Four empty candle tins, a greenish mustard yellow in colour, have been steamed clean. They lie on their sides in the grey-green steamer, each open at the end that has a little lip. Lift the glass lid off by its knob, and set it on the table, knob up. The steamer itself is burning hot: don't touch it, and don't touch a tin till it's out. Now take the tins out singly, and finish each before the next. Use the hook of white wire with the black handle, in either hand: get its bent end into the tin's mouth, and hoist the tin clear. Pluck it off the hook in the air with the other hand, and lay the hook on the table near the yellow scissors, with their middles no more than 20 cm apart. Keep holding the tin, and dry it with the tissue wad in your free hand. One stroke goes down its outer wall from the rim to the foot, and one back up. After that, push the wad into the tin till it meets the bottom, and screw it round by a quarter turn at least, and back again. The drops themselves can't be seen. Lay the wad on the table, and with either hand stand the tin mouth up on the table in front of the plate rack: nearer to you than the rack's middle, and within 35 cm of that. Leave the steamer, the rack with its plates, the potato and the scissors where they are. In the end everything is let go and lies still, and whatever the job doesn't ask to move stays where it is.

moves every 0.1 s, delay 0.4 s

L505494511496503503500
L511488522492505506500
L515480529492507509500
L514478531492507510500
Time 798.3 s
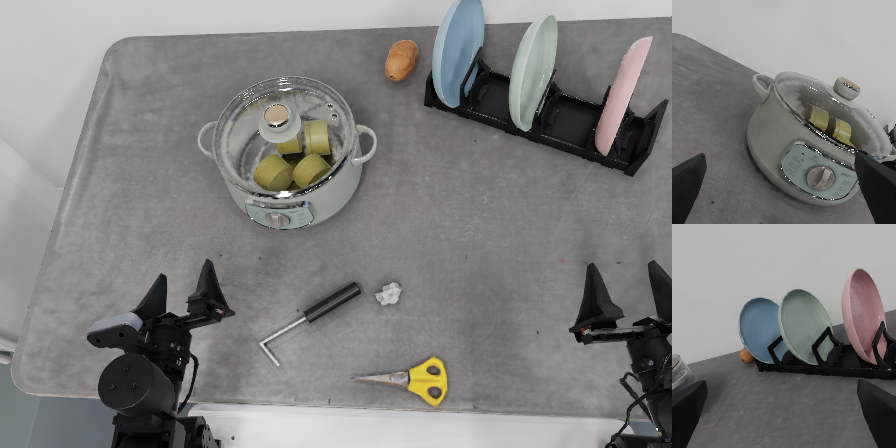C565 R571664307487502599593534512089 L428672313503515599589455504088

L510484524494505508500
L511487525493506508500
L513488528490507509500
L511491523492506507500
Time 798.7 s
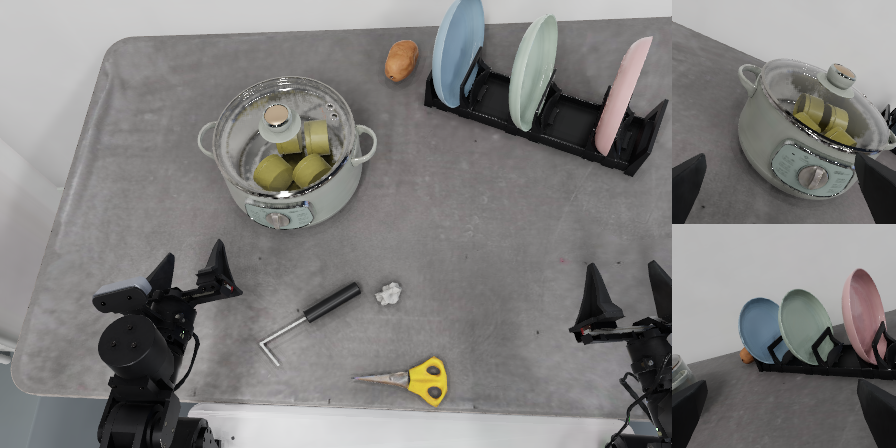C565 R571664307487502599593534512089 L433668323509529595593463502088

L512494523491506508500
L515494528489507509500
L512495522492506507500
L511498522491506508500
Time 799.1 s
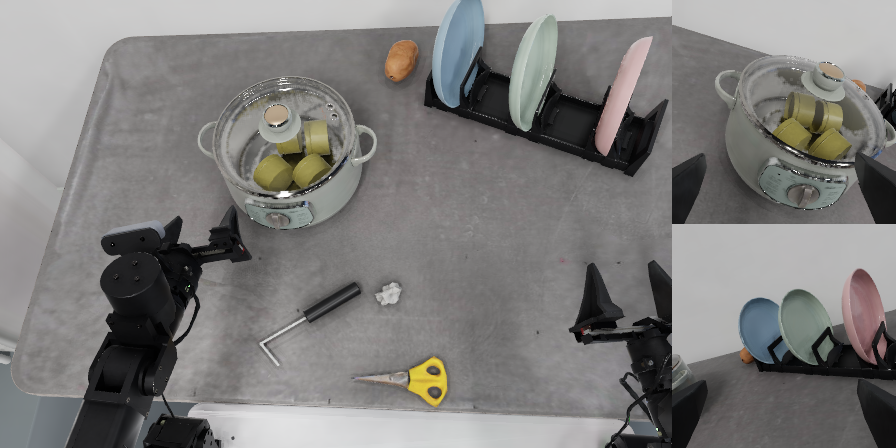C565 R571664307487502599593534512089 L437663332513539591596472498088

L514498527489508509500
L511498522492506507500
L511502521490506508500
L514500526489508509500
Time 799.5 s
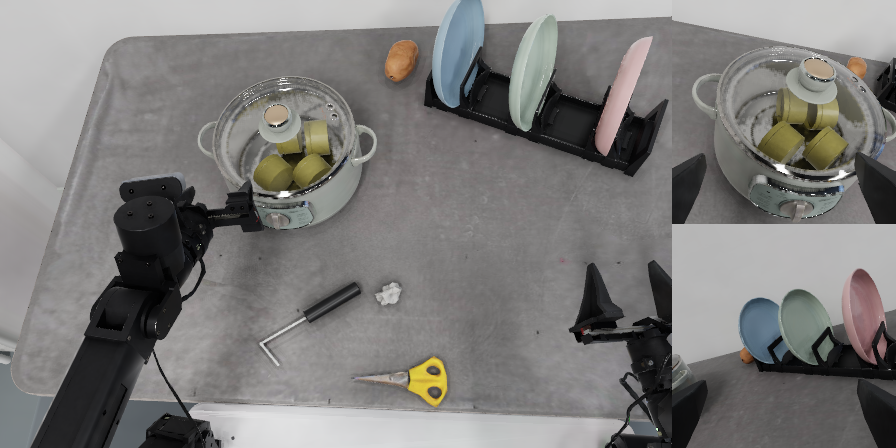C565 R571664307487502599593534512089 L443661341516551585598480494088

L512501522491506507500
L510505516491505506500
L509503517492505506500
L508504518493505506500
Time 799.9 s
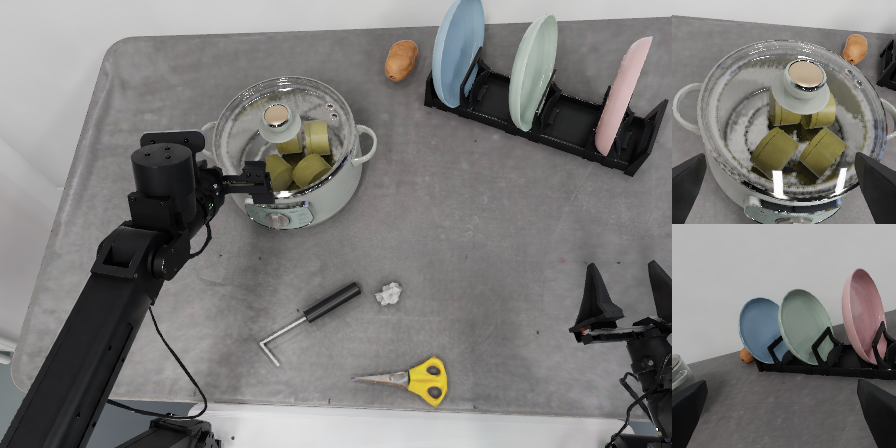C565 R571664307487502599593534512089 L448660352517562576599489487088

L507506513494504506500
L505504509495503504500
L504504508496503503500
L504504507497503503500
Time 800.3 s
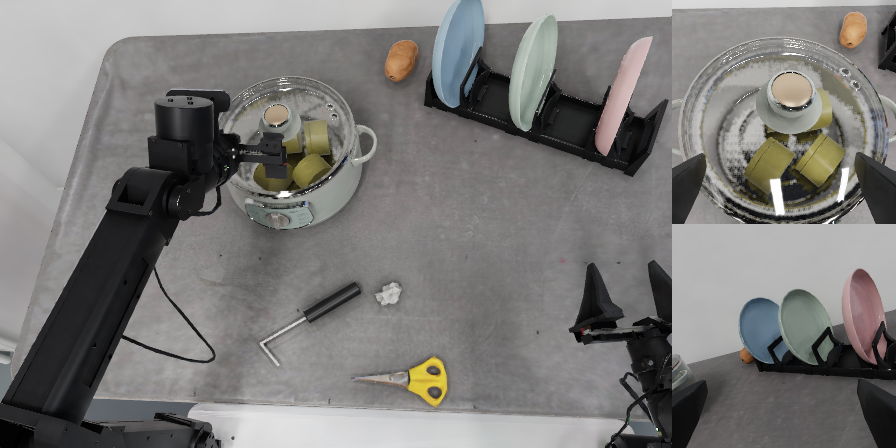C565 R571664307487502599593534512089 L451661358517570569598494482088

L504504507497502503500
L504503507497502503500
L504504508497502503500
L504504507496502503500
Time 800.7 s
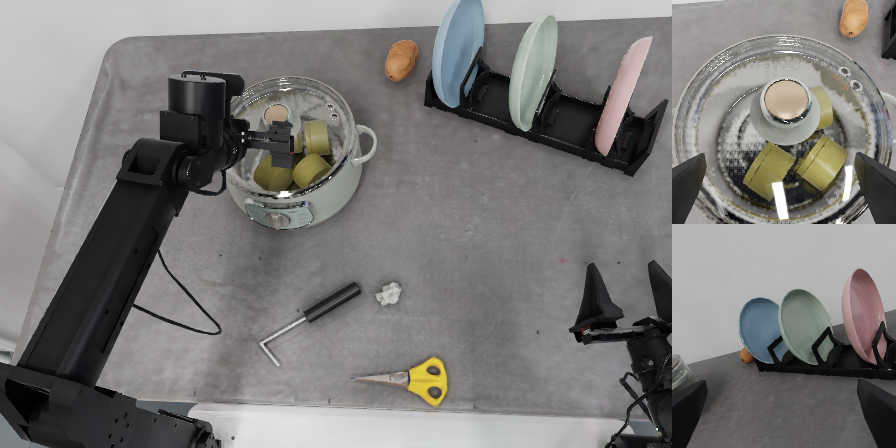C565 R571664307487502599593534512089 L453661362516574565598497479088

L503504504497502502500
L501503502
L501503501
L501503501
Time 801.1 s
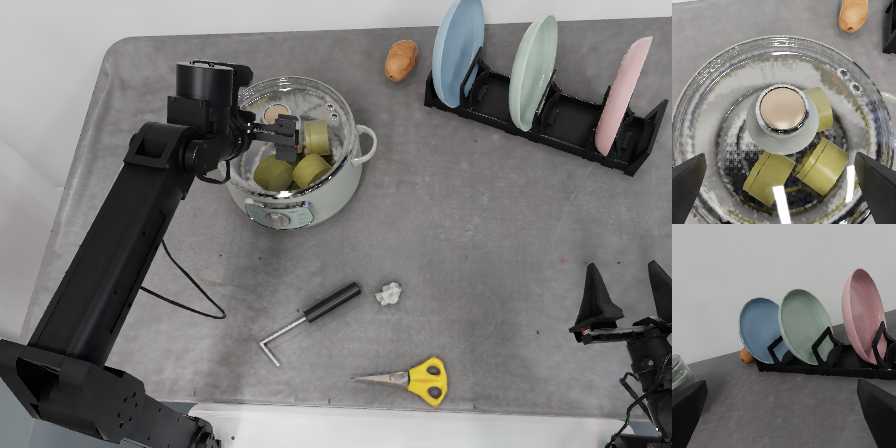C565 R571664307487502599593534512089 L454662364516577562597499477088

L500503501
L501503501
L500502501
hold
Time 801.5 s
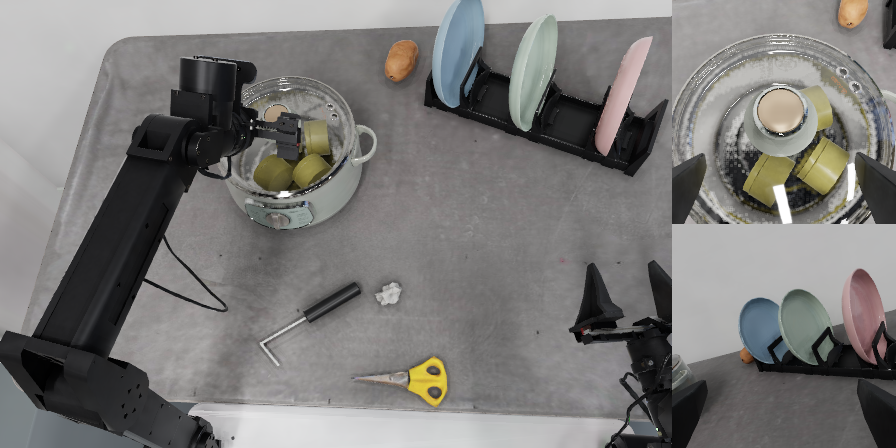C565 R571664307487502599593534512089 L455662364515577562597500476088

hold
hold
L502508508
L504517516
L505522522
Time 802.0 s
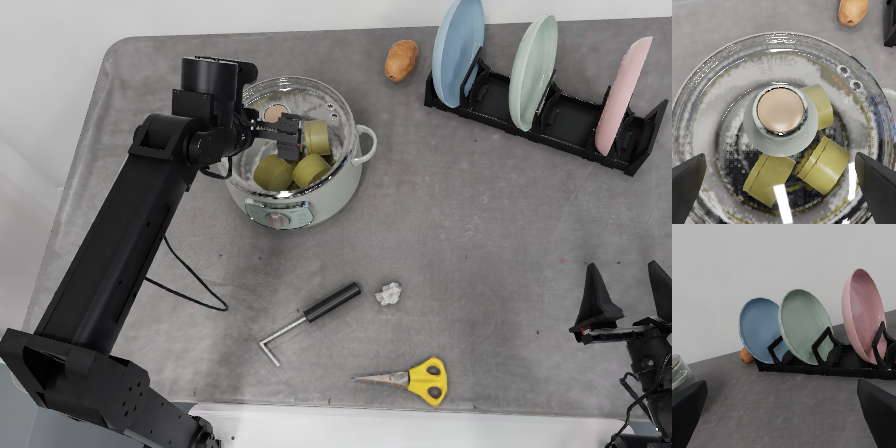C565 R571664307487502599593534512089 L455662364515578561597500476088

L505522523
L504518519
L503514516
L503511513
L503512513
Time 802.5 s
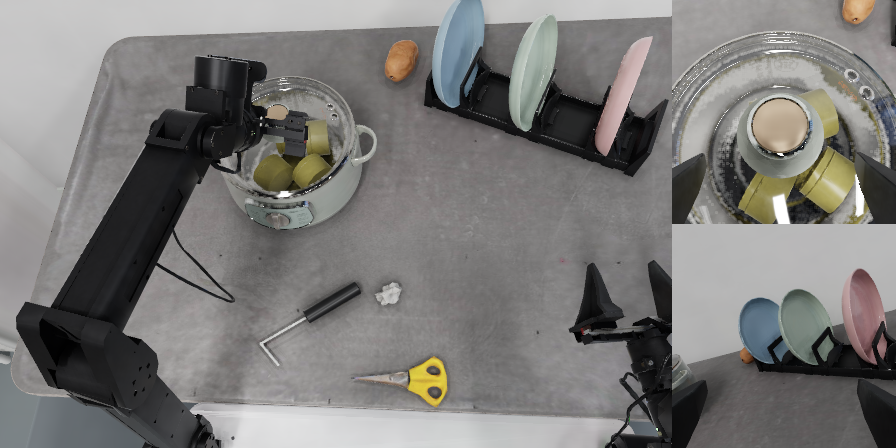C565 R571664307487502599593534512089 L456670371515579560597500475088

L502506508
L501502504
L500498502501500499460
L500499502501500499460
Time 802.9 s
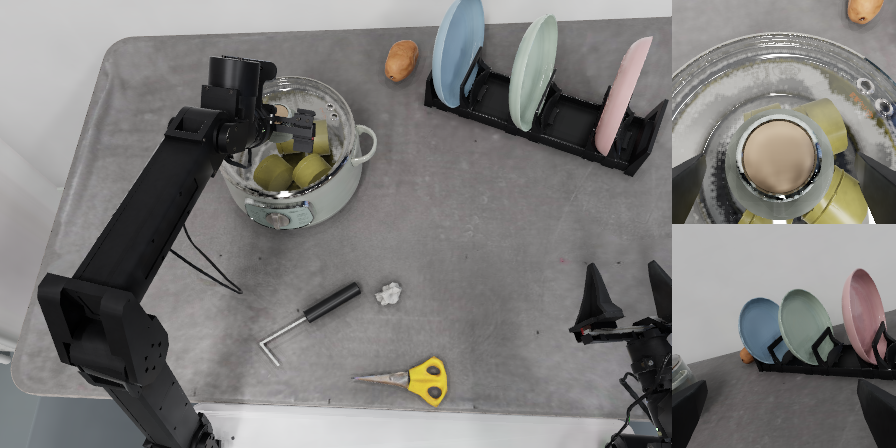C565 R571664307487502599593534512089 L458676376515578560597500475088

L500499501501500500460
L501499501501500499460
L500499501501500499460
L500499501501500500460
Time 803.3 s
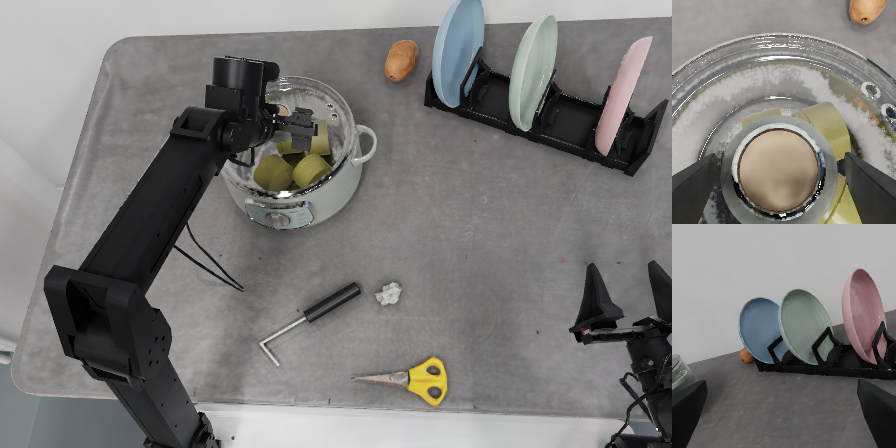C565 R571664307487502599593534512089 L458677376515578560597500475070

L501487500
L501475500
L495466498501498500490
L490460496503497499490
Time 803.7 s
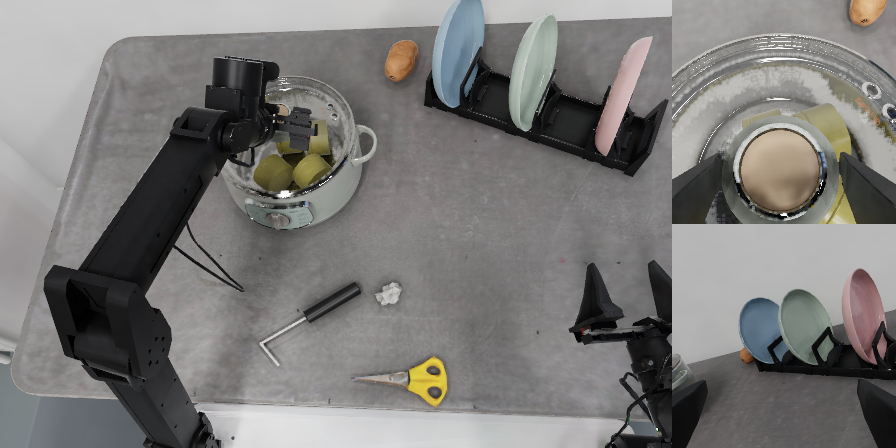C565 R571664307487502599593534512089 L458677377515578561597500475070

L479468490504494499490
L470475485505491499490
L469483485505490500490
L470487485504490500490
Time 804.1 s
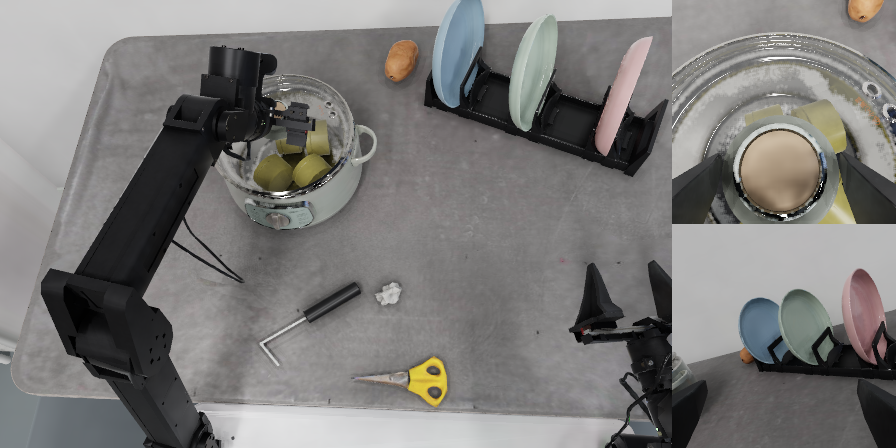C565 R571664307487502599593534512089 L457671374514581557597500476070

L470487485505490500490
L469486485506490500490
L468486486506490500490
L467486487506490501490
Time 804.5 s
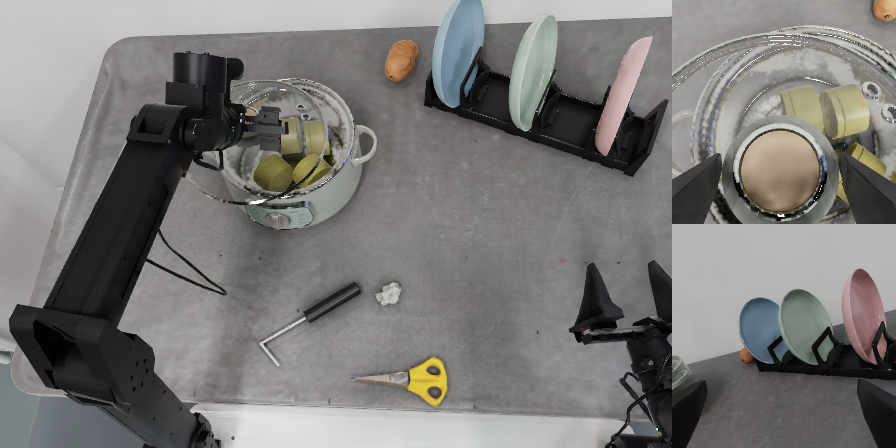C565 R571664307487502599593534512089 L445668367508581558599500487070

L468486487507490501490
L467486486507490501490
L467486485506490501490
L467486486506490501490
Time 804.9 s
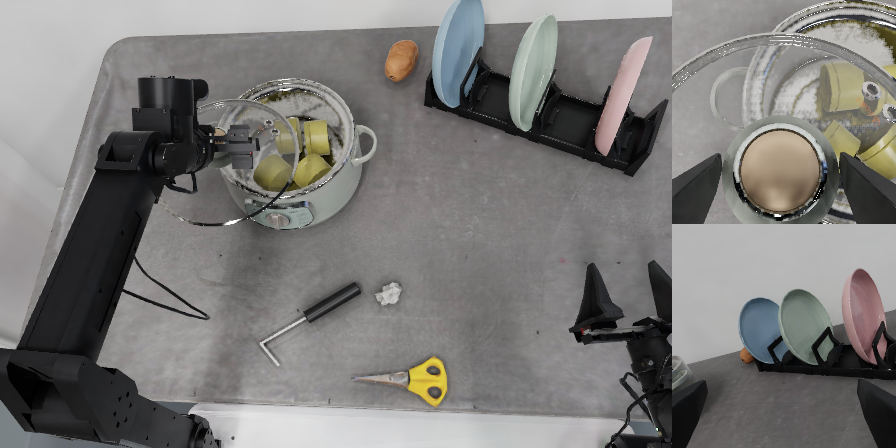C565 R571664307487502599593534512089 L433668359501581558600500498070

L468487485506491501490
L468488484505491501490
L468488485505491501490
L468491485505491501490
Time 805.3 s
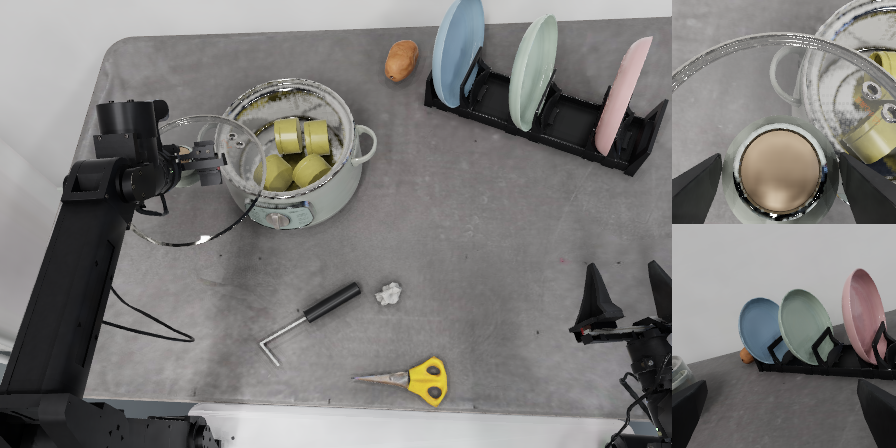C565 R571664307487502599593534512089 L421668351493581559599500511070

L468495483505491502490
L469496485505492502490
L474500490505494502490
L480503496506496503490
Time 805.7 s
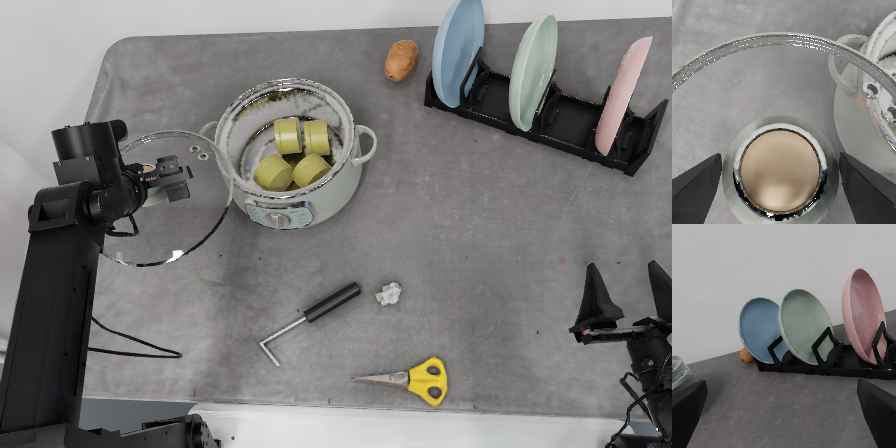C565 R571664307487502599593534512089 L408668344486581558597499524070

L485504498506497503490
L488500501506498502490
L491493504507499503490
L493493506507499503490
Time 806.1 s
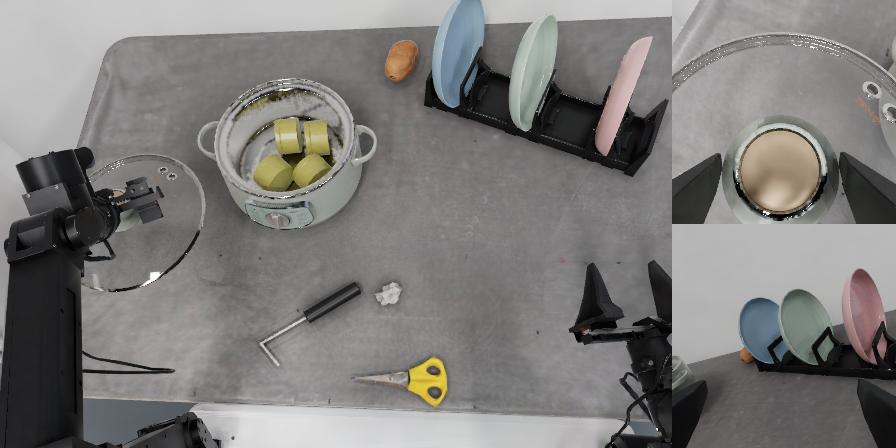C565 R571664307487502599593534512089 L399673336481581555594500533070

L494494506506499503490
L494495506505500503490
L494495505505499503490
L494495506506499503490
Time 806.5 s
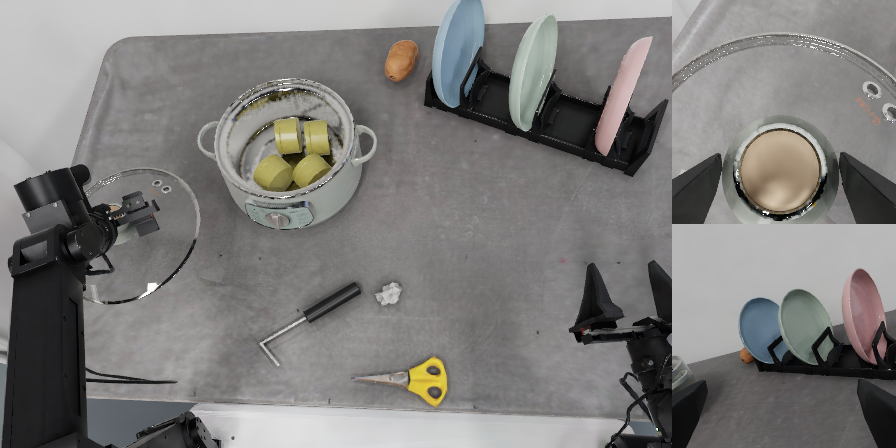C565 R571664307487502599593534512089 L396677335480581555593499536070

L494495506506499503490
L494493506506499503490
L495490507506500503490
L495488507506500503490
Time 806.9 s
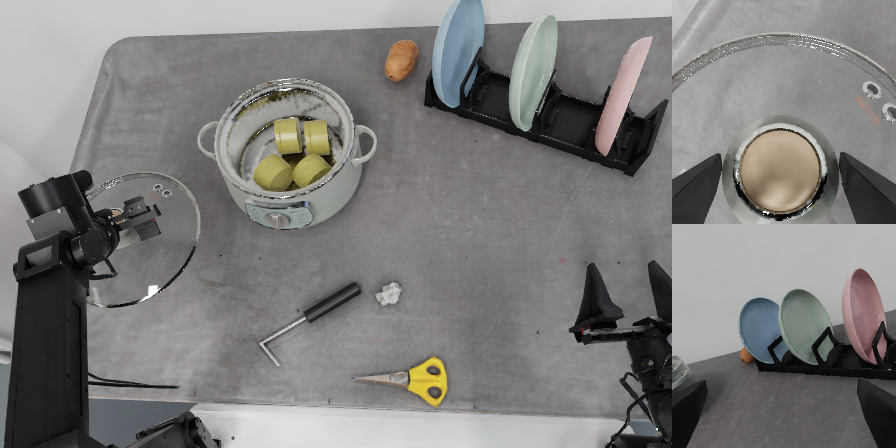C565 R571664307487502599593534512089 L396681334479581555593500536070

L496487507506500503490
L496487507505500503490
L497487507505500503490
L497487507505500503490
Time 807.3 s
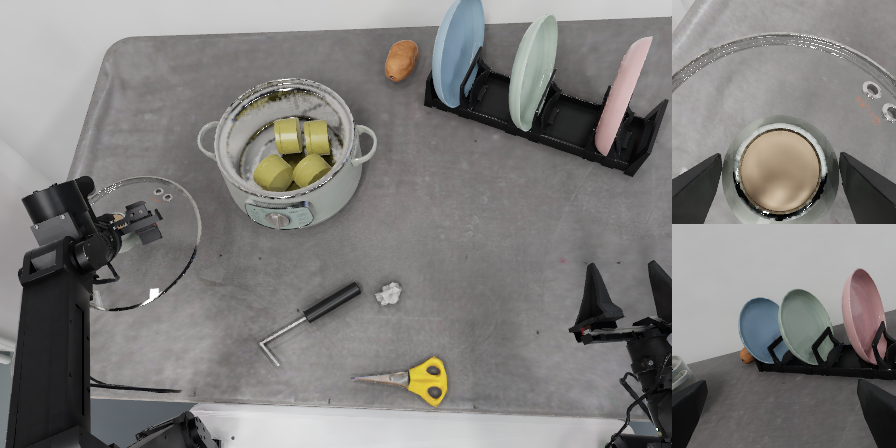C565 R571664307487502599593534512089 L395682334479581555593499537070

L496488507505500502490
L497492505503500502490
L499496502
hold
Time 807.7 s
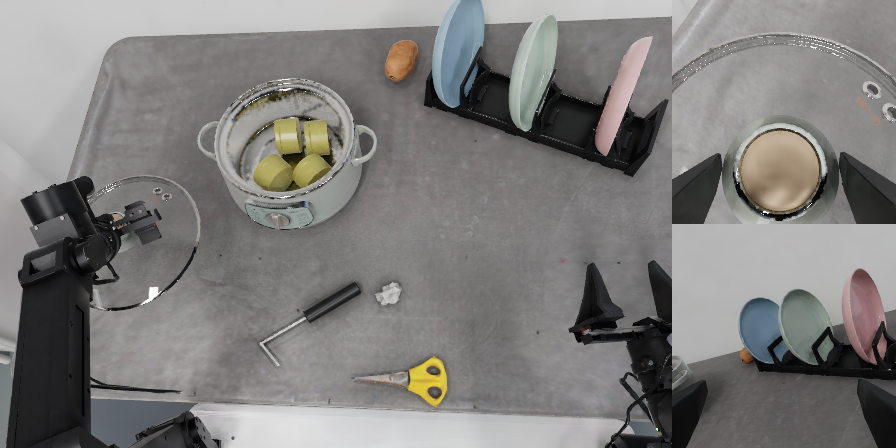C565 R571664307487502599593534512089 L395681334478580556593499537070

hold
hold
hold
L500515500
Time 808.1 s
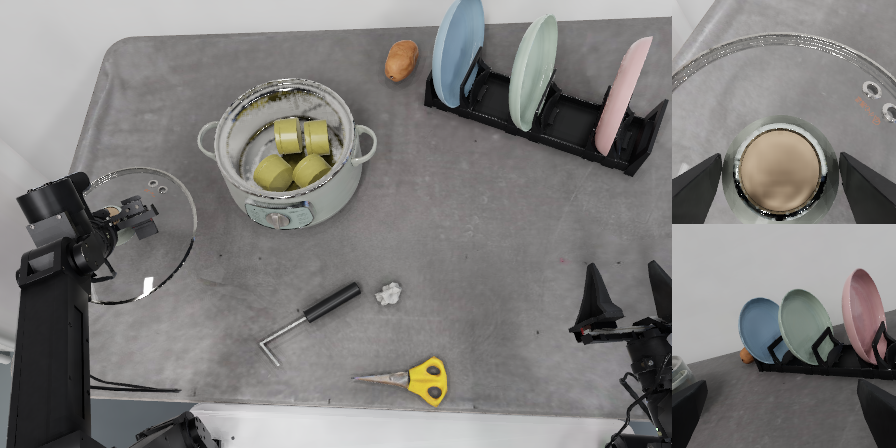C565 R571664307487502599593534512089 L394679335477578558593500537070

L500530500
L500526500
L500526500
L499529503
L500531501
L500534500
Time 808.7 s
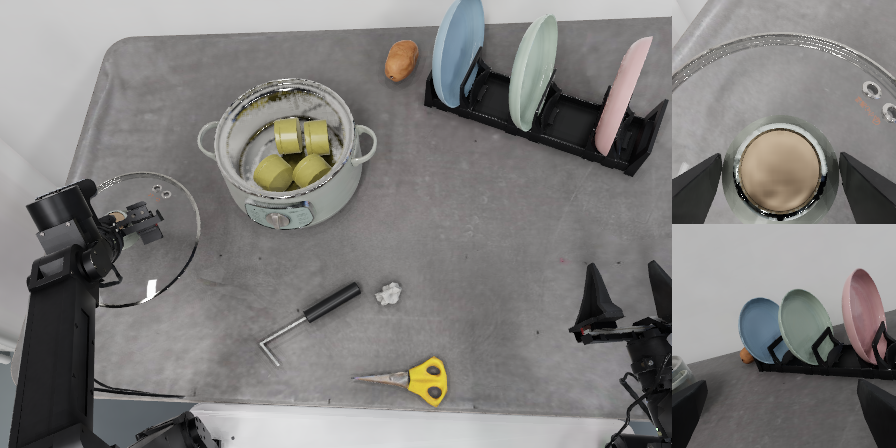C565 R571664307487502599593534512089 L394687335477579557593500537070

L499535501
L499525501
L500516500
L500512502
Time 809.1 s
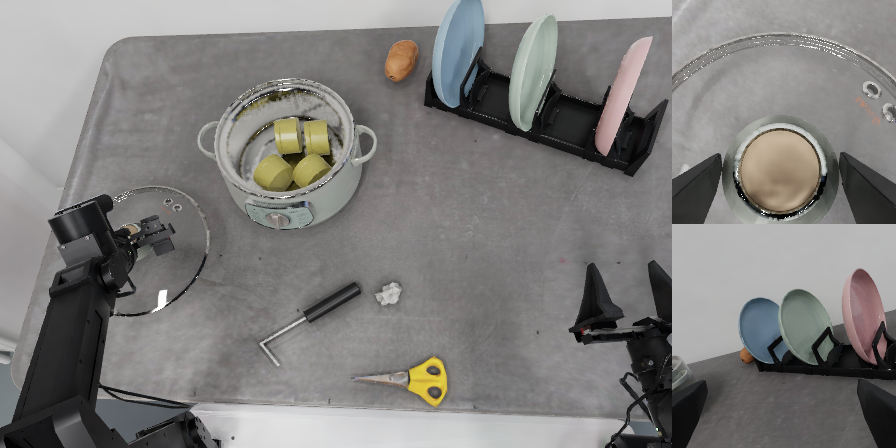C565 R571664307487502599593534512089 L394697335477578558593500537070

L500516501
L501519498
L501512498
L500505499
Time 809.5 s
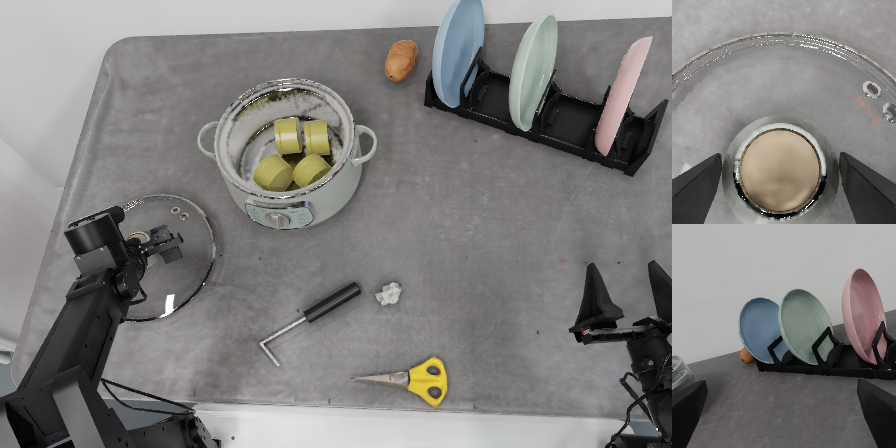C565 R571664307487502599593534512089 L394705336477577559593500537070

L500502500500500500516
L501503499500500499516
L501503498500500499513
L504513491495500497500
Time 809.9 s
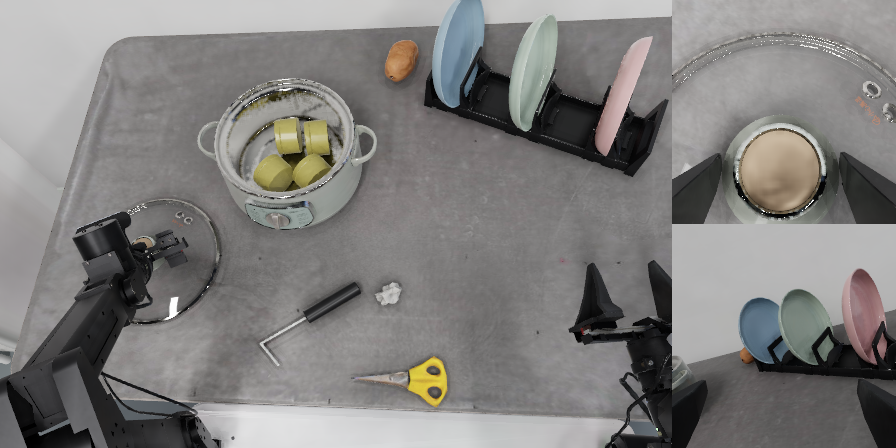C565 R571664307487502599593534512089 L394709335477578559593500537070

L505514490494500497500
L504510493496500498500
L502505496
L503486492
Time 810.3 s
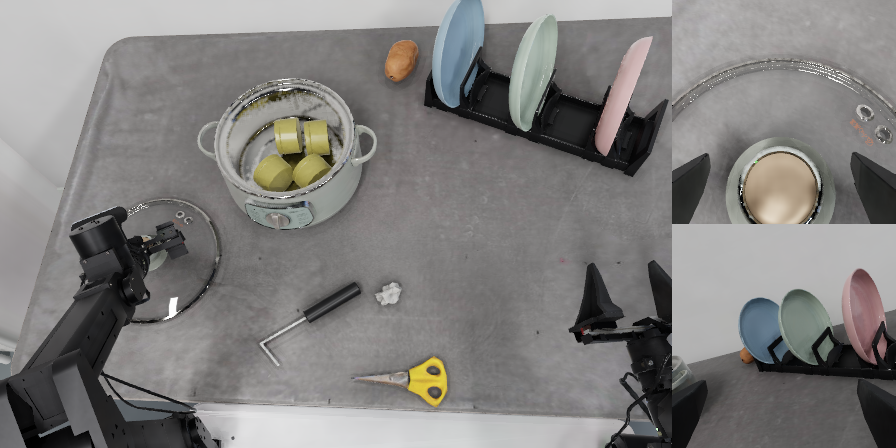C565 R571664307487502599593534512089 L393707337476575562593500536084

L506469488
L518465486496506501472
L530474483490512502472
L537490483486516503483
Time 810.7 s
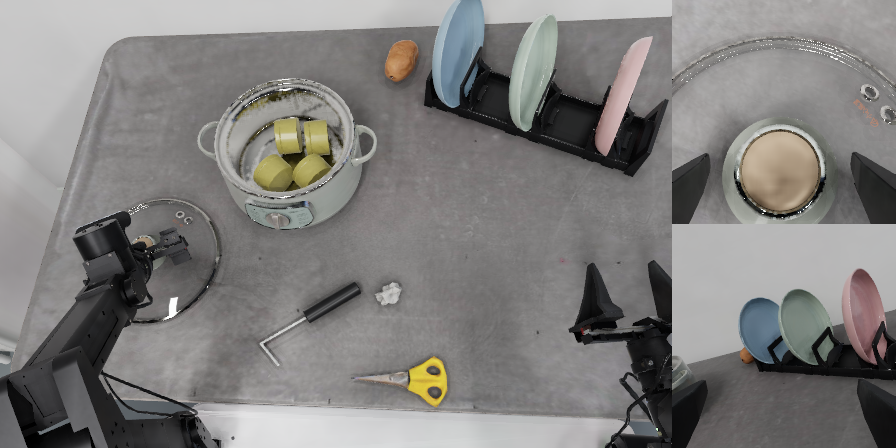C565 R571664307487502599593534512089 L394708334477578559593500537084

L536499486485517505500
L535504488485517505500
L534502490487517505500
L533502490487517505500
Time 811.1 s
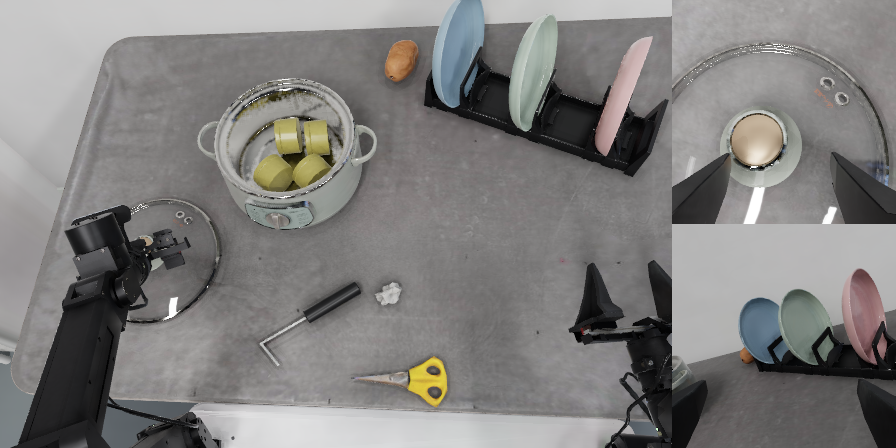C565 R571664307487502599593534512089 L404696330482581556597504524056

L533502490487517505500
L534502490487517505500
L534502490487517505500
L533502490487517505500
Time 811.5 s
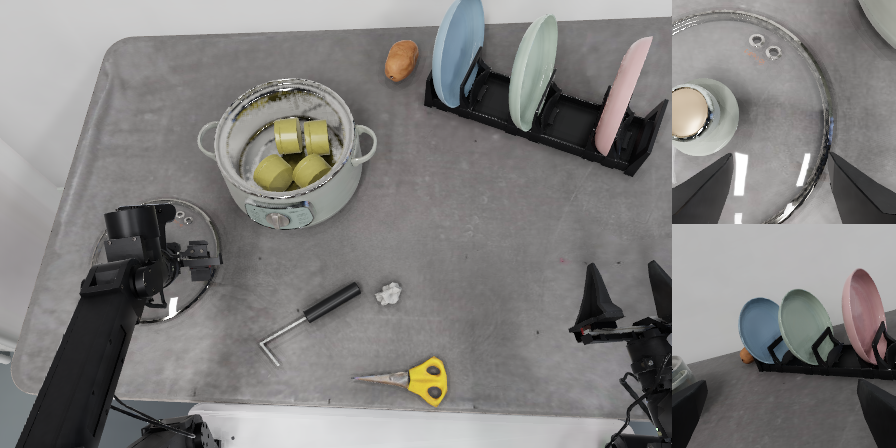C565 R571664307487502599593534512089 L417697326489589544599512500056

L533501489487517506500
L533501489487517506500
L533501489487517505500
L532502490487517505500
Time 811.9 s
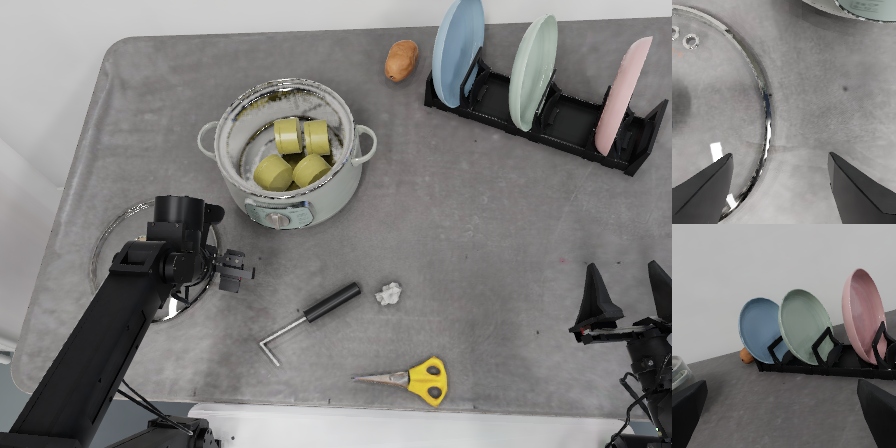C565 R571664307487502599593534512089 L431698323493595532596516475056

L533502490487517505500
L533502489487517505500
L532501489487517505500
L532501488486517505500
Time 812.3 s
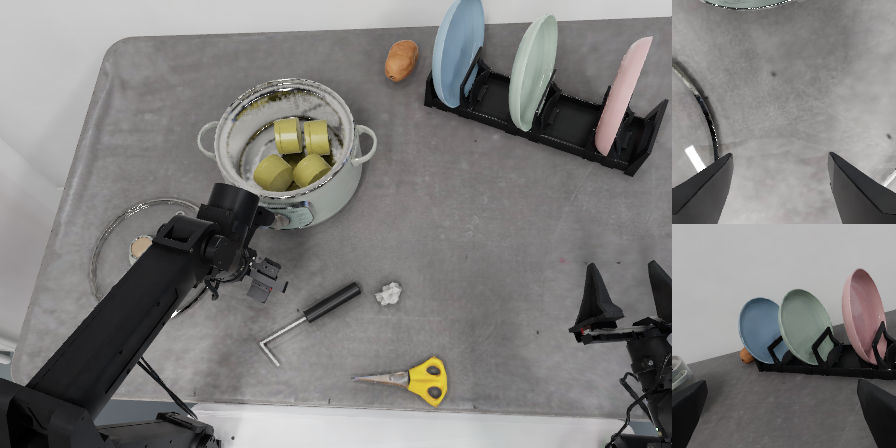C565 R571664307487502599593534512089 L445698319492598518586515452056

L531501488487516505500
L519501491491511504500
L515500492492509503500
L515500493492509503500
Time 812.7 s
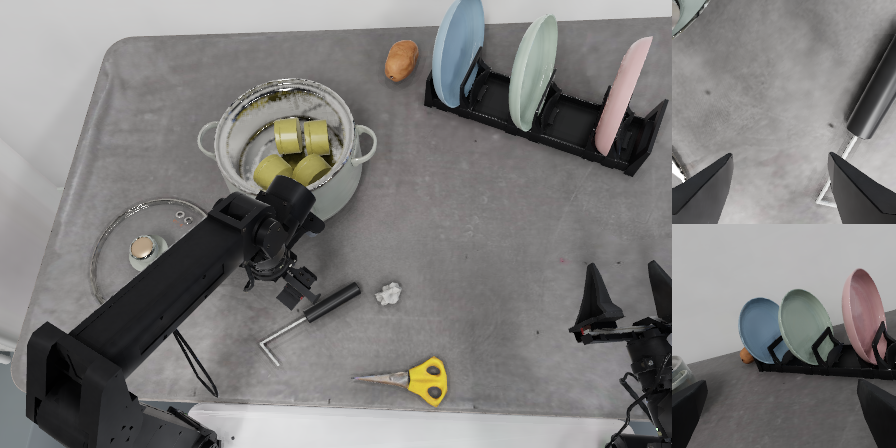C565 R571664307487502599593534512089 L458699316489599505572511432056

L516501492492510503500
L513500492493508502500
L507499495495505502500
L506500495496504502500
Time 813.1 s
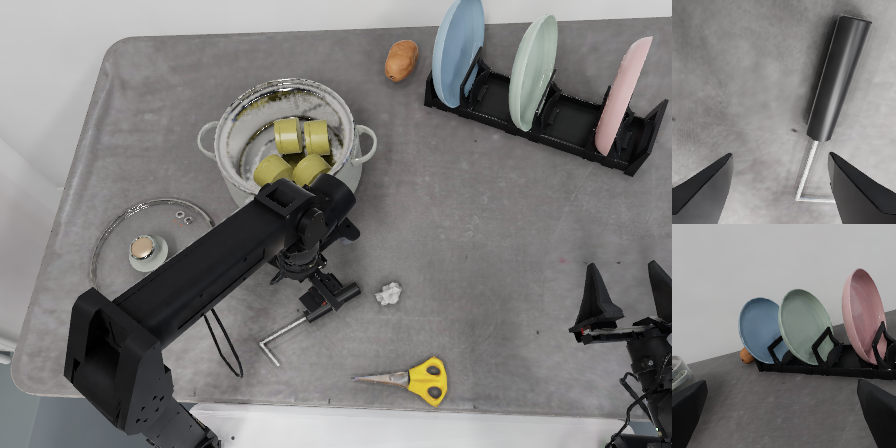C565 R571664307487502599593534512089 L466700314485599497562507422056

L505500495496504502500
L506500495495505502500
L506500495495505501500
L506500495495505502500
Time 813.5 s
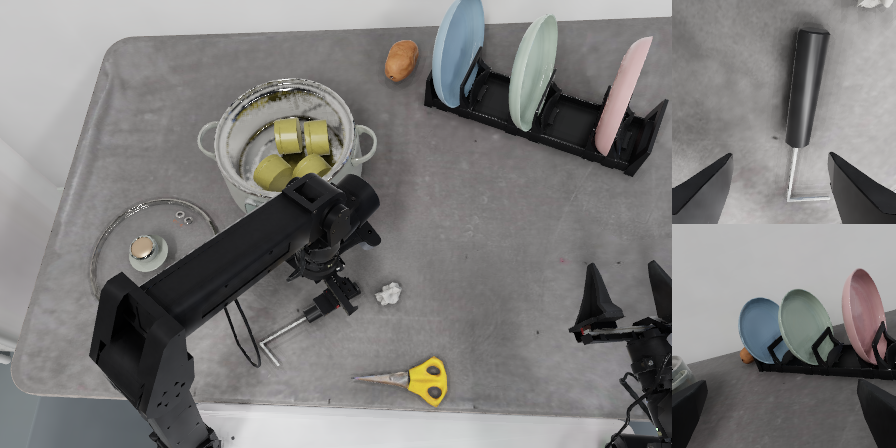C565 R571664307487502599593534512089 L470700313483598493556504417056

L505500495496504502500
L502500496497502501500
L500500496
L499500497
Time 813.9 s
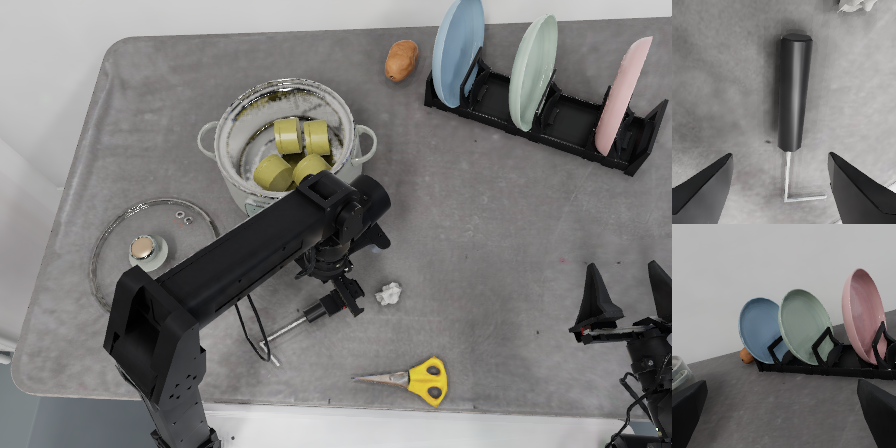C565 R571664307487502599593534512089 L473700312481598490552501414056

L499500497
L499500497
L499500497
L499500498
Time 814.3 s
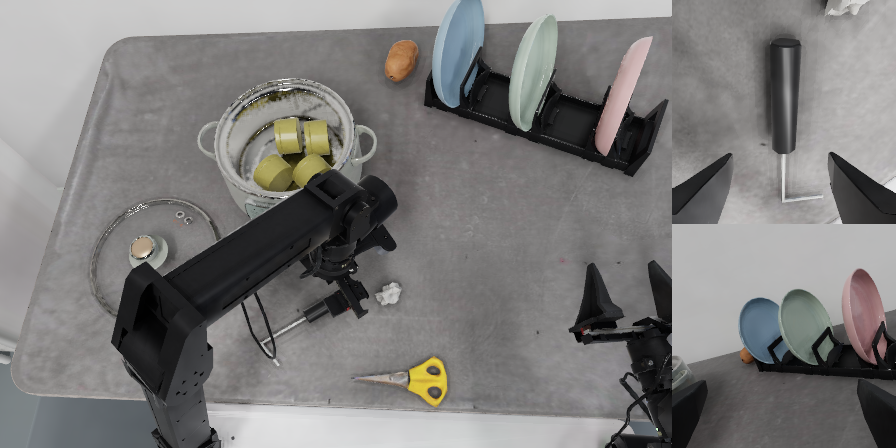C565 R571664307487502599593534512089 L474700312481598489550500414056

hold
hold
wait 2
L499514499498500504500
L497529498495500508500
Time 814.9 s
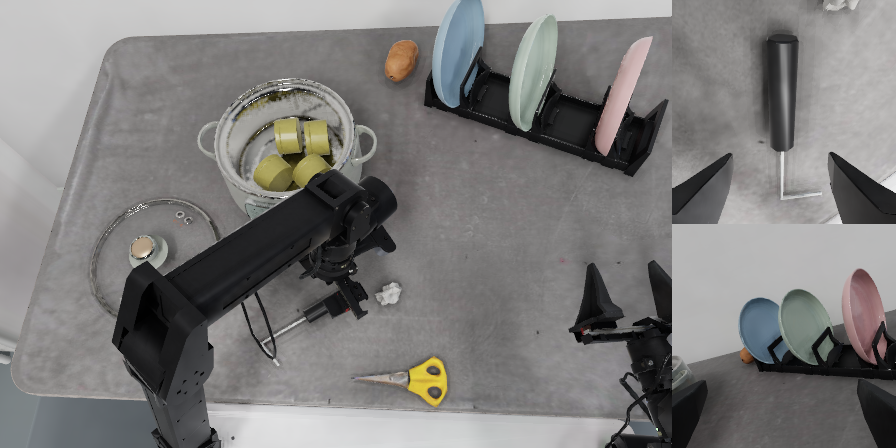C565 R571664307487502599593534512089 L473700311480597488550499413056

L497525498497500507500
L498522500499500505500
L499523501499500504500
L498527501499499504500
L498523501
L499513502502499501460
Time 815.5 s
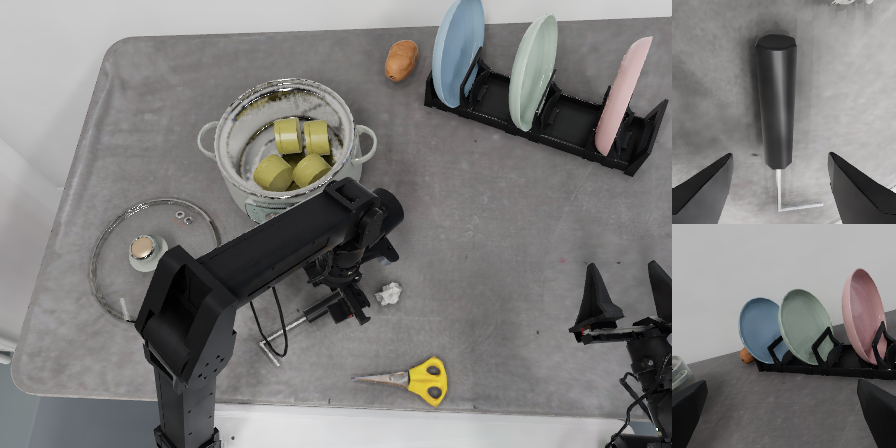C565 R571664307487502599593534512089 L473708310473595483549498413056

L500506502501500500460
L499501502501500500460
L499501501501500501477
L499501501501500501479
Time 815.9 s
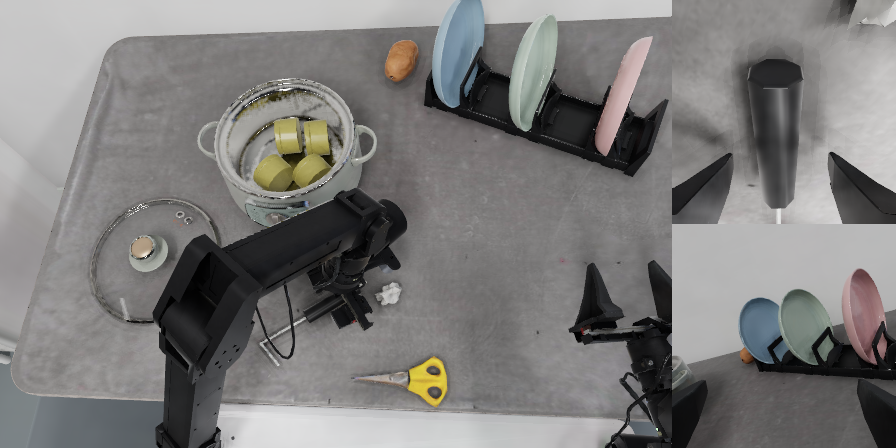C565 R571664307487502599593534512089 L473717310470594481550498413042

L499501501501500501479
L499501501501500500479
L499487501504500495490
L500472501506500490490
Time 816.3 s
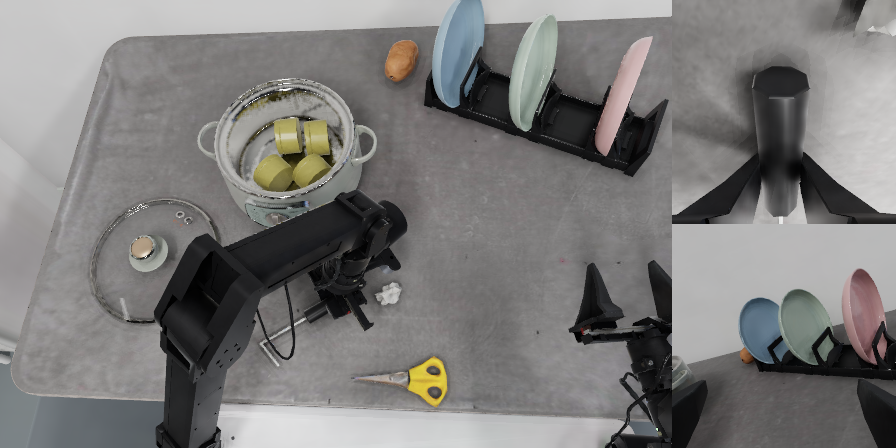C565 R571664307487502599593534512089 L473717310470594482550499413022

L502457503509499486490
L502452503510498484490
L501450505510496485490
L501449507510495485490
L501450511510492487490
L502450514510489487490
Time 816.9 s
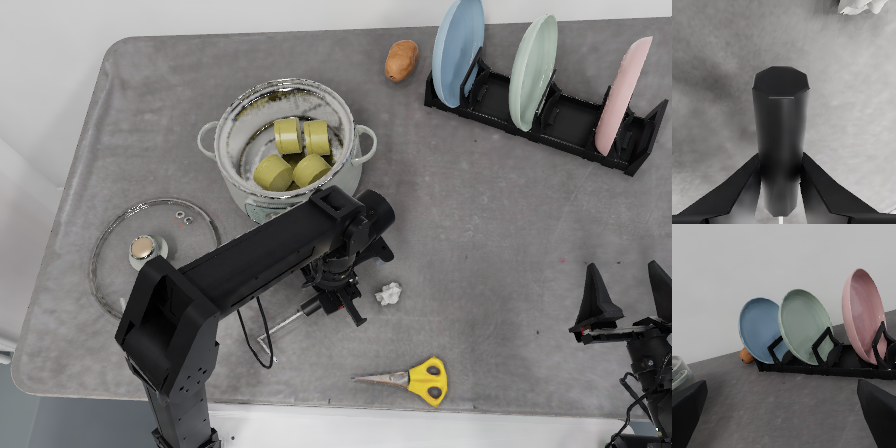C565 R571664307487502599593534512089 L473704312485599493551501414022

L502453516510487488490
L501455517510486489490
L501455519510485490490
L501454519510485490490
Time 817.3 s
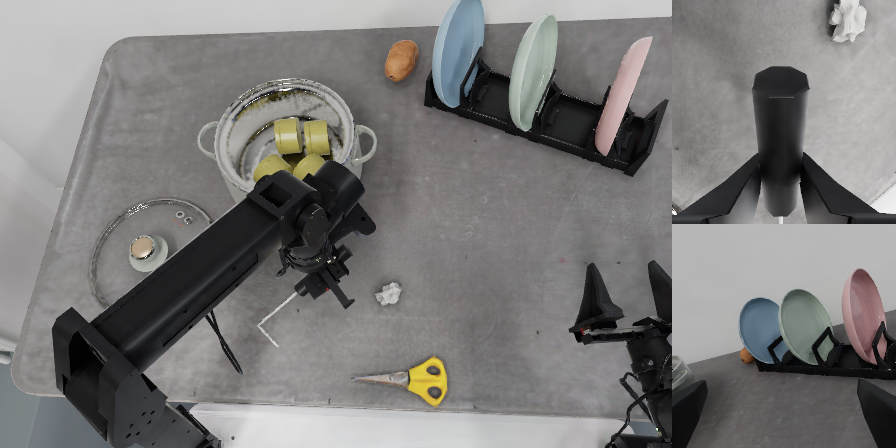C565 R571664307487502599593534512089 L473685316503600506559504420022

L501454519510485489490
L500454519511485489490
L500453520511485490490
L499453520511485490490
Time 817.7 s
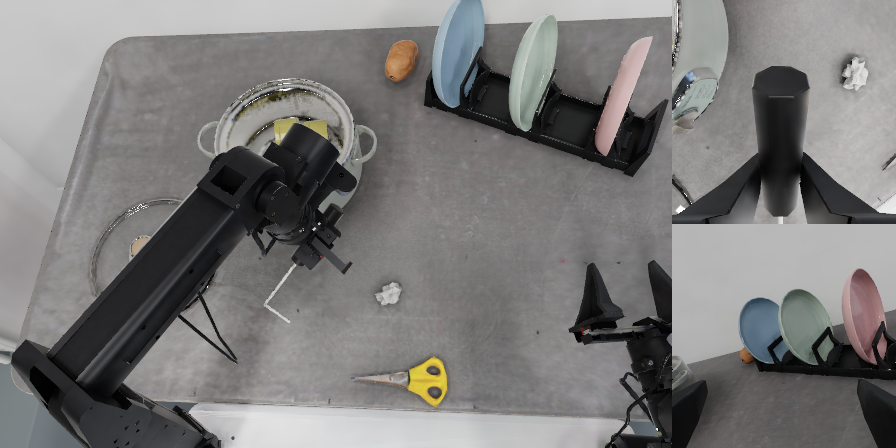C565 R571664307487502599593534512089 L474669324513597520573505432022

L499461517509487491490
L499468514507489493490
L500481509504493496490
L500492504502497498490
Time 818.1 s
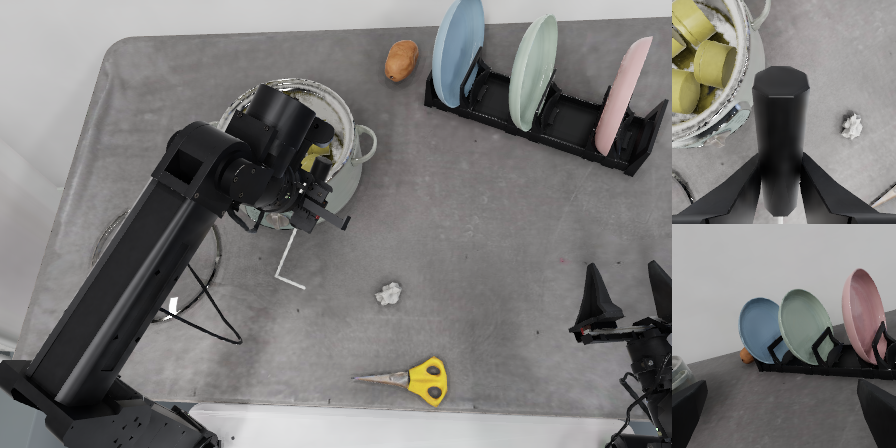C565 R571664307487502599593534512089 L474651331520591536585503447022

L499497501
L500497501
L500497501
L500497501
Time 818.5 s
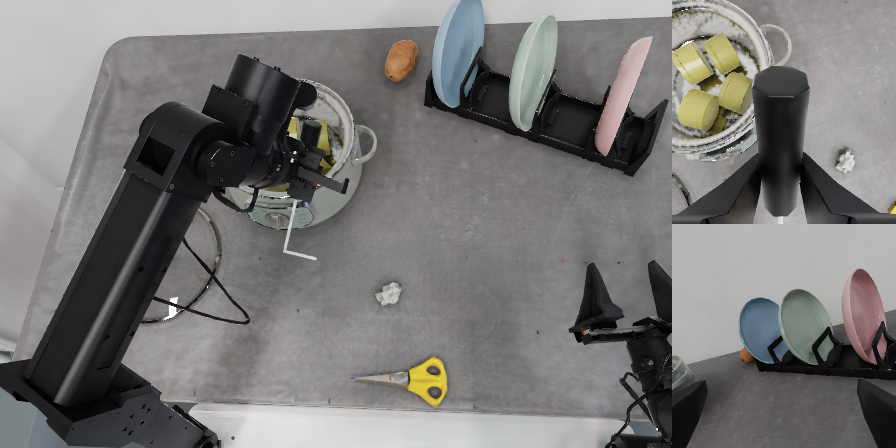C565 R571664307487502599593534512089 L474644335521588542589500455022

L500496501
L501497501
L501498501
L501498501
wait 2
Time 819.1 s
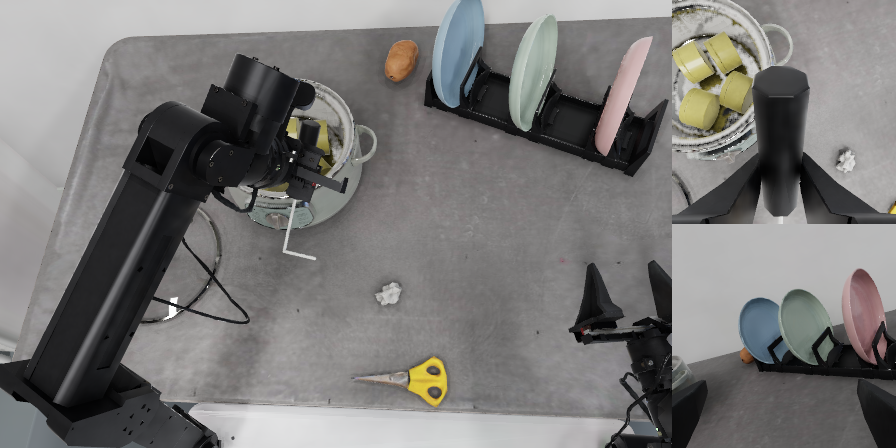C565 R571664307487502599593534512089 L474644335521588543590500456022

hold
hold
L492502512504503499490
L484505524507506497490
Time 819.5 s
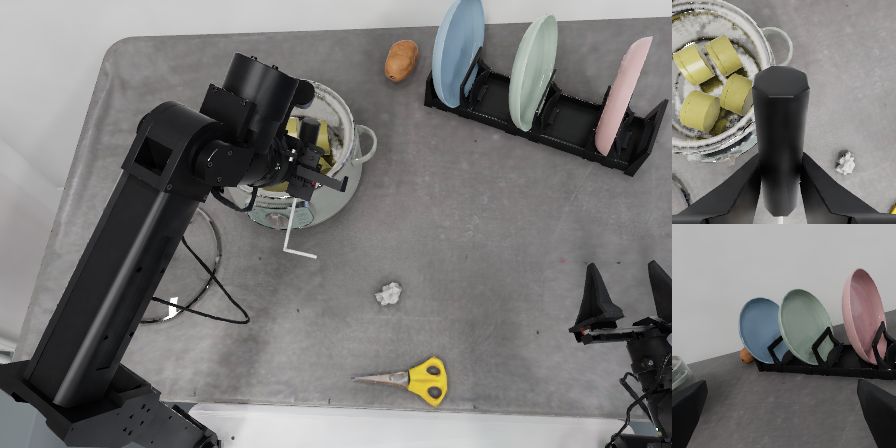C565 R571664307487502599593534512089 L474643335521587543590500456022

L486504522507505498490
L489503523507508498490
L487504526508510497490
L481506532510510496490
L482505533510510496490
L483503533511511496490
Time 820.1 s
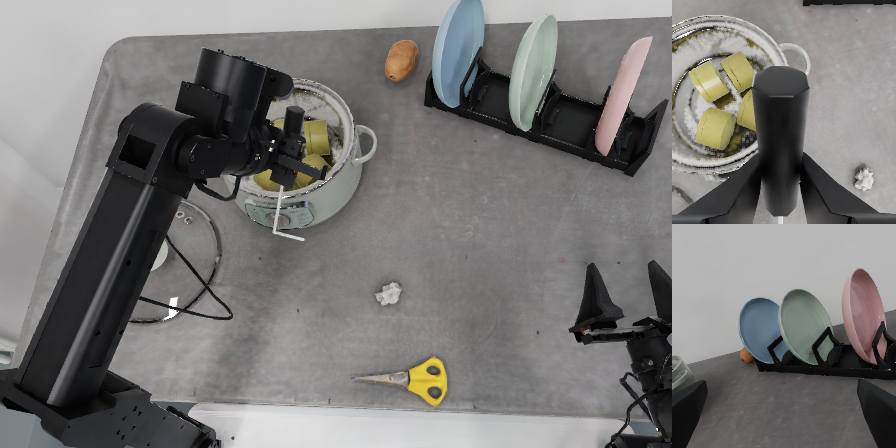C565 R571664307487502599593534512089 L469645343527583548587500451022

L484505532510511496490
L484507532510511497490
L484506532510511496490
L483506532510511496490
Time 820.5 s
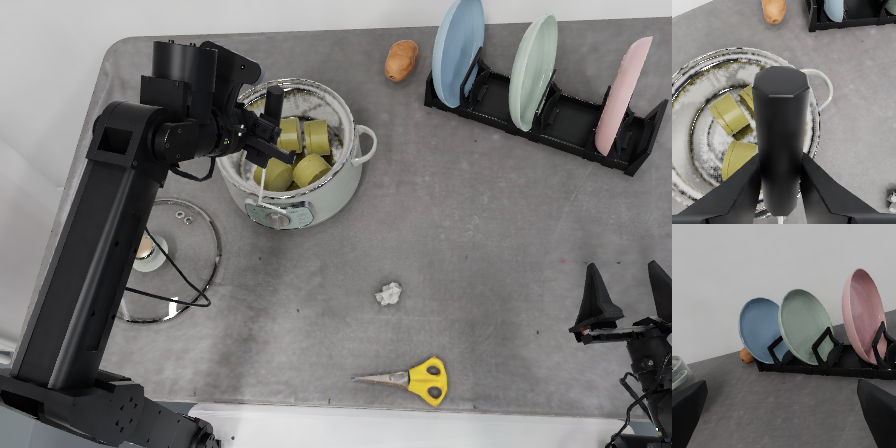C565 R571664307487502599593534512089 L460647355536576554582501443022

L483508531510511496490
L484508531510511496490
L486507529510511496490
L491515521508508497490
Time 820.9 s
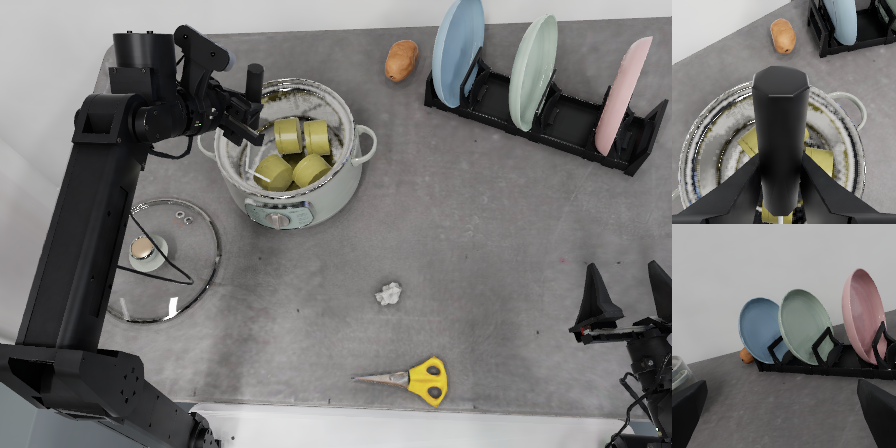C565 R571664307487502599593534512089 L453650368546567558576504435022

L495523514506507498490
L500530508503505499490
L501534503501503499490
R493502501501499494500 L505528498
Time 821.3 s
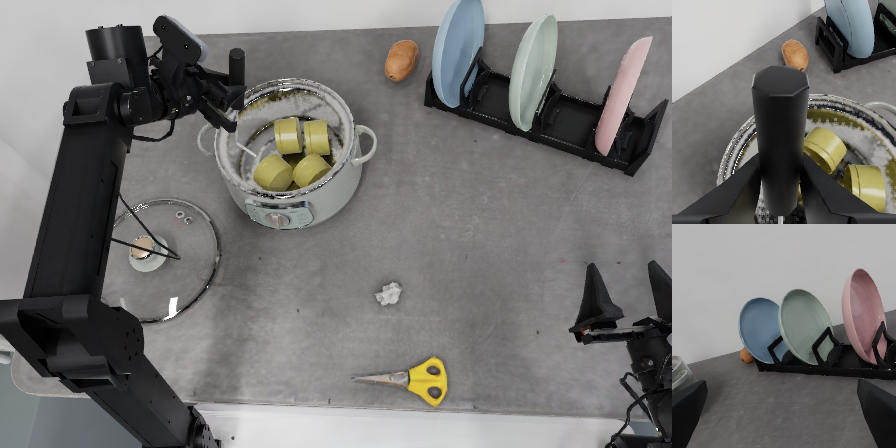C565 R571664307487502599593534512089 L446655379554559560570508429022

R485503503501499488500 L509520494
R481505505502500481500 L513508490500501498490
R482505506502501478500 L516502488500501497490
R482505506503501477500 L516500487498501497490
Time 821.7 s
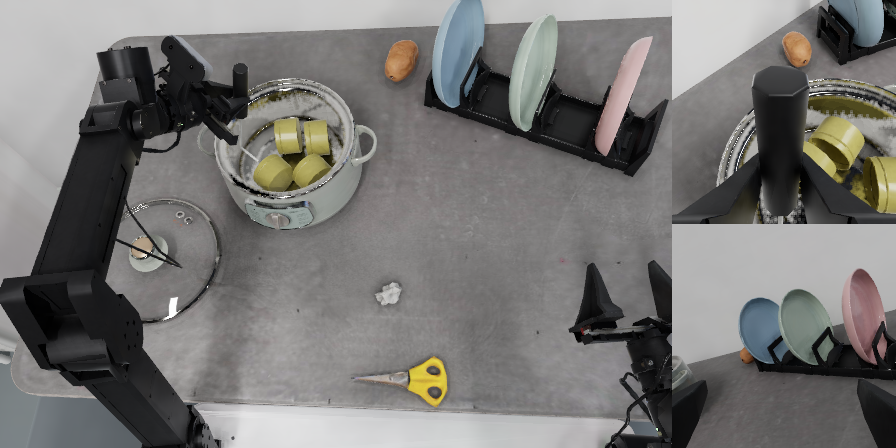C565 R570664307485502599594532514089 L445668380556558559568508427022

R481504506503501477500 L516501487498501497490
R480503506504500477500 L510501491
R480503506504500478500 L504501497
R479503505504500478500 L501492500
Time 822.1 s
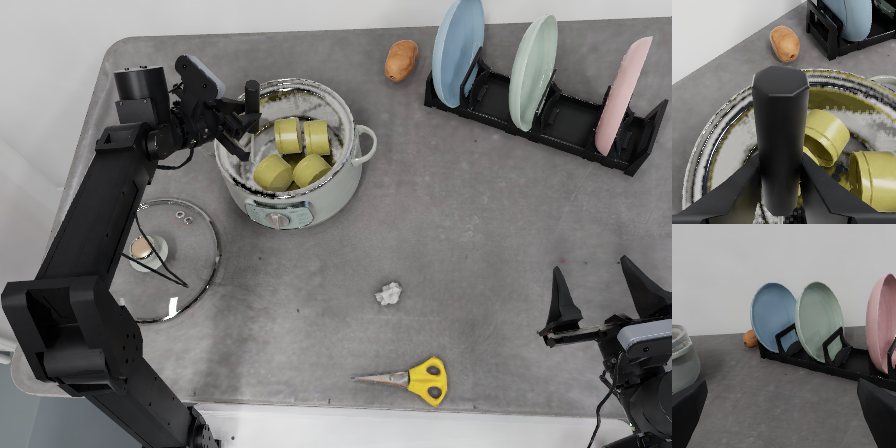C565 R560667309482505598598508518089 L450670376558557558567507426022

R479503505504500478500 L501484499
R479502506504500479500 L501475499
R478501506504499479500 L500472498
R479498506504499480500 L500468498
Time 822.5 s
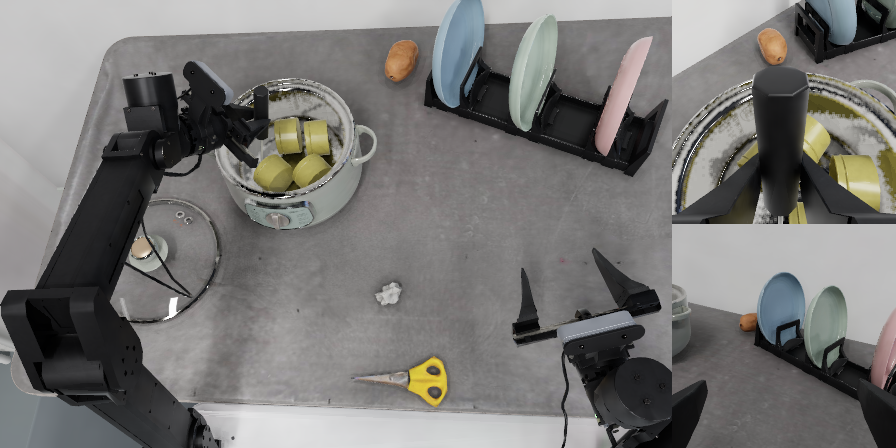C565 R551669311481509598595478521089 L453669374559556558567505426022

R479498505504499481500 L501466497
R486498504503500487500 L501477497
R486499504503499487500 L502479497496500499490
R483500505502499485500 L502474497496499499490
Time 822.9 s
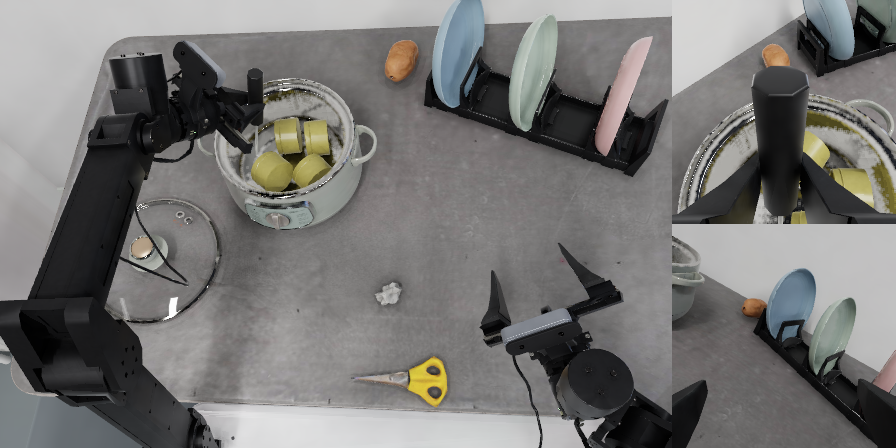C565 R542672313481512597585451522089 L453657374559556559567506426022

R485500504502499488500 L502477497
R485500504502499487500 L512482491497495500490
R482500504503499484500 L521485487495489500490
R485500503502499487500 L519486488497491500490
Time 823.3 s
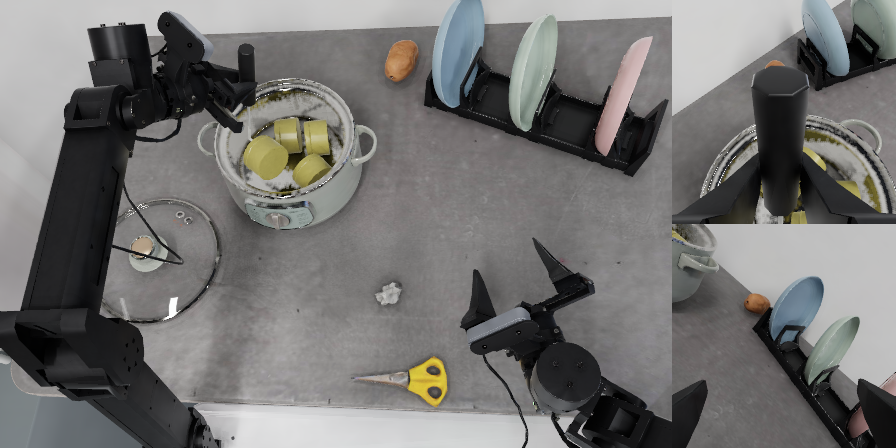C565 R536673315481514597572435523089 L452645374558556559568506427022

R485501504502500487500 L520488487498487499490
R482501505503499484500 L523495486497483500490
R486501504502499488500 L521497489498487500490
R485500504502499487500 L520498489498486500490
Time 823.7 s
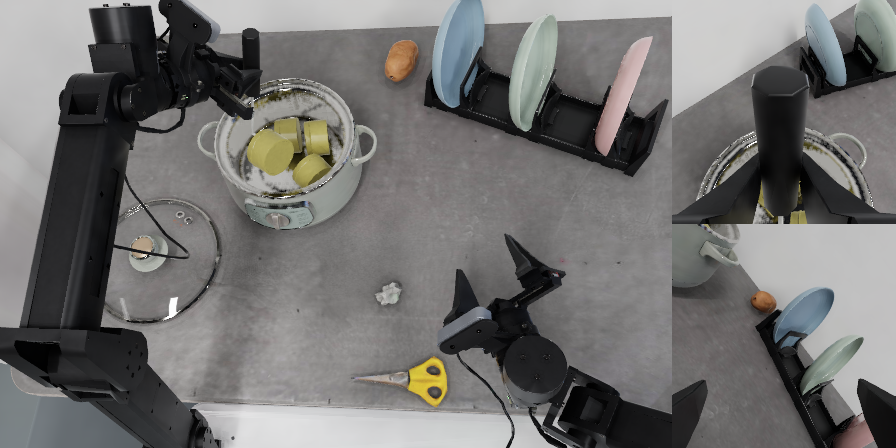C565 R530674316482516597558422524089 L459637370553557562573505432022

R481501504502499484500 L521503487497482500490
R485502503502499487500 L520502489498487500490
R486503503502500487500 L518504489499485500490
R482503504502499484500 L520509488498482501490
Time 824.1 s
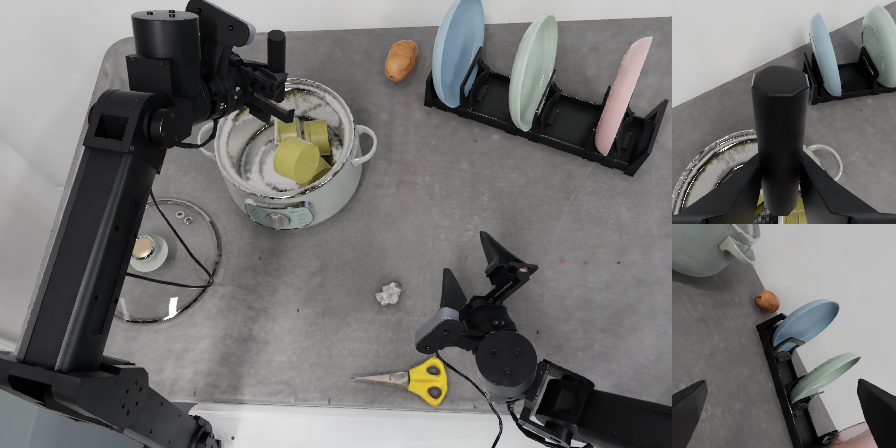C565 R524675318483518597543413523089 L466636365541560569584504446022

R485501504502499488500 L519508489498486500490
R486503504501499486500 L517510489498485500490
R483503504502499484500 L519515487498482501490
R485503503501499487500 L519514488498486501490
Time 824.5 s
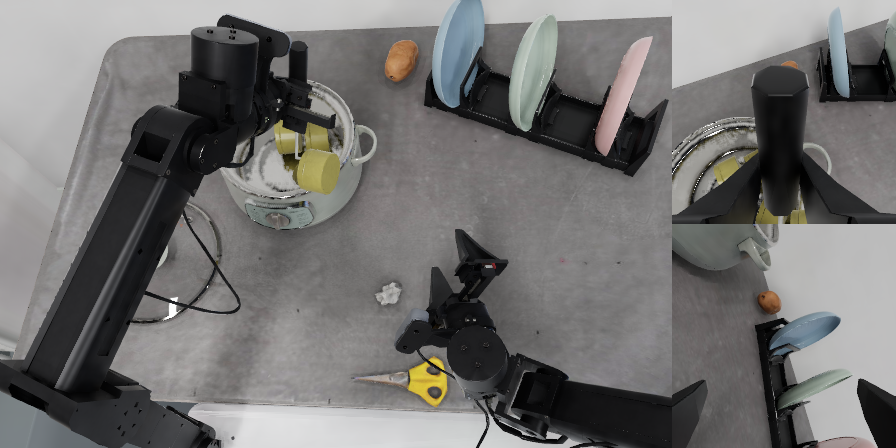C565 R517677319485519597524406523089 L476638359527562573592505462022

R488504503501499488500 L514513490498486500490
R488503503501500488500 L511511492499486501490
R488504503501500488500 L514511490499488501490
R490503502501500490500 L510510492499489501490
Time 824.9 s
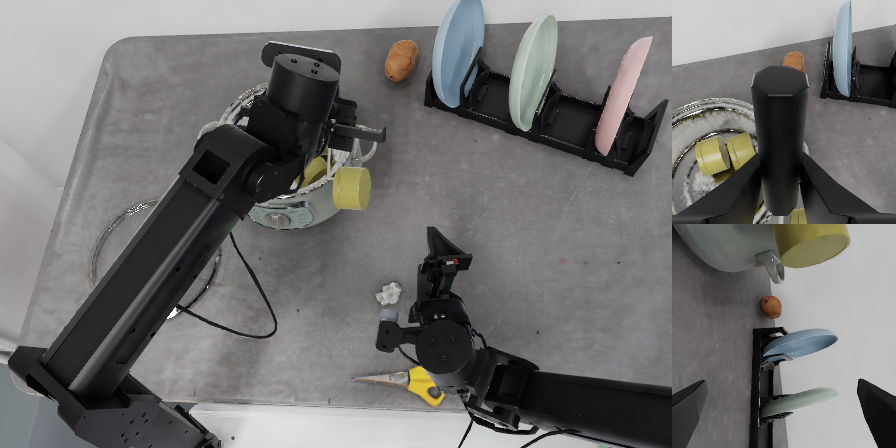C565 R511678321486521597506403522089 L486642354515564575597504477022

R494502501501500494500 L504506496500492501490
R495502501501500495500 L503505497500493501490
R495502502500500496500 L503505497500494502490
R495501502500500496500 L503505496500495502490
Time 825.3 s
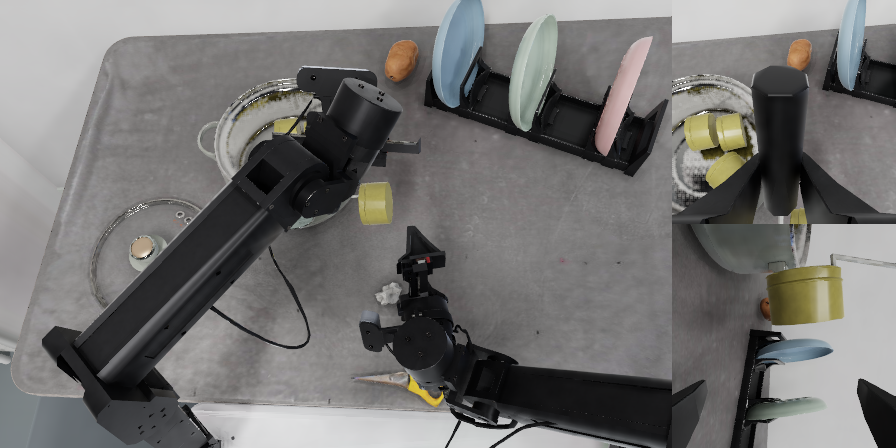C565 R507679322488522597493402521089 L491646350505566575599504490022

R495501501500500496500 L502505496500495502490
R495502501500500496500 L502504497500495502490
R496502501501500496500 L503505497500495502490
R496503501501500496500 L502505498500495502490
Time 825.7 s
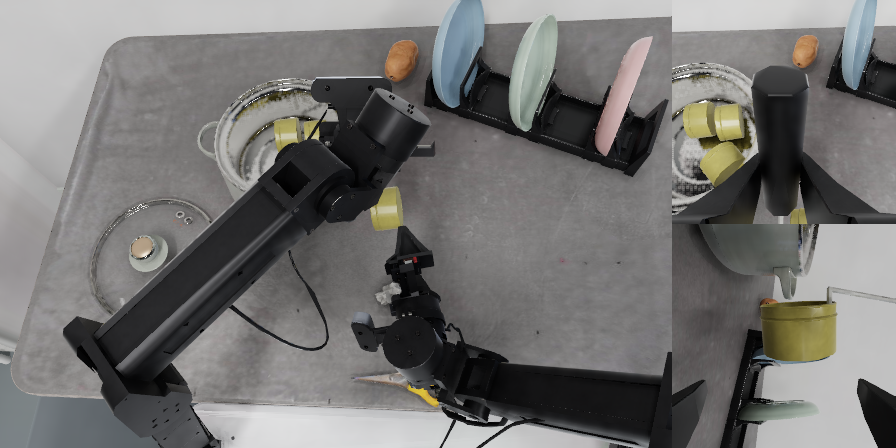C565 R505679322488522597487403520089 L493647349500566575600504496022

R498501501 L499503499500497502490
L497501500
L496500501
L497500501
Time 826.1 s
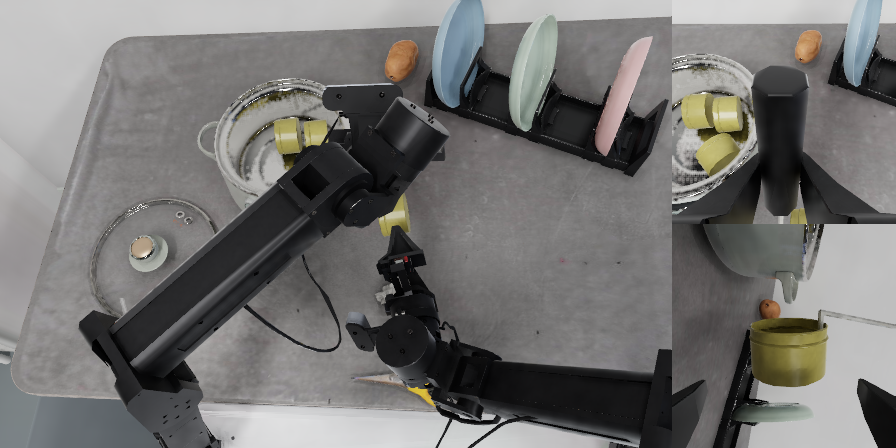C565 R504680322489522597481404520089 L495649347497566575600504501022

L497500501
L497500500
hold
hold
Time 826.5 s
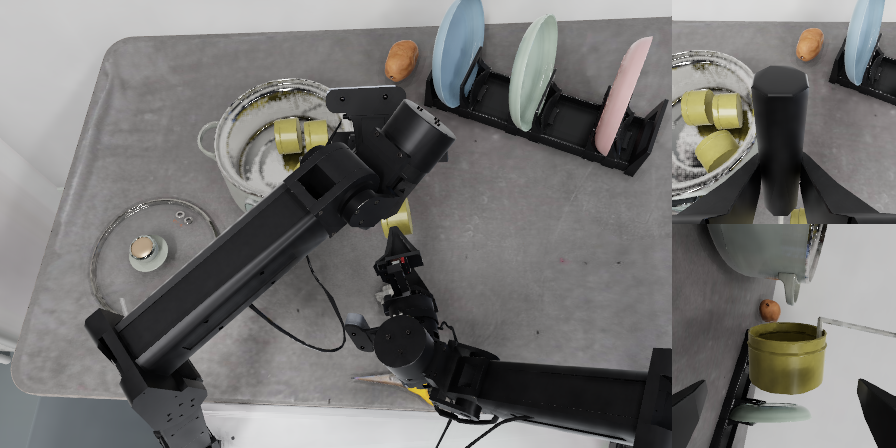C565 R504680323489522597481404520089 L495649347496566575600505501022

hold
hold
hold
R497502512
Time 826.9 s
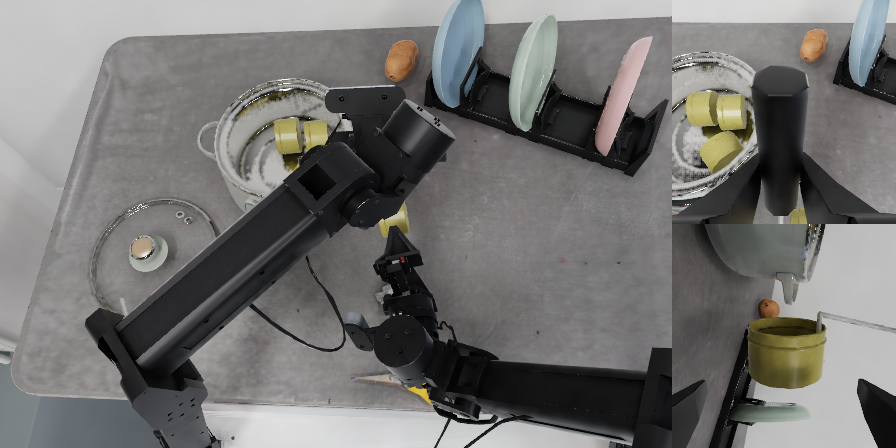C565 R504680323489522597481404520089 L494649347495566575600506502022

R495503522
R495503520
R495502516
R495503514500499499500
R496503514
R496503510
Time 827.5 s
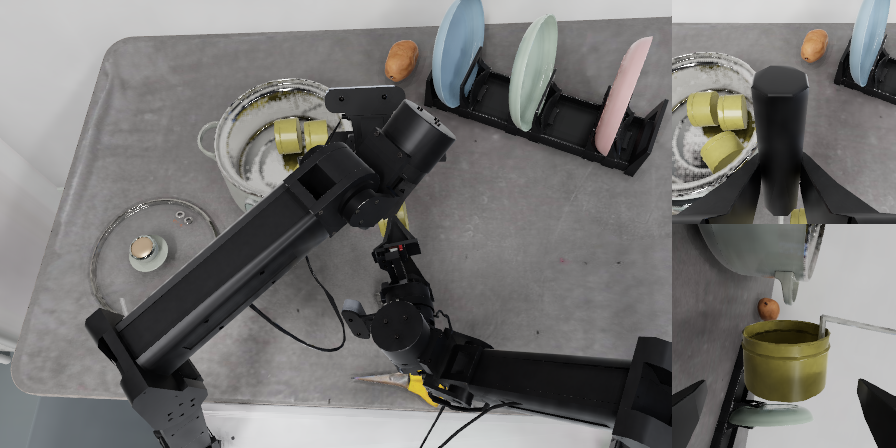C565 R503680329491522597482404520089 L494649347494566575600506502022

R497502509
R497502508
R498502507
R498502507
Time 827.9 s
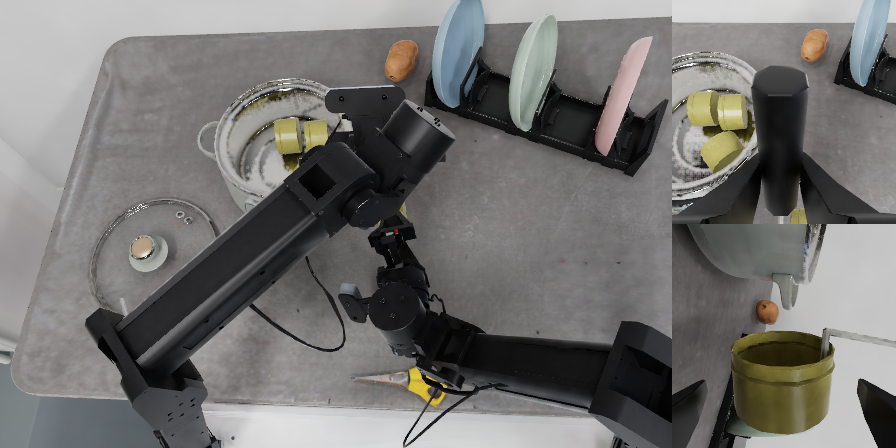C565 R502681334491522597482404520089 L494649347494566575600506502022

R497502507
R498502504
R498501501
R499501501500499499460
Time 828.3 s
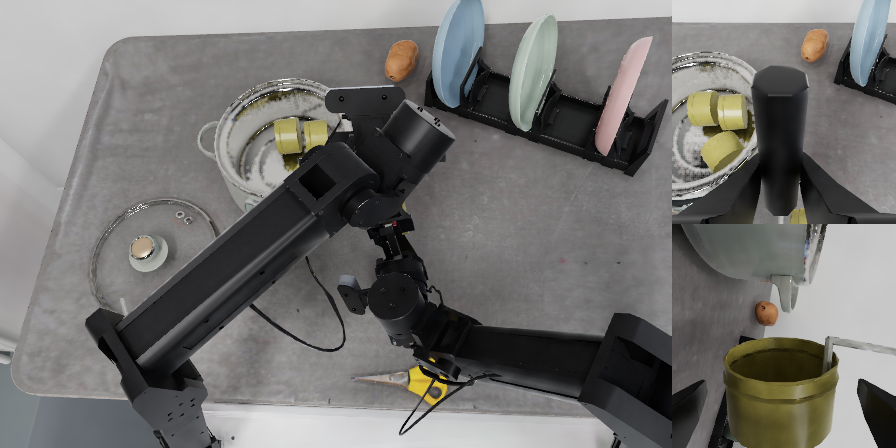C565 R502682337491522597482404520089 L494649347494566575600506502022

R499501501500499499460
R499501500500499499460
R498501500499499499460
R499501500500499499460
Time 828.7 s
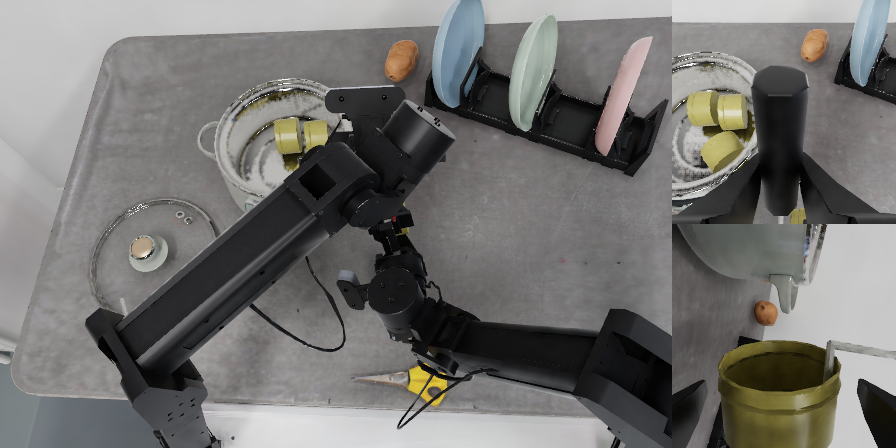C565 R502682338491522597482404520075 L494649347494566575600506502022

R499501500500499499460
hold
hold
hold
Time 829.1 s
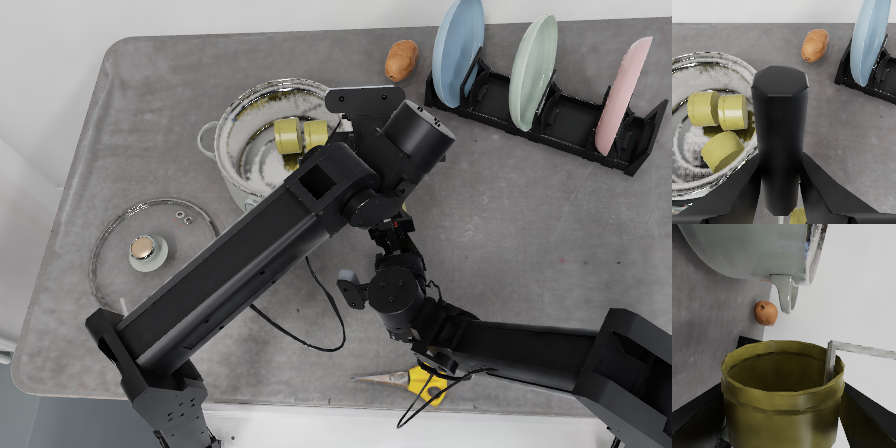C565 R502682338491522597482404520062 L494649347494566575600506502022

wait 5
L491507499
L481514498
R512498501 L471512498
R523496502500500501490 L465507498
R522494503 L472502498
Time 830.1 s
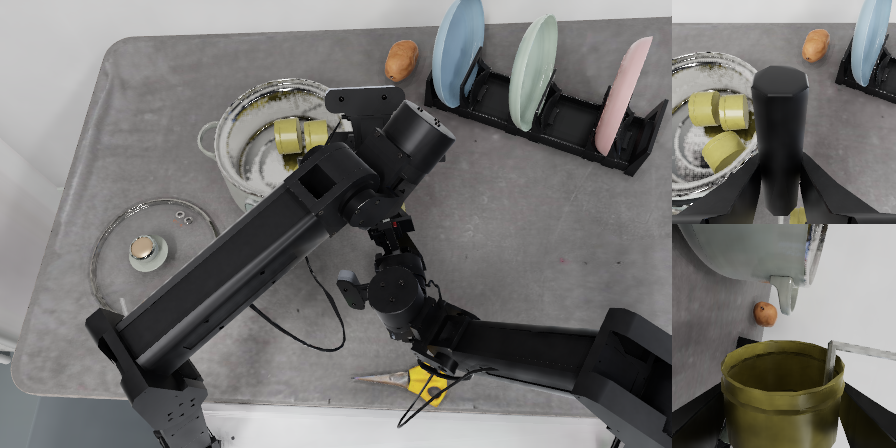C565 R501682338490522597481404520062 L494650347494566575600506502022

R518491501500493505490 L482510492496505503490
R518490499500486507490 L489520486490510506490
R517486499500482510490 L493526481486514508490
R513486497501481510490 L495526479485515509490
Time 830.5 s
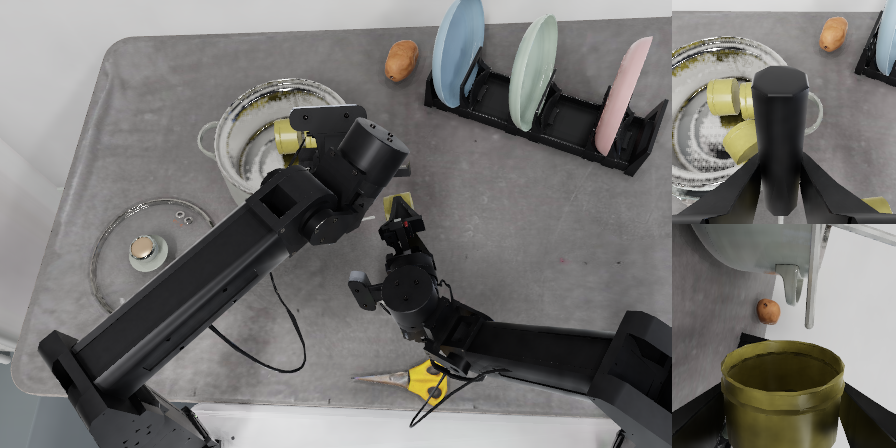C565 R507682338490522597482404520062 L481654345494567574600506503022

R511486496500480510490 L497526478485515509490
R511487495500480510490 L497526479485514509490
R511487495500480511490 L497526479485514509490
R511488494500480511490 L496527479484515509490
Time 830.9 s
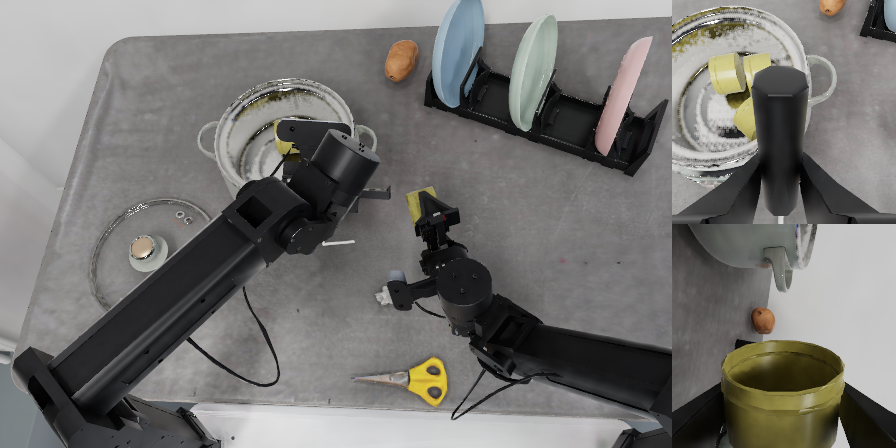C565 R515678337469521593488402518062 L479662339499576564598512487022

R511487494499480511490 L496528478484515509490
R511486493499480511490 L496528477484515509490
R511487493499479511490 L496527478484514509490
R512487492499479511490 L496527478484515509490
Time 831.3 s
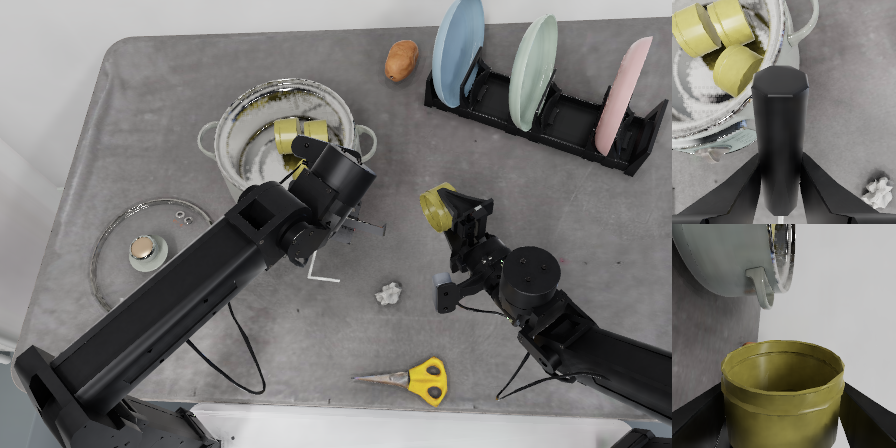C565 R520674336446516582496401516062 L478672332501587549593518467022

R510489493499482510490 L496527477484515509490
R508489494499485508490 L496526477484515509490
R504492497499492505490 L496526477484515508490
R501495498500497503490 L496526476484515508490
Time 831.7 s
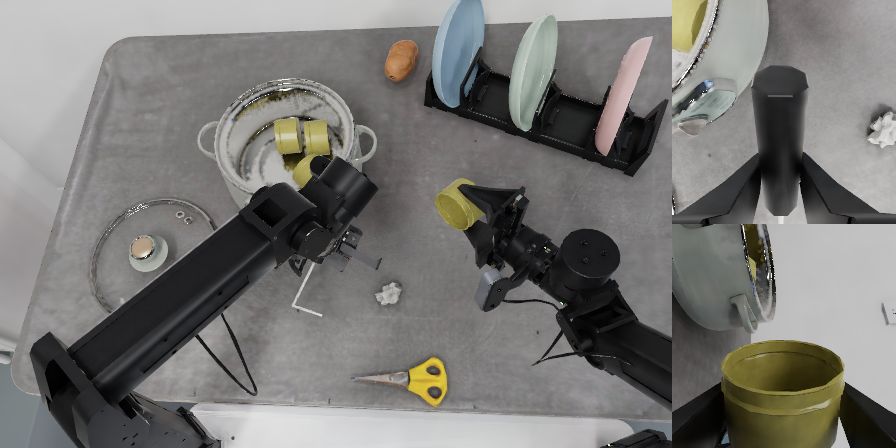C565 R526670335426507566506402517062 L477682324498595532583519448022

R500498500 L496526476484515509490
L496526475483515509490
L495526476483515509490
L494525475483515509490
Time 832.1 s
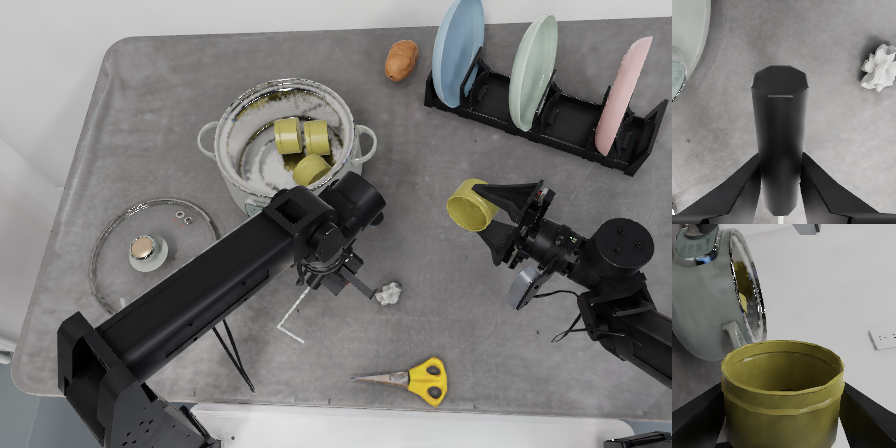C565 R527667333417501556510402517062 L476691316492599515571516431022

L495525476484514508490
L495525478485513508490
L495525484488509507490
L495525488491506506490
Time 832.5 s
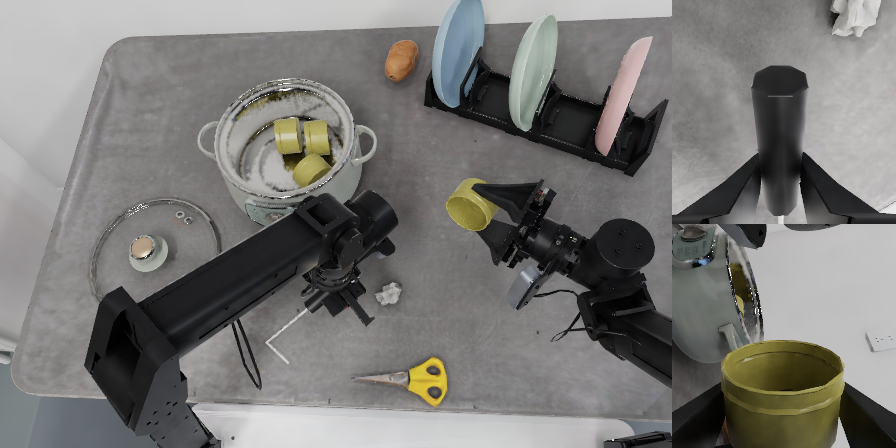C565 R527667333417501556511402517062 L475701309483598499556509417022

L496524493494503505490
L497524495496501504490
L497515497497500503490
L496505497
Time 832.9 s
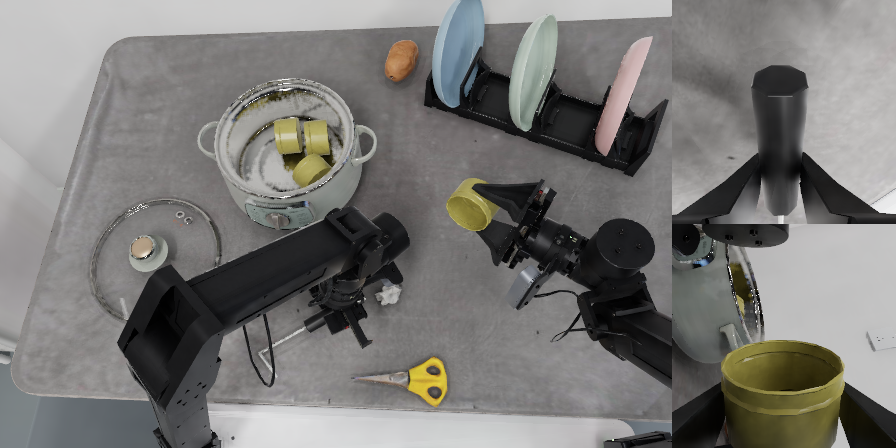C565 R527667333417501556511402518062 L474711304474596488545501411022

L497502497498500502529
L497502497498500501529
L496501497498500501524
L496500497498500502506
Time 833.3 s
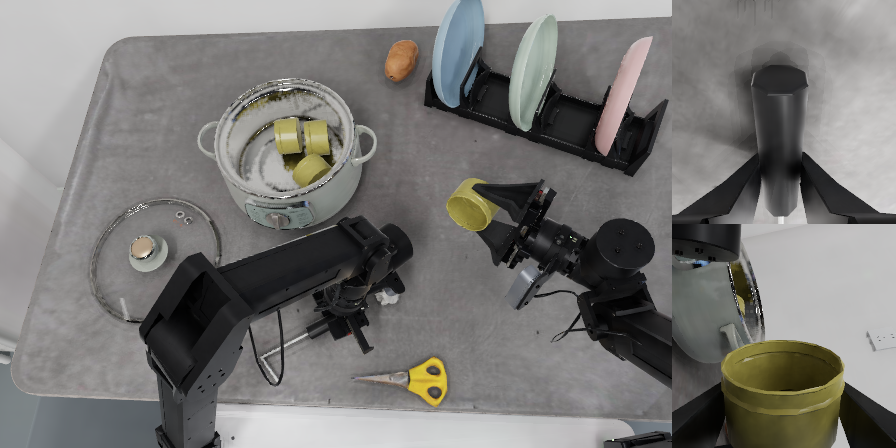C565 R527667333417501556511402518062 L474717303471595486544500410022

L497499497
L498499498
L499499499
L500485499501500499500
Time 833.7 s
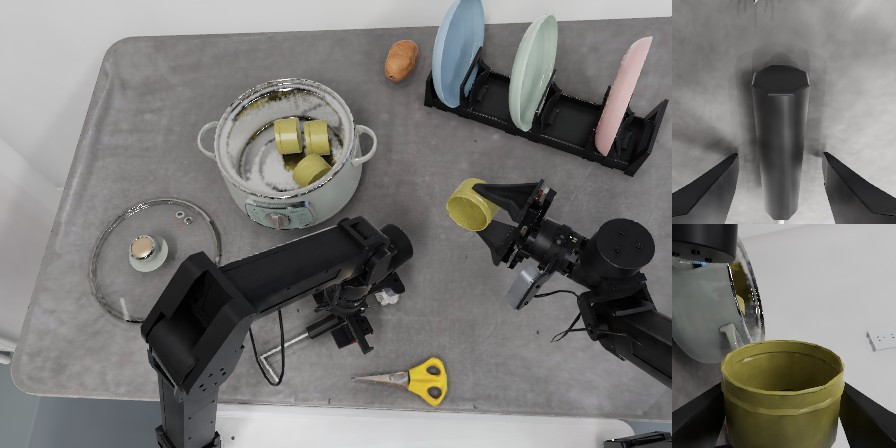C565 R527667333417501556511402518062 L474717303471595486544500410050

L501470500501500498500
L501471500
L504481499505498493500
L507487499509496487500
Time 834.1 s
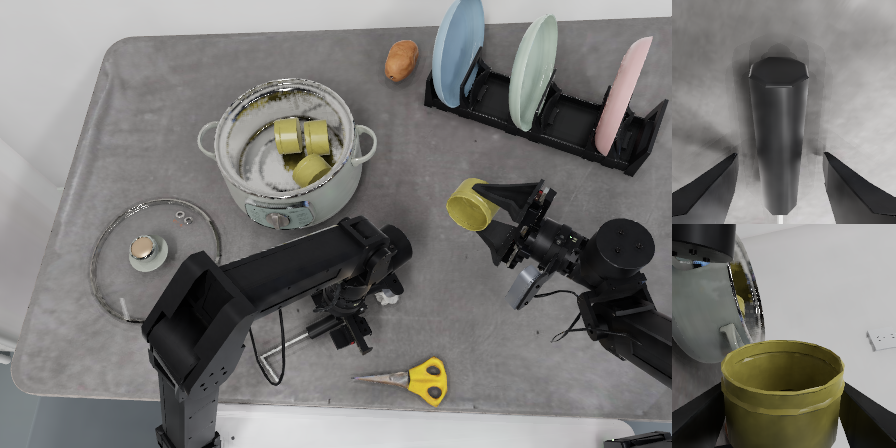C565 R527667333417501556511402518062 L473716302470594485544500410050

L512491503512495482500
L514498505513495482500
L514501505513495482500
L515500506513495481500
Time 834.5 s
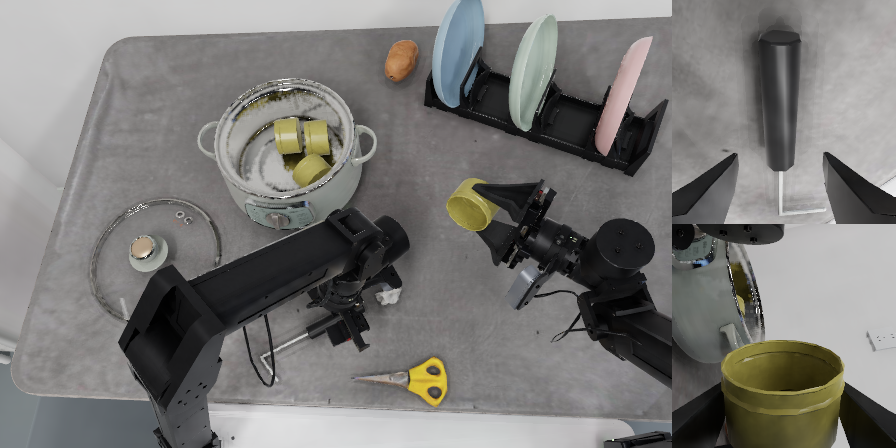C565 R527667333417501556511402518062 L474707302478597491546502411050

L516499506513495481500
L516499507514495480500
L516498507514495480500
L517497508514495480500
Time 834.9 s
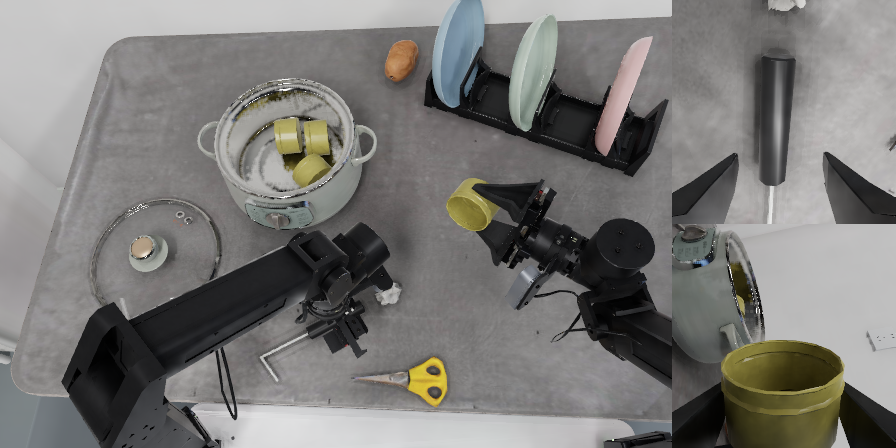C565 R527667333417501556511402518062 L477707302500600504551504414050

L518496508514495480500
L518495508514495480500
L517494508515495480500
L516493508514495480500
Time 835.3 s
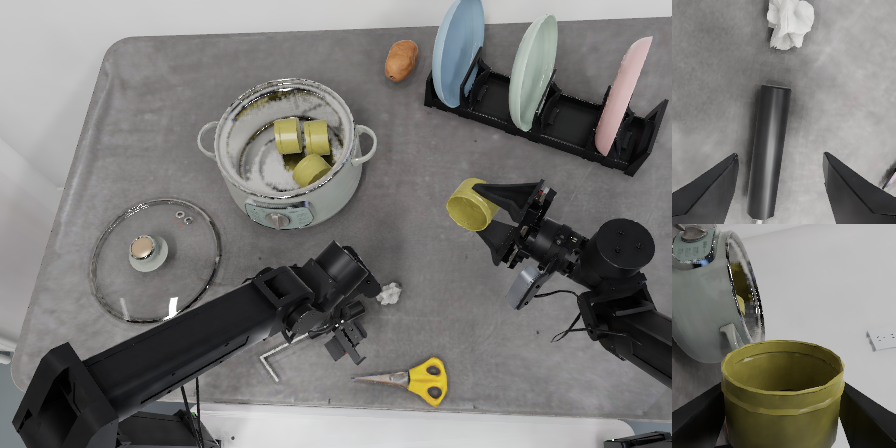C565 R527667333417501556511402518062 L480708303521596520557505418050

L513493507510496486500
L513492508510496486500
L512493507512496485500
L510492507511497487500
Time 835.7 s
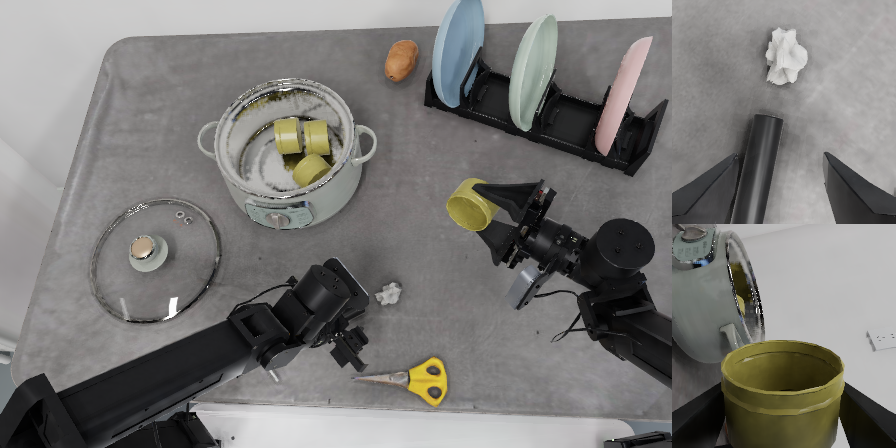C565 R527667333417501556511402518062 L484708304539585535563503422050

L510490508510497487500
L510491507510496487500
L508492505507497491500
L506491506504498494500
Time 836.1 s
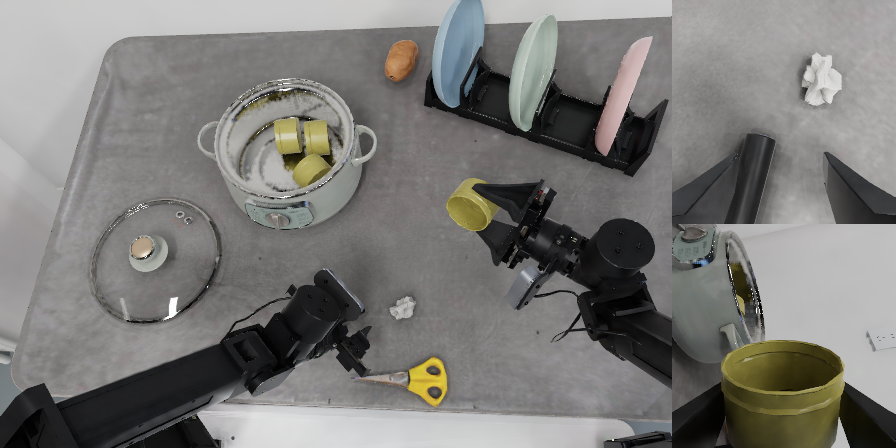C565 R527667333417501556511402518062 L487708304549575544566502425050

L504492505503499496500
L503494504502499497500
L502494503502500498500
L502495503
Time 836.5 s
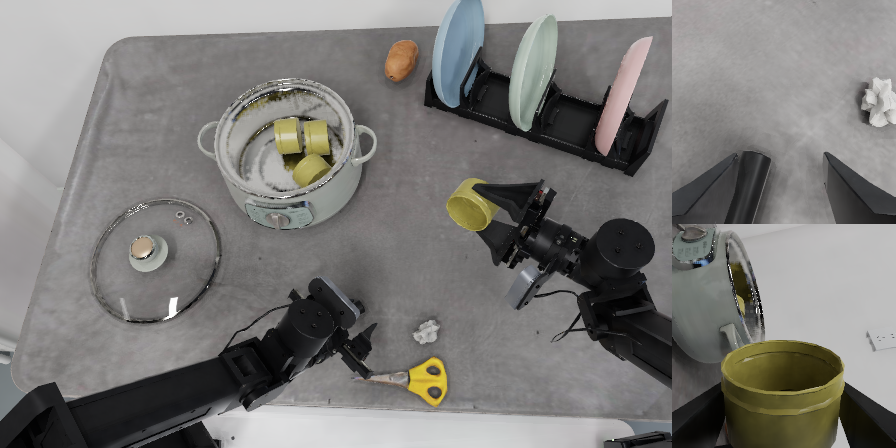C565 R527667333417501556511402518062 L489708305554568550568501426050

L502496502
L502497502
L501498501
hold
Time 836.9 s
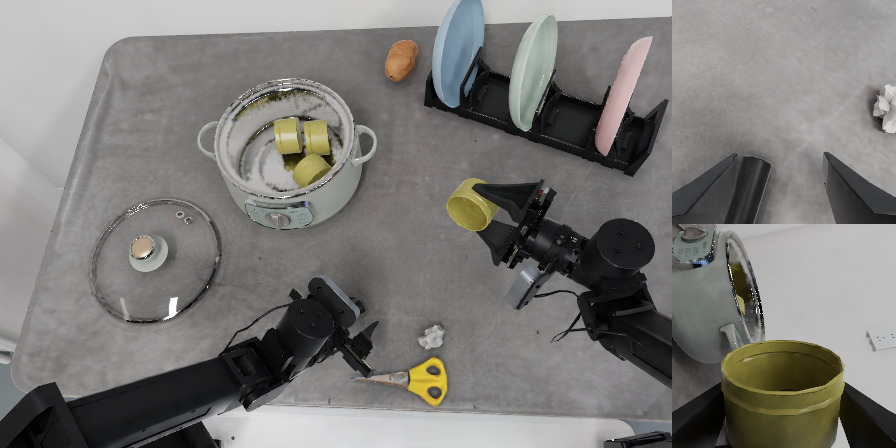C565 R527667333417501556511402518062 L489707305555566551568500426050

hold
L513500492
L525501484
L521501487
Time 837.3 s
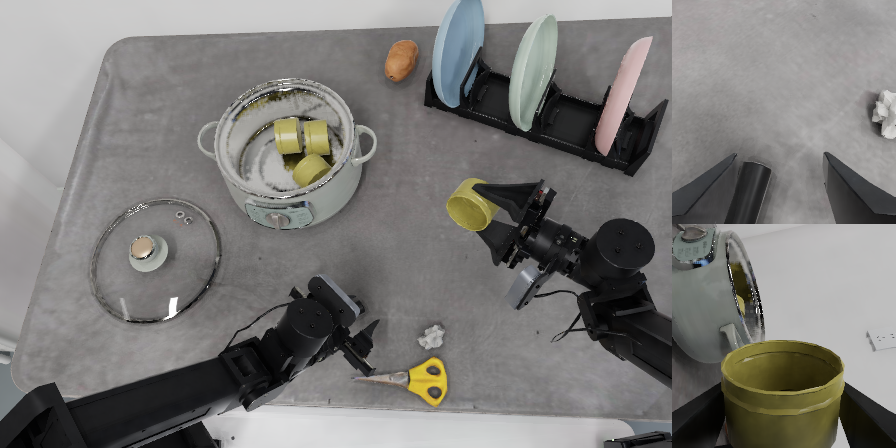C565 R527667333417501556511402518062 L490706306555566551568500427050

L520501488
L525501484
L526502483
L527506488
L530510489
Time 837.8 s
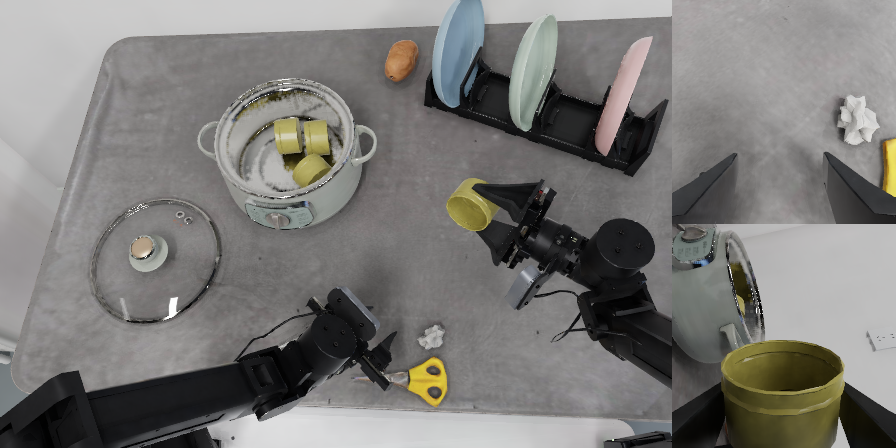C565 R527667333417501556511402518062 L498707300556566551567501426050

L522508492
L513510502
L509516510
L508518510
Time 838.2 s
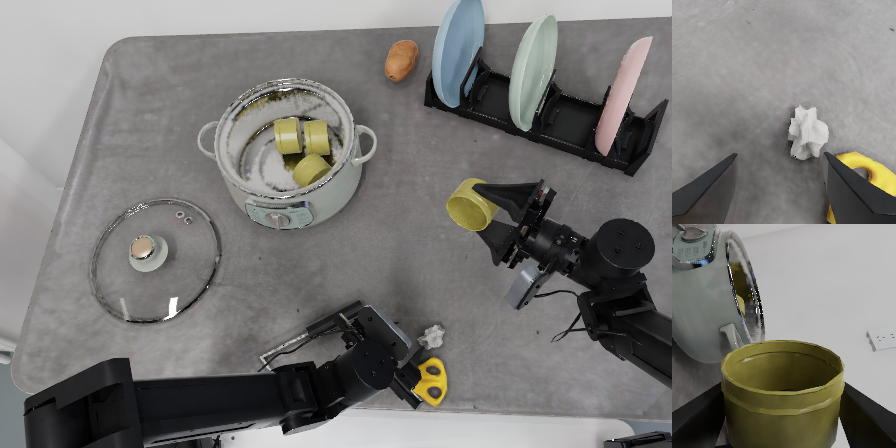C565 R527667333417501556511402518062 L509709294556566551566501425050

L508515508
L506508504
L503503501
L500501500500500500460
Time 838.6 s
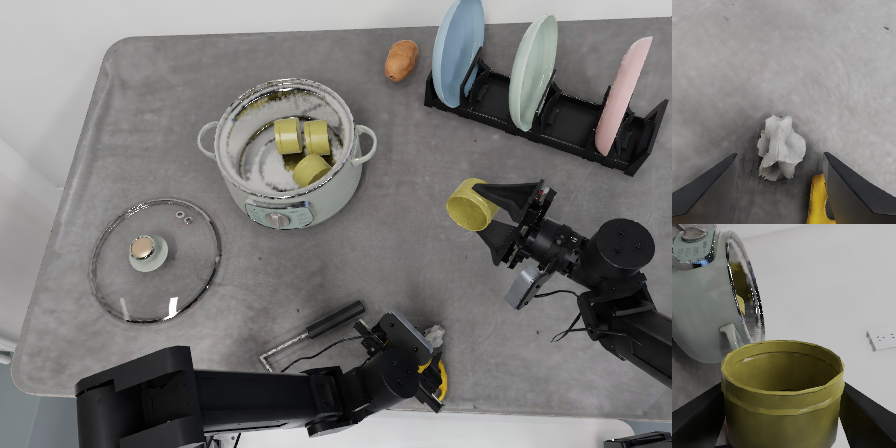C565 R527667333417501556511402518062 L513715295555566552568501427050

L499502500500500500460
L499502500500500500464
L499503499500500501478
L498502499500500501478
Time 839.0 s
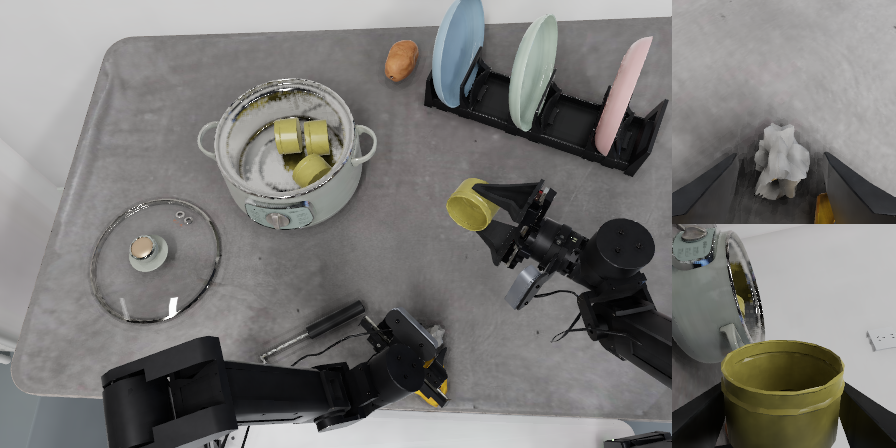C565 R527667333417501556511402518062 L515716296555565552568500427037

L499502499500500501478
L496487496
L493472494
L492457495496498497490
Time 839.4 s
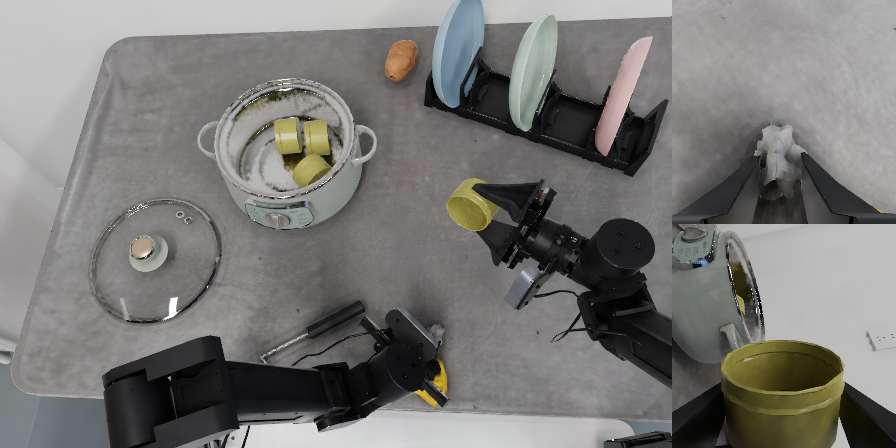C565 R527667333417501556511402518062 L515716297556565552568500427023

L491451497492496495490
L492457499487495492490
L494464501484494491490
L495469504483494490490
L497467507484494489490
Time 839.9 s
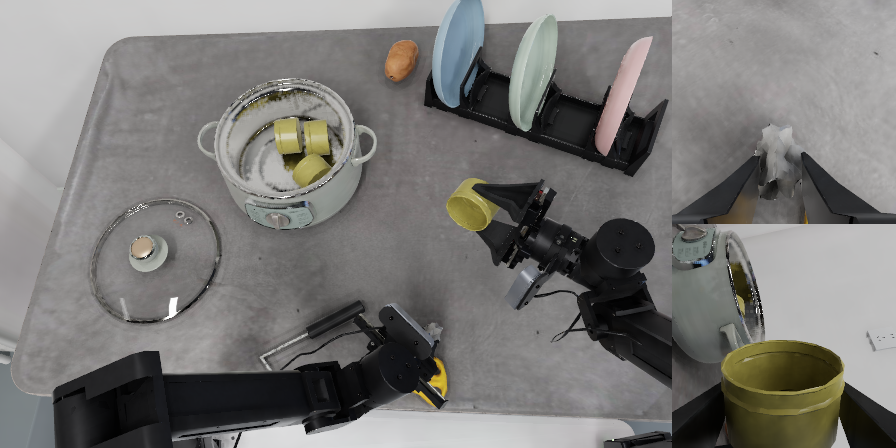C565 R527667333417501556511402518062 L513701295558564550569495427023

L498466512484495488490
L498465516484495488490
L498464521484495488490
L498464524484495488490
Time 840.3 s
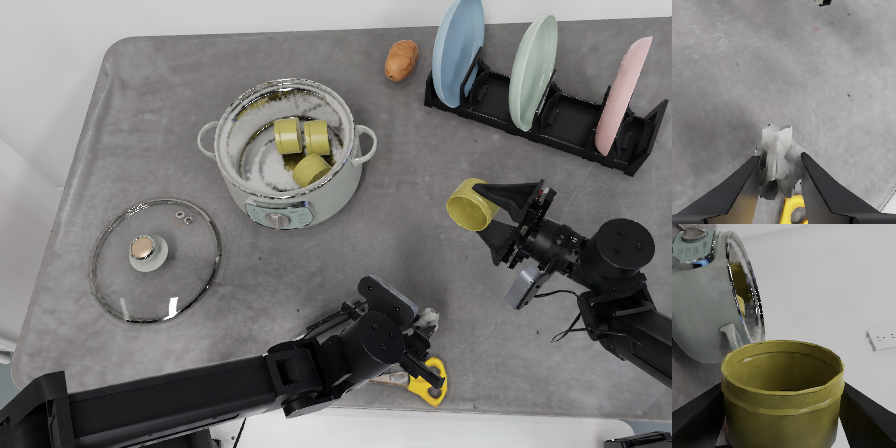C565 R527667333417501556511402518062 L512688297562566542572473436023

L499465527483495488490
L499465529483495488490
L499465531484495488490
L499465533484496488490
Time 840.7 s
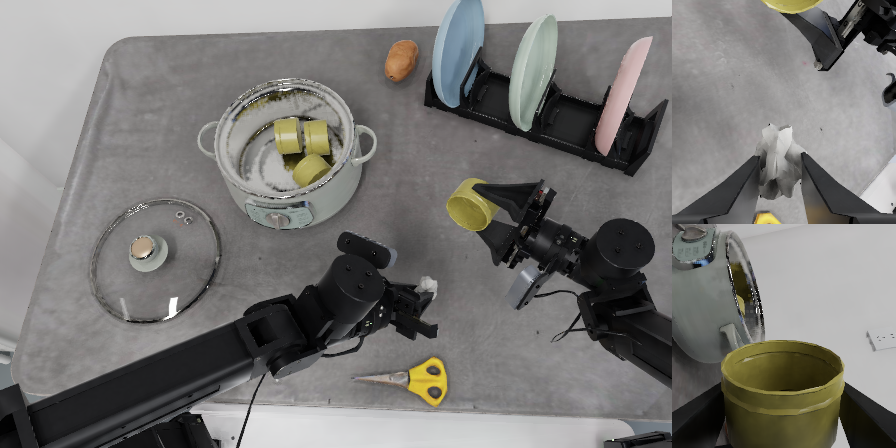C565 R527667333417501556511402518062 L511674306569563535571451450023

L499471528486497490490
L499477522489497492490
L500487510493499496490
L500494503497500498490
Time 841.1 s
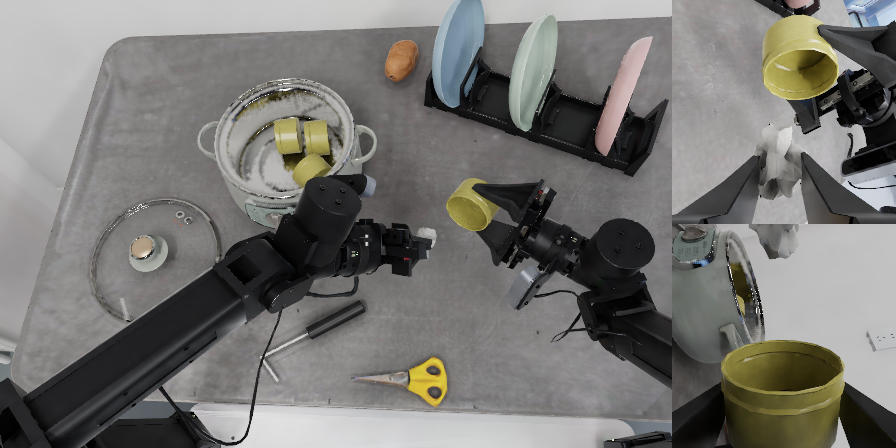C565 R527667333417501556511402518062 L511661320576559528565432467023

L500498498
hold
hold
L500498500
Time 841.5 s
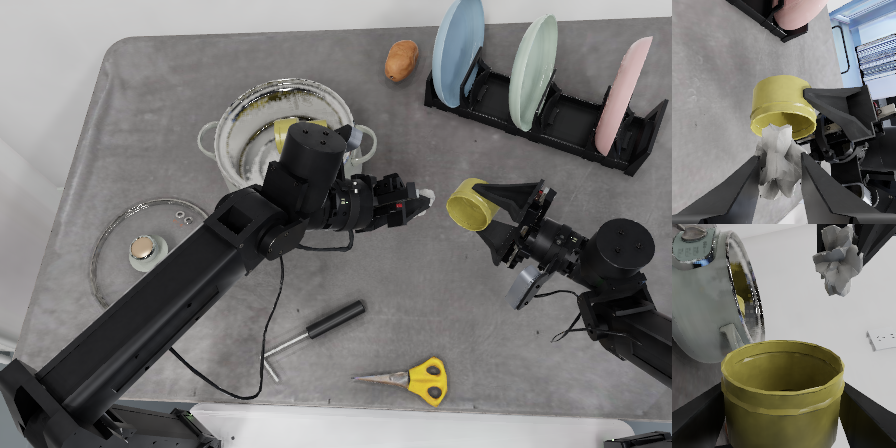C565 R527667333417501556511402518062 L511655326579557524562425476023

hold
L508502508
L516506516
L521510518
L520510516500500501490
L517508510
L514509503
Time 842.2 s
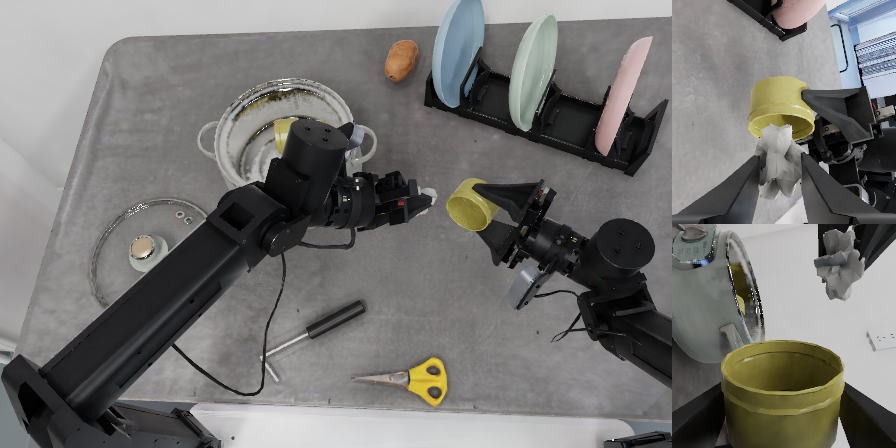C565 R527667333417501556511402518062 L514656328579557524561425476023

L509506500
L506504499
L507506500
L509508503
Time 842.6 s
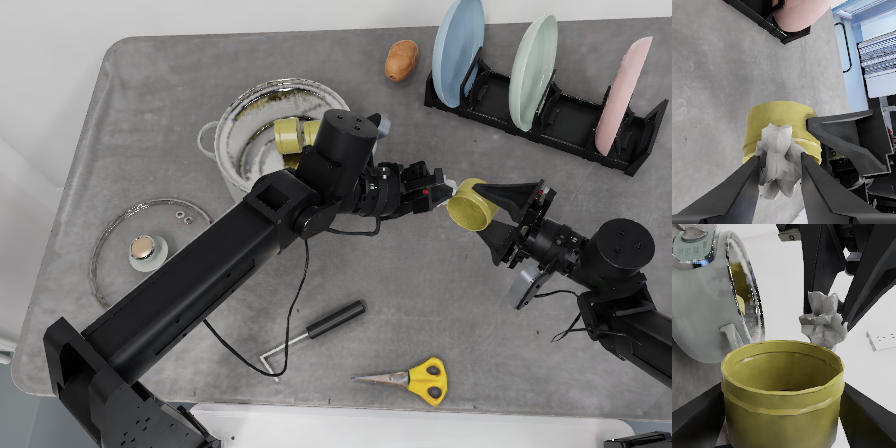C565 R528667333417501556511402518062 L520660332578557524562425476023

L511508505
R499498499 L512508506
R499498499 L512508507
R499498499 L512508507
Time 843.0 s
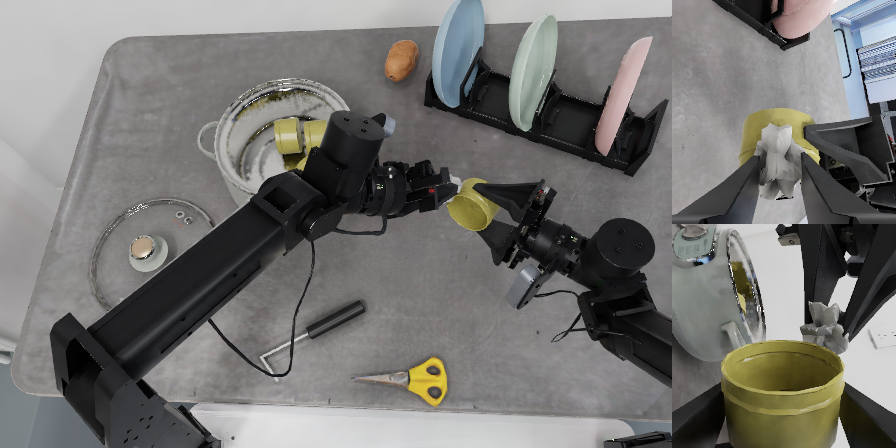C565 R528668333418502557511402519062 L521660333578557526562425476023

R499498499 L511509507
L510509507
L507508502
L505507497
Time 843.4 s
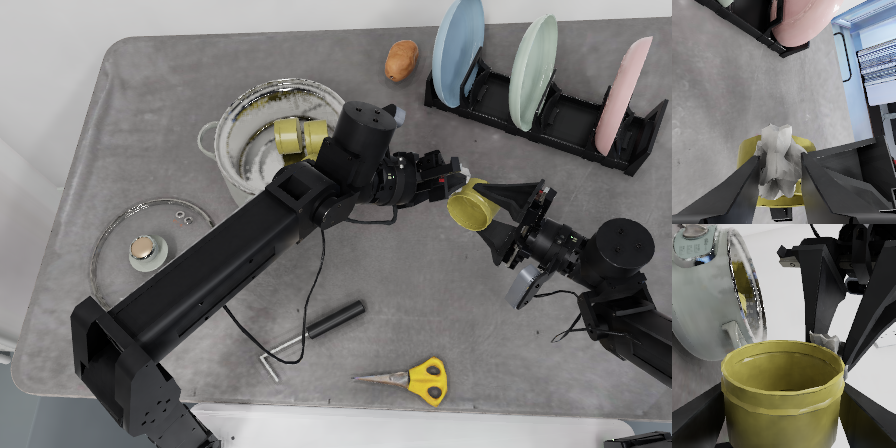C565 R528668333418502557511402519062 L525661338578556526562425476023

L501505492
L499505489
L496504484498502501490
R501500502 L495503482498503500490
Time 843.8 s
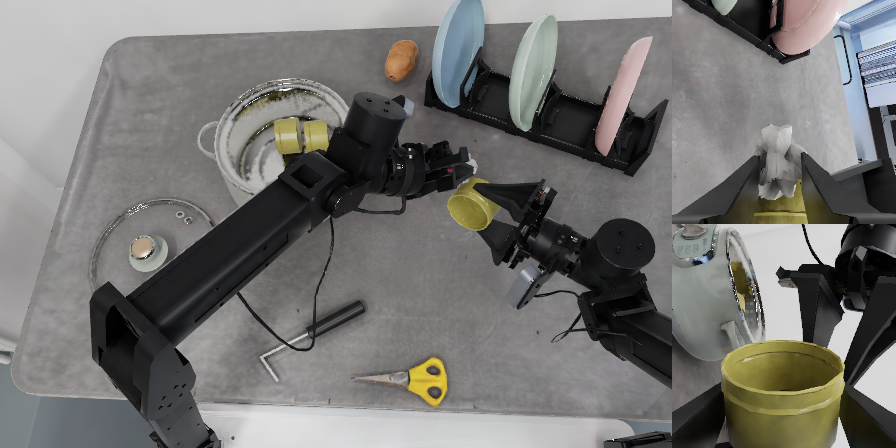C565 R528667333418501557511402518062 L527662340578556526562425476023

R503501503 L494502480498503500490
R503501503 L495502480498503500490
R503501503 L495502479497503501490
R502501503 L495502479497503501490
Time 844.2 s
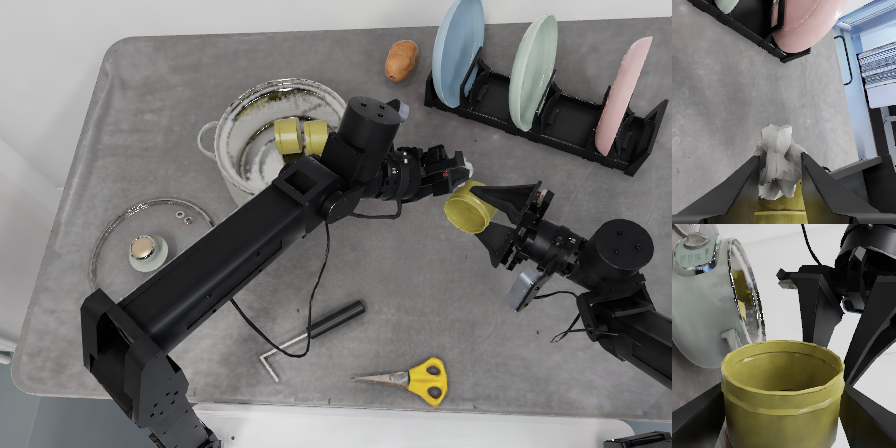C565 R527667332416501555511402518062 L524661338578556527562425476023

R501501502 L491500478499502500490
L488498477501501500490
L495501482508497499490
L503505489514494498490
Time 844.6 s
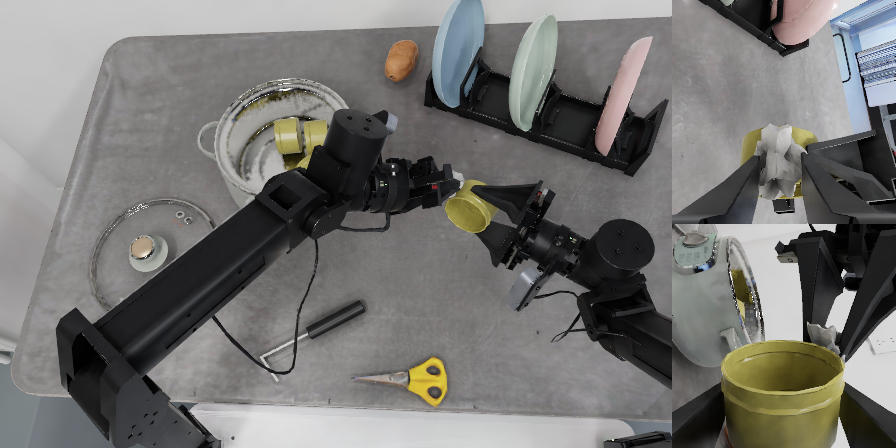C565 R527667332417501555511402518062 L521660333578556527562425476023

R498501497 L506505498519490498490
R498501497 L506502501520489497490
R499501498 L506501501520489496490
R499502499 L506500501520490496490
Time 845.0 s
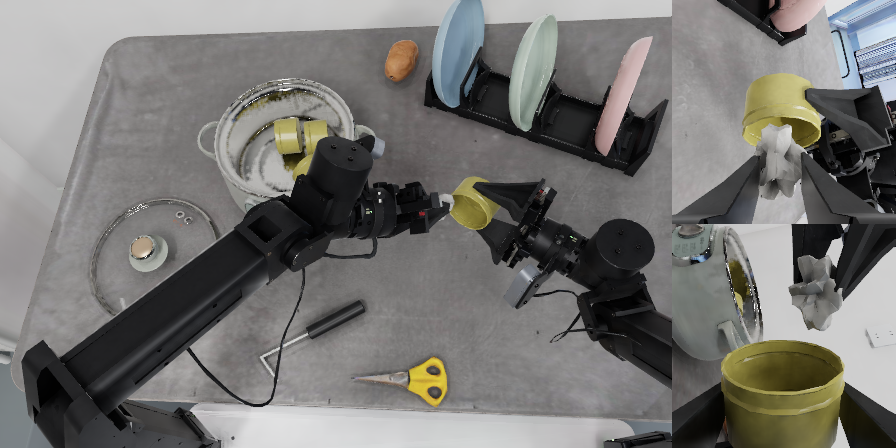C565 R528667333418501557512402517062 L518661325578553532562427471023

L504498502514493497490
L503497502512494498490
L502499501513493498490
L503502499514493498490
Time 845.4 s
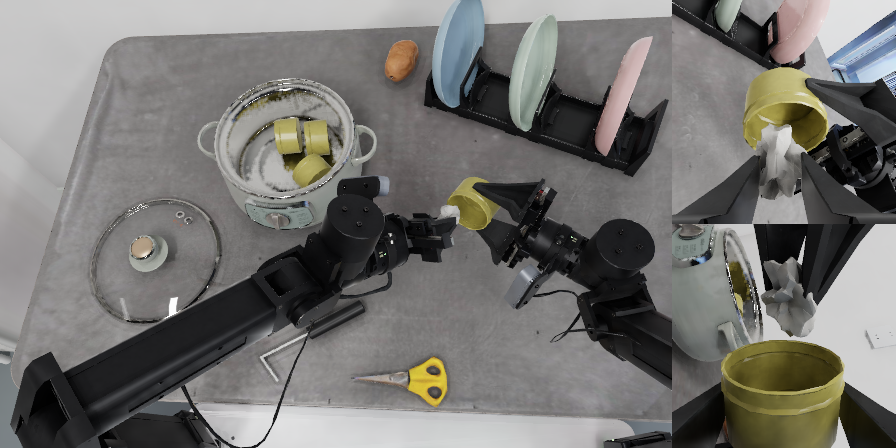C565 R527667333418501557511402518062 L520665323575541552563432462023

L503501500513493498490
L503500500513493498490
L502499501509495499490
L500499502504497500490
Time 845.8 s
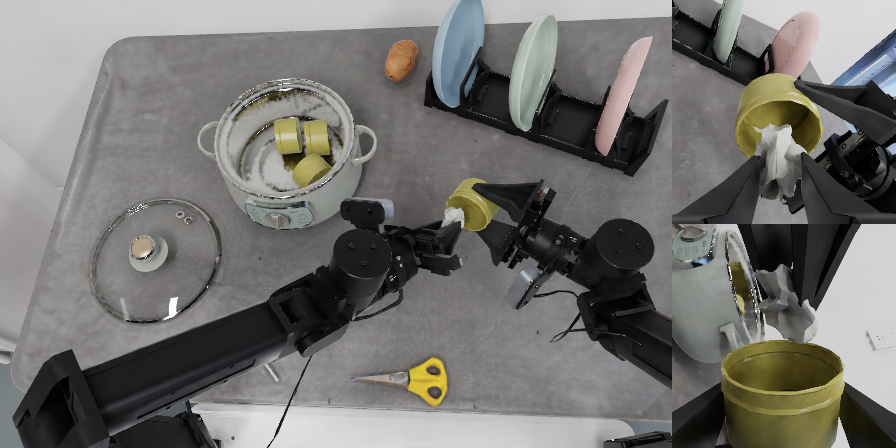C565 R527667333418501557511402518062 L522665323572530562564436457023

L499498502
hold
hold
L506502508501499500490
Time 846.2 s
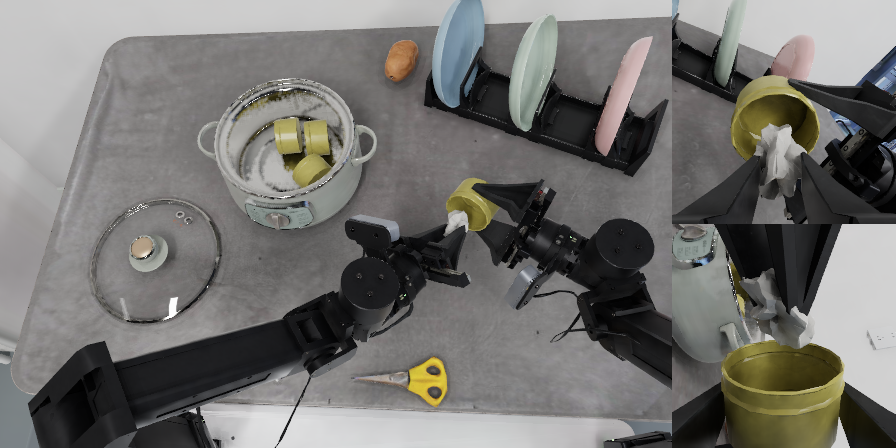C565 R527667333418501557511402518062 L523666322569522569565440454023

L512504514502500500490
L509503512
L508501510
L510500510
L509502509
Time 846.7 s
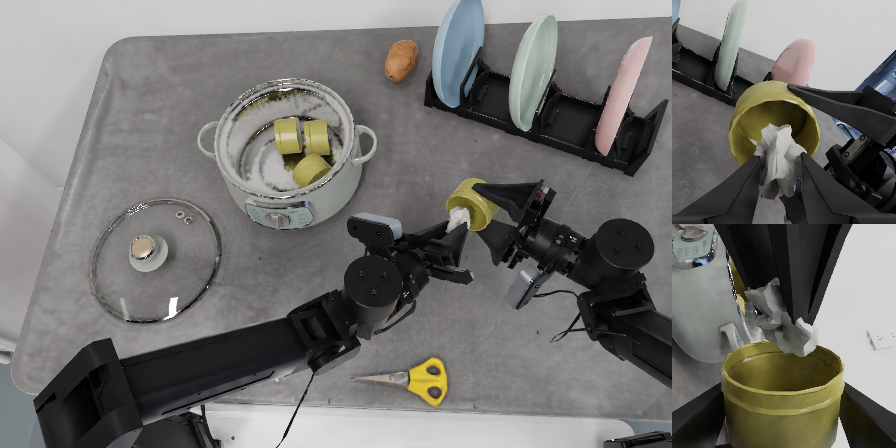C565 R527667333418501557511402518062 L525667325568522570566440454023

L508502508
L507501507
L506502506
L505501505
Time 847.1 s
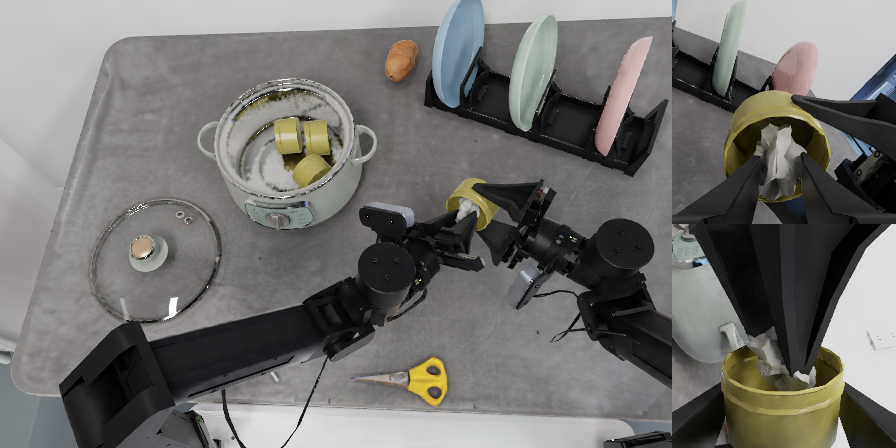C565 R527667333418501557511402518062 L528667329568521570566441454023

L505501505
L505501505
R498500497 L506502505
R497499497 L504502503
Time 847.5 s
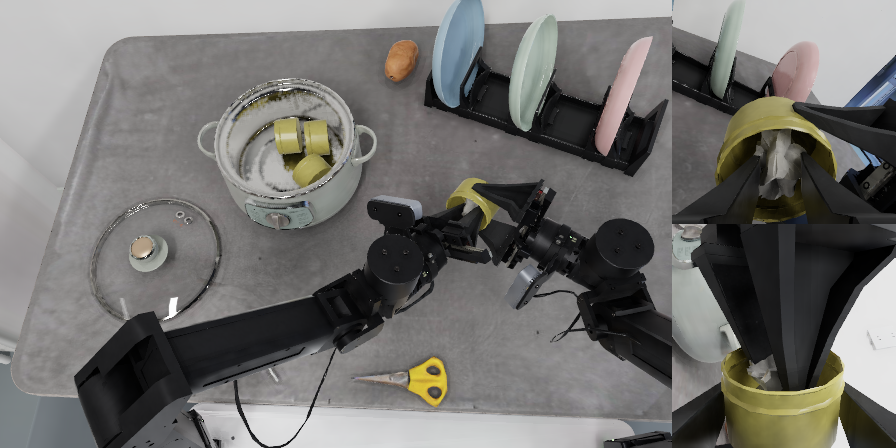C565 R528667333418501557511402518062 L530668331568521570566441454023

R496499495500496500490 L503501502
R495499494500496500490 L502501501489497487490
R495499494500496500490 L502501501477494474490
R495499494500496500490 L501501501466490462490
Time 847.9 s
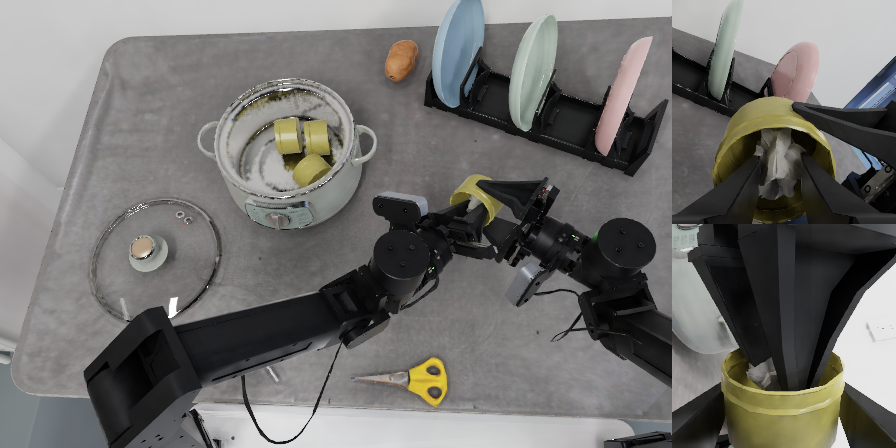C565 R529668335420501560512402518062 L531668332568521570566441454023

R495499494500496500490 L501502501460489456490
R496499494500496500490 L501502501457488454490
R496499495501496500490 L501503501456488453490
R496499495501496500490 L500504501456488453490
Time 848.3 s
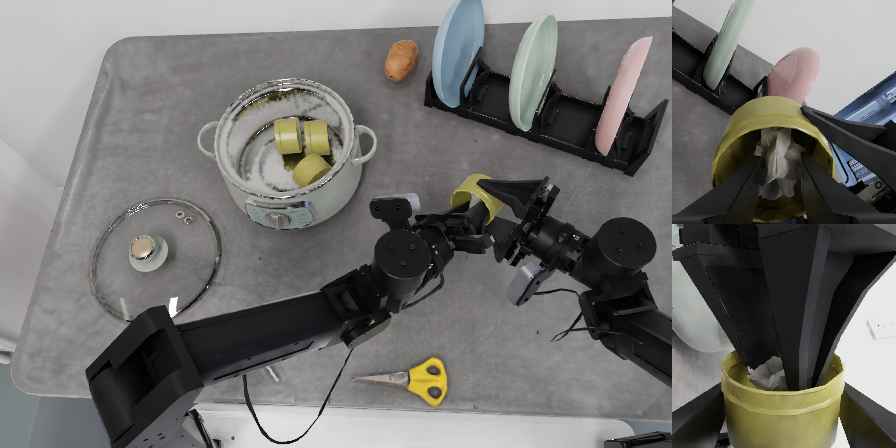C565 R529668335420502560512402518062 L532668332568520570550417475023

R496498495501496500490 L500504501455488453490
R496498495501497500490 L501504501457488454490
R496498495501497500490 L501505501458489456490
R497498496501497500490 L500505501473493472490
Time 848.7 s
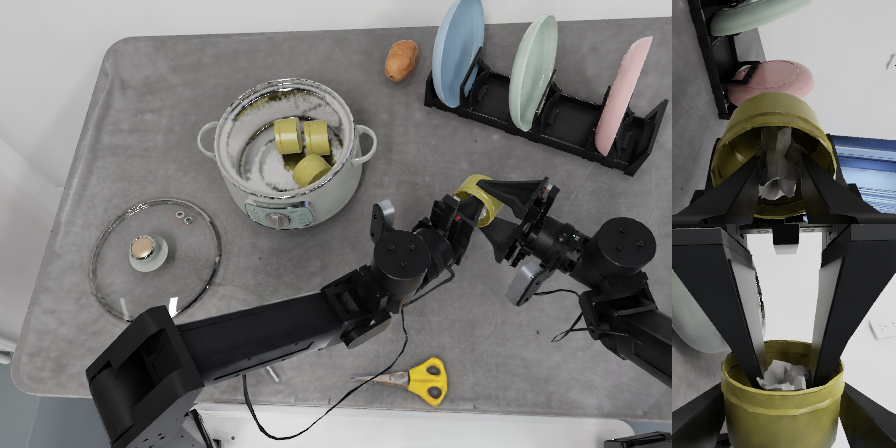C565 R529668335420502559512403519062 L532667332568520570497404529023

R496499496501497500490 L501505501487497488490
R496499496501497500490 L501506501507503510490
R497499496501497500490 L501506501521507525490
R497498496501497500490 L501505501533510538490
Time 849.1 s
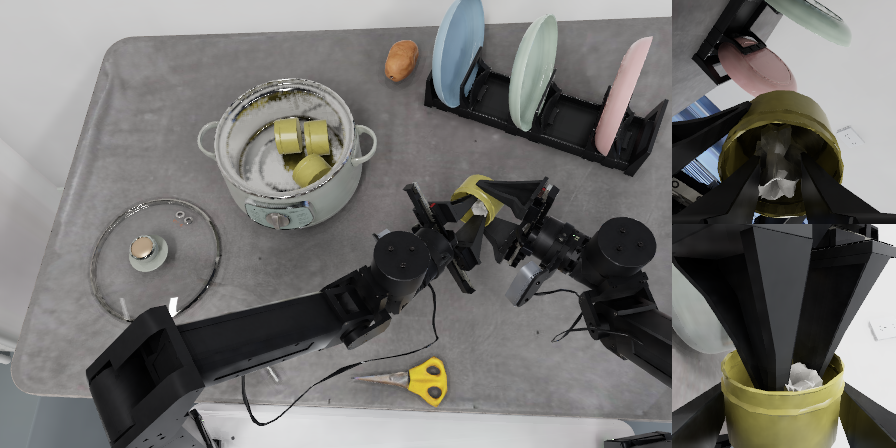C565 R529668334419502559512403519062 L532667332568519571451441564023

R497498496501497500490 L500505501539511544490
R497498496501497500490 L500505502542512547490
R497498496501497500490 L500505502543512548490
R497499496501497500490 L499504503544512549490
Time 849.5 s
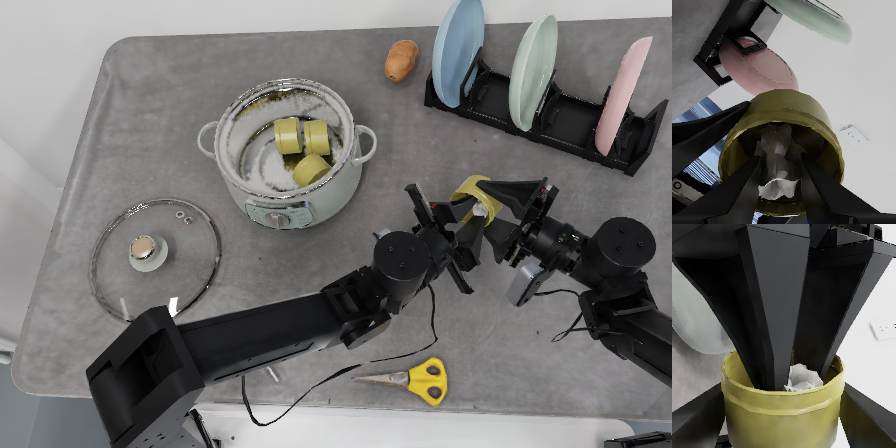C565 R529668334419502559511403519062 L532667332569520570469421552023

R497499496501497500490 L499504503544512549490
R497499496 L499503503543511547490
R497499496 L500503503542511546490
R497499496 L500502503527507529490
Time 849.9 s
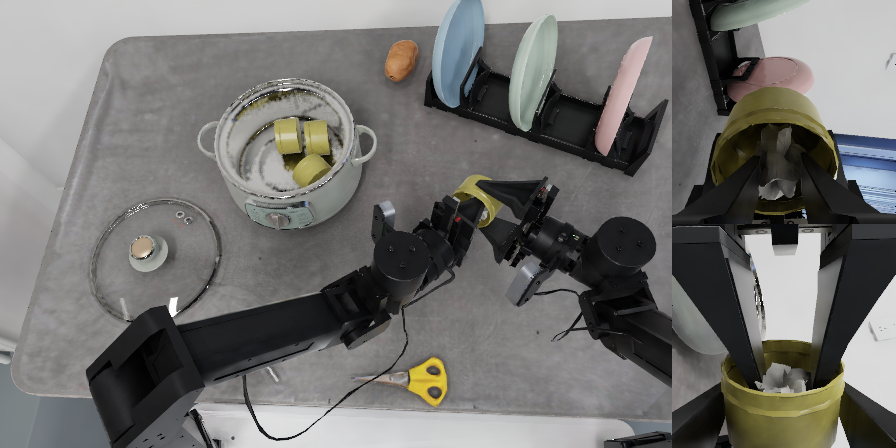C565 R529668334419502559512402519062 L532667331569520570525403503023

R497499496 L499502503512503513490
R497499496 L499501504503500504490
R497499496 L499501503
R497499496 L499502503
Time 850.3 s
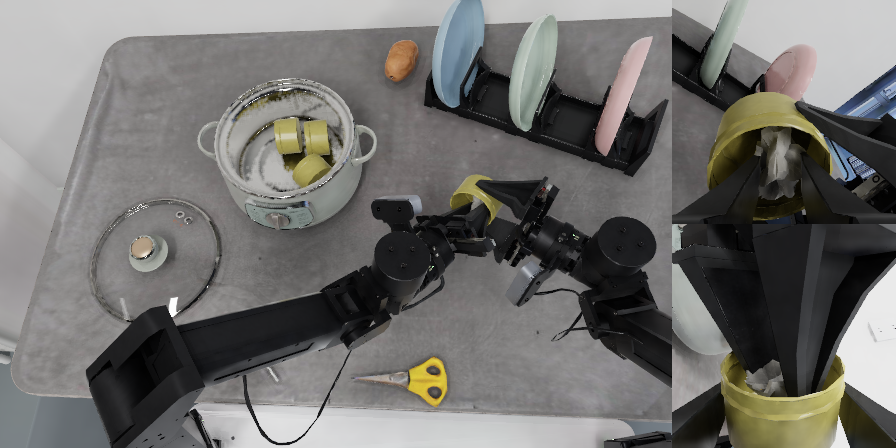C565 R529668334419502559511402519062 L532668331569520569563437455023

R497499496 L499502503
R497500496 L499502503
R497499496 L499502504
R497499496 L499501503
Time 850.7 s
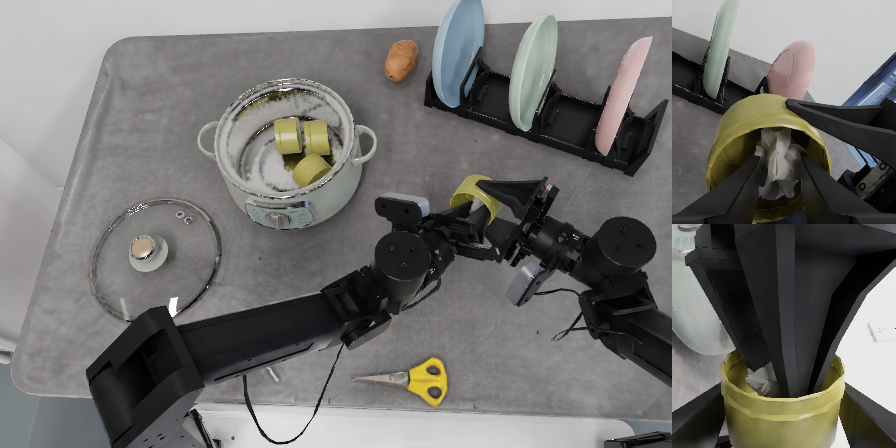C565 R529667334419502559511402519062 L532668331569520569565440453023

R497500496 L499502503
R497499496 L499502503
R497499496 L499502504
R497500496 L499502503
R497499496 L493500497
R497499496 L487498490
L483497485
R504501505500504500490 L481496484
R510502512499508500490 L476499481500498502490
R511502514499510500490 L473502476500500503490
R509503512499509500490 L481504483499500503490
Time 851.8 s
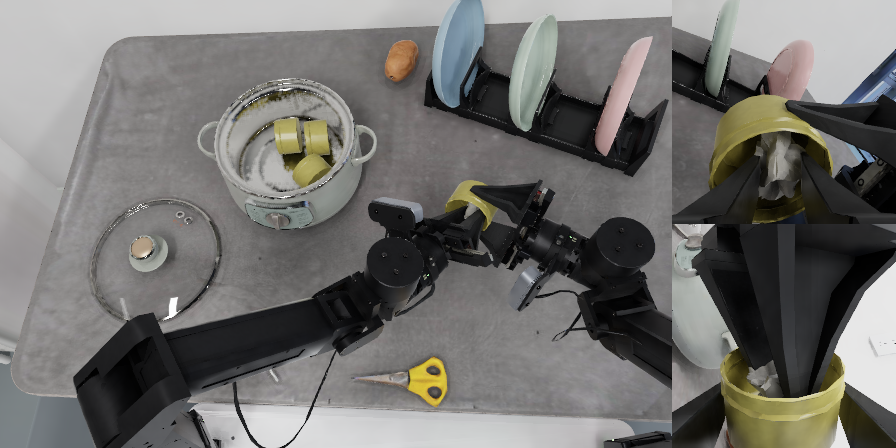C565 R525667330414501550510402519062 L528667328569520569565440453023

R514504518499507501490 L484516493499500509490
R519505524498505502490 L483530498499500515490
R516501520499503502490 L484529499499501514490
R515497513498506506490 L484529500499501514490
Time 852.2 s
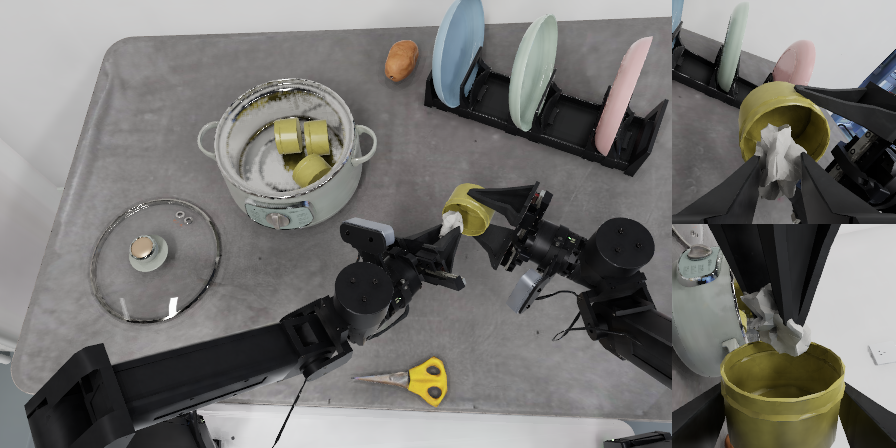C565 R526667332415501553511402518062 L520666321568521570566441453023

R518496510496509510490 L483531500499501515490
R516497509495509509490 L486528499499501513490
R517496508495511510490 L486529500499501514490
R518497508494512512490 L484533501499501516490
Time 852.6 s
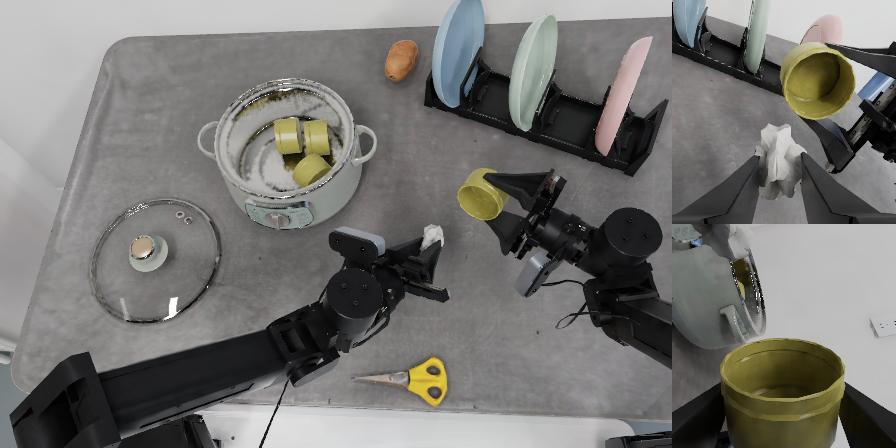C565 R533669338419500558514403520062 L514675321564532570575452454023

R516497507495511510490 L485529500498501514490
R517497507494511510490 L484529500499501514490
R519497508493513512490 L482532501499501515490
R517497507495511510490 L484528501499500513490
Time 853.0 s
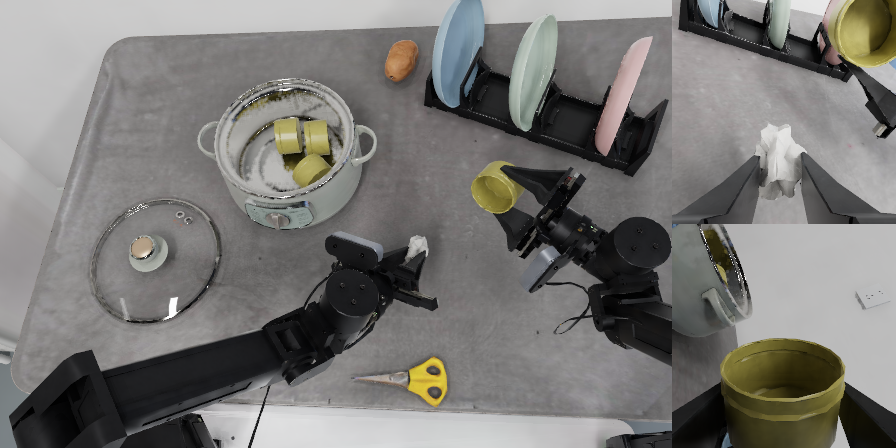C565 R538668341427494568528407523062 L508686321558544568581466453023

R518497507495511511490 L484528501499500514490
R519497507494512512490 L483531501500501516490
R517498506495511510490 L484528500499501514490
R519500507494512511490 L486525501499500511490
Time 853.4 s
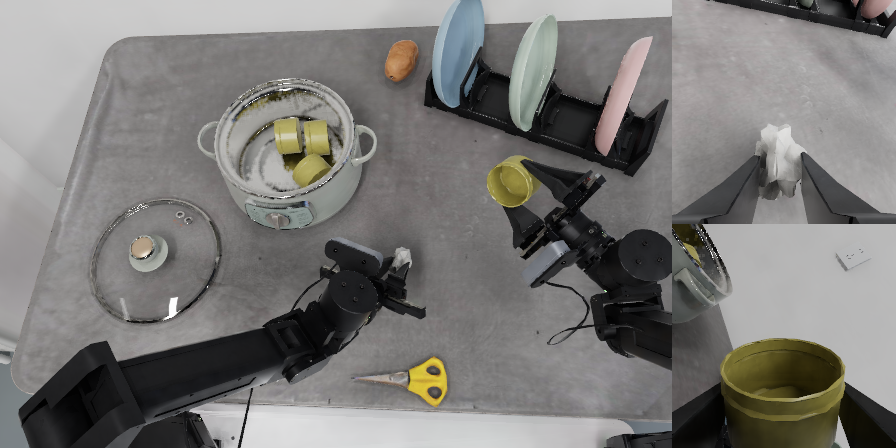C565 R544668343437491577542412524062 L502697321550555567586480452023

R522502507493514513490 L487525503500500510490
R525504508492516515490 L491525503500500508490
R526505509493517516490 L496518504501500504490
R525508508493516516490 L500515505
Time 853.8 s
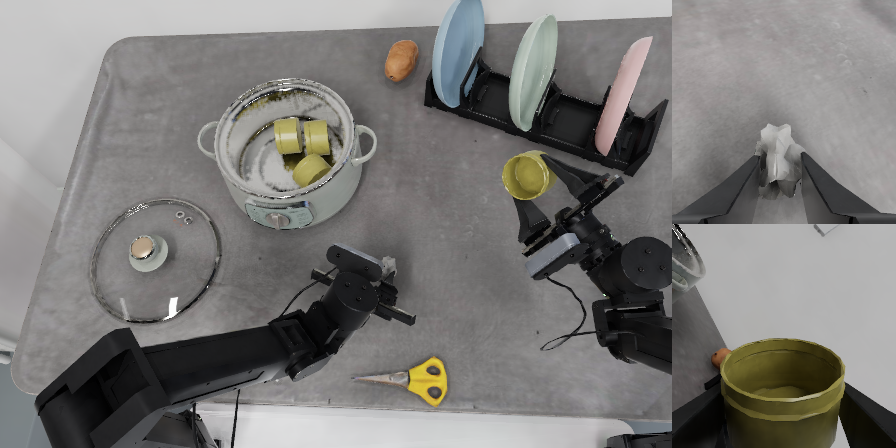C565 R549667344448490585555420524062 L497706321542562566587494451023

R525510508493516515490 L500515505
R525511507493516515490 L500509503
R526513507493516515490 L500502501
R526515507492516516490 L499503499499500501529
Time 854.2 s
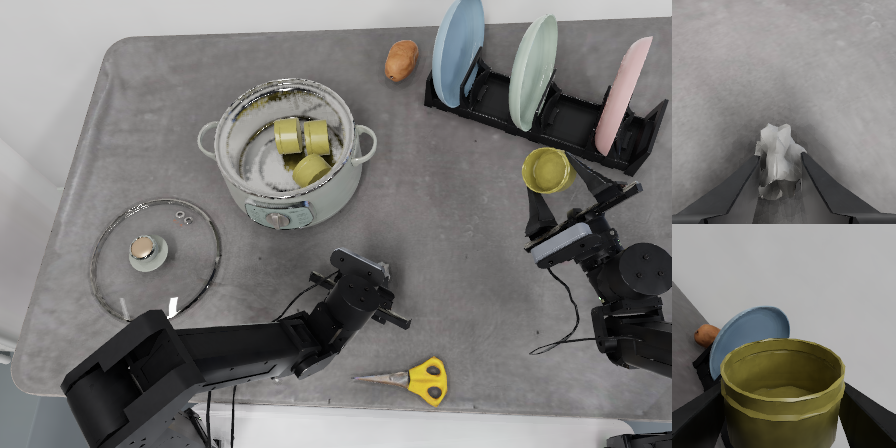C565 R558670347468491594572433518062 L495715322537565566587500451023

R525517507492516516490 L499503500499500501529
R525519507492517516490 L499503499499499501523
R525519507493516515490 L499502499499499500505
R525519507493516515490 L499501499
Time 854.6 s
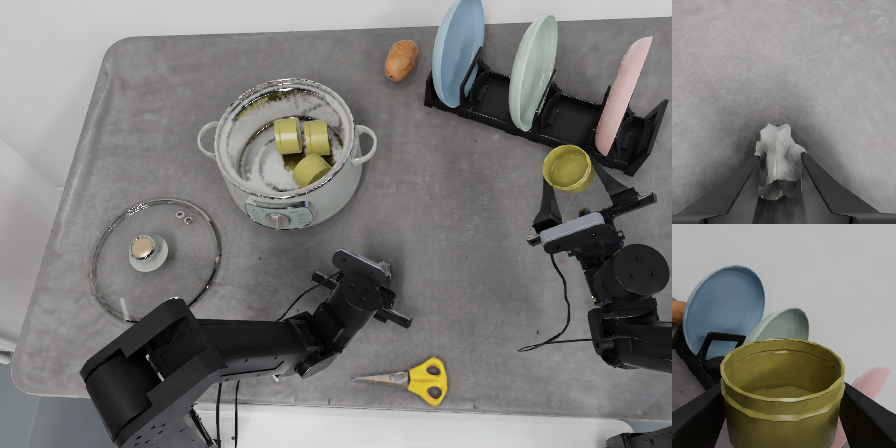C565 R567675349488496599585448509062 L496716323537565567587500451027

R525520507493516515490 L499501500
R526522507493517515490
R526523506493517515490
R526524506493517515490
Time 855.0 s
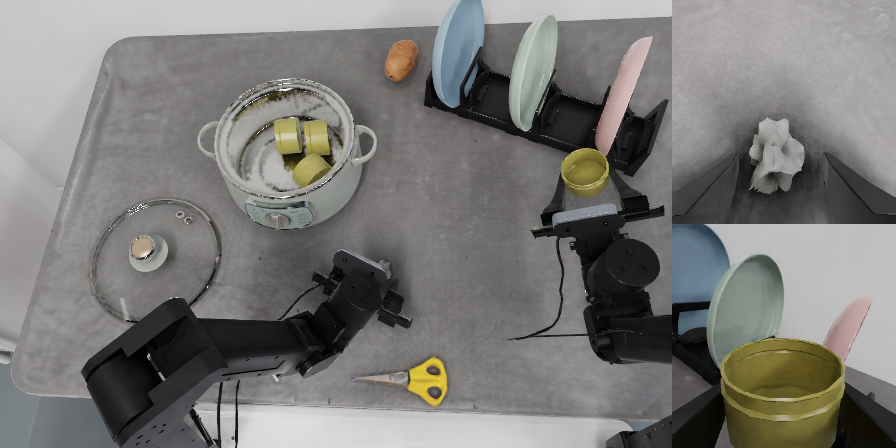C565 R575683352507506600593465496062 L496717323537565566587501451050

R525523506494516514490
R517516503496511510490
R514512502497510508490
R513511503497509508490
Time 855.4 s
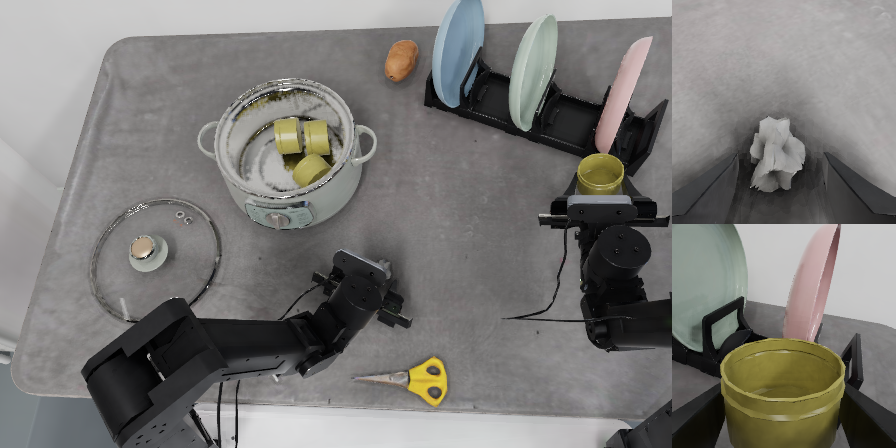C565 R584692354524518595596481479062 L496717323536565566587500451050

R515513503497509507490
R513511502497508506490
R509507501498506504490
R508504501499505503490
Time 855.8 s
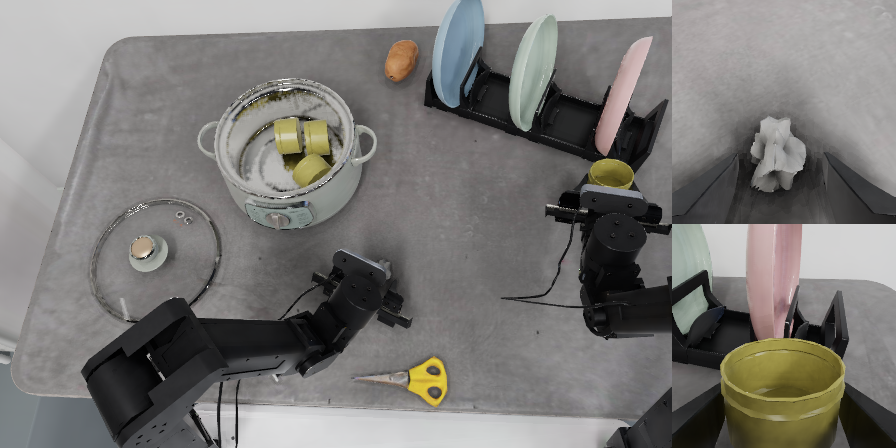C565 R589698355533527591594491469062 L496717323536566566587500451050

R508505501499505503490
R508505502499505503490
R508505502499505503490
R508505501499505503490
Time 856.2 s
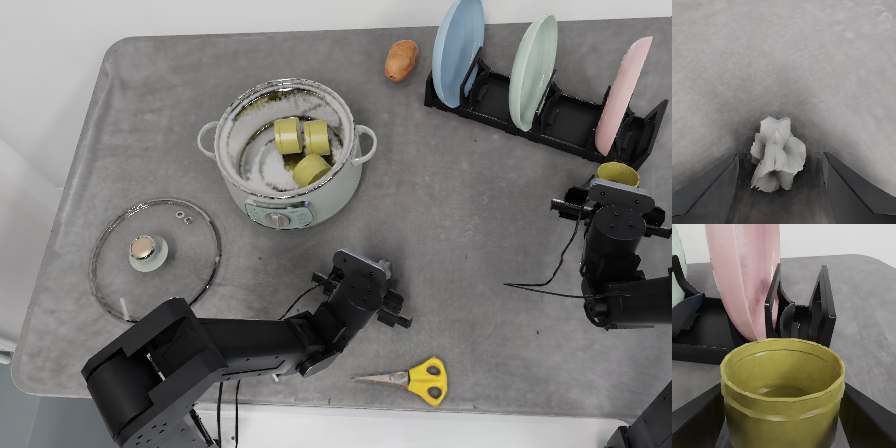C565 R592701355537532587593495463062 L496717323536566566587500451050

R507504501499505502490
R505501500500503501490
R504499500
R503499500
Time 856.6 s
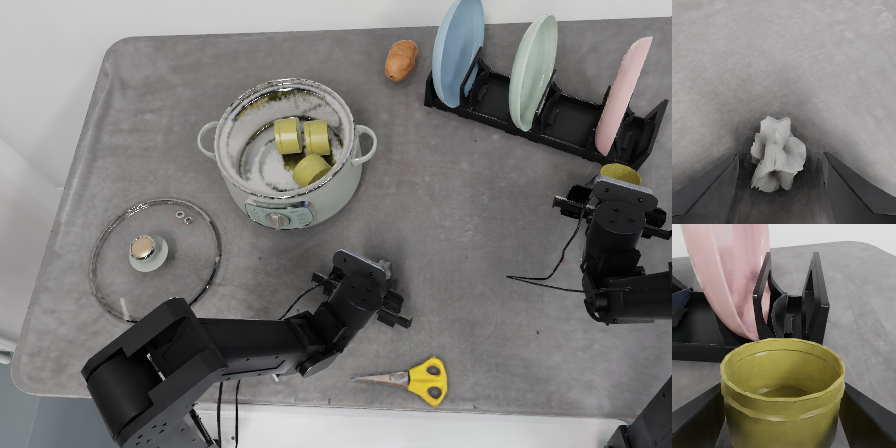C565 R593704356539535585591498459062 L496717323536566566587500451050

R502498500
R502498500
R502499500
R502498500
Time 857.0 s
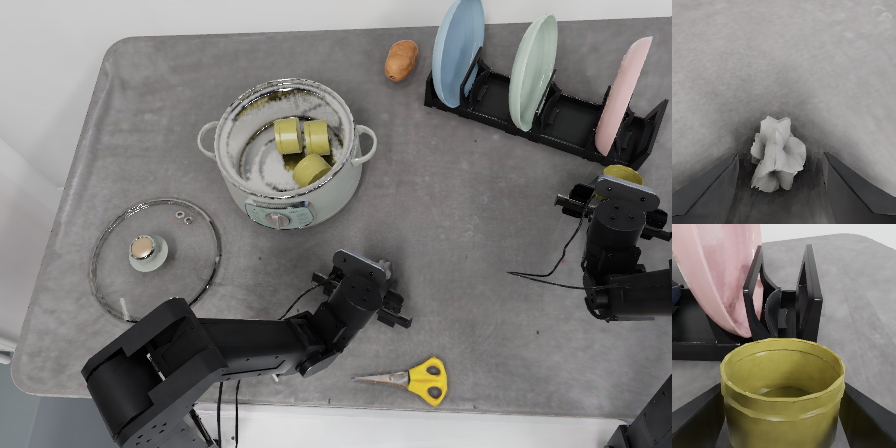C565 R594704356540536584591498458062 L496717323536566566587500451050

hold
hold
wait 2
R500509500500501500508 L496487494
R499518499 L493474488
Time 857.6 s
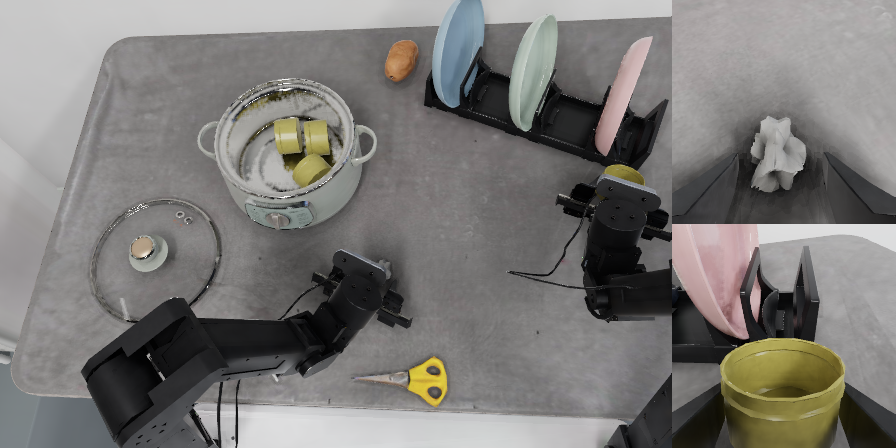C565 R595704356541536584590499457062 L496717323536566566587500451050

R499523499 L489470483496503504505
R498521499 L485477480491506510505
R498514498 L486489482487509513500
R497509497 L487498484486510515500
R497509496 L487502486486510515500
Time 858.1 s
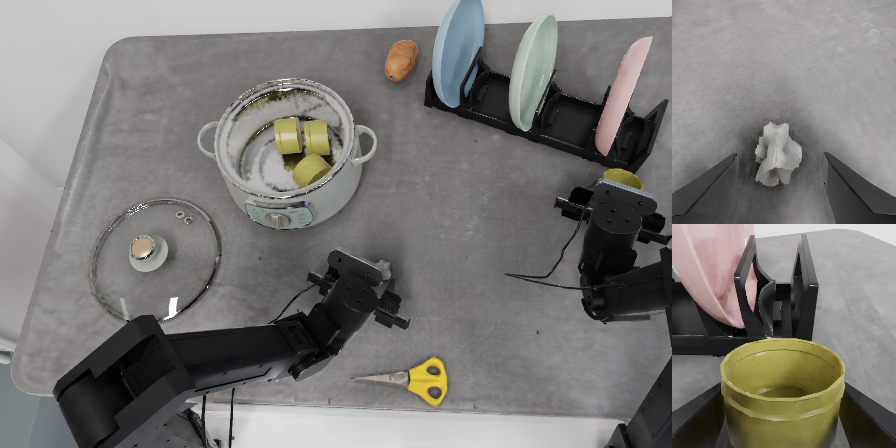C565 R595710356542536583590498456062 L494708320537566566587500451052

R496510495 L488500487486510514500
R496512494497498500500 L489499487486511513500
R496514494497498500500 L488500487486511514500
R496513495496498500500 L488500486486511514500
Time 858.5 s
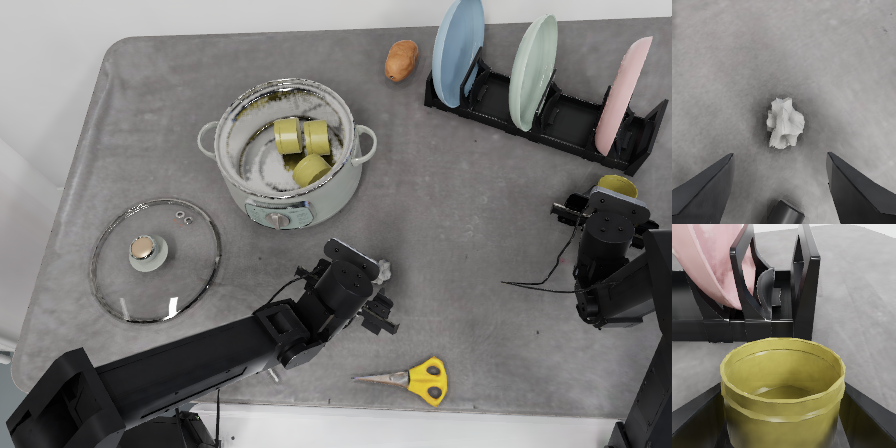C565 R595712356543533584589500455062 L489704316531580551581506442054

R496511496496498500500 L488499486486511514500
R496508497496498500516 L488498486486510514500
R496508497497498500517 L488498486486510513500
R497507497497499500511 L487498486485510513500
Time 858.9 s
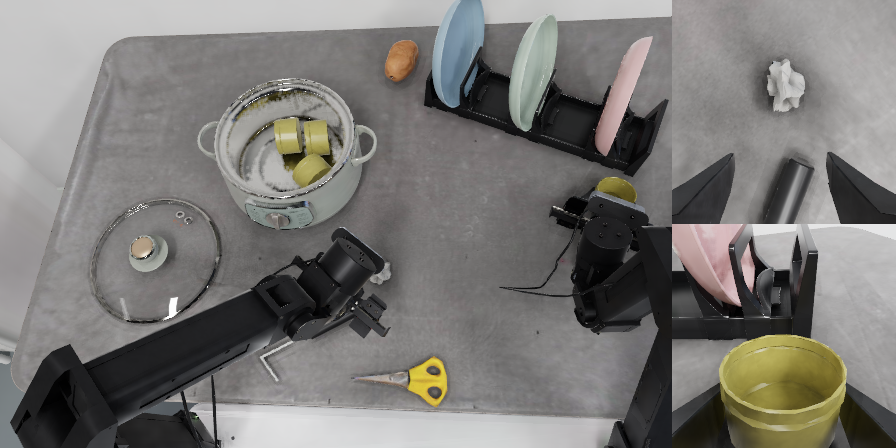C565 R595714355543533584589500455062 L485703313521592534573509432054

R497505498 L487498486485510513500
R494497490 L487497486485510513500
R490490480 L487497486485511513500
R491480480 L488497487487510512500
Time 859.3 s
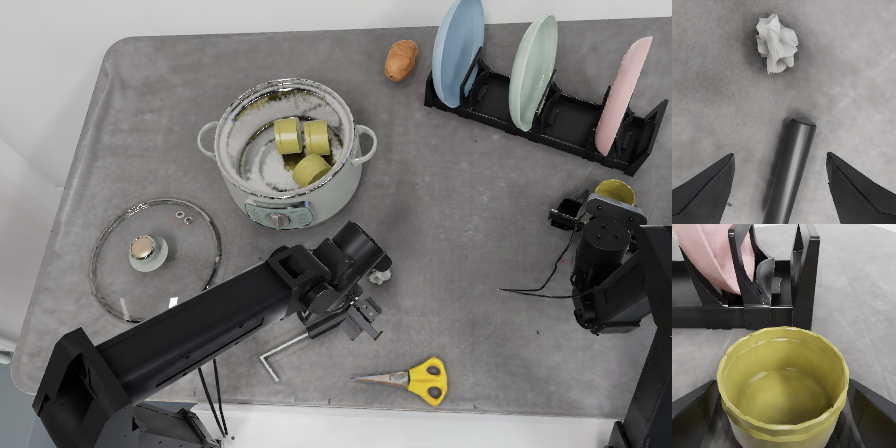C565 R594715354542535584590499456078 L481702309508598517563509423054

R495478484 L490498488489508510500
R497481488 L492498490491506508500
R498487489 L494498492493505506500
R498490491 L495498493494504505500
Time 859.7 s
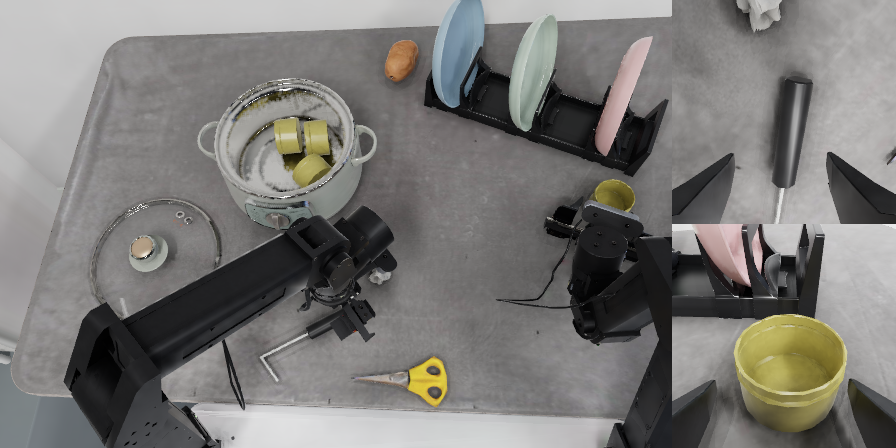C565 R591711349540535584590499457078 L478701306493600502553505415054

R499491493 L496498494495503504500
R500493495 L496498495496503503500
R500493496 L497498495497503503500
R500494496 L497499496497502503500
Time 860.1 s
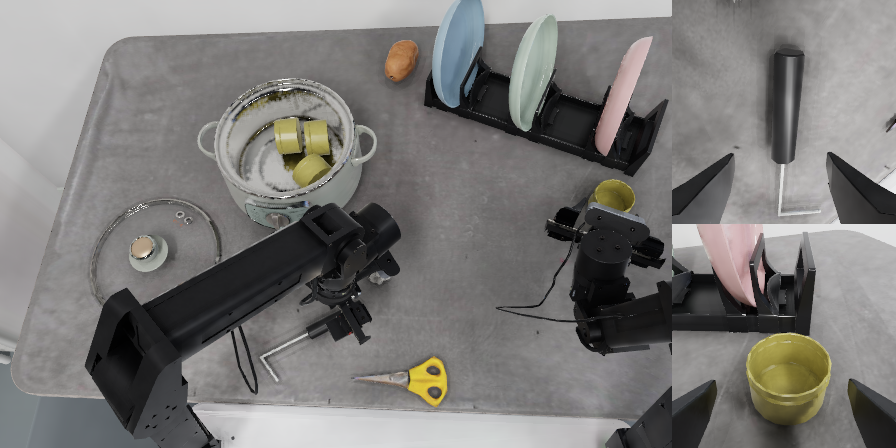C565 R589704345541535584590499457078 L476701304485599494548502412054

R500494496 L497499495497502502500
R500494496 L497499495497502502500
R500496497 L497499496497502502500
R501498498 L498499497497501502500
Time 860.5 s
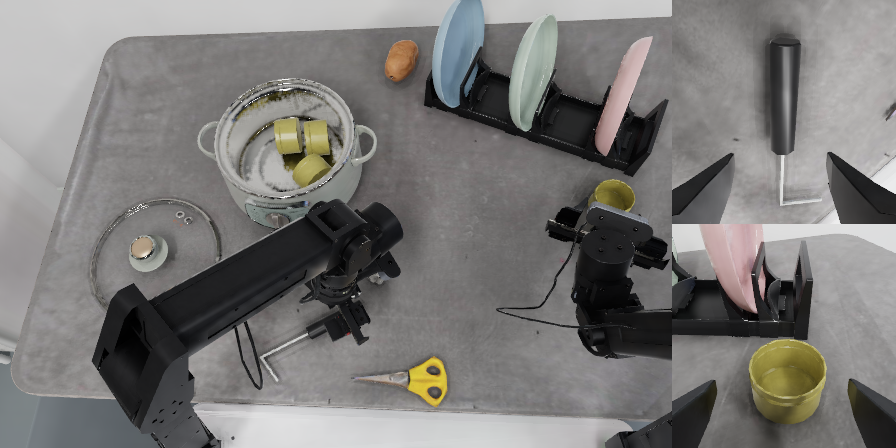C565 R588701344541535584590499457078 L475700304481598492546501411054

L498499497
L498499497
L498499497
L499499498
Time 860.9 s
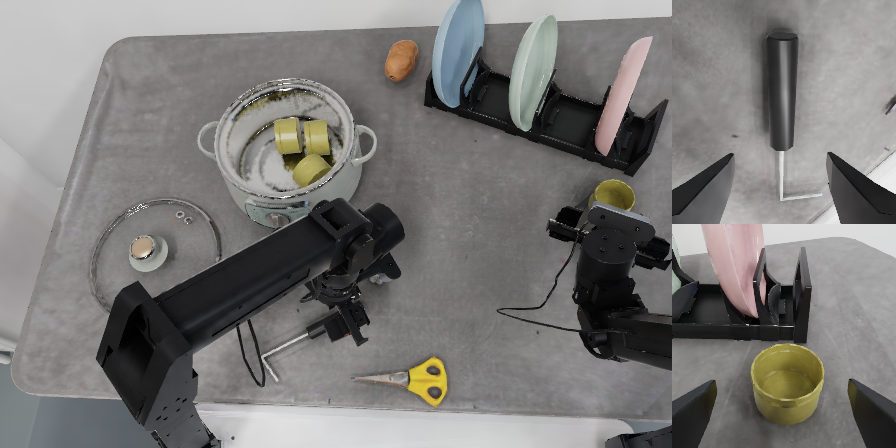C565 R588700343541536584590499457078 L475700304480597490545501411054

hold
hold
hold
hold
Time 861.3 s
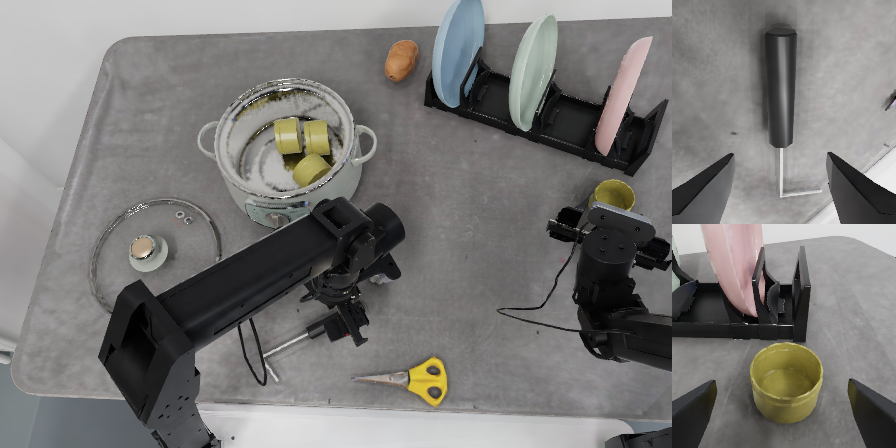C565 R588699343541536584590498457078 L474700303479597489544500410054

L500515499498500503500
L499530499496500507500
L499525500497500505500
L500522501499500504500
L500525502499500505500
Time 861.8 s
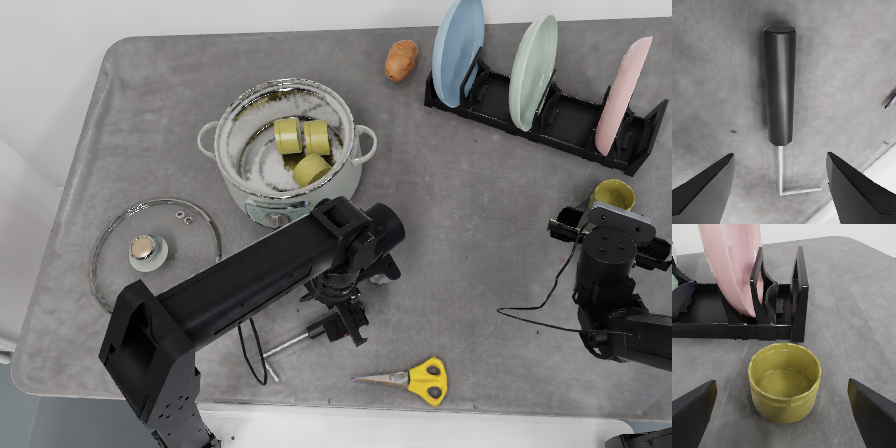C565 R588699343541536584590498456078 L474701303477597488544499410054

L499528501499500505500
L500524501
L500513501502499500460
L500506501501499500460
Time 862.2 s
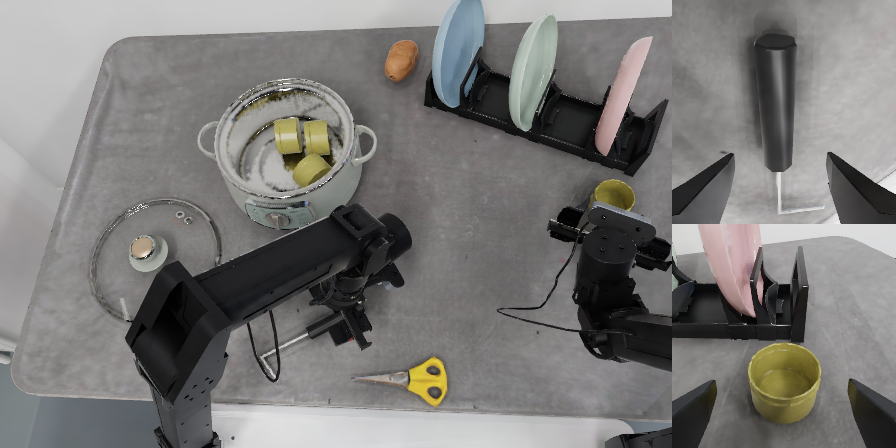C565 R588699343541536584590498456078 L474711302470594484544498410054

L500501501501500500460
L500500501501500500479
L500500501501500500479
L500500500501500500479
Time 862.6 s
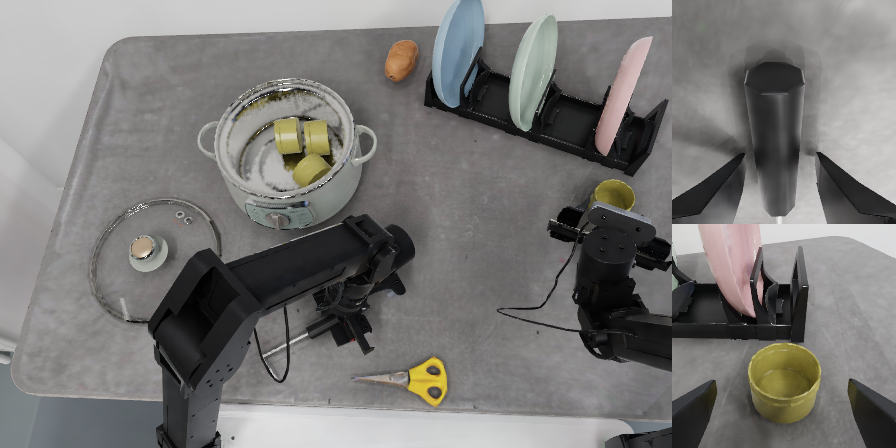C565 R588699343541536584590498456078 L473717302469594483544499410022

L501486501503500495490
L501471501506500490490
L501456503509499485490
L500451503509498483490
L500449507509495484490
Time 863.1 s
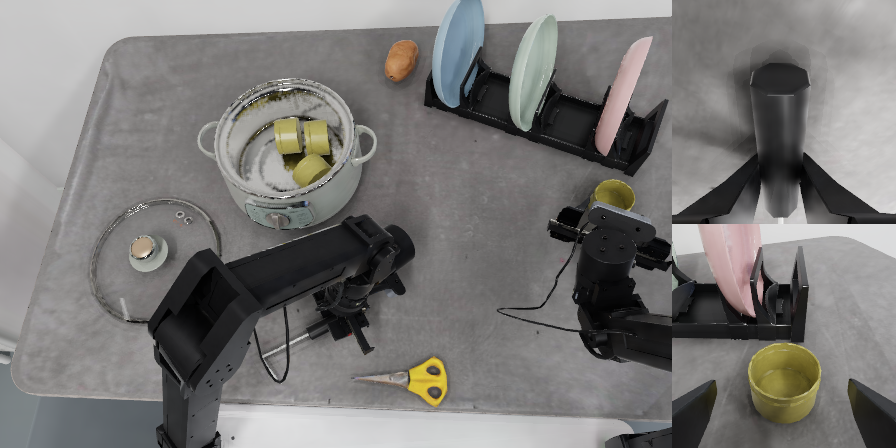C565 R588699343541536584590498456078 L473716302470594485544500410022

L500450510509493485490
L500452516510490487490
L500453520510488488490
L500455523509486490490
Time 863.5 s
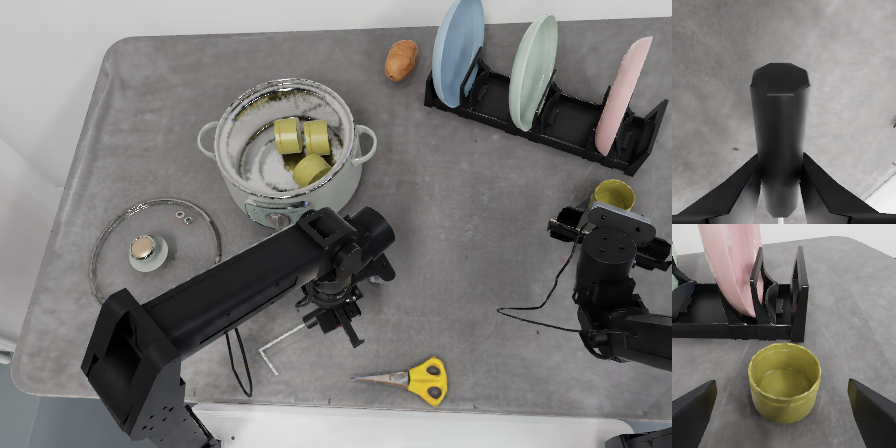C565 R588699343541536584590498456078 L474698305491600497547502412022

L500456524509485490490
L500456525509484490490
L500456525510484490490
L500456525510484490490
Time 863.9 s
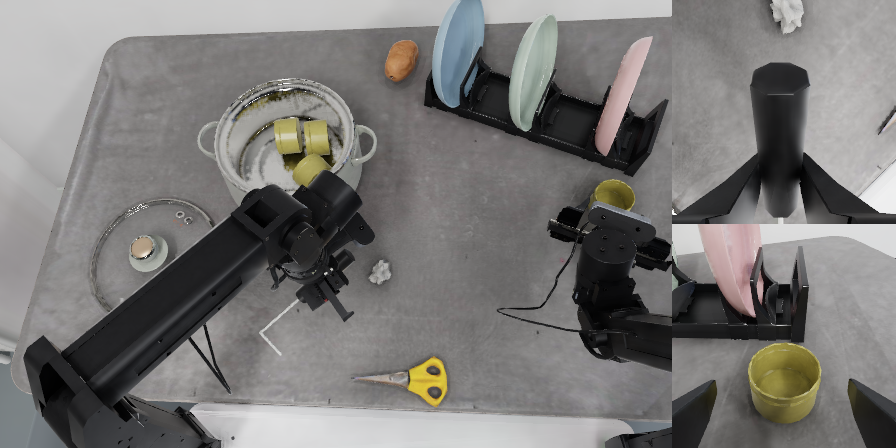C565 R588699343541536584590498456078 L474680313506599510560504420022

L499457526510484490490
L498457527510484490490
L498457527510484490490
L498463524508485492490
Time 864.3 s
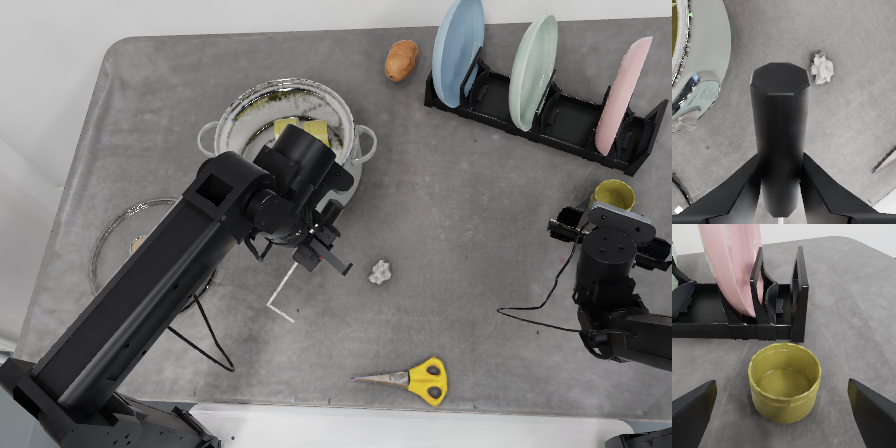C565 R588699343541536584590498456078 L475663322516596525575505434022

L499469520507488493490
L499484511504493496490
L499493505502496498490
L500498503
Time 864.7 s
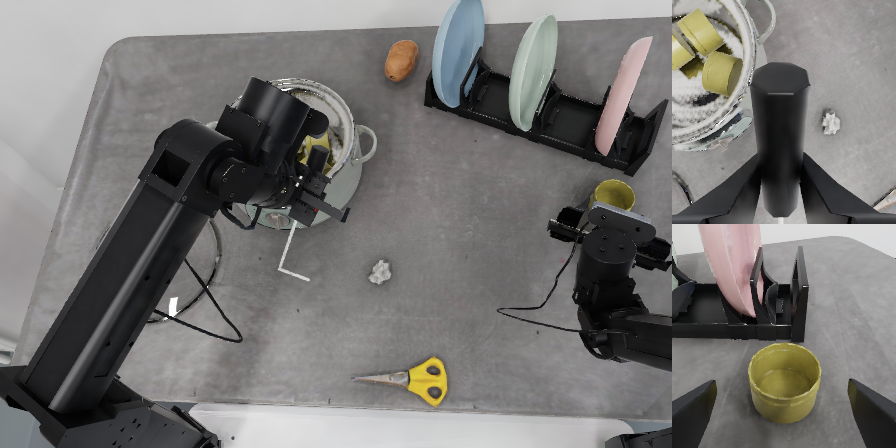C565 R588699343541536584590498456078 L474647332521590539587501450022

L500498503
L500497503
L500497503
L500498503
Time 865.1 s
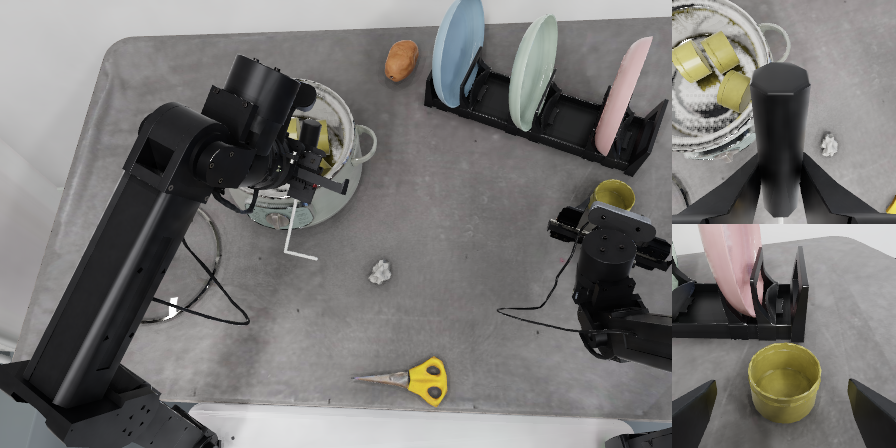C565 R588699343541536584590498456078 L474644334521588542590499456022

L500499502
hold
hold
hold
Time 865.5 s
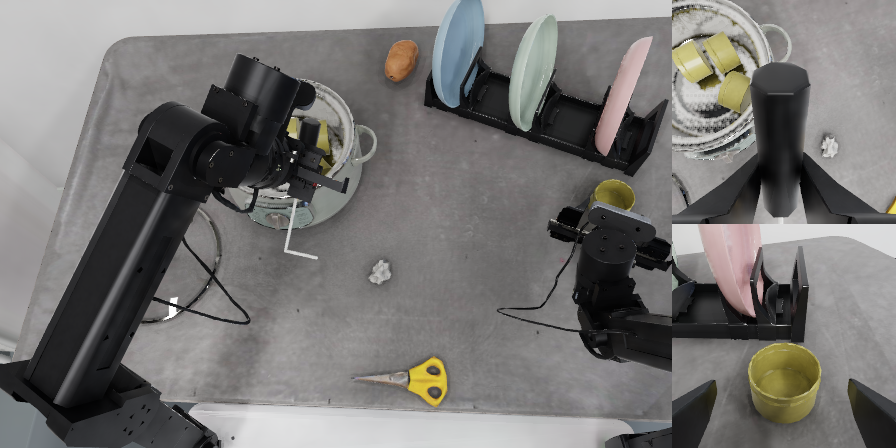C565 R588699343541536584590498456078 L474644335521588543590500456022

hold
L492502512504497501490
L483504525507494501490
L486502523506495501490
L486502523506496500490
L485504527507495500490
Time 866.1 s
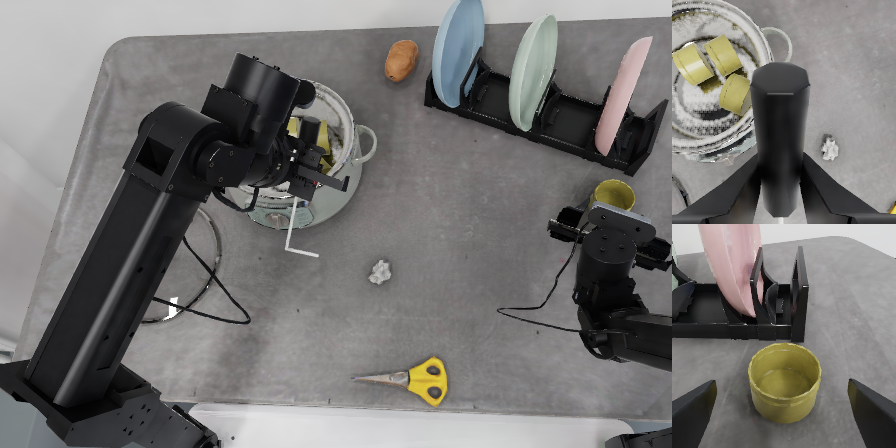C565 R588699343541536584590498456078 L474644336521587544590500457022

L480505533509494500490
L480503534510493500490
L480503534510493500490
L480503534509493501490
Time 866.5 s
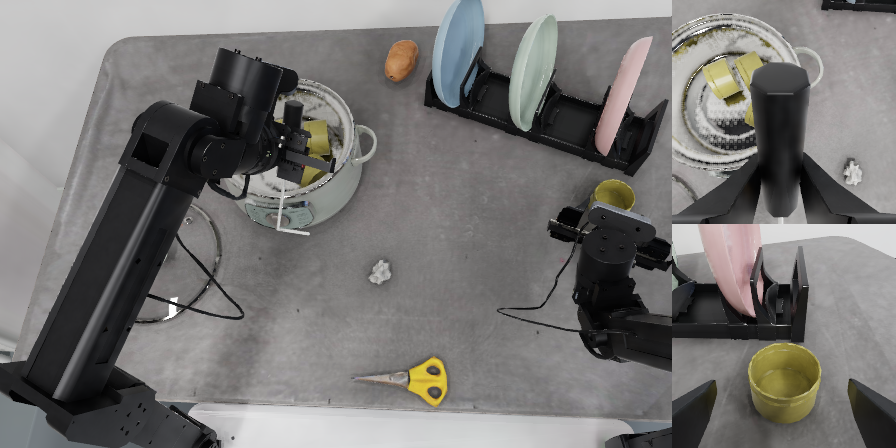C565 R588699343541536584590498456078 L467646346516584553594503465022

L480504534509494501490
L479505534509493501490
L479504534509493501490
L480504535509493501490
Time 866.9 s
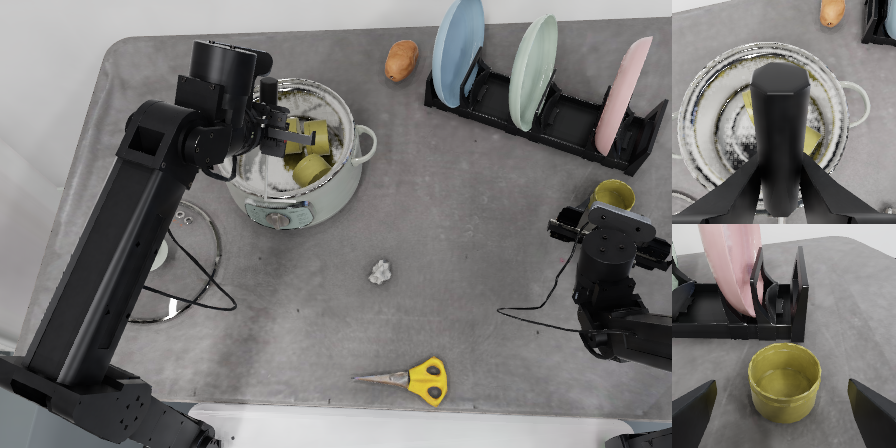C565 R588699343541536584590498456078 L459648358510577563597507476022

L480504535509493500490
L480504535510493500490
L480506534510493501490
L479509534509493501490
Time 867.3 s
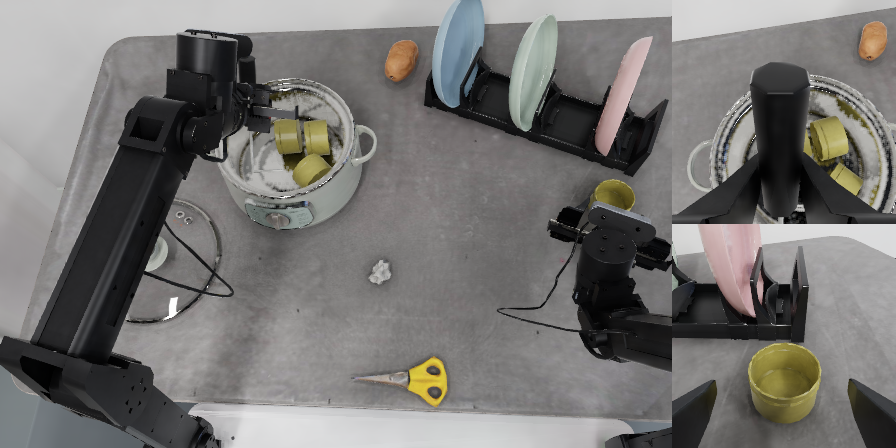C565 R588699343541536584590498456078 L451651371503570571599509486022

L483509529508494501490
L489516520506496501490
L494523514504498500490
L497530508
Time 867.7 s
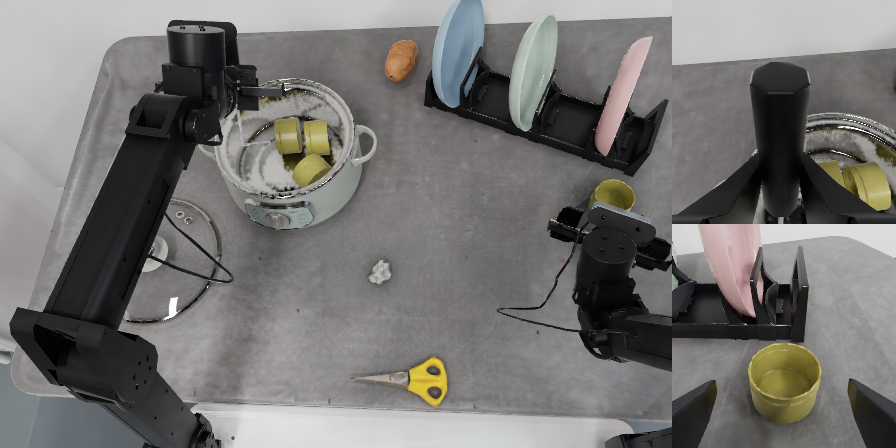C565 R588699343541536584590498456078 L443654383496562578599510497022

L499532505
L507524505
L513516506
R490498497500497495510 L519507507502500498490
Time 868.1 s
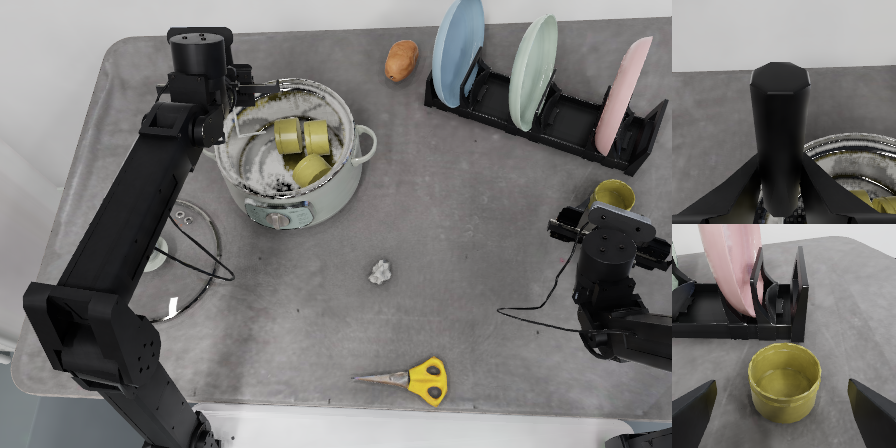C565 R588699343541536584590498456078 L440663388492559581599511502022

R480496495499494489510 L520503508502500497490
R473493492499491483506 L519500509501500496490
R472491491499491481500 L518499511501500496490
R470490490499491480500 L511499507
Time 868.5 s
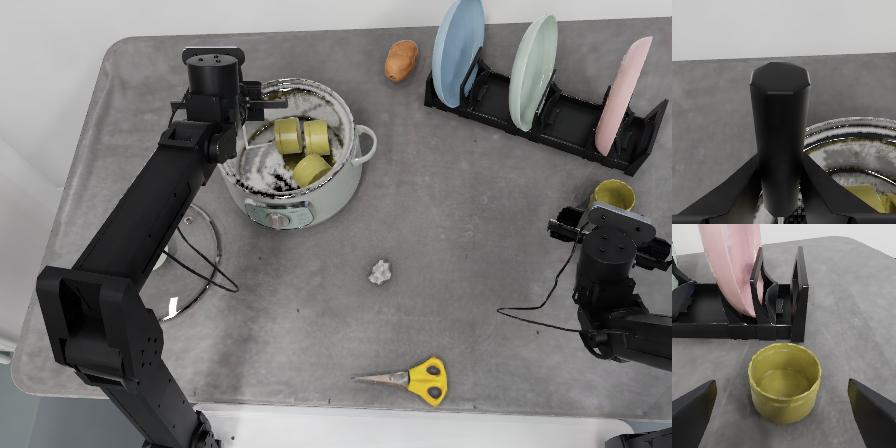C565 R587699343541535584590498457082 L443671389493558581599511501022

R470491490498491479500 L505502502
R471492490498490479500 L501492501
R471491490498490479500 L501483501
R470491490499490479500 L501473501
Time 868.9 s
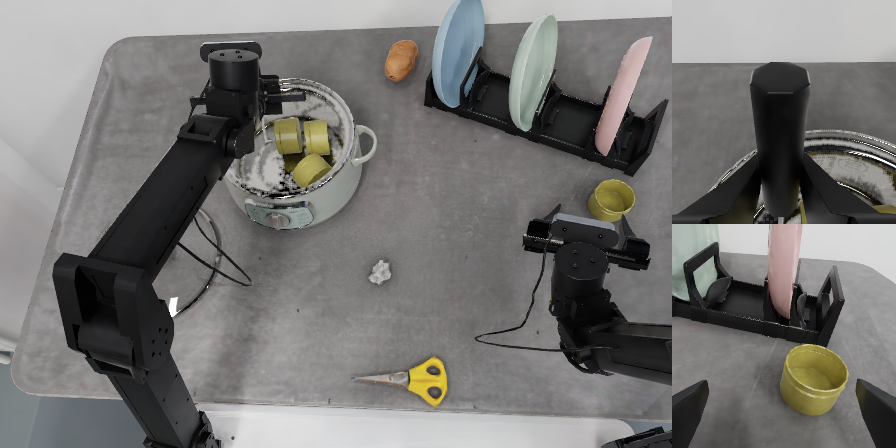C565 R575696340536528589592477469087 L449671392496558582600506501022

R470492490499491479500 L501469500
R472493491499491480500 L501465500
R474493492498492481500 L501465499
R481493494499494486500 L501476499
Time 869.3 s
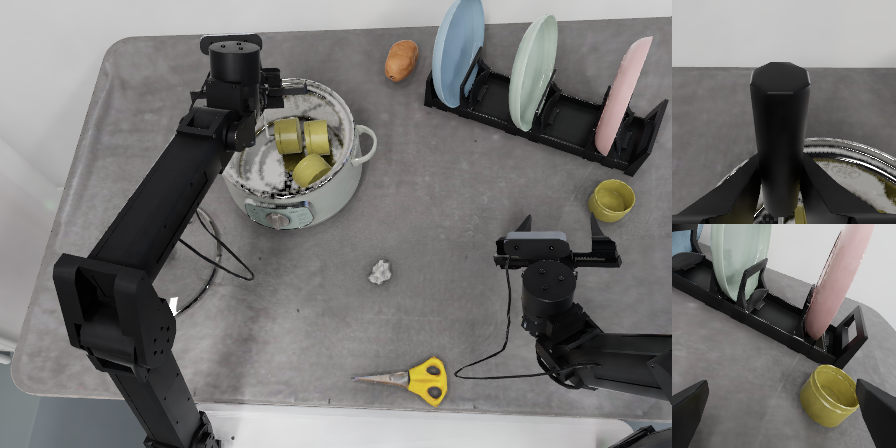C565 R563693337530522593587453483087 L449665392495557582600506501022

R480494494499494486500 L502477497
R477494493499493485500 L504473497
R480494495499494487500 L504476497
R481494495499494487500 L512484488
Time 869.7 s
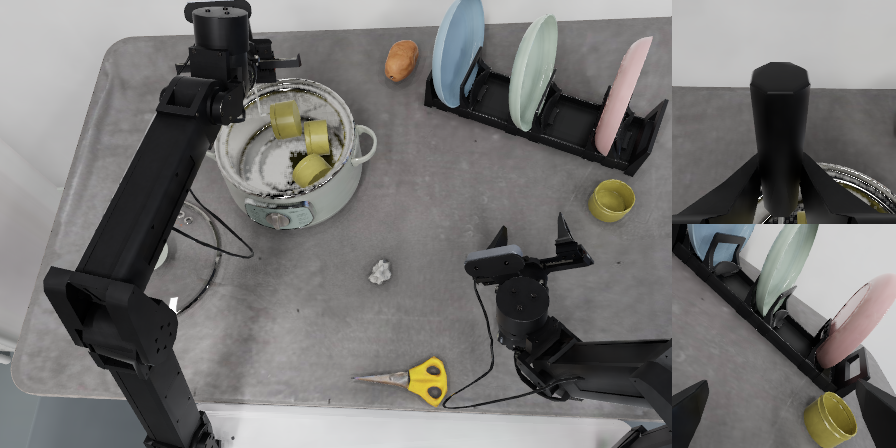C565 R552691335524518595576435494087 L449650392495556583600506502022

R478495494499493485500 L521491480496499500490
R480496494499494487500 L523490480497500500490
R480495494499494487500 L523490479498500500490
R479495494499494485500 L523495476
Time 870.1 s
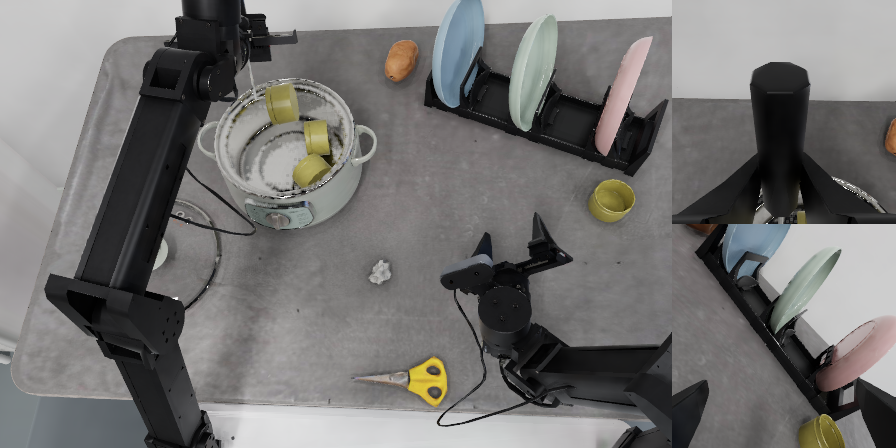C565 R545688333519516597564423500087 L451641391495557582600506502022

R480496495499493486500 L522496477498499500490
R480496494498493486500 L524498476
R477495494498493485500 L524502475498498500490
R479496494499494486500 L522502477
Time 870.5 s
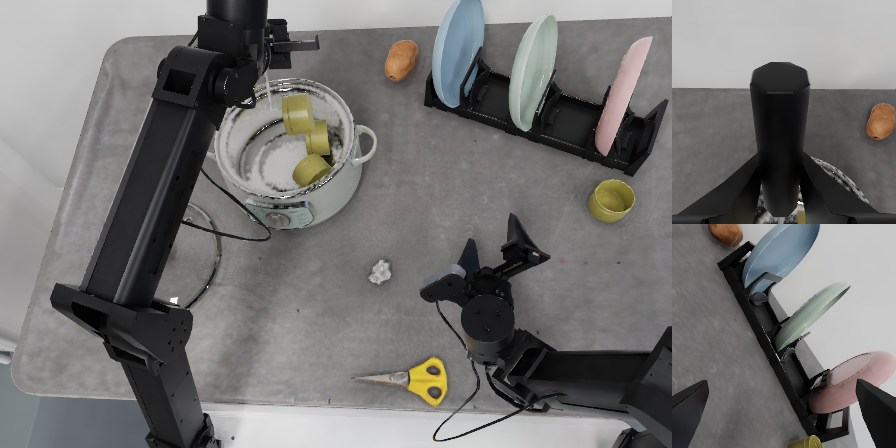C565 R536686331512515598550414507087 L460638382495560580600507501022

R479497494499494486500 L523505477498499500490
R478496494499493485500 L523508476497498500490
R479496494498493486500 L522508477
R479497494498493486500 L521510477
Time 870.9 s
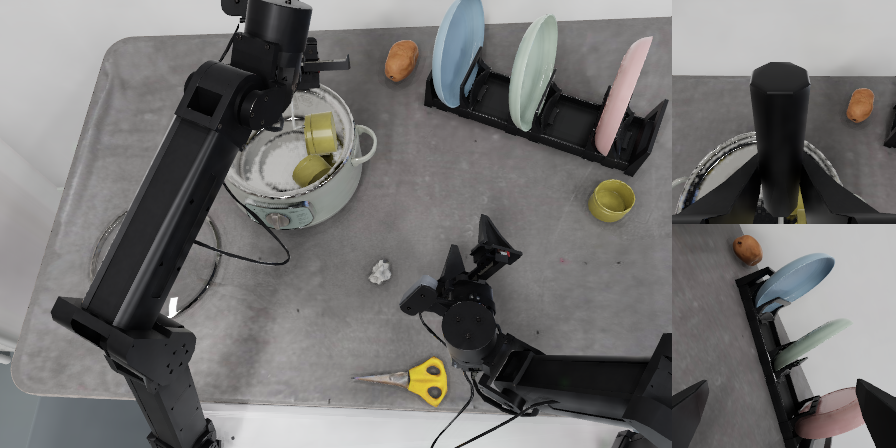C565 R527684329506515599534407512087 L470637373496561579600506501022

R477496494498493485500 L521511476498498500490
R479496494499493486500 L521509479
R481498494499494486500 L520511479
R482498495499494487500 L516511481499498500490
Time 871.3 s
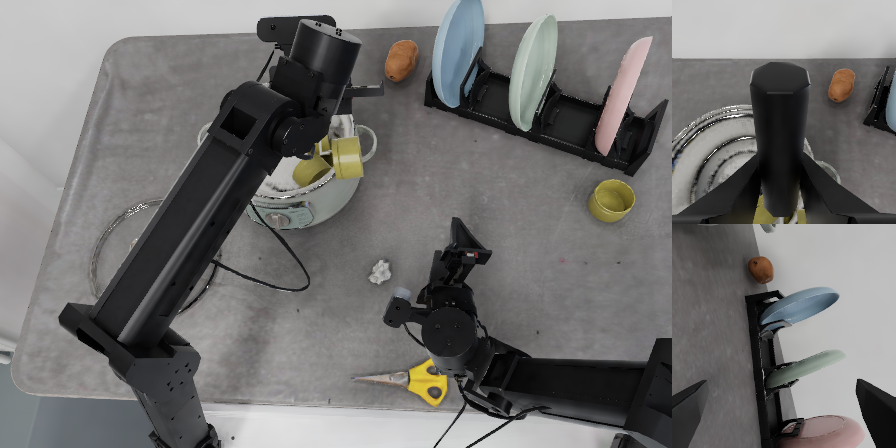C565 R519683327500517599517403517087 L479641364495564577600506501022

R483498495499494489500 L516509483
R486498496499495490500 L512507487
R491500498499497494500 L505504492
R492500499499497495500 L503503494499499501490
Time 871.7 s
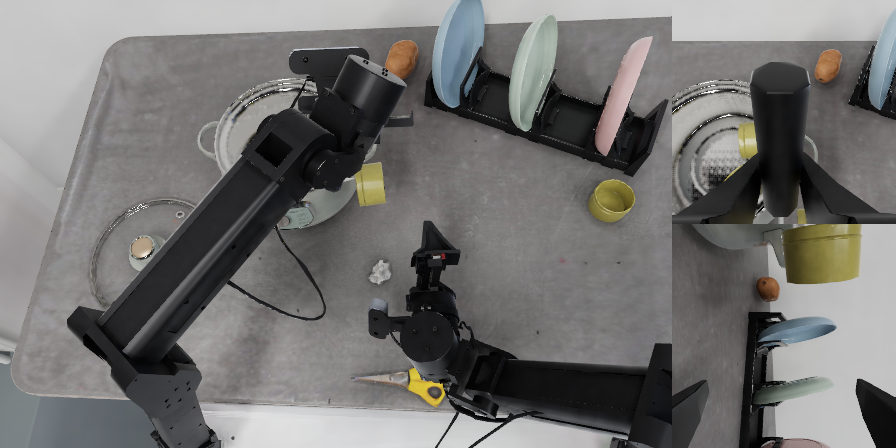C565 R511681325494519598499402519087 L488645355495565576600506501022

R492500498499497496500 L503503494
R492500498499497496500 L506503493
R493500498500498496500 L506504494
R493500499500498497500 L504505495
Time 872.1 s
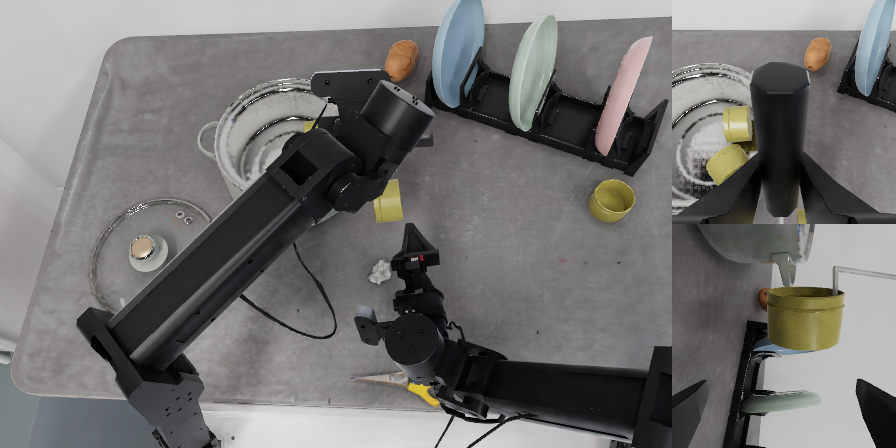C565 R508680324493520598490402520087 L491647351495566575600505502022

R494500499500498497500 L503505495
R495499499499498497500 L503505495
R495500499499498497500 L503504496
R496500499 L501501498
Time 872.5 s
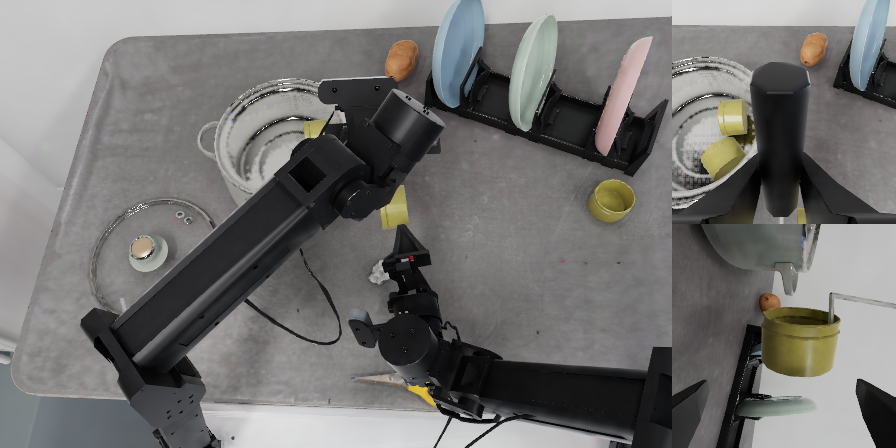C565 R505680323491521597485403520087 L494648349496566575600505501022

R497500499
R498500500
R498500500
R498500500
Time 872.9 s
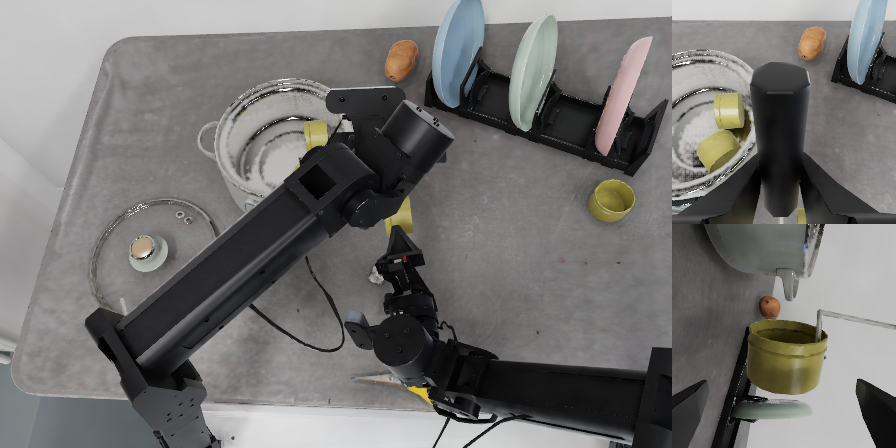C565 R504680323491522597482404520087 L495650347496567574600505501022

R498500500
hold
hold
hold
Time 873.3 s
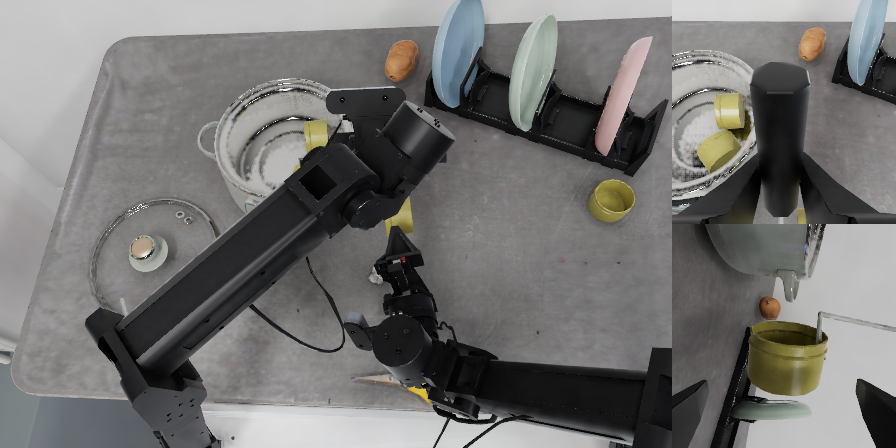C565 R504680323490522597482404520087 L495650347495566575600506502022

hold
R499502512500500503500
R499503522499500506500
R499501522500501507500
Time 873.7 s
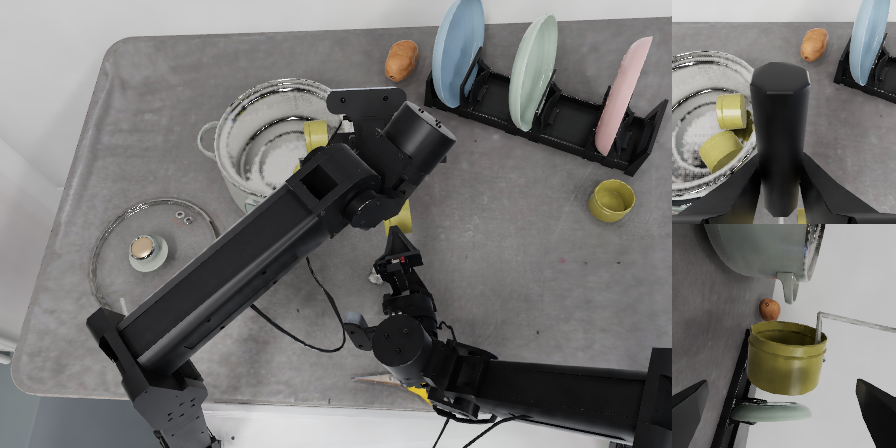C565 R504680323490522597482404520087 L495650347494566575600506502022

R498500518500500506500
R498501515500500505500
R499501515500500505500
R498500511500500504500
R498500509500500503500
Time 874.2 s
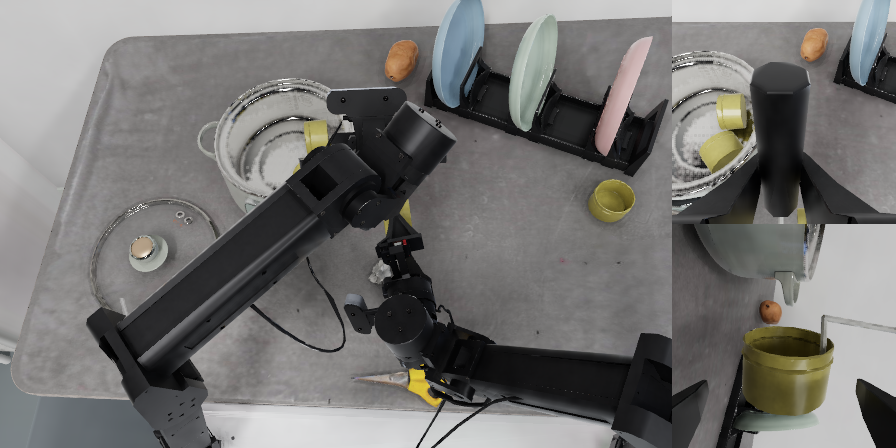C565 R503681330489523597486403521087 L495650347494566575600506502022

R499500508
R500501509
R499501509
R499501508
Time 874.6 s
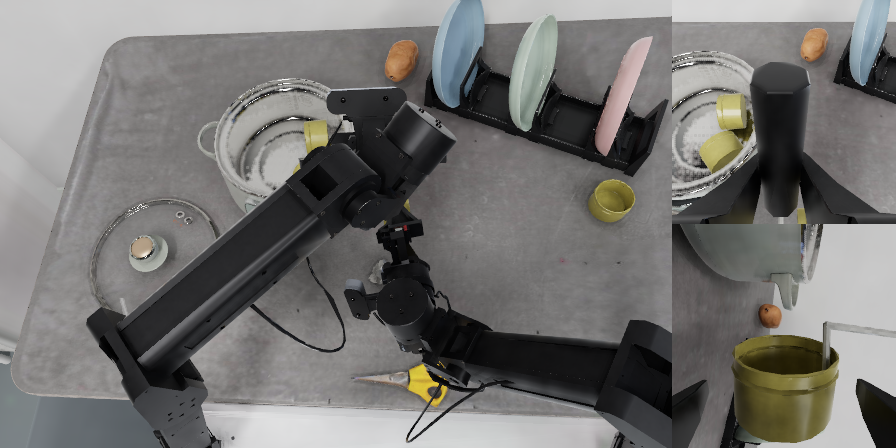C565 R503682334488523597489403521087 L495650347494566575600506502022

R499500504
R500499502
R500499501500501501460
R500499501500501501460
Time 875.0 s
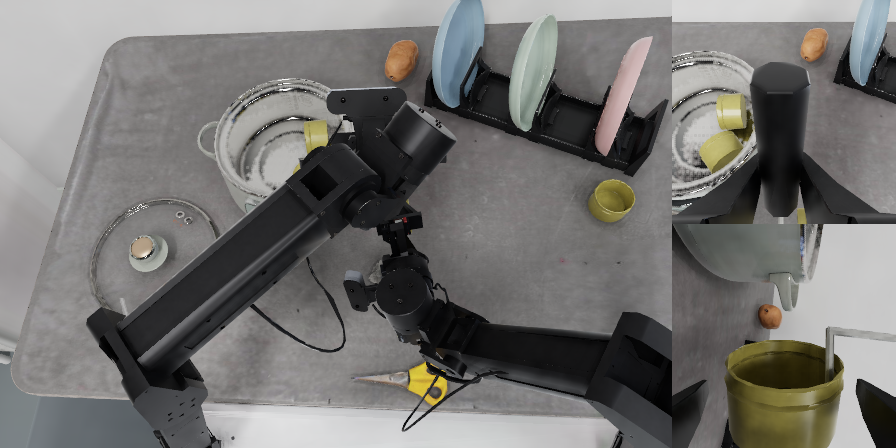C565 R503682337489523597490403522087 L495650347494566575600506502022

R500500501500500501460
R500501500500500501460
R501500500500500501460
R501500500500500501460
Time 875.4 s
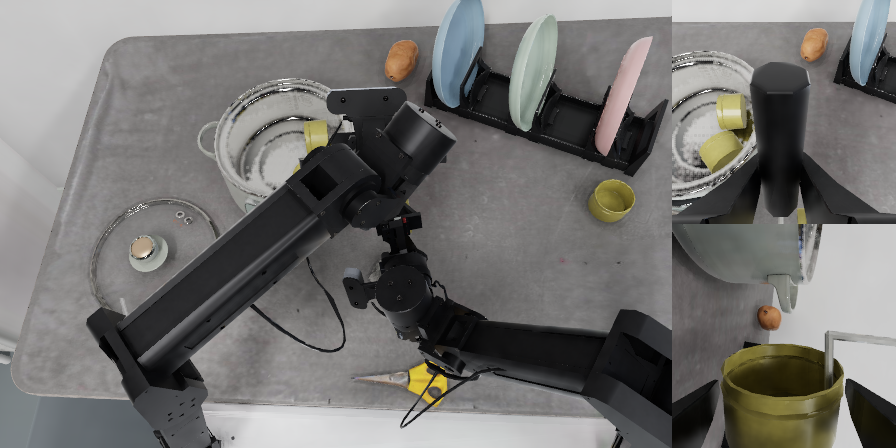C565 R503682338488522597490403521061 L495650347494566575600506502022

hold
hold
hold
hold
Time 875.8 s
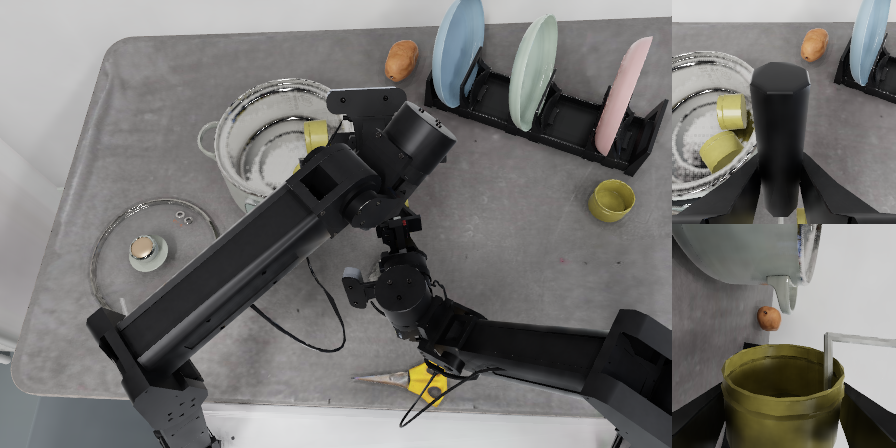C565 R503682338488522597491403521061 L495650347494566575600506502022

hold
L491508499
L481515497
R510498501 L470512497
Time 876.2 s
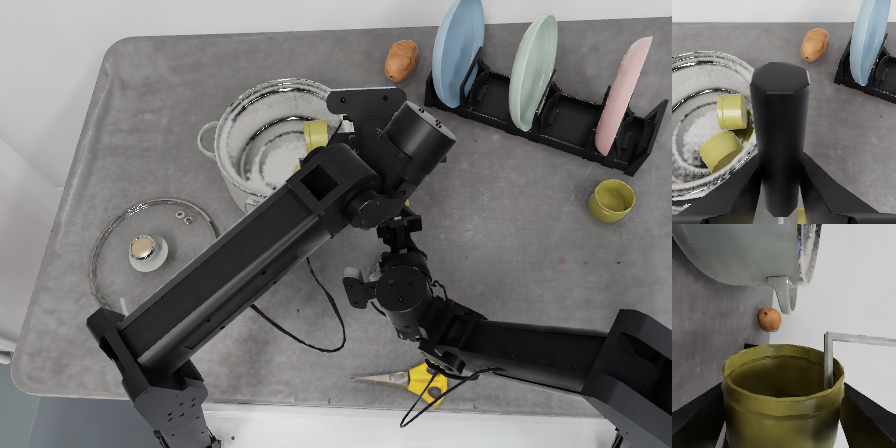C565 R503682338488522597491403522061 L495650347494566575600506502022

R520496502500499500490 L466506497500500498490
R519496503 L474502498
R516493501501492503490 L485511491495506502490
R516491498501485505490 L491521484489512505490
R515487497502482507490 L494526480486515507490
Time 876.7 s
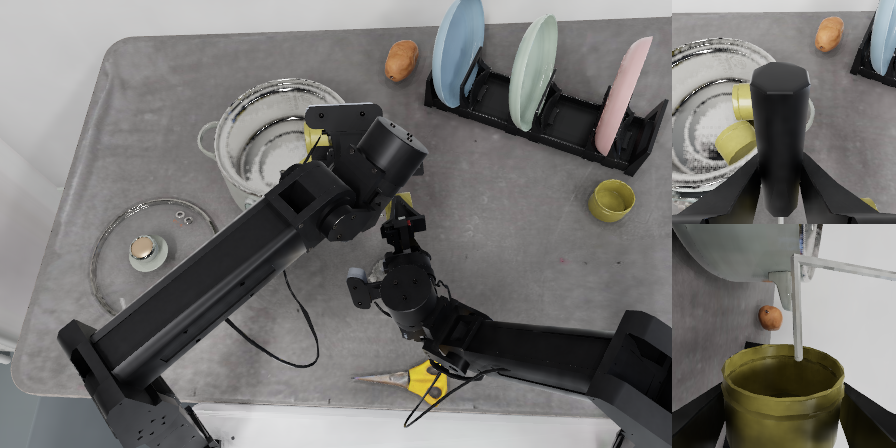C565 R507682338488523597492403522061 L484655346493567574600507504022

R510487496502480507490 L497526478485515507490
R508488495502479507490 L499526478485515507490
R508488495502479507490 L499526478484515507490
R508488494502479507490 L498526478484515508490
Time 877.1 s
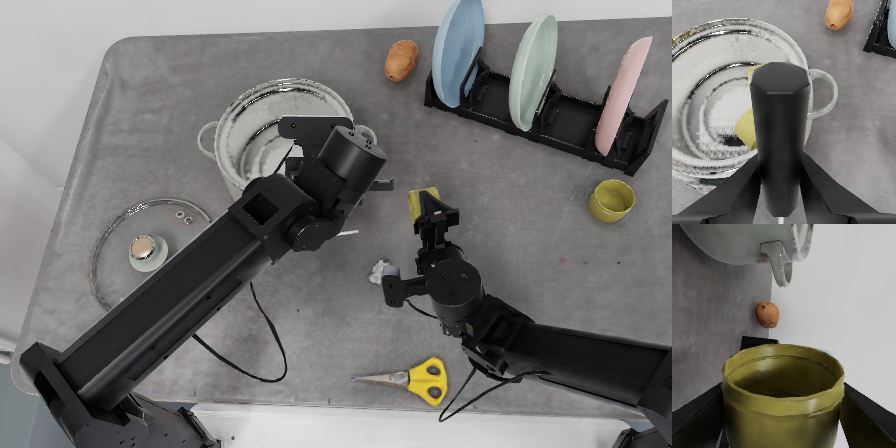C565 R515679338475521594496402521061 L478661342496574568599512493022

R509488493502479507490 L498527477484515508490
R509488493502479507490 L498528476484516508490
R509488492502479507490 L499528476484516507490
R509488492501479508490 L498527477484515507490
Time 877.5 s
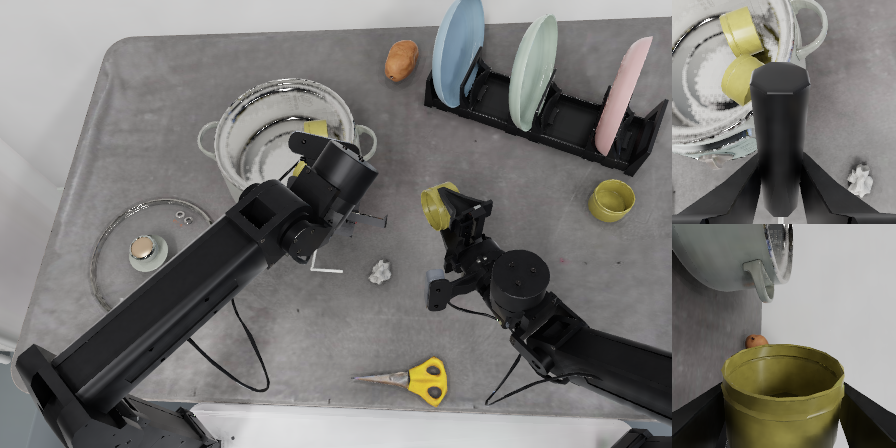C565 R520675337451516586501402519061 L478670334499585553595518473022

R509488492501479508490 L498527477483515507490
R508490492501481507490 L498527476483515508490
R505490493501484506490 L498527475483515508490
R502493496501491503490 L498527475483515507490
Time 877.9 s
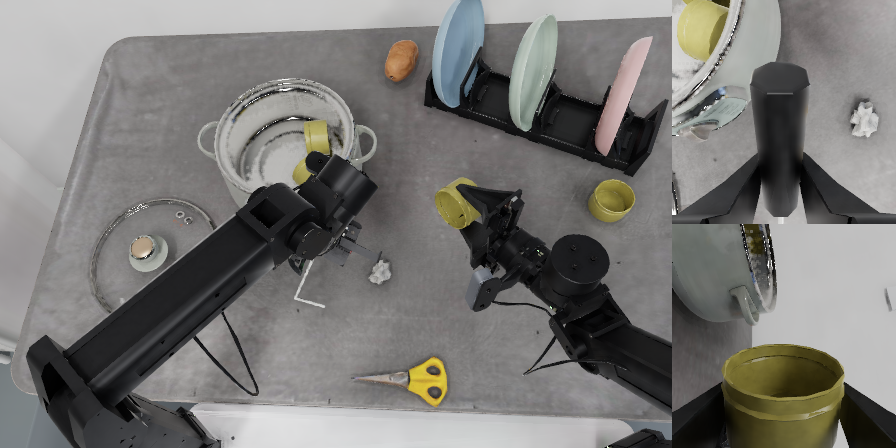C565 R525671335430508571507402517061 L477680326498593536586520453022

R499496498500496501490 L498526475483515507490
L497526475483515507490
L497526474483515507490
L497526474483515507490
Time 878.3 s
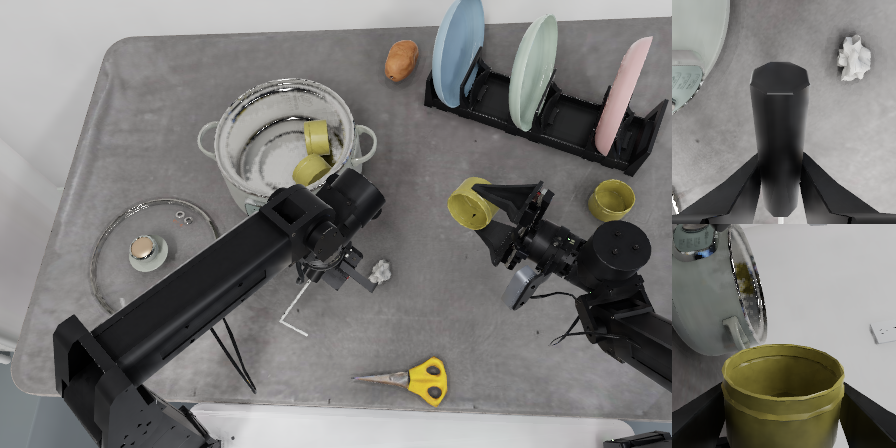C565 R528668333418501557511402518061 L476690318492598518574518435022

L497525474483515507490
L497525475484514507490
L496526477484513507490
L497526482487508506490
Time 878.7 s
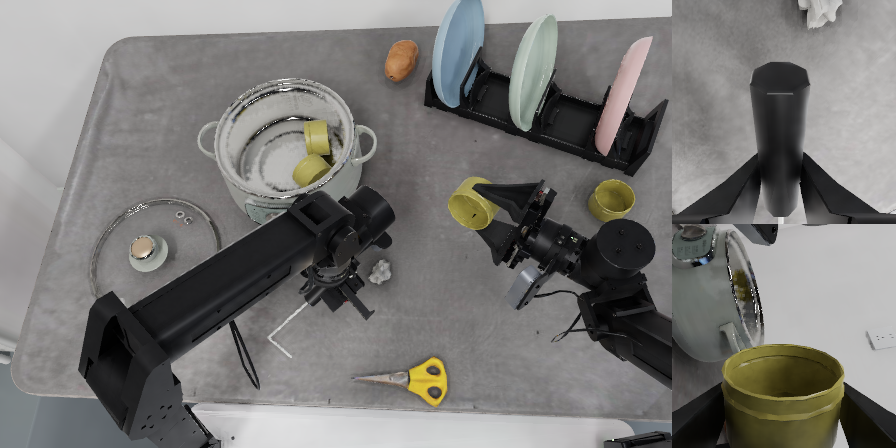C565 R528667333418501557511402518061 L475699311484599503559512420022

L496525487491505504490
L497524491494502503490
L498524493495501503490
L499515495496500502490
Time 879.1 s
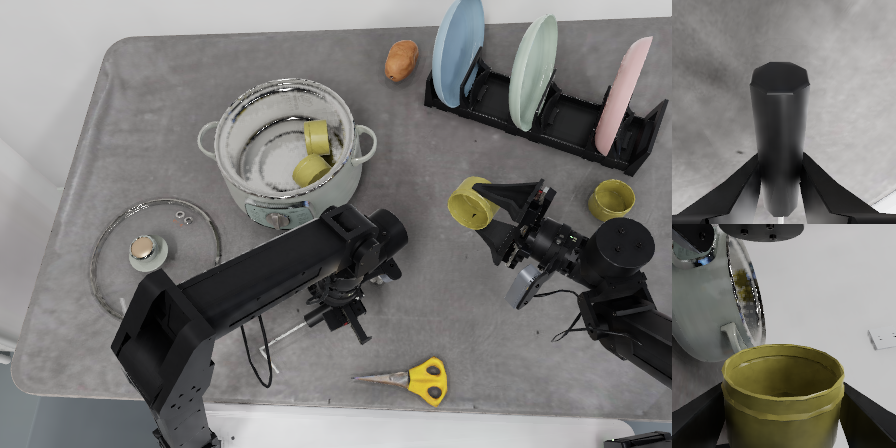C565 R527667333417502556511402518061 L473709304474596490546503411022

L499505495
L499501495498500500529
L499501495498500500529
L498501495498500500524
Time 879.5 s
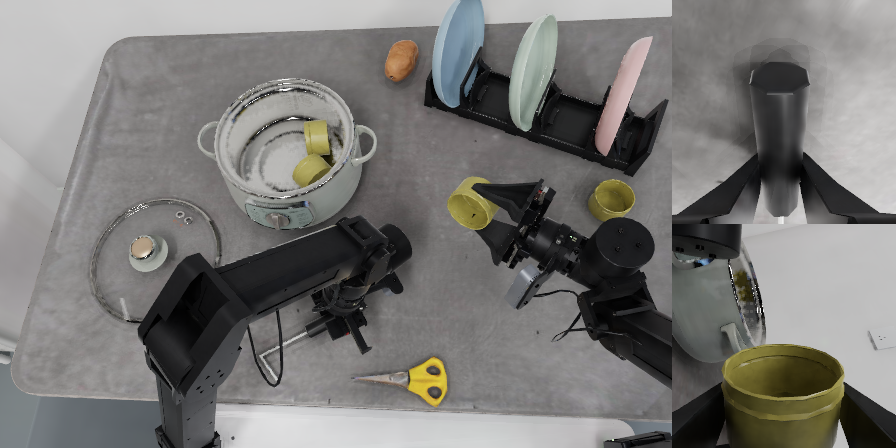C565 R527667333417502556511402518061 L473717303470594487544501410022

L498500495497500500506
L498500496
L499500497
L499500498
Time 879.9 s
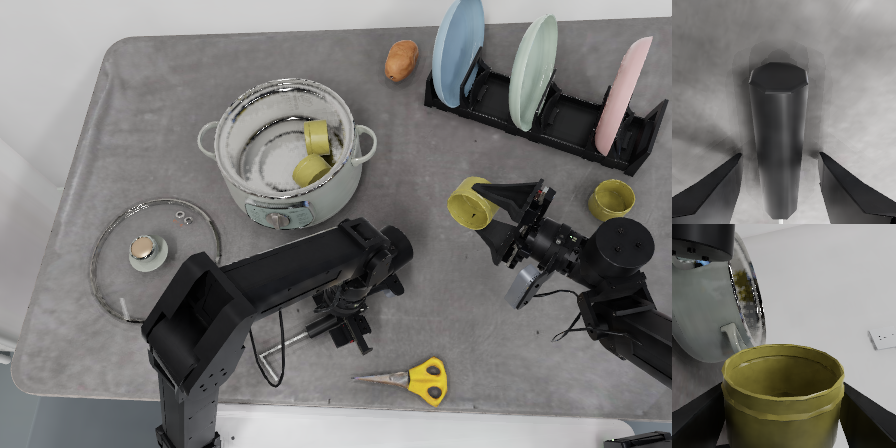C565 R527667333417502556511402518061 L473718303470594487544501410049

L500485499500499500500
L501470500501499499500
L501472501
L504481502506496494500
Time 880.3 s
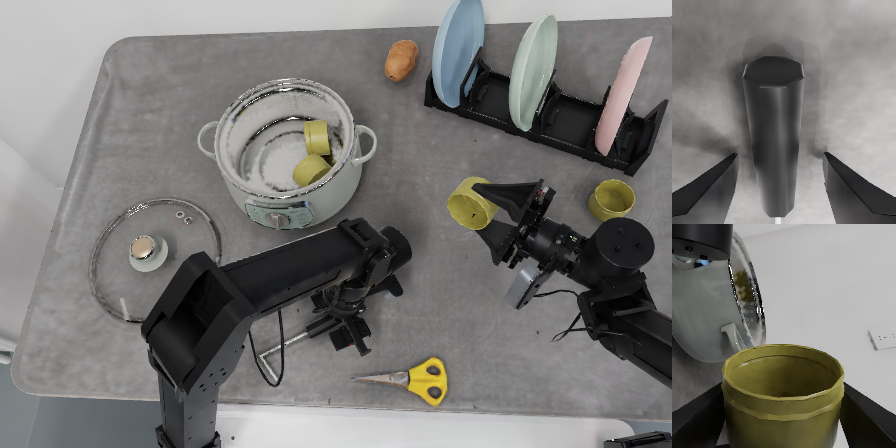C565 R527667333417502556511402518061 L473717302470594485544500410050

L507486503510493490500
L511490506514491486500
L512497508514491486500
L513500509514491485500
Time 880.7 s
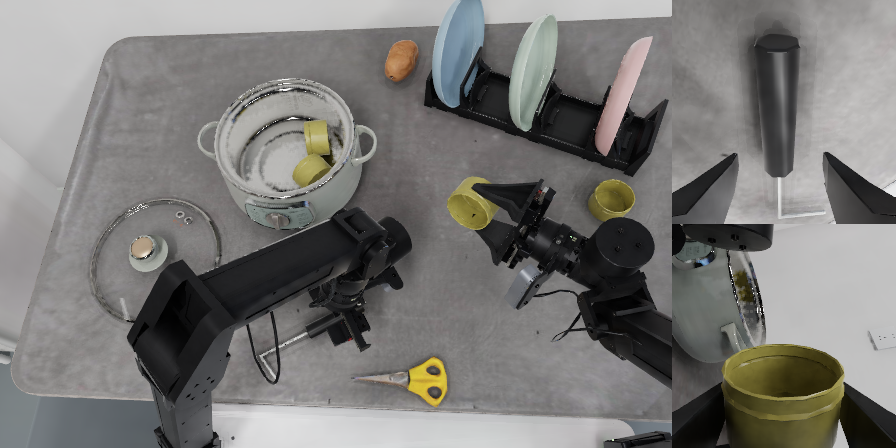C565 R527667333417502556511402518061 L473709302472595487545501411050

L514500510515491485500
L515499510516491484500
L515498511516490484500
L515497512516490484500
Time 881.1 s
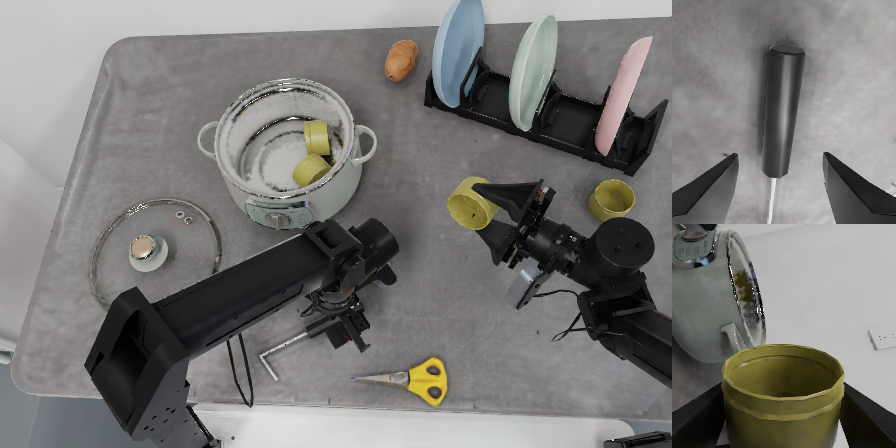C565 R527667333417502556511402518061 L475707303489599500554506416050

L515497513516490485500
L515497513516490485500
L515496514517490484500
L514495514517490484500
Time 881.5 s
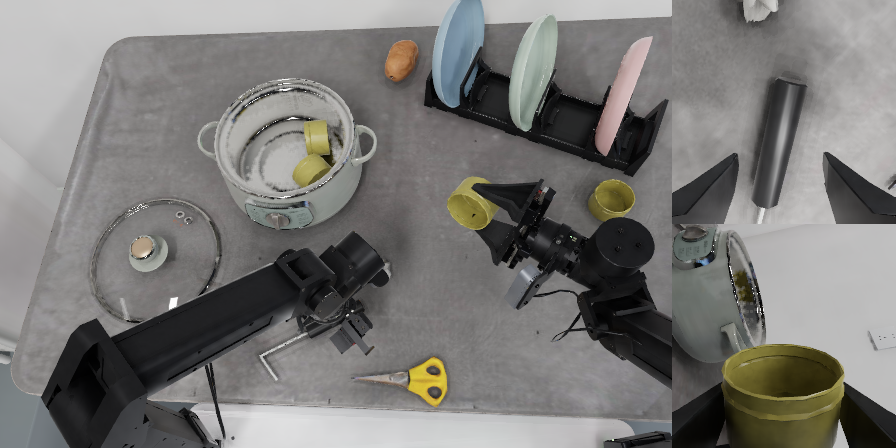C565 R527667333417502556511402518061 L479707305506598516565508424050

L515493514517490484500
L514493514517490484500
L514492513516490484500
L511491511512493488500
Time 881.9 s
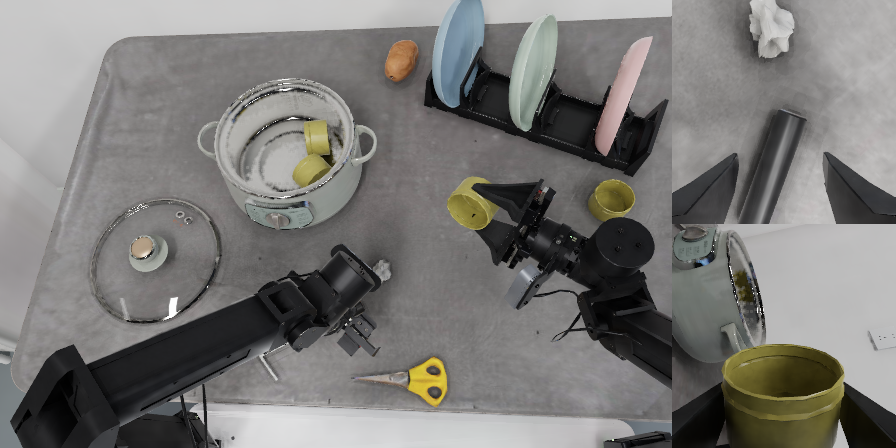C565 R527667333417502556511402518061 L482708307520592534574509433050

L510491511512493488500
L510492511513492487500
L509492510512493489500
L510490511511493489500
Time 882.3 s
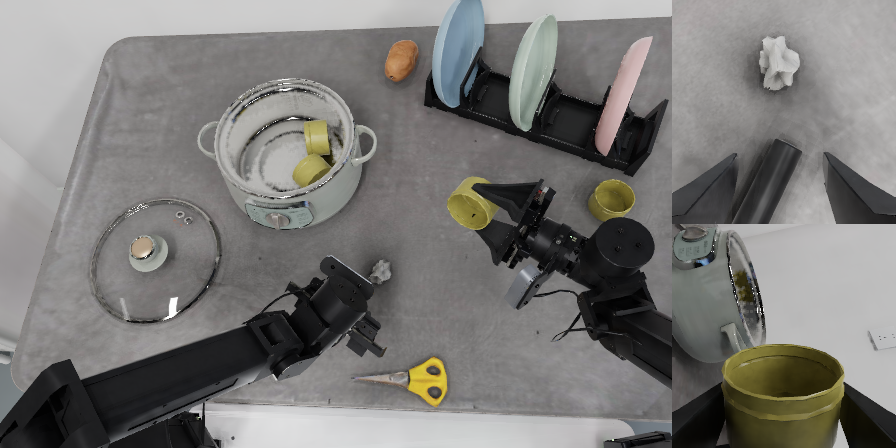C565 R527667333417502556511402518061 L486708309530582550581506441050

L509491510510494489500
L506492507508495492500
L504492506505497495500
L503493505503498497500
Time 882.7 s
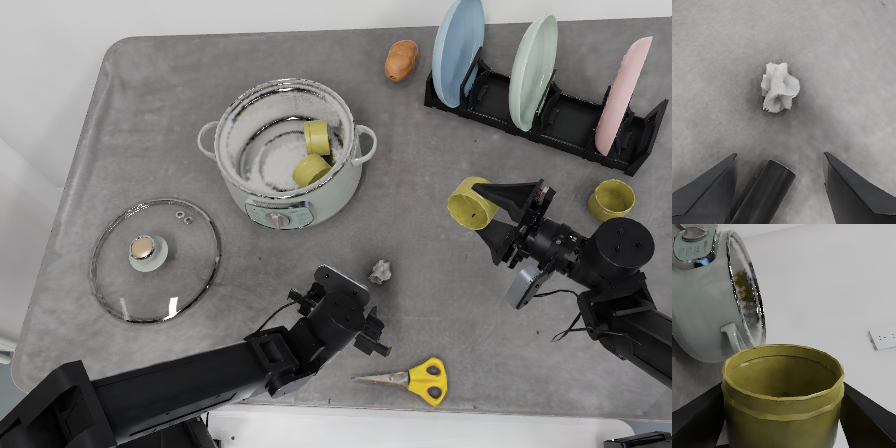C565 R527667333417502556511402518061 L488708311534572560585504448050

L502494504502498497500
L502494504502498497500
L502494504503499498500
L501495503
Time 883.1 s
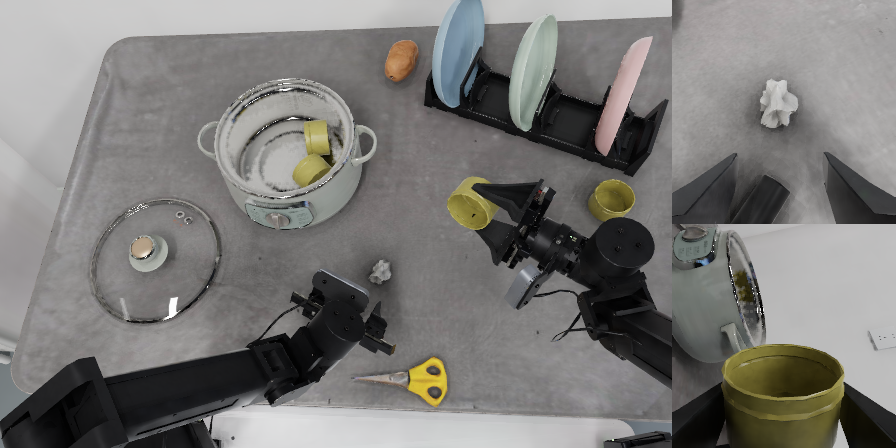C565 R527667333417502556511402518061 L489708312536567564587502450050

L501497502
hold
hold
hold
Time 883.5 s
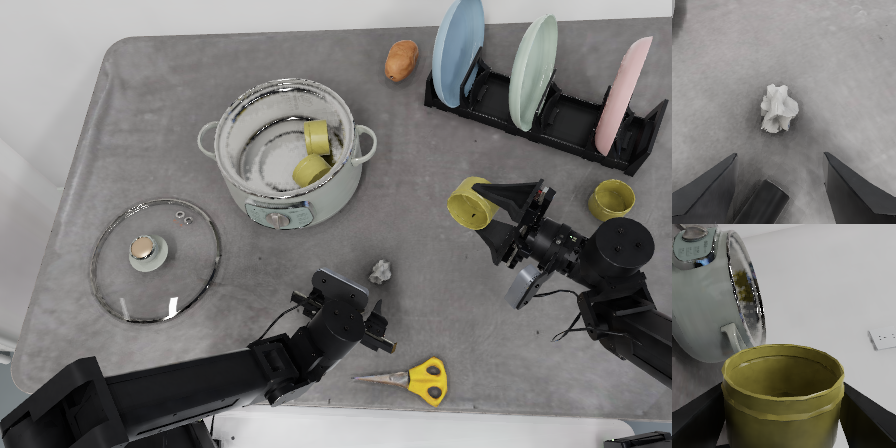C565 R527667333417502556511402518061 L489707312536566566587501451050

hold
L504506508
L509511516
L512513522
L515513523
L512512518
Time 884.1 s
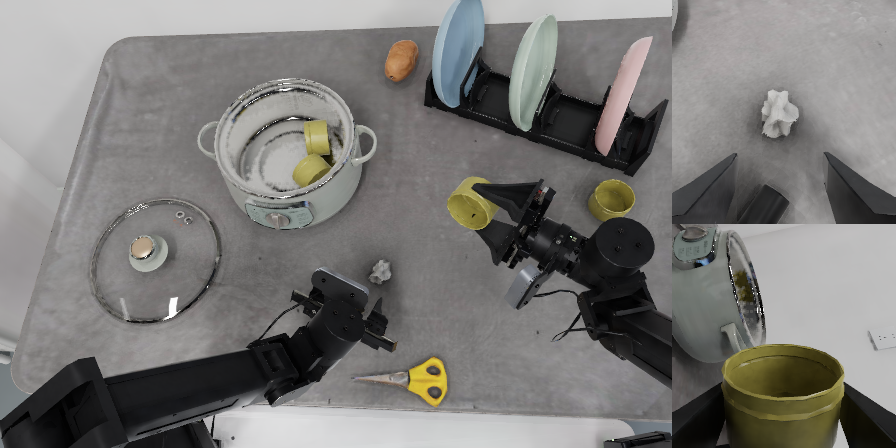C565 R527667333417502556511402518061 L490708313536565566587501451050

L509509513
L507509509
L506510508
L504506505
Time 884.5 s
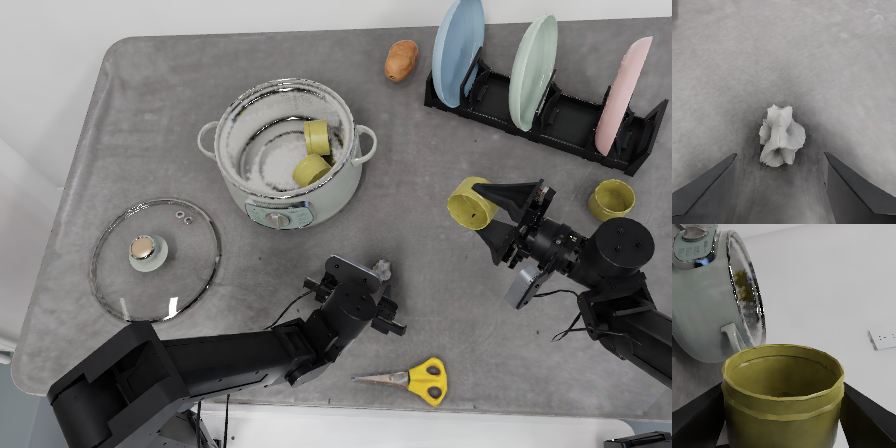C565 R527667333417502556511402518061 L494714321535566567588502452050

L503501502
L502499501499500499460
L501500500499500499460
L501501500499500499464
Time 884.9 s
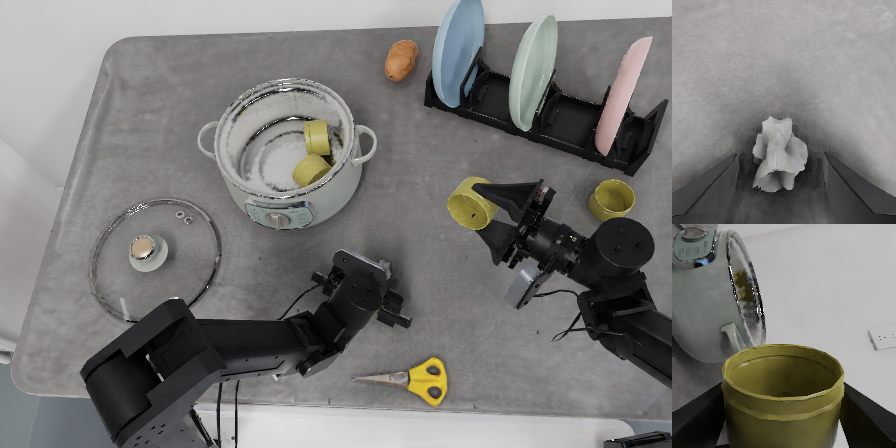C565 R527667333417502556511402518061 L495717324536565567587502452050

L500501499499500499478
L500501499499500500478
L500501500499500500478
L498486496
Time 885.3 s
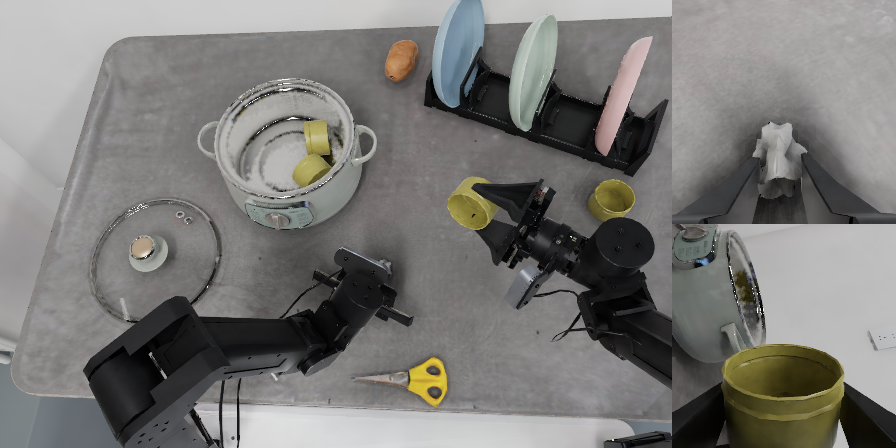C565 R527667333417502556511402518061 L496717324536565567587501451023

L496472492
L498456492498500497490
L499451493495500496490
L505450496490500492490
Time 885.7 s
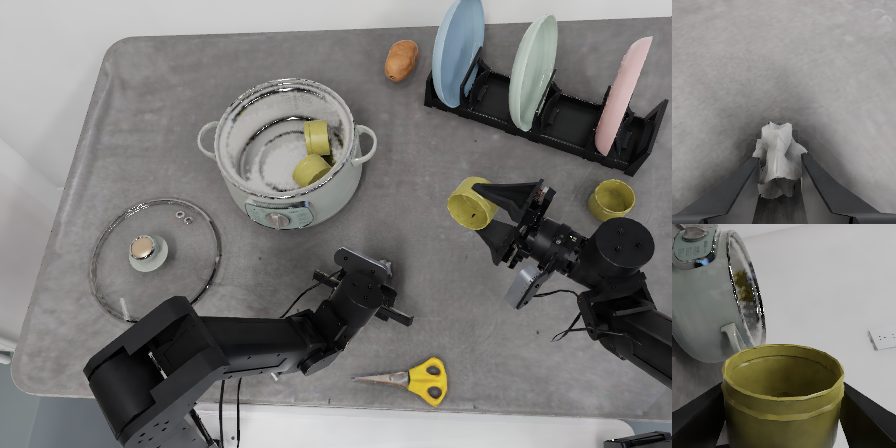C565 R527667333417502556511402518061 L496715324536566566587501451023

L508453499486501490490
L509456500485501488490
L510456500484501487490
L511460500484501487490
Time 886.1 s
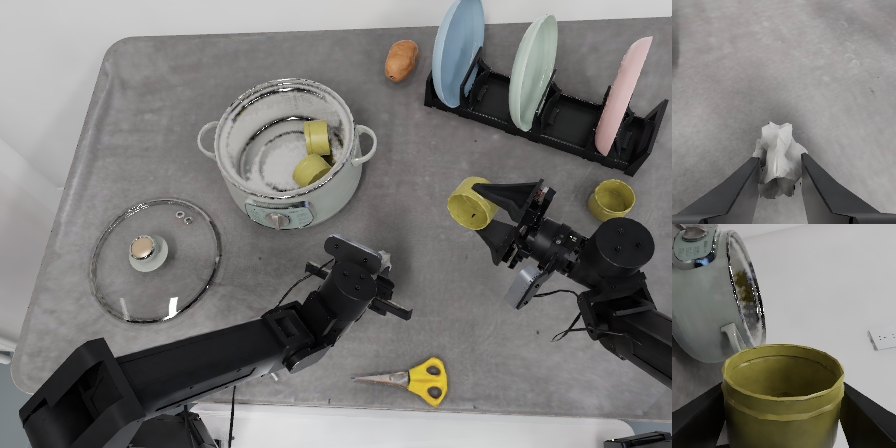C565 R527667333417502556511402518061 L497696322542565563587492451023

L512464499485501487490
L512469500485501487490
L512470501485501487490
L513471501485501486490
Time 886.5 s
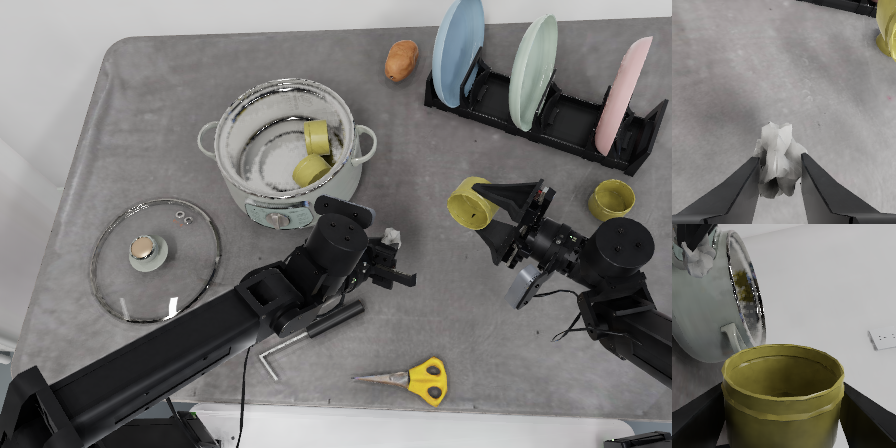C565 R527667333417502556511402518061 L501678324554568550583468455023

L513473501485501486490
L513475501485501486490
L513476502485501486490
L510481501488501489490
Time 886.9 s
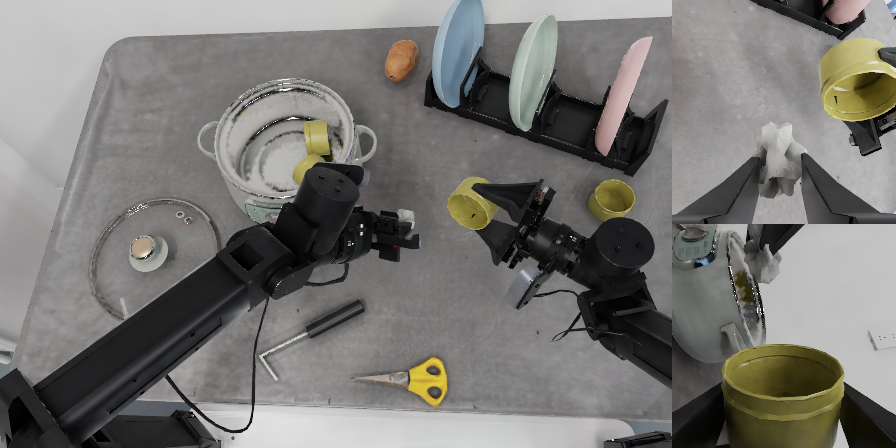C565 R527667333417502556511402518061 L506665325565566538576446462023

L508485500491501491490
L505492500495500495490
L503496500498500498490
L501498501
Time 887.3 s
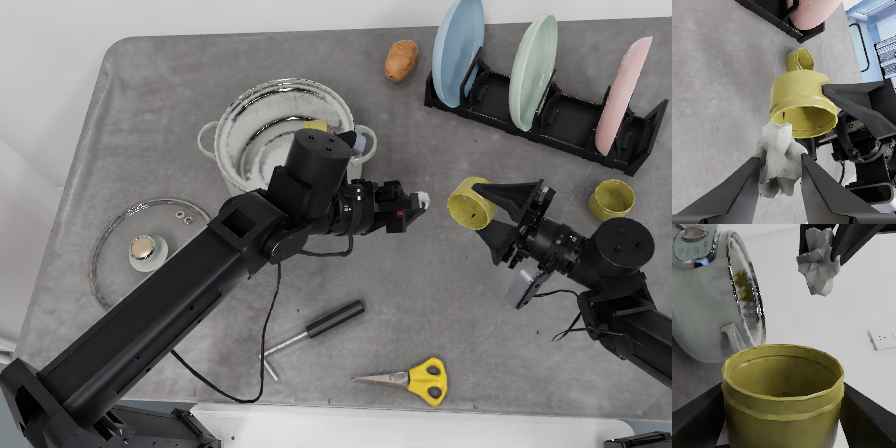C565 R527667333417502556511402518061 L510657326576560526565429473023

L501497500
L501498500
hold
hold
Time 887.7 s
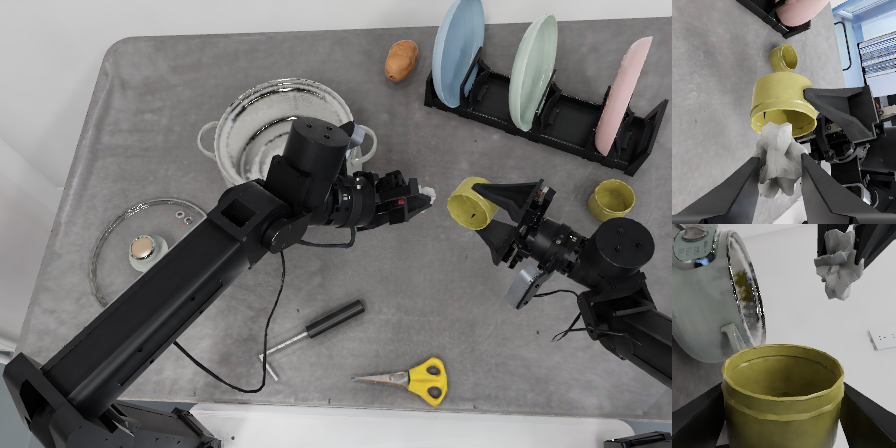C565 R527667333417502556511402518061 L512655326578558523562425477023

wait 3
L508504507
L516509515
L520512517
L519510516
L516508509
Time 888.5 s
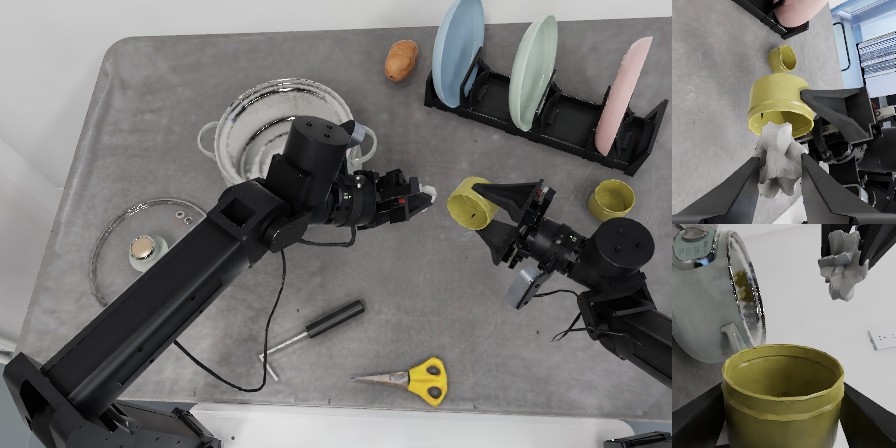C565 R527667333417502556511402518061 L513655327578558523562425477023

L513509504
L508506501
L504505498
L506506499
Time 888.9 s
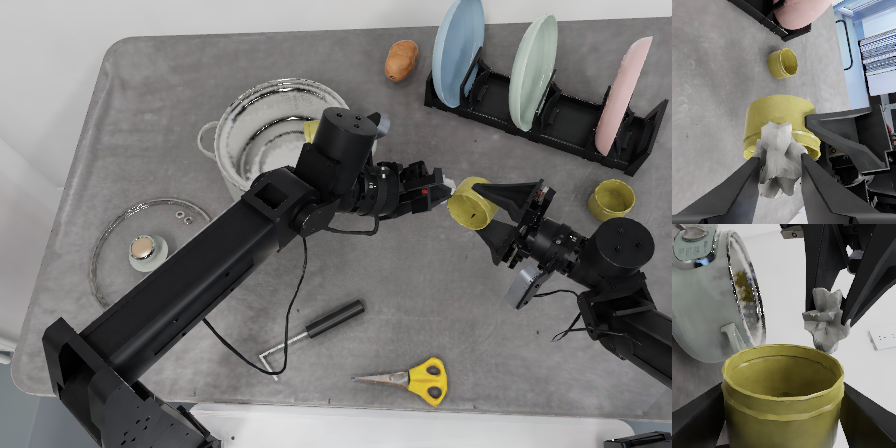C565 R527667333417502556511402519061 L520660332578558522562425477023

L508508501
L510509505
R500498499 L511509506497502500490
R500498499 L511509506497502500490
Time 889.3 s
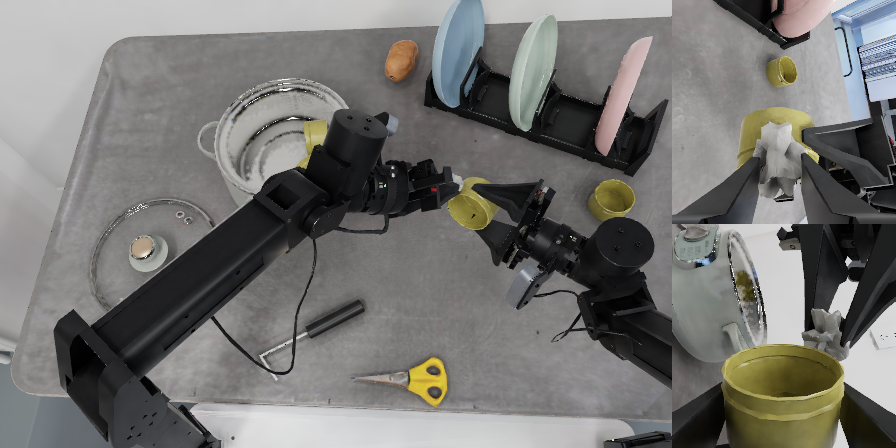C565 R527668333417502556511402519061 L521660333578557525562425476023

R499498499 L510509505497502500490
R499498499 L510508505497502500490
L511508505497502500490
L508508501497502500490
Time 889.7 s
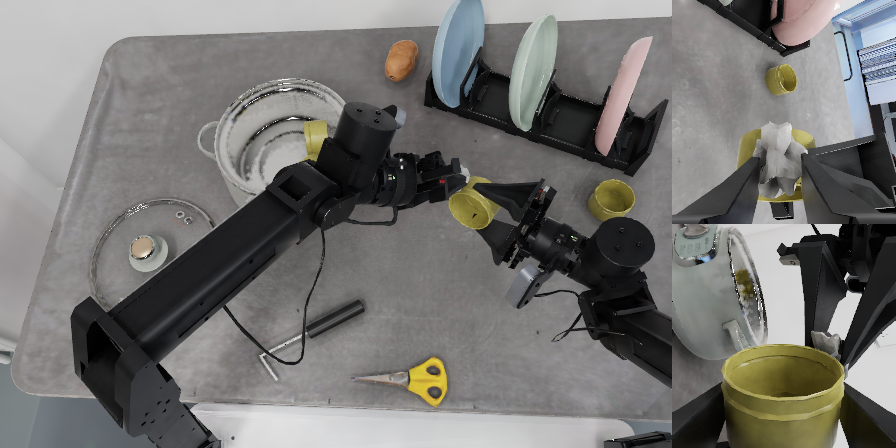C565 R528668333418502557511402519061 L525662337578557526562425476023

L504507496497502500490
L500505491497502500490
L498504488497502500490
L495503484497502500490
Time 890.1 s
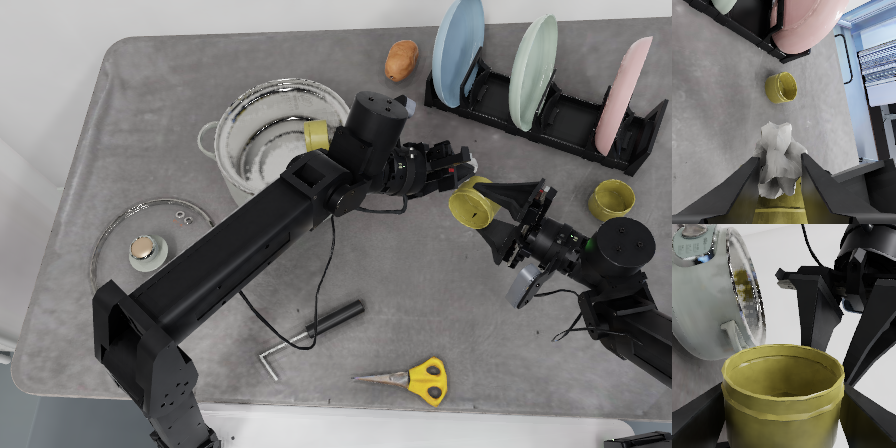C565 R528667333418502557511402519061 L527663341578557526562425476023

R501500502 L494502481497502500490
R503501504 L494501480497502500490
R503502504 L494501479497503501490
R503501504 L494502479497503501490
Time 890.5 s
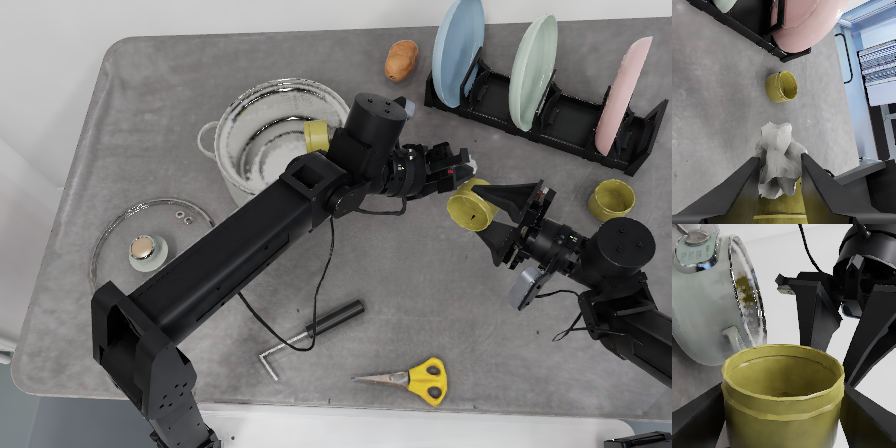C565 R527667332416501554510402519061 L526663339578557526562425476023

R502501503 L493502478497503501490
R502502502 L490500477499501500490
R502502502 L487498477500500500490
R501501501 L494501482507497499490
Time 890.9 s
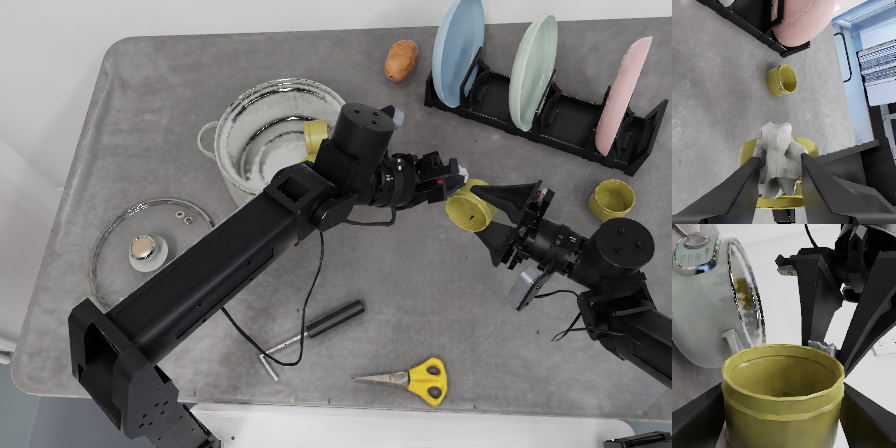C565 R527667332416501555511402518061 L523661335578556526562425476023

L501506488513494498490
R497501496 L505505497518490497490
R497501496 L505502501519489496490
R498501497 L505500502520488496490
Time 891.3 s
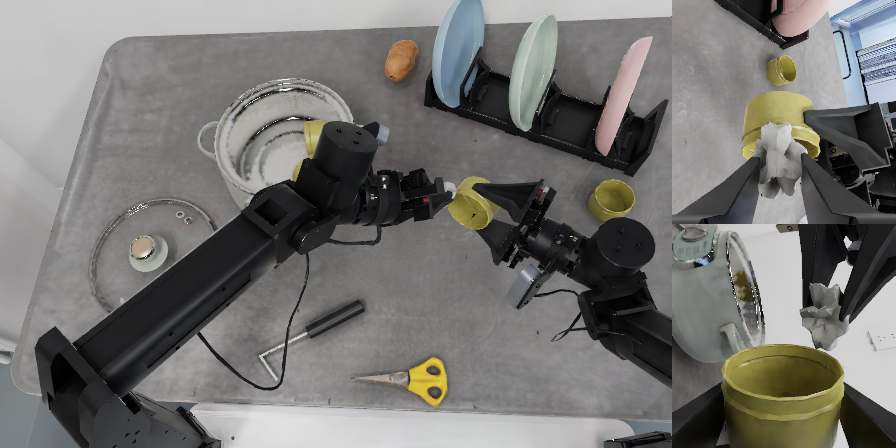C565 R528667334418501558511402518061 L518660327578556527562426474023

R498502498 L504500502519489496490
R499502499 L502497503514492497490
L501497503512493497490
L501499501513493497490
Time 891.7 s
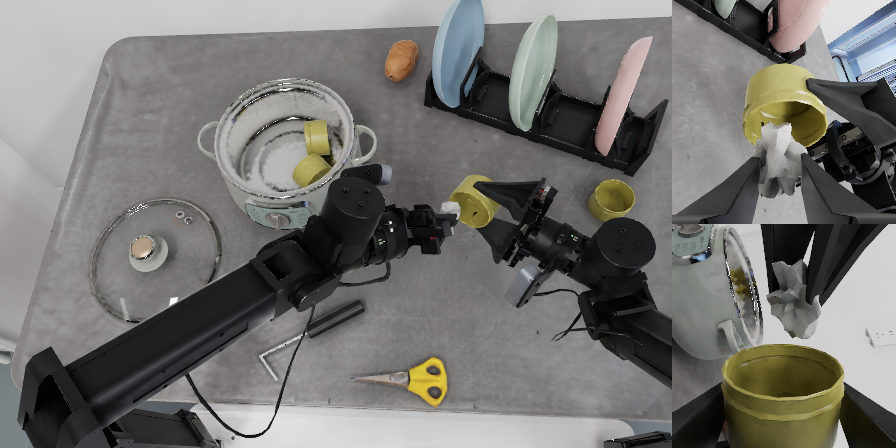C565 R528667333418501557511402518061 L521664324576546546563431465023

L502501499513493498490
L502500500513493498490
L502500501512493498490
L500499501508495498490
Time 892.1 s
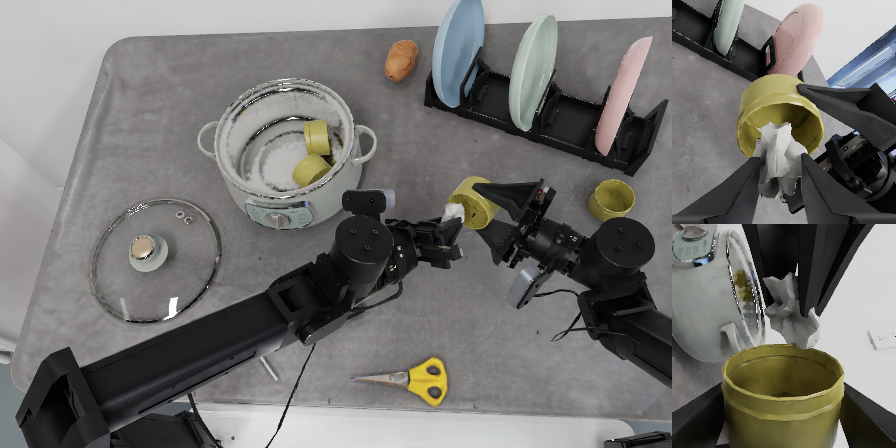C565 R527667333417501556511402518061 L522665323573534559564435459023

L498498502504497499490
L498498502
L498500501
L498500501
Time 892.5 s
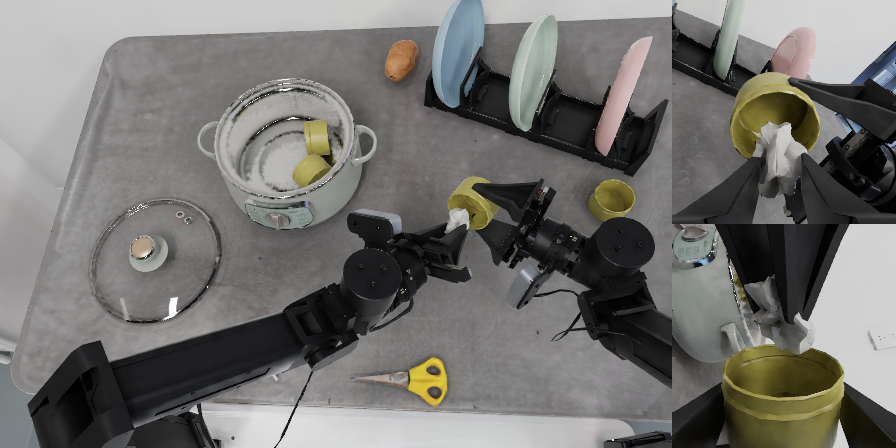C565 R527667333417501556511402518061 L524666323570524568565439455023

L498500501
hold
hold
hold
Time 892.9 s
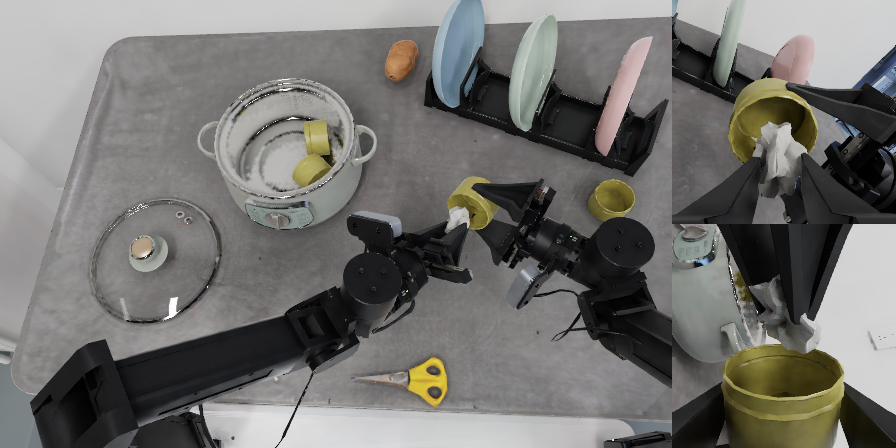C565 R527667333417501556511402518061 L523665323569523568565440454023

hold
L506502508501499499490
L512504514
L510503512
L509501511
L511501510
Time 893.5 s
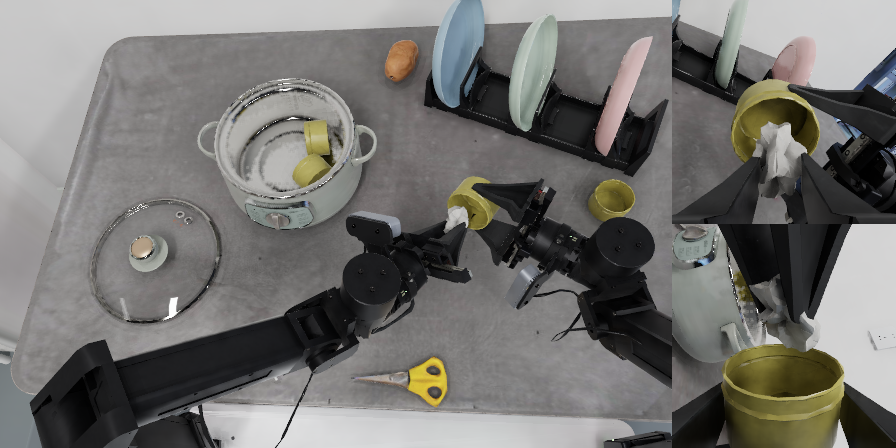C565 R527667333417501556511402518061 L524666324569523569566440455023

L510503509
L508502507
L508501507
L508501506
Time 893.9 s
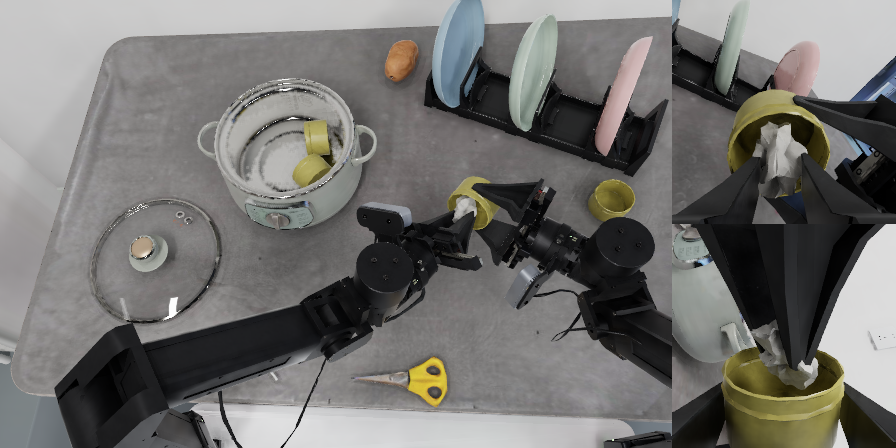C565 R527667333417501556511402518061 L527667329568522570566440455023

L506502504
L505501504
L506502505
R499499498 L507502506
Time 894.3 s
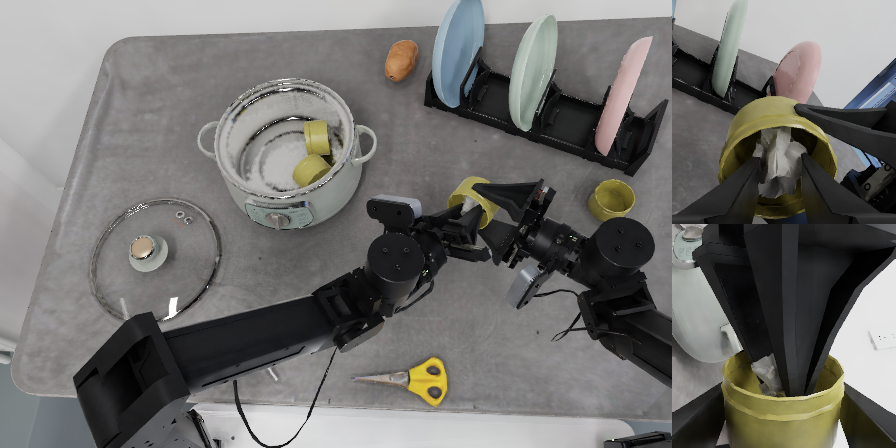C565 R527667333417501556511402518061 L530668331568522570566440455023

R498499497 L505502503
R496499496 L503502501
R495499495501496500490 L502502501488497488490
R496499495501497500490 L502502501477493475490
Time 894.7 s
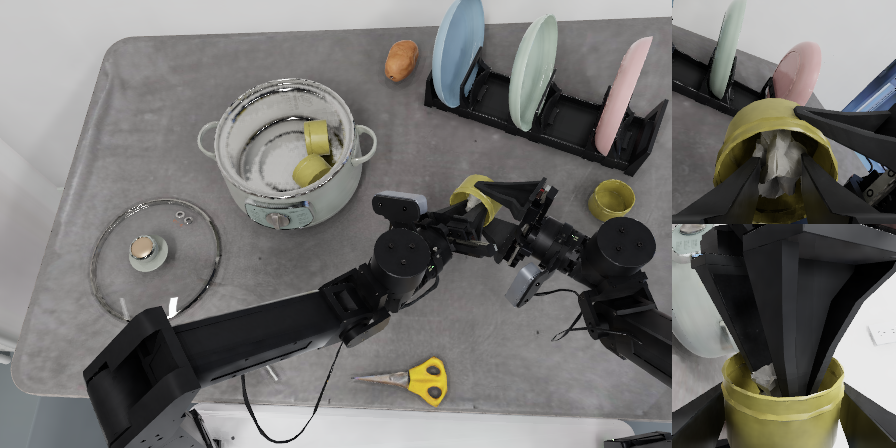C565 R529667334419502559511402518061 L532668333568522570566440455023

R496499495501497500490 L502502501466490463490
R496498495501497500490 L502502501460488457490
R496498495501497500490 L501503501456488454490
R496499495501497500490 L501504501455487453490
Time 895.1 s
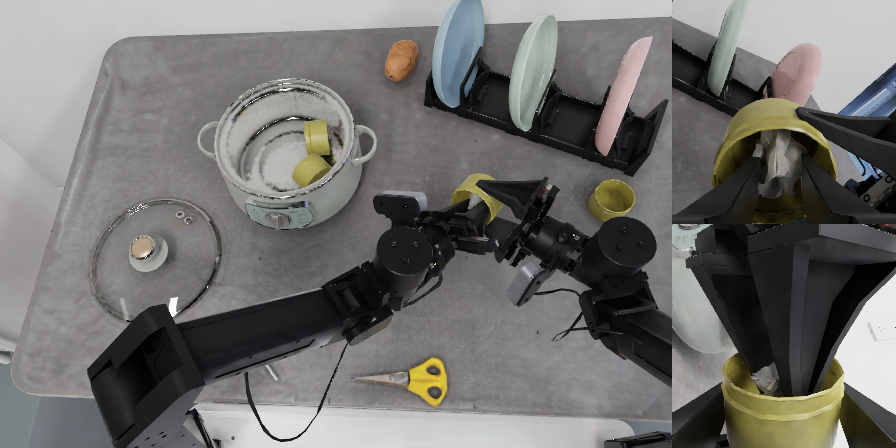C565 R529668335419502559511402519061 L532668333568522570559427466023

R496499496501497500490 L502505500455488453490
R496498496501497500490 L501506500455488453490
R496498496501497500490 L502506500456488455490
R496498496501497500490 L502506500457488456490
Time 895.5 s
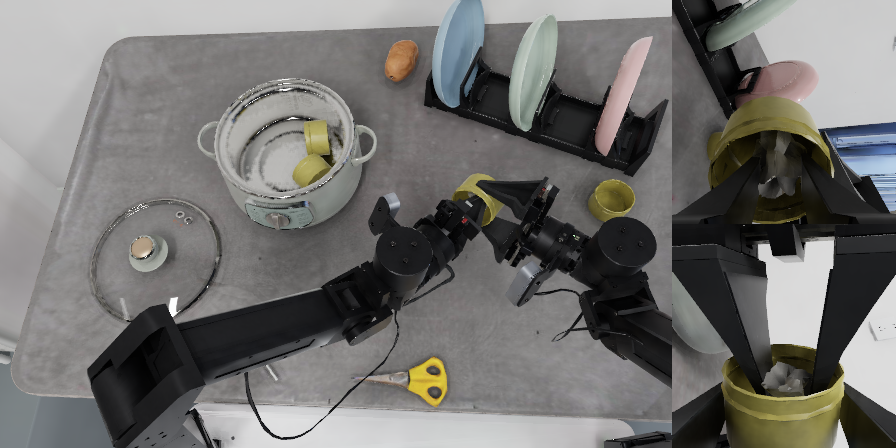C565 R529668334419502559511402519061 L532667333568521570512402517023

R497498496501497500490 L502506500473493473490
R497498496501497500490 L502507501487497488490
R497498496501497500490 L502506501507503510490
R497499496501497500490 L502507500520508525490
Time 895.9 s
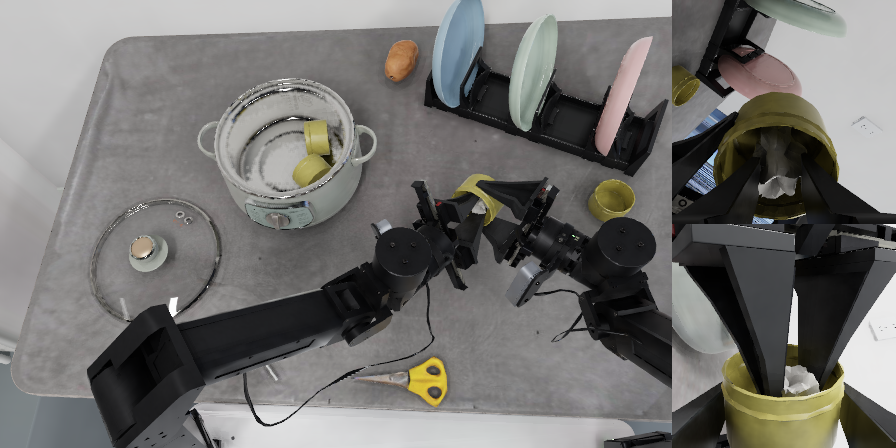C565 R529668334419502559511402519061 L532667333568521571457434561023

R497499496501497500490 L502507500532511538490
R497498496501497501490 L502507500538513545490
R497499496500497500490 L501506501541513548490
R497500496 L500506502542513549490
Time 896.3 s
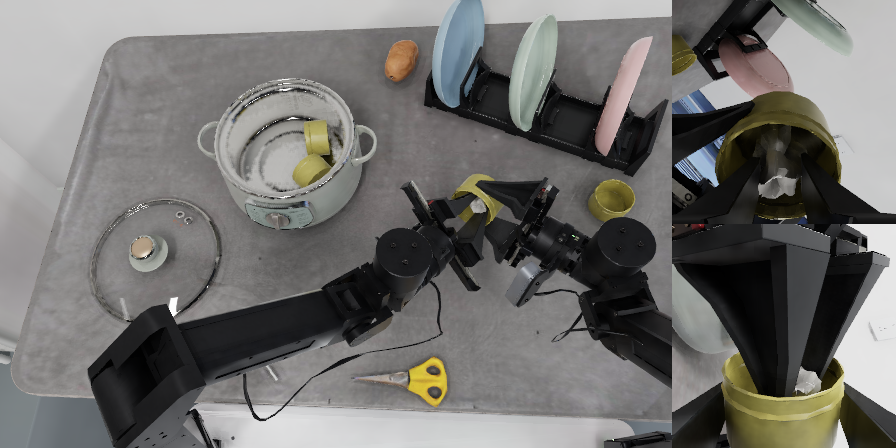C565 R529668334419502559511402518061 L532667333568520571458432560023

R497500496 L499506503543513549490
R497500496 L499505504544513549490
R496501496499497500490 L500504503542513547490
R496501496499497500490 L500504503541512546490
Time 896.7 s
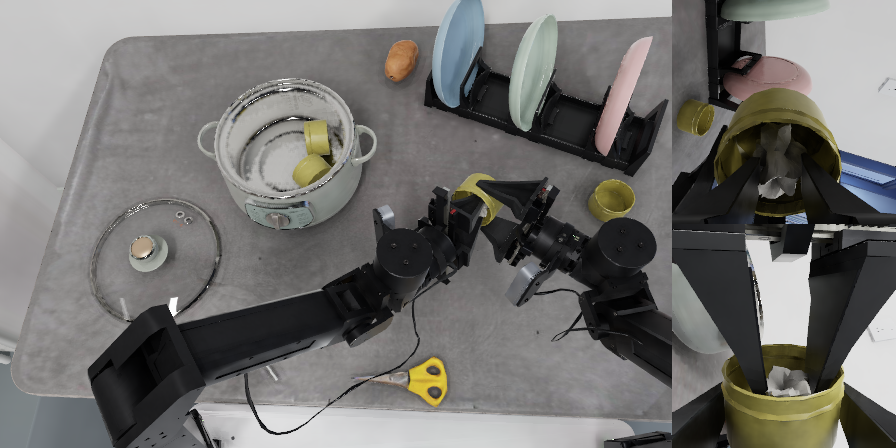C565 R529667334419501559511402518061 L533667332569521570511402518023

R496501496499497500490 L500503503526507529490
R496501496499497500490 L500502503512503514490
R496501496499497500490 L501502503503501504490
R496501496499497500490 L501502503
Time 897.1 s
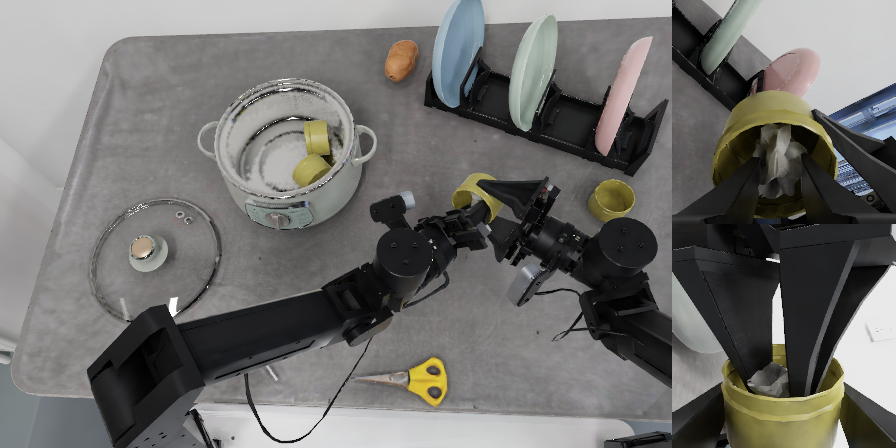C565 R529667334420501559511402517061 L532668332569521569559428464023

R497501496499497500490 L501502503
R496501496499497500490 L501502503
R496502496499497500490 L501502503
R496502496499497500490 L501502503
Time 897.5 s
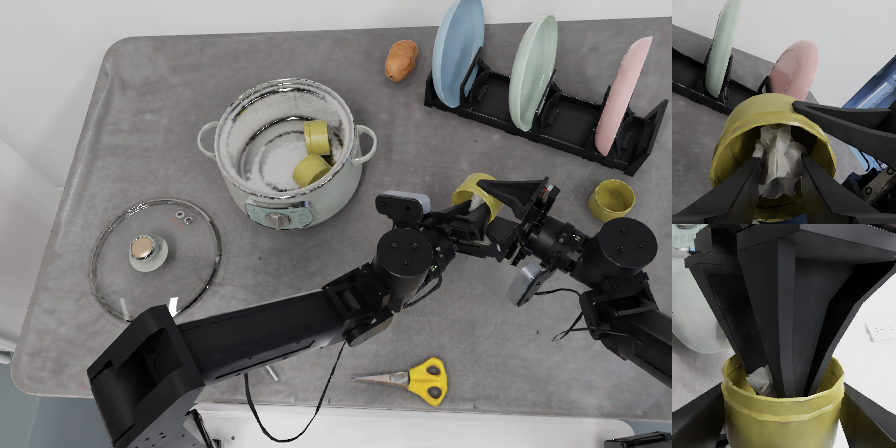C565 R529667334420501559511402517061 L532668332569522570565439454023

R496501496499497500490 L501502503
R497501496499497500490 L501502503
R497502496499497500490 L501502503
R497502496499497500490 L501502503
R497501496499497500490 L501502503
R497501496499497500490 L495500496
R496502496499497500490 L489498490
R498502499 L484496485
R504502505498503500490 L483495483
R509503511498508500490 L477497480500499502490
R511503516498510500490 L474501476499499503490
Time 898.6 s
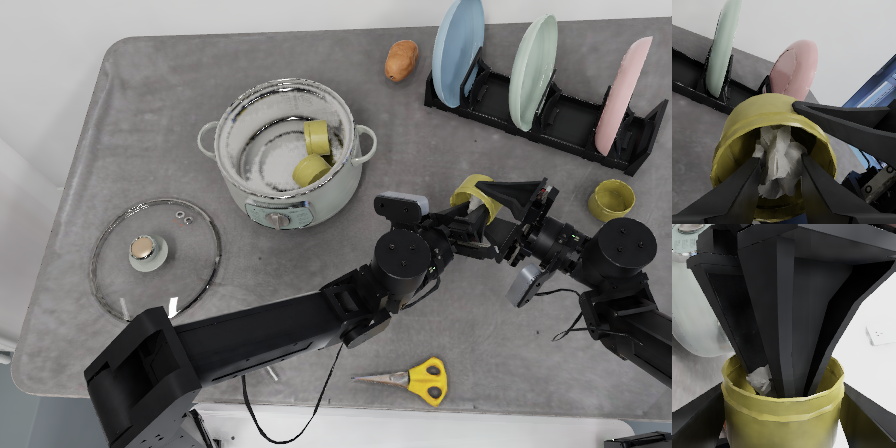C565 R527667332416501555510402517061 L530668330569522569565440454023

R511503515498510500490 L482503483499500503490
R515503520498508501490 L485516492499500509490
R519504526499507502490 L483530497498501514490
R516502522500504502490 L484529498498501514490
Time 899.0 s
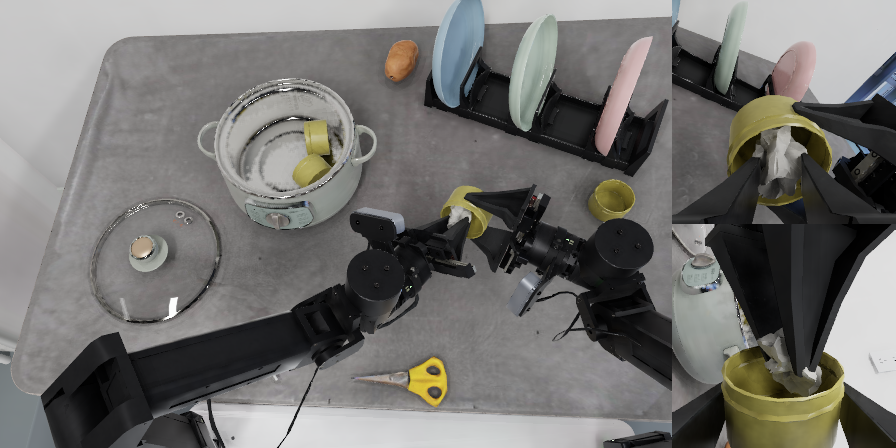C565 R525667330414501550509402518061 L521666323568522570566441454023

R513498515498507506490 L485529499499501514490
R513496513496510510490 L484532499499502515490
R512497512496510509490 L486529500499502513490
R513497512496512510490 L486529500499502514490
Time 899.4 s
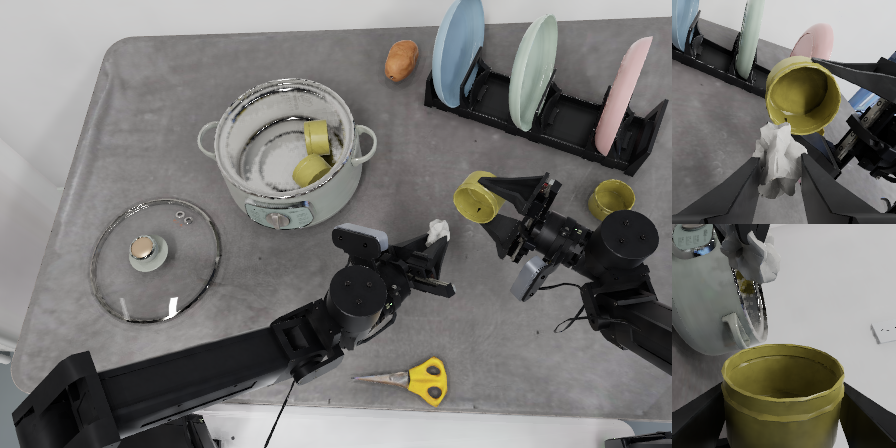C565 R531669338418502557512403520061 L515673321564531570573449455023

R513497511495513511490 L485532499499502516490
R511497509495511509490 L486529499498501514490
R512496509495511510490 L485529500499501514490
R513497510494513511490 L483531501499501515490
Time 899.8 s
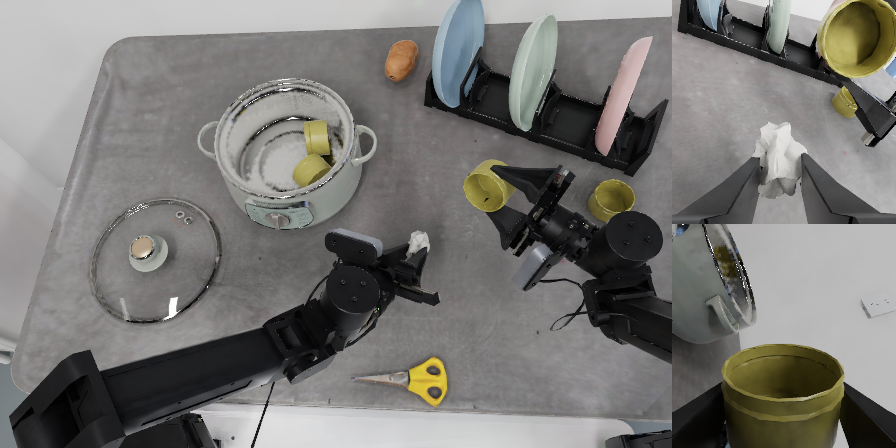C565 R535668341424496565524406523061 L510683321560541569580462454023

R512498509495512510490 L485528500499501513490
R512498509495512510490 L484528500499501514490
R513498510495513511490 L483531501499501515490
R512498509496511509490 L485528500499500513490
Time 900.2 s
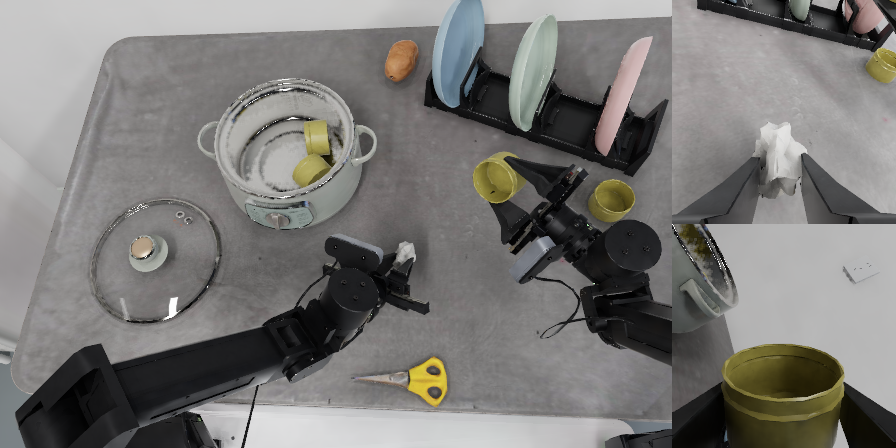C565 R538667344434492575539411525061 L504694321552552567585477452023

R514500510495512510490 L487525501499500511490
R516502510494514513490 L488525502500500511490
R518505512493517515490 L492524502500500508490
R518506512492517515490 L496519503500500504490
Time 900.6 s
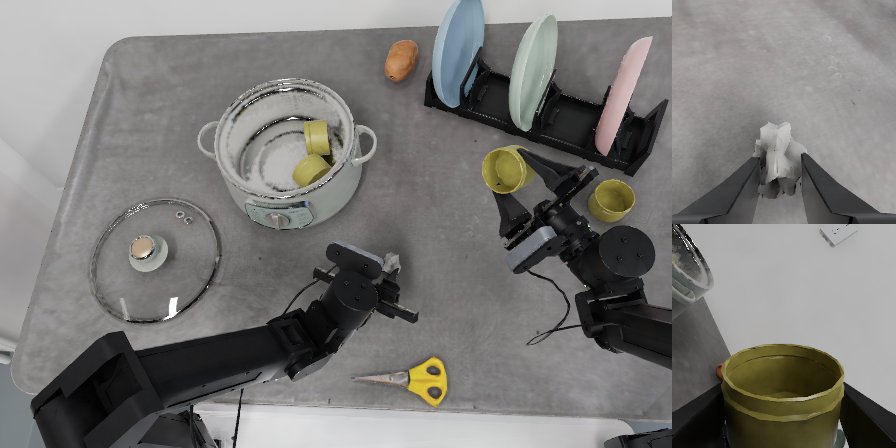C565 R542667347446490583552418524061 L498705321543561566587491452023

R519508512492517515490 L501515505
R519510512492517515490 L502515505
R519512512493517515490 L502510503
R519513512493517515490 L501503501
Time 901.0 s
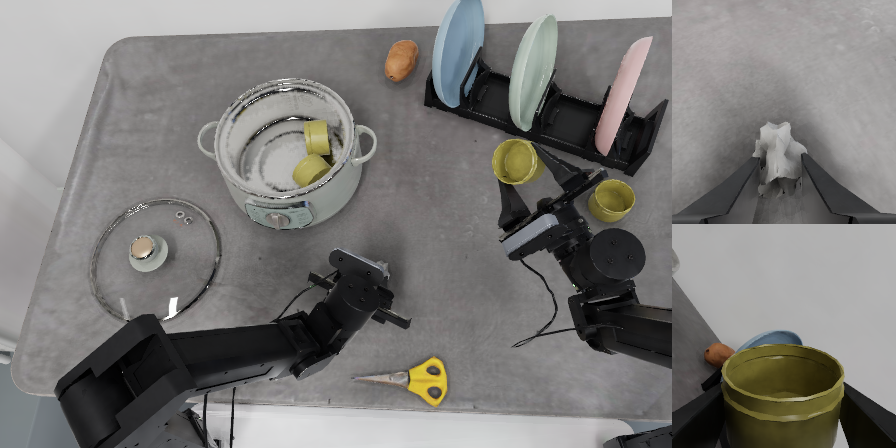C565 R547669351462490592568430520061 L495713322536566566587500451022

R519514512493517515490 L501502499500500500529
R518514511493517515490 L501502499499500500529
R518517511493517514490 L500502499499500500523
R518519511493517514490 L500501499499500500505
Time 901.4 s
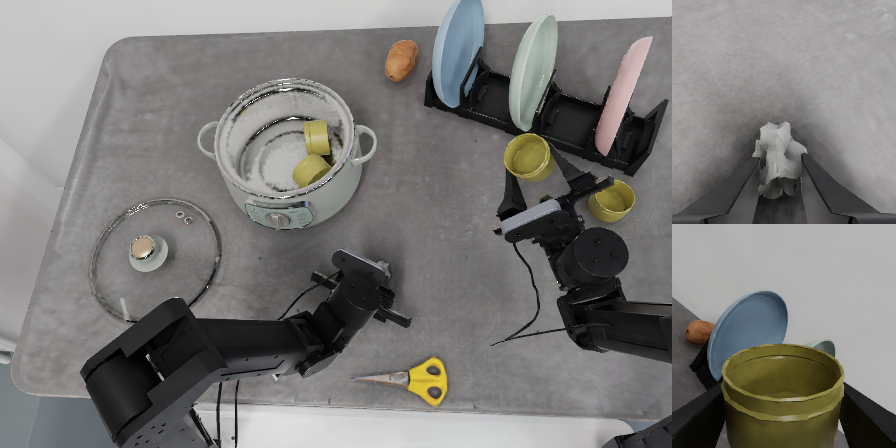C565 R552674355482495598582445512061 L495717324536565567587501452022

R519521510493517514490
R518521510493517515490
R518522510492517515490
R518523509492517514490
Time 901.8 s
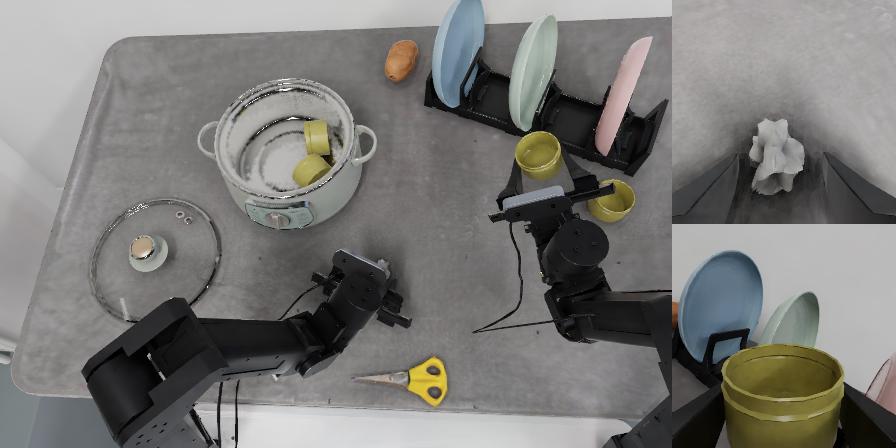C565 R558680359502503600592461499061 L495717323536565567587501451050

R518526508492517514490
R517525508493516513490
R512516505496511509490
R512514504496510507490
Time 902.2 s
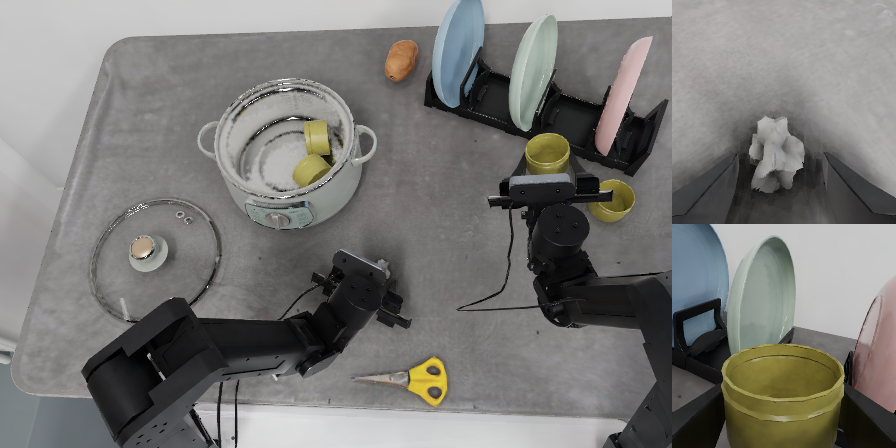C565 R564688363520515597596477484061 L495717323536566566587501451050

R511513504497510507490
R511514504496510506490
R510511503497508505490
R509507502498506503490
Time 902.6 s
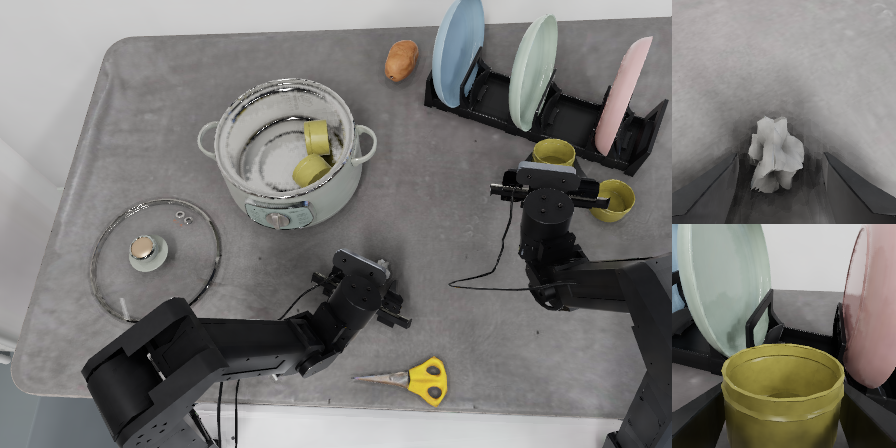C565 R568695365531525592595489471061 L495717323536566566587501451050

R508506501499506503490
R507506501499506502490
R508506502499506502490
R508507502498506502490
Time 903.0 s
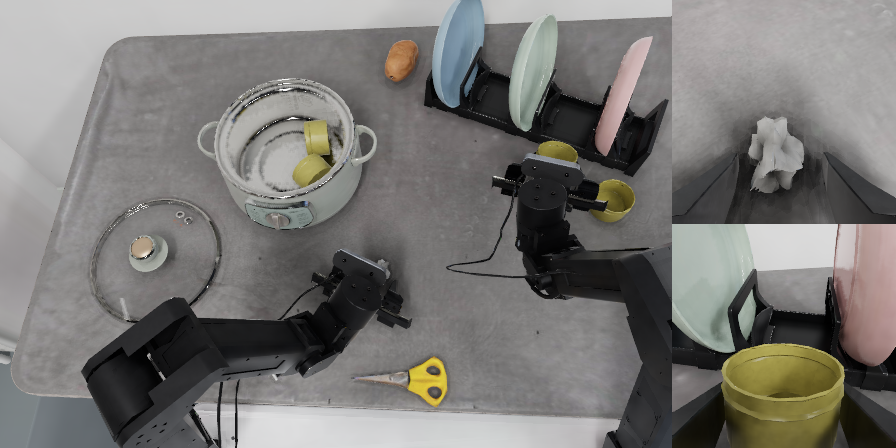C565 R570700367536531588593494464061 L495717323536566566587501451050

R508506502498506502490
R506504501499504501490
R505501500500503500490
R505500500
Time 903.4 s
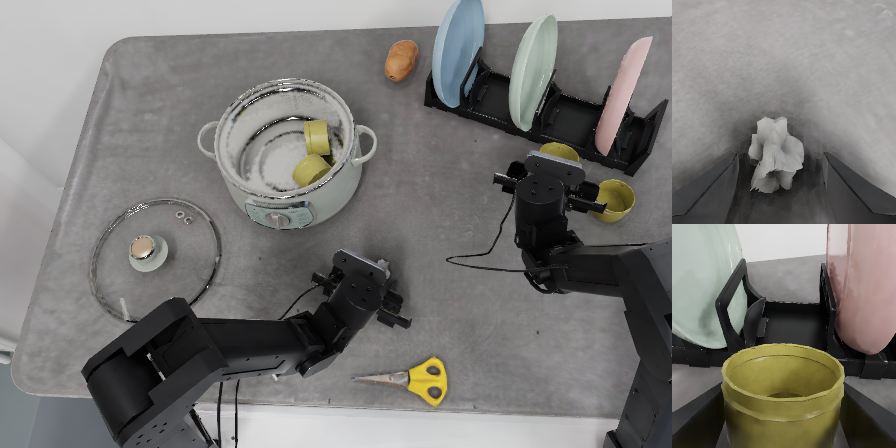C565 R571702367538535586592498460061 L495717323536566566587501451050

R504499500
R504499500
R504499500
R503499500
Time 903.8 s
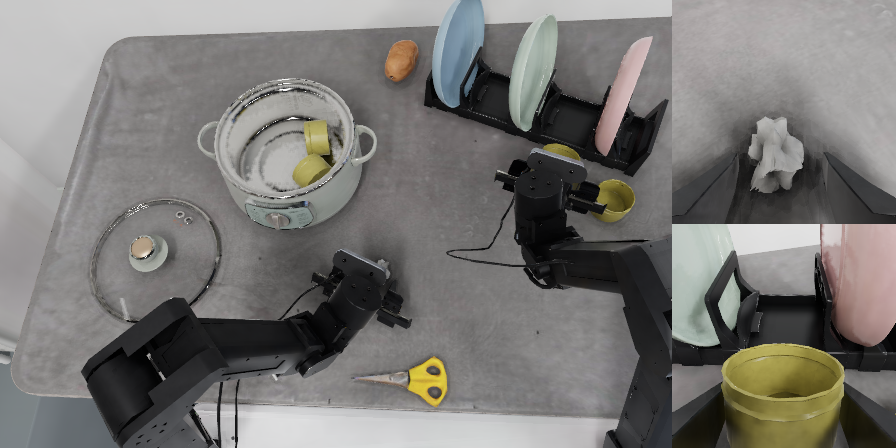C565 R572703368539537584591499458061 L495717323536566566587501451050

R502499500
hold
hold
hold
hold
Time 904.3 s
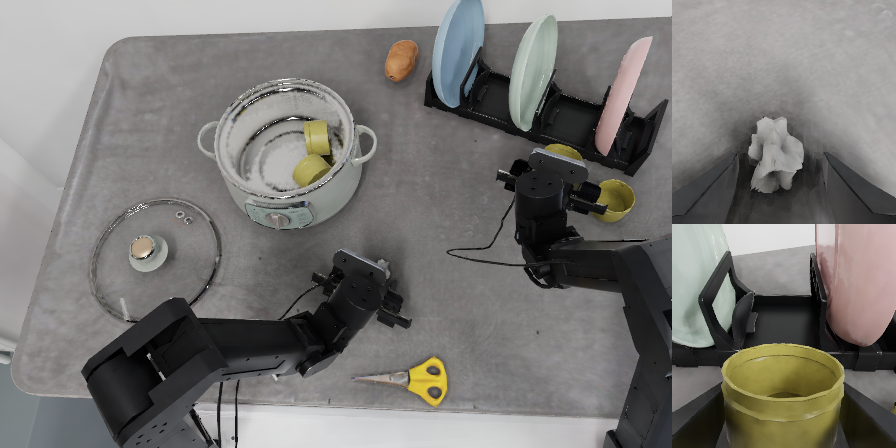C565 R573703367541536584590499457061 L495717323536566566587501451050

hold
R500509500500500500508 L497488494
R500517499 L493475488
R500522499 L488471484496503505506
R500521499 L483477482491505510506
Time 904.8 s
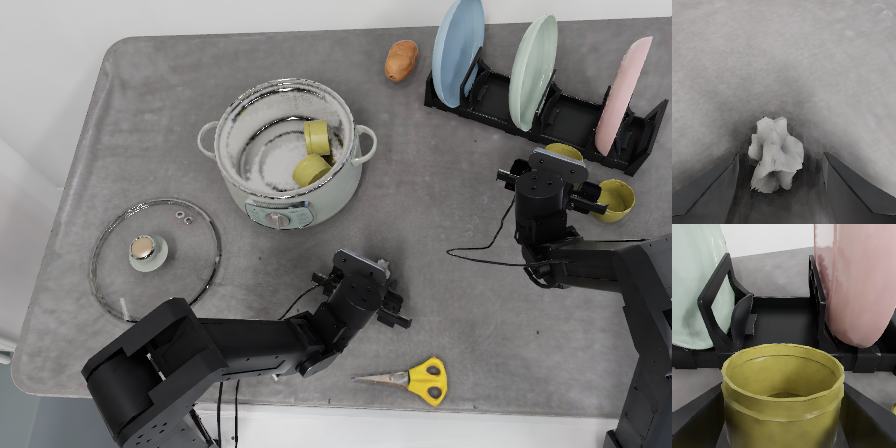C565 R573703367541536584590498456061 L495717323536566566587501451050

R500515497 L484489483487508513500
R499510496 L485500485486509515500
R498508495 L486504487486509516500
R497509494 L487501488486510515500
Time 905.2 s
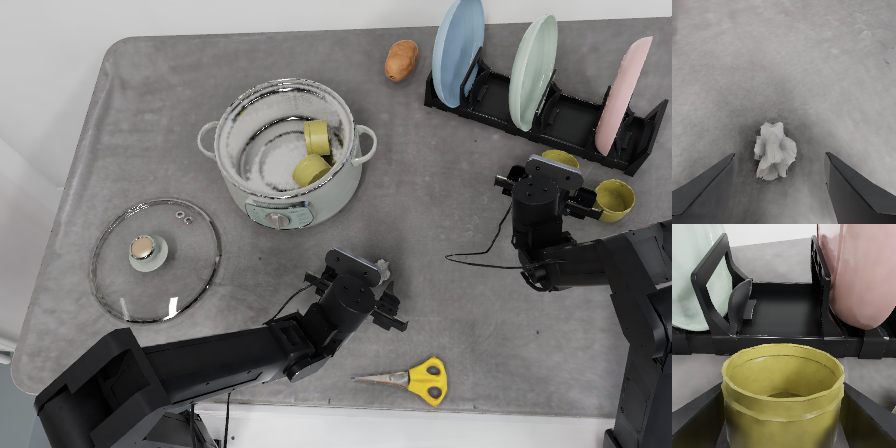C565 R573710368541536584590498456061 L493705319537569563586501448055

R497511493 L487500488486510515500
R497513493 L486501488486510515500
R497513494497499500500 L486501488486510515500
R497512494496499500500 L487501488486510514500
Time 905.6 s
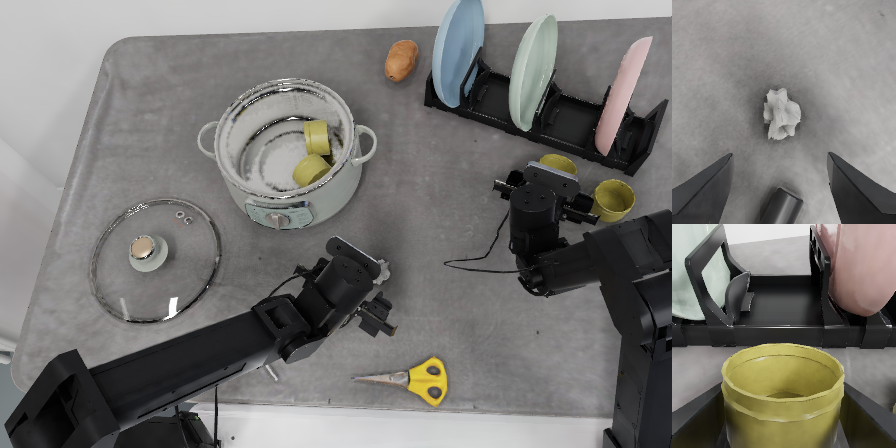C565 R573711367542533584590499455061 L489704315530583547579506439055

R498511495496498500517 L487500487486510514500
R498510495496498500517 L486499487486510514500
R498507497497499500511 L486499487486510514500
R499505498 L486499488486510514500
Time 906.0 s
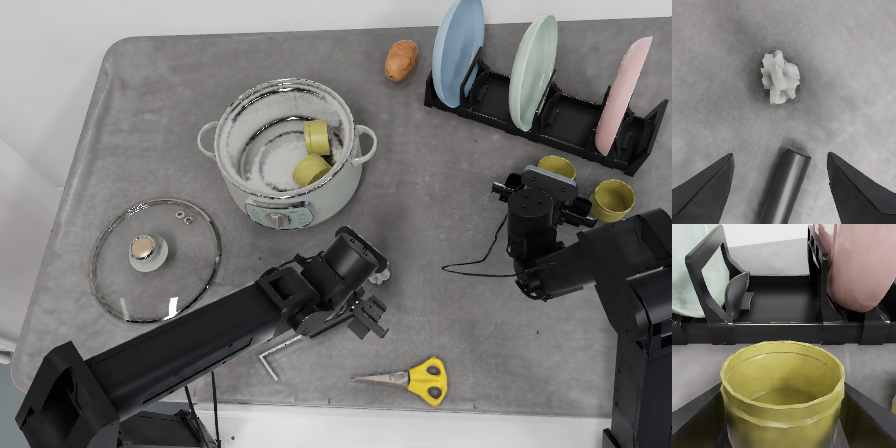C565 R572712366543532584589500455061 L485703312518594529570508429055

R494498489 L486499488486510514500
R490490480 L486498487486510514500
R490480479 L487498488487509513500
R494477484 L488498490489507510500
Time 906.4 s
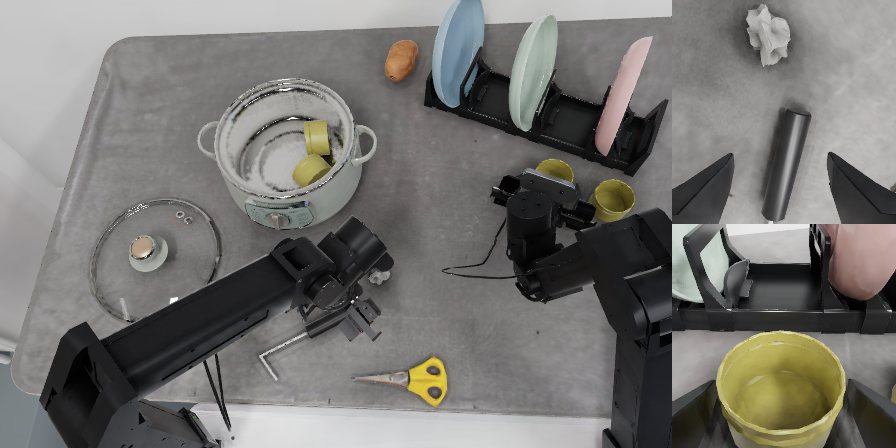C565 R572714365542535584590498456077 L481702308504599513560508421055

R497480487 L490499491491506508500
R498485489 L492499493492505507500
R499488491 L494499494494504506500
R500489493 L494499495495503504500
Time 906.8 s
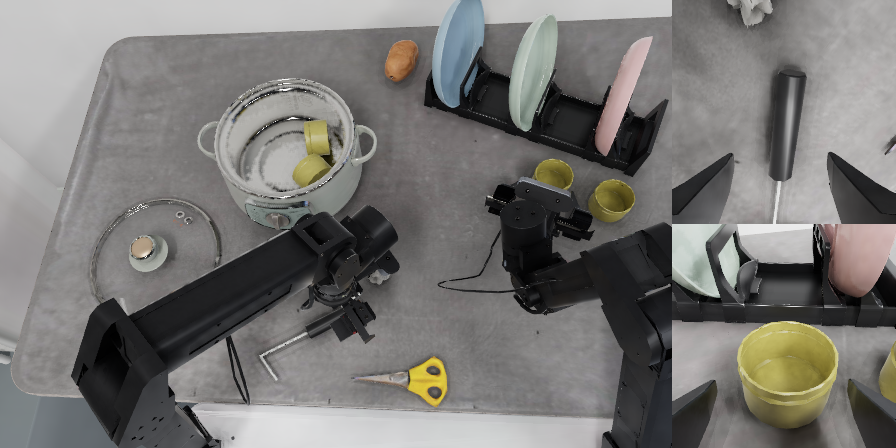C565 R568708359541535584590498457077 L477701305490600499551504414055

R500491495 L495500496496503503500
R500493496 L496500497496502503500
R500493496 L496500497497502503500
R500492496 L496500496497502503500
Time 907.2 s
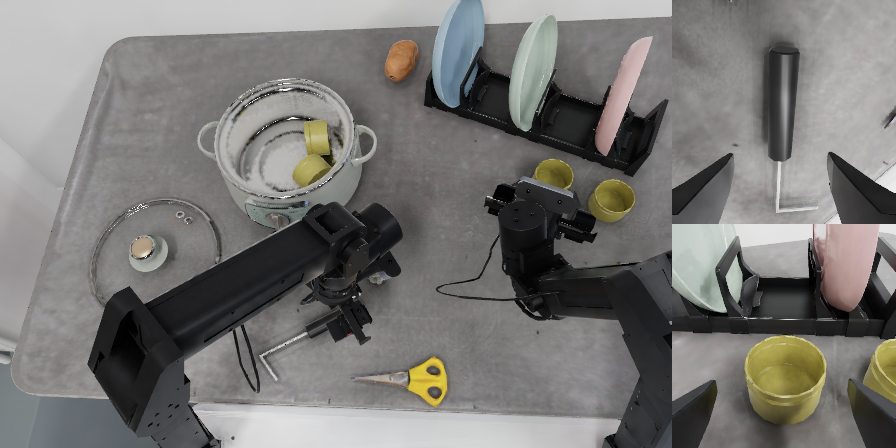C565 R567703356541535584590498457077 L476700304484598493547502412055

R500492496 L496500496497502504500
R501495496 L496500497497502503500
R501497497 L496500498498501502500
R502499499 L497500498
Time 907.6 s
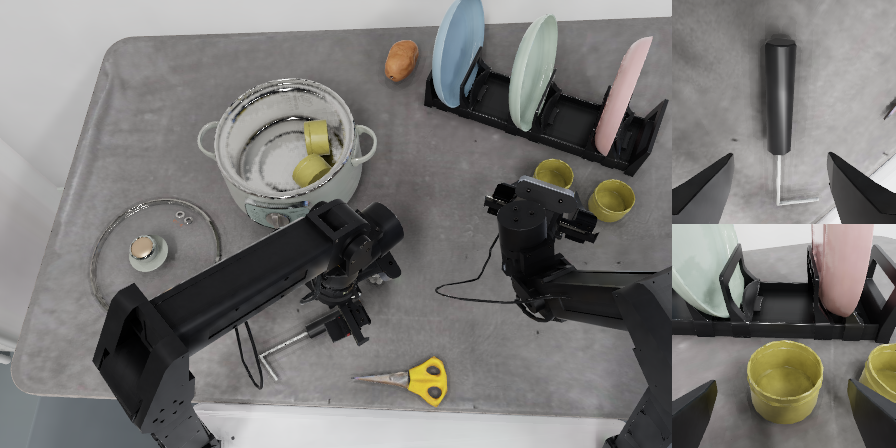C565 R566700355541536584590498457077 L475700304482598491545501411055

L497500498
R501499499 L497500498
R501499499 L498500499
hold
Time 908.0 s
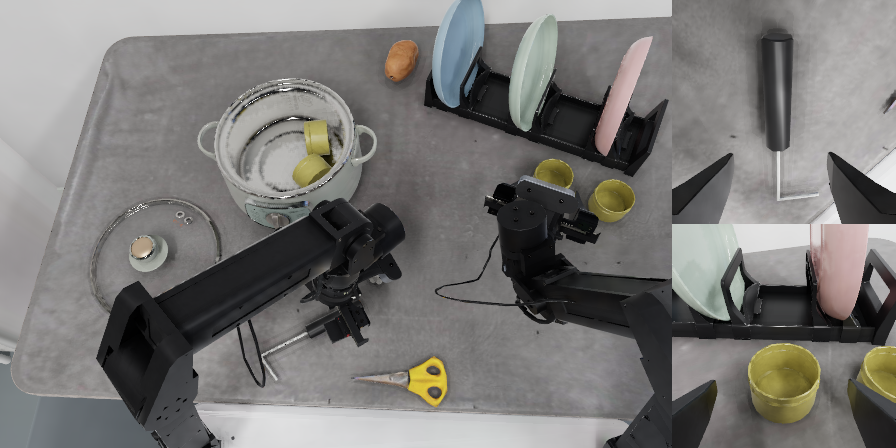C565 R566699354541536584590498457077 L475700303480598490544500410055

hold
hold
hold
L499515500498500504500
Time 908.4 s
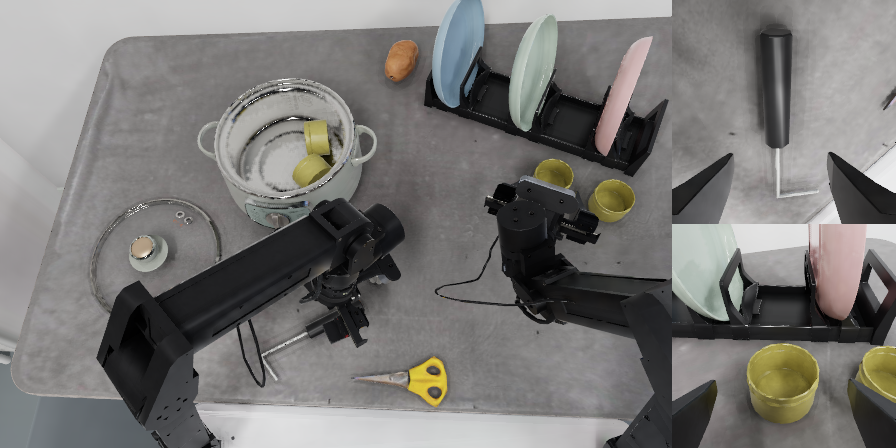C565 R566699354542535584590498456077 L474700303479597489544500410055

L498529501496500508500
L499525501497500506500
L500521501498500504500
L501523501498500504500
L500527500499500504500
L500524500
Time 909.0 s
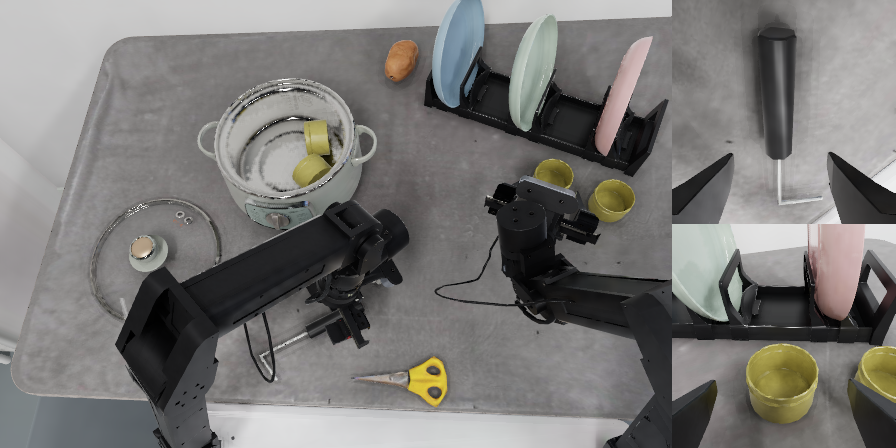C565 R566699354542535584590498456077 L473708303472595485544499410055

L501514500501499500460
L501506500501499499460
L501501500500499500460
L500501500500500500477
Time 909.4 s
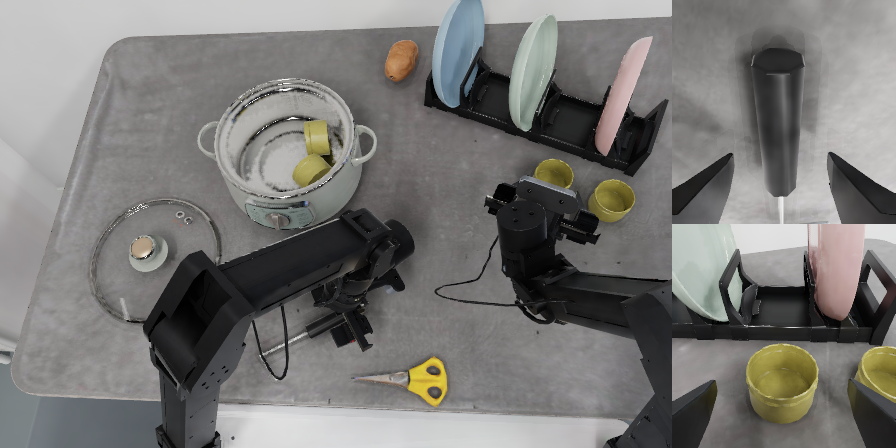C565 R566699354542535584590498456077 L473716303468593484543499410055

L500500499500500500479
L500500499500499500479
L500500499500499500479
L500485500503500494490
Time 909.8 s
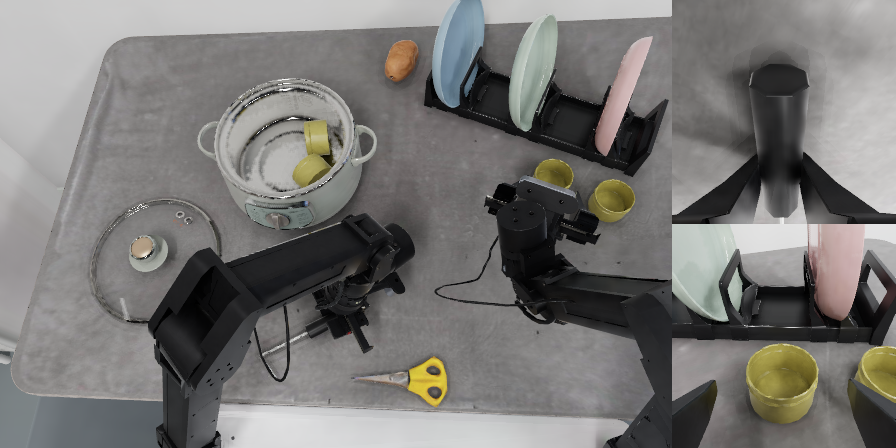C565 R566699354542535584590498456077 L473717303468594484543500410022

L501470500505500489490
L503456503508499485490
L502451504509498484490
L500449507510496484490
L501449511510494484490
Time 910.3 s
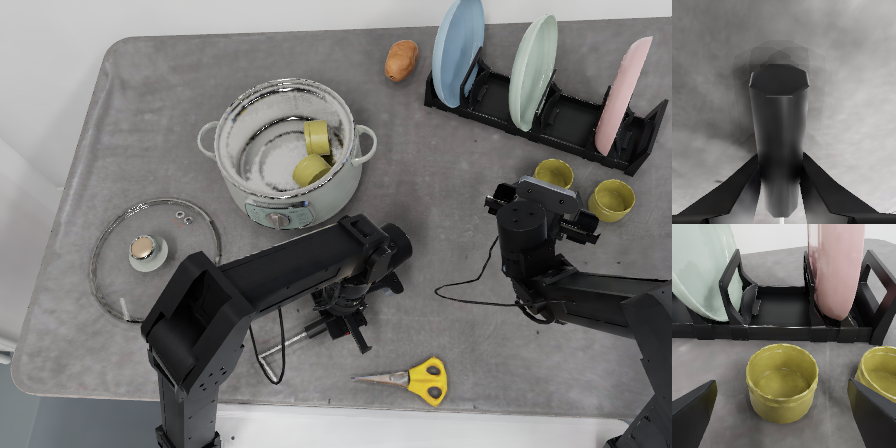C565 R566699354542535584590498456077 L473712303475596488544500410022

L502451518510491486490
L502453522510488488490
L501455524510485489490
L501456524510484490490
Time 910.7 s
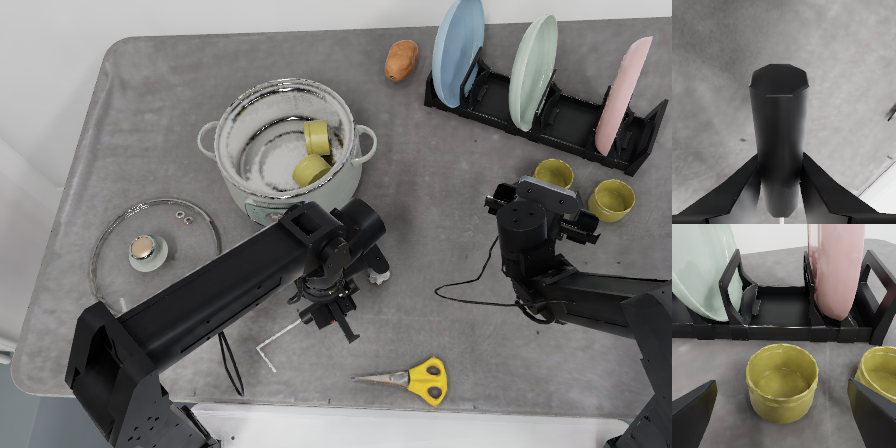C565 R566699354542535584590498456077 L474693306496600500549502413022

L501456525510484490490
L500456526510484490490
L500455526510484490490
L500456527511484490490
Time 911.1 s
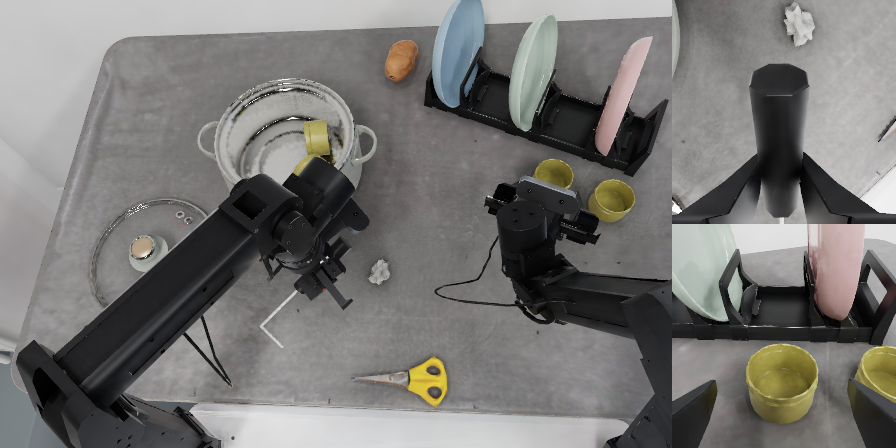C565 R566699354542535584590498456077 L474676315509599513564504423022

L500457527510484490490
L499456527511484490490
L499462524509486491490
L499468521508488493490
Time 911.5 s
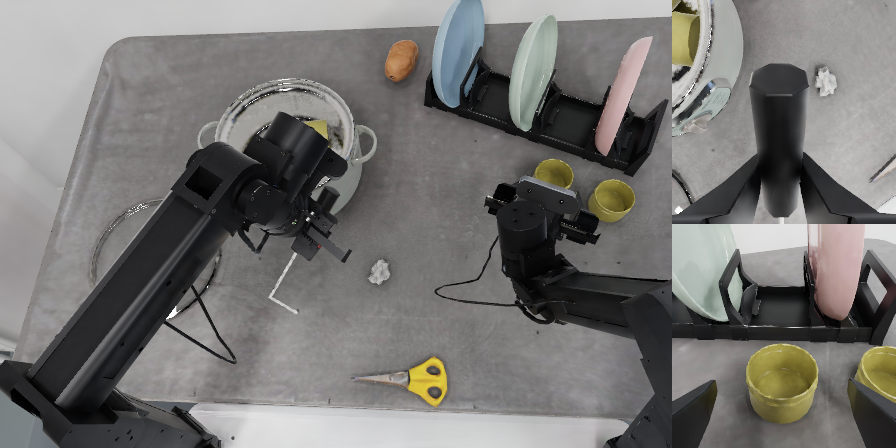C565 R566699354542535584590498456077 L474660325517595528578504438022

L500482512505493496490
L500492506503496498490
L500497503
L501497503
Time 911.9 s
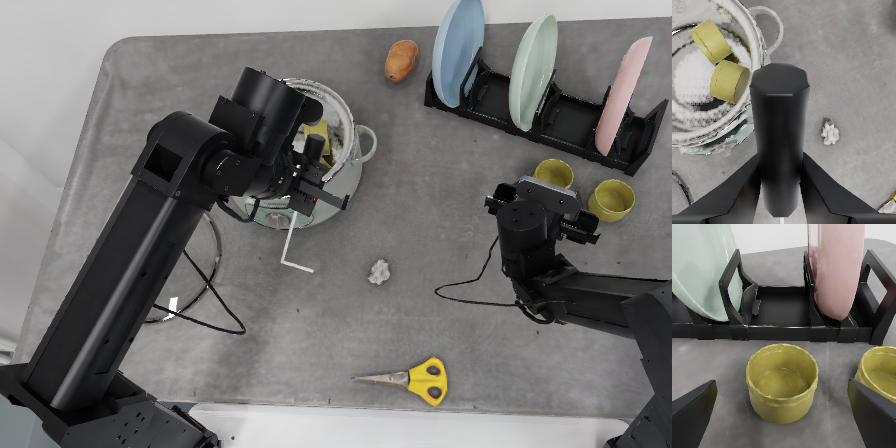C565 R566699354542535584590498456077 L474645334521589541588500453022

L501497503
L501496503
L501496503
L501497502
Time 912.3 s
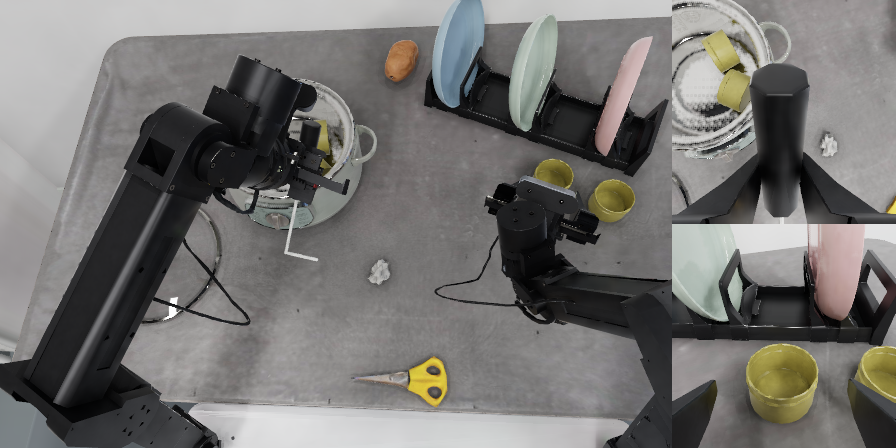C565 R566699354542535584590498456077 L474645334521588542590500456022

L500498501
hold
hold
hold
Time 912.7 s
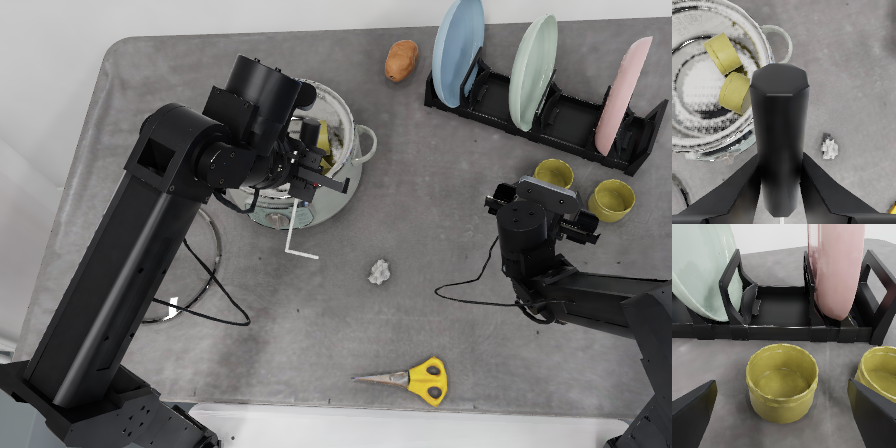C565 R566699354542535584590498456077 L474644335521588543590500456022

hold
L497503515504504499490
L493506529507509497490
L492508538510512496490
L495507538511514495490
L498504531509513495490
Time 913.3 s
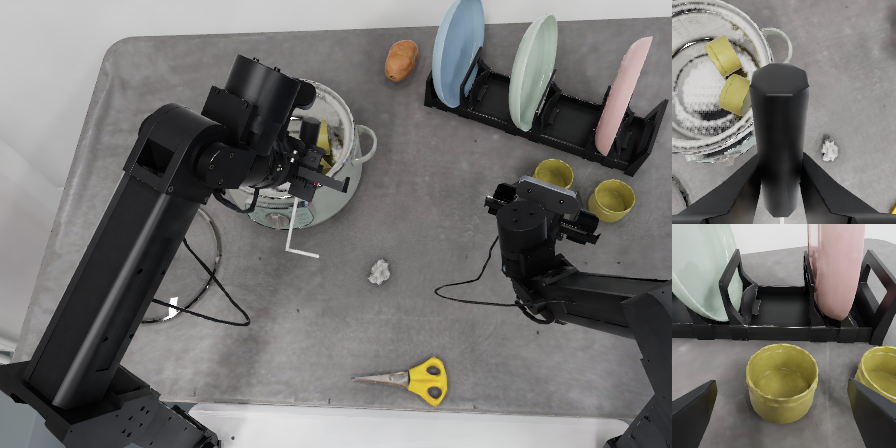C565 R566699354542535584590498456077 L474644336522587545589500455022

L498504531509513495490
L496507534510513496490
L497508531509512496490
L497506532509512496490
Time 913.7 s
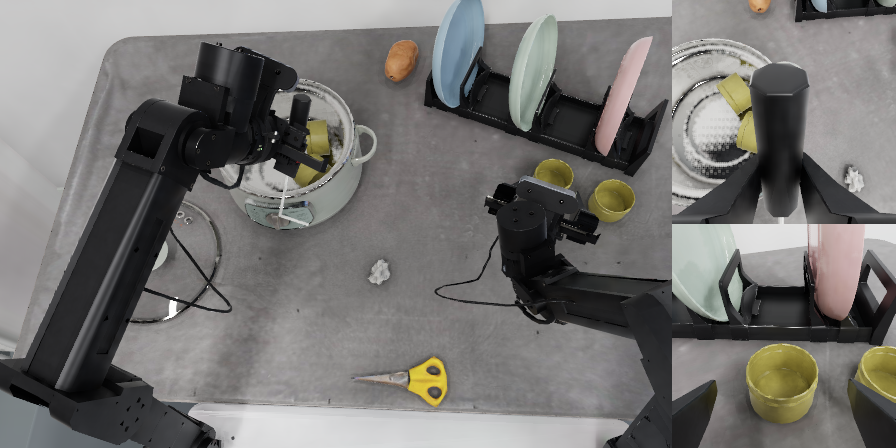C565 R566699354542535584590498456077 L470647350533579551584501445022

L497506533510513495490
L497506530509512495490
L496508530509512495490
L497510532509513495490
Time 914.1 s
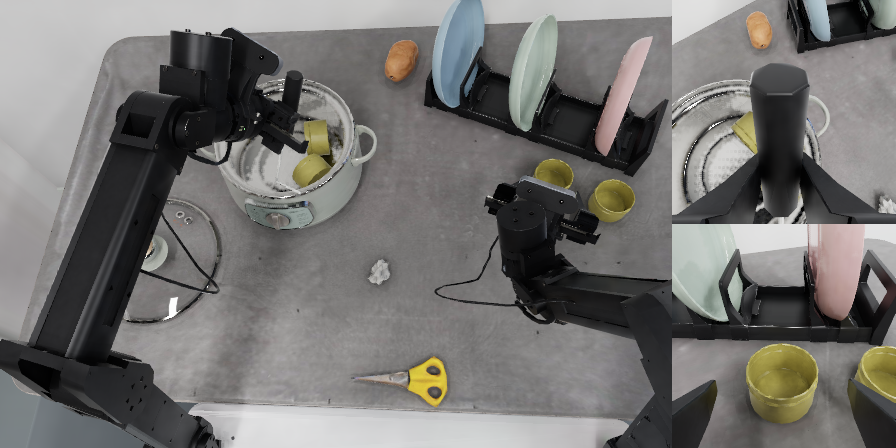C565 R566699354542535584590498456077 L468649362543572554576503435022

L498510528508512496490
L499516519507509497490
L502522513505507497490
L503530507503505498490
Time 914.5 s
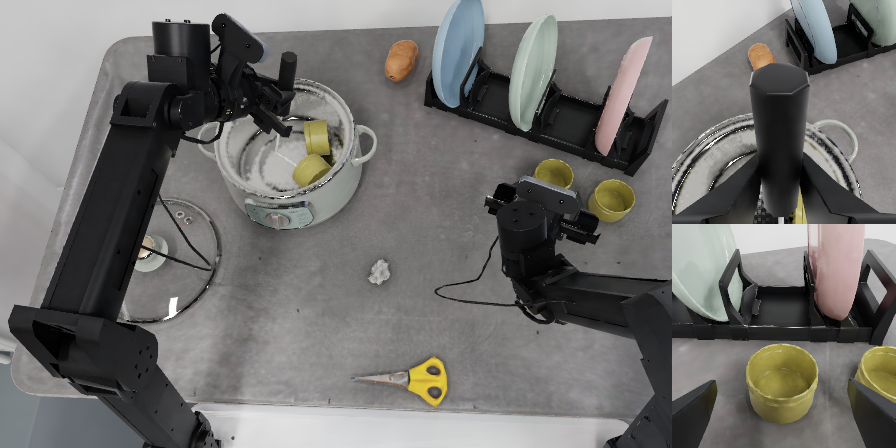C565 R566699354542535584590498456077 L465653375554563555567506426022

L502534503501503498490
L506527497501503498490
L509519493501502498490
R493497497500497495511 L513508488500502497490
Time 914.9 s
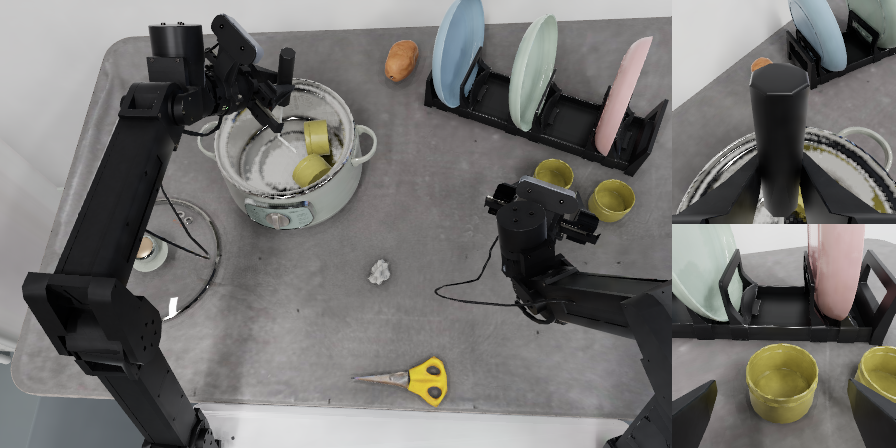C565 R566699354542535584590498456077 L464662380559559555563509423022

R486495493499494489511 L516502486499502497490
R480492490499491484506 L516500486498501497490
R478490488499490481500 L515501486497500497490
R478490488499490480500 L509501491498500497490
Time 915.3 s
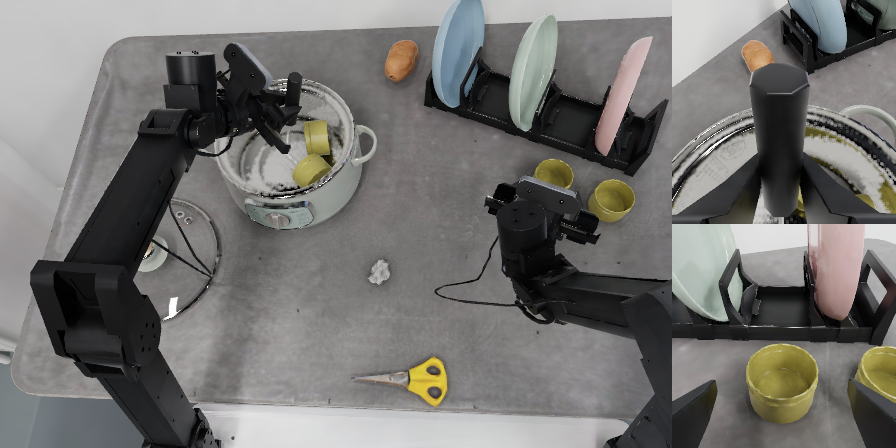C565 R566699353542535584590497457082 L466671378561558554562509422022

R477489488499490480500 L504500496
R477490488499490480500 L501491499
R477490488499490479500 L501483499
R477490488499490479500 L501473498
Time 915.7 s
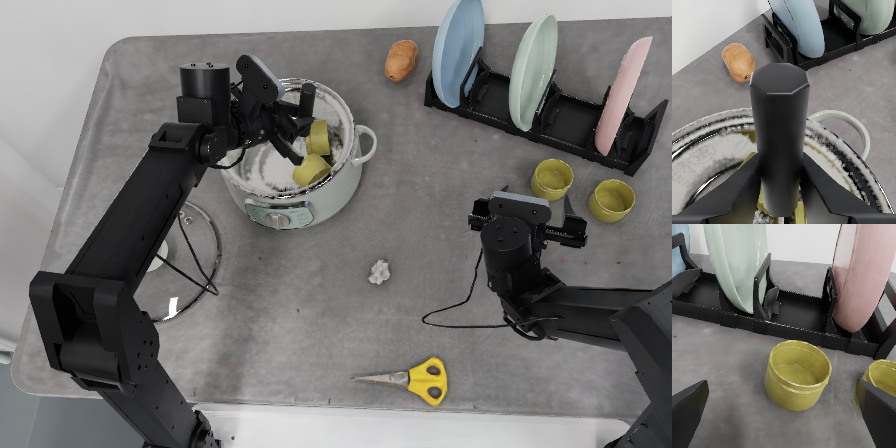C565 R557697349537529588592475469087 L471670373562558553562505421022

R477490488499490480500 L501468497
R478491489499490481500 L501466497
R479491490499491482500 L501464497
R485493493499493486500 L501476497497501500490
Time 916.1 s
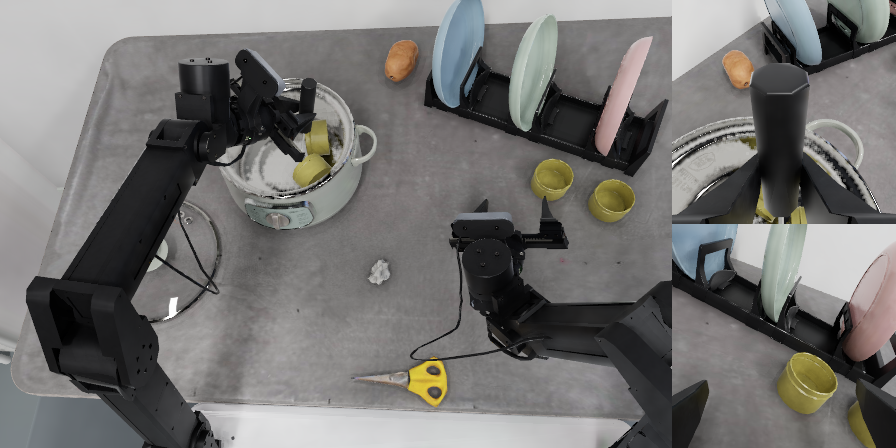C565 R548693345531522592586452483087 L471664374563557554562506422022

R485493492499494487500 L502478496496500500490
R483493491499493485500 L503475495496499500490
R484494492500493487500 L503476495497499499490
R483493492500492486500 L510483489496492499490
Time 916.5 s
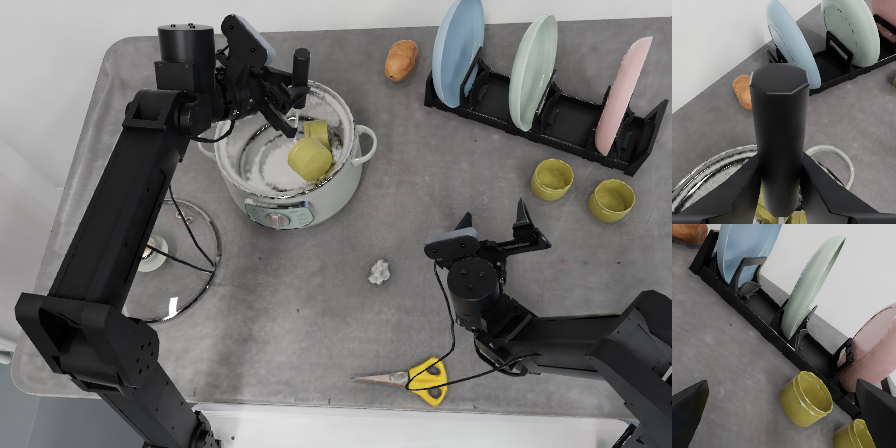C565 R540691341524519595575434494087 L471649374563556555562507422022

R480492489499491484500 L515488484495484500490
R476491487499490481500 L520489480495480500490
R476492487499490480500 L518491480497478500490
R476492488498490479500 L516502482496477500490
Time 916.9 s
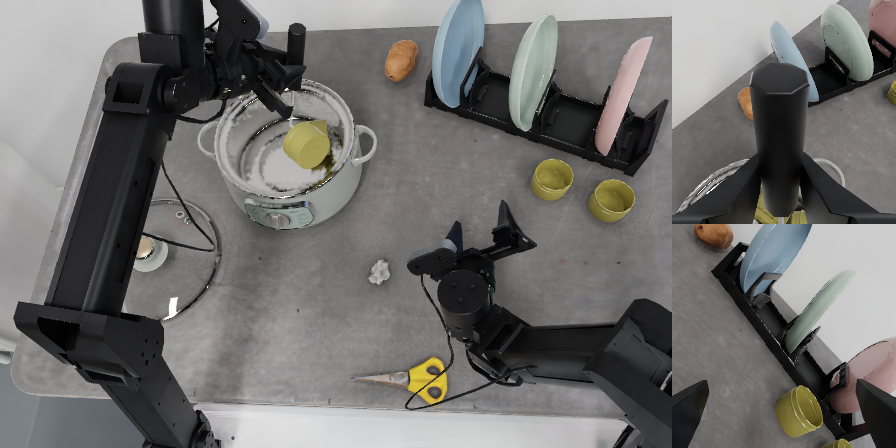C565 R534689338519516597563422501087 L472640373560557556566506425022

R475491488498490480500 L516505483496477500490
R475492488498490480500 L516508484497476500490
R475492488499489479500 L515512483497476500490
R475492488499489479500 L515517482497476500490
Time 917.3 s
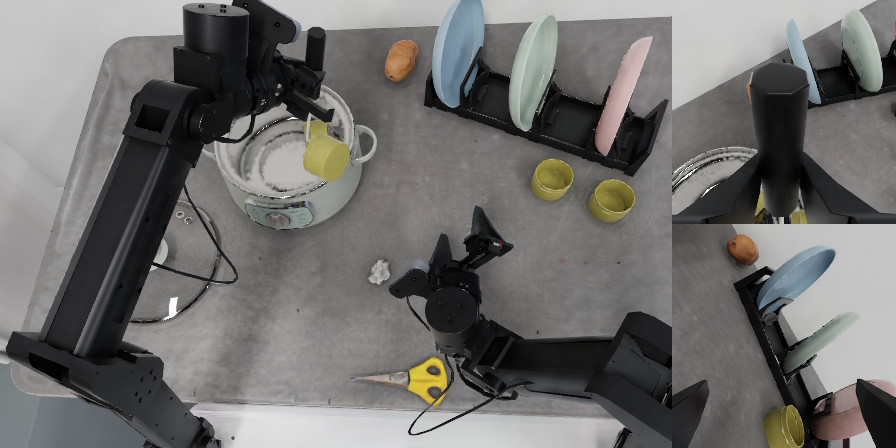C565 R525686333509515598542410510087 L480637364543561567582505443022

R476492488499490481500 L513518483497477500490
R483495493499493487500 L507514490497484500490
R486496494499494489500 L504513492497487501490
R486496494499494490500 L504510492499487501490
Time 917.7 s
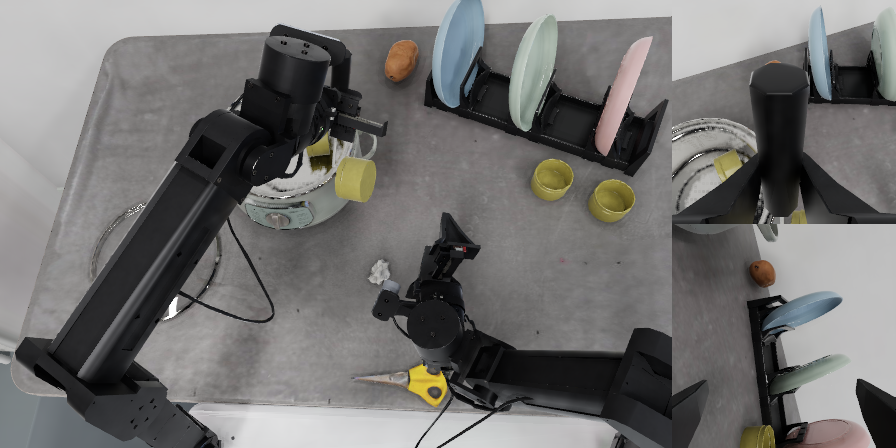C565 R515683328500517599516403516087 L488639356522563574594505468022

R485495494499494491500 L507512490499488501490
R487496495499495492500 L505512492499489501490
R491497497499496495500 L501507496499492501490
R492497498500496496500 L501506497499494501490
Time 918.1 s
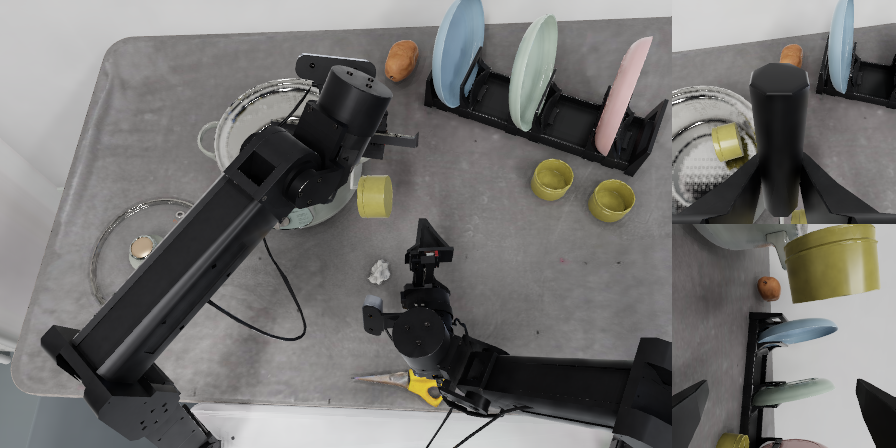C565 R510682325496519598498402519087 L491644352508565576599505485022

R492497498500496496500 L501506497499494501490
R490496497500496496500 L502507496499494501490
R491496497499497496500 L501507496499494502490
R491496497499497496500 L501507496500494502490
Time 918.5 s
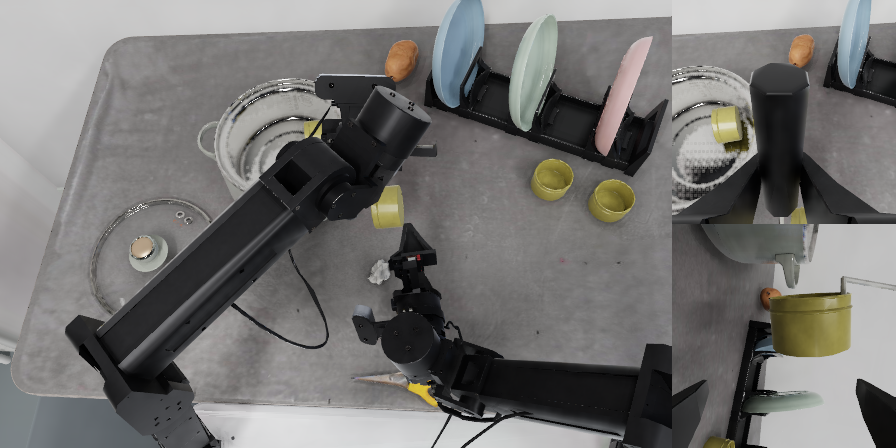C565 R507681324493521598489403520087 L493647350501566575600505494022

R493497498500497497500 L500505497500495502490
R495498499 L499503499500497501490
R496498500 L497502500
R497498500 L497502501
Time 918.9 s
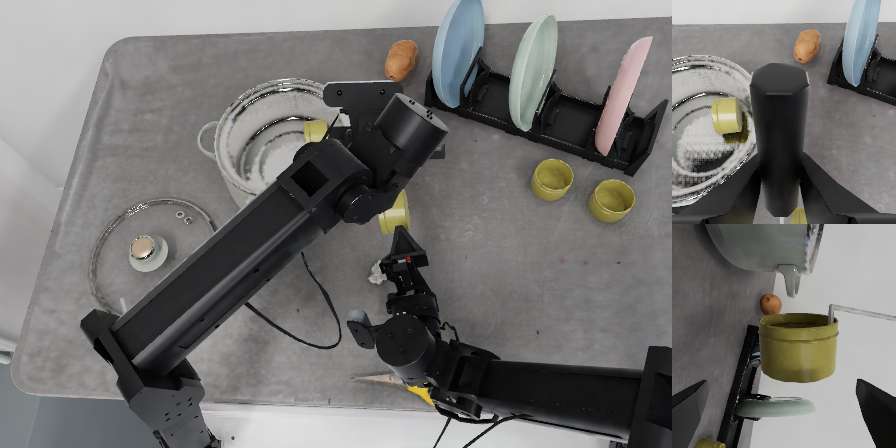C565 R505680323491522597483404520087 L495649348497567575600505500022

R497498500 L497502501
R497498500 L497501501
R498499500 L498501501
hold
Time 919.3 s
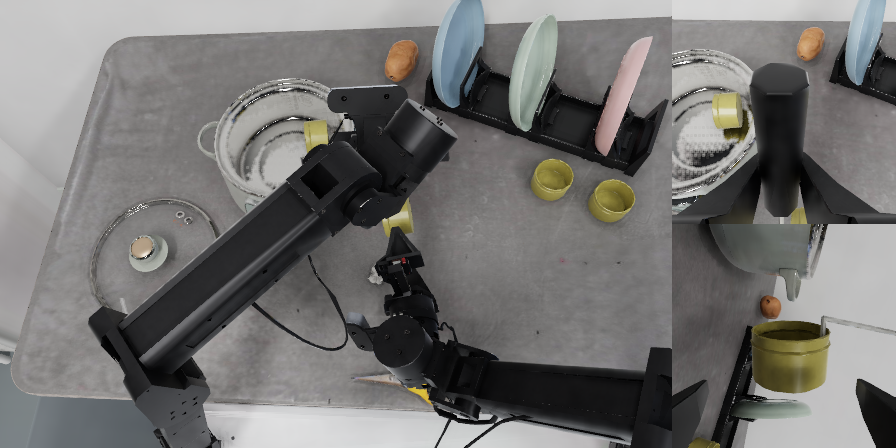C565 R504680323490522597480404520087 L495650347495567574600505502022

hold
hold
hold
R498501513
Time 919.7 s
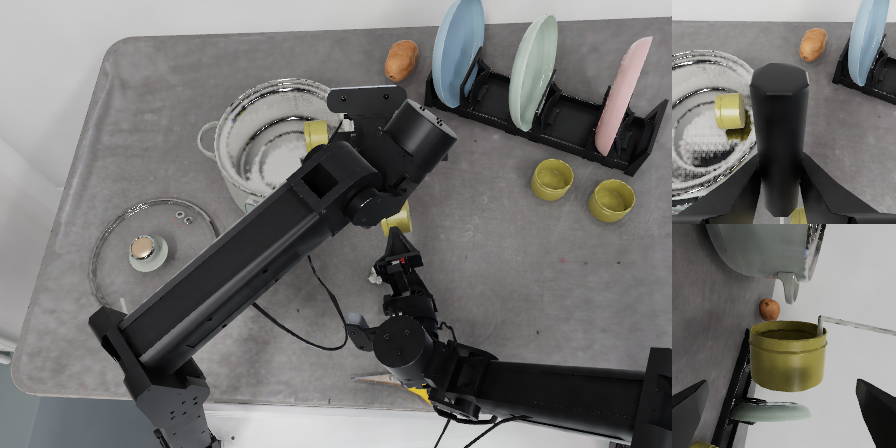C565 R504680323489522597481404520087 L495649348494566575600505503022

R497502523500501499500
R499502522
R499502517
R498502515
R499502515500501499500
R499502512
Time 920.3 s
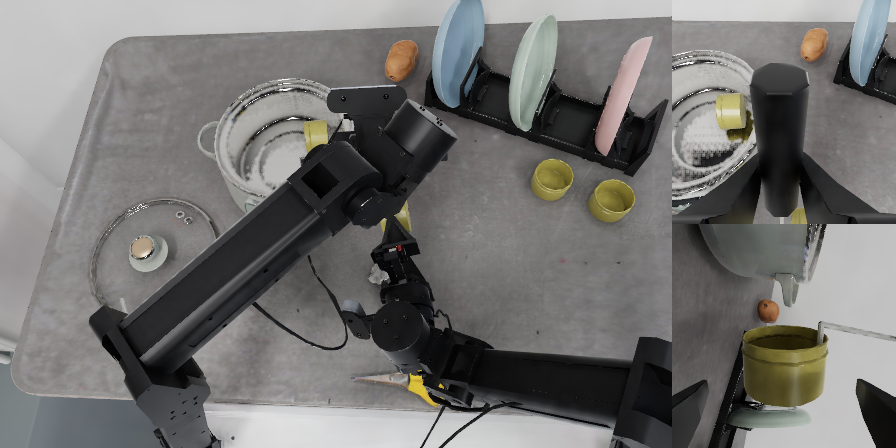C565 R503680329490522597481404520087 L495650348494566575600506503022

R500502510
R500502508
R500502508
R499502508
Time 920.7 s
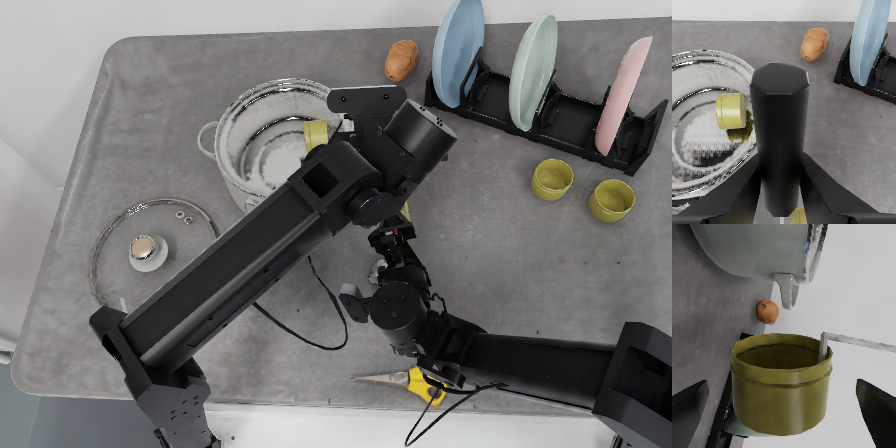C565 R502681334491522597480404520087 L495650348494566574600506503022

R500502508
R500501505
R501501503
R501501501500500500460
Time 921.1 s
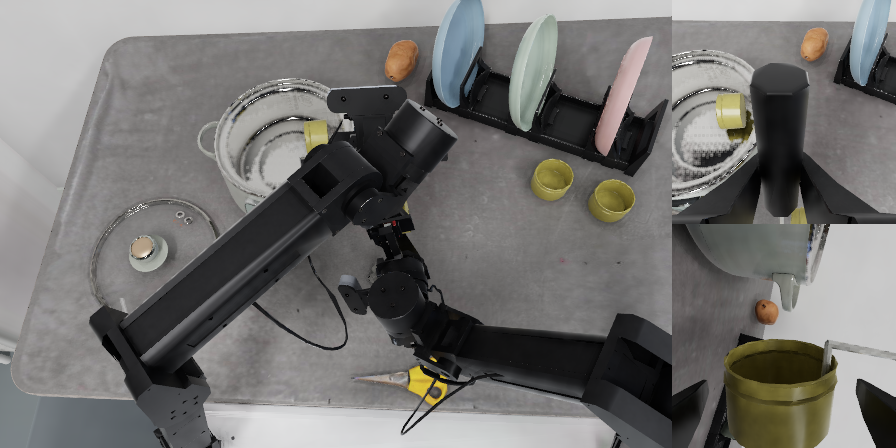C565 R502682337491522597480404520087 L495650348494566574600506503022

R501501501500500500460
R501501501500500500460
R501501501500500499460
R501501501500500499460
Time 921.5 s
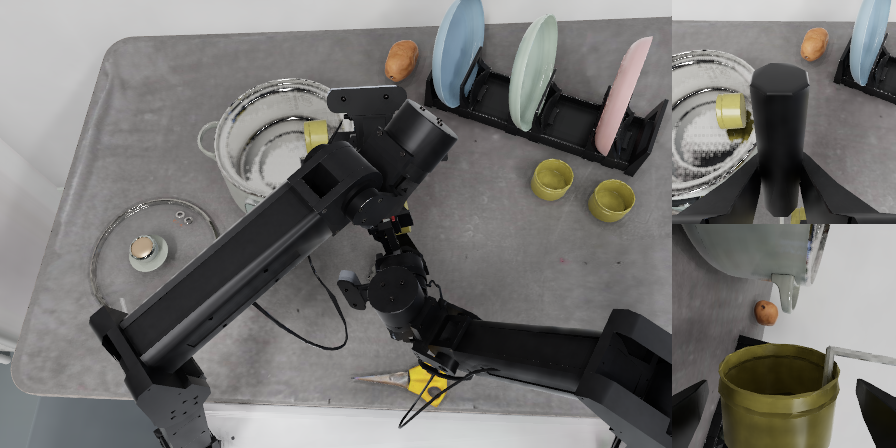C565 R502682338491522597480404520074 L495650348494566574600506503022

R501501500500500500460
hold
hold
hold
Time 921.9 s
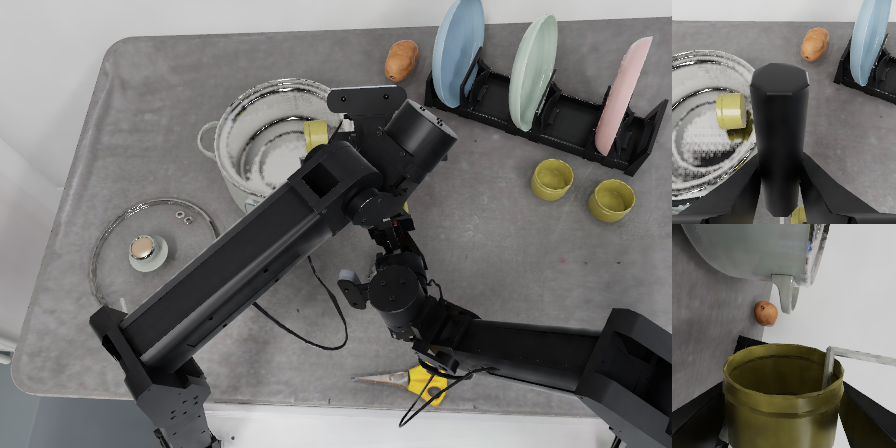C565 R502682338491522597480404520062 L495650348494566575600506503022

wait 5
L490507498
L480514497
R511498501 L471511496
R521496503500499501490 L468504497
R520494503 L475501497
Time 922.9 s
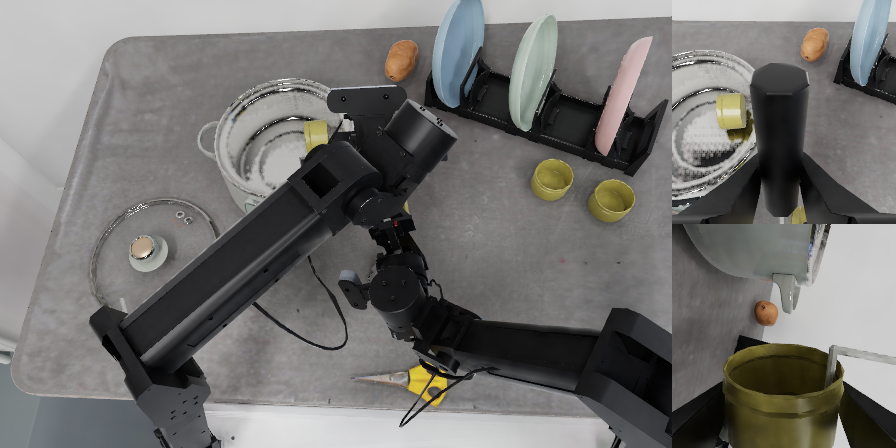C565 R502682338491522597480404520062 L494651347493567574600507503022

R516492500500492504490 L486509492495507502490
R516490498500485506490 L492519484490512505490
R516487498500481509490 L495525479486515507490
R511487496501480509490 L498525478485515507490
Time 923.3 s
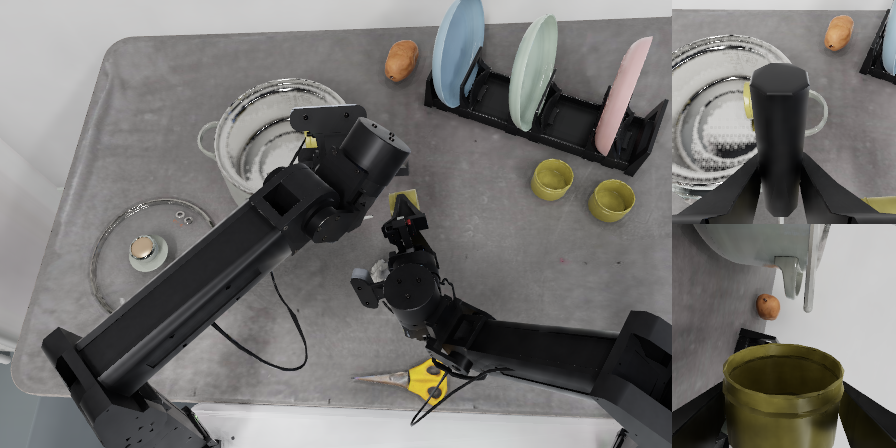C565 R509681339491522597481404520062 L481655346492567574600507505022

R508488495500479509490 L501525478484516507490
R509488494500479509490 L500525477484516507490
R510488494500479510490 L499525477484516507490
R509489493500479510490 L499525477485515507490
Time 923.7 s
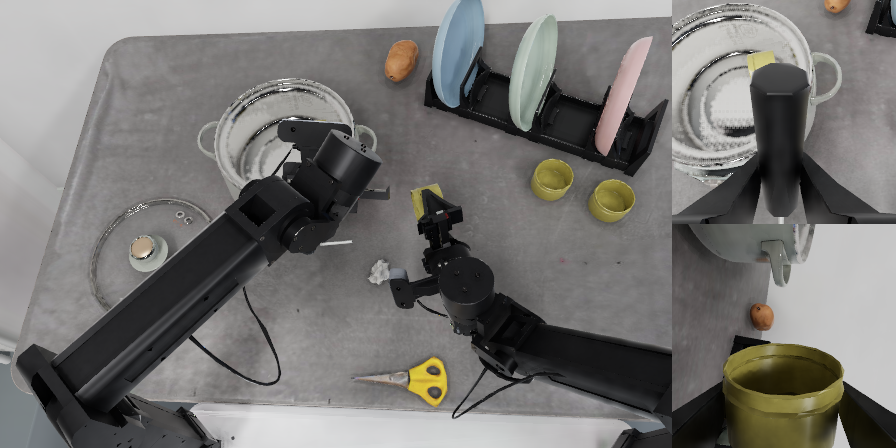C565 R516678338470521593488402518062 L478663340497577564598514489022

R509488493500479511490 L500526477485515507490
R509488492500479511490 L500527477484516507490
R510488492499479510490 L500526476484516507490
R510487491499478510490 L499526476484516507490
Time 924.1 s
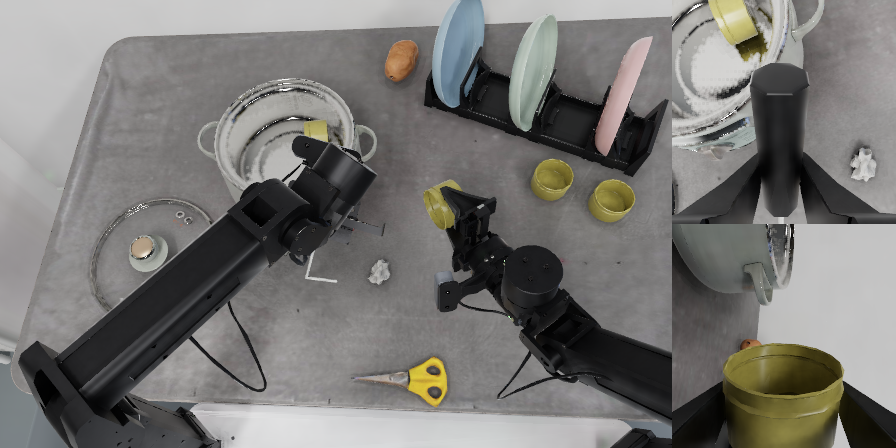C565 R521674336446516583496401516062 L477673332499587549593519468022

R508489492499481509490 L499526476484515507490
R506489493500484508490 L500526476483515507490
R502493496500491504490 L500525475483516507490
R500496498500496502490 L499525475483516507490
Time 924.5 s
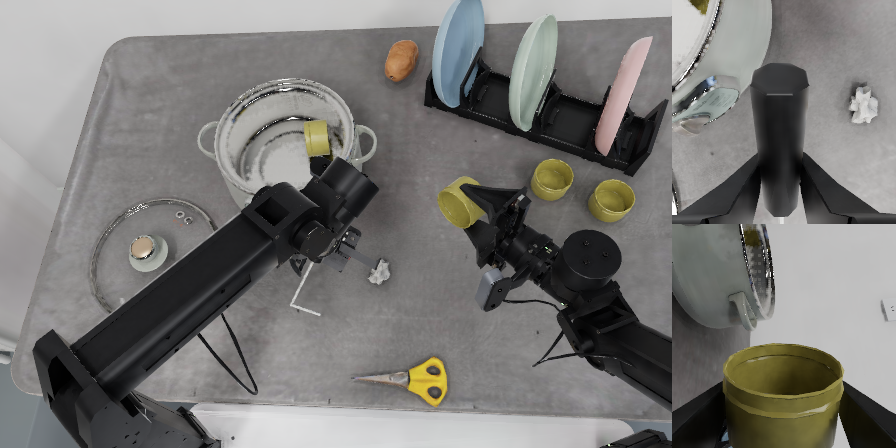C565 R526670335426507567506402517062 L476682324496595532583521448022

R499498499 L499525474483516507490
L499525474483515507490
L499525474483515507490
L498525474483515507490
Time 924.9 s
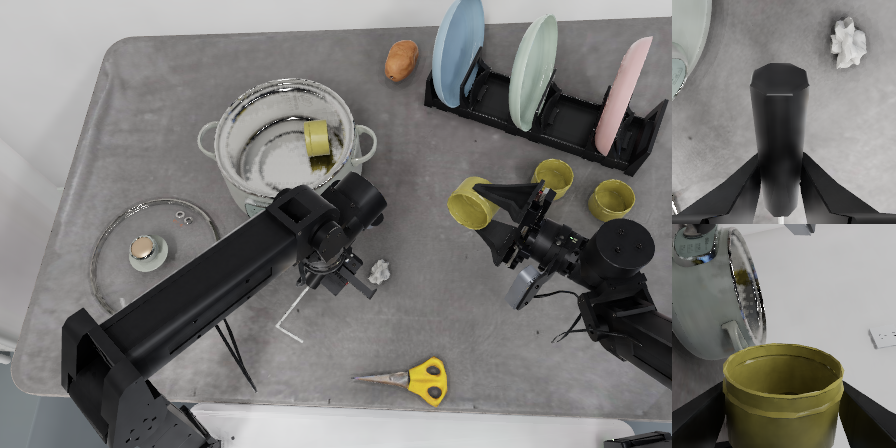C565 R528667333417502556511402518062 L475692316490599514570517431022

L497525476484514506490
L497524477485513506490
L498524483488509505490
L499524487491505504490
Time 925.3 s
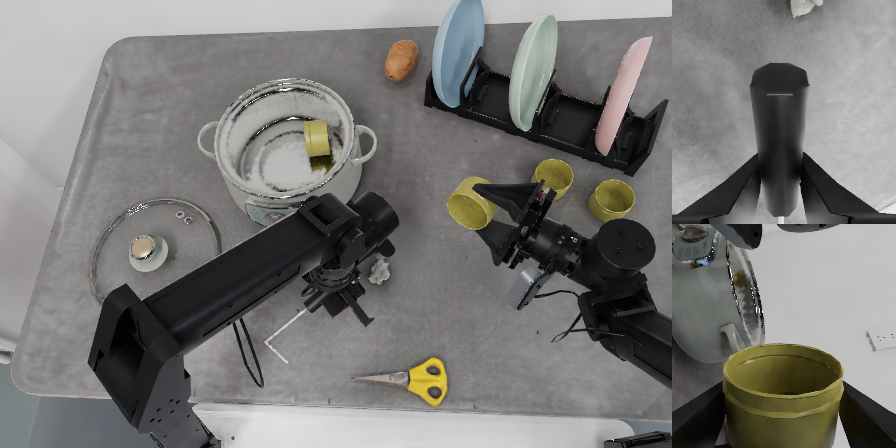C565 R528667333417501556511402518062 L474702309481598498555509417022

L499524492494502503490
L499524494495501503490
L500514495497501501490
L500504495
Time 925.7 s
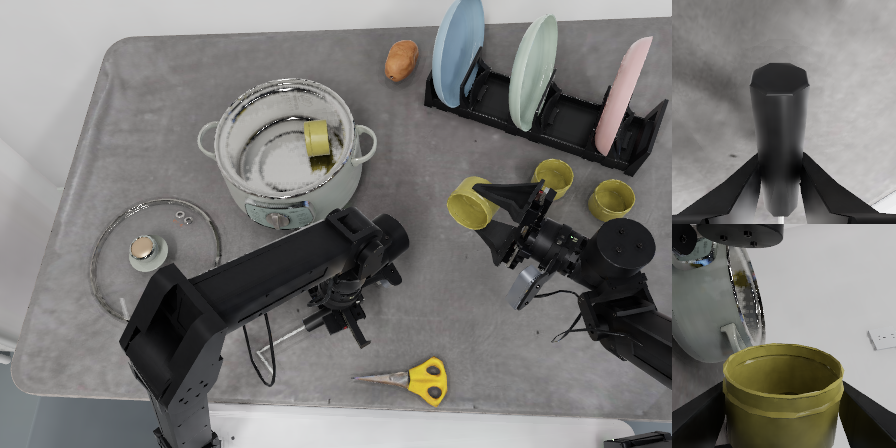C565 R528667333417501556511402518062 L473712304472595488545502411022

L500501495498500500529
L500501495498500500529
L500501495497500500524
L500500495497500500506
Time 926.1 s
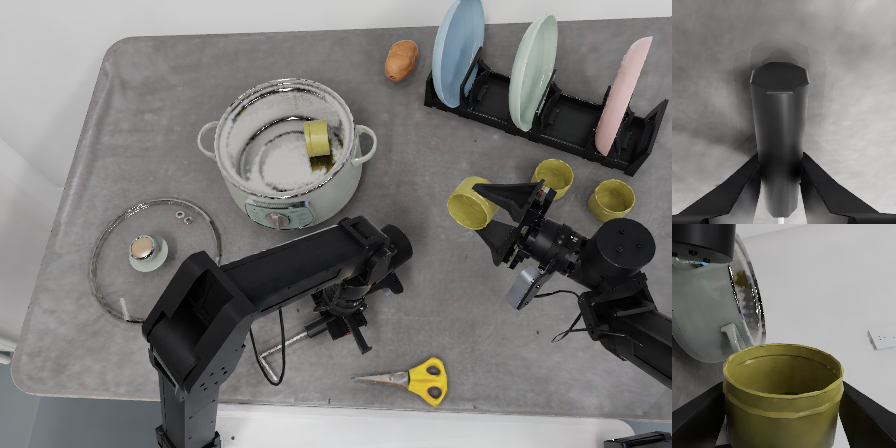C565 R528667333417501556511402518062 L473717303469594487544502410022

L500500496
L500500497
hold
L500485499500500499500
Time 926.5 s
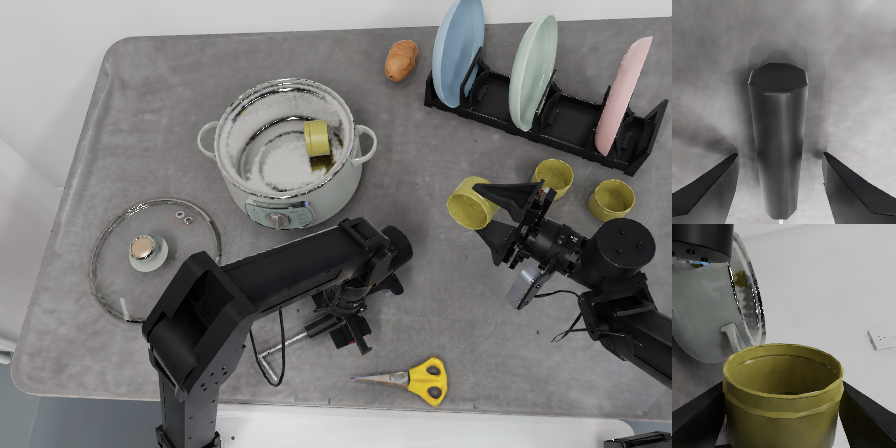C565 R528667333417501556511402518062 L473718303469594486544501410050

L501470500501499498500
L501471501
L504480502506496495500
L506486503511492491500
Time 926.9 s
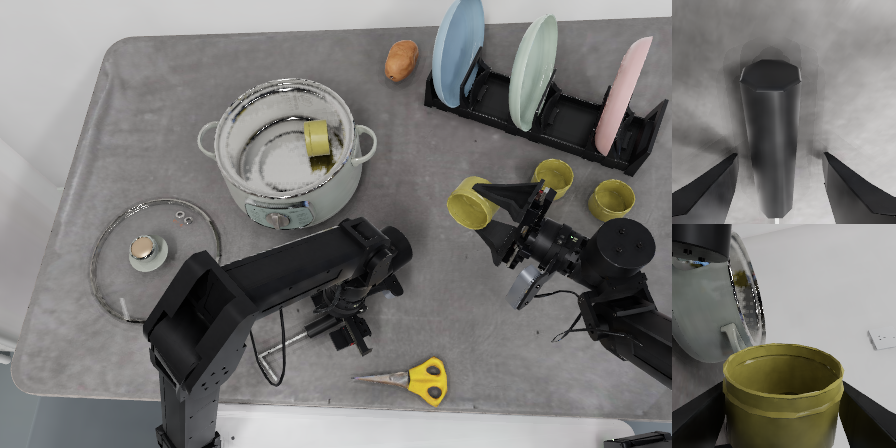C565 R528667333417501556511402518062 L473717302469594484544500410050

L510491506515490487500
L512497508515490486500
L513500508515490486500
L514500509516489486500
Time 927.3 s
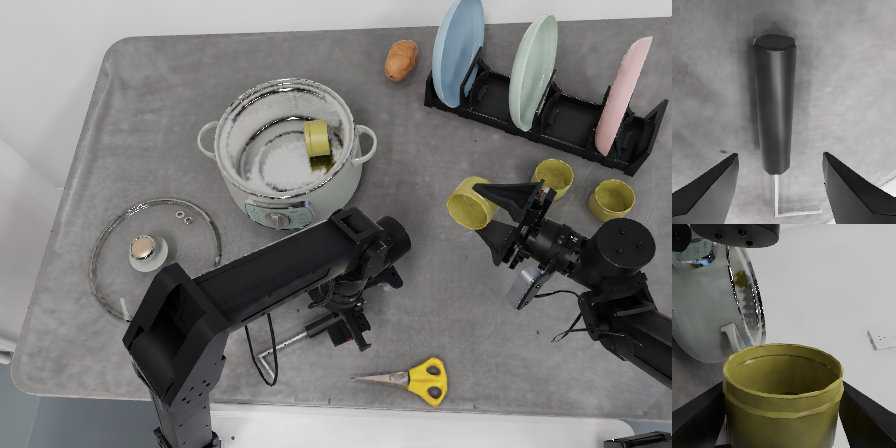C565 R528667333417501556511402518062 L474707302476597490548502412050

L514499510516489485500
L514499512517489485500
L514498513517489485500
L514497513517489485500
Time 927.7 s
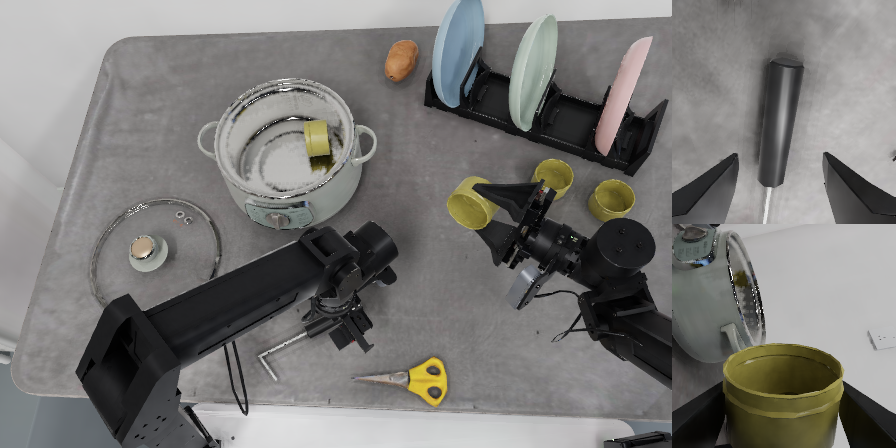C565 R528667333417501556511402518062 L477707303493600504559508419050

L514496513517489485500
L514496513517488485500
L514495513517488485500
L514494513518488485500
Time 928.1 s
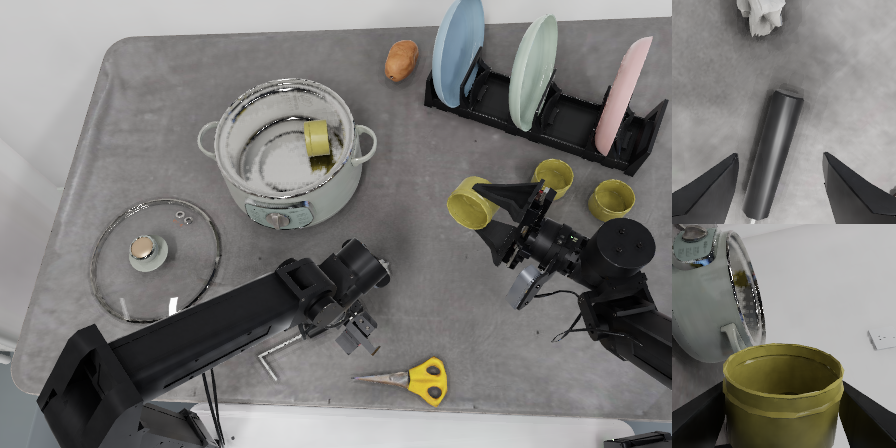C565 R528667333417501556511402518062 L481708305508597522569510429050

L514493513518488484500
L513492513517489485500
L510492512512492488500
L509492511512492489500
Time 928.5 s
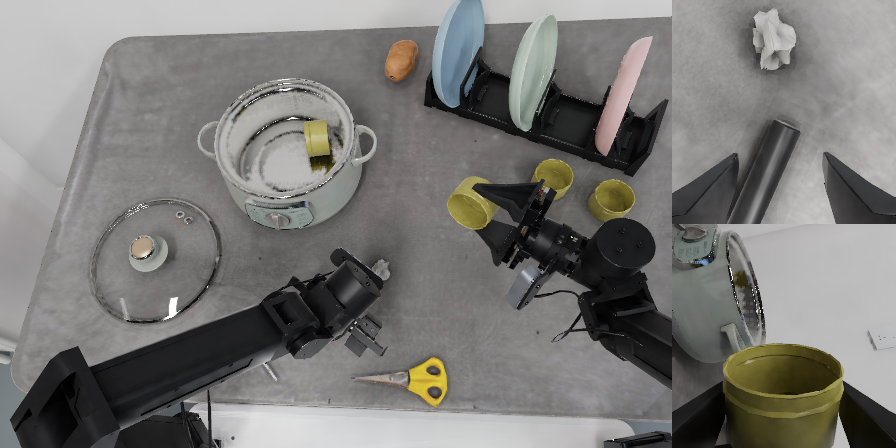C565 R528667333417501556511402518062 L484708307520589540579510439050

L509492510513491488500
L508492510512492489500
L508491511511492489500
L508492509511492489500
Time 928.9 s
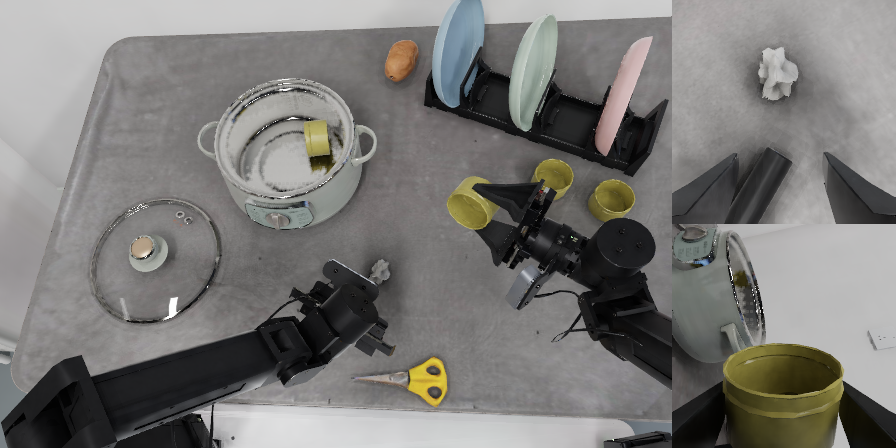C565 R528667333417501556511402518062 L487708309527580554585507448050

L505493507508494492500
L503492506505496495500
L502493505503498497500
L501495504503498498500
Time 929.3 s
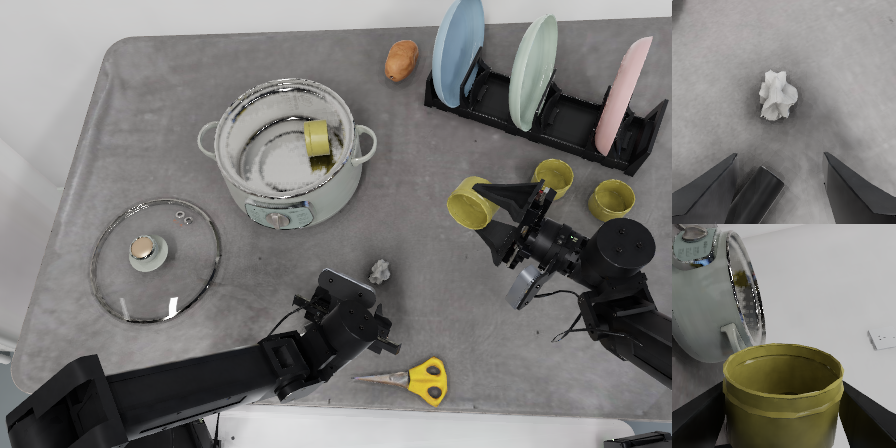C565 R528667333417501556511402518062 L490708311530570565589503455050

L501495504503498498500
L501495504503498498500
L501496503
L500498501
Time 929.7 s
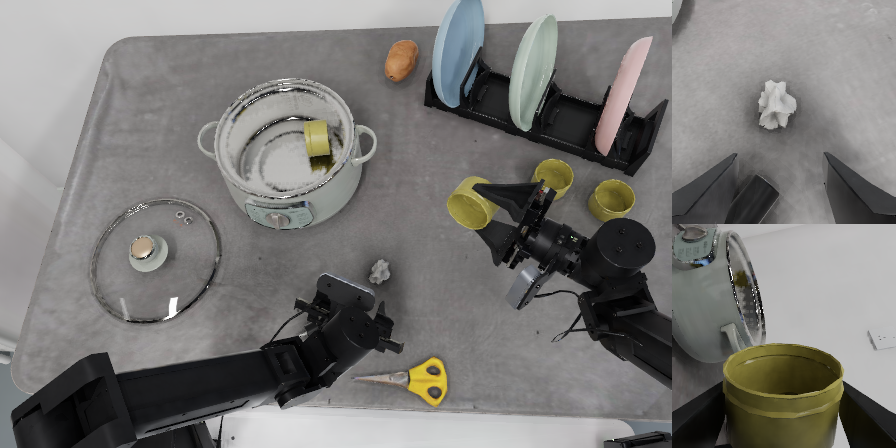C565 R528667333417501556511402518062 L490708311531567567590502457050

hold
hold
hold
hold
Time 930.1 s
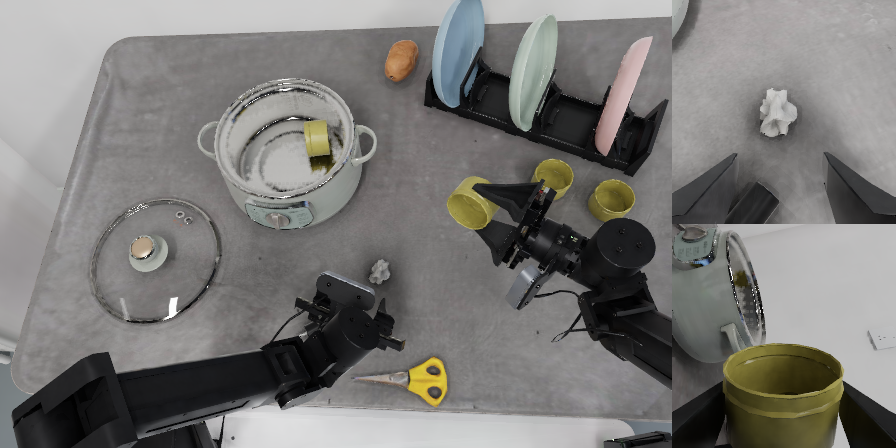C565 R528667333417501556511402518062 L490707312531565569591501458050

hold
L504505509
L507511518
L510515523
L512514523
L510512518
L508510513
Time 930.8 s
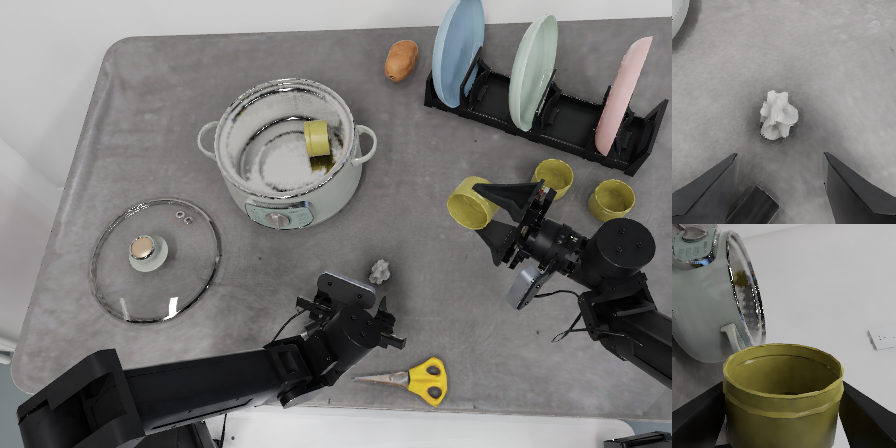C565 R528667333417501556511402518062 L491709315529566570592502460050

L507510509
L506511508
L504506505
L503502502
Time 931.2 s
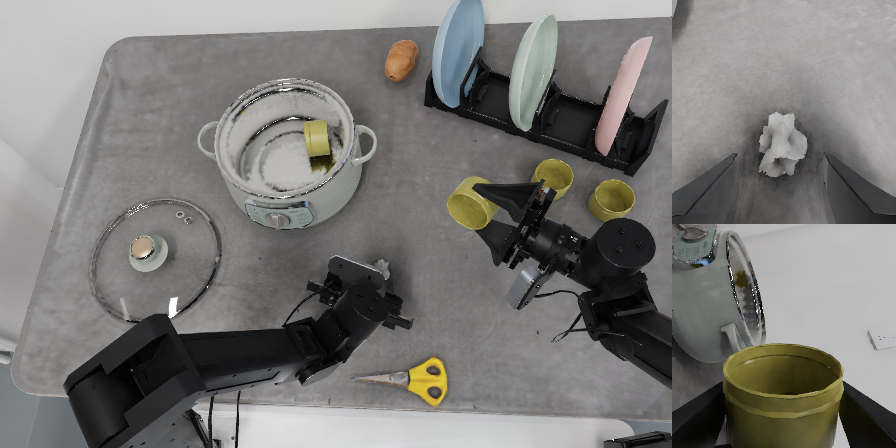C565 R528667333417501556511402518062 L494714322529565570592501460050

L502500501499501499460
L501501500499501500460
L501501500499501500464
L501501500500501500478
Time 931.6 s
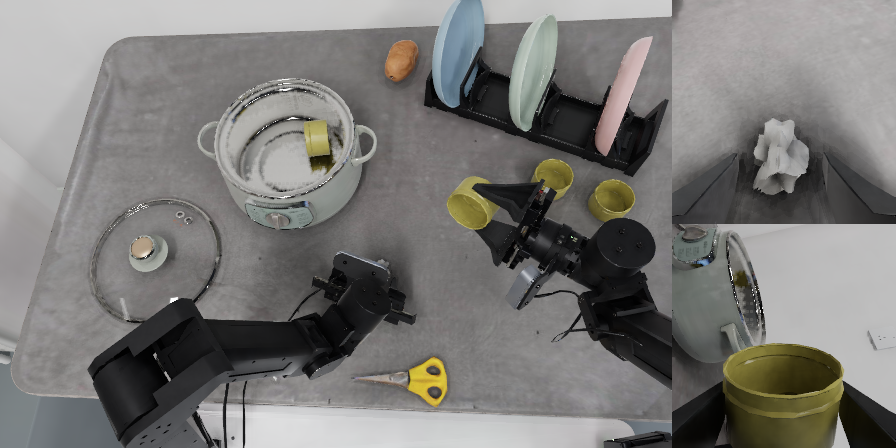C565 R528667333417501556511402518062 L495717324530565570592501460050

L501501499500501500478
L500501500500501500478
L498486496
L497472492
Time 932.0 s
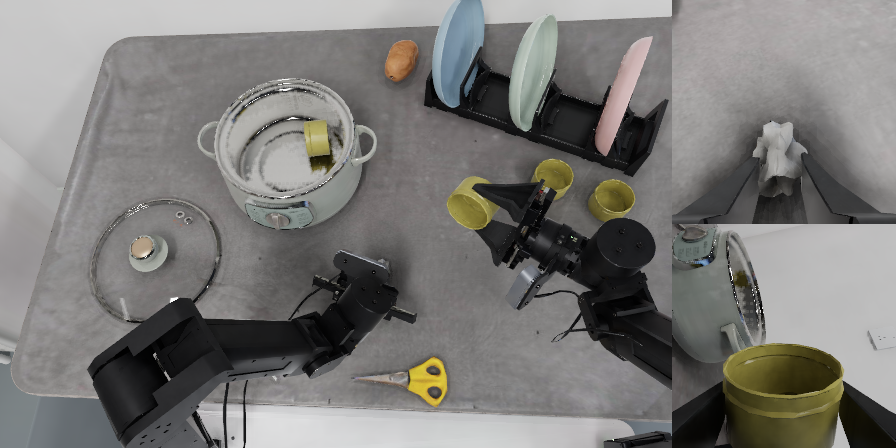C565 R528667333417501556511402518062 L495716324531565569591501459023

L499456491497500498490
L500451492494500496490
L504450496490501492490
L507454498486502489490
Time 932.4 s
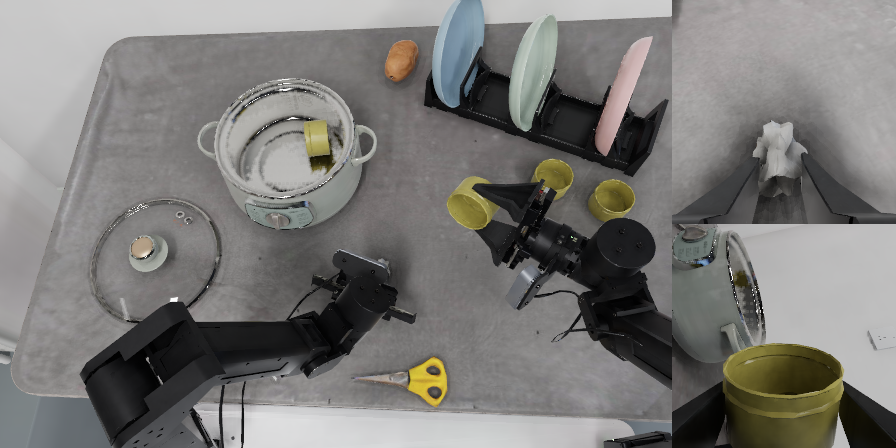C565 R528667333417501556511402518062 L495711323532564569591500458023

L509456500485502487490
L510457500485502486490
L511462500485503486490
L512464500484503486490
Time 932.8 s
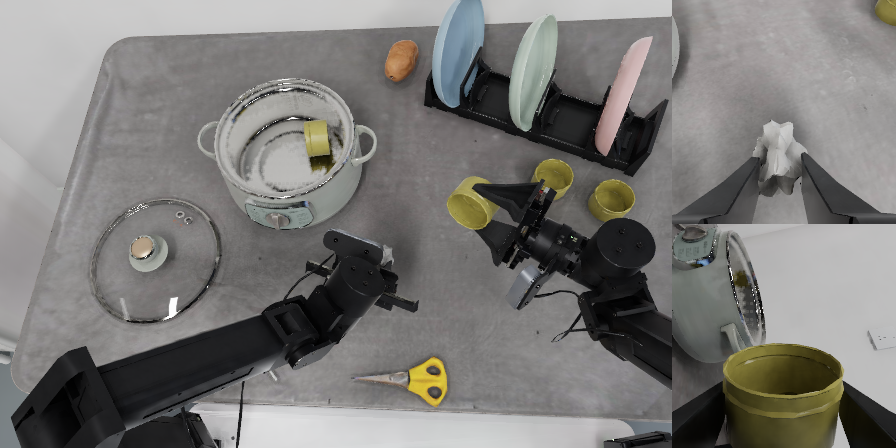C565 R528667333417501556511402518062 L498691323540567563590487457023

L512468500485503486490
L512470501485503486490
L512473501485503486490
L513473501485503486490
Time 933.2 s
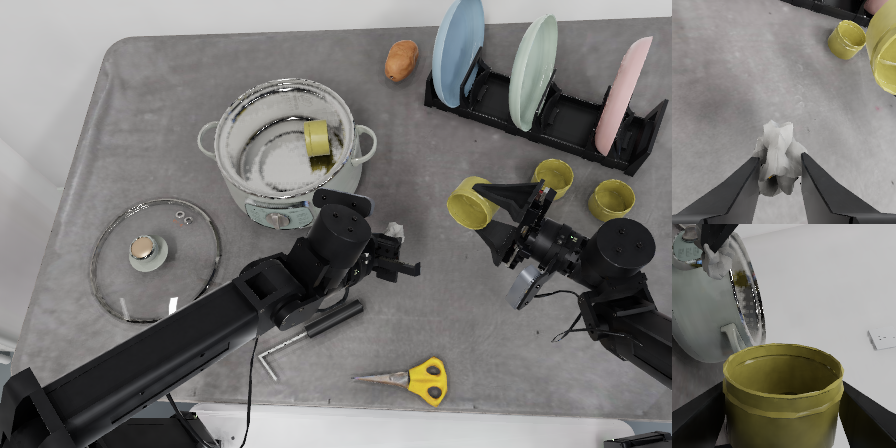C565 R528667333417501556511402518062 L502674324554568549584463460023

L513475501485502486490
L513476501486502486490
L510481500488502488490
L508485500490502490490
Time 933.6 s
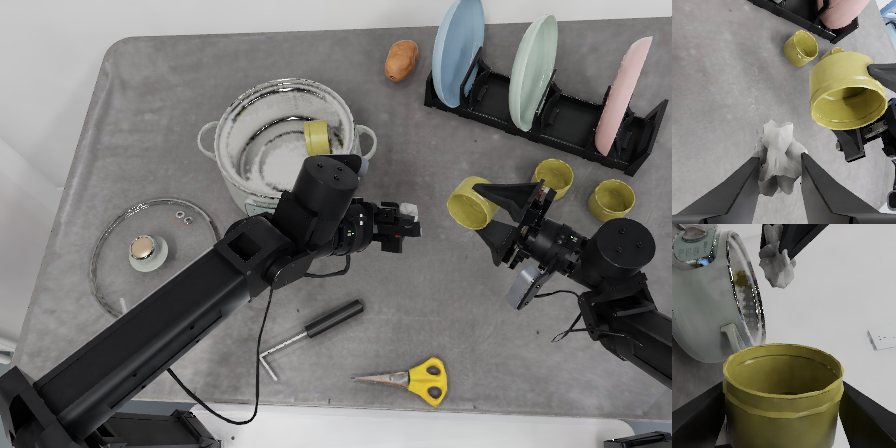C565 R528667333417501556511402518062 L507663326567565535574442466023

L505492500494501494490
L503497499497501497490
L501498500
L501498500
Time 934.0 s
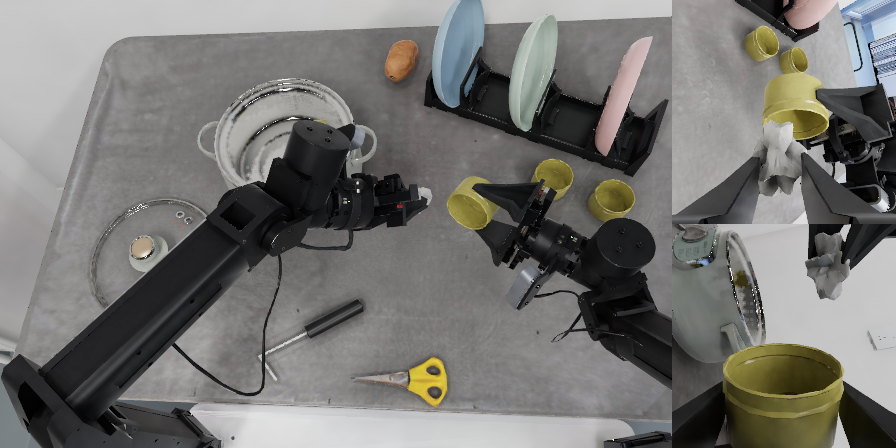C565 R528667333417501556511402518062 L511656327577559524564427475023

hold
L500498501
hold
hold
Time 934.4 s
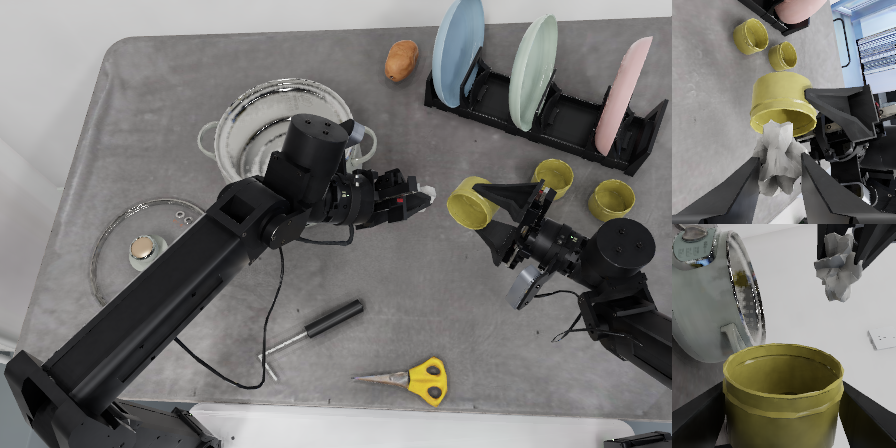C565 R528667333417501556511402518062 L511655326579558522562425477023

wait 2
L509504507
L517508515
L520511517
L519510515
L516509508
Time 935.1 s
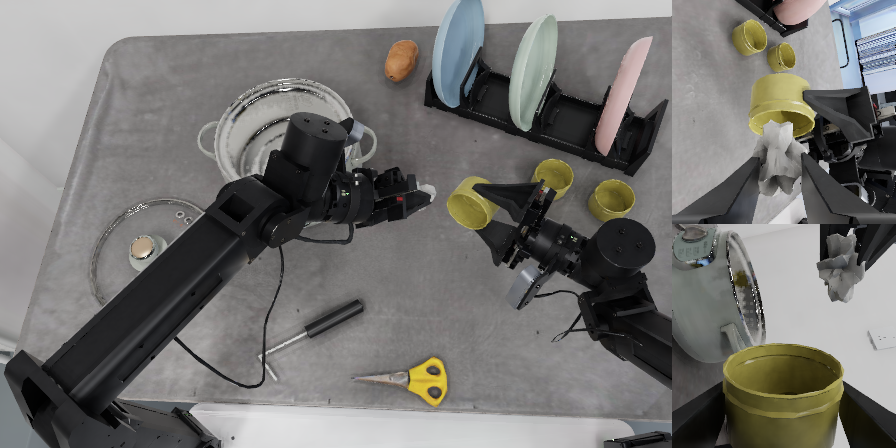C565 R528667333417501556511402518062 L512655327579557522561425477023

L514509502
L508506500
L504505499
L505506500
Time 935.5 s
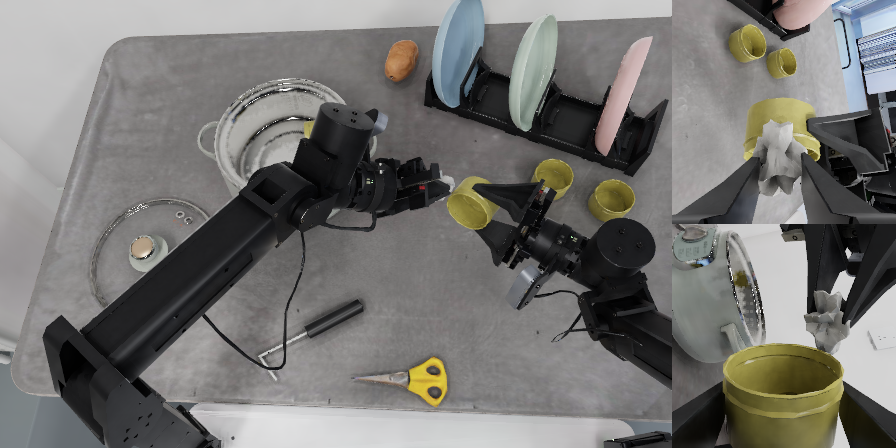C565 R528667333417501556511402518062 L519660332579558521561425477023

L508508502
L510508505
L510508506
L510509507
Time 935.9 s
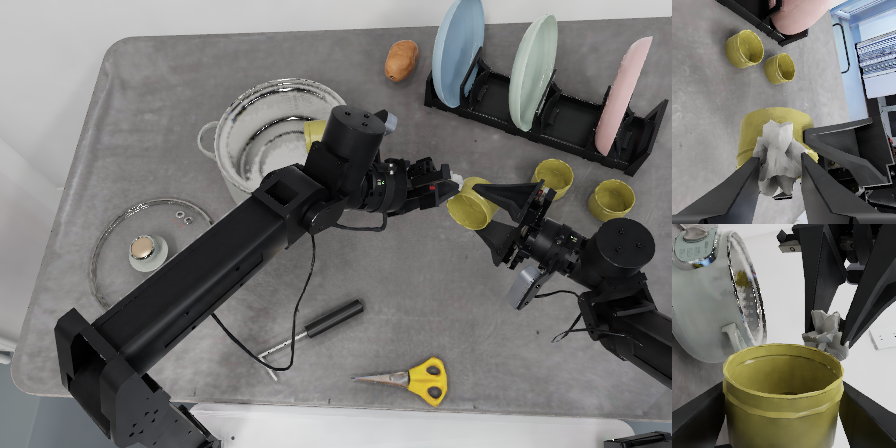C565 R528667333417502556511402519062 L521660333579557523561425476023

L510509507
L510509507
L510509506498501502490
L506508502498501502490
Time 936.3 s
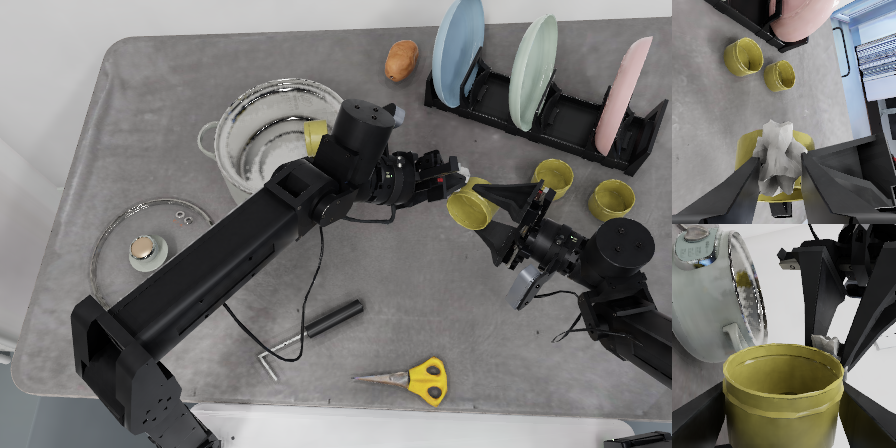C565 R528668333417502556511402519062 L525661337579557524561425476023

L503508498498501502490
L499506492
L497505489
L494504485498501501490
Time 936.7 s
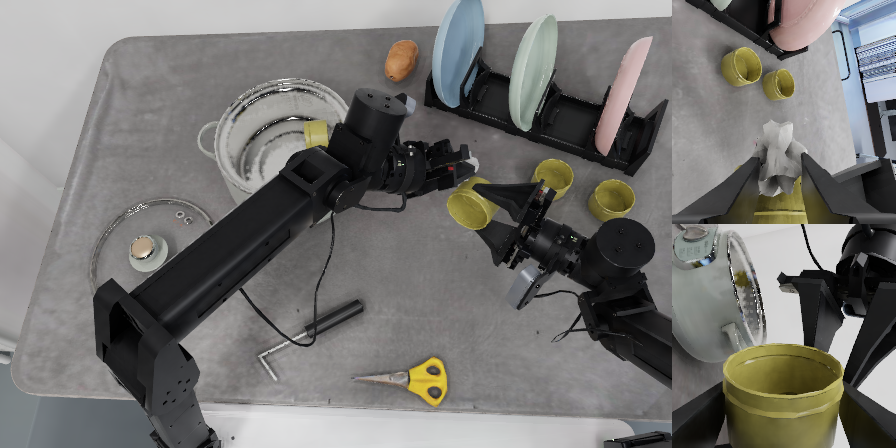C565 R528667333417502556511402519062 L527662341579557524561425476023

R501501502 L493503483498501501490
R502501502 L493502481497502501490
R502501502 L493502480497502501490
R501501502 L493502479497502501490
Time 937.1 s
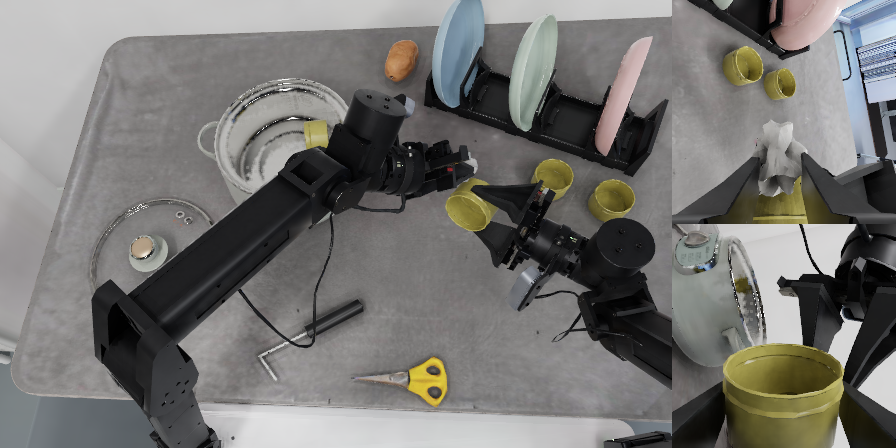C565 R527667332416501555511402519062 L526662339579557524562425476023

R501502502 L493502479497502501490
R501502502 L489500479499501501490
R501501501 L486498478501500501490
L493502482507497500490
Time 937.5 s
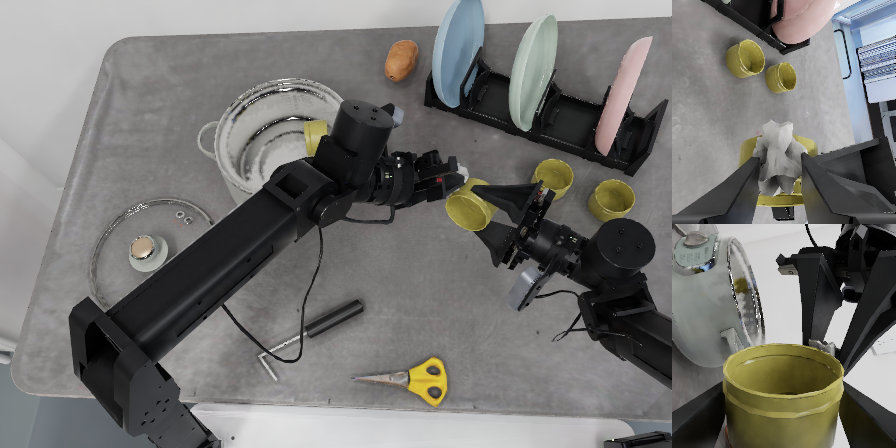C565 R527667332416501555511402518062 L522660335579557525562425476023

L501506489514494499490
R498502498 L505506497518490497490
R498502498 L506502500520489496490
R499501499 L506501500520489496490
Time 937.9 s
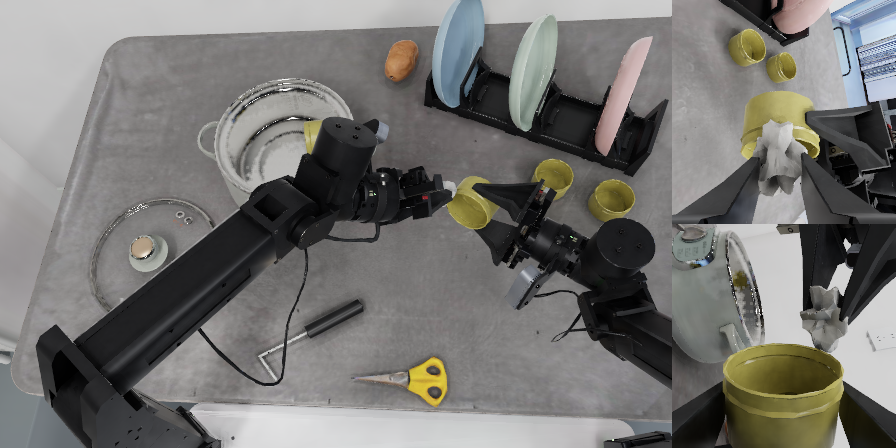C565 R528667333418501557511402518062 L518660327578556526562426475023

L505500500519489496490
L503498502514492498490
L502497502512494498490
L502500500513494498490
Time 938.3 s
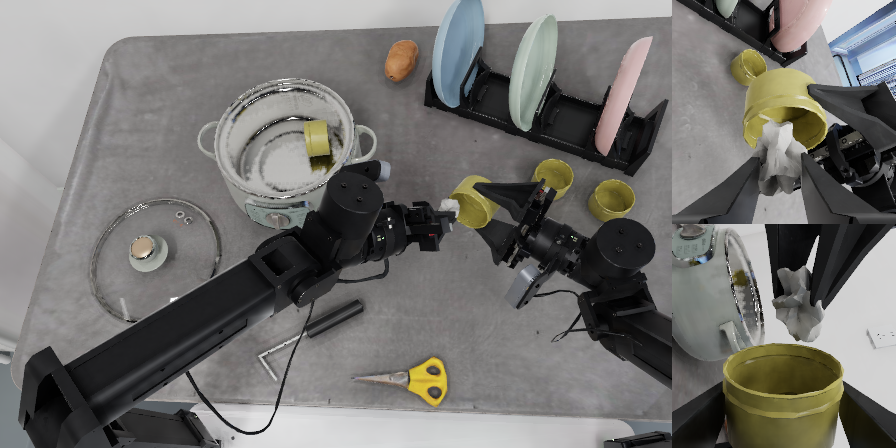C565 R528667333418501557511402518062 L520664325576546546563430465023

L502503498513493498490
L502501499513493498490
L502501500513493498490
L501499501509495499490
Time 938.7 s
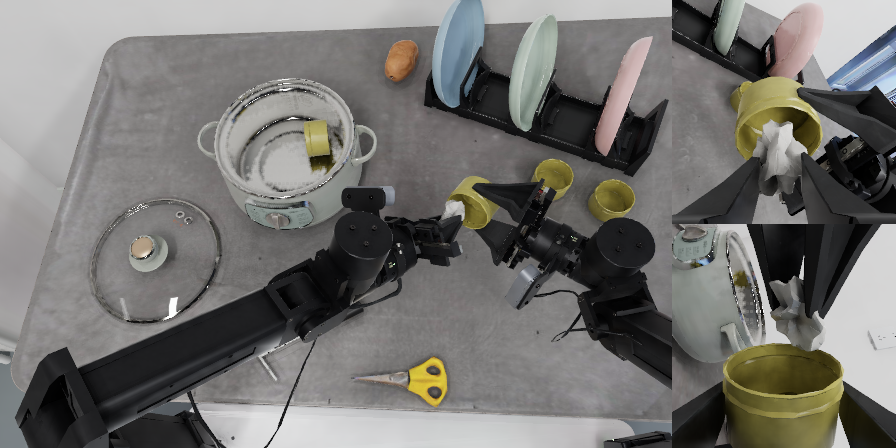C565 R527667333417501556511402518062 L522665324573535558564435459023

L499498501504497499490
L498498501
hold
L498501500
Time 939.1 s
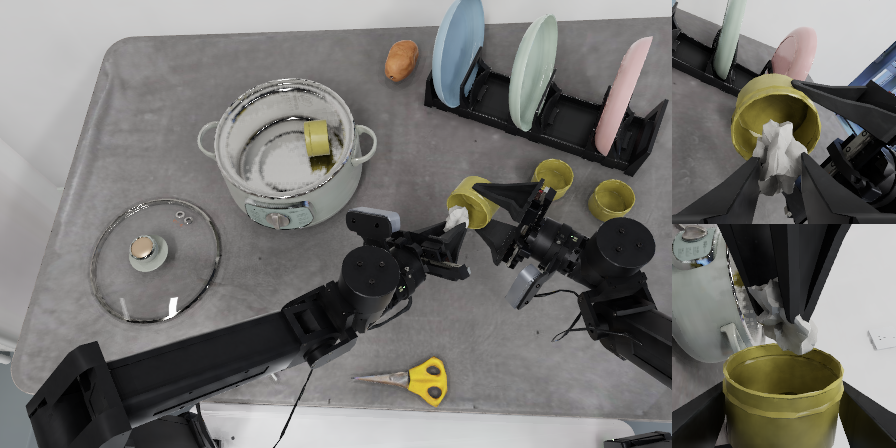C565 R527667333417501556511402518062 L523666323570525567565439455023

L498501500
hold
hold
hold
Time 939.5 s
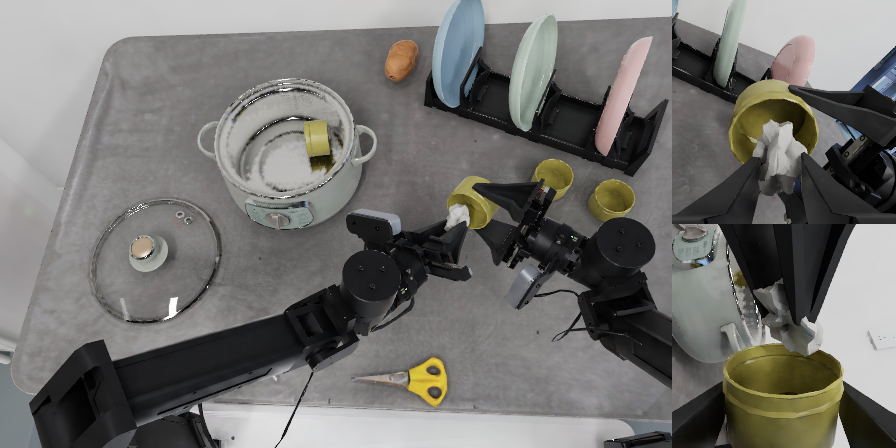C565 R528667333417501556511402518062 L523665323569524568565439455023

hold
L506502507
L512504514501499500490
L510503512
L509502511
L510501511
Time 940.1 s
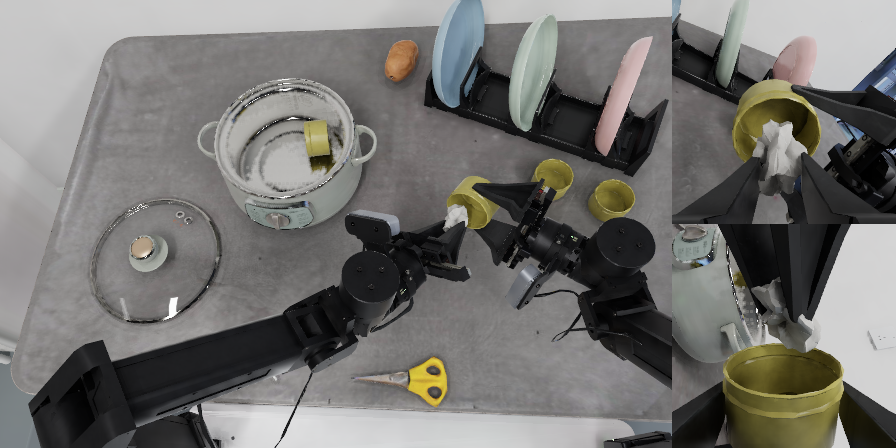C565 R528667333417501556511402518062 L523666324569524569566439455023

L509502510
L507501508
L507501507
L507502507
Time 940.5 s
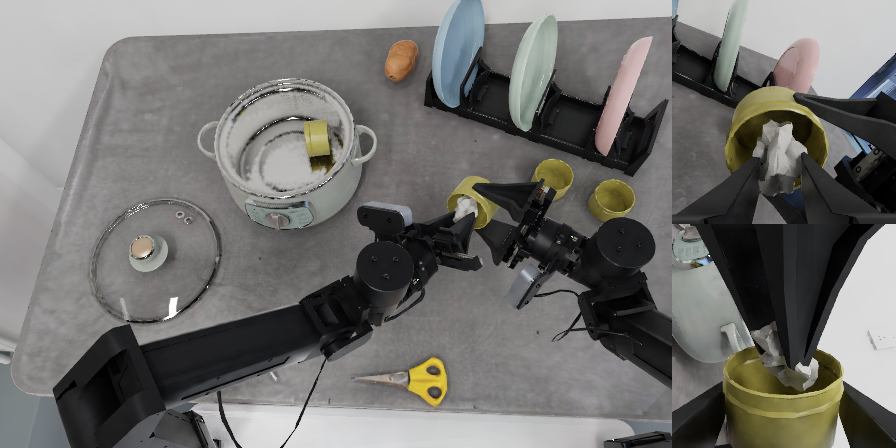C565 R528667333417501556511402518062 L527667328568523570566440456023

L505502505
L505501505
L506501506
R499500498 L506502506
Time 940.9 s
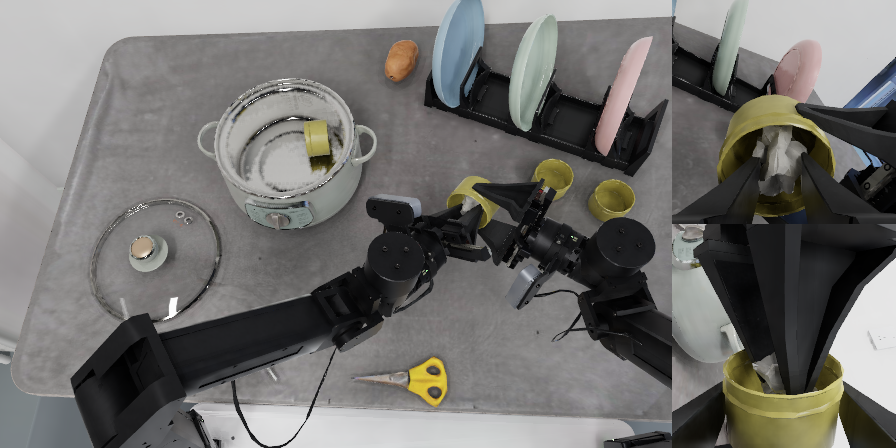C565 R528667333417501556511402518062 L530668331568523570566440456023

R497500497 L504501504
R496500496 L503501502
R496499495501497500490 L502501501489497487490
R496499495501497500490 L502501501478494475490
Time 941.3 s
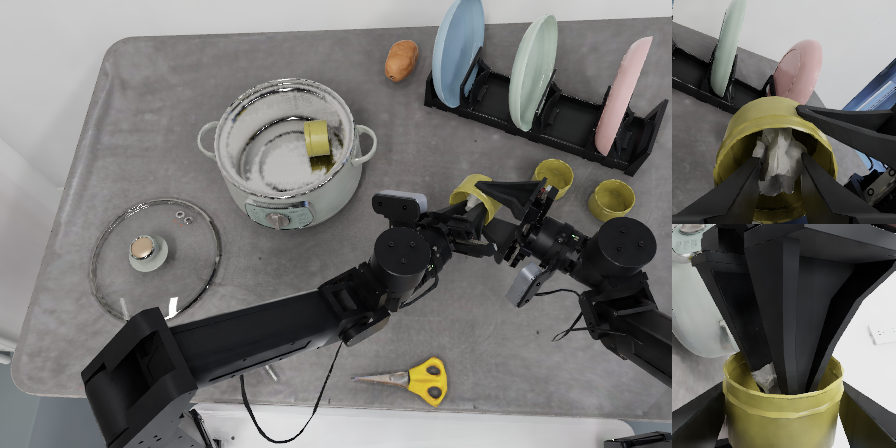C565 R529667334419502559511402518062 L531668332568523570566440456023

R496499495501497500490 L502500502466490463490
R496499495501497500490 L502502501460488457490
R496499495501497500490 L501503501457487454490
R496499495501497500490 L501504501456487453490
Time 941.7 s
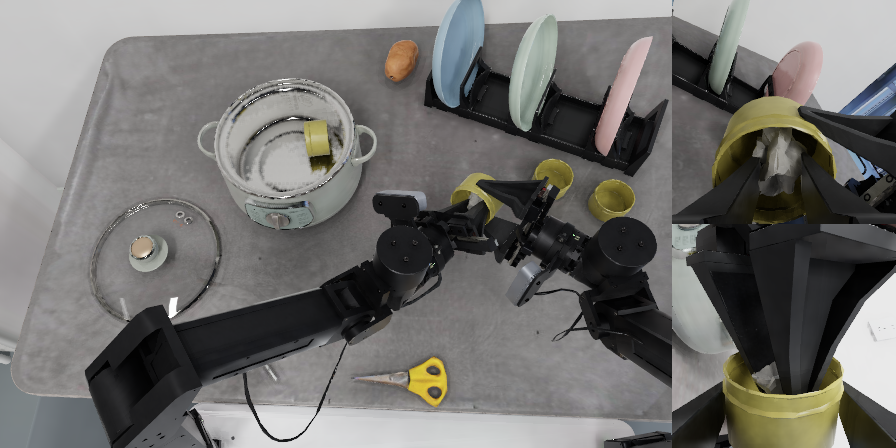C565 R529667334419502559511402519062 L532668333568522570559427466023

R497499496501497500490 L501505501455487453490
R497499496 L501506501455488454490
R497499496501497500490 L501506501456488455490
R497499496501497500490 L501506501457489456490
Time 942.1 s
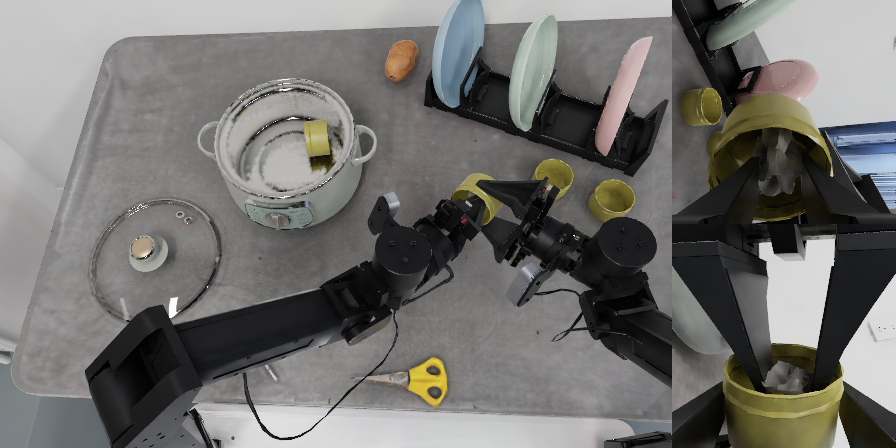C565 R529668334419502559511402519062 L532667333568521570512402517023

R497499496501497500490 L502506501472493473490
R497499496501497500490 L502507501486498488490
R497499496 L502507500506504510490
R497499496 L502507500520508525490
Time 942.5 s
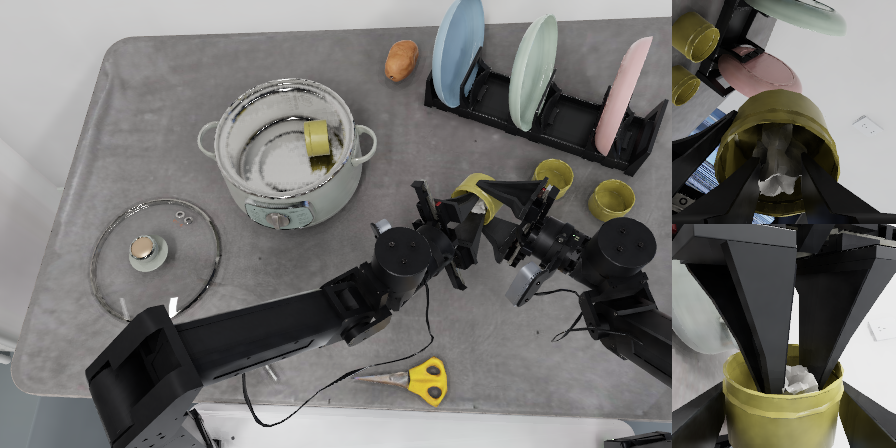C565 R529668334419502559512402519062 L532666333568521570457433561023

R497499496 L501507501533511538490
R497499496 L501507501539512545490
R497499496 L500507502542513548490
R497500496 L500506503543513549490
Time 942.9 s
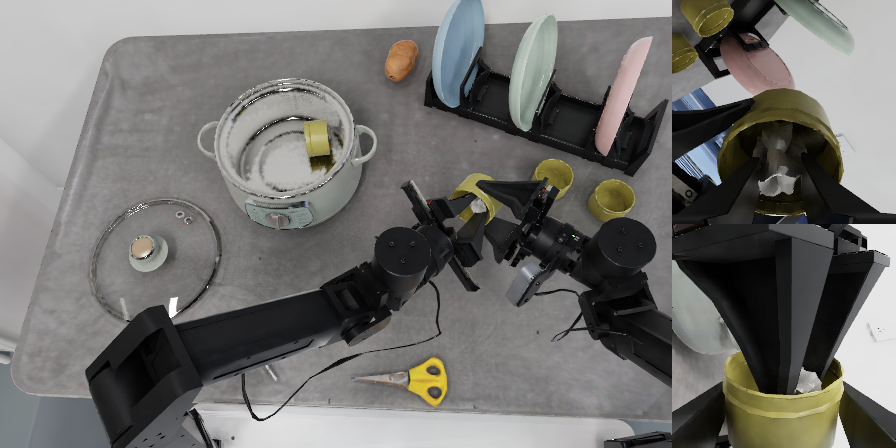C565 R529668334419502559511402518062 L532666333569520570459432561023

R497500496 L499506504543513549490
R497500496 L499505504544512549490
R497500496 L499504504543512547490
R497501496 L499503504541512545490
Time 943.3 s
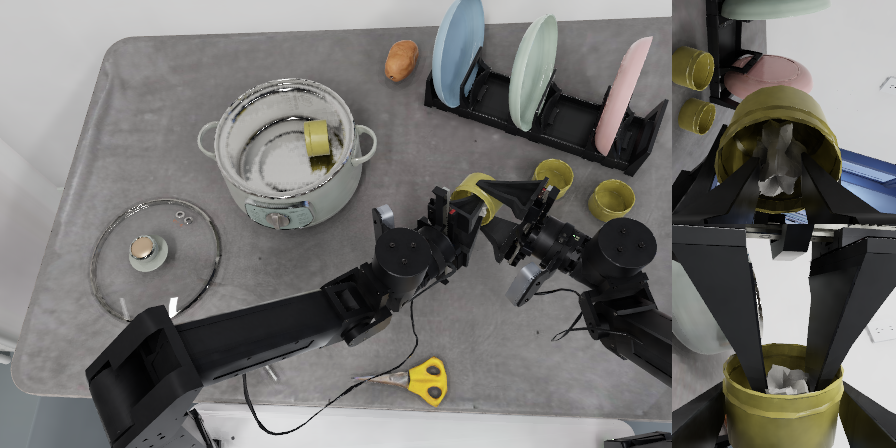C565 R529667334419501559511402517062 L533667332569521569512402518023

R497501496 L500502504526508529490
R497501496499497500490 L500502504512503514490
R497502496498497500490 L500501504503501504490
R497502496498497500490 L500501504
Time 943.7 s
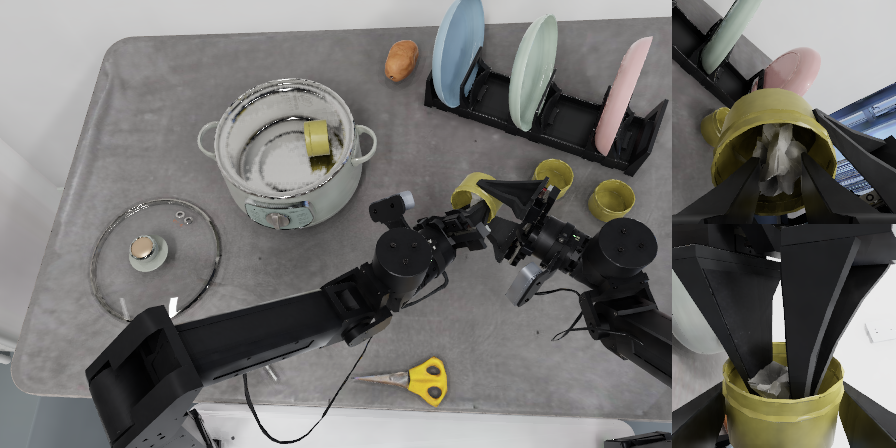C565 R529667334419501559512402517062 L532668332569522569559428463023

R497502496498497500490 L500501504
R497502496499497500490 L500501504
R497502496499497500490 L500501504
R497501496499497500490 L500501504
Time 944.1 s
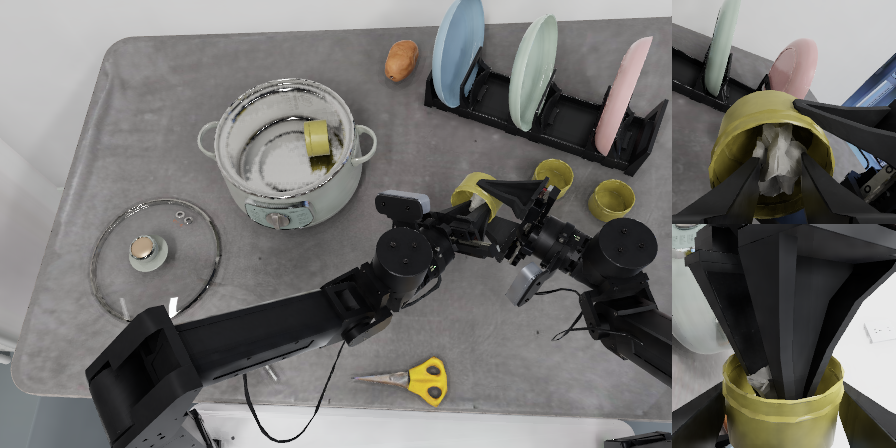C565 R529667334419501559511402517062 L532668332569522569565439454023

R497501496499497500490 L500501504
R497502496499497500490 L500501504
R497501496499497500490 L500501504
R497501496499497500490 L500501504
R497501496499497500490 L500501504
R497501496499497500490 L493499497
R497502496498497500490 L486497490
R499502499 L481495483
R504503506498504500490 L479494481
R510503514498509500490 L474501480500498504490
R511503516498511500490 L472511479499500508490
R510502513498509500490 L479513486499500508490
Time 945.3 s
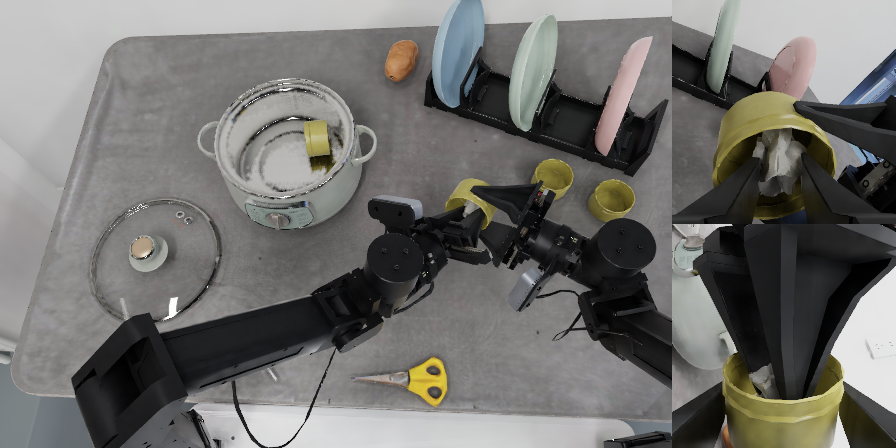C565 R525666330413500550510402517062 L528667328570522568565440454023

R512503518498507501490 L483521494499500511490
R515505523499505501490 L483531499499501515490
R514503521500504502490 L484532500499501515490
R509503515498506505490 L484532500499501515490
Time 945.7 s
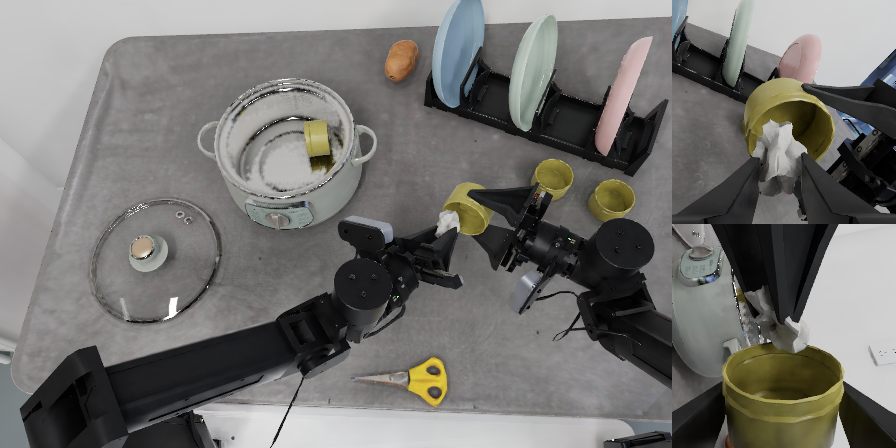C565 R526667331415501553510402519062 L518668321567526569569443454023

R506502513496508508490 L483533500499501516490
R505502512495509509490 L484532501499501515490
R505503510494510509490 L483532501499501516490
R504504509494511510490 L482534501499501517490
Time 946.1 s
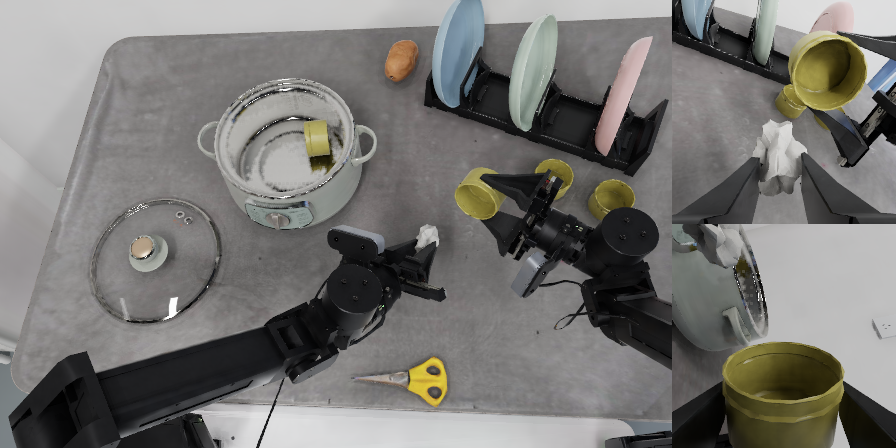C565 R531670338418501558514403521062 L513678321563537569577456454023

R504504509494510509490 L483532500499501515490
R504503509494511510490 L482532500499501515490
R505504509494512510490 L481533501500501516490
R505504508494511509490 L483531501499501515490
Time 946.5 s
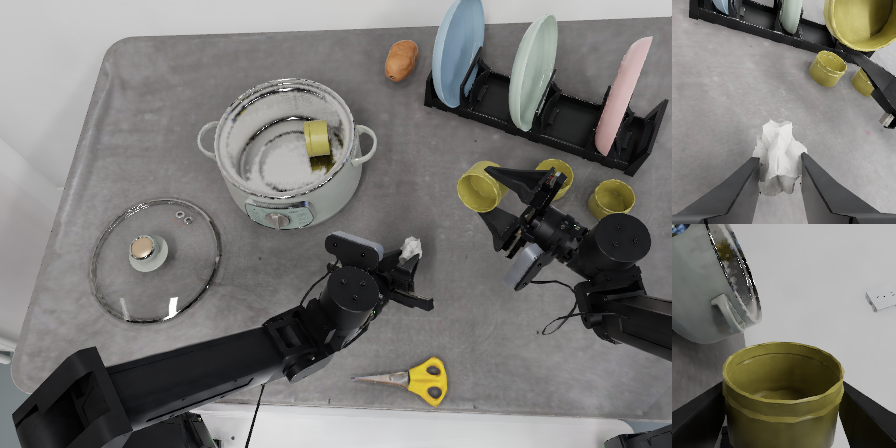C565 R532672342425497567527407526062 L506690321555549568583471453023

R505504510494512511490 L483531502499500515490
R505505511492513512490 L483533502500500515490
R505503508495510509490 L487524501500500511490
R506503508495510509490 L494515503500500505490
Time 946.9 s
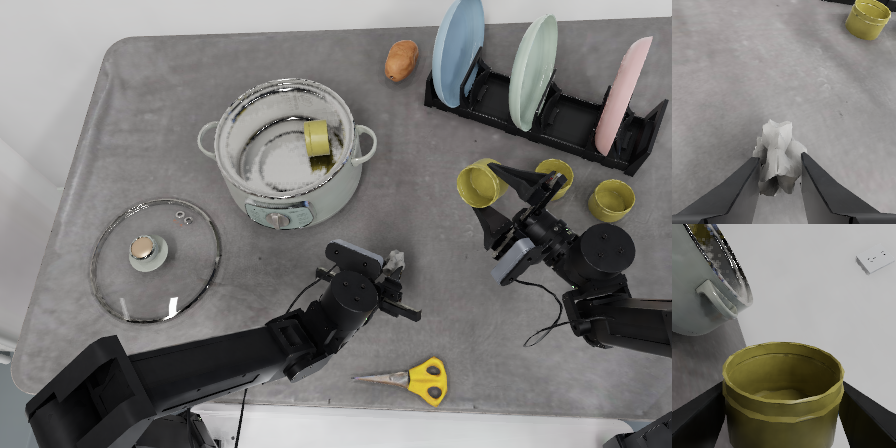C565 R533674345435495576540413530062 L500702321546559566587487452023

R505505510493512512490 L499513505500500502490
R506506512491515514490 L500517505
R507505513491516514490 L501518505
R508507514491516514490 L502510503
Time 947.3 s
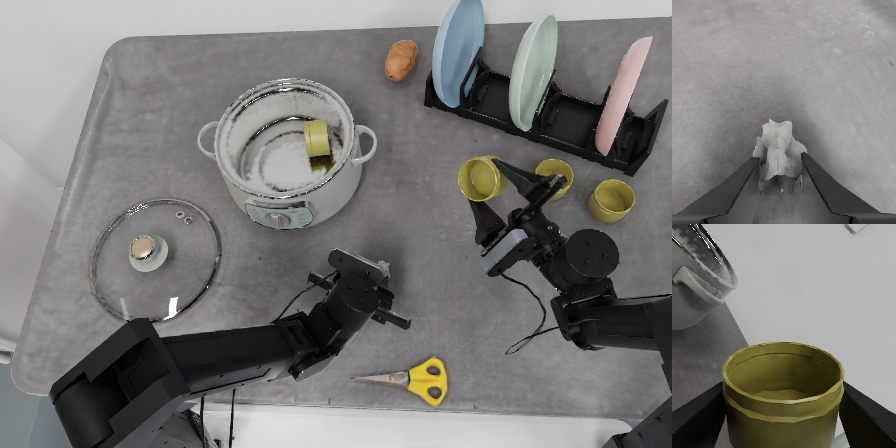C565 R534676348445495583554421531062 L495711322537565566587499451023

R508510514491515514490 L501504501
R508511515490515514490 L500502500500500500529
R507510515490515514490 L500502500500500500529
R507512516490516514490 L500502500500500500523
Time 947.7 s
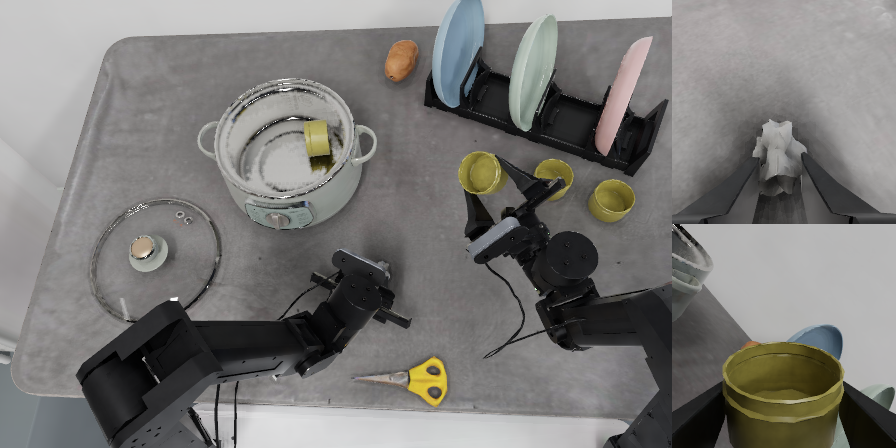C565 R535679352461497592571435528062 L495717323536565566588501452023

R508514516490516514490 L500501500499500500505
R509515517490515514490
R509515518491515514490
R508517519490515513490
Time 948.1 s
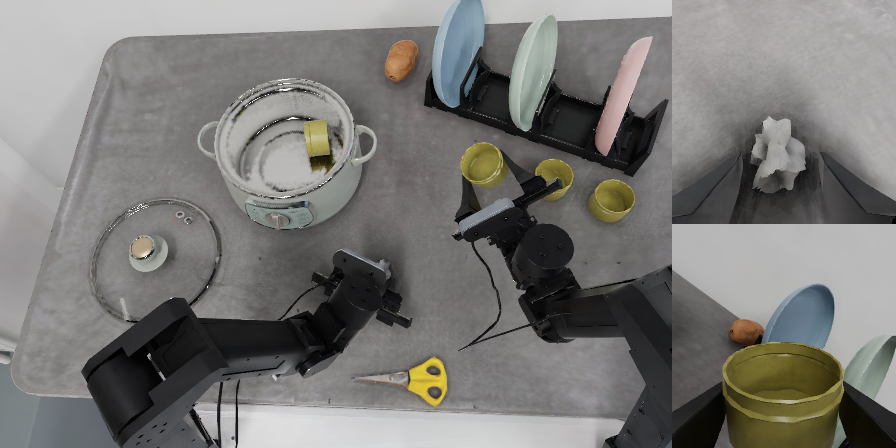C565 R537683358478504597585452521062 L496717323536565567587501451050

R508517520490515513490
R509519521490515513490
R509521522490515514490
R507515513494510509490
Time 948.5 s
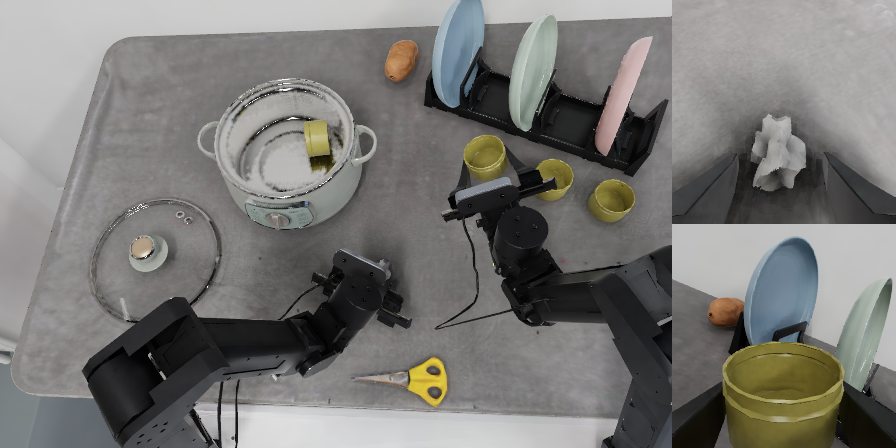C565 R539689365494513599595470509062 L495717323536566566587501451050

R508513511495509507490
R507511513495509506490
R507511515495509506490
R507511512496507505490
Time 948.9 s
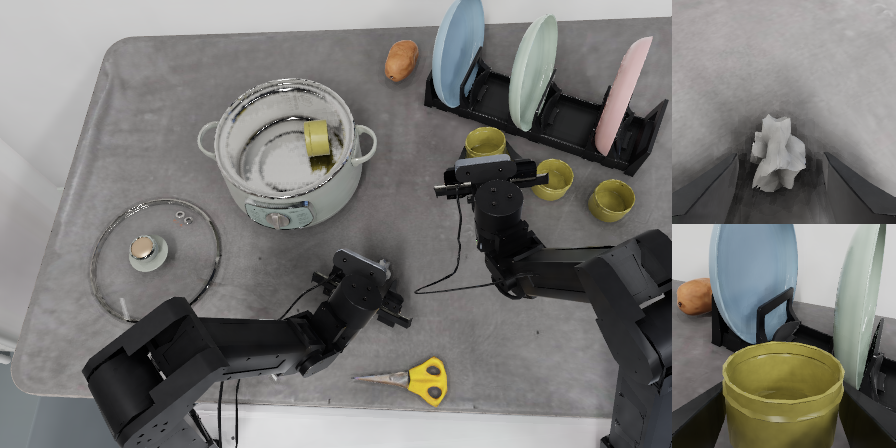C565 R541695372507525597599485497062 L496717323536566566587501451050

R506508506498505503490
R505505505499504502490
R504504506499504502490
R505505507498504502490
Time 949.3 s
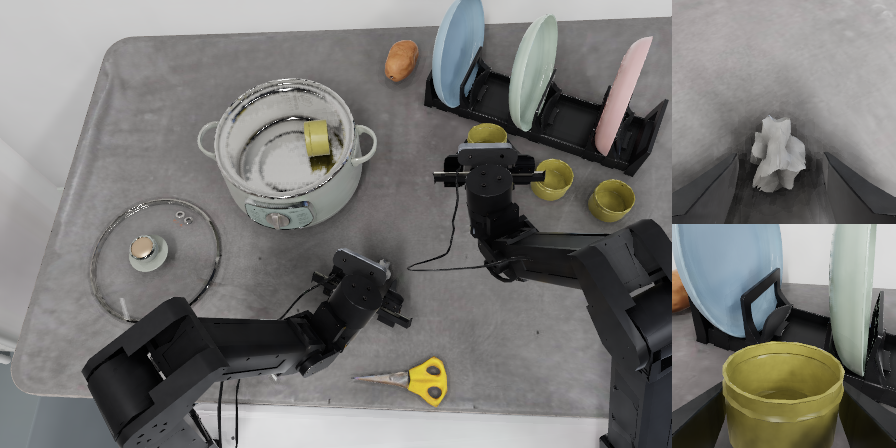C565 R543699377513531594599493489062 L496717323536566566587501451050

R505505507498505501490
R505505506499505501490
R504505506499504501490
R504503504499503501490
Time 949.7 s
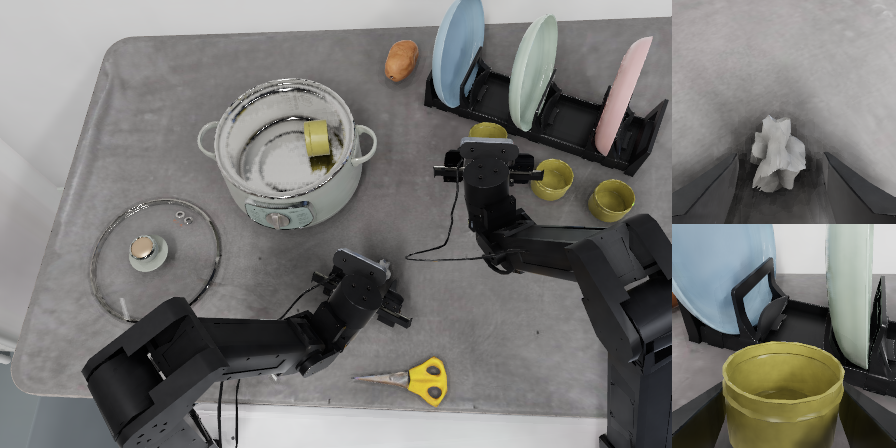C565 R543701379514534593599497486062 L496717323536566566587501451050

R504501502
R503500501
R502499501
R502499501
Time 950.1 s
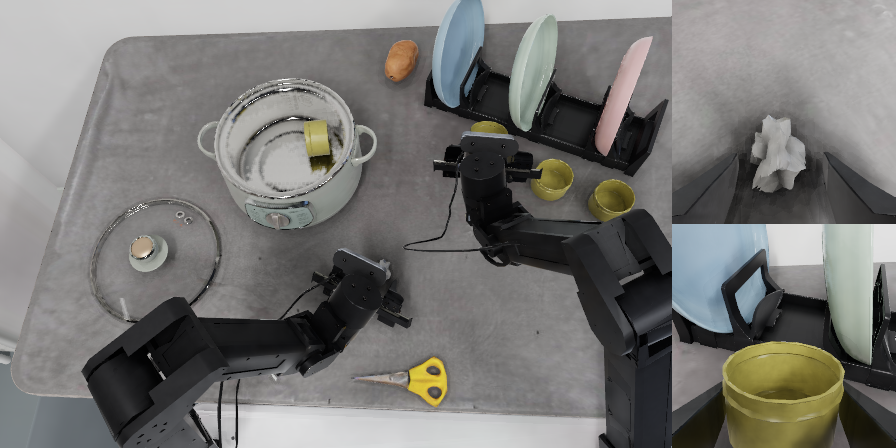C565 R544703381517536592598499483062 L496717323536566566587501451050

R502499501
R502499501
R502499501
hold
hold
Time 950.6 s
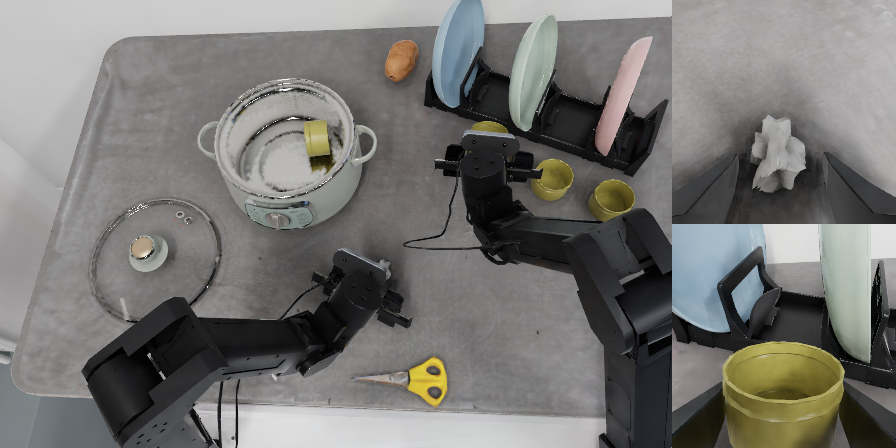C565 R544703381517537591598499482062 L496717323536566566587501451050

hold
hold
hold
R500509499500500500508 L497487494
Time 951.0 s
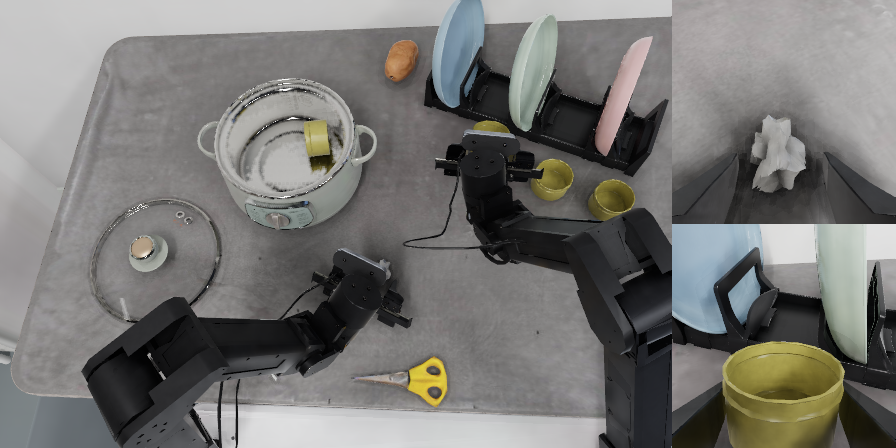C565 R545703381518536591598498481062 L496717323536566566587501451050

R499518499 L493474488
R499524498 L489472483496503505505
R500523497 L484479480491505510505
R499516496 L485490482487508514500
R499510495 L485499485486509515500
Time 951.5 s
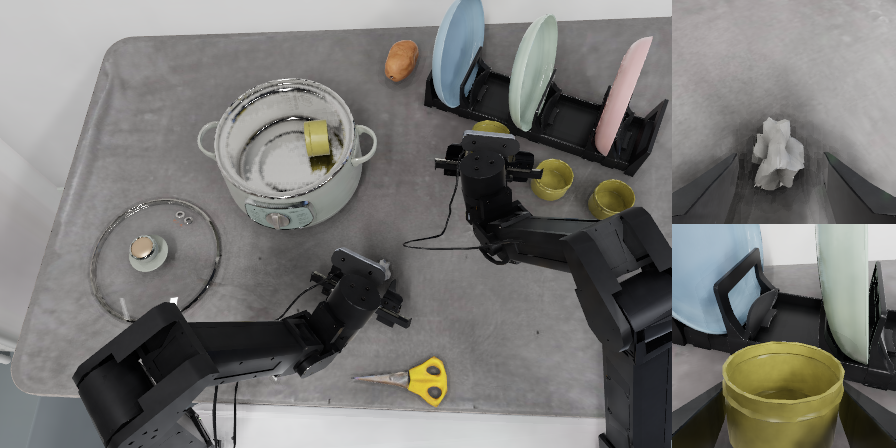C565 R545705381518536592598498481062 L495711322538564566587499451050

R498507495 L486503486486510516500
R498509494 L487501487486510515500
R498511493 L488500488486510514500
R498513492 L487502487486510514500
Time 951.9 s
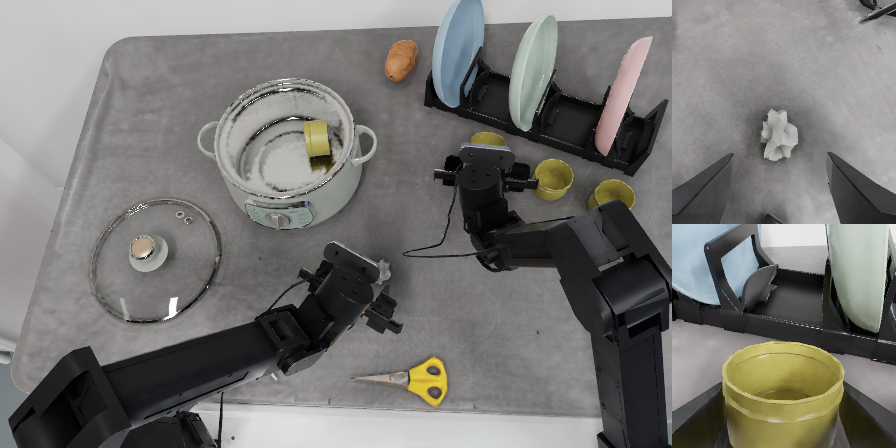C565 R545711380519535592598498481062 L491704317533577555583504444054

R498512493 L487501487486510515500
R498512494497499499500 L487500487486511515500
R498511495496499499516 L487500487486511514500
R498511495496499499516 L487500487486510514500
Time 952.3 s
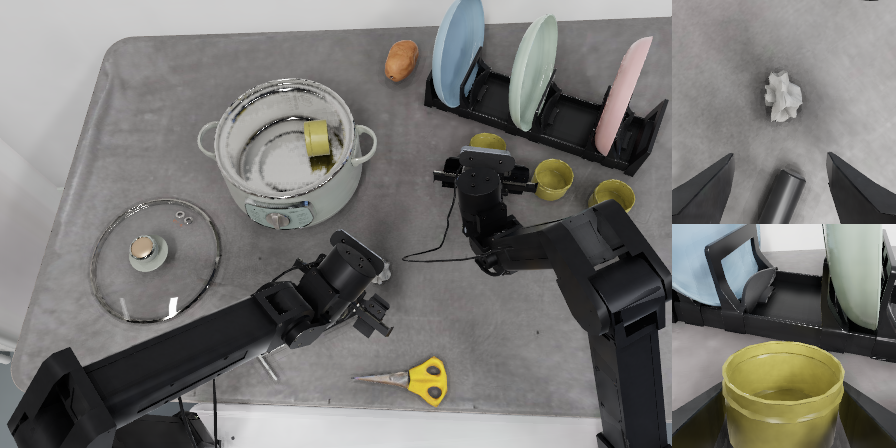C565 R545712380519533592598499480062 L486703313524589538575508435054

R499507496497499500510 L487499487486510514500
R498505497 L486499487486510514500
R497498488 L486499487485510514500
R495490478 L486498487485510514500
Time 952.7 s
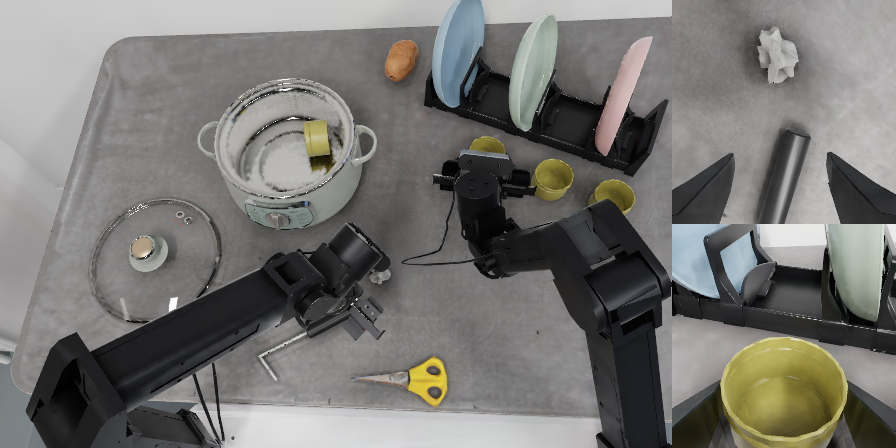C565 R545713379519534592598498480076 L483702310512597521566509425054

R496480478 L488498487487509513500
R498476484 L489498489489508510500
R501479488 L491499490491506508500
R501484490 L492499493493505507500
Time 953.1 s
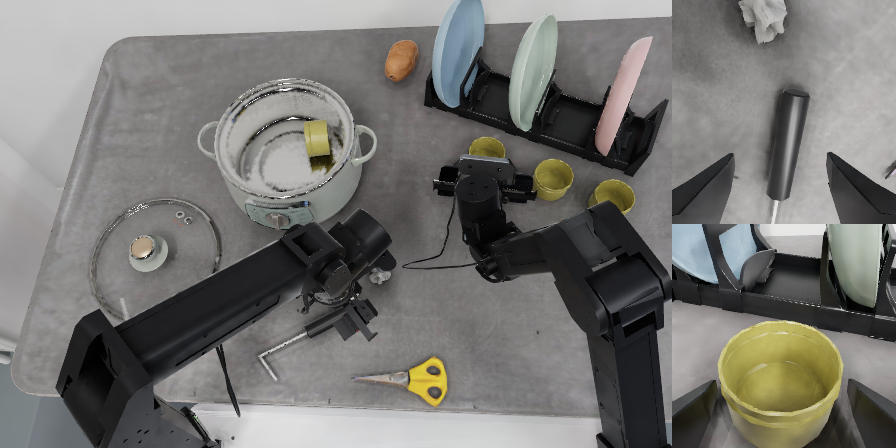C565 R544713374518537591598498481077 L479701307496600505555506417054

R500487492 L494499494494504506500
R501489494 L495500495495503505500
R501491495 L495500495496503504500
R501492496 L496500496497503503500
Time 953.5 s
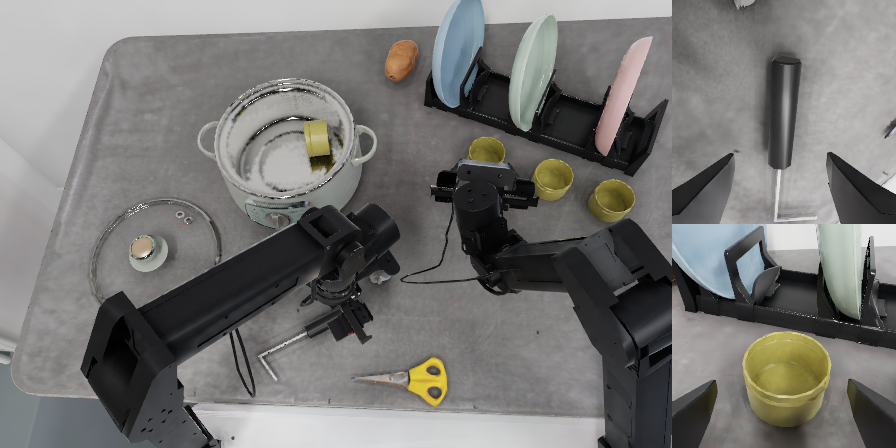C565 R542705369518536592598498482077 L476700305486599495549503413054

R501492496 L496499496497503503500
R502492496 L496499496497502503500
R502492496 L496500496496502504500
R501494497 L497500497497502503500
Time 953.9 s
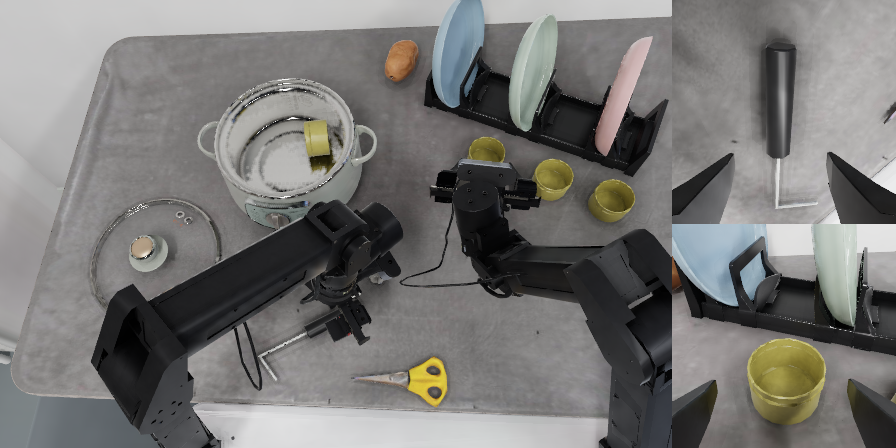C565 R542702368518536592598498482077 L475700304483598492547501412054

R501496498 L497500497498502502500
R501498499 L498500497
R502498500 L498500497
R502498500 L498500498
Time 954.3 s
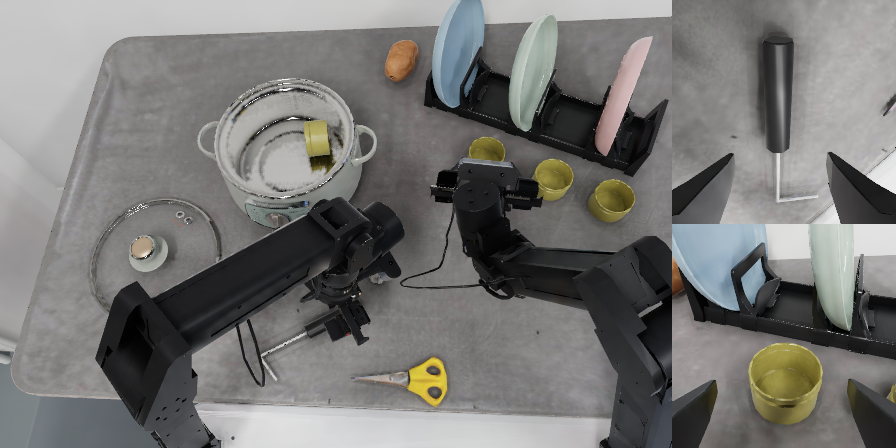C565 R542699367518536592598498482077 L475700303480598490545500411054

R501498500
hold
hold
hold
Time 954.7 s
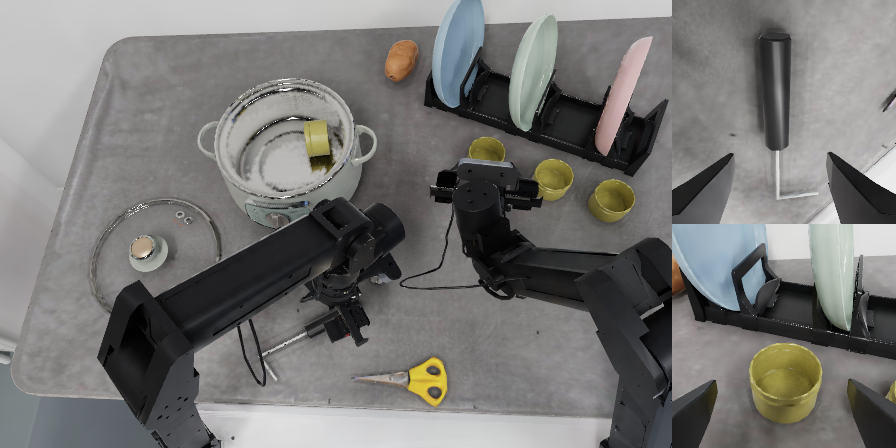C565 R542699366518536591598498482077 L474700303480597490544500410054

hold
L498515500498500504500
L497530501496499508500
L498525501497499507500
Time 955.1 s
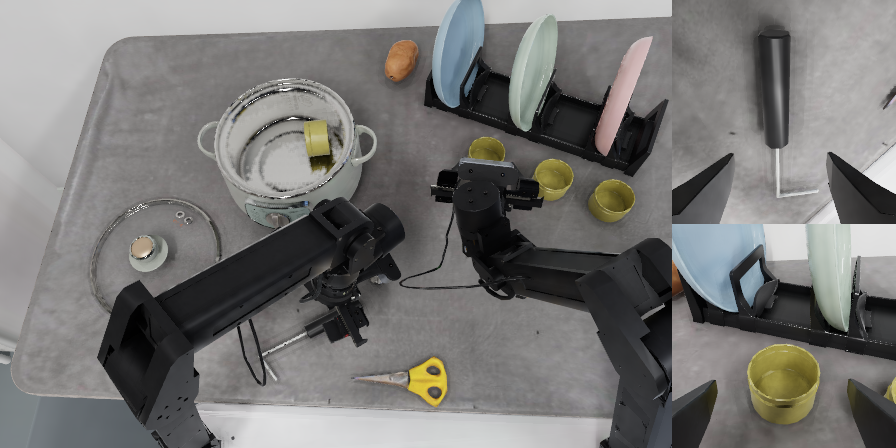C565 R542699366519536591598498481077 L474700303479597489544500410054

L500522502498499504500
L500523502499500504500
L500526501
L500523501
L502514502501499499460
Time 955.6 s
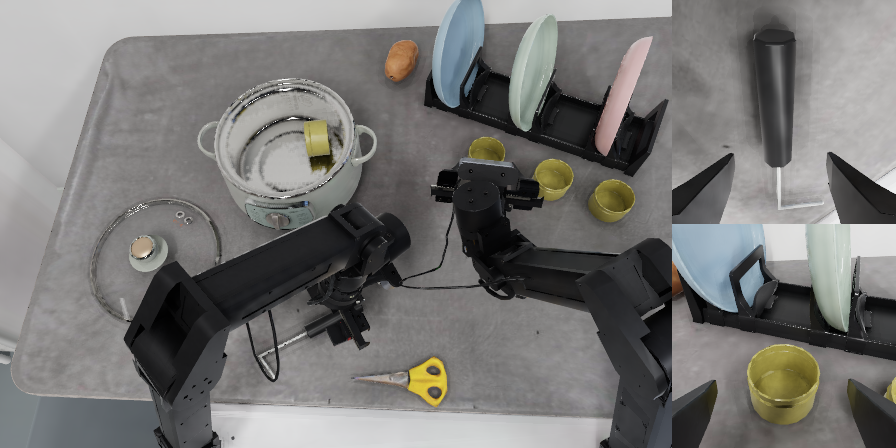C565 R542699366519536591598498481077 L473709303471594485544499410054

L502506502501499499460
L501501501501499499460
L500500500500499500478
L500500500500499500479
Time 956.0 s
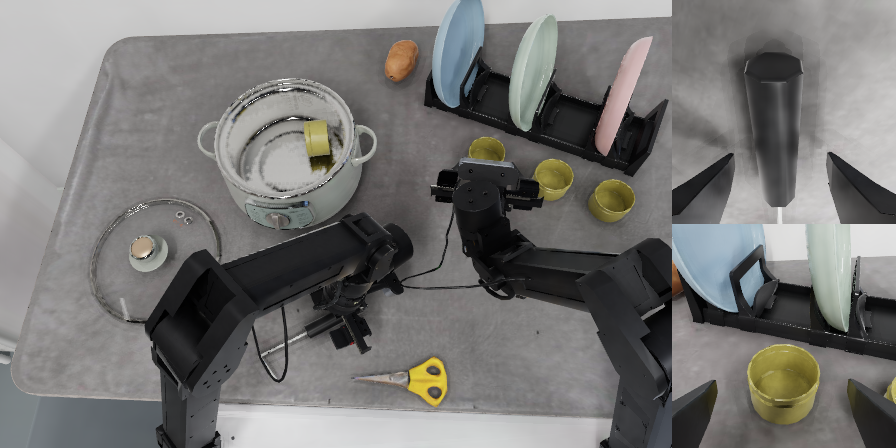C565 R542699366519536591598498481077 L472717303468593484543499410041

L500500500500499500479
L501485501503499494490
L501470501506499489490
L503456503509499484490
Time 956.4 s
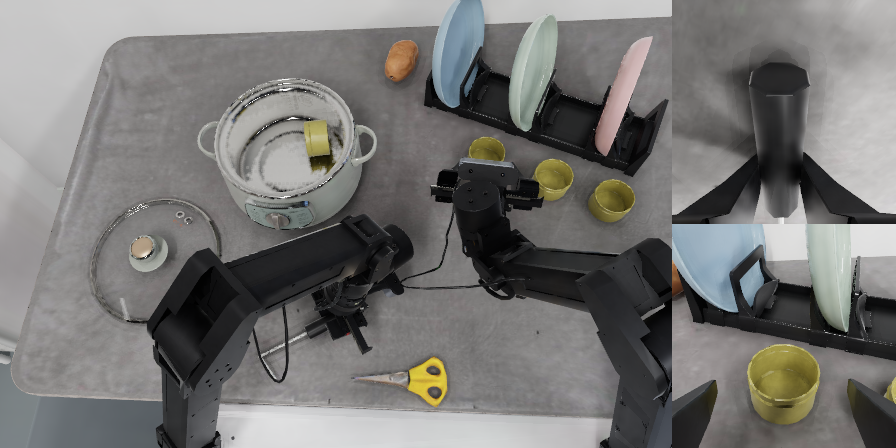C565 R542699366519536591598498481077 L473717303468593484544500410022

L502451504509499483490
L502449508509496484490
L502449511510494485490
L502451517511491487490
L501452520510488488490
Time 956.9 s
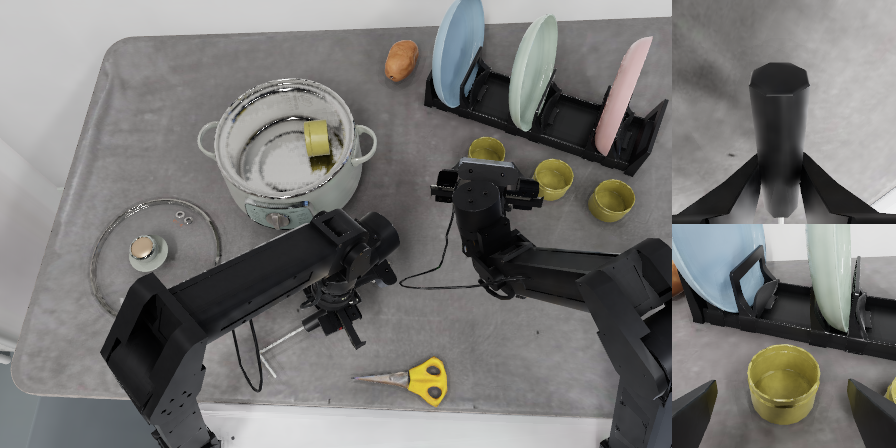C565 R542699366519536591598498481077 L473703304486599494546501411022

L501454523510486489490
L501455524510485489490
L501456525510484490490
L501456526510484490490
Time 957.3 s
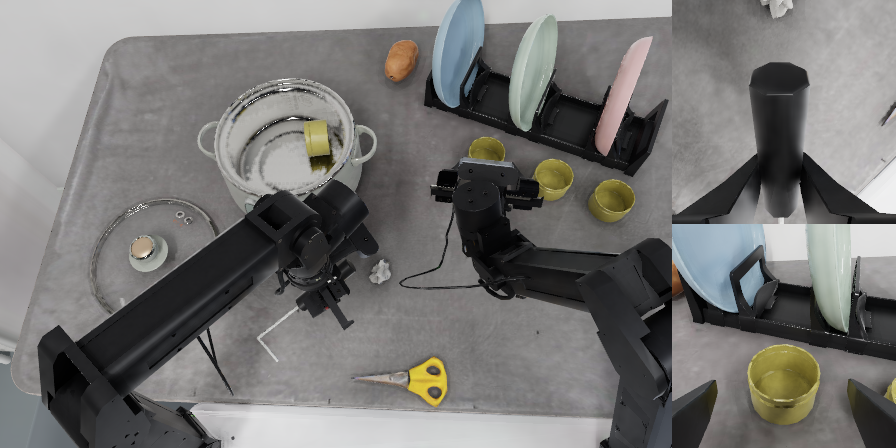C565 R542699366519536591598498481077 L474685310503600506556504417022

L501455526510484490490
L501456526510484490490
L500457526511484490490
L500456527511484490490
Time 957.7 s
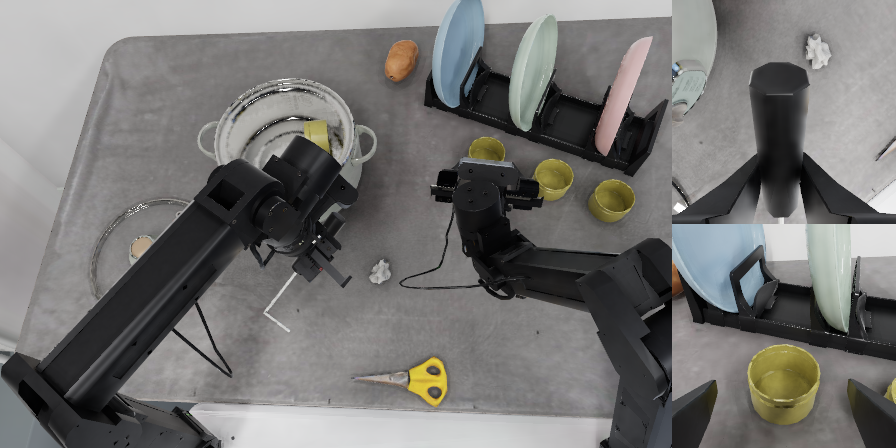C565 R542699366519536591598498481077 L474668320513597520572505431022

L499461524510486492490
L499468521508488493490
L499482512505493496490
L500492506503497498490
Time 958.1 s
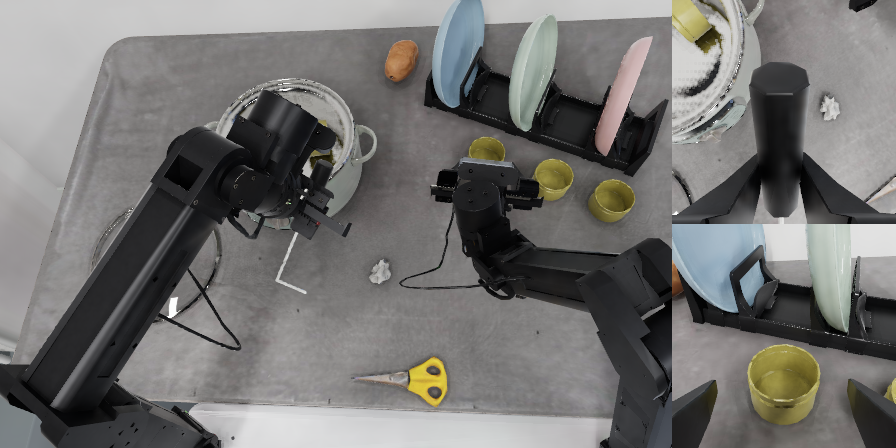C565 R542699366519536591598498481077 L474651330520591535585502447022

L501496503
L501496503
L501496503
L501497503
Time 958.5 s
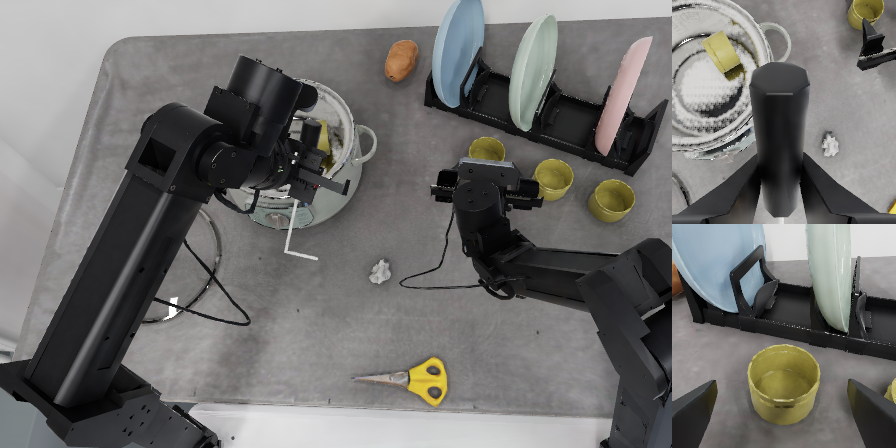C565 R542699366519536591598498481077 L474644334521588542590500456022

L501497502
L501498501
hold
hold
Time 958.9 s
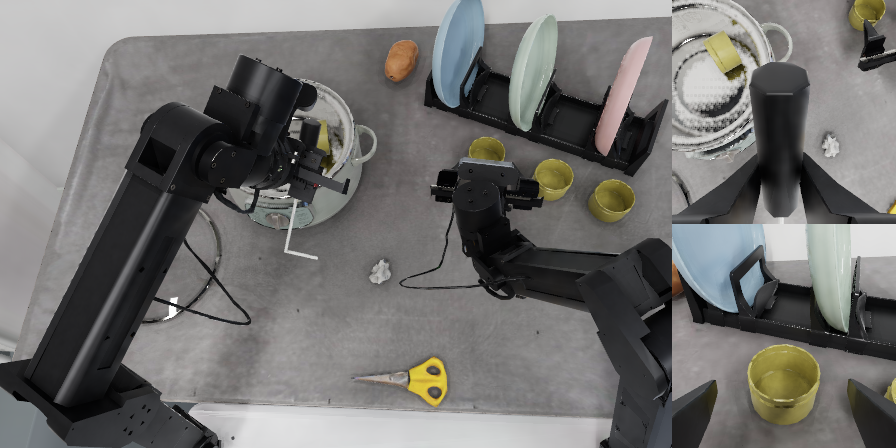C565 R542699366519536591598498481077 L474644335521588543590500456022

hold
hold
hold
L494502514503496500490
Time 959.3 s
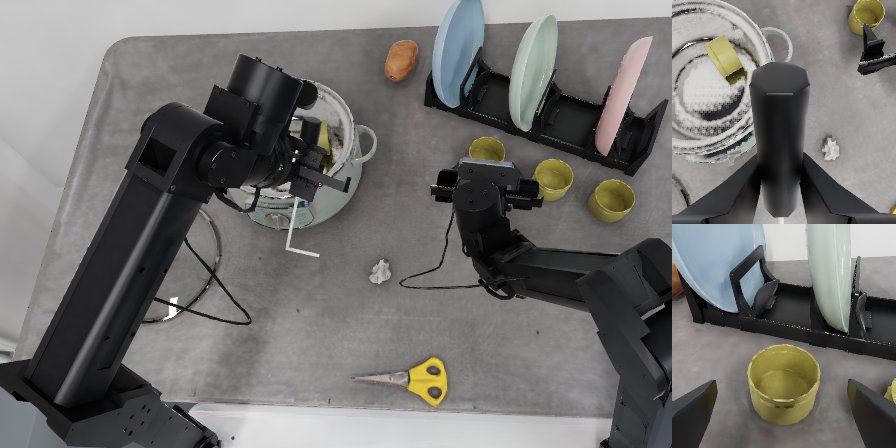C565 R542699366519536591598498481077 L475644335521587544590500456022

L488505528506493500490
L488505527506493501490
L489506528507494501490
L488507531507493501490
L484507537509491501490
L489505526507494501490
L490505527506494500490
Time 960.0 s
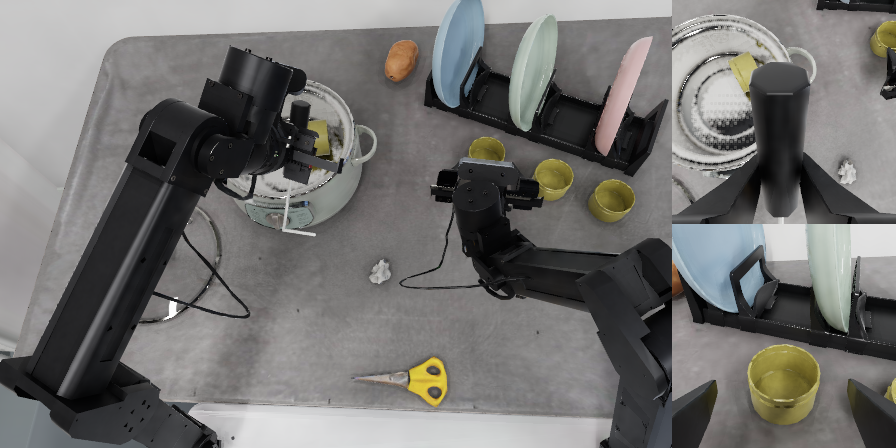C565 R542699366519536591598498481077 L471645344517584552593503463022

L489506531507493500490
L484509538509491501490
L489506526506494501490
L490504527507494501490
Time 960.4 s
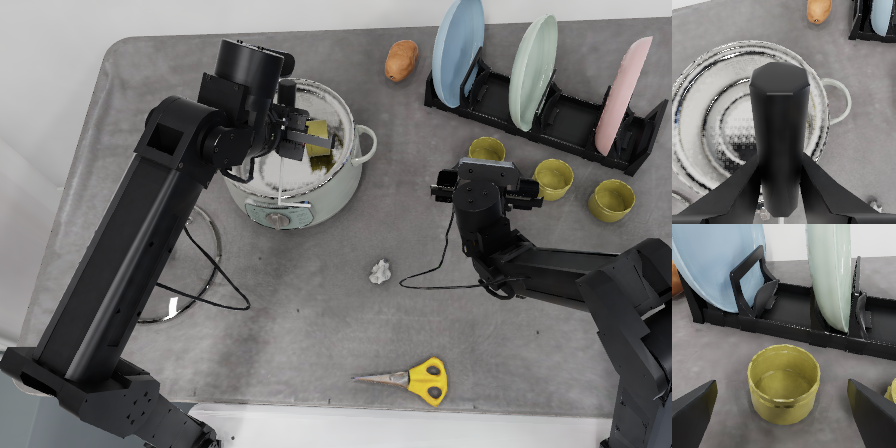C565 R542699366519536591598498481077 L467647354512579561596506472022

L488506531508493501490
L484508538509491501490
L488506526506494500490
L489505526506494500490
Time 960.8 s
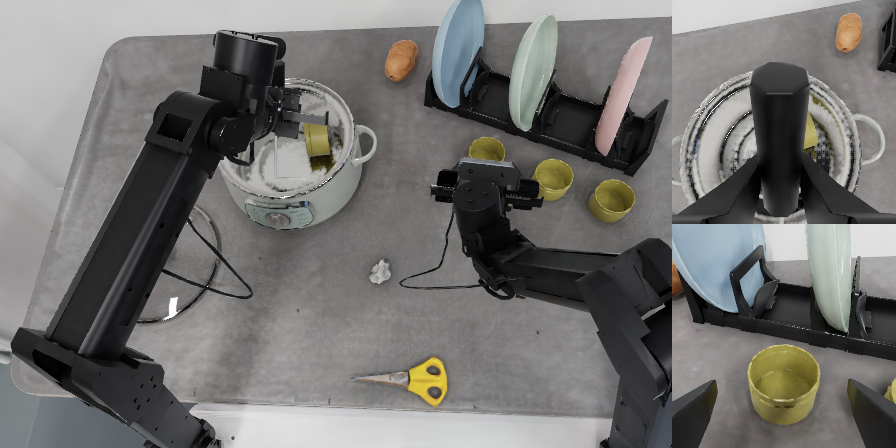C565 R542699366519536591598498481077 L463649365506573568598509482022

L487507531507493500490
L484510537509491501490
L488505524506493501490
L492513518505495500490
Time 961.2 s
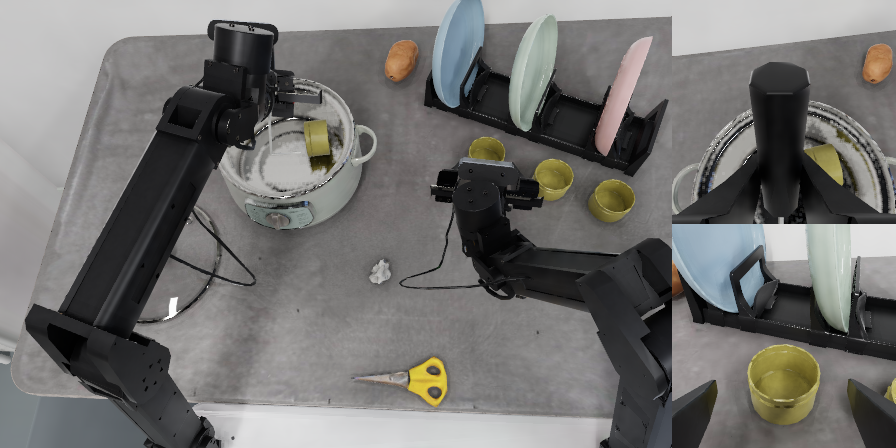C565 R542699366519536591598498481077 L458651376500566575599511491022

L493523517505496500490
L494533514503497500490
L496535508
R496498495501497494511 L503529505
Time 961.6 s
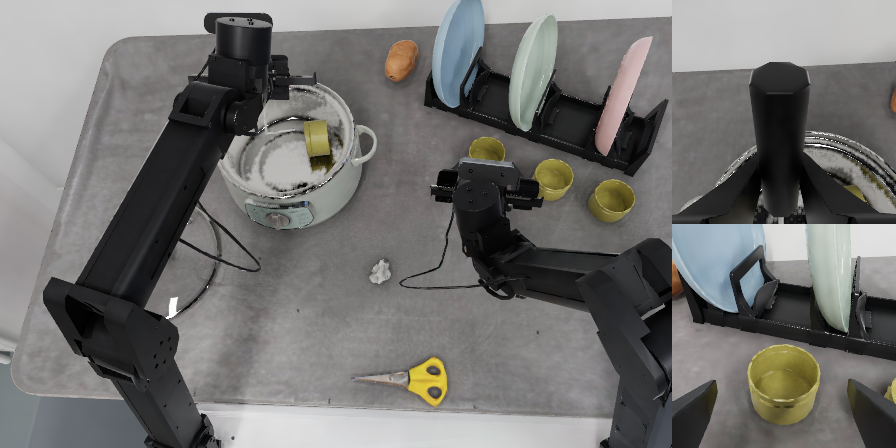C565 R542699366519536591598498481077 L454655386493560580599512500022

R492496490501495489511 L508524504
R489493485501493484506 L515514504502499498490
R487492483501492481500 L519508504501499497490
R487492482501492480500 L520503504501499496490
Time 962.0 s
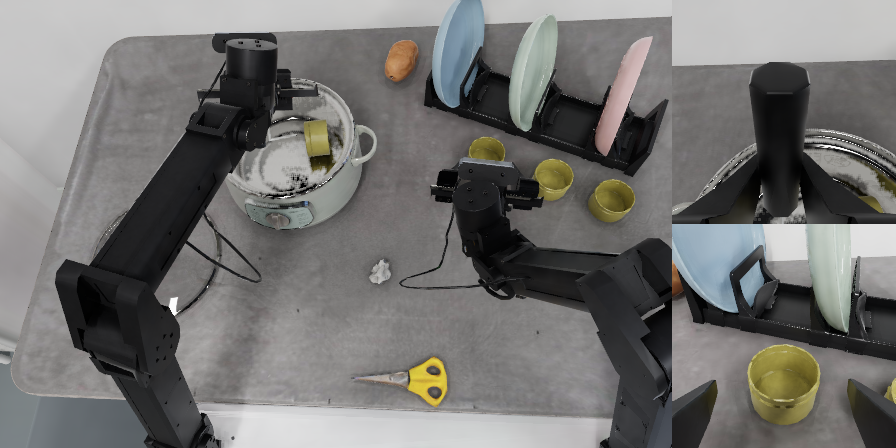C565 R542699366519535592598497481082 L453667389490559580599512503022

R487492482501492479500 L519502504501499496490
R487492483501492480500 L510503503
R487492483501492480500 L503503502
R487493482501492479500 L499494501
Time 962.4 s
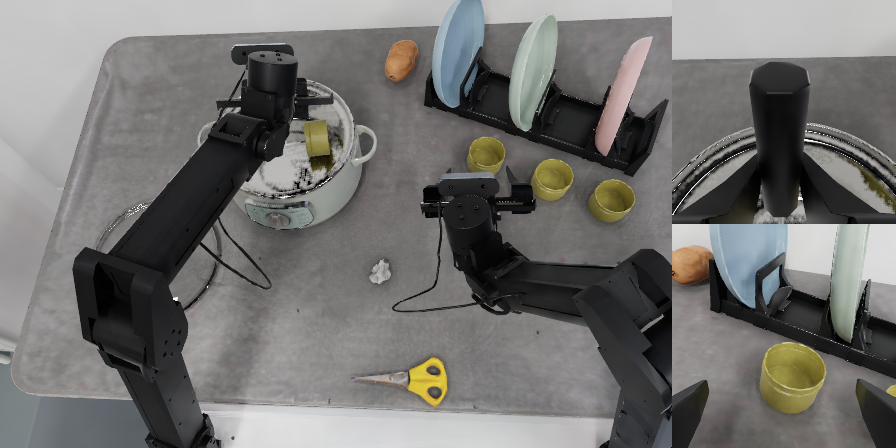C565 R536696360516531594597476491087 L460671390492558581600508503022

R487493482501492479500 L498485501
R487492482501492480500 L498475501
R487492483502492480500 L498471500
R487493484502492481500 L498468499
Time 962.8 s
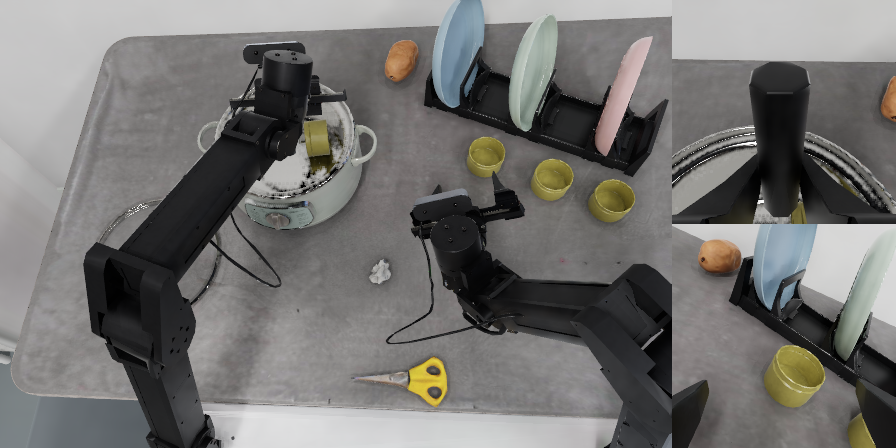C565 R530693354513527595588452501087 L463670390493557582600506504022

R489493485501493482500 L498469499
R492494488501495487500 L499478499497500501490
R492495488501495486500 L500479497497500501490
R491496486500494484500 L502476496497500501490
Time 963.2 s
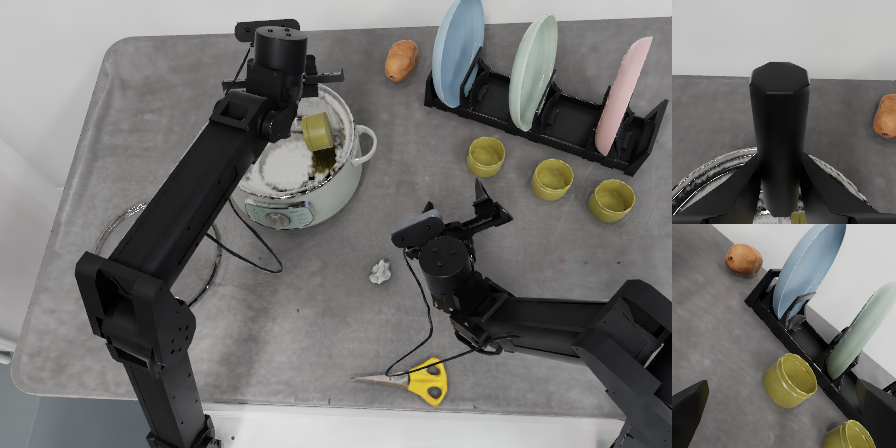C565 R525690347509523597573432510087 L463657391494556583600505504022

R492495489500495487500 L502479496
R492497489500495487500 L509486487497500501490
R492498487500494485500 L516493478495500501490
R492497488501494487500 L518494477496500501490
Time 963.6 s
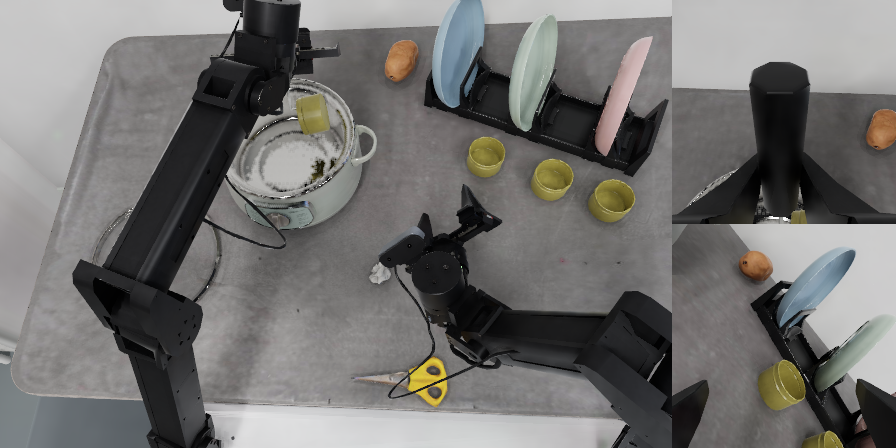C565 R521688343506521597559420514087 L463644390494557582600505504022

R491497488501494487500 L518497476496499501490
R491496488501495486500 L517498473497498501490
R492495489500495487500 L517498473497499500490
R492496488500495486500 L518502473
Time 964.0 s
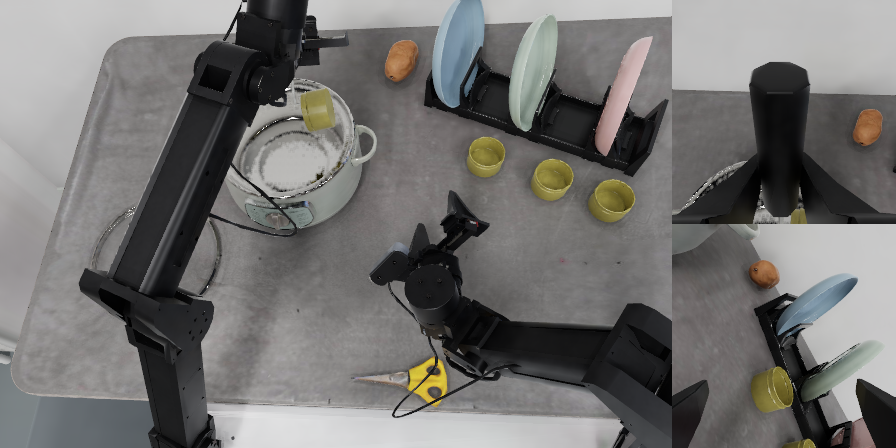C565 R517686338502521598544412518087 L469638384495559581600506502022

R491496488500494485500 L518508472497498500490
R491496489501494487500 L518509475497498500490
R490496488501494487500 L518511475497499500490
R491496487501495486500 L517514474497499501490
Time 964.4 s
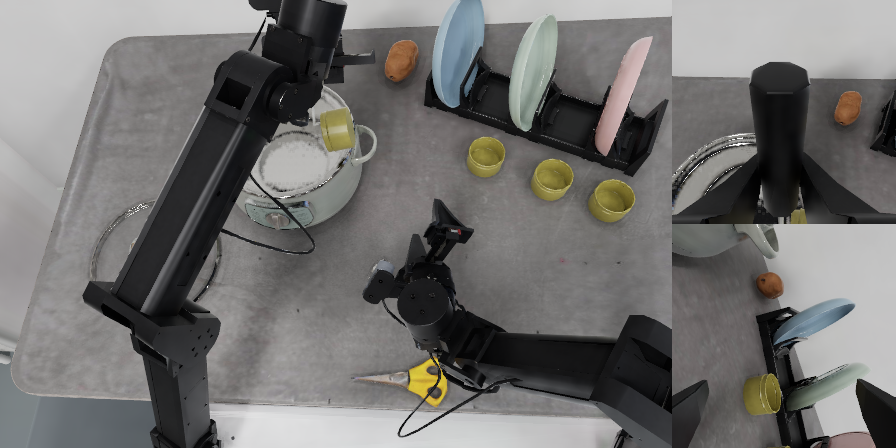C565 R514684334499520598528406520087 L476637374495561579600506502022

R492496488500495486500 L516513476
R491496489500495487500 L515513477498498500490
R492496491500495488500 L512513480
R492497491500495489500 L511512482
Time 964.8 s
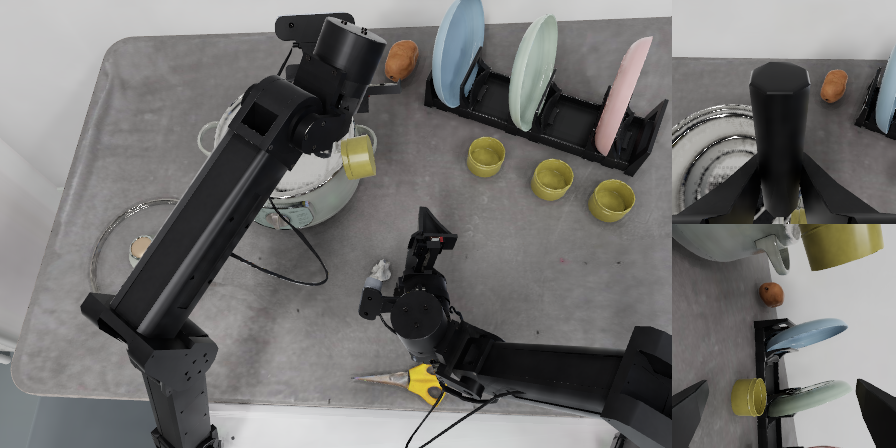C565 R510682330495520598511403520087 L484641363495564577600506502022

R494497493501496491500 L509510486499499501490
R496498496501498495500 L504504493
R497498497500499496500 L502504494
R497498497500498497500 L501506493
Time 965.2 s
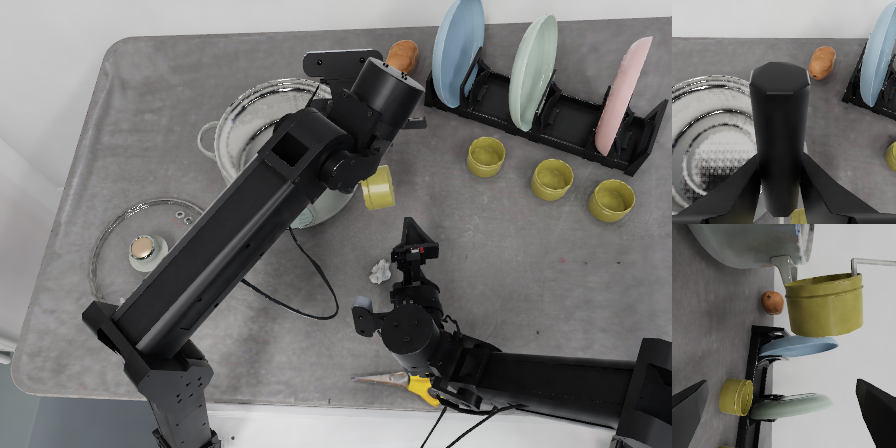C565 R506681326492521597494402521087 L490646354495566575600506502022

R497498497500498496500 L503506492
R497499497500498497500 L503505494
R497499497500498497500 L501503496500498501490
R497498497 L501503496
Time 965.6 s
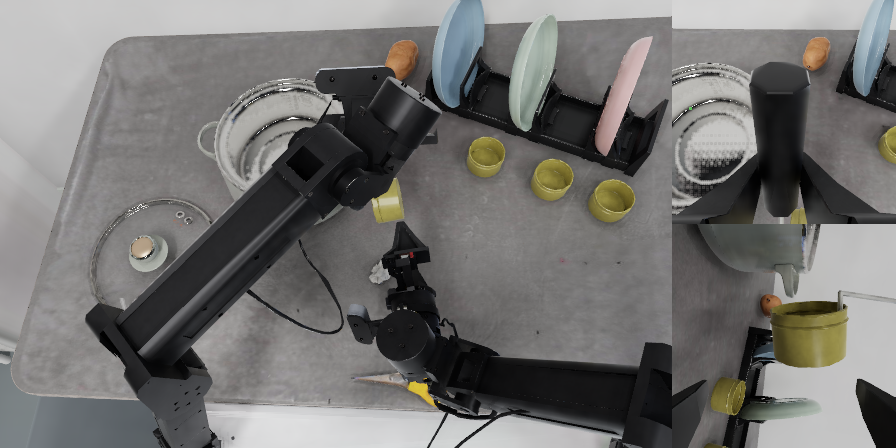C565 R505680324491522597488403520087 L493648351495567574600506502022

R497498497500499497500 L501505495
R498498498 L501506496
L499504498
L498501500
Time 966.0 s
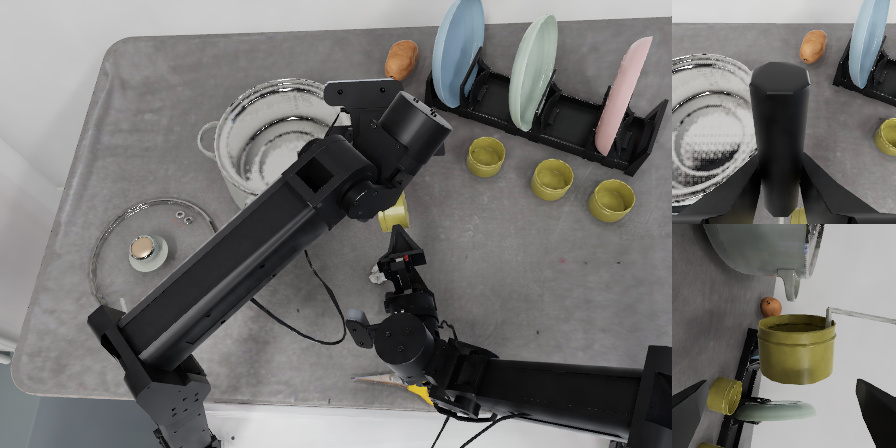C565 R504680323490522597484403520087 L494649349495567574600505502022

L497501501
L497501501
L497501501
L497501501
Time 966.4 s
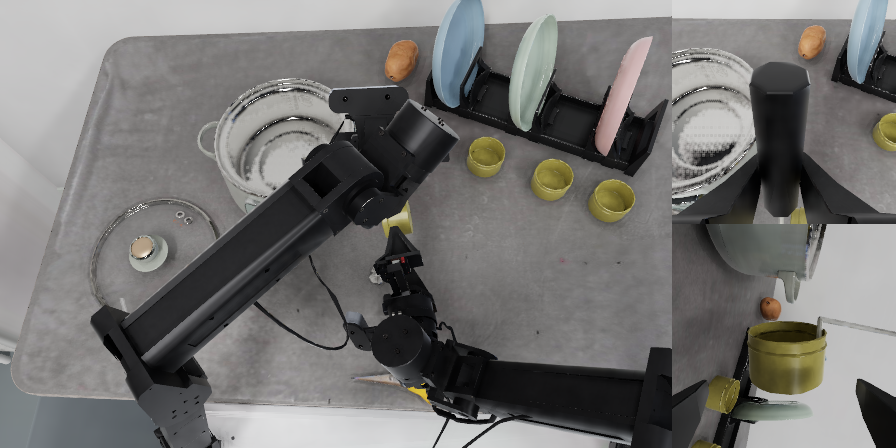C565 R504680323490522597482404520087 L495650347495567574600505502022

L498501501
hold
hold
hold
hold
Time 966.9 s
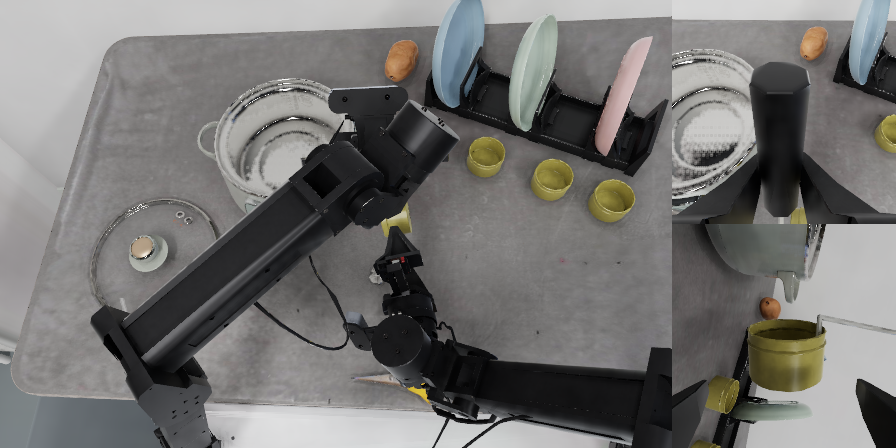C565 R504680323490522597482404520087 L495650348494567574600506503022

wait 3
R498502512
R496504522
R497503522
R497502518
R497502516
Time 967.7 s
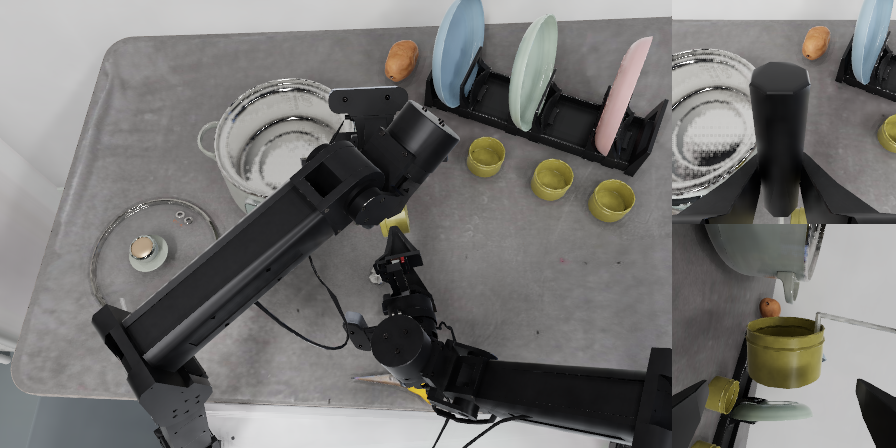C565 R503680324490522597482404520087 L495650348493567574600507503022

R498502515
R499502512
R499502510
R499502509
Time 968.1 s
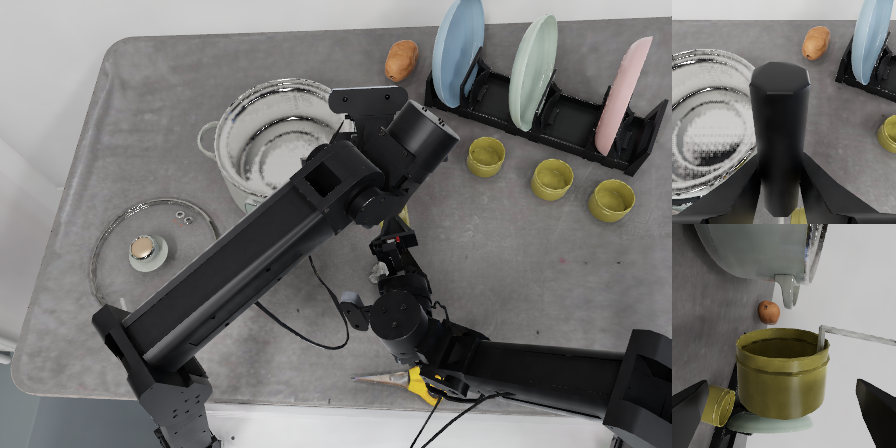C565 R502681331490523597482404521087 L495650348493567574600507503022

R499502508
R500502508
R500502508
R500501506
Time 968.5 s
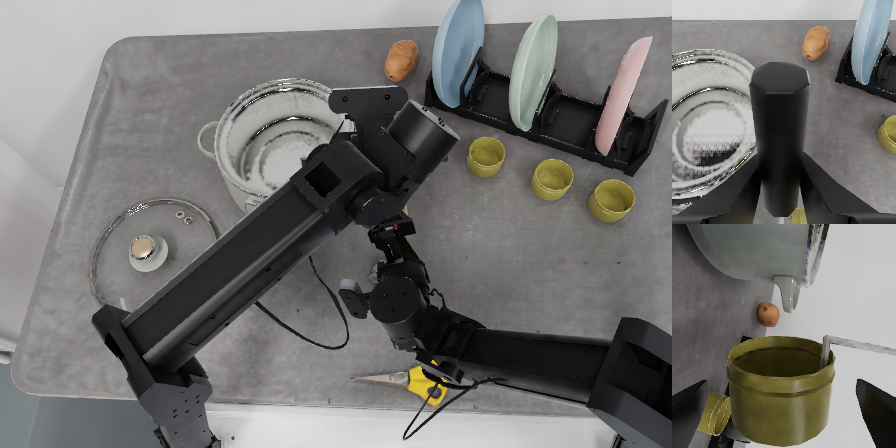C565 R502682335490523597482404521087 L495650348493567574600507503022

R500501503
R500501501501500500460
R501501501501500499460
R501501501500500499460
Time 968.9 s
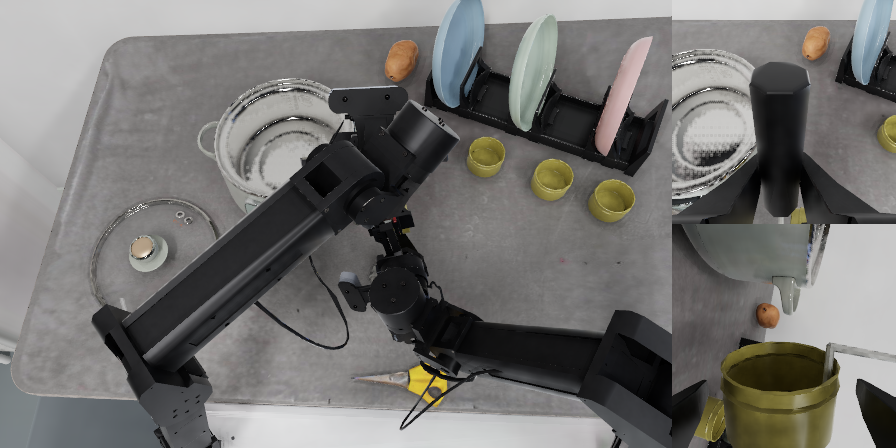C565 R502682338490523597482404521087 L495650348493567574600507503022

R501502501500500500460
R501502501500501500460
R501501500500501500460
hold
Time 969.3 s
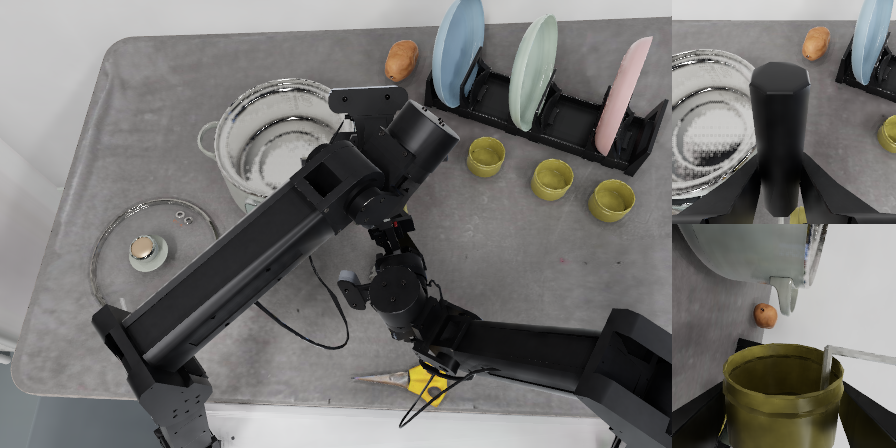C565 R502682338490522597481404520062 L495650348493567574600507503022

hold
hold
hold
hold
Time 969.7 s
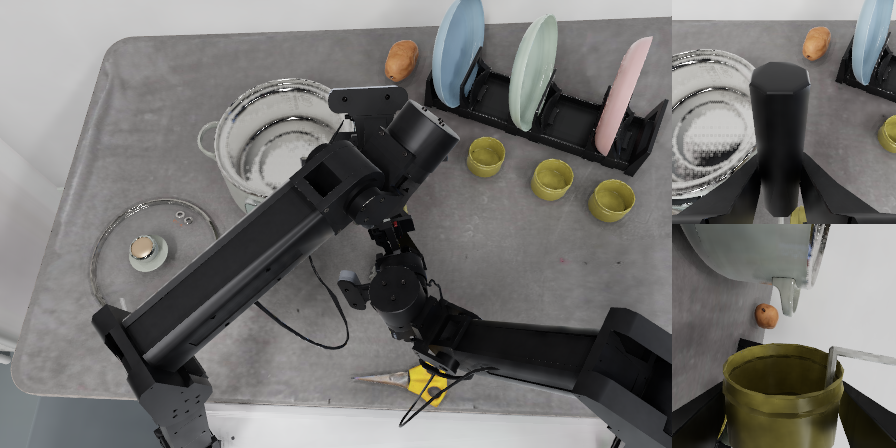C565 R502682338490522597481404520062 L495650348493567574600507503022

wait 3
L490507498
L480514497
R510498501500499501490 L470512496
R521496502500498501490 L467506496500501498490
R520496504 L475502497
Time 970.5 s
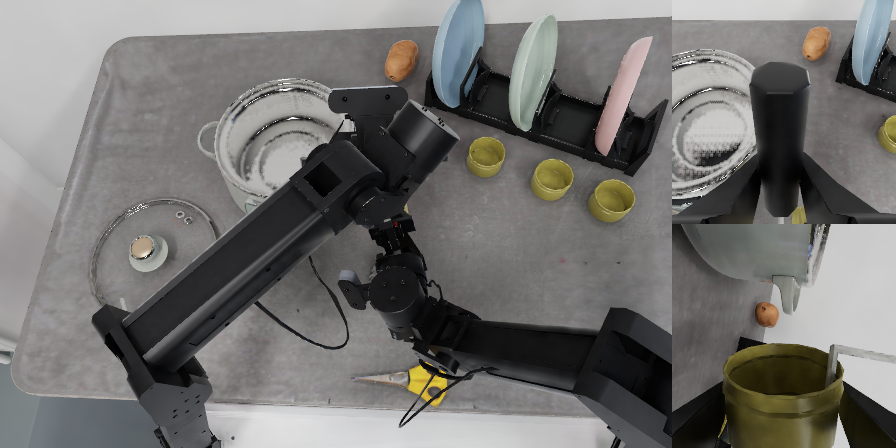C565 R502682338491522597481404520062 L494651347493567574600507503022

R516493501500491504490 L486510491495507501490
R516491499500485506490 L492520484490512505490
R515487498501481509490 L495525479486514507490
R511488497501480509490 L497525478485515507490
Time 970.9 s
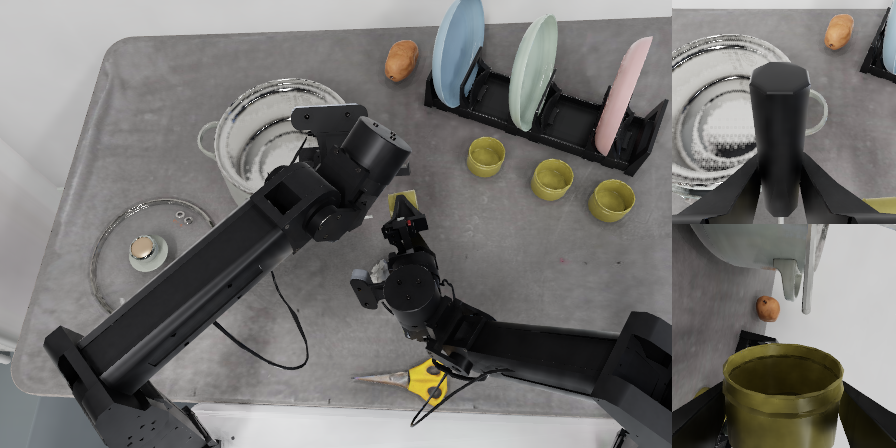C565 R508681338491522597482404520062 L481655346492567573600507504022

R509488495500479509490 L499526477484515507490
R509488495500478510490 L499526476484516507490
R509488494500478510490 L498526476484515508490
R509489493500478510490 L499526476484515508490
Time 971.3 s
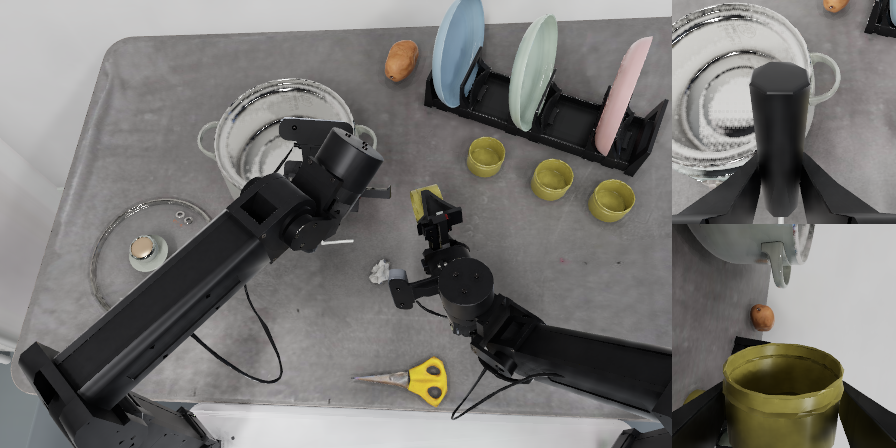C565 R515678338470521593489402518062 L478663340497577564598514488022

R509488492501479510490 L499527477485515507490
R509488492500479510490 L498528476484516507490
R510487492500478511490 L498527476484516507490
R511487491500478511490 L498526476484515508490
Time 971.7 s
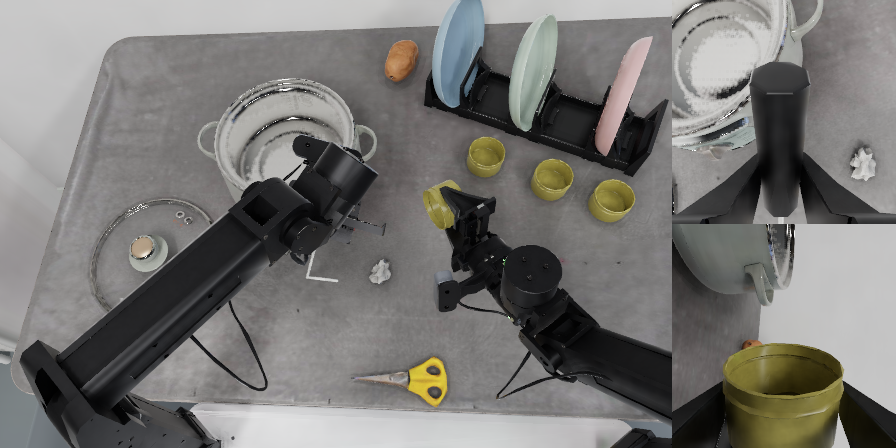C565 R521674337446516583497401517062 L477672332498588548593519468022

R508489491500481509490 L498527476483515508490
R506491492500484507490 L498526475483515508490
R503494495500490504490 L498526474483515507490
R500496497501495502490 L498526474483515507490
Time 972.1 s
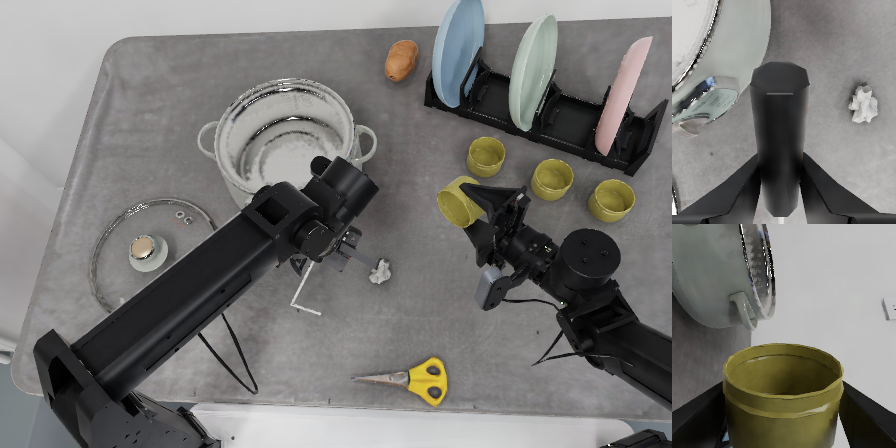C565 R526670335426507567507402517062 L476682324496595531583520448022

R499498498 L498526474483515507490
L498526473483516507490
L498525473483515507490
L497525474483515507490
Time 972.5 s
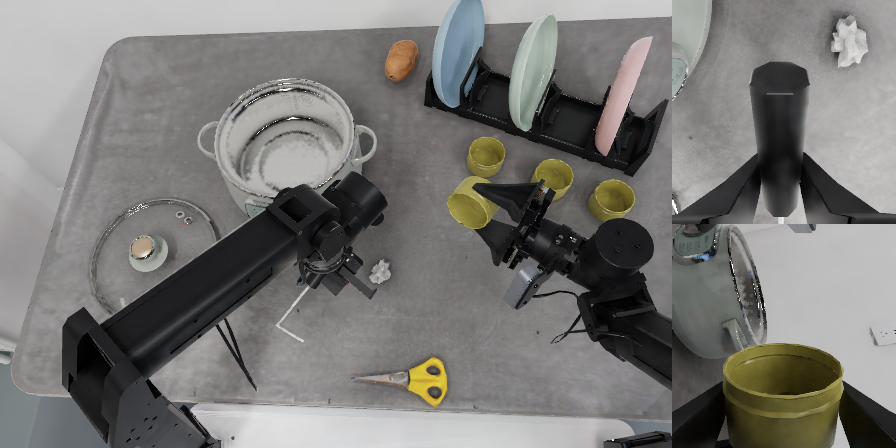C565 R528668333418502557511402518062 L475692317490599514571517431022

L496525475484514507490
L496525476484512507490
L497525482488508506490
L497525487491505505490
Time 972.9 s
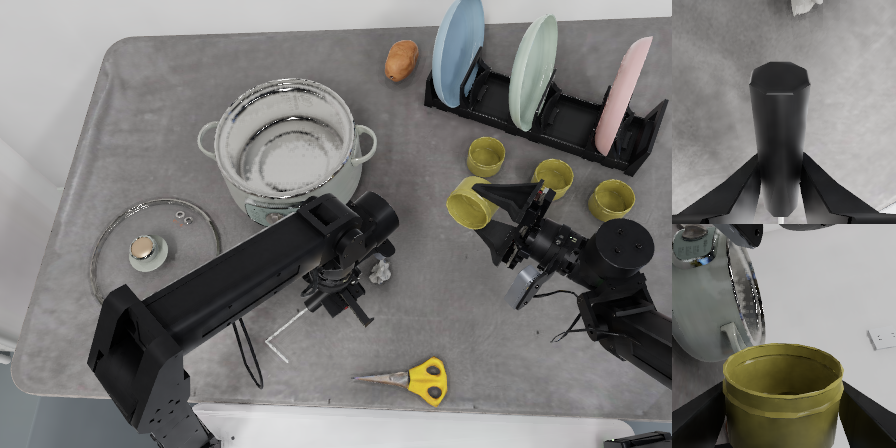C565 R527667333418501557511402518062 L474702309481598498555509417022

L497524491494502504490
L497523493495501503490
L498514494497501502490
L498505495
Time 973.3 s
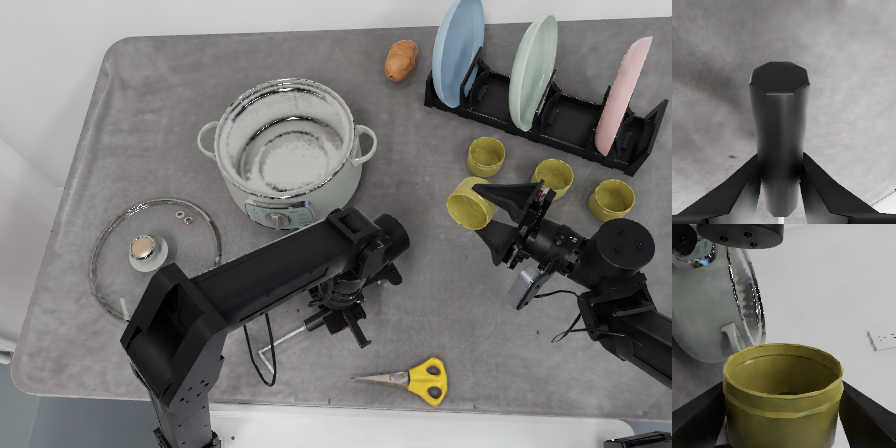C565 R527667333417501556511402518062 L473712304472595488545502411022

L499501496498500501529
L498501496497500500529
L498501496497500500524
L499501495497500500506
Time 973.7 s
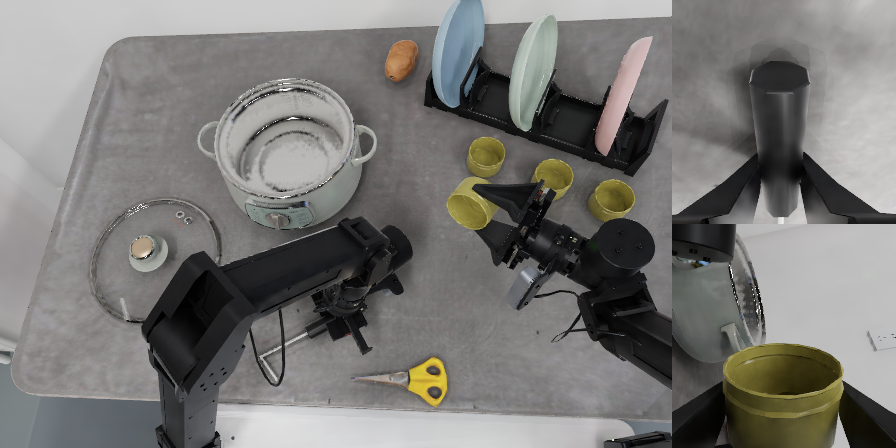C565 R527667333417501556511402518062 L473717303469594486544501410022

L500501494
L500500494
L499500495
L499485497500499500500
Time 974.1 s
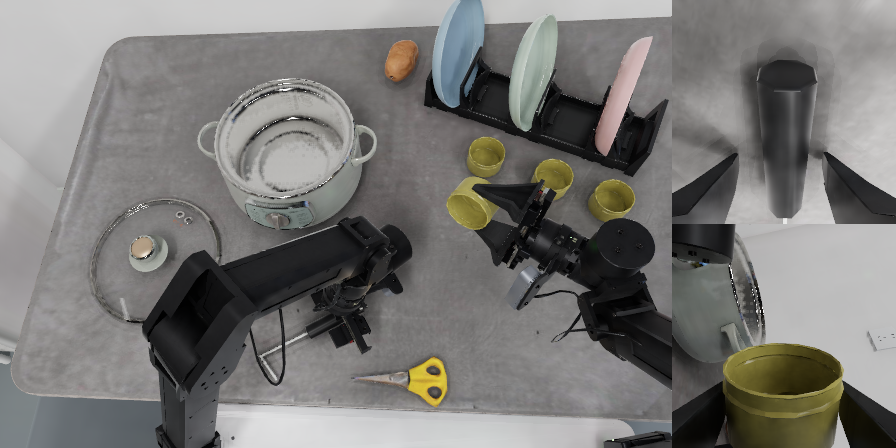C565 R527667333417501556511402518062 L473717303469594487544502410050

L500470499501499499500
L501471501
L504479503506496495500
L506485504511492491500
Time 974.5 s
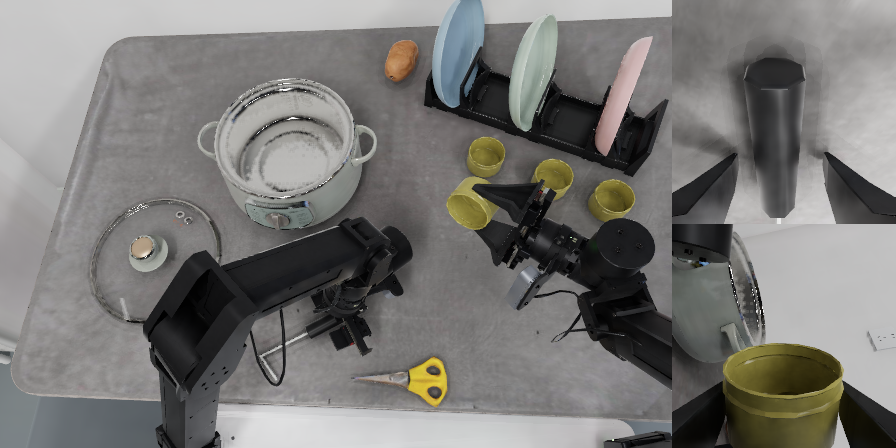C565 R527667333417501556511402518062 L472717302469594484544500410050

L510489507515490487500
L512496509516490486500
L513500510516490486500
L514499511516490485500
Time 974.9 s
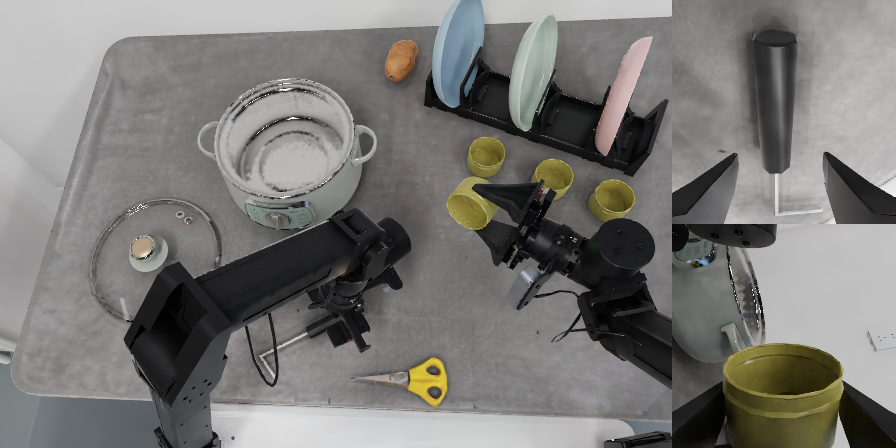C565 R527667333417501556511402518062 L473708302475596489548502412050

L514498511516490485500
L515497512517489485500
L515497512517489485500
L514496514518489485500
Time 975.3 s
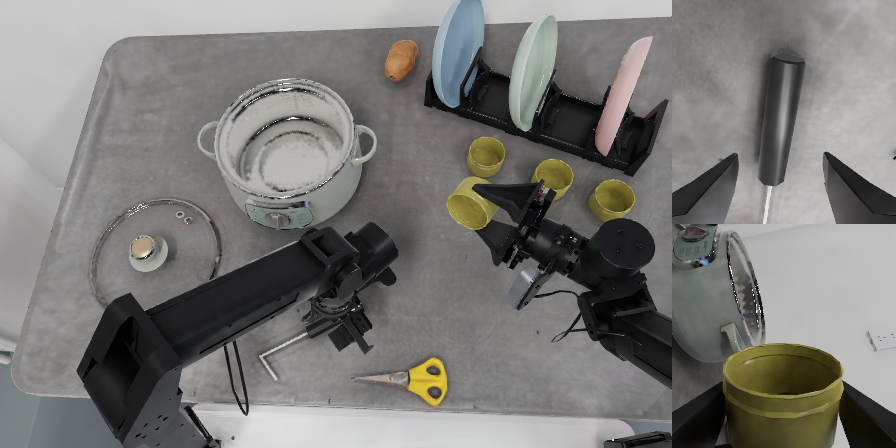C565 R527667333417501556511402518062 L476707303492600504558508419050

L513495514518489485500
L514494515518489485500
L514493515518488484500
L514493515518488484500
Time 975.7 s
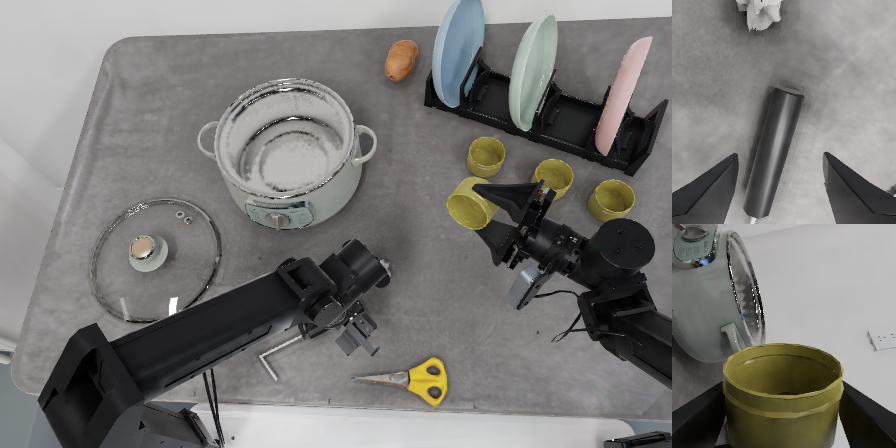C565 R527667333417501556511402518062 L480708305508597521569510428050

L514492515518488484500
L513491514517489485500
L510490512513492489500
L509490512512492489500
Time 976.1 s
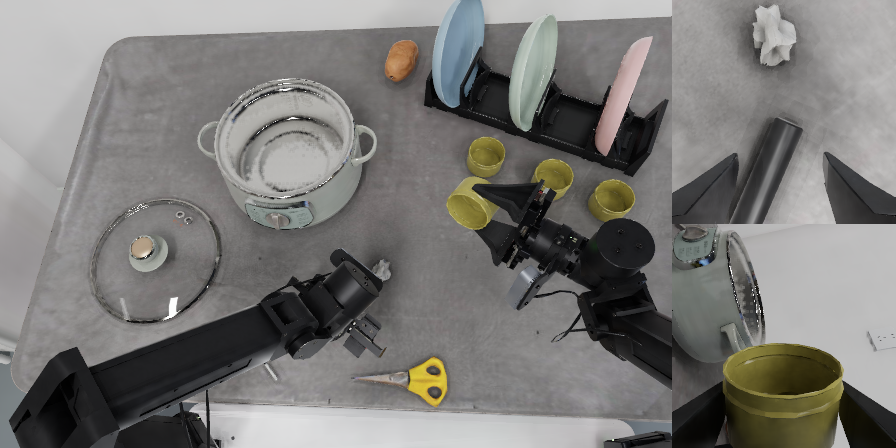C565 R527667333417501556511402518062 L484709307520589540578510438050

L509491512513491488500
L508491511512492489500
L508490511512492489500
L508491510512492489500
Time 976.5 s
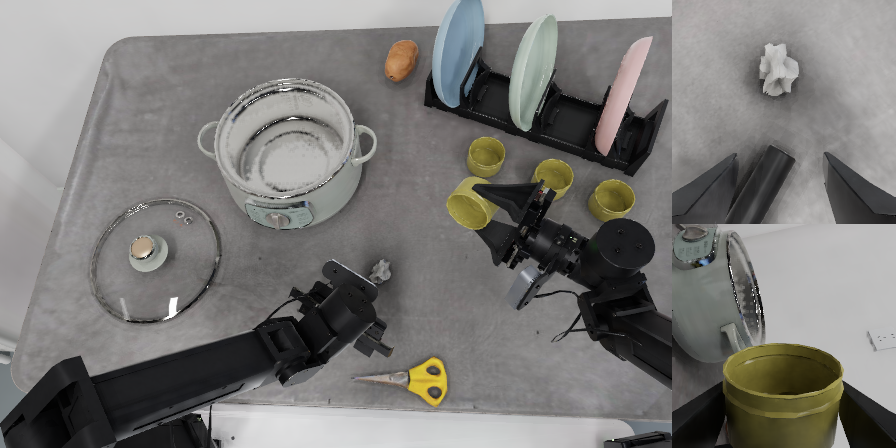C565 R527667333417501556511402518062 L487709309527580554584507447050

L506491508509494492500
L504490508506496494500
L502491506503497496500
L501493505502498497500
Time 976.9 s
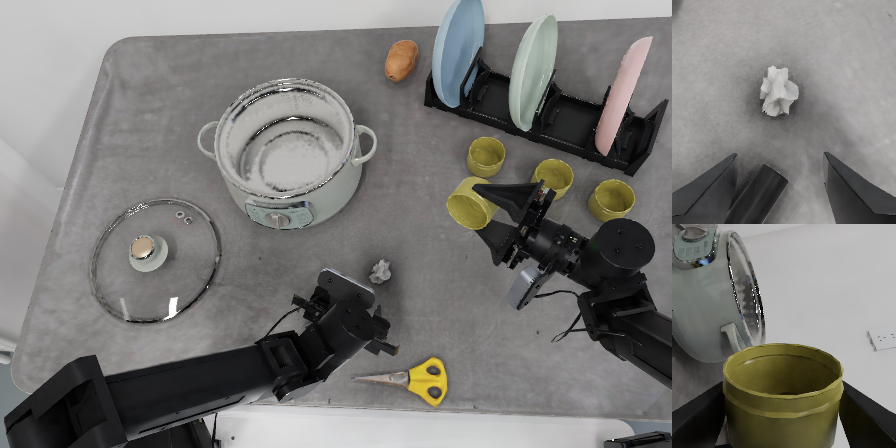C565 R527667333417501556511402518062 L489709310531570564589504454050

L500493505502498498500
L501493504503498498500
L501495504502498498500
L501496503
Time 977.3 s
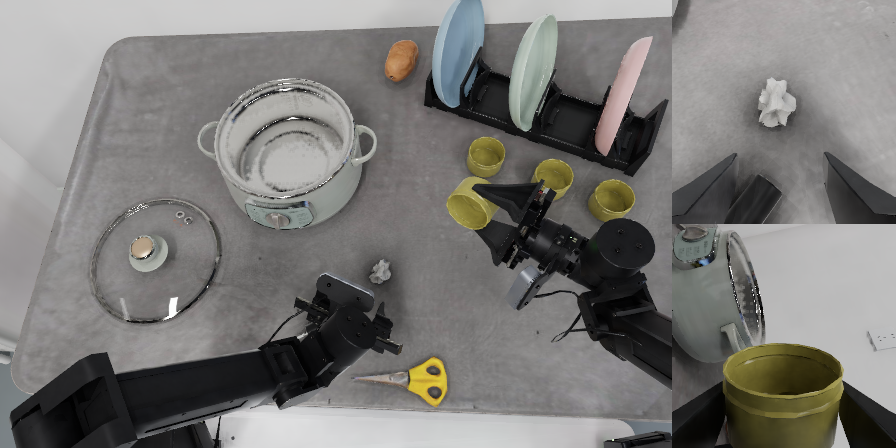C565 R527667333417501556511402518062 L490708311532567567589502455050

L500498502
L500499501
hold
hold
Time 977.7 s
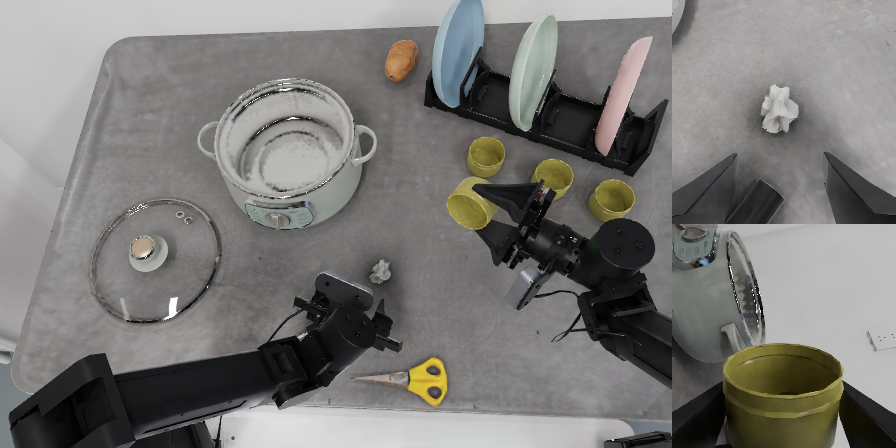C565 R527667333417501556511402518062 L490707312532566568590501457050

hold
hold
L504506509
L508511517
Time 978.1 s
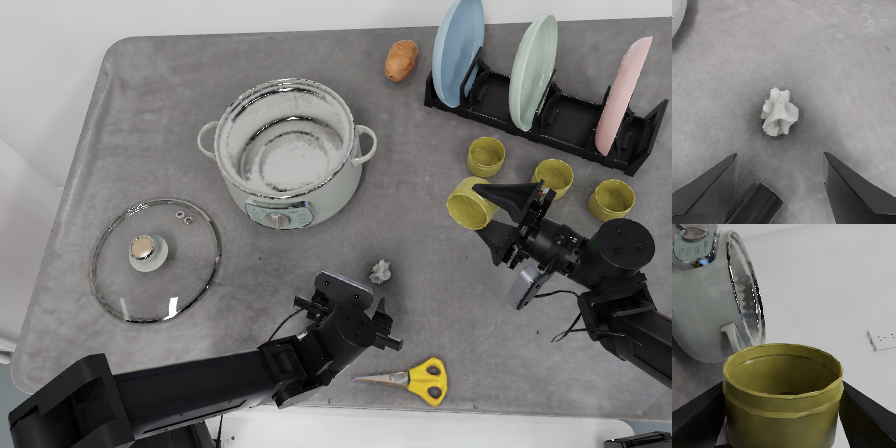C565 R527667333417501556511402518062 L490706312532565568590501457050

L511514521
L513515522
L511514517
L508511512
L507510508
L506511507
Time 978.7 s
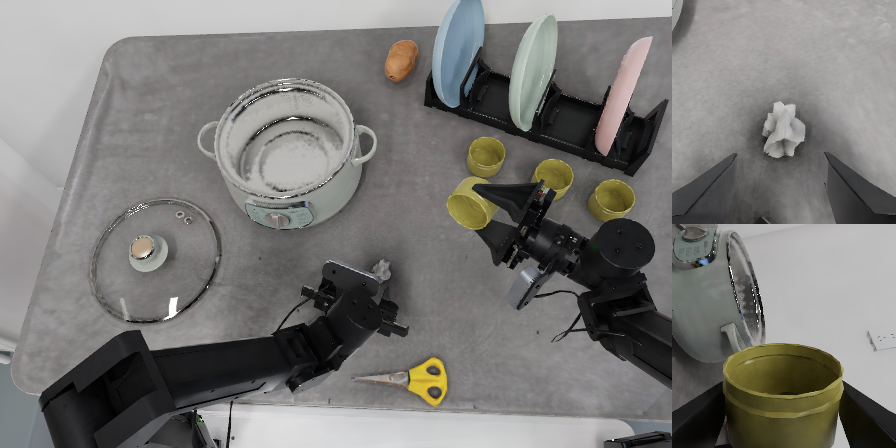C565 R527667333417501556511402518062 L493712320531566569591501459050

L504508503
L502503501
L502501499500502500460
L501502499500502501460
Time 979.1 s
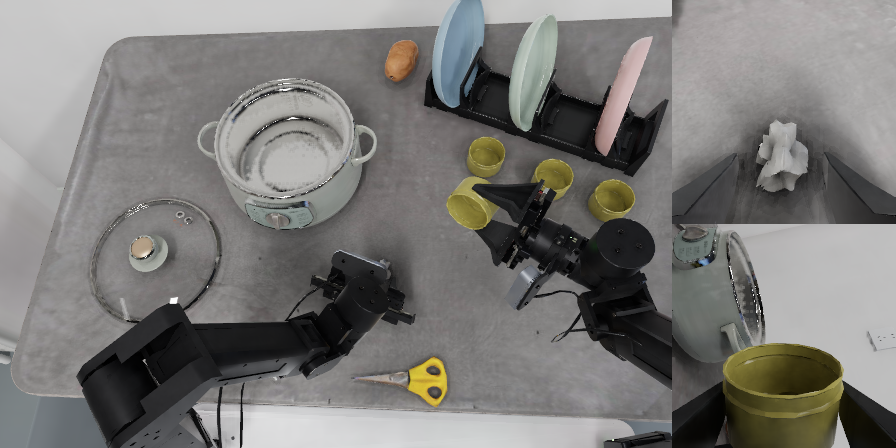C565 R527667333417501556511402518062 L495716324531565569591501458050

L501502498500502501464
L501503498499501501478
L501502498499501500478
L501502498499501500478
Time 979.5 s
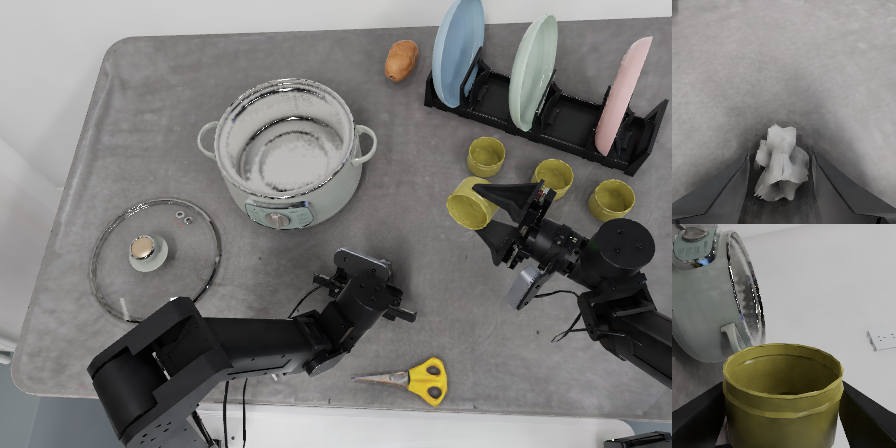C565 R527667333417501556511402518062 L496716325532565569591501458023

L499487495
L497472491
L498456492498500498490
L499450493495500496490
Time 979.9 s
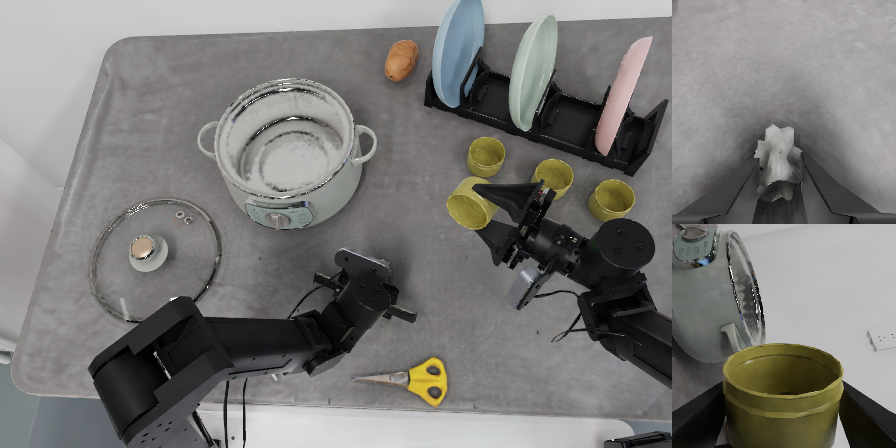C565 R527667333417501556511402518062 L496716325532565569590501457023

L503449497490500491490
L506453500487501489490
L508455501485501487490
L510456500485502487490
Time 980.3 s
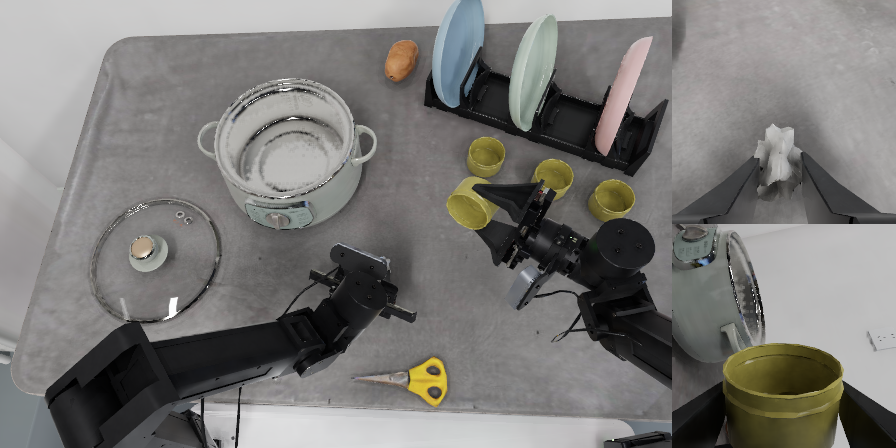C565 R527667333417501556511402518062 L496701322536565567590497456023

L511460501485502486490
L510463501485502486490
L511467501485501486490
L511469501485501486490
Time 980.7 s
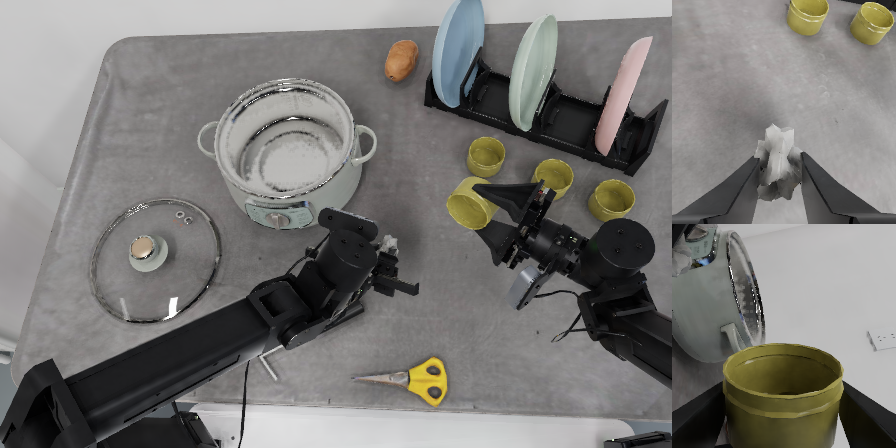C565 R527667333417501556511402518062 L500682323548568556587475457023

L511472502485502486490
L511473502486502486490
L512475502486502486490
L512475502486502485490
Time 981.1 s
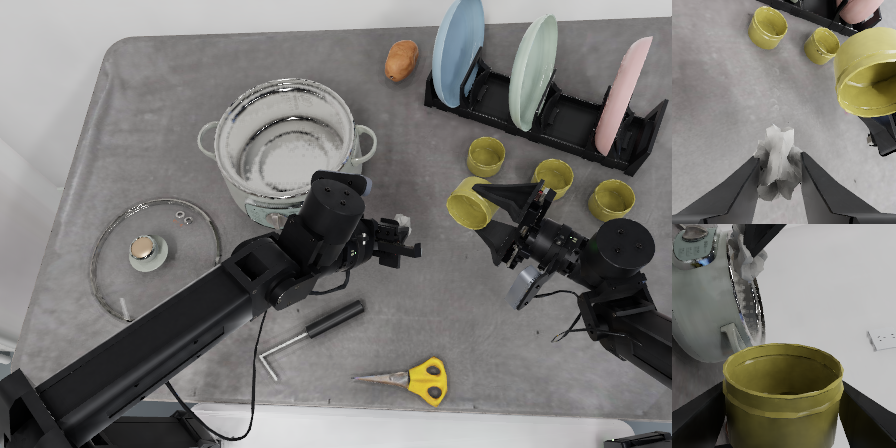C565 R527667333417501556511402518062 L505669325561567542579452462023

L510480502488501488490
L508484501490501490490
L504491500495500495490
L501495500498500498490
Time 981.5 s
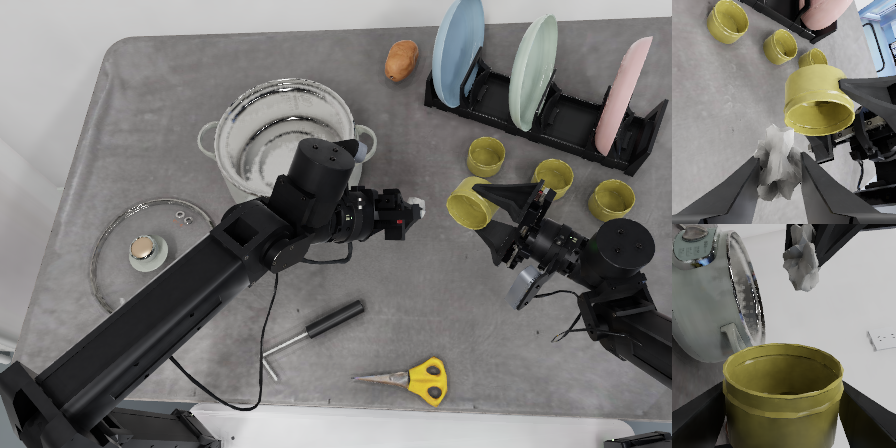C565 R527667333417501556511402518062 L510659326573562529568433471023

L500497501
L500497501
L500498501
L500498501
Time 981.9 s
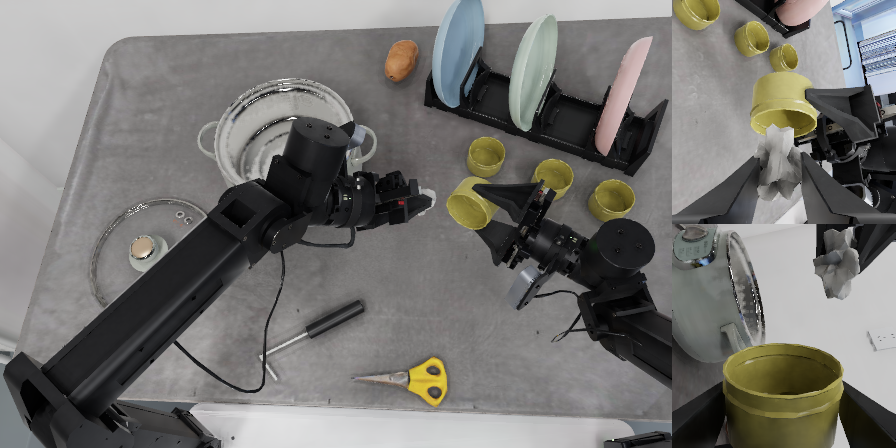C565 R527667333417501556511402518062 L511656326578558523562425476023

hold
hold
hold
hold
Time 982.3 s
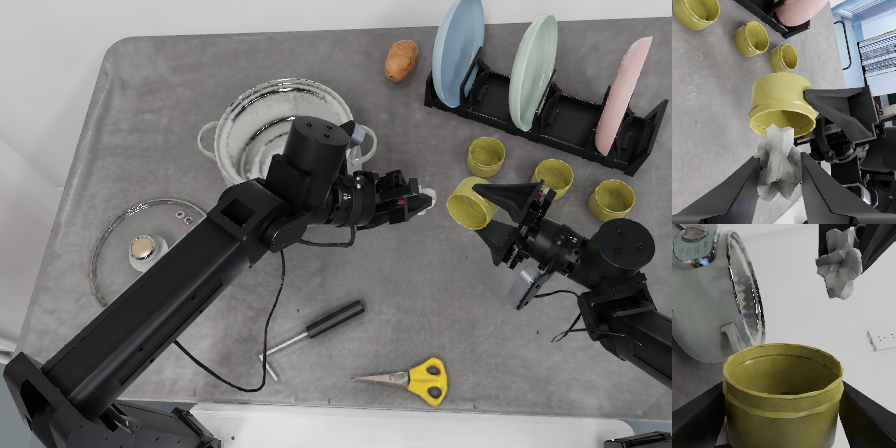C565 R527667333417501556511402518062 L512655326578558523562425476023

hold
L508504507
L516509515
L520512517
L520510516
L517508509
L515509502
L509506500
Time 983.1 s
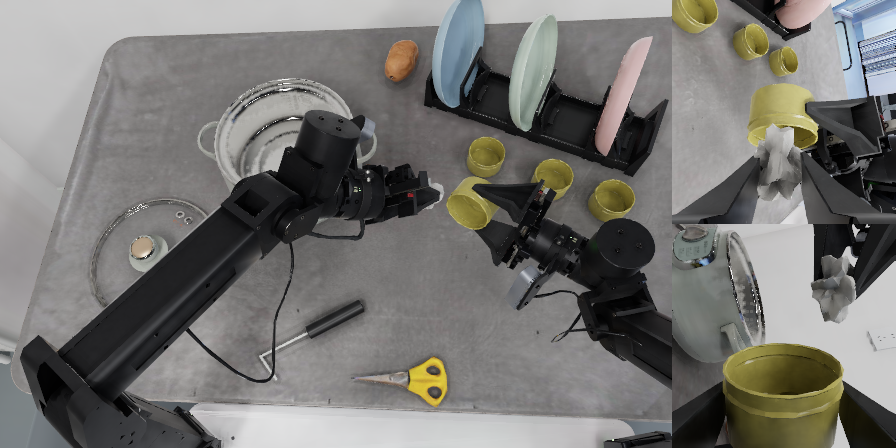C565 R527667333417501556511402518062 L516659330578559522563425477023

L506504497
R498499499 L507505498
L510507500
L512508503
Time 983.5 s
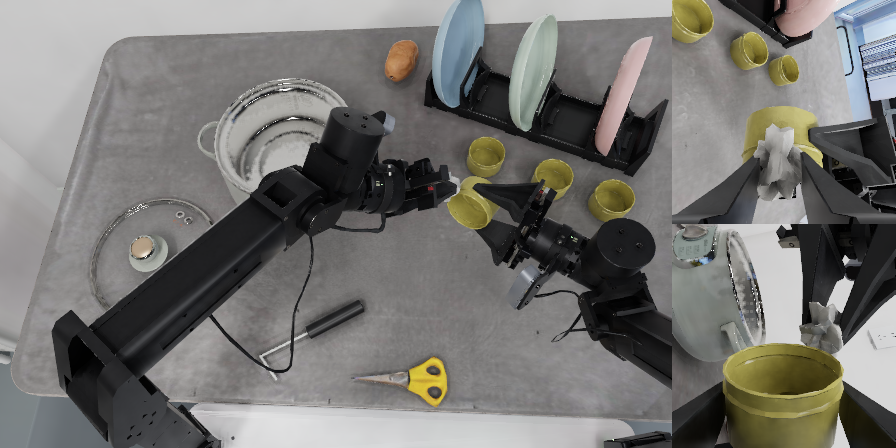C565 R528668333418502557511402518062 L521661333578558525563426477023

R499498499 L513507504498503500490
R499498498 L513508504498503500490
R500498499 L512509504498503500490
R500498500 L511509505498502501490
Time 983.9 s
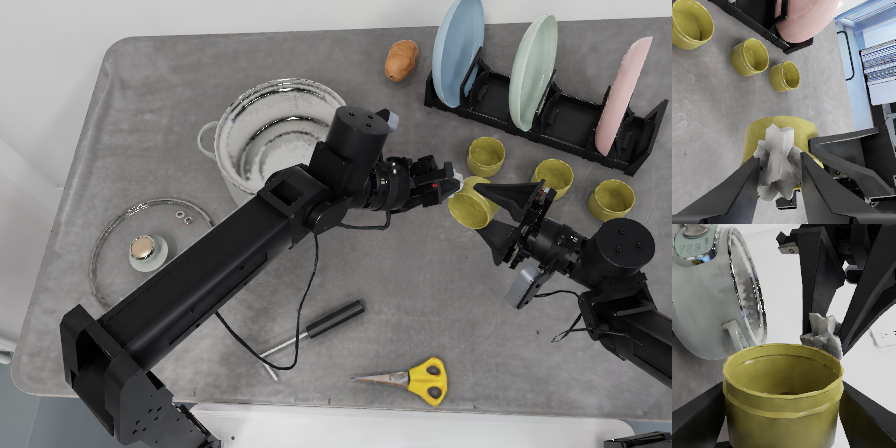C565 R528668334418502558511402519062 L522661336578557526563426477023

R500498500 L511510505498502501490
L507509500497502501490
L504508496497502501490
L500507491498502501490
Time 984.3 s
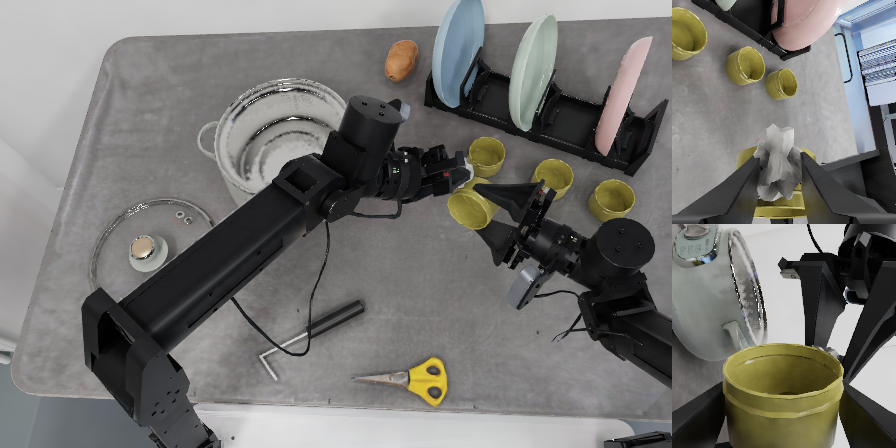C565 R528668333418502557511402519062 L526662340578557526562425476023

L497506488498502501490
L495505484497502501490
R501499502 L494504482497502501490
R503500504 L493504480497502501490
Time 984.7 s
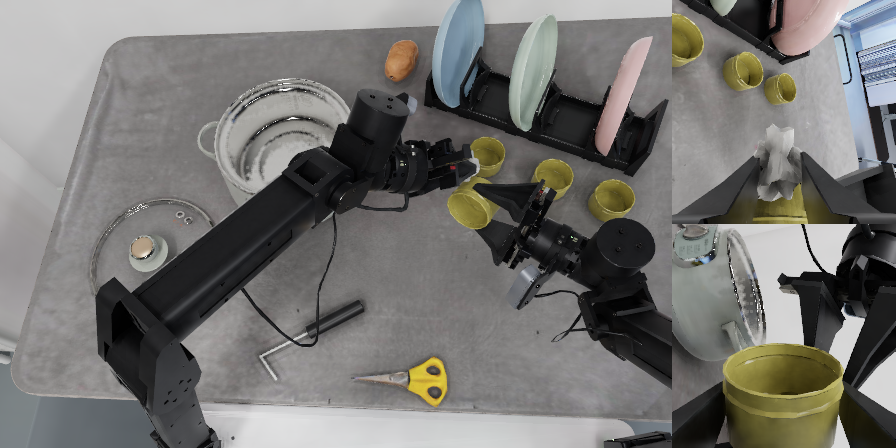C565 R528668333417502556511402518062 L527662341579556526562425476023

R503501504 L493504479497502501490
R503501504 L493504478497502502490
R502501503 L494504478497503502490
R501501502 L490502477499502501490
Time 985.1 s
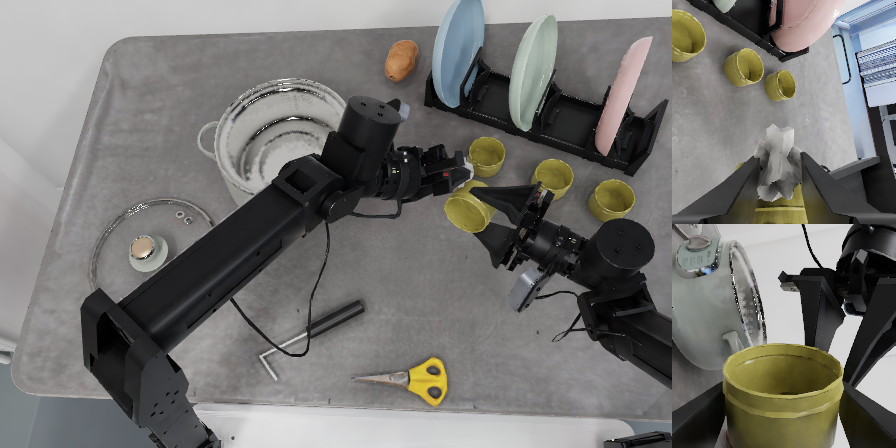C565 R527667332416501554510402518062 L524661338579556526562425476023

R501501501 L486500476501501501490
L493503480507498500490
L502507487513494499490
R498504496498497499490 L506506497518491498490
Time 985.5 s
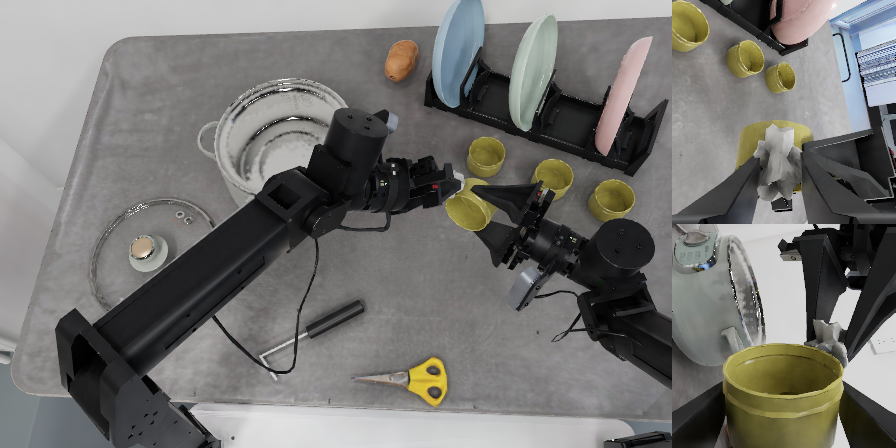C565 R527667332417501555511402518062 L520660333578556527562425476023

R498504497498498499490 L506502500520489496490
R498503497 L506500500521489496490
R499502498 L505499500520490496490
R499501498 L503497502514493497490
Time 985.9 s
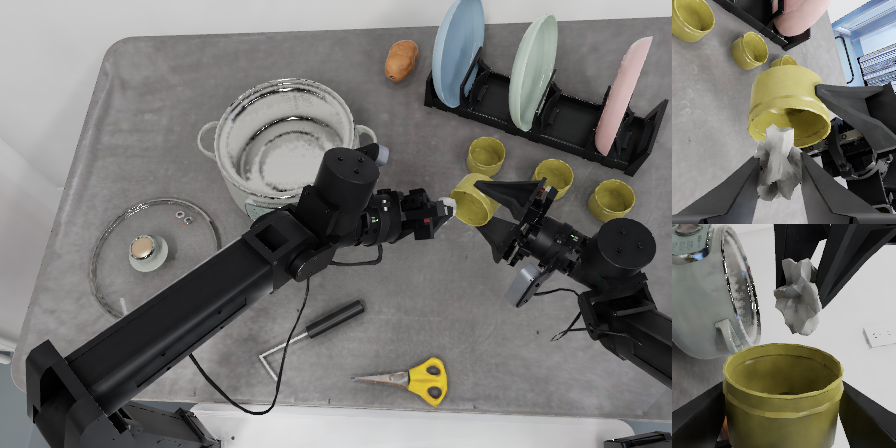C565 R528666334418501558511402517062 L519663325577552537563428470023

R499501499 L502497502512494498490
L502499500513493498490
L503502498514493498490
L502501499514493498490
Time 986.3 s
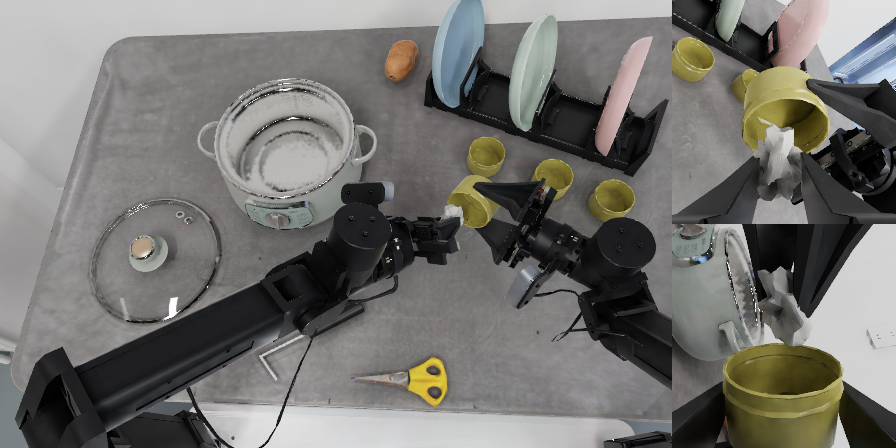C565 R528667333418501557511402518062 L521665324574539554564433462023

L502500499513493498490
L501498500508496499490
L499498501504498499490
L498498501
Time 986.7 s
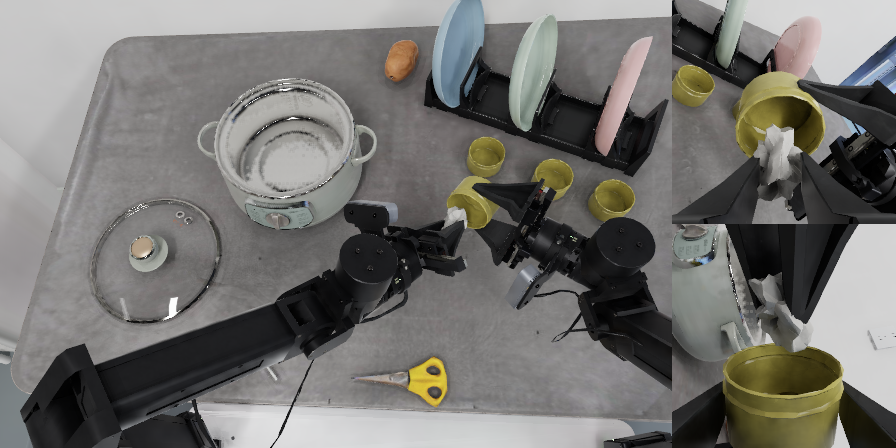C565 R528667333418502557510402518062 L523666323571529565565438457023

hold
hold
hold
hold
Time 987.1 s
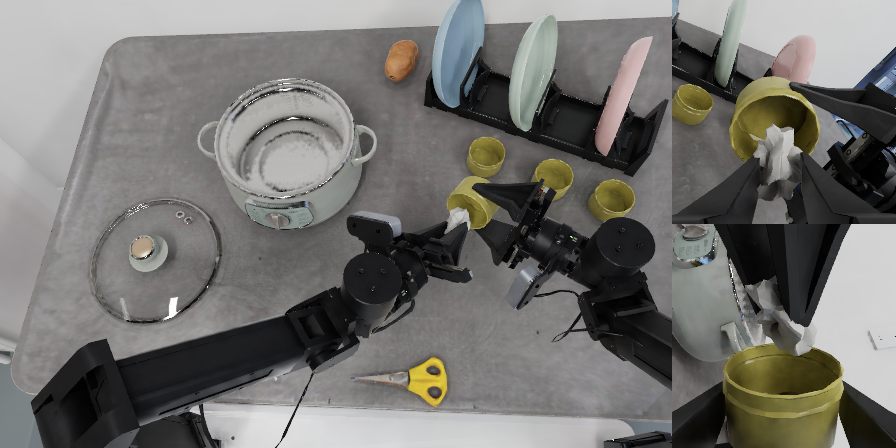C565 R527667333418502557510402518062 L523666323569523569565439455023

hold
hold
hold
L507502508
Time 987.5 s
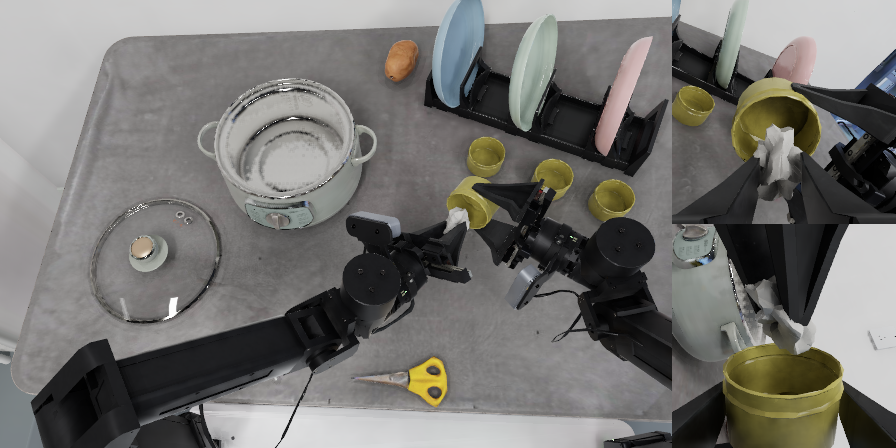C565 R527667333418502557510402518062 L523666323569523569566440455023

L513503515501499499490
L511503512
L509501510
L510500510
L510502509
L509502507
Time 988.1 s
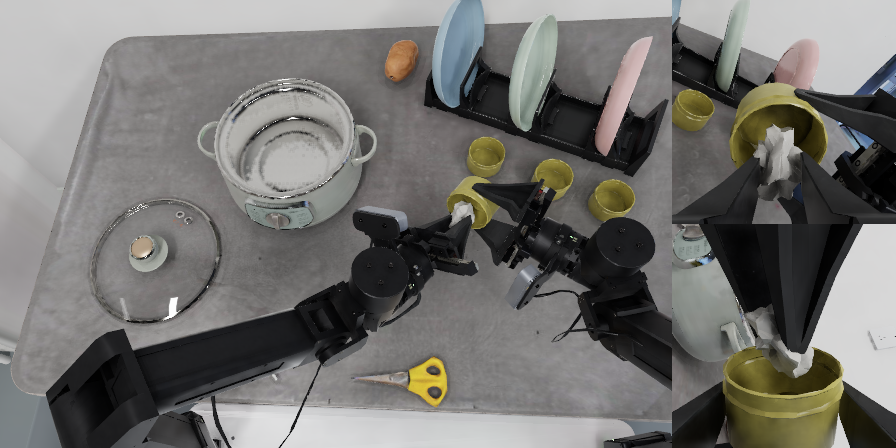C565 R527667333418502557510402518062 L526667327568522570566440455023

L508501506
L508501506
L506501504
L506502504
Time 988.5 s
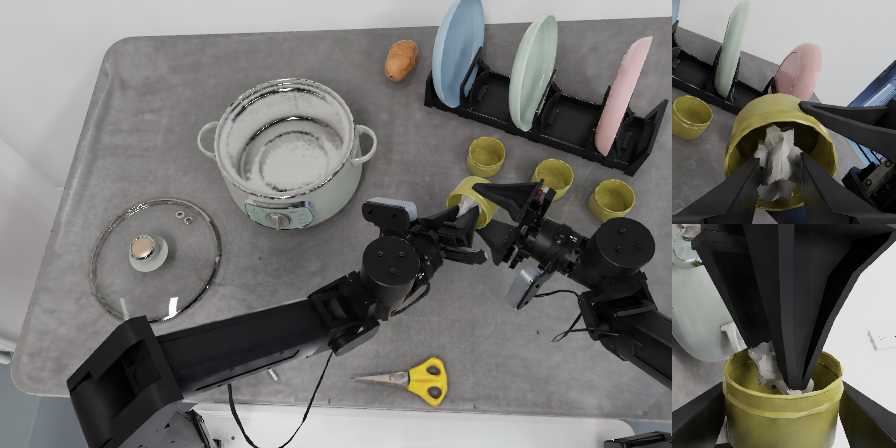C565 R527667333418502557510402518062 L529668330567522571566440455023

L507502504
R498500498 L507502505
R497500497 L505502503
R496499495501496501490 L504501501
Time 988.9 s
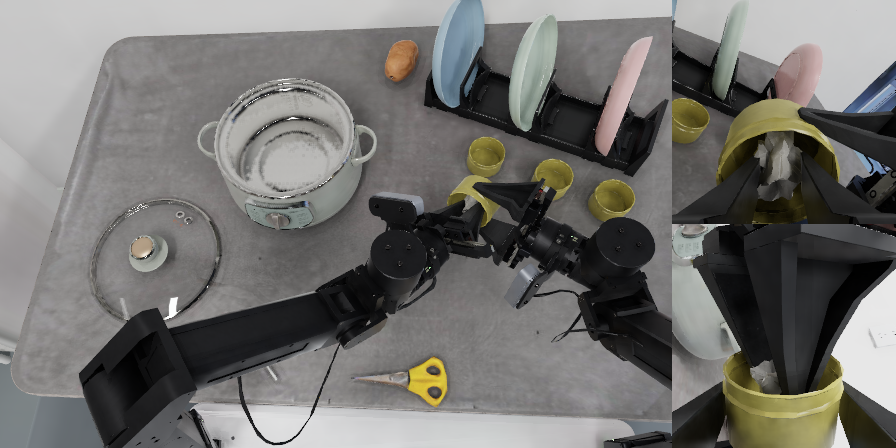C565 R528667334419502558511402518062 L530668332567522571566440455023

R495498494501496501490 L503500500489498487490
R496498494501496501490 L503501500477495475490
R496499494500496500490 L503501500466491462490
R496499494500496500490 L503502500460490456490
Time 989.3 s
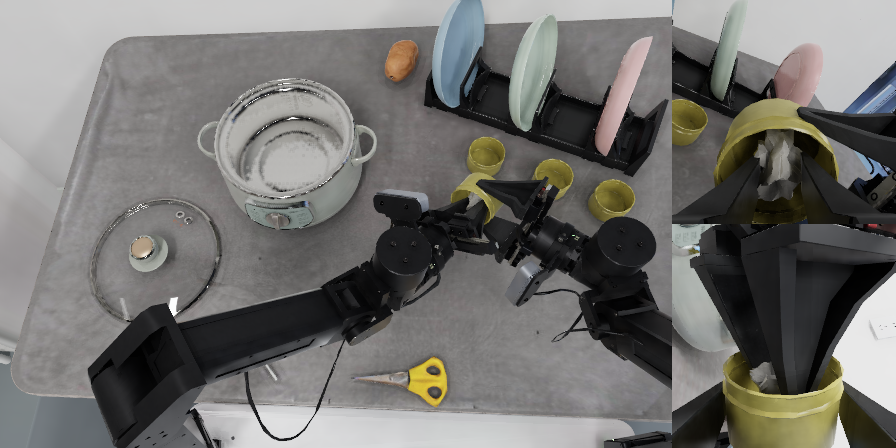C565 R529668335420502560511402518062 L531668333567522571566440455023

R495500494500496500490 L503503500457489453490
R495500495500496500490 L503504500455489453490
R496500495500496500490 L503504499455489453490
R496500495500496500490 L503505499455489453490
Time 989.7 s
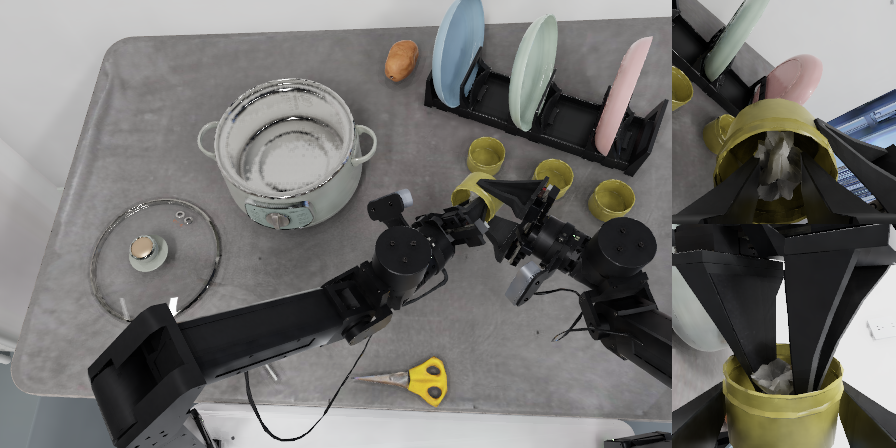C565 R529667335420502560511402518062 L532667333568520571539409489023

R496499495500496500490 L503505499457489455490
R496499495500496500490 L502505499458489456490
R496499495500497500490 L502506500472494472490
R496498495501497500490 L502506500487498488490
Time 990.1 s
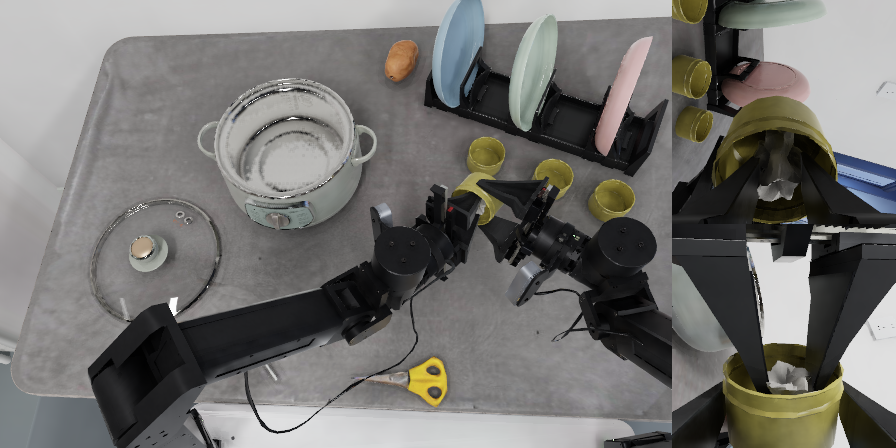C565 R529668335420502560511402518062 L532667333568520571482411542023

R496498496501497500490 L503506500507504510490
R496498496501497500490 L502506500520507524490
R496499496501497500490 L502506500532511537490
R496498496501497500490 L502506500539512544490
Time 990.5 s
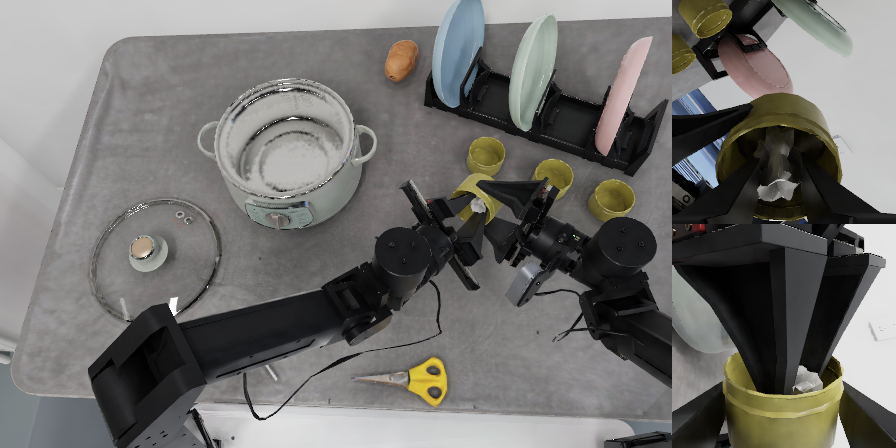C565 R529668334420502559511402519062 L532667333568520571449444565023

R496499496501497500490 L501505501542513548490
R496499496501497500490 L501505502543513549490
R496499496501497500490 L500505502543512549490
R496499496 L500504503543512548490
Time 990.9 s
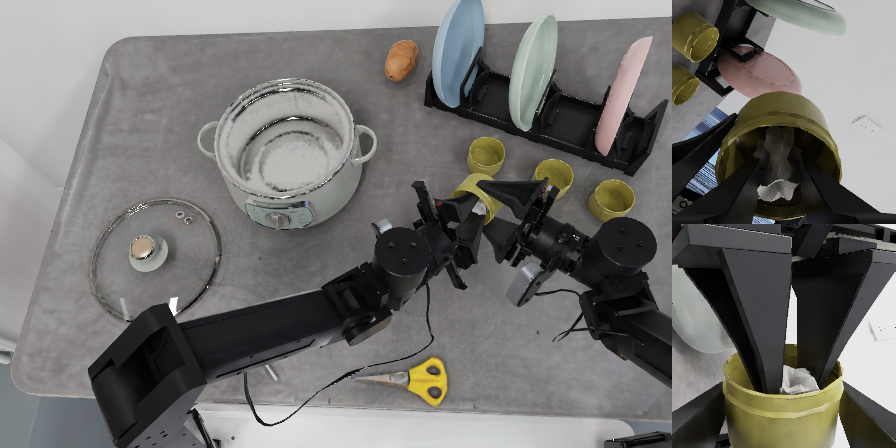C565 R529668334419502559511402519062 L532667333568520570482411543023

R496499496 L500504503542512547490
R497499496 L500503502541512546490
R496499496 L500502503526507529490
R496500496 L500502503511503513490
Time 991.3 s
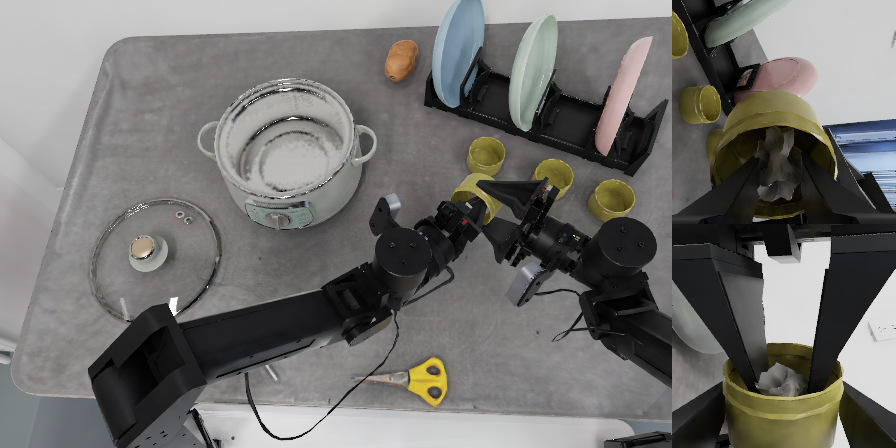C565 R529667334419502559511402518062 L532668333569520570539408489023

R496500496 L500501503503500504490
R496499496 L500501503
R497500496 L500502503
R497500496 L500501503
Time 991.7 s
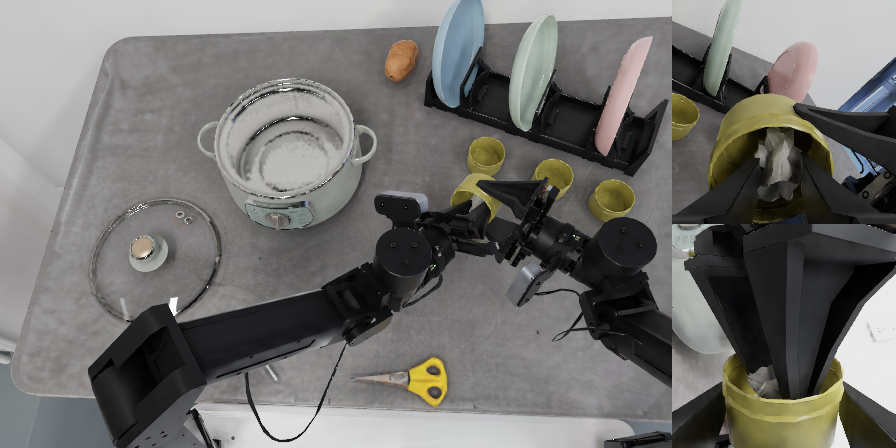C565 R529667334419502559511402518062 L532668332569521569564438455023

R496500496 L500501503
R496500496 L500501503
R497500496 L500501503
R497499496 L500501503
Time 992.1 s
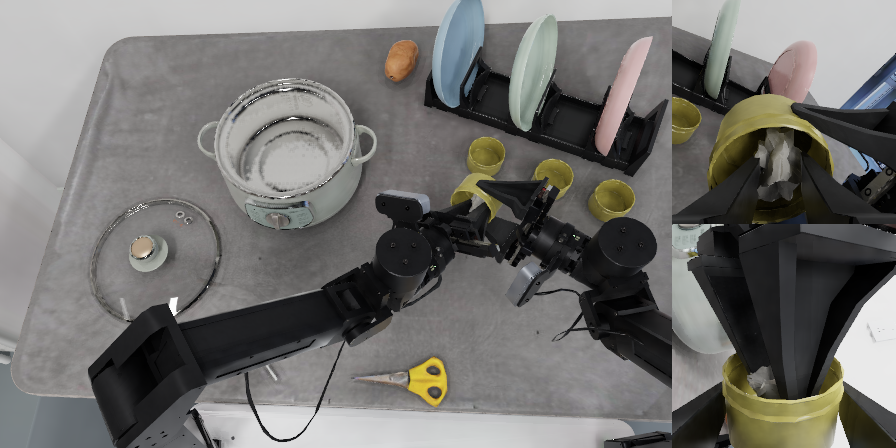C565 R529667334419502559511402518062 L532668332569521569565440454023

R496500496 L500501503
R497500496 L500501503
R497500496 L500501503
R496500496 L494500497
R496500496 L488498490
R498500498 L484496485
R504501505499503500490 L483495484
R509502512499508500490 L477498481500499502490
R511502515499510500490 L474501475499500503490
R510502513499509500490 L482503482499500503490
R514504519498508501490 L485516492499500508490
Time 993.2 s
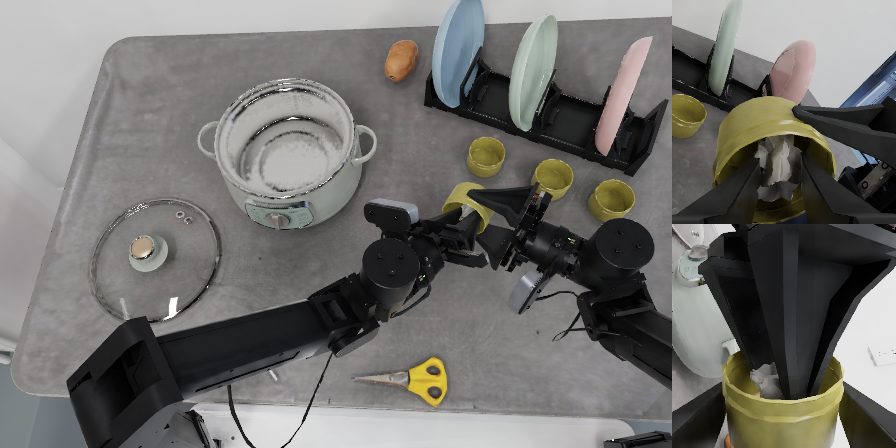C565 R525666329413501549509402518062 L527666328568521570565440454023

R517507524498506502490 L483530496498501514490
R514503521499504502490 L485529497498501514490
R510501513497506505490 L486528499499502514490
R508501509495509509490 L485532499499502516490
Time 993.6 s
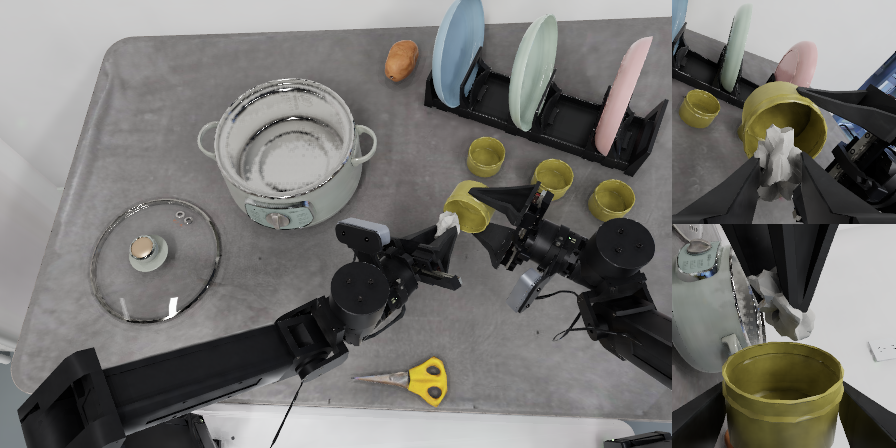C565 R527667333416501554510402518062 L519667321567523570568442454023

R507503508494509509490 L487528499499502514490
R506503507494509509490 L486529499499501514490
R506503506493511510490 L484533499499501515490
R505503505494510509490 L486529499498501514490
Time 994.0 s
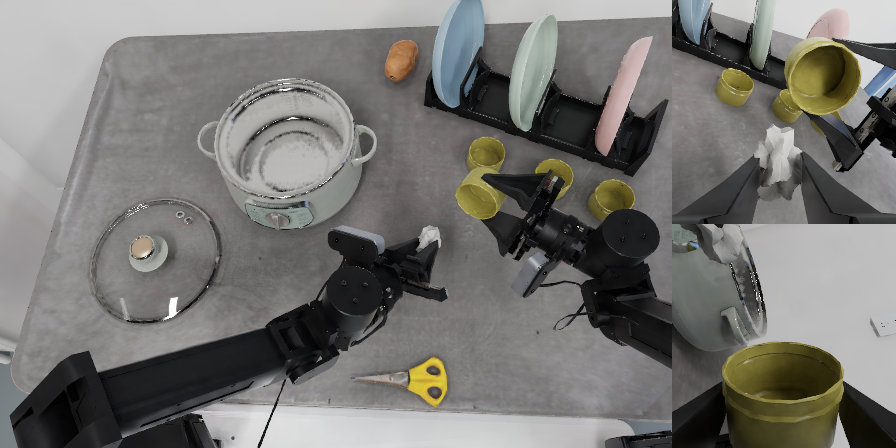C565 R532670338420500560517404522062 L512678321562536569577456454023

R506503506493510510490 L485529500498501514490
R506504506492511511490 L483531501499501515490
R506504505494510509490 L485529500499501514490
R507503505494511509490 L485528500499501514490
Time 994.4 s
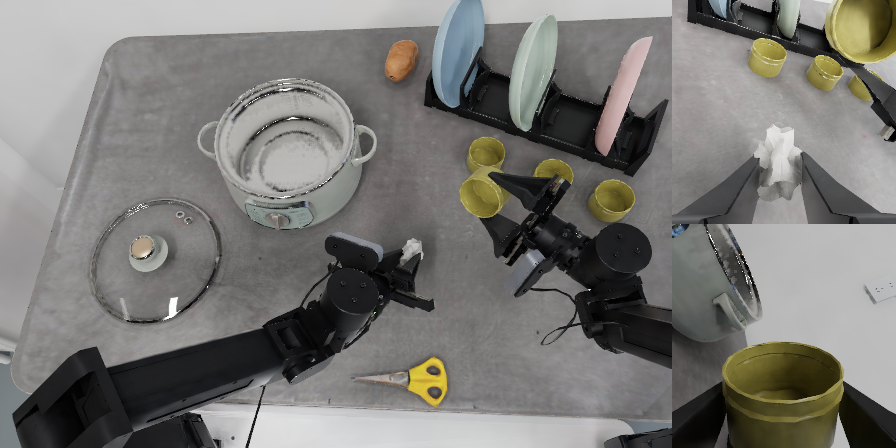C565 R533672340427497569530409527062 L507689321556547568583469453023

R507504505493512511490 L483531500499501515490
R506503505494510509490 L485528500499500514490
R507503505493511510490 L487525501499500512490
R508505505492513512490 L488526501499500511490
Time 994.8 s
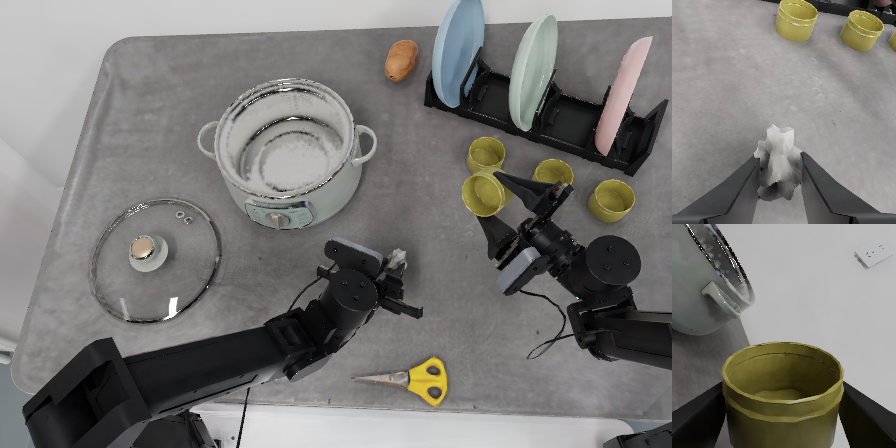C565 R535674341436496576542415531062 L502698321548556567586483452023

R509507506490514514490 L492525502499500508490
R510507507490515514490 L496519503500500504490
R510507507490515514490 L501515504
R511510506490515514490 L502515505
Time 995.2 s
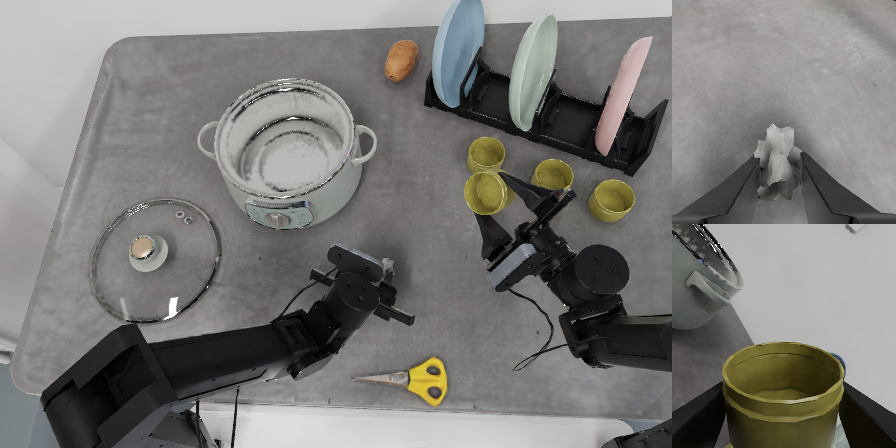C565 R536677342446496584556424533062 L496709322538564566587498452023

R511512506490515514490 L502509503
R511512506489515514490 L501503501
R512512507489515514490 L500504499499500500529
R512512508490515514490 L500504498499500500529
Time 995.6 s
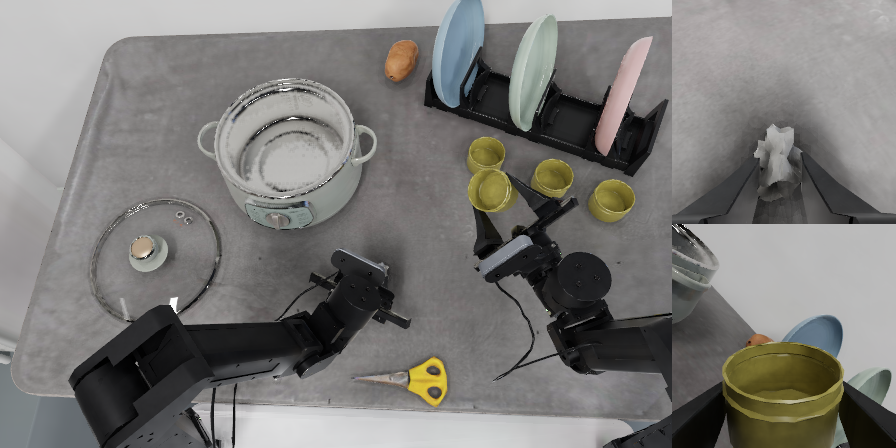C565 R538680344462499592573439530062 L495716323536566566587501452023

R512513508490515514490 L499503498499500500523
R512514507490515514490 L500502499499500500505
R513515508490515514490
R513517508490515514490
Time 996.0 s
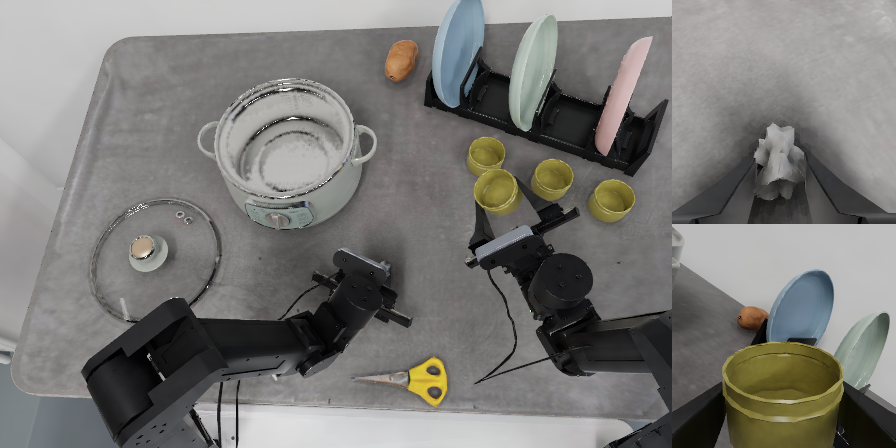C565 R542685346478507597586456523062 L495717324536565567588501452045

R514518508490515514490
R514518508490515514490
R510512506494510509490
R510510505495509507490
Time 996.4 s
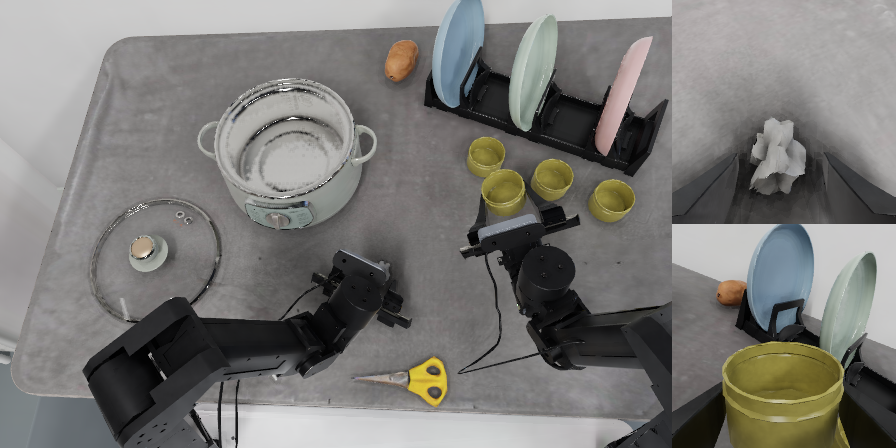C565 R545690349493517598596473512062 L495717323536565567587501452050

R510510505496508507490
R510510506496509507490
R509509505496508505490
R506504504498505503490
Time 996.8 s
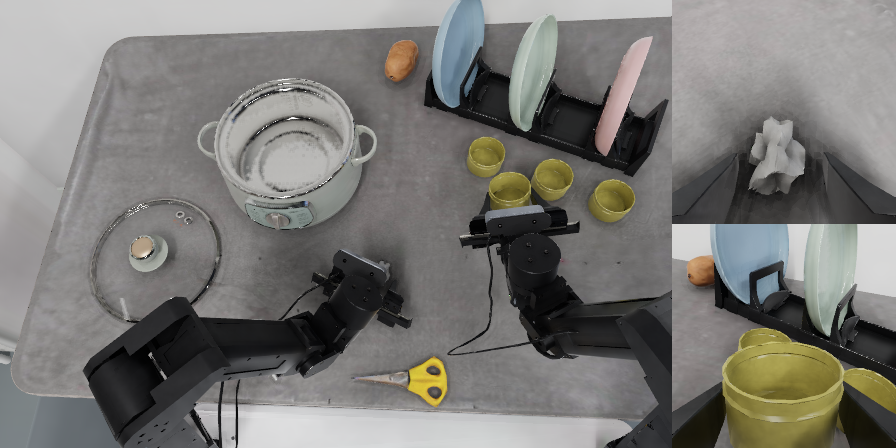C565 R548696351502527596599487502062 L495717323536566566587501452050

R507504503499505503490
R506504504499505503490
R507504504498505503490
R507504504498505503490
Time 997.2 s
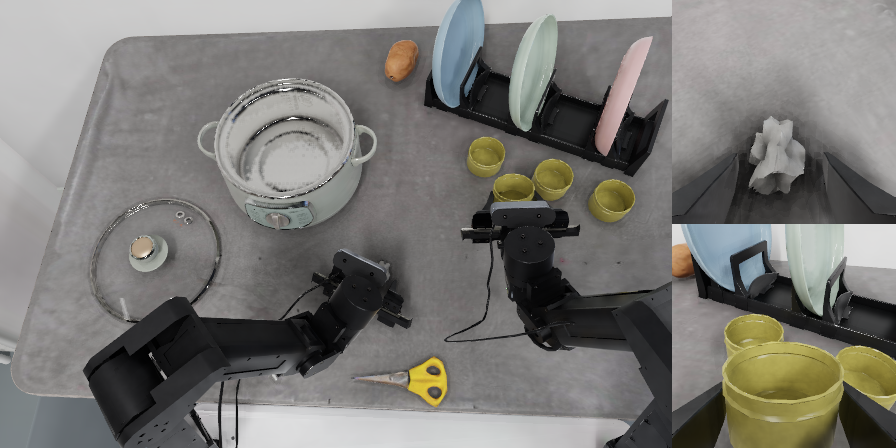C565 R551700352507532594600493495062 L495717323536566566587501452050

R506504503499504502490
R504501502500503501490
R504499502
R503498502
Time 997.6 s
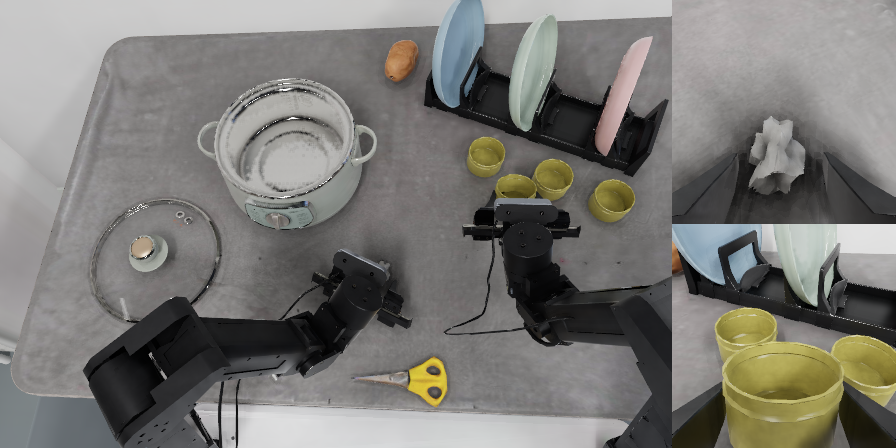C565 R552702353509535593600497491062 L495717323536566566587501452050

R503497502
R503497502
R503497502
R503498501
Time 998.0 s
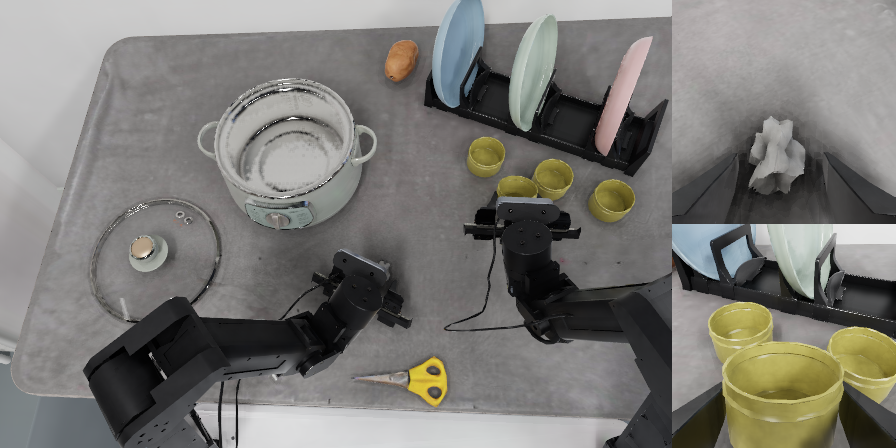C565 R552703353510536593599499490062 L495717323536566566587501452050

R502499501
hold
hold
hold
hold
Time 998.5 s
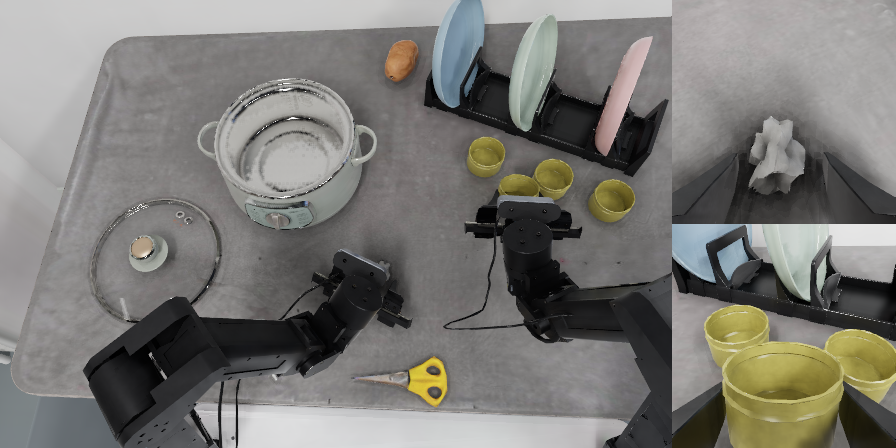C565 R553703353511536593599498489062 L495717323536566566587501452050

hold
hold
R500509499500500500508 L497487494
R499518499 L494475489
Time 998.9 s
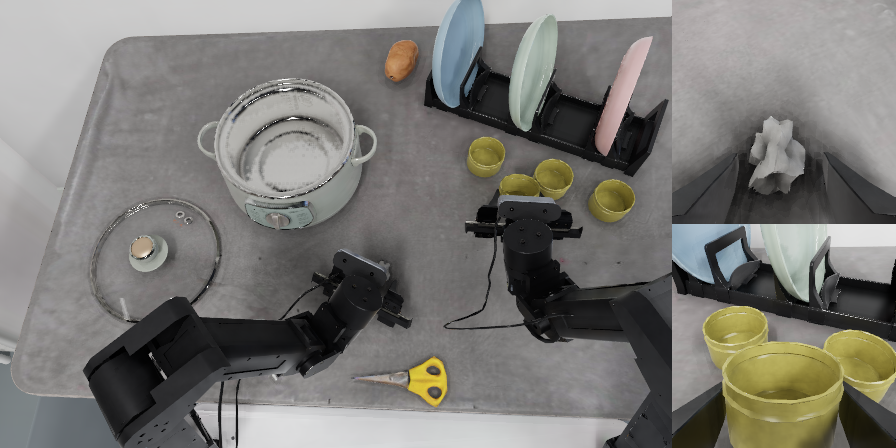C565 R553702353511536593599498488062 L495717323536566566587501452050

R500522498 L492468485500500500539
R500520498 L489470484500500501539
R500511499 L491482488499500502525
R500507498 L492481489499499502506
R500505496 L491474487
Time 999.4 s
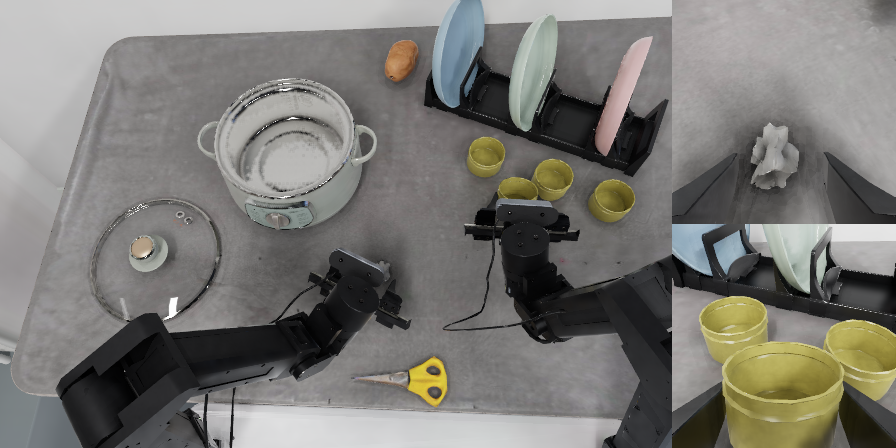C565 R553708353512536593599498488062 L495709320538565567587500451064

R500506495 L493471489
R499506495 L492474489
R499508495 L491475487
R499510494 L494482492
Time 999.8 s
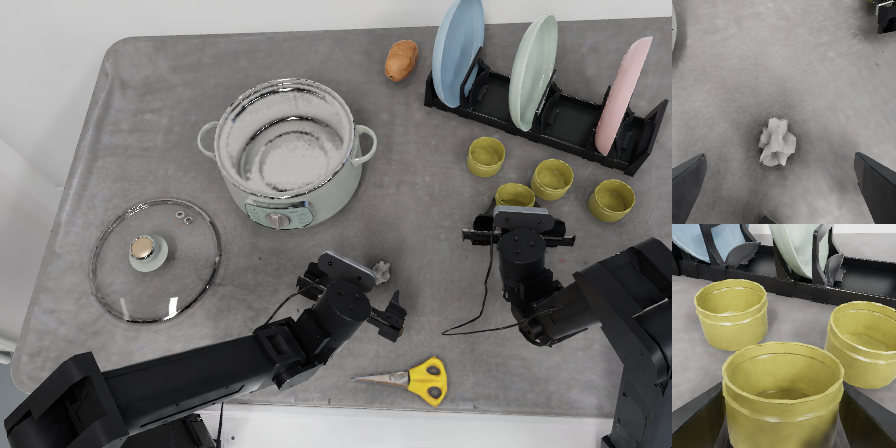C565 R553711353512535593599499488062 L492699316537565566587500451088

R499512493 L496494497
R499511493497499499500 L498500500
R499511493496499499500
R499511494495499499516 L499498501
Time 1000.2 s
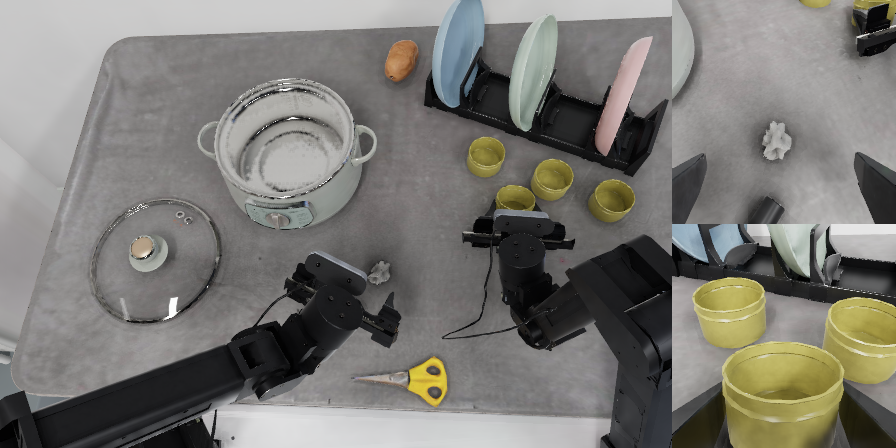C565 R553711353512533594599499487062 L490689312537565566587500451088

R499510494496499499516
R499507495497499499510
R499505497
R499503498
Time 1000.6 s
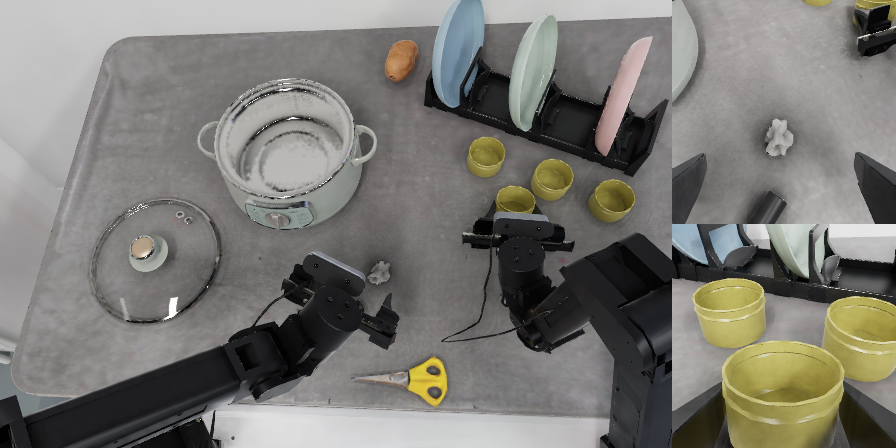C565 R553712352513533594599499487067 L489690312536566566587501451088

R499502499
hold
hold
hold
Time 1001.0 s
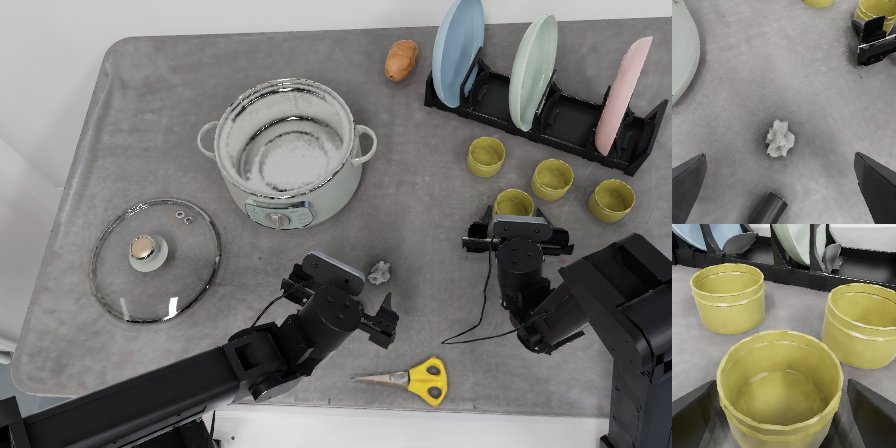C565 R553714351512535593599498488077 L489690312536566566587501452088

R499494489
R497489478
R498478475500500500511
R500472477500501500511
R502477484500502500506
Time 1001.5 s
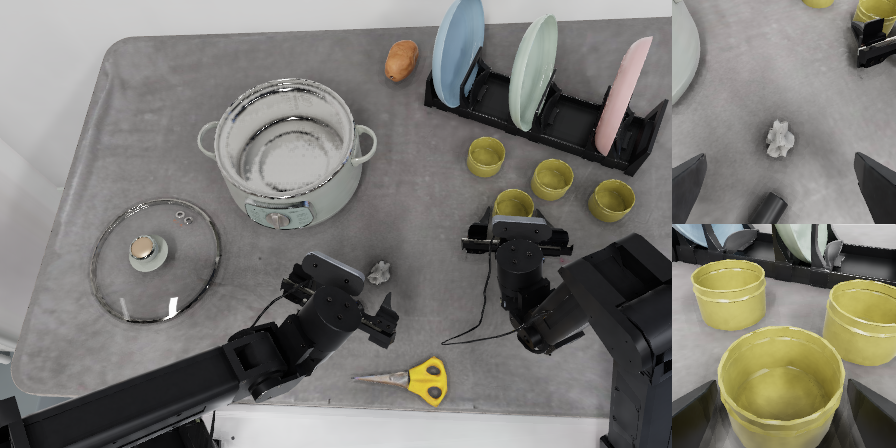C565 R553714350512536593599498488077 L489690312536566566587501452088

R502482485
R502481485
R502480487
R502485489
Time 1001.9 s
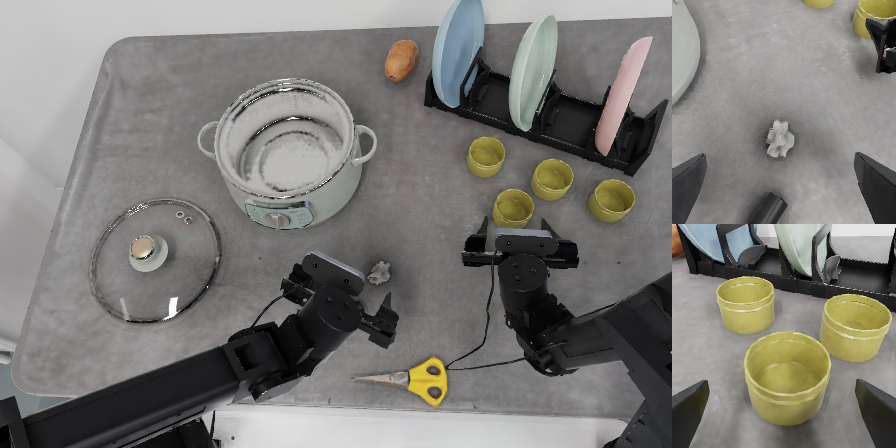C565 R551704341510535593599499489087 L489690312536566566587501452088

R502493493
R502493494
R502492495
R502490495
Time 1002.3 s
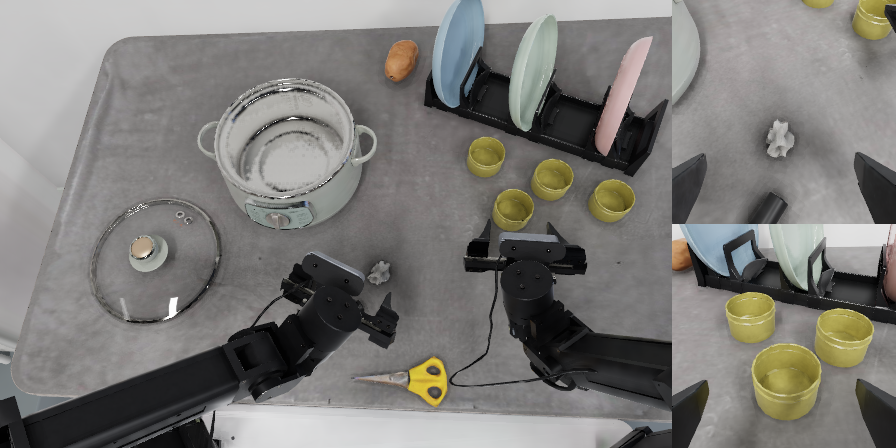C565 R551697337510535593599499489087 L489690312536566566587501452088

R502492496
R502492497
R501492497
R501491497
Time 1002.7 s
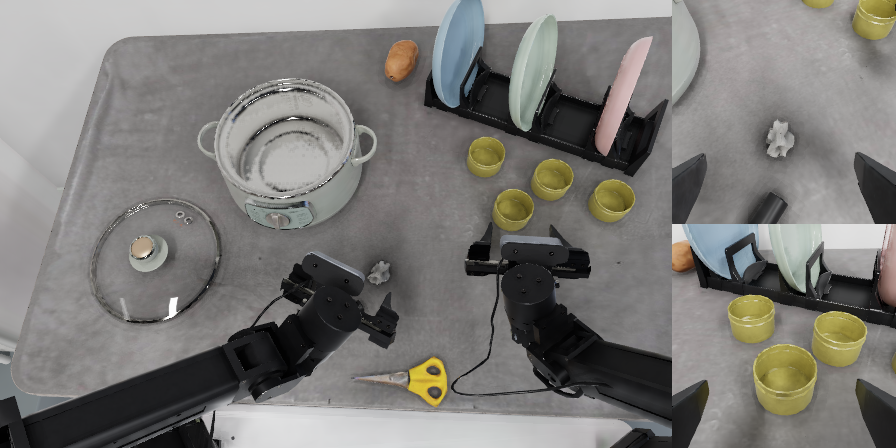C565 R550694334511536593599499489087 L489690312536566566587501452088

R501492498
R501494500
R501495501
R501495502
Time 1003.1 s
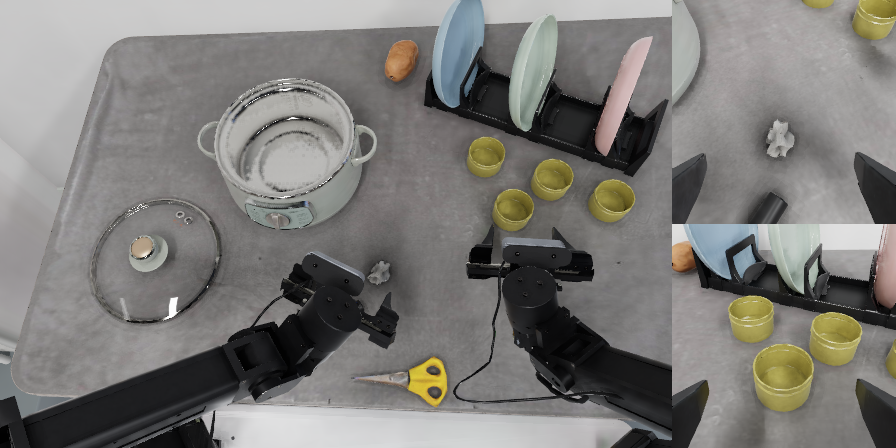C565 R550693333511536593599498489087 L489690312536566566587501452088

R501496502
R501496502
R501495502
R501496502
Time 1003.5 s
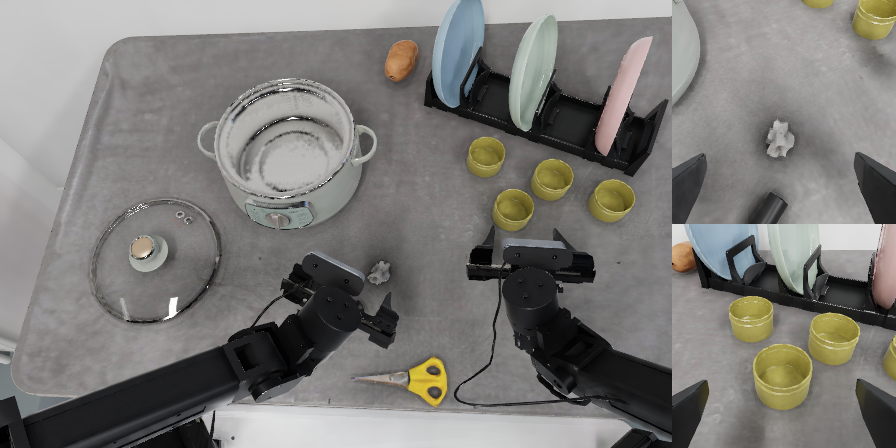C565 R551692332511537592599498489087 L489690312536566566587501452088

R500498501
hold
hold
hold
hold
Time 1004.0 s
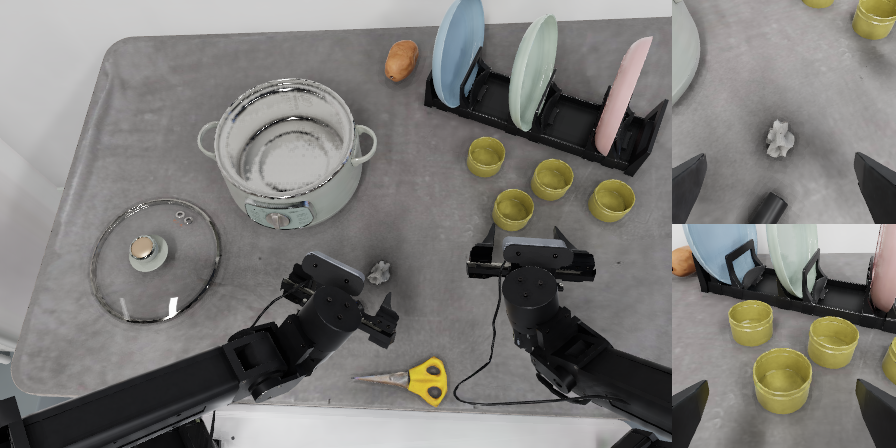C565 R551691333512536593599498488087 L489690312536566566587501452088

hold
hold
hold
hold
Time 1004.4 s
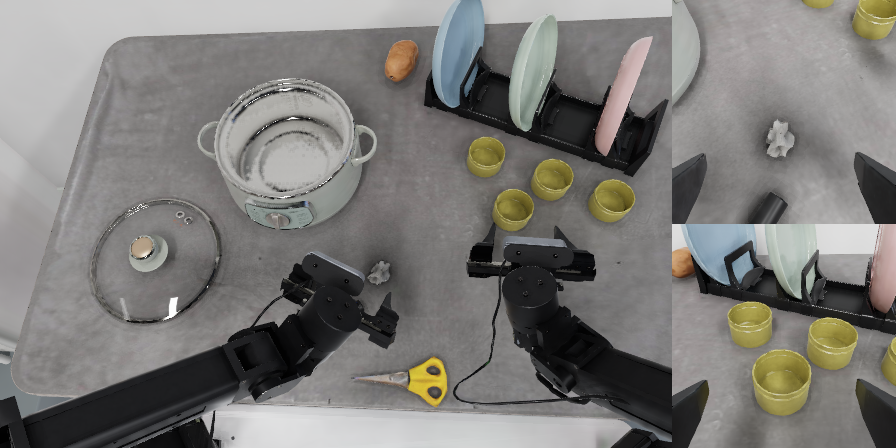C565 R551691333512535593599498488087 L489690312536566566587501452088

hold
hold
hold
hold
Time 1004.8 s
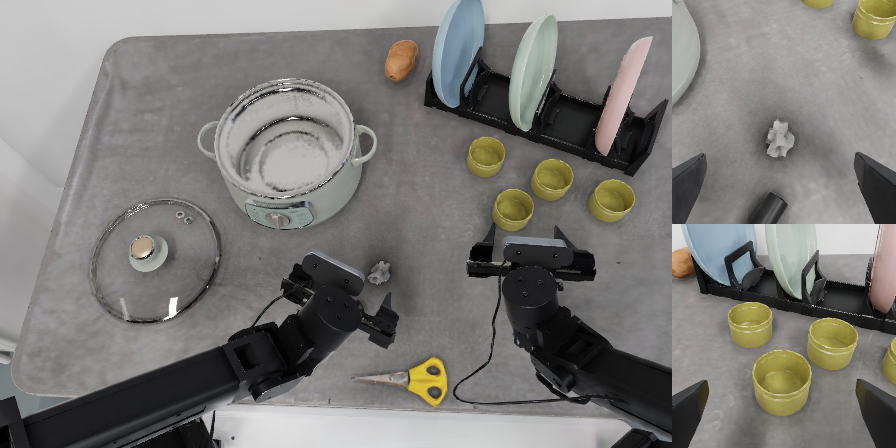C565 R551691333512535593599498488087 L489690312536566566587501452088

hold
hold
hold
hold
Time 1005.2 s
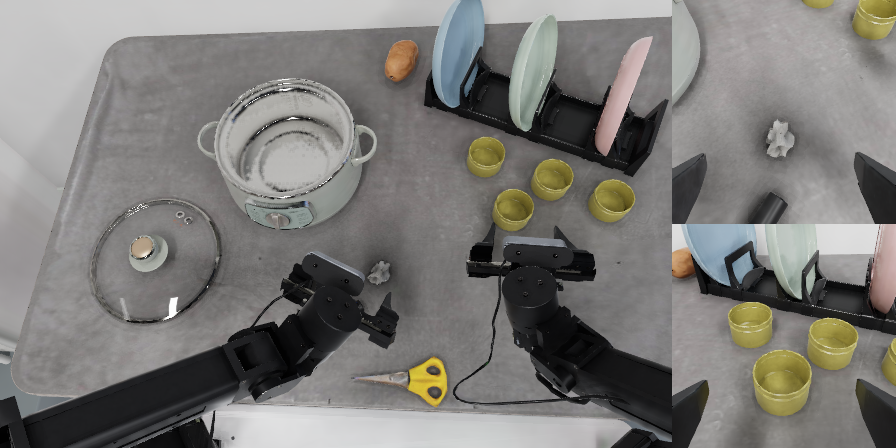C565 R551691333512535593599498488087 L489690312536566566587501452088

done
